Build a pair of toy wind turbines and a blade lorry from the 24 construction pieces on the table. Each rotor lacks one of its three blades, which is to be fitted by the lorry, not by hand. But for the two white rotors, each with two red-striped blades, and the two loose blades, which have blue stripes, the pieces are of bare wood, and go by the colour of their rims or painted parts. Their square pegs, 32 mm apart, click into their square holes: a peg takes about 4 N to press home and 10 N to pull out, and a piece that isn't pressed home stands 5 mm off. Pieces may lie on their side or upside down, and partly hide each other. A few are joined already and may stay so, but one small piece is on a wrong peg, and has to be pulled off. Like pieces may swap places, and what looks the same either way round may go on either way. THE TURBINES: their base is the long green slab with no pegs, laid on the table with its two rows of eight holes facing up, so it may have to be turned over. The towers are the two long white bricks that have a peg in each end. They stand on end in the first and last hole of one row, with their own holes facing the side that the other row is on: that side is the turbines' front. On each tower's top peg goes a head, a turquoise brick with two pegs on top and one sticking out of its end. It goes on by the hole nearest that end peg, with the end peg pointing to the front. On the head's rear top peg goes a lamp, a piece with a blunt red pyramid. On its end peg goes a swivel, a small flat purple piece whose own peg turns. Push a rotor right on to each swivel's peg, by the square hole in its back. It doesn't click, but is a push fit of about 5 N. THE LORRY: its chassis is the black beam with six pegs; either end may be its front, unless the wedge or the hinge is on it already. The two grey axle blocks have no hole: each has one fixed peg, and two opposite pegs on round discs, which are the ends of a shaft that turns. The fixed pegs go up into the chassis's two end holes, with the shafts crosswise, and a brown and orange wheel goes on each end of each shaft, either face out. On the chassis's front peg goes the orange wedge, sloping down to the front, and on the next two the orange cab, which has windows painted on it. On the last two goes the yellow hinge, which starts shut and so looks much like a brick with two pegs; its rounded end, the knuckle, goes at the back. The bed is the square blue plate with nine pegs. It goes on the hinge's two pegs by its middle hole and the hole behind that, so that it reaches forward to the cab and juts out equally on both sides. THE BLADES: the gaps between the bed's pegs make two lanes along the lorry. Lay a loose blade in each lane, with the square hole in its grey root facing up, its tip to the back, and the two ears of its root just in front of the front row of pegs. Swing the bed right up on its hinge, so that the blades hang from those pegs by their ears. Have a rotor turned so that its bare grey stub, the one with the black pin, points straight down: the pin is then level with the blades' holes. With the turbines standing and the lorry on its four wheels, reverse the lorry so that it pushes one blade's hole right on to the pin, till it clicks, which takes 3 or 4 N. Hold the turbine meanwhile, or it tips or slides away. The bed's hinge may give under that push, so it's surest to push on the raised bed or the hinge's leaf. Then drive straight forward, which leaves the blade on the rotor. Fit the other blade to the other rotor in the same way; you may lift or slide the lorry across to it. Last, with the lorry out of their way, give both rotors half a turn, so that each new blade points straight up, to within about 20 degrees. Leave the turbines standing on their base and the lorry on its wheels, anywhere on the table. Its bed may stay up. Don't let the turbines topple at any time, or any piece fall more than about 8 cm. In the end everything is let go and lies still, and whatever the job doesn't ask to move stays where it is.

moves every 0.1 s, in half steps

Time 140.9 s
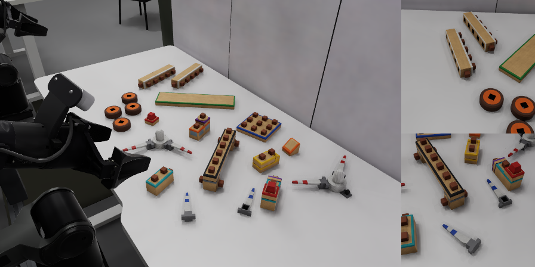C536 R468585354563550560569500427099 L388578478574548548556496417100

R510474508495496503500
R520448518487494506500
R553440548473486517500
R583450574458478524500
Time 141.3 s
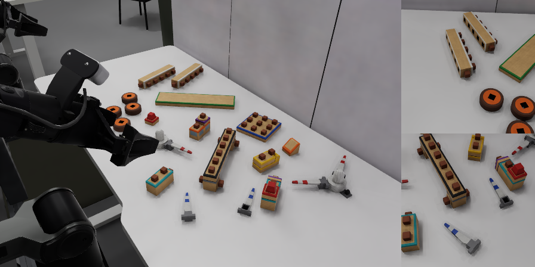C536 R473578359556561557572498431099 L388578478574548548556496417100

R601488600452472529500
R608516613452470529500
R601552613454470525491
R594574607454470522491
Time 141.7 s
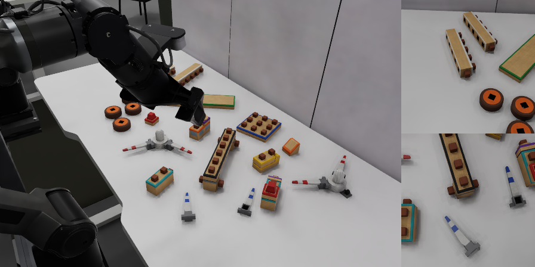C536 R489582376533584543583496445093 L388578478574548548556496417100

R581596599460472520481
R572608596462472519485
R561622587468474517479
R552630581470474516485
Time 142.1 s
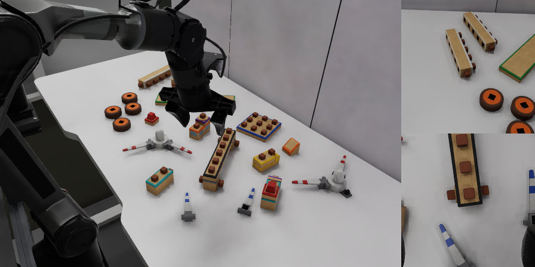C536 R499599390515595528590498457070 L388578478574548548556496417100

R539624563476478512481
R529614553481482508487
R521586534489488505494
R514564524494492502500
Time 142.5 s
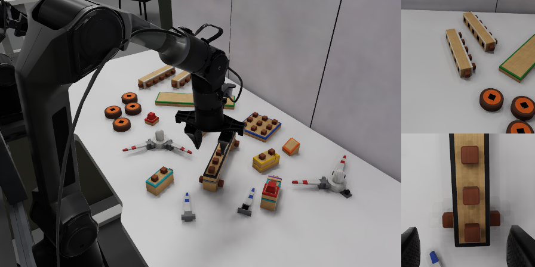C536 R503621399504599516594502466051 L388578478574548548556496417100

R510536515
R507516510
R506504505
R505502504
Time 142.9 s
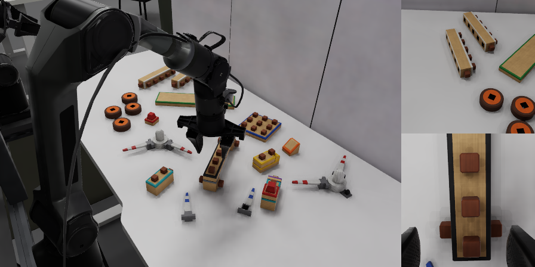C536 R504624400504599516594501466051 L388578478574548548556496417100

R505504504
R505502504
R505502504
R504500502
hold
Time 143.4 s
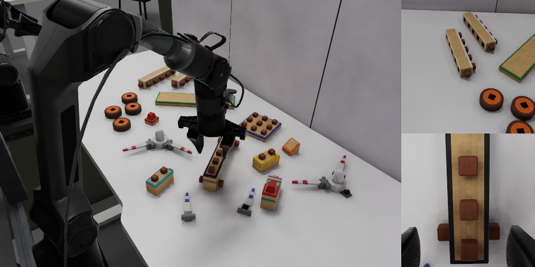C536 R504624400505599516594501467051 L388578478574548548556496417100

hold
hold
R505524507
R508546514500498500500
R508558514
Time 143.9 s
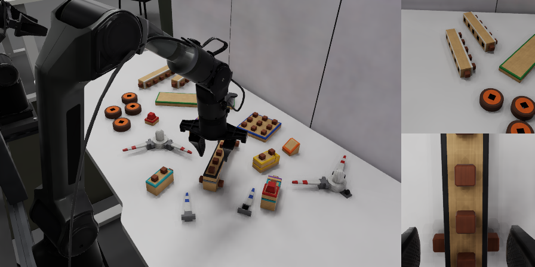C536 R505628402505599516595500468051 L388578478574548548556496417100

R504560512
R500548507
R497540502
R494528499
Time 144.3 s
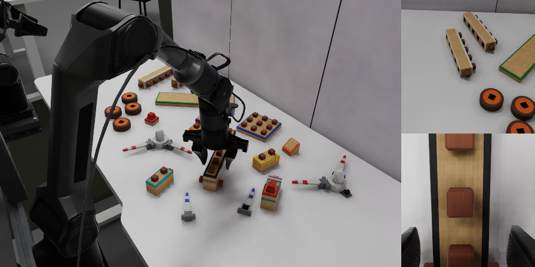C536 R507636404506598516595500469051 L388578478574548548556496417100

R493518497
R492512496
R492508496
R493506493498502501489
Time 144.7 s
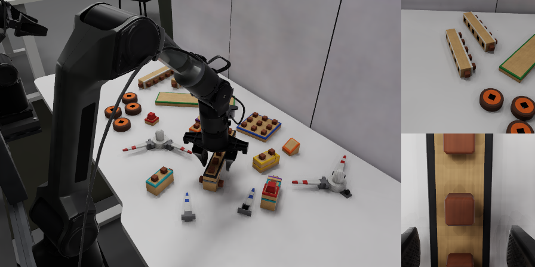C536 R507637404506598517595499469048 L388578478574548548556496417100

R493506493498502501489
R493504493500502503495
R495502496
hold
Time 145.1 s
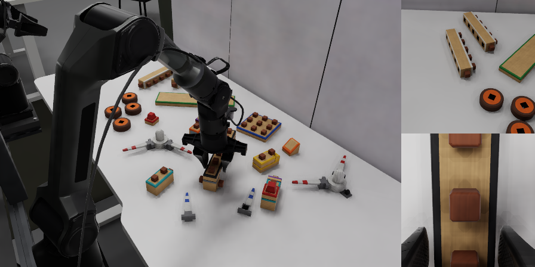C536 R506638403506599516595500469041 L388578478574548548556496417100

hold
R499500498500502500473
R499500498500502500473
R500500500500502500484
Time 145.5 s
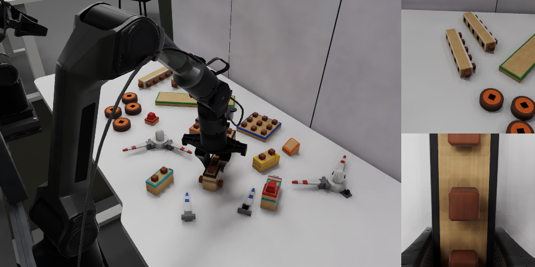C536 R506638403505599516595500469031 L388578478574548548556496417100

R500500500500500500484
R500498500500500500484
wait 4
R500488500
R500478500
R501444504503502498490
R502414510505504494490
R505406545523514481490
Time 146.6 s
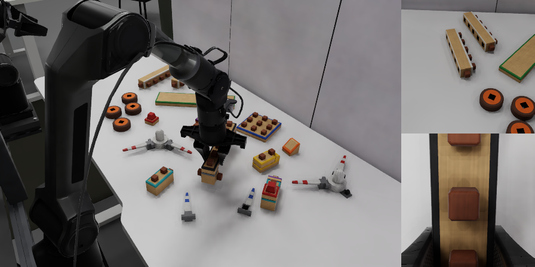C536 R505630404507598518594500466031 L388578478574548548556496417100

R507414576538524471490
R498428599554526469490
R489434607563526471490
R471432608570520481490
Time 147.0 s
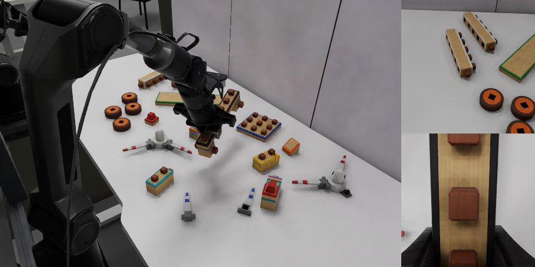C536 R504621416523590536589496454031 L388578478574548548556496417100

R456426609575516489490
R440420603577508498490
R427416597578504507490
R411416586576496515490
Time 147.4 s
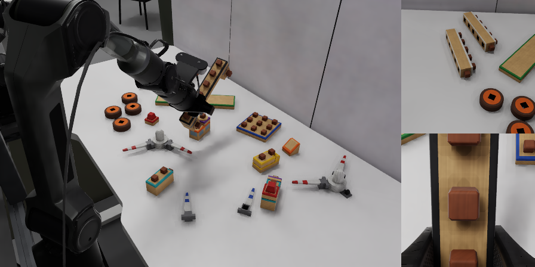C536 R493611432528567568584517448031 L388578478574548548556496417100

R397416576575490523490
R396430560566484525490
R402442549557484526490
R428466533541486520490
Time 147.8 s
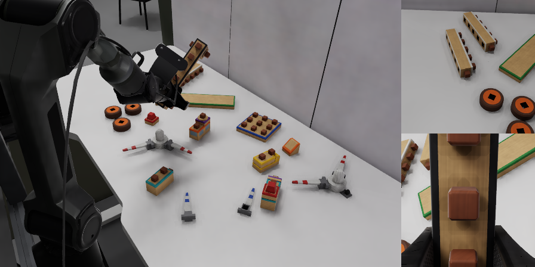C536 R477604441516545588581545462031 L388578478574548548556496417100

R450488523528488512490
R474500516515492504490
R486498512508494501490
R494492509506496498490
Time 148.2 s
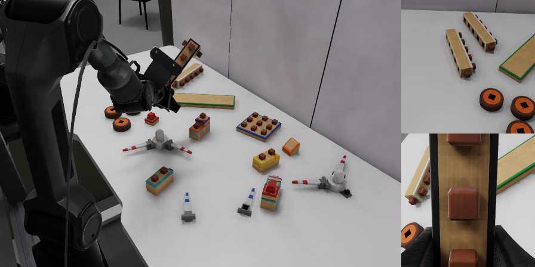C536 R473604442512540591579552467031 L388578478574548548556496417100

R494488509506496498490
R496488508505496497490
R496488508505496497490
R496490508505498497490
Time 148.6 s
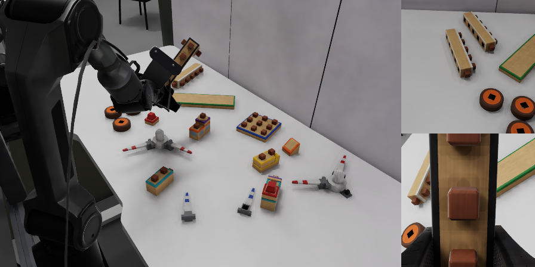C536 R472604442511539591580552468031 L388578478574548548556496417100

R499492506
R501494504
R502496503
R502498503
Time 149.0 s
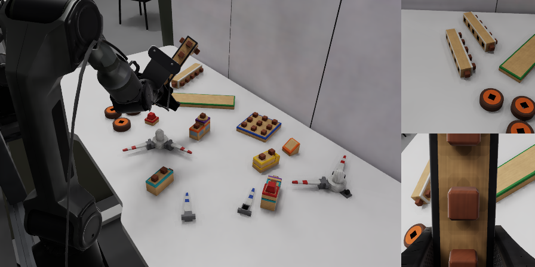C536 R472603443510538592581551470031 L388578478574548548556496417100

hold
hold
hold
hold
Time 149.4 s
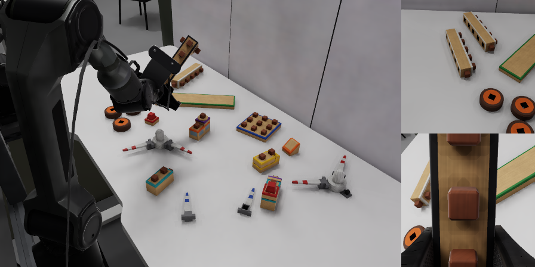C536 R472603443511537592580551470031 L388578478574548548556496417100

L507476510511504505500
L514450520520508508500
L531432537539516517500
L545422551553522524500
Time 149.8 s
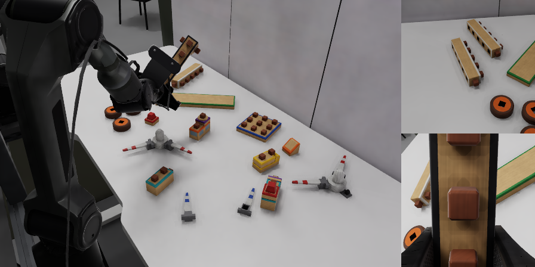C536 R472603443511537592580551470031 L391572482573547550551510415100

L558428555561526528500
L562436554564528529500
L566446546564530529500
L570450541564532529500
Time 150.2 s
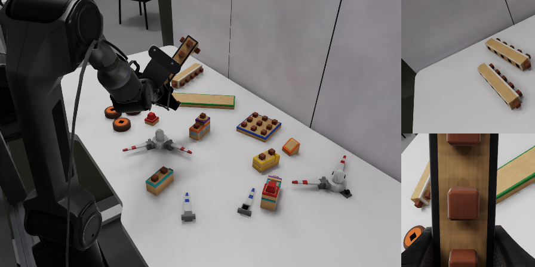C536 R472603443511537592580551470031 L400563490573543553532546418100

L573456532564532529500
L577460527563534527500
L580464517562534525500
L583468511563536524500
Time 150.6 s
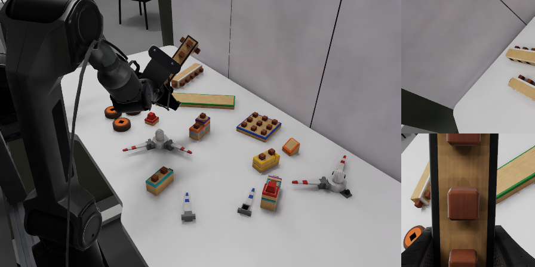C536 R472603443511537592580551470031 L412558494576538552507576435100

L586472504563538524500
L587476498562538523500
L587482488561540521500
L590486482561542521500
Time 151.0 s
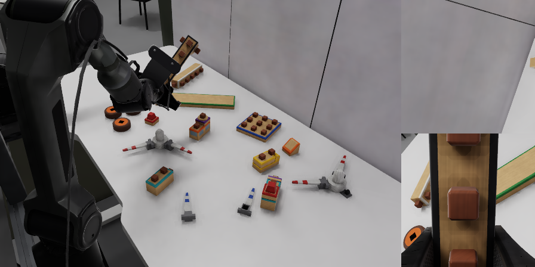C536 R472603443511537592580551470031 L426557494582533547483592465100

L588490473560542519494
L589494467559544518494
L588500458557544516490
L587504454559546515493
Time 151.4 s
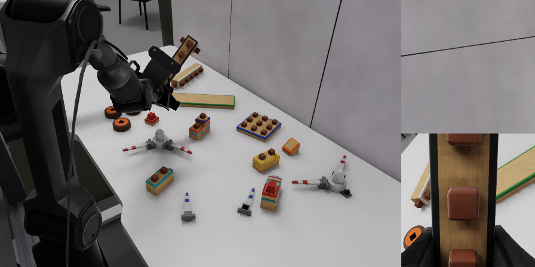C536 R472603443511537592580551470031 L440558489588530537467594502090

L586510445556548514489
L584514439558550513492
L581520431557552512489
L578526426553552509492
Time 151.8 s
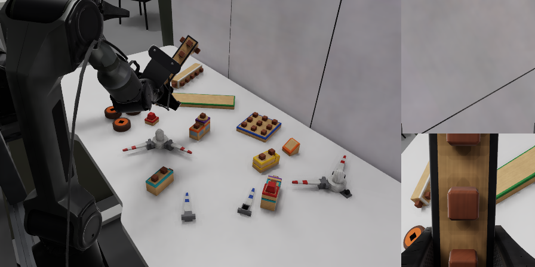C536 R472603443511537592580551470031 L453563479593531521463584540076

L575530419552554508488
L571536414551556506491
L568544409551558503485
L565548404550558502489
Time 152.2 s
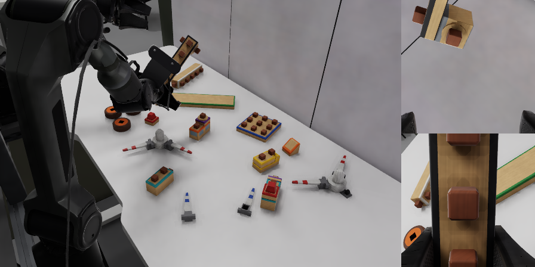C536 R472603443511537592580551470031 L464571466594533500477566571059

L560550407543554502485
L553548415534548500489
L545540435524536500495
L537532452516526499500
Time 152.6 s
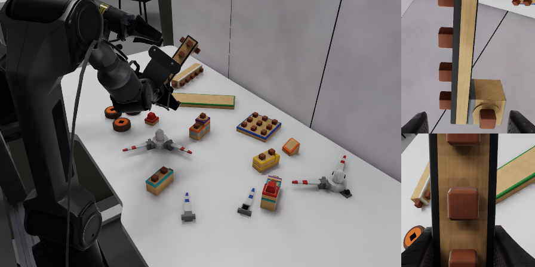C536 R472603443511537592580551470031 L472580454591537483495551586046

L524516471508516497500
L515504483503508498500
L508496490
L507494493
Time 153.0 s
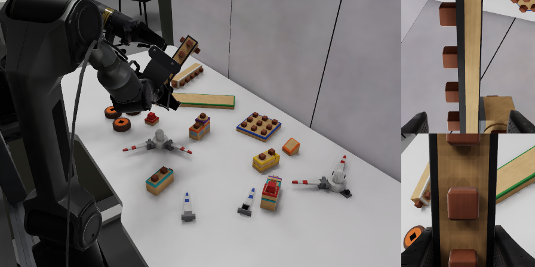C536 R472603443511537592580551470031 L474582452591538480499548588046

L507496495
L507496495
L505498497
L502498496
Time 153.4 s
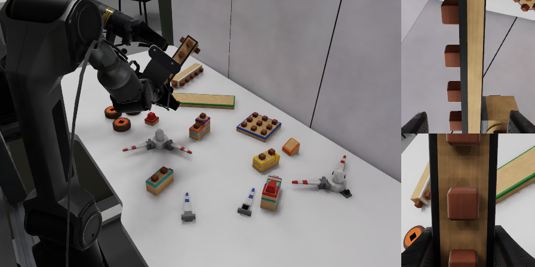C536 R472603443511537592580551470031 L474582451591537480500548588046

hold
hold
hold
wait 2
L521510492500502503500
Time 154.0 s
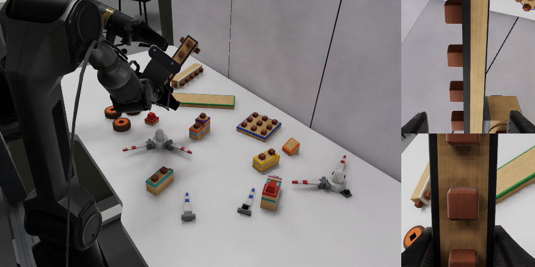C536 R472603443511537592580551470031 L475582451591537479500549587046

L542520483500502507500
L551524482499502506500
L550526487
L538524495
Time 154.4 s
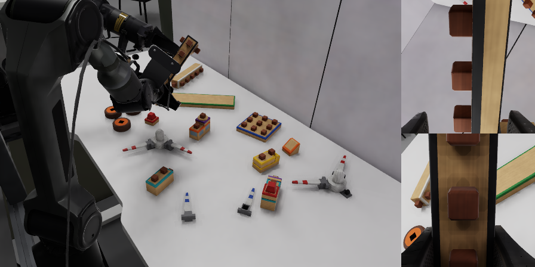C536 R472603443511537592580551470031 L483585448589538477501550587046

L530518498
L519512499
L511508502
L505506504
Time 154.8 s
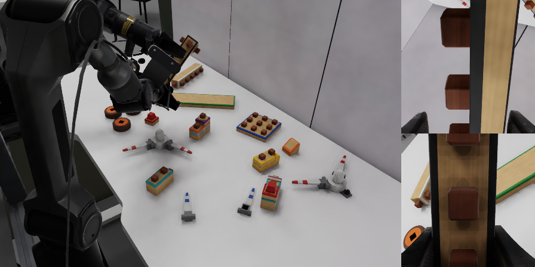C536 R472603443511537592580551470031 L486587447589538477501550587046

L501504504
L501504504502498503489
L499504506502498503489
L499504506501498502495
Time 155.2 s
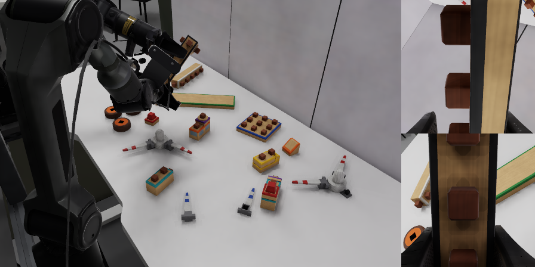C536 R472603443511537592580551470031 L487587447589539477501550587036

L498504504
L498504504
L498504504
L498504504501498502474
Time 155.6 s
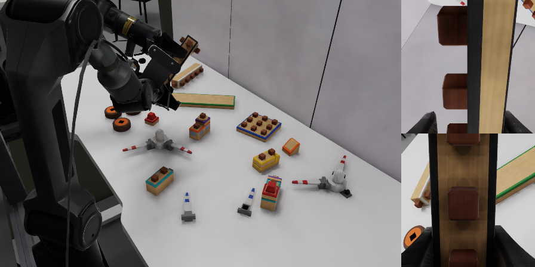C536 R472603443511537592580551470031 L487587447589539478500549587032

L500502503501500502474
L499502498500500500484
L499500498500500500484
L499500498500500500484
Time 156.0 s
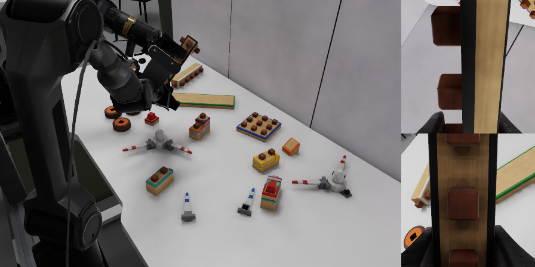C536 R472603443511537592580551470031 L487587447589539478500549587027

hold
hold
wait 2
R502500499500500500514
R502500499500500500512
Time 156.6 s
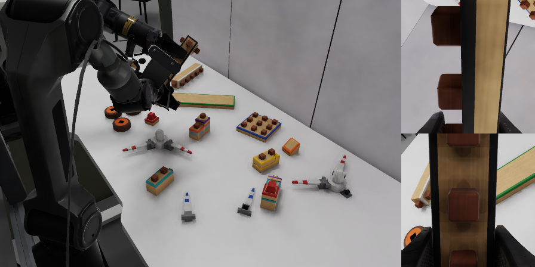C536 R472603443511537592580551470038 L487588447589540478500548587027

R500500500500500500508
L501496502
L503494500
L503494500
R500498490 L503494500
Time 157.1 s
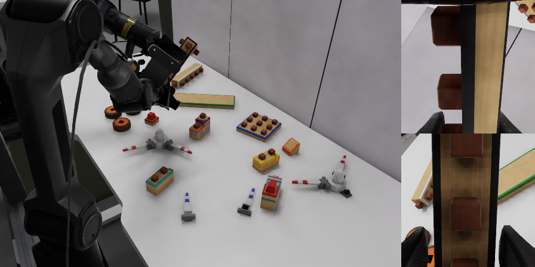C536 R472603443511537592581551470042 L486588447589540479499549587027

R503496483 L501494502
R500492468 L501494502
R497490453 L503494500
R495490447 L502496499
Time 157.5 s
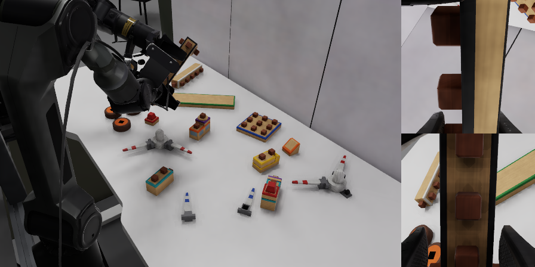C536 R472600439511536593581551471042 L486588447589540479499549587027

R495490447 L502496499
R496494456 L502496499
R498500462494502502500 L502496499
R499506474494502502500
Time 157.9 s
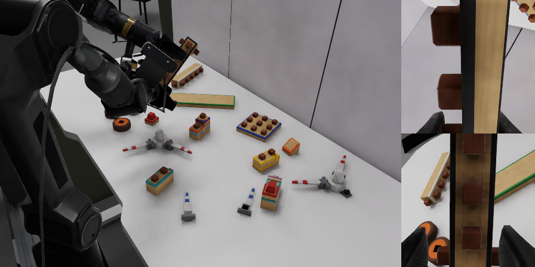C536 R471597434510535593581551472042 L486588447589540478499549587027

R500510483494502502500
R501514487494502502500
R502514489494502502500
R502512489494502502500
R502512489494502502500
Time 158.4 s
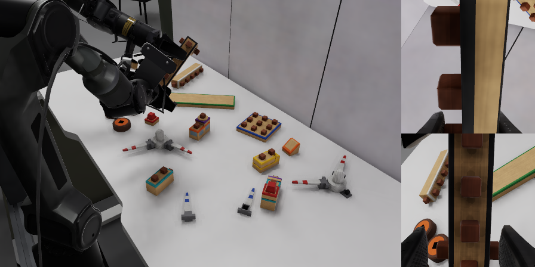C536 R471598433511536593581551471042 L486588447589540478500549587027

R501510492
R501508494
hold
hold
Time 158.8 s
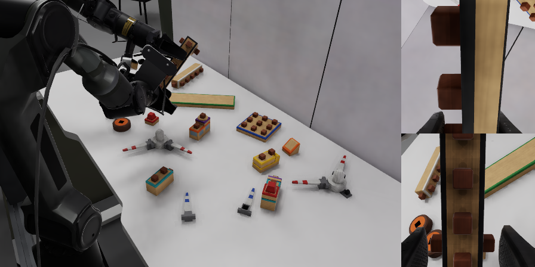C536 R471599432511537592580551470042 L487588447589540478500549587027

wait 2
L491486526499492498490
L484470550496486498490
L460474593487472499490
L442488626481462501490
L426512642476454507490
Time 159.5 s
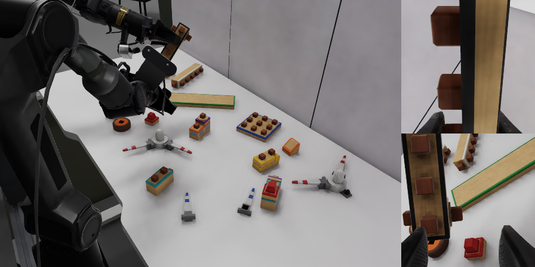C536 R471599432511537592580551470042 L482583459592537488490553584027

L417524640470450509490
L410530633463448506490
L404534628460444506490
L398540620455440505490
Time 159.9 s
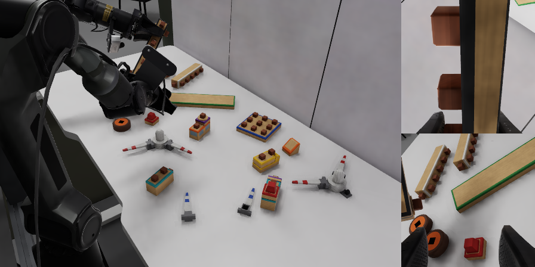C536 R471599432511537592580551470042 L466588486590541512461566564027

L395544615451436503490
L393550602447434501490
L395552590444432500490
L398552578443432498490
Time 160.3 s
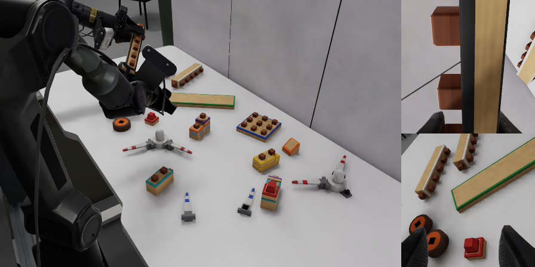C536 R471599432511537592580551470042 L450594503582547532445579526027

L400552570443432498490
L405554559442432497490
L406554551442430494490
L412552542443430491490
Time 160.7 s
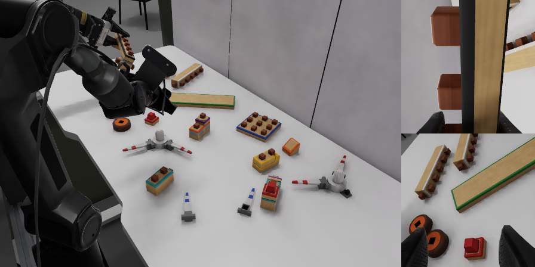C536 R471599432511537592580551470042 L436601514569556545446582480027

L415552535442430490490
L422552528443430488490
L427552521443430488490
L433550515443430488490
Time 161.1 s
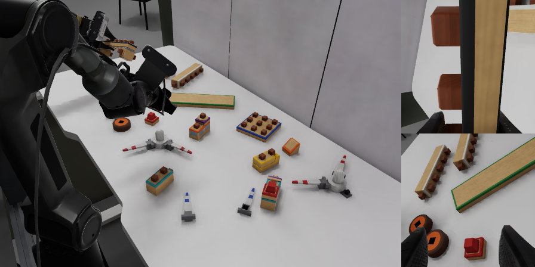C536 R471599432511537592580551470042 L424607520555566551468573440027

L436548510444430486490
L445548504444428486490
L451546503445428484490
L461544496446428486490
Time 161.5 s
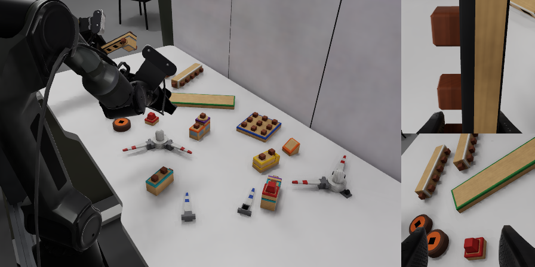C536 R471599432511537592580551470042 L416613521542576549503553415027

L465542492448428488490
L472540491449430489490
L475538486450430491490
L485536479450426491490
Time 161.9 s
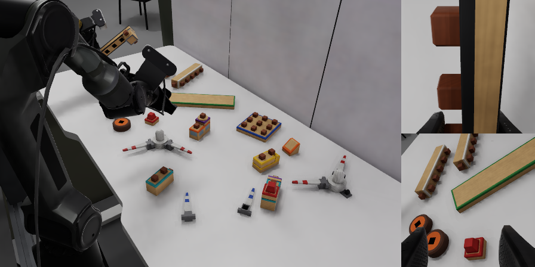C536 R471599432511537592580551470042 L412618521530586542541528413027

L489534474451426493490
L495532469452424494490
L500530466452424497490
L509528460453424499490
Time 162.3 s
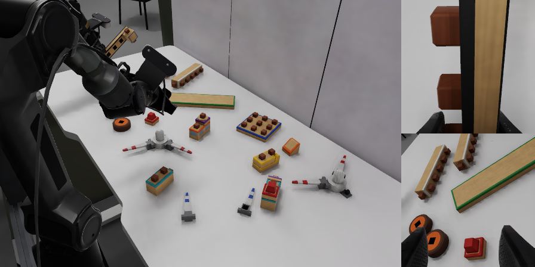C536 R471599432511537592580551470042 L413622518519593530575506434027

L514526454453424503490
L521524446456422506490
L525524441456422511490
L532524431458422517490
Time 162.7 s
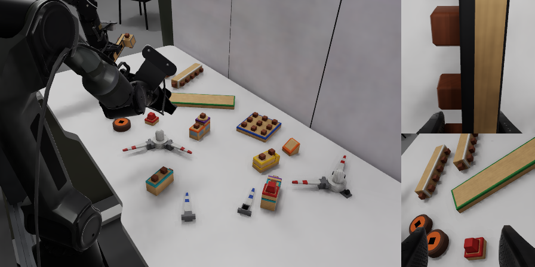C536 R471599432511537592580551470042 L419624511508599514596496471027

L538522425460422523490
L544528416465424530490
L546534412467426533490
L523530442478450528490
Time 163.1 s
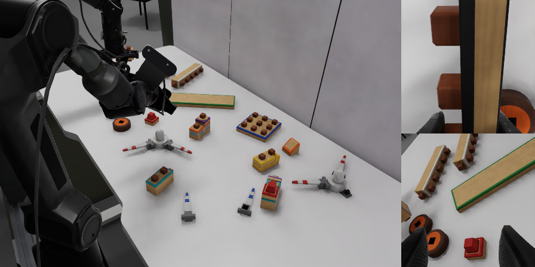C536 R471599432511537592580551470042 L429629500495600498599505512027

L497522475488474518490
L484514494494492512490
L482510498497498509490
L482506498497500509490
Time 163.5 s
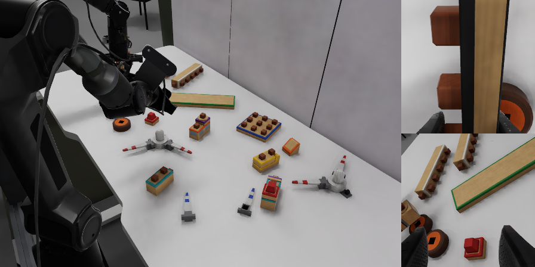C536 R471599432511537592580551470042 L430630498493600495598508519027

L482506495499500508490
L482504495499500508490
L482504495497500509490
L484504494496500508490
L485504496497500507490
L488504496
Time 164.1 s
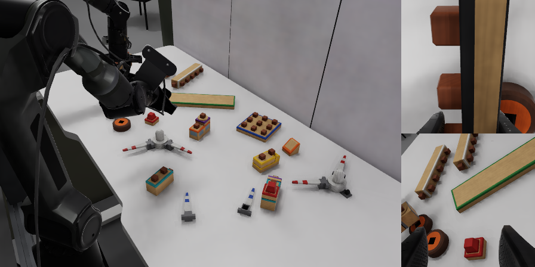C536 R471599432511537592580551470042 L429631498491599494598510519027

L492502499
L492502499
L494502499
L494502499
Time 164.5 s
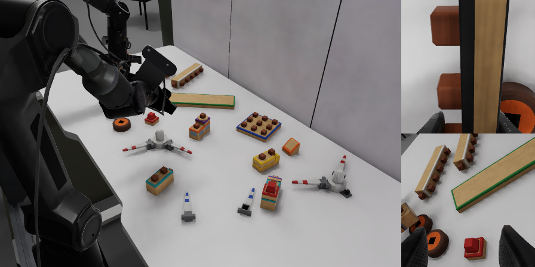C536 R471599432511537592580551470042 L429631497490599493598511519027

hold
hold
hold
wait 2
R497478519503492493500
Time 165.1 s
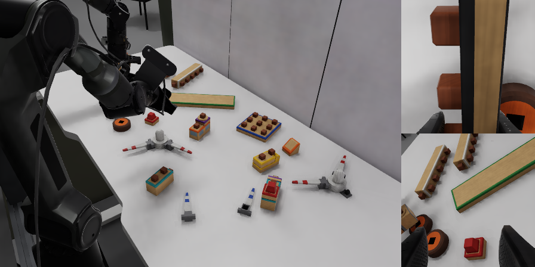C536 R471599432511537592581551470042 L428631497489599493598512518027

R492456537504486485500
R488458574508470470517
R485472601509458460517
R476512609507446454524
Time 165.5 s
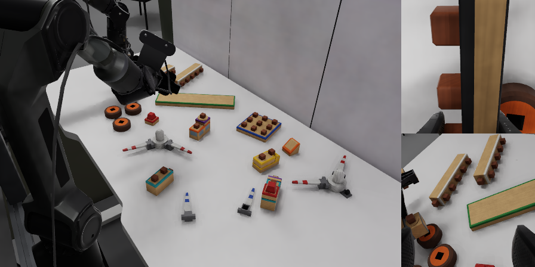C536 R469594444501534594591538486062 L428631497489599493598512518027

R468538605507440454517
R461564591505434458523
R456582580504432461516
R450604564503430466518
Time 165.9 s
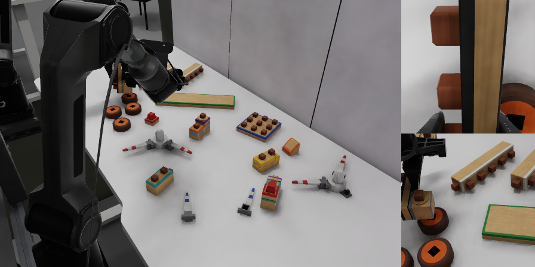C536 R464605459475535590597516521091 L428631497489599493598512518027

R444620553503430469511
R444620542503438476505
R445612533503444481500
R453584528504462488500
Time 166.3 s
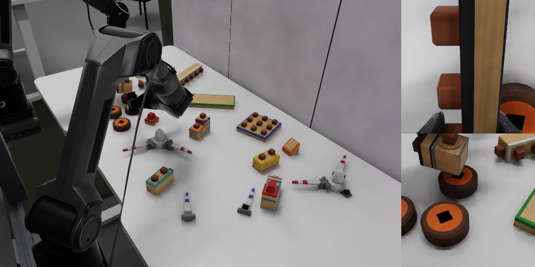C536 R456626465452541578586504551099 L428631497489599493598512518027

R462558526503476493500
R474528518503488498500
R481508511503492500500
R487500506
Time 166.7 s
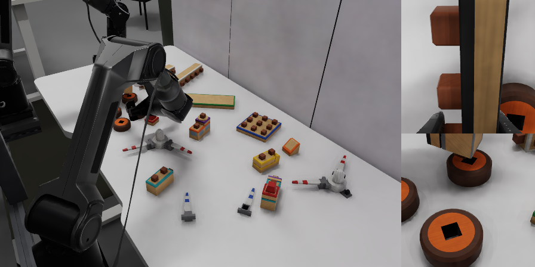C536 R454631468449542575583502556099 L428631497489599493598512518027

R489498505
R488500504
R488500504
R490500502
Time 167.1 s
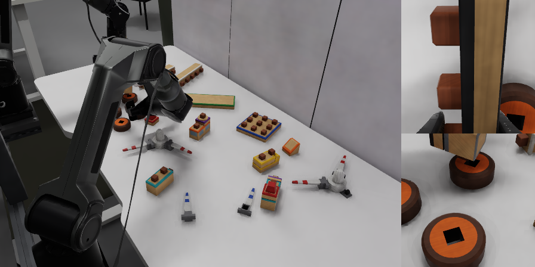C536 R453631468447541574582501557099 L428631497489599493598512518027

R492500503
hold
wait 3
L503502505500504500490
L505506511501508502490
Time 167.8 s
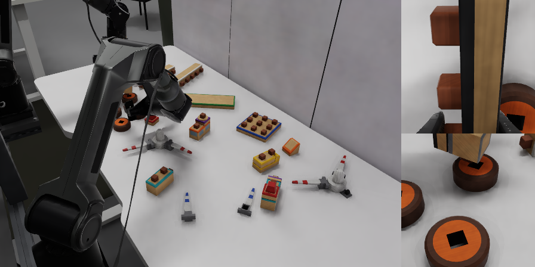C536 R452631468447541574581502558099 L428631497489599493598512518027

L505506514503510500490
L507508517502512499490
L510510518502514499490
L511510516500514500490
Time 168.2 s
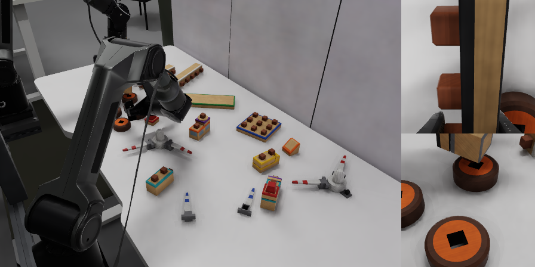C536 R452631468447541574581502558099 L428632499489599494598512513027

L509508513500510500490
L507504507
L505502504
L505502504
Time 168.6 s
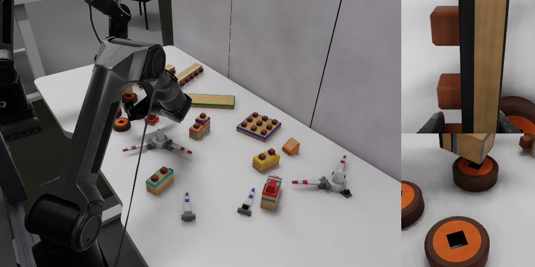C536 R452631468447541574582502558099 L429632500488599495599512511027

L505502504
L505502504
L504502502
hold
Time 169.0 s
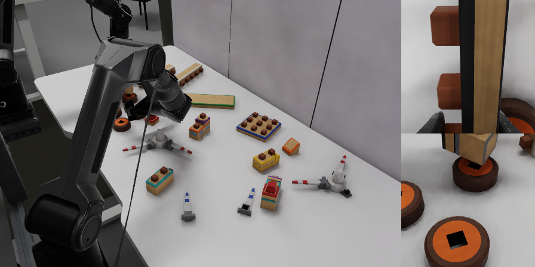C536 R452631468447541574582502558099 L429633501489599495599512510027

hold
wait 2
L503494500500508500490
L504490499501516502490
L503496500501514502490
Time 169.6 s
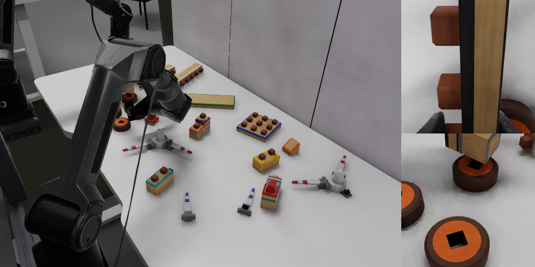C536 R452631468447541574582502558099 L430632502489599496599511506027

L498506497500508503490
L495508493
L495506493
L498502494
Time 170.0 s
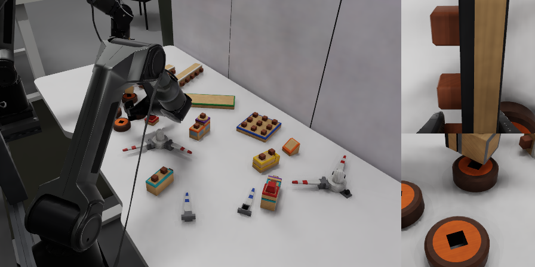C536 R452631468447541574582502558099 L430633502488599496599512504027

L498502494
L498502494
L498500494
L497500495
L498502497
L496500498
L496500498
L496500498
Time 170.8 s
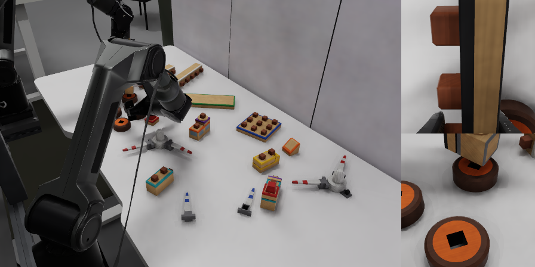C536 R452631468447541574582502558099 L430633501488599496599512503027

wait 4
L500500500
L499502498
L499504498
L499508498
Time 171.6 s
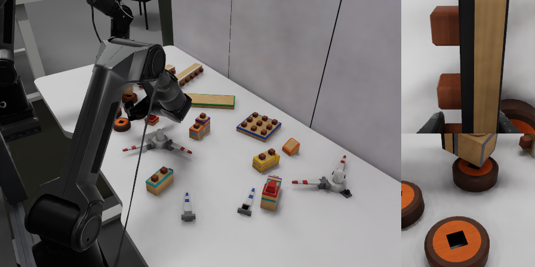C536 R452631468447541574582502558099 L429633501488599496599513503027

L502508499
L504508499
L507506500
L509506499
L510506498
L512506496
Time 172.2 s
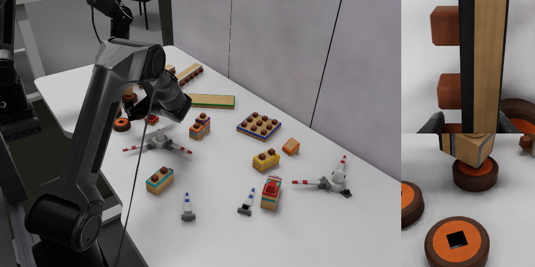C536 R452631468447541574582502558099 L429634501487599496599513503027

L510508498495498493490
L509512499492498489490
L507516503486498483490
L502518503483498480490
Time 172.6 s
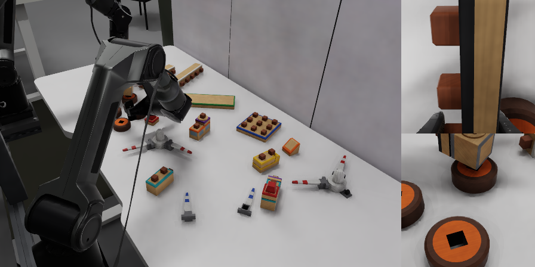C536 R452631468447541574582502558099 L429634500491599491600509501027

L502520503483496480490
L502522503485496481490
L501522504491496487490
L501524504494498492490
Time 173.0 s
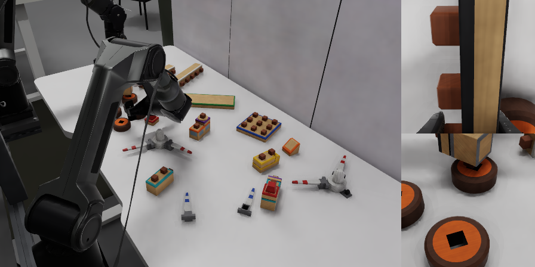C536 R452631468447541574582502558099 L428636501499598483600501502027

L501526504
L498530504
L497534502500496503490
L500500500500500500490
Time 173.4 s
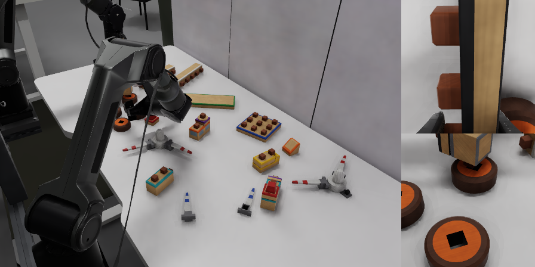C536 R452631468447541574582502558099 L428636501501598482600500500027

hold
L499504498
L503504500
L501500502
L502496503
L502492503
L501488502
L503484498506498505490
L507480493511498509490
L511476492517498510490
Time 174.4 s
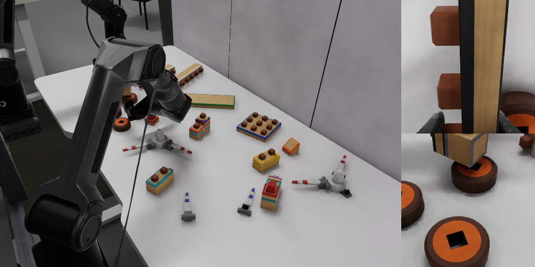C536 R452631468447541574582502558099 L428635499496599484600504500027

L513474494520498511490
L512474496520498511490
L511476495520496511490
L510480500513496505490
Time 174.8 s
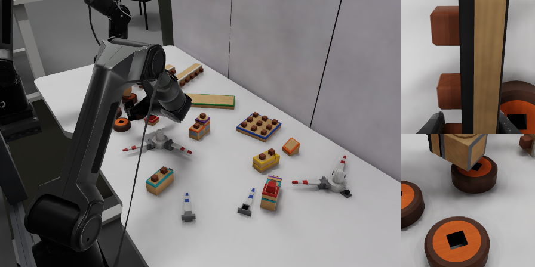C536 R452631468447541574582502558099 L429632497488599494599512500027

L509484503508496501490
L509488506
L508490504
L508490504
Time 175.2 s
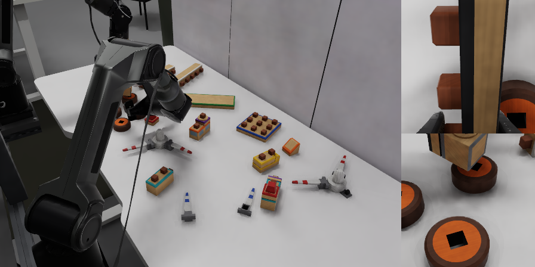C536 R452631468447541574582502558099 L429632497487599495599513501027

L508490504
L506492505
L504494502
hold
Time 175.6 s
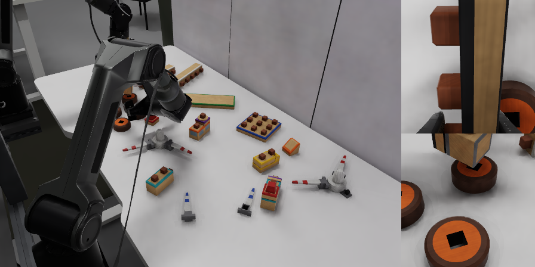C536 R452631468447541574582502558099 L430631498488599496599512502027

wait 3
L499504506500498500490
L498508511500494500490
L498510514500490500490
L497514517500490500490
L497516517499488498490
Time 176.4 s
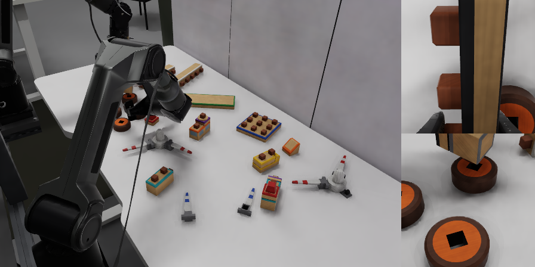C536 R452631468447541574582502558099 L430631499488599496599512505027

L499516513499492498490
L501514509
L502512503
L502512503
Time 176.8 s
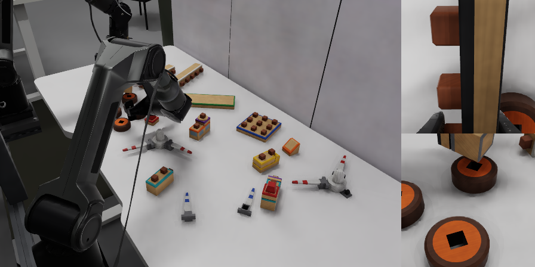C536 R452631468447541574582502558099 L429631500488599496599512507027

L501512502
L501510502
L500506500
L499504498
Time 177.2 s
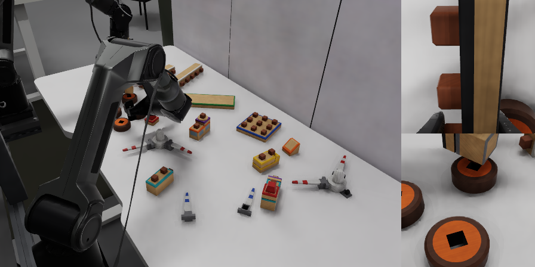C536 R452631468447541574582502558099 L430632501489599496599511507027

hold
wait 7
L499504498
L499506498500500503490
L497508500
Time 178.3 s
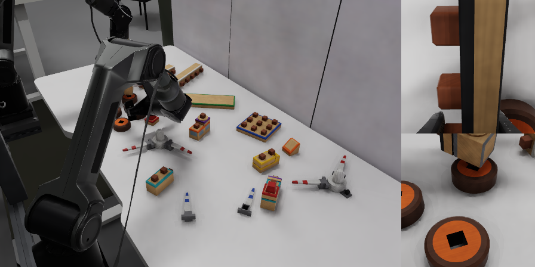C536 R452631468447541574582502558099 L429633500488599495599512508027

L497508500
L502506499
L505506497501502502490
L503506493
L503504493
L505506494
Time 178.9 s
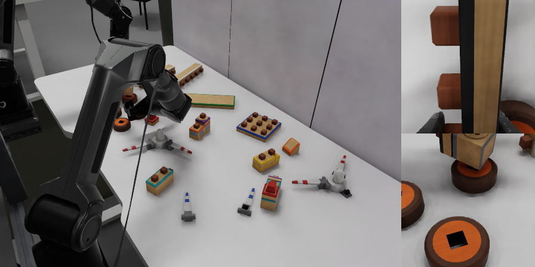C536 R452631468447541574582502558099 L429634500488599495599513508027

L505506494
L505508497495502496490
L503512498491502491490
L502516499487502485490
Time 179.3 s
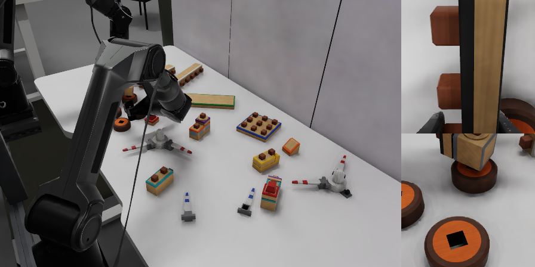C536 R452631468447541574582502558099 L429634500490599492599511508027

L500518500485502481490
L500520500485502481490
L500520500487502482490
L498522501492502489490
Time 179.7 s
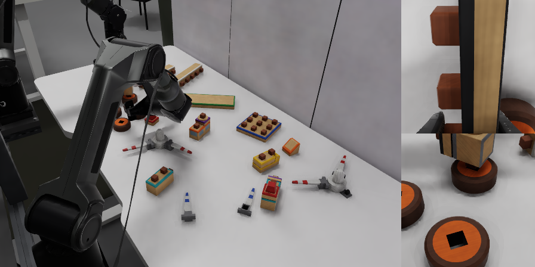C536 R452631468447541574582502558099 L429636500500599483600501508027

L498524501497502495490
L496526501
L494530499
L500500500
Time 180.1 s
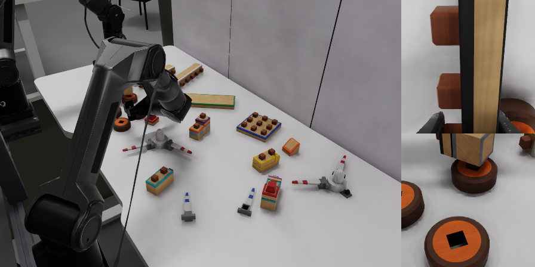C536 R452631468447541574582502558099 L429636501502598482600499507027

L500500500500500500490
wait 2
L499500498
L496496498
L496492498
L496486498
L499484491501504502490
L501482484501508502490
L502480482503510500490
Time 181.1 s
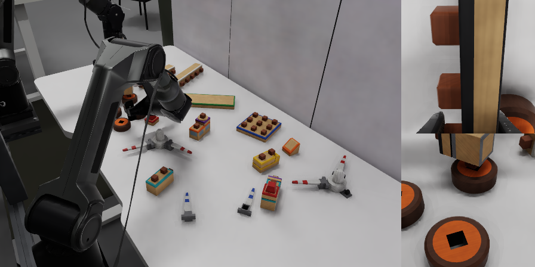C536 R452631468447541574582502558099 L429635500502598482600499507027

L502478479503512500490
L501482487503508500490
L497486492
L497488495
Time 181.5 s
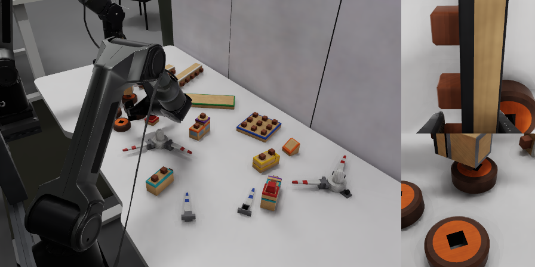C536 R452631468447541574582502558099 L430634498502598483600499504027

L496490498
L498490497
L496490498
L498492497
L499494498
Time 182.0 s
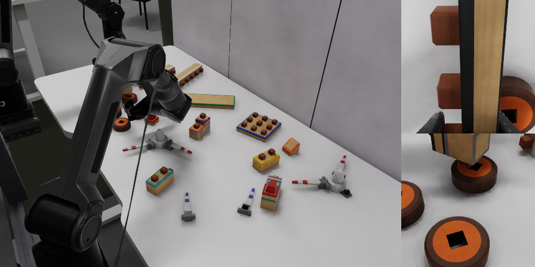C536 R452631468447541574582502558099 L429633497501599483600499503027

hold
hold
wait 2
L499504506500496500490
L500508510502494499490
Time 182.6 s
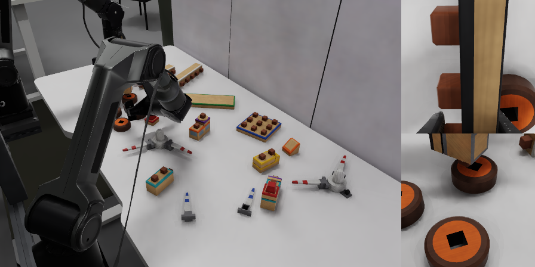C536 R452631468447541574582502558099 L429633497501599483600499503027

L499510516500492497490
L500512517500490497490
L498516518502488499490
L500516517502490499490
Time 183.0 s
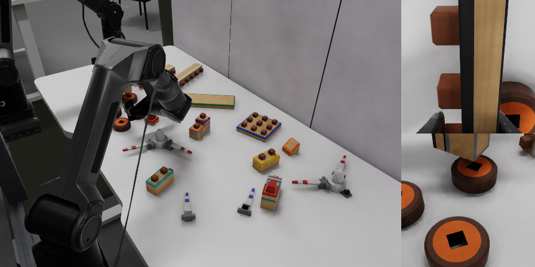C536 R452631468447541574582502558099 L428633499502599483600499507027

L501514512502492499490
L501512509
L500512507
L500512507
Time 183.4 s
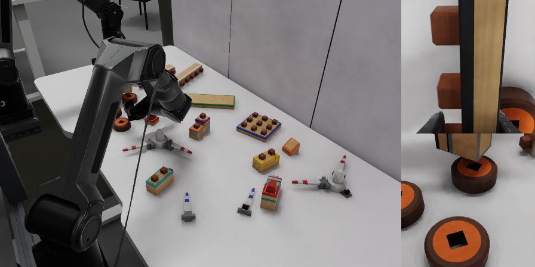C536 R452631468447541574582502558099 L428634499502599484600499508027

L501510504
L501508504
L501506502
hold
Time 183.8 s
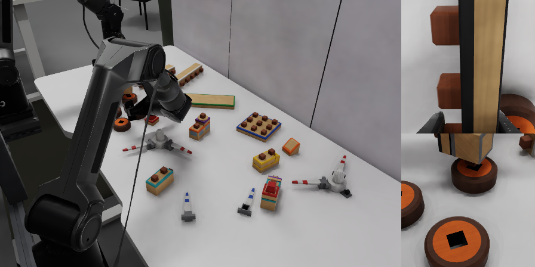C536 R452631468447541574582502558099 L428635500502599484600499509027

hold
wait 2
L501496502498504501490
L502494503498508501490
L505492504499510498490
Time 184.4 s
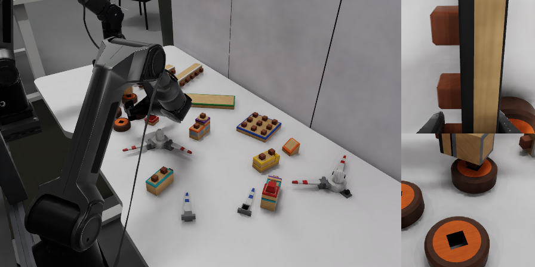C536 R452631468447541574582502558099 L429635500502599484600499509027

L508488504499512498490
L504494502499510498490
L506500501500506500490
L503502500
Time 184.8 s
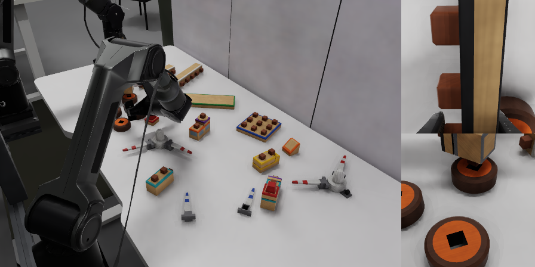C536 R452631468447541574582502558099 L429635501502599484600499505027

hold
L504498502
L504496502
L506496501
L506496501
L503498500
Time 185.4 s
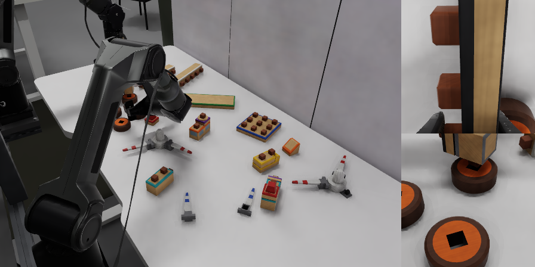C536 R452631468447541574582502558099 L429635501502599484600498505027

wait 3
L497500500
L496500498
L496502498
L496504498
L496506498
L496506498
L496508498
L496508498498500501490
L497510495
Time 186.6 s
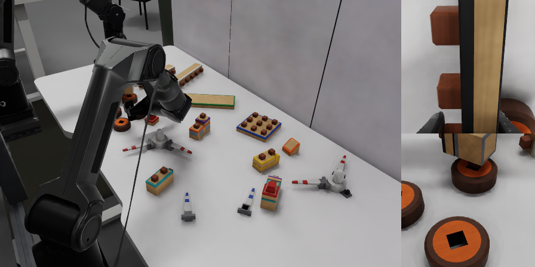C536 R452631468447541574582502558099 L429636501502599484600499504027

L497510495
L499510496
L498512497
L495516496
L493520497498500501490
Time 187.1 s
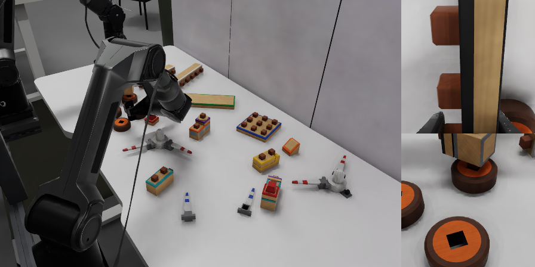C536 R452631468447541574582502558099 L429636501502599484600499503027

L491526497
L489530495498500504490
L487534492497498507490
L482538491497498509490
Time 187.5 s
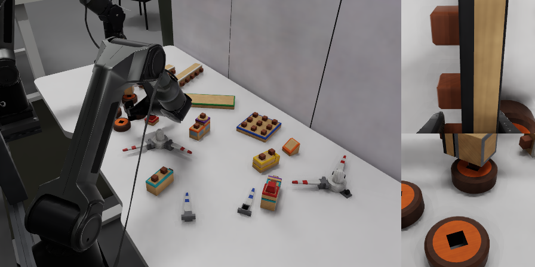C536 R452631468447541574582502558099 L430636501503599484600498501027

L480540492497498509490
L500500500500500500490
hold
L497506500
L498506501
L498502501
L498498501
L500494500
L500490500
L498488494
L498488487500498503490
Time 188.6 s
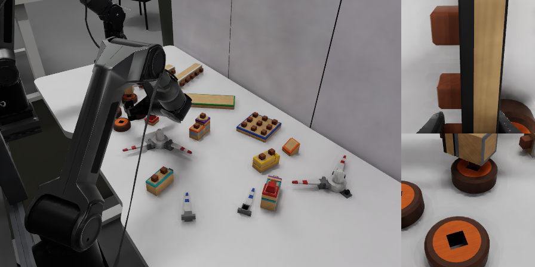C536 R452631468447541574582502558099 L430636501502599484600498501027

L497486482
L498486480
L496486481498498501490
L493488480
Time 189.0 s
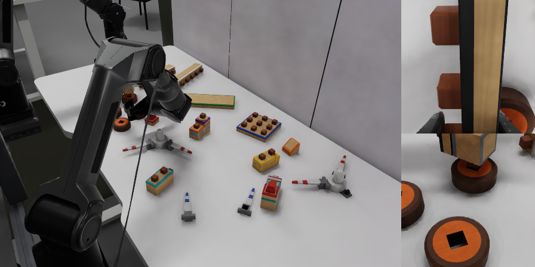C536 R452631468447541574582502558099 L430634499502599484600498502027

L493492483
L494494487
L494496492
L493496493
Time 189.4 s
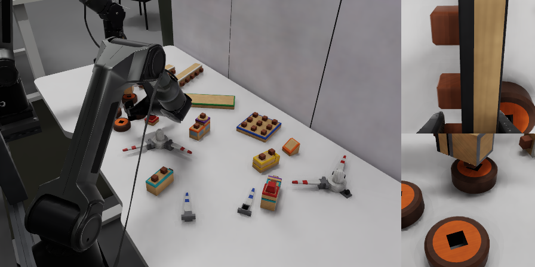C536 R452631468447541574582502558099 L430634498502599484600499502027

L494496492
L495496493
L498498497
hold
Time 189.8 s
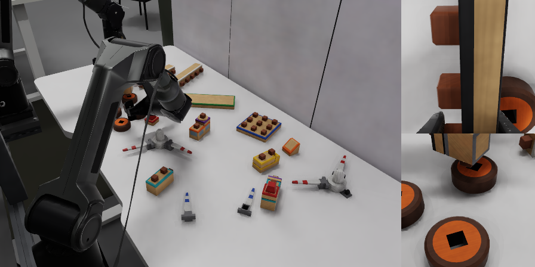C536 R452631468447541574582502558099 L429633498501599483600499502027

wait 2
L498502504500496500490
L497506509500492500490
L495510513500490500490
L497512517502488499490
L497514517502488499490
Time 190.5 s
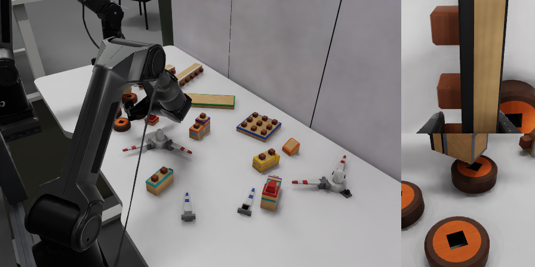C536 R452631468447541574582502558099 L428633498501599483600500505027

L500512514502492499490
L502510510
L503510508
L503510508
L503508508
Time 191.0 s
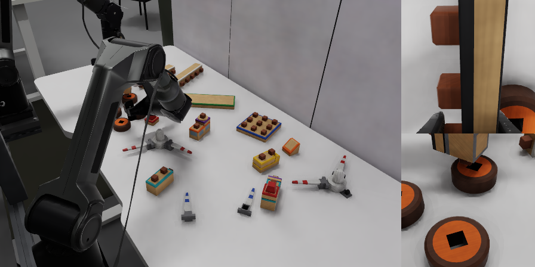C536 R452631468447541574582502558099 L428634499501599483600500508027

L503508508
L502508506
L502504503
hold
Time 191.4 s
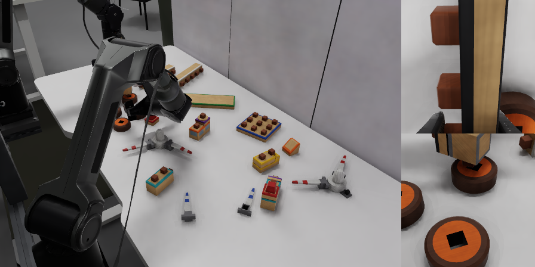C536 R452631468447541574582502558099 L428635499502599484600500508027

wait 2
L502498503500502500490
L503494505500506500490
L506492505500508500490
L510490508500508497490
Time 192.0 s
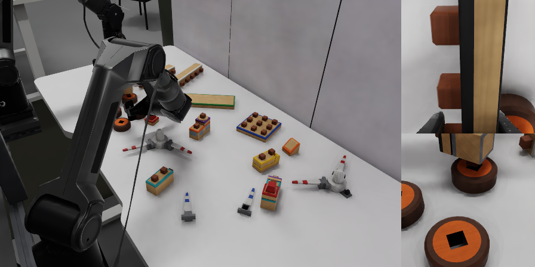C536 R452631468447541574582502558099 L429635500502599484600499508027

L505498504499508498490
L501504502
L500504500
hold
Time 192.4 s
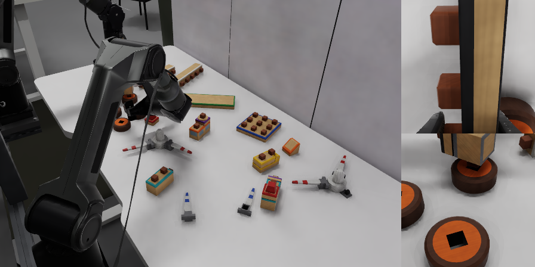C536 R452631468447541574582502558099 L429635501502599484600499505027

L504498499
L504496499
L503496500
hold
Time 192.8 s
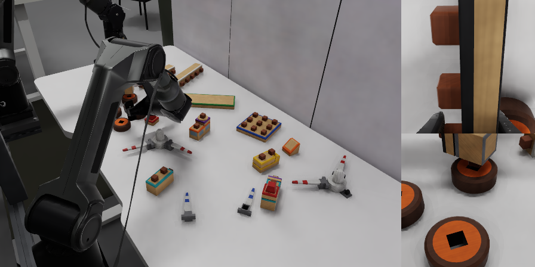C536 R452631468447541574582502558099 L429635501502599484600499505027

hold
hold
hold
L498500497
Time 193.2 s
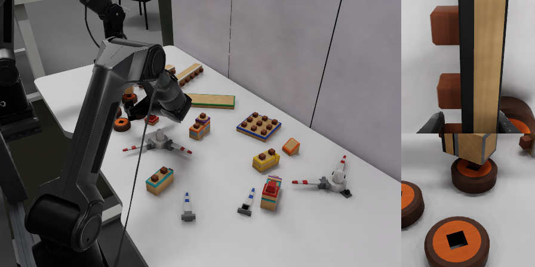C536 R452631468447541574582502558099 L429635501502599484600499504027

L498500497502498499490
L498502497
L496506498
L499506498
L499504498
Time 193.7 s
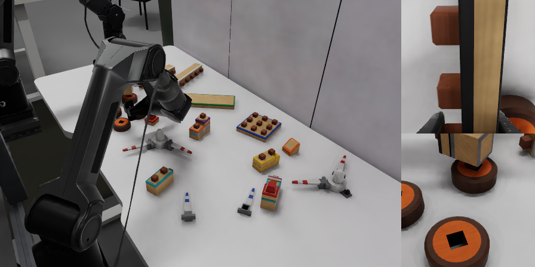C536 R452631468447541574582502558099 L429636500501599483600499504027

L500504500
L502506499
L502508499502500499490
L502508499
L500510497
L500512497
L499516498501500502490
L496520501
L493524500
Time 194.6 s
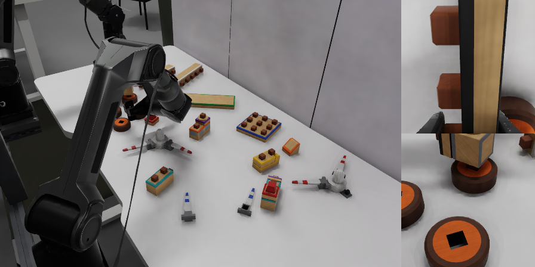C536 R452631468447541574582502558099 L429636500502599483600499505027

L493530500501502504490
L489534498
L484538499500500507490
L483538500500500507490
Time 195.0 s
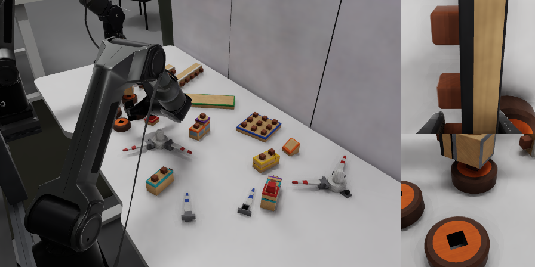C536 R452631468447541574582502558099 L429636500502599483600498504027

L481544497500500510490
L500500500500500500490
L500500500
L497506500
L500506503
L498502501
L498500501
L498496501
L498490501
L500484500510502510490
L502478496520504518490
L503474498526504523490
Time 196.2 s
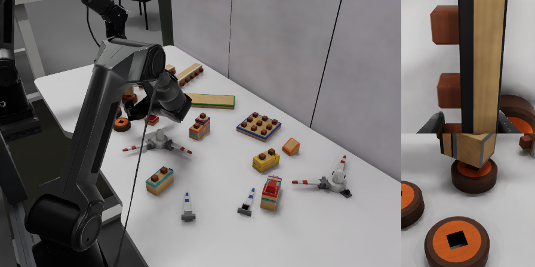C536 R452631468447541574582502558099 L430635500498599486600502504027

L502474496528504527490
L500480500520502518490
L497488502512500511490
L495496503506500505490
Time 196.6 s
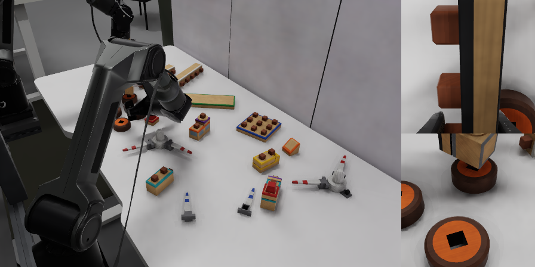C536 R452631468447541574582502558099 L430632499488599497599512503027

L497496502
L497496502
L498498501
hold
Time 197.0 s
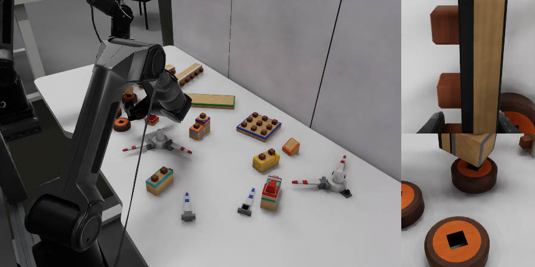C536 R452631468447541574582502558099 L430632499487599498599513503027

hold
hold
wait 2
L498496504
L495494506
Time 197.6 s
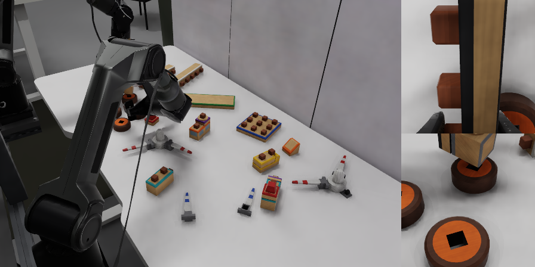C536 R452631468447541574582502558099 L430632499486599498599514503027

L494492509500498497490
L494492509
L496498508
L497504507
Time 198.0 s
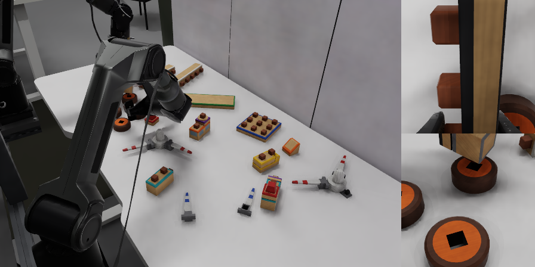C536 R452631468447541574582502558099 L430631500487599499599513504027

L498510504
L498512504
L498512504
L498510504
L497510502
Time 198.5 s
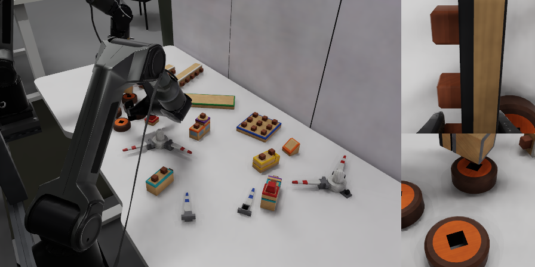C536 R452631468447541574582502558099 L430632500487599499599513504027

L497510502
L497510502
L497508502
L498504501
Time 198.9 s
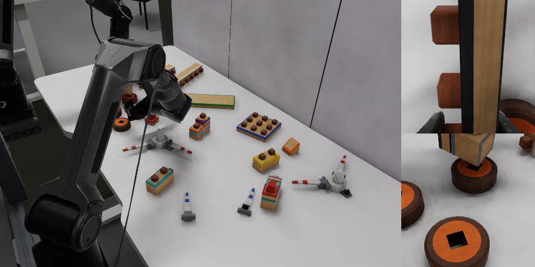C536 R452631468447541574582502558099 L429632500487599498599513504027

hold
hold
hold
hold
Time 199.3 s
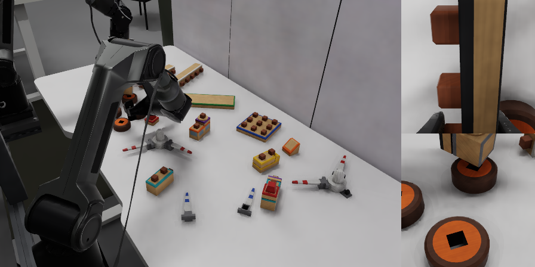C536 R452631468447541574582502558099 L429633501487599499599513504027

hold
L500502500
L500504500
L500506500
L497508500
L500508497
L504506495
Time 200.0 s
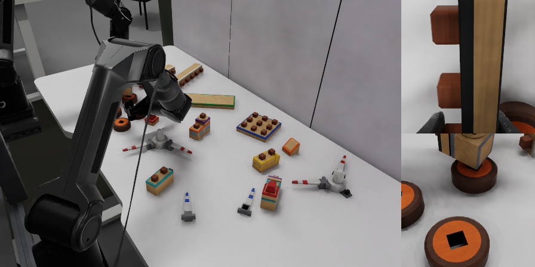C536 R452631468447541574582502558099 L429634500487599498599513504027

L505506494
L505506494
L505506494
L507506493
L505508494495500496490
L505512497491500491490
L502516499485500486490
L503518498482498481490
L500520497482498481490
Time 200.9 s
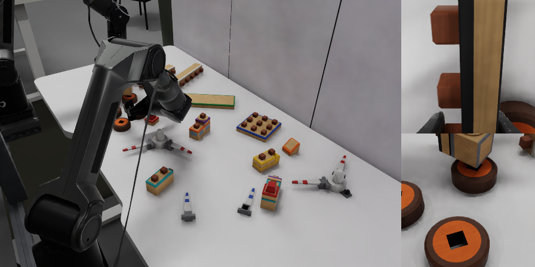C536 R452631468447541574582502558099 L429635501494599491600507502027

L502522496485498481490
L500522497489498488490
L500524497495498493490
L499526498499498498490
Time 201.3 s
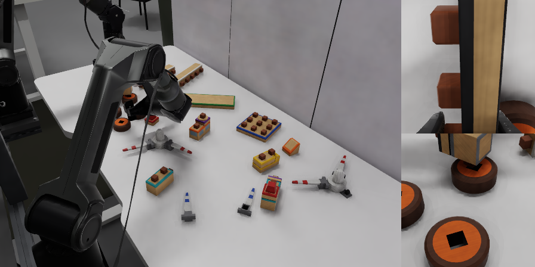C536 R452631468447541574582502558099 L428636501500599485600500502027

L498530497498498501490
L500500500500500500490
hold
L499504498
L500504497
L500500497
L498496497
L498492497
L499488496
L504486492504500495490
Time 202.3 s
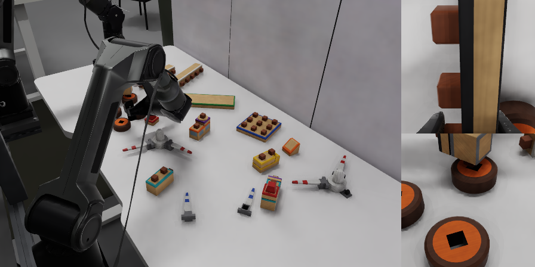C536 R452631468447541574582502558099 L428636501500599485600500502027

L506486488511500488490
L508484487516500484490
L515484487518500480490
L516484489518500480490
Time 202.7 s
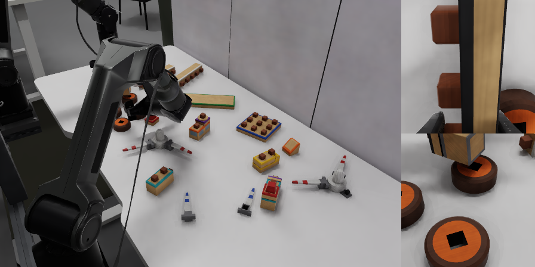C536 R452631468447541574582502558099 L428635499507599492600493501027

L516484489518500480490
L513486494514500485490
L510488498508500490490
L510490500505500494490
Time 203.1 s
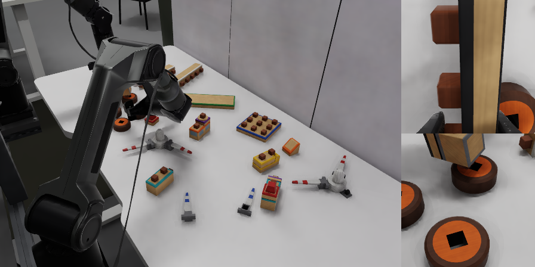C536 R452631468447541574582502558099 L428634498512599497599488501027

L508490501
L508490501
L507490500
L507492500
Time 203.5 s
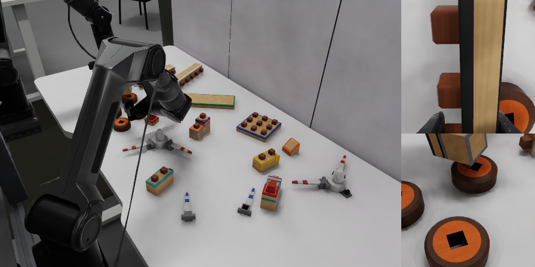C536 R452631468447541574582502558099 L429633498514599499599486500027

L504496499
hold
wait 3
L499504506500496500490
L499506508500492500490
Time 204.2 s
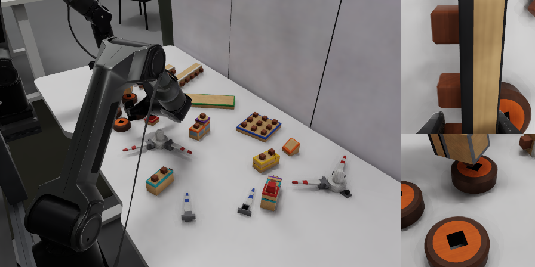C536 R452631468447541574582502558099 L430633498514599499599486501027

L498510514499490498490
L496514515497488500490
L494516516498488501490
L492516510497490502490
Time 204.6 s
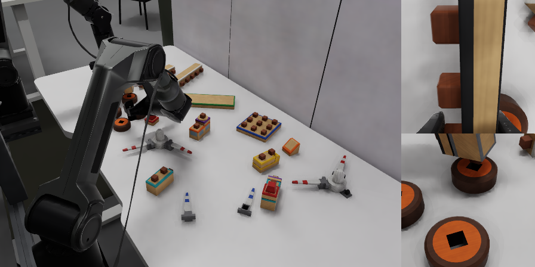C536 R452631468447541574582502558099 L430634500516599501599484505027

L495512506497494502490
L495510503
L496510501
L497508500
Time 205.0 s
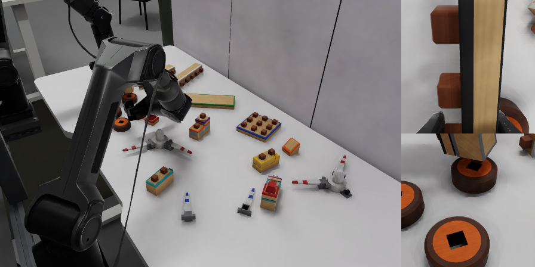C536 R452631468447541574582502558099 L429634500515599501599485506027

L497508500
L497506500
L500504500
hold
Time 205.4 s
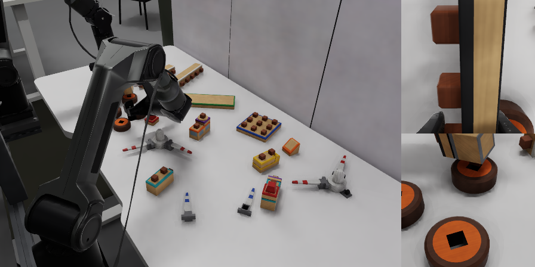C536 R452631468447541574582502558099 L429635500514599500599486507027

hold
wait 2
L501496502500502500490
L501492502500506500490
L502490503502508499490
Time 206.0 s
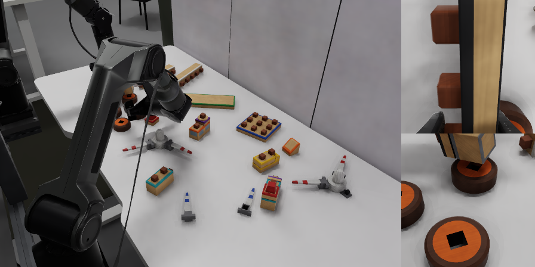C536 R452631468447541574582502558099 L429635501515599500599485506027

L501490502502510499490
L500498500500508500490
L500504500
hold
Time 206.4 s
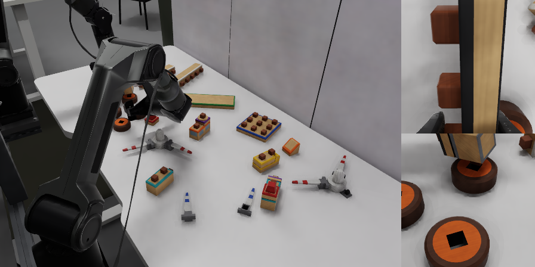C536 R452631468447541574582502558099 L429635501515599500599485503027

hold
hold
hold
hold
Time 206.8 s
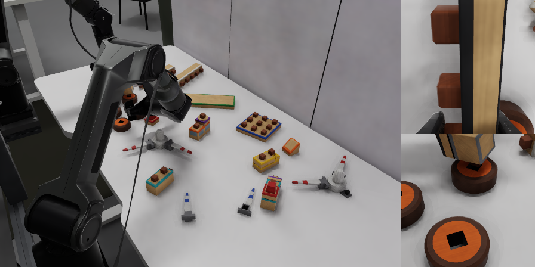C536 R452631468447541574582502558099 L429635501515599499599485502027

hold
L500502500
L499506498
L498508497
L497508495500500503490
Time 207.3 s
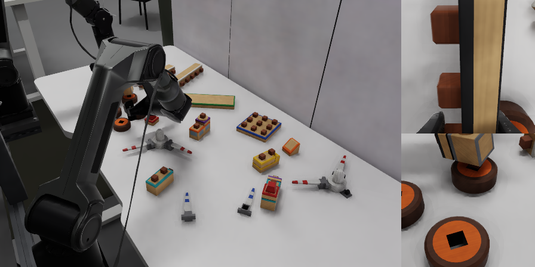C536 R452631468447541574582502558099 L429636501514599499599486502027

L495508493
L495506493
L494504495
L493504493
L491504491
L490506492495500506490
L488508494491500511490
L491508494484500516490
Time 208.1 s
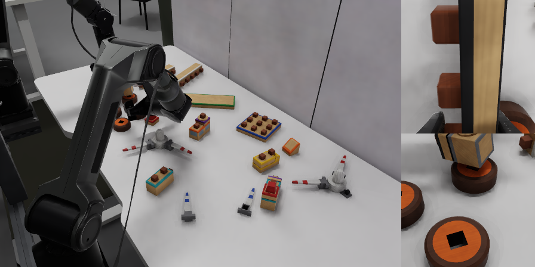C536 R452631468447541574582502558099 L429636500513599497599488503027

L494510495480500521490
L495510496480502521490
L495512496481500518490
L493516497488500514490
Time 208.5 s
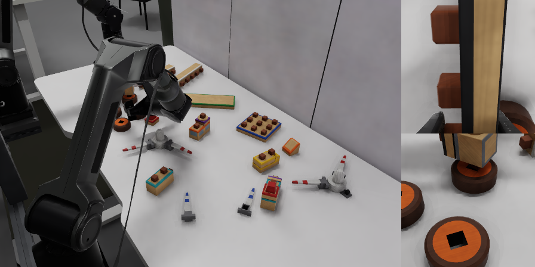C536 R452631468447541574582502558099 L430636501504599488600496503027

L493520497491500509490
L488524494496502508490
L486530490496502508490
L482530488496502508490
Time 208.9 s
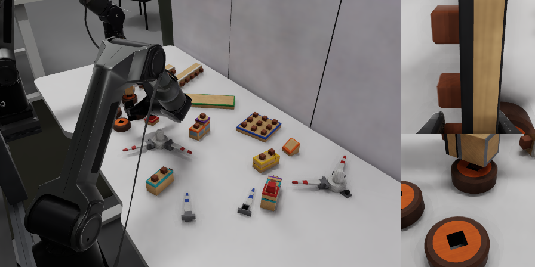C536 R452631468447541574582502558099 L430636501503599486600497503027

L478532486495502511490
L474536484495502513490
L470540482493502515490
L470542482493502515490
L500500500500500500490
hold
L496506498
L496506498
L496502498
L496498498
L496494498
L499490498
L493484500501502504490
L487480502500504507490
L488482504502504506490
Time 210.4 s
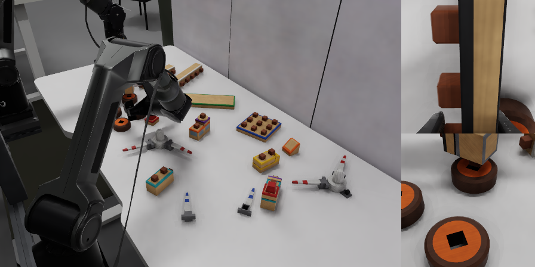C536 R452631468447541574582502558099 L430635501501599485600499502027

L491486504
L495490503
L495490503
L497490502
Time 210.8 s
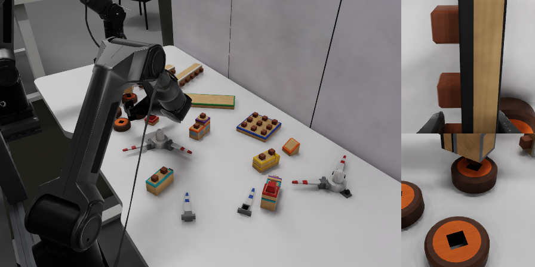C536 R452631468447541574582502558099 L429635501501599485600500501027

L497490502
L497492502
L498496501
hold
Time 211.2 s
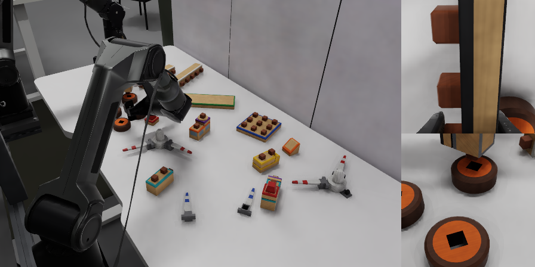C536 R452631468447541574582502558099 L429634502500599486600500501027

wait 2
L502504496
L504508492499502498490
L506512491
L506512491
L504512492
L501512492
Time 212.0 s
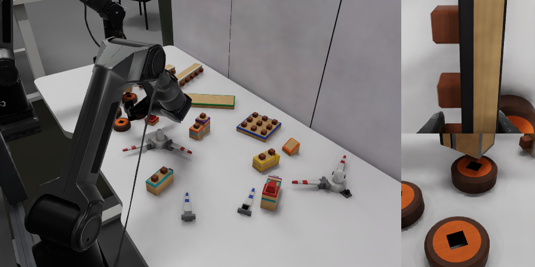C536 R452631468447541574582502558099 L429634501500599486600500501027

L501512494
L501512494
L501510494
L501508494
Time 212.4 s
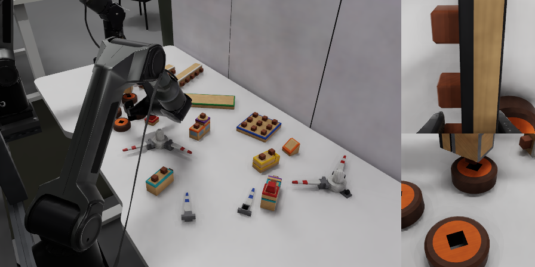C536 R452631468447541574582502558099 L429635501500599486600500501027

L500504497
hold
hold
hold
L500502500499500498490
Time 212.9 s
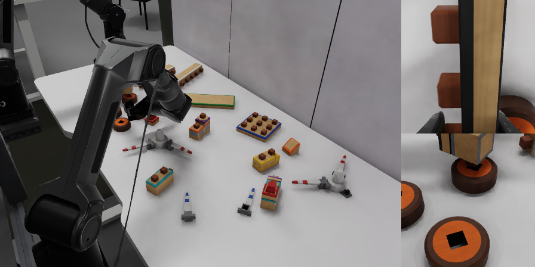C536 R452631468447541574582502558099 L429635501500599486600500501027

L501504502
L500504500
L498506501
L498504501
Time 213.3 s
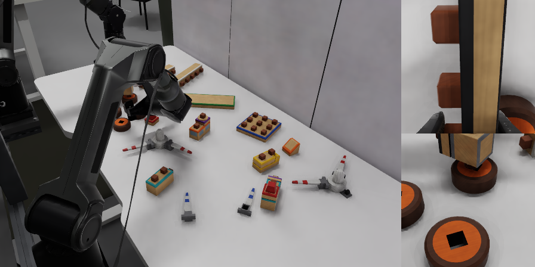C536 R452631468447541574582502558099 L429636500501599485600499500027

L500504503
L500504503
L500504503
L500506503
L500506503
L498510501
L498512501
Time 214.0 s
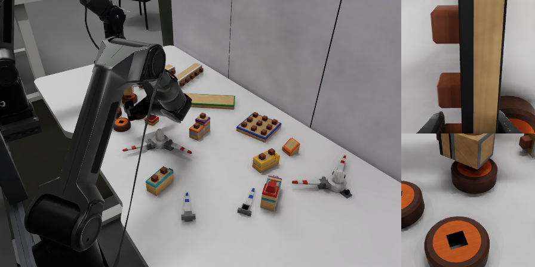C536 R452631468447541574582502558099 L430636500501599485600499500027

L497516502
L495520503501500502490
L492524503501500504490
L491530504
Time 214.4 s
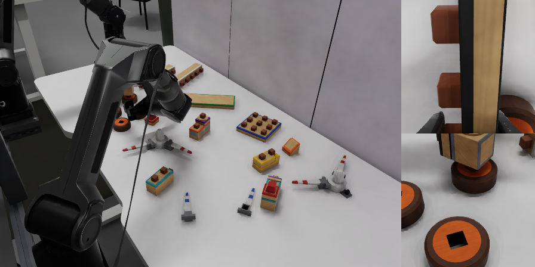C536 R452631468447541574582502558099 L430636500502599485600498499027

L487534502500500507490
L484538501499500508490
L500500500500500500490
L500500500
L497504500
L498504501
L498504501
L496500501
L496496501
L495490503504496502490
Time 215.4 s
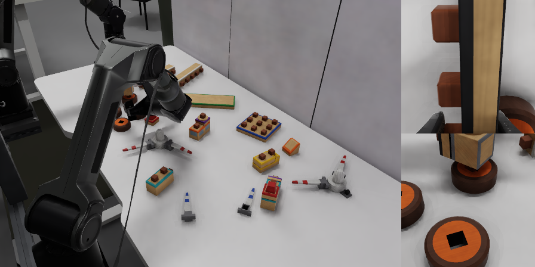C536 R452631468447541574582502558099 L430636500502599485600498499027

L493486505508492504490
L495488506507492503490
L496492505506496501490
L499496506
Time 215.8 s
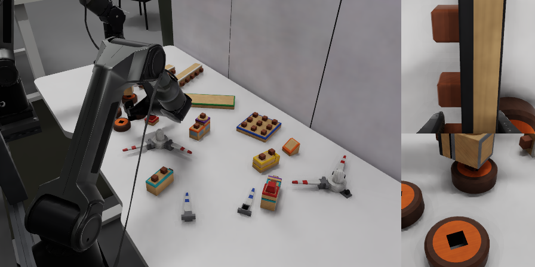C536 R452631468447541574582502558099 L429636500501599486600500503027

L498498504
L498496504
L498496504
L498496504
L498496504
L498496504
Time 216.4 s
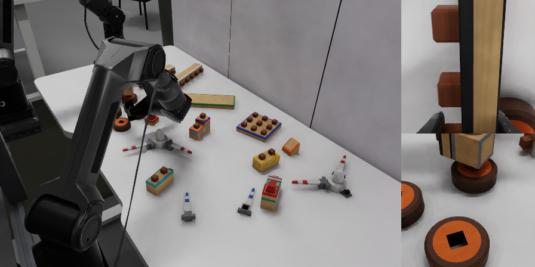C536 R452631468447541574582502558099 L429636500501599487600500503027

L500496503
L500498503
hold
hold
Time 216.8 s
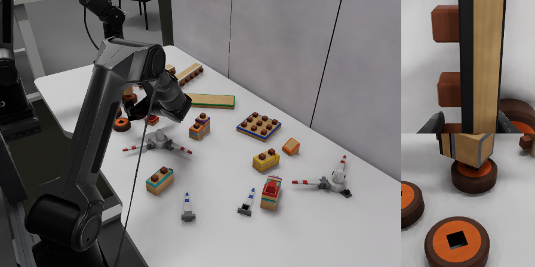C536 R452631468447541574582502558099 L429636500501599488600500503027

hold
L501494504
L500490507
L500490507
L505490507
L506492505
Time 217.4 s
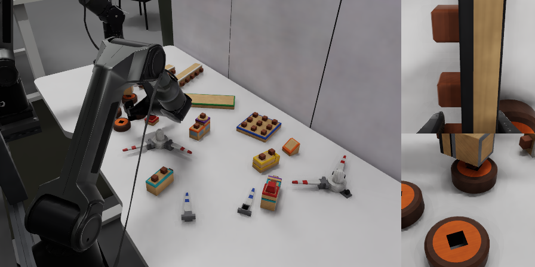C536 R452631468447541574582502558099 L429636501501599489600500502027

L506492505
L503492505
L502492503
L501494502
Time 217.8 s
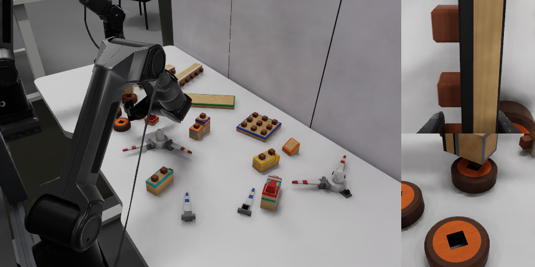C536 R452631468447541574582502558099 L430635501501599489600499502027

L500496500
hold
hold
hold
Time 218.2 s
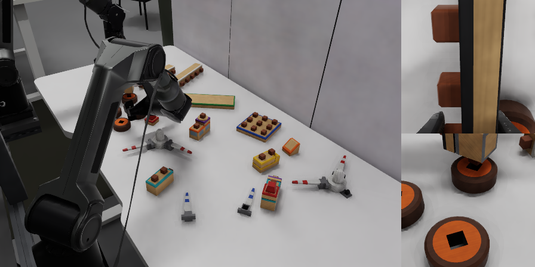C536 R452631468447541574582502558099 L429635501501599489600499502027

L502502496
L504502495
L503504493
L501506494
L500506497
L500506497
L499506496
L500504497
L500504497
L499504496
L499504496
L499504496
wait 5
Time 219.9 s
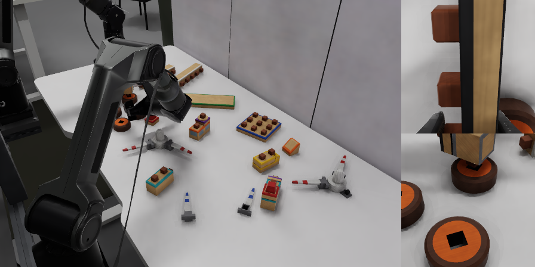C536 R452631468447541574582502558099 L429635501501599488600500502027

L500504500
L500504500
L500504500
L500506500
L500506500
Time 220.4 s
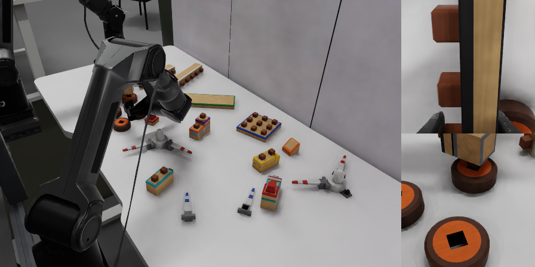C536 R452631468447541574582502558099 L429636501501599489600499502027

L500506500
L499506498
L499508498
L499508498
L499510498
L499512498
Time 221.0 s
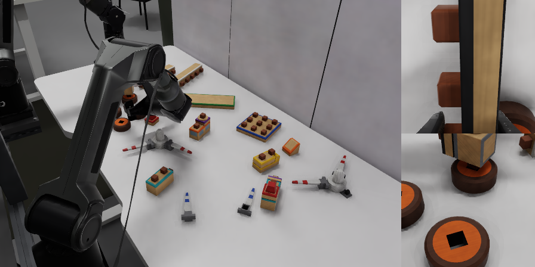C536 R452631468447541574582502558099 L429636501501599489600499502027

L499510498
L499510498
L498510501
L498510501
L498510501
L498510501
L498510501
L498510501
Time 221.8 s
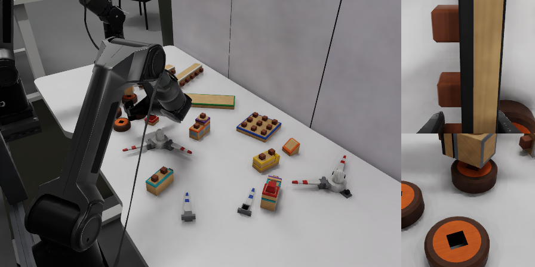C536 R452631468447541574582502558099 L430636501501599488600499502027

L498510501
L498510501
L496506501500496500490
L492504503500492500490
L491502501500488500490
L490502500500488500490
L492502499500488503490
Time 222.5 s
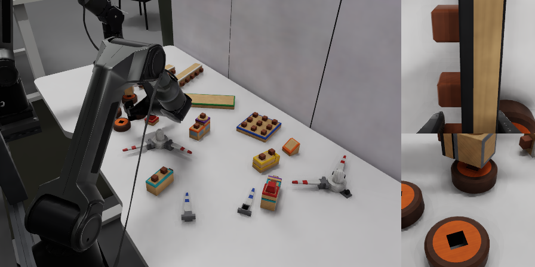C536 R452631468447541574582502558099 L429636500502599489600498506027

L492502499500488503490
L490502500500490503490
L490502500498494501490
L490504500
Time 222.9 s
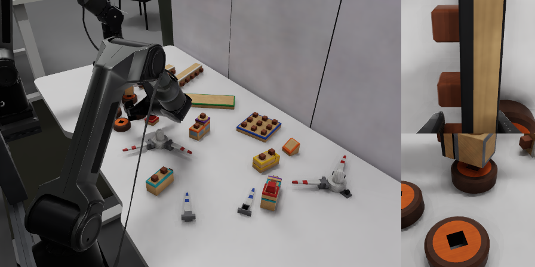C536 R452631468447541574582502558099 L429636500503599489600498510027

L490506500
L491506501
L491508501
L491508501
L491508501
L491508501
L491508501
L491508501
L491508501
L491508501
L491508501
L491508501
L491508501
L491504501
L491500501
L491498501
L491496501
L491494501
L491494501
L491494501
L491494501
L491494501
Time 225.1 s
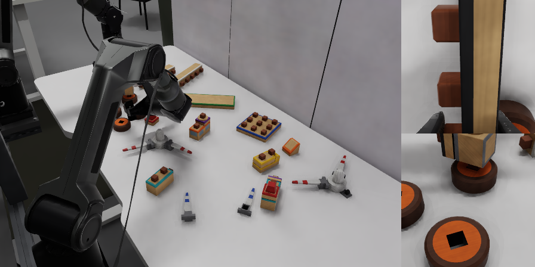C536 R452631468447541574582502558099 L429636500503599489599498510027

L494494502
L496494501
L498494501
L500494500
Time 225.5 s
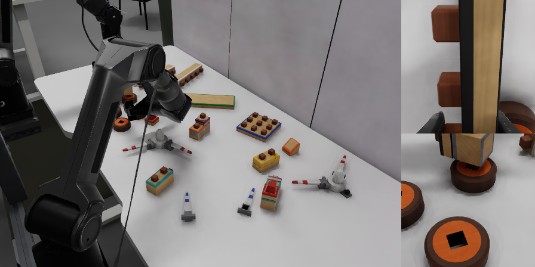C536 R452631468447541574582502558099 L428636500503599488599499511027

L500494500
L501496502
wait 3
L503502500
L501504502
L501504502
L503506500
L503508500
L501508502
L501510502
L502510499
L500512500
L499514498
L499514498
L499514498
L500514500
L500512500
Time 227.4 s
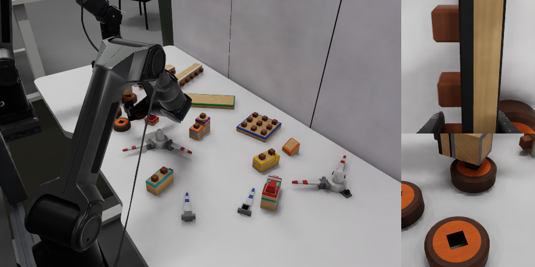C536 R452631468447541574582502558099 L428636500502599488599499511027

L500512500
L500510500
L499510498
L499510498
L499510498
L499510498
L499510498
L499506498
L500502500
L499500498
L499498498
L500496497
L503496498
L503496498
L504498499
L504498499
L504498499
L504498499
L503498500
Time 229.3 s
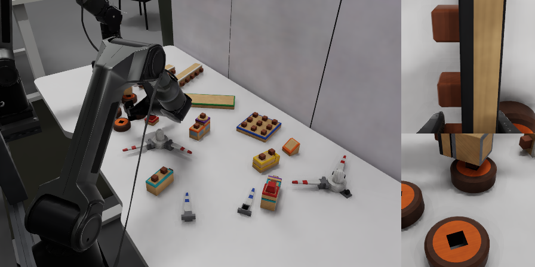C536 R452631468447541574582502558099 L428636500503599488599499511027

L503498500
hold
hold
hold
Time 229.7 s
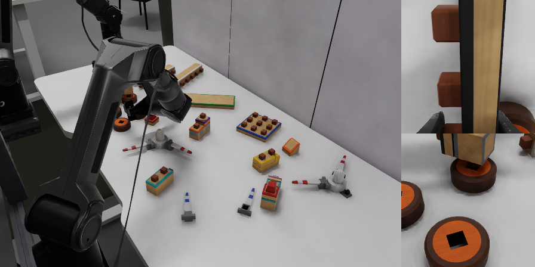C536 R452631468447541574582502558099 L428636500503599489599498511027

hold
hold
L500500497
L500498497
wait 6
L500502500
L499504498
L499504498
L498506501
L498506501
L498508501
L498510501
L498510501
L497512500
L497514500
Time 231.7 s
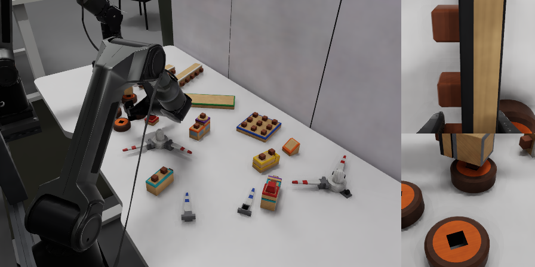C536 R452631468447541574582502558099 L428636500502599488599499511027

L497512500
L497512500
L497512500
L497510500
L496510498
L496510498
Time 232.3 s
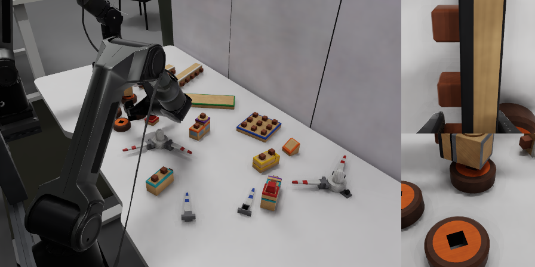C536 R452631468447541574582502558099 L428637500502599488599499511027

L497506500
hold
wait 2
L500504500
L497506500
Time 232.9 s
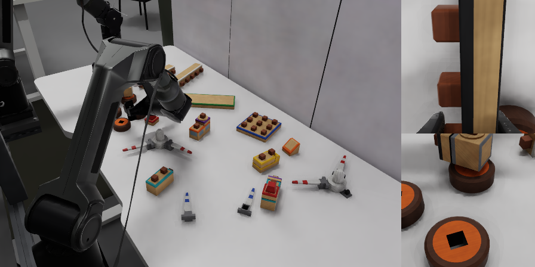C536 R452631468447541574582502558099 L428637500502599488599499511027

L497512500500500503490
L494516499
L493516497501500504490
L492516499499502506490
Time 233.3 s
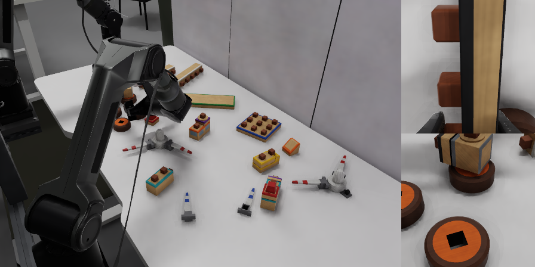C536 R452631468447541574582502558099 L428638500502599489599499511027

L491514497
L491512497
L491512497
L491512497
L491512497
L491512497
L491512497
L491512497
L491512497
L491512497
L491512497
L491512497
R505496494 L494494499500500503490
R512492486 L497476502501500502490
R516490477 L497450500503514500490
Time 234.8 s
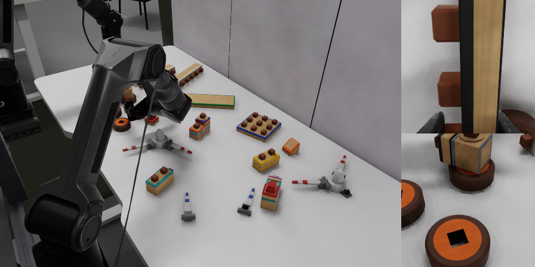C536 R453631467447541574582502558099 L428638500502599489599500510027

R519488467 L497422500503526498490
R519484467 L500424497505548497490
R515486470 L499438496505562497490
R510486476 L498458494506572498490
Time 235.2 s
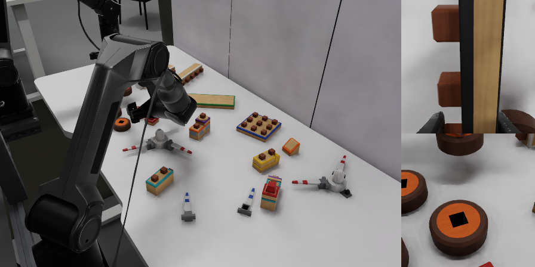C536 R456630463447541574582503557099 L427629500500599490599498485027

R506488481 L495468493506574498490
R504490488 L499472496506576498490
R501490492 L499474496506576498490
R501492494 L498476494506576498490
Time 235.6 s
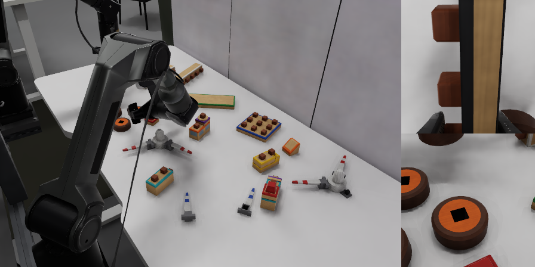C536 R456630462447541574582503557099 L427627499498600492584498446027

R501492494 L499478496506576498490
R501492494 L497480495504574499490
R501492494 L494484495503574500490
R499494496 L495484493504574502490
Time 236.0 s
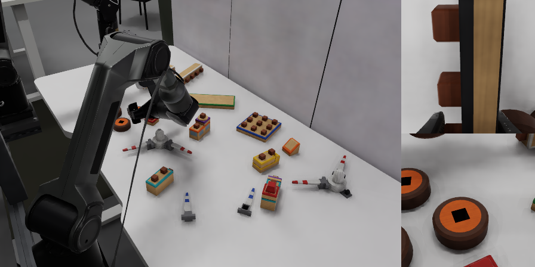C536 R456629461447541574582502558099 L427626499497600495555498416027

R500496497 L495484493504576502490
L495486493504576502490
L495488493504576502490
L495490493504574502490
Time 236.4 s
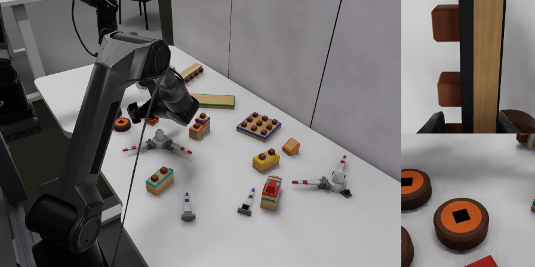C536 R456629461446541574581502558099 L427625498494600498516499401027

L497490495504574502490
L498492497502574503490
L498496497503576505490
L499502498503576505490
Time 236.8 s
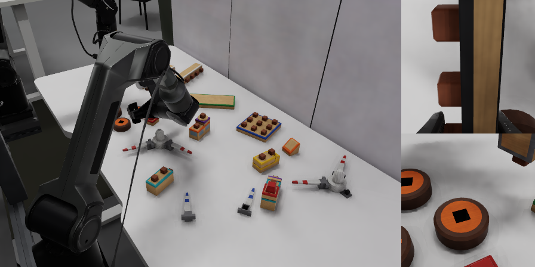C536 R456629461446541574581502558099 L426626497491600501474499403027

L499506498503574505490
L502524499502562503490
L502542499501552504490
L503538500501530502490
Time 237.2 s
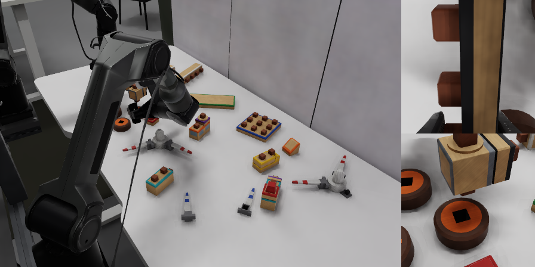C536 R456629461446541574581502558099 L426629497490599504445498416027

L503526500501516502490
L504512499
L504506499
hold
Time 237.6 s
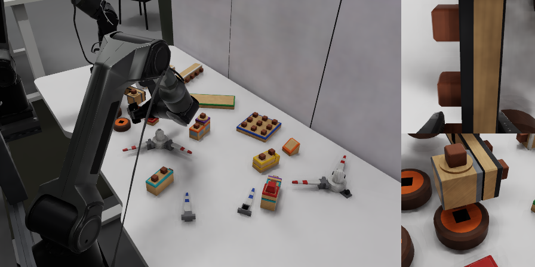C536 R456629461446541574581502558099 L426633497490599505440498420027

hold
hold
hold
L499500496500496500490
L499500491499492498490
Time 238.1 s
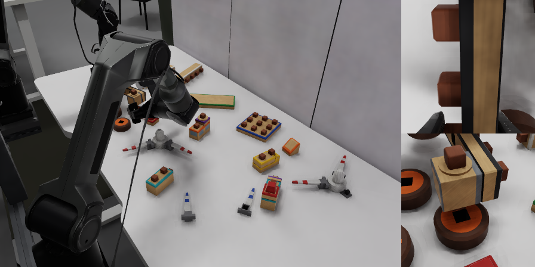C536 R456629461446541574581502558099 L426633497490599505440498420027

L496502488499488498490
L498504487500488497490
L500504490500490497490
L501504494500492497490
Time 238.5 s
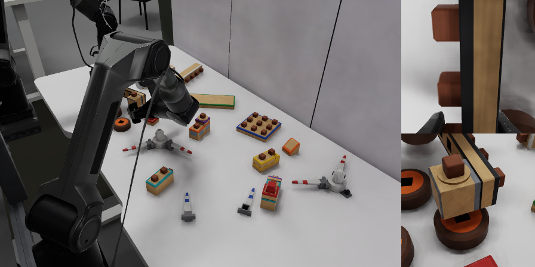C536 R456629461446541574581502558099 L425635495489599505444498417027

L500502497
L502502499
L502502499
hold
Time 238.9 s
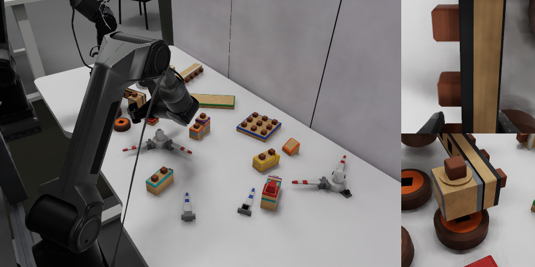C536 R456629461446541574581502558099 L425635495490599505445498417027

hold
hold
hold
hold
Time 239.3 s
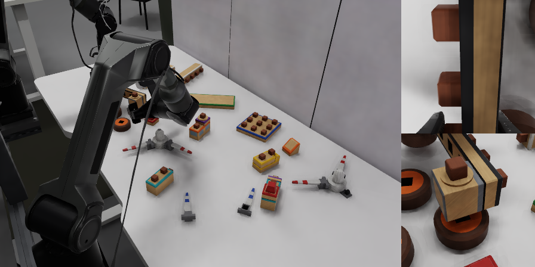C536 R456629461446541574581502558099 L425635495490599505445499416027

L503502500
L504502502
L504502502
L504500502
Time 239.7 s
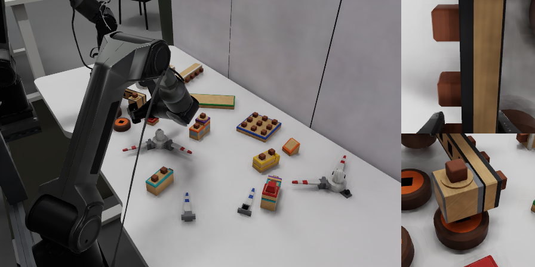C536 R456629461446541574581502558099 L425636495490599504445498416027

L505498504
L505498504
L505498504
L505498504
L504498502
L504498502
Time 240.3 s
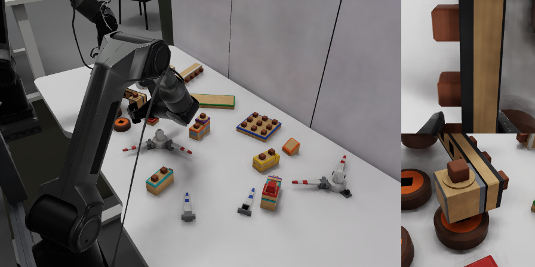C536 R456629461446541574581502558099 L426636495490599505445498416027

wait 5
L497500500
L496498498
L496498498
L496500498
L496500498
hold
hold
hold
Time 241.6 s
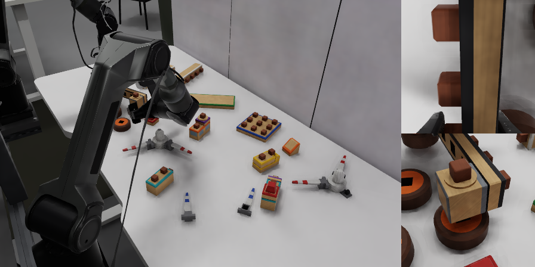C536 R456629461446541574581502558099 L426636495490599505445498416027

hold
hold
hold
hold
hold
hold
hold
hold
L501498502
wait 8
L504500502
L504500502
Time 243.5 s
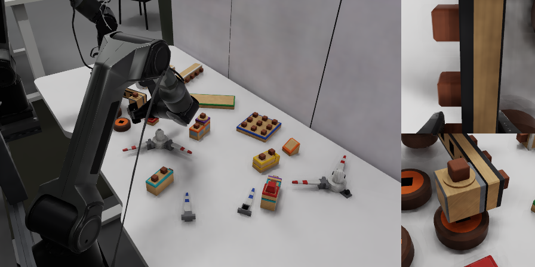C536 R456629461446541574581502558099 L426635495490599505445499416027

hold
hold
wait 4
L499502498498502501490
hold
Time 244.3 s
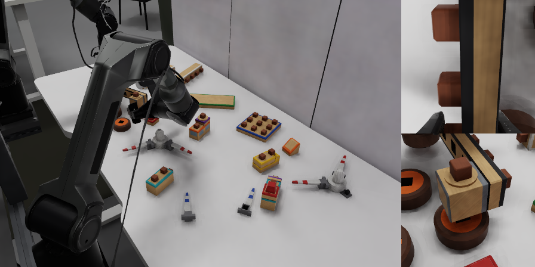C536 R456629461446541574581502558099 L426635495491599505445499417027

hold
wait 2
L498502501
L498504501
L498504501
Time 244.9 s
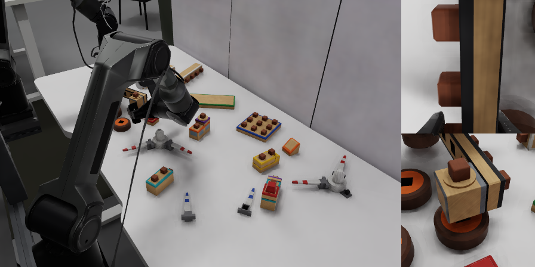C536 R456629461446541574581502558099 L426635495491599504444499417027

L497504502
L497504502
L497506500
L497506500
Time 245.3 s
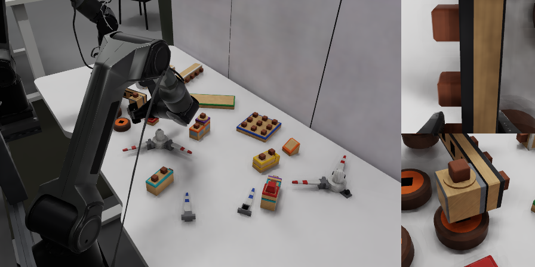C536 R456629461446541574581502558099 L426636495490599504444498417027

L497506500
L497508500
L497508500
L496508498
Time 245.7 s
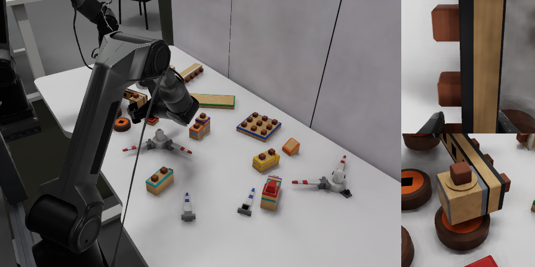C536 R456629461446541574581502558099 L426636495490599504444498417027

L496506498
L496504498
L494504499
L494504499
L496502498
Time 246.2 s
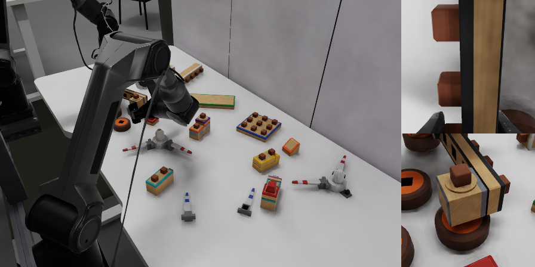C536 R456629461446541574581502558099 L426637495491599504444498417027

L496502498
hold
hold
hold
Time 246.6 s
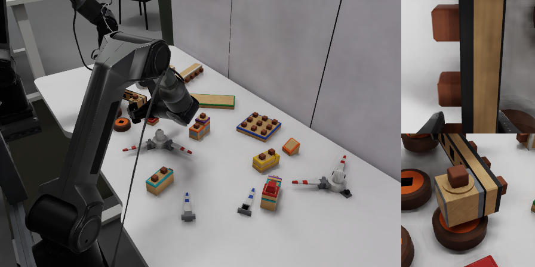C536 R456629461446541574581502558099 L426637495490599504444498417027

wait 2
L500502500
L500506500
L494514499501500502490
L492520499501500504490
L488524496499500506490
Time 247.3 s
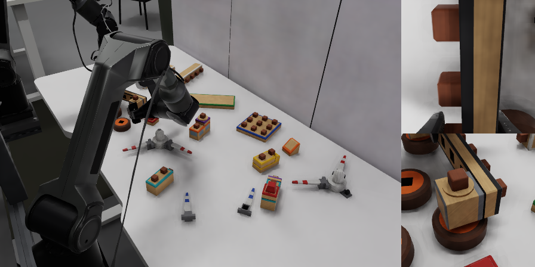C536 R456629461446541574581502558099 L426638495491599504445498417027

L485526496497500507490
L482524495499500508490
L481526494497500509490
L483526493497500509490
L482524495497500509490
L482526495497500509490
L482526495497500509490
L483524493497502509490
L483524493497502509490
L482524495497500509490
L482526495497500509490
L482526495497500509490
L483524493497502509490
L491512497498500504490
L500498500500500500490
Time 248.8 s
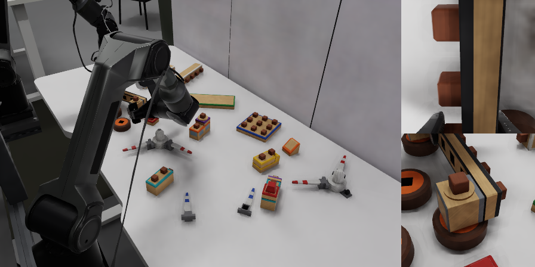C536 R456629461446541574581502558099 L426639495490599504445498417027

L498500501500500500514
L497502500500500500514
L497502500500500500511
hold
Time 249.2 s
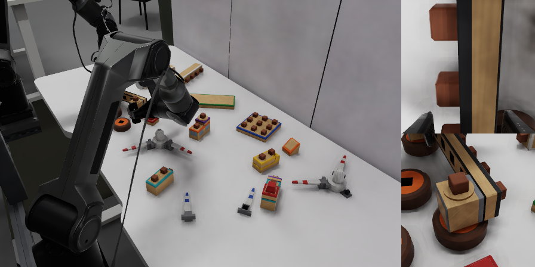C536 R456629461446541574581502558099 L425639495490599504445498417040

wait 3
L502490499
L502480499
L503450498
L508424497
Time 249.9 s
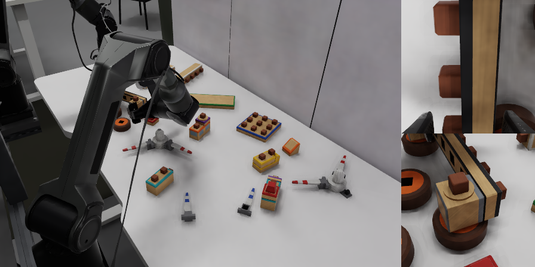C536 R456629461446541574581502558099 L426635495491599505445499416040

L512412479499476496506
L514414456499454491506
L512438443498436490512
L509460440496428491510
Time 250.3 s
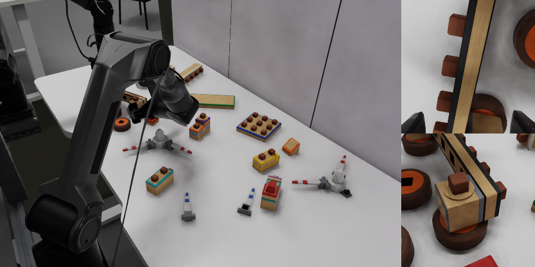C536 R456629461446541574581502558099 L428624490494600504466502406052

L509478443496424491513
L506488442496422491509
L503496442494422492512
L503502442493424493508
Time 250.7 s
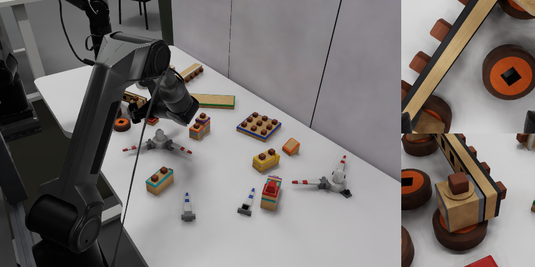C536 R456629461446541574581502558099 L428623481497600502508502400068

L503514449494432495500
L505522455494438495500
L507532468495456496500
L506540477496470498500
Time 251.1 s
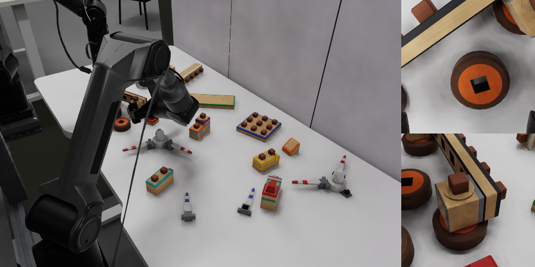C536 R456629461446541574581502558099 L428627475498600499539500408070

L505530487496484498500
L503516491499492498500
L505504494
L504502495
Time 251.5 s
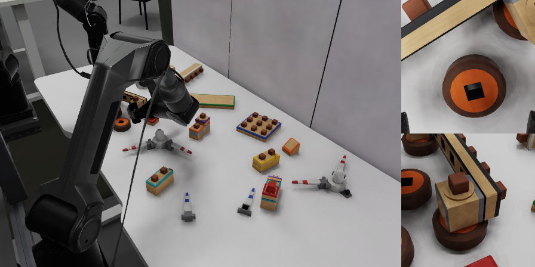C536 R456629461446541574581502558099 L428629474499600499543499410070

L502502496
L502502496
L502502496
hold
hold
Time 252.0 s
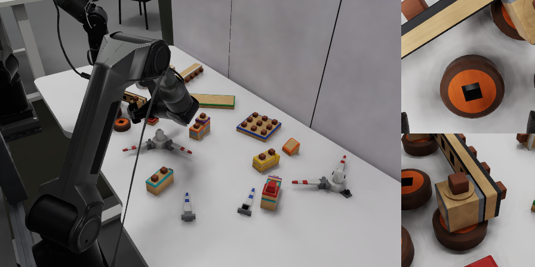C536 R456629461446541574581502558099 L428630473499600499543499410070

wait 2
L504518499499514498500
L507536500499528498500
L504554499500526500500
L501564502500516500500
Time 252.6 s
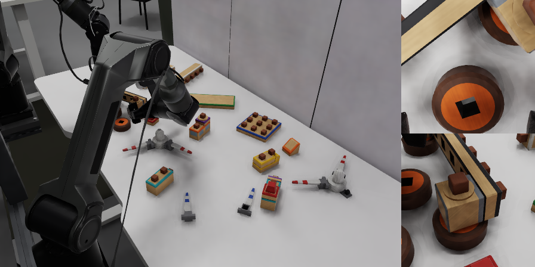C536 R456629461446541574581502558099 L429636473499600498534499406070

L500556503
L500544503
L501526504
L501516504
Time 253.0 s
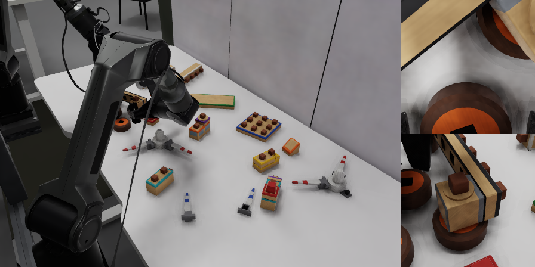C536 R456629461446541574581502558099 L429643473500600498533498406070

L498508504
L495504503
L495502503500502500491
L495500503500502500491
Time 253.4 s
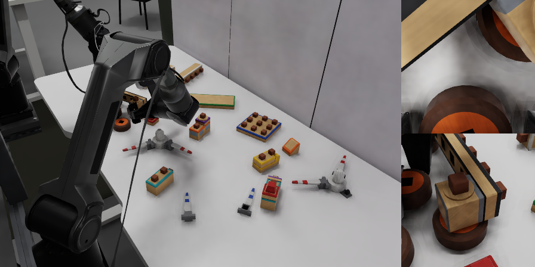C536 R456629461446541574581502558099 L429644473500600498533498406064

L498500504500502500495
L498500504
hold
hold
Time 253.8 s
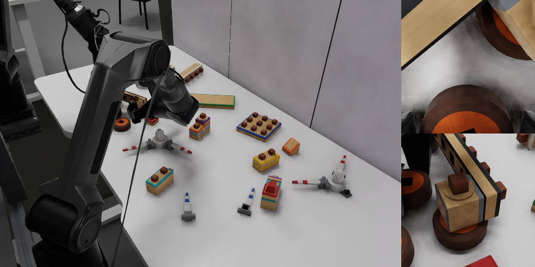C536 R456629461446541574581502558099 L429644473500600498532498405062

L498498501500500500473
L500498500500500500473
L500498500500498500484
L500498500500498500484
L500498500500500500484
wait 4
L500488500
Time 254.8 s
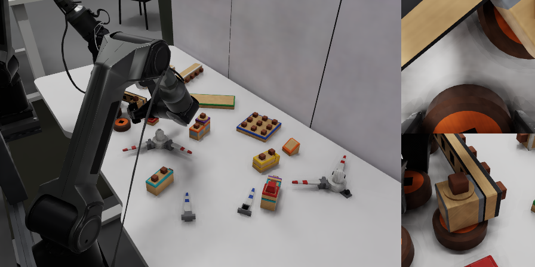C536 R456629461446541574581502558099 L429644473500600498531498405051

L500478500
L500452500
L500432500
L480406521498492494490
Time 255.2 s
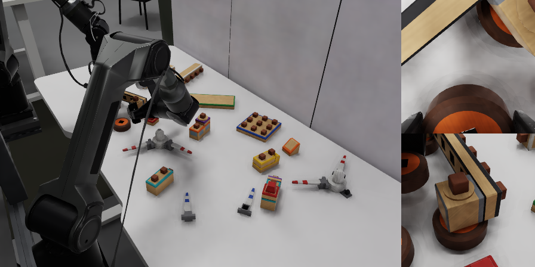C536 R456629461446541574581502558099 L428636474501600498532498405051

L460392540499486488490
L428400555499476481490
L403418560500470478490
L410472560501470480490
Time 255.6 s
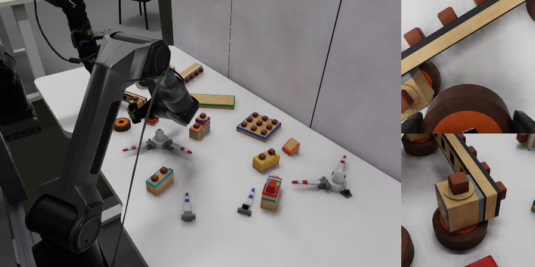C536 R456629461446541574581502558099 L417620483513599499546493412051

L429516562503474483490
L465528544502486489490
L496518529504494492490
L511506516504500495490
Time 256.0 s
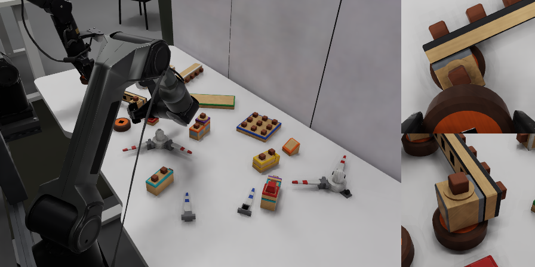C536 R456629461446541574581502558099 L410623490518598501554491416051

L510506510
L506506505
L508504504
L505502504
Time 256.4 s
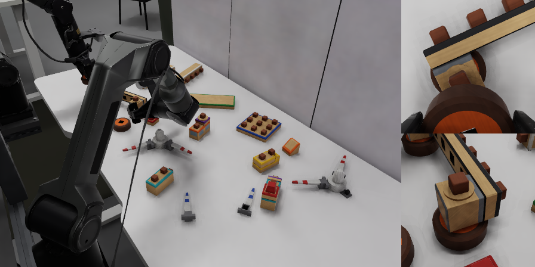C536 R456629461446541574581502558099 L410623490518598501554491416051

L505502504
L505502504
L505502504
L505500504
L504498502
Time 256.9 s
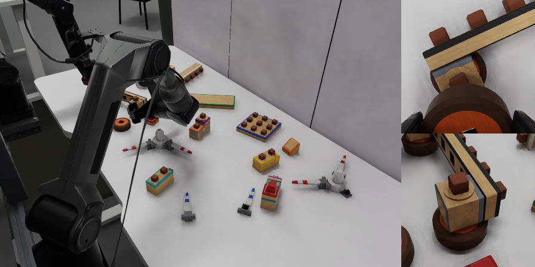C536 R456629461446541574581502558099 L411624490518598501553491416051

L504498502
hold
hold
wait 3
L503504505
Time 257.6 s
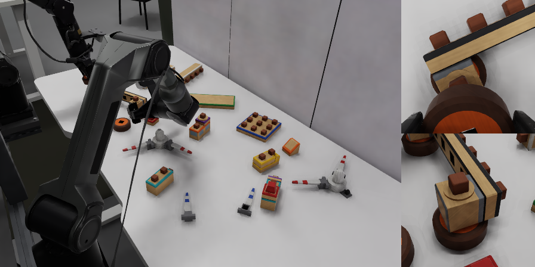C536 R456629461446541574581502558099 L411623490519598502553491416051

L506506508
L508508511500498500490
L509508513
L508510511498498501490
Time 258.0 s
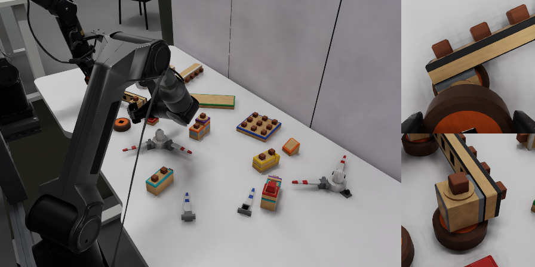C536 R456629461446541574581502558099 L412625492518598501554491416051

L508510511
L505506507
L501502504
hold
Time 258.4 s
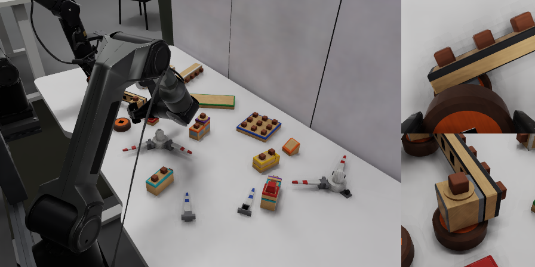C536 R456629461446541574581502558099 L413626493518598501554491417051

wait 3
L498504501
L497506500498498501490
L496508498
L495510496498500504490
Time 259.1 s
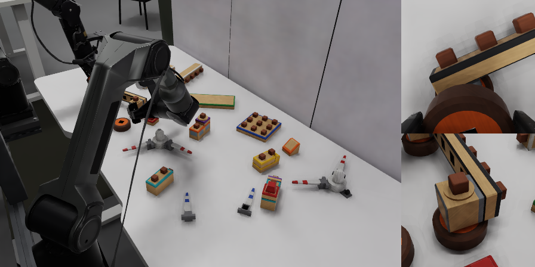C536 R456629461446541574581502558099 L413626493518598501555491417051

L497510495
L498508494
L500506497
L502504499
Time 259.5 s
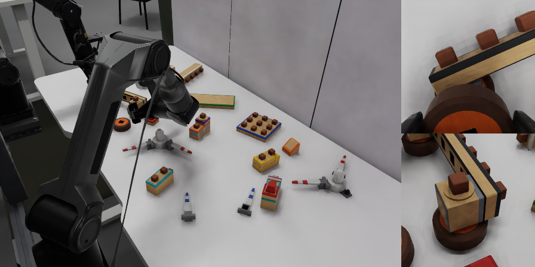C536 R456629461446541574581502558099 L413627493517599500555491417051

L502504499
L503502498
L503504498499500508490
L505506497498500514490
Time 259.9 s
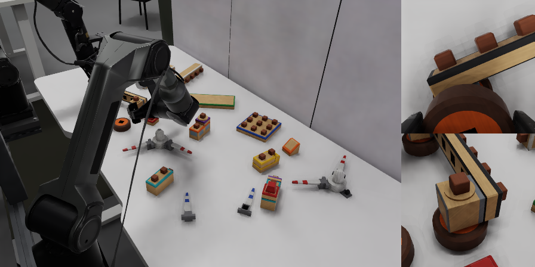C536 R456629461446541574581502558099 L414627493516599500556491418051

L499506496496502522490
L494506495495502528490
L491506494495502528490
L489506495494500526490
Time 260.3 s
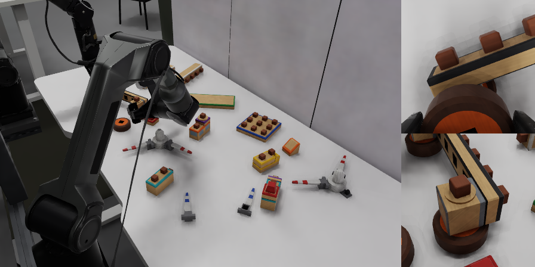C536 R456629461446541574581502558099 L415628494505600497556495417051

L488508496497500519490
L483510497498500511490
L481514494499502508490
L480518492497502509490
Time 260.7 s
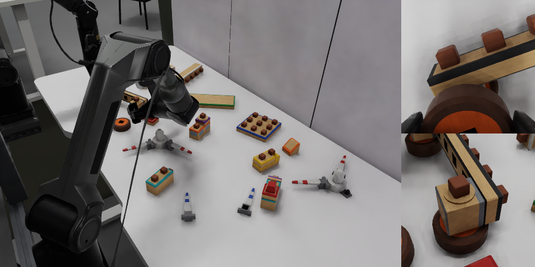C536 R456629461446541574581502558099 L415629494501600496557497418051

L476520487495502511490
L473522485495502513490
L469524483493504515490
L464524479491504516490
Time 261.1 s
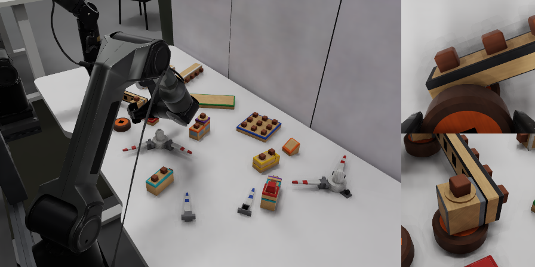C536 R456629461446541574581502558099 L415630494500600496557497418051

L466522480493504515490
L464524479491504516490
L460528477493504517490
L457532474491504518490
L453534472489504520490
L456532472489504520490
L457532474489504520490
L457532474489504520490
L457530474491504518490
L458530475491504518490
L458530475491504518490
L457530474491504518490
L457530474491504518490
L457530474489504520490
L457530474489504520490
L462528477491504518490
L466524480493504515490
L471520483494502512490
L478518486495502511490
L480516489496502508490
L484514491496500508490
L488512494496500505490
L492508496498500504490
L491508494
L493510493
L493510493
L491508494
L491508494
L491510494
L491510494
L491508494
L496504498500500503490
L500500500500500500490
L500500500500500500514
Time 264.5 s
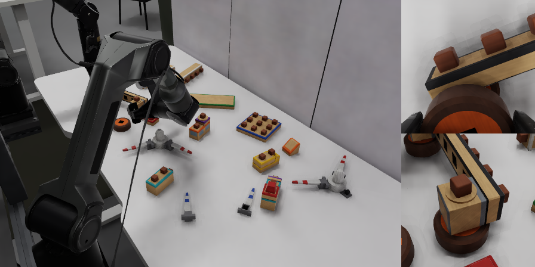C536 R456629461446541574581502558099 L415630493500600496557497418053

L499500498500500500512
L499502498500500500508
hold
hold
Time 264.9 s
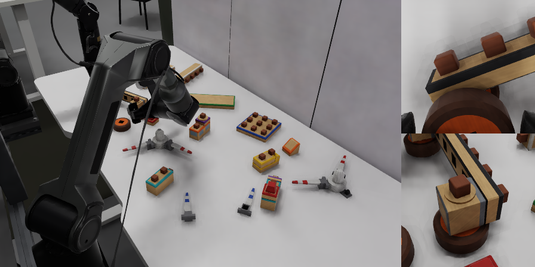C536 R456629461446541574581502558099 L415630494500600496557496418062

hold
L496490498
L497480500
L496456498
L496434501
L522426468505512497500
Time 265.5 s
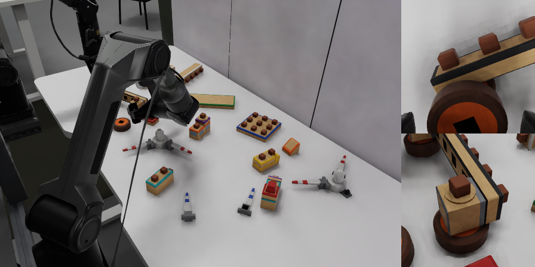C536 R456629461446541574581502558099 L417624494501600497556496417062

L549428437510526493500
L566462403512536489506
L571492385514542488506
L564516375511542485506
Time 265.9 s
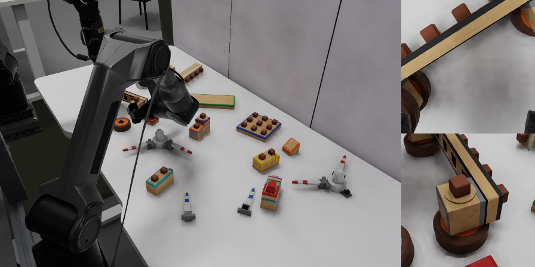C536 R456629461446541574581502558099 L428618477507600500537498407068

L559530371509540482500
L542544385505534487500
L532552402503528491500
L520552437503518493500
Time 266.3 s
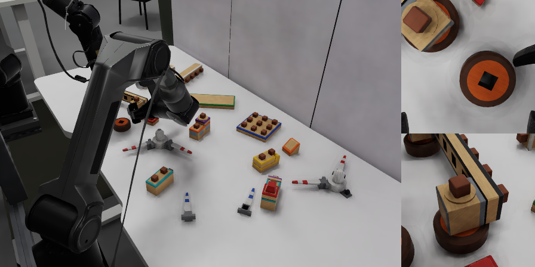C536 R456629461446541574581502558099 L435625459515599501518498402070

L513548466502512496500
L505530487502506499500
L500516497
L497506500
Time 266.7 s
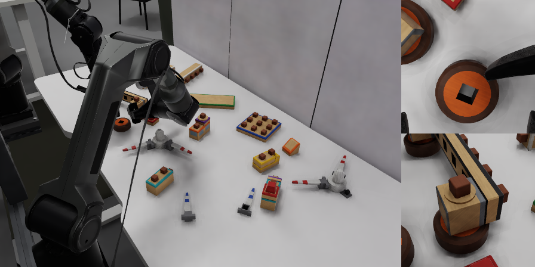C536 R456629461446541574581502558099 L437630456516599500515497401070

L496504501
L496504501
L496502501
L496502501
hold
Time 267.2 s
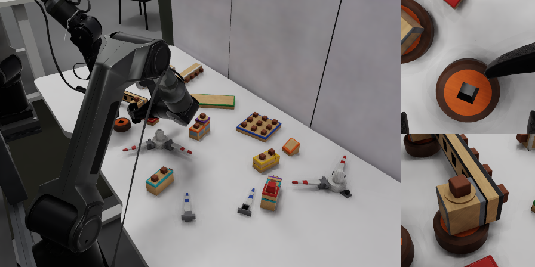C536 R456629461446541574581502558099 L437630456516599501515498401070

hold
hold
hold
L505524504
L511548505
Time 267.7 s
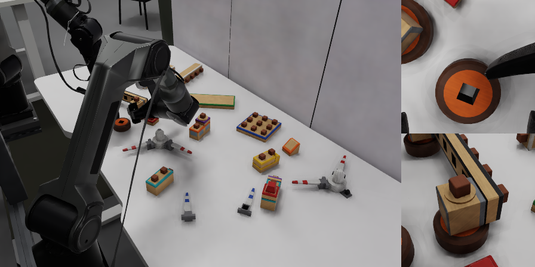C536 R456629461446541574581502558099 L437631456516599501514498401070

L513560505
L513558505
L511544505
L509534506
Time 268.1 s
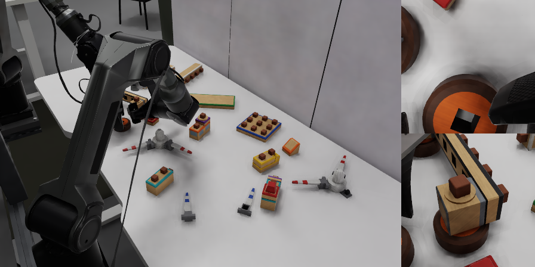C536 R456629461446541574581502558099 L438640455515599501513499401070

L506522505
L503514505
L502506506
L502504506
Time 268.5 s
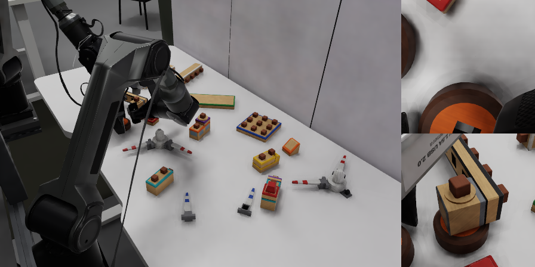C536 R456629461446541574581502558099 L439643456516599501513498401070

L501502504502498499491
L501502504502498499491
L501502504500498500494
L501500504
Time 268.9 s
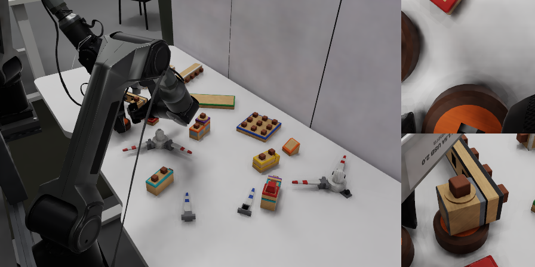C536 R456629461446541574581502558099 L439643456516599501514499401061

hold
hold
L500500500500500500474
L500500500500500500474
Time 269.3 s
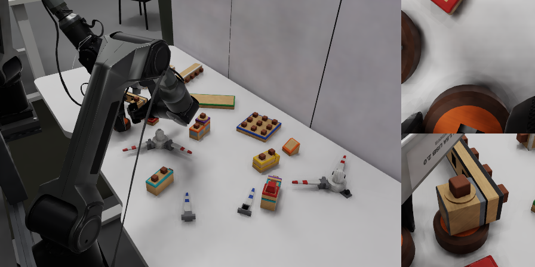C536 R456629461446541574581502558099 L439643456516599501514499401052

L500500500500500500484
L500500500500500500484
L500500500500500500484
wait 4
L500490500
L499480498
L494452502
L491426504
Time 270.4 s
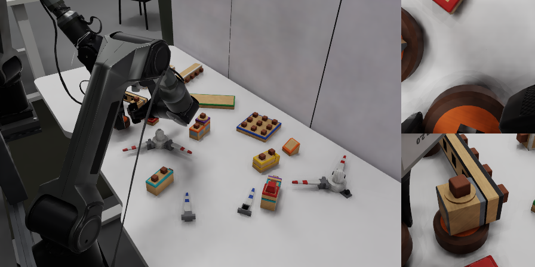C536 R456629461446541574581502558099 L438640456516599501513499401052

L447422515502504499490
L405430527502506499490
L369448535503510498490
L354462539503514498490
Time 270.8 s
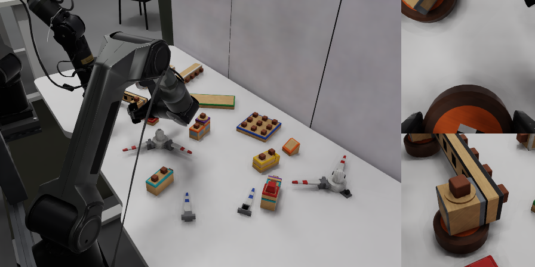C536 R456629461446541574581502558099 L424629461519598501510500400052

L413452543506522488490
L477440548510530479490
L560442541510530476490
L610452535510524479490
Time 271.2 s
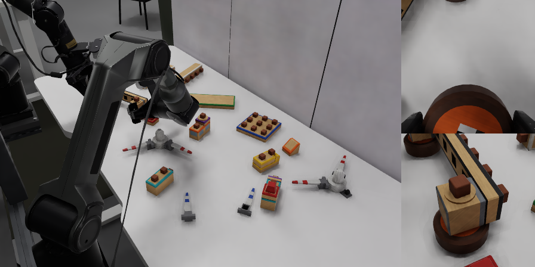C536 R456629461446541574581502558099 L421621468527596502495504400052

L637478529506516484490
L642502525505512487490
L598512515503508491490
L558508503503504493490
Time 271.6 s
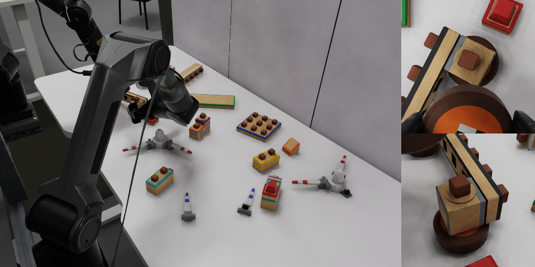C536 R456629461446541574581502558099 L439622472532595502489506401052

L528502498
L518498497
L514494500
L512492499
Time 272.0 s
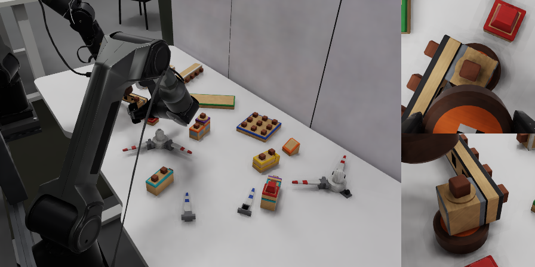C536 R456629461446541574581502558099 L441623472532595502489506401052

L512492499
L512492499
L509494499
L506496501
L503498500
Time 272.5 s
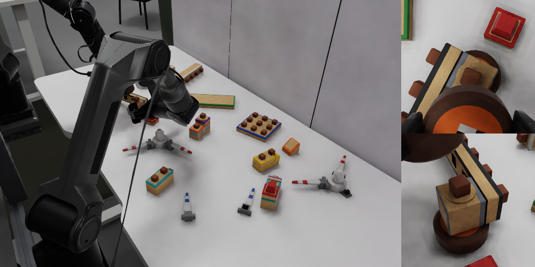C536 R456629461446541574581502558099 L442622472534594502489507401052

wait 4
L510502498
L521504495
L518504497
L518504497
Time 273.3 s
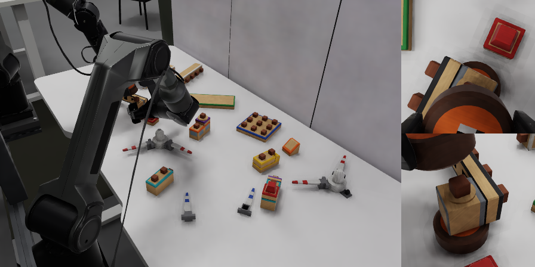C536 R456629461446541574581502558099 L445622471534594503489507401052

L518506497
L518506497
L512504496
L506508498
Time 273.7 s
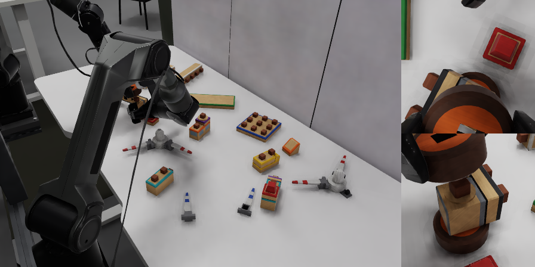C536 R456629461446541574581502558099 L447623471534594503489507401052

L504512499
L504516499
L503514498
L500510500
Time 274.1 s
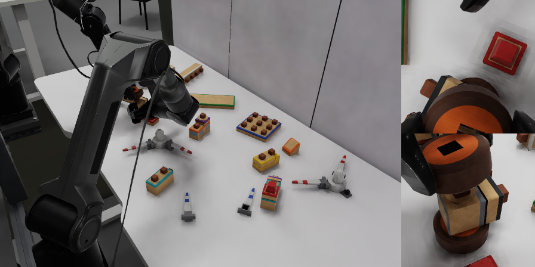C536 R456629461446541574581502558099 L448625471534594503489507401052

L497506500
L497504500
L496504501
L496504501
L496504501
L496504501
L496502501
hold
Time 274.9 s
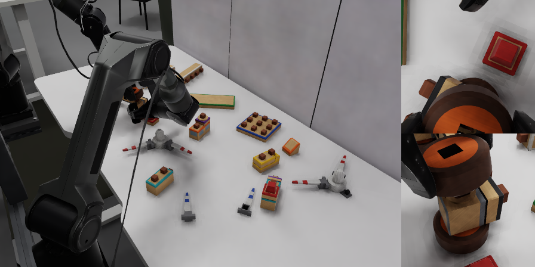C536 R456629461446541574581502558099 L448626471534594503489507401052

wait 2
L498502501
L497504500
L497508500
L497510500500500503490
L497510502
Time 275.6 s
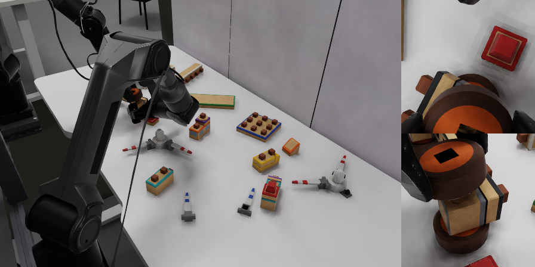C536 R456629461446541574581502558099 L447627471533594502489507401052

L498508504501500504490
L500506503
L502506503
L504506502
L504506502
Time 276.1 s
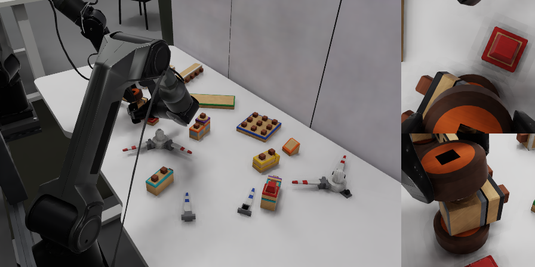C536 R456629461446541574581502558099 L448627471533594502489507401052

L504508502497500509490
L504508502496500515490
L501510502494500523490
L496512501492498527490
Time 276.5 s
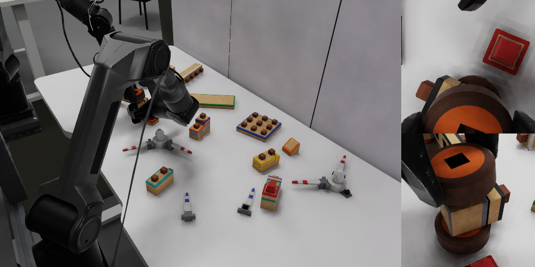C536 R456629461446541574581502558099 L449628471526596501487505401052

L493510500492498527490
L496504501492498523490
L492510499493498517490
L489514498495498511490
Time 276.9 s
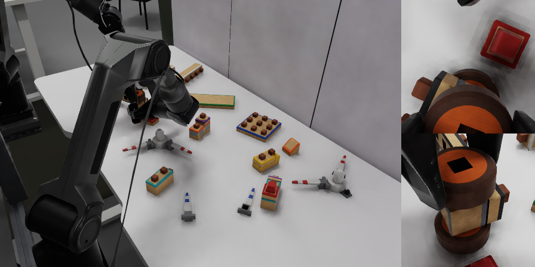C536 R456629461446541574581502558099 L449628471517598498488500401052

L486518498497498509490
L484522499497498509490
L482524498498498511490
L477526499498498514490
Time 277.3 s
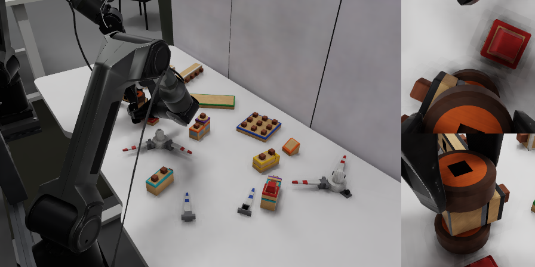C536 R456629461446541574581502558099 L449629471516599498488500401052

L473528497498498514490
L469530497497498517490
L469530497497498517490
L464532498497498519490
L462536497497498519490
L459540497496498522490
L458542495496498522490
L453546496497498524490
L451548495497498527490
L446552496496498529490
L445554494496498529490
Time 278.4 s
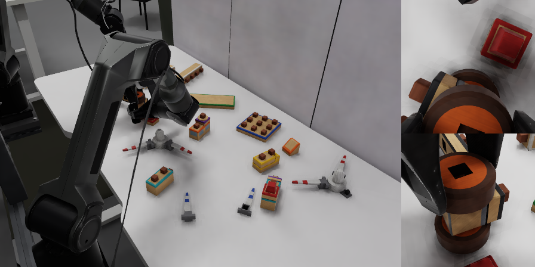C536 R456629461446541574581502558099 L449630471516599498488500401052

L500500500500500500490
L500500500
L493508500
L490508500
L489504498
L489500498
L489502498499500506514
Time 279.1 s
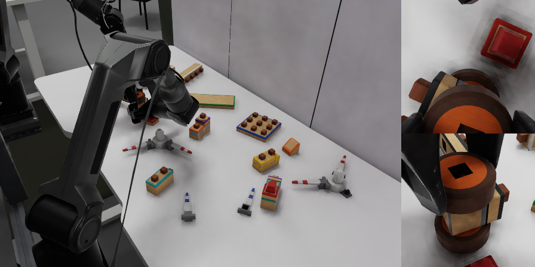C536 R456629461446541574581502558099 L449630471516599498488500401052

L489502498499500506512
L489502498499500506508
L490502500
L490502500
L493500500
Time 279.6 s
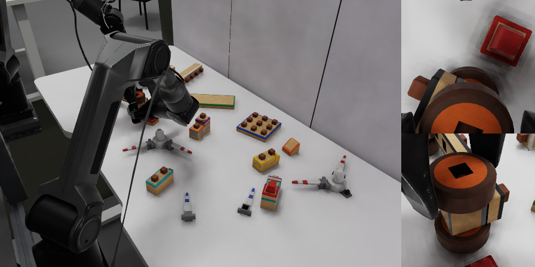C536 R456629461446541574581502558099 L449630471515599498488500401062

L494490499
L494478499
L494450502500498497500
L494422502
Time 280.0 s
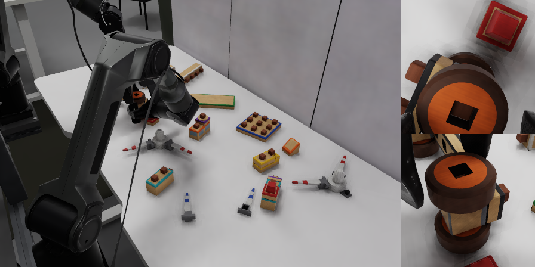C536 R456629461446541574581502558099 L446627471512599497488499401062

L492420510494474495500
L488430521488452496500
L484454526483434497500
L483468524479428498500
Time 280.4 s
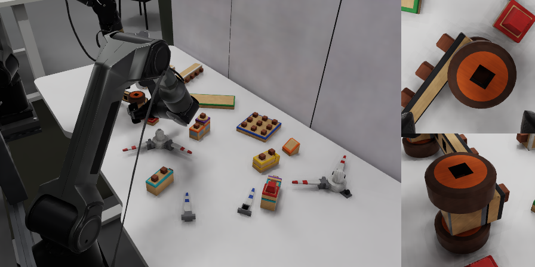C536 R456629461446541574581502558099 L443618474512599496513494401062

L486480522479428498500
L485486520479428498500
L482490520478428500500
L482492520478428500500
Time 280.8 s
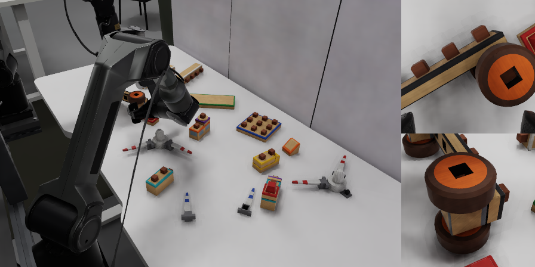C536 R456629461446541574581502558099 L440617479515599491550485415062

L484492519478428500500
L484492519478428500500
L484494519478428500500
L484494519480428502500
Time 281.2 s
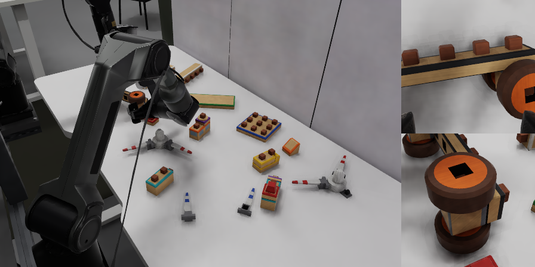C536 R456629461446541574581502558099 L436617482517598487580479443062

L485494517481428501500
L487494516480426499500
L488496518480426499500
L488496518480428499500
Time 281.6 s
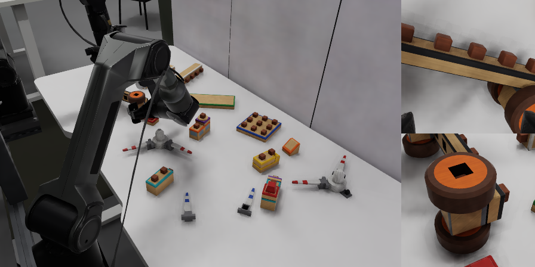C536 R456629461446541574581502558099 L432617485519597484596478482062

L489496520478428500500
L491496518480428499500
L491498518480428499493
L493500517480428499493
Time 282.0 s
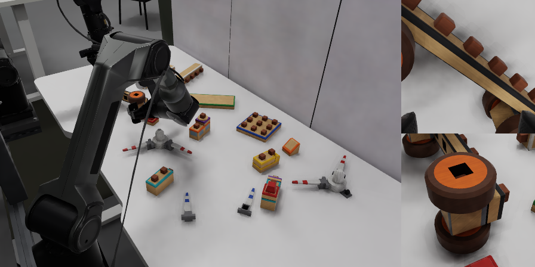C536 R456629461446541574581502558099 L429618487522596481597481517060

L495500521480426499494
L495502521480426499500
L498504521480426502494
L498508521480428502495
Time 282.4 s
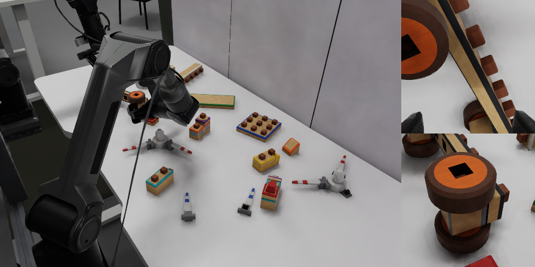C536 R456629461446541574581502558099 L426620489527594480580490560051

L500512517481434501494
L502518513484442501500
L507526510488456501500
L511532505491468501500
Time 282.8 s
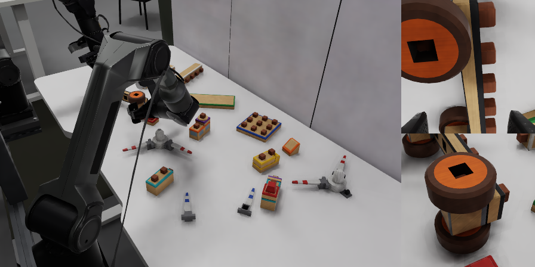C536 R456629461446541574581502558099 L426623490530593480560498580047

L511524505494482499500
L508512504499490498500
L508502504500494497500
L506502505
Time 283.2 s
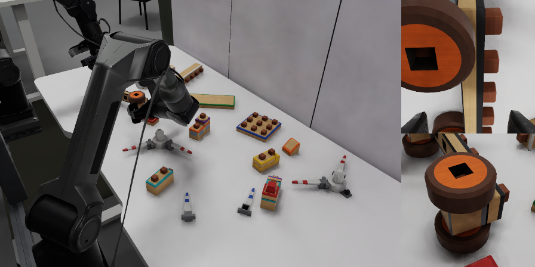C536 R456629461446541574581502558099 L426625490531593480556499583047

L506500505
L505500504
L504500502
hold
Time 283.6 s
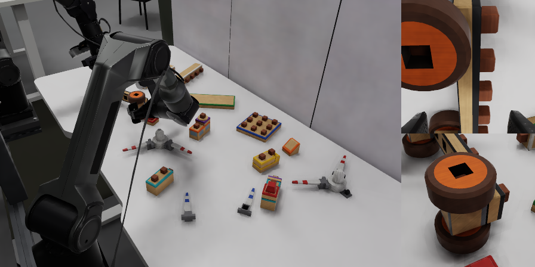C536 R456629461446541574581502558099 L427625490532593481555498584047

hold
L507502503500498503500
L512502504501498504500
L512500506
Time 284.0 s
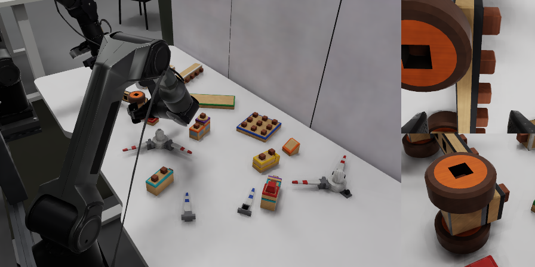C536 R456629461446541574581502558099 L428625491531593481552500585047

L509496506
L505496504
L505498504
L505496504
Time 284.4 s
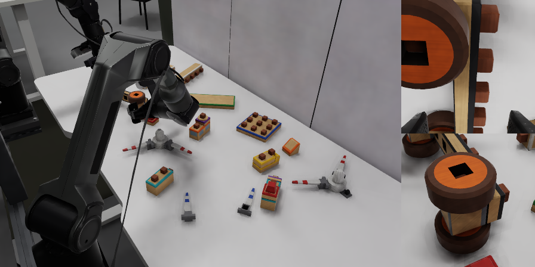C536 R456629461446541574581502558099 L428625491531593481552500586047

L503496505
L502496503
hold
hold
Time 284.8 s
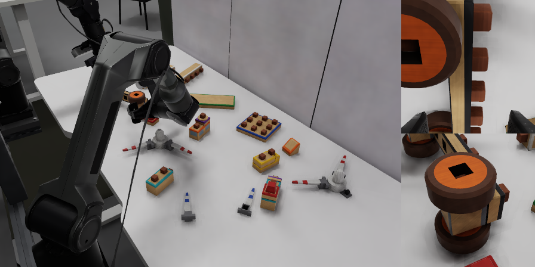C536 R456629461446541574581502558099 L429625491530594482553499585047

hold
R522480490502510496500
R544458479503522493500
R586444467501542487500
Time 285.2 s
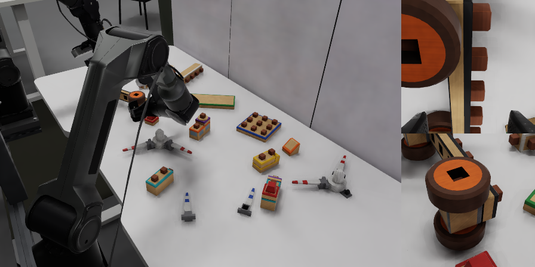C536 R460625459451541577585500553099 L429625491530594482553499585047

R621440460500560483500
R639456444495570479500
R645468435490572478500
R641486419483572480500
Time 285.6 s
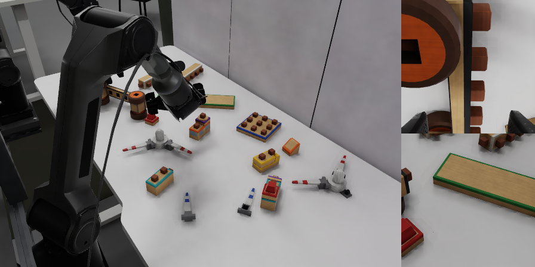C536 R481616450487546588598490519099 L429625491530594482553499585047

R637496407479572483500
R628508389472570488500
R620514378468570493500
R602524366464566501500
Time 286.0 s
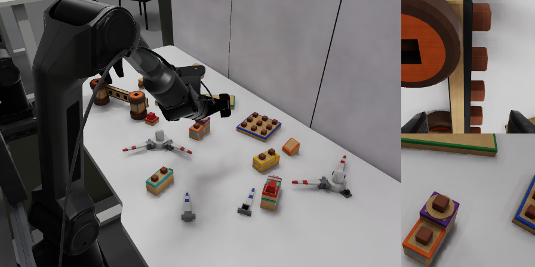C536 R501616432524558578597483482099 L429625491530594482553499585047

R589530358461564507500
R562536354458560520500
R539540353456556528500
R510540371461548539500
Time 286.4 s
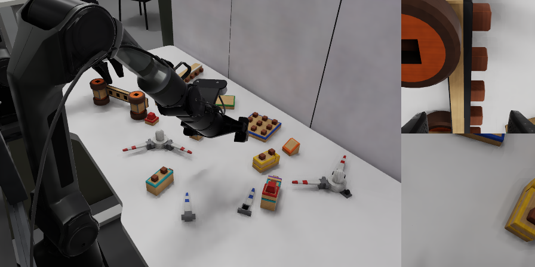C536 R512620409540576551588484455099 L429625491530594482553499585047

R494530414476532532500
R476526427480526541500
R457514449488522552491
R441504461490518566491
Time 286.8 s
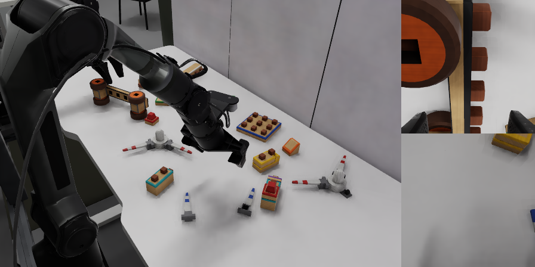C536 R508624397527589536581499441093 L429625491530594482553499585047

R432480504505506570485
R429460535518496571489
R439434567533486565485
R449420584542478561490
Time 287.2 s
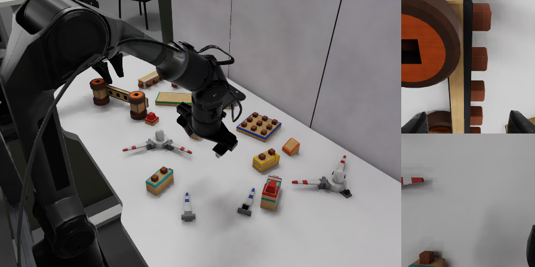C536 R500616403494589546575534443074 L429625491530594482553499585047

R465406593552472549485
R477394596556468542489
R487400587553468531484
R493410578550470523489
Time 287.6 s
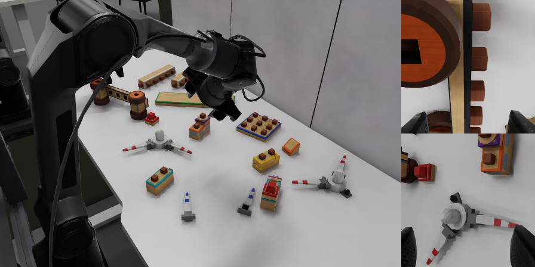C536 R498600418470568567572562469053 L429625491530594482553499585047

R491440557539476517495
R486462544528478512500
R486482525516486509500
R489492512507490507500
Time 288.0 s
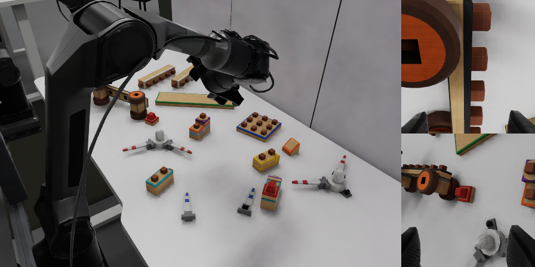C536 R498594425461556573570569484051 L429625491530594482553499585047

R489496505503494505500
R491498504503494505500
R491498504503494505500
R492500503502494503500
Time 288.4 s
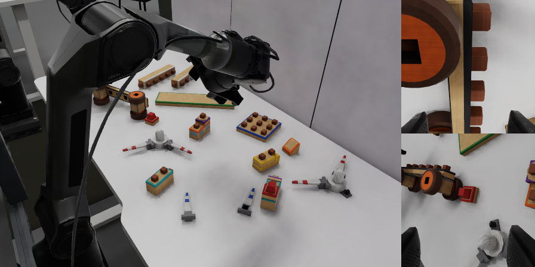C536 R497594425460555573570570485051 L429625491530594482553499585047

R494500502
hold
hold
hold
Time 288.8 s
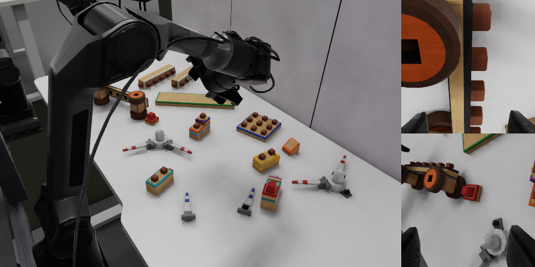C536 R497594425458555573569571486051 L429625491530594482553499585047

hold
L505524497
L510548490498502501500
L512562486
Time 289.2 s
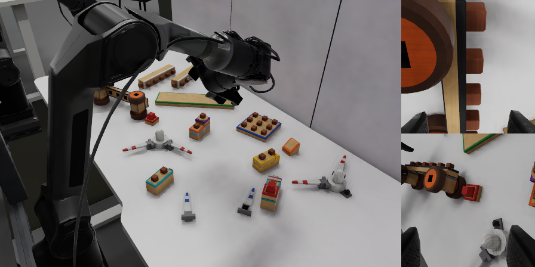C536 R497594425458555573569571486051 L430628491531594483553498584047

L510566483
L509554484
L506544488
L503532491
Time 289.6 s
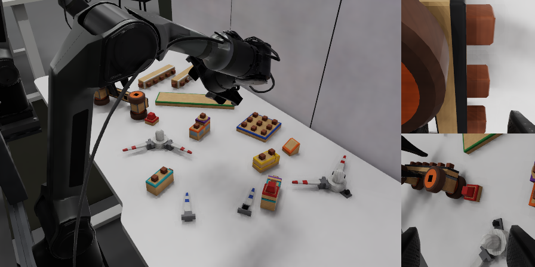C536 R497594425458555573569571486051 L432635490531594482554498584047

L499524491
L496518491
L494514492
L493514493498500504489
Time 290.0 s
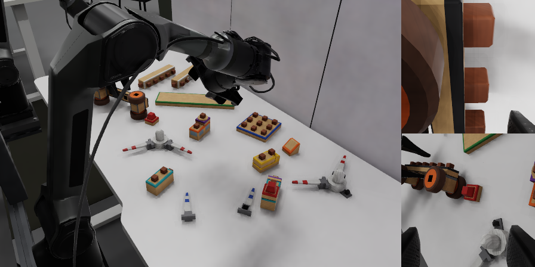C536 R497594425458555573569571486051 L433636490531593483554498584044

L491514491498500504489
L493512493498500504494
L493510493
L498506497
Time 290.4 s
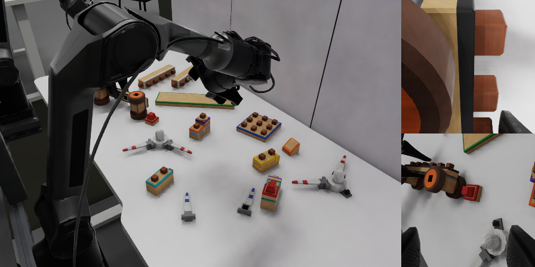C536 R497594425458555573569571486051 L432638489530594482554499584036

L499504498
L500500500500500500474
L500500500500500500474
L500500500500500500484
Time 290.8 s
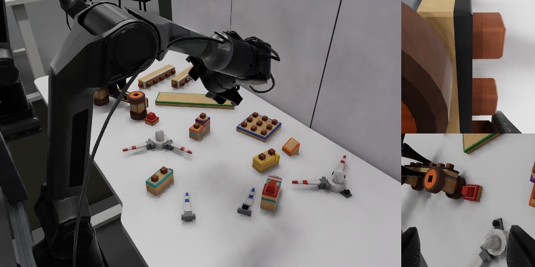C536 R497594425458555573569571486051 L432638489529594482554499584027

L500500500500500500484
L500500500499500498484
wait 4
L500490500
L501480502
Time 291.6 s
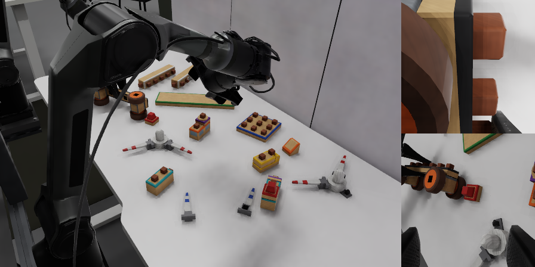C536 R497594425458555573569571486051 L432638489530594482554499584027

L504450499
L507418500500504497490
L542404487504524485490
L574404477508542473490
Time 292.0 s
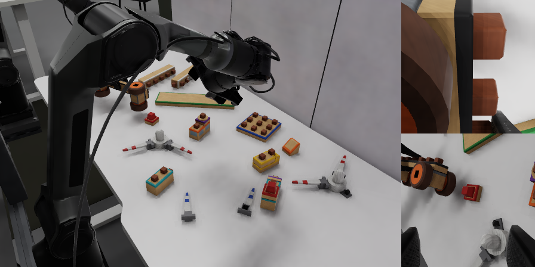C536 R497594425458555573569571486051 L435628488532593481559497581027

L595418465512554465490
L603430460514560461490
L608438452515558458490
L608444449513558459490
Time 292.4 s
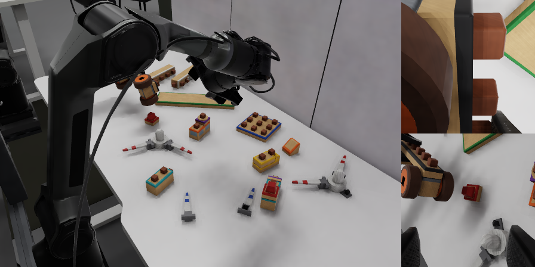C536 R497594425458555573569571486051 L451619482543587475579477557027

L606448443515556458490
L605448441516556457490
L604448432518556456490
L603448431518554456490
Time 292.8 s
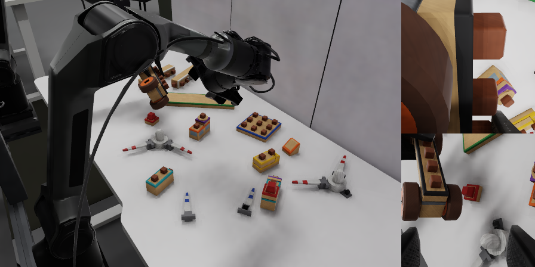C536 R497594425458555573569571486051 L467614471551579466586456527027

L600450423518552453490
L599452421517550451490
L587462425517546454490
L576470430516540460490
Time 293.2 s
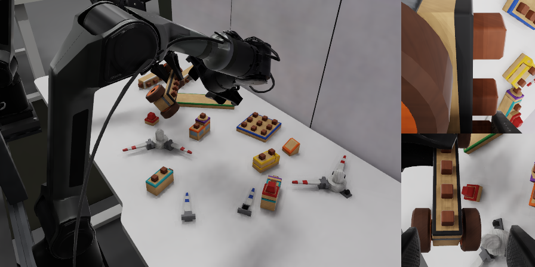C536 R497594425458555573569571486051 L481612458556570456577437498027

L556486451513528469490
L542498469508518477490
L527494486504508485490
L519484496502504489490
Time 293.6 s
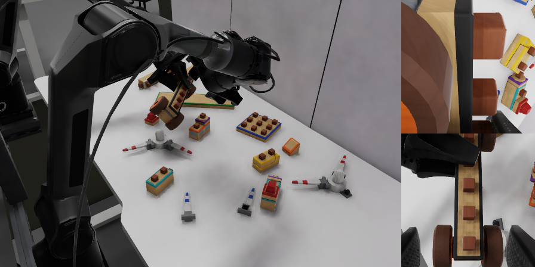C536 R497594425458555573569571486051 L486615452557567453571431488027

L516476501501500492490
L514474502501500492490
L513474501501500492490
L513474501501500492490
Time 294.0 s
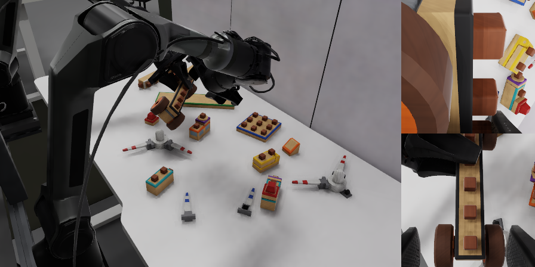C536 R497594425458555573569571486051 L486614452558567453570430487027

L510478500501500494490
L507482500
L504486499
L500492500
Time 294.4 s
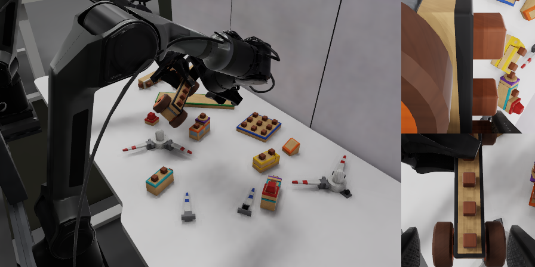C536 R497594425458555573569571486051 L488612452559566453569429487027

L500494500
hold
hold
hold
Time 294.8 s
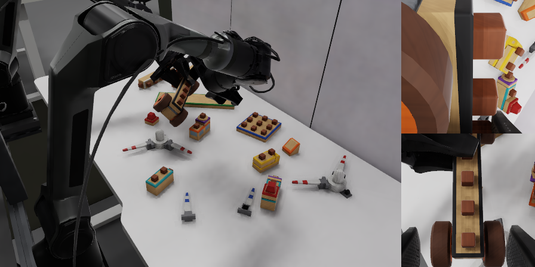C536 R497594425458555573569571486051 L488612452559565453569429487027

hold
R489508527
R479518551501502502500
R469542568
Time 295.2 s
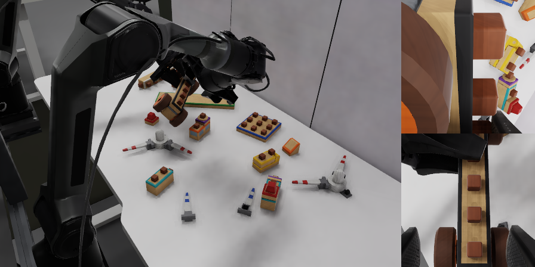C536 R494596430457554572569571488051 L488612453559566453569429487027

R469562571498504501500
R482550547
R493532522
R501512504
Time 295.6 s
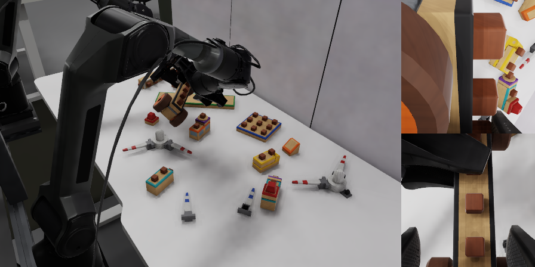C536 R489602437456554572569572488051 L488612453559566453569429487027

R504506499
R506506498
R506506498
R504504499
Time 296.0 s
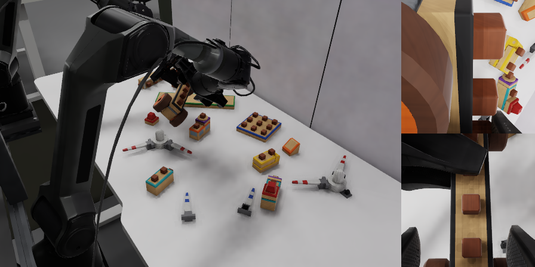C536 R490603437457555572569571487051 L488612453559566453569429487027

hold
hold
hold
hold
R493512517
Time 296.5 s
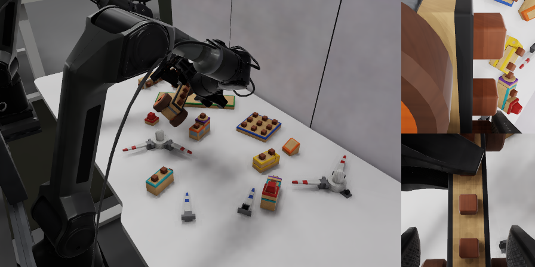C536 R490603437458555572569571486051 L488612453559566453569429487027

R482526534
R479534544
R475532544
R482522537
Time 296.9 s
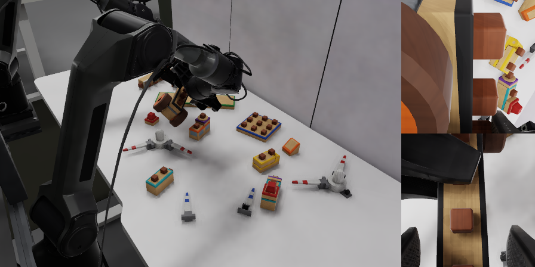C536 R487609443458555572568572485051 L488612453559566453569429487027

R487514531503500498500
R494506523
R495502518
R498498511
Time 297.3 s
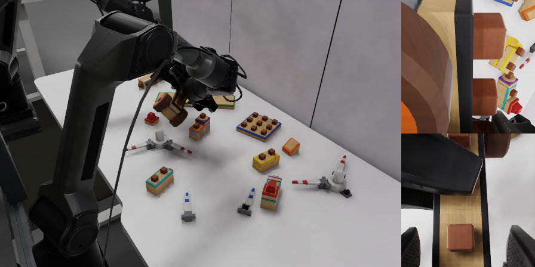C536 R485611446458555572568571485051 L488612453559566453569429487027

R499498508
R500496507502498499489
R500496507502498499489
R500496507502498499495
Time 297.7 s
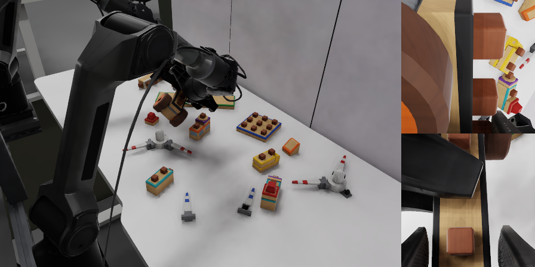C536 R485611446458555573569571485041 L488612453559566453569429487027

R499496506
R498498504
hold
R498500501500498500474
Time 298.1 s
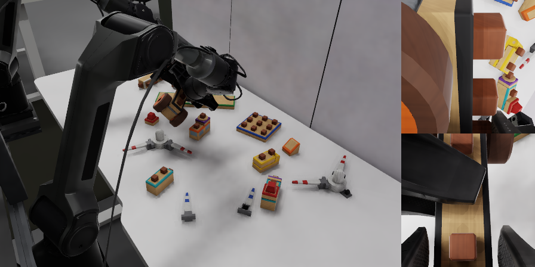C536 R485611447458555573569571486036 L488612453559566453569429487027

R499498498500498500474
R499500498500500500484
R499500498500500500484
R499500498500500500484
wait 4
L500500500500500500514
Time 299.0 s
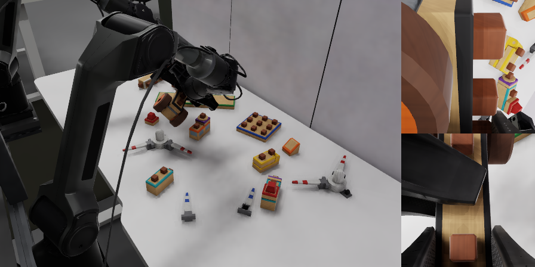C536 R485611447458555573569571486031 L488612453559566453569429487028

L500500500500500500512
L500502500500500500508
L497508500
L497506500
L497506500
L485494510
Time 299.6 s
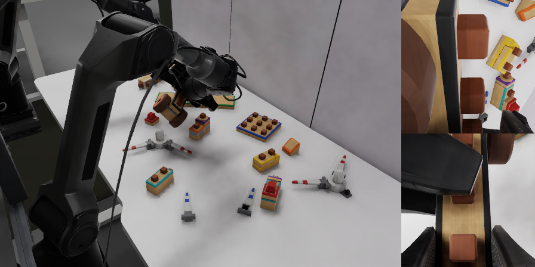C536 R485611447458555572569571486031 L488611453560565453568428487038

L473482521
L460466533
L450454540
L462468529
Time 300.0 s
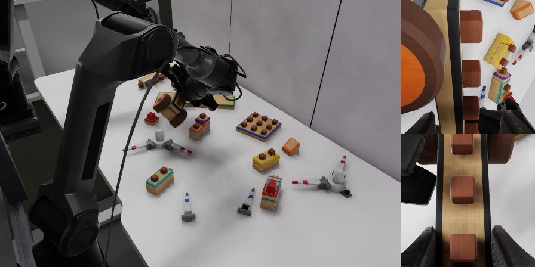C536 R485611447458555573569571486031 L483604457561565454567427487038

L476486514
L486504505499500506500
L487512499499502508500
L487512499499502506500
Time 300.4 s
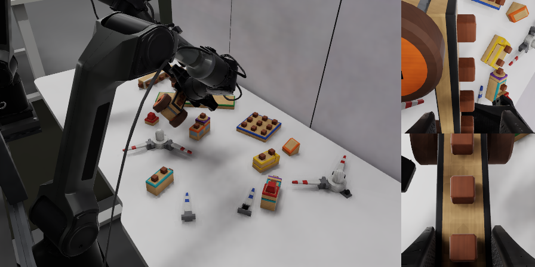C536 R485611447458555573569571486031 L482603459561565454568428488038

L490510500
L493508500
L497504500
hold
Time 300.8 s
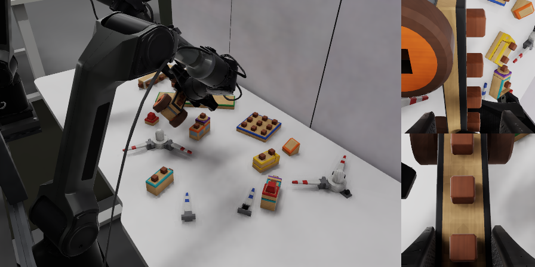C536 R485611447458555573569571486031 L481603458560565453569428487038

hold
hold
R522490480495508496490 L493492507
R546482458491516494490 L485484513
R579482421482528488490 L454466549513498498500
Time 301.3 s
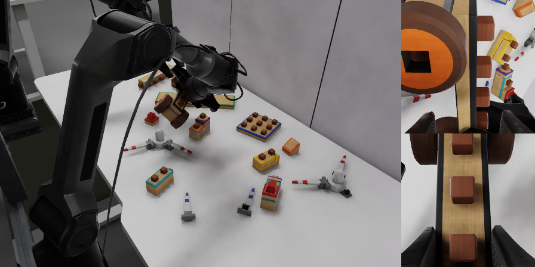C536 R488610443462558572570569481031 L479602460559566453569429486038

R607486394476538483490 L425452581528498495500
R614496374471544479490 L405462608544496496500
R613504365470546477490 L397478618553496499500
R603510358470546477490 L390498618558498503500
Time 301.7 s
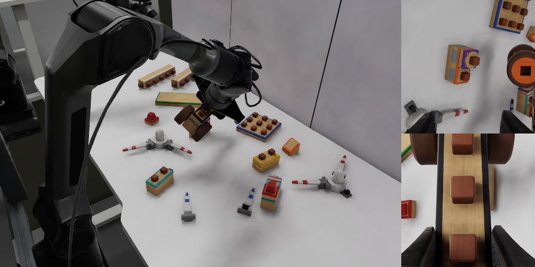C536 R505609423485572568569556455031 L463596476561574470568433470038

R595512353471546479490 L390506618562500505500
R587514349470548477490 L384508613565500509505
R583514347470550477490 L384506613567500509505
R580512342470550475490 L377502607567500512505
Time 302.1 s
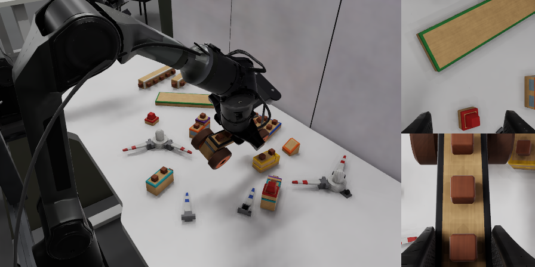C536 R518612398509583554560539430031 L442597494555583496571451449042

R575512338472550473490 L373500601568502514500
R568514335472550471490 L365496587567504519500
R564514336473550468490 L360490576566504522500
R560516334472550463490 L370484551558504523500
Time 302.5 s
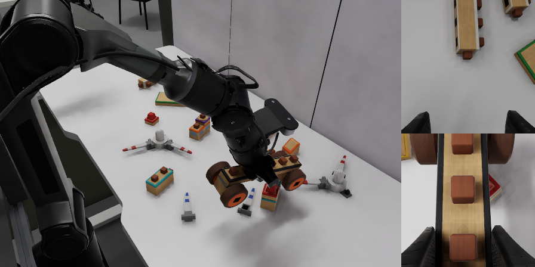C536 R527615371533588534542519411031 L419597506545586525573481434044

R557518333474550459490 L384482532548502520500
R555540347482546454490 L416480512534500513500
R554560365490540451490 L440482498520500508500
R544566413495524462490 L469488495509500503500
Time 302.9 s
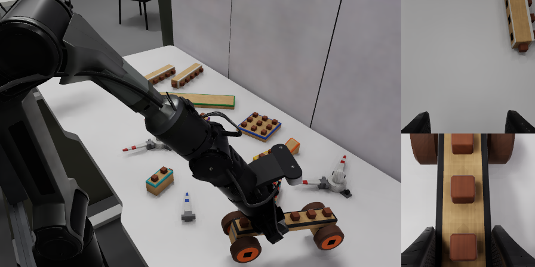C536 R532623348555583514521502402031 L405594508539583539572498431044

R531564461501512477490 L486494498
R520542493502500486490
R516526499503500491490
R514512500501500492490
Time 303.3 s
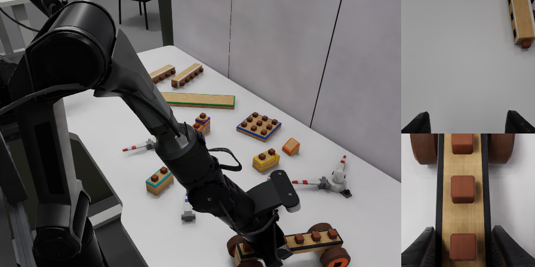C536 R535632343561578511517501401031 L404594507539583540572500431044

R512506499500500493490 L502498503
R509502499
R506502498
R506502498
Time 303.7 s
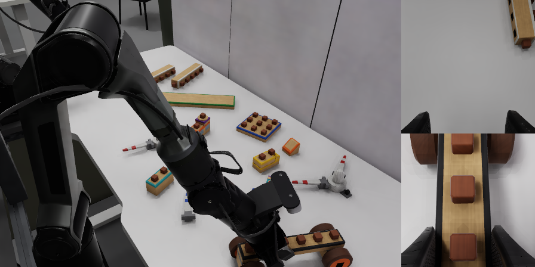C536 R535633343562577511517501401031 L403594507539583540572500431044

R506502498
R506502498
hold
hold
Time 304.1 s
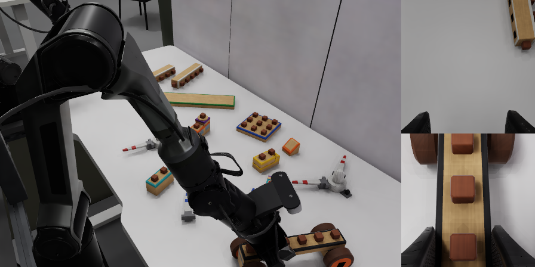C536 R536633343563577511517500401031 L404593507539583540572499431044

hold
hold
hold
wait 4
R500500500501500502514
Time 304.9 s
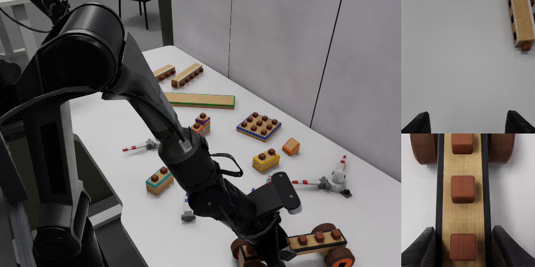C536 R536633343564576511517500401033 L404593507539582541572499431044

R500500500501500502512
R498500501500500500508
hold
hold
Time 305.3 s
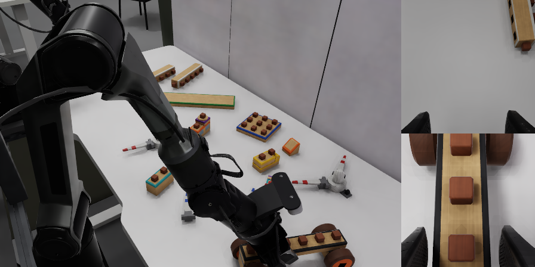C536 R536633343564576511517500401042 L404593507539582541572499431044

hold
R491492501
R484484499
R468462496
R453446496
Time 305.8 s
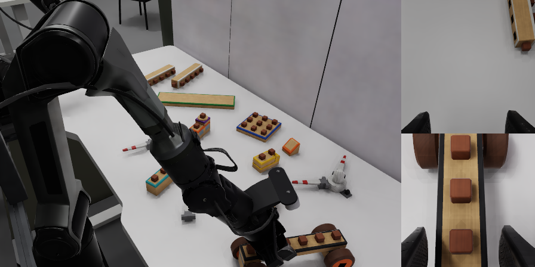C536 R534628342565575511517500401042 L404593507539582541572499431044

R494438533500492510500
R539438570499486516500
R575448604497482519500
R585460619497480519500
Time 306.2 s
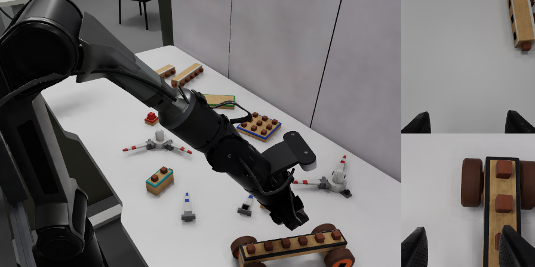C536 R543617354560578516524501403042 L404593507539582541572499431044

R578482629494482523500
R567494634493480525500
R552502644493482525506
R539508651492484523506
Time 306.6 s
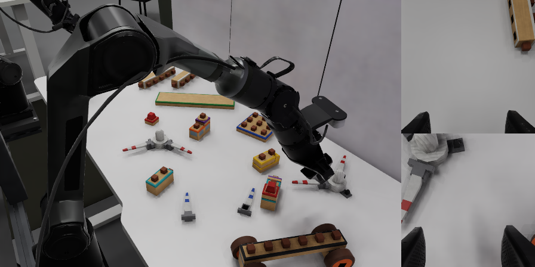C536 R556616378549585520536501407046 L404593507539582541572499431044

R523514655492484523505
R508520655490484521500
R491528652489484520500
R479534651489486520500
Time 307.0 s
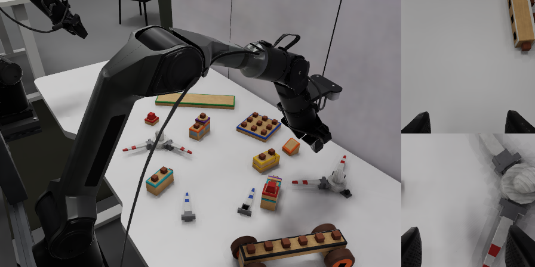C536 R559619406538590521545501411049 L404593507539582541572499431044

R469540631488488518500
R465544610489490515500
R471544571491494511500
R483542541494496509500
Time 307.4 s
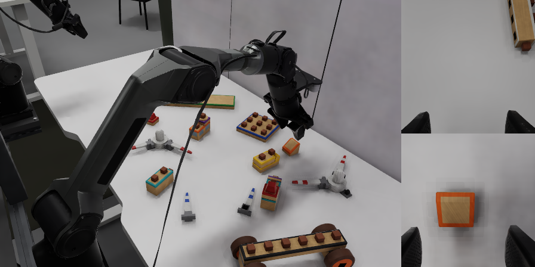C536 R554627424530593519552501414049 L404593507539582541572499431044

R491526516496500505500
R497510502
hold
R499496498
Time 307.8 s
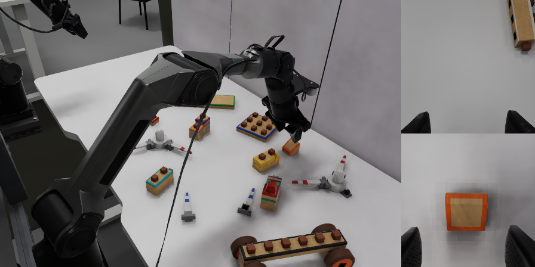C536 R554630426529594519552501414049 L404593507539582541572499431044

R498496497
R498498497
hold
hold
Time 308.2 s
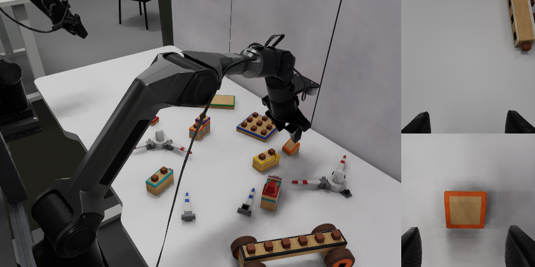C536 R554630425529594518551501414049 L404593507539582541572499431044

hold
hold
R509522506500502500500
R515546511500504500500
R521560510
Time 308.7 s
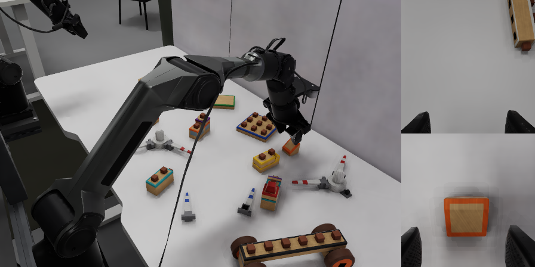C536 R555633426528594517550501413049 L404593507539582541572499431044

R522564507
R521548510
R521532510
R519516506
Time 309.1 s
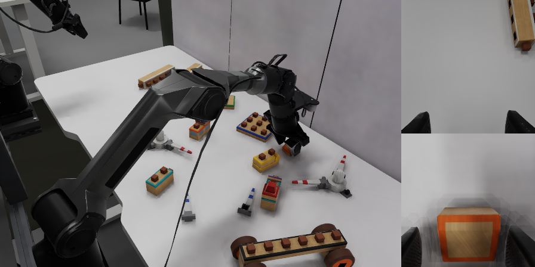C536 R556642427527595516549501413049 L404593507539582541572499431044

R516508506
R512502504
R512500504
R511498502502500496491
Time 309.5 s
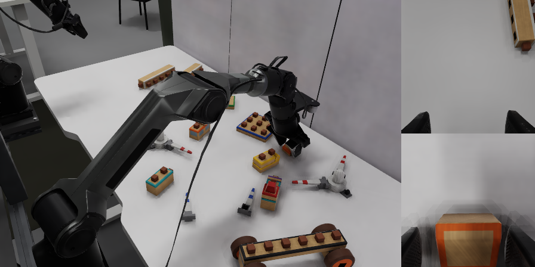C536 R557643427527595516549501413049 L404593507539582541572499431044

R511498502502500496491
R510498500500500497495
R507500500
R507500500
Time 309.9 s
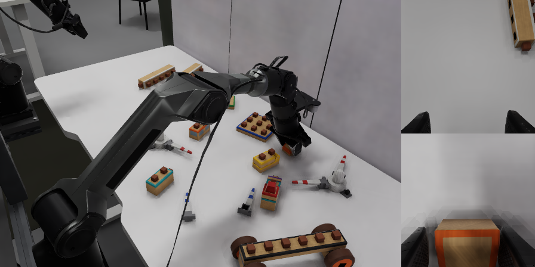C536 R557643428528594516549500413041 L404593507539582541572499431044

hold
R503500500502500499473
R500500500500500500473
R500500500500500500484
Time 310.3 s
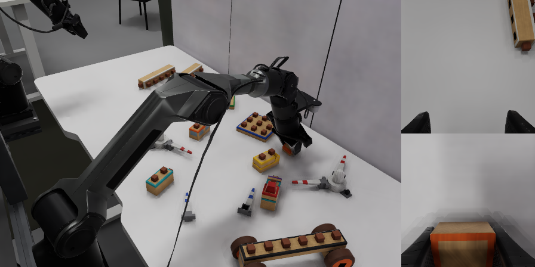C536 R558643428529594517549501413031 L404593507539582541572499431044

R497500500500500500484
R497500500500500500484
hold
hold
hold
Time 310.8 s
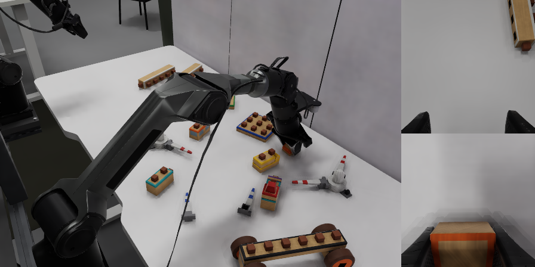C536 R558643428529594517549500413031 L404593507539582541572499431044

hold
R498488501
R500478503
R500446497
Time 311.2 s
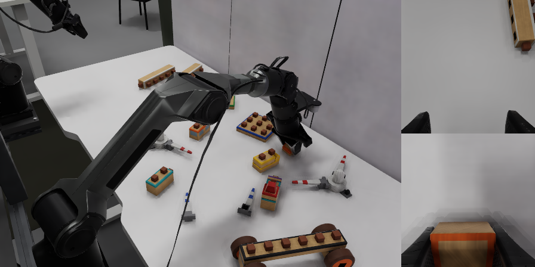C536 R558642428529594517549500413031 L404593507539582541572499431044

R501416492
R508394453502504499490
R514384415503508498490
R512396377503512498490
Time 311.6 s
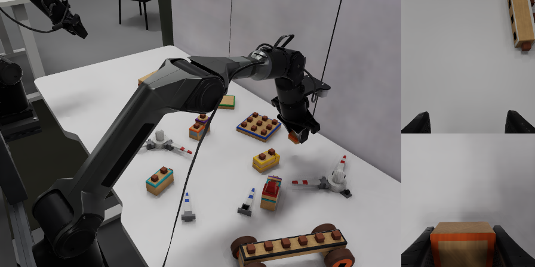C536 R559627419530594515546500411031 L404593507539582541572499431044

R506414362502512499490
R490430360504512499490
R477438362504512499490
R462448365504512499490
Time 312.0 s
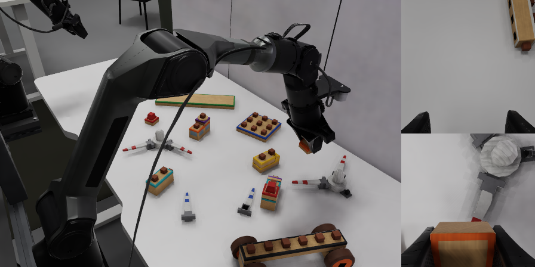C536 R557615394531594513538500407031 L404593507539582541572499431044

R452456365503512498490
R440468369503512498490
R431476373503514498490
R418490379503514498490
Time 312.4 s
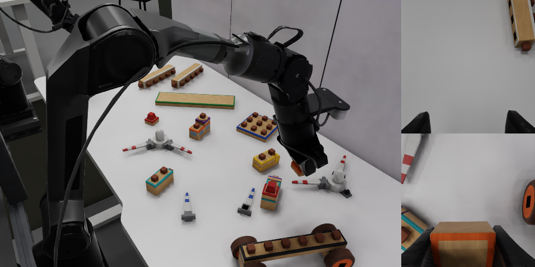C536 R546610370532594510530500404031 L404593507539582541572499431044

R412500384503514498490
R405516391502514496490
R402526398502514496490
R409548412500512497490
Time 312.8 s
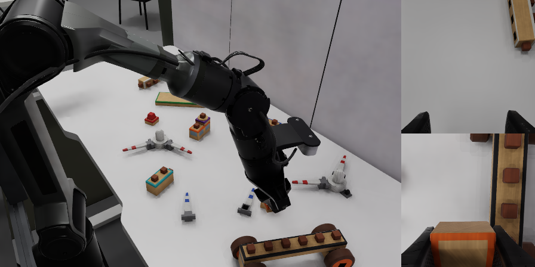C536 R528614350532594507521500402031 L404593507539582541572499431044

R419566422500512500490
R454554452502506499490
R486532476
R505508494
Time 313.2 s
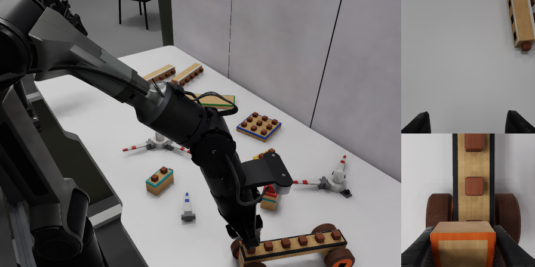C536 R519622342532595506517500401031 L404593507539582541572499431044

R509502499
R504502499
hold
hold
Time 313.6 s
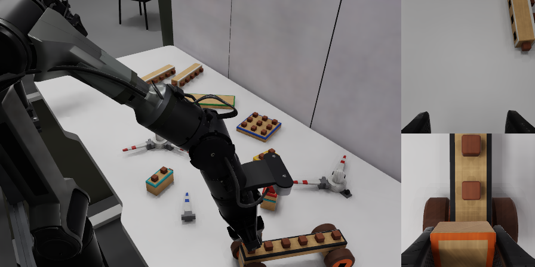C536 R520623341533594506517500401031 L404593507539582541572499431044

R504500502
R504500502
hold
hold
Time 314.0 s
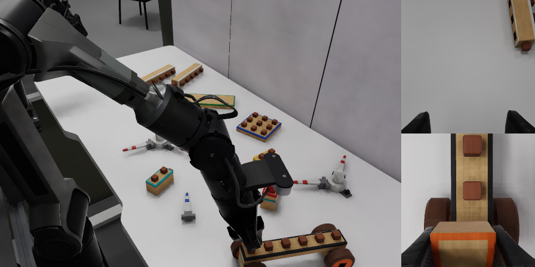C536 R520623341533594507517501401031 L404593507539582541572499431044

hold
R503506498498500504490
R505510494499500508490
R505512489498500511490
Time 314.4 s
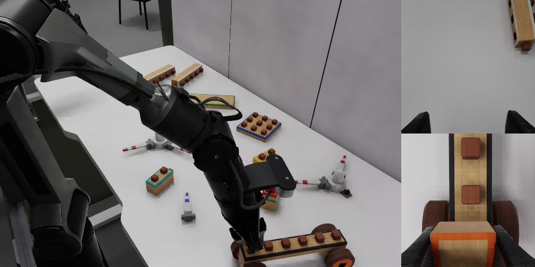C536 R521624341532595506517501401031 L404593507539582541572499431044

R500510490498500511490
R495508493500500510490
R493504497500500507490
R494502499
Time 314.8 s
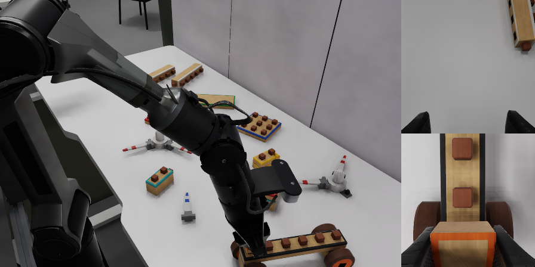C536 R521625340529595506517501401031 L404593507539582541572499431044

R494500502
R494500499
R496500501
hold
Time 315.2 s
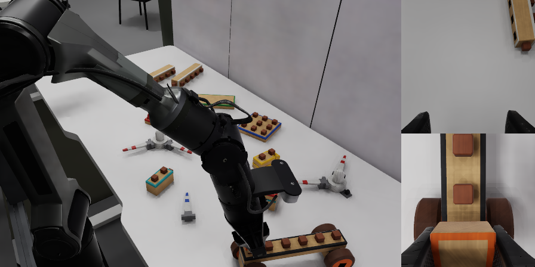C536 R521625340528596506517501401031 L404593507539582541572499431044

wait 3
R498500501
R496502501
R497504500
R497506500
R497508500
R496508501
R497508500
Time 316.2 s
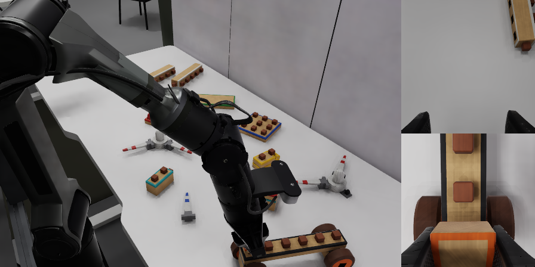C536 R520625340527596506517501401031 L404593507539582541572499431044

R498508501
R503508500
R504508499
R503510500
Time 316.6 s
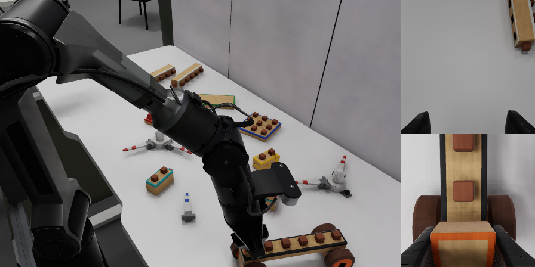C536 R520626340526596506517501401031 L404593507539582541572499431044

R500510500
R497514500
R493518500498500501490
R490520500
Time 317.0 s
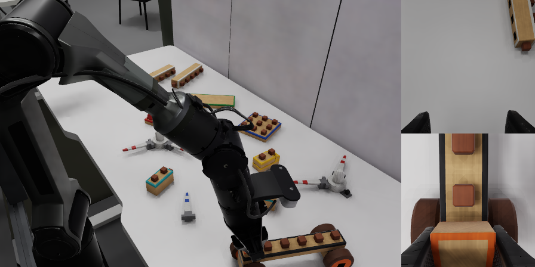C536 R520627340526596506517501401031 L404593507539582541572499431044

R489520498498500504490
R489518498
R486520498499498506490
R481524497499500508490
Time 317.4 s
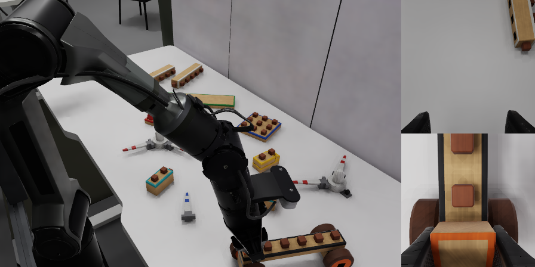C536 R520628340526596506517501401031 L404593507539582541572499431044

R476528497498498511490
R472530498498498511490
R469534497498498514490
R463538496497500517490
R461540496498500518490
R458542495497498519490
R455544495498498521490
R451546495497498524490
R448548495497498524490
R448550495497498524490
R500500500500500500490
R500500500
R490512500
R487512499
R487512499499500506490
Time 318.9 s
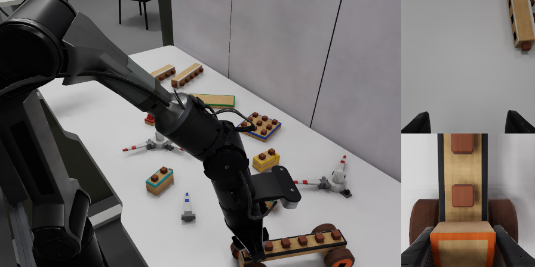C536 R521628340527596506517501401031 L404593507539582541572499431044

R487512499499500506514
R486512498499500506512
R489512498499500506508
R494502499
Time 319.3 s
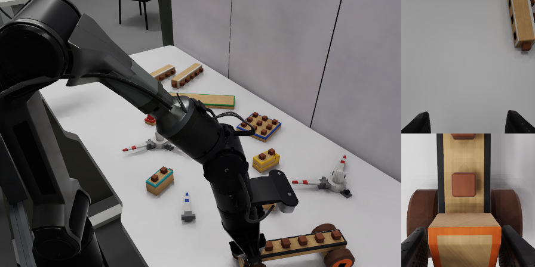C536 R519630340523597505517501401042 L404593507539582541572499431044

hold
hold
R500488500
R499480498
R496464498
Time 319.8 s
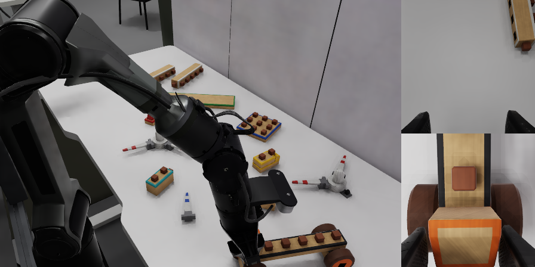C536 R518629340522597505516502401042 L404593507539582541572499431044

R493450497
R495442496
R496440498
R499450498
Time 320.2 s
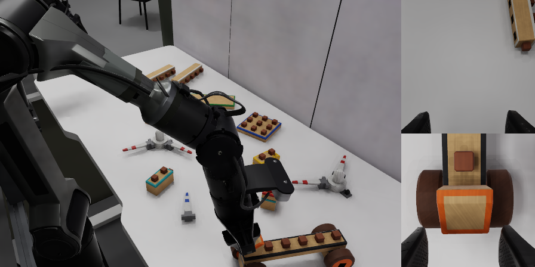C536 R516622339522597505516501401042 L404593507539582541572499431044

R500458500
R503470500
R506478501
R508484501501500494500
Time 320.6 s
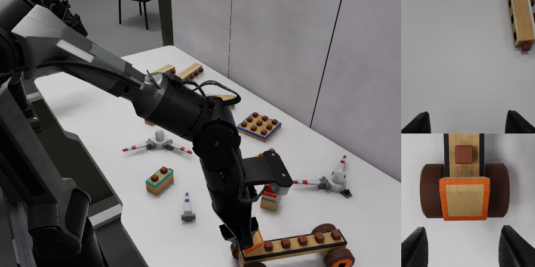C536 R515619339521598505516501401042 L404593507539582541572499431044

R511486502501500494500
R511486502501500494500
R508490501
R503494500
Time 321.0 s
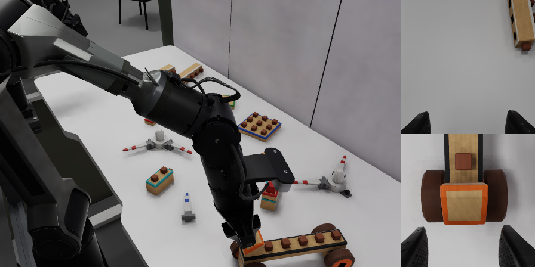C536 R516618339523597505516501401042 L404593507539582541572499431044

hold
hold
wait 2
R512512504502498489505
R523526508503498476505
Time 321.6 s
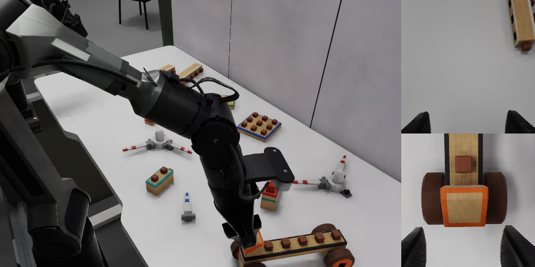C536 R516618339526596506517501401045 L404593507539582541572499431044

R527540508502498479506
R526546506501498487500
R521544505
R512542504
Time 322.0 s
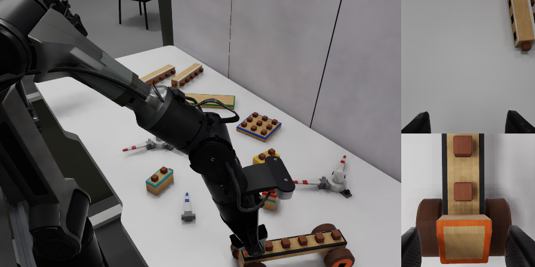C536 R520623340533594506517501401049 L404593507539582541572499431044

R507532503
R502524503
R500516503
R498514501
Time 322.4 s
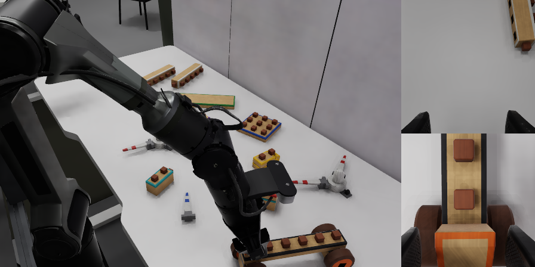C536 R521626340534594507517501401049 L404593507539582541572499431044

R497512500498500501491
R497512500498500501491
R496512501500500503495
R498510501
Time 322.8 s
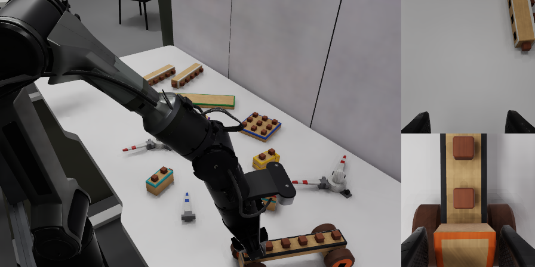C536 R521627340533594506517500401041 L404593507539582541572499431044

R498506501
hold
R500500500502500499473
R500500500502500499473
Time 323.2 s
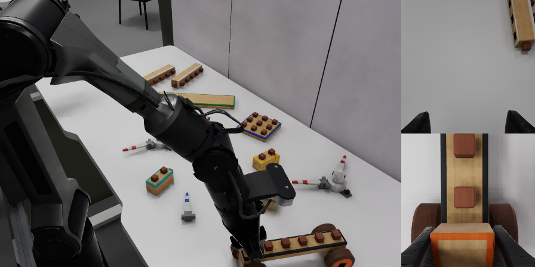C536 R521627340533594506517501401031 L404593507539582541572499431044

R500500500500500500484
R498500501500500500484
R500500500500500500484
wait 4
R494508499500500503490
R492518499
R483524497499500508490
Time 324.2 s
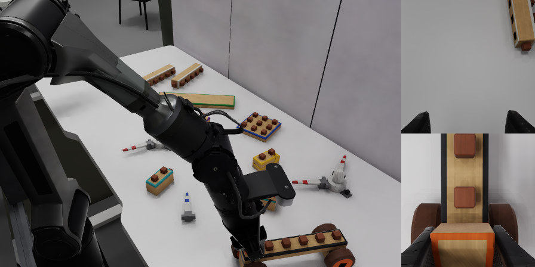C536 R521627340534594506517501402031 L404593507539582541572499431044

R475530496499500513490
R465534495498500518490
R459538494498500521490
R452542494497500524490
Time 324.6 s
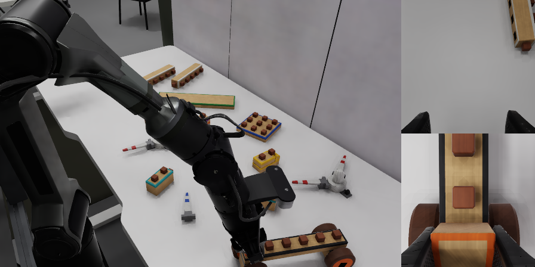C536 R521628340534594506517501401031 L404593507539582541572499431044

R447546493497500527490
R439552493496500529490
R434556492497500534490
R439550493499500530490
R439548493502498530490
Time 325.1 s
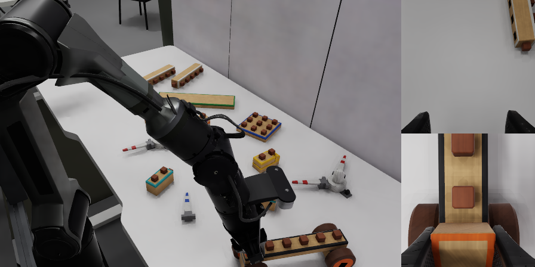C536 R521629340534594507517501401031 L404593507539582541572499431044

R441548495499498527490
R442546497496498522490
R439548496492500527490
R441548495489500530490
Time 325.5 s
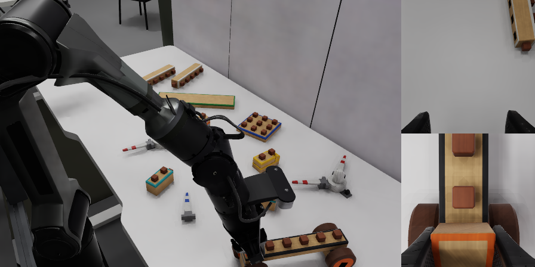C536 R521629340534594506517501401031 L404593507539582541572499431044

R441548492492500535490
R440548491496500537490
R441548492498498533490
R435548494498496528490
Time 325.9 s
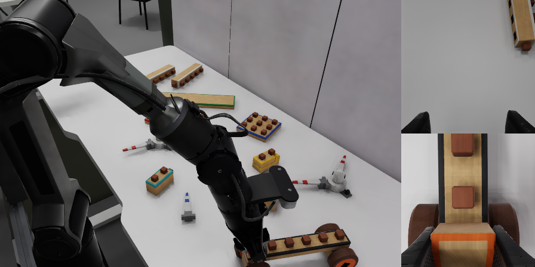C536 R523629341534594506516501401031 L404593507539582541572499431044

R443538496497496524490
R453530496498498518490
R459526497499498516490
R466520500499496513490
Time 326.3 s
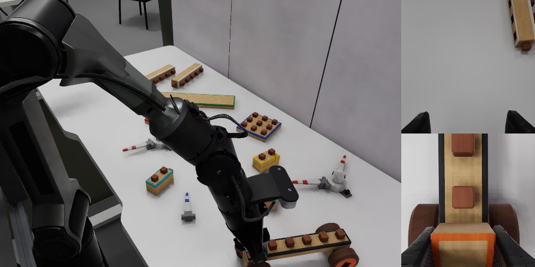C536 R523629341534594507517501401031 L404593507539582541572499431044

R473512499500498510490
R483506500499498506490
R490500500500498503490
R498494501499498498490
R494496499
R494496499
R496496501
R496496501
R496496501
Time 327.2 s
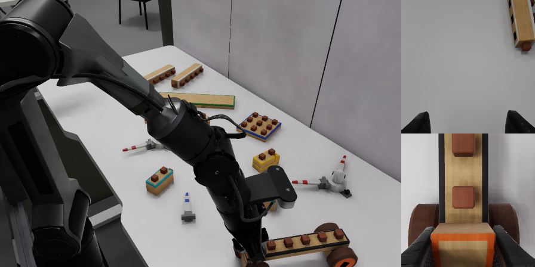C536 R522628340534594507517501401031 L404593507539582541572499431044

R496496501
R496496501
hold
hold
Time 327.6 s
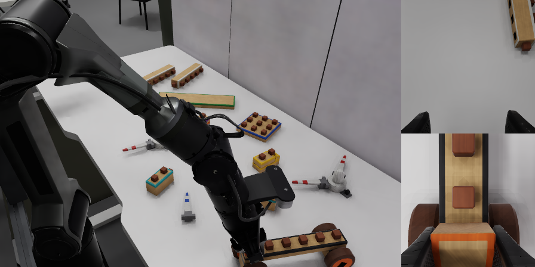C536 R521628341534594507518501402031 L404593507539582541572499431044

hold
hold
hold
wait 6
R502500499502502499514
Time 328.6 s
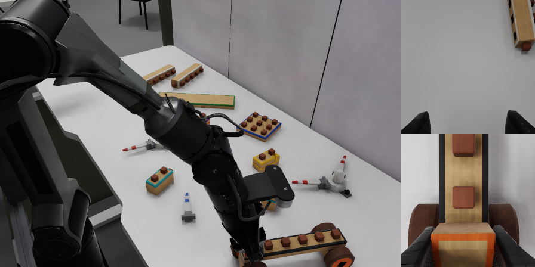C536 R521628341534594507518500402032 L404593507539582541572499431044

R503500500502500499512
R503500500500500500508
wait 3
R496492498
R491484497
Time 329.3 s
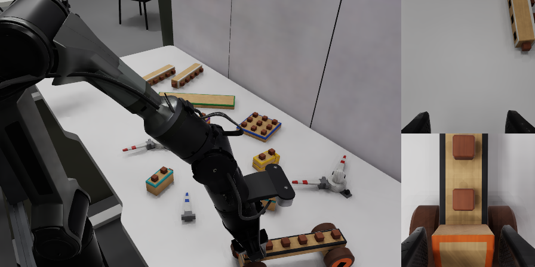C536 R521627341534594507518500402042 L404593507539582541572499431044

R481456497
R472434498
R502422535500490507500
R534420574500482510500
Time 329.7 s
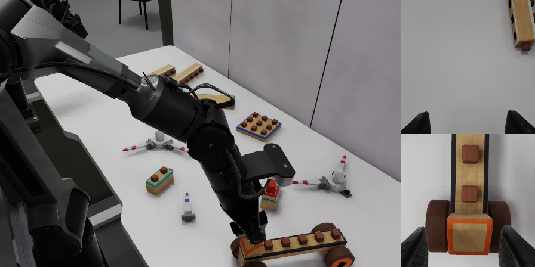C536 R522616343535593508522500402042 L404593507539582541572499431044

R558440611499476513500
R562468627499476516500
R553496639495474518506
R546510643494476519506
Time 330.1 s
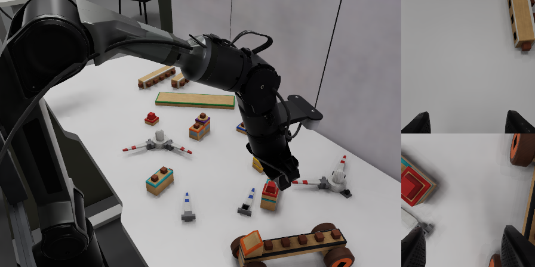C536 R534609366528595513536502407046 L404593507539582541572499431044

R532524648493476517505
R521534649491478516500
R506546649490478514500
R495554647489480512500
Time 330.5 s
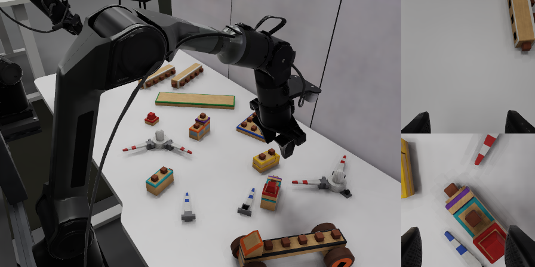C536 R539614393520597514549503413049 L404593507539582541572499431044

R485562625489482512500
R481564606490486510500
R485560566491492509500
R492554537493496505500
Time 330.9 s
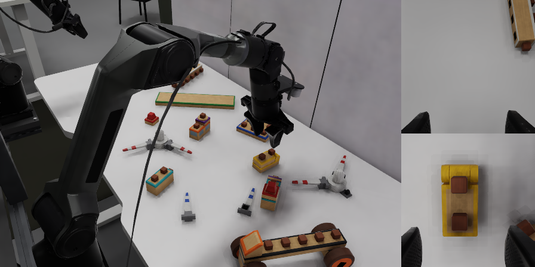C536 R537623411515598513556502417049 L404593507539582541572499431044

R495536511495498503500
R500518500
R503508498
R504504499
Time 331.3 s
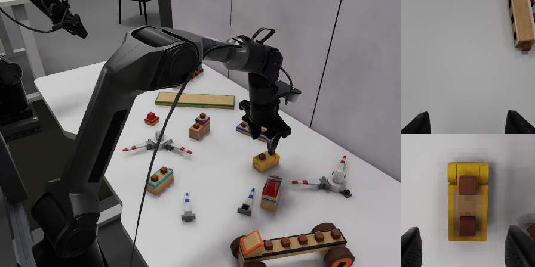C536 R536626412513598511557502418049 L404593507539582541572499431044

R503504498
R503504498
R503504498
R502504499
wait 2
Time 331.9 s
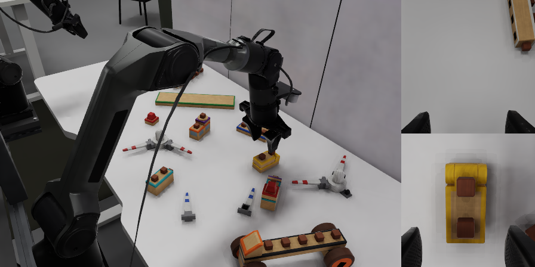C536 R536627412513599511557501418049 L404593507539582541572499431044

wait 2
R507524503500502500500
R512548506499504498500
R513560505
R511562502
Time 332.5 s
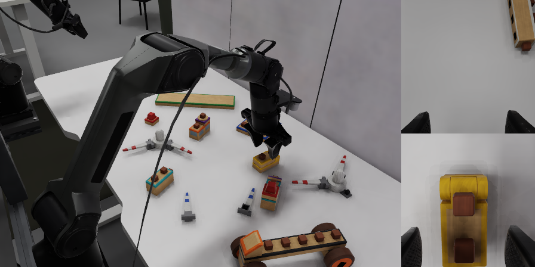C536 R538634413514598510556500417049 L404593507539582541572499431044

R507548500
R503538498
R501526494
R500520493
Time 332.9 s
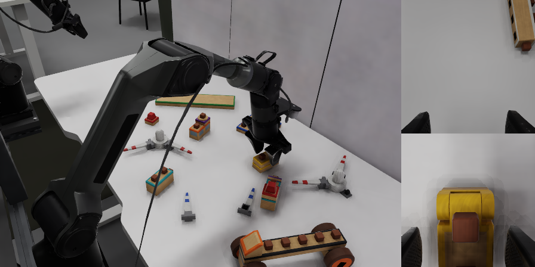C536 R539639414515598511556501417049 L404593507539582541572499431044

R500512493
R497508492
R497506492498502504491
R497506492498502504491
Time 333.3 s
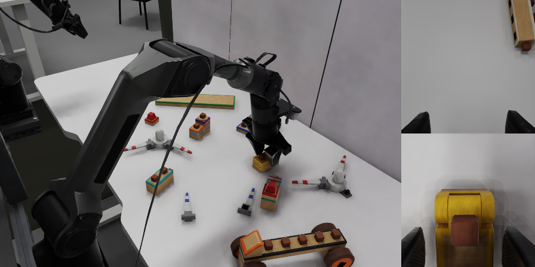C536 R539640414515598511556500417043 L404593507539582541572499431044

R497506492497502502495
R498502494
R497500495
R497502495
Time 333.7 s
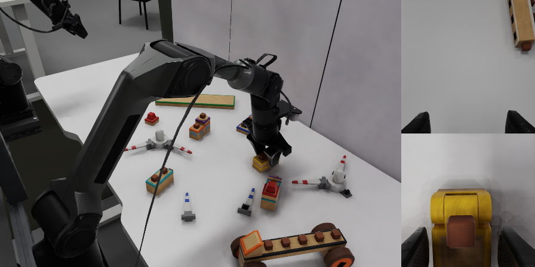C536 R539640413515598510555500417041 L404593507539582541572499431044

R498502497498500501474
R499500498498500501474
R499500498500500500484
R499500498500500500484
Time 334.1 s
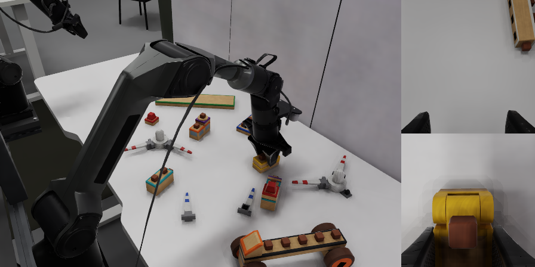C536 R539640413515598510555500417031 L404593507539582541572499431044

R499500498500500500484
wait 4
R498488501
R498476501
R504442495
R510410490503502498490
R535394452505510494490
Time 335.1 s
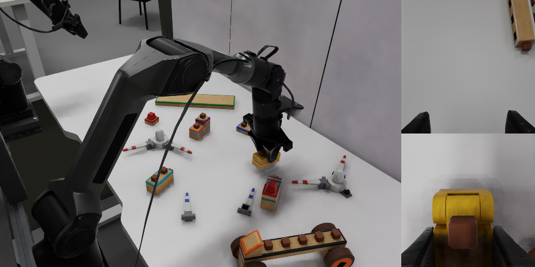C536 R539634410513599508554499416031 L404593507539582541572499431044

R554394413505518494490
R562414379505524497490
R558432362503526498490
R545448354502526499490
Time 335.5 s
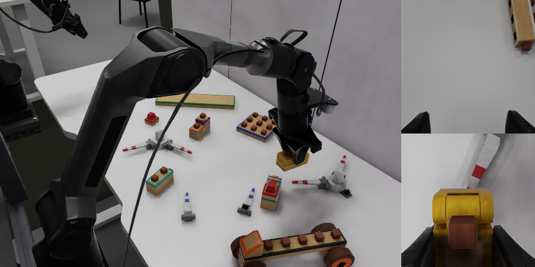C536 R549621390517598506540499409031 L404593507539582541572499431044

R536454353503526500490
R528462351504526499490
R521466349503526498490
R511496356503524498490
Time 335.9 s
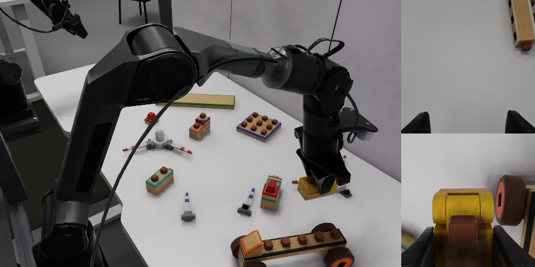C536 R553616362516599503524499403031 L404593507539582541572499431044

R507522363502522499490
R507526415503512498490
R513518462504504495490
R515504497504498492490
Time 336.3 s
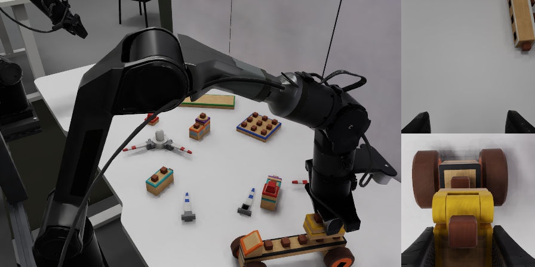C536 R553621346514599501515499401031 L404593507539582541572499431044

R514498510504496492490
R511498509503498493490
R511496509504498495490
R511494509504498495490
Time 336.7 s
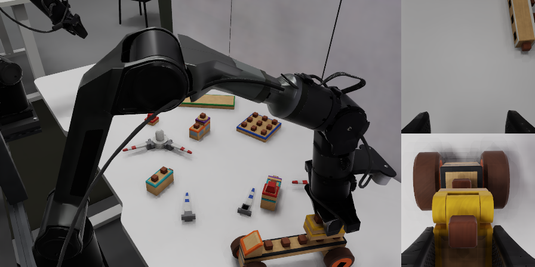C536 R553621346514599502516499401031 L404593507539582541572499431044

R512494511504498495490
R512494511503498493490
R511494509503498493490
R509494506
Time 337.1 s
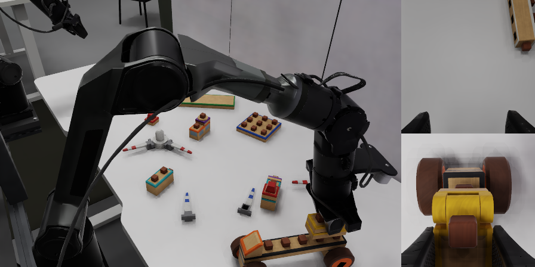C536 R554621347516599503516500401031 L404593507539582541572499431044

R505496504
R501496502
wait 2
R504502499
R509506499
R512510499
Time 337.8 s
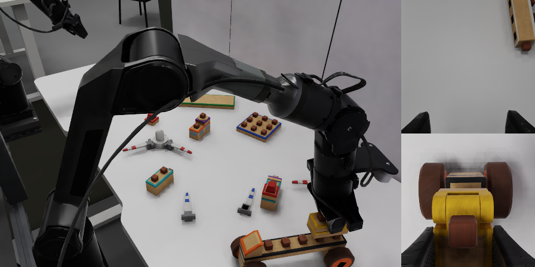C536 R555621347518598503516500401031 L404593507539582541572499431044

R510510500
R504510499
R502508499
R502508499
R502508499
R502508499
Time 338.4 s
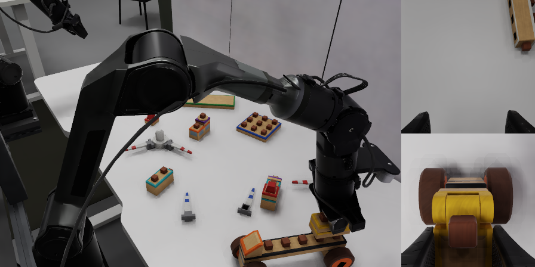C536 R556621347518598503517500401031 L404593507539582541572499431044

R500506500
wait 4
R498494497
R497490495
R498496494
R498502494
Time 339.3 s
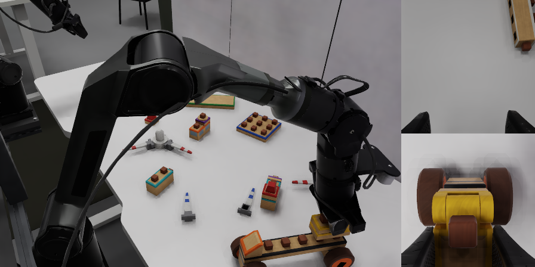C536 R556622347517598503517500401031 L404593507539582541572499431044

R498504497
R499504498
R498504497
R496504498
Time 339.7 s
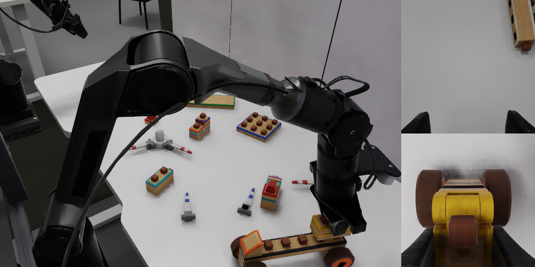C536 R556622347518598503517500401031 L404593507539582541572499431044

R496504498
R496504498
R496504498
R496504498
R496504498
R497502500
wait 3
R497500500
R496502501499500498490
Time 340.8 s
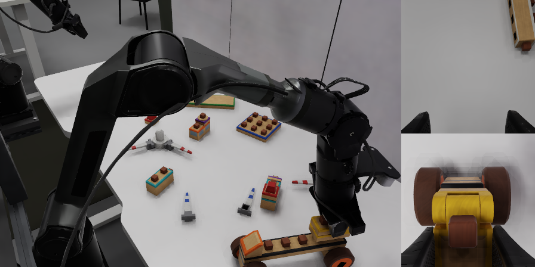C536 R555623347517598503517500401031 L404593507539582541572499431044

R496504501
R500502500
R500500500
hold
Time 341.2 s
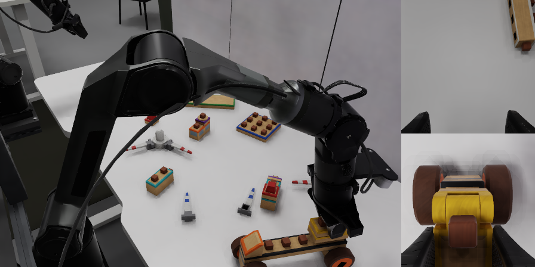C536 R555623347518598503517500401031 L404593507539582541572499431044

R500502500
hold
R501504502
R503504500
R501508502
R500512500
R497518500500500503490
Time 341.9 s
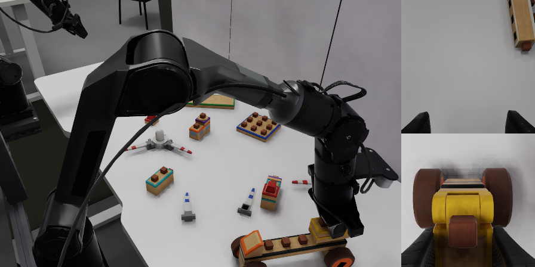C536 R556624347519598504517500401031 L404593507539582541572499431044

R493522500
R490522500500500507490
R489522498499500508490
R485528496497500509490
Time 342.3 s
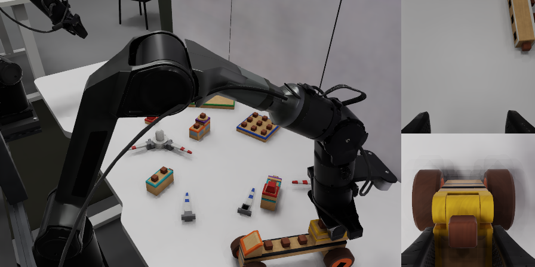C536 R556625347519598504517501401031 L404593507539582541572499431044

R482536495498500511490
R481540497498500514490
R476544497497500517490
R469550495495500518490
R467556494495500521490
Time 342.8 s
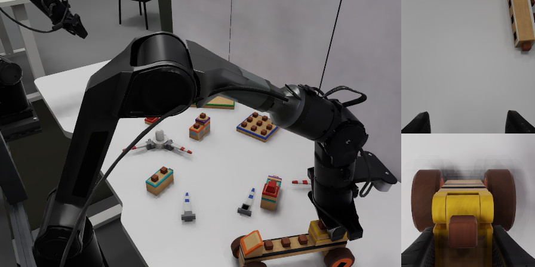C536 R556626347518598504517501401031 L404593507539582541572499431044

R467552494497500519490
R462556495496500522490
R459560494496500525490
R457566494496500525490
R454572493495500528490
R451578493495500531490
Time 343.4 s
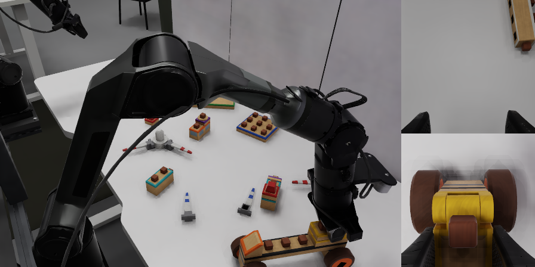C536 R556626347518598504517501401031 L404593507539582541572499431044

R448582492495500531490
R443588491494500533490
R437594490494500536490
R437598490495500538490
R433602491493500539490
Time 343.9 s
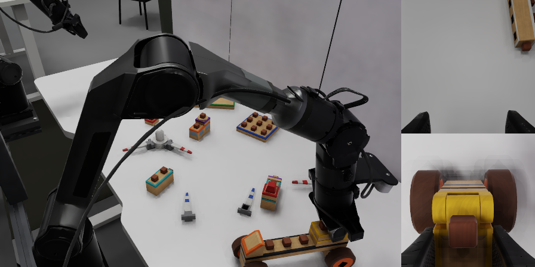C536 R556626347518598504517501401031 L404593507539582541572499431044

R430604490494500541490
R426608488494498543490
R423608488494500543490
R420606487493498542490
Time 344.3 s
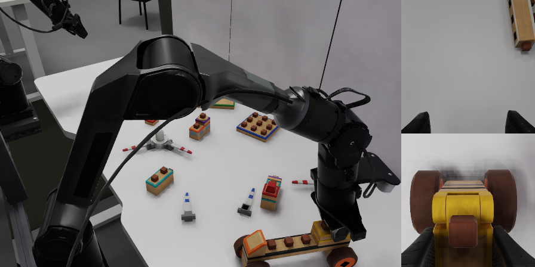C536 R557626347518598504517501401031 L404593507539582541572499431044

R420606487493498542490
R420608487494498543490
R420608487494500543490
R420606487493500542490
R420606487493498542490
R420608487494498543490
R420608487494500543490
R420606487494500543490
R425602487493498542490
R429596486493498539490
R435588487494500536490
R440582491496500532490
R444576490496500529490
R448572492495500528490
R453572492496500525490
R457566494496500525490
R461560496496500522490
R464556494497500519490
R468550496497500517490
R472546498499500516490
R476540497498500514490
R479536498498500511490
R483530500499500508490
R487524499499500508490
R491518501499500506490
R497512502500500503490
R494514502
R494514502
R494514502
R494514502
R494514502
R494514502
R496514501
R496514501
R498506501500500500490
R500498500
R500500500500500500514
R500500500500500500512
R500500500500500500508
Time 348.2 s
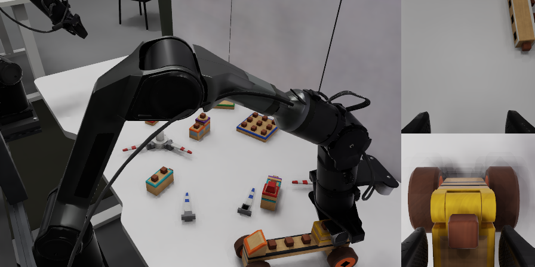C536 R557628347517598504517501401042 L404593507539582541572499431044

R504492499
R506486501
R506486501
R506476501 L513484501502510506500
R504468502 L524466503505520511500
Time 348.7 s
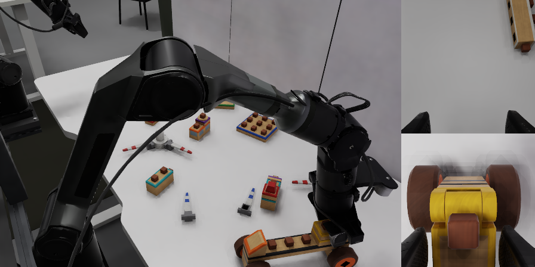C536 R557628347517598504517501401042 L405592508540582541571500430044

R498446501501500494500 L544458504510538522500
R491428501 L558466503512552531500
R470398506501498492500 L566478500515560536500
R450378515502496489500 L571486497515562536500
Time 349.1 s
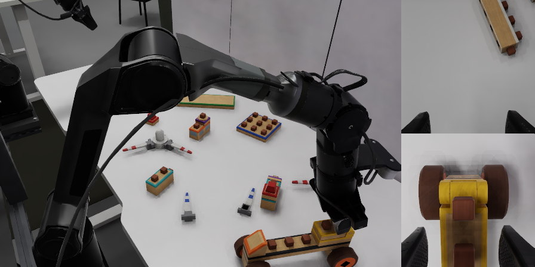C536 R555616347522598504517500401042 L415586509538585536548515413044

R419380530503492481500 L574496495516562537500
R395396539504488475500 L576498491518562536500
R375424538505486469500 L580504486518562536500
R373440538508484465500 L581506483517562535500
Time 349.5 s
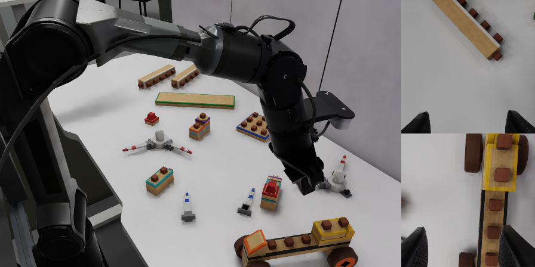C536 R537600353534594509525501403042 L429586507533589531510529405044

R367458527509484464500 L583510476518562533500
R364470519511484463500 L583514472520562532500
R376478504510486469500 L584520463521562534500
R390482496507488475500 L585522461523562533500
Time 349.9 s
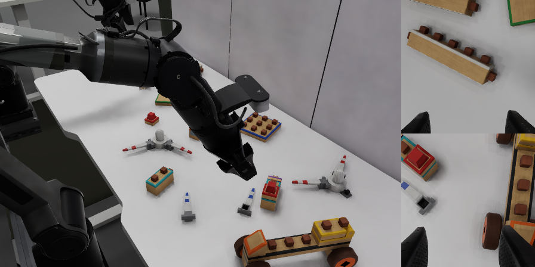C536 R514596356549586518533501406042 L445589502528591530470538412044

R420482490506492484500 L584524453522562531500
R443482488503496491500 L583526447523564530500
R469488490 L583530440525564529505
R482496495 L581534434525562529505
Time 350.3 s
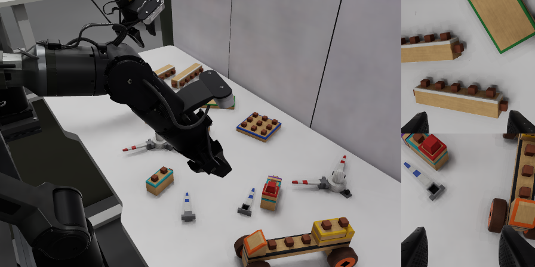C536 R505593355554582522536501407042 L460594493525592531435540435047

R491500497 L577538429525562529500
R493500497 L574540424527562528500
R494500495 L569542418528562527500
R494500495 L568544412528562527500
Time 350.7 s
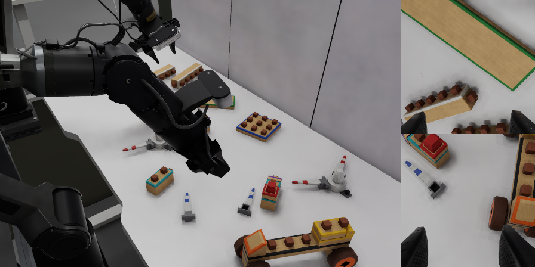C536 R505593355553582522536501407042 L474602479524591535412535469048

R497500495 L562548403528562527500
L558550401530562525500
L550554397533560526500
L545556393533560523500
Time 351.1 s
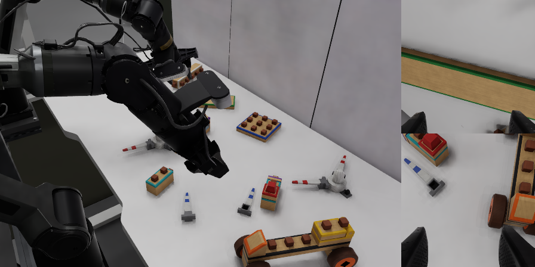C536 R504593355553582521536501407042 L484612461526588540403525508048

L537560392533560523500
L531564391534560525500
L523564404533554523500
L515562416531546520500
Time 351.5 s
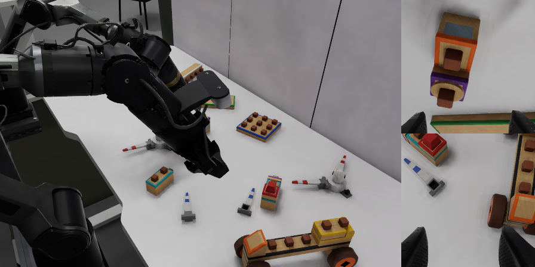C536 R504593354553582521536501407042 L490625442530584545410509543048

L506552449525532514500
L500542476521518512500
L499522496513508508500
L500504503508502504500
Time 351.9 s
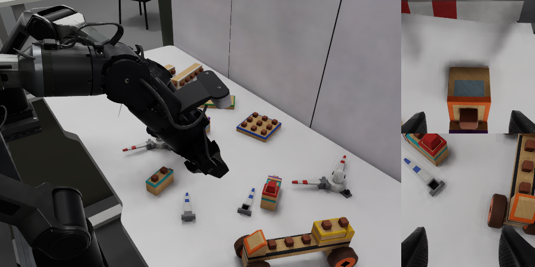C536 R504593354553582521536501407042 L491632437530582548415500553048

L498494504
L498492504
L495494503
L495494503
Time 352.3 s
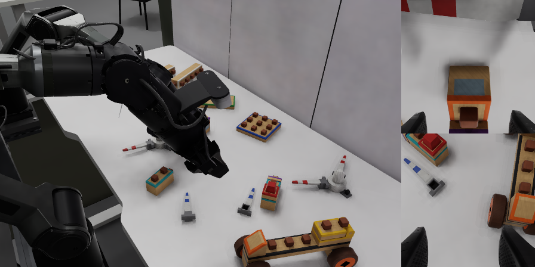C536 R504593354553582521536501407042 L491632437530582549416499553048

L497494502
L498496501
hold
hold
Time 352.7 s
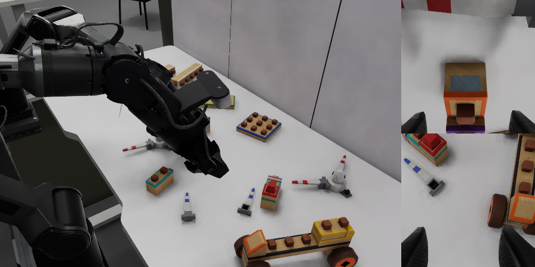C536 R504593354553582521536501407042 L490632438530581550415498553048

hold
L509522509
L518544519
L524554527
L525554529
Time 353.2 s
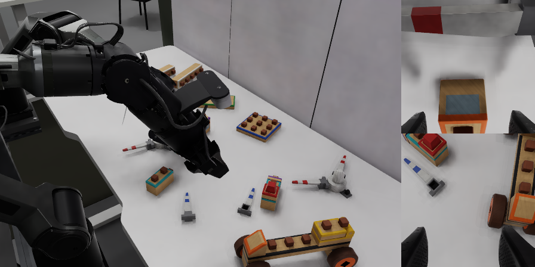C536 R504593354553582521536501407042 L491637439528581551416495554048

L524542527
L521530520497500495500
L516518513497500495500
L513512505497500495500
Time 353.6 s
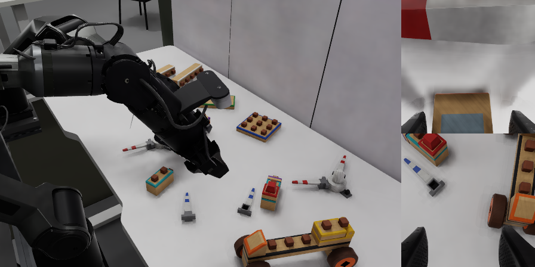C536 R504593354553582521536501407042 L494642443529581551416496554048

L509508503
L507506503
L507506503496500498492
L507506503496500498492
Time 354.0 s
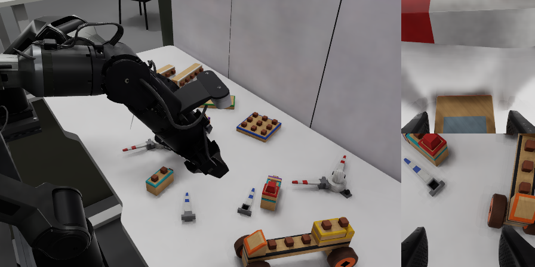C536 R504593354553582521536501407042 L494643443529581551416496554045

L507506503496500498495
L504504502
L501504502
L498504501
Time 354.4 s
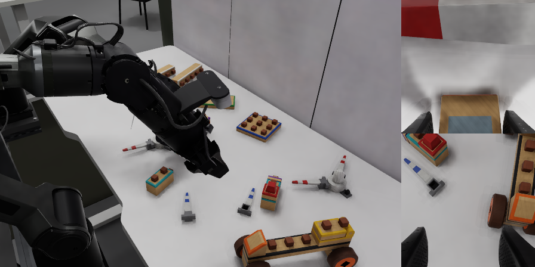C536 R504593354553582521536501407042 L495643443530581550416498555041

L498504501500498500473
L497502500500498500473
L497502500500500500483
L498502501500500500484
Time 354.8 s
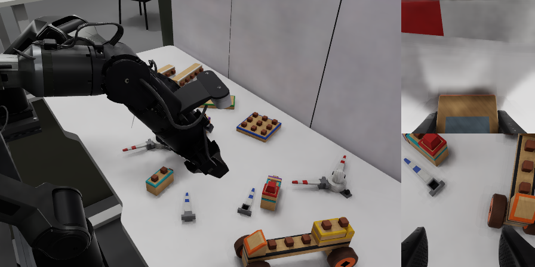C536 R504593354553582521536501407042 L495643443530581550416498554031

L498502501500500500484
L497502502
hold
hold
hold
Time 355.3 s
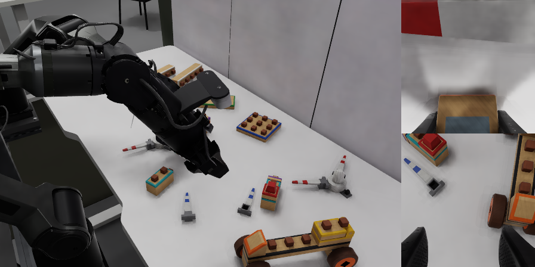C536 R504593354553582521536501407042 L495643443531581549416499554031

hold
L499490498
L499478498
L498450501496494498490
L497424507492488496490
L492426513478466489490
L491440516466446482490
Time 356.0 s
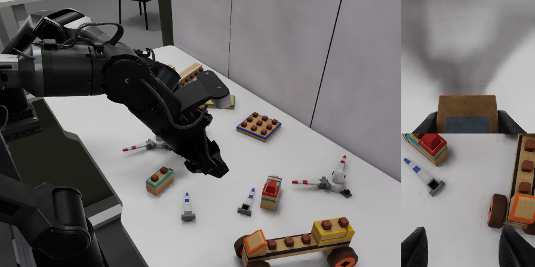C536 R504593354553582521536501407042 L493637444528584547411504546031

L491460518458430478490
L490472517457424476490
L490474514458424478490
L491476511459422480490
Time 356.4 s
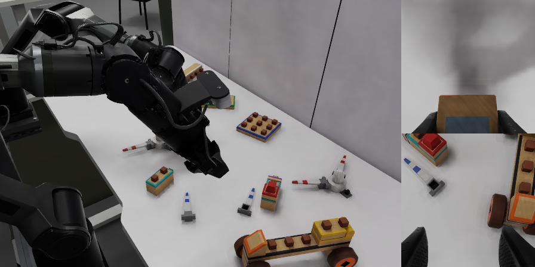C536 R504593354553582521536501407042 L491635448520591537402520502031

L490478507460422481490
L492480506460422481490
L495478503460422481490
L496478501461420483490
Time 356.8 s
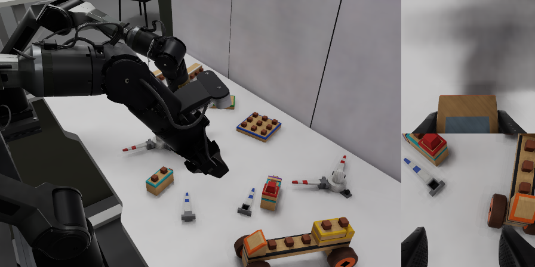C536 R504593354553582521536501407042 L489635450514595528411524461031

L497478500461420486490
L497478500462420487490
L499476498462420487490
L500476497463420489490
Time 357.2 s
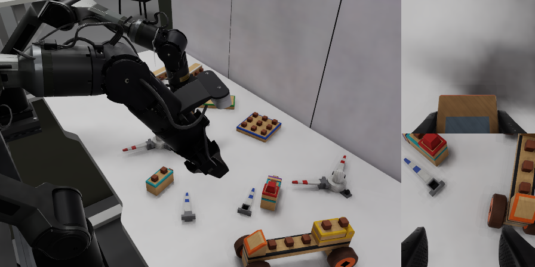C536 R504593354553582521536501407042 L487635451509599513445516418031

L502476496463418492490
L505476494464418494490
L505476494465420495490
L507474493465420495490
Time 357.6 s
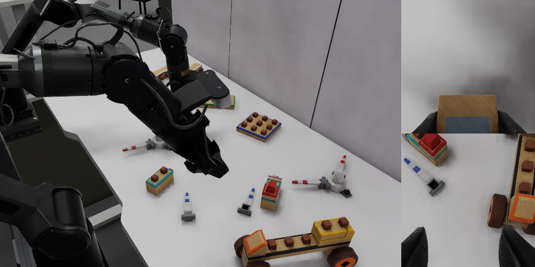C536 R504593354553582521536501407042 L486635452508600500488500401031

L507474493464420498490
L510474493464418498490
L514474492463418499490
L516474491464420501490
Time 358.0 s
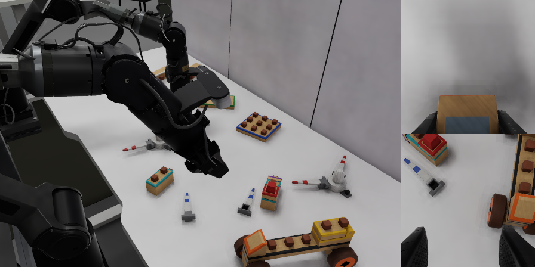C536 R504593354553582521536501407042 L485635451508599486535484408031

L519474492463420504490
L519476492465420505490
L521478492464420508490
L521478492464422508490
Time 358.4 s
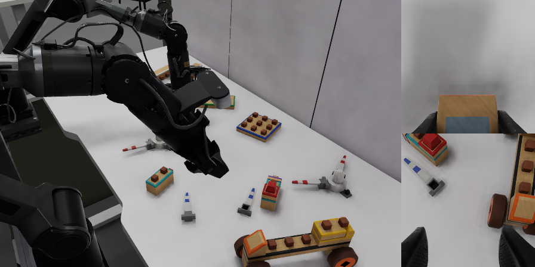C536 R504593354553582521536501407042 L486634451511596473573474437031

L523480494464422511490
L523484494462422512490
L523488494461422515490
L524492496461424517490
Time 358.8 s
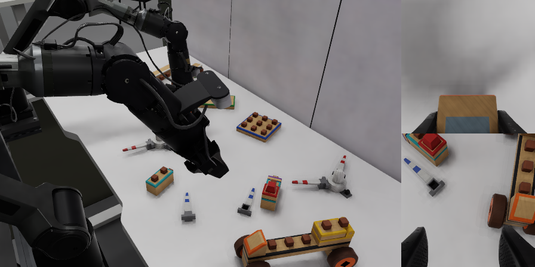C536 R504593354553582521536501407042 L488633450517591462595475481031

L527496496459424519490
L527500496459426521490
L528508498460426523490
L527516501458428524490
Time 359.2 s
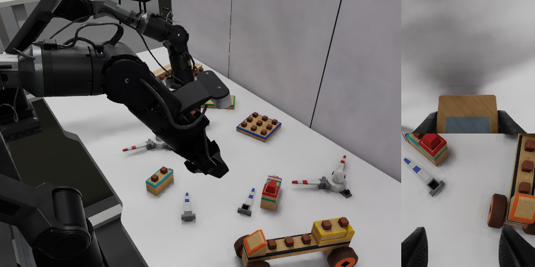C536 R504593354553582521536501407042 L490636450523585452596490527031

L524528500470448516490
L519536499481468508490
L513528498491486501490
L513518498496494498490
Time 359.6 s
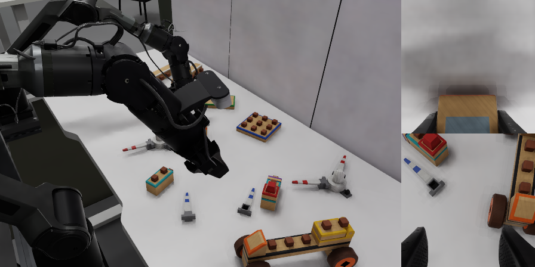C536 R504593354553582521536501407042 L492642451526582449589500545031

L512504496
L510502498
L510502498
L509500499
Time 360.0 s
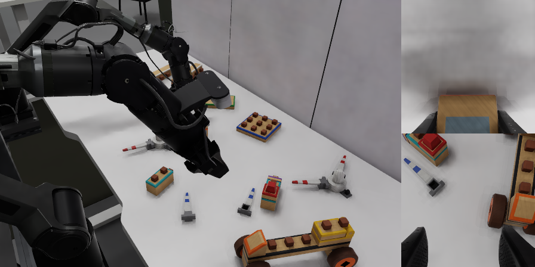C536 R504593354553582521536501407042 L492643450527582449589500546031

L508500497
L509500499
L509500499
L508500497
L506500498
L504500499
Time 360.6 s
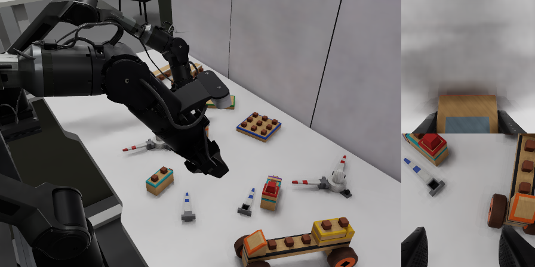C536 R504593354553582521536501407042 L493643450527581448589499546031

hold
hold
hold
L498506501
L495512503500500503490
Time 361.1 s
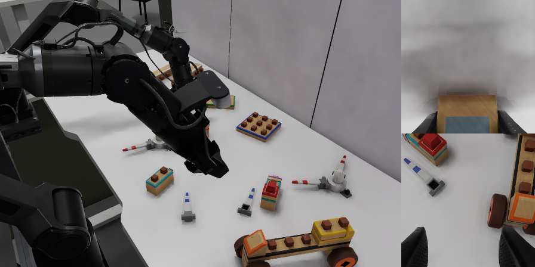C536 R504593354553582521536501407042 L493643450528581448589499546031

L492514503501500504490
L488518501500502507490
L485524503501502509490
L483530504501500509490
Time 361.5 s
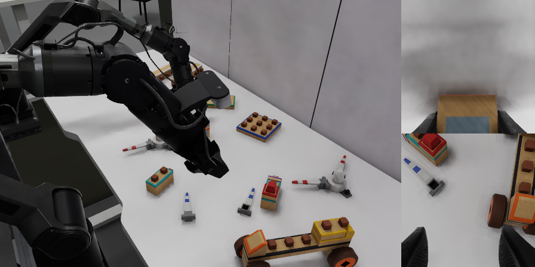C536 R504593354553582521536501407042 L493643450528581448589499545031

L479536505502500510490
L476542504504502512490
L471552508505502514490
L467560508506502515490
L461570507505502518490
L457578508507502520490
L458578510507502520490
L460576509507502520490
L460576509507502520490
L460576509505502518490
L460576509505502518490
L460576509507504520490
L458576510507502520490
L460576509505502518490
R507478517498490501500 L460576509505502518490
R513456532494480502500 L460576509505502518490
R524452566488460504500 L460576509505502518490
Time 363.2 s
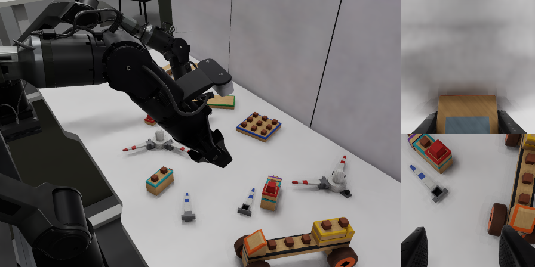C536 R506588357553582523542499409042 L493643450528581448589499545031

R531462593482444510500 L458576510507502520490
R530484613479434512505 L458576510505502518490
R526498621479430512505 L460576509505502518490
R519514626481428511500 L460576509507502520490
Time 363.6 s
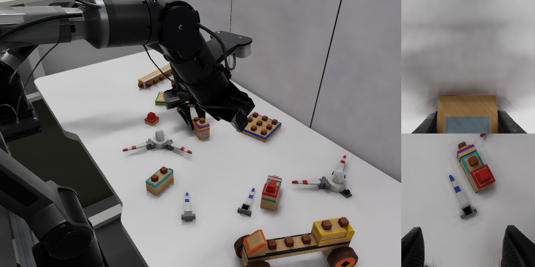C536 R512584376538587530571493430046 L493643450528581448589499545031

R516522628482428510500 L460576509505502518490
R507534632484428509500 L458576510505502518490
R501542634485426510500 L458576510507502520490
R492552635487426509500 L458576510507502520490
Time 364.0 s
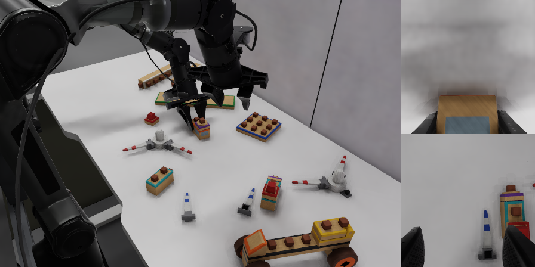C536 R514590398521592534593492465046 L493643450528581448589499545031

R483558636489426508500 L460576509505502518490
R472568634491426509500 L460576509505502518490
R464576634493426507500 L458576510505502518490
R454588630494428509500 L458576510505502518490
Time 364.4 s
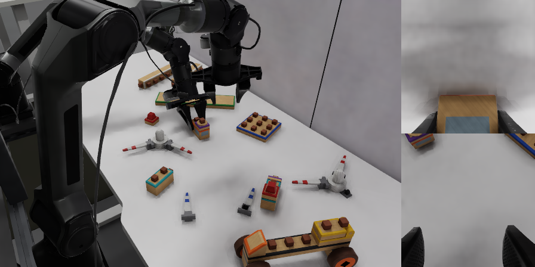C536 R510601420503594535600495507046 L493643450528581448589499545031

R444596627496430508500 L460576509505502518490
R444594605497440507500 L460576509507502520490
R447590588497448507500 L460576509505502518490
R462570561499466506500 L460576509505502518490
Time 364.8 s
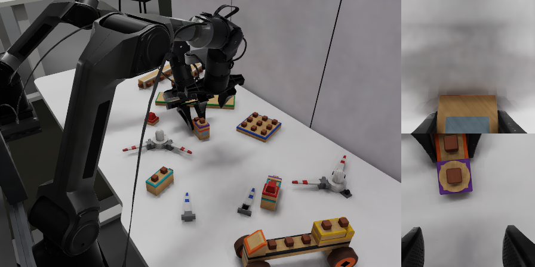C536 R502617437489594531592498539046 L493643450528581448589499545031

R473556541501478504500 L458576510507502520490
R485532520501490504500 L460576509505502518490
R494514512 L460576509505502518490
R498504511 L458576510507502520490
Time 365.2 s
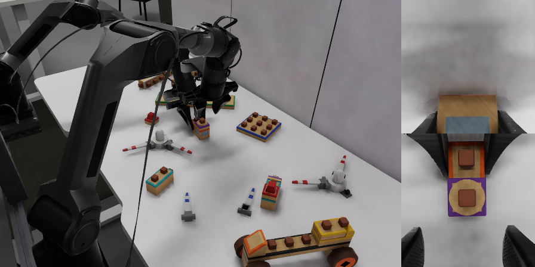C536 R500622440485595529590501544046 L493643450528581448589499545031

R499500508 L460576509505502518490
R499502508 L460576509505502518490
R497502507 L458576510505502518490
R499502506 L460576509505502518490
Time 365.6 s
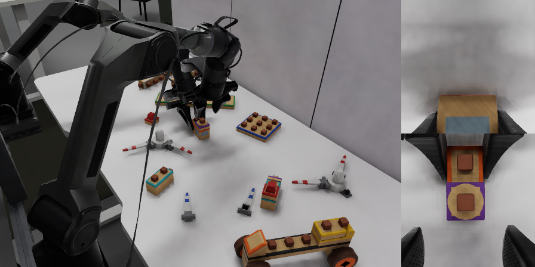C536 R499622440484594530589501545046 L493643450528581448589499545031

L459576507505504518490
L460576509505502518490
L460576509505502518490
L458576510507502520490
R496522508 L458576510505502518490
R493546517 L460576509505502518490
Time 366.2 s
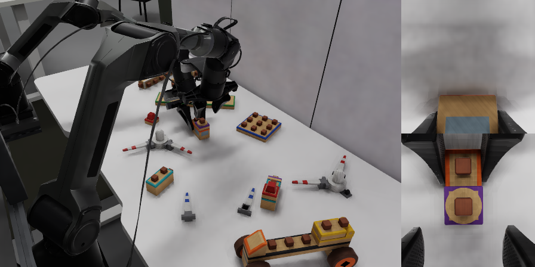C536 R499624442485594530589500545046 L493643450528581448589499545031

R489558520 L460576509505502518490
R487562516 L458576510505502518490
R490550510 L459576507505502518490
R492540506 L458576510507502520490
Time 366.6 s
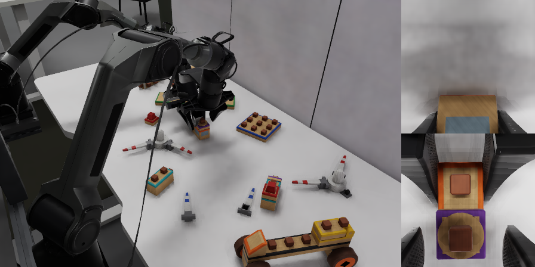C536 R498633445485594531589500545046 L493643450528581448589499545031

R494526502 L458576510507502520490
R496518498 L460576509505502518490
R497510495 L460576509505502518490
R497508495 L460576509505502518490
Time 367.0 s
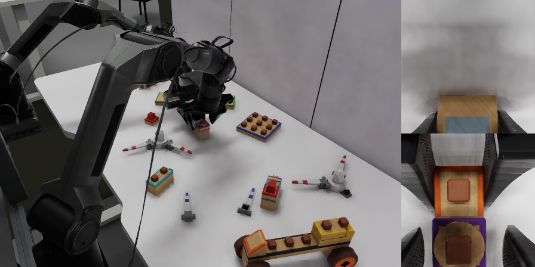C536 R498635446485594531589499545046 L493643450528581448589499545031

R497506495498498501494 L460576509505502518490
R497506495498500501494 L458576510507502520490
R497506495 L458576510505502518490
R497506495 L460576509505502518490
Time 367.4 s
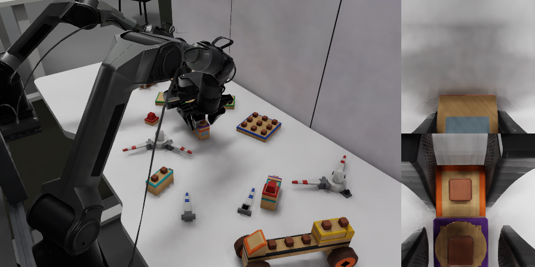C536 R497635446485594531589500545041 L493643450528581448589499545031

R498504497 L460576509505502518490
R499500498 L460576509505502518490
R499500498500500500473 L458576510505502518490
R499500498500500500473 L460576509505502518490
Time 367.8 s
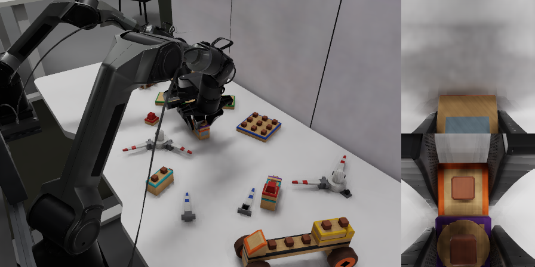C536 R497635445485594530589500545031 L493643450528581448589499545031

R500498500500500500484 L460576509505502518490
R499500498500500500485 L458576510507502520490
R499500498500500500485 L458576510505502518490
L460576509505502518490
L460576509507502520490
L458576510507502520490
L460576509505502518490
L460576509505502518490
L458576510505502518490
L458576510505502518490
L459576507505502518490
R500498500 L460576509505502518490
R500496500 L458576510505502518490
R500492500 L460576509505502518490
R500490500 L458576510507502520490
R500488500 L458576510505502518490
R501484502 L460576509505502518490
R501482502 L460576509505502518490
R501478502 L458576510505502518490
R501476502 L458576510505502518490
R501476502 L458576510505502518490
R501474502 L460576509505502518490
R501472502 L460576509505502518490
R501470502 L458576510505502518490
R501468502504498499490 L458576510505502518490
R501466502 L460576509507502520490
R501466502506498498490 L460576509505502518490
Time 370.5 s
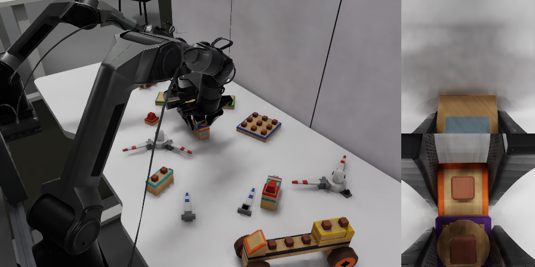C536 R497635445485594531589500545030 L493643450528581448589499545031

R502464503507500500490 L458576510505502518490
R505462507509500499490 L458576510507502520490
R503462508507500500490 L458576510507502520490
R502462506507500500490 L460576509505502518490
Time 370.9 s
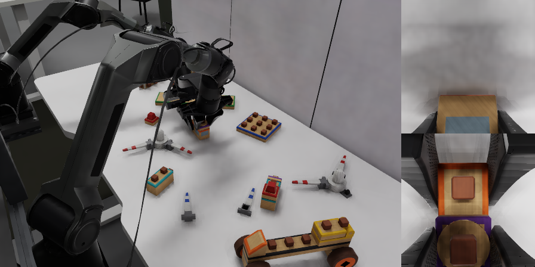C536 R497635445485594531589499545030 L493643450528581448589498545031

R503462505506500498490 L460576509505502518490
R505462507506500498490 L460576509507502520490
R505462507506500498490 L458576510507502520490
R505462507506500498490 L458576510505502518490
R503464505 L460576509505502518490
R503466508 L458576510507502520490
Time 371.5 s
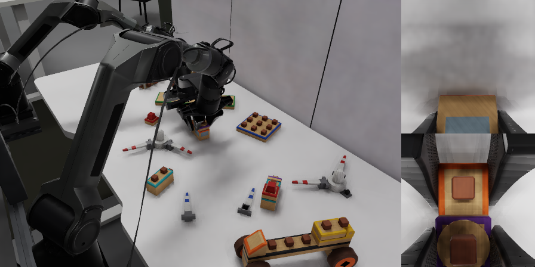C536 R497635444485594531589500545030 L493643450527581448589498545031

R504468509506500498490 L459576511507502520490
R504480512506500498490 L459576511507502520490
R498524501 L458576513505502518490
R497546492492500503490 L459576514505502518490
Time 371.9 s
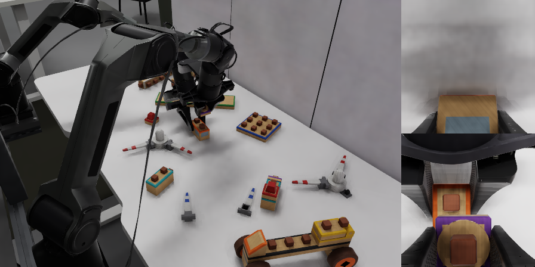C536 R498626447486592537589496545030 L493643449527581448589499545031

R497542492492498503490 L459576514505502518490
R498532494494500502490 L459576511505502518490
R500518497 L459576511507502520490
R502506499 L459576511507502520490
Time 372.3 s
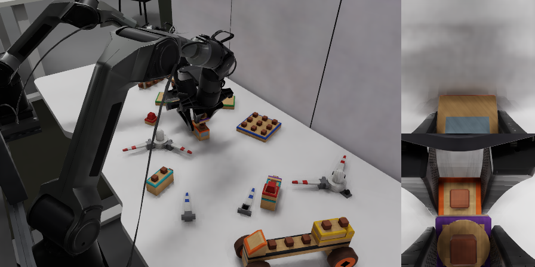C536 R497630446484593534589499545030 L493643449527581448589499545031

L458576513505502518490
L458576513505502518490
L458576513505502518490
L459576511507502520490
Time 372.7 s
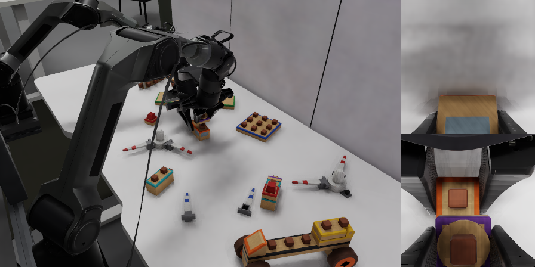C536 R497630446485593534589498545030 L493643449527581448589499545031

L459576511507502520490
L479538505502502510490
L498500501500500500490
L497506502501500502514
L495512506501500502513
L495512506502502503509
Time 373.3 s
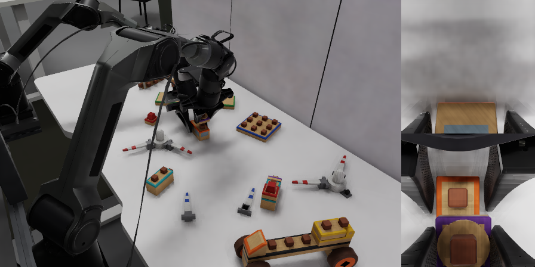C536 R497630446485593534589498545030 L493644450527581448589499545043

L493504505
L493504505
L491504504
R502490496 L488498511
R504480495 L488490518500500503500
R517454471499500498490 L483468524
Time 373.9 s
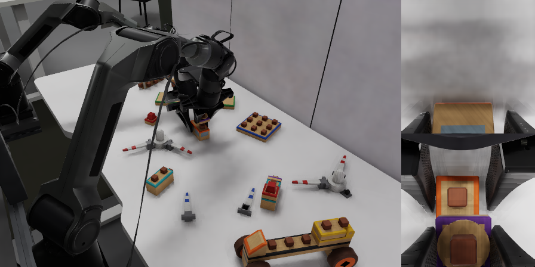C536 R498629446485593534589498545030 L493644450527581449589498545043

R526428450 L477448530
R544446409499498498490 L468416556507506495500
R558482377497496500490 L462388575512510486500
R554522357496494501490 L453382596524516476500
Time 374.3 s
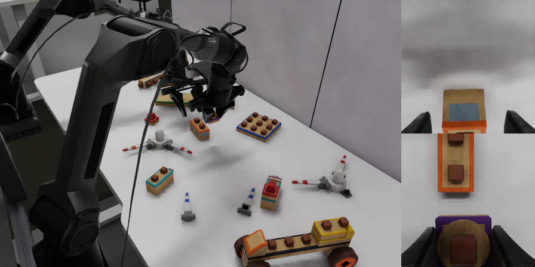C536 R503622434487593533589496545030 L490636458527583452590496544043

R543542355496494501490 L442388609534522472500
R528566373498494501490 L430400612543526470500
R521584390500496500490 L424410611547528470500
R513578435 L415416608551530472500
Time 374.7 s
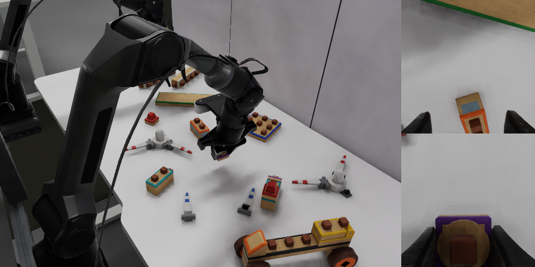C536 R509635409484594529588500548030 L477619479535588467593473526043

R509562472 L410420609554530472500
R507542495 L401426603557532477500
R503530500 L394432596560534480500
R500520500 L389438585560534485500
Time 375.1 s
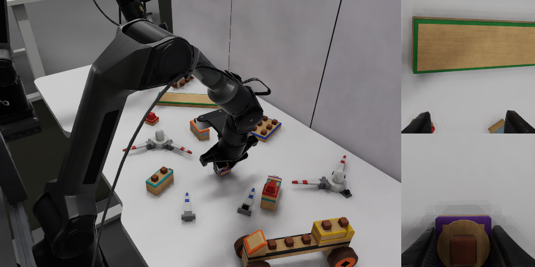C536 R510642407485594530588498548030 L460609496541590487591459499043

R497514500 L384442578562536488500
R497508500 L380448566563536493500
R499506498 L379450557564536497500
R499506498 L378456546563536503500
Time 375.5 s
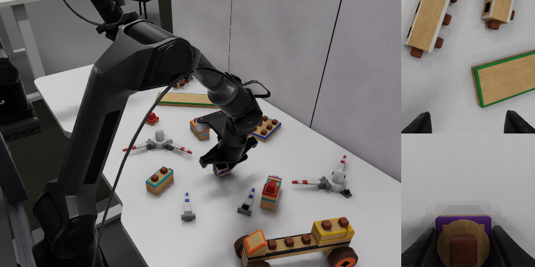C536 R510643407485594530588498548030 L439602507543590508587462467043

R497506500 L375460538562536505500
R497504500 L373464525561536511500
L372466516561534514500
L382470502555530516500
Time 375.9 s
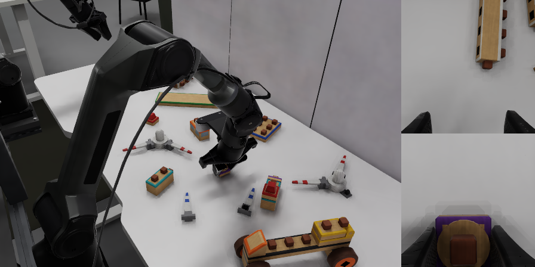C536 R509643408485594530588499548030 L418597510540587528579482442043

L391474491547526516500
L420478483534518510500
L444480478522512507500
L469486483511506505500
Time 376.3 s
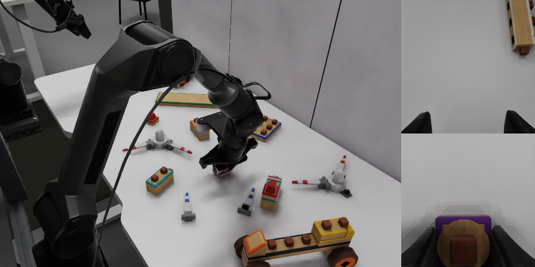C536 R509643407484594531588499548030 L406594509539583540573498432043

L483492490
L491496494
L494496495
L495496493
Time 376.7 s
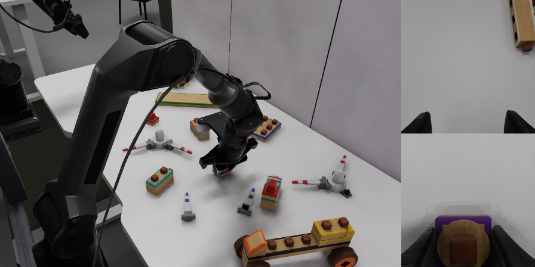C536 R509643407484594531588499548030 L404594508538583541573500432043

L495496493
L497498495
hold
hold
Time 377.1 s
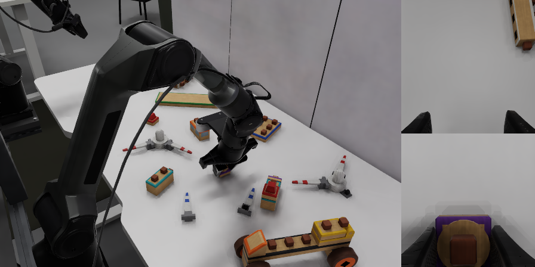C536 R509643407484594531588499548030 L404593507538583541573500432043

hold
hold
R500500500500500500514
R500500500500500500513
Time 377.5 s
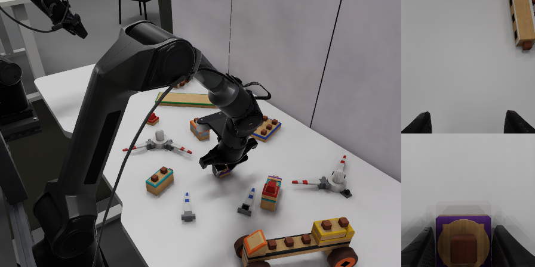C536 R509643407484594531588499548038 L404593507538583541573500432043

R500500500498500501508
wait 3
R506488498500500497500
R507478495
R511458488
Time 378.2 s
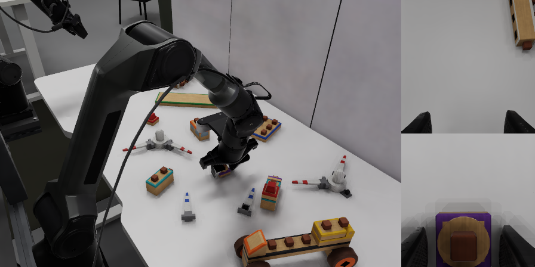C536 R510643407485594530588499548042 L404593507538583541573500432043

R512436482
R505410514
R498394550
R482410593500502500505
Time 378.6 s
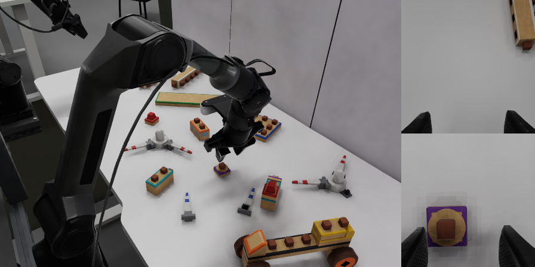C536 R512630411486594531588497547043 L404593507538583541573500432043

R464434620500502500505
R445460631500504503506
R433480632498504504500
R435502613496504505500
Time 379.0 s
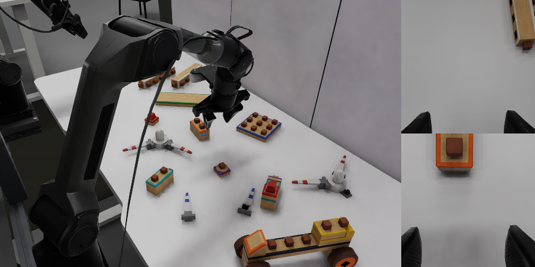C536 R505623433487594532589497546049 L404593507538583541573500432043

R439514598
R457524564
R471530539
R485520520
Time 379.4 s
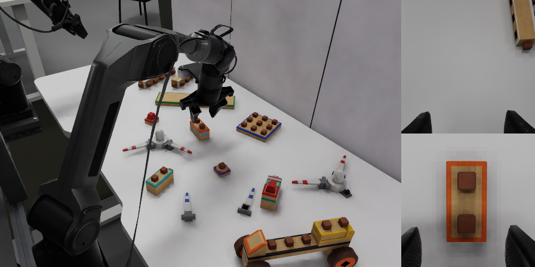C536 R497628443485594529589500545049 L404593507538583541573500432043

R495508511
R501496509
R503492508
R503494508
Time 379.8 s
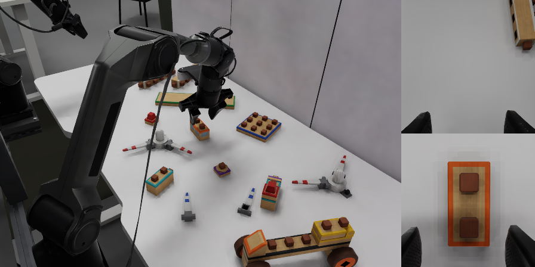C536 R497629443484594529589501545049 L404593507538583541573500432043

R502494506
R501494504
R500496503
R500496503
hold
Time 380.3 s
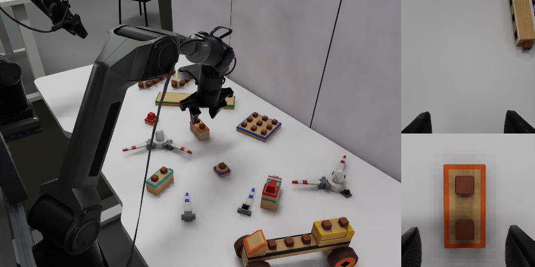C536 R497629444485594530589500545049 L404593507538583541573500432043

hold
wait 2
R495522506501502502500
R492544513
R490558517
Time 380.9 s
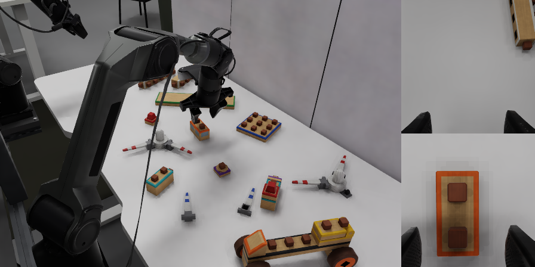C536 R498631446487594532590498544049 L404593507538583541573500432043

R486568515
R485560510
R487548506
R491532504
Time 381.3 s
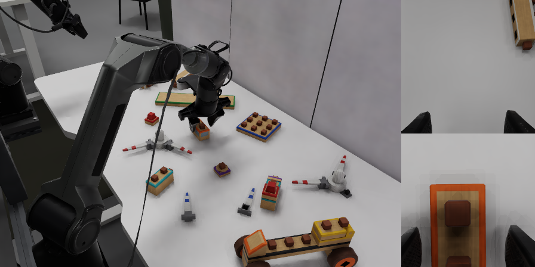C536 R496639448487594531590498544049 L404593507538583541573500432043

R492522503
R493518500
R492514499
R494510499500500503491
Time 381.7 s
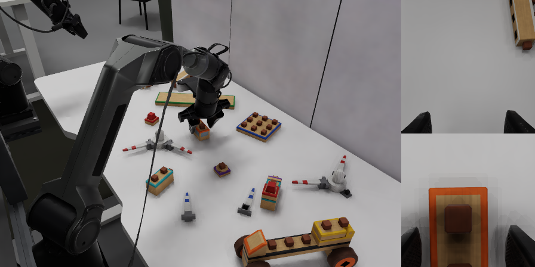C536 R496640448487594531590499544048 L404593507538583541573500432043

R494510499498500504491
R493510497498500504495
R493510497
R493508497
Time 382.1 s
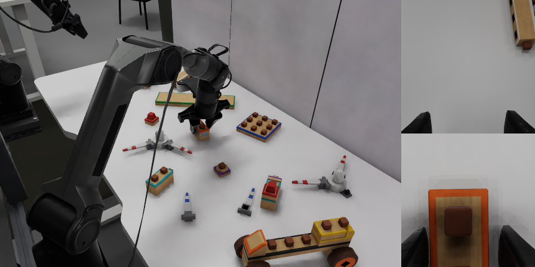C536 R496641448486594531590499543041 L404593507538583541573500432043

R496506498
R496504498498500501473
R498502497498498501473
R499500498500500500484
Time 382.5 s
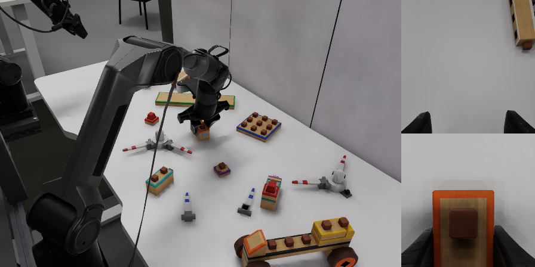C536 R496641448486594531590500543031 L404593507538583541573500432043

R499500498500500500484
R500500500500500500484
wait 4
R499488498
R499476498
R509444491500504500490
R518414487500510500490
R561404458500532497490
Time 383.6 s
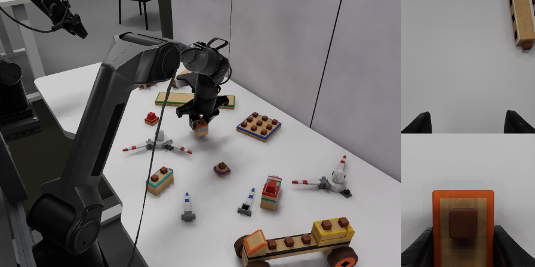C536 R495637447484594530590502543031 L404593507538583541573500432043

R599410429499552496490
R623430397498566497490
R625446379496572498490
R615458371496574498490
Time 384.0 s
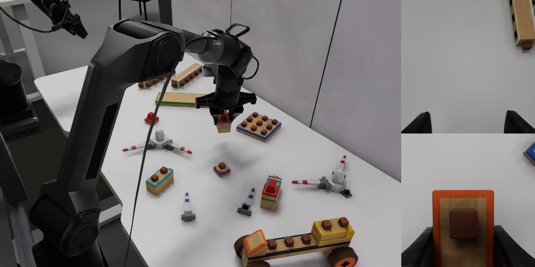C536 R513624431495595531600502508031 L404593507538583541573500432043

R606460372498574497490
R599462370499576496490
R594464366501576494490
R584468361501576494490
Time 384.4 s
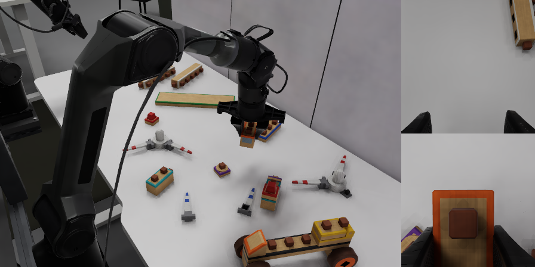C536 R527619409507596528594503467031 L404593507538583541573500432043

R576470357500574493490
R564474353501574492490
R555476352503574491490
R544478350503574491490
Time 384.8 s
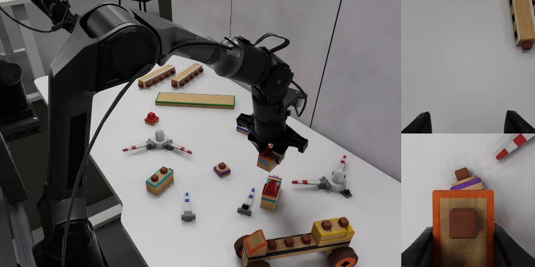C536 R536617385518596522573501432031 L404593507538583541573500432043

R537480350503574491490
R522486350503574491490
R514492349505574489490
R499514355505570489490
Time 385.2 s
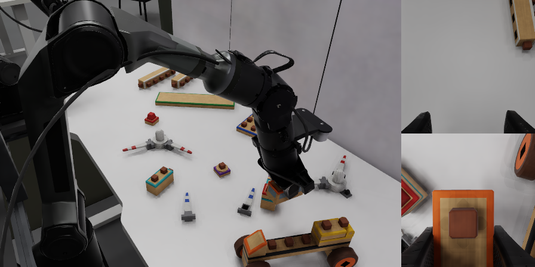C536 R537616360527595513539501408031 L404593507538583541573500432043

R489532359503566491490
R490526405501542492490
R497512446501522492490
R507498478500506490490
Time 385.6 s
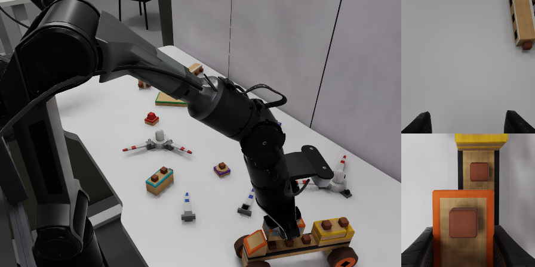C536 R534622346529595507517502401031 L404593507538583541573500432043

R509494489499502491490
R510492490500502493490
R510490493500502493490
R510490493500502493490
R510490493500500493490
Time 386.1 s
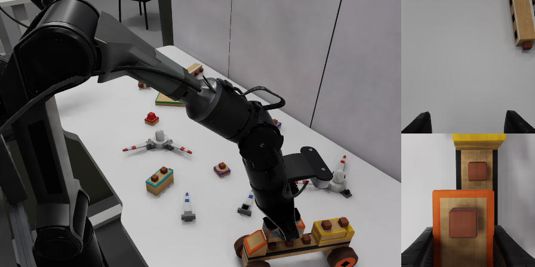C536 R534622345531595507516502401031 L404593507538583541573500431043

R510490493498500494490
R508492494
R505494497
R505496497
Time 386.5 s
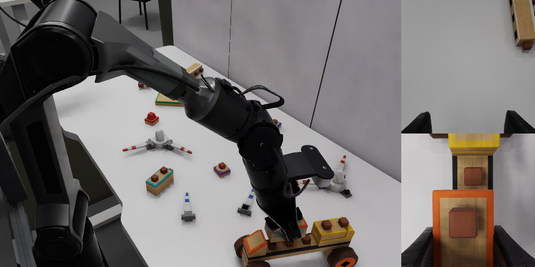C536 R535621345532594506517501401031 L404593507538583541573500431043

R503498498
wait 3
R499504498
R498508494
R494512492
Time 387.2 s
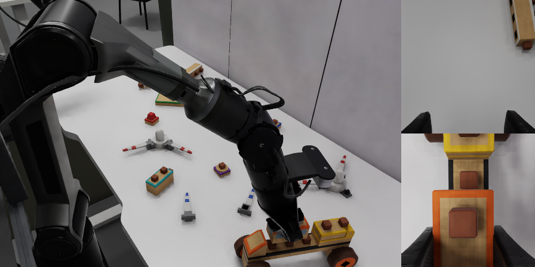C536 R535621344534594506516501401031 L404593507538583541573500431043

R490516490
R490516492
R493510497
R493508500
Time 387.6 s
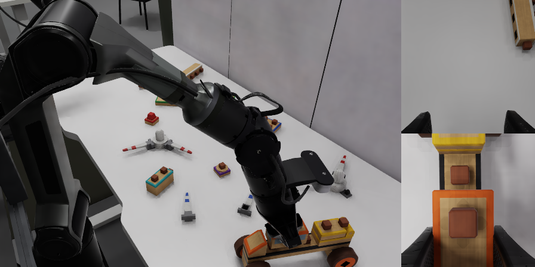C536 R535622343534594506516500401031 L404593507538583541573500431043

R494506502
R494506502
R494506502
R496506501
R497504502
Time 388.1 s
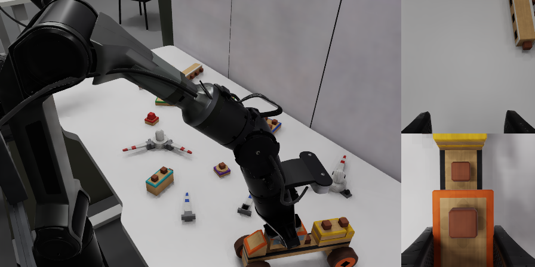C536 R534623343533594506517500401031 L404593507538583541573500431043

hold
hold
R498496504500498503490
R497490507
R498496504
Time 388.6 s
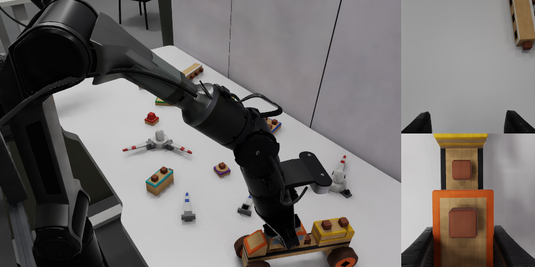C536 R534623343533594506517500401031 L404593507538583541573500431043

R500502503
R500502503
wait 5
R498502504
R496502501
R494502499
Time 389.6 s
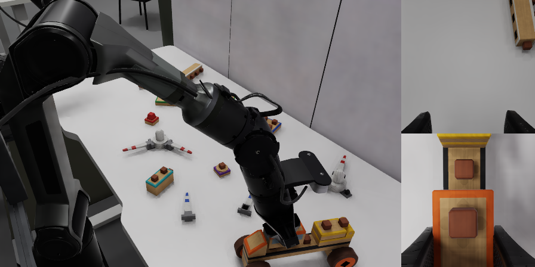C536 R534623343533594506517500401031 L404593507538583541573500431043

R493504497
R491506497
R492508496
R495506496
R498506497
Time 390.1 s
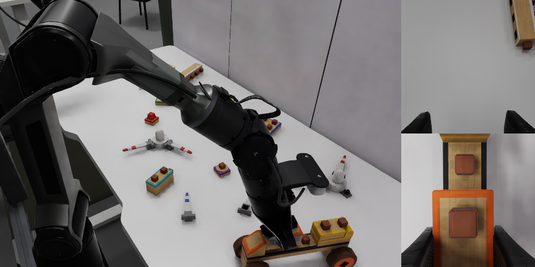C536 R533624343532595506517500402031 L404593507538583541573500431043

R498506497
R498506497
R498506497
R496510498
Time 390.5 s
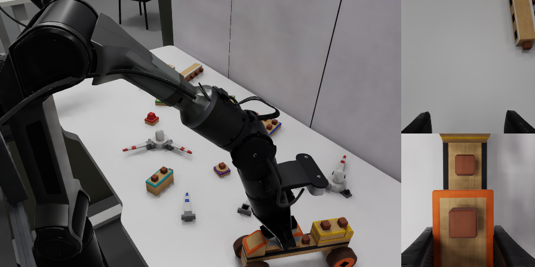C536 R533624343533594506517500402031 L404593507538583541573500431043

R493514497
R488520496501500504490
R482526495499500508490
R481528497500500510490
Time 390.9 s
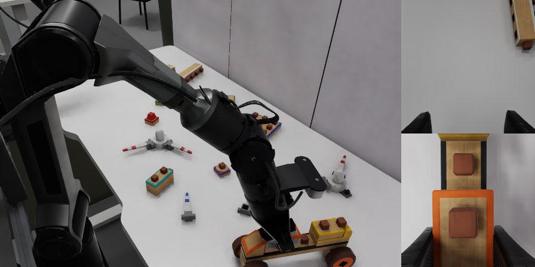C536 R532626343532594506517501402031 L404593507538583541573500431043

R481526497500500510490
R477532494498500511490
R475536496498500514490
R467540494497500517490
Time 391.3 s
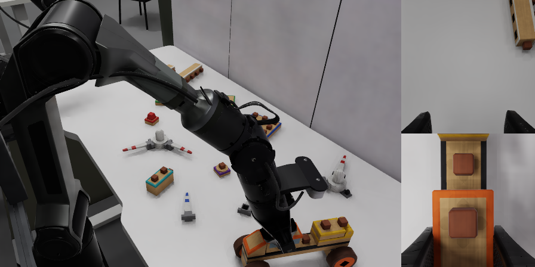C536 R533626343533594506517501402031 L404593507538583541573500431043

R459546494498502521490
R455550492497502524490
R455548492497500524490
R453550492497500524490
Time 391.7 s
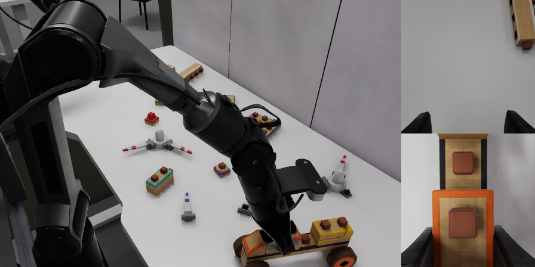C536 R533627343532594506517501401031 L404593507538583541573500431043

R447552491496500525490
R443556491495500528490
R438562492496500532490
R434566490494500533490
R430568488495500535490
R428572487495500538490
R423574488493500539490
R419578488494500541490
R410584487494500543490
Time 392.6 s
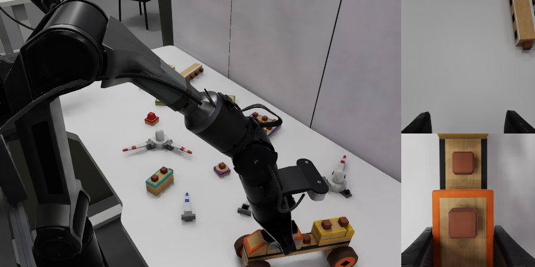C536 R533627343532594506517501401031 L404593507538583541573500431043

R406590485493500546490
R402594485493500549490
R500500500500500500490
R500500500
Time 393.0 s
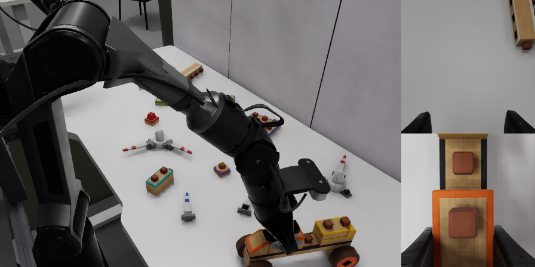C536 R534627343532594506517501401031 L404593507538583541573500431043

R489518498500500507490
R485520496499502508490
R483516497499500508490
R482512495499500508490
R482512495499500508514
R482512495499502508512
R482512495499502508508
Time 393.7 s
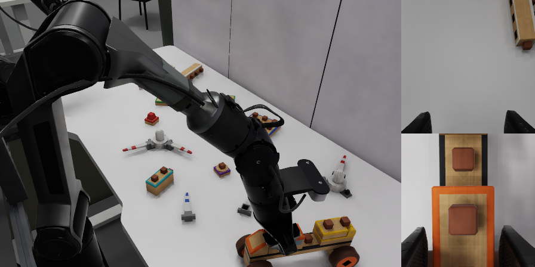C536 R533627343531595506517501401042 L404593507538583541573500431043

R488510496500502507500
R488510496499500506500
R488508496499500506500
R489496498
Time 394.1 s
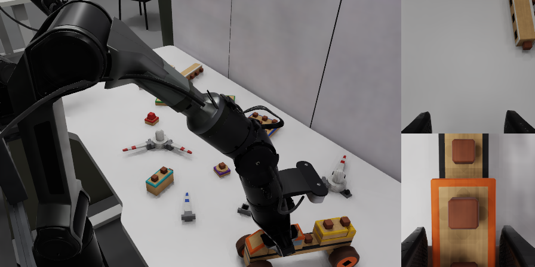C536 R532628343529595506517501401042 L404593507538583541573500431043

R491484497
R486460498
R483434497
R512418535501490492500
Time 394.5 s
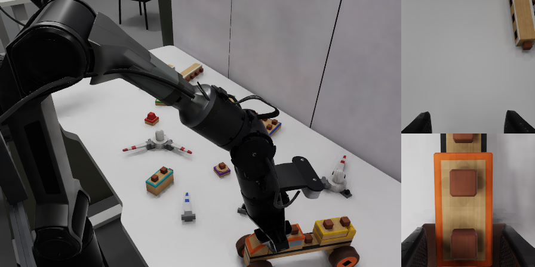C536 R529623343527596506518501402042 L404593507538583541573500431043

R541412573502480489500
R563428612504472488515
R569448630504470488515
R561476640503470491517
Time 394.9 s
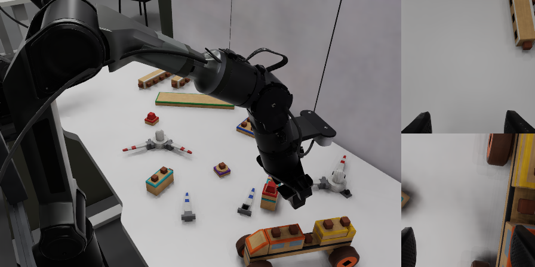C536 R539613361531594512533501406059 L404593507538583541573500431043

R553490646503470493511
R544496650503472493514
R536500653504472492510
R523504655504472492514
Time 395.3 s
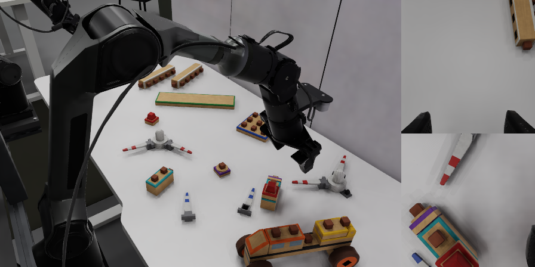C536 R546614386531593519549501413077 L404593507538583541573500431043

R515508655504472492510
R503512654504472492513
R495514654506472491509
R484520652506472491511
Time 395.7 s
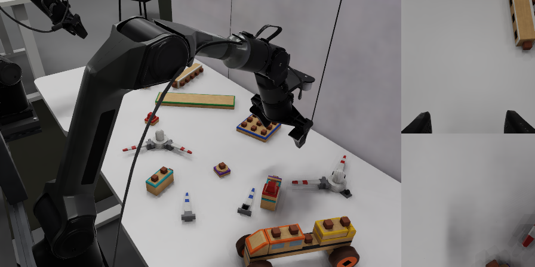C536 R545618412530592526563502422094 L404593507538583541573500431043

R477522652506474491507
R469526651506474491500
R465528649508476490500
R464530630509478491500
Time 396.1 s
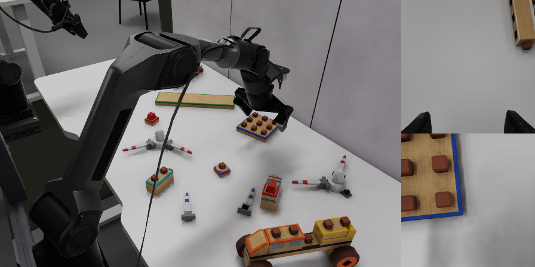C536 R538626436527591532574501433099 L404593507538583541573500431043

R468532612507482493500
R484526582507488493500
R497520558507494493500
R507504534507496493500
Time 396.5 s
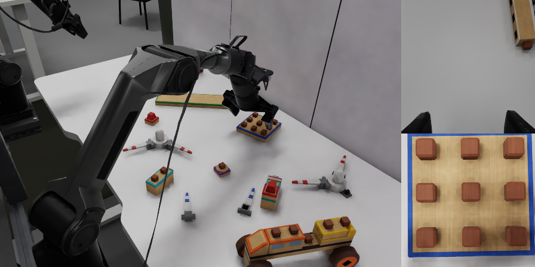C536 R533634448525591534579501438099 L404593507538583541573500431043

R512490521507498493500
R513482515507500493500
R512480514507500493500
R512480511507500493500
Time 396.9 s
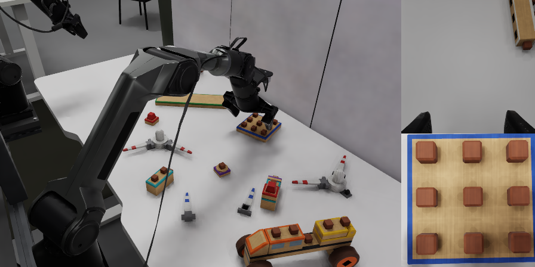C536 R534634449526590534579501438099 L404593507538583541573500431043

R511480512507500495500
R509484509507500495500
R506486505
R502492503
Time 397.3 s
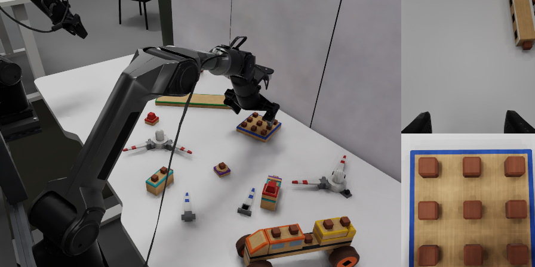C536 R535633450528589537579501438099 L404593507538583541573500431043

R500494500
R499496498
hold
hold
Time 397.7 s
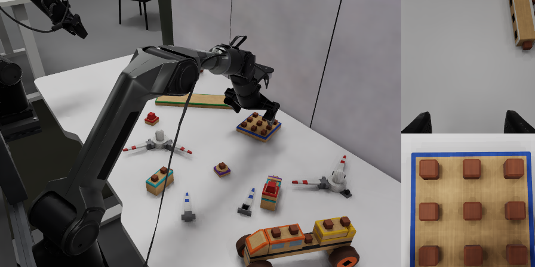C536 R535632450528588537579501438099 L404593507538583541573500431043

hold
hold
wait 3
R520512511503500498500
R539526521507500495500
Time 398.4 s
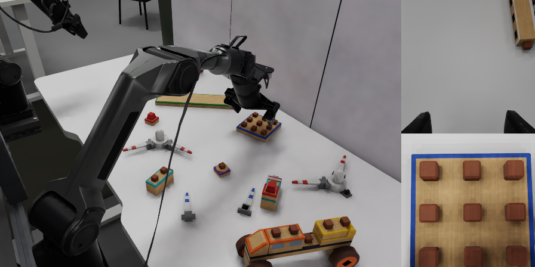C536 R535632451528588537579501438099 L404593507538583541573500431043

R538542527505500497500
R530558523
R520554518
R513544515
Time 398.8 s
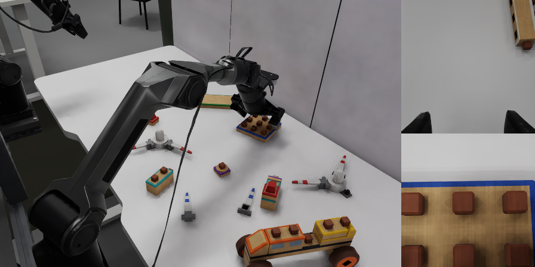C536 R541639455531587540578501438099 L404593507538583541573500431043

R509528509
R505520504
R502516499
R500514497
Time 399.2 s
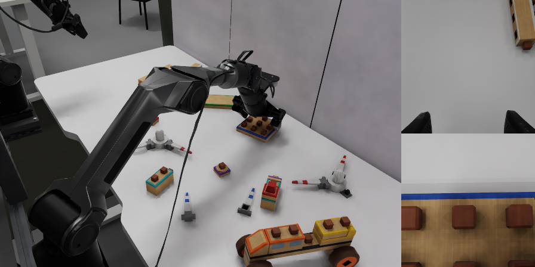C536 R542641457531586540578501438099 L404593507538583541573500431043

R498514494
R498514494
R498514494495498503479
R498514494495498503479
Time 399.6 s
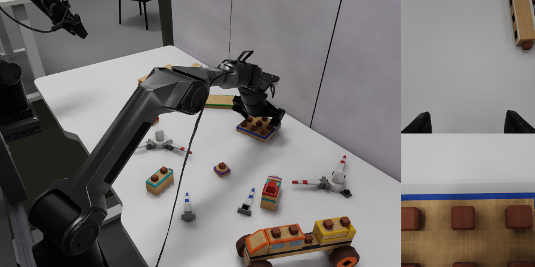C536 R542641457531586540579500438095 L404593507538583541573500431043

R498514494497500502484
R498512494497500502484
R499512496497500502484
R499512496
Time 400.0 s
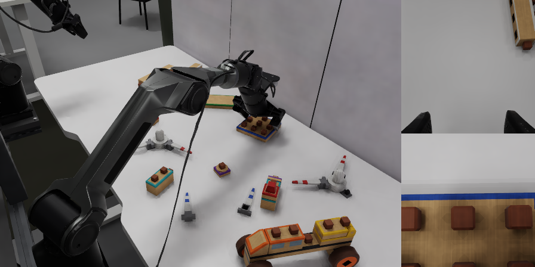C536 R542641457531586540579500439095 L404593507538583541573500431043

R498512497
R498510497
R499510496
R499510496
R498510497
R498510497
R498508497
R498508497
R499492498
R498478501
R503448498500500500490
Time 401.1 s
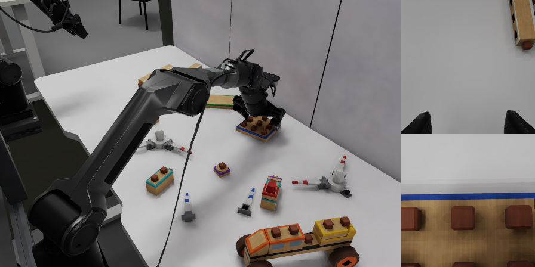C536 R542641457530587539579500439095 L404593507538583541573500431043

R507418495
R530392459505508497490
R556366427508516494490
R576354403512522489490
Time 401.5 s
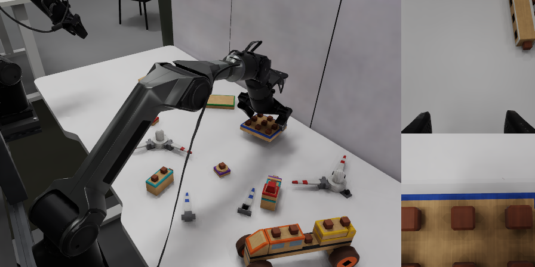C536 R546633447529590534575501434095 L404593507538583541573500431043

R580358388514524488490
R569374379511524488490
R558384374509524489490
R548390374511524488490
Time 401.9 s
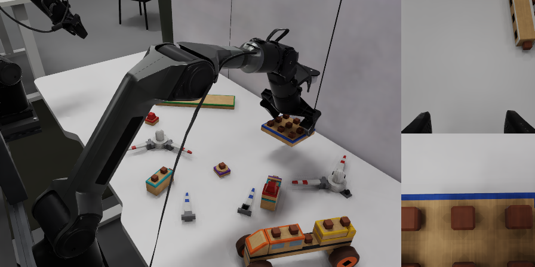C536 R556621423533590528564501423095 L404593507538583541573500431043

R541392369511526485490
R530398365511526485490
R522404363511526485490
R510410361509528484490
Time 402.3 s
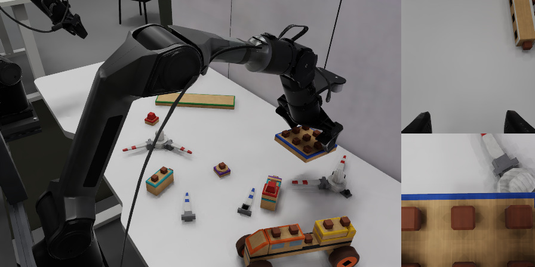C536 R559613398537590523551501414095 L404593507538583541573500431043

R501416358509528484490
R488426357509528484490
R481434357507528483490
R469444358506530484490
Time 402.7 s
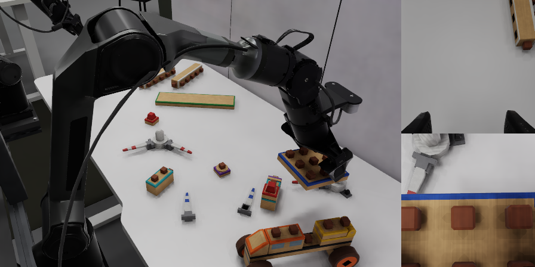C536 R554608371540590516535501406095 L404593507538583541573500431043

R462454361505530482490
R464480374503528483490
R470504384503526483490
R495498430503516483490
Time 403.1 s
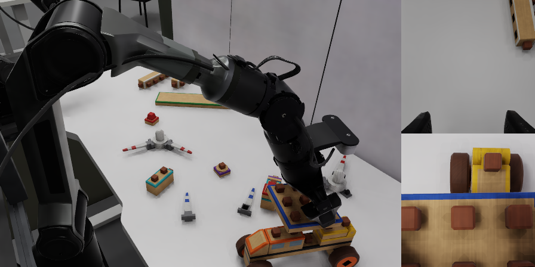C536 R546612349541591509518501402095 L404593507538583541573500431043

R517484471503508483490
R529466499503500481490
R527464508502498482490
R524464510503498483490
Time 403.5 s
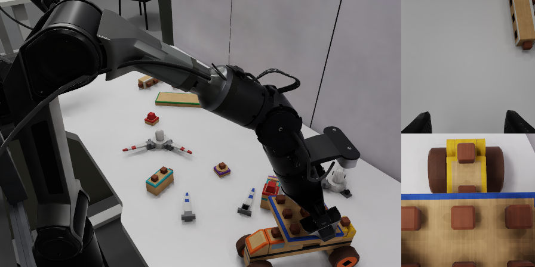C536 R546613346543590508516501401095 L404593507538583541573500431043

R521466510501498484490
R521466510501498484490
R521464510501498484490
R519468506502500486490
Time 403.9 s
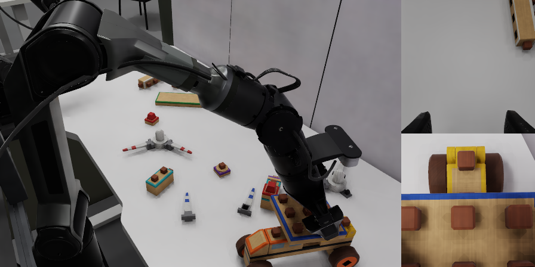C536 R547612346545589508516501401095 L404593507538583541573500431043

R513472505502500489490
R508480504500498493490
R502490503
hold
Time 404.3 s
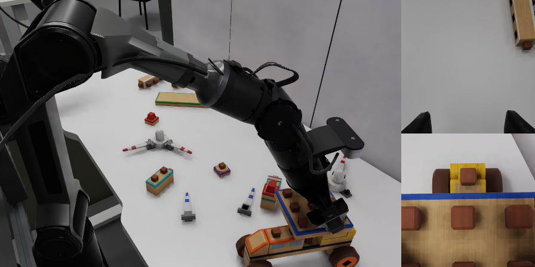C536 R549609347548587509517501401095 L404593507538583541573500431043

hold
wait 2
R513502501
R526504502502500499490
R534508503
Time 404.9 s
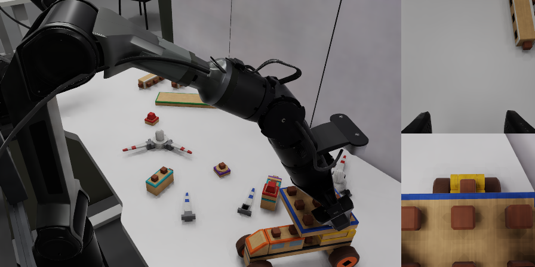C536 R550608347550586509517500401095 L404593507538583541573500431043

R534518500
R530522501
R526522502
R522520500
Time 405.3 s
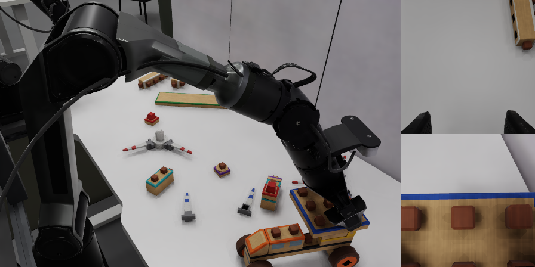C536 R556610348550586509518500402095 L404593507538583541573500431043

R515518497
R508520497
R505524497
R504528495
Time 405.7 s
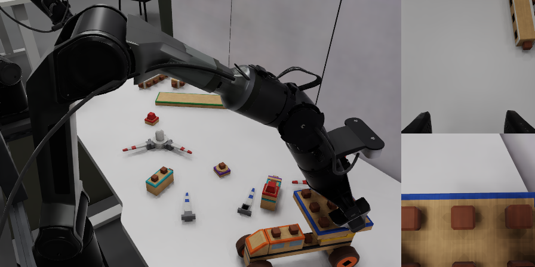C536 R558611348551586509518500402095 L404593507538583541573500431043

R502530496
R498528494
R495524493
R495522493
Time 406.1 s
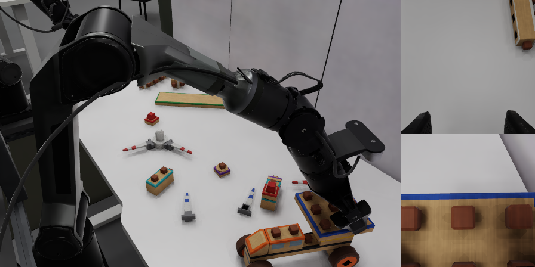C536 R558612349551585509518500402095 L404593507538583541573500431043

R495520493
R494520495
R494520495
R495516496
R498510497
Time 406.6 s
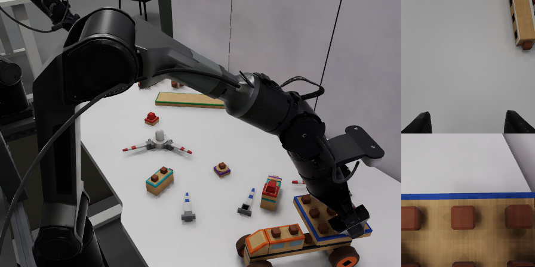C536 R558614348550586509517501402095 L404593507538583541573500431043

R499504498
hold
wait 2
R497502500500500497490
R494502499
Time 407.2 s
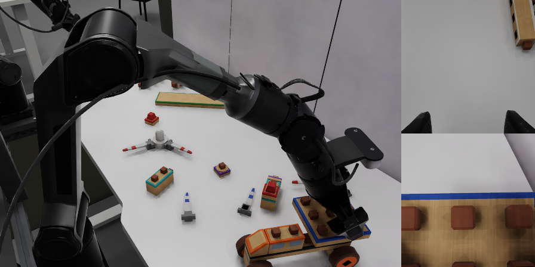C536 R557615348549587509517501401095 L404593507538583541573500431043

R496504501
R500500500
hold
R497502500
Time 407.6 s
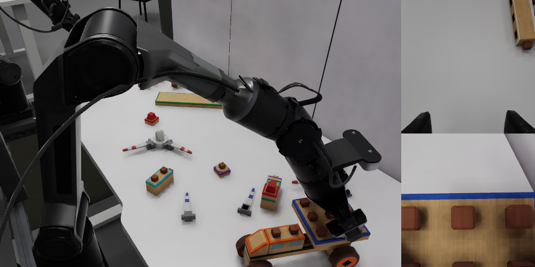C536 R557616348550586510517501401095 L404593507538583541573500431043

hold
R497504500
R498504501
R501504502
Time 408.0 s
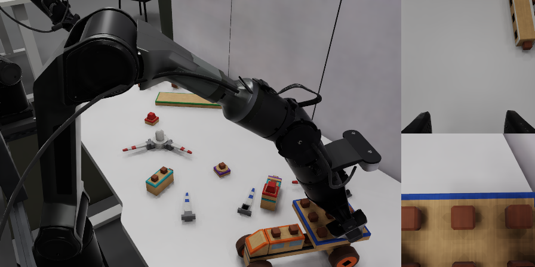C536 R558616348551586510517501401095 L404593507538583541573500431043

R500508500
R498512501500500503490
R494516502499500506490
R490518500499500508490
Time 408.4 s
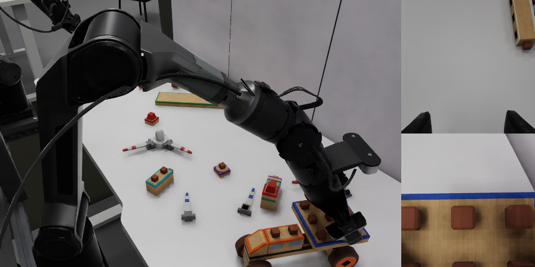C536 R558617348550586509517501401095 L404593507538583541573500431043

R490518500499500508490
R486524500499500508490
R483530500498500511490
R483530500498502511490
R480536499498500514490
R474542498497500517490
R472548498497500517490
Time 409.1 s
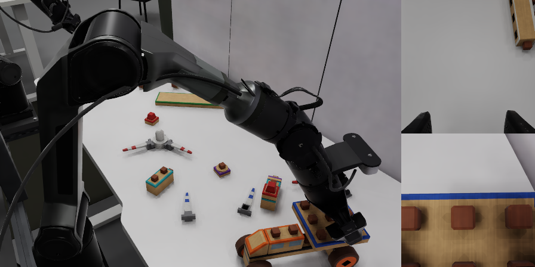C536 R558617347550586509517501401095 L404593507538583541573500431043

R470552499497500519490
R466558497496500522490
R462564497496500525490
R456570496495498528490
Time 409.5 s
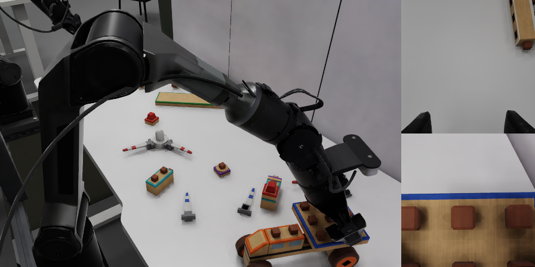C536 R558618348550586509517501401095 L404593507538583541573500431043

R453572496496498529490
R451574495495498531490
R448580495494500533490
R444586493495500535490
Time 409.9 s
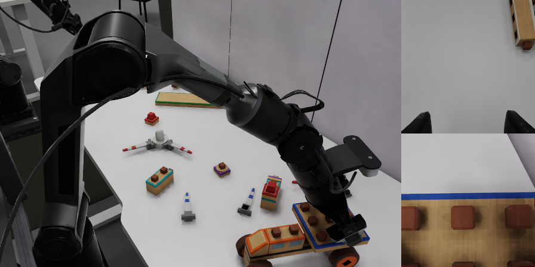C536 R558619348550586509517501401095 L404593507538583541573500431043

R439592493495500538490
R434598492494500541490
R428604491494500543490
R423608490492500545490
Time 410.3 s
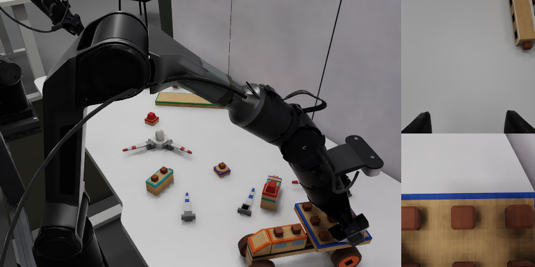C536 R559619348550586509517501401095 L404593507538583541573500431043

R418612491492500547490
R415614491493500549490
R412618488492500552490
R406624487492498555490
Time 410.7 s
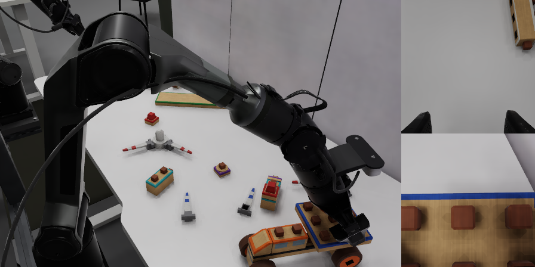C536 R560619348550586509517501401095 L404593507538583541573500431043

R402630488491500557490
R393636487491500560490
R386642484490500563490
R382648485490500566490
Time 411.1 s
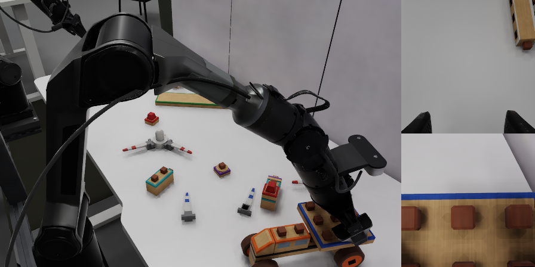C536 R561619348550586509517501401095 L404593507538583541573500431043

R376654484489500568490
R374658483490500570490
R368658482489500571490
R500500500500500500490
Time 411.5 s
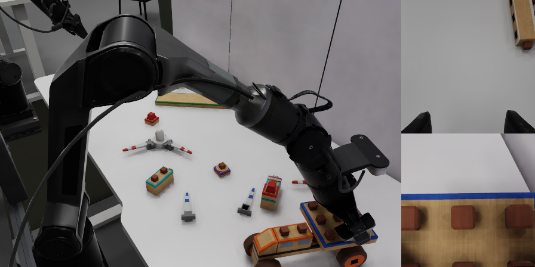C536 R562619348551586510517501401095 L404593507538583541573500431043

hold
R487528499499500508490
R482532498498500511490
R482532498498500511514
R482532498498500511506
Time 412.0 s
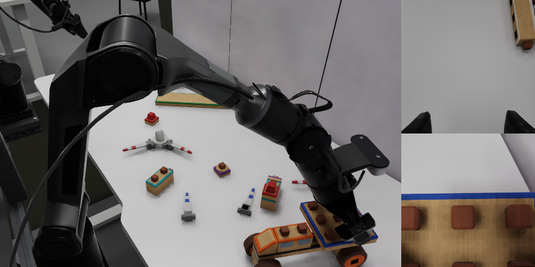C536 R561620348550586509517501401097 L404593507538583541573500431043

R482532498498500511500
R490514500500500507500
R500494500
R503490500
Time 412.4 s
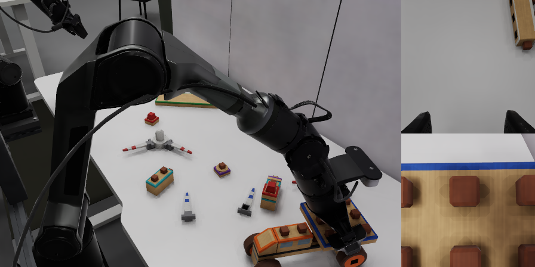C536 R558624348545589509517501401099 L404593507538583541573500431043

R506488501
R507488500
R506490501
R503494500
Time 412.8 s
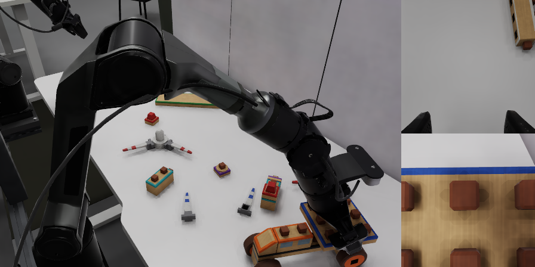C536 R559624348545589509517501402099 L404593507538583541573500431043

R497486500
R492476499
R482460495500500497500
R472448495
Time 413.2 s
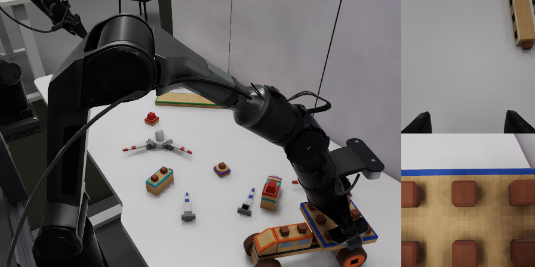C536 R558619348547588509517501402099 L404593507538583541573500431043

R452440504497492502500
R433438515495484506500
R420470539488464514500
R414504558481448518500
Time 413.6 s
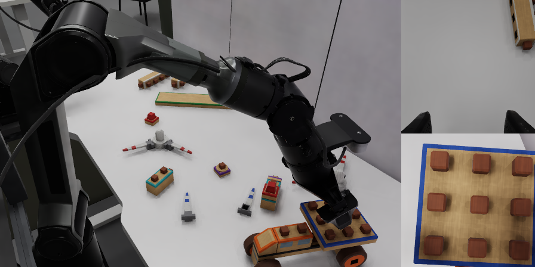C536 R549609350543589511528498404099 L404593507538583541573500431043

R415534567477438523500
R415548567478436525500
R416550561480434524489
R415552559480434524489
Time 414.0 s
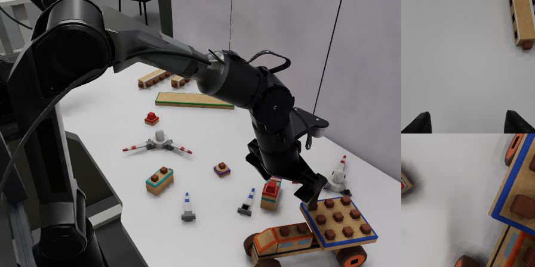C536 R536615361528595513561493421092 L404593507538583541573500431043

R414558555481432525470
R413564553484432526475
R420570546486438525462
R428572540488446521473
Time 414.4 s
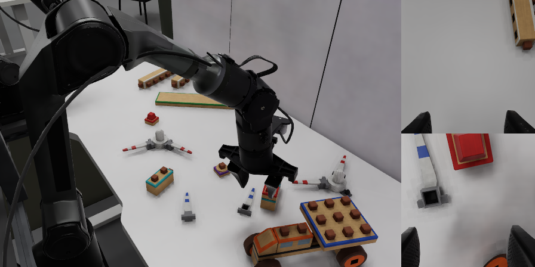C536 R524623370512598513586496449046 L404593507538583541573500431043

R446568528491464516484
R464562518495476511495
R481542511497488507500
R490526507
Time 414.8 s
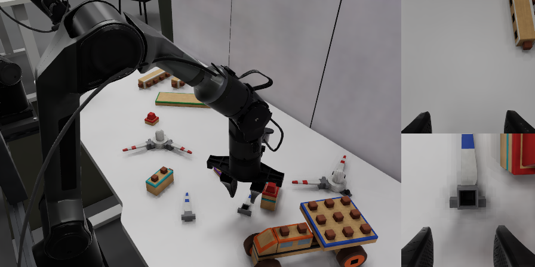C536 R519630372505599511592500461035 L404593507538583541573500431043

R493516505
R495512503
R495512503
R495512503
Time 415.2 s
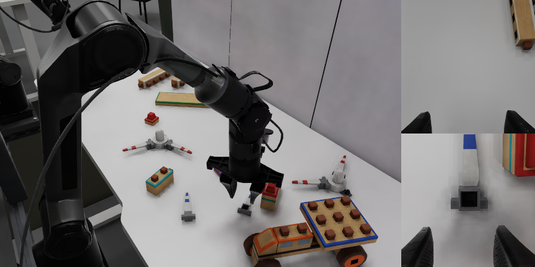C536 R519631373504599511592500461035 L404593507538583541573500431043

R495510503
R496506501
R497504500
hold
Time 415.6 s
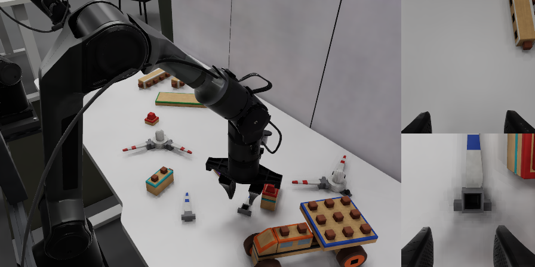C536 R518632373504599511592501462035 L404593507538583541573500431043

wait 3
R509516506505504497500
R518532512510506493500
R518542512510504493500
R514542512505502497500
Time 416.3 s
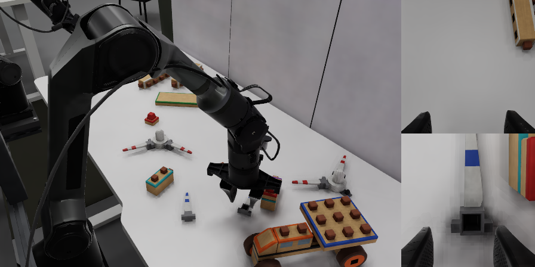C536 R520637375506599515592500461035 L404593507538583541573500431043

R509532506
R507526503
R506516501
R503510500
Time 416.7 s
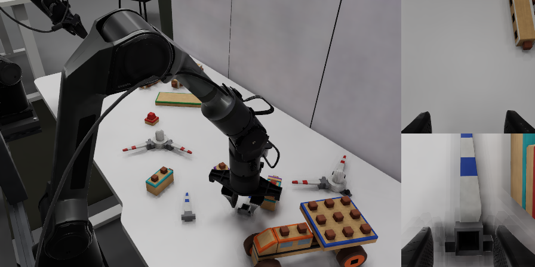C536 R521642376507599515592500460035 L404593507538583541573500431043

R503506500
hold
R502500499502500499490
R502498499502500499490
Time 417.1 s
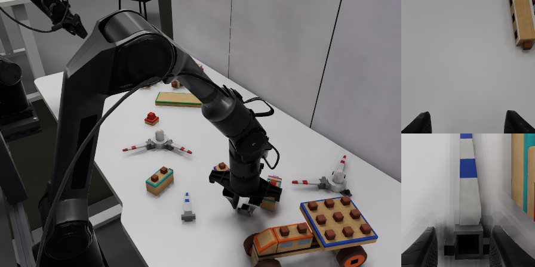C536 R521642376507599515592500460030 L404593507538583541573500431043

R502498499500500500495
hold
hold
hold
R502498499500500500475
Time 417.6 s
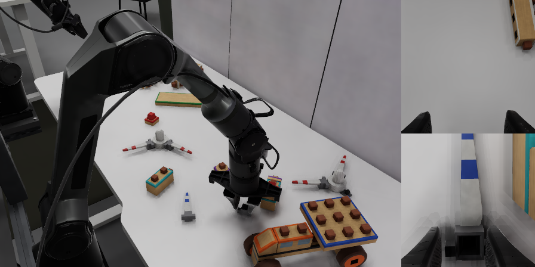C536 R521642376507599515592500460021 L404593507538583541573500431043

R500498500500500500475
R500498500500500500485
R500498500500500500485
R500498500500500500485
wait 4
R500488500
R500478500
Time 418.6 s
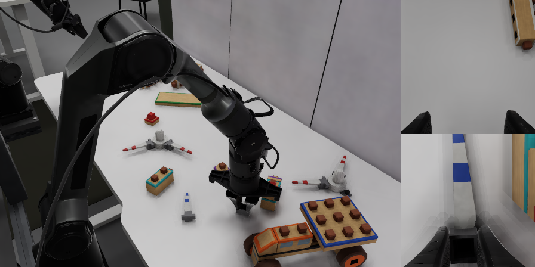C536 R521642376507599516592500460016 L404593507538583541573500431043

R500444497502504499490
R503416493502506499490
R509384472500524500490
R517366451500544503490
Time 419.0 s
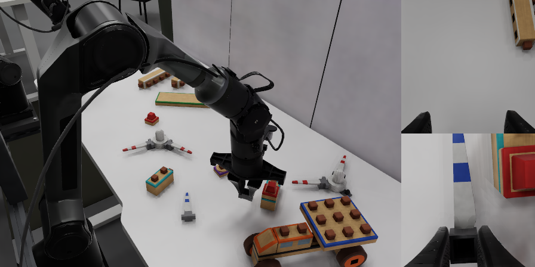C536 R522627375509598516589500454016 L404593507538583541573500431043

R532370434500562503490
R542382427498570501490
R554404423500572500490
R561418423500572500490
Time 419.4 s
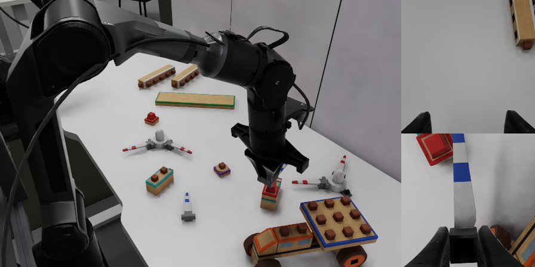C536 R530608363514598512565500424016 L404593507538583541573500431043

R570440419502574499490
R577458417500574500490
R579510414500568503490
R578550412499564506490
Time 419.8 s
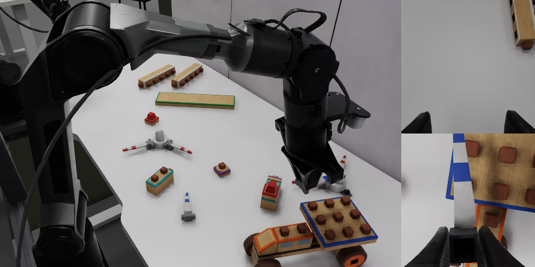C536 R543602350518598506530500405016 L404593507538583541573500431043

R550556436499540506490
R530540462500520503490
R516518484
R513510494
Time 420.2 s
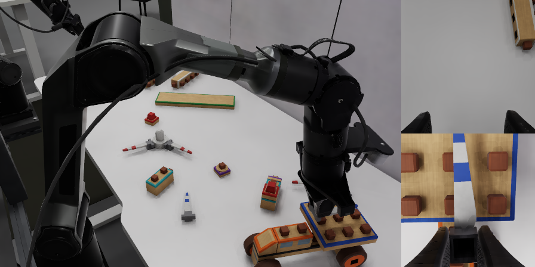C536 R547609344515599503517501401016 L404593507538583541573500431043

R510506498
R510506498
R508506497
R508506497
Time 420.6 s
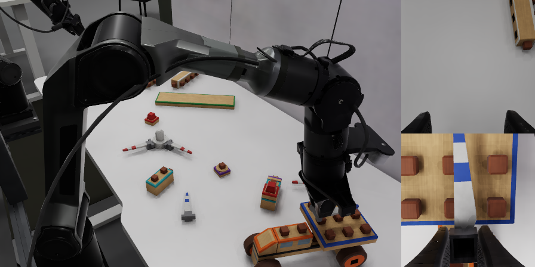C536 R547609344516599503517501401016 L404593507538583541573500431043

R508504497
R503504498
R502502499
hold
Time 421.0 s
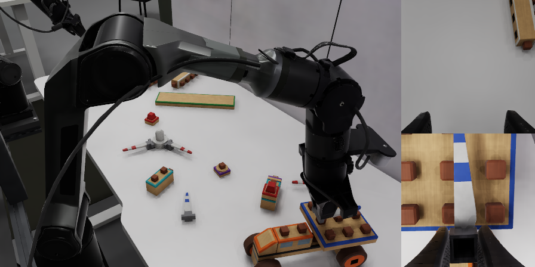C536 R548609343517599503517501401016 L404593507538583541573500431043

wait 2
R502506496
R504510495498502501490
R504514495
R505514494
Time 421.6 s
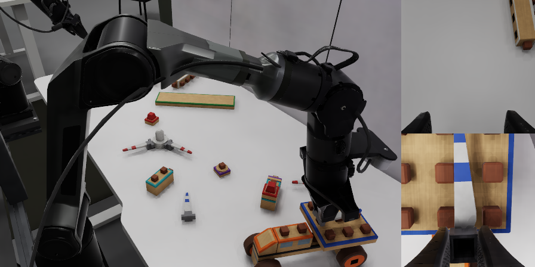C536 R549611343516599503517500401016 L404593507538583541573500431043

R505514494500504500490
R503514493
R501508494
R498506497
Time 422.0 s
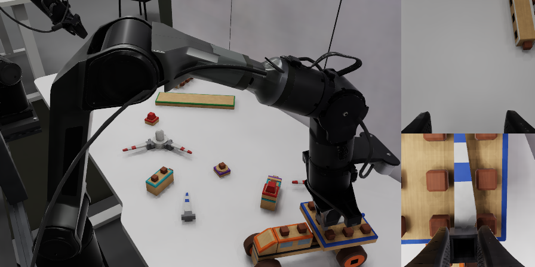C536 R550612342517598503516500401016 L404593507538583541573500431043

R497504500
R496504501
R496504501
R496504501
R497504500
hold
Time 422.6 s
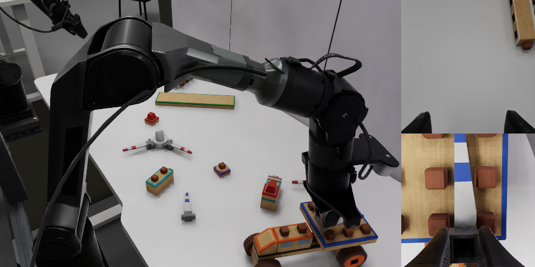C536 R549613342517599503516500401016 L404593507538583541573500431043

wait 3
R500500503
R497500507501502502490
R499502506
R499504506
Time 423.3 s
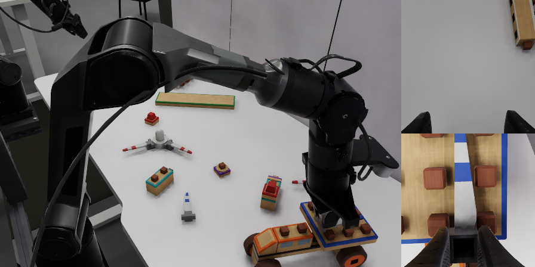C536 R549613342516599502514500401016 L404593507538583541573500431043

R501504504
hold
R500502503
hold
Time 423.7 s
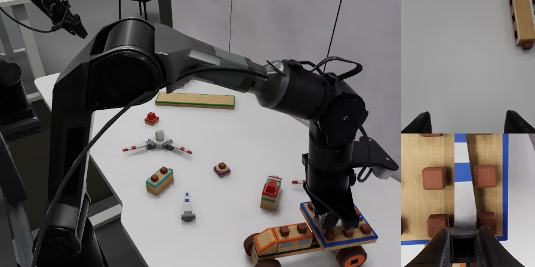C536 R549614342516599502514500401016 L404593507538583541573500431043

R500502503
R500502503
R500504503
R500504503
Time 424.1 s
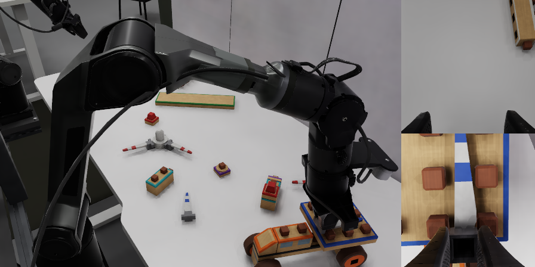C536 R549614342516599502514500401016 L404593507538583541573500431043

R500506503
R500508503
R501508504
R501506504
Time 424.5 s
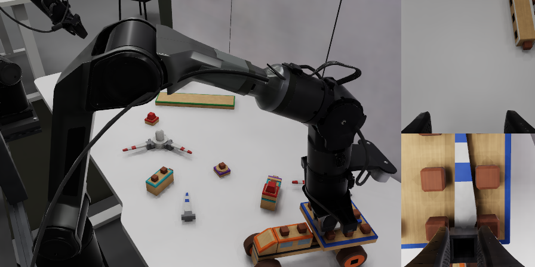C536 R549615342516599502514500401016 L404593507538583541573500431043

R501504502
R501504502
R500504503
hold
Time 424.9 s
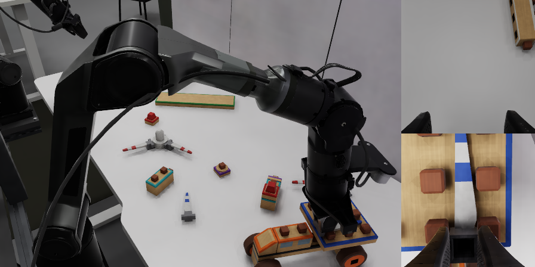C536 R549616342516599503514500401016 L404593507538583541573500431043

hold
hold
R500500503500498500514
R500500503500498500507
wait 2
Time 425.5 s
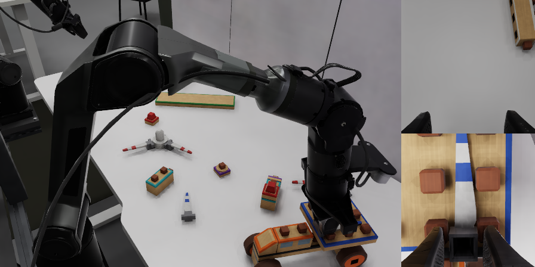C536 R549616342516599502514500401023 L404593507538583541573500431043

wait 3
R498488501
R497476500
R493448505
R490422510
R483422560502494499500
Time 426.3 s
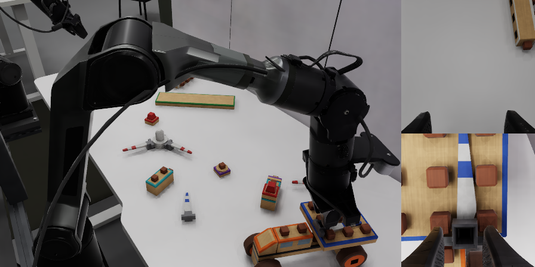C536 R549610343516599502515500401023 L404593507538583541573500431043

R480436611504486499500
R471462647506482501500
R463478657506482501500
R451492654505482504506
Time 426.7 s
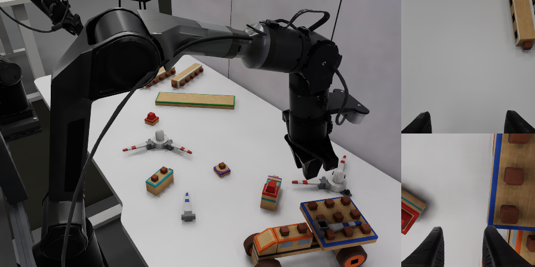C536 R545605363516599506525502403023 L404593507538583541573500431043

R444502651503482508506
R434506646501482509506
R426508642501482509500
R414510635501484509505
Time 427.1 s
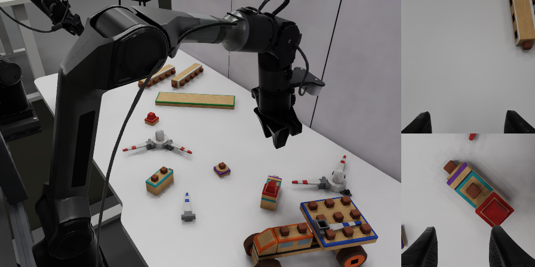C536 R534607391512599509538504408031 L404593507538583541573500431043

R406512631500484507500
R396514624500484507500
R391514617500482507500
R384516610499482506505
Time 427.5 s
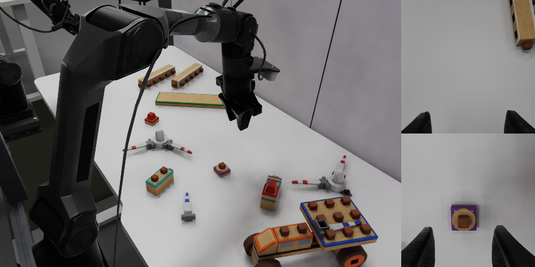C536 R519611410508599509547505412034 L404593507538583541573500431043

R380516603497484507505
R371518595497484507500
R368520587497484507500
R362526574495484506500
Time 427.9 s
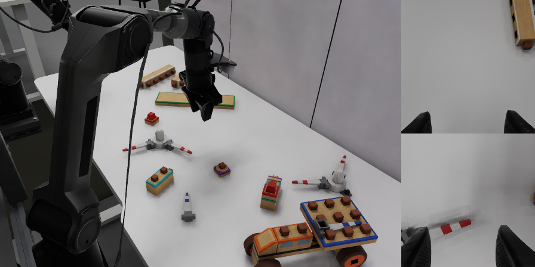C536 R495616428503600508558504418038 L404593507538583541573500431043

R358530565493484505500
R369534547492486506500
R385536534491488504500
R422534518492492503500
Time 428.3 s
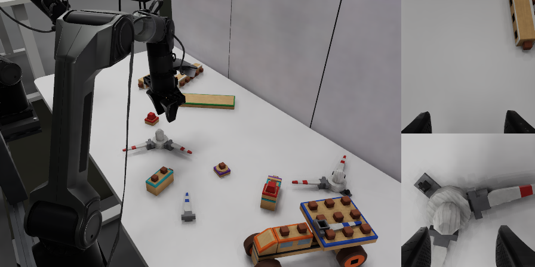C536 R473623435500600502566501425038 L404593507538583541573500431043

R451532507492498503500
R478518503
R490508500
R496500501
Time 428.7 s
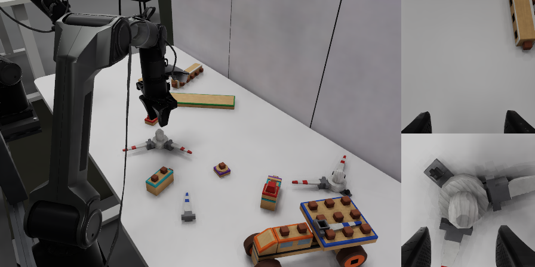C536 R470626435500600499566500425038 L404593507538583541573500431043

hold
hold
R498498501
hold
hold
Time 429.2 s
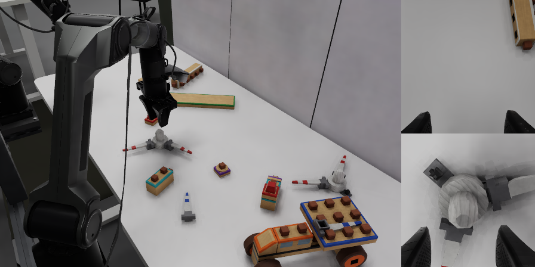C536 R470626435499600499566500424038 L404593507538583541573500431043

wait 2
R500522503
R500548503
R501562502
R502564499
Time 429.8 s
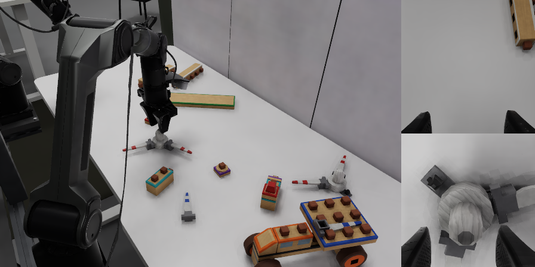C536 R470633435499600499565500424038 L404593507538583541573500431043

R502550499
R503536500
R503524500
R502516499
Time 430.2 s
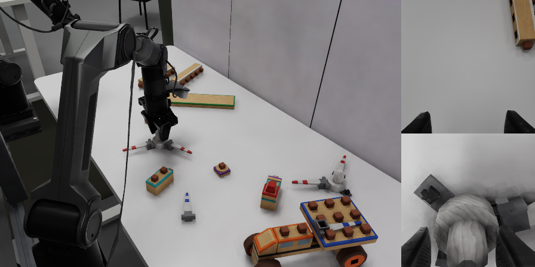C536 R470638436499600500565500424038 L404593507538583541573500431043

R503510498
R503506498
R502506496500500497492
R500506497500500497492
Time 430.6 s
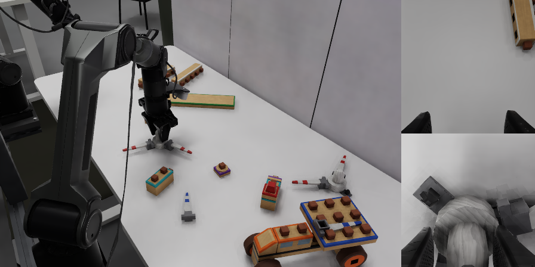C536 R469639436499600500565500424033 L404593507538583541573500431043

R502504496
hold
hold
hold
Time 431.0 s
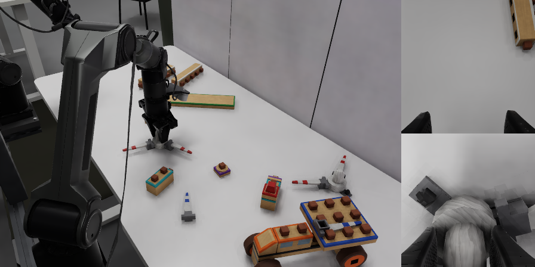C536 R470640435500600500565500424031 L404593507538583541573500431043

R501498502500498500477
R501498502500498500477
R501498502500498500487
R500498500500500500487
R500498500500500500487
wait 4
R498488501
R498476501
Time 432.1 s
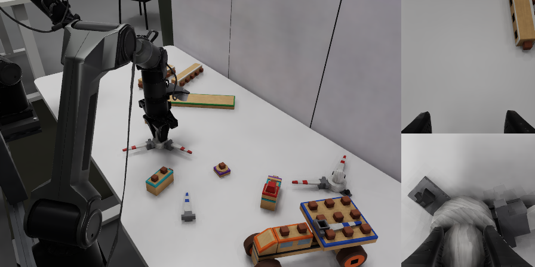C536 R470640435500600500565500424022 L404593507538583541573500431043

R504444499502504499490
R509414496503508500490
R537410476503530500490
R564420458501552502490
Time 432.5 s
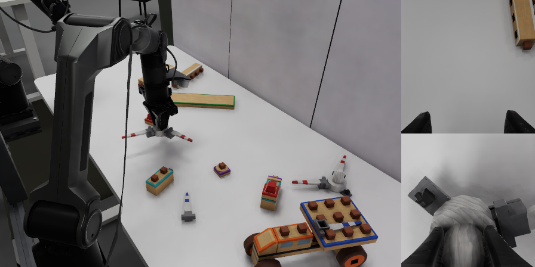C536 R472628435501600502560501420022 L404593507538583541573500431043

R580446444500568503490
R585466436500574503490
R577482432499574506490
R572490428499574506490
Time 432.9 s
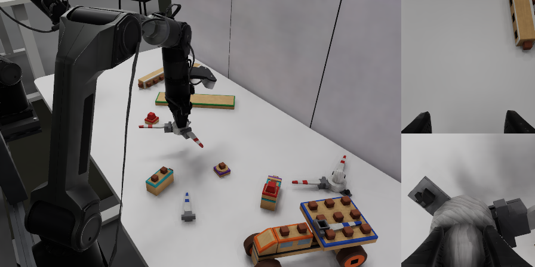C536 R486622425501600502524502403022 L404593507538583541573500431043

R569496428499574506490
R567500429501576504490
R571524431501570504490
R577548432500564503490
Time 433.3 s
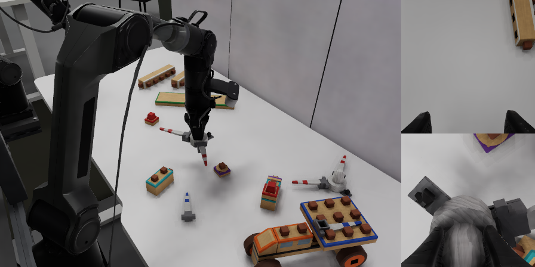C536 R498623412500600500484500401022 L404593507538583541573500431043

R560542456501542502490
R537530479501522502490
R517518493501508502490
R508514497
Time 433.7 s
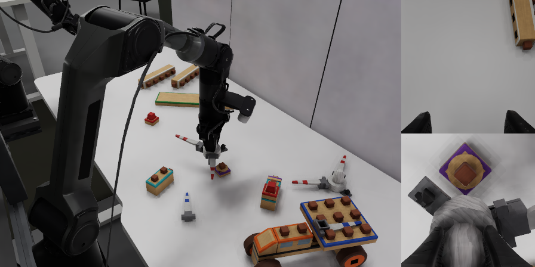C536 R504627408500600500471500404022 L404593507538583541573500431043

R503510498
R503510498
R500510497
R500510497
R500510497
R500510497
R500508497
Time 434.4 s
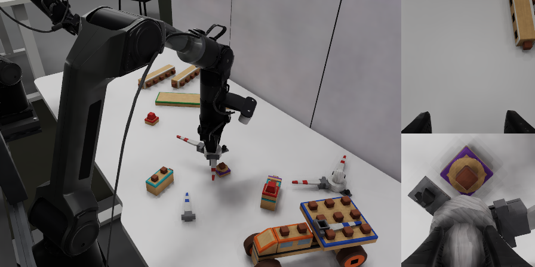C536 R505628408500600501471501404022 L404593507538583541573500431043

R500504497
hold
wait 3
R508506497
R515510494
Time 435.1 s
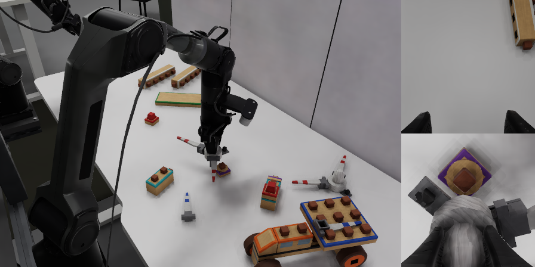C536 R505629408499600501471500404022 L404593507538583541573500431043

R514508495
R514508495
R513508498
R515508497
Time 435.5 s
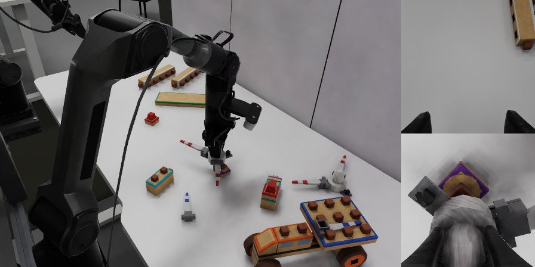C536 R507631407499600500470500404022 L404593507538583541573500431043

R515508497
R518506497
R518506497
R514504500
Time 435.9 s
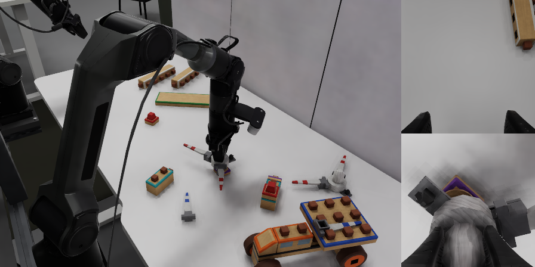C536 R509633405498600500470499404022 L404593507538583541573500431043

R511500505
R507496507
R506494505
R506494508
R506494508
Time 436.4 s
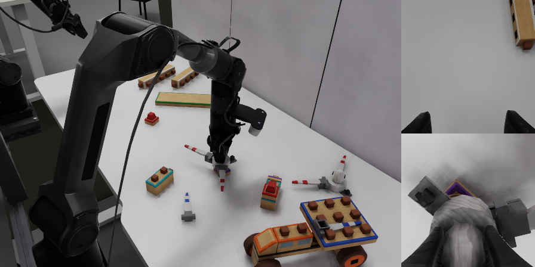C536 R510633405498600500470500404022 L404593507538583541573500431043

R505494507
R502496503
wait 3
R499502498
R498504497
R499504498
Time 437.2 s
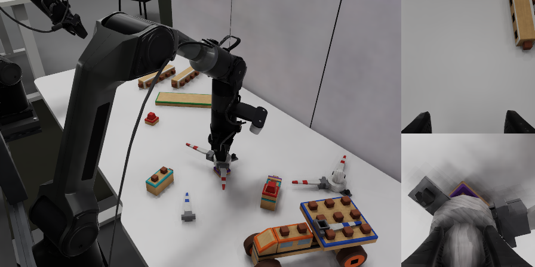C536 R511632406499600501470501404022 L404593507538583541573500431043

R498506497
R498508497
R497510495
R497510495
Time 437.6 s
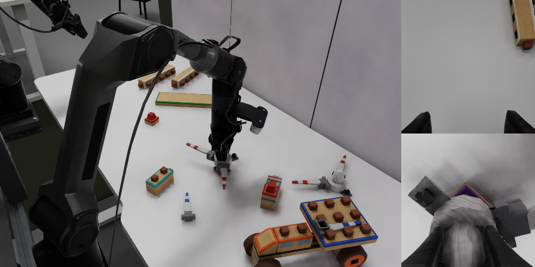C536 R511633406500600502470501404022 L404593507538583541573500431043

R497510495
R497510495
R497510495
R495512496
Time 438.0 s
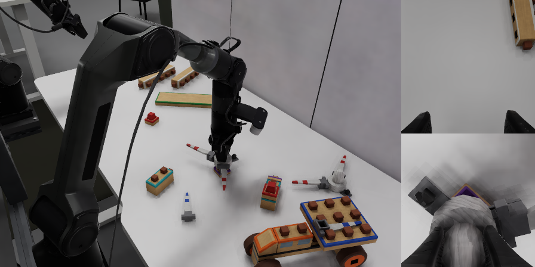C536 R511633406500600501470501404022 L404593507538583541573500431043

R495514493496500501490
R493520493
R491526491495500503490
R492532489493500505490
R491536487493500505490
R487542485492500506490
R485548481490500507490
R485548481489500508490
R482554478487500509490
R480562475485500510490
R479562473485500510490
R476568473484500511490
R474576469482500513490
R473576468481500515490
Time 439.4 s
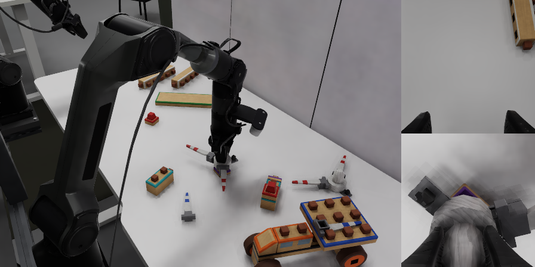C536 R511634406499600501470500404022 L404593507538583541573500431043

R470582465480500517490
R500500500500500500490
R500500500
R497514495
R497514495
R493522493495498503490
R488532489495498506490
R485540486493498507490
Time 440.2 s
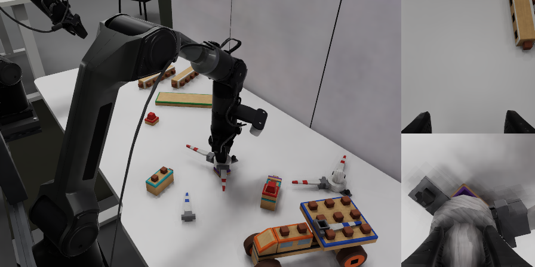C536 R511634406499600500471500404022 L404593507538583541573500431043

R483550480490498510490
R481558477488498511490
R479566473486498512490
R475574468483500514490
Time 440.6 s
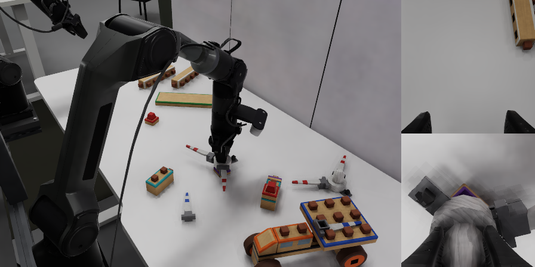C536 R511634406499600500472500404022 L404593507538583541573500431043

R473582465481500515490
R471590462480500517490
R470588460480500517490
R471580462484500516490
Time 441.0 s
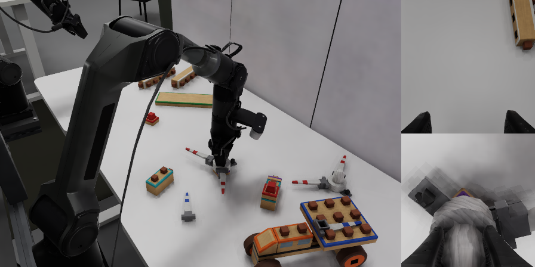C536 R510636406497600499472498404022 L404593507538583541573500431043

R472576463489500515490
R472574466486500512490
R469576466481500508490
R470576467478500510490
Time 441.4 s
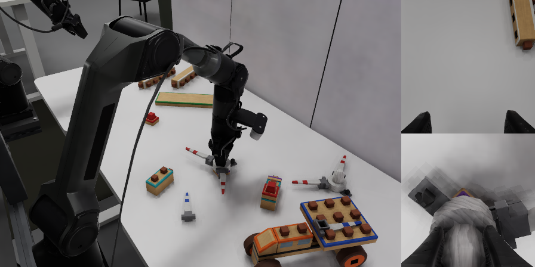C536 R510636406497600499471498404022 L404593507538583541573500431043

R472578466476500514490
R475576464479500519490
R475572461483500521490
R470572465486498515490
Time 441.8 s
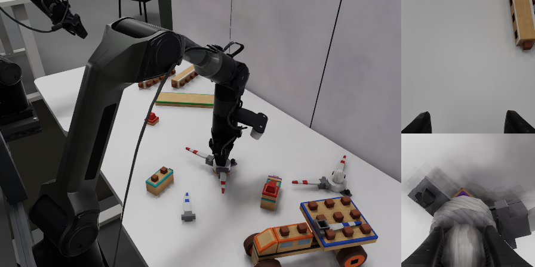C536 R510636406495600498471497404022 L404593507538583541573500431043

R470572465485498510490
R473564472486500508490
R477558474487500506490
R481552477491500504490
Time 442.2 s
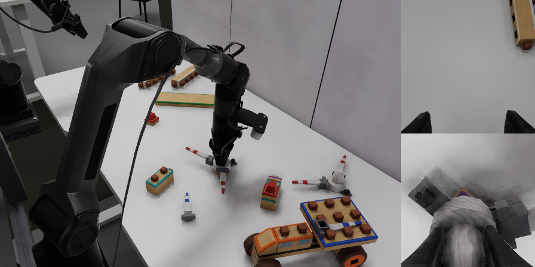C536 R510636406495600498471497404022 L404593507538583541573500431043

R485544481493500505490
R487536485495500503490
R491528487496500501490
R490522490496500501490
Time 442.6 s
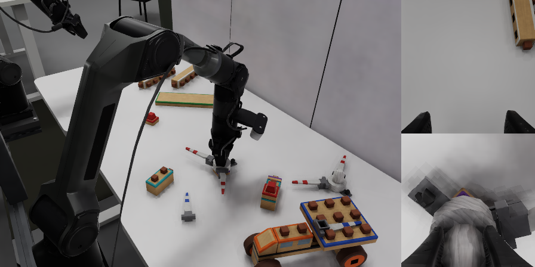C536 R510636406496600499471498404022 L404593507538583541573500431043

R494514492497500500490
R497508495499500498490
R499500498500500497490
hold
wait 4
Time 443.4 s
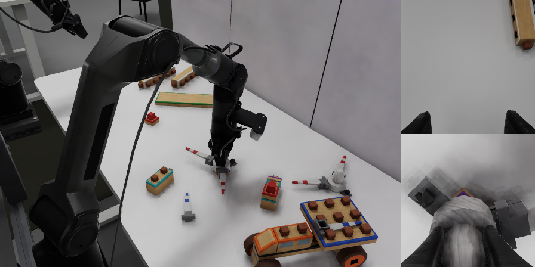C536 R510636406497600500471499404022 L404593507538583541573500431043

hold
hold
hold
hold
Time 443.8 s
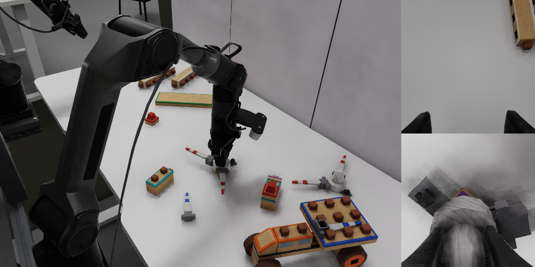C536 R510636406498600500471499404022 L404593507538583541573500431043

R499500498500498500514
R499500498500500500512
R500500500500500500507
hold
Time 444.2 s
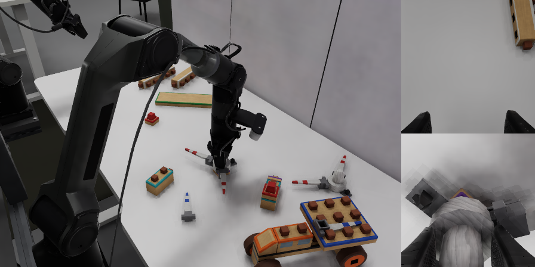C536 R510636405498600500471499404033 L404593507538583541573500431043

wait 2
R499492498498500501500
R495484496498500504500
R496460498
R499436498500500500500
R491422491499480498500
R481420484499460498500
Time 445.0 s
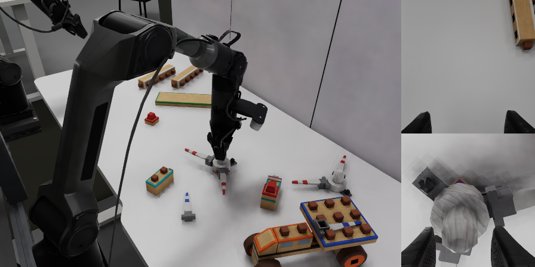C536 R510628405498600499475499403033 L404593507538583541573500431043

R474440477494440499500
R472460473493432500500
R469480470491430501500
R470488467491428501500
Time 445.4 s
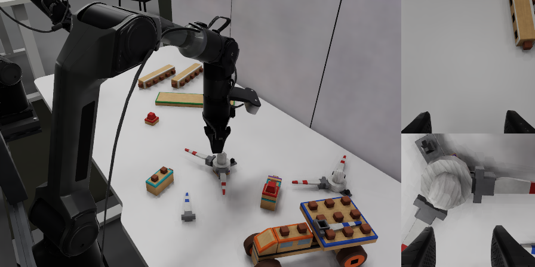C536 R506622402499600497511497401032 L404593507538583541573500431043

R470492467491428501500
R471492469491428501500
R472494471491430501500
R473494472492430503500
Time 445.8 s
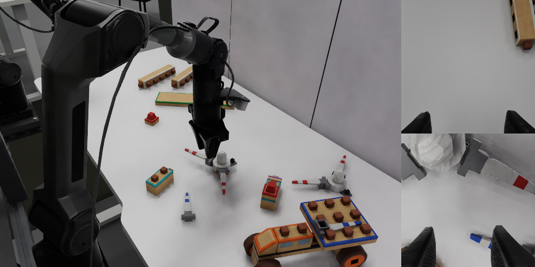C536 R501622397500600492549493413032 L404593507538583541573500431043

R476498473494430502500
R476498473495428503500
R476500473493428505500
R477502474495428503500
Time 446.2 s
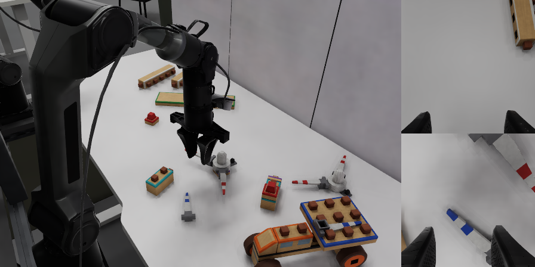C536 R496622392500599488579493439032 L404593507538583541573500431043

R479504473495430503500
R479506473495430503500
R479512473493430505500
R479514473493428505500
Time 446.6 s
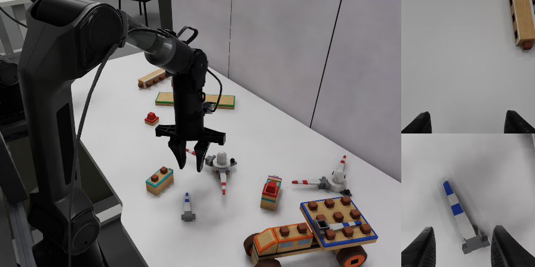C536 R492625387501599485596495473032 L404593507538583541573500431043

R482522474495436506500
R486526476495442506500
R492530481496460505500
R496532488500472503500
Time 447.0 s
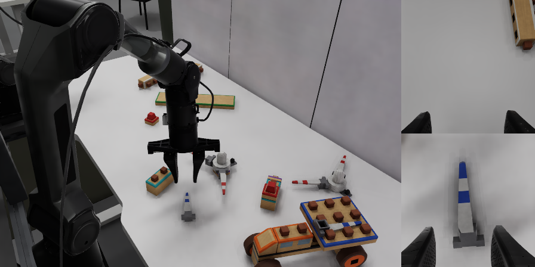C536 R489629383502598482600498500032 L404593507538583541573500431043

R501522494500486500500
R500514497500492500500
R502506499
R502504499
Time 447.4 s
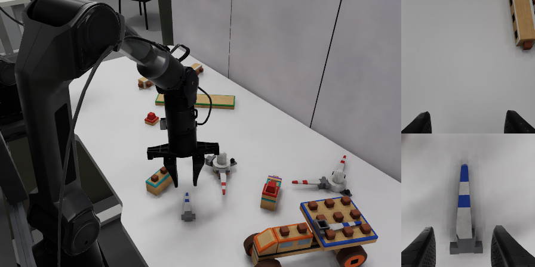C536 R489631382503599483600498506032 L404593507538583541573500431043

R502504499
R500504500
hold
hold
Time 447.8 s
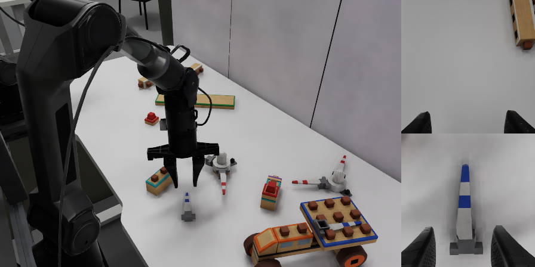C536 R489631382503599483600498507032 L404593507538583541573500431043

hold
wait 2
R504524499500500503500
R508548497501502504500
R507558495
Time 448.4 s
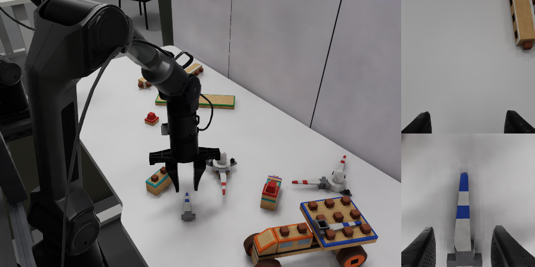C536 R489636382502598483600500507032 L404593507538583541573500431043

R504558492
R501544492
R501534492
R503522493
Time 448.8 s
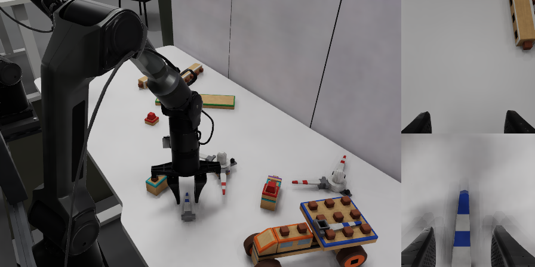C536 R489643381501599483600500508032 L404593507538583541573500431043

R502514496
R502508496
R499504496
R499502496500504500490
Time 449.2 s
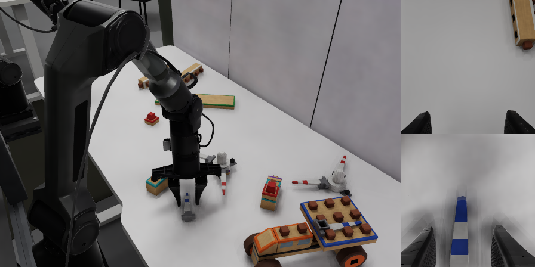C536 R490645381501599484600500509030 L404593507538583541573500431043

R499500496500504500490
R499500496500504500495
hold
hold
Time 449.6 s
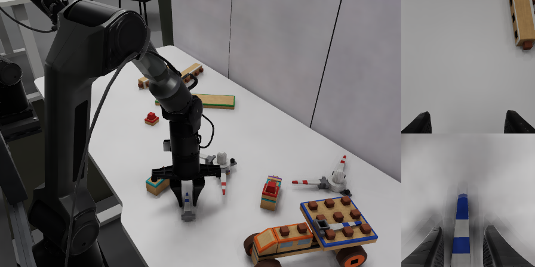C536 R490645381501599483600500507023 L404593507538583541573500431043

hold
R500500500500502500478
R500500500500502500478
R500500500500500500492
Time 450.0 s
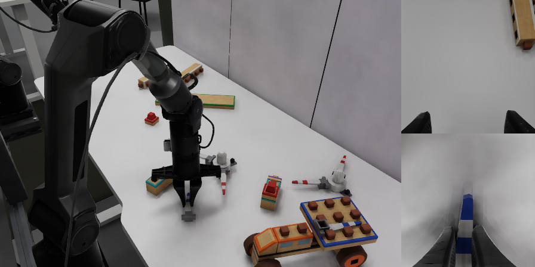C536 R490645381501599483600500507010 L404593507538583541573500431043

R500500500500500500492
R500500500500500500492
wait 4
R500488500
R500476500
R496436505502498499492
R493400507504498499492
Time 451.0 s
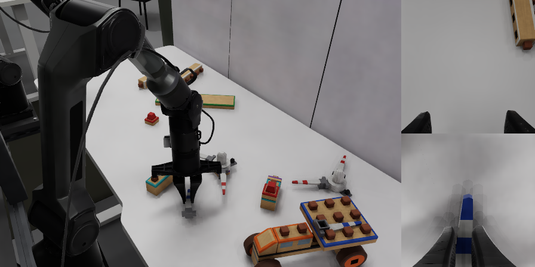C536 R490640381502599484600499506010 L404593507538583541573500431043

R460374516511492495492
R430364522517486493492
R419400552533482482492
R425438574545482474492
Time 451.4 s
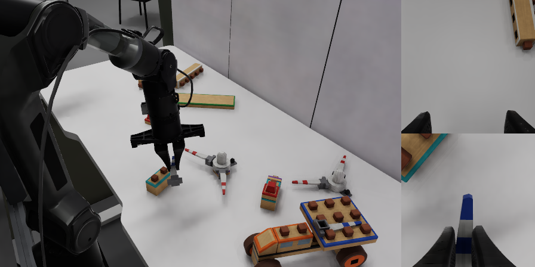C536 R481621386510599497599490514010 L404593507538583541573500431043

R448474604557486473492
R471488630564486473492
R478488650571484482492
R472486659572480489492
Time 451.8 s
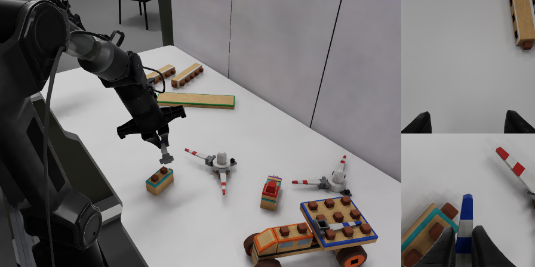C536 R475619406523592532595471514010 L404593507538583541573500431043

R456486660570474500492
R442484658568470511492
R435482641562466515492
R447484595542472515492
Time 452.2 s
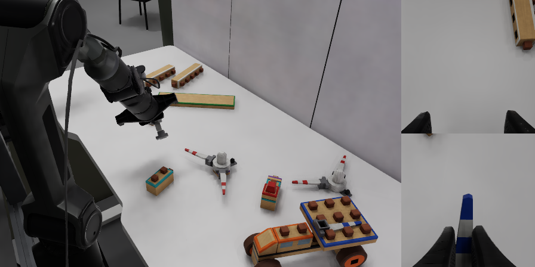C536 R468618429512575565594470517010 L404593507538583541573500431043

R439484591539470521492
R425486591538462530492
R414484597542454536492
R415484584540452543492
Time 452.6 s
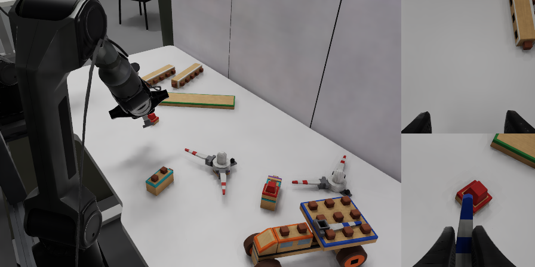C536 R458619441491563577593478529010 L404593507538583541573500431043

R419486569536450545492
R437492549530454540492
R451498534525456536492
R472504522518466526492
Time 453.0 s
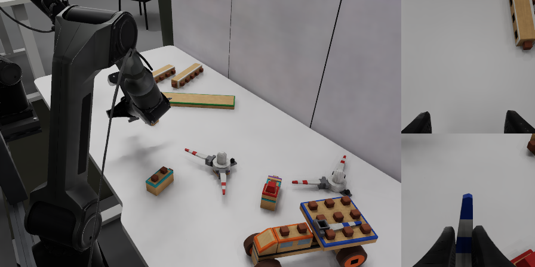C536 R446620450455543578585495552010 L404593507538583541573500431043

R486508515515474519492
R494502512510486510492
R497494509508494504492
R499490508506498501492
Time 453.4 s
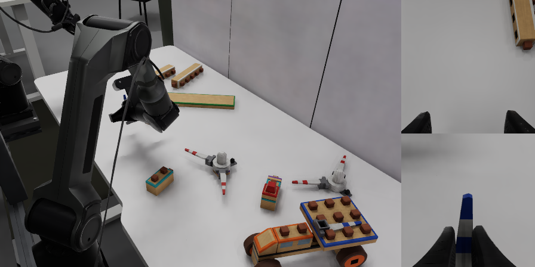C536 R445622450446537576581498558010 L404593507538583541573500431043

R499488508506498501492
R500490507
R500490507
R500492507
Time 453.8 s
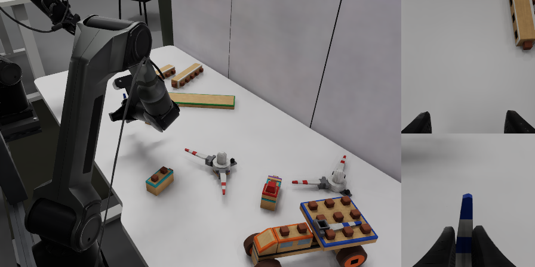C536 R445621451446535576581498559010 L404593507538583541573500431043

R501496504
hold
hold
hold
L509496491489498498500
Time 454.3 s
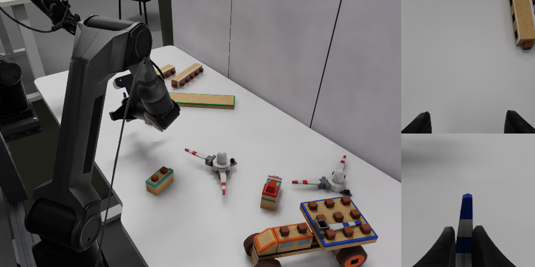C536 R445621451445535576581498559010 L404593507538583541573500431043

L518494480478496496500
L531514464458490495500
L538536449442484494500
L543554439433480495500
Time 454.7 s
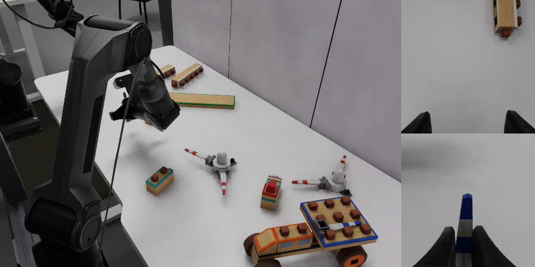C536 R445621451445535576581498559010 L408595502539589525577485437043

L544556433430480498500
L542554431430478498500
L540552431430476500500
L538546429432474501500
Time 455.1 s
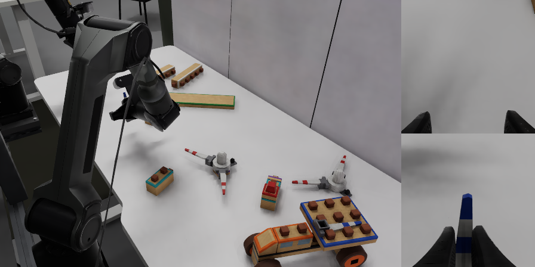C536 R445621451445535576581498559010 L414605492537593495583464458043

L537544430432472504500
L537540430433472505500
L533538428431470506500
L532536427431470509500
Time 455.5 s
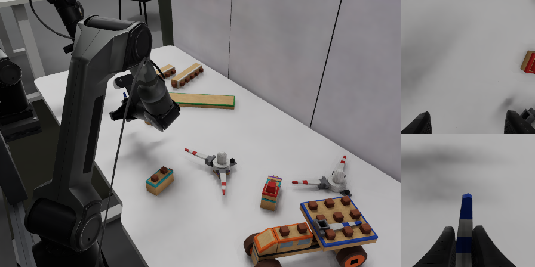C536 R445621451445535576581498559010 L420612483539587471589456487043

L531532429432470511500
L535526434433468512500
L536524436433468512500
L537520438434466514500
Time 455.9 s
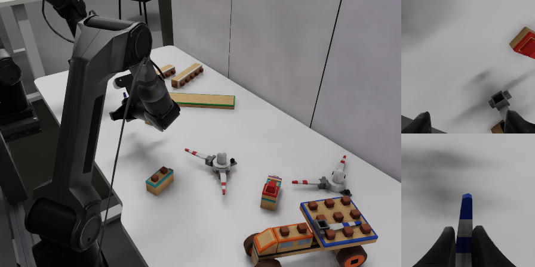C536 R445621451445535576581498559010 L425617474541576450591463518043

L537520440434466514500
L542518444434466517495
L544518448435466519495
L544520448441468517494
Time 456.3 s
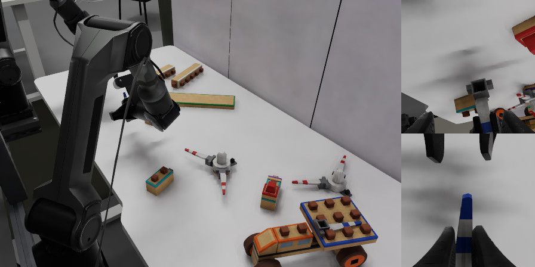C536 R445621451445535576581498559010 L431621468545563437588479542039

L542520451447472515500
L535520456459480511500
L529518458469488507500
L517508469481494504500
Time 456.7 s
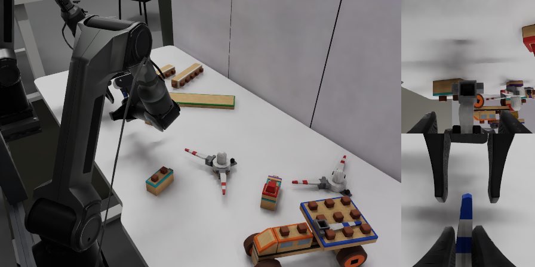C536 R445621451445535576581498559010 L438626461550552431582496557036

L507502478487498502500
L502496486490500500500
L499496488492500499500
L499496488492500499500
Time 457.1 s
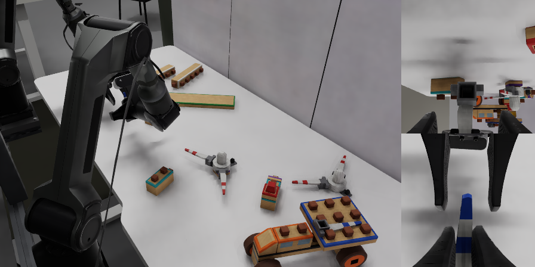C536 R445621451445535576581498559010 L439626460550551430582498558036

L499494488493500500500
L499496491493500500500
L498498494
L499498496
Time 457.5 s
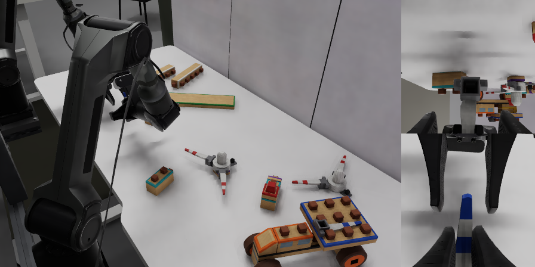C536 R445621451445535576581498559010 L439626459550549429582499558036

hold
hold
hold
L513514484500500497500
L526530467
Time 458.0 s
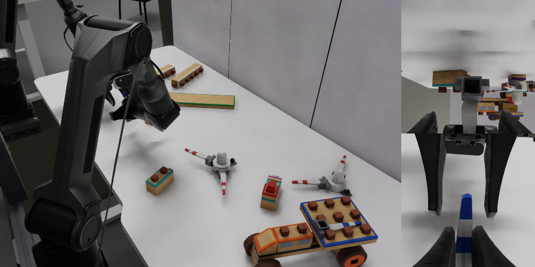C536 R445621451445535576581498559010 L440626457551548428582500557036

L533536460502500496500
L535538463
L529532472
L522526480
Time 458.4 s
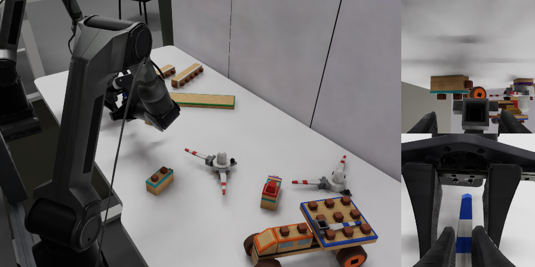C536 R445621451445535576581498559010 L444631450551546427582499557036

L516518491
L512512499
L508510504
L506508505
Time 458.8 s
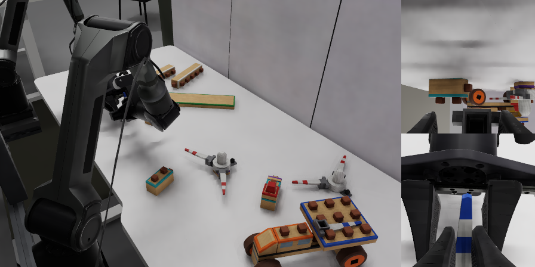C536 R445621451445535576581498559010 L445633448551547428582499557036

L505506507504500499489
L505506507504500499489
L505506507504500499495
L505506507
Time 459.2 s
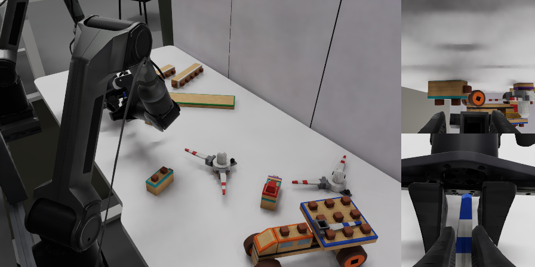C536 R445621451445535576581498559010 L445633449551547428582499557026

L503504505
L502502503
L501500502502500499475
L500500500502500499475
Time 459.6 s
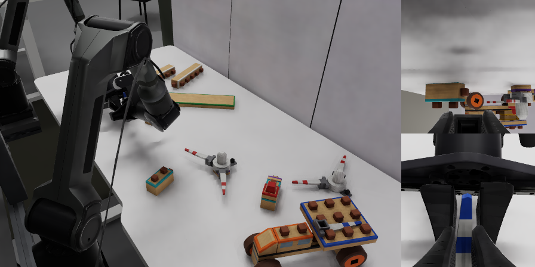C536 R445621451445535576581498559010 L446634449551548429582498558016

L499500498500500500485
L500500500500500500485
L500500500500500500485
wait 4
R500498500500500500516
R500498500500500500516
R500500500500500500511
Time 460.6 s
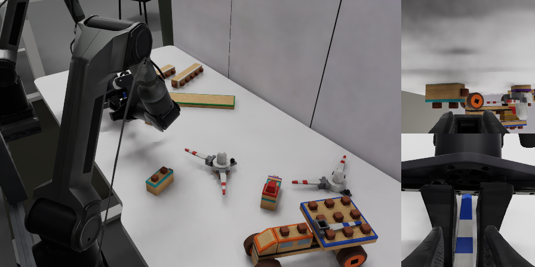C536 R445621451445535576581498559023 L446634449551548429582498558016

hold
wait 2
R510492486
R521486471
R533480453
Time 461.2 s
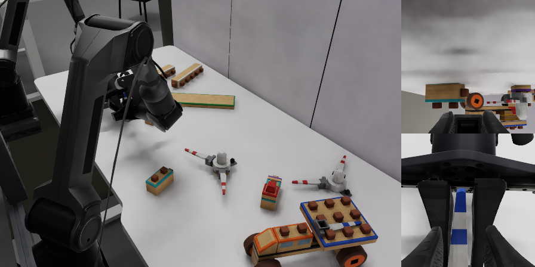C536 R448620449446535577581497558024 L446634449551548429582498558016

R535476439
R521482454
R506490474
R496496488
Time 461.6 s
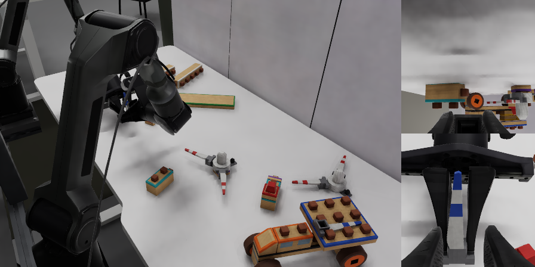C536 R452618444446535577581497558024 L446634449551548429582498558016

R494496492
R494496492
R494498492
R495498493
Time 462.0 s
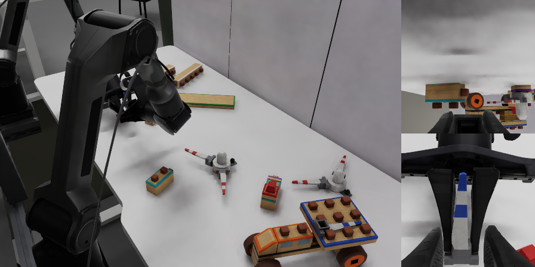C536 R452617443446535576581497559024 L446634449551548429582498558016

R498500497
hold
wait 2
R508494490 L492492481507510503490
R515490480 L485484464513520505490
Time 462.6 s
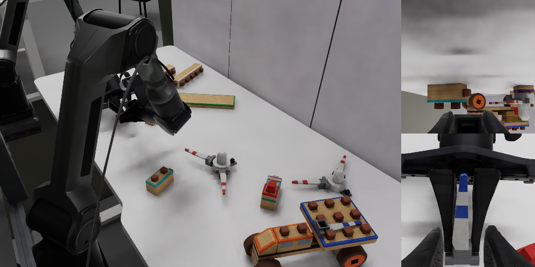C536 R452617442445535576581498559024 L446633448549549428583498556016

R566472476500520490500 L473486443527536508490
R613458480501538480500 L465492432537546508490
R647454483501556473500 L465500439547550504490
R661460486497566471500 L469504448550550499490
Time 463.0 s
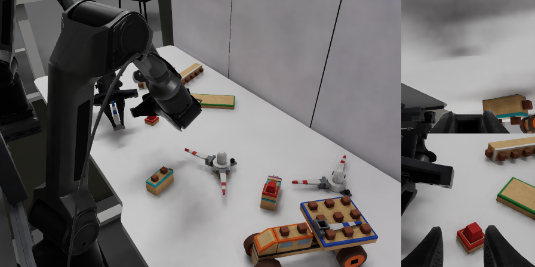C536 R469609438465538586590488542024 L440632436528565429595493530016

R664466476494570475505 L480502465554546489490
R664466466491572477505 L489500474553544482490
R660468447489572481506 L502496482552542473490
R657468435487572482500 L511492488550542467490
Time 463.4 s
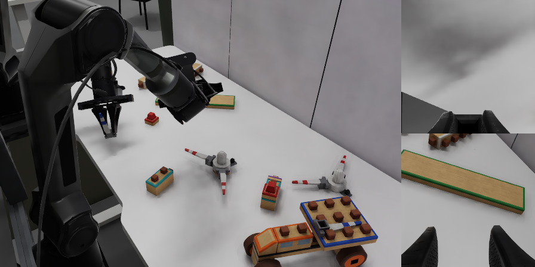C536 R494602432505542590597477505031 L437633430516581444598480499016

R649472416486572488500 L524484493549540461490
R639474403485574493500 L533480494548540457490
R622478385484574499505 L543472495543538453490
R612480373485574503505 L547468494541538450490
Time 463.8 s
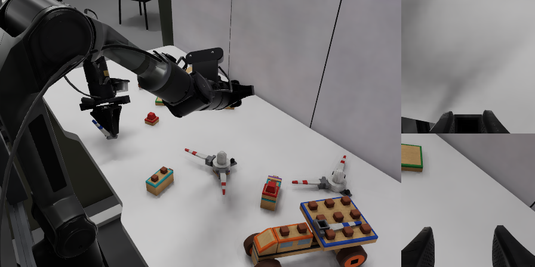C536 R516596417541547578591472468035 L439631428521589460588465468016

R591486361484572509506 L554462494537540445490
R575490353483572514500 L559458490534540444490
R549498346486570522505 L562456488533542443490
R528502341488568528500 L564452487533542443490
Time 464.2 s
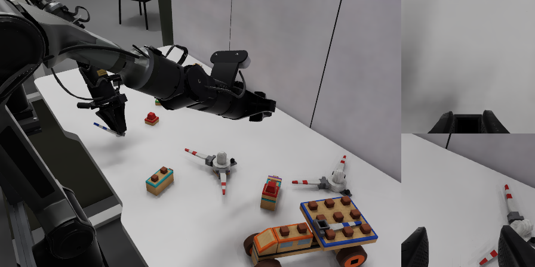C536 R528593393565555553573474437042 L446627426536588469566453441016

R498508343491566536505 L564452487533544443490
R474512347494562541500 L563452485532546444490
R437518361499556547500 L563456485532546444490
R412520371502552552500 L560458485532548444490
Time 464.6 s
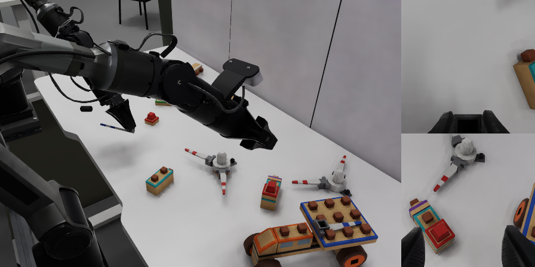C536 R523592368567569529550487415045 L454623424551582473535452420016

R397518398504540548500 L558466489533548446490
R392514422506530544500 L556476493535548449490
R410508451505516531500 L549492497536548453490
R429502469503508522500 L544502504537550455490
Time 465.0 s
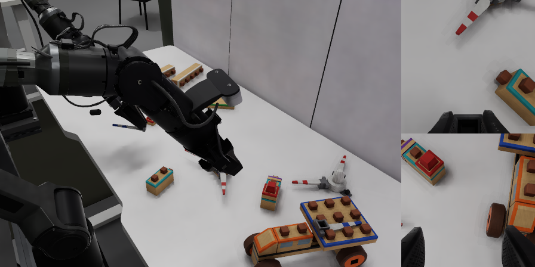C536 R509593356557580521536500407045 L462621422563572471499464407016

R458502485499502513500 L540520511538550457490
R477504494499500508500 L536530521539550458490
R489506498497498507500 L530560535540550463490
R490506500499498506500 L523582550540550467490
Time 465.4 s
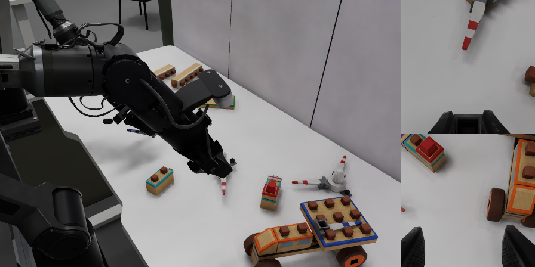C536 R506592354555581521535501406045 L467630427567567468468488406016

R491506501 L514580537527536476490
R493506500 L507566520514522485490
R494506499 L508536504503510491490
R497504500 L507518500499504491490
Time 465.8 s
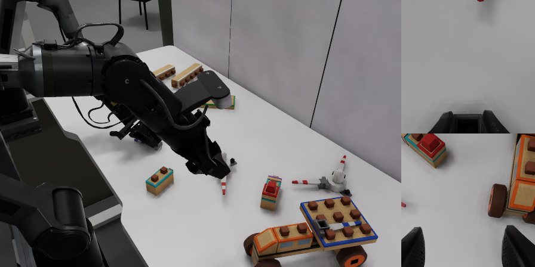C536 R505593354553582521536501407045 L468642431566567466455499410016

L509504499499502491490
L509498499497500492490
L505500504
L503502505
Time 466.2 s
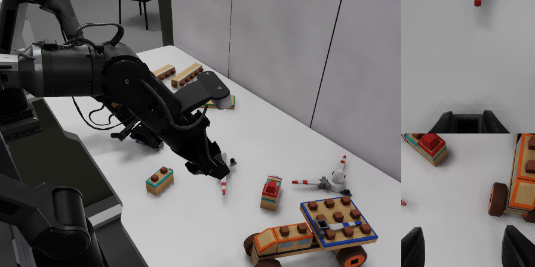C536 R504593354553582521536501407045 L468642430568565465455499411016

L502502503
L502502503
L501502502
L500504503
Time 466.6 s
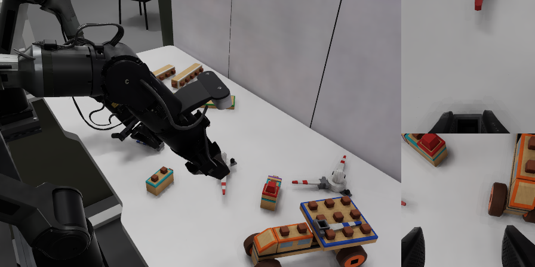C536 R505593354553582521536501407045 L469641430569563465455499411016

L500504503
L500504503
L497504502
L497504502
L498502501
L500500500
L500500500500500500514
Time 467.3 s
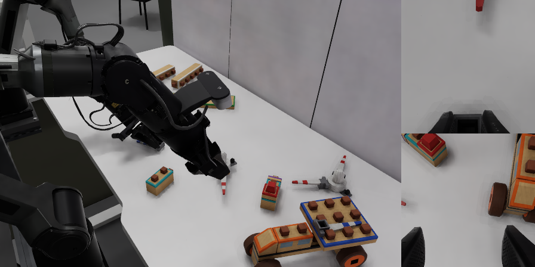C536 R505593354553582521536501407045 L469642430569563465455499411017

L500500500500500500512
L500500500500500500508
L503490498
L506486498
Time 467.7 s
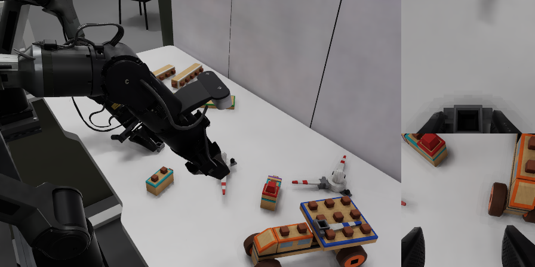C536 R505593354553582521536501407045 L468643431568565465455498411027

L506488498
R502484513496488501500 L498480501
R504466527491478501500 L491474504
R505464553485458503500 L473462514
R506472571479444505500 L457454523
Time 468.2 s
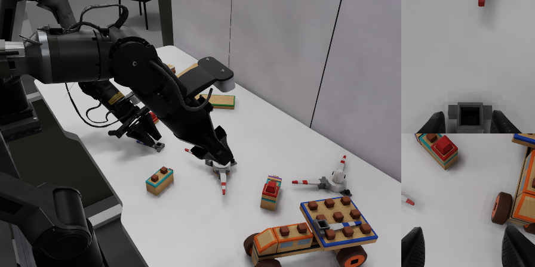C536 R506588359549584524549496413045 L466639433569564465456499410027

R502488584475434506500 L463440562504488499500
R499498586475432506500 L475430600508474501500
R495506587476432504500 L484434631512462504500
R493510588476432504500 L487442646512456506500
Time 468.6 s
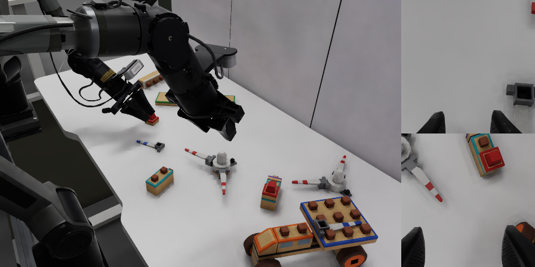C536 R506589371537589527575489435045 L462629446572565476466503406027

R488514588478432503500 L480450650510452508506
R484518589479430505500 L475452649509452509506
R477524589481430504500 L461454647507450510506
R472526590482430503500 L452454645505448511500
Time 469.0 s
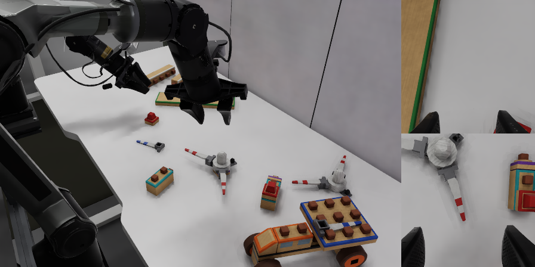C536 R504593388522593528596485475045 L457620474572569504498508400034

R467530589482430503500 L439454640502448513505
R462532590482430503500 L430450634499448513500
R456538587485430503500 L418446623495446511506
R452540585485428503500 L407444616494444509500
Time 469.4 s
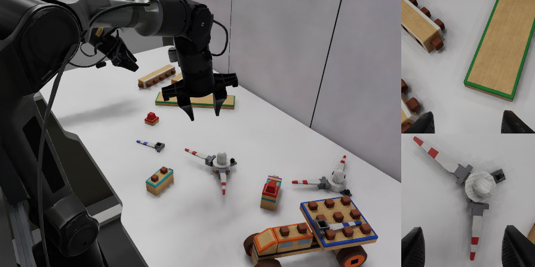C536 R498600402510596525598486516045 L444612496562575525527509404040

R446544584486428505500 L393442599491444509506
R442546582488428504500 L382440587489444508500
R434552577488430504494 L373436562485446506500
R431556575488430504494 L365434540483448504500
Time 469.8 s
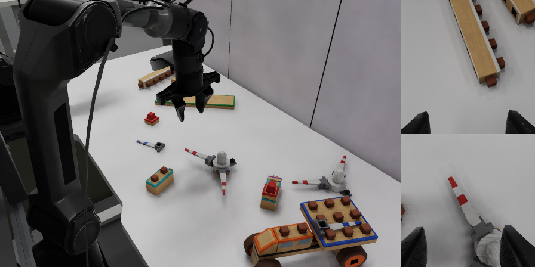C536 R489609416498598520584490554042 L423603510547579538557505418045

R425562571489428505495 L378440510484458501500
R420566568490428507500 L392448488486466500500
R424570558492436506500 L424460475490478500500
R428568550493442505500 L447470473494488499500
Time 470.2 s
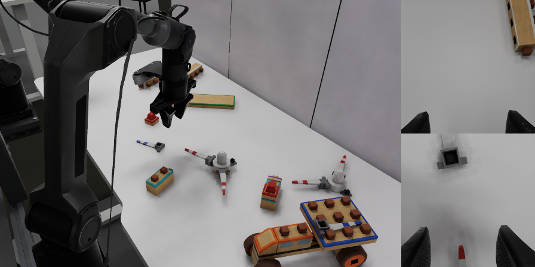C536 R477621426489599511557497582039 L406595509539583541572500430045

R446558535495460503500 L474480484
R462548526498474504500 L490486492
R480526517501488502500 L497492500
R490510514503494500500 L500492500
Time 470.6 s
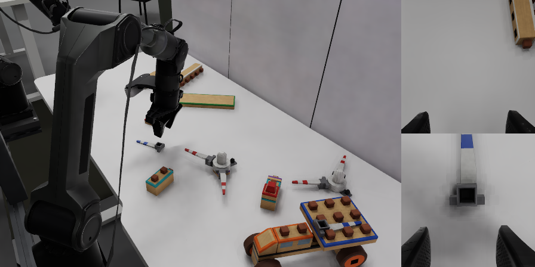C536 R471629429485599506545502589039 L404594507539583540573499431045

R495498511 L501492502
R494496509 L501492502
R494496509 L501492502
R494496509 L501494502
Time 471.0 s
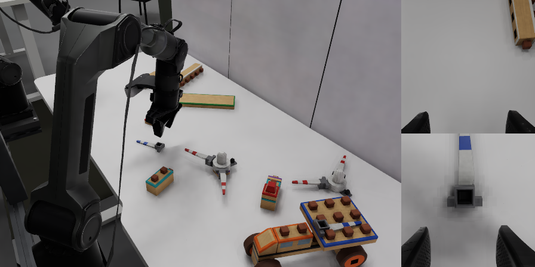C536 R471629429485599506544501590039 L404594507539583540573499431045

R496498508 L501496502
R498500504
hold
hold
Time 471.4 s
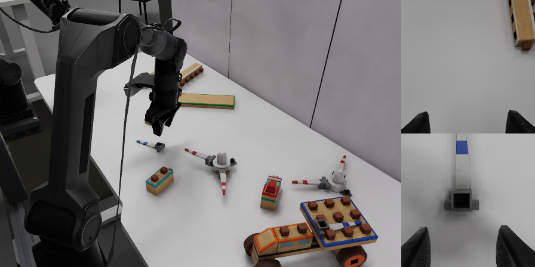C536 R471628430485599507544500590039 L404593507539583541573499431045

hold
hold
R491524501
R485548503
R484562501
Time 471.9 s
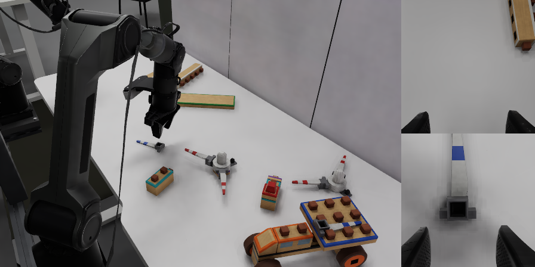C536 R469632431485599508544499590039 L404593507539583541573499431045

R484566499
R490552500
R493538497
R495524496
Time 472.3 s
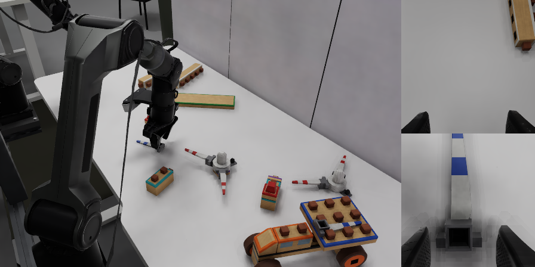C536 R468640431485599508544500590039 L404593507539583541573499431045

R497516495
R498510494
R498508494
R497506492498498501486
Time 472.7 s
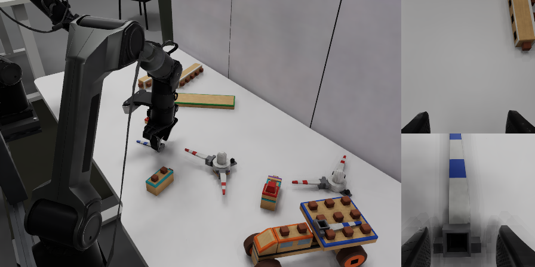C536 R468641432485599508544499590035 L404593507539583541573499431045

R497506492498498501486
R497504492498498501494
R500504493
R500504493
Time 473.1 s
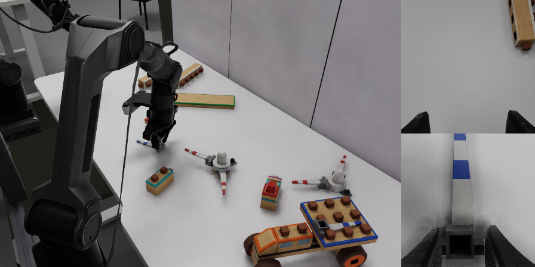C536 R467642431485599508543500590025 L404593507539583541573499431045

R499502496
R500502497500500500475
R502500499500500500475
R501500502500500500486
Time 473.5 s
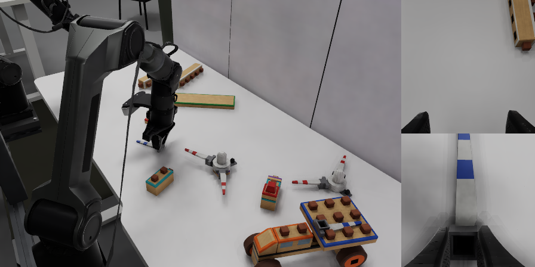C536 R467642431485599507543500590016 L404593507539583541573499431045

R500500500500500500486
R500500500500500500486
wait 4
R500488500
R500476500
R510446498500506500490
R519414496502510499490
R554404487500534497490
R590410476498554497490
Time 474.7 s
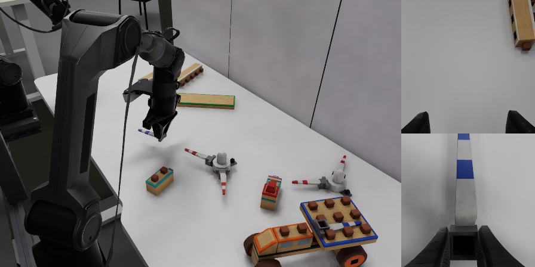C536 R471632430485598510551499586016 L404593507539583541573499431045

R611428464498568497490
R617440458496574498490
R611448452496574498490
R608450449498574497490
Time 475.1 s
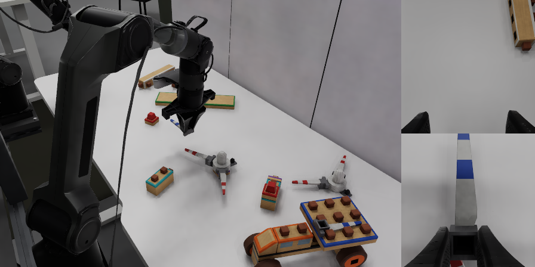C536 R490624424490599512581501559016 L404593507539583541573499431045

R605452444499574498490
R604452440499574498490
R600452433499574498490
R596454428499574498490
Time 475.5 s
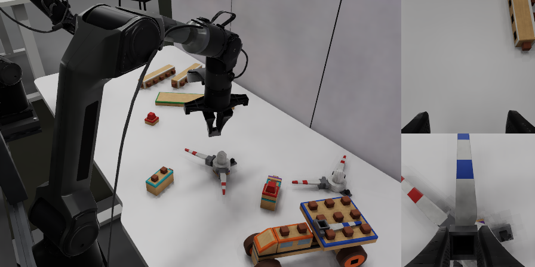C536 R506619415496599514598501521016 L404593507539583541573499431045

R591456424500574497490
R589456421500574497490
R587456418500574497490
R583458413499574498490
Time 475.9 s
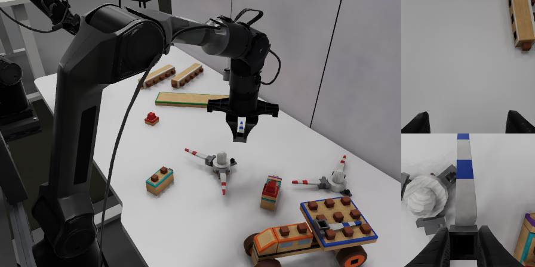C536 R521614402502599515598501479016 L404593507539583541573499431045

R579458406500574497490
R573460403500574497490
R568460399499574496490
R564460397499574496490
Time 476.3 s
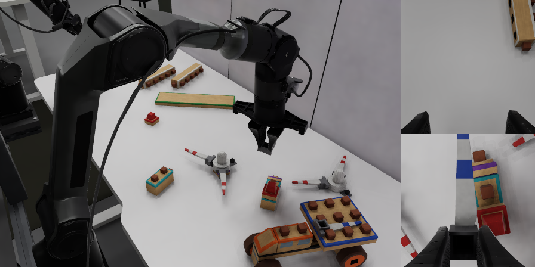C536 R533610387508599512581501442016 L404593507539583541573499431045

R559462393501574494490
R555464391501574494490
R549468388501574494490
R544472384502574496490
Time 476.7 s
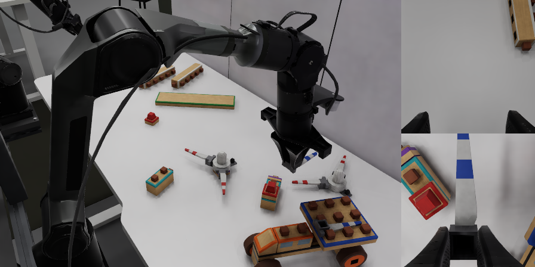C536 R542607370513599509551501414016 L404593507539583541573499431045

R539490380502572496490
R532508378500570497490
R517514413499546498490
R512510450499524496490
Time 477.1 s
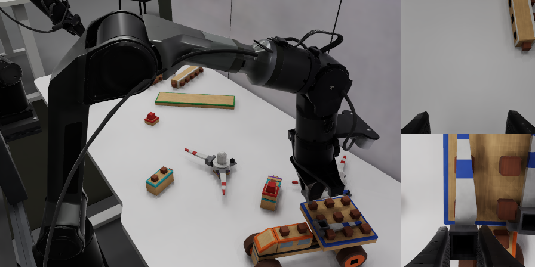C536 R546609353514599505519502402016 L404593507539583541573499431045

R510502479498508494490
R508498490
R507494493
R505492494
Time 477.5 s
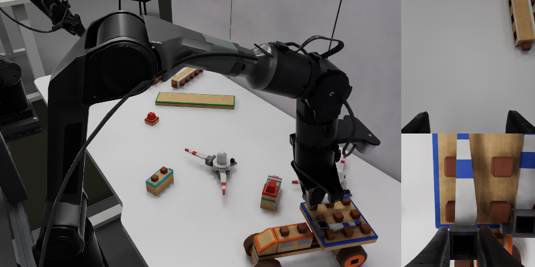C536 R546610352515599505518502402016 L404593507539583541573499431045

R505492494
R505492494
R505492494
R504492495
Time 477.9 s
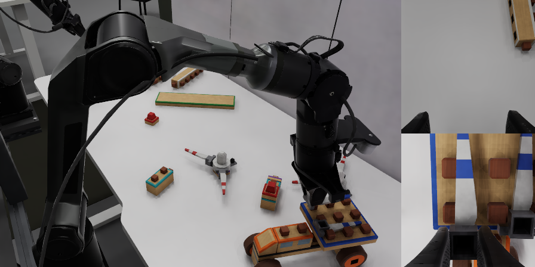C536 R546610351515599504518501402016 L404593507539583541573499431045

R502492496
R502494499
hold
hold
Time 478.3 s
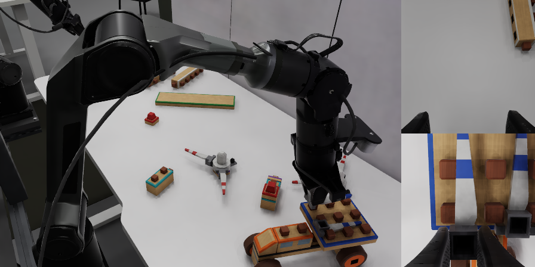C536 R546610351516599503518501402016 L404593507539583541573499431045

hold
R503504498
R504510495
R504514492
R505518489
R504518492
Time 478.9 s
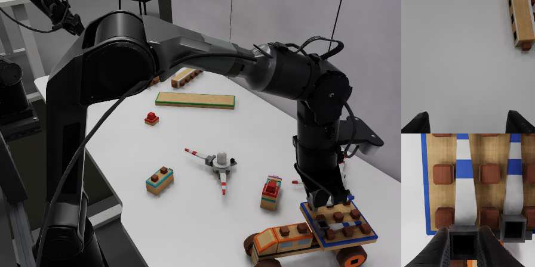C536 R547610350518598504517501401016 L404593507539583541573499431045

R502516496
R499514498
R497514500
R497514500
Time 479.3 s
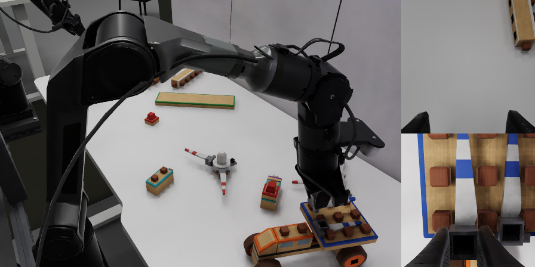C536 R548611350518598504517501401016 L404593507539583541573499431045

R499512498
R499508498
hold
hold
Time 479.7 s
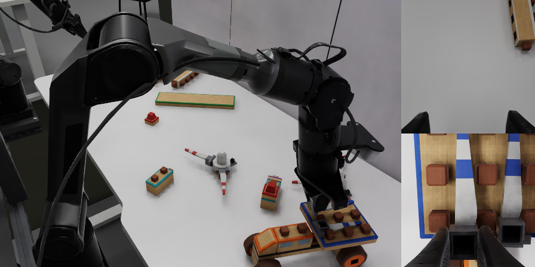C536 R547612350517599503517500402016 L404593507539583541573499431045

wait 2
R500496503500500503490
R499492506
R499496506
R498500504
R497502502
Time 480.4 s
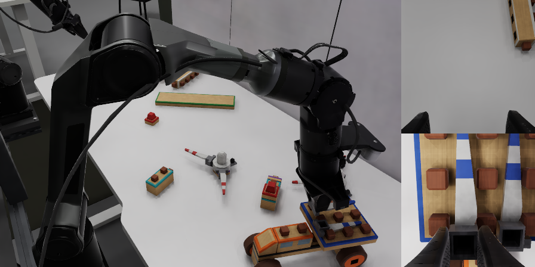C536 R548612350517599503517500402016 L404593507539583541573499431045

R497500502
R494500502
R494498502
R495498503
R495498503
R496498501
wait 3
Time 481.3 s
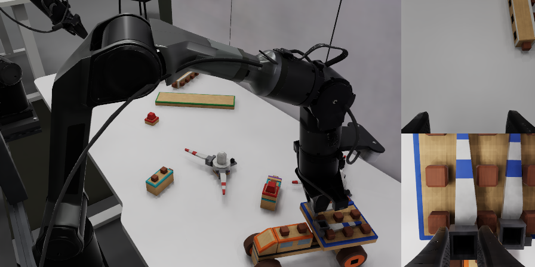C536 R548613350516599503517500402016 L404593507539583541573499431045

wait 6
R498500501
R497500502
R497502502
R498504501
R497506500
R496506498
R496506498
R496508498
R496508498
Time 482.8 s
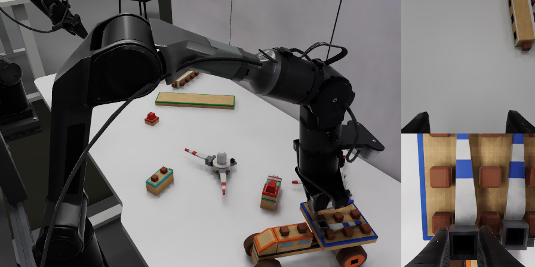C536 R548612350516599503518500402016 L404593507539583541573499431045

R496510498
R499510498
R502508499
R503508500
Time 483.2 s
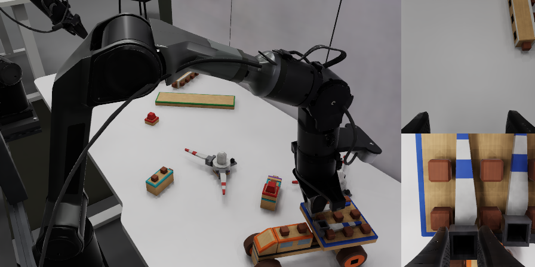C536 R547613350515599503518500402016 L404593507539583541573499431045

R504510499
R504510499500502500490
R504510499
R504510499
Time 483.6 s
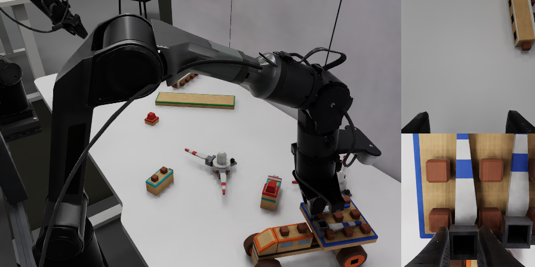C536 R547614350514599503517500401016 L404593507539583541573499431045

R504510499
R504508499
R504506499
R504506499
R504506499
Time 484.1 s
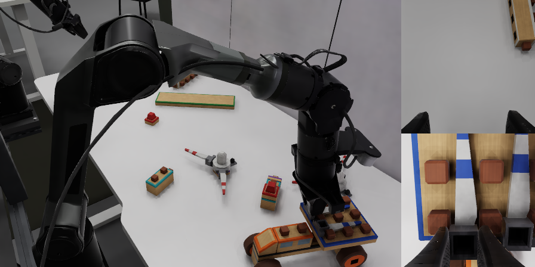C536 R547615350514599503517500401016 L404593507539583541573499431045

R504504499
hold
hold
hold
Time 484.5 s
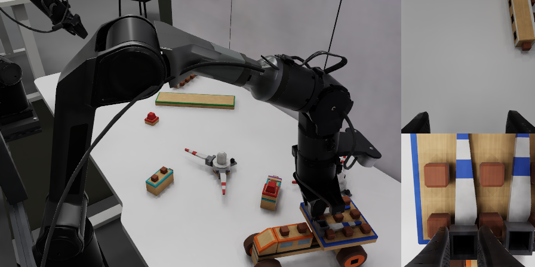C536 R547615350514599503517500401016 L404593507539583541573499431045

hold
R500500500500500500514
R500500500500500500507
hold
hold
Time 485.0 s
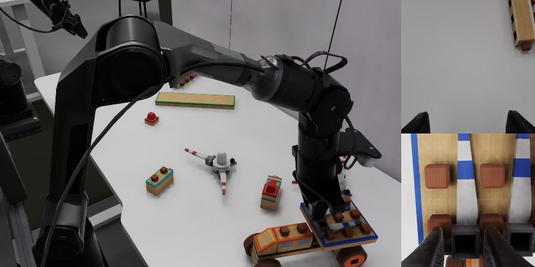C536 R547615350515599503517500401023 L404593507539583541573499431045

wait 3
R498486501
R497474502
R496446508502498499500
R493420515
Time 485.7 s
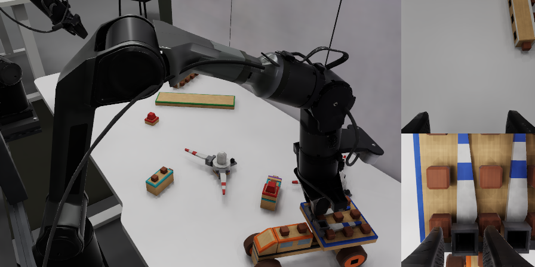C536 R548612350515599503517500401023 L404593507539583541573499431045

R492422569502488496500
R491438621503478493500
R482464656502472496505
R475484666503470498505
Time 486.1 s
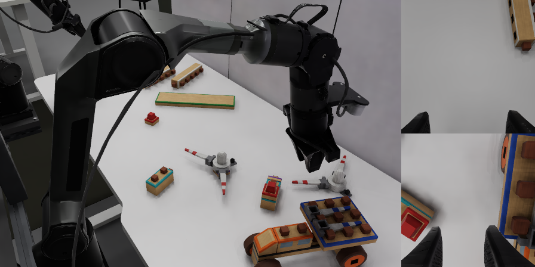C536 R546604370518598507529501404026 L404593507539583541573499431045

R461502661501472502507
R450508656500472500505
R440510652500472500506
R433510649500472500500
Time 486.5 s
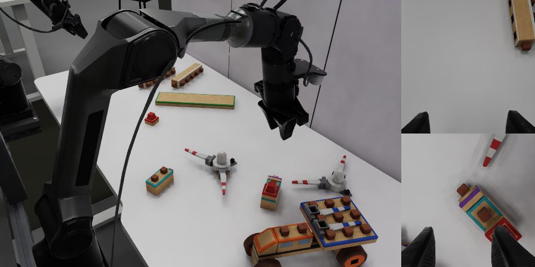C536 R538606397516598511545502411034 L404593507539583541573499431045

R423512641498474501506
R415514637498474501500
R403516631497474500506
R397516625497474500500
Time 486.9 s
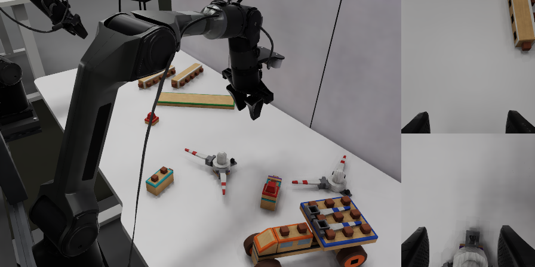C536 R523610422514598514559503419041 L404593507539583541573499431045

R389518617497474500505
R384518610500476500500
R377522600500476500506
R372522596499476498500
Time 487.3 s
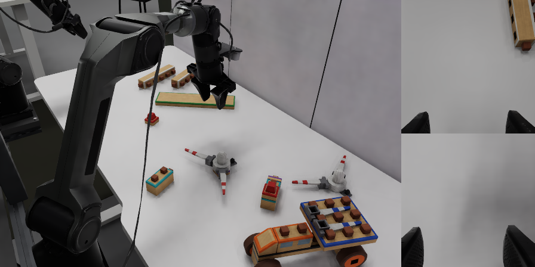C536 R503615440511598515570503429048 L404593507539583541573499431045

R366524588499476498500
R363526583499476498500
R358530572499476498500
R356534566499476498500
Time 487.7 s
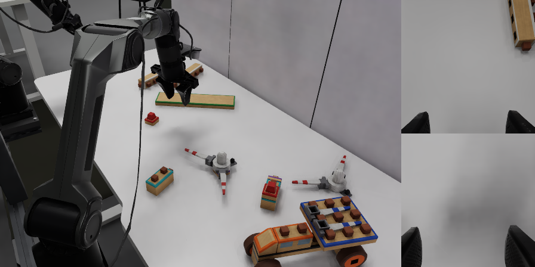C536 R482620453509598515579502439049 L404593507539583541573499431045

R370536551499480498500
R388536542500482500500
R425532528502488499500
R454530522502492499500
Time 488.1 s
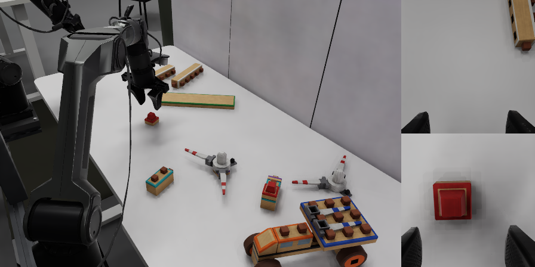C536 R460629459507599514586501449049 L404593507539583541573499431045

R481516515
R495502511
R500492507
R501488509
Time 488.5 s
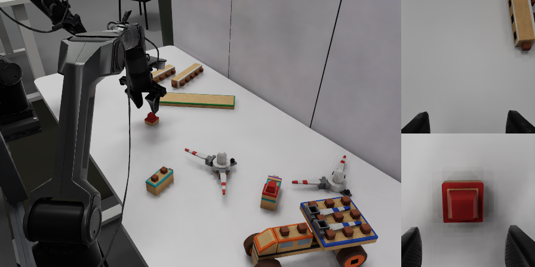C536 R459631460507599513586501449049 L404593507539583541573499431045

R501488509
R503488508
R502490506
R502492503
R501494502
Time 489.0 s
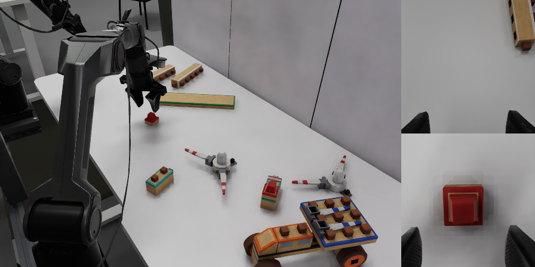C536 R459631461507599514586501449049 L404593507539583541573499431045

R500494503
R500494503
R500496500
hold
hold
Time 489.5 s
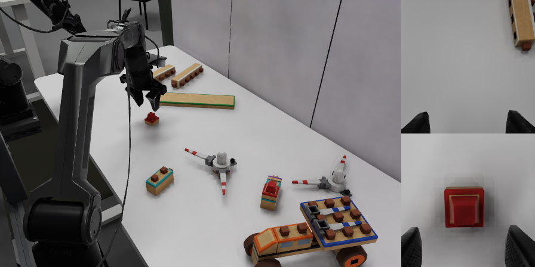C536 R459630461507599515586501449049 L404593507539583541573499431045

hold
hold
hold
hold
R504526502
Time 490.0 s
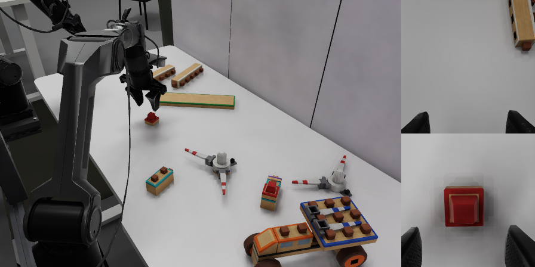C536 R459630461507599515586501449049 L404593507539583541573499431045

R510550508
R510562510
R507572507
R509564503
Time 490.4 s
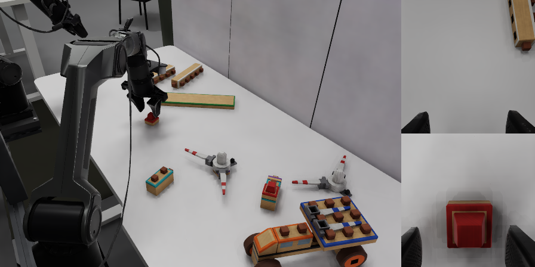C536 R459637463507598516586502450049 L404593507539583541573499431045

R509550503
R508536501
R507526500
R507518500
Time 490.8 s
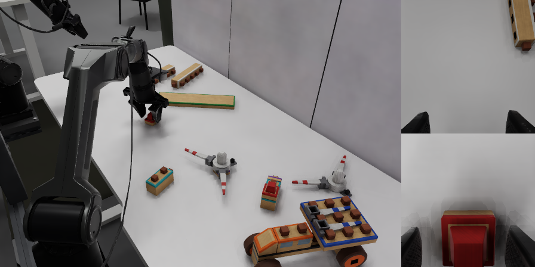C536 R460641463507598516586502450049 L404593507539583541573499431045

R507514500
R506514498499500498491
R506514498499500498491
R506512498499500498495
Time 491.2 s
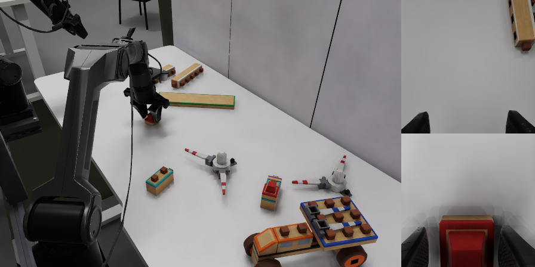C536 R460642463508598516587501450041 L404593507539583541573499431045

R503508498
R502504496
hold
R499500498500500500474
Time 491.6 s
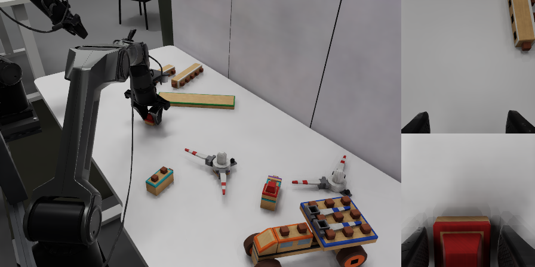C536 R461643463508598515587501450041 L404593507539583541573499431045

R500498500500500500474
R500498500500500500484
R498498501500500500484
R498498501500500500484
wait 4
R500488500
R499476498
R501446494
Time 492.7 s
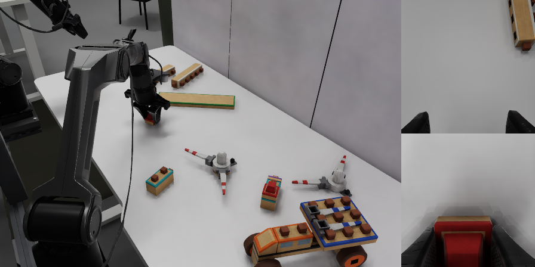C536 R461643463508598515586501450031 L404593507539583541573499431045

R503418493
R515394458503502500490
R527386423
R534404384501504502490
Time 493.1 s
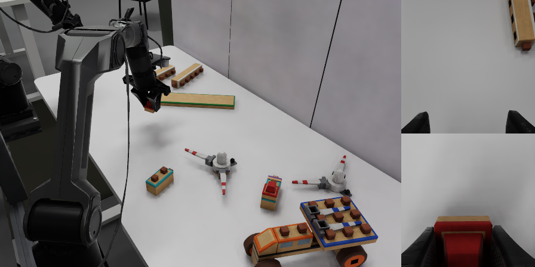C536 R462629457509598515586500448031 L404593507539583541573499431045

R535426368501506502490
R525452358
R518468354503504500490
R509486352503504500490
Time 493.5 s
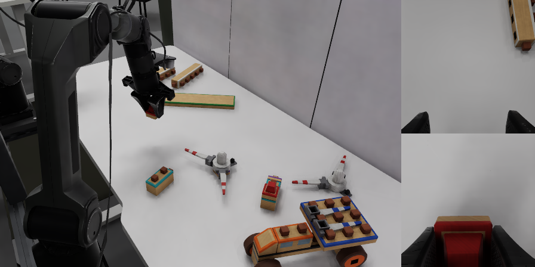C536 R468618430509599514583500444031 L404593507539583541573499431045

R505498350
R502516352503504500490
R500530354503504500490
R501556372
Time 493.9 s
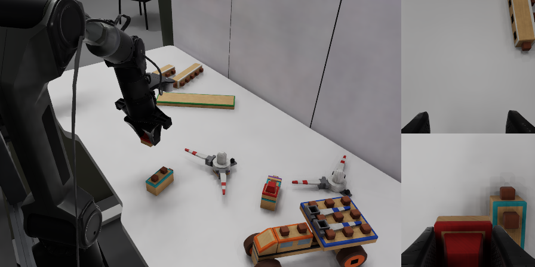C536 R468621404509599513581501441031 L404593507539583541573499431045

R504574387502502499490
R508560434
R508536470
R509514496
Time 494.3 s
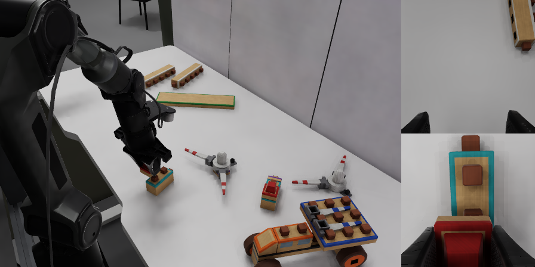C536 R469629392509599512580500440031 L404593507539583541573499431045

R506508501
R503506498
R499506496
R498506494
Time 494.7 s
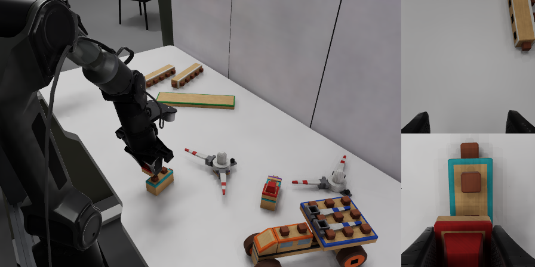C536 R470629393510598514580501440031 L404593507539583541573499431045

R498506494
R499506496
R500504497
hold
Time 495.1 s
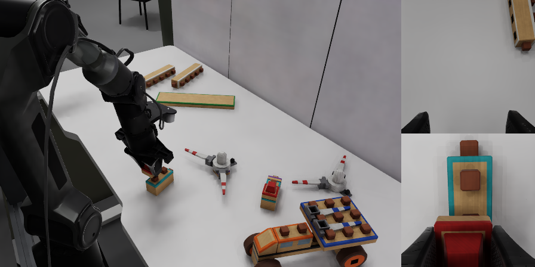C536 R470630392510598514580501441031 L404593507539583541573499431045

hold
hold
R503506498
R506510498
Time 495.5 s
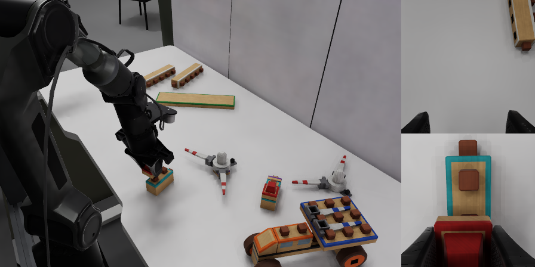C536 R470630392510598514580501441031 L404593507539583541573499431045

R509514499498498501490
R507512500
R503506500
hold
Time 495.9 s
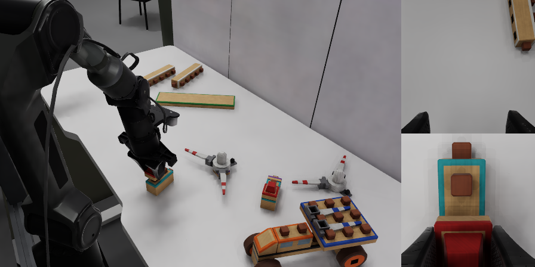C536 R471632392510599514581500442031 L404593507539583541573499431045

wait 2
R497502500
R496504498
R497506500
R497506500
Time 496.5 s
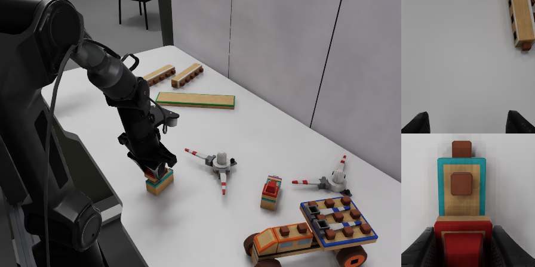C536 R471632392509599514581500442031 L404593507539583541573499431045

R497504500
R499504498
R499506498
R498506501
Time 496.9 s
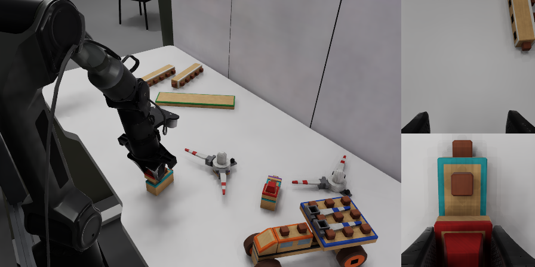C536 R471633392509599514582500442031 L404593507539583541573499431045

R500506503
R501506502
R500508500
R500508497
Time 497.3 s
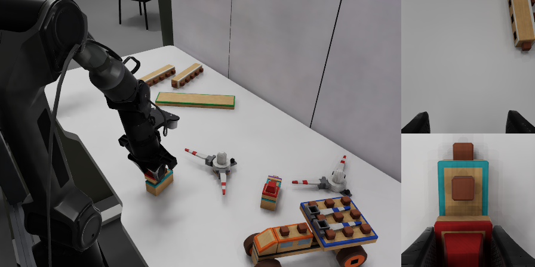C536 R471634392509599514582501442031 L404593507539583541573499431045

R499510496498502501490
R498512494
R497514492497502502490
R498518490495502503490
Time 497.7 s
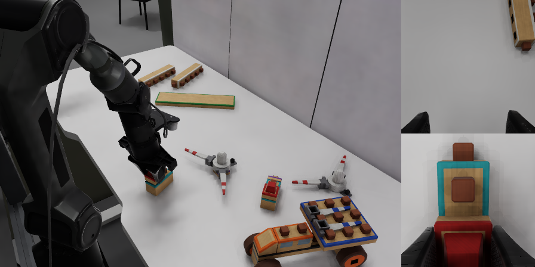C536 R471635392509599514582501442031 L404593507539583541573499431045

R495520482492504503490
R491522477491502504490
R492520474489504505490
R490524468486502505490
R488530462483504507490
R487532460480504507490
R484536455479504508490
R483538451479504508490
R482538449477504509490
R484536453479504508490
R500500500500500500490
R500500500
R495508489
R496510488494502502490
R495508489
R496506491
R496506491
R496506491
R496506491
R496506491
R496506491
R496506491
R496506491
R496506491
R496504488
R495502486494502502490
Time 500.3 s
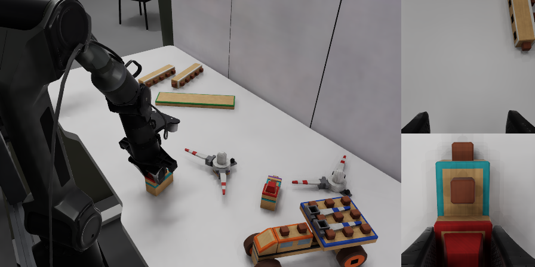C536 R471636392509599513581501442031 L404593507539583541573499431045

R495502486494502502514
R496502488494502502512
R498502490495502503508
R496502491
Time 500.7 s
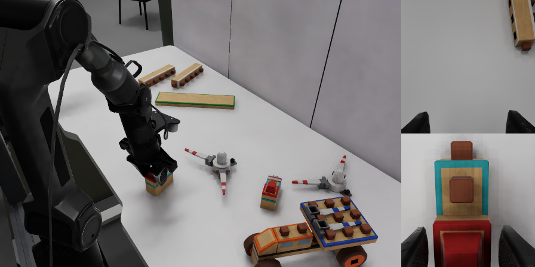C536 R471636392508599513581501442042 L404593507539583541573499431045

R496502491
R497502492
R497490495 L512484521508502501500
R496478498500498500500 L526468541516504501500
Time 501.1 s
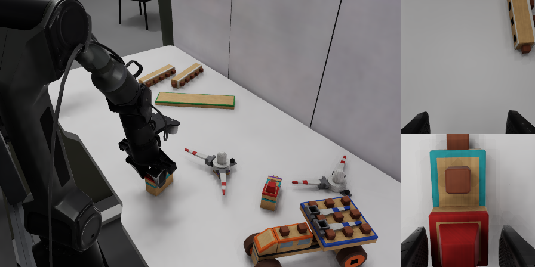C536 R471636390507599510581500441042 L404591509540581542572500431045

R496452498 L559478581528510502509
R496428501 L587498608538516503509
R529400489513510494500 L615530603542528500513
R562384477520522491500 L633546585542538497510
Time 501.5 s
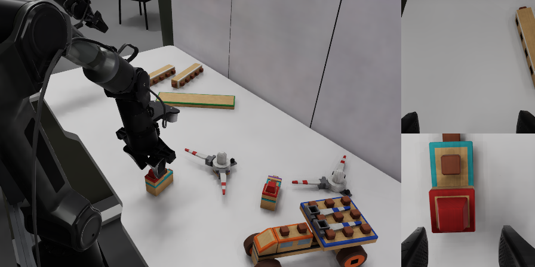C536 R473625388509599512579501439042 L418594524543574552565515426059

R599392460527534483500 L643562544534548493512
R619406451530540479500 L647574512526554489508
R624422436528542473500 L641584472514560485511
R624426426525544470500 L634590443507562483508
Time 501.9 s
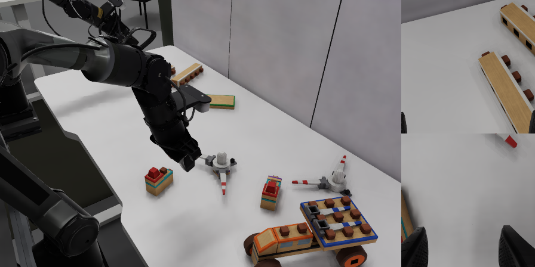C536 R491611377522595521562503421042 L441606528562564547542523412074

R612426412523544467500 L619594412496564481510
R602422402521542464500 L608592393489562481506
R569422403515536465500 L592590377481560479500
R538426408510530469500 L581588368476560480500
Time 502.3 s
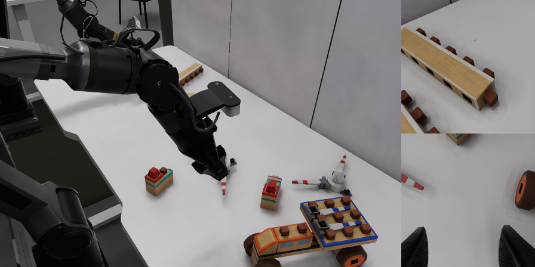C536 R505600360543588521541502409042 L459622512579558519512515402081

R506442435506518477500 L567578375473550482500
R484458455502510486500 L555568386474542484500
R482476478501504494500 L544550420480530489500
R490486490 L536538446487520492500
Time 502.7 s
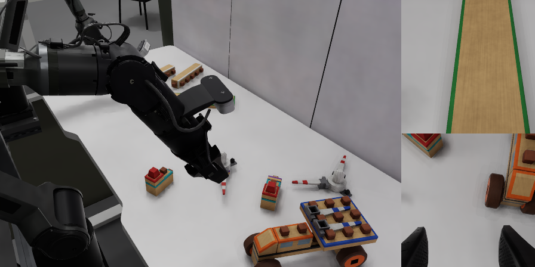C536 R504595353550585519535500406042 L468634497585553494491502400081

R498490497 L523520470492510496500
R502490499 L512508482496506498500
R503490500503500493500 L506502488
R503490500503500493500 L503502491
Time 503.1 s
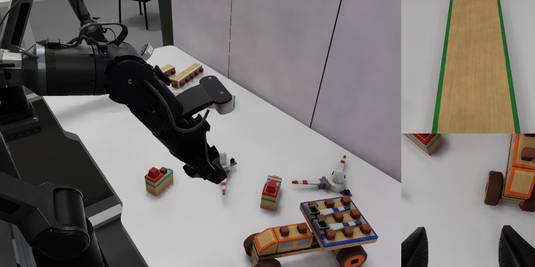C536 R504594352550585519534500406042 L470635495585552491489501401081

R503492500 L502502489
R504494502 L502504489
R504496502 L500502490
R504498502 L500502493
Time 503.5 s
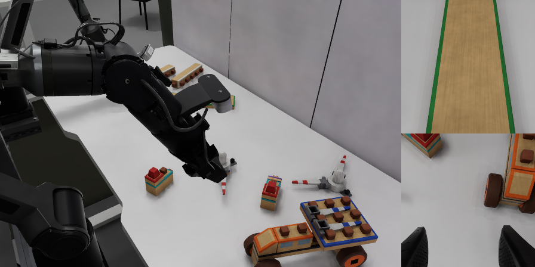C536 R504594352551584519534501406042 L470636494585552490488500401081

hold
hold
hold
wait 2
L520510498
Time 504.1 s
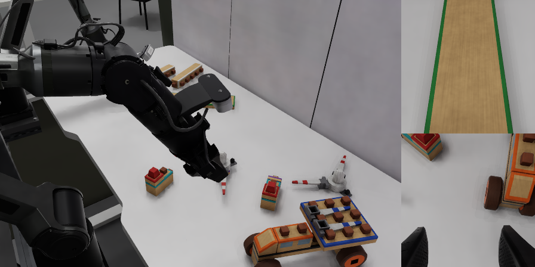C536 R504593353552583519534501406042 L470636494585551489488500401081

L544522496499500498500
L554528497
L553528502
L541522506
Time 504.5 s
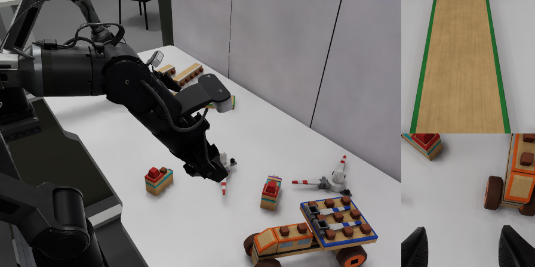C536 R504594353552583519534501406042 L478640492586550487485500401081

L532518507
L518514509
L511510509
L504506509
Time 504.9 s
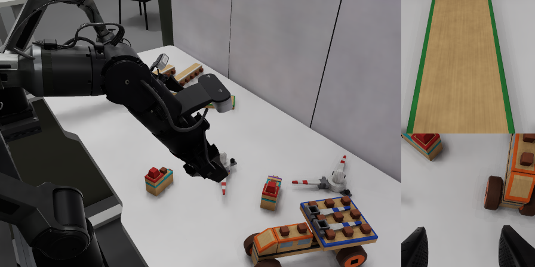C536 R504594353552583519534501406042 L482642491586550487486500401081

L504504509
L501504509500496503491
L501502509500496503491
L500502510500496503495
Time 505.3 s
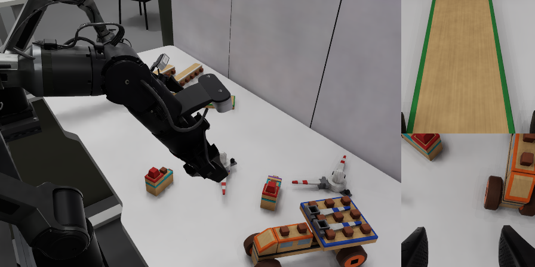C536 R504594353552583519534501406042 L482642492586550487486499401073

L500504510
L500502507
L500500507
L501500504501498502473
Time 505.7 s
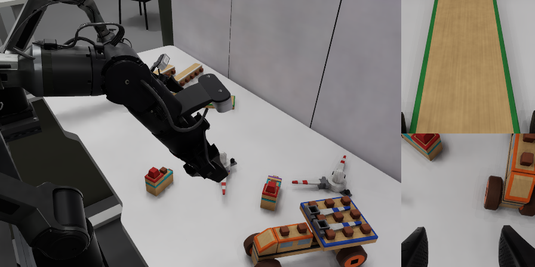C536 R504594353552583519534501406042 L482642492585551488487499401068

L501500504500498500473
L500500503500500500483
L500500503500500500483
L500500500500500500483
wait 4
L500490500
L500480500
L500450500500498500490
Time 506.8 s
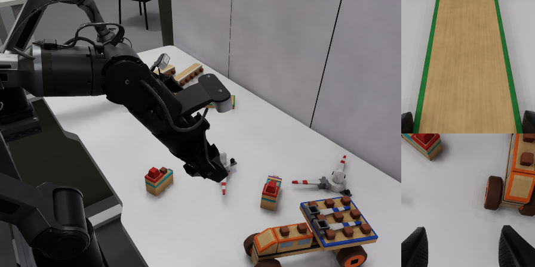C536 R504594353552583519534501406042 L482642493585551489488499401063

L500420497500496500490
L502388496491476501490
L504372492484458501490
L498382490475448506490
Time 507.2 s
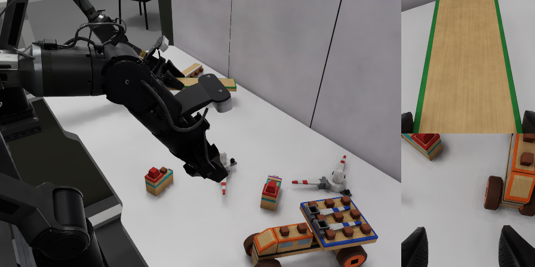C536 R504594353552583519534501406042 L482628493584554498500497400063

L488396494466444507490
L476420490460444509490
L468434486455448509490
L466446472451452510490
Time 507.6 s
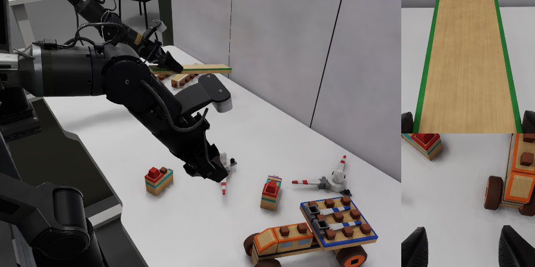C536 R504594353552583519534501406042 L478615492577563514536476410063

L465450464449456511490
L465458449446462513490
L463462440443468513490
L464468427441476514490
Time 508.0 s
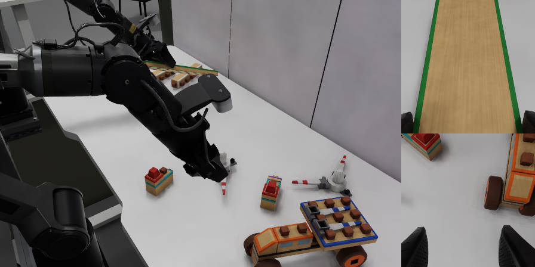C536 R504594353552583519534501406042 L471610484566574510560456432063

L467470418443482516490
L471470406440490515490
L472468400440496515490
L477466397436502513490
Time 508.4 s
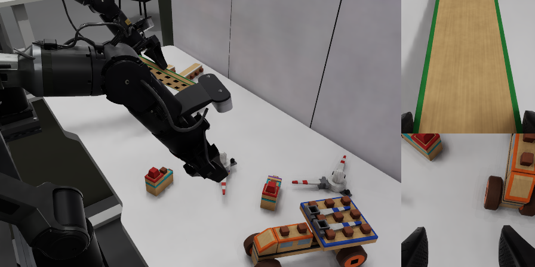C536 R504594353552583519534501406042 L465608472558581492570446453063

L480464394436506510490
L490458398436512506490
L495454401435516501490
L503460420443516496490
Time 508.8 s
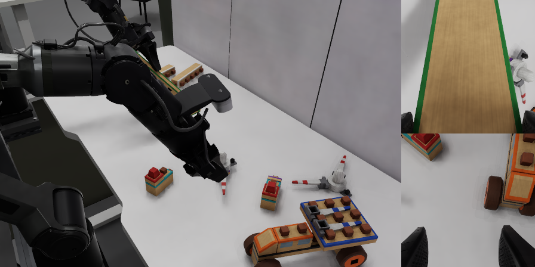C536 R504594353552583519534501406042 L463604454551576460573437473063

L507472437448514492490
L509494460463512492490
L507512475474508494490
L502514486486506498490
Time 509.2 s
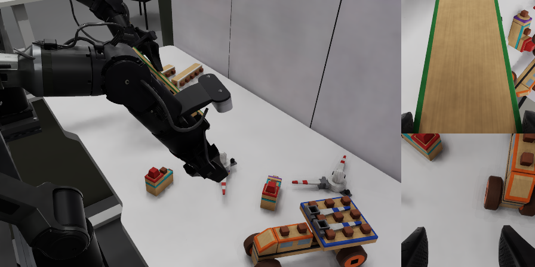C536 R504594353552583519534501406042 L465602447552562441569429487063

L499508491494504499490
L497500495
L497498495
L497498495
L495498496
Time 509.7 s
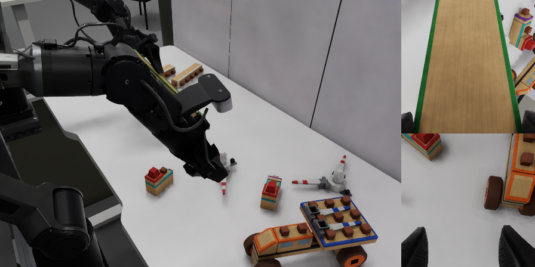C536 R504594353552583519534501406042 L465603446551561440569429487063

L495498496
L498500497
hold
hold
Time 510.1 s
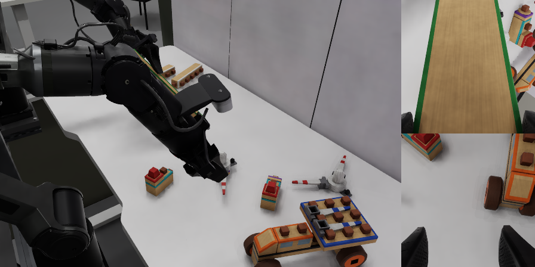C536 R504594353552583519534501406042 L465603446551561439569429487063

hold
R504484524502490496500
R512470548504478492500
R516470593509460484506
R518476627512448479506
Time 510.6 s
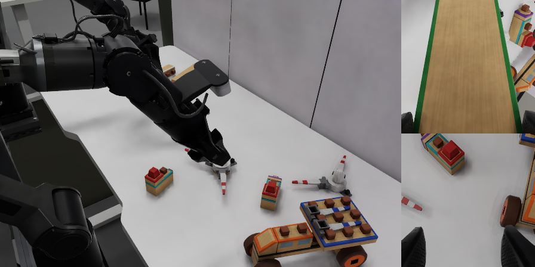C536 R505590362553580529547501412046 L465603446551561439569429487063

R508490651514440475509
R499498659515438473507
R482506659515440470510
R467516655515442470507
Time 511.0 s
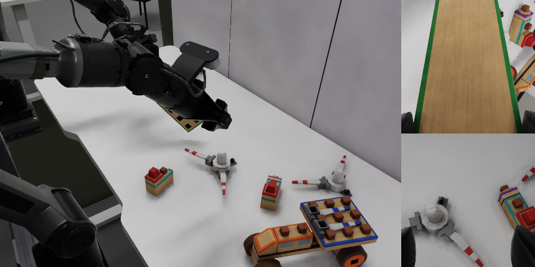C536 R503590388549568554575499434058 L465603446551561439569429487063

R449522648514446468509
R439524643514448464507
R423528631512452458511
R414530621513454452508
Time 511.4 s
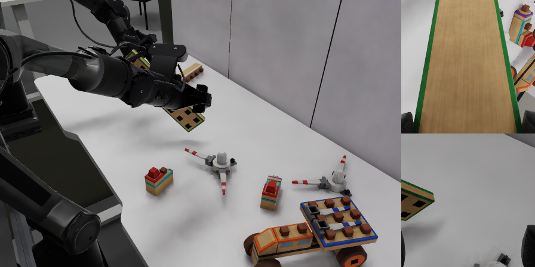C536 R493594409542556572589489457069 L465603446551561439569429487063

R411532596508462445511
R411532579508468441508
R416530558504472436505
R420526543505476433500
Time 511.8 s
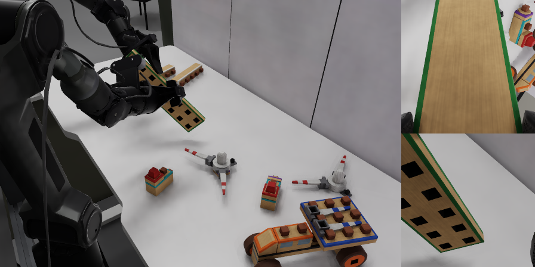C536 R475600424539538584588458478081 L465603446551561439569429487063

R435520533504482439500
R446518528503486444500
R468518527500492458500
R482520530499496471500
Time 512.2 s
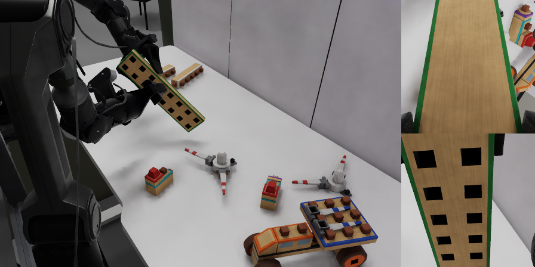C536 R466604429541525588574434485081 L465603446551561439569429487063

R493514522500498486500
R499504516500498493500
R499500508
R499500508
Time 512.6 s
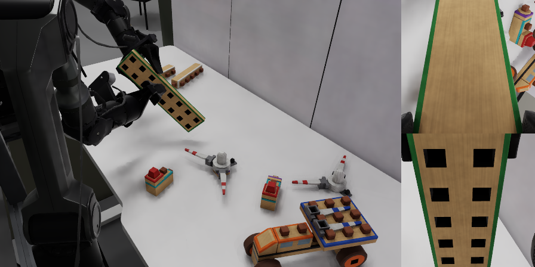C536 R466605431542524588571431485081 L465603446551561439569429487063

R496500508
R496500508
R497502507
R498502504
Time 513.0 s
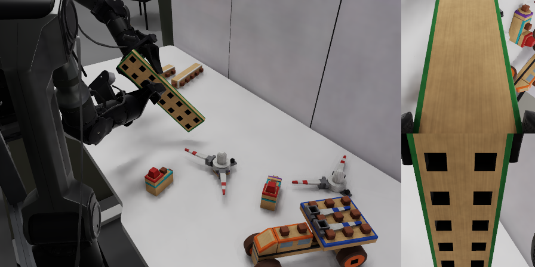C536 R466605431541524588571431485081 L465603446551561439569429487063

hold
hold
hold
R512506521501502502500
R524510542504502502500
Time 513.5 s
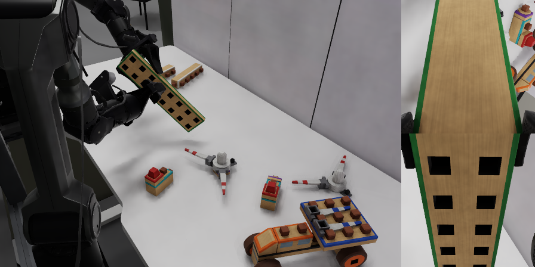C536 R466606434541523588570430486081 L465603446551561439569429487063

R527514549
R526514548
R521510537
R518508529
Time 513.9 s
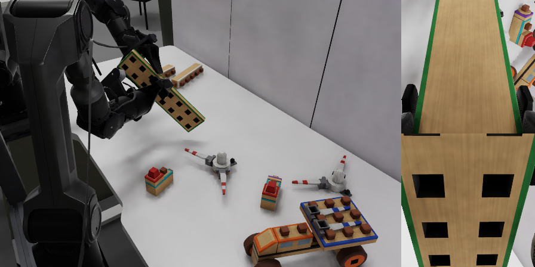C536 R470607442541521588570430484081 L465603446551561439569429487063

R511510516
R509510509
R507510503
R504508499
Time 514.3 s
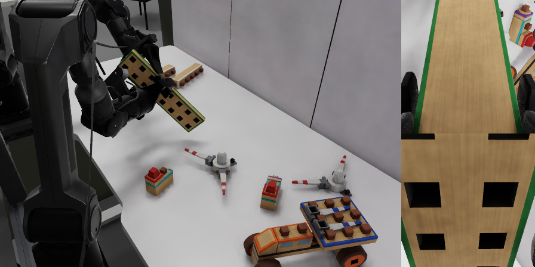C536 R471608443541521589570430484081 L465603446551561439569429487063

R504506499496500505491
R503506498496500505491
R503506498498502504495
hold
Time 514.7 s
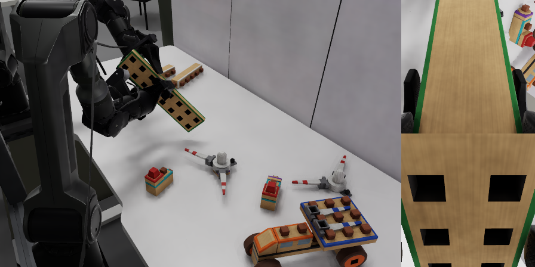C536 R471609443541523588571431485073 L465603446551561439569429487063

hold
hold
R502498499501500502474
R500498500500500500474
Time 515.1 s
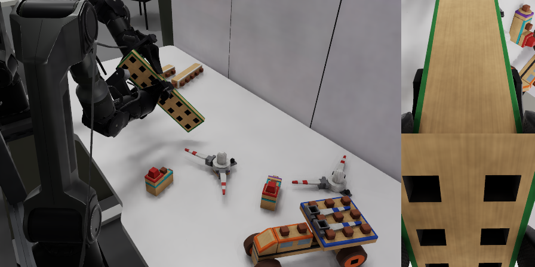C536 R471609443541523588571431485063 L464603446551561439569429487063

R500500500500500500484
R500500500500500500484
R500500500500500500484
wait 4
L500498500499500498514
L500500500499500498512
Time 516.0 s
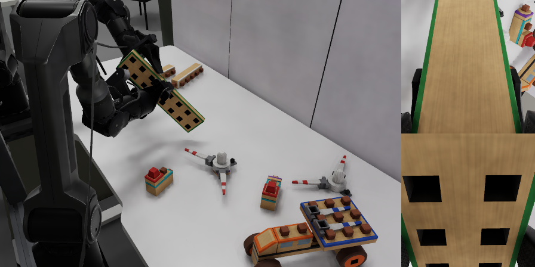C536 R471609443541524588571431485063 L465603446551560439569428487070

L500500500500500500508
R500496500
R500494500 L496504501
R500494500 L497502502
R500496500 L493498505
R500496500 L490492510
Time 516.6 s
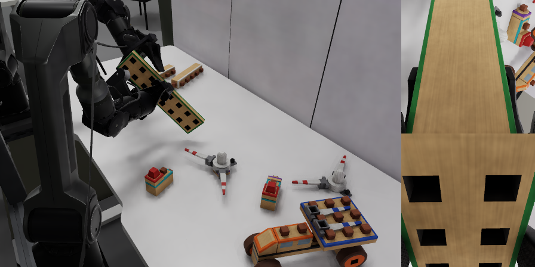C536 R471609443541524588571432485063 L465603446551560439569429488074

R500496500 L482482520
R500496500 L475474527
R500496500 L472470529
L472470529
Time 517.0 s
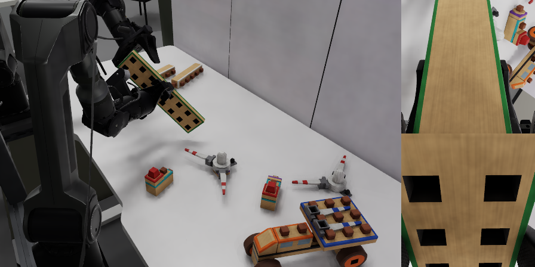C536 R471609443541523588571431485063 L461598450552560439569428488074

L476476524
L481480518
L490488510
L496492505
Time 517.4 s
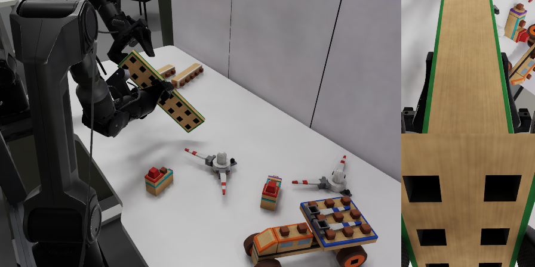C536 R471609443541523588571431485063 L458596453551560438569429488074

L500496503
L501496502
L501496502
L501496502
L501496502
L501496502
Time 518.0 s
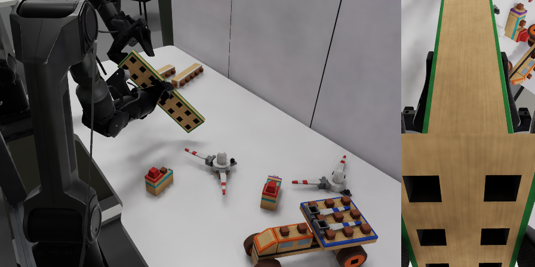C536 R471609443541523588571431485063 L458595453551560438569429487074

hold
hold
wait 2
R485488510493492497490 L493492507
R471474518487482495490 L487486516
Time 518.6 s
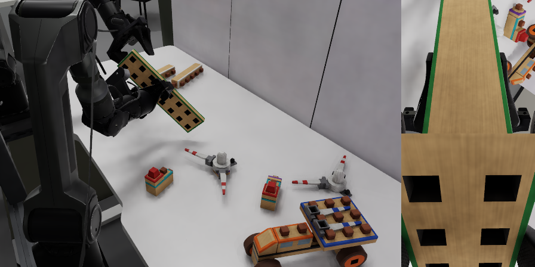C536 R471608443540524588571431486063 L458595454551560439569429488074

R445484529474466487490 L461484552519498499500
R424500538465454481490 L436484586536494499500
R418520533457448474490 L422504608553492499500
R421530526453448472490 L418528613561492504500
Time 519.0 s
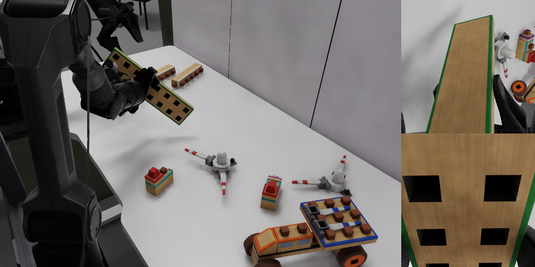C536 R460608448522538590564425516063 L448591468554570453568431475074

R427536514454448469490 L420544612565494506500
R434540507456448468490 L422546615568494506500
R444542500456450465490 L422538615571496507500
R452542494458450464490 L422532613570498510500
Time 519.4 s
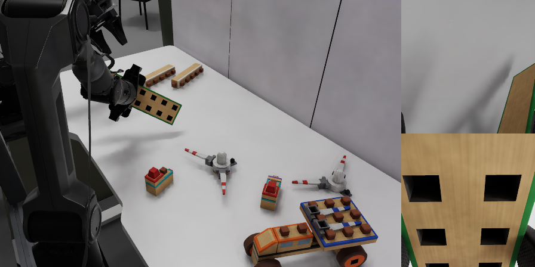C536 R450614449506556583542423549063 L434597485551584483571447454074

R464544486457452462490 L419522608570500510500
R472548481455454460490 L417516604570502512500
R483552473454454459490 L413504595570504512500
R493554469453456457490 L410496587569506515500
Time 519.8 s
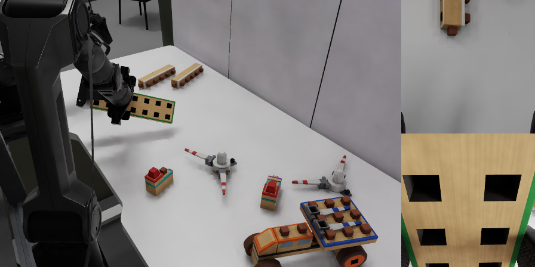C536 R446620446500572569510431572063 L420598501546588516574473438074

R505552465453456457490 L412486566562506515500
R514550461452458455490 L415478549555506516500
R525548458452458453490 L433478522537504511500
R534546457452462453490 L449482504525502507500
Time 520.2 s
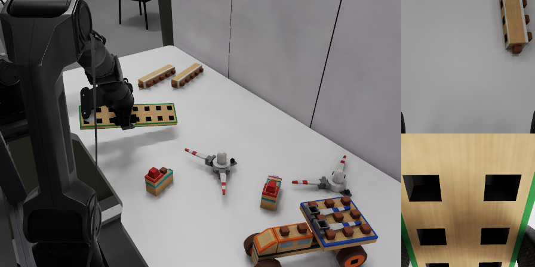C536 R448627441505586551478451584063 L406594508540583538573496432074

R545542456452464453490 L473492497512502504500
R554538455450464452490 L485502496505502504500
R564544455448466451490 L494508499
R573550454447468452490 L497508500
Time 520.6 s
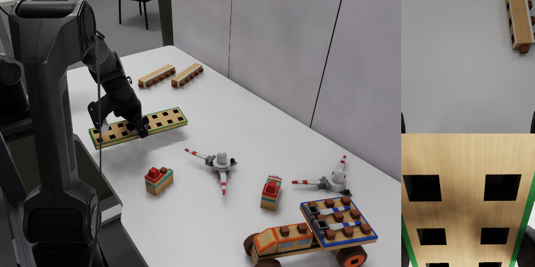C536 R456633435519593532452481586063 L404592507540582541573499432074

R555558464460480464490 L498508501
R536562475474490479490 L498508501
R519550485486496490490 L500506500
R510538490491500494490 L501504502
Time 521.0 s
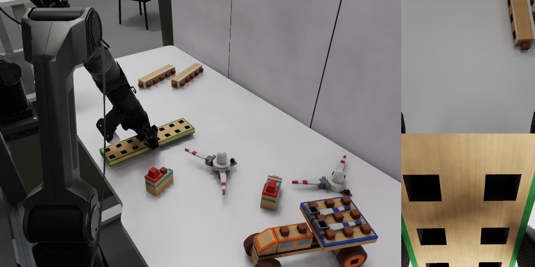C536 R461641432527594522444497583063 L404593507539583540573499431074

R507524493495502496490
R508520490493502497490
R506516488493502497490
R506512488493500497490
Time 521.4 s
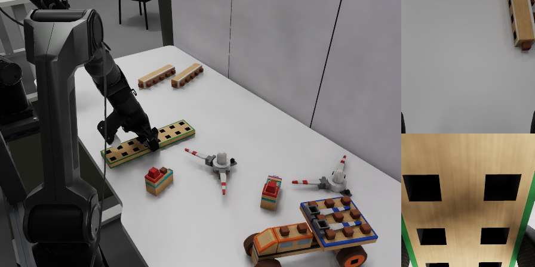C536 R461642433527594523444496583063 L404593507539582541573500431074

R506510488493500497490
R505510487493500497490
R507512485493500497490
R506510488493502497490
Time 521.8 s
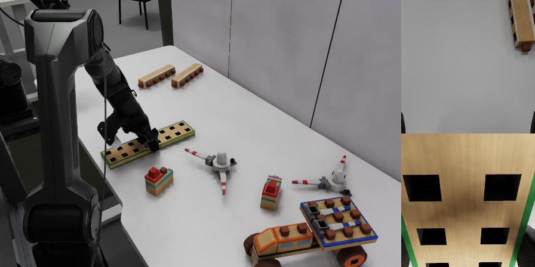C536 R461643433527594522444497583063 L404593507539582541573500431074

R506506491493502497490
R504504492
R504504495
R502504496
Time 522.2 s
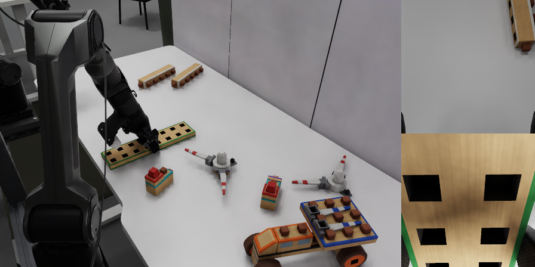C536 R461643432528594521444498583063 L404593507539582541573500431074

R502502496
hold
hold
hold
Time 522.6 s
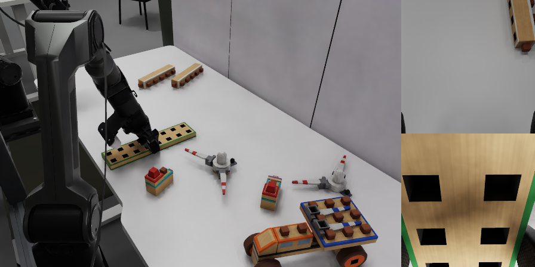C536 R461644432528594520445499583063 L404593507539582541573500431074

hold
R500500500500498500514
R500502500500498500512
R500500500500500500508
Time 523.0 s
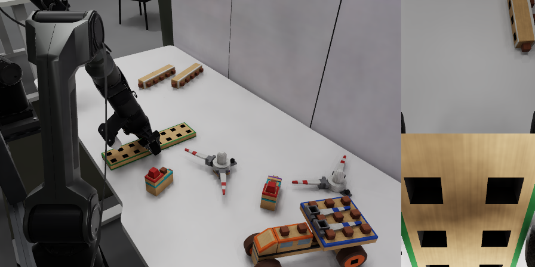C536 R462644432528594520444499583074 L404593507539582541573500431074

hold
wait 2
R494486499 L522484504499504496500
R491476497 L543466509500508490500
R484448494 L589464519502514479500
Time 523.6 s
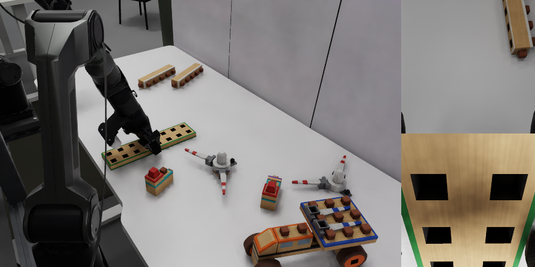C536 R462643431529594519444500583074 L405591508541581541572499430074

R479424490504502502500 L628476523499520471500
R503412481512524506500 L649500528499518467500
R534412472520546511500 L654514532500514466500
R554426462523562516500 L646538535503504469500
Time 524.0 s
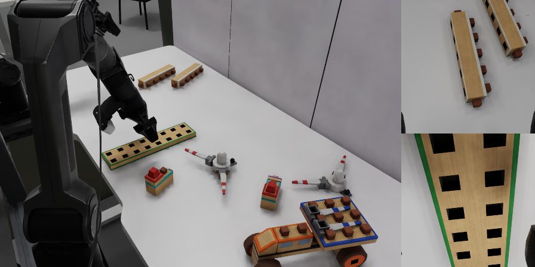C536 R463629428529593522457493590074 L430594513557575534563487423074

R567440456523570518500 L638548538504498471500
R566450454523570518500 L620570543510488479500
R561456455523570518500 L604586547514482485500
R560460456524570517500 L577602551519474496492
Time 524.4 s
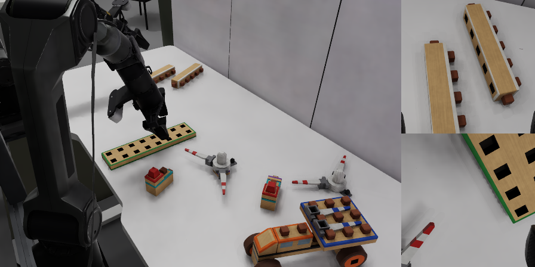C536 R475621422529593521495479598074 L449610519561568540565485426073

R558462457526570516500 L558612552522470504492
R556464454526570516500 L537606550521472510491
R555466452527570518500 L525596546520476511494
R553466451527570518500 L519566538515484507500
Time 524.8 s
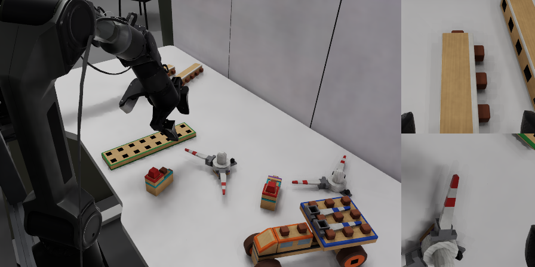C536 R485616414530593522534468589074 L454630526550567555576497435062

R551468450529568517500 L519544531511490502500
R547470448527568515500 L515516519507494500500
R546472446529568514500 L513500508
R544472448529570514500 L511492502
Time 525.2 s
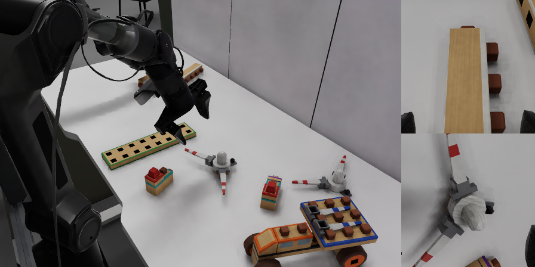C536 R494611404531592522567462564074 L455634529547566559578501437062

R544470448531570513500 L508492501
R541470450534570513500 L508494501
R539472448534568513500 L508494501
R537474448534568510500 L506496501
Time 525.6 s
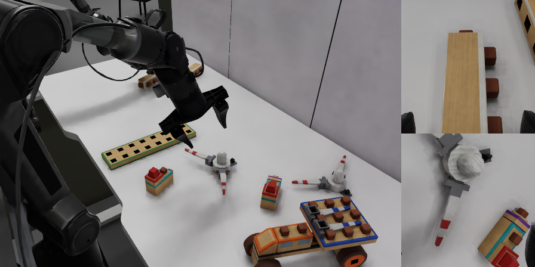C536 R501608394533592522588461528074 L456634529547565559578501437062

R535472449536568509500 L503496500
R532472448536568509500
R529470448537568508500
R526472446536566506500
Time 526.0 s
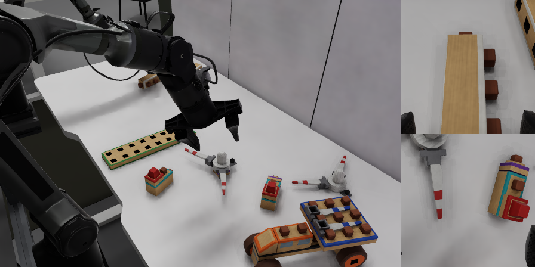C536 R506604384537590522593465487074 L456634529547565560578501437062

R524472447538566505500
R520472445537566504500
R519472443537568504500
R513472442537568504500
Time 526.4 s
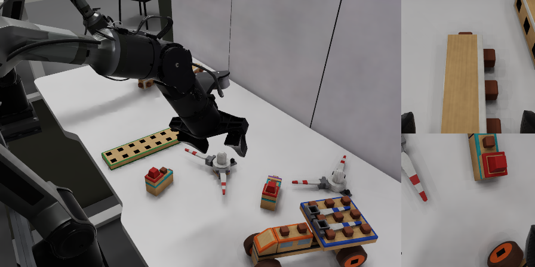C536 R509601373542588522581474448074 L456634529547565560578501437062

R510472442538568503500
R502472440538566503500
R497472439538566503500
R488472445536560502500
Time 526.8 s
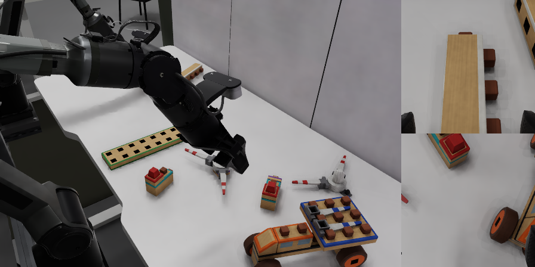C536 R509597362549585521556488418074 L456634529547565560578501437062

R482474449533554502500
R474478459524538500500
R471480469517526500500
R480488485510514500500
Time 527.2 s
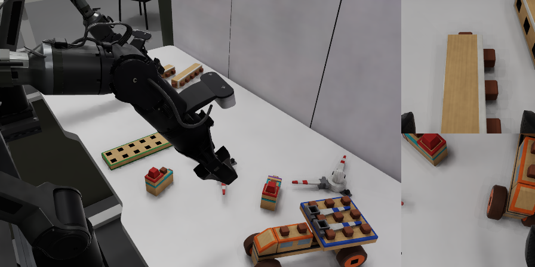C536 R506594355552583520539498408074 L456634529547565560578501437062

R491492494507508500500
R497496500506504498500
R500496500
R501494502
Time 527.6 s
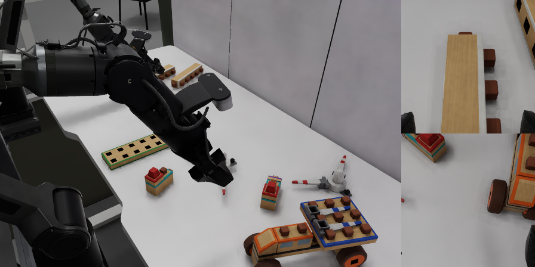C536 R504594354552583520536500407074 L456634529547565560578501437062

R501494502
R501494502
R503496500
R504498502
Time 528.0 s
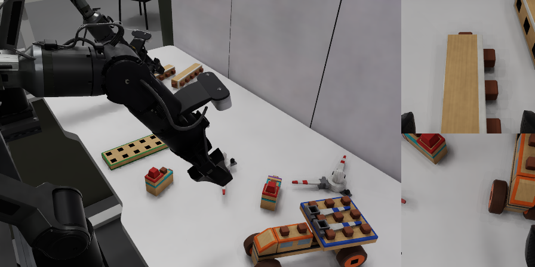C536 R504593354552583521535501406074 L456634529547565560578501437062

R504498502
R504498502
R501498502
hold
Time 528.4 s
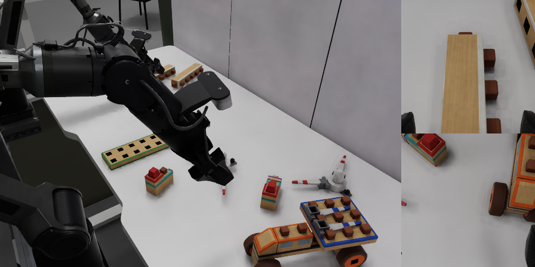C536 R504593354553582521535501406074 L456634529547565560578501437062

hold
L513516515
L525532532499500498500
L527542539
L525546539
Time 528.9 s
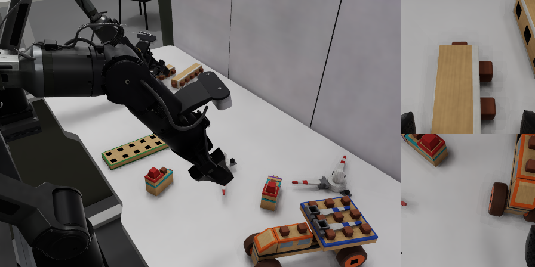C536 R504593354553582521535501406074 L460637533548564560578500437062

L518538529
L513532522
L508526514
L503520508
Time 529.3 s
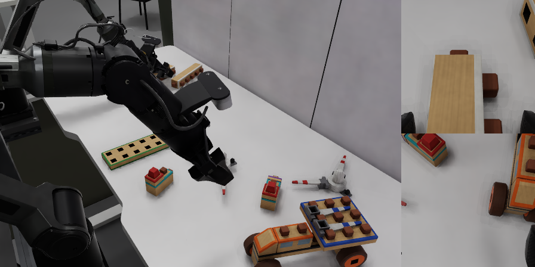C536 R504593354553582521535501406074 L463641537548564560578500437062

L498516504
L497512502
L497512502497502502490
L496512501497502502490
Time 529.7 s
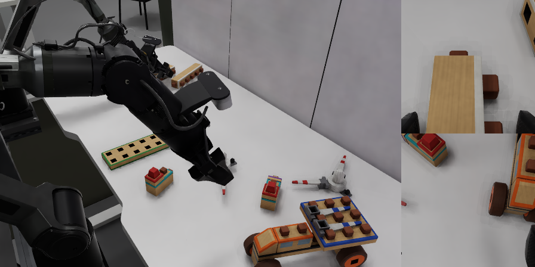C536 R504593354553582521535501406074 L463641537548564560578500437055

L496512501497500502495
L497510500
L497506500
hold
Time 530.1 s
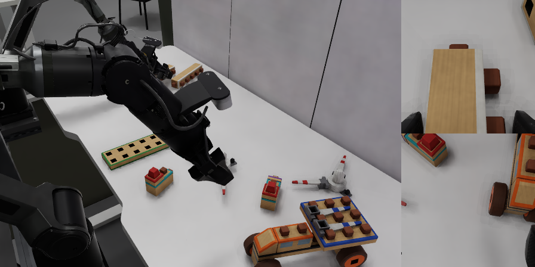C536 R504593354553582521535501406074 L463642537548565559577500437053

L498502501499500498473
L498500501499500498473
L500500500500500500483
L499500498500500500483
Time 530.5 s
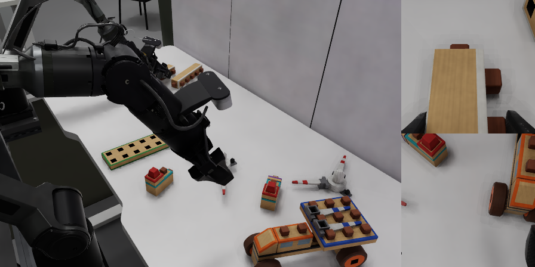C536 R504593354553582521535501406074 L463642537548565559578499437043

L499500498500500500483
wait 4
L500490500
L498478501
L504450492501506502490
L513422484503512500490
L540416455508532504490
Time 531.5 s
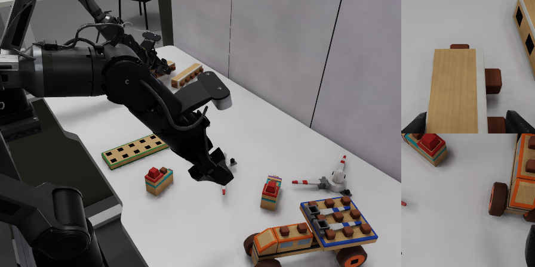C536 R504593354553582521535501406074 L464636536550566557575500434043

L560426429513550508490
L569446403515564514490
L571456392519570516490
L563462391520570518490
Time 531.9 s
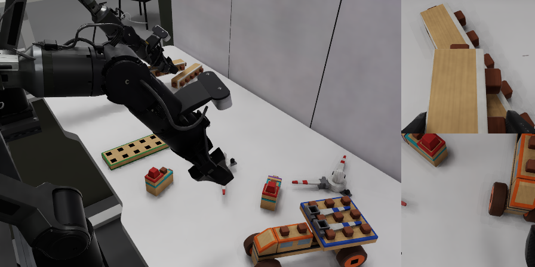C536 R504593354553582521535501406074 L473630521560568542549510413043

L557462392521568517490
L549464392524566517490
L543466394526566516490
L537470396527566515490
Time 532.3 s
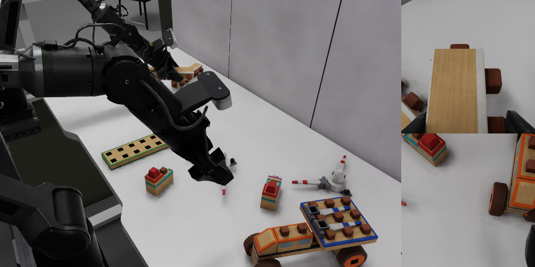C536 R504593354553582521535501406074 L480628504565572525512523403043

L531472398527566515490
L523474401530566515490
L517476403530566515490
L511478407532566514490
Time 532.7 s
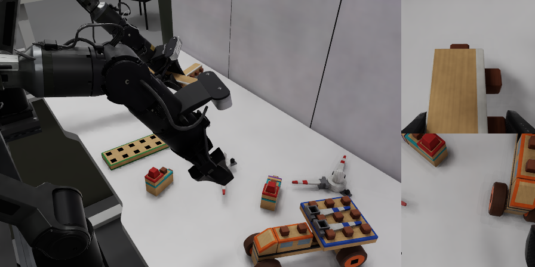C536 R504593354553582521535501406074 L482627487563577511473535410043

L506480411532564514490
L502480416535564515490
L497482419536562514490
L493482427538562513490
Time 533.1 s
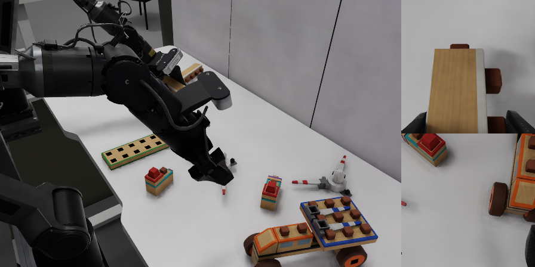C536 R504593354553582521535501406074 L481627473557582503440544434043

L492484432538560513490
L491484438538558513490
L489482442540558511490
L488482448541558510490
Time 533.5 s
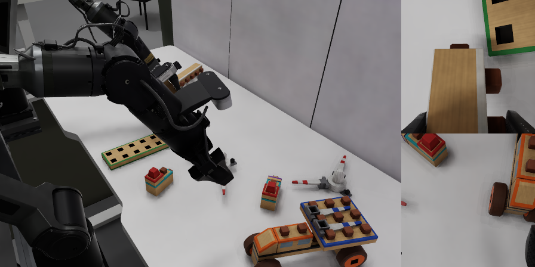C536 R504593354553582521535501406074 L478628463549587502418547467043

L487480453541558510490
L489480459544558511490
L490478465546556510490
L492476471547554508490
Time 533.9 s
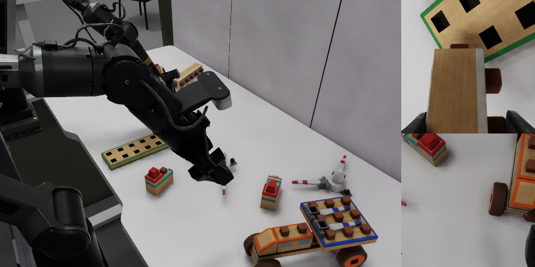C536 R504593354553582521535501406074 L475628456543590508410543506043

L493476476549554507490
L497472478551554506490
L499472481551554506490
L503468483551552503490
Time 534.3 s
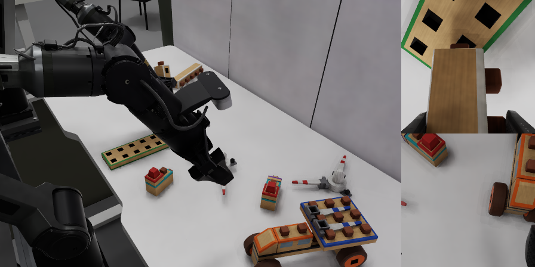C536 R504593354553582521535501406074 L473626452542589518415531543043

L505466487553550502490
L511464488554548501490
L516464489556548500490
L524476493556544500490
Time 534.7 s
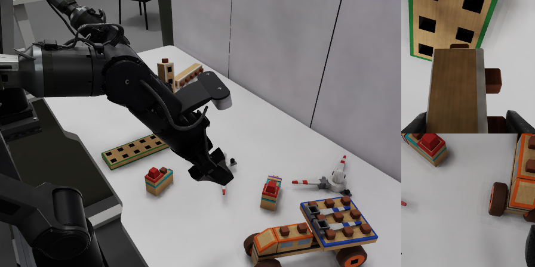C536 R504593354553582521535501406074 L475622449548583530431514571043

L531492495554542501490
L529502504537528501490
L524502510522514500490
L517498510509504499490
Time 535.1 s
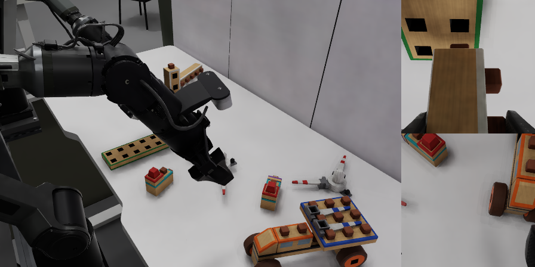C536 R504593354553582521535501406074 L478624448552577536443500582043

L513494508
L509492506
L508492504
L506492505
L506492505
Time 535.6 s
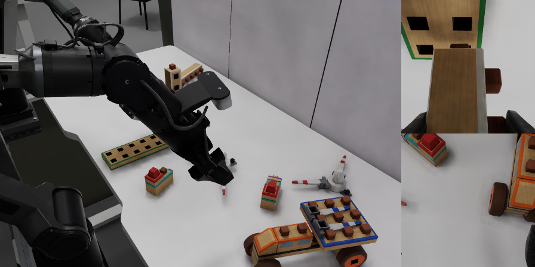C536 R504593354553582521535501406074 L479624448552577536443500582043

L506492505
L503494505
L501498504
hold
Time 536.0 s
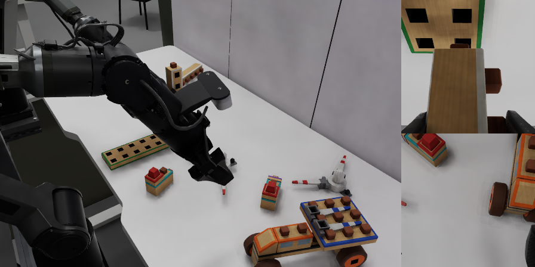C536 R504593354553582521535501406074 L480623449553576537444499583043

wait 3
L505506504
L509510506501502502490
L512512506
L509508503
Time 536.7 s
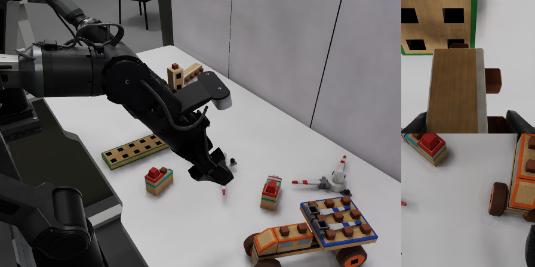C536 R504593354553582521535501406074 L480625451552576538443497582043

L511508502
L514508500
L516510499
L515510497
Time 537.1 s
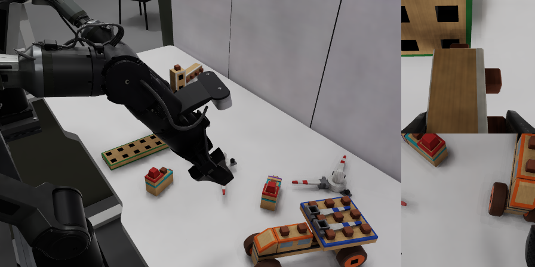C536 R504593354553582521535501406074 L481626452551576539443496582043

L511506495
L508502494
L507500493
L506500491
L506500491
L506500491
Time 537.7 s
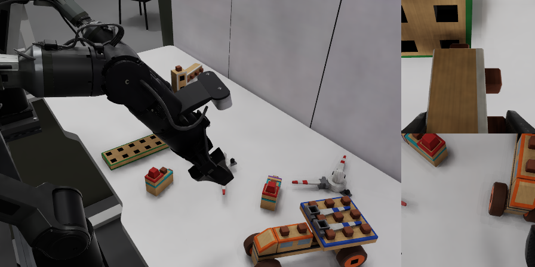C536 R504593354553582521535501406074 L482627452552576539443496582043

L504500492
L502500496
hold
hold
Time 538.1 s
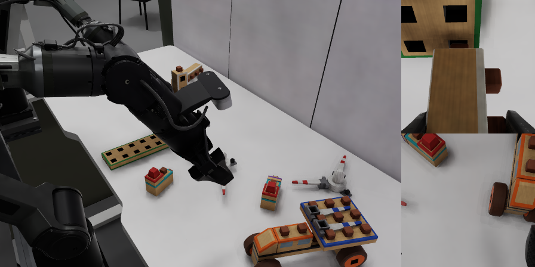C536 R504593354553582521535501406074 L483627451553576537445498583043

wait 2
L498500497
L494502495
L494504495
L494508499
L494510499
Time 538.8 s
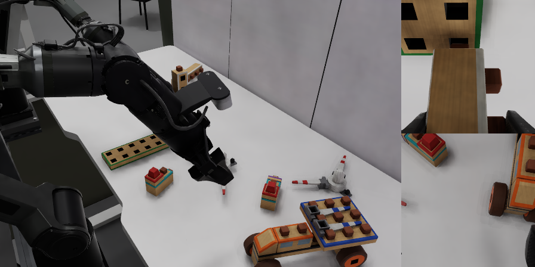C536 R504593354553582521535501406074 L483627452553576537444498583043

L494512499
L494512499
L496510501
L497510502
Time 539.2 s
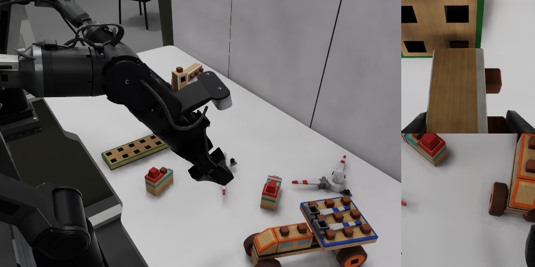C536 R504593354553582521535501406074 L483628452553576537444498583043

L497510502
L497512502
L497514502
L493520500501498504490
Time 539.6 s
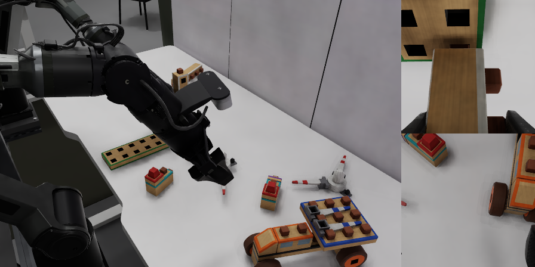C536 R504593354553582521535501406074 L483629451553576537445498583043

L489524498
L489520498
L487524502499498506490
L485532503500498507490
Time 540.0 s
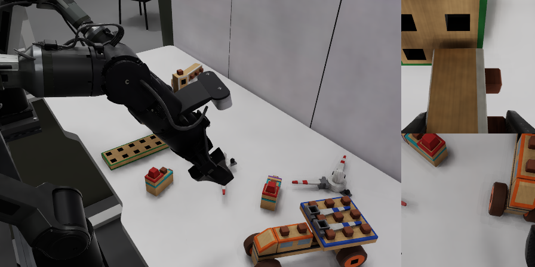C536 R504593354553582521535501406074 L483629451553576537444498583043

L485534503501498509490
L481540504500498510490
L478546503499498513490
L475550503499498513490
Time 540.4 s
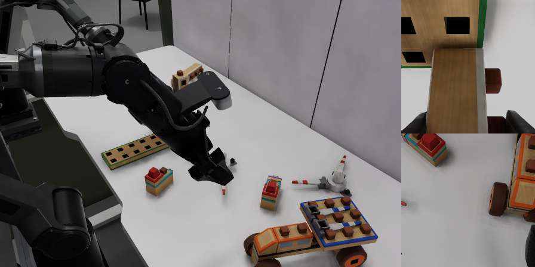C536 R504593354553582521535501406074 L483630451553576538444498583043

L471556503500498514490
L469558505500498517490
L466560504500496517490
L465566502501498519490
L461574503500496522490
L459578504500496522490
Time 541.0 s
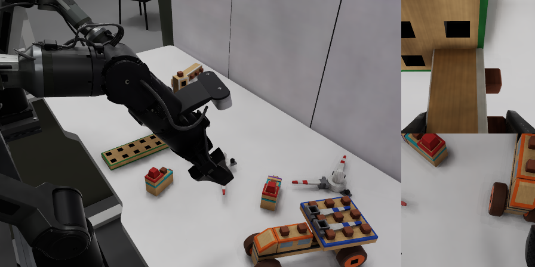C536 R504593354553582521535501406074 L483631452552576538444498583043

L456584504500496524490
L455590505500496524490
L452596504499496527490
L449602504499496527490
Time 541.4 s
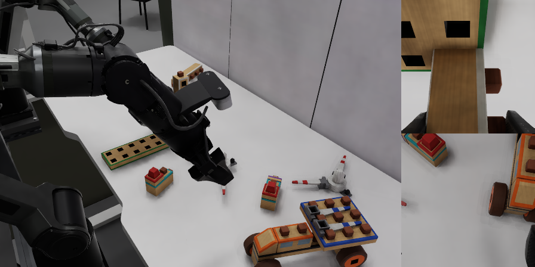C536 R504593354553582521535501406074 L483631452552577538443498582043

L446608503499496530490
L500500500500500500490
L500500500
L493516500
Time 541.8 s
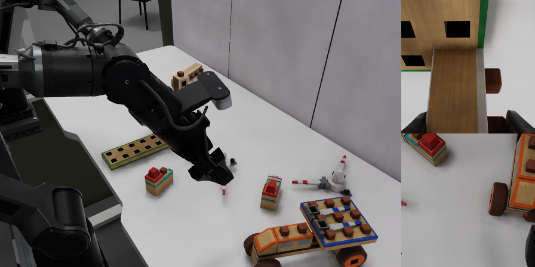C536 R504593354553582521535501406074 L483631452552577538443498582043

L493518500
L493518500499500506514
L493518500499500506511
L493516500501500504508
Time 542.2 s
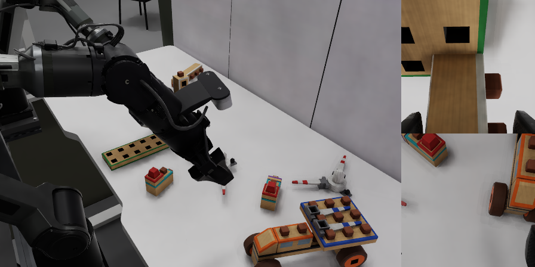C536 R504593354553582521535501406074 L483632451552577538444498583053

L493512500
L493508500
L494506502
L488496496
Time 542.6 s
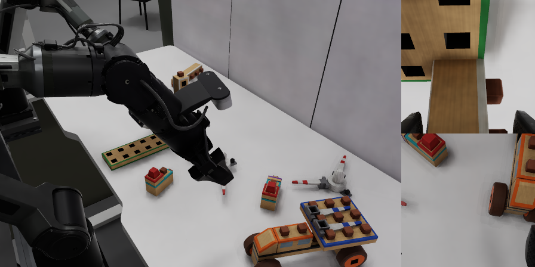C536 R504593354553582521535501406074 L483633451551577537444497583053

L482488491
L467462481
L457436469
L422418454498500501500
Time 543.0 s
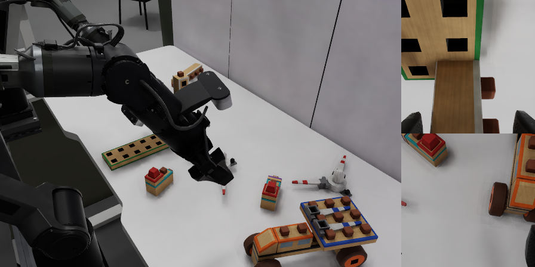C536 R504593354553582521535501406074 L478628448550578537444498583053

L392412443498498504500
L361424448497496509500
L347436458495494513500
L341450492492488520500
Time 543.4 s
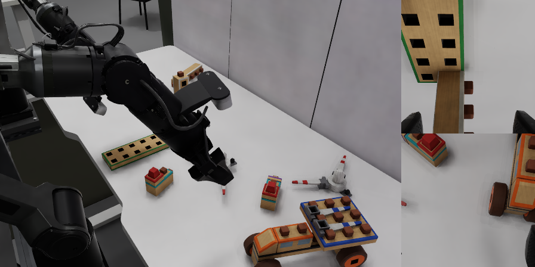C536 R504593354553582521535501406074 L456615439546582535442498582053

L338460520488482525500
L418476572487472524507
L498492609487466519507
L561504630491468509505
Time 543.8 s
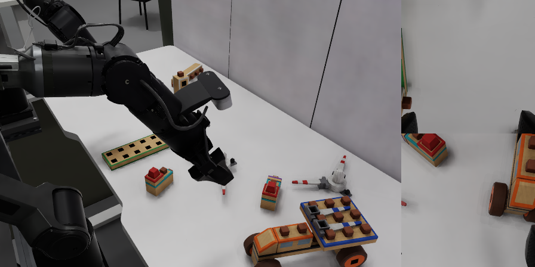C536 R504593354553582521535501406074 L445612451530589535430496571060

L589508631496474501500
L596518631499482496500
L594522632501486494500
L584528639503488493500
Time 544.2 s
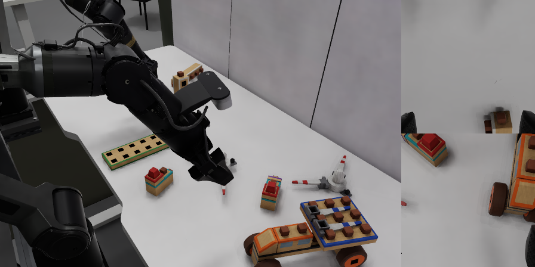C536 R504593354553582521535501406074 L460616475525589538421496561061

L577532642505488494500
L565540645505490494500
L557544648507490495500
L544548633507494495500
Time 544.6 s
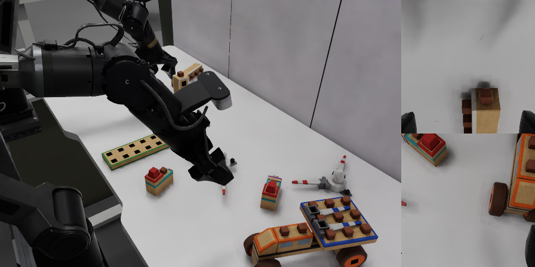C536 R504593354553582521535501406074 L469625499523588541415497553061

L534550615508496497500
L526544579505500497500
L522536553
L517516525
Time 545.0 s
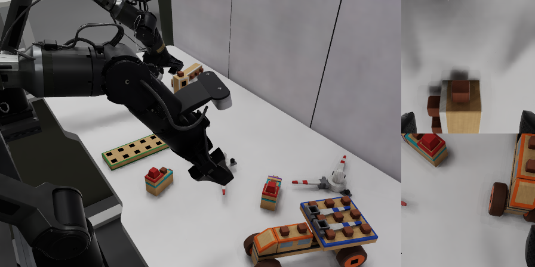C536 R504593354553582521535501406074 L471634512521588542414497550061

L515502511
L512494506
L511490505
L509492503
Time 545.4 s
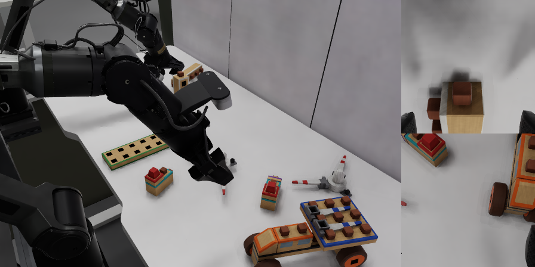C536 R504593354553582521535501406074 L472634512522588542414497551061

L509492503
L507492503
L504496502
hold
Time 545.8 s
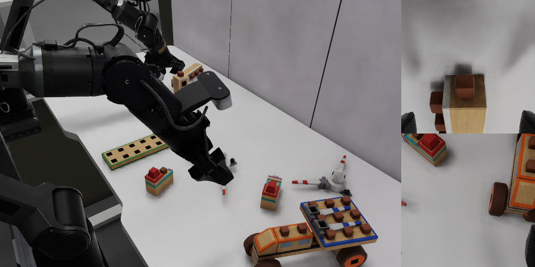C536 R504593354553582521535501406074 L473634513523587543415497552061

hold
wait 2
L517512507502500499500
L534526518504500495500
L532540522
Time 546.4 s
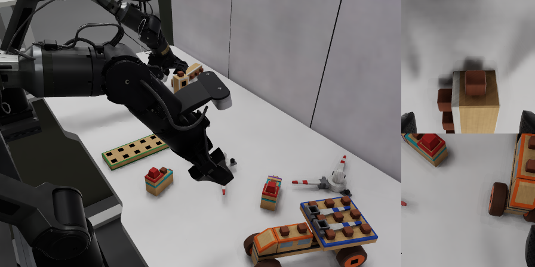C536 R504593354553582521535501406074 L476636514525586544415497553061

L522546524
L513538518
L507530517
L505518511
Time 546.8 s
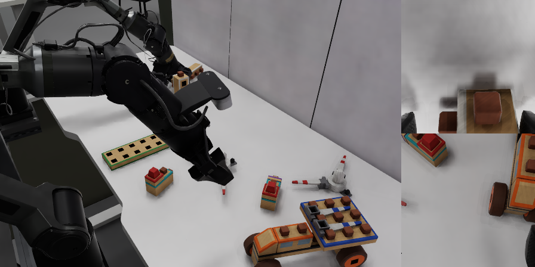C536 R504593354553582521535501406074 L479642517525586544416497554061

L503512508
L501506504
L501502504
L500502503499496498491
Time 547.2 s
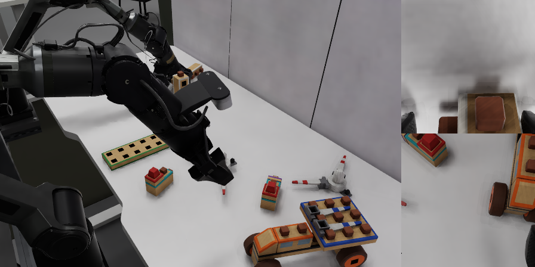C536 R504593354553582521535501406074 L479643517526586544416498554059

L500502503499496498491
L497502502498496501495
hold
hold
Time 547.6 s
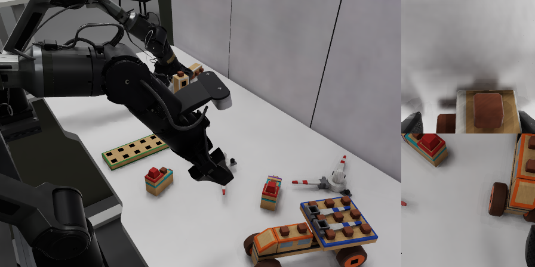C536 R504593354553582521535501406074 L480643518526586544415498553053

L497502500
L497502500498498501473
L497502500500500500473
L497502500500500500483
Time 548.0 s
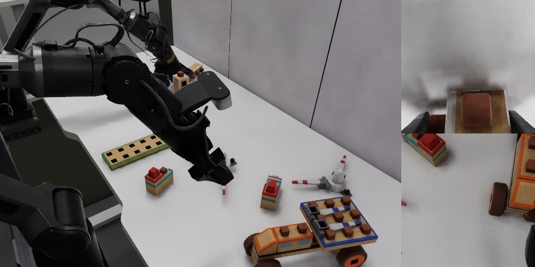C536 R504593354553582521535501406074 L480643518526586544415498553043

L497502500500500500483
L496502498498500501483
L496502498
hold
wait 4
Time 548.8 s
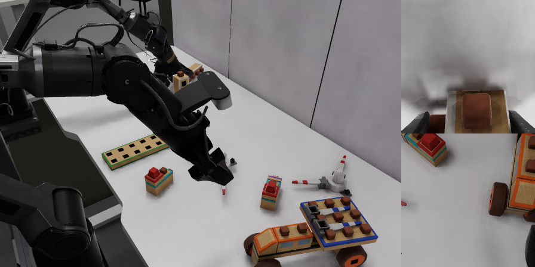C536 R504593354553582521535501406074 L480643518526586544415498553043

L500488500
L503474500502500499490
L504440492499496496490
L502408486498492494490
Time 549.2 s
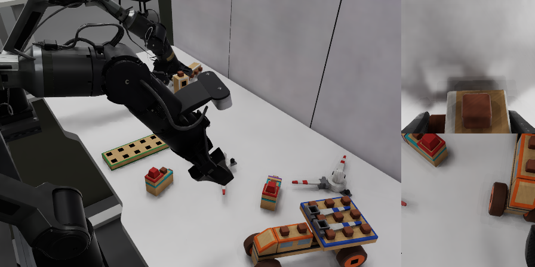C536 R504593354553582521535501406074 L478640518525587543414499551043

L492390464485478486490
L487388439472464478490
L481406420462454473490
L475428415457448474490
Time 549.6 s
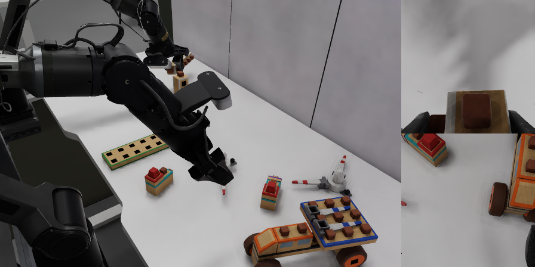C536 R504593354553582521535501406074 L475625509525590535406514532043

L474444418455446478490
L474452421455444478490
L476454424455444480490
L479458424455444480490
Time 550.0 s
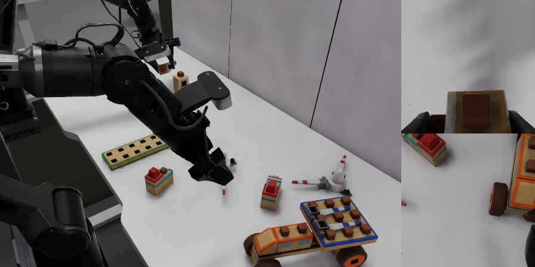C536 R504593354553582521535501406074 L469619497525595519404526495043

L480462426454444483490
L481464428455444485490
L481468430455444488490
L482468432454442490490
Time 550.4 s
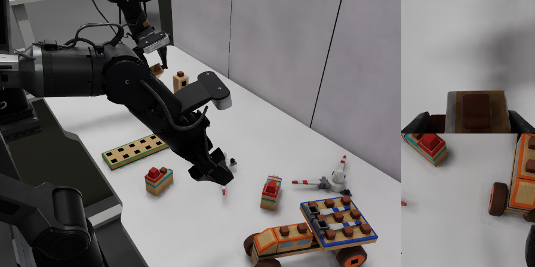C536 R504593354553582521535501406074 L465615486527596504413526458043

L483472434454442493490
L483472434453442496490
L484474435453442499490
L485476437453444499490
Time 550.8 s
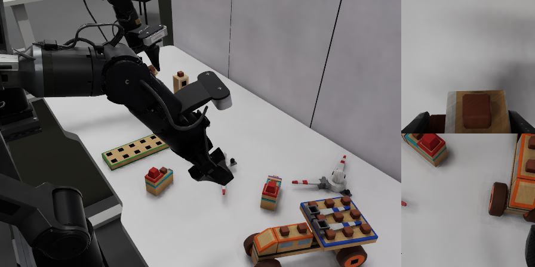C536 R504593354553582521535501406074 L461613476528595488433511426043

L488478440452444502490
L490480444452444504490
L492480447453442506490
L492480450452442509490
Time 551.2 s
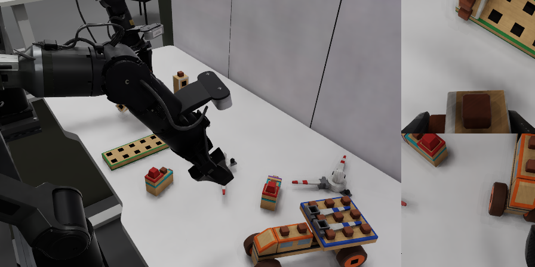C536 R504593354553582521535501406074 L458612468530592475457490410043

L493482451451442510490
L496484452452444512490
L500484454451446514490
L502484457451446514490
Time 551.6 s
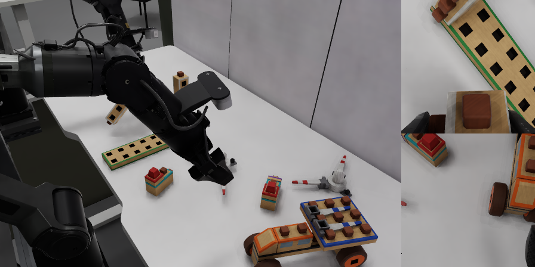C536 R504593354553582521535501406074 L456612459534586461492461408043

L503486459451446517490
L503490462449446518490
L508492465450448520490
L509494467450448520490
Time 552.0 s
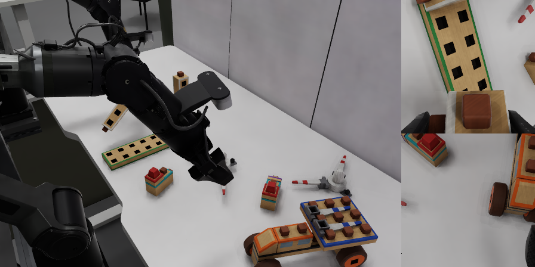C536 R504593354553582521535501406074 L455612453538577449524439424043

L512498472450450523490
L515504473448450524490
L520510479449450525490
L521514481448450527490
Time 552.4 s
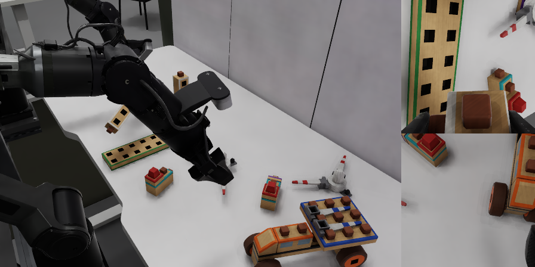C536 R504593354553582521535501406074 L456613449544568441551427454043

L524520488453454523490
L524524493459460521490
L520526498471470515490
L517528500481478511490
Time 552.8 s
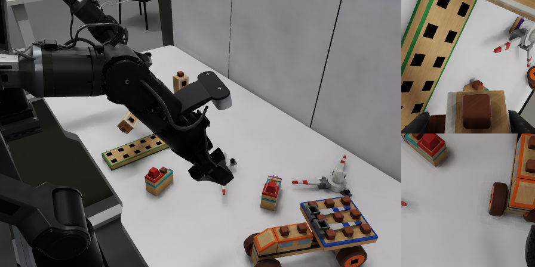C536 R504593354553582521535501406074 L459618447549561438567428482043

L513518501489488505490
L508508501496494501490
L507500503
L506498501
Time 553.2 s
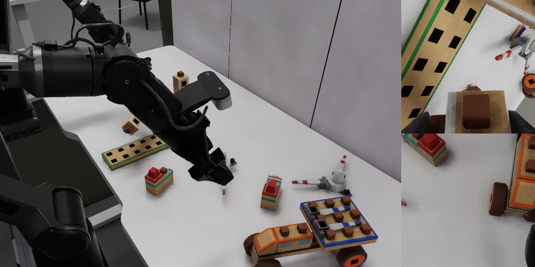C536 R504593354553582521535501406074 L459620447551560438569429488043

L506498501
L506498501
L504498499
L504498499
L504496499
L504498499
L504498502
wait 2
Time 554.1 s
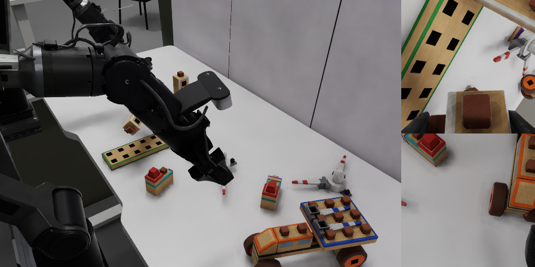C536 R504593354553582521535501406074 L460620448551560438569428488043

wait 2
R521478505500502493500
R541456513501504484500
R581444539506504467500
R614446562511502453500
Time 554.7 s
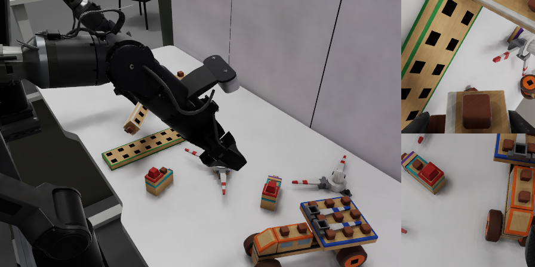C536 R509587356560577521534500406074 L460620448551560438569428488043

R610460602522490451500
R591470631528476453500
R547488655534462469500
R511504666537452479500
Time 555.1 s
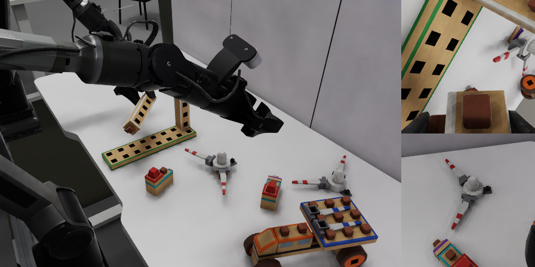C536 R526582378574554540545504411074 L460620448551560438569428488043

R469524663535444495500
R445536655533442506500
R417546640530440518494
R398554630525438529494
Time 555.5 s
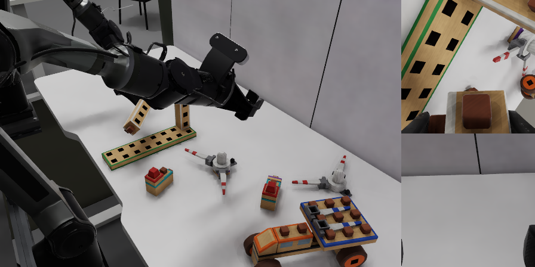C536 R518587402556545570570521431070 L460620448551560438569428488043

R378560612520438535492
R368562597516440540495
R361564577509442545493
R356564563506444547495
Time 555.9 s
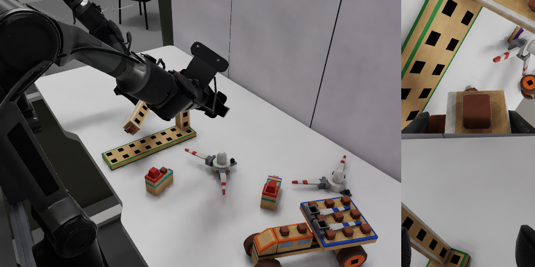C536 R498595419520545587581542460061 L460620448551560438569428488043

R354564546501446550493
R350562534498446553495
R365556523494452548493
R378550517492458545494
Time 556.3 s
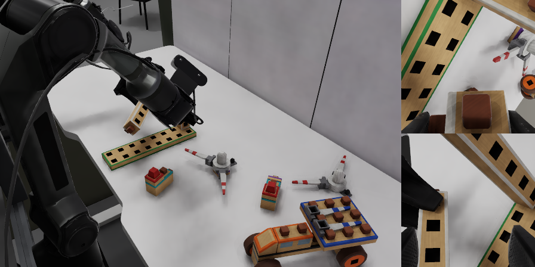C536 R476604425482546587575563482052 L460620448551560438569428488043

R413542515493472532500
R438536516493480522500
R468522513496490512500
R484510509499496506500
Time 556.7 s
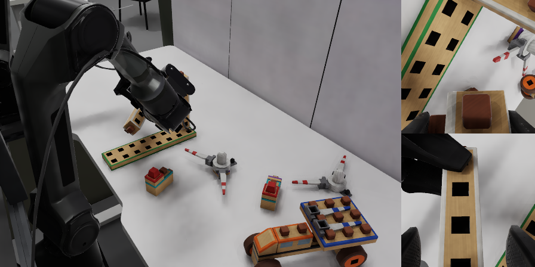C536 R466610427468546583569571487050 L460620448551560438569428488043

R493504505
R497502502
hold
hold
hold
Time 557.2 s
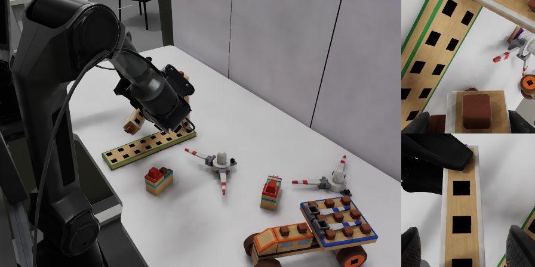C536 R466610427468546583569572487050 L460620448551560438569428488043

hold
hold
hold
hold
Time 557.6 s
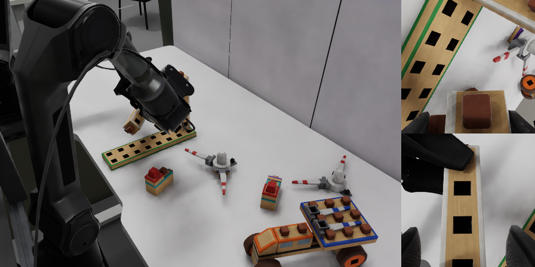C536 R466610427467546583569572487050 L460620448551560438569428488043

R494508523497496500500
R488516545493494497500
R484522555493496497500
R488530552493502497500
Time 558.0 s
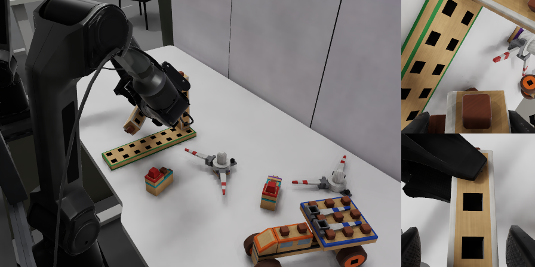C536 R463611433464546581570571490050 L460620448551560438569428488043

R494528541496504498500
R499524530
R504514519
R506510513
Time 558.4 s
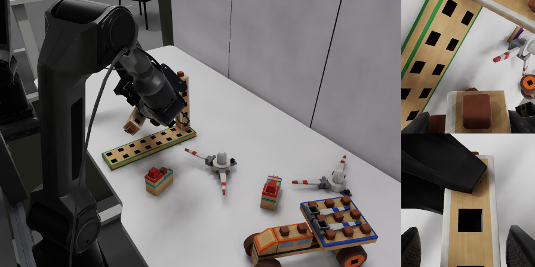C536 R460615439464547581569572489050 L460620448551560438569428488043

R507506507
R507506503
R508504501498504497490
R508506501498504497490
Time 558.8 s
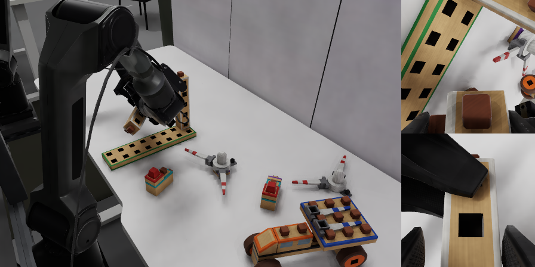C536 R460615440464547581569571489043 L460620448551560438569428488043

R507506500498502497495
R507506500
R506504498
R504502499
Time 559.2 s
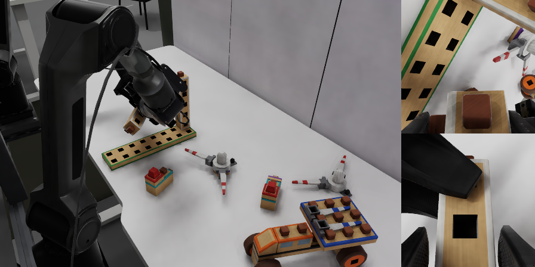C536 R461616440466548581570571488041 L460620448551560438569428488043

R503500500499500498473
R502500499500500500473
R502500499500500500484
R500500500500500500484
R499500498500500500484
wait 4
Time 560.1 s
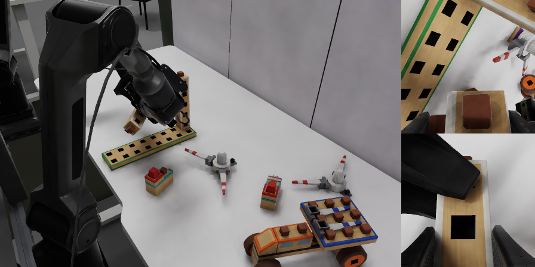C536 R461616440466548581570571488031 L460620448551560438568428488043

L499500498500500500514
L499500498500500500511
L500500500500500500507
hold
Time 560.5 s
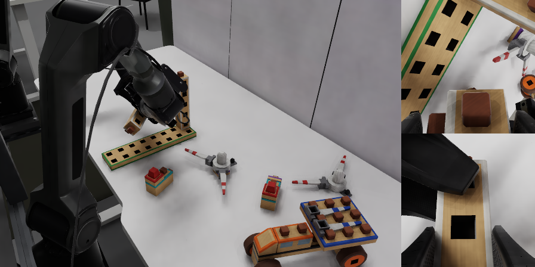C536 R461616440466548581570570487031 L460620448551560438568428488054

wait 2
L495494503
L493488507
L484478516
L477470526
L472470529
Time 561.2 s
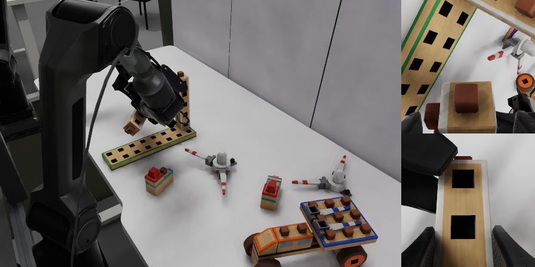C536 R461616439466548581570570487031 L459617450552559438568428488054

L468472527
L470478521
L474484516
L481492508
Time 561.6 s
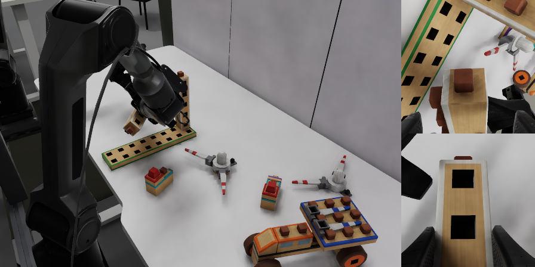C536 R461616439466548581570570487031 L456613455552559438568427488054

L487498502
L489500498
L490500500
L490500500
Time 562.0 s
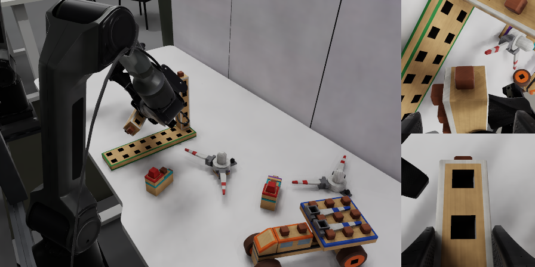C536 R461616439466548581570570487031 L455612455552559438568427488054

L492502499
L493502497
L496500498
L498500501
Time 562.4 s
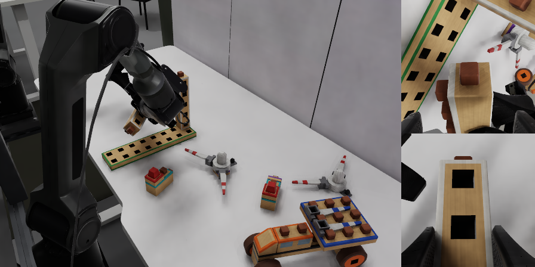C536 R461616439466548581570570487031 L454612455551559438568428488054

hold
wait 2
R505474494501512504490 L495492506
R511450485502524506490 L490484514
R530432469501546512490 L460472547517502500500
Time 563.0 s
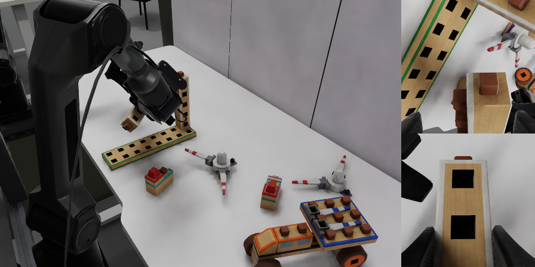C536 R462611438471546584568572484031 L453611457551560439568428487054

R546430458499562516490 L432466577534502500500
R558442447498572521490 L418480596553502502500
R564454441496574525490 L417498602562500505500
R564472434493574529490 L421510604566500508500
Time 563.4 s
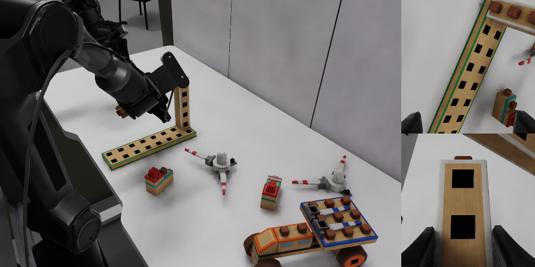C536 R470600429499544590550578462031 L439607471550575456568435467054

R562482428492572535490 L428512611569498508500
R554498423490568538490 L432506613571496507500
R547508424491566543490 L435500616571496507500
R531520425489562547490 L434488615569496505500
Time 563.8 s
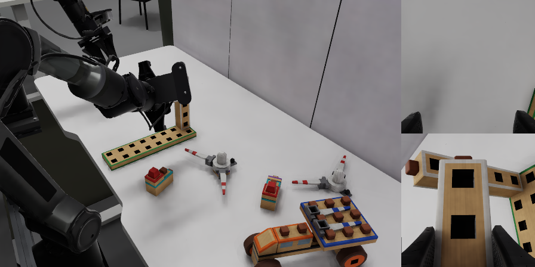C536 R478598416523550584516583446031 L427607487545588486570455445054

R520528427487558551490 L434478612569496505500
R502538433483552556490 L431464604571498507500
R487544439482548559490 L428452599572498506500
R467548450481540564490 L427444577565498506500
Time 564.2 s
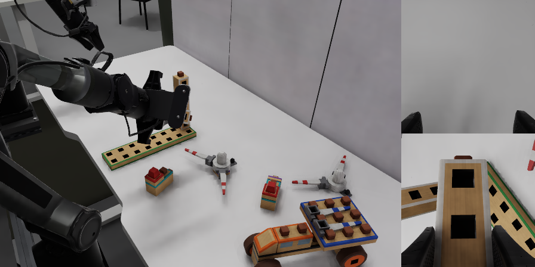C536 R478603406529563572476577442031 L414601503541589520572482433054

R453552460481534567490 L428442558556498507500
R432548476481526571490 L443450530539498504500
R419540493483520573490 L458462513526496502500
R408532511484512575490 L477478502512498499500
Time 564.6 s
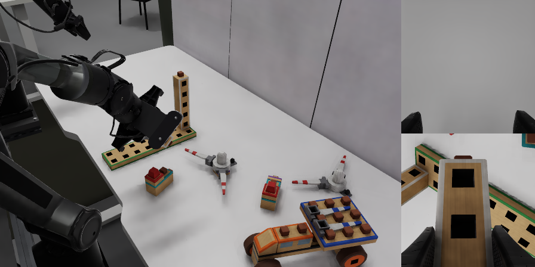C536 R468611402512578562439555443031 L405594507539584539572498431054

R397530523484506575490 L490490502
R389526541487502575490 L498496504
R387522554488502577490 L503496505
R389534572489502576490 L505496504
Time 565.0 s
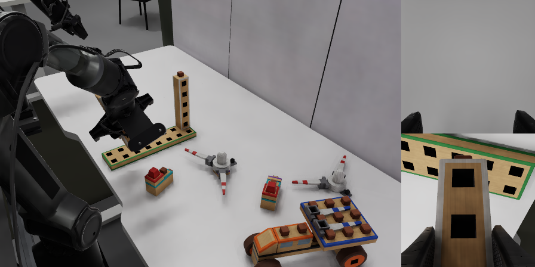C536 R452615409483580557421523443031 L403594507538584540573499431054

R391548585491502575490 L507496503
R423542561495502549490 L505496504
R450526530498500528490 L505496504
R471510511499498513490 L505496504
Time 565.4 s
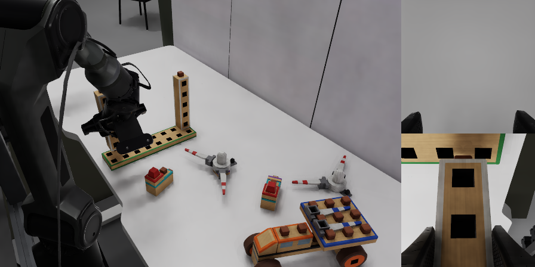C536 R442622417466576556416503446031 L403594507538584539573499431054

R480506502499496508490 L505496504
R484506501497496507490 L502498503
R486504500497496507490 L502498503
R486504500497496507490
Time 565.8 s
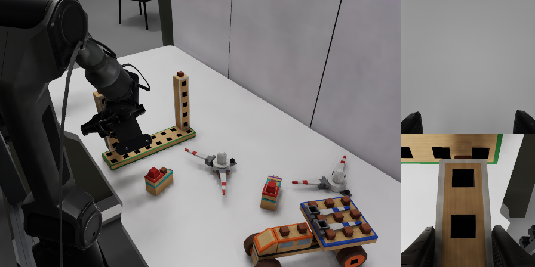C536 R442623418466576556416502445031 L404593507539583540573499431054

R486502500499496506490
R486502500499496506490
R487500499499498506490
R490498500
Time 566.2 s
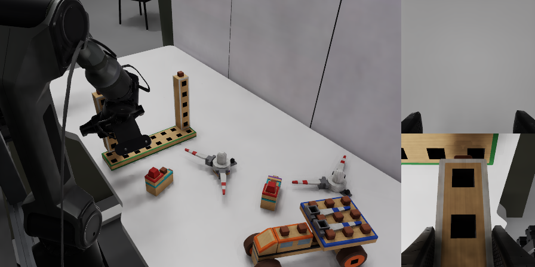C536 R441623418465576555417501445031 L404593507539583540573499431054

R493498500
R496498501
hold
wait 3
R497504500
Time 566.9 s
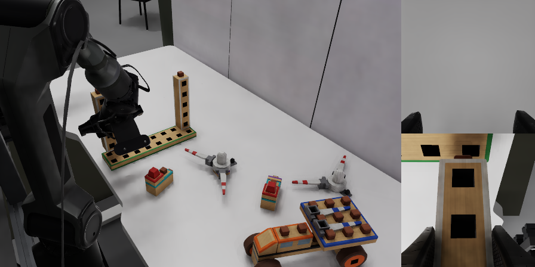C536 R440623418463575555417500444031 L404593507539583540573499431054

R493508500
R490514500498498501490
R493514497
R498510497
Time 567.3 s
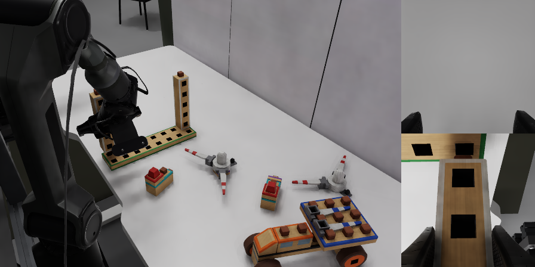C536 R439624418462575555417499444031 L404593507539583540573499431054

R499506496
R501506494
R502506496
R502506496
R502506496
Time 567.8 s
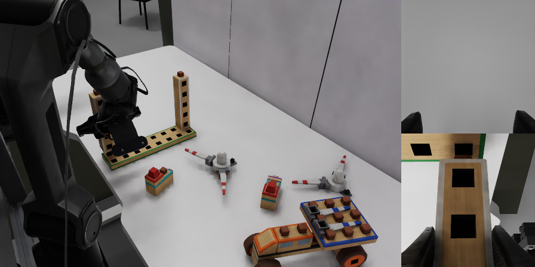C536 R438624418462575554417499444031 L404593507539583540573499431054

R502504496
R502504496
R502504496
hold
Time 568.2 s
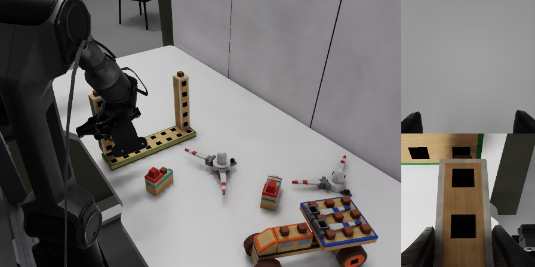C536 R438624418462575554418499443031 L404593507539583540573499431054

hold
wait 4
R502500499
R504502495
R505504497
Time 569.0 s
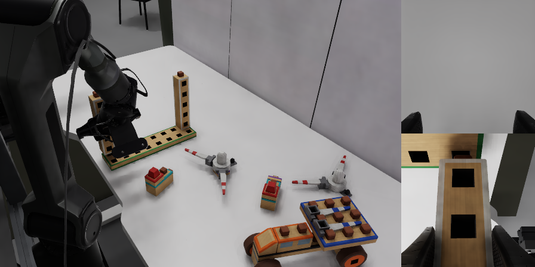C536 R438625417462575554418499443031 L404593507539583540573499431054

R503504498
R503504500
R503504500
R501506502
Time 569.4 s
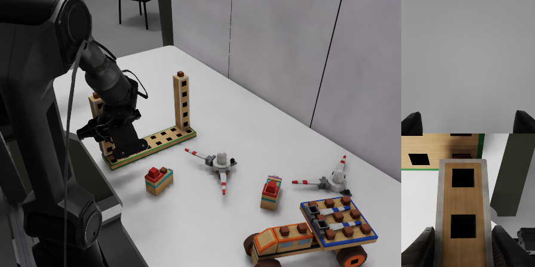C536 R438625417462575554418500443031 L404593507539583540573499431054

R500506500
R500506503
R498504504
R498508501
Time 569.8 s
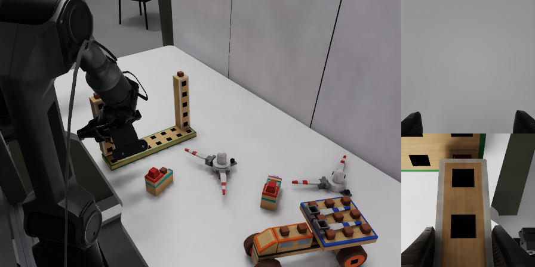C536 R438626417462575554417499444031 L404593507539583540573499431054

R500512500
R503516498499500498490
R505516497498502497490
R505518494
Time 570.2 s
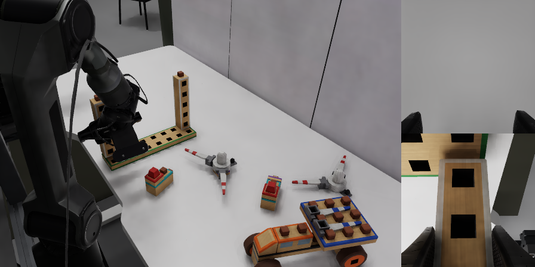C536 R439627417462575555417499444031 L404593507539583540573499431054

R507524493495502496490
R509530489491500494490
R510536483488500494490
R509536482488500494490
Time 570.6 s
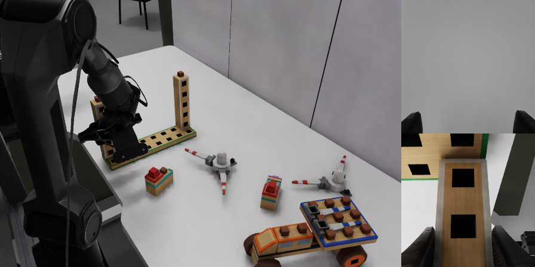C536 R439628418462575555417499444031 L404593507539583540573499431054

R511538480487500492490
R513546476486500490490
R512546475484500491490
R512550472483500490490
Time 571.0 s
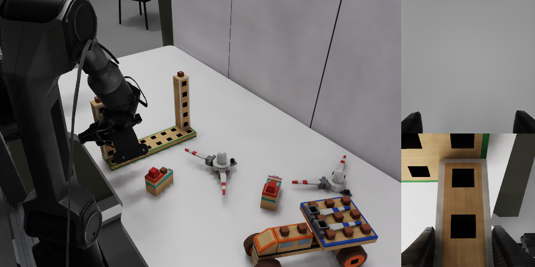C536 R439628418463575554417499444031 L404593507539583540573499431054

R500500500500500500490
hold
R500506497
R503508498
R503502498
R506498498
R506500498498500497514
R503500498499500498512
R503500498499500498508
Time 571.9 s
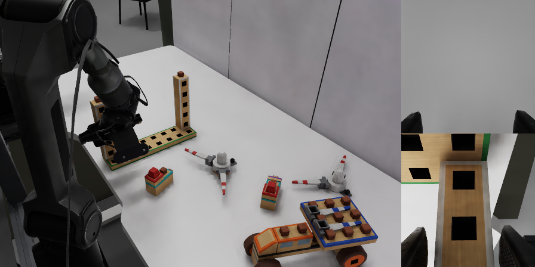C536 R439629417463576554417500444042 L404593507539583540573499431054

hold
hold
hold
R505490497
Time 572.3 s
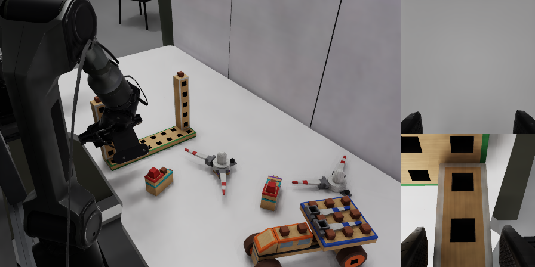C536 R439629417463576553417499444042 L404593507539583540573499431054

R510480493
R520462479503502500500
R526448467
R561448458503490498513
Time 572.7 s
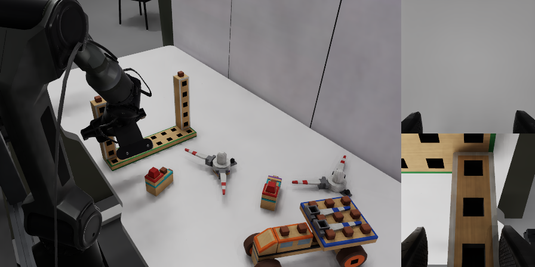C536 R444623414465576555417502445045 L404593507539583540573499431054

R595454451503478493512
R622480444499468491526
R630502441497460492521
R624524426495458496529
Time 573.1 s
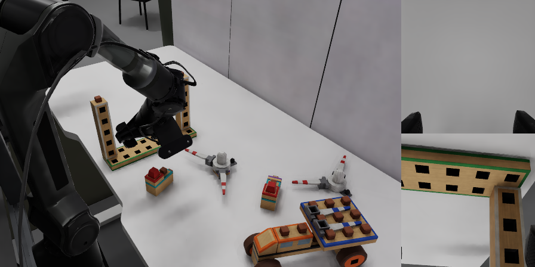C536 R465620406462578550425505434079 L404593507539583540573499431054

R616538414494458502520
R590546413495464506509
R569550418497468509500
R533548446499478508500
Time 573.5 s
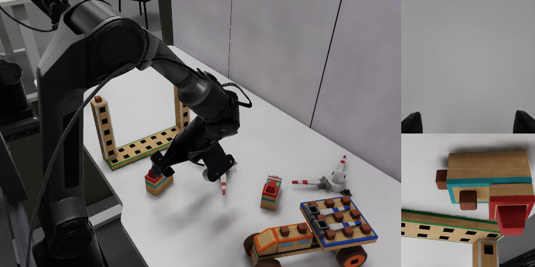C536 R481627393453579540437502422093 L404593507539583540573499431054

R508546470499484508500
R495528489500490507500
R495514496501494504500
R497506500
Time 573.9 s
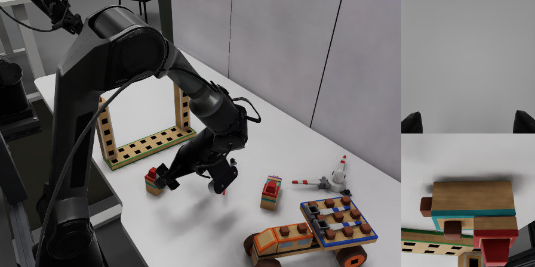C536 R481632390449578537441500419093 L404593507539583540573499431054

R500502500
hold
R484522511503496505500
R469540522505494507500
R465548527503496505500
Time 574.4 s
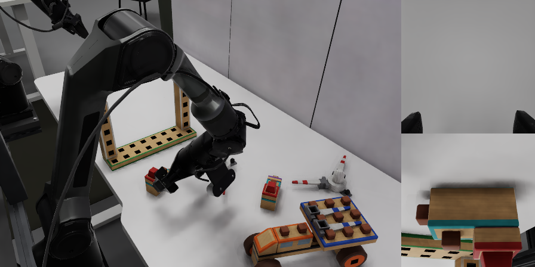C536 R480634391447576537443500418093 L404593507539583540573499431054

R461550527
R469540522
R475532517
R482520510
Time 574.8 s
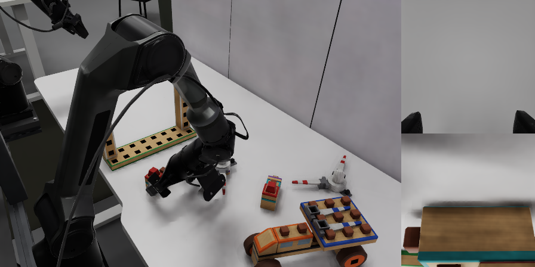C536 R475642395446576537444500417093 L404593507539583540573499431054

R487514506
R490508502
R491504501
R493504500501502502491
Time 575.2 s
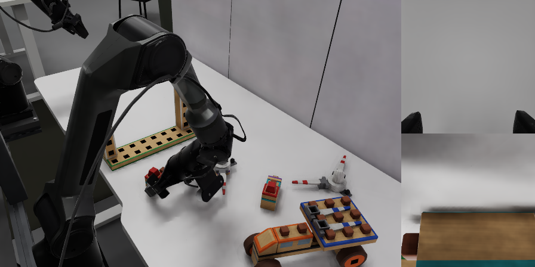C536 R474643396446576537444500417091 L404593507539583540573499431054

R493504500500502503491
R493502500500502503495
R496502501
hold
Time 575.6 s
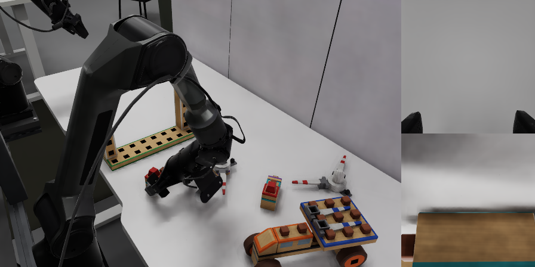C536 R474643396446575537443500418084 L404593507539583540573499431054

hold
R499500498500500500473
R500500500500500500473
R500500500500500500484
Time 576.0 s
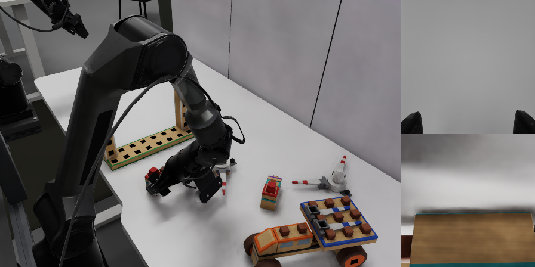C536 R474643396446575537443499418074 L404593507539583540573499431054

R500500500500500500484
R500500500500500500484
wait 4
R500490500
R500482500501498502490
R500452500503492498490
R501422502507486495490
R503420505515464483490
R506430505521444471490
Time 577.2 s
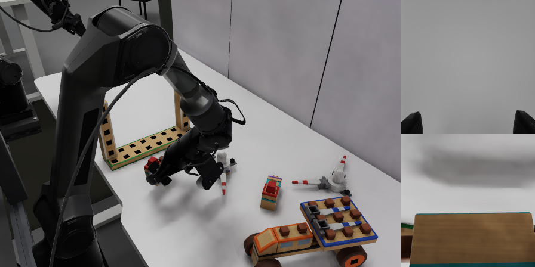C536 R474634396446577535452506413074 L404593507539583540573499431054

R511448505525430463490
R515456507526424460490
R517460510526422460490
R518462512524420461490
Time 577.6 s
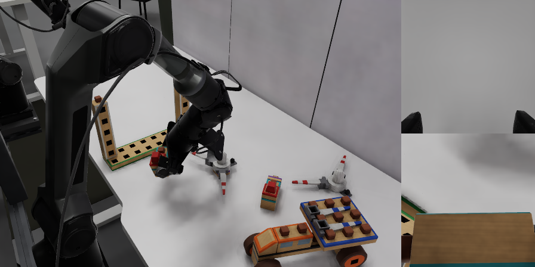C536 R476629398451584525493525403074 L404593507539583540573499431054

R521464512524420461490
R524464513523420462490
R526464516521420461490
R525462519521420461490
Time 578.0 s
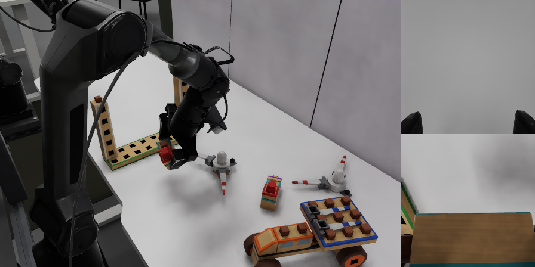C536 R479625401460590516540533415074 L404593507539583540573499431054

R526462521520418462490
R526462523518418463490
R528462527518418463490
R529462528515418463490
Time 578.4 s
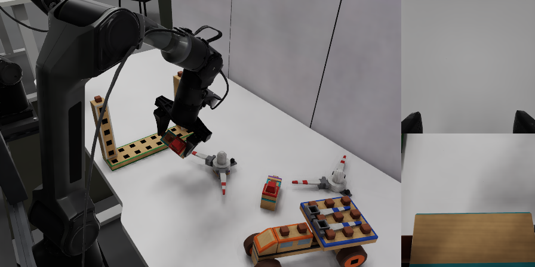C536 R482621406472595510579529445074 L404593507539583540573499431054

R529460531515418463490
R527458532513418462490
R528458534511418463490
R528456537510418462490
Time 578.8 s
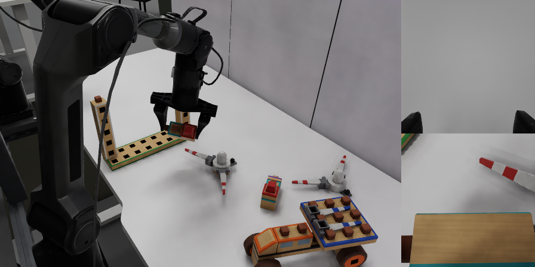C536 R485617412486599508598514489074 L404593507539583540573499431054

R527456539507418461490
R527456542507418461490
R526456545504420461490
R525456546503420462490
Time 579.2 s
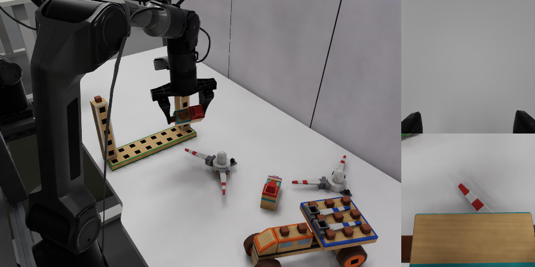C536 R488611419502600509594495534074 L404593507539583540573499431054

R523456550501420460490
R521456551500420458490
R518454553497420458490
R517450556496422456490
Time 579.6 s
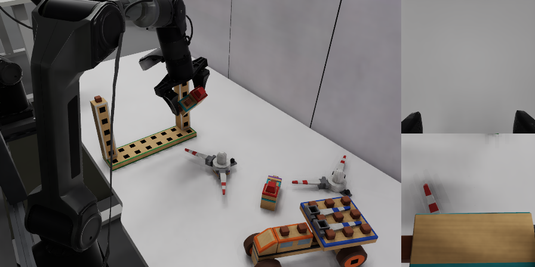C536 R489606426517598511566480572074 L404593507539583540573499431054

R515448560498422455490
R512446562497422453490
R509446565496424452490
R507444566493424451490
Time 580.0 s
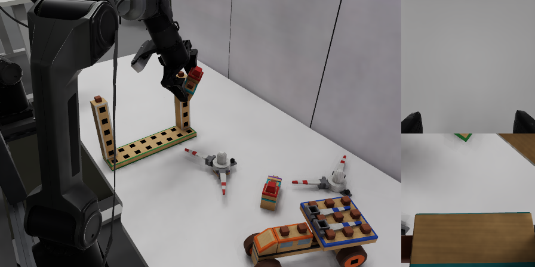C536 R489601433531594517529474592074 L404593507539583540573499431054

R502444567492426450490
R501444568492426450490
R495446569491428448490
R490446570489428446490
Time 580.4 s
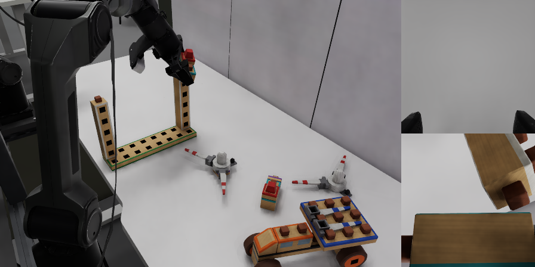C536 R487595444545585528476481595074 L404593507539583540573499431054

R482462569485430447490
R477476565483432448490
R482488547491456462490
R490492531500478478490
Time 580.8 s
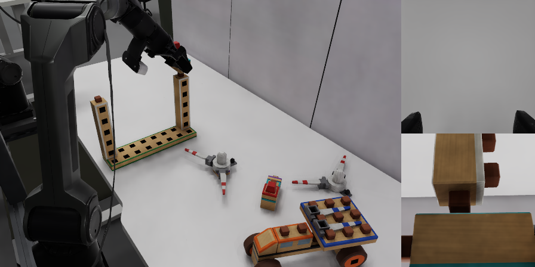C536 R483595452552577537444499583074 L404593507539583540573499431054

R499492516503492491490
R503492508505498497490
R505488507
R505486507505500497490
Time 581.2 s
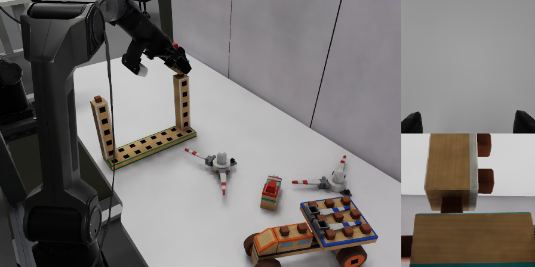C536 R482596453553576537442500582074 L404593507539583540573499431054

R505484507505500497490
R505484507505500497490
R505486507
R503488505
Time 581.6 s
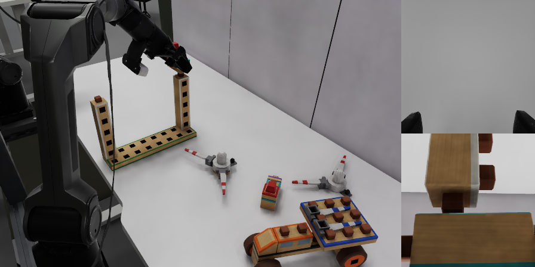C536 R483595453554575538442500582074 L404593507539583540573499431054

R501490504
R500492503
R501494502
R500494500
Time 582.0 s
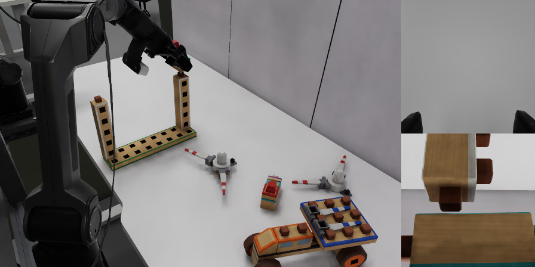C536 R483594453554575539442500582074 L404593507539583540573499431054

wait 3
R496502501501500502490
R492506503503502500490
R492506503
R494506499
R498508497
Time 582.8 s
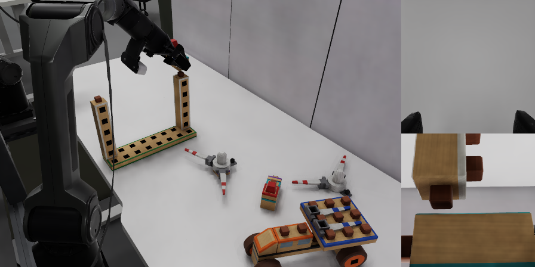C536 R482594454554574540443498582074 L404593507539583540573499431054

R499510496
R499508496
R499508496
R500506497
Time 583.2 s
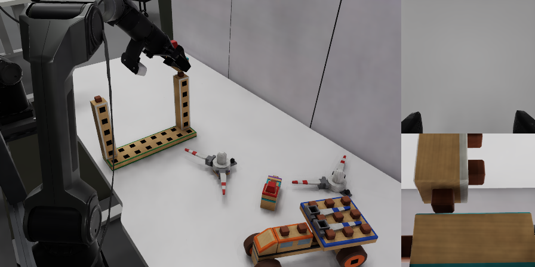C536 R482594454554574539443498582074 L404593507539583540573499431054

R499504498
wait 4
R503494498
R507488495
R507494495
R505500497
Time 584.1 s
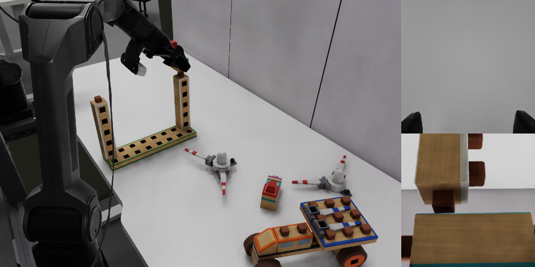C536 R482595454554574539443498582074 L404593507539583540573499431054

R503508498
R502506499
hold
hold
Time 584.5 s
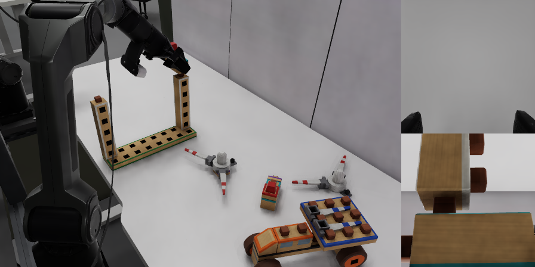C536 R482596453554574539442499582074 L404593507539583540573499431054

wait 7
R503496498
R505490497
R505488497500502500490
R505488497
R502496499
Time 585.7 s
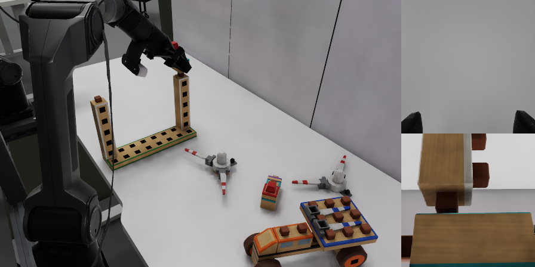C536 R482595453554574539443498582074 L404593507539583540573499431054

R502502499
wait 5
R494502495
R487502492
R487504492
R491504494
R492504496
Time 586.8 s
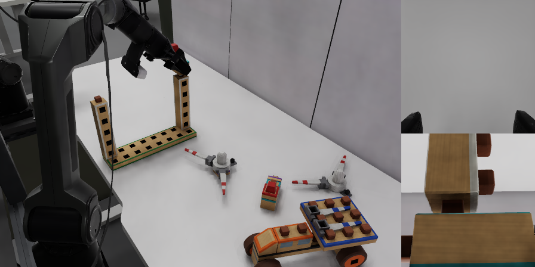C536 R482596452555575538444498583074 L404593507539583540573499431054

R492502499
R493502500
R494502502
R497502502
R498504504
R498508504
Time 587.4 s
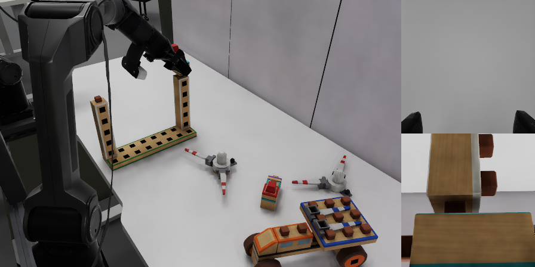C536 R483596452555574538444498583074 L404593507539583540573499431054

R495512503
R494518502497498502490
R492526499
R491528497495500503490
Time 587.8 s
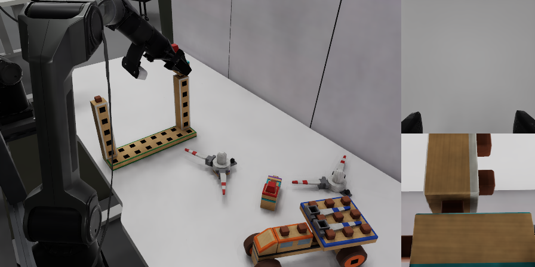C536 R483596453555574539444498583074 L404593507539583540573499431054

R491534497493500505490
R489542495491500504490
R490548492491500504490
R489554491487502506490
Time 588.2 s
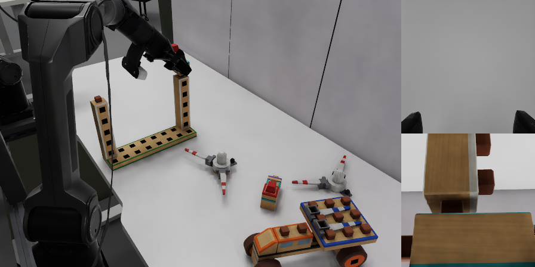C536 R483596453555574539444498583074 L404593507539583540573499431054

R489560488485502506490
R490566485483502507490
R489572484481502508490
R487580482479504508490
R489584481477504509490
R486590480475504510490
R485598479475504510490
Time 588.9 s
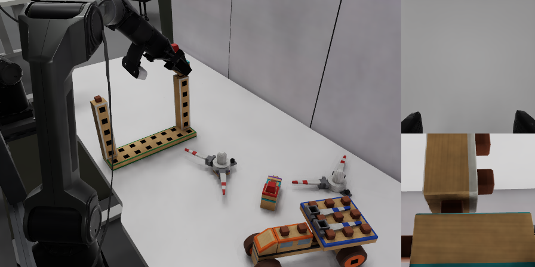C536 R483596453555574539444497583074 L404593507539583540573499431054

R484602477474504511490
R484610474472506512490
R483616473470506513490
R482620471469506515490
R483628468467506516490
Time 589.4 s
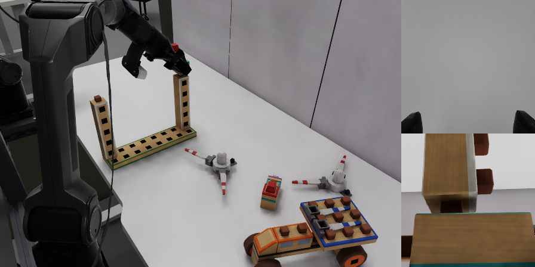C536 R482596453555574539445497583074 L404593507539583540573499431054

R483634465464506515490
R484638463463506514490
R484642460461508515490
R485644457461508515490
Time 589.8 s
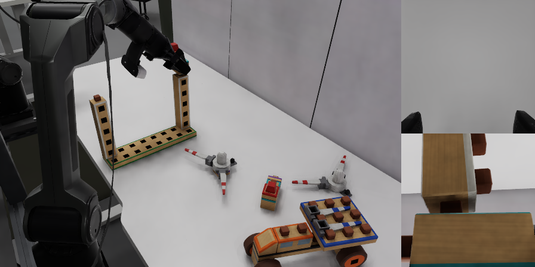C536 R482596454554574540445495583074 L404593507539583540573499431054

R484646455460508516490
R484646453460508516490
R484646453459508514490
R486646451459508514490
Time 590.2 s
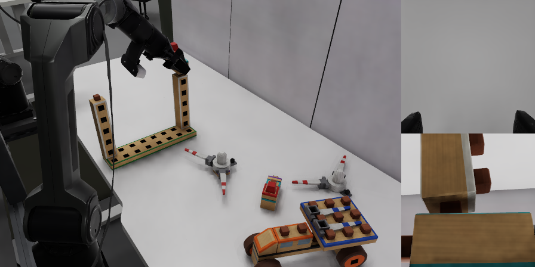C536 R482596455553575540445495583074 L404593507539583540573499431054

R500500500500500500490
hold
R499528496494500502490
R498530494492502503490
R498524494492502503490
R499518496494500502490
R496514498494500502490
R494510502494500502490
R494504499494500502490
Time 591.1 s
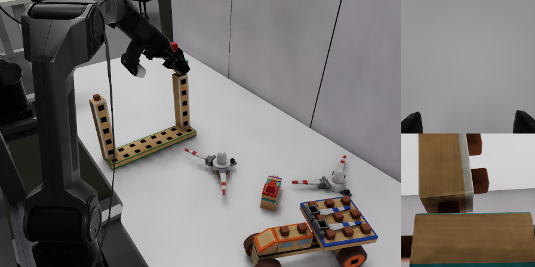C536 R482596455553575540445494584074 L404593507539583540573499431054

R494500502
R500500500493498500490
R507502500492498499490
R509502499488498496490
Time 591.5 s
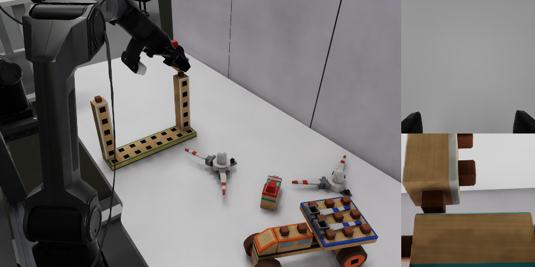C536 R482595455553575539444496583074 L404593507539583540573499431054

R512500499488500496490
R506502498491500497490
R503506498493500500490
R499508498
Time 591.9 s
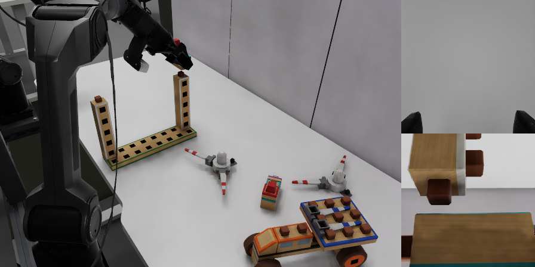C536 R484594456555575537444500583074 L404593507539583540573499431054

R499508498
R499508498
R499508498
R499508498
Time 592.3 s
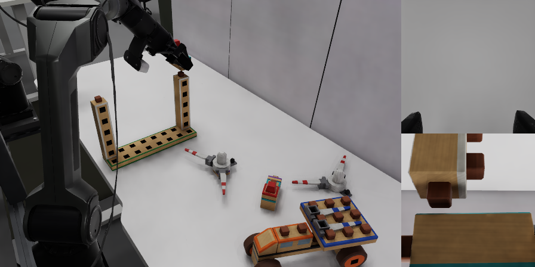C536 R483595455554576536444501583074 L404593507539583540573499431054

R499504498
hold
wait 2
R494496499503498498490
R491494497506498498490
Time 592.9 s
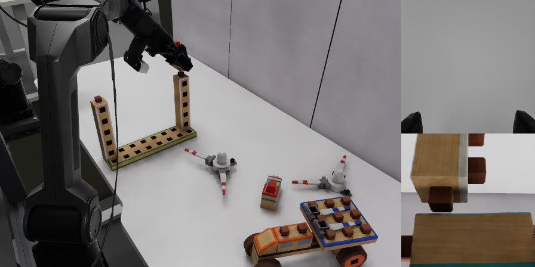C536 R483595455554576535444502583074 L404593507539583540573499431054

R487492492506496498490
R487486492508496497490
R488482496510496498490
R486482498510496498490
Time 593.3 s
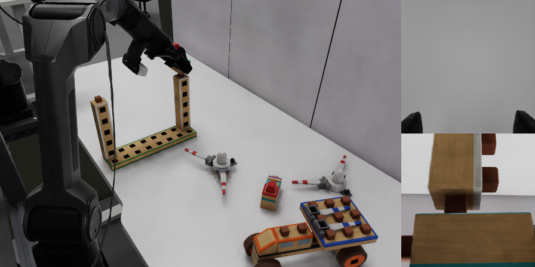C536 R483595452555576535444502583074 L404593507539583540573499431054

R488490501509496499490
R490498502508496497490
R490500507506496498490
R490496507506496498490
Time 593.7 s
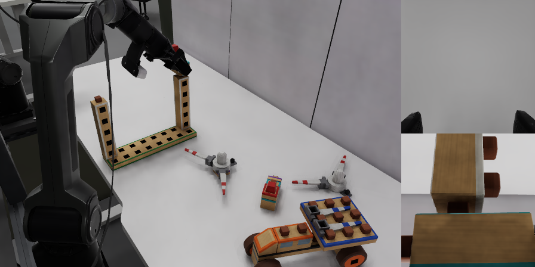C536 R483596452555575536444501583074 L404593507539583540573499431054

R492492506506496498490
R492492506504496499490
R492492506504496499490
R492492506504496499490
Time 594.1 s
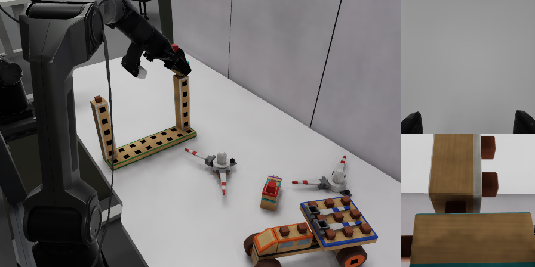C536 R482596452555575537444500583074 L404593507539583540573499431054

R493492505
R495492503
R498496501
hold
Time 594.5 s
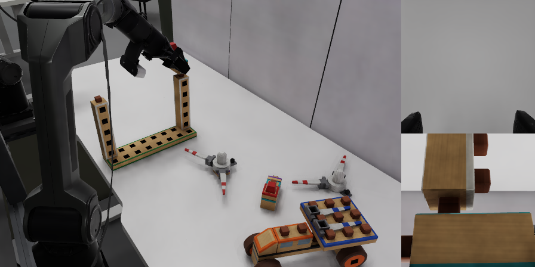C536 R482595453555574539443499582074 L404593507539583540573499431054

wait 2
R499498498
R498496497501502502490
R498500497
R499506498
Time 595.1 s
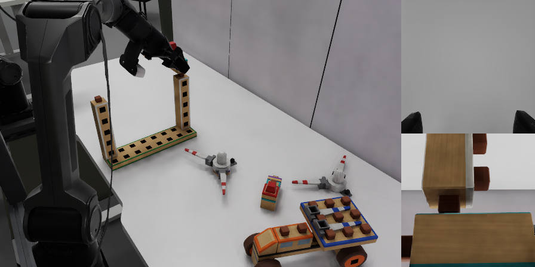C536 R481595452555574539443498582074 L404593507539583540573499431054

R499508498
R500508500
R500506500
R503506500
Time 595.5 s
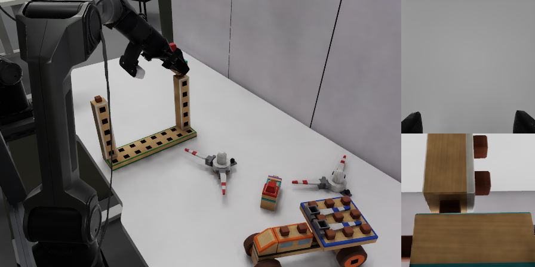C536 R481596452555574539443498582074 L404593507539583540573499431054

R504506502
R507508503
R507510503
R506514501
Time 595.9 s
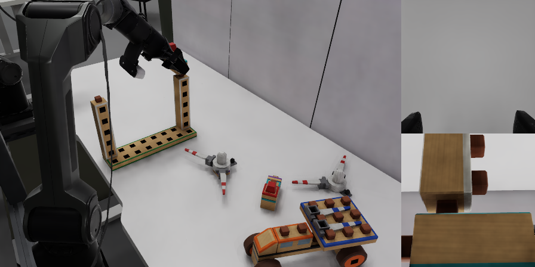C536 R481596453554574540443498582074 L404593507539583540573499431054

R502522499496502501490
R500530497494502502490
R500528497494502502490
R501534494491502501490
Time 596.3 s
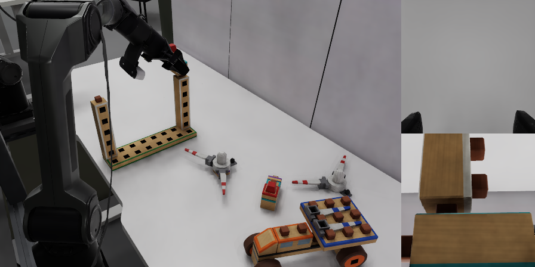C536 R481596453554574540443497582074 L404593507539583540573499431054

R500542493490502502490
R500546493490504502490
R500552490488504504490
R501560487486504505490
R501564484482504505490
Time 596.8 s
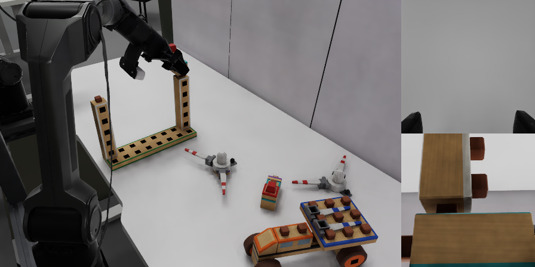C536 R481596453555574540443497582074 L404593507539583540573499431054

R499572484480504507490
R497578482479506508490
R498582480479506508490
R497590478477506509490
R496596476475506510490
R494602475474508511490
R495608472471508511490
R494614470469508512490
R494620470468508513490
R492626467466510514490
R491634462464510515490
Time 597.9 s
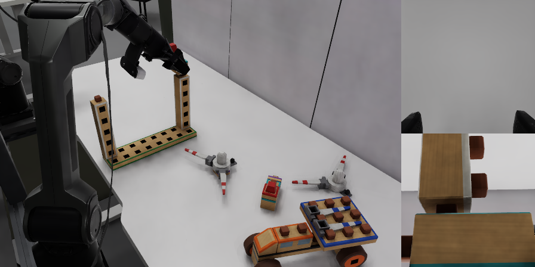C536 R481596454555574540443498582074 L404593507539583540573499431054

R490638461464510515490
R489642459463512516490
R487648458461512517490
R486646456462512519490
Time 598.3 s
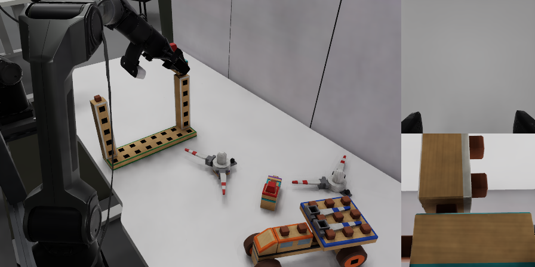C536 R481596454555574539444498582074 L404593507539583540573499431054

R486644456464512518490
R488644455464512518490
R488644455464512518490
R488644455463512516490
R488644455463512516490
R488644455464512518490
R488644455464512518490
R488644455463512516490
R488644455463512516490
R488644455464512518490
R489638456464512518490
R492632457465512517490
R490624461469510515490
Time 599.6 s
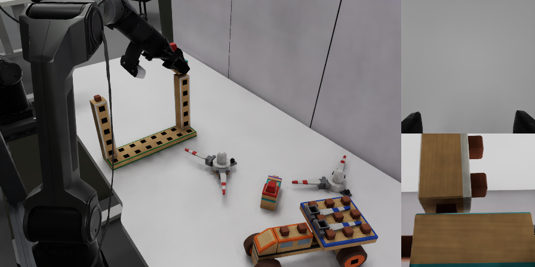C536 R481596454555574540444498582074 L404593507539583540573499431054

R490616465472510512490
R490610468472508512490
R489610471474508511490
R491604472474508511490
R492598474475506510490
R493592476478506510490
R494588477480506509490
R493580480481506508490
R495574482483506507490
R495568482483506507490
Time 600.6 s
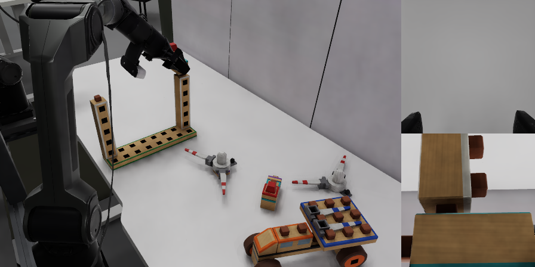C536 R482596454555574539444498583074 L404593507539583540573499431054

R496564483485504506490
R497558485486504505490
R498550487489504505490
R499544491491504504490
R498538494491502504490
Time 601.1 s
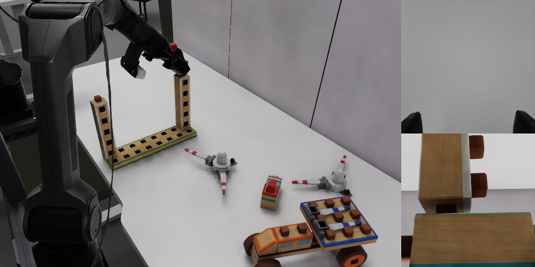C536 R482596454555573539444498583074 L404593507539583540573499431054

R499532496493502505490
R500526497495502503490
R500520500497500502490
R500514503498500501490
R498514501
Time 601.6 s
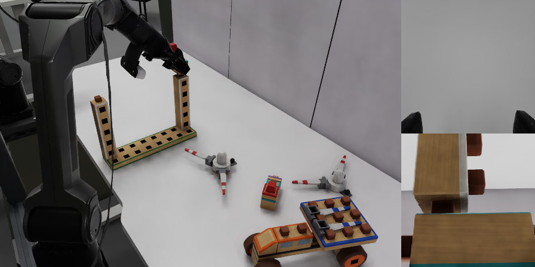C536 R482596454555573540444497583074 L404593507539583540573499431054

R500516500
R502516499
R502516499
R502516499
R502516499
R500514500
R500514500
R500514500
R500512500
R500512500
R499506498
R499502496
R500498493
R500492493
R500490493
R500486493
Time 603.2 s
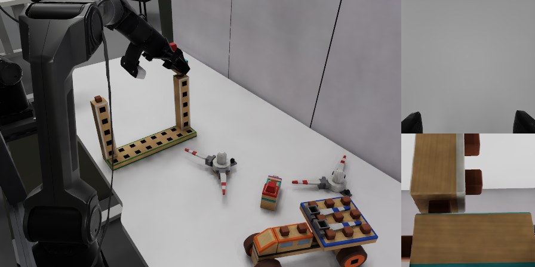C536 R481596454555573540443498582074 L404593507539583540573499431054

R500486493
R501486494
R501490494
R501494494
R501494494
R501496494
R503496493
R503496493
R503496493
R503496493
R503496493
R501496494
R502496496
R502498496
R502496496
R502498496
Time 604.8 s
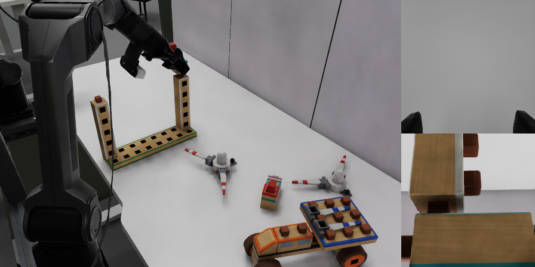C536 R481596454555574540443497582074 L404593507539583540573499431054

R500498497
hold
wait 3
R506496498
R511494495
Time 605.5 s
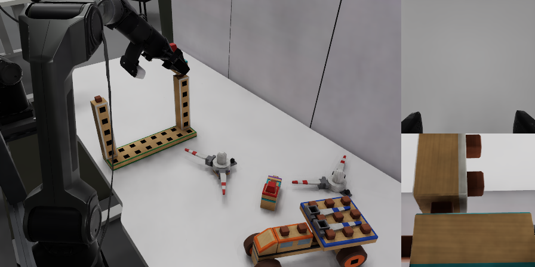C536 R482596453555574539444498583074 L404593507539583540573499431054

R509494496
R504494499
R502490503
R501490504
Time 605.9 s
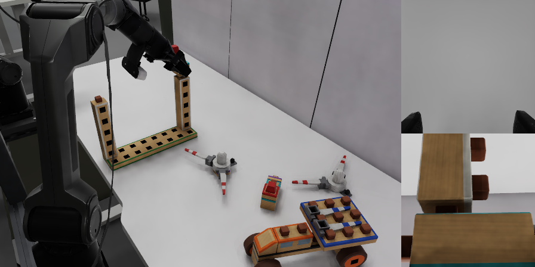C536 R483597453554575538445498583074 L404593507539583540573499431054

R501490504
R501488504
R501490504
R501490504
R501492504
R501494502
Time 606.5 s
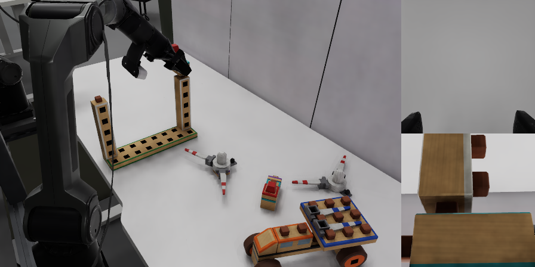C536 R483596452554575538444498583074 L404593507539583540573499431054

R501496502
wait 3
R497498502
R494496502
R494496502
R494496502
R495496503
R495496503
R495496503
R497498502
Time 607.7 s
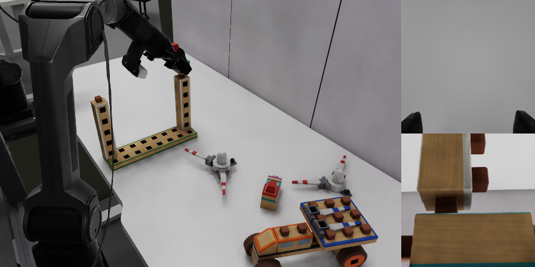C536 R483596453555574539444498583074 L404593507539583540573499431054

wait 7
R499500498
R498502497
hold
hold
R500504497
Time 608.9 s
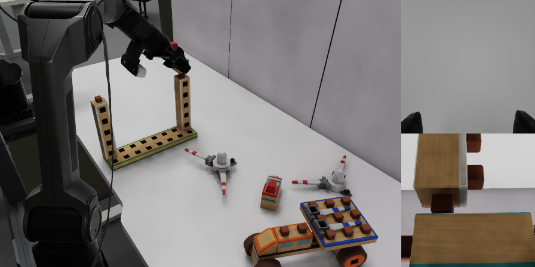C536 R482595453555574539444497583074 L404593507539583540573499431054

R500504497
R500504497
R500504497
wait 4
R502500499
R505502497
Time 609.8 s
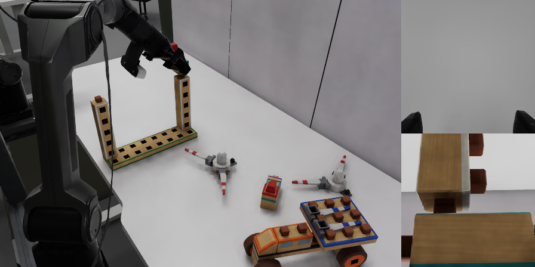C536 R482596452555574539444498583074 L404593507539583540573499431054

R505502497
R505504497
R504504499
R504506502
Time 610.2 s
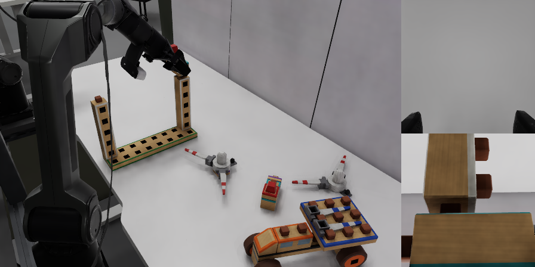C536 R482596452555574538444499583074 L404593507539583540573499431054

R502506503
R502506503
R502508503
R502510503
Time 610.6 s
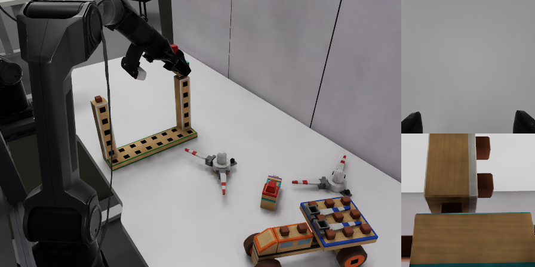C536 R482596452555574538444499583074 L404593507539583540573499431054

R501510504
R502510503
R501510502
R500510503
R500510503
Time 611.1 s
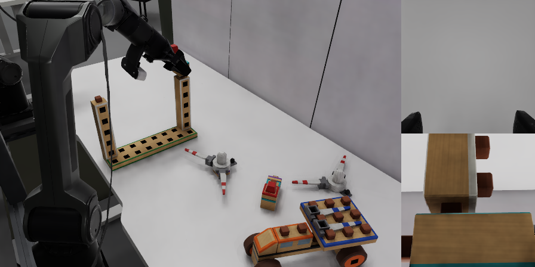C536 R482596452555574539444498583074 L404593507539583540573499431054

R501510502
R501508502
R500508500
R500508500
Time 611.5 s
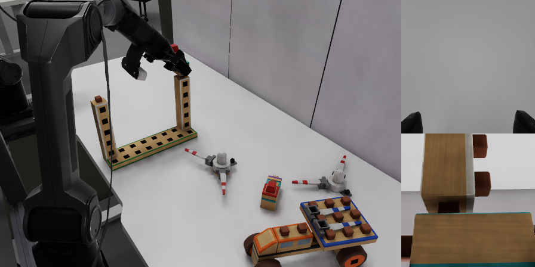C536 R483596452555574540444497583074 L404593507539583540573499431054

R500508500
R500506500
R500506500
R502506499
R500506500
R499500498
R500494497
R499490498
R497488500
R497488502
R497488502
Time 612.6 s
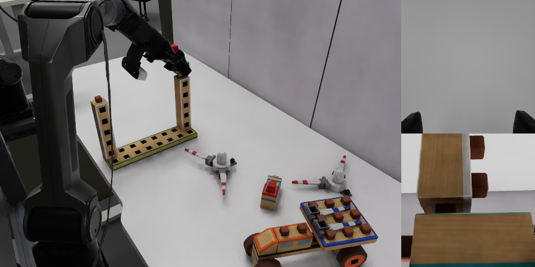C536 R482597453554574539444497583074 L404593507539583540573499431054

R496486501
R496482501
R497480500
R496480501
R496480501
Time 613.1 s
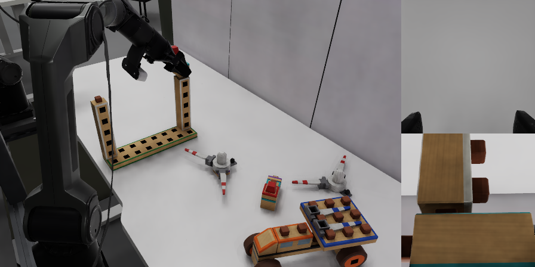C536 R482597453554575539444498583074 L404593507539583540573499431054

R497480500
R500484500
R500486500
R500488500
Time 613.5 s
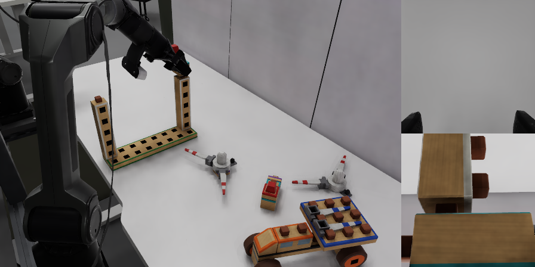C536 R483597452555575538445498583074 L404593507539583540573499431054

R500490500
R498492501
R498496501
hold
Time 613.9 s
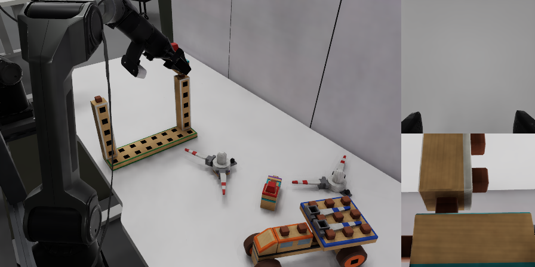C536 R482595452555574539444498583074 L404593507539583540573499431054

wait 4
R501502502
R501504502
R500504500
R500506500
R502508499
R502510499
R502512499
R500512500
R500512500
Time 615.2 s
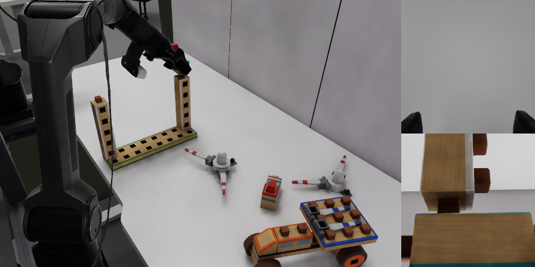C536 R483596452555574538445498583074 L404593507539583540573499431054

R500512500
R500512500
R500510503
R500508503
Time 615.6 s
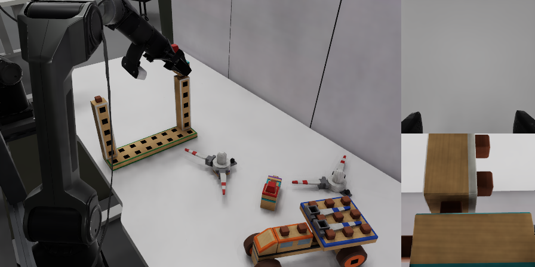C536 R483596452555574538445498583074 L404593507539583540573499431054

R500508503
R500508503
R500508503
R500506503
R500506500
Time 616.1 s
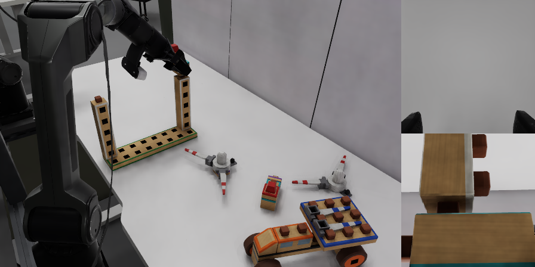C536 R483596452555574539444498583074 L404593507539583540573499431054

R500506500
R500506500
R500504500
R502504499
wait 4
R499510498
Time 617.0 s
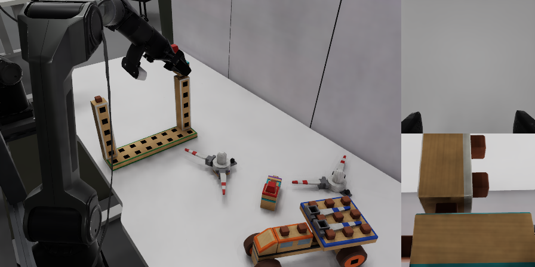C536 R482596452555574539444498583074 L404593507539583540573499431054

R500516497496500501490
R498528494495502503490
R499536491493504505490
R498546487491504504490
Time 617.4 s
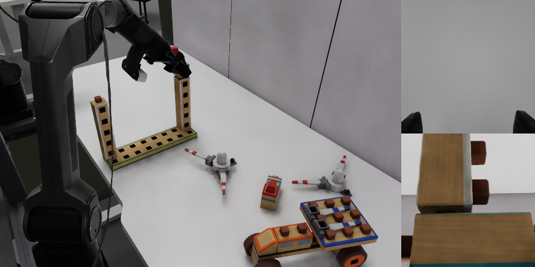C536 R482598452555574538444498583074 L404593507539583540573499431054

R496554483487504506490
R495558482486506508490
R493560480484506509490
R493558480486506508490
R495556482486504508490
R495556482486506508490
R493556483486504508490
R493556483486504508490
R495556482486506508490
R495556482486504508490
R495556482486504508490
R495556482486506508490
R493556483486504508490
R496550483487504506490
R497544485489504505490
R498534490493504505490
R495526493495502503490
R495520496497500502490
R495514496498500501490
R497508500500500500490
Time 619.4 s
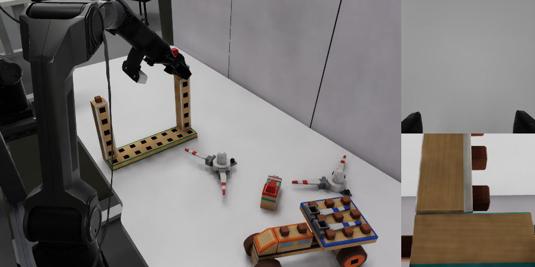C536 R482599452555574538444499583074 L404593507539583540573499431054

R498502501503500500490
hold
hold
hold
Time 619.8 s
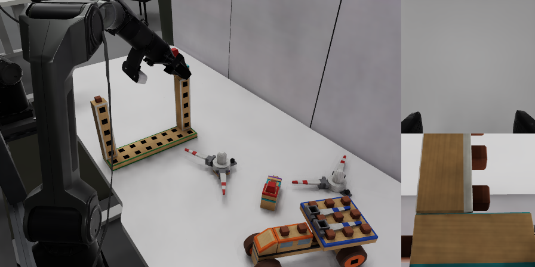C536 R482599452556574538444499583074 L404593507539583540573499431054

R497504500
hold
hold
hold
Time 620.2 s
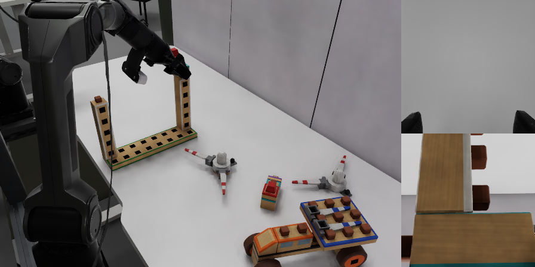C536 R482599452555574539444498583074 L404593507539583540573499431054

hold
R498500501
R500500500
R500500500500500500514
R500500500500500500512
R500498500500500500507
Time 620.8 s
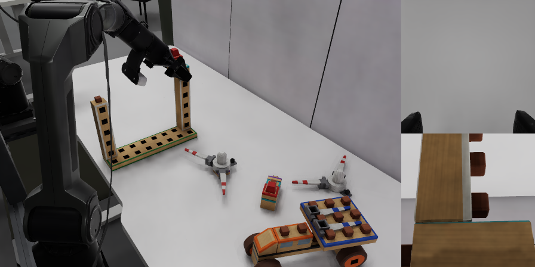C536 R482600452555574539444498583085 L404593507539583540573499431054

R503492500
R503490500
R503490500
R498484497
R494478492
R483462485
R472446478
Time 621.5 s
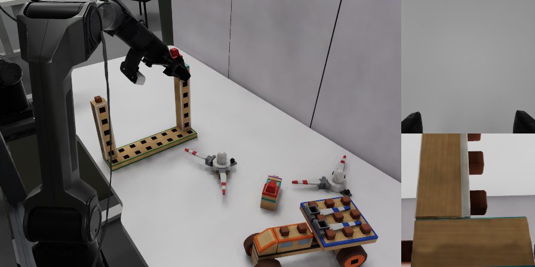C536 R481598452555574539444497583085 L404593507539583540573499431054

R475426461503506505500
R485414447505512511500
R514426429510528525500
R538442418512538538500
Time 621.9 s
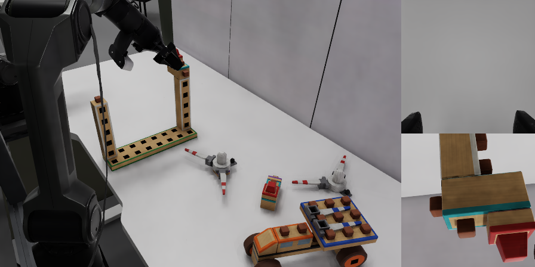C536 R479587444551577538452489587085 L404593507539583540573499431054

R556464410514548544500
R561476409515550546500
R558486411516550545500
R553496412516552545500
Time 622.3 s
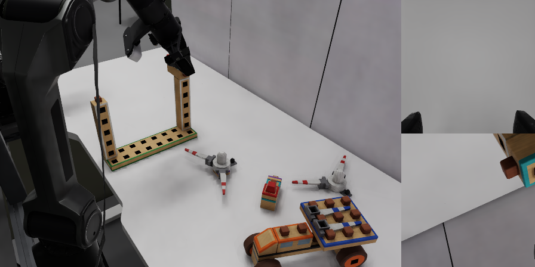C536 R489583430540586532483472595085 L404593507539583540573499431054

R550504414517554542500
R547508416519554541500
R544512420520556540500
R542514424520556540500
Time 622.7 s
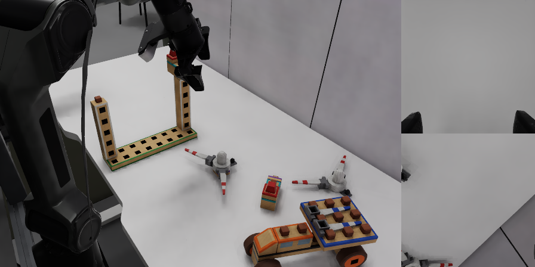C536 R497584418531590529515465592085 L404593507539583540573499431054

R541518433522556538500
R540520438522556536500
R539524441524556534500
R540528443526558533500
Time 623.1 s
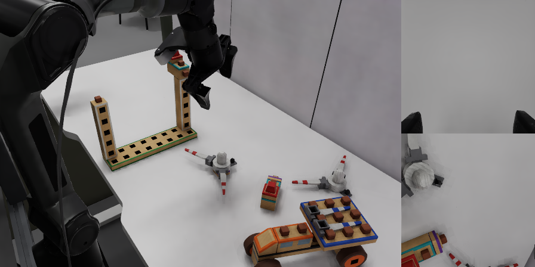C536 R505589406520593531555463575085 L404593507539583540573499431054

R542534444525558532495
R541538447525558532495
R542542449525560532492
R543544450523560530494
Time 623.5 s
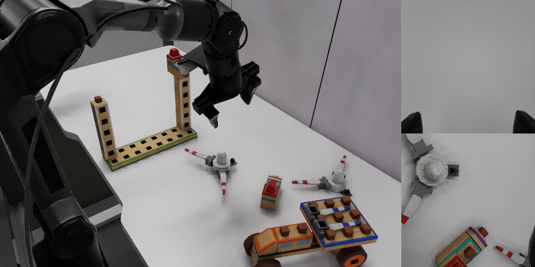C536 R512596396514592536583469547077 L404593507539583540573499431054

R546550451523560530492
R549560451523560530494
R549570448523560530491
R551576447522562528493
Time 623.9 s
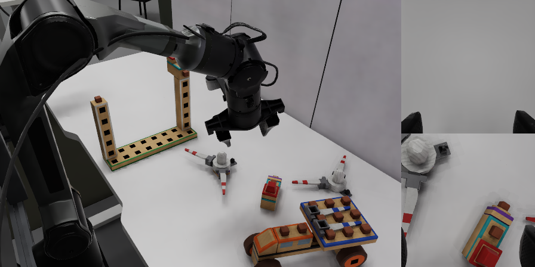C536 R520606387512590543597480512066 L404593507539583540573499431054

R554584445521562527490
R555592442520562525493
R550596446515556521490
R543594450510550518492
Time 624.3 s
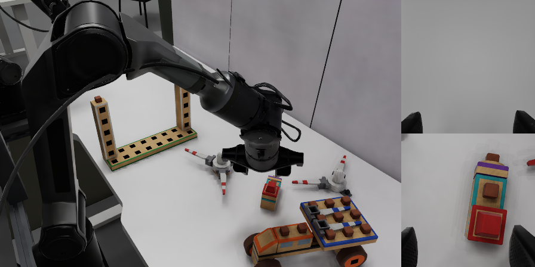C536 R529621378515587546597496477053 L404593507539583540573499431054

R532576466506534513500
R521560478503522508500
R511534488502510503500
R504518495
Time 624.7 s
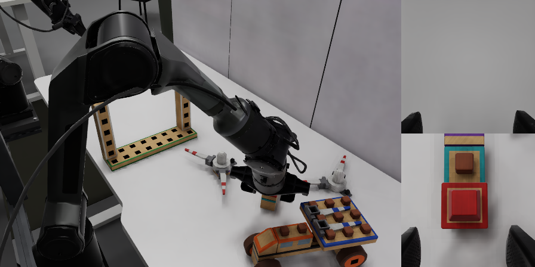C536 R533630375517587546593501464050 L404593507539583540573499431054

R500506497
R498504497
R498504497
R498504497
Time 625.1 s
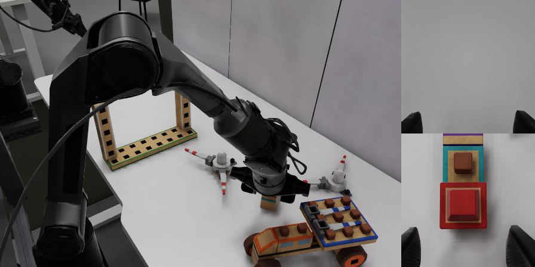C536 R533630375517587546593501464050 L404593507539583540573499431054

R498504497
R499504498
hold
hold
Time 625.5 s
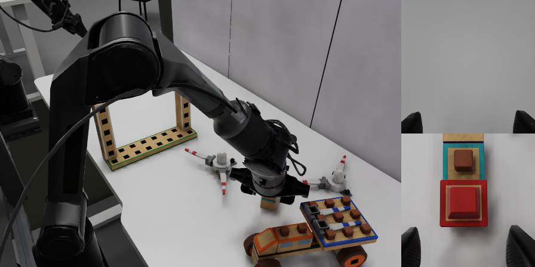C536 R533631375517587546593501464050 L404593507539583540573499431054

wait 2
R505520514
R509540528
R511548534
R512548535
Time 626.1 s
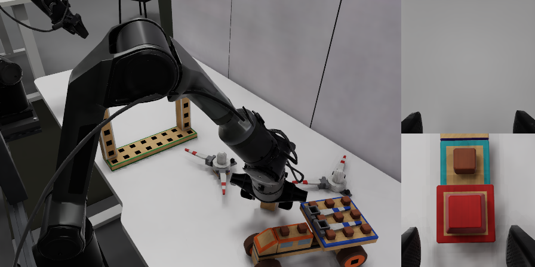C536 R533638377516587546593502463050 L404593507539583540573499431054

R513534530
R514524524
R514510520
R510502518
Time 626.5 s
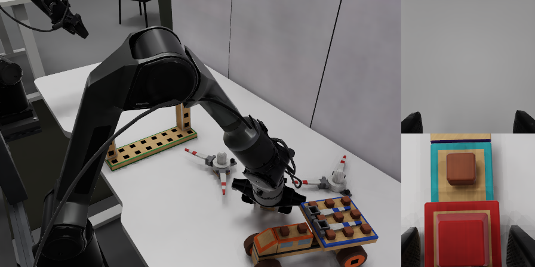C536 R534643379517588545593501462050 L404593507539583540573499431054

R509498513
R507496510
R507494510502498496490
R506494508500498497490
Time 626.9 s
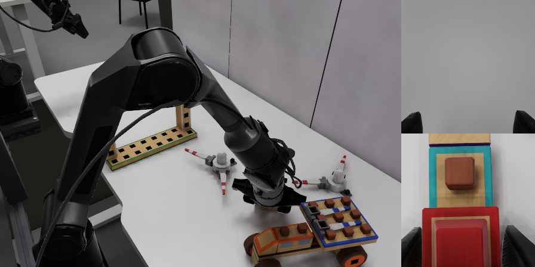C536 R535643380517587545593501463043 L404593507539583540573499431054

R506494508500498497495
R504494509
R503494508
R502496503
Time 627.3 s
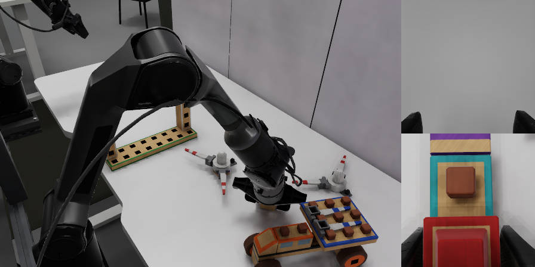C536 R535643381518587546593500463041 L404593507539583540573499431054

R501498502500500500473
R501498502500500500473
R500498500500500500484
R500498500500500500484
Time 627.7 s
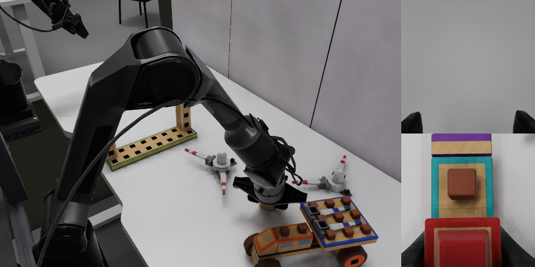C536 R535643381518587546593500463031 L404593507539583540573499431054

R500500500500500500484
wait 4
R500488500
R500476500
R497442500
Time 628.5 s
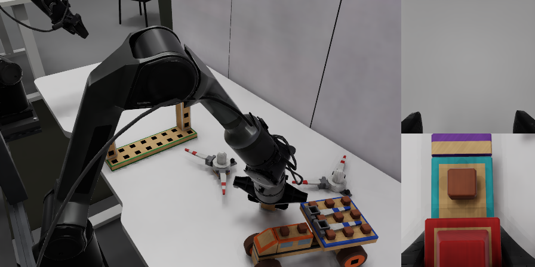C536 R536641380518588545593500463031 L404593507539583540573499431054

R495408503503498498490
R465376505503496493490
R436362506499492488490
R405380490488490476490
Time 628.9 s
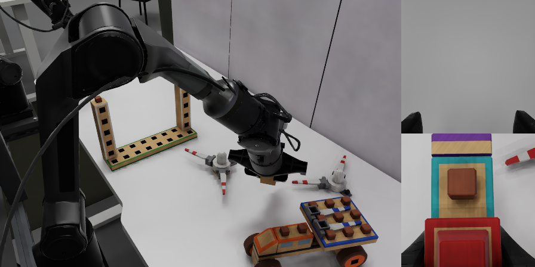C536 R531621381524586545593493465031 L404593507539583540573499431054

R390406475478488464490
R413442463473484451490
R447464459473482441490
R483476468475476437490
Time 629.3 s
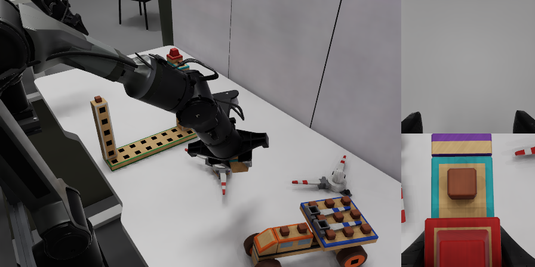C536 R516611376541584536591465479031 L404593507539583540573499431054

R500478478480472436490
R507478495483464437490
R509478506484460438490
R507482520483454441490
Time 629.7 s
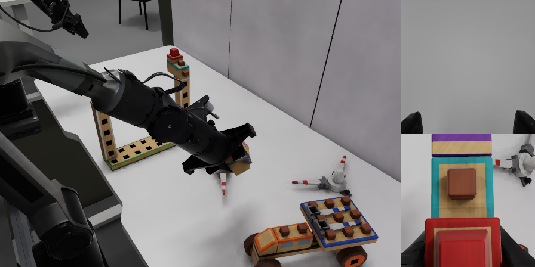C536 R516609374559571537576436501031 L404593507539583540573499431054

R502484528483450444490
R494488536483446448490
R486494544484442453490
R475506549484440460490
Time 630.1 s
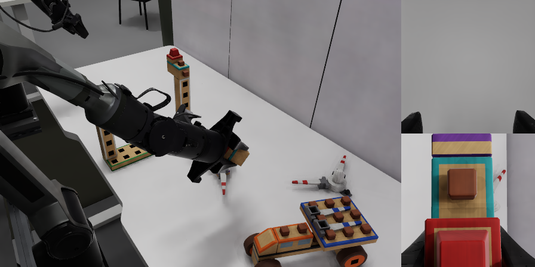C536 R515608380564558550550419530031 L404593507539583540573499431054

R469514551484438463490
R459524550486434466490
R454530549487432470490
R445536548489430474490
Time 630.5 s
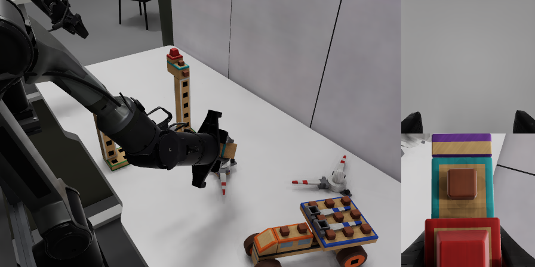C536 R510611387554553565524416548031 L404593507539583540573499431054

R439540545491430477490
R431546538495428479490
R427548531497428482490
R422556520502426486490
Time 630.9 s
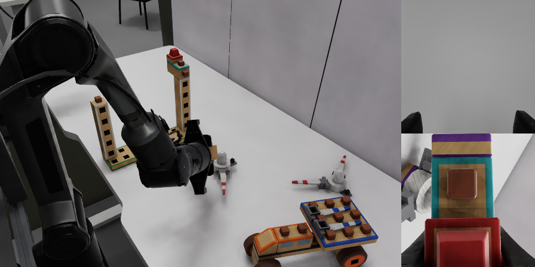C536 R498620394527552581489418556031 L404593507539583540573499431054

R421562513506426488490
R444560507509446491490
R466556504508466494490
R487540502508486497490
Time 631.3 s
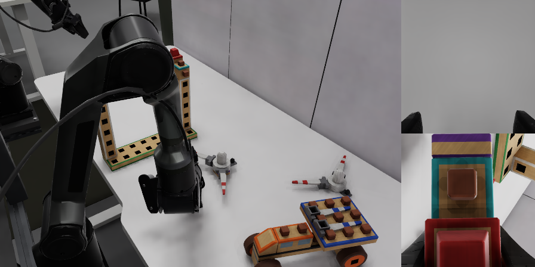C536 R489632395503550587470418548031 L404593507539583540573499431054

R498528501506496498490
R503514500
R503506500
R504500499
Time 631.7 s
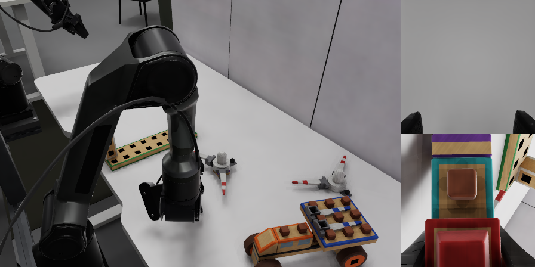C536 R489635395501549587468417546031 L404593507539583540573499431054

R504500499
R504500499
hold
hold
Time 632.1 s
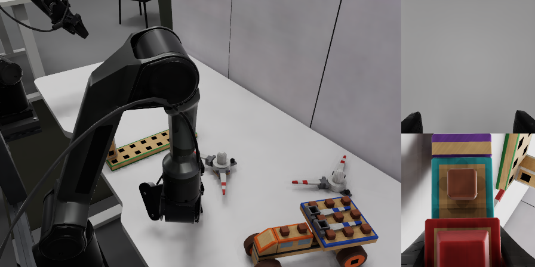C536 R489635395502548588469417546031 L404593507539583540573499431054

hold
hold
hold
hold
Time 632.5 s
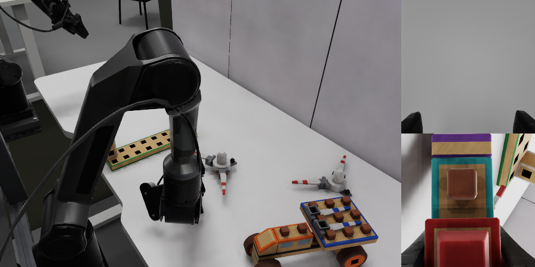C536 R489635395503548588469417546031 L404593507539583540573499431054

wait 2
R497498500
R497500502500498500490
R498500501500498500514
R498500501500498500512
R496500501500498500508
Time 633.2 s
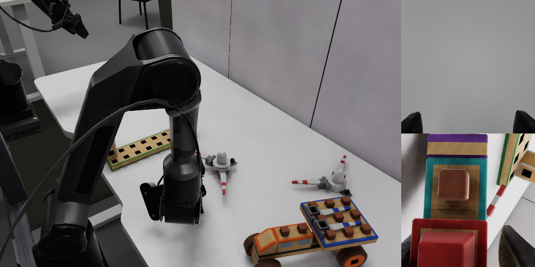C536 R489635395503548588469417546042 L404593507539583540573499431054

hold
hold
hold
R497496492
R496492483
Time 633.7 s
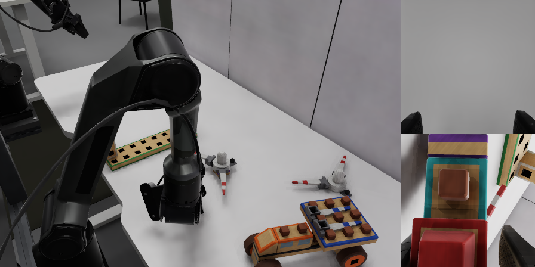C536 R490635394503548588469417546042 L404593507539583540573499431054

R498480465
R497468451
R505460416498516501500
R513460386498532501500
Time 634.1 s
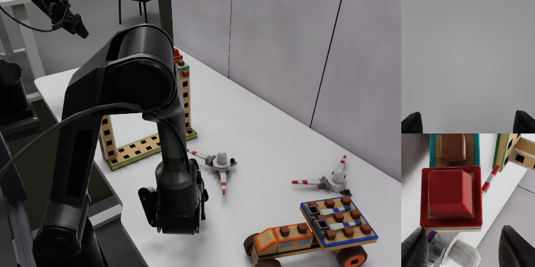C536 R492629384508546588471416546042 L404593507539583540573499431054

R507476395498530504508
R499492418498522504508
R486500483498494504500
R478502532497472502500
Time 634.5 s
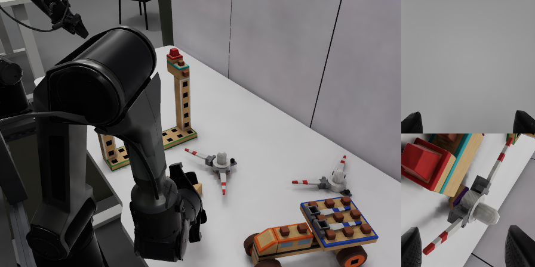C536 R492627374514547587476416549049 L404593507539583540573499431054

R479500551498468501500
R486500546497474500500
R491502526497486502500
R498504511
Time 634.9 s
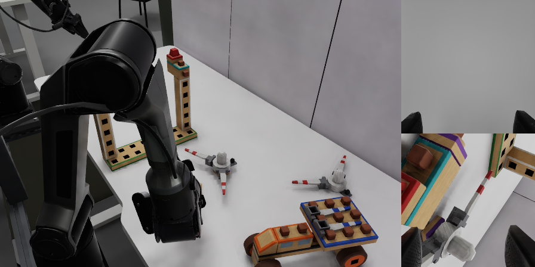C536 R489626381502547588468416545049 L404593507539583540573499431054

R501504502
R503504500
R502504499
R502506499
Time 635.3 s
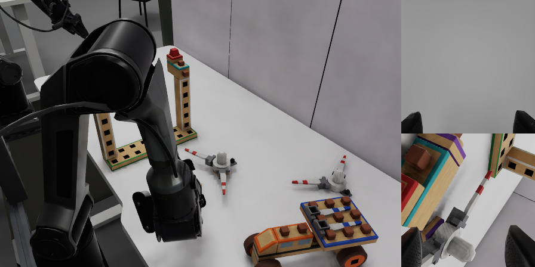C536 R489626381501547588469416545049 L404593507539583540573499431053

R502506499
R502504499
R502504499
hold
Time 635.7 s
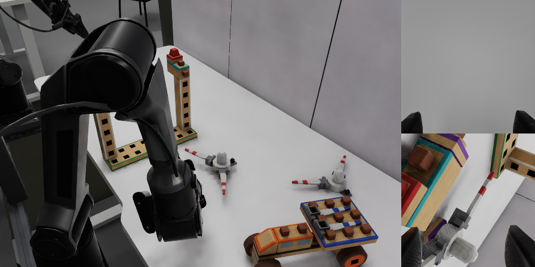C536 R489627381501548588469417546049 L404593507539583540573499431053

hold
hold
hold
R510478493497512500500
R520456486496524501500
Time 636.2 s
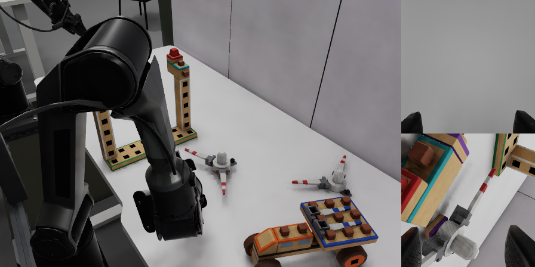C536 R490625381504549587470417547049 L404593507539583540573499431053

R524450486482538503500
R520458486471548503500
R527476486465556502500
R537486484466560500500
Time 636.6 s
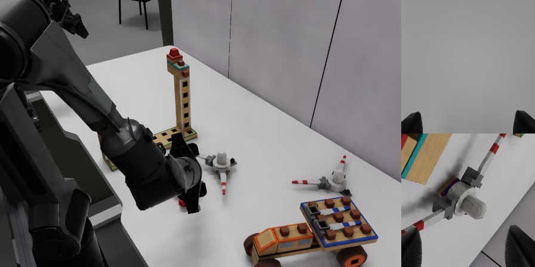C536 R494619379524562575483427566049 L404593507539583540573499431053

R549490483469564497505
R556488483471566496505
R554490487471568496505
R551488493469568495500
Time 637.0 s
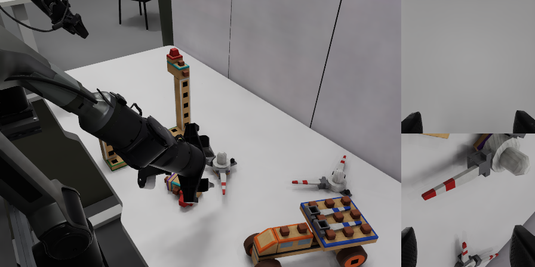C536 R501618379546574549506442581056 L404593507539583540573499431053

R528496502464564498500
R508506511458558503500
R470522521449550507505
R442530526444546507505
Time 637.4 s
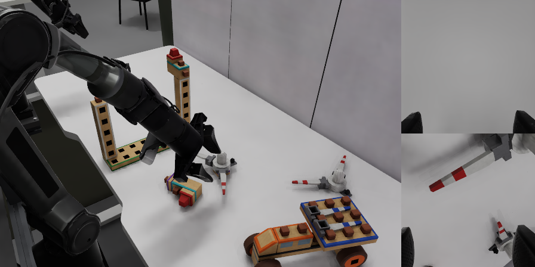C536 R501620384555582515531463588059 L404593507539583540573499431053

R412536535442538504500
R391538539440532501500
R393540538449524497500
R401538533458520493500
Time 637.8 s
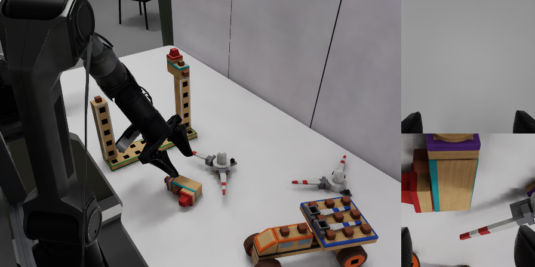C536 R484628392555581481544491589061 L404593507539583540573499431053

R433534520472516491500
R461530510482512491500
R484516501489508495500
R496506498495504496500
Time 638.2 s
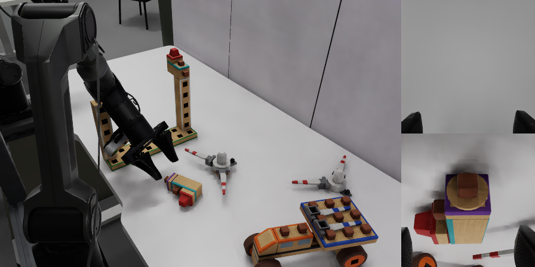C536 R477633395556577470549498587061 L404593507539583540573499431053

R501498494
R501496494
R501496494
R503496493
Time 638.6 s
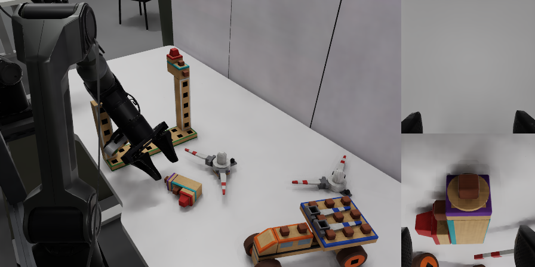C536 R477633395556577469550498587061 L404593507539583540573499431053

R502496496
R502498496
hold
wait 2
R516518491
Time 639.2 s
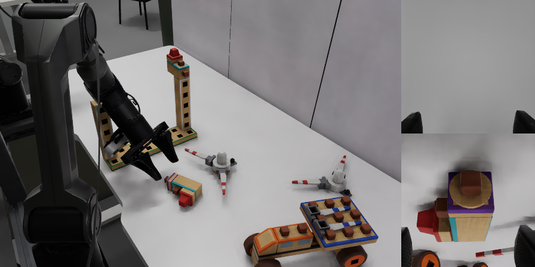C536 R477633394557576469550499587061 L404593507539583540573499431053

R533538484
R539550483
R539554485
R529544489
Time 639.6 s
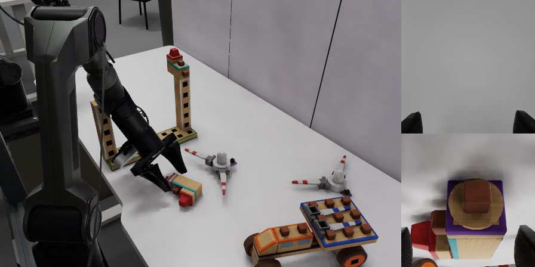C536 R483639391557575467550500587061 L404593507539583540573499431053

R521536492
R515526497
R509518499
R506512501
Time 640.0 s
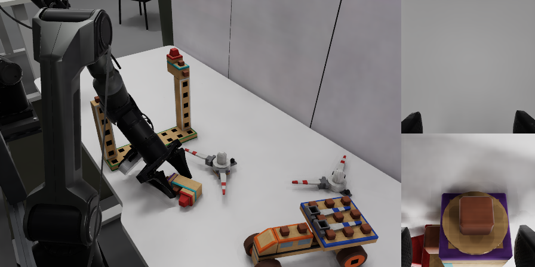C536 R485642390557575468550499587061 L404593507539583540573499431053

R503510500
R501508502501502502491
R501508502501502502491
R501508502502502503495
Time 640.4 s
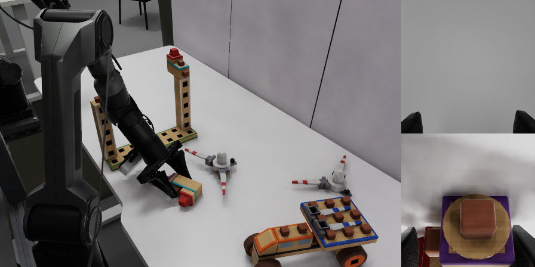C536 R485643390557575467550500587052 L404593507539583540573499431053

R501506502
R500504503
hold
R498500501500500500474
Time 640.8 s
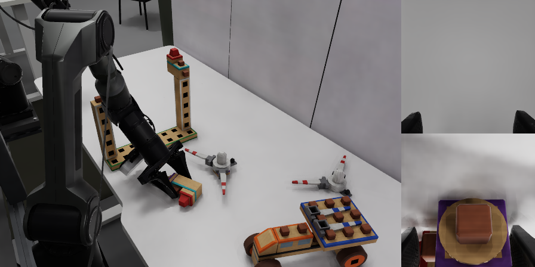C536 R485643390556576468550499586048 L404593507539583540573499431053

R500500500500500500474
R500500500500500500484
R500500500500500500484
R500500500500500500484
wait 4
R500488500
R500478500
R500444503504500499490
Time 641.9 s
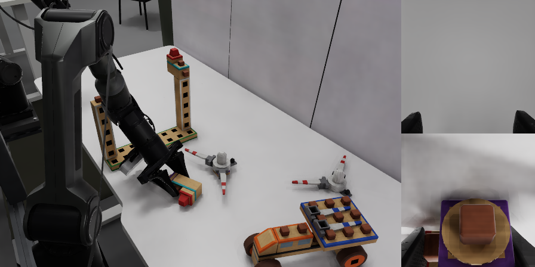C536 R485642390556577469550498586043 L404593507539583540573499431053

R501410504507500500490
R511404505527502501490
R518414505548504503490
R521444505562508505490
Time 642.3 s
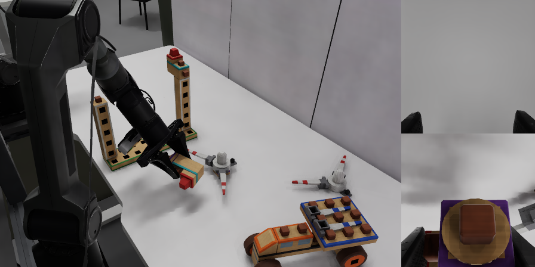C536 R487629391554582482552484584043 L404593507539583540573499431053

R520468511569508508490
R514484517571510511490
R509488520571512514490
R500492522570512520490
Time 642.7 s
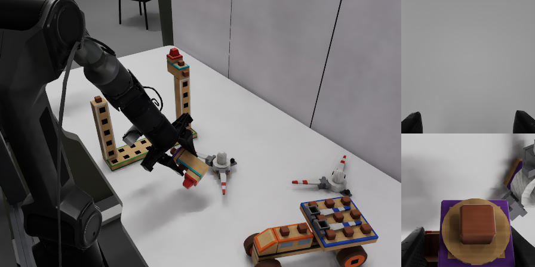C536 R489626392548587510561459568043 L404593507539583540573499431053

R492494523569512522490
R479496522567512529490
R469496522566514535490
R458496520560514541490
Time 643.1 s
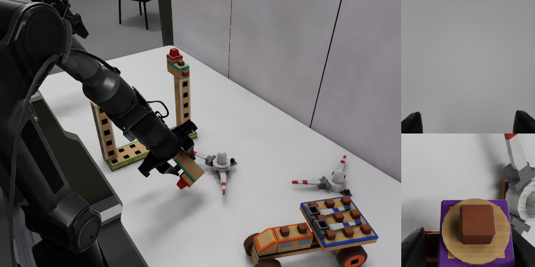C536 R486627394535586537575450544043 L404593507539583540573499431053

R451496517556512546490
R444494514552512549490
R441492514548512555490
R441488514546514558490
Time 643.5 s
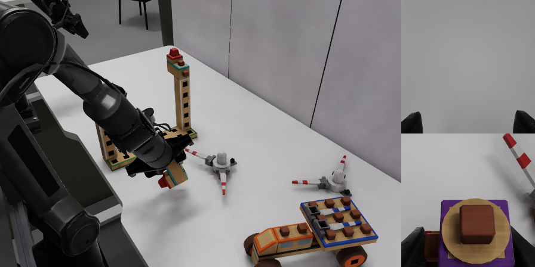C536 R479628395516580557591465524043 L404593507539583540573499431053

R443486513542512561490
R457490515540514560490
R471494518540516560490
R486514515527512542490
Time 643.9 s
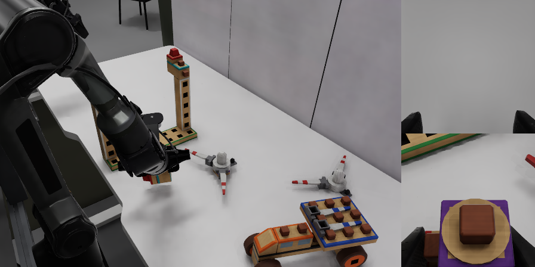C536 R473628396497569572599494509043 L404593507539583540573499431053

R496532512517508525490
R501532509510502508490
R502522506507500500490
R502510506506500498490
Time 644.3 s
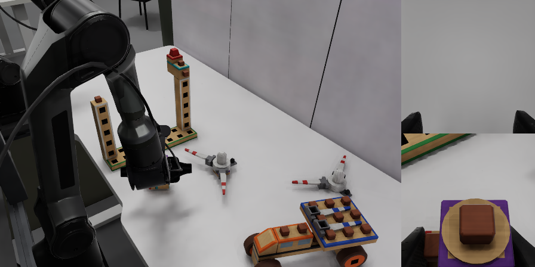C536 R473634397494566574600502506043 L404593507539583540573499431053

R501504504
R498498504
R497498502
hold
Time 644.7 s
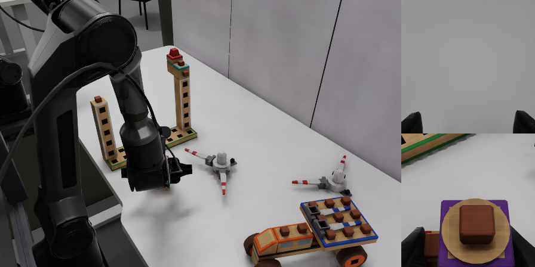C536 R473634397495566575600501506043 L404593507539583540573499431053

R497498502
R497498502
hold
hold
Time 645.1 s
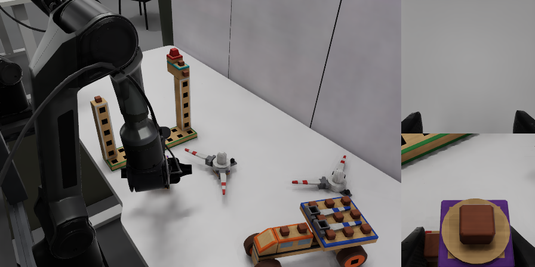C536 R473634397495565576600501506043 L404593507539583540573499431053

hold
hold
hold
hold
R500498500500500500514
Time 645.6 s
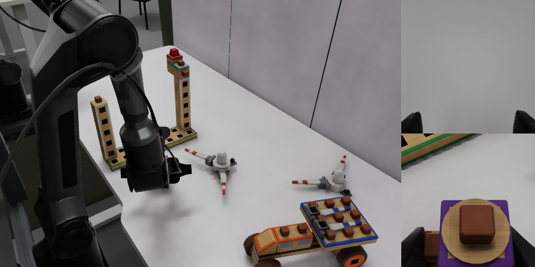C536 R473634397494565576600501506044 L404593507539583540573499431053

R500498500500500500512
R500498500500500500508
hold
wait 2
R504494492
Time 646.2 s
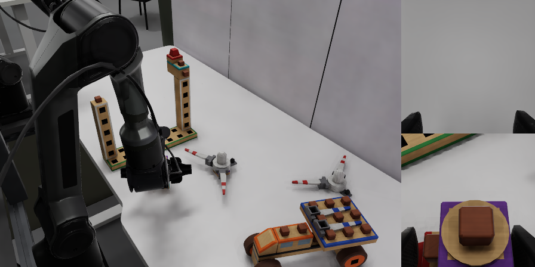C536 R473634397495565576600501506053 L404593507539583540573499431053

R506488484499502498500
R506474464
R504464446
R510458442488502479500
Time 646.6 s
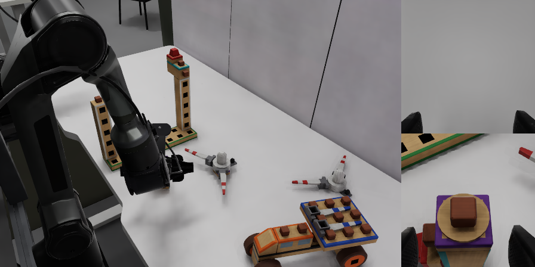C536 R474627393497563577600498505053 L404593507539583540573499431053

R516458443480502460500
R534464454476502444500
R548470467474502438500
R554470477473500436500
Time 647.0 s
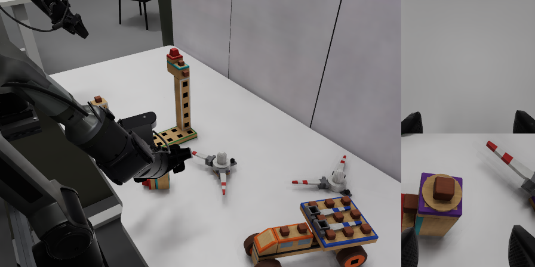C536 R478620386516569570595470508053 L404593507539583540573499431053

R561466482471498435500
R564458490472496432500
R564450494470494433500
R557448497467492435500
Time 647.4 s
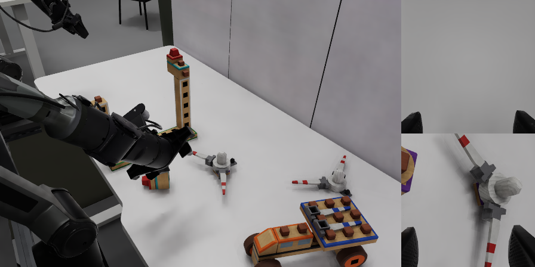C536 R486615386538570561578440521053 L404593507539583540573499431053

R550448502465492439500
R538454505458488444500
R526462506452486448500
R510474508446486457500
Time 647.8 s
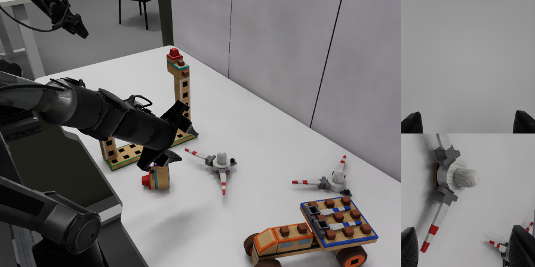C536 R489608388552568551553427543053 L404593507539583540573499431053

R499488508442484462500
R484498509439482469500
R475506510439480472500
R465512510437478473500
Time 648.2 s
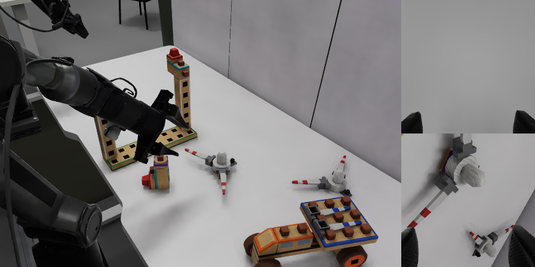C536 R485609391558573536532438572053 L404593507539583540573499431053

R458516510437478476500
R452522509437478476500
R447524508437478473500
R441532507438476470500
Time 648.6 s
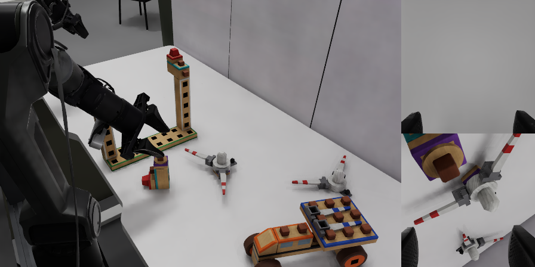C536 R475614394563575521513464592053 L404593507539583540573499431053

R439536506439476469500
R443540506447480469500
R450544505454484469500
R472540502467490474500
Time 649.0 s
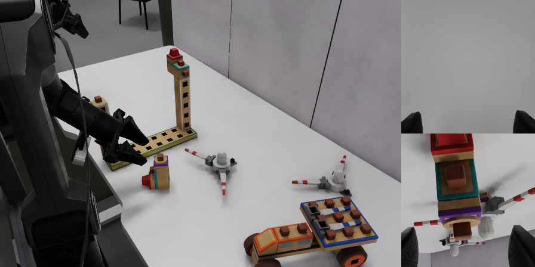C536 R464622396571569510495491599053 L404593507539583540573499431053

R491536501478496479500
R503518500490500485500
R506502501496502488500
R507492503499502491500
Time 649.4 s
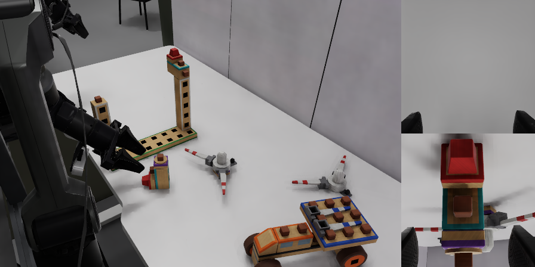C536 R463627395574567506493498600053 L404593507539583540573499431053

R507490503499502491500
R508490501499502491500
R507492500499502491500
R506492501500500493500
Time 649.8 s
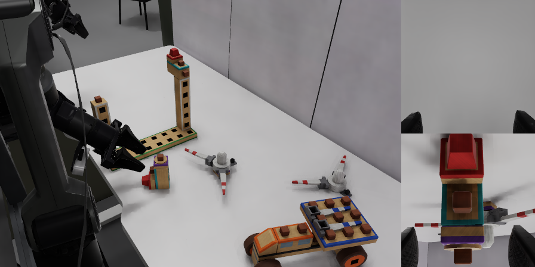C536 R464626395576565506494499600053 L404593507539583540573499431053

R503494500
hold
hold
hold
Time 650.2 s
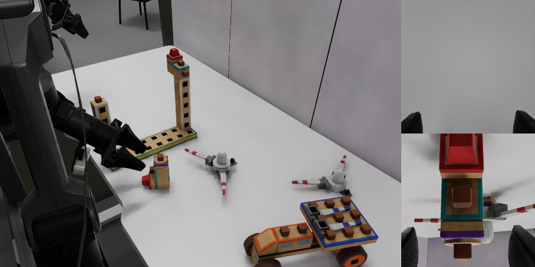C536 R464626395577564506494499600053 L404593507539583540573499431053

hold
R520518501
R539534500
R546542500
R545544498
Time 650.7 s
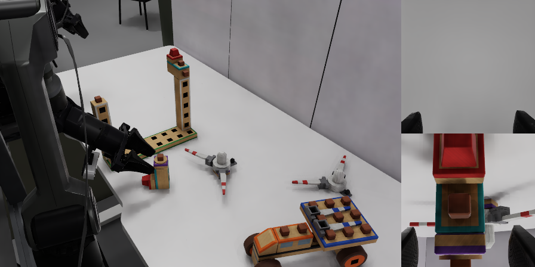C536 R469629396578562506494498600053 L404593507539583540573499431053

R536538499
R528532498
R517524496
R511518495
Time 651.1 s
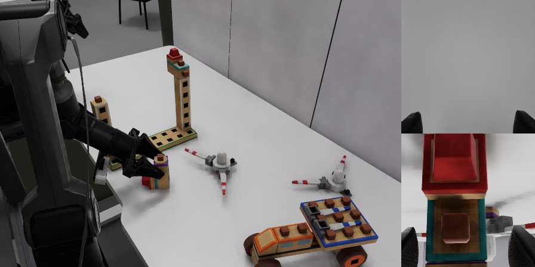C536 R474633397578562507493498600053 L404593507539583540573499431053

R505514494
R503510493
R501510492498502504487
R501510492498502504487
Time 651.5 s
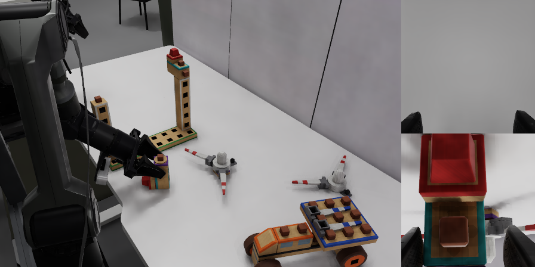C536 R474634397578562507493498600045 L404593507539583540573499431053

R501510492498502504493
R500508493
R499504496
R499502496
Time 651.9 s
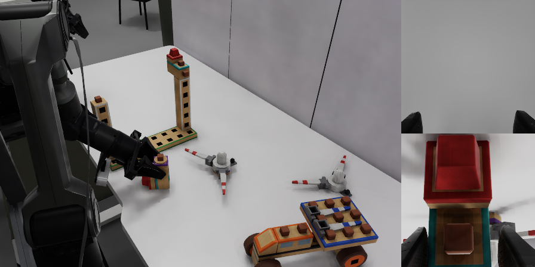C536 R474634396577563506493498600041 L404593507539583540573499431053

R500502497500500500473
R499500498500500500473
R499500498500502500484
R500500500500500500484
R500500500500500500484
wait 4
R500488500
R500478500
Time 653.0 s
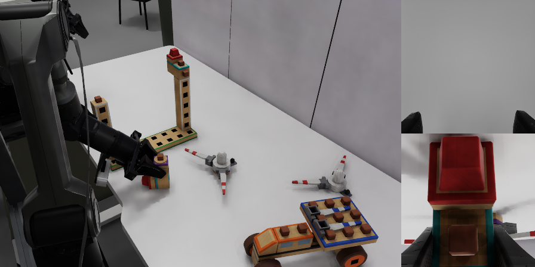C536 R474634396577564506494498600031 L404593507539583540573499431053

R500446500503502500490
R500416500506504501490
R492398496515518514490
R483396490522532528490
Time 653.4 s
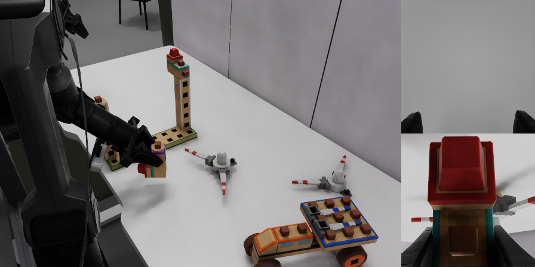C536 R473623395573568505500493600031 L404593507539583540573499431053

R473410489526538541490
R466424490528538547490
R462432497529536548490
R458436503532536549490
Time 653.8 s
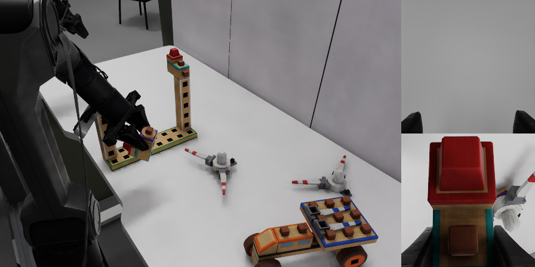C536 R467612395553585503526481595031 L404593507539583540573499431053

R455438512533534550490
R449438518534532552490
R448436524535528554490
R446434528537526553490
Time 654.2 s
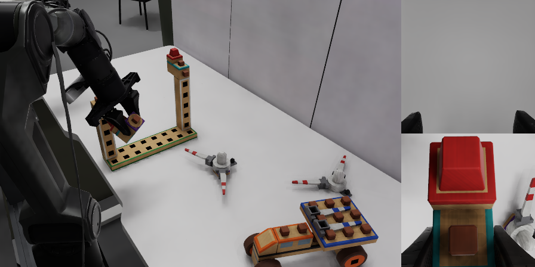C536 R459603397527596511550477583031 L404593507539583540573499431053

R446432535538524554490
R445430541539524556490
R445432548540522557490
R444430556543520558490
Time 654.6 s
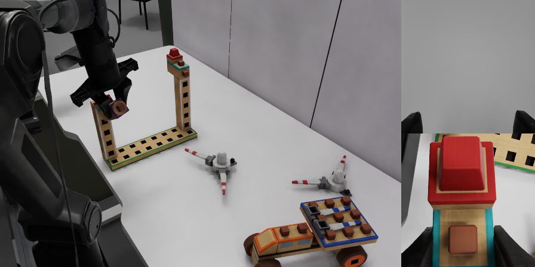C536 R450595402499597524570483570031 L404593507539583540573499431053

R449436563543518558490
R451440566543518558490
R456468570541518555490
R460496569537518553490
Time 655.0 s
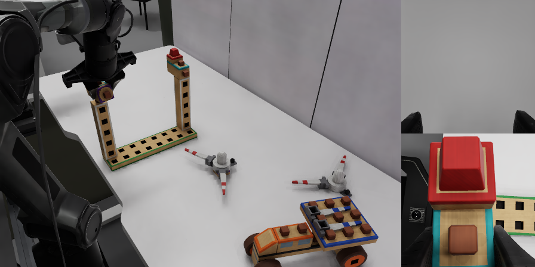C536 R442590411472585544581497559031 L404593507539583540573499431053

R472508551526510533490
R482506537516506516490
R492498523509502503490
R499494516507500500490
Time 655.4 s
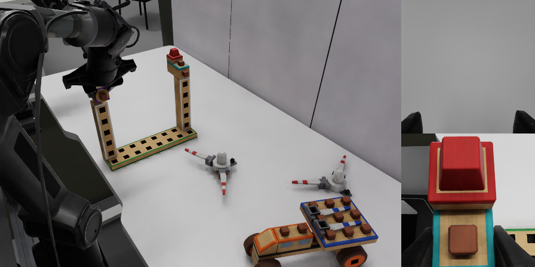C536 R440592416464578551583502555031 L404593507539583540573499431053

R498494511
R499492508
R499492508
R500492507
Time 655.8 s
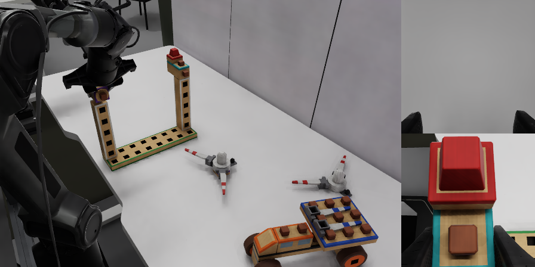C536 R439592416464578551583502555031 L404593507539583540573499431053

R500494507
R499494506
R498496504
R500496503
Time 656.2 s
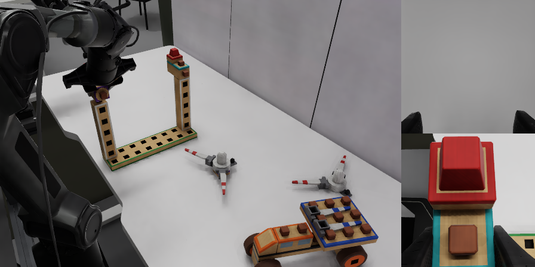C536 R439592416464578552583501556031 L404593507539583540573499431053

R501496502
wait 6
L508484487493494493500
L516468477485490486500
L525468456470480477500
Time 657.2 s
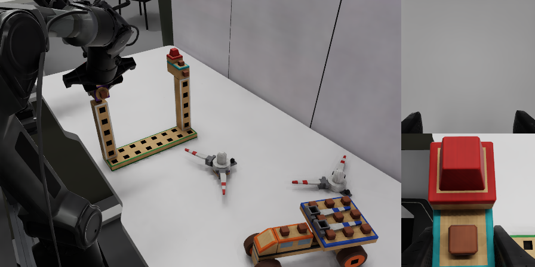C536 R439591417464577552583501556031 L405591506541583538575493434053

L531474437458474471500
L532484427448470468510
L532488424446468467510
L530490423443468471512
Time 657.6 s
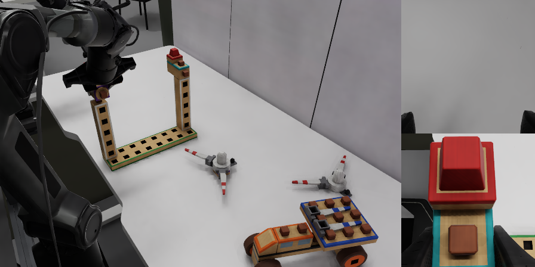C536 R439591417464577552583501556031 L410589496549584523581465454064

L528490422442468472507
L526490421441468475509
L526488421441470478507
L522488419439470482509
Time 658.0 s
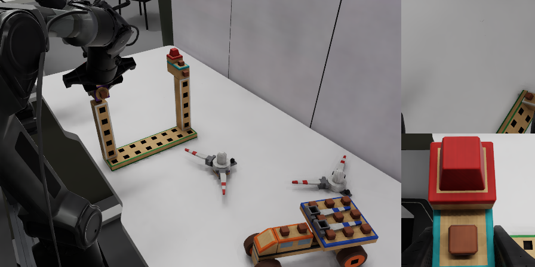C536 R439591417464577552583501556031 L415587484558581507581444484076

L519490419438470485506
L516488418436472489509
L515490416435472491506
L512488416434474492509
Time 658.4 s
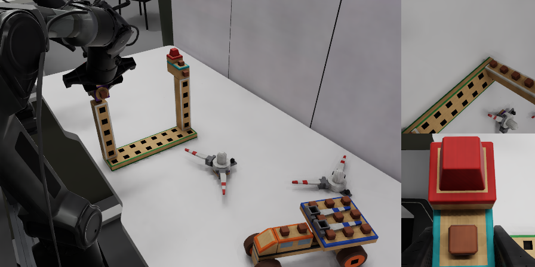C536 R439591417464577552583501556031 L419585472564577491577438518087

L509486415433476495507
L509484415431478499510
L507482415432480501507
L504480414430482505505
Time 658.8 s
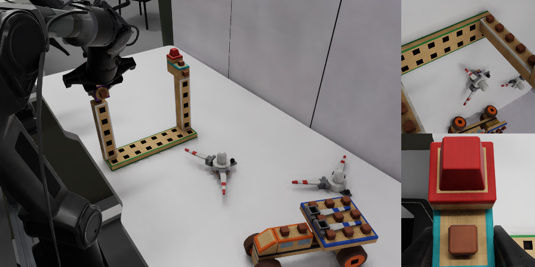C536 R439591417464577552583501556031 L421582460567569474571450550098

L503478413430484508500
L500480410429488510500
L498480409430490515500
L495488413437496517500
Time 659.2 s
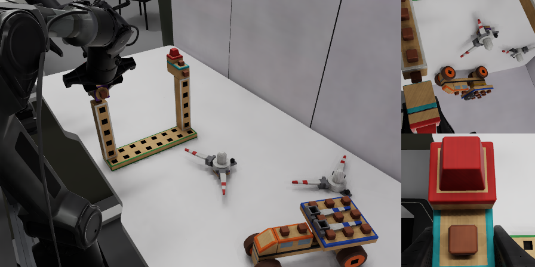C536 R439591417464577552583501556031 L423578447568559457567475570099

L493492417444500517500
L491502431459506514500
L491512445470508513500
L494512467482506510500
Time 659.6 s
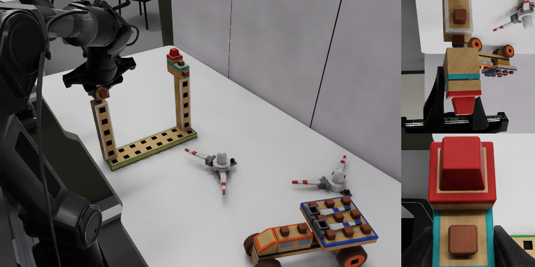C536 R439591417464577552583501556031 L421578436562553442571494571099

L497508482490502507500
L500504493495500503500
L499504496
L499504496
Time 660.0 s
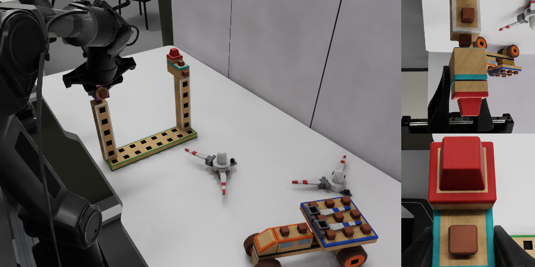C536 R439591417464577552583501556031 L421578435561553441571496570099

L499504496
L499504496
hold
hold
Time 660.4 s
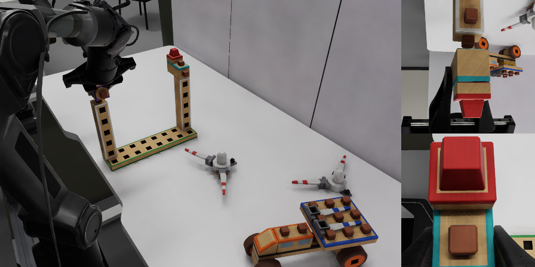C536 R439591417464577552583501556031 L421579435561553441571497570099

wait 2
R496502508
R494504512
R491506516
R494508519498504501490
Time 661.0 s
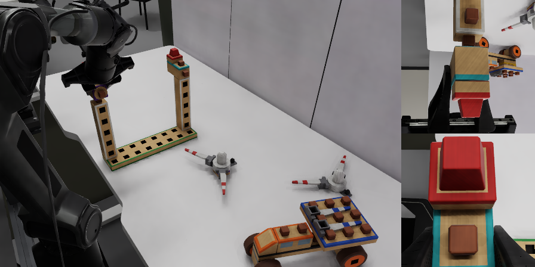C536 R438592418463577551582501557031 L421579435561553440571498570099

R497506517
R502510513
R504516509
R505514507
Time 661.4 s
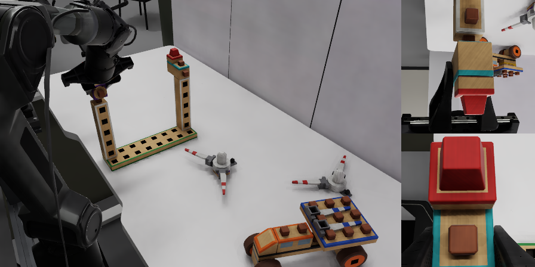C536 R437592419464577552583501556031 L421579435561553440571498570099

R503514505
R502512503
R503512500
R503510500
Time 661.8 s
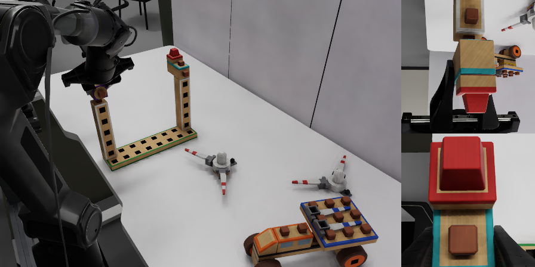C536 R437593419464577552583502556031 L421579435561553440571498570099

R503510500
R501508502
R501506502
hold
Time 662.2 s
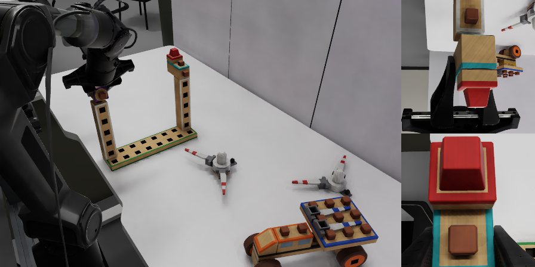C536 R438594420464577552584501555031 L421579435561553440571498570099

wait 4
R499502498
hold
R499504498
hold
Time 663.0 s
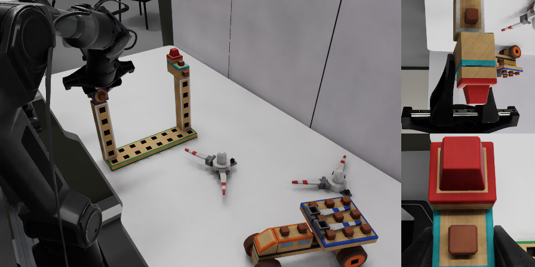C536 R438595419464578552584502555031 L421579435561553440571498570099

R498504501
R500504500
R500504500
R500506500
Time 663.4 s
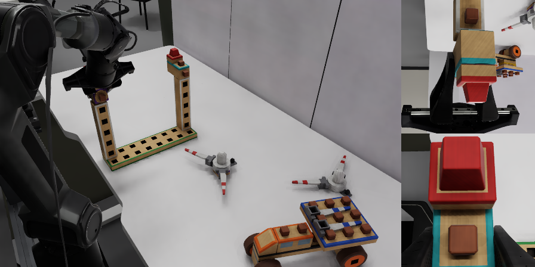C536 R438595420464577552584501555031 L421579435561553440571498570099

R500506500
R500508500
R502508499
R502506499
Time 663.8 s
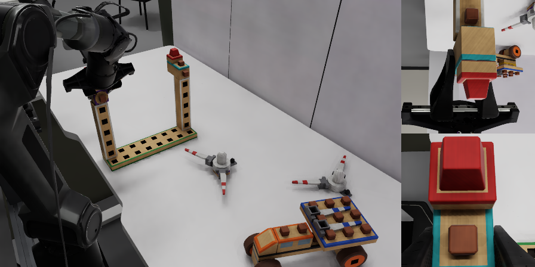C536 R438596420464577552584501555031 L421579435561553440571498570099

R502504499
hold
hold
R500506497
R500512497
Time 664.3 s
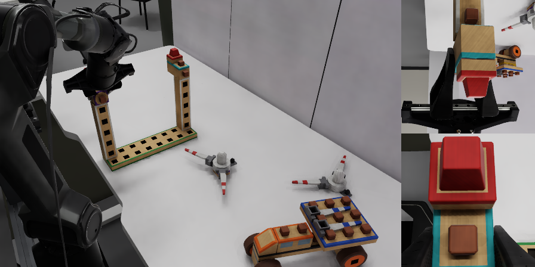C536 R438596420464577553584501555031 L421579435561553440571498570099

R498522494494498499490
R498530490492496499490
R499536484489496498490
R498540480487494499490
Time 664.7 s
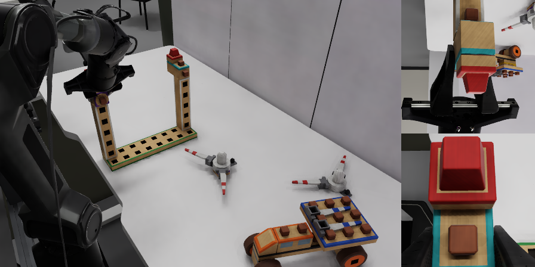C536 R438597420464577552583501555031 L421579435561553440571498570099

R497542478484494499490
R496542476484494499490
R496540476484496499490
R497540478486496500490
R496540476484496501490
R496540476483496500490
R496540476484496499490
R497540478486496500490
R497540478484496499490
R496540476484496499490
R496540476484496501490
R496540476484494499490
R496534481487496499490
R496528483490496500490
R498522490493498500490
R499514496496500501490
R499508498497500500490
R501502502502500499490
hold
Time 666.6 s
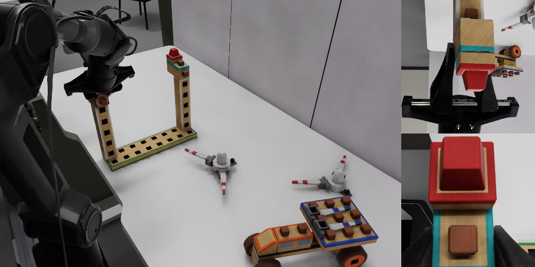C536 R437598420464577552583501556031 L421579435561553440571498570099

R501504502
R501504502
R500504500
R500504500
R500504500
R500504500
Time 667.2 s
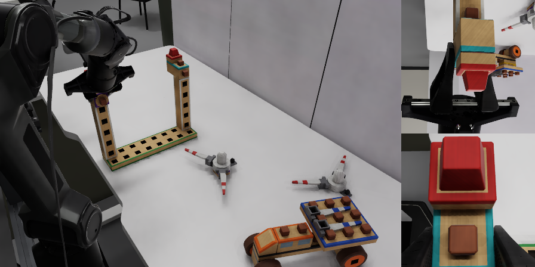C536 R437598420464577553583501556031 L421579435561553440571498570099

R502504499
R502504499
R502504499
R502502499
R500500500
R500500500500500500514
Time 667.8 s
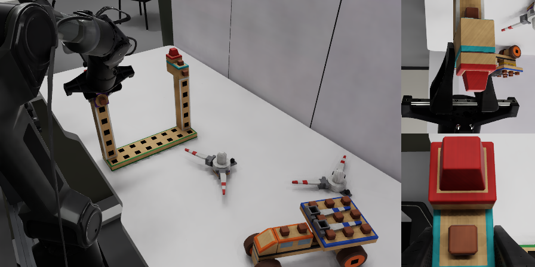C536 R437598420464577553583500556033 L421579435561553440571498570099

R500500500500500500512
R500498500500500500507
R497494500
R497494500
R497494500
R503488493
R508482487
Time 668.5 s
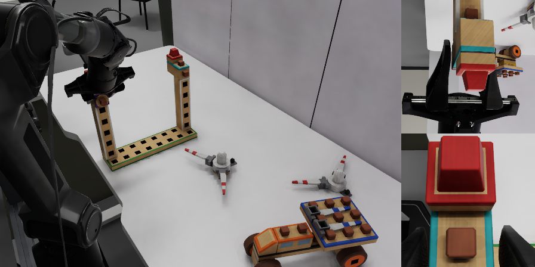C536 R438598420465577553583499556042 L421579435561553440571498570099

R516462477
R523442467
R567448470497518500500
R608462476493534497500
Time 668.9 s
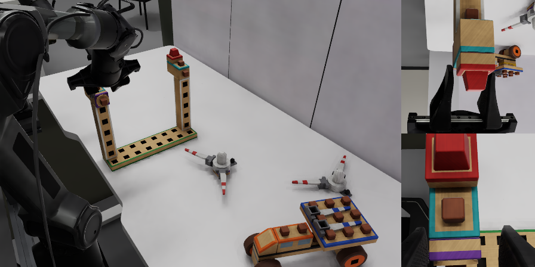C536 R444592416467578553585500552042 L421579435561553440571498570099

R639496483488548496500
R653522489487554495500
R651542485485554496500
R651554482483554497500
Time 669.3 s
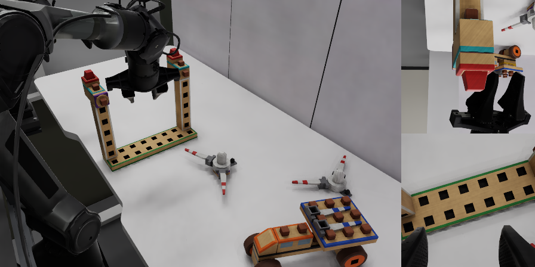C536 R468596413484583553597502526042 L421579435561553440571498570099

R651558475485554496500
R650560466486554498500
R644564458488554496500
R639568452488552496500
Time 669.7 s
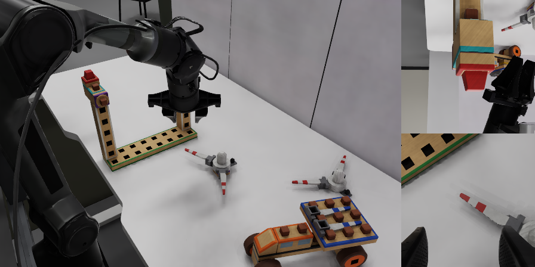C536 R491607408500588548600502496042 L421579435561553440571498570099

R620570455489546498500
R601572459490538500500
R568560475492526499500
R542550487496516498500
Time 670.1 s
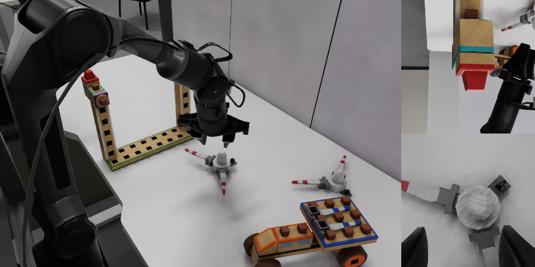C536 R506619402509591541597501477042 L421579435561553440571498570099

R523528494499508498500
R514514495
R508504497
R506502498
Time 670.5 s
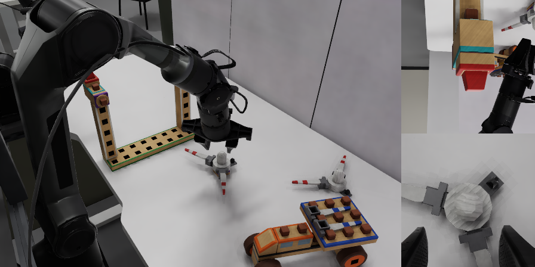C536 R508621402510591540597501475042 L421579435561553440571498570099

R506500498
R505500497
R505500497
hold
hold
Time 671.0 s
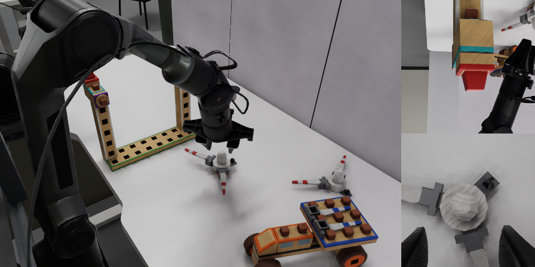C536 R508621402510591541597500475042 L421579435561553440571498570099

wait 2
R501522512
R502544523
R503556529
R503554532
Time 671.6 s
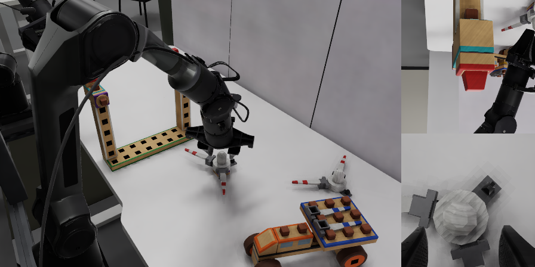C536 R509628404510591540596501473042 L421579435561553440571498570099

R503542525
R503530522
R503516518
R501506516
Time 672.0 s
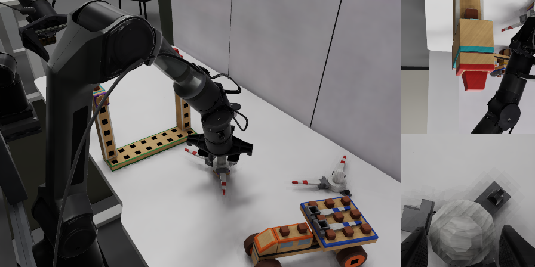C536 R510634406510591540596501473042 L421579435561553440571498570099

R502500513
R501496512
R501494512500498497489
R501494512502498499489
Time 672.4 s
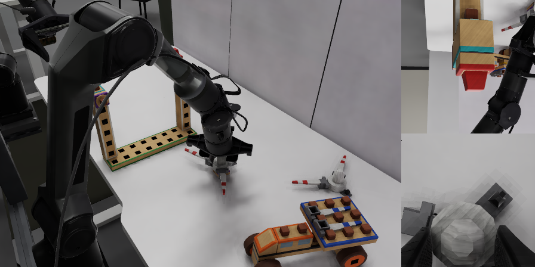C536 R509635406510591540596501473034 L421579435561553440571498570099

R502494510502500499494
R502496506
hold
hold
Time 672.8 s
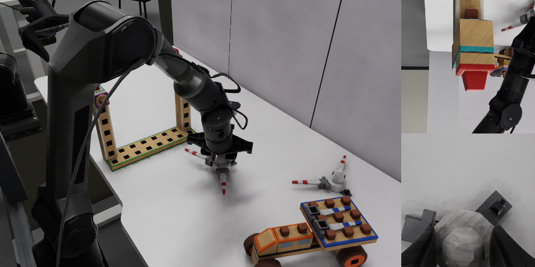C536 R510634407510591541596501473031 L421579435561553440571498570099

R500500500500500500477
R500500500500500500477
R500500500500500500487
R500500500500500500487
R500500500500500500487
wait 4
R500488500
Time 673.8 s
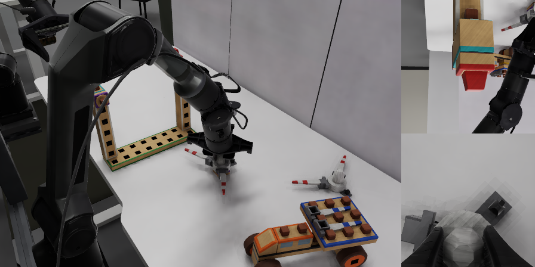C536 R510634408511591541596501473022 L421579435561553440571498570099

R497478500
R497448500502504503490
R494420499505506507490
R481422501509520523490
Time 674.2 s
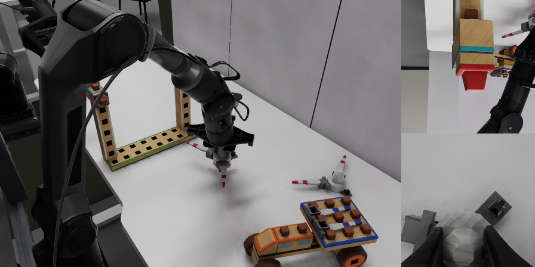C536 R510627408510590541596503471022 L421579435561553440571498570099

R468440500512532538490
R458464503515542550490
R457474505516546555490
R459474511517546556490
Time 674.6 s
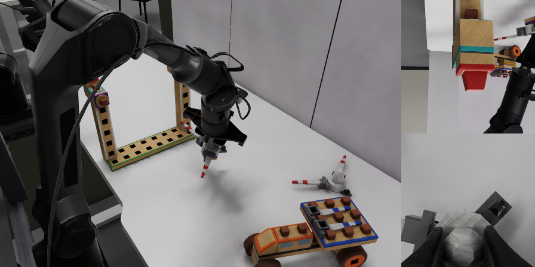C536 R504622409497589546583528452022 L421579435561553440571498570099

R460474513516546557490
R463472516517544559490
R465472520517544559490
R470470523517544559490
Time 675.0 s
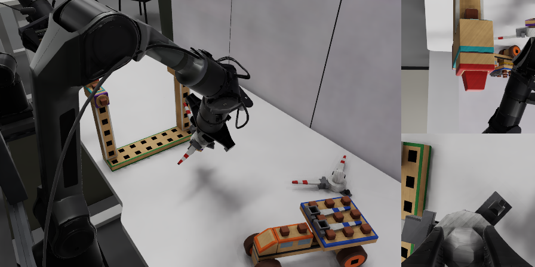C536 R499619411485582555556554437022 L421579435561553440571498570099

R473470524518542561490
R476466524518542561490
R479462526519540562490
R481458528520538564490
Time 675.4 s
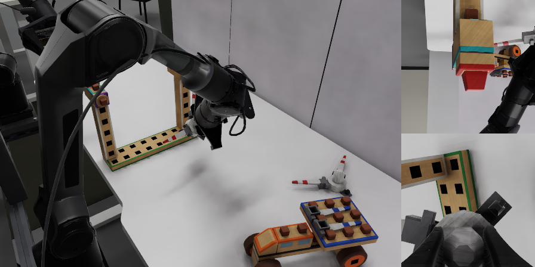C536 R497615416476570567520571433022 L421579435561553440571498570099

R483456529520538564490
R490450531522536563490
R495448531525536563490
R500442534526534565490
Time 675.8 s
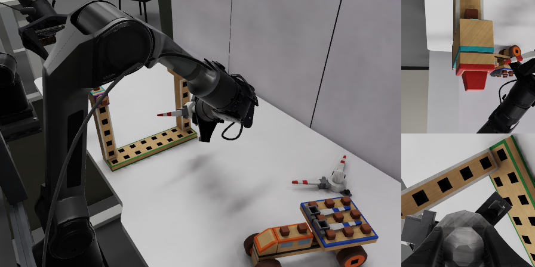C536 R496608421472554580481578441022 L421579435561553440571498570099

R504438537527534564490
R498436553528530561490
R494436568528526558490
R491454557521516541490
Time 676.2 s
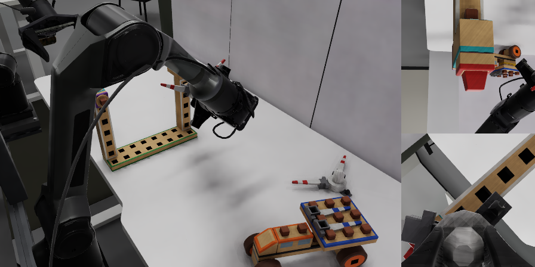C536 R497602429474535590448573456022 L421579435561553440571498570099

R490468541513506522490
R493478522510500510490
R494482512508498504490
R495486506507500503490
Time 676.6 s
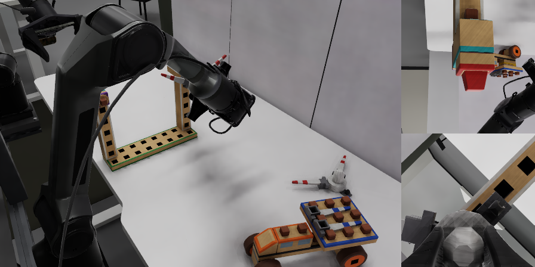C536 R496600433474532591443571459022 L421579435561553440571498570099

R495484503507500503490
R495486503507498503490
R497486502506498501490
R497486502506498501490
R496488501506498501490
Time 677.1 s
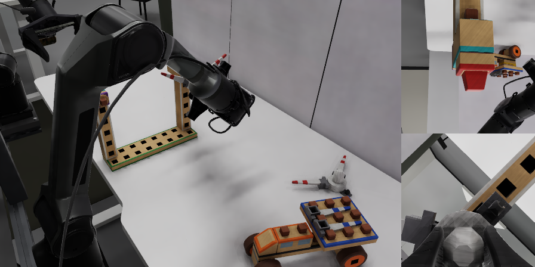C536 R496600433474531592442571460022 L421579435561553440571498570099

R496488501
R497492502
R498496501
hold
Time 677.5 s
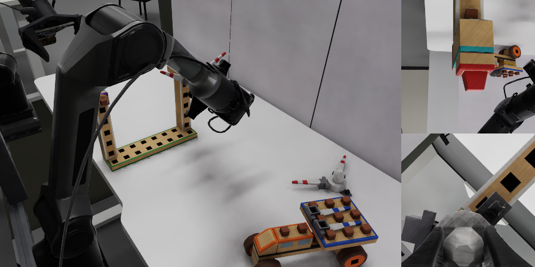C536 R496599433473529592442571461022 L421579435561553440571498570099

hold
hold
L499482520507492495500
L499464540511486492500
L514462583525476490500
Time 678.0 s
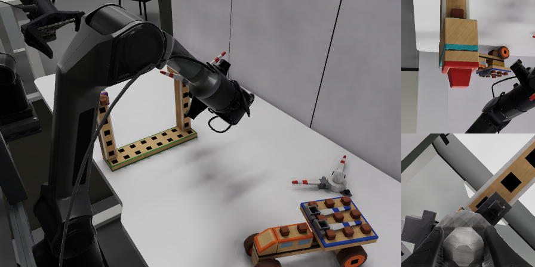C536 R496599433473529592442571461022 L422577439565553446566495575099

L525468617538472491500
L554476623535484498500
L580478615528498502500
L608494593515512507484
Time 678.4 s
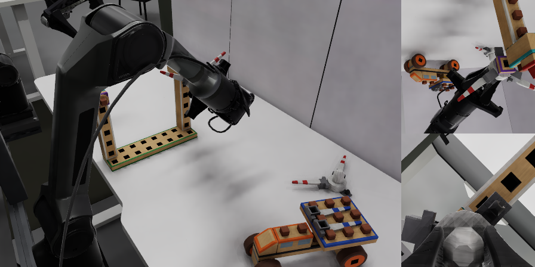C536 R496599433473529592442571461022 L433572458571559461558482579096

L624506572506522508484
L632528547501526509479
L635544526497528509486
L630558497494530509481
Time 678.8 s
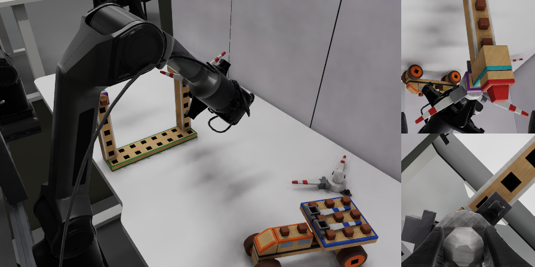C536 R496599433473529592442571461022 L456579467560564452569489571068

L625570484491530509487
L603570470492526506486
L583566462492524506491
L554546462492518503495
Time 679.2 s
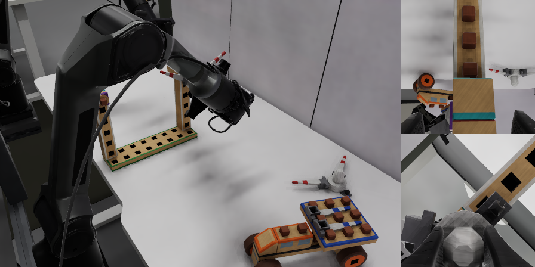C536 R496599433473529592442571461022 L473594463548565441579498562051

L536530468494514502500
L517510479497510500500
L506496488499506496500
L501488494499504496500
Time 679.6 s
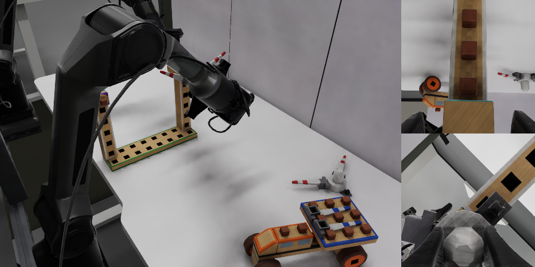C536 R496599433473529592442571461022 L476598460545564438581500559051

L500486497
L499488498
L499488498
L499488498
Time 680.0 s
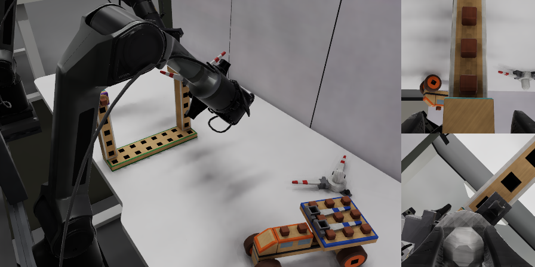C536 R496599433473529592442571461022 L477597460545564437581500559051

L499490498
L500492500
L500494500
L500496500
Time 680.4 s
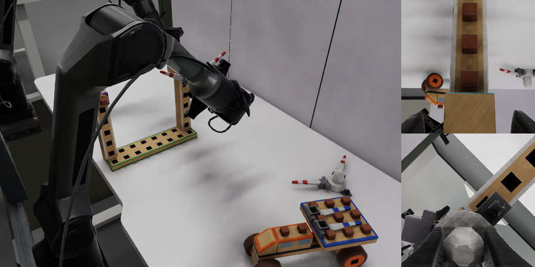C536 R496599433473529592442571461022 L477597460545563437582499558051

hold
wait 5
L511514485502502499500
L525528470
L531540461
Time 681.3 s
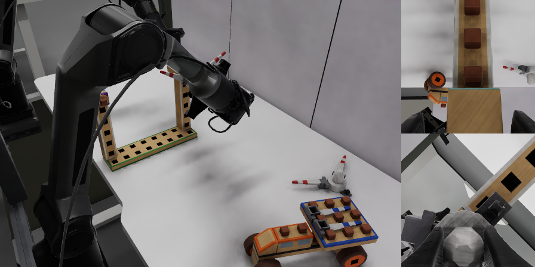C536 R496599433473529592442571461022 L478597457544563436583499556051

L533548463
L528542473
L522536480
L515528487
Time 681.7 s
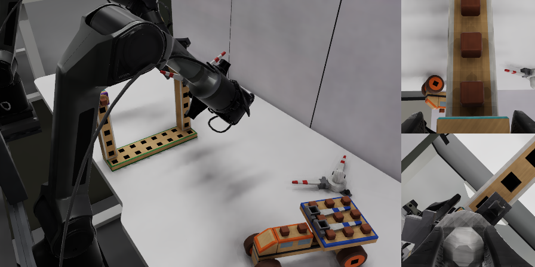C536 R496599433473529592442571461022 L481602452545563436583498556051

L511524492
L509520499
L507516500
L506516501501500502489
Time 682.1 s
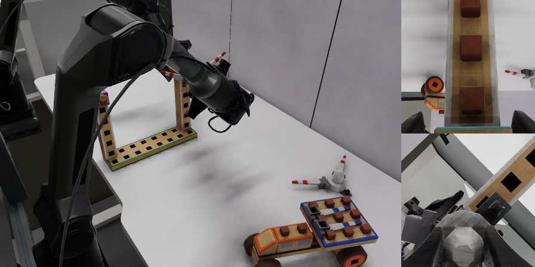C536 R496599433473529592442571461022 L482603451545563436583498556048

L506514501501500502489
L506514501501500502495
L504510499
L503506500
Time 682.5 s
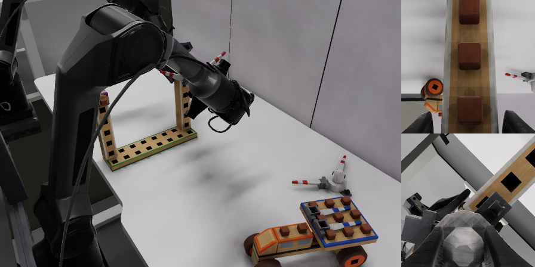C536 R496599433473529592442571461022 L482604451544563436583499556041

hold
L501502502500500500473
L501502502500500500473
L500502500500500500484
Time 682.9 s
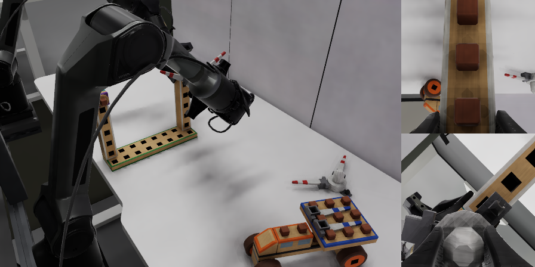C536 R496599433473529592442572461022 L483604451544563437583499556031

L500500500500500500484
L500500500500500500483
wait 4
R507498495500504500490
R511496492497508500490
R511496492497508500490
R503502498497506500490
R498508504
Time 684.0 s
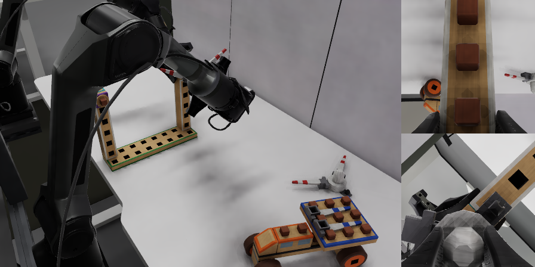C536 R496597434475529592443572462022 L483604451544563437583499556031

R500510503
R498510504
R496510505
R497510502
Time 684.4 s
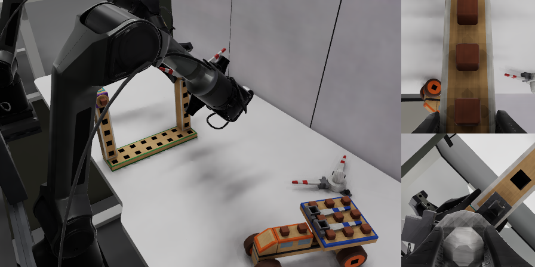C536 R496597435475528593442572462022 L483604451544563437583499556032

R500510500
R502510496
R502510496
R502510496
R502510496
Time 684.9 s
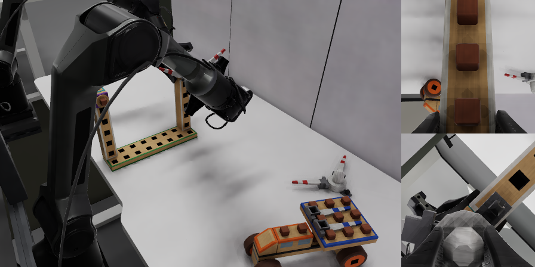C536 R495597435475529593442572462022 L483604451544563437583499556032

R503508498
hold
hold
hold
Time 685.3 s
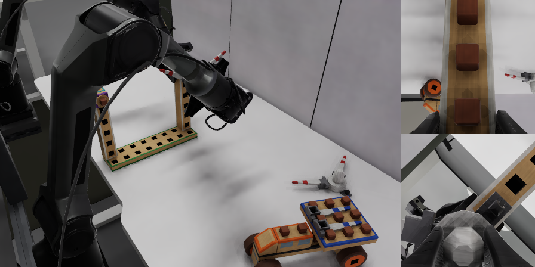C536 R496598435476530592441572462022 L483604451544563437583499556032

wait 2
R497498502
R495496503
R493496505
R495496506
R496498505
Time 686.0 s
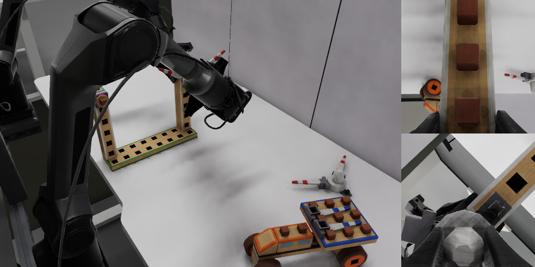C536 R495598435477530592442572462022 L483604451544563437583499556032

R496500505
R496500505
R496500505
R496500505
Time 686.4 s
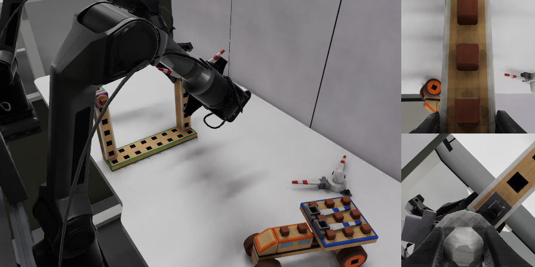C536 R495598436477530593441572462022 L483604451544563437583499556032

R497500507
R496500508
R492500510500498500490
R494498509
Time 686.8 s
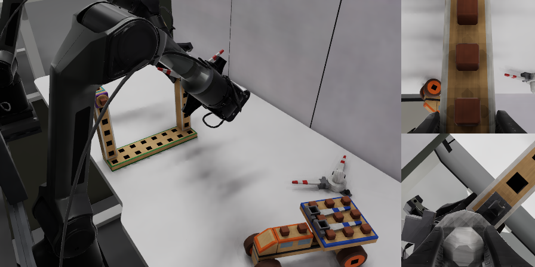C536 R494598436477530592442572462022 L483604451544563437583499556032

R496498508
R496498505
R496498505
R496498505
R498498504
R498498504
R498498504
hold
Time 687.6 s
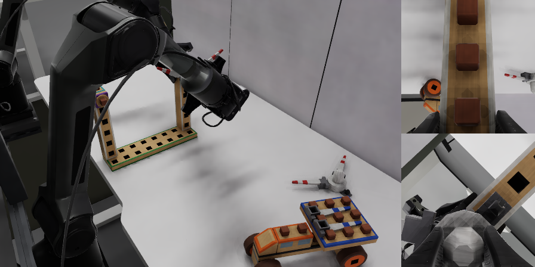C536 R494598437477530592442572462022 L483604451544563437583499556032

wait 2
R495500503 L500504497
R491500509 L501506494
R488500511 L503506493
R485498513 L501508492
R481498515 L502506486497502500490
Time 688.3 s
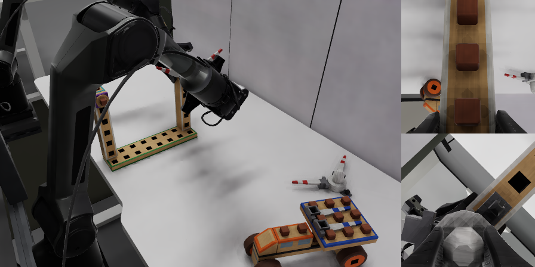C536 R494598438477530592442572462022 L483604451544563437583499556032

R478498518501498502490 L505504479
R474496518502496503490 L506504474
R469494522504494502490 L507502468
R464494525504492502490 L508502463497504500490
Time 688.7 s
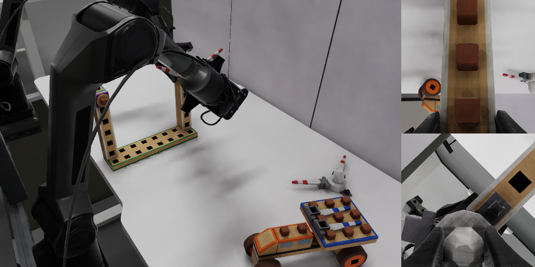C536 R494598438478530593441572462022 L483604452545563437582499557032

R458492527504492502490 L509500457496506501490
R458494524505490504490 L507500458496506501490
R459494521505488507490 L506500457496506501490
R453492520502490503490 L504500453494506499490
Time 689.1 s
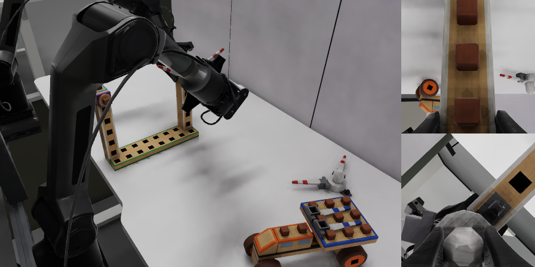C536 R494598439479530593441572463022 L484604452545563437582498558032

R450490520500492503490 L504500453494506499490
R455492519500488500490 L504502453496508501490
R458492520500486500490 L503500452496508501490
R458492520504484502490 L503500452496508501490
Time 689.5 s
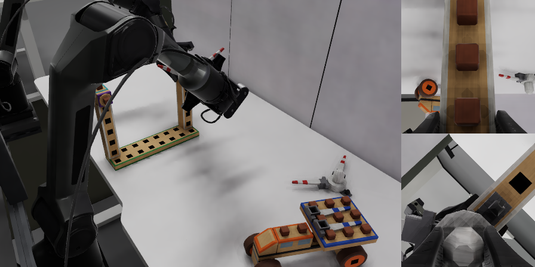C536 R495598439480532593442572463022 L484604453546563437582498558032

R457494518509482506490 L503500452494508499490
R454494518508486504490 L503500452494508499490
R451492517505490504490 L502502450496508501490
R451492514504490502490 L500502451496508501490
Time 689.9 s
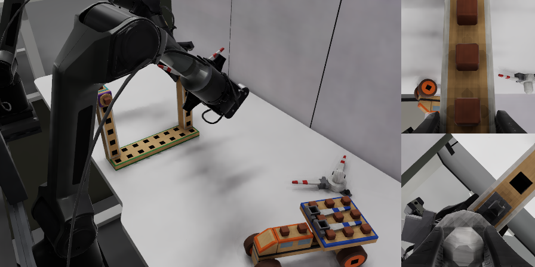C536 R495598440479530593441572463022 L484604453546563438582498558032

R451492514504490502490 L502500450494508499490
R451492514504488502490 L502502450496508501490
R451492514504488502490 L502502450496508501490
R453492516502488503490 L502500450494508499490
R453492516502488503490 L502500450494508499490
R451492514502488503490 L500502451496508501490
R451492514504488502490 L500502451496508501490
R458494513503490500490 L499502457496508501490
R461496510501490502490 L496506463497508500490
R469500505501492502490 L494506470497506500490
R477504502498496501490 L491506480
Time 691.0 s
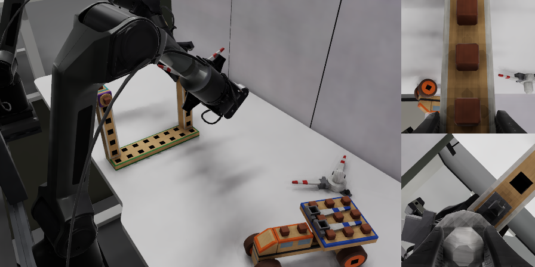C536 R495598440479530593441572463022 L484604453546563437582498558032

R482508498 L490506485500506500490
R489510495497498500490 L489508491
R489510495 L490508492
R488510496 L491508491
R488510496 L491508491
R488510496 L491508491
R488510496 L491508491
R488510496 L491508491
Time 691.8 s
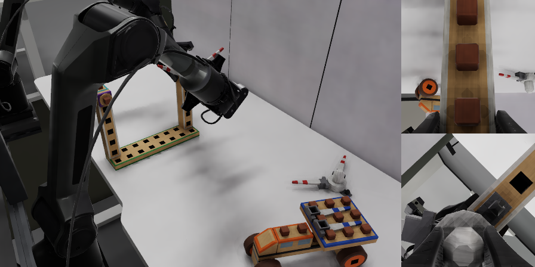C536 R494598440479530593441572463022 L484604453546563437582498557032

R489510495 L491508491
R491508497 L491508491
R491508497 L493508493
R492508499 L493508493
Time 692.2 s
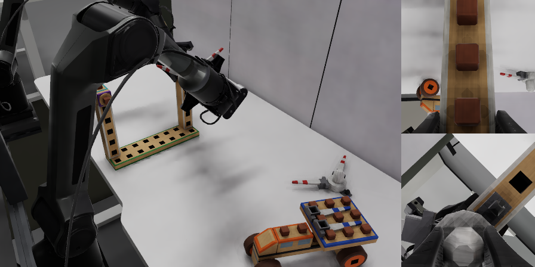C536 R494598439479530593441572464022 L483604453546563437582497557032

R494508499 L494508495
R494506499 L495508493
R494506499 L495508493
R494506499 L495508493
R497502500 L495506493
R500500500500500500490 L495506493
R500500500500500500528 L495506493
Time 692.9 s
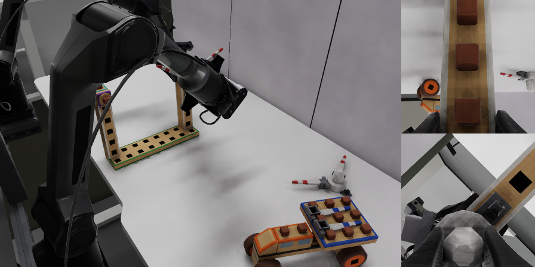C536 R493598439479530593441572463026 L483604453546563437582497557032

R500500500500500500528 L495508493
R504498499500500500519 L495506493
R519490499 L495506493
R520488501504506499500 L495506493
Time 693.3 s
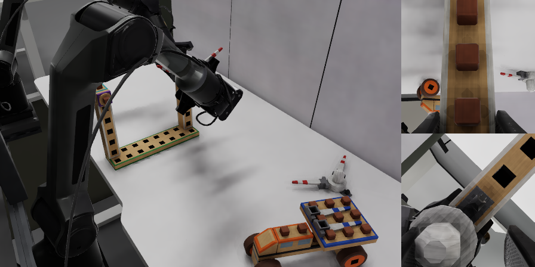C536 R491600439476532592442571460048 L483604453546563437582497557032

R522488500504506499500 L497506495
R520488501 L495506493
R524486493504506499500 L495506493
R527484486504506499500 L497506495
R531482471 L495506496
R531480457 L495506496
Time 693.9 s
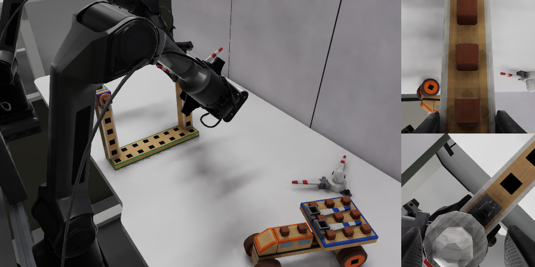C536 R495599437479531593441572463048 L483604452546563437582497557032

R527484455 L495506496
R522490458 L495506496
R516494467 L495506496
R512496472 L495506496
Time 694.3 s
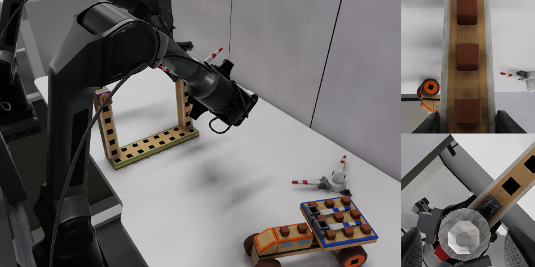C536 R499598431479530593442573464048 L483604452546563437582497557032

R505494482 L495506496
R502494489 L495506496
R500494493 L495506496
R498494494 L495506496
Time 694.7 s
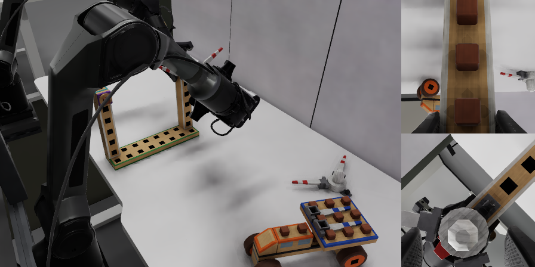C536 R499598430479530593442573463048 L483604452546563437582497557032

R499494496 L495506496
R499494496 L495506496
R501496494 L495506496
L495506496
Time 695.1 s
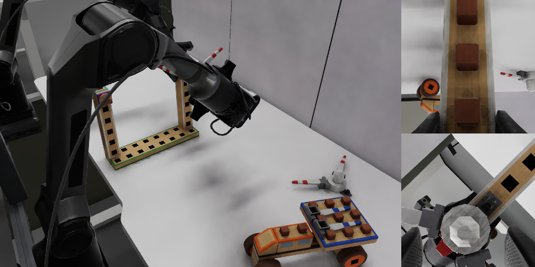C536 R499597429479530593441572464048 L483604452546563437582497557032

L495506496
L495506496
L495506496
L495506496500500503529
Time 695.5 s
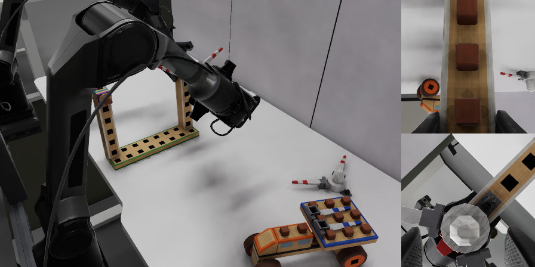C536 R499597429479530593441572464048 L483605452546563437582497557035

L495506496500500503529
L496504498500500503521
L502496506
L504492509
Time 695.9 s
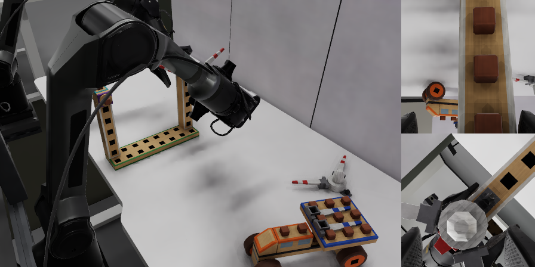C536 R499597429479530593441572464048 L482607451544563436583499556059

L504492509
L503492508
R508500490 L500482514
R516498477 L499472523499498496500
R519508465495488479500 L488460532
R519520457491474460500 L479452539
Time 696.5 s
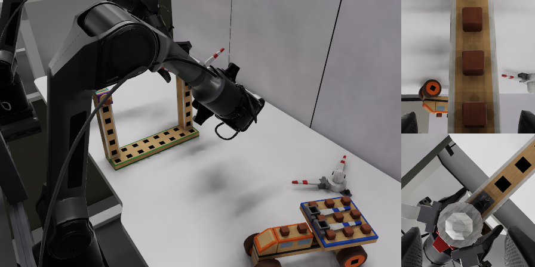C536 R502598425478532592445574461048 L482604454545563437582498557059

R515530465488464445500 L470434548502498496500
R513538474487460439500 L464424554504496495500
R510546479488458440500 L437404529505492494500
R511552480488456440500 L413390502505490494500
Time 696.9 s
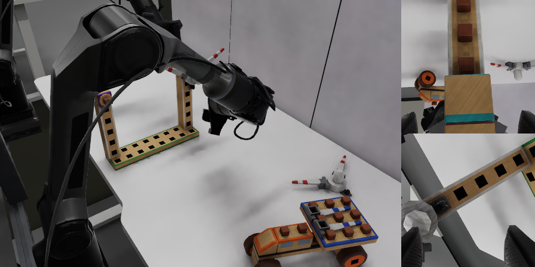C536 R503602420470546583481583447048 L475591462550563440580493560059

R513552481488454440500 L386404465504492495500
R519552482489452442500 L371426441502494499500
R523550481489452442500 L363460430
R525550480489452442500 L360484425498500504500
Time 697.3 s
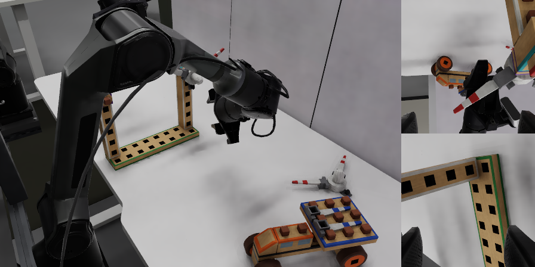C536 R505609415466561572522579443048 L454578453553563443578491562059

R528548481490450444500 L365514421496504505495
R532548483490450444500 L369534421496506505495
R537548484490448444500 L393550426495506506493
R542546483490448444500 L417558433493506505495
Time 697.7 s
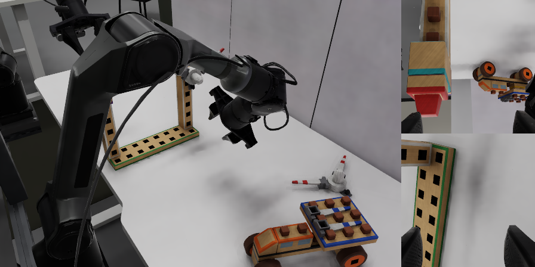C536 R508615412466573560554567449048 L433582441548564439581495559053

R545544484488446445500 L456552450495504503500
R550540485489446446500 L481542462
R553538485489444446500 L498522480
R556536486489444449500 L503508491
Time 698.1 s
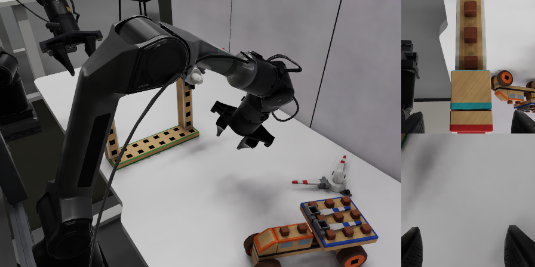C536 R515621407472586543586542470048 L428590435545564438582498557051

R559532486489444449500 L504500495
R561530487487442450500 L502500496
R565526489487442450500
R569524491486440451500
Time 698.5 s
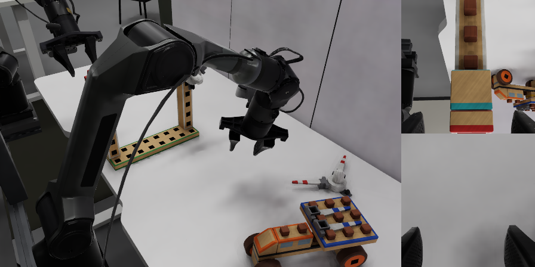C536 R522624403483594529598519498048 L428590434545564437582498557051

R570520492484440453500
R573516493482440454500
R574512495481440455500
R575510496482438457500
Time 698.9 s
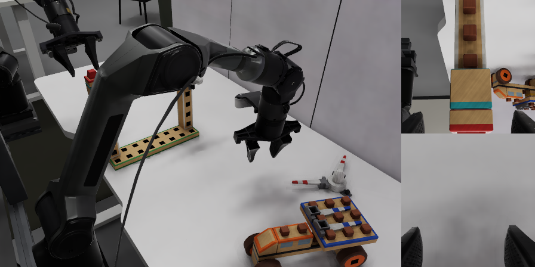C536 R532627399497599515595498530048 L428590434546563437582498557051

R579506498480438458500
R580502500479438459500
R582498502476438458500
R583496503474438459500
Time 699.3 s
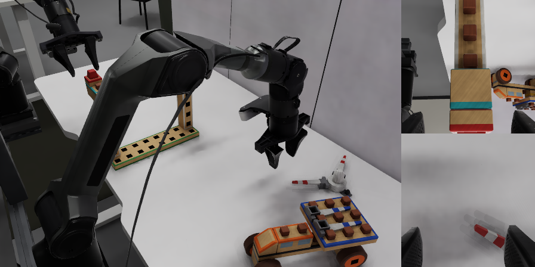C536 R544627397514599503578487561048 L428590434546563437582498557051

R582492506473438461495
R583490508471438462495
R585488509468440464500
R586488511466440462500
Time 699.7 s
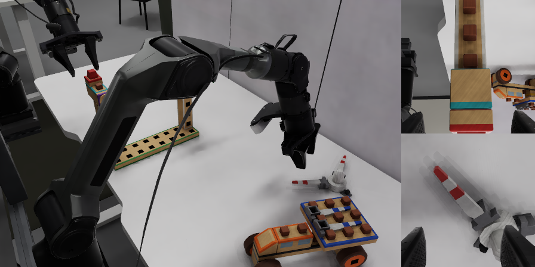C536 R556625395532595493552489585044 L428590434546563437582498557051

R580492513467446467500
R574494515471450472500
R561504514478462479500
R551514511486472483500
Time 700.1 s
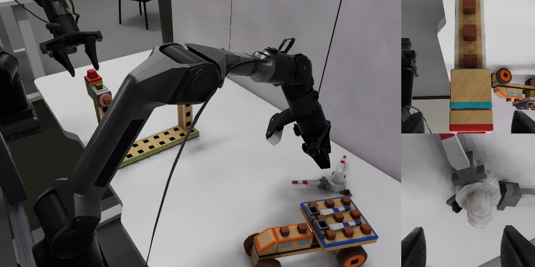C536 R566625394545588487530498595044 L428590434546563437582498557051

R535514512495484489500
R522508514500490493500
R515502514501492494500
R513500515501494494500
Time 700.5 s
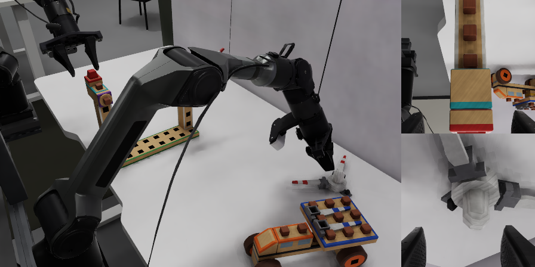C536 R567626394547587487526501597044 L428590434546563437582498557051

R513500515502494496500
R512500514504494495500
R508502511502494496500
R505502507
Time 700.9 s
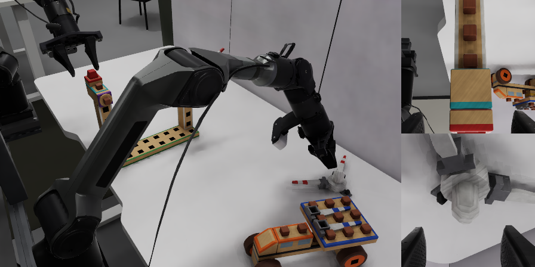C536 R569626395550586489524499597044 L428590434546563437582498557051

R501504502
hold
hold
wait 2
R510522500
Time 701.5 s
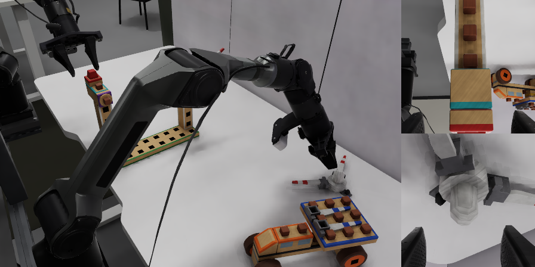C536 R569627396550586489523499597044 L428590434546563437582498557051

R522544500501502502500
R529554497
R533550492
R529536492
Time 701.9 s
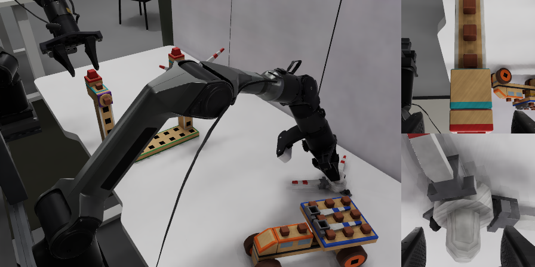C536 R573636395549587488524500597044 L428590434546563437582498557051

R524524496
R516512499
R510506500
R506500501
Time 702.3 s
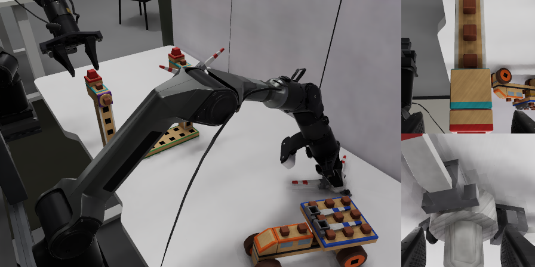C536 R575639394549587489524499597044 L428590434546563437582498557051

R506496501
R506496501502500499487
R504496499502500499487
R502498499502500499493
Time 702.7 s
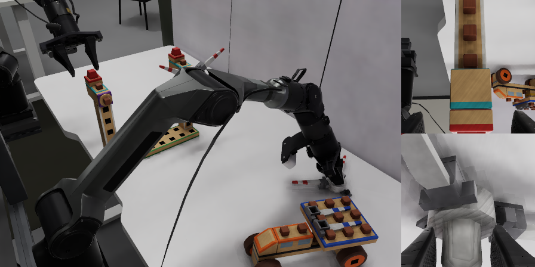C536 R576639395549586489523499597032 L428590434546563437582498557051

hold
hold
hold
R499500498500502500477
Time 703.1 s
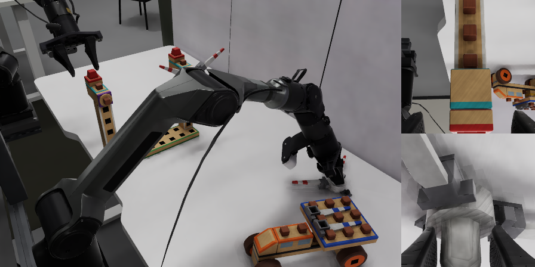C536 R576639395549586490523499597026 L428590434546563437582498557051

R499498498500502500477
R499498498500500500487
R500498500500500500487
R500498500500500500487
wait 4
L513514484
L526526467498498501500
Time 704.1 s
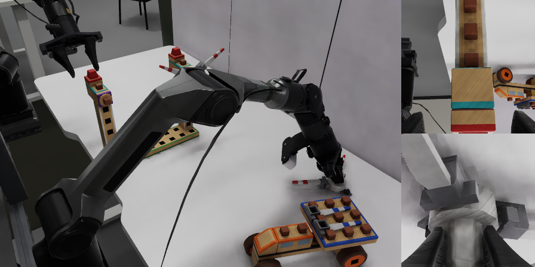C536 R576639395549586490523499597022 L428590433546563437582497557051

L533536463
L532542466
L525536473
L520530479
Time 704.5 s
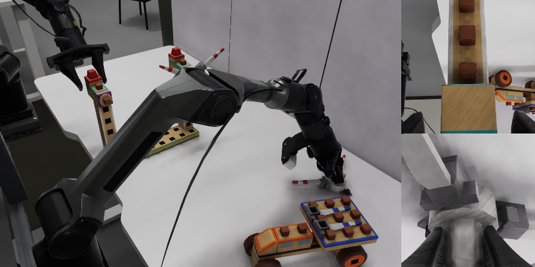C536 R576639395549586490523499597022 L433596427547563438581497558051

L512520486
L509516491
L504510495
L503508498
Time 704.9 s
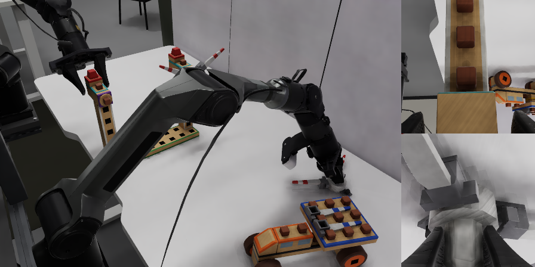C536 R576639395549586490523499597022 L435598425547563438581497559051

L502508499501500504489
L502508499501500504489
L502508499500500503495
L501506502
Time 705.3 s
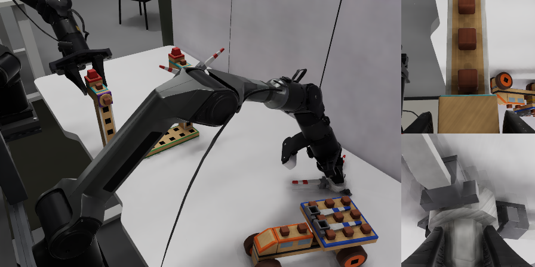C536 R576639395549586490523499597022 L435598425547563438581497558041

L501504502
hold
L501502502501500502473
L500500500500500500473
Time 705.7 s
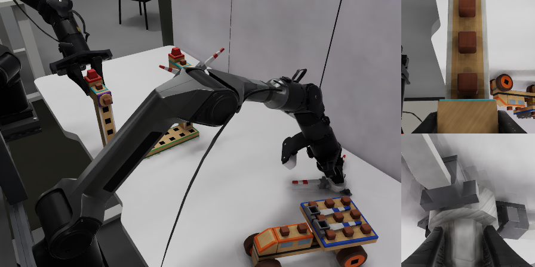C536 R576639395549586490523499597022 L435599425546563438581498558031

L500500500500500500483
L501500502500500500483
L501500502500500500483
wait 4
R498488501
R498478501
R499444506503502498490
R499416508505502494490
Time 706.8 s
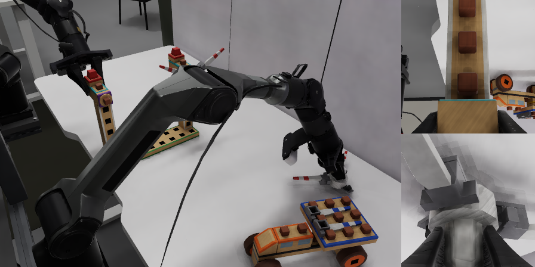C536 R576634395550586490524497597022 L435599425546563438581498558031

R500390514523504477490
R502378520537506462490
R490390524552504459490
R481404528559498459490
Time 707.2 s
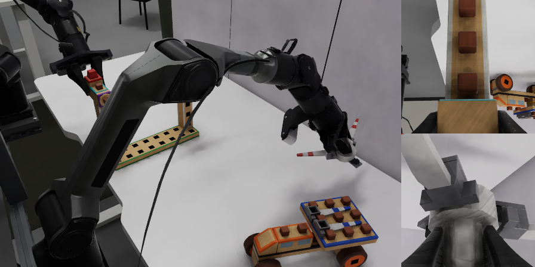C536 R575615396564577503526474593022 L435599425546563438581498558031

R451424534564488470490
R427436541568480479490
R394454544570474492490
R372464548569470505490
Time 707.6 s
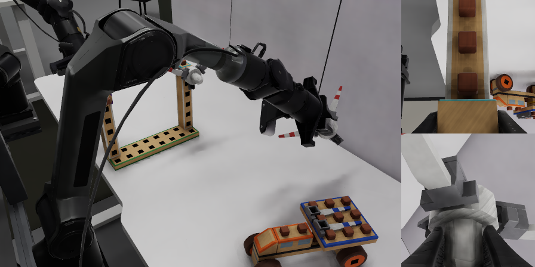C536 R561605400570563535515440579022 L435599425546563438581498558031

R354478546565468516490
R342486542560466527490
R333494536554466536490
R326498531549466539490
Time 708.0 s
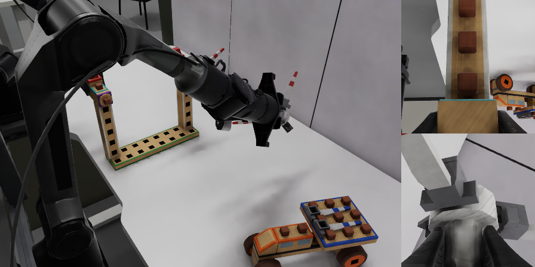C536 R536602405554555564513420558022 L435599425546563438581498558031

R322500524543468544490
R321502520539468546490
R321502513534470549490
R320504508531470552490
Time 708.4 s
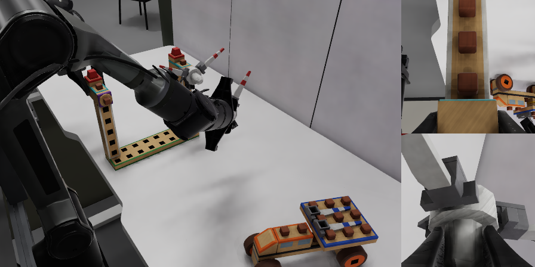C536 R508602406530550581526414544022 L435599425546563438581498558031

R320502501528470554490
R316500499526468555490
R316498492523468557490
R317494489520468557490
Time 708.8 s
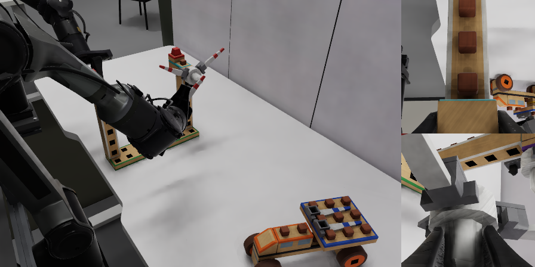C536 R480602405504544590544419538022 L435599425546563438581498558031

R321490491516470555490
R325488493513470554490
R378488497509480538490
R432486501504490524490
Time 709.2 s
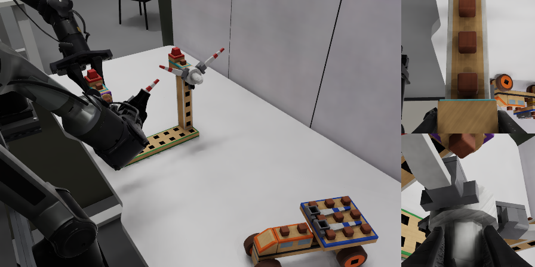C536 R456600403482537591555428541022 L435599425546563438581498558031

R471488503504498512490
R483492504501500509490
R490498502500500507490
R493502500499500506490
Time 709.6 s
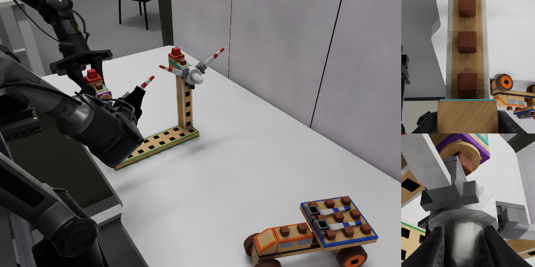C536 R454599404481536591557428540022 L435599425546563438581498558031

R493502500
R493502500
R494502499
R496502501
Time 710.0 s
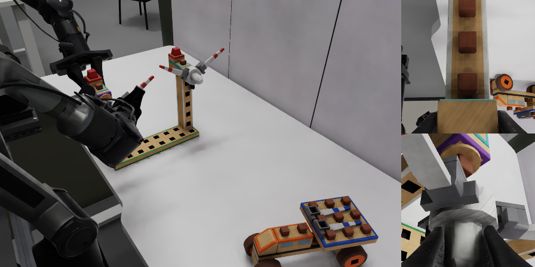C536 R454599404481536591557429540022 L435599425546563438581498558031

R497502500
hold
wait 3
R489492498499498506490
R479484495497498507490
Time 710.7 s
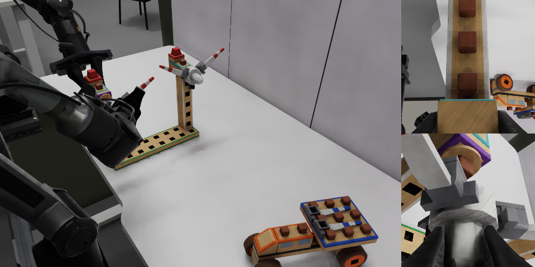C536 R453598404480536591560431540022 L435599425546563438581498558031

R478484500
R485492506
R496496508
R505494507
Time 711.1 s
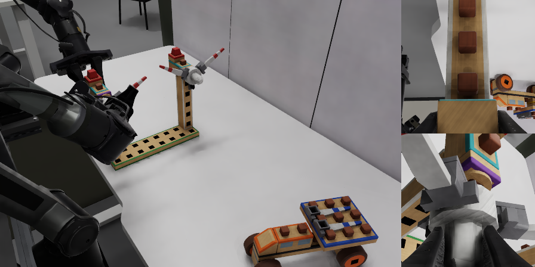C536 R449598404477536590561433543022 L435599425546563438581498558031

R508494504
R508492504
R508492504
R508492504
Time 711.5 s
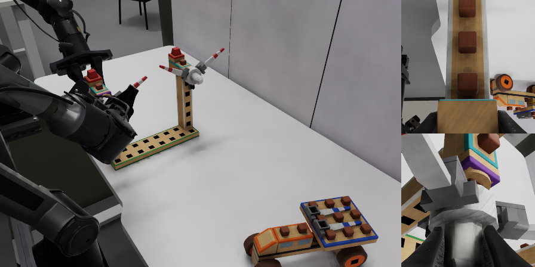C536 R449598404478537590561433542022 L435599425546563438581498558031

R505494504
R504496502
hold
hold
hold
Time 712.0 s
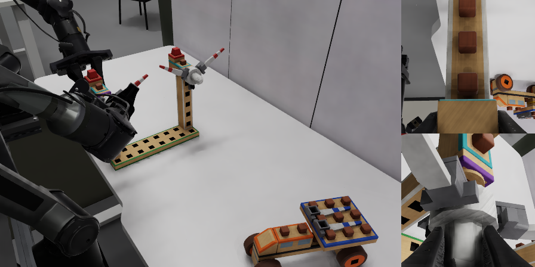C536 R450597404478536591560432542022 L435599425546563438581498558031

hold
hold
R500498503
R498498504
R500498503
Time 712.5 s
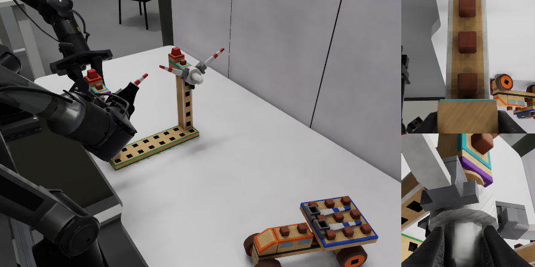C536 R450597405479536591560431542022 L435599425546563438581498558031

hold
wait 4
R497502500
R497502500
R497502500
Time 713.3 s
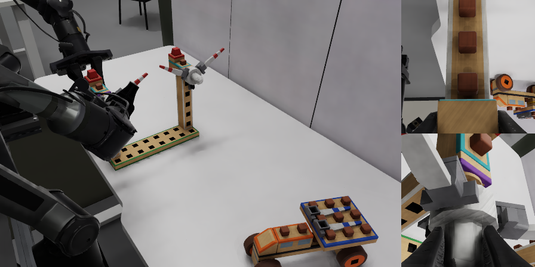C536 R450597405479536591560431541022 L435599425546563438581498558031

hold
R499504498
R499504498
R499504498
R499504498
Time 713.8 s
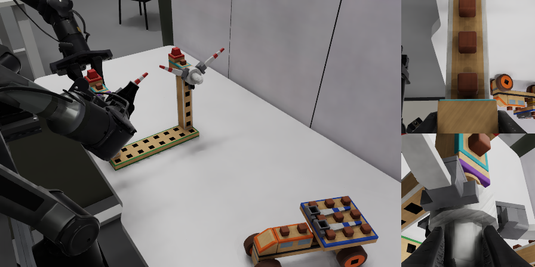C536 R450597405479536591560431541022 L435599425546563438581498558031

R497504500
R499504498
R499504498
hold
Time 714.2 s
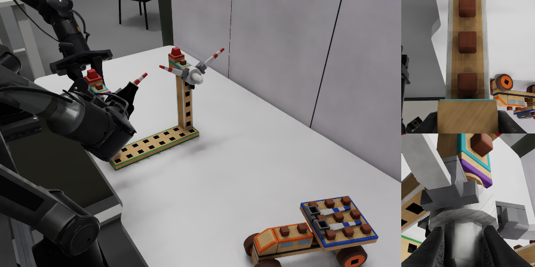C536 R450597405479536591560431541022 L435599425546563438581498558031

hold
hold
hold
hold
R502502499
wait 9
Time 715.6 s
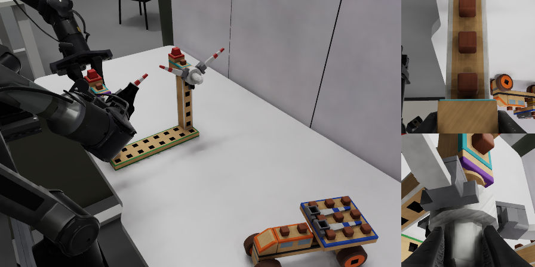C536 R450597405479536591560431542022 L435599425546563438581498558031

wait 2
R498500501
R497500502
R497500502
R498500504
R498500504
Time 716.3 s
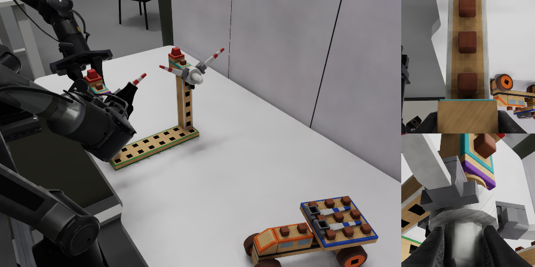C536 R449597405478536591559431542022 L435599425546563438581498558031

R501500504
R501502504
R501502504
R499500506
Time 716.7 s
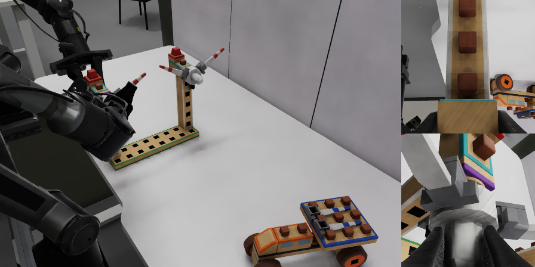C536 R449597405478536591560431541022 L435599425546563438581498558031

R497500507
R499500506
R499500506
R498500504
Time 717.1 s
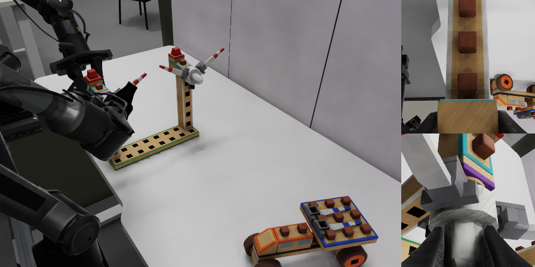C536 R449597406479536591560432541022 L435599425546563438581498558031

R498498504
hold
hold
R495498506502498499490 L500504497
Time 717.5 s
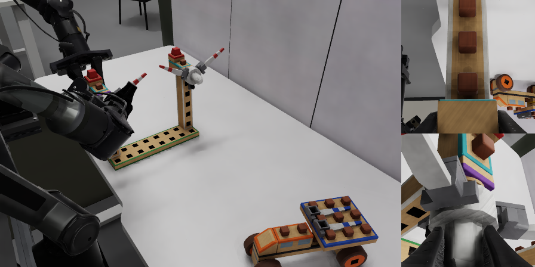C536 R449597406479536591560432541022 L435599425546563438581498558031

R491494511 L502508496498500501490
R488492514 L504506495
R488492514503496500490 L504504495
R486494512 L503502493
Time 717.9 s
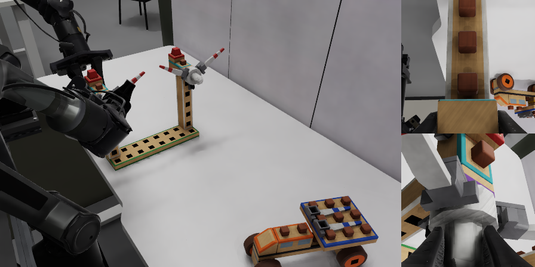C536 R448597407479536591560431541022 L435599425546563437581498558031

R486492512504496499490 L504502492
R484488511506494501490 L505502489497500500490
R481484511507494503490 L505500487
R480486509506494505490 L504500485
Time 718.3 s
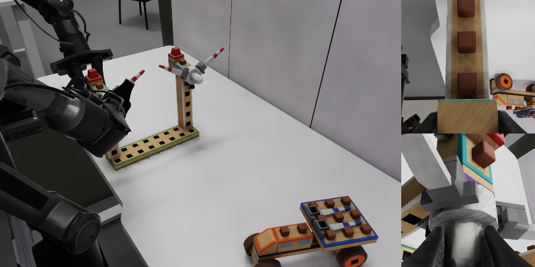C536 R448597408480535591559430540022 L435599426546563438581498558031

R480486509509494509490 L504500485
R480486509506490505490 L503500483
R481484511503488505490 L503500483
R480482509501490504490 L503500483
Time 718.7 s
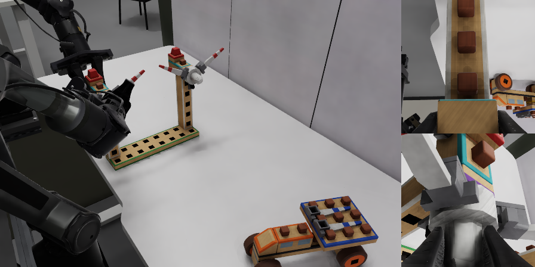C536 R448597408480535592559429540022 L435599426546563438581498558031

R478482510500494503490 L503500483
R477484509503496505490 L503500483
R476486507506496505490 L503500483
R477486509507492507490 L503500483
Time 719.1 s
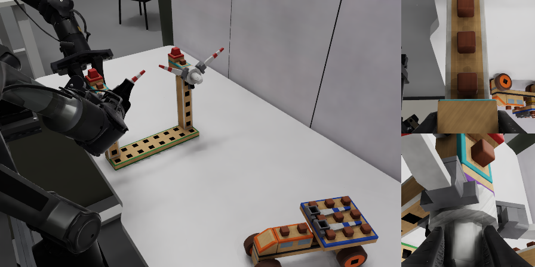C536 R448597408482536592559430539022 L435599426546563438581498559031

R480484509506488505490 L503500483
R480484509506488505490 L503500483
R480484509506490505490 L503500483
R480484509506490505490 L503500483
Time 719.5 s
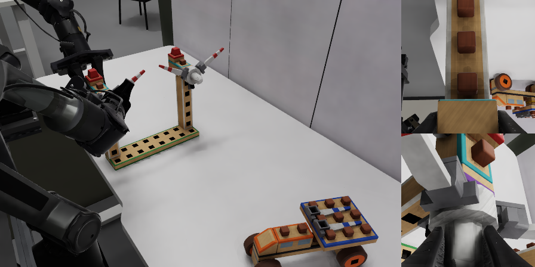C536 R448597408482536592559430539022 L435599426546563438581498559031

R479484508506490505490 L503500483
R479484508506490505490 L503500483
R479484508506490505490 L503500483
R479484508506490505490 L503500483
R479484508506490505490 L503500483
R482490505505492504490 L500504486
R484498501504494502490 L498508490
R487502499501498502490 L495508493500500500490
R492508496501500502490 L494510499
R492508496 L494510499
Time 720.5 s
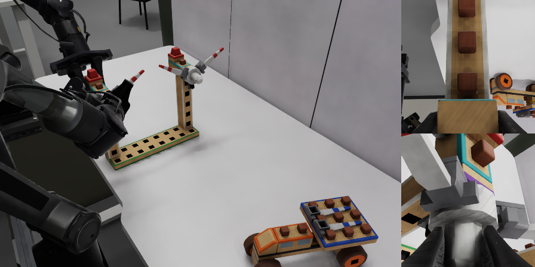C536 R448597408482535592558429538022 L435599426546563437581498558031

R493506497 L496510498
R493506497 L497510500
R493506497 L497510500
R493506497 L497510500
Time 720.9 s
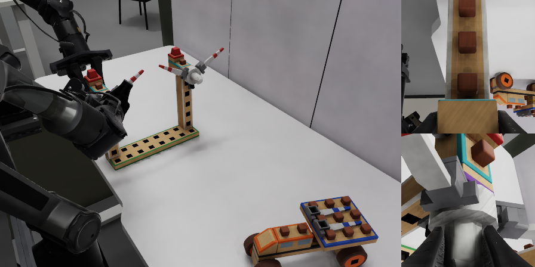C536 R448597408482534592558428538022 L434599426547562437581498558031

R493506497 L497510500
R493506497 L497510500
R494506499 L497510500
R497504500498500501490 L497510500
R500500500500500500490 L497510500
R500500500500500500528 L497510500
R499500498501500502528 L497510500
R500500500501500502519 L497510500
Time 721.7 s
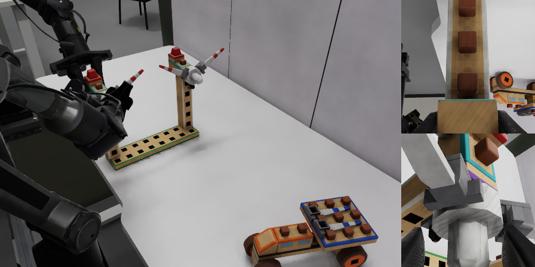C536 R448598408482535592558429539046 L435599425547562437581498558031

L498508501
L498508501
L496508501
L496508501
R501498492 L496506501
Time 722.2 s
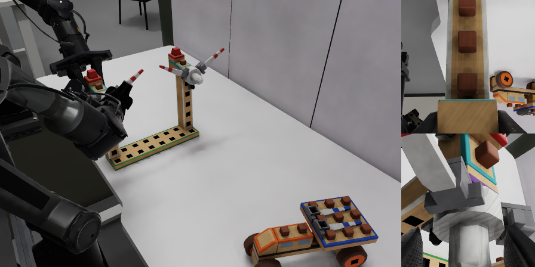C536 R447598408481534592558429539048 L435599425547562437581498558031

R504496485 L496506501
R513492469 L496506501
R518488456 L496506501
R517492454 L497506500
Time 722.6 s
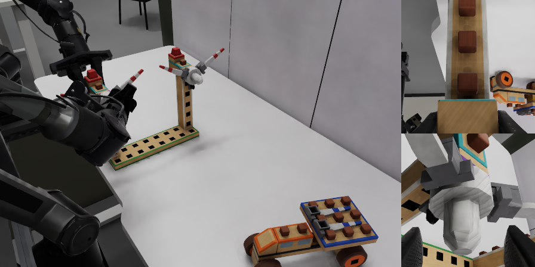C536 R450596403483534592559429537048 L435599425547562437581498558031

R513496459 L497506500
R512500468 L496506501
R509500474 L496506501
R504500485 L494506499
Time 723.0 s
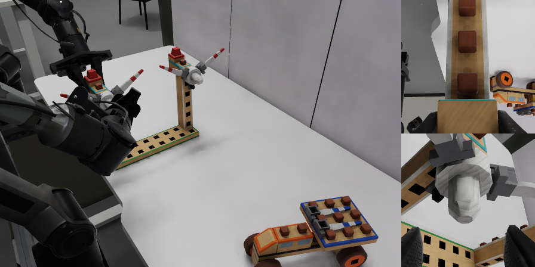C536 R453596398481534592559429538048 L435599425547562437581498558031

R501500492 L496506501
R499500496 L496506501
L496506501
L497506500
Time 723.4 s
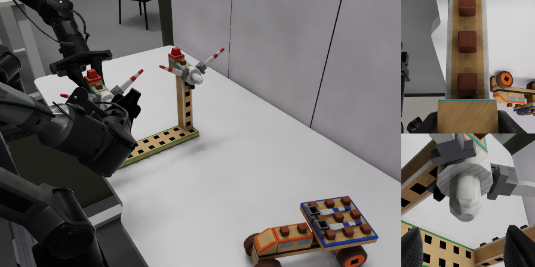C536 R453596398481533592559429538048 L435599425547562437581498558031

L497506500
L496506501
L496506501
L496506501
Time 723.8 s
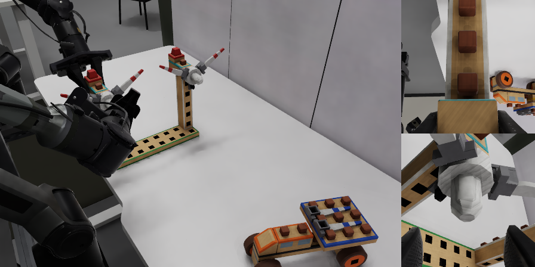C536 R452596398481534592559429538048 L435599425547562437581498558031

L497506500
L496506501
R510498490 L496506501
R518498480 L497506500
R559486476505522504500 L496506501
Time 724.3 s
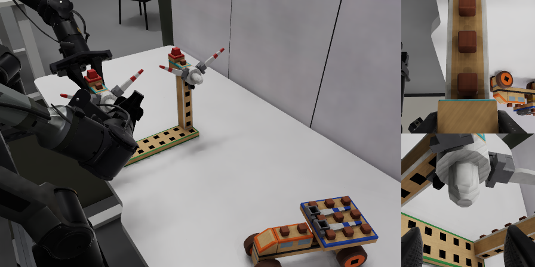C536 R456596396484534593560429537048 L435599425547562437581498558031

R596474477510542508500 L496506501
R621466481516556516506 L496506501
R626464485520558522506 L496506501
R628462484526560526512 L496506501
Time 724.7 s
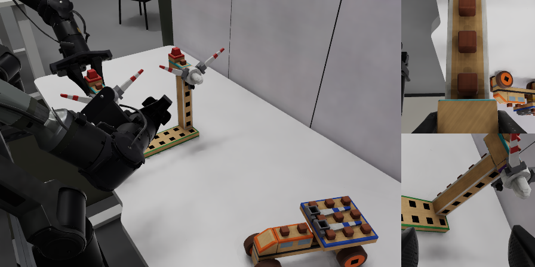C536 R473592392510527596573433511056 L435599425547562437581498558031

R630466480528560529509 L496506501
R627474472529560531513 L496506501
R625484466529560531509 L496506501
R623494456528562529512 L496506501
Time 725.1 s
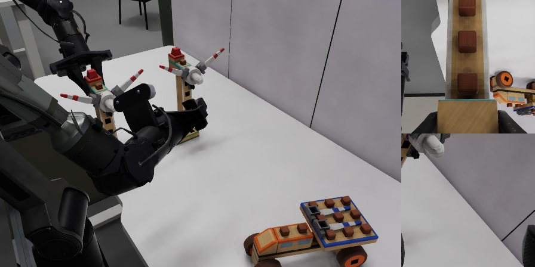C536 R492588388537515592582448475072 L435599425547562437581498558031

R623504446525562529508 L496506501
R619518437522562531511 L496506501
R612528429520562532508 L496506501
R603538421519564531512 L497506500
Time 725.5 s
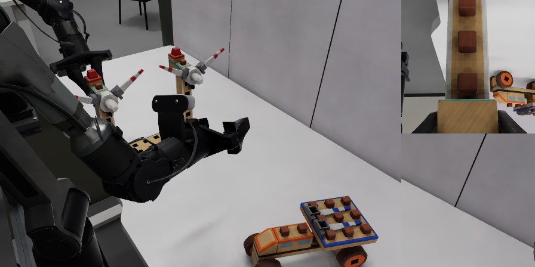C536 R511590378564512576575469442087 L435599425547562437581498558031

R599544414517564532509 L497506500
R590554406516564533510 L496506501
R584562400513564532507 L496506501
R577570393513564532500 L496506501
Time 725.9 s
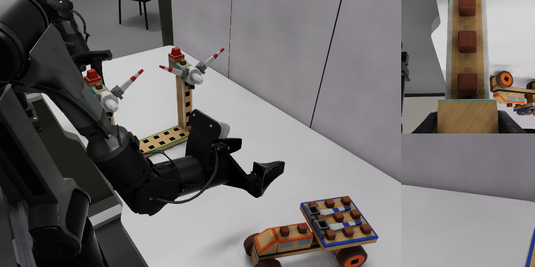C536 R525598364584520551554489416099 L435599425547562437581498558031

R572574389512564531500 L496506501
R564572397508558526500 L496506501
R557568407506552523500 L497506500
R546556434503536515500 L496506501
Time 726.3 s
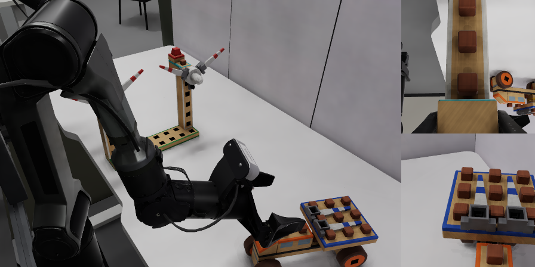C536 R534610347592531524525501403099 L435599425547562437581498558031

R541544457500524510500 L496506501
R528524481498510504500 L496506501
R519508492 L496506501
R512500496 L496506501
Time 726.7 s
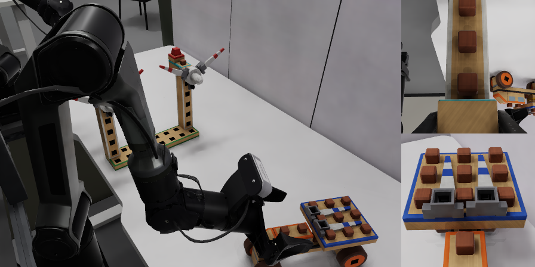C536 R537615344592535518518503402099 L435599425547562437581498558031

R510498498 L496506501
R509498499 L496506501
R510498500 L496506501
R507498500 L496506501
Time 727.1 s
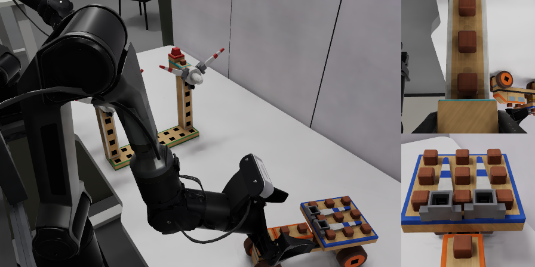C536 R538615344592535517518502402099 L435599425547562437581498558031

R504498499 L496506501
L496506501
L496506501
L496508501
R511492505 L496506501
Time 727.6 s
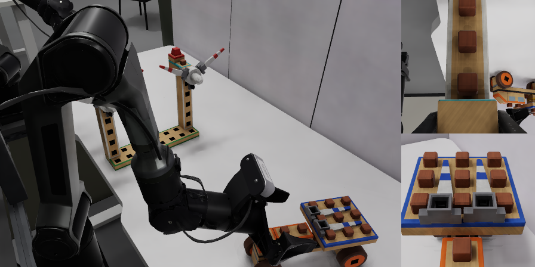C536 R539614344592534517518501402099 L435599425547562437581498558031

R520484508 L496506501
R534476513 L496506501
R543470516 L496506501
R542484515 L496506501
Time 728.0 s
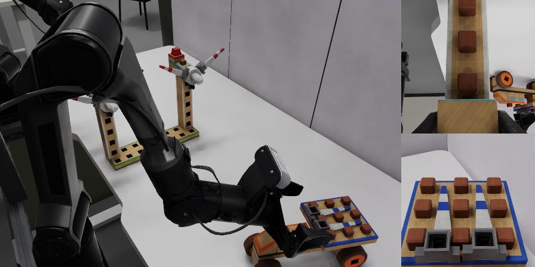C536 R545611345593533517518500402099 L435599425547562437581498558031

R535500512 L497506500
R524512510 L496506501
R520520511 L496506501
R514518510 L496506501
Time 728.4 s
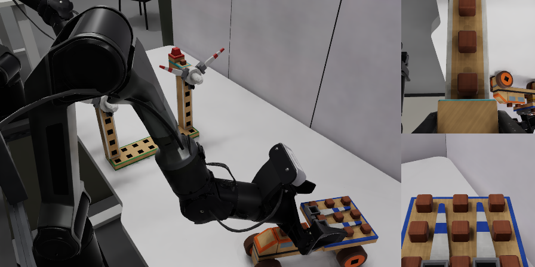C536 R550611346593533517517500402099 L435599425547562437581498558031

R510514508 L496506501
R505510507 L496506501
R499506506 L496506501
R499504506 L496506501
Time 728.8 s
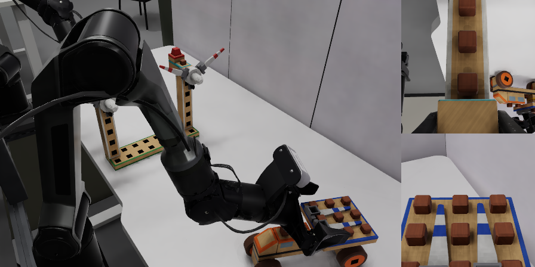C536 R552612346593533517517501402099 L435599425547562437581498558031

R497506507 L496506501
R497506507 L496506501
R498506504 L496506501
R498504501 L496506501
L496506501
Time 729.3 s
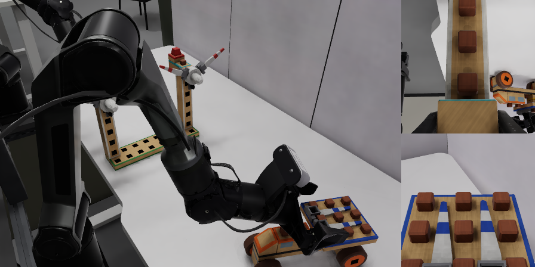C536 R551613346592534517518501402099 L435599425547562437581498558031

L496506501
L496506501
L496506501
R499504498 L496506501
R498512497503500500500 L496506501
R499518496 L496506501
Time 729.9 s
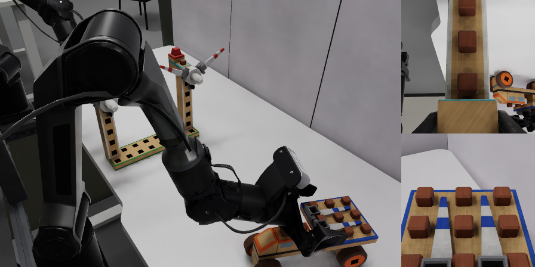C536 R551614346592536517518501402099 L435599425547562437581498558031

R500518497 L496506501
R499516498 L496508501
R498514497 L496506501
R498514497 L496506501
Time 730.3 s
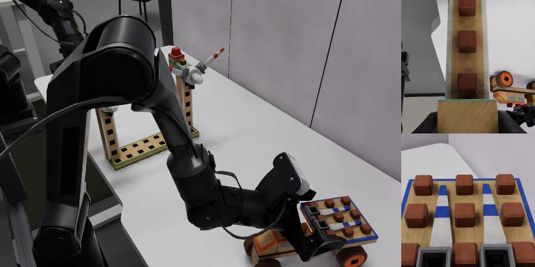C536 R551617347592536517518502402099 L435599425547562437581498558031

R498518497 L496506501
R496514498 L496506501
R495510496 L497506500
R495504496 L496506501
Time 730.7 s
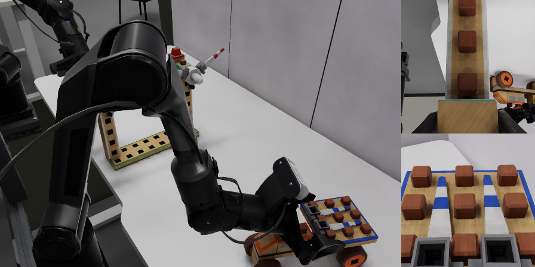C536 R552619347592535517518502402099 L435599425547562437581498558031

R495502496 L496506501
R495502496 L496506501
R495500496 L496506501
R496500498499500498479 L496506501
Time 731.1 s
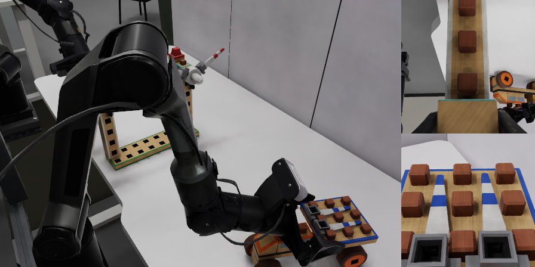C536 R551619346592535517518502402097 L435599425547562437581498558031

R497500500499500498479 L496506501
R499500498500500500484 L496506501
R500500500500500500484 L496506501
R500500500500500500484 L496506501
L496506501
L496506501
L496506501
L496506501
L496506501
L496506501
L496506501
L496506501
R501494502499500508490 L496506501
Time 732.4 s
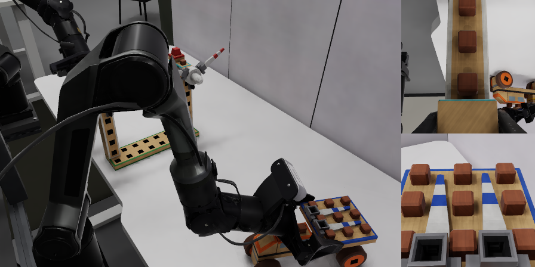C536 R551619346592535517518502402095 L435599425547562437581498558031

R505488504499500516490 L496506501
R509482506496498529490 L496506501
R512476506493498539490 L496506501
R513474505490498546490 L496506501
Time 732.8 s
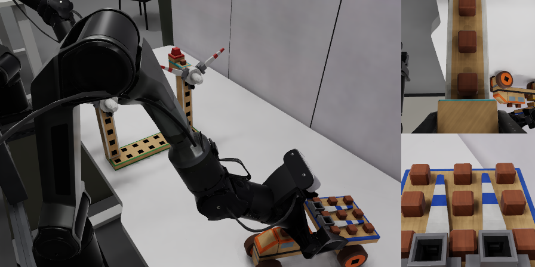C536 R553617346586549517518502402095 L435599425547562437581498558031

R512474504492500547490 L496506501
R511478502490500548490 L496506501
R509480503490502548490 L496506501
R509480503490502548490 L496506501
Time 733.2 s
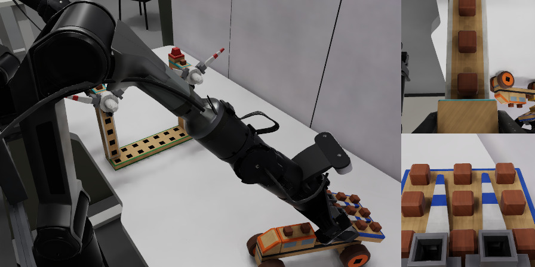C536 R556614347571570513517501401095 L435599425547562437581498558031

R508480504491500550490 L497506500
R510482508493496549490 L496506501
R510482508493496549490 L496506501
R509484506492498545490 L496506501
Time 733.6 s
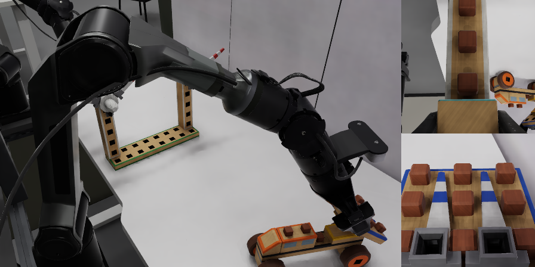C536 R560611347550586510517501401095 L435599425547562437581498558031

R505488507491498540490 L496506501
R502490506495500531490 L496506501
R499492506496500525490 L496506501
R495494503497500517490 L496506501
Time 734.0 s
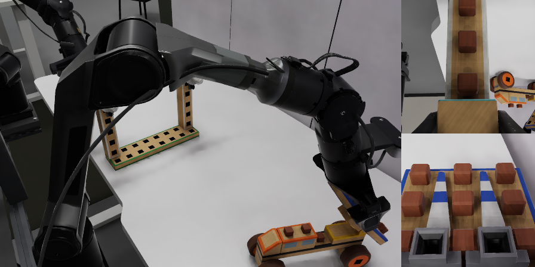C536 R562610348537593507517501401095 L435599425547562437581498558031

R491496504498500511490 L496506501
R491498504499500506490 L496506501
R491498504 L496506501
R491498504 L496506501
R491498504 L496506501
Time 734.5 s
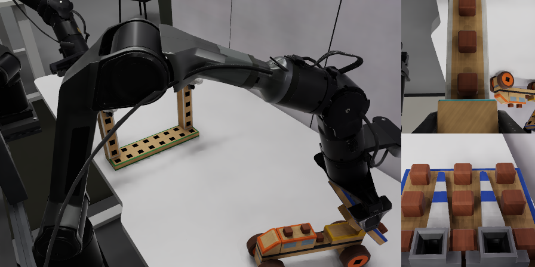C536 R562610348535593507517501401095 L435599425547562437581498558031

R491498504 L496506501
R495498503 L496506501
R497498502 L496506501
R498498504 L496506501
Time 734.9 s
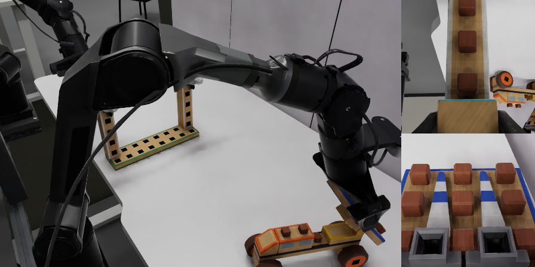C536 R561610348534594507517501401095 L435599425547562437581498558031

L496506501
L496506501
L496506501
R500498503500500500514 L496506501
R498498501500500500505 L496506501
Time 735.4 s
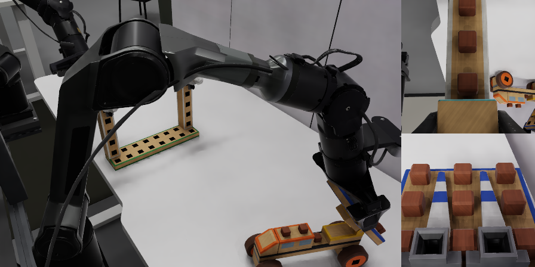C536 R561610348533594506517501401097 L435599425547562437581498558031

L496506501
L496506501
R504498499 L496506501
R503498498 L496506501
R503498498 L496506501
R503498498 L496506501
R503498498 L496506501
R503498498 L496506501
R499488498 L496506501
R495478496 L496506501
R487456495 L496506501
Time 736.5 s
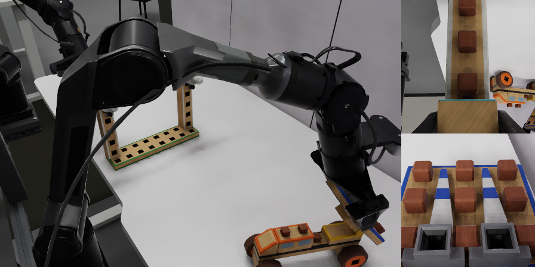C536 R560608348533594506517501401099 L435599425547562437581498558031

R479438495 L496506501
R462442490501500484500 L496506501
R445454484504502471500 L496506501
R440498483507502451500 L496506501
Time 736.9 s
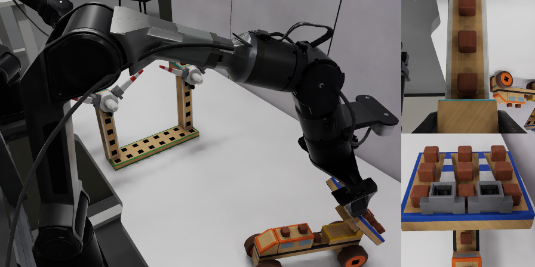C536 R552600347542590508517501401099 L435599425547562437581498558031

R447534483509502435500 L496506501
R459548487510500427500 L496506501
R468542488512500423500 L496506501
R480524492513500420477 L496506501
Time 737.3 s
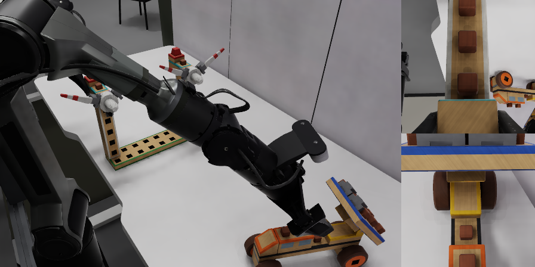C536 R543609345572568512517500401093 L435599425547562437581498558031

R486512498514498419477 L496506501
R504502499515498426468 L496506501
R516506501513498438478 L496506501
R528512505508498455485 L496506501
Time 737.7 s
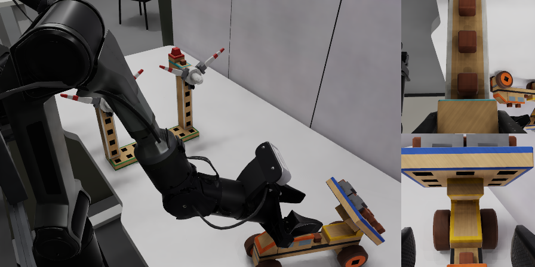C536 R543611345592536517517502401055 L435599425547562437581498558031

R535518505505498469494 L496506501
R523514501501498484500 L496506501
R513506501500498493500 L496508501
R506500501 L496506501
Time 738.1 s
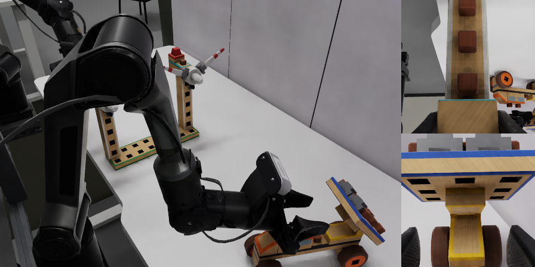C536 R547613345595527517517503402051 L435599425547562437581498558031

L496506501
L496506501
L496506501
L496506501
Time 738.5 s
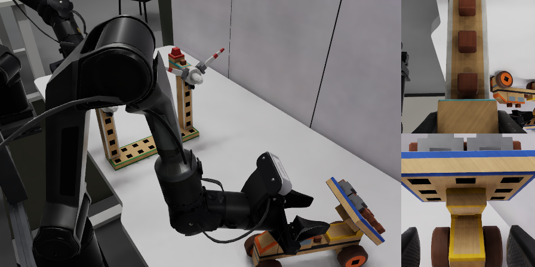C536 R547614346595527518518502402051 L435599425547562437581498558031

L496506501
L496506501
L497506500
R524506503 L496506501
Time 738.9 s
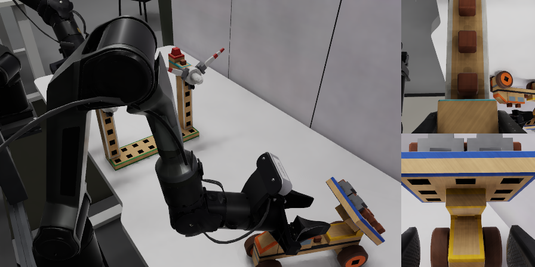C536 R547614346595526518518502402051 L435599425547562437581498558031

R547512508 L496506501
R557516512 L496506501
R555520513 L496506501
R541522510 L496506501
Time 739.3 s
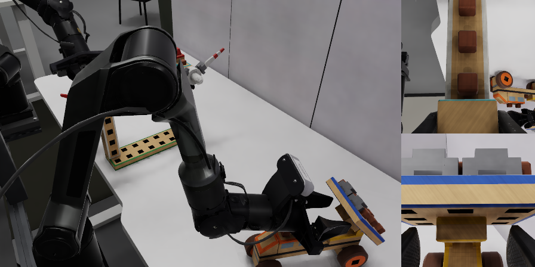C536 R557615347595524518518501402051 L435599425547562437581498558031

R531520510 L496508501
R517516507 L496506501
R511512505 L496506501
R502510503 L496506501
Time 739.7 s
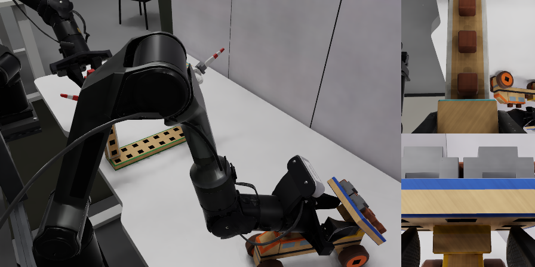C536 R560616347595525518519501402051 L435599425547562437581498558031

R500508503 L496506501
R500506503501500504489 L496506501
R500506503501500504489 L496506501
R500506503501500502495 L496506501
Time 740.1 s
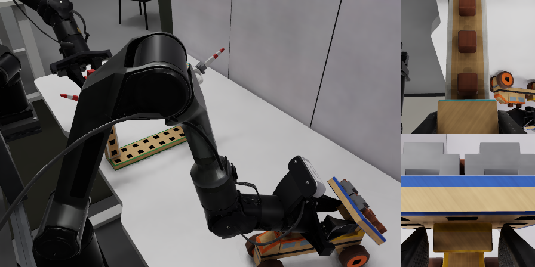C536 R560617348595526518519501402041 L435599425547562437581498558031

R498504501 L496506501
L496506501
L496506501
R500498500500500500473 L496506501
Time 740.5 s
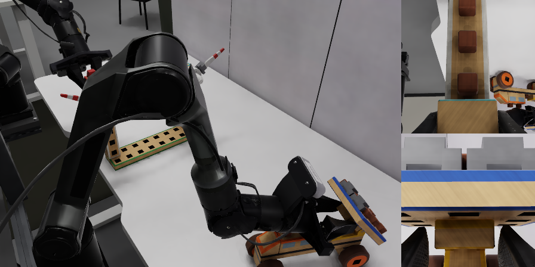C536 R560617348595526518519501402036 L435599425547562437581498558031

R500498500500500500473 L496506501
R500498500500500500484 L496506501
R500498500500500500484 L496506501
R500498500500500500484 L496506501
L496506501
L496506501
L496506501
L496506501
L496506501
L496508501
L496506501
L496506501
R503496500499500508490 L496506501
R506492501497500517490 L496506501
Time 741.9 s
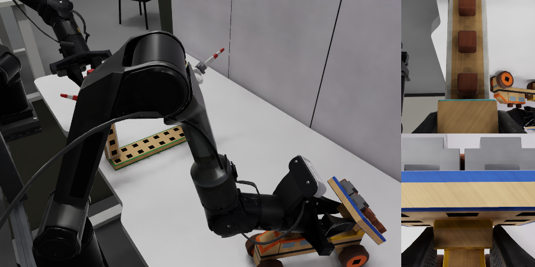C536 R560617348594529518519501402031 L435599425547562437581498558031

R509492503494500523490 L496506501
R509492503494500526490 L496506501
R509492503495500528490 L496506501
R509492503495500528490 L496506501
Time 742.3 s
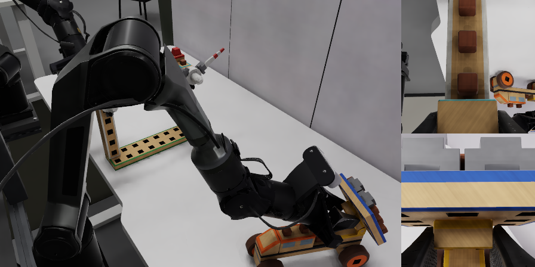C536 R562616348588544517518501402031 L435599425547562437581498558031

R509494503495500528490 L496506501
R509494503495500528490 L496506501
R507496503494500526490 L496506501
R506496501492502527490 L496506501
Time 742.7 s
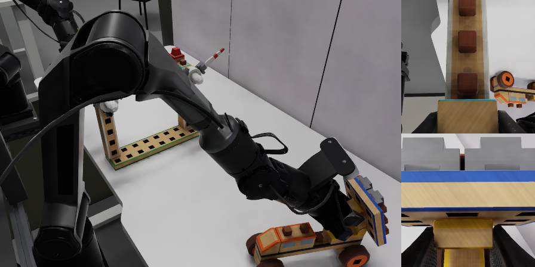C536 R563615348580557515517501402031 L435599425547562437581498558031

R506498501493500529490 L496506501
R505500504493500529490 L496506501
R507502503493500529490 L496506501
R507502503493498529490 L496506501
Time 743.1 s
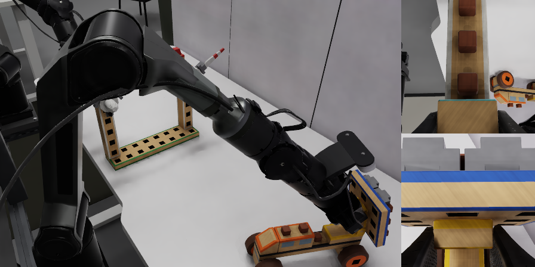C536 R565615349570570512517501401031 L435599425547562437581498558031

R510500500493498529490 L496506501
R513500498495498528490 L496506501
R513500501495498528490 L496506501
R512502504495498528490 L496506501
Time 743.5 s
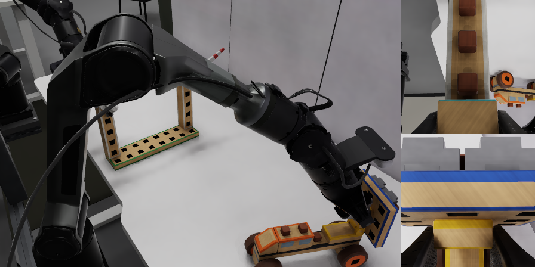C536 R566615349557581511517501401031 L435599425547562437581498558031

R510502500495498518490 L496506501
R506502501499498508490 L496506501
R504502502 L496506501
R504502502 L496506501
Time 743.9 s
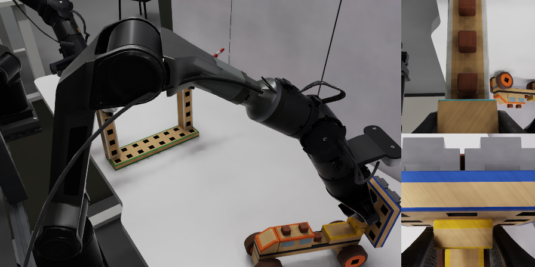C536 R567615349552584510518501402031 L435599425547562437581498558031

R504502499 L496506501
R504502499 L496506501
L496506501
L496506501
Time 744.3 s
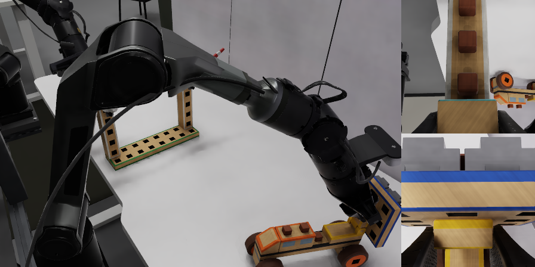C536 R567615349552585511518501402031 L435599425547562437581498558031

L496506501
L496506501
L496506501
L496506501
R500488500 L496506501
R500472500500500497490 L496506501
R469454529497482502490 L496506501
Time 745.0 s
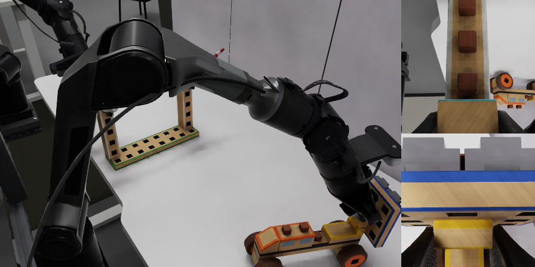C536 R566615349551586511519501402031 L435599425547562437581498558031

R441438556493462505490 L496506501
R414440579490444507490 L496506501
R398454588489434505490 L496506501
R387474583490432507490 L496506501
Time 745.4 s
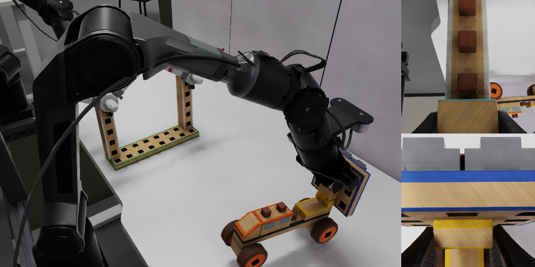C536 R553608362540589521546500411031 L435599425547562437581498558031

R383484577490430507490 L496506501
R381486571492430506490 L496506501
R382486565495430503490 L496506501
R380488559497430502490 L496506501
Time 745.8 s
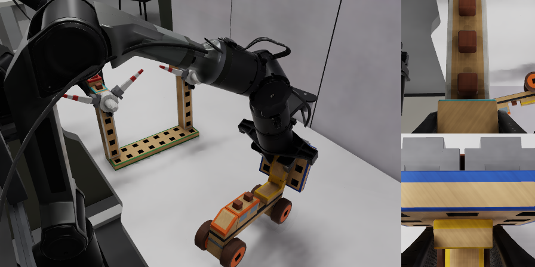C536 R533608374525592531577501436031 L435599425547562437581498558031

R377490554500430503490 L496506501
R373492549501428502490 L496506501
R373492545503428500490 L496506501
R372494540506428501490 L496506501
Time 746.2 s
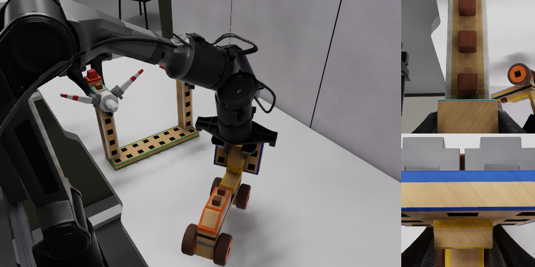C536 R515608381510592537594503466031 L435599425547562437581498558031

R370494537508428501490 L496506501
R369494533512430499490 L496506501
R367494529513430501490 L496506501
R367496527517430500490 L496508501
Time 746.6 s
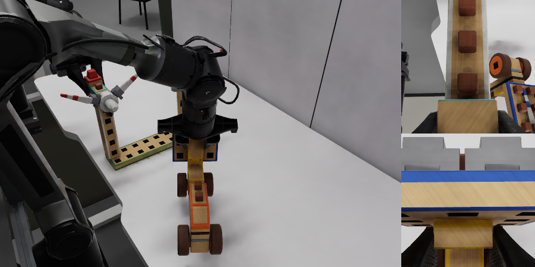C536 R492608388491590544599505510031 L435599425547562437581498558031

R367496522517430500490 L496506501
R367502522522432500490 L496506501
R364506522523432501490 L496506501
R385516531518448502490 L496506501
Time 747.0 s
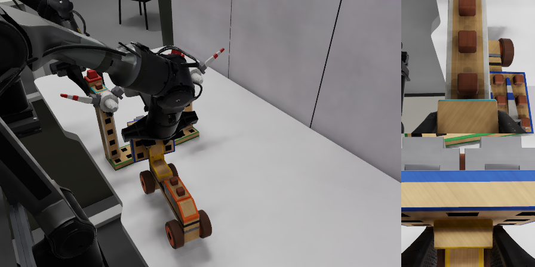C536 R470610392473585546588502547031 L435599425547562437581498558031

R408522540514466502490 L496506501
R441520541508484501490 L496506501
R464518540504496499490 L496506501
R478510532 L496506501
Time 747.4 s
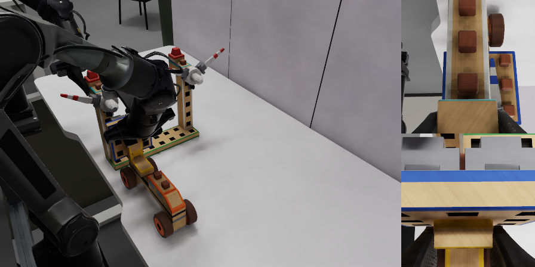C536 R460613398467582547582500557031 L435599425547562437581498558031

R481506528 L496506501
R485502520 L496506501
R488502518 L496506501
R494498516 L496506501
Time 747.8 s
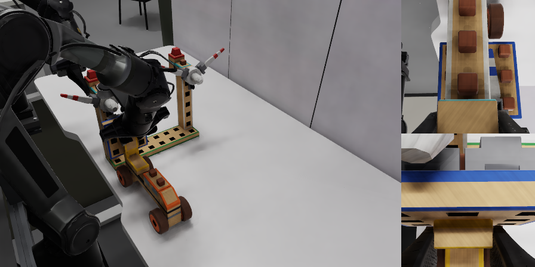C536 R457614401467583546582501558031 L435599425547562437581498558031

R498498514 L496506501
R500496510 L496506501
R500496507 L496506501
R502496506 L496506501
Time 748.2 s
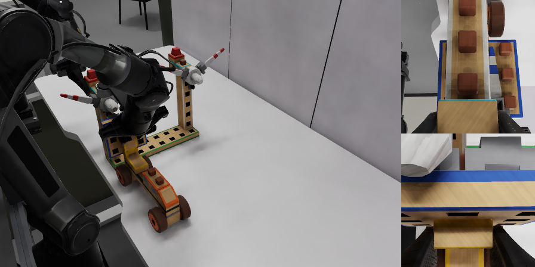C536 R457614401467583546582501557031 L435599425547562437581498558031

R502496506 L496506501
R502496506 L496506501
R502496506 L496506501
R501498504 L496506501
L496506501
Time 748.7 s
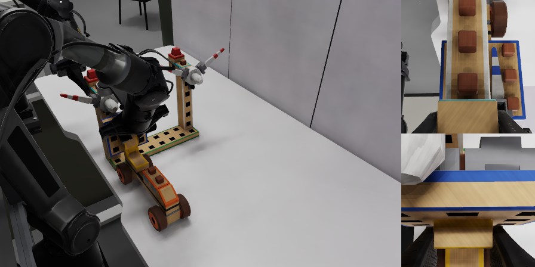C536 R457613402468582547582500557031 L435599425547562437581498558031

L496508501
L496506501
L496506501
R499496498 L496506501
R497492500 L496506501
R497496500 L496506501
R497500500 L496508501
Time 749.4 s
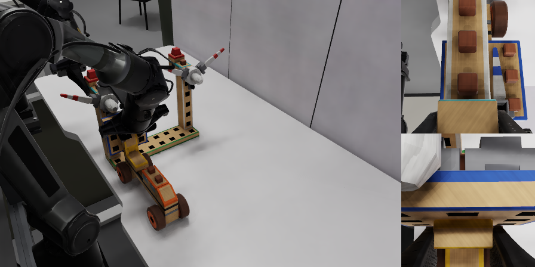C536 R457613403468582547583501556031 L435599425547562437581498558031

L496506501
R498502497 L496506501
R500504497 L496506501
R500506497 L496506501
R499508496 L496506501
R499508496 L496506501
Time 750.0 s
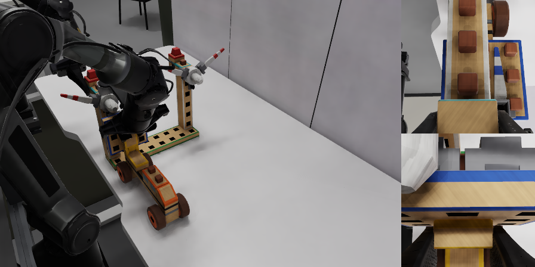C536 R457613403468582547583500556031 L435599425547562437581498558031

R498510494 L496506501
R498510494 L496506501
R497510492 L496506501
R497512492 L496506501
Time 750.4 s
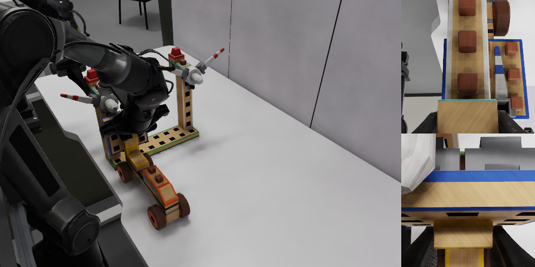C536 R457613403468582548583500556031 L435599425547562437581498558031

R497512492 L496508501
R497514492 L496506501
R497512492 L496506501
R497510492 L496506501
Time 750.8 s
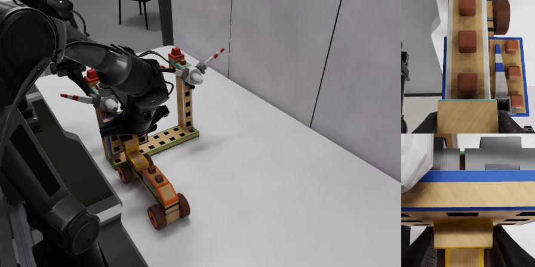C536 R457614403468582548583500555031 L435599425547562437581498558031

R497510492 L496506501
R497510492 L496506501
R497508492 L496506501
R498506494 L496506501
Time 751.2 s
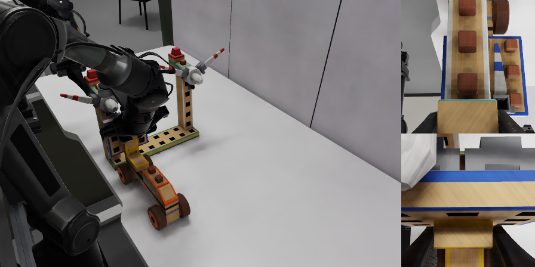C536 R457614403468582548583500556031 L435599425547562437581498558031

R498506494 L496508501
R497506495 L496506501
R497506495 L496506501
R498506494 L496506501
R498504494 L496506501
R500500500500500500490 L496506501
L496506501
L496506501
L496506501
R502496499 L496506501
R505492497 L496506501
R504488495 L496506501
R505484494497498500490 L496506501
R503484491 L496506501
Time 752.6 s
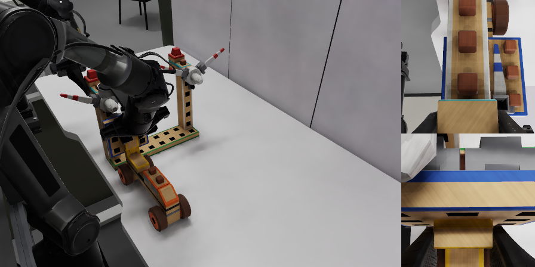C536 R457614402468582547583500556031 L435599425547562437581498558031

R498484487 L496506501
R492486496 L496506501
R491486504 L496506501
R492486506 L496506501
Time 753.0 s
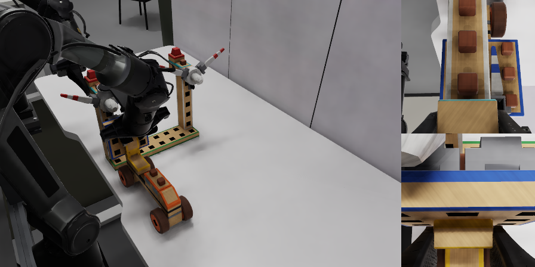C536 R458614401469583546582499557031 L435599425547562437581498558031

R492486506 L496506501
R495486506 L496506501
R495486506 L496506501
R495486506 L496506501
R495486506 L496506501
R496488505 L496506501
R498488504 L496506501
R499488506 L496506501
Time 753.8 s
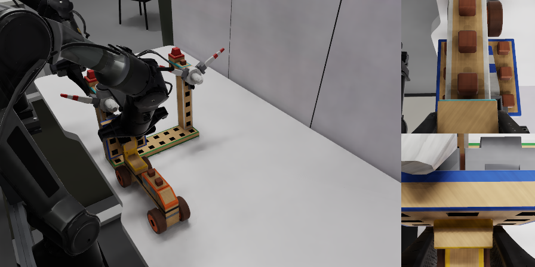C536 R456614401467583545582501557031 L435599425547562437581498558031

R502490506 L496506501
R505492507 L496506501
R505494507 L496506501
R503496505 L496506501
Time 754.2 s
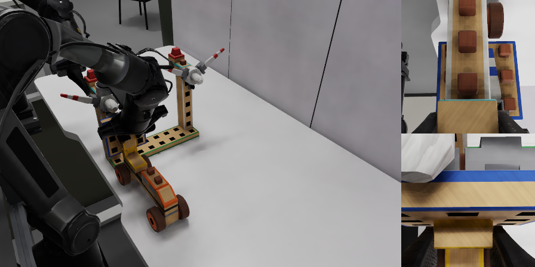C536 R456613401467583546582501557031 L435599425547562437581498558031

L496506501
L496508501
L496506501
L496506501
R501504502 L496506501
R501506504503502500490 L496506501
R500508503 L496506501
R501512502 L496506501
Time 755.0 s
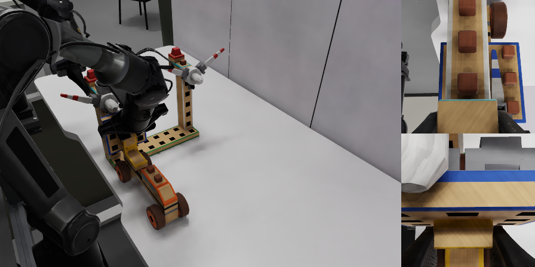C536 R456612403467582548583500556031 L435599425547562437581498558031

R500516497 L496506501
R499516496 L496506501
R501516494 L496506501
R501518494 L496506501
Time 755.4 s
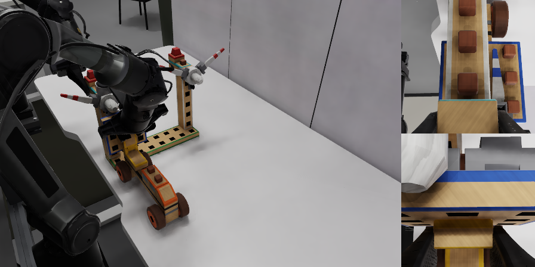C536 R456613403468581549583499556031 L435599425547562437581498558031

R501518494 L496506501
R501520494 L496506501
R501520494 L496506501
R501522494 L496506501
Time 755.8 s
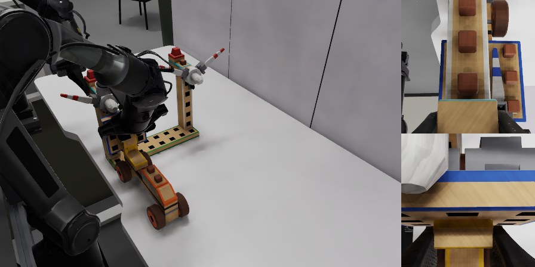C536 R456613403468581549583499556031 L435599425547562437581498558031

R501522494 L496508501
R501522494 L496506501
R501524494 L496506501
R501524492 L496506501
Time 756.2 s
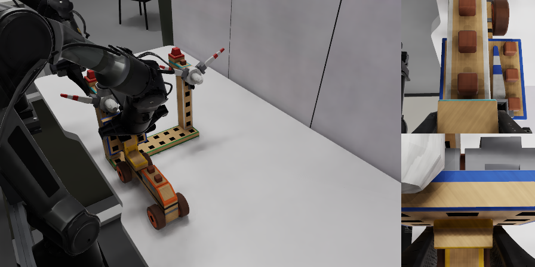C536 R456614403468581549583499556031 L435599425547562437581498558031

R501524492 L496506501
R501524492 L496506501
R500522493 L496508501
R500520493 L496506501
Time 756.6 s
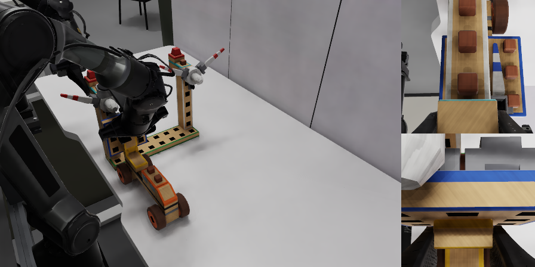C536 R456614403468581549583499556031 L435599425547562437581498558031

R501518492 L496506501
R501518492 L496506501
R501518492 L496506501
R500518493 L496506501
R499516491 L496506501
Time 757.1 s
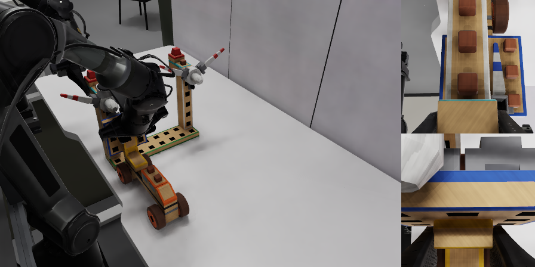C536 R456614403467581549583499556031 L435599425547562437581498558031

R500500500500500500490 L496506501
L496506501
L496506501
L496506501
R493498500497498500490 L497504500
R487496502494498499490 L500502500500500500490
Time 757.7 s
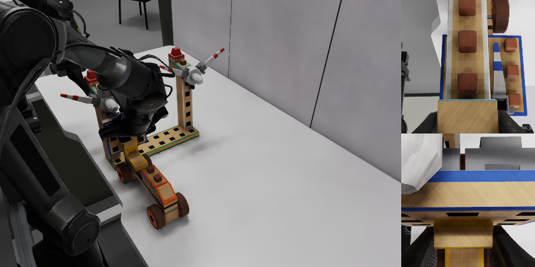C536 R456614404468581549583499556031 L435599425547562437581498558031

R488496504493498500490
R492498506
R493498505
R492498506
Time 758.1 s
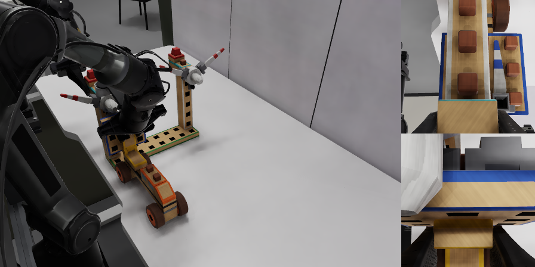C536 R455614404468582548583499556031 L435599425547562437581498558031

R489498505
R489498505
R489498505 L500502497
R490498507 L500500497
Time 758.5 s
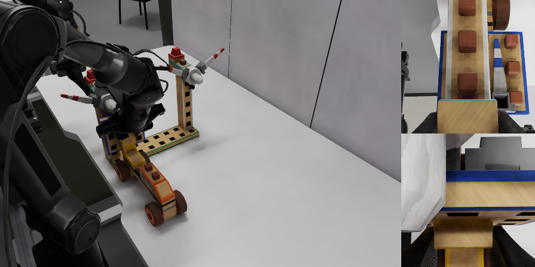C536 R455614405469582548583499556031 L435599425547562437581498558031

R489496508 L502500496498500501490
R485496510500500503490 L502498496
R485496513 L501498494
R483496514 L503498493497502500490
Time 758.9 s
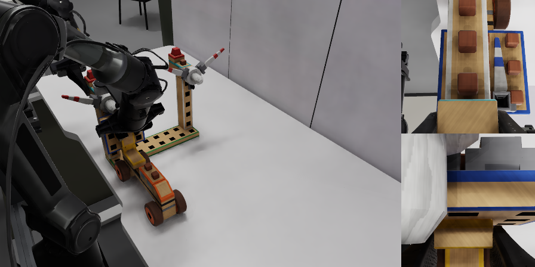C536 R454614406469582548583499556031 L435599425547562437581498558031

R482494513 L503498493
R480494514499498506490 L503496491
R484494511500500507490 L504496492
R483492514500500507490 L506496491
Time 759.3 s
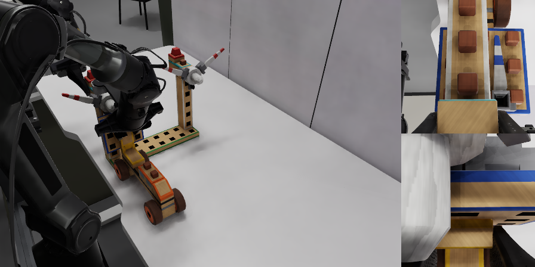C536 R454614406469582548583498556031 L435599425547561437581498559031

R482492513500500507490 L505494489
R484492511500500507490 L503494491
R484494511500500507490 L503494491
R484494511500500507490 L502494489
R484492511500500507490 L503494491
R484492511500500507490 L505494489
R484494511500500507490 L503496491
R482492513500500507490 L503494491
R484492511500500507490 L502494489
R484494511500500507490 L503494491
R497496500500500503490 L502498496
R511500488498500501490 L501502502502500499490
R513500484
R512500479
R511500478498498501490
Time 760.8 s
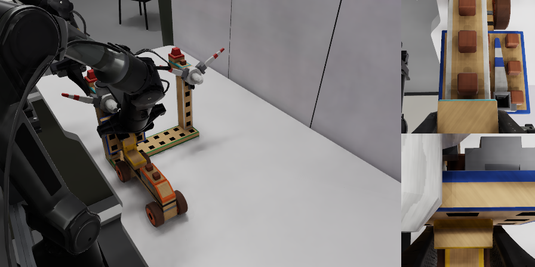C536 R455614405468582547583500556031 L435599425547561437581498559031

R511500478
R519500467
R525500458
R529500451
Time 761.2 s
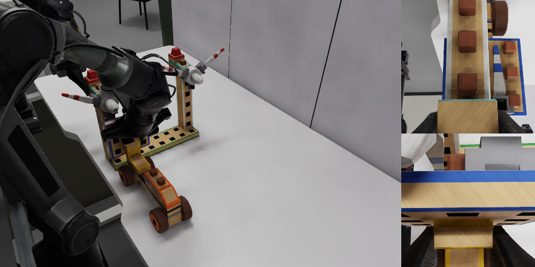C536 R459614401468582548583500555031 L435599425547561437581498559031

R529500448497496500490
R520500462
R508500477
R502500489
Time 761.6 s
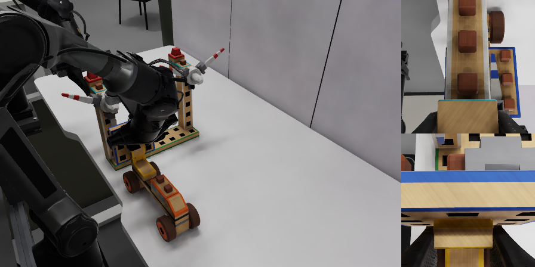C536 R462614396467582547583500556031 L435599425547561437581498559031

R500500490
R499500491
R499500491
R498500494
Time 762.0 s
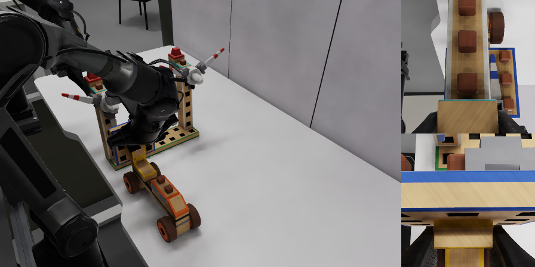C536 R462614396468582547582500557031 L435599425547561437581498559031

R498500494
R498500497
hold
hold
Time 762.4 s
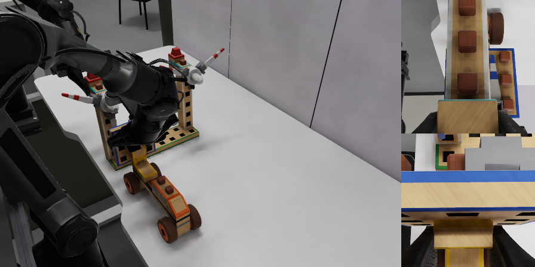C536 R462614395468582547582500557031 L435599425547561437581498559031

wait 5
L500500500
L500500500500500500530
L500500500500500500530
L500498500500500500521
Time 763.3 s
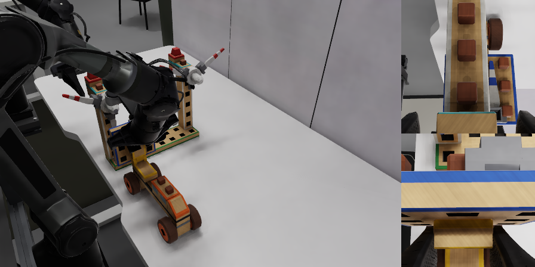C536 R462614395468582547582500557031 L435600425547562438581498559058

L504490499
L504490499
L504490499
L504490499
L499486506
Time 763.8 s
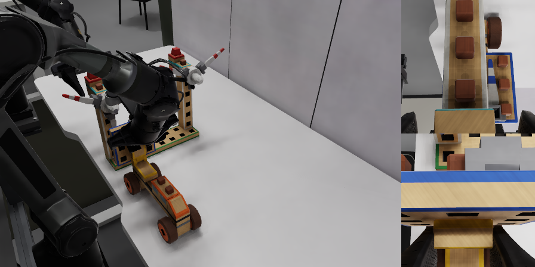C536 R462614395468582547582500557031 L435600425547562438581498559060

L494482512
L482470523
L474462533
L463450545
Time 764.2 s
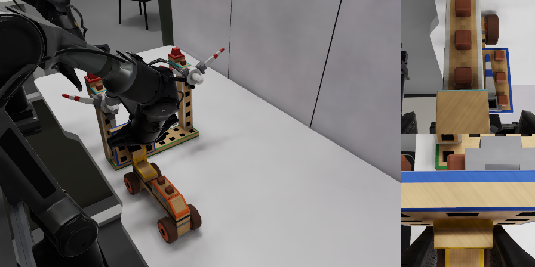C536 R462614395468582547582500557031 L433596428547562438581498559060

L454444554500498497500
L455450585511488495500
L457462613521476492500
L504464621521478495500
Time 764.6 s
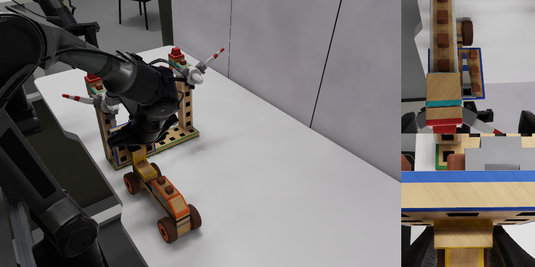C536 R462614395468582547582500557031 L427587445555564446575491566060

L550460614515484497500
L594460593508494497500
L617470577502502499500
L632490559497506502495
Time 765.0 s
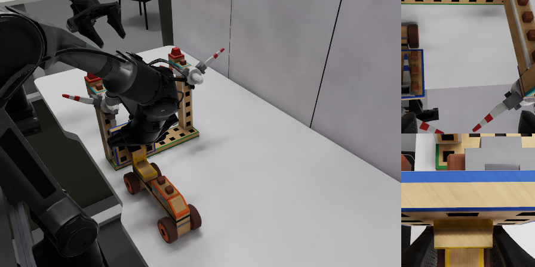C536 R462614395468582547582500557031 L443581461558565452571487569059

L637504546493510505495
L638528523491514504494
L637544507489516505500
L616554485487516506500
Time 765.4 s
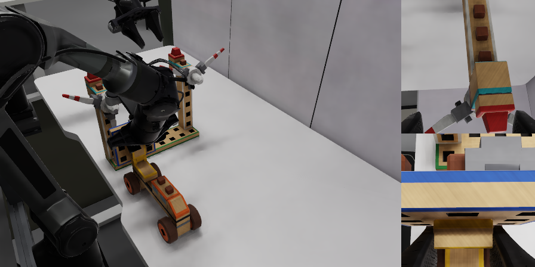C536 R462614395468582547582500557031 L467587467553566446577491564053

L598556473487514506500
L562544467489512505500
L536534465491510504500
L516516477491506501500
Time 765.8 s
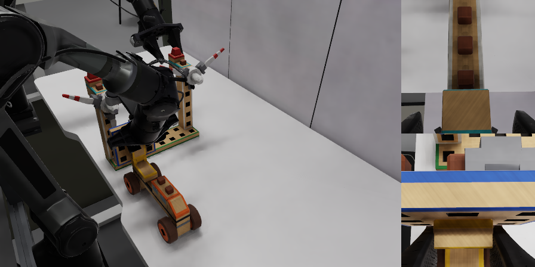C536 R462614395468582547582500557031 L477596462546565440581497559053

L507502485494504499500
L503496493
L501494494
L501494494
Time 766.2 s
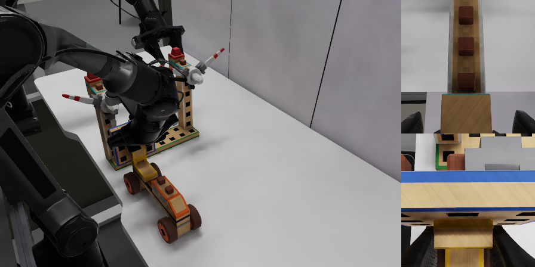C536 R462614395468582547582500557031 L478597462546564439581498559053

L501494494
L501496494
L500498497
hold
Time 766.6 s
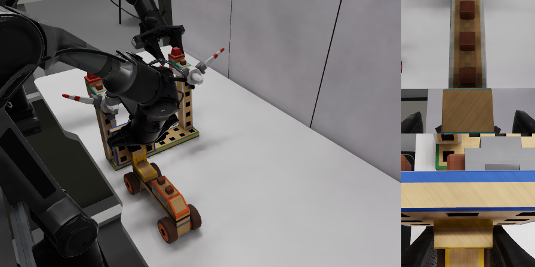C536 R462614395468582547582500557031 L478596461546563438581498558053

hold
hold
L511516485
L523532470498500501500
L528540463
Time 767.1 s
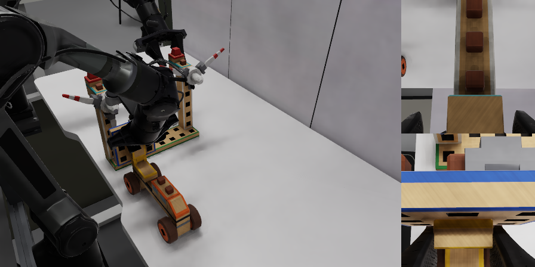C536 R462614395468582547582500557031 L479599457544563436583500556053

L530540467
L526532477
L523524484
L516516491
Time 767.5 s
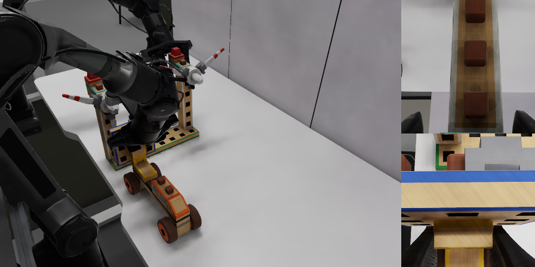C536 R462614395468582547582500557031 L482604452544563436582500557053

L510512498
L509506503
L508504504
L506502505500496497487
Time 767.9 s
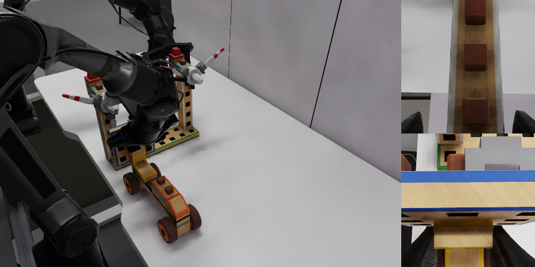C536 R462614395468582546582500557031 L483604452544563436582500557050

L506502505500496497487
L505502507502496499494
L505504507
L502504506
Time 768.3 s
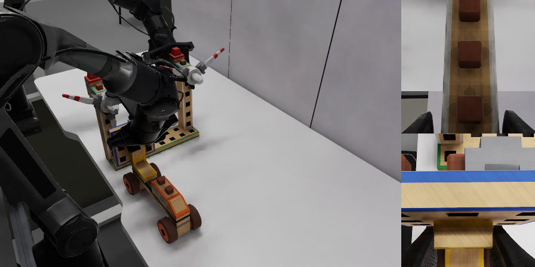C536 R462614395468583546582500557031 L484604452545562436582499557041

L501504504
L500504503501498502474
L498504501500500500474
L498502501500500500484
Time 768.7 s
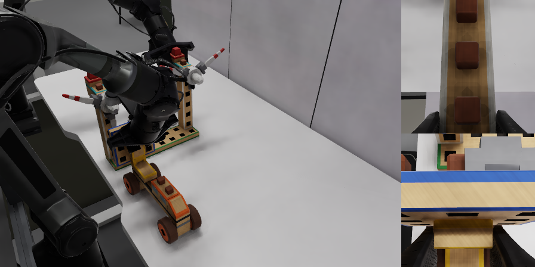C536 R462614395468583546582500557031 L484604452546562437582498558031

L498502501500500500483
L498502501501500502483
L498502501
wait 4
R501494502
R501486502
R519482513
R537476525
R569476554
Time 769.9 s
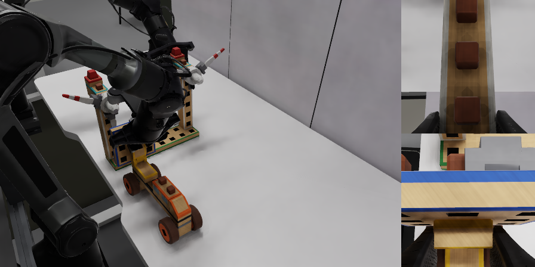C536 R464614396465583543581505558031 L484604452546562437582498558031

R600478577507502495490
R621478589510504490490
R629478591510504490490
R626478590511502492490
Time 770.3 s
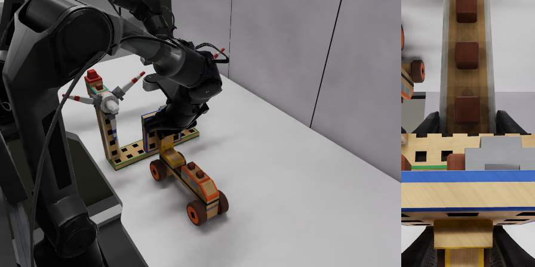C536 R477614406464583543582506558031 L484604452546562437581498558032

R626478590510502493490
R619478587509502491490
R618478586509502491490
R573482573509502491490
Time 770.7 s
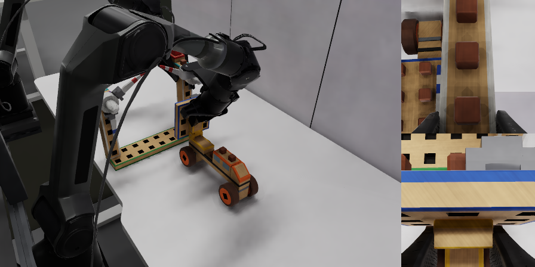C536 R496614420463583543581506558031 L484604452546562437581498558032

R532488563510504490490
R507488551510504490490
R501488550510502490490
R505488545509504491490
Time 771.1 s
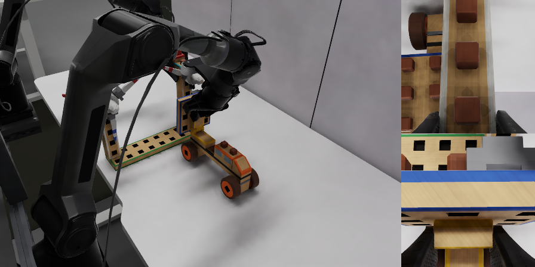C536 R495614425463583542580506559031 L484604452546563437581498558032

R510488542509506491490
R514488537509506491490
R516488533509506491490
R519488528509506491490
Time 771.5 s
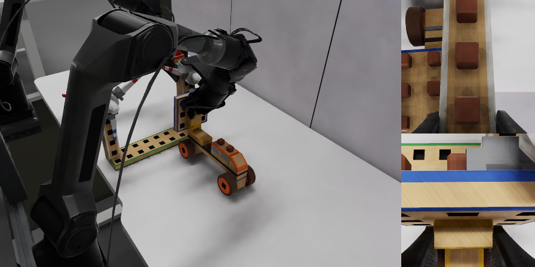C536 R494614427463583542580506559031 L484604452546563437581498558032

R520488525509506491490
R522488524510506490490
R522488524510506490490
R522490524509506491490
R522490521509506491490
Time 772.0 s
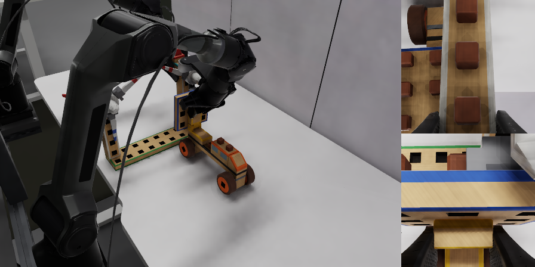C536 R494614428464583543581505558031 L484604452546563437581498558032

R519490516508504494490
R512490511507502495490
R503490505
R498490501
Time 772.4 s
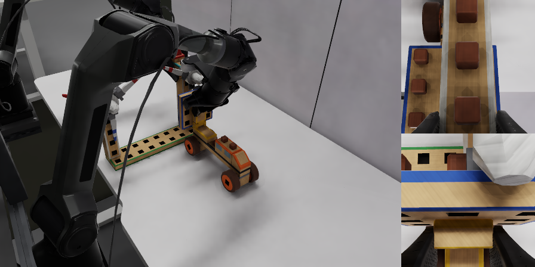C536 R496614430468583546583501556031 L484604452546563437581498558032

R494490499
R496492498
R497494500
R499494498
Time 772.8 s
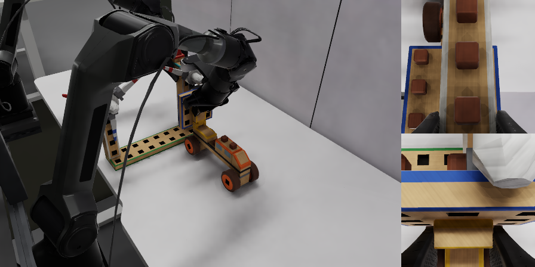C536 R496614430467583546582501557031 L484604452546563437581498558032

R499494498
R499494498
R499494498
R499496498
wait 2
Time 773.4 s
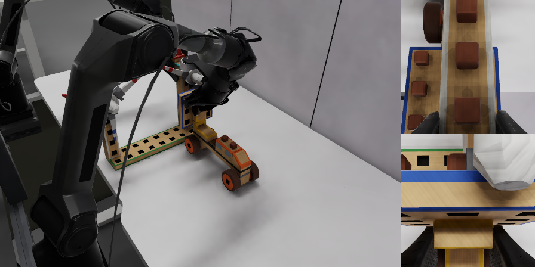C536 R496614430468582546582500557031 L484604452546563437581498558032

hold
R498502497
R497506495498498501490
R497510495
R495512496
R495514496
R495516496
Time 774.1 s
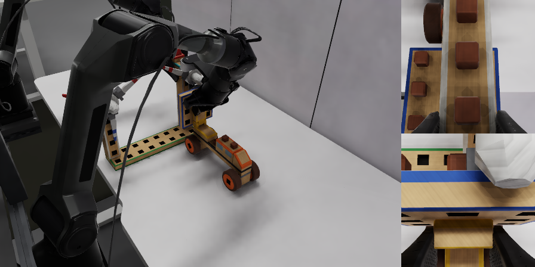C536 R496614430468582546582500558031 L484604452546563437581498558032

R496516498
R496518498
R498518497
R498520497
R498522497
R498522497
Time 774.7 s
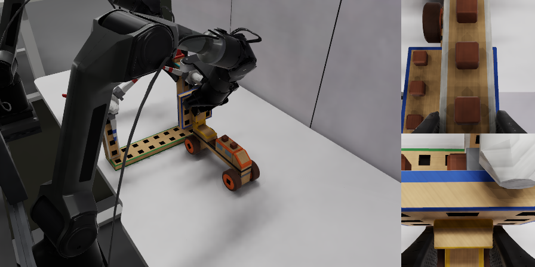C536 R496614430467582546581500558031 L484604452546563437581498558032

R499522498
R500524497
R500524497
R500526497
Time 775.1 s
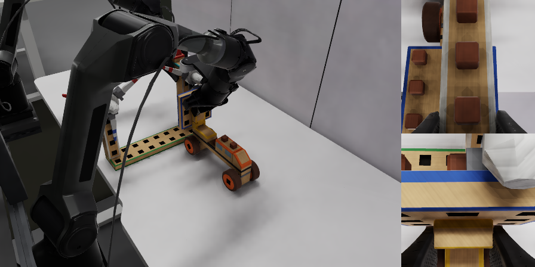C536 R496614430467582547581499558031 L484604452546563437581498558032

R500526497
R500528497
R500528497
R500528497
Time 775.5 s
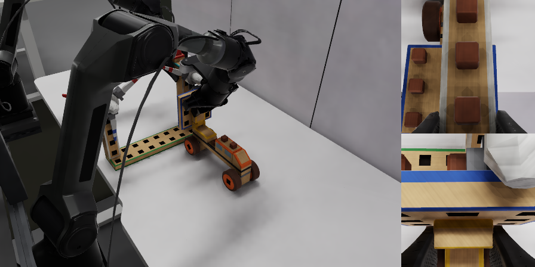C536 R496614430467582547581499558031 L484604452546563437581498558032

R500528497495502503490
R500528497495502503490
R500526497
R502526496
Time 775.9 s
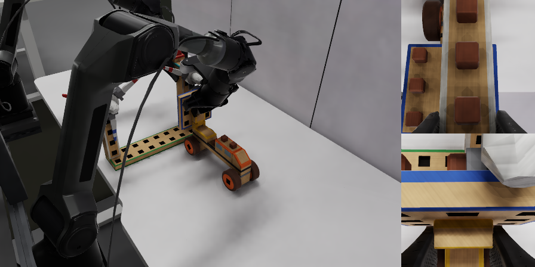C536 R496614430467582547582500558031 L484604452546563437581498558032

R499524496
R500500500500500500490
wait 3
R496500501497500500490 L500502500
R492498503494500499490 L502504499
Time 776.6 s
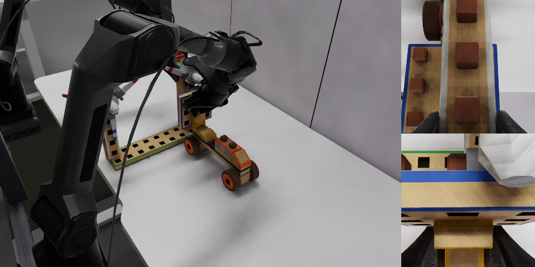C536 R496614430467581548582500558031 L484604452546563437581498558032

R492500506 L502504499
R492500510 L501504502
R492500510 L501504502
R492500510 L500504500
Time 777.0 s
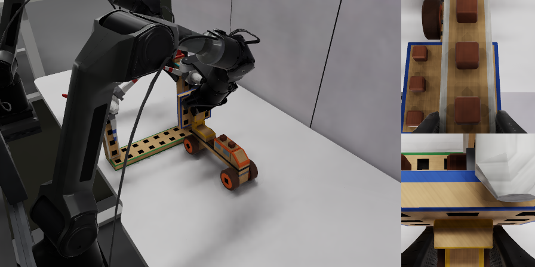C536 R495614431467582547582500557031 L484604452546563437581498558032

R491500509 L500504500
R493500507
R491500509
R490498510
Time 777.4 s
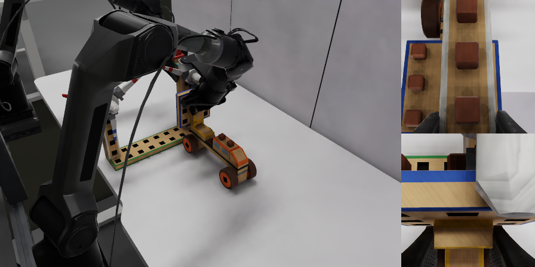C536 R495614432467582547582500557031 L484604452546563437581498558032

R488498511 L502502499
R489498512 L504502495
R488498514 L504500495
R483498517501500502490 L504500492
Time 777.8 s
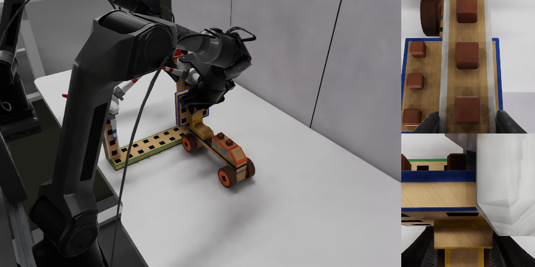C536 R494614433467582546582500557031 L484604452546563437581498558032

R481498518 L505498489497500500490
R479496519 L506498488
R479496519 L507498485
R479496519500498503490 L509498482
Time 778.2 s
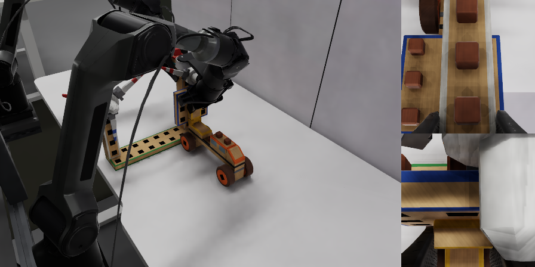C536 R493614434468582547582500557031 L484604452546563437581498558032

R476494522 L510496479
R471494525502496503490 L512496475497502500490
R473494524 L512496475
R473494524 L509496474
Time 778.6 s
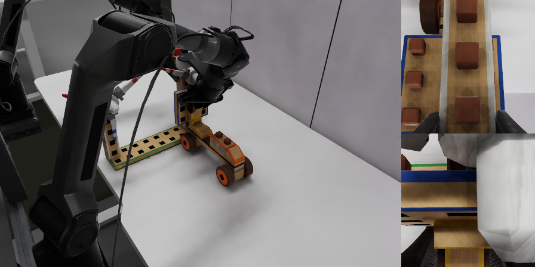C536 R493614434468583546583501556031 L484604452546563437581499558032

R473494524 L509496474
R473494524 L509496474
R473494524 L509496474
R472494522 L509496474
R473494524 L509496474
R473494524 L509496474
R473494524 L509496474
R473494524 L509496474
R471494525 L511496473
R468494527502496503490 L511494470
R466494528502496503490 L512494468
R465492530502496503490 L512494468496502498490
R465492530502496503490 L510494466495502496490
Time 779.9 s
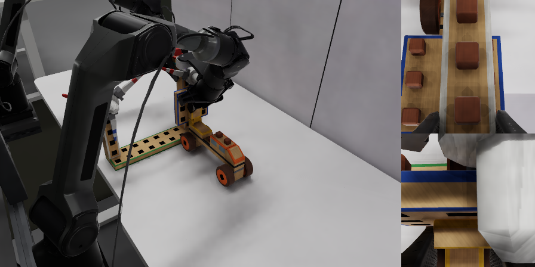C536 R493614435468583546583501556031 L484604452546563437581499558032

R465492530502496503490 L510494466495504496490
R465494530505496504490 L509494464496504498490
R465494530505496504490 L510494466494504499490
R465494530505494504490 L510494466494502499490
R465494530503496505490 L510494466495502496490
R465494530503496505490 L510494466495502496490
R465494530503496505490 L510494466496504498490
R465494530505494504490 L509494464494502499490
R465492530505494504490 L509494464493502497490
R487498506501496502490 L508496470496502498490
R512502482498500501490 L506498474
R514502478 L503498481
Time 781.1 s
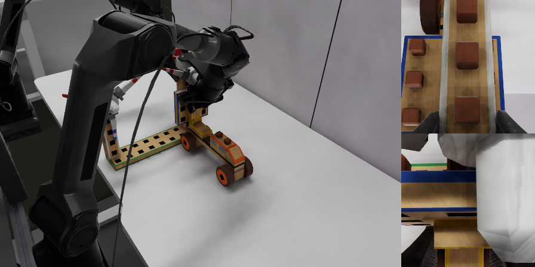C536 R493614435468583546583501556031 L484604452545563437581499558032

R513502476500496500490 L501498487499502498490
R518502470 L499500496
R522502465 L501500502
R531504454
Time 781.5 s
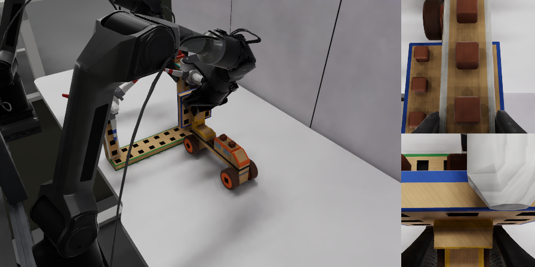C536 R496614431467582546582501557031 L484604452545563437582498557032

R536504446
R539504441
R540504438
R540502438
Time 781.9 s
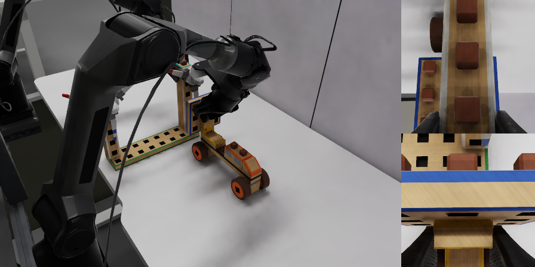C536 R501614424466582547582501557031 L484604452545563437582498557032

R539502437
R527502455
R515502473
R502502486
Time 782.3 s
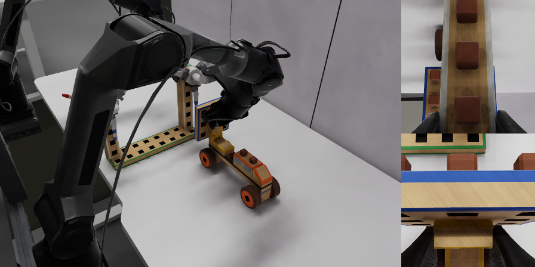C536 R506614417466581547583501556031 L484604452545563437582498557032

R500502490
R500502490
R500502493
R499502496
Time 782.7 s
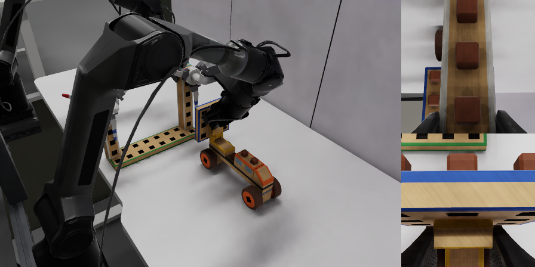C536 R507615417467582547582501557031 L484604452545563437582498557032

R499502496
hold
hold
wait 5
R497500500498500501528 L500500500500500500529
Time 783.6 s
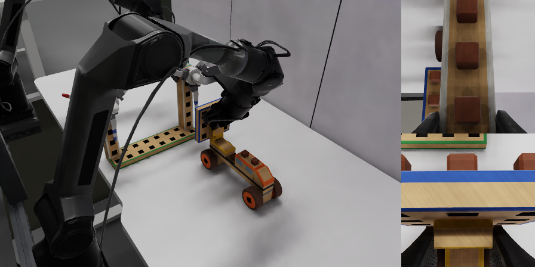C536 R507614416467582547582500557031 L484604452545563437582498557032

R498500501498500501528 L500500500500500500529
R500500503500500500519 L502498499500500500521
R501492509 L503488500
R501492509 L504486502
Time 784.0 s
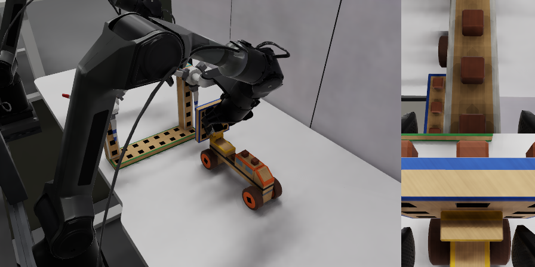C536 R507616415467583544581501558057 L484606452544563436582500557059

R500492507 L504486502
R500492507 L503486500
R505488504 L499482506
R509480499 L494478512
R512466486 L483468524
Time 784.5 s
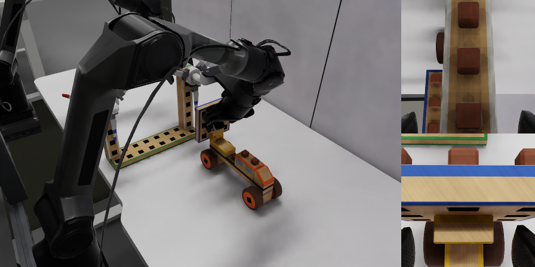C536 R507614416468583546582500558057 L484604453545563437582498557059

R518454473502502499500 L474460533
R522426475507510493500 L464448550502500499500
R522402480512516486500 L460440562506500498500
R471398508520520493500 L445448582526502489500
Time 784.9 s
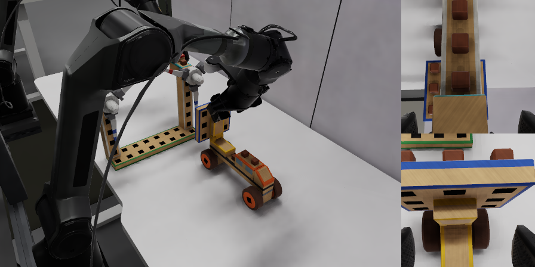C536 R510603413473582551585495553057 L479596462548564439581495558059

R419404534525522504500 L433462596545506481500
R378428549526526516483 L420484595558514479500
R362444554528528522483 L418500592565518481500
R377472551523530523460 L417512587567520485500
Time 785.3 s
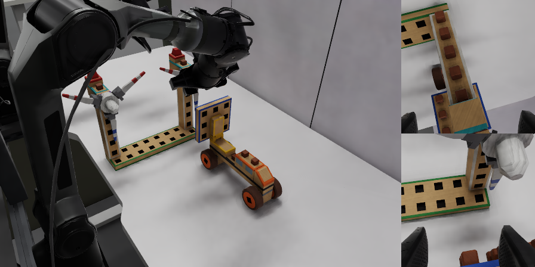C536 R491592420474571565591497541034 L466592477551574456583469546059

R396490546519528521466 L417516584569522486500
R434510539512520514474 L417518580566524490500
R464522532506514505491 L416518578568526492500
R488514521503508500500 L415516574567528498500
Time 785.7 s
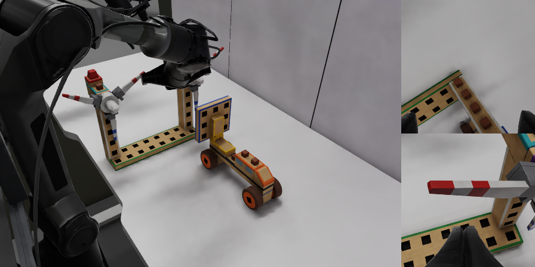C536 R479593426475565572595502531000 L452594490552582478585452520059

R497508509 L413516571568530499500
R500506503 L412514566567530502500
R498506501 L411514562567532505500
R500506500 L412510556565534509500
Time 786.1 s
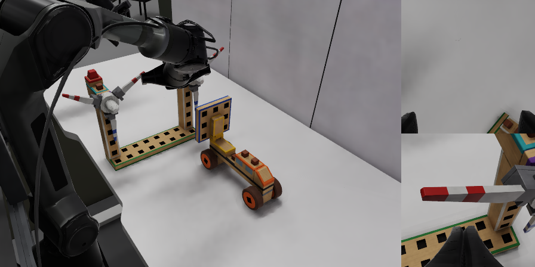C536 R479593427477565572595501530000 L438595500550587499586451487059

R500506500 L412510552564534511500
R500504500 L411506547564534514500
L410504543563534517500
L409502534561536521500
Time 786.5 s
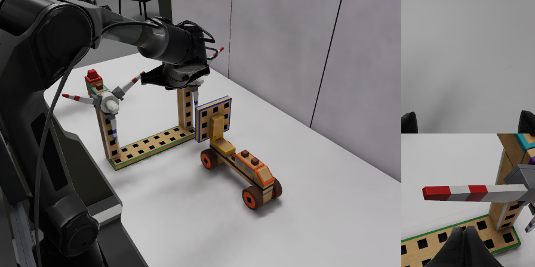C536 R479593427476565572595501530000 L425596506546587517584464459059

L409500530560536524500
L412496517553532524500
L419494510548530523500
L434492497534520518500
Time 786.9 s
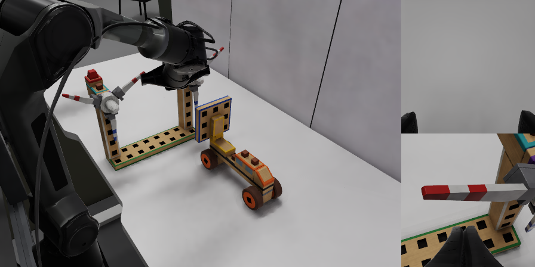C536 R479594427477565572596502530000 L409594508540584536576491435059

L449492489524514513500
L468494493512506506500
L482502495505504507500
L491506497
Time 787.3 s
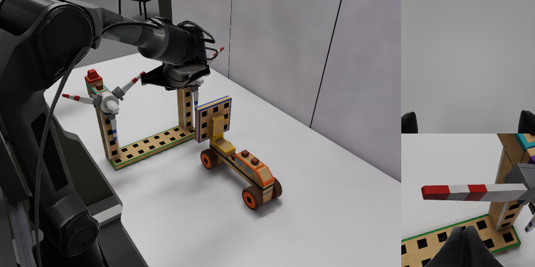C536 R479594427477565572596502530000 L405592508540582541573499432059

L493508497
L493508497
L493506497
L496506498
L497504500
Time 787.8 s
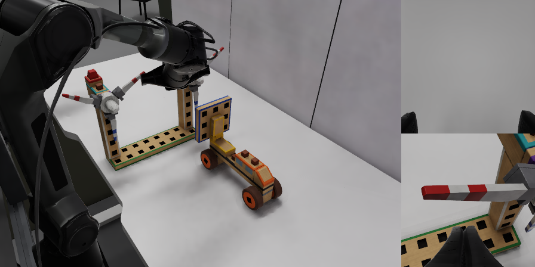C536 R479594427477565572596502530000 L404593507539583540573499431059

hold
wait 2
R494516516
R488532535503500500500
R488536545
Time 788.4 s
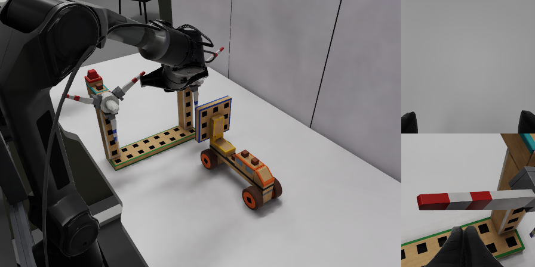C536 R478597430476565572595502530000 L404593507539583540573500431059

R490530546
R502496530
R511464519
R521436517
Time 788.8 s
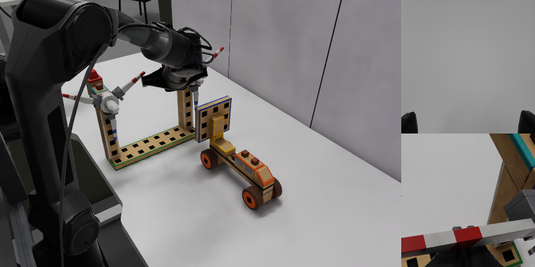C536 R478598435478565573596501528000 L404593507539583540573500431059

R524426517
R532426522
R544432525
R555450530
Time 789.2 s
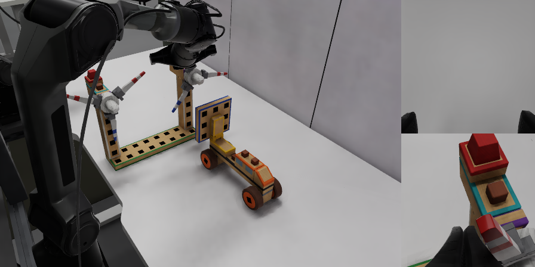C536 R483587440477564574596500529000 L404593507538583540573500431059

R562464533
R565478538
R568488538497500500500
R567506536
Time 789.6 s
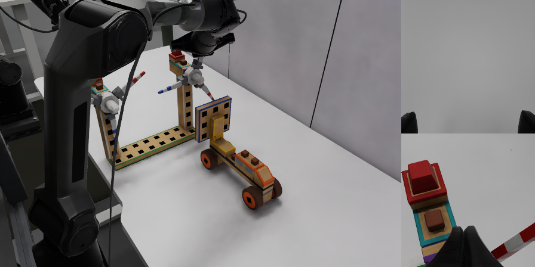C536 R495584448477564573596501529000 L404593507538583540573500431059

R566520535
R559538529500500500500
R553548527
R540554519
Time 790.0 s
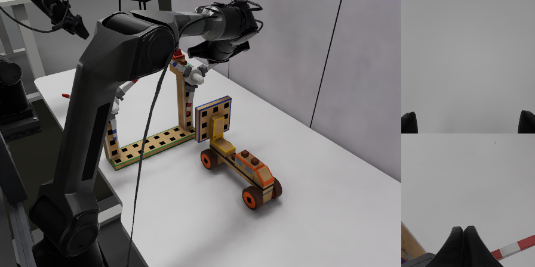C536 R503592454476565572596502529000 L404593507538583540573500431059

R529552514
R520542508
R518534505504502495500
R513526501
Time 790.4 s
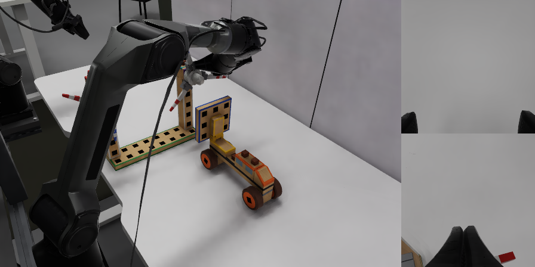C536 R505600455476565572595502530000 L404593507538583540573500431059

R510522498
R508516497
R505514497
R505510497
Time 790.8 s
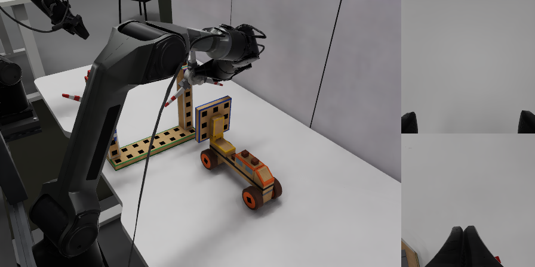C536 R505603455477565573596501529000 L404593507538583540573500431059

R503506498
R503506498
R503506498
R503506498
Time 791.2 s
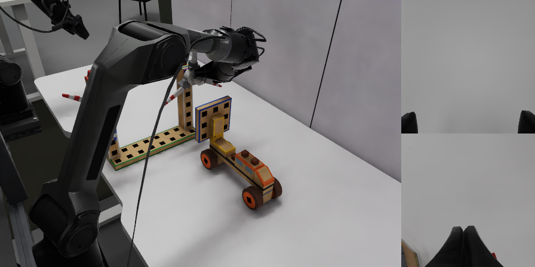C536 R505604455477564573596502529000 L404593507538583540573500431059

R505504497
R510496493
R513486491
R514478478
R516470467
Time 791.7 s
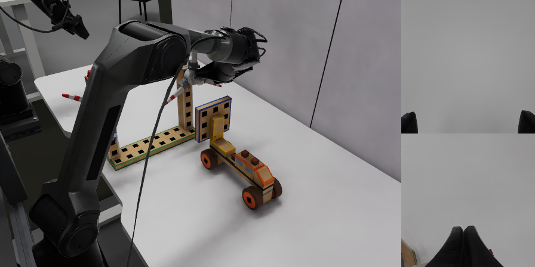C536 R506604454478564573596501528000 L404593507538583540573500431059

R518456456
R516446445
R509456460
R503472473
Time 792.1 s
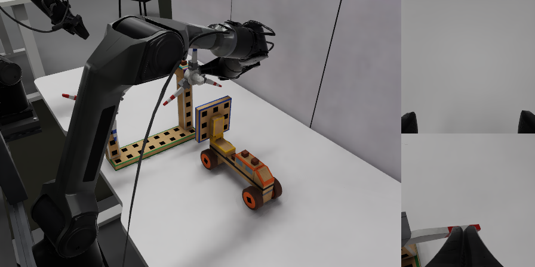C536 R509598448479564574596500527000 L404593507538583540573500431059

R500484486
R498488490
R498486490
R499486491
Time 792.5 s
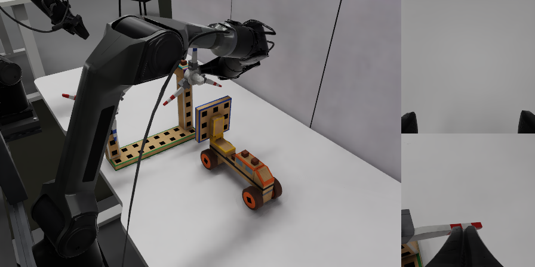C536 R509598447478564573596501528000 L404593507538583540573500431059

R500490493
R499494496
R500496497
hold
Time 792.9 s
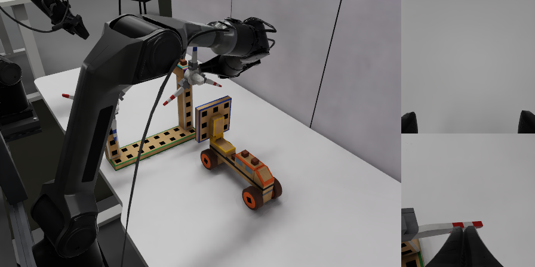C536 R509597447478564573596500529000 L404593507538583540573500431059

hold
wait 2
R490476492500506510500
R481450487498514518500
R468428471494528536500
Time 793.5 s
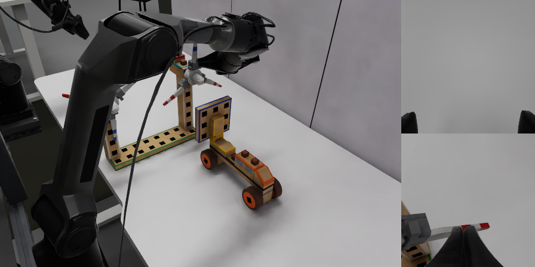C536 R507592445477563574597506524000 L404593507538583540573500431059

R458418461492538547500
R452424453490544556500
R453432450488544560500
R455444449488546560500
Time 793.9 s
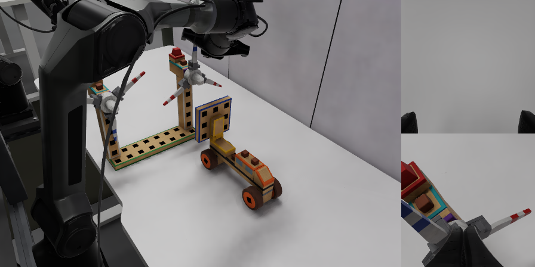C536 R501580438477561576595531503000 L404593507538583540573500431059

R455450449488546560500
R455458449487546558500
R455462449487544558500
R455468449488544560500
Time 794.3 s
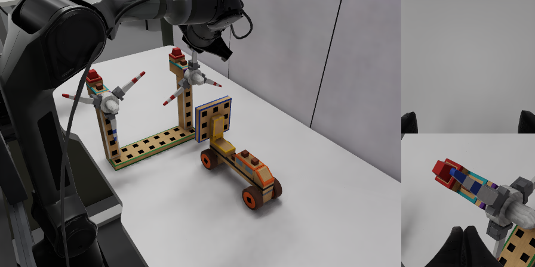C536 R492571428477559577574562474000 L404593507538583540573500431059

R453474447486544561500
R452480448486544561500
R451484451486544561500
R450490452488542560500
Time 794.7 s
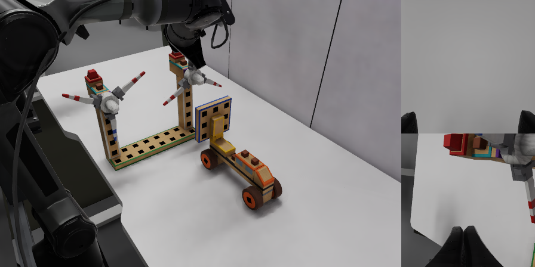C536 R484568418478559578541578453000 L404593507538583540573500431059

R450496452488542560500
R448500456487542562500
R448504456487542562500
R445510460486542564500
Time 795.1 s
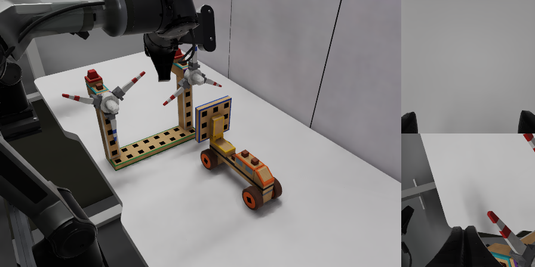C536 R475568409477558578501581441000 L404593507538583540573500431059

R445516460486540564500
R444522461486538564500
R442526462486538564500
R437530466484536565500
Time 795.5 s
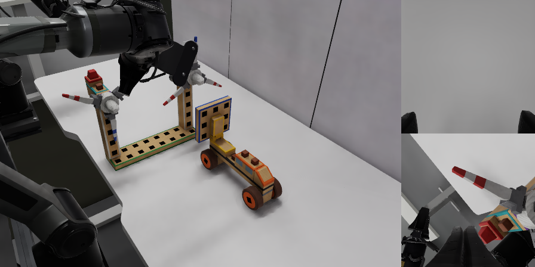C536 R465573402475556579461569438000 L404593507538583540573500431059

R434534468482534566500
R431540470482530566500
R429544471481528567500
R423550473481526567500
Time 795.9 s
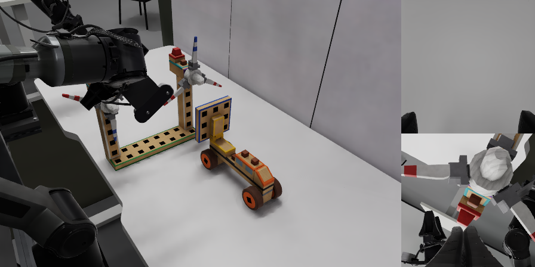C536 R453580395469555578430542442000 L404593507538583540573500431059

R418554474479522568500
R419552478480516563500
R424548482480510555500
R437536490487502541500
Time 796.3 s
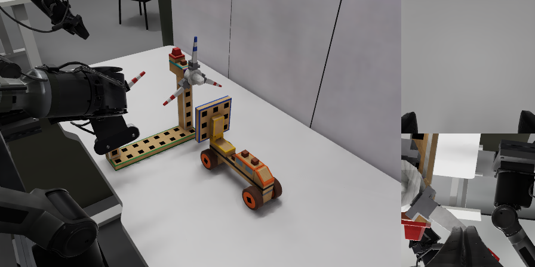C536 R439589390456552573417509444000 L404593507538583540573500431059

R450526498491498528500
R473512504496498515500
R492504506499500508500
R500502507
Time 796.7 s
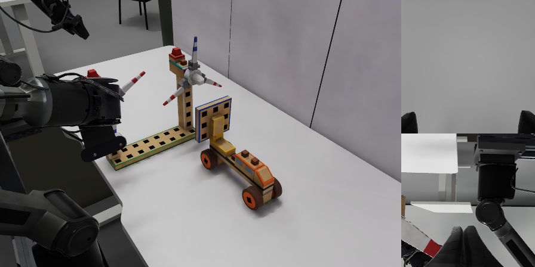C536 R434591390450549571419502442000 L404593507538583540573500431059

R502502506
R502502506
R502504506
R503504505
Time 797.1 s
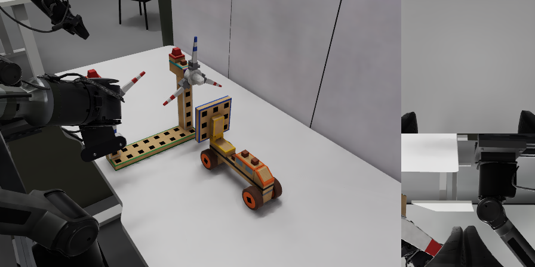C536 R434591390450549572418501442000 L404593507538583540573500431059

R503504505
R501502502
hold
hold
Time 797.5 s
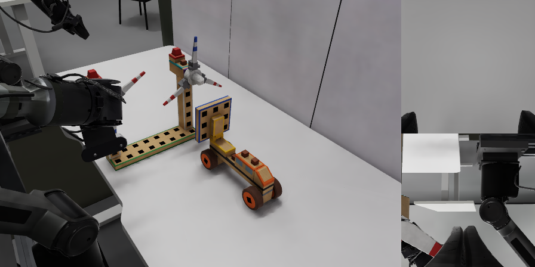C536 R434591391450549572418500443000 L404593507538583540573500431059

hold
R490516517
R477532533498500501500
R473536545
R475534552
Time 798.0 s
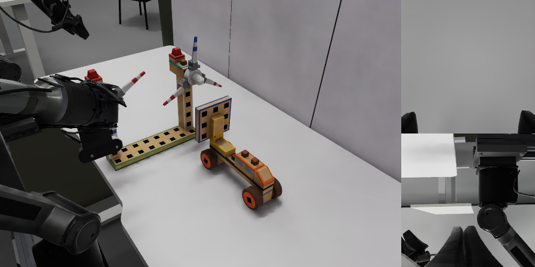C536 R430596395449549571418498442000 L404593507538583540573500431059

R490500538
R506472525
R522444521
R530428523
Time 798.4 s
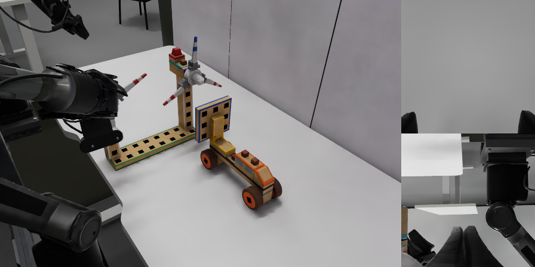C536 R431593401451550571417498444000 L404593507538583540573500431059

R540428526
R544432528
R553448534
R559462539
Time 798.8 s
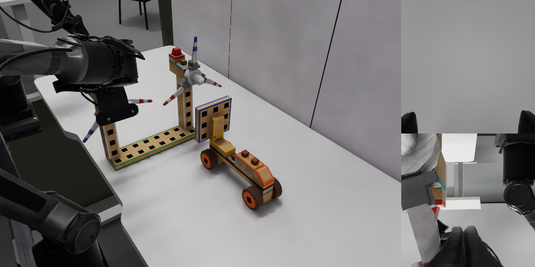C536 R439583407451549572417499444000 L404593507538583540573500431059

R566476542
R567486544
R566502542
R566514542502496496500
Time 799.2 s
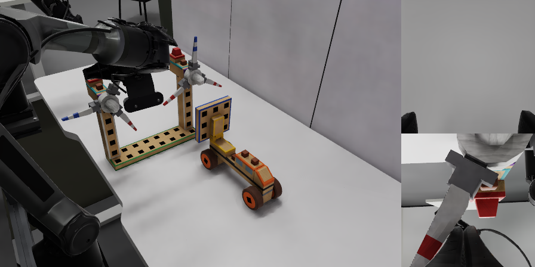C536 R451583415450549571417496444000 L404593507538583540573500431059

R562530540504498495500
R557540536504498495500
R548552530
R542560525
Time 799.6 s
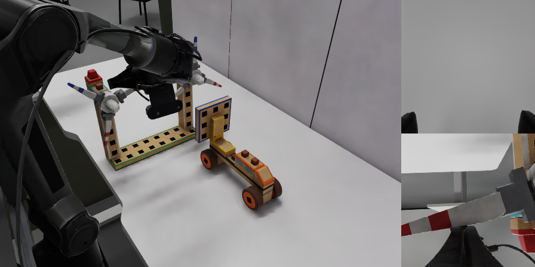C536 R458590420449550570418496443000 L404593507538583540573500431060

R533558519505500497500
R522552511
R512542504
R507532500
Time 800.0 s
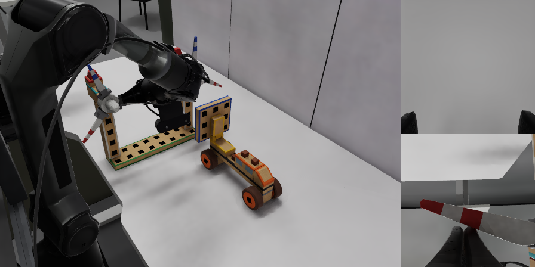C536 R461601423450549571418497443000 L404593507538583540573500431060

R504524499
R504518499
R503512498
R503510498
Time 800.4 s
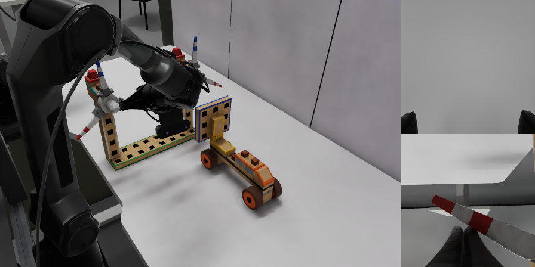C536 R461604423450549571418498443000 L404593507538583540573500431060

R500508497
R500508497
R502504499
hold
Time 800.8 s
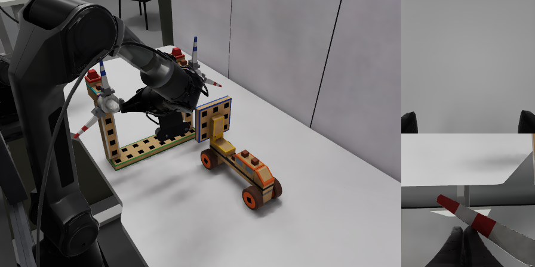C536 R461605422450549571417498444000 L404593507538583540573500431060

R507492495
R511482492
R519476482
R524468471
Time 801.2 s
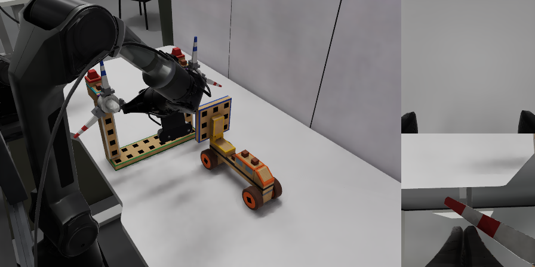C536 R463605421451550571417497445000 L404593507538583540573500431060

R527458459
R527452452503494498500
R519462465503494498500
R508472480
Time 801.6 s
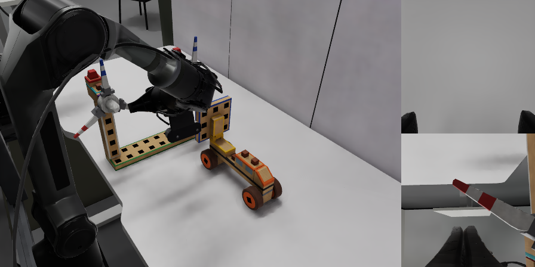C536 R468601415451550571417498444000 L404593507538583540573500431060

R499482491
R498482494
R498482494
R498484494
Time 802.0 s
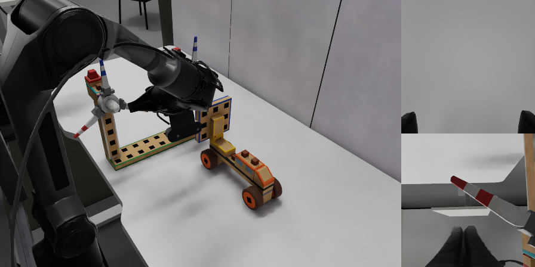C536 R467600415450550571417498444000 L404593507538583540573500431060

R499488496
R500492497
R500496500
hold
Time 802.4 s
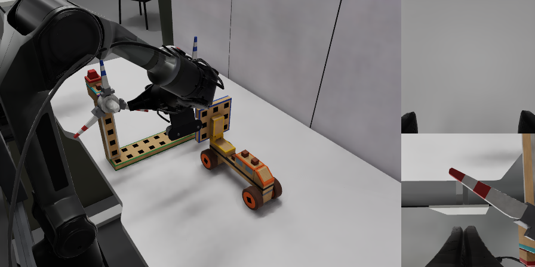C536 R467598414450549571418499443000 L404593507538583540573500431060

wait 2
R508490490499500488500
R515480480500498476500
R529490461497492458514
R539508448494488443507
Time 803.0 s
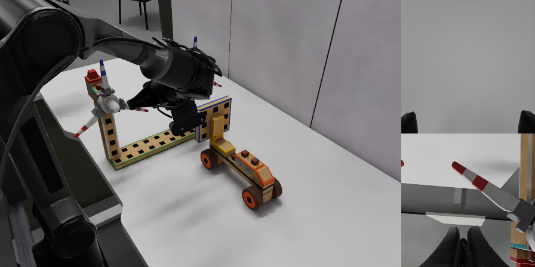C536 R469596410455556569421510440007 L404593507538583540573500431060

R548524440491486435507
R554532438491484431500
R559538434488482430509
R560540432486480431507
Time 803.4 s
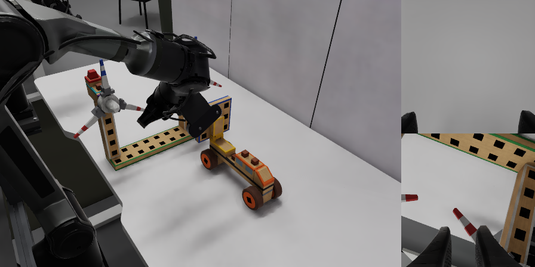C536 R477599400472573563435534432016 L404593507538583540573500431060

R563538429485478433510
R563534429482476432507
R566528430480474433509
R567524429479474434506
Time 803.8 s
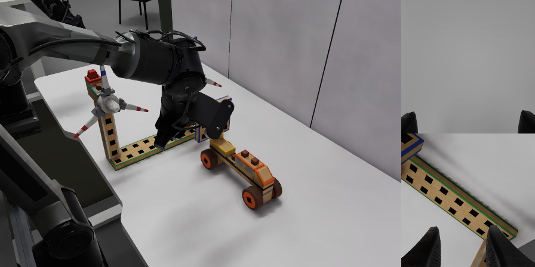C536 R485602390489584554457545422027 L404593507538583540573500431060

R567516429477472436509
R565512428475470437507
R563504429474468438509
R562500428472468439507
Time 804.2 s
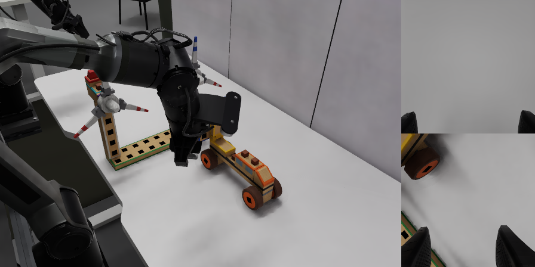C536 R494604378510590543485544411038 L404593507538583540573500431060

R558492430470468440507
R556486430468466440505
R550478431466466441500
R547472431464466442500
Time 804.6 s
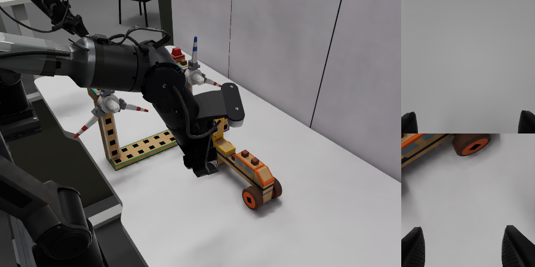C536 R503600365534589530516525405045 L404593507538583540573500431060

R534466437466470448500
R523464442469472456500
R505468455477480467500
R493472466484486477500
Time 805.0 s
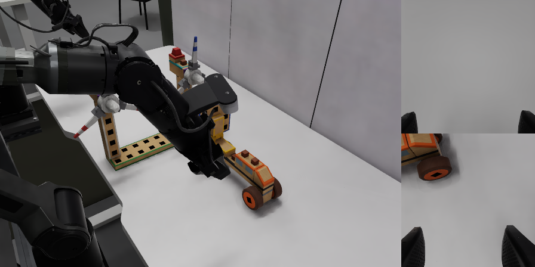C536 R505594356550584522532506406045 L404593507538583540573500431060

R492486481491492487500
R496496491493494493500
R500504497495496496500
R502504499
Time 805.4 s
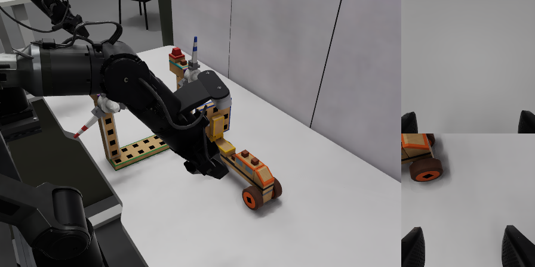C536 R504593354553582521534502406045 L404593507538583540573500431060

R501504502
R501504502
hold
R504500502
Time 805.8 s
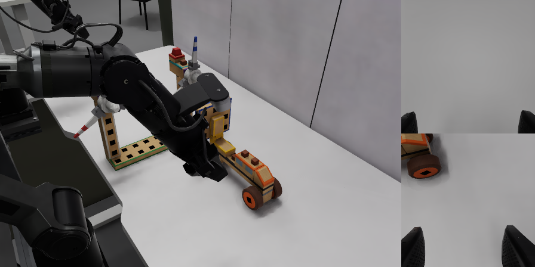C536 R504593353552583520534501406045 L404593507538583540573500431060

R504498502
R504498502
R502498503
hold
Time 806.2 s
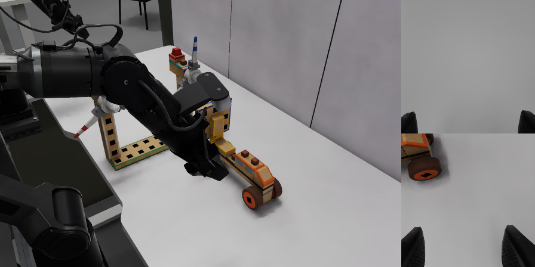C536 R504593354553582521535501406045 L404593507538583540573500431060

hold
hold
hold
hold
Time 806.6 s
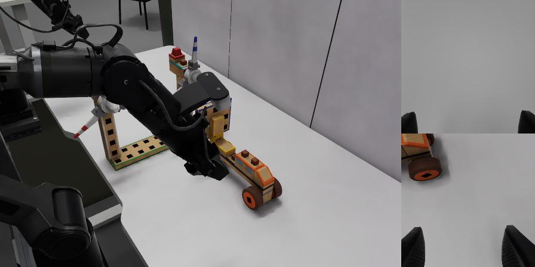C536 R504593354553582521535501406045 L404593507538583540573500431060

hold
hold
hold
hold
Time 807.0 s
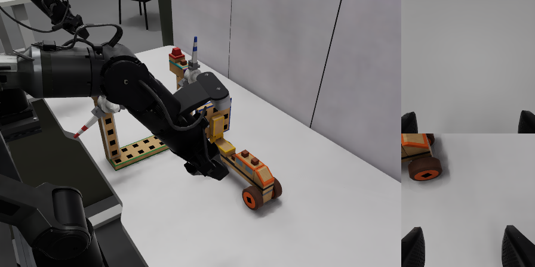C536 R504593354553582521535501406045 L404593507538583540573500431060

hold
hold
hold
hold
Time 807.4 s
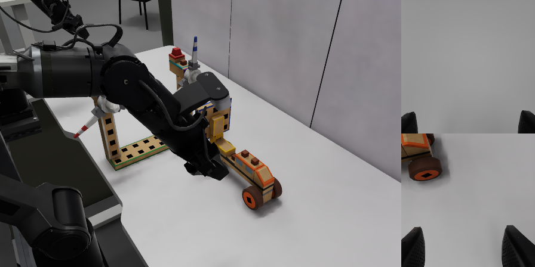C536 R504593354553582521535501406045 L404593507538583540573500431060

done
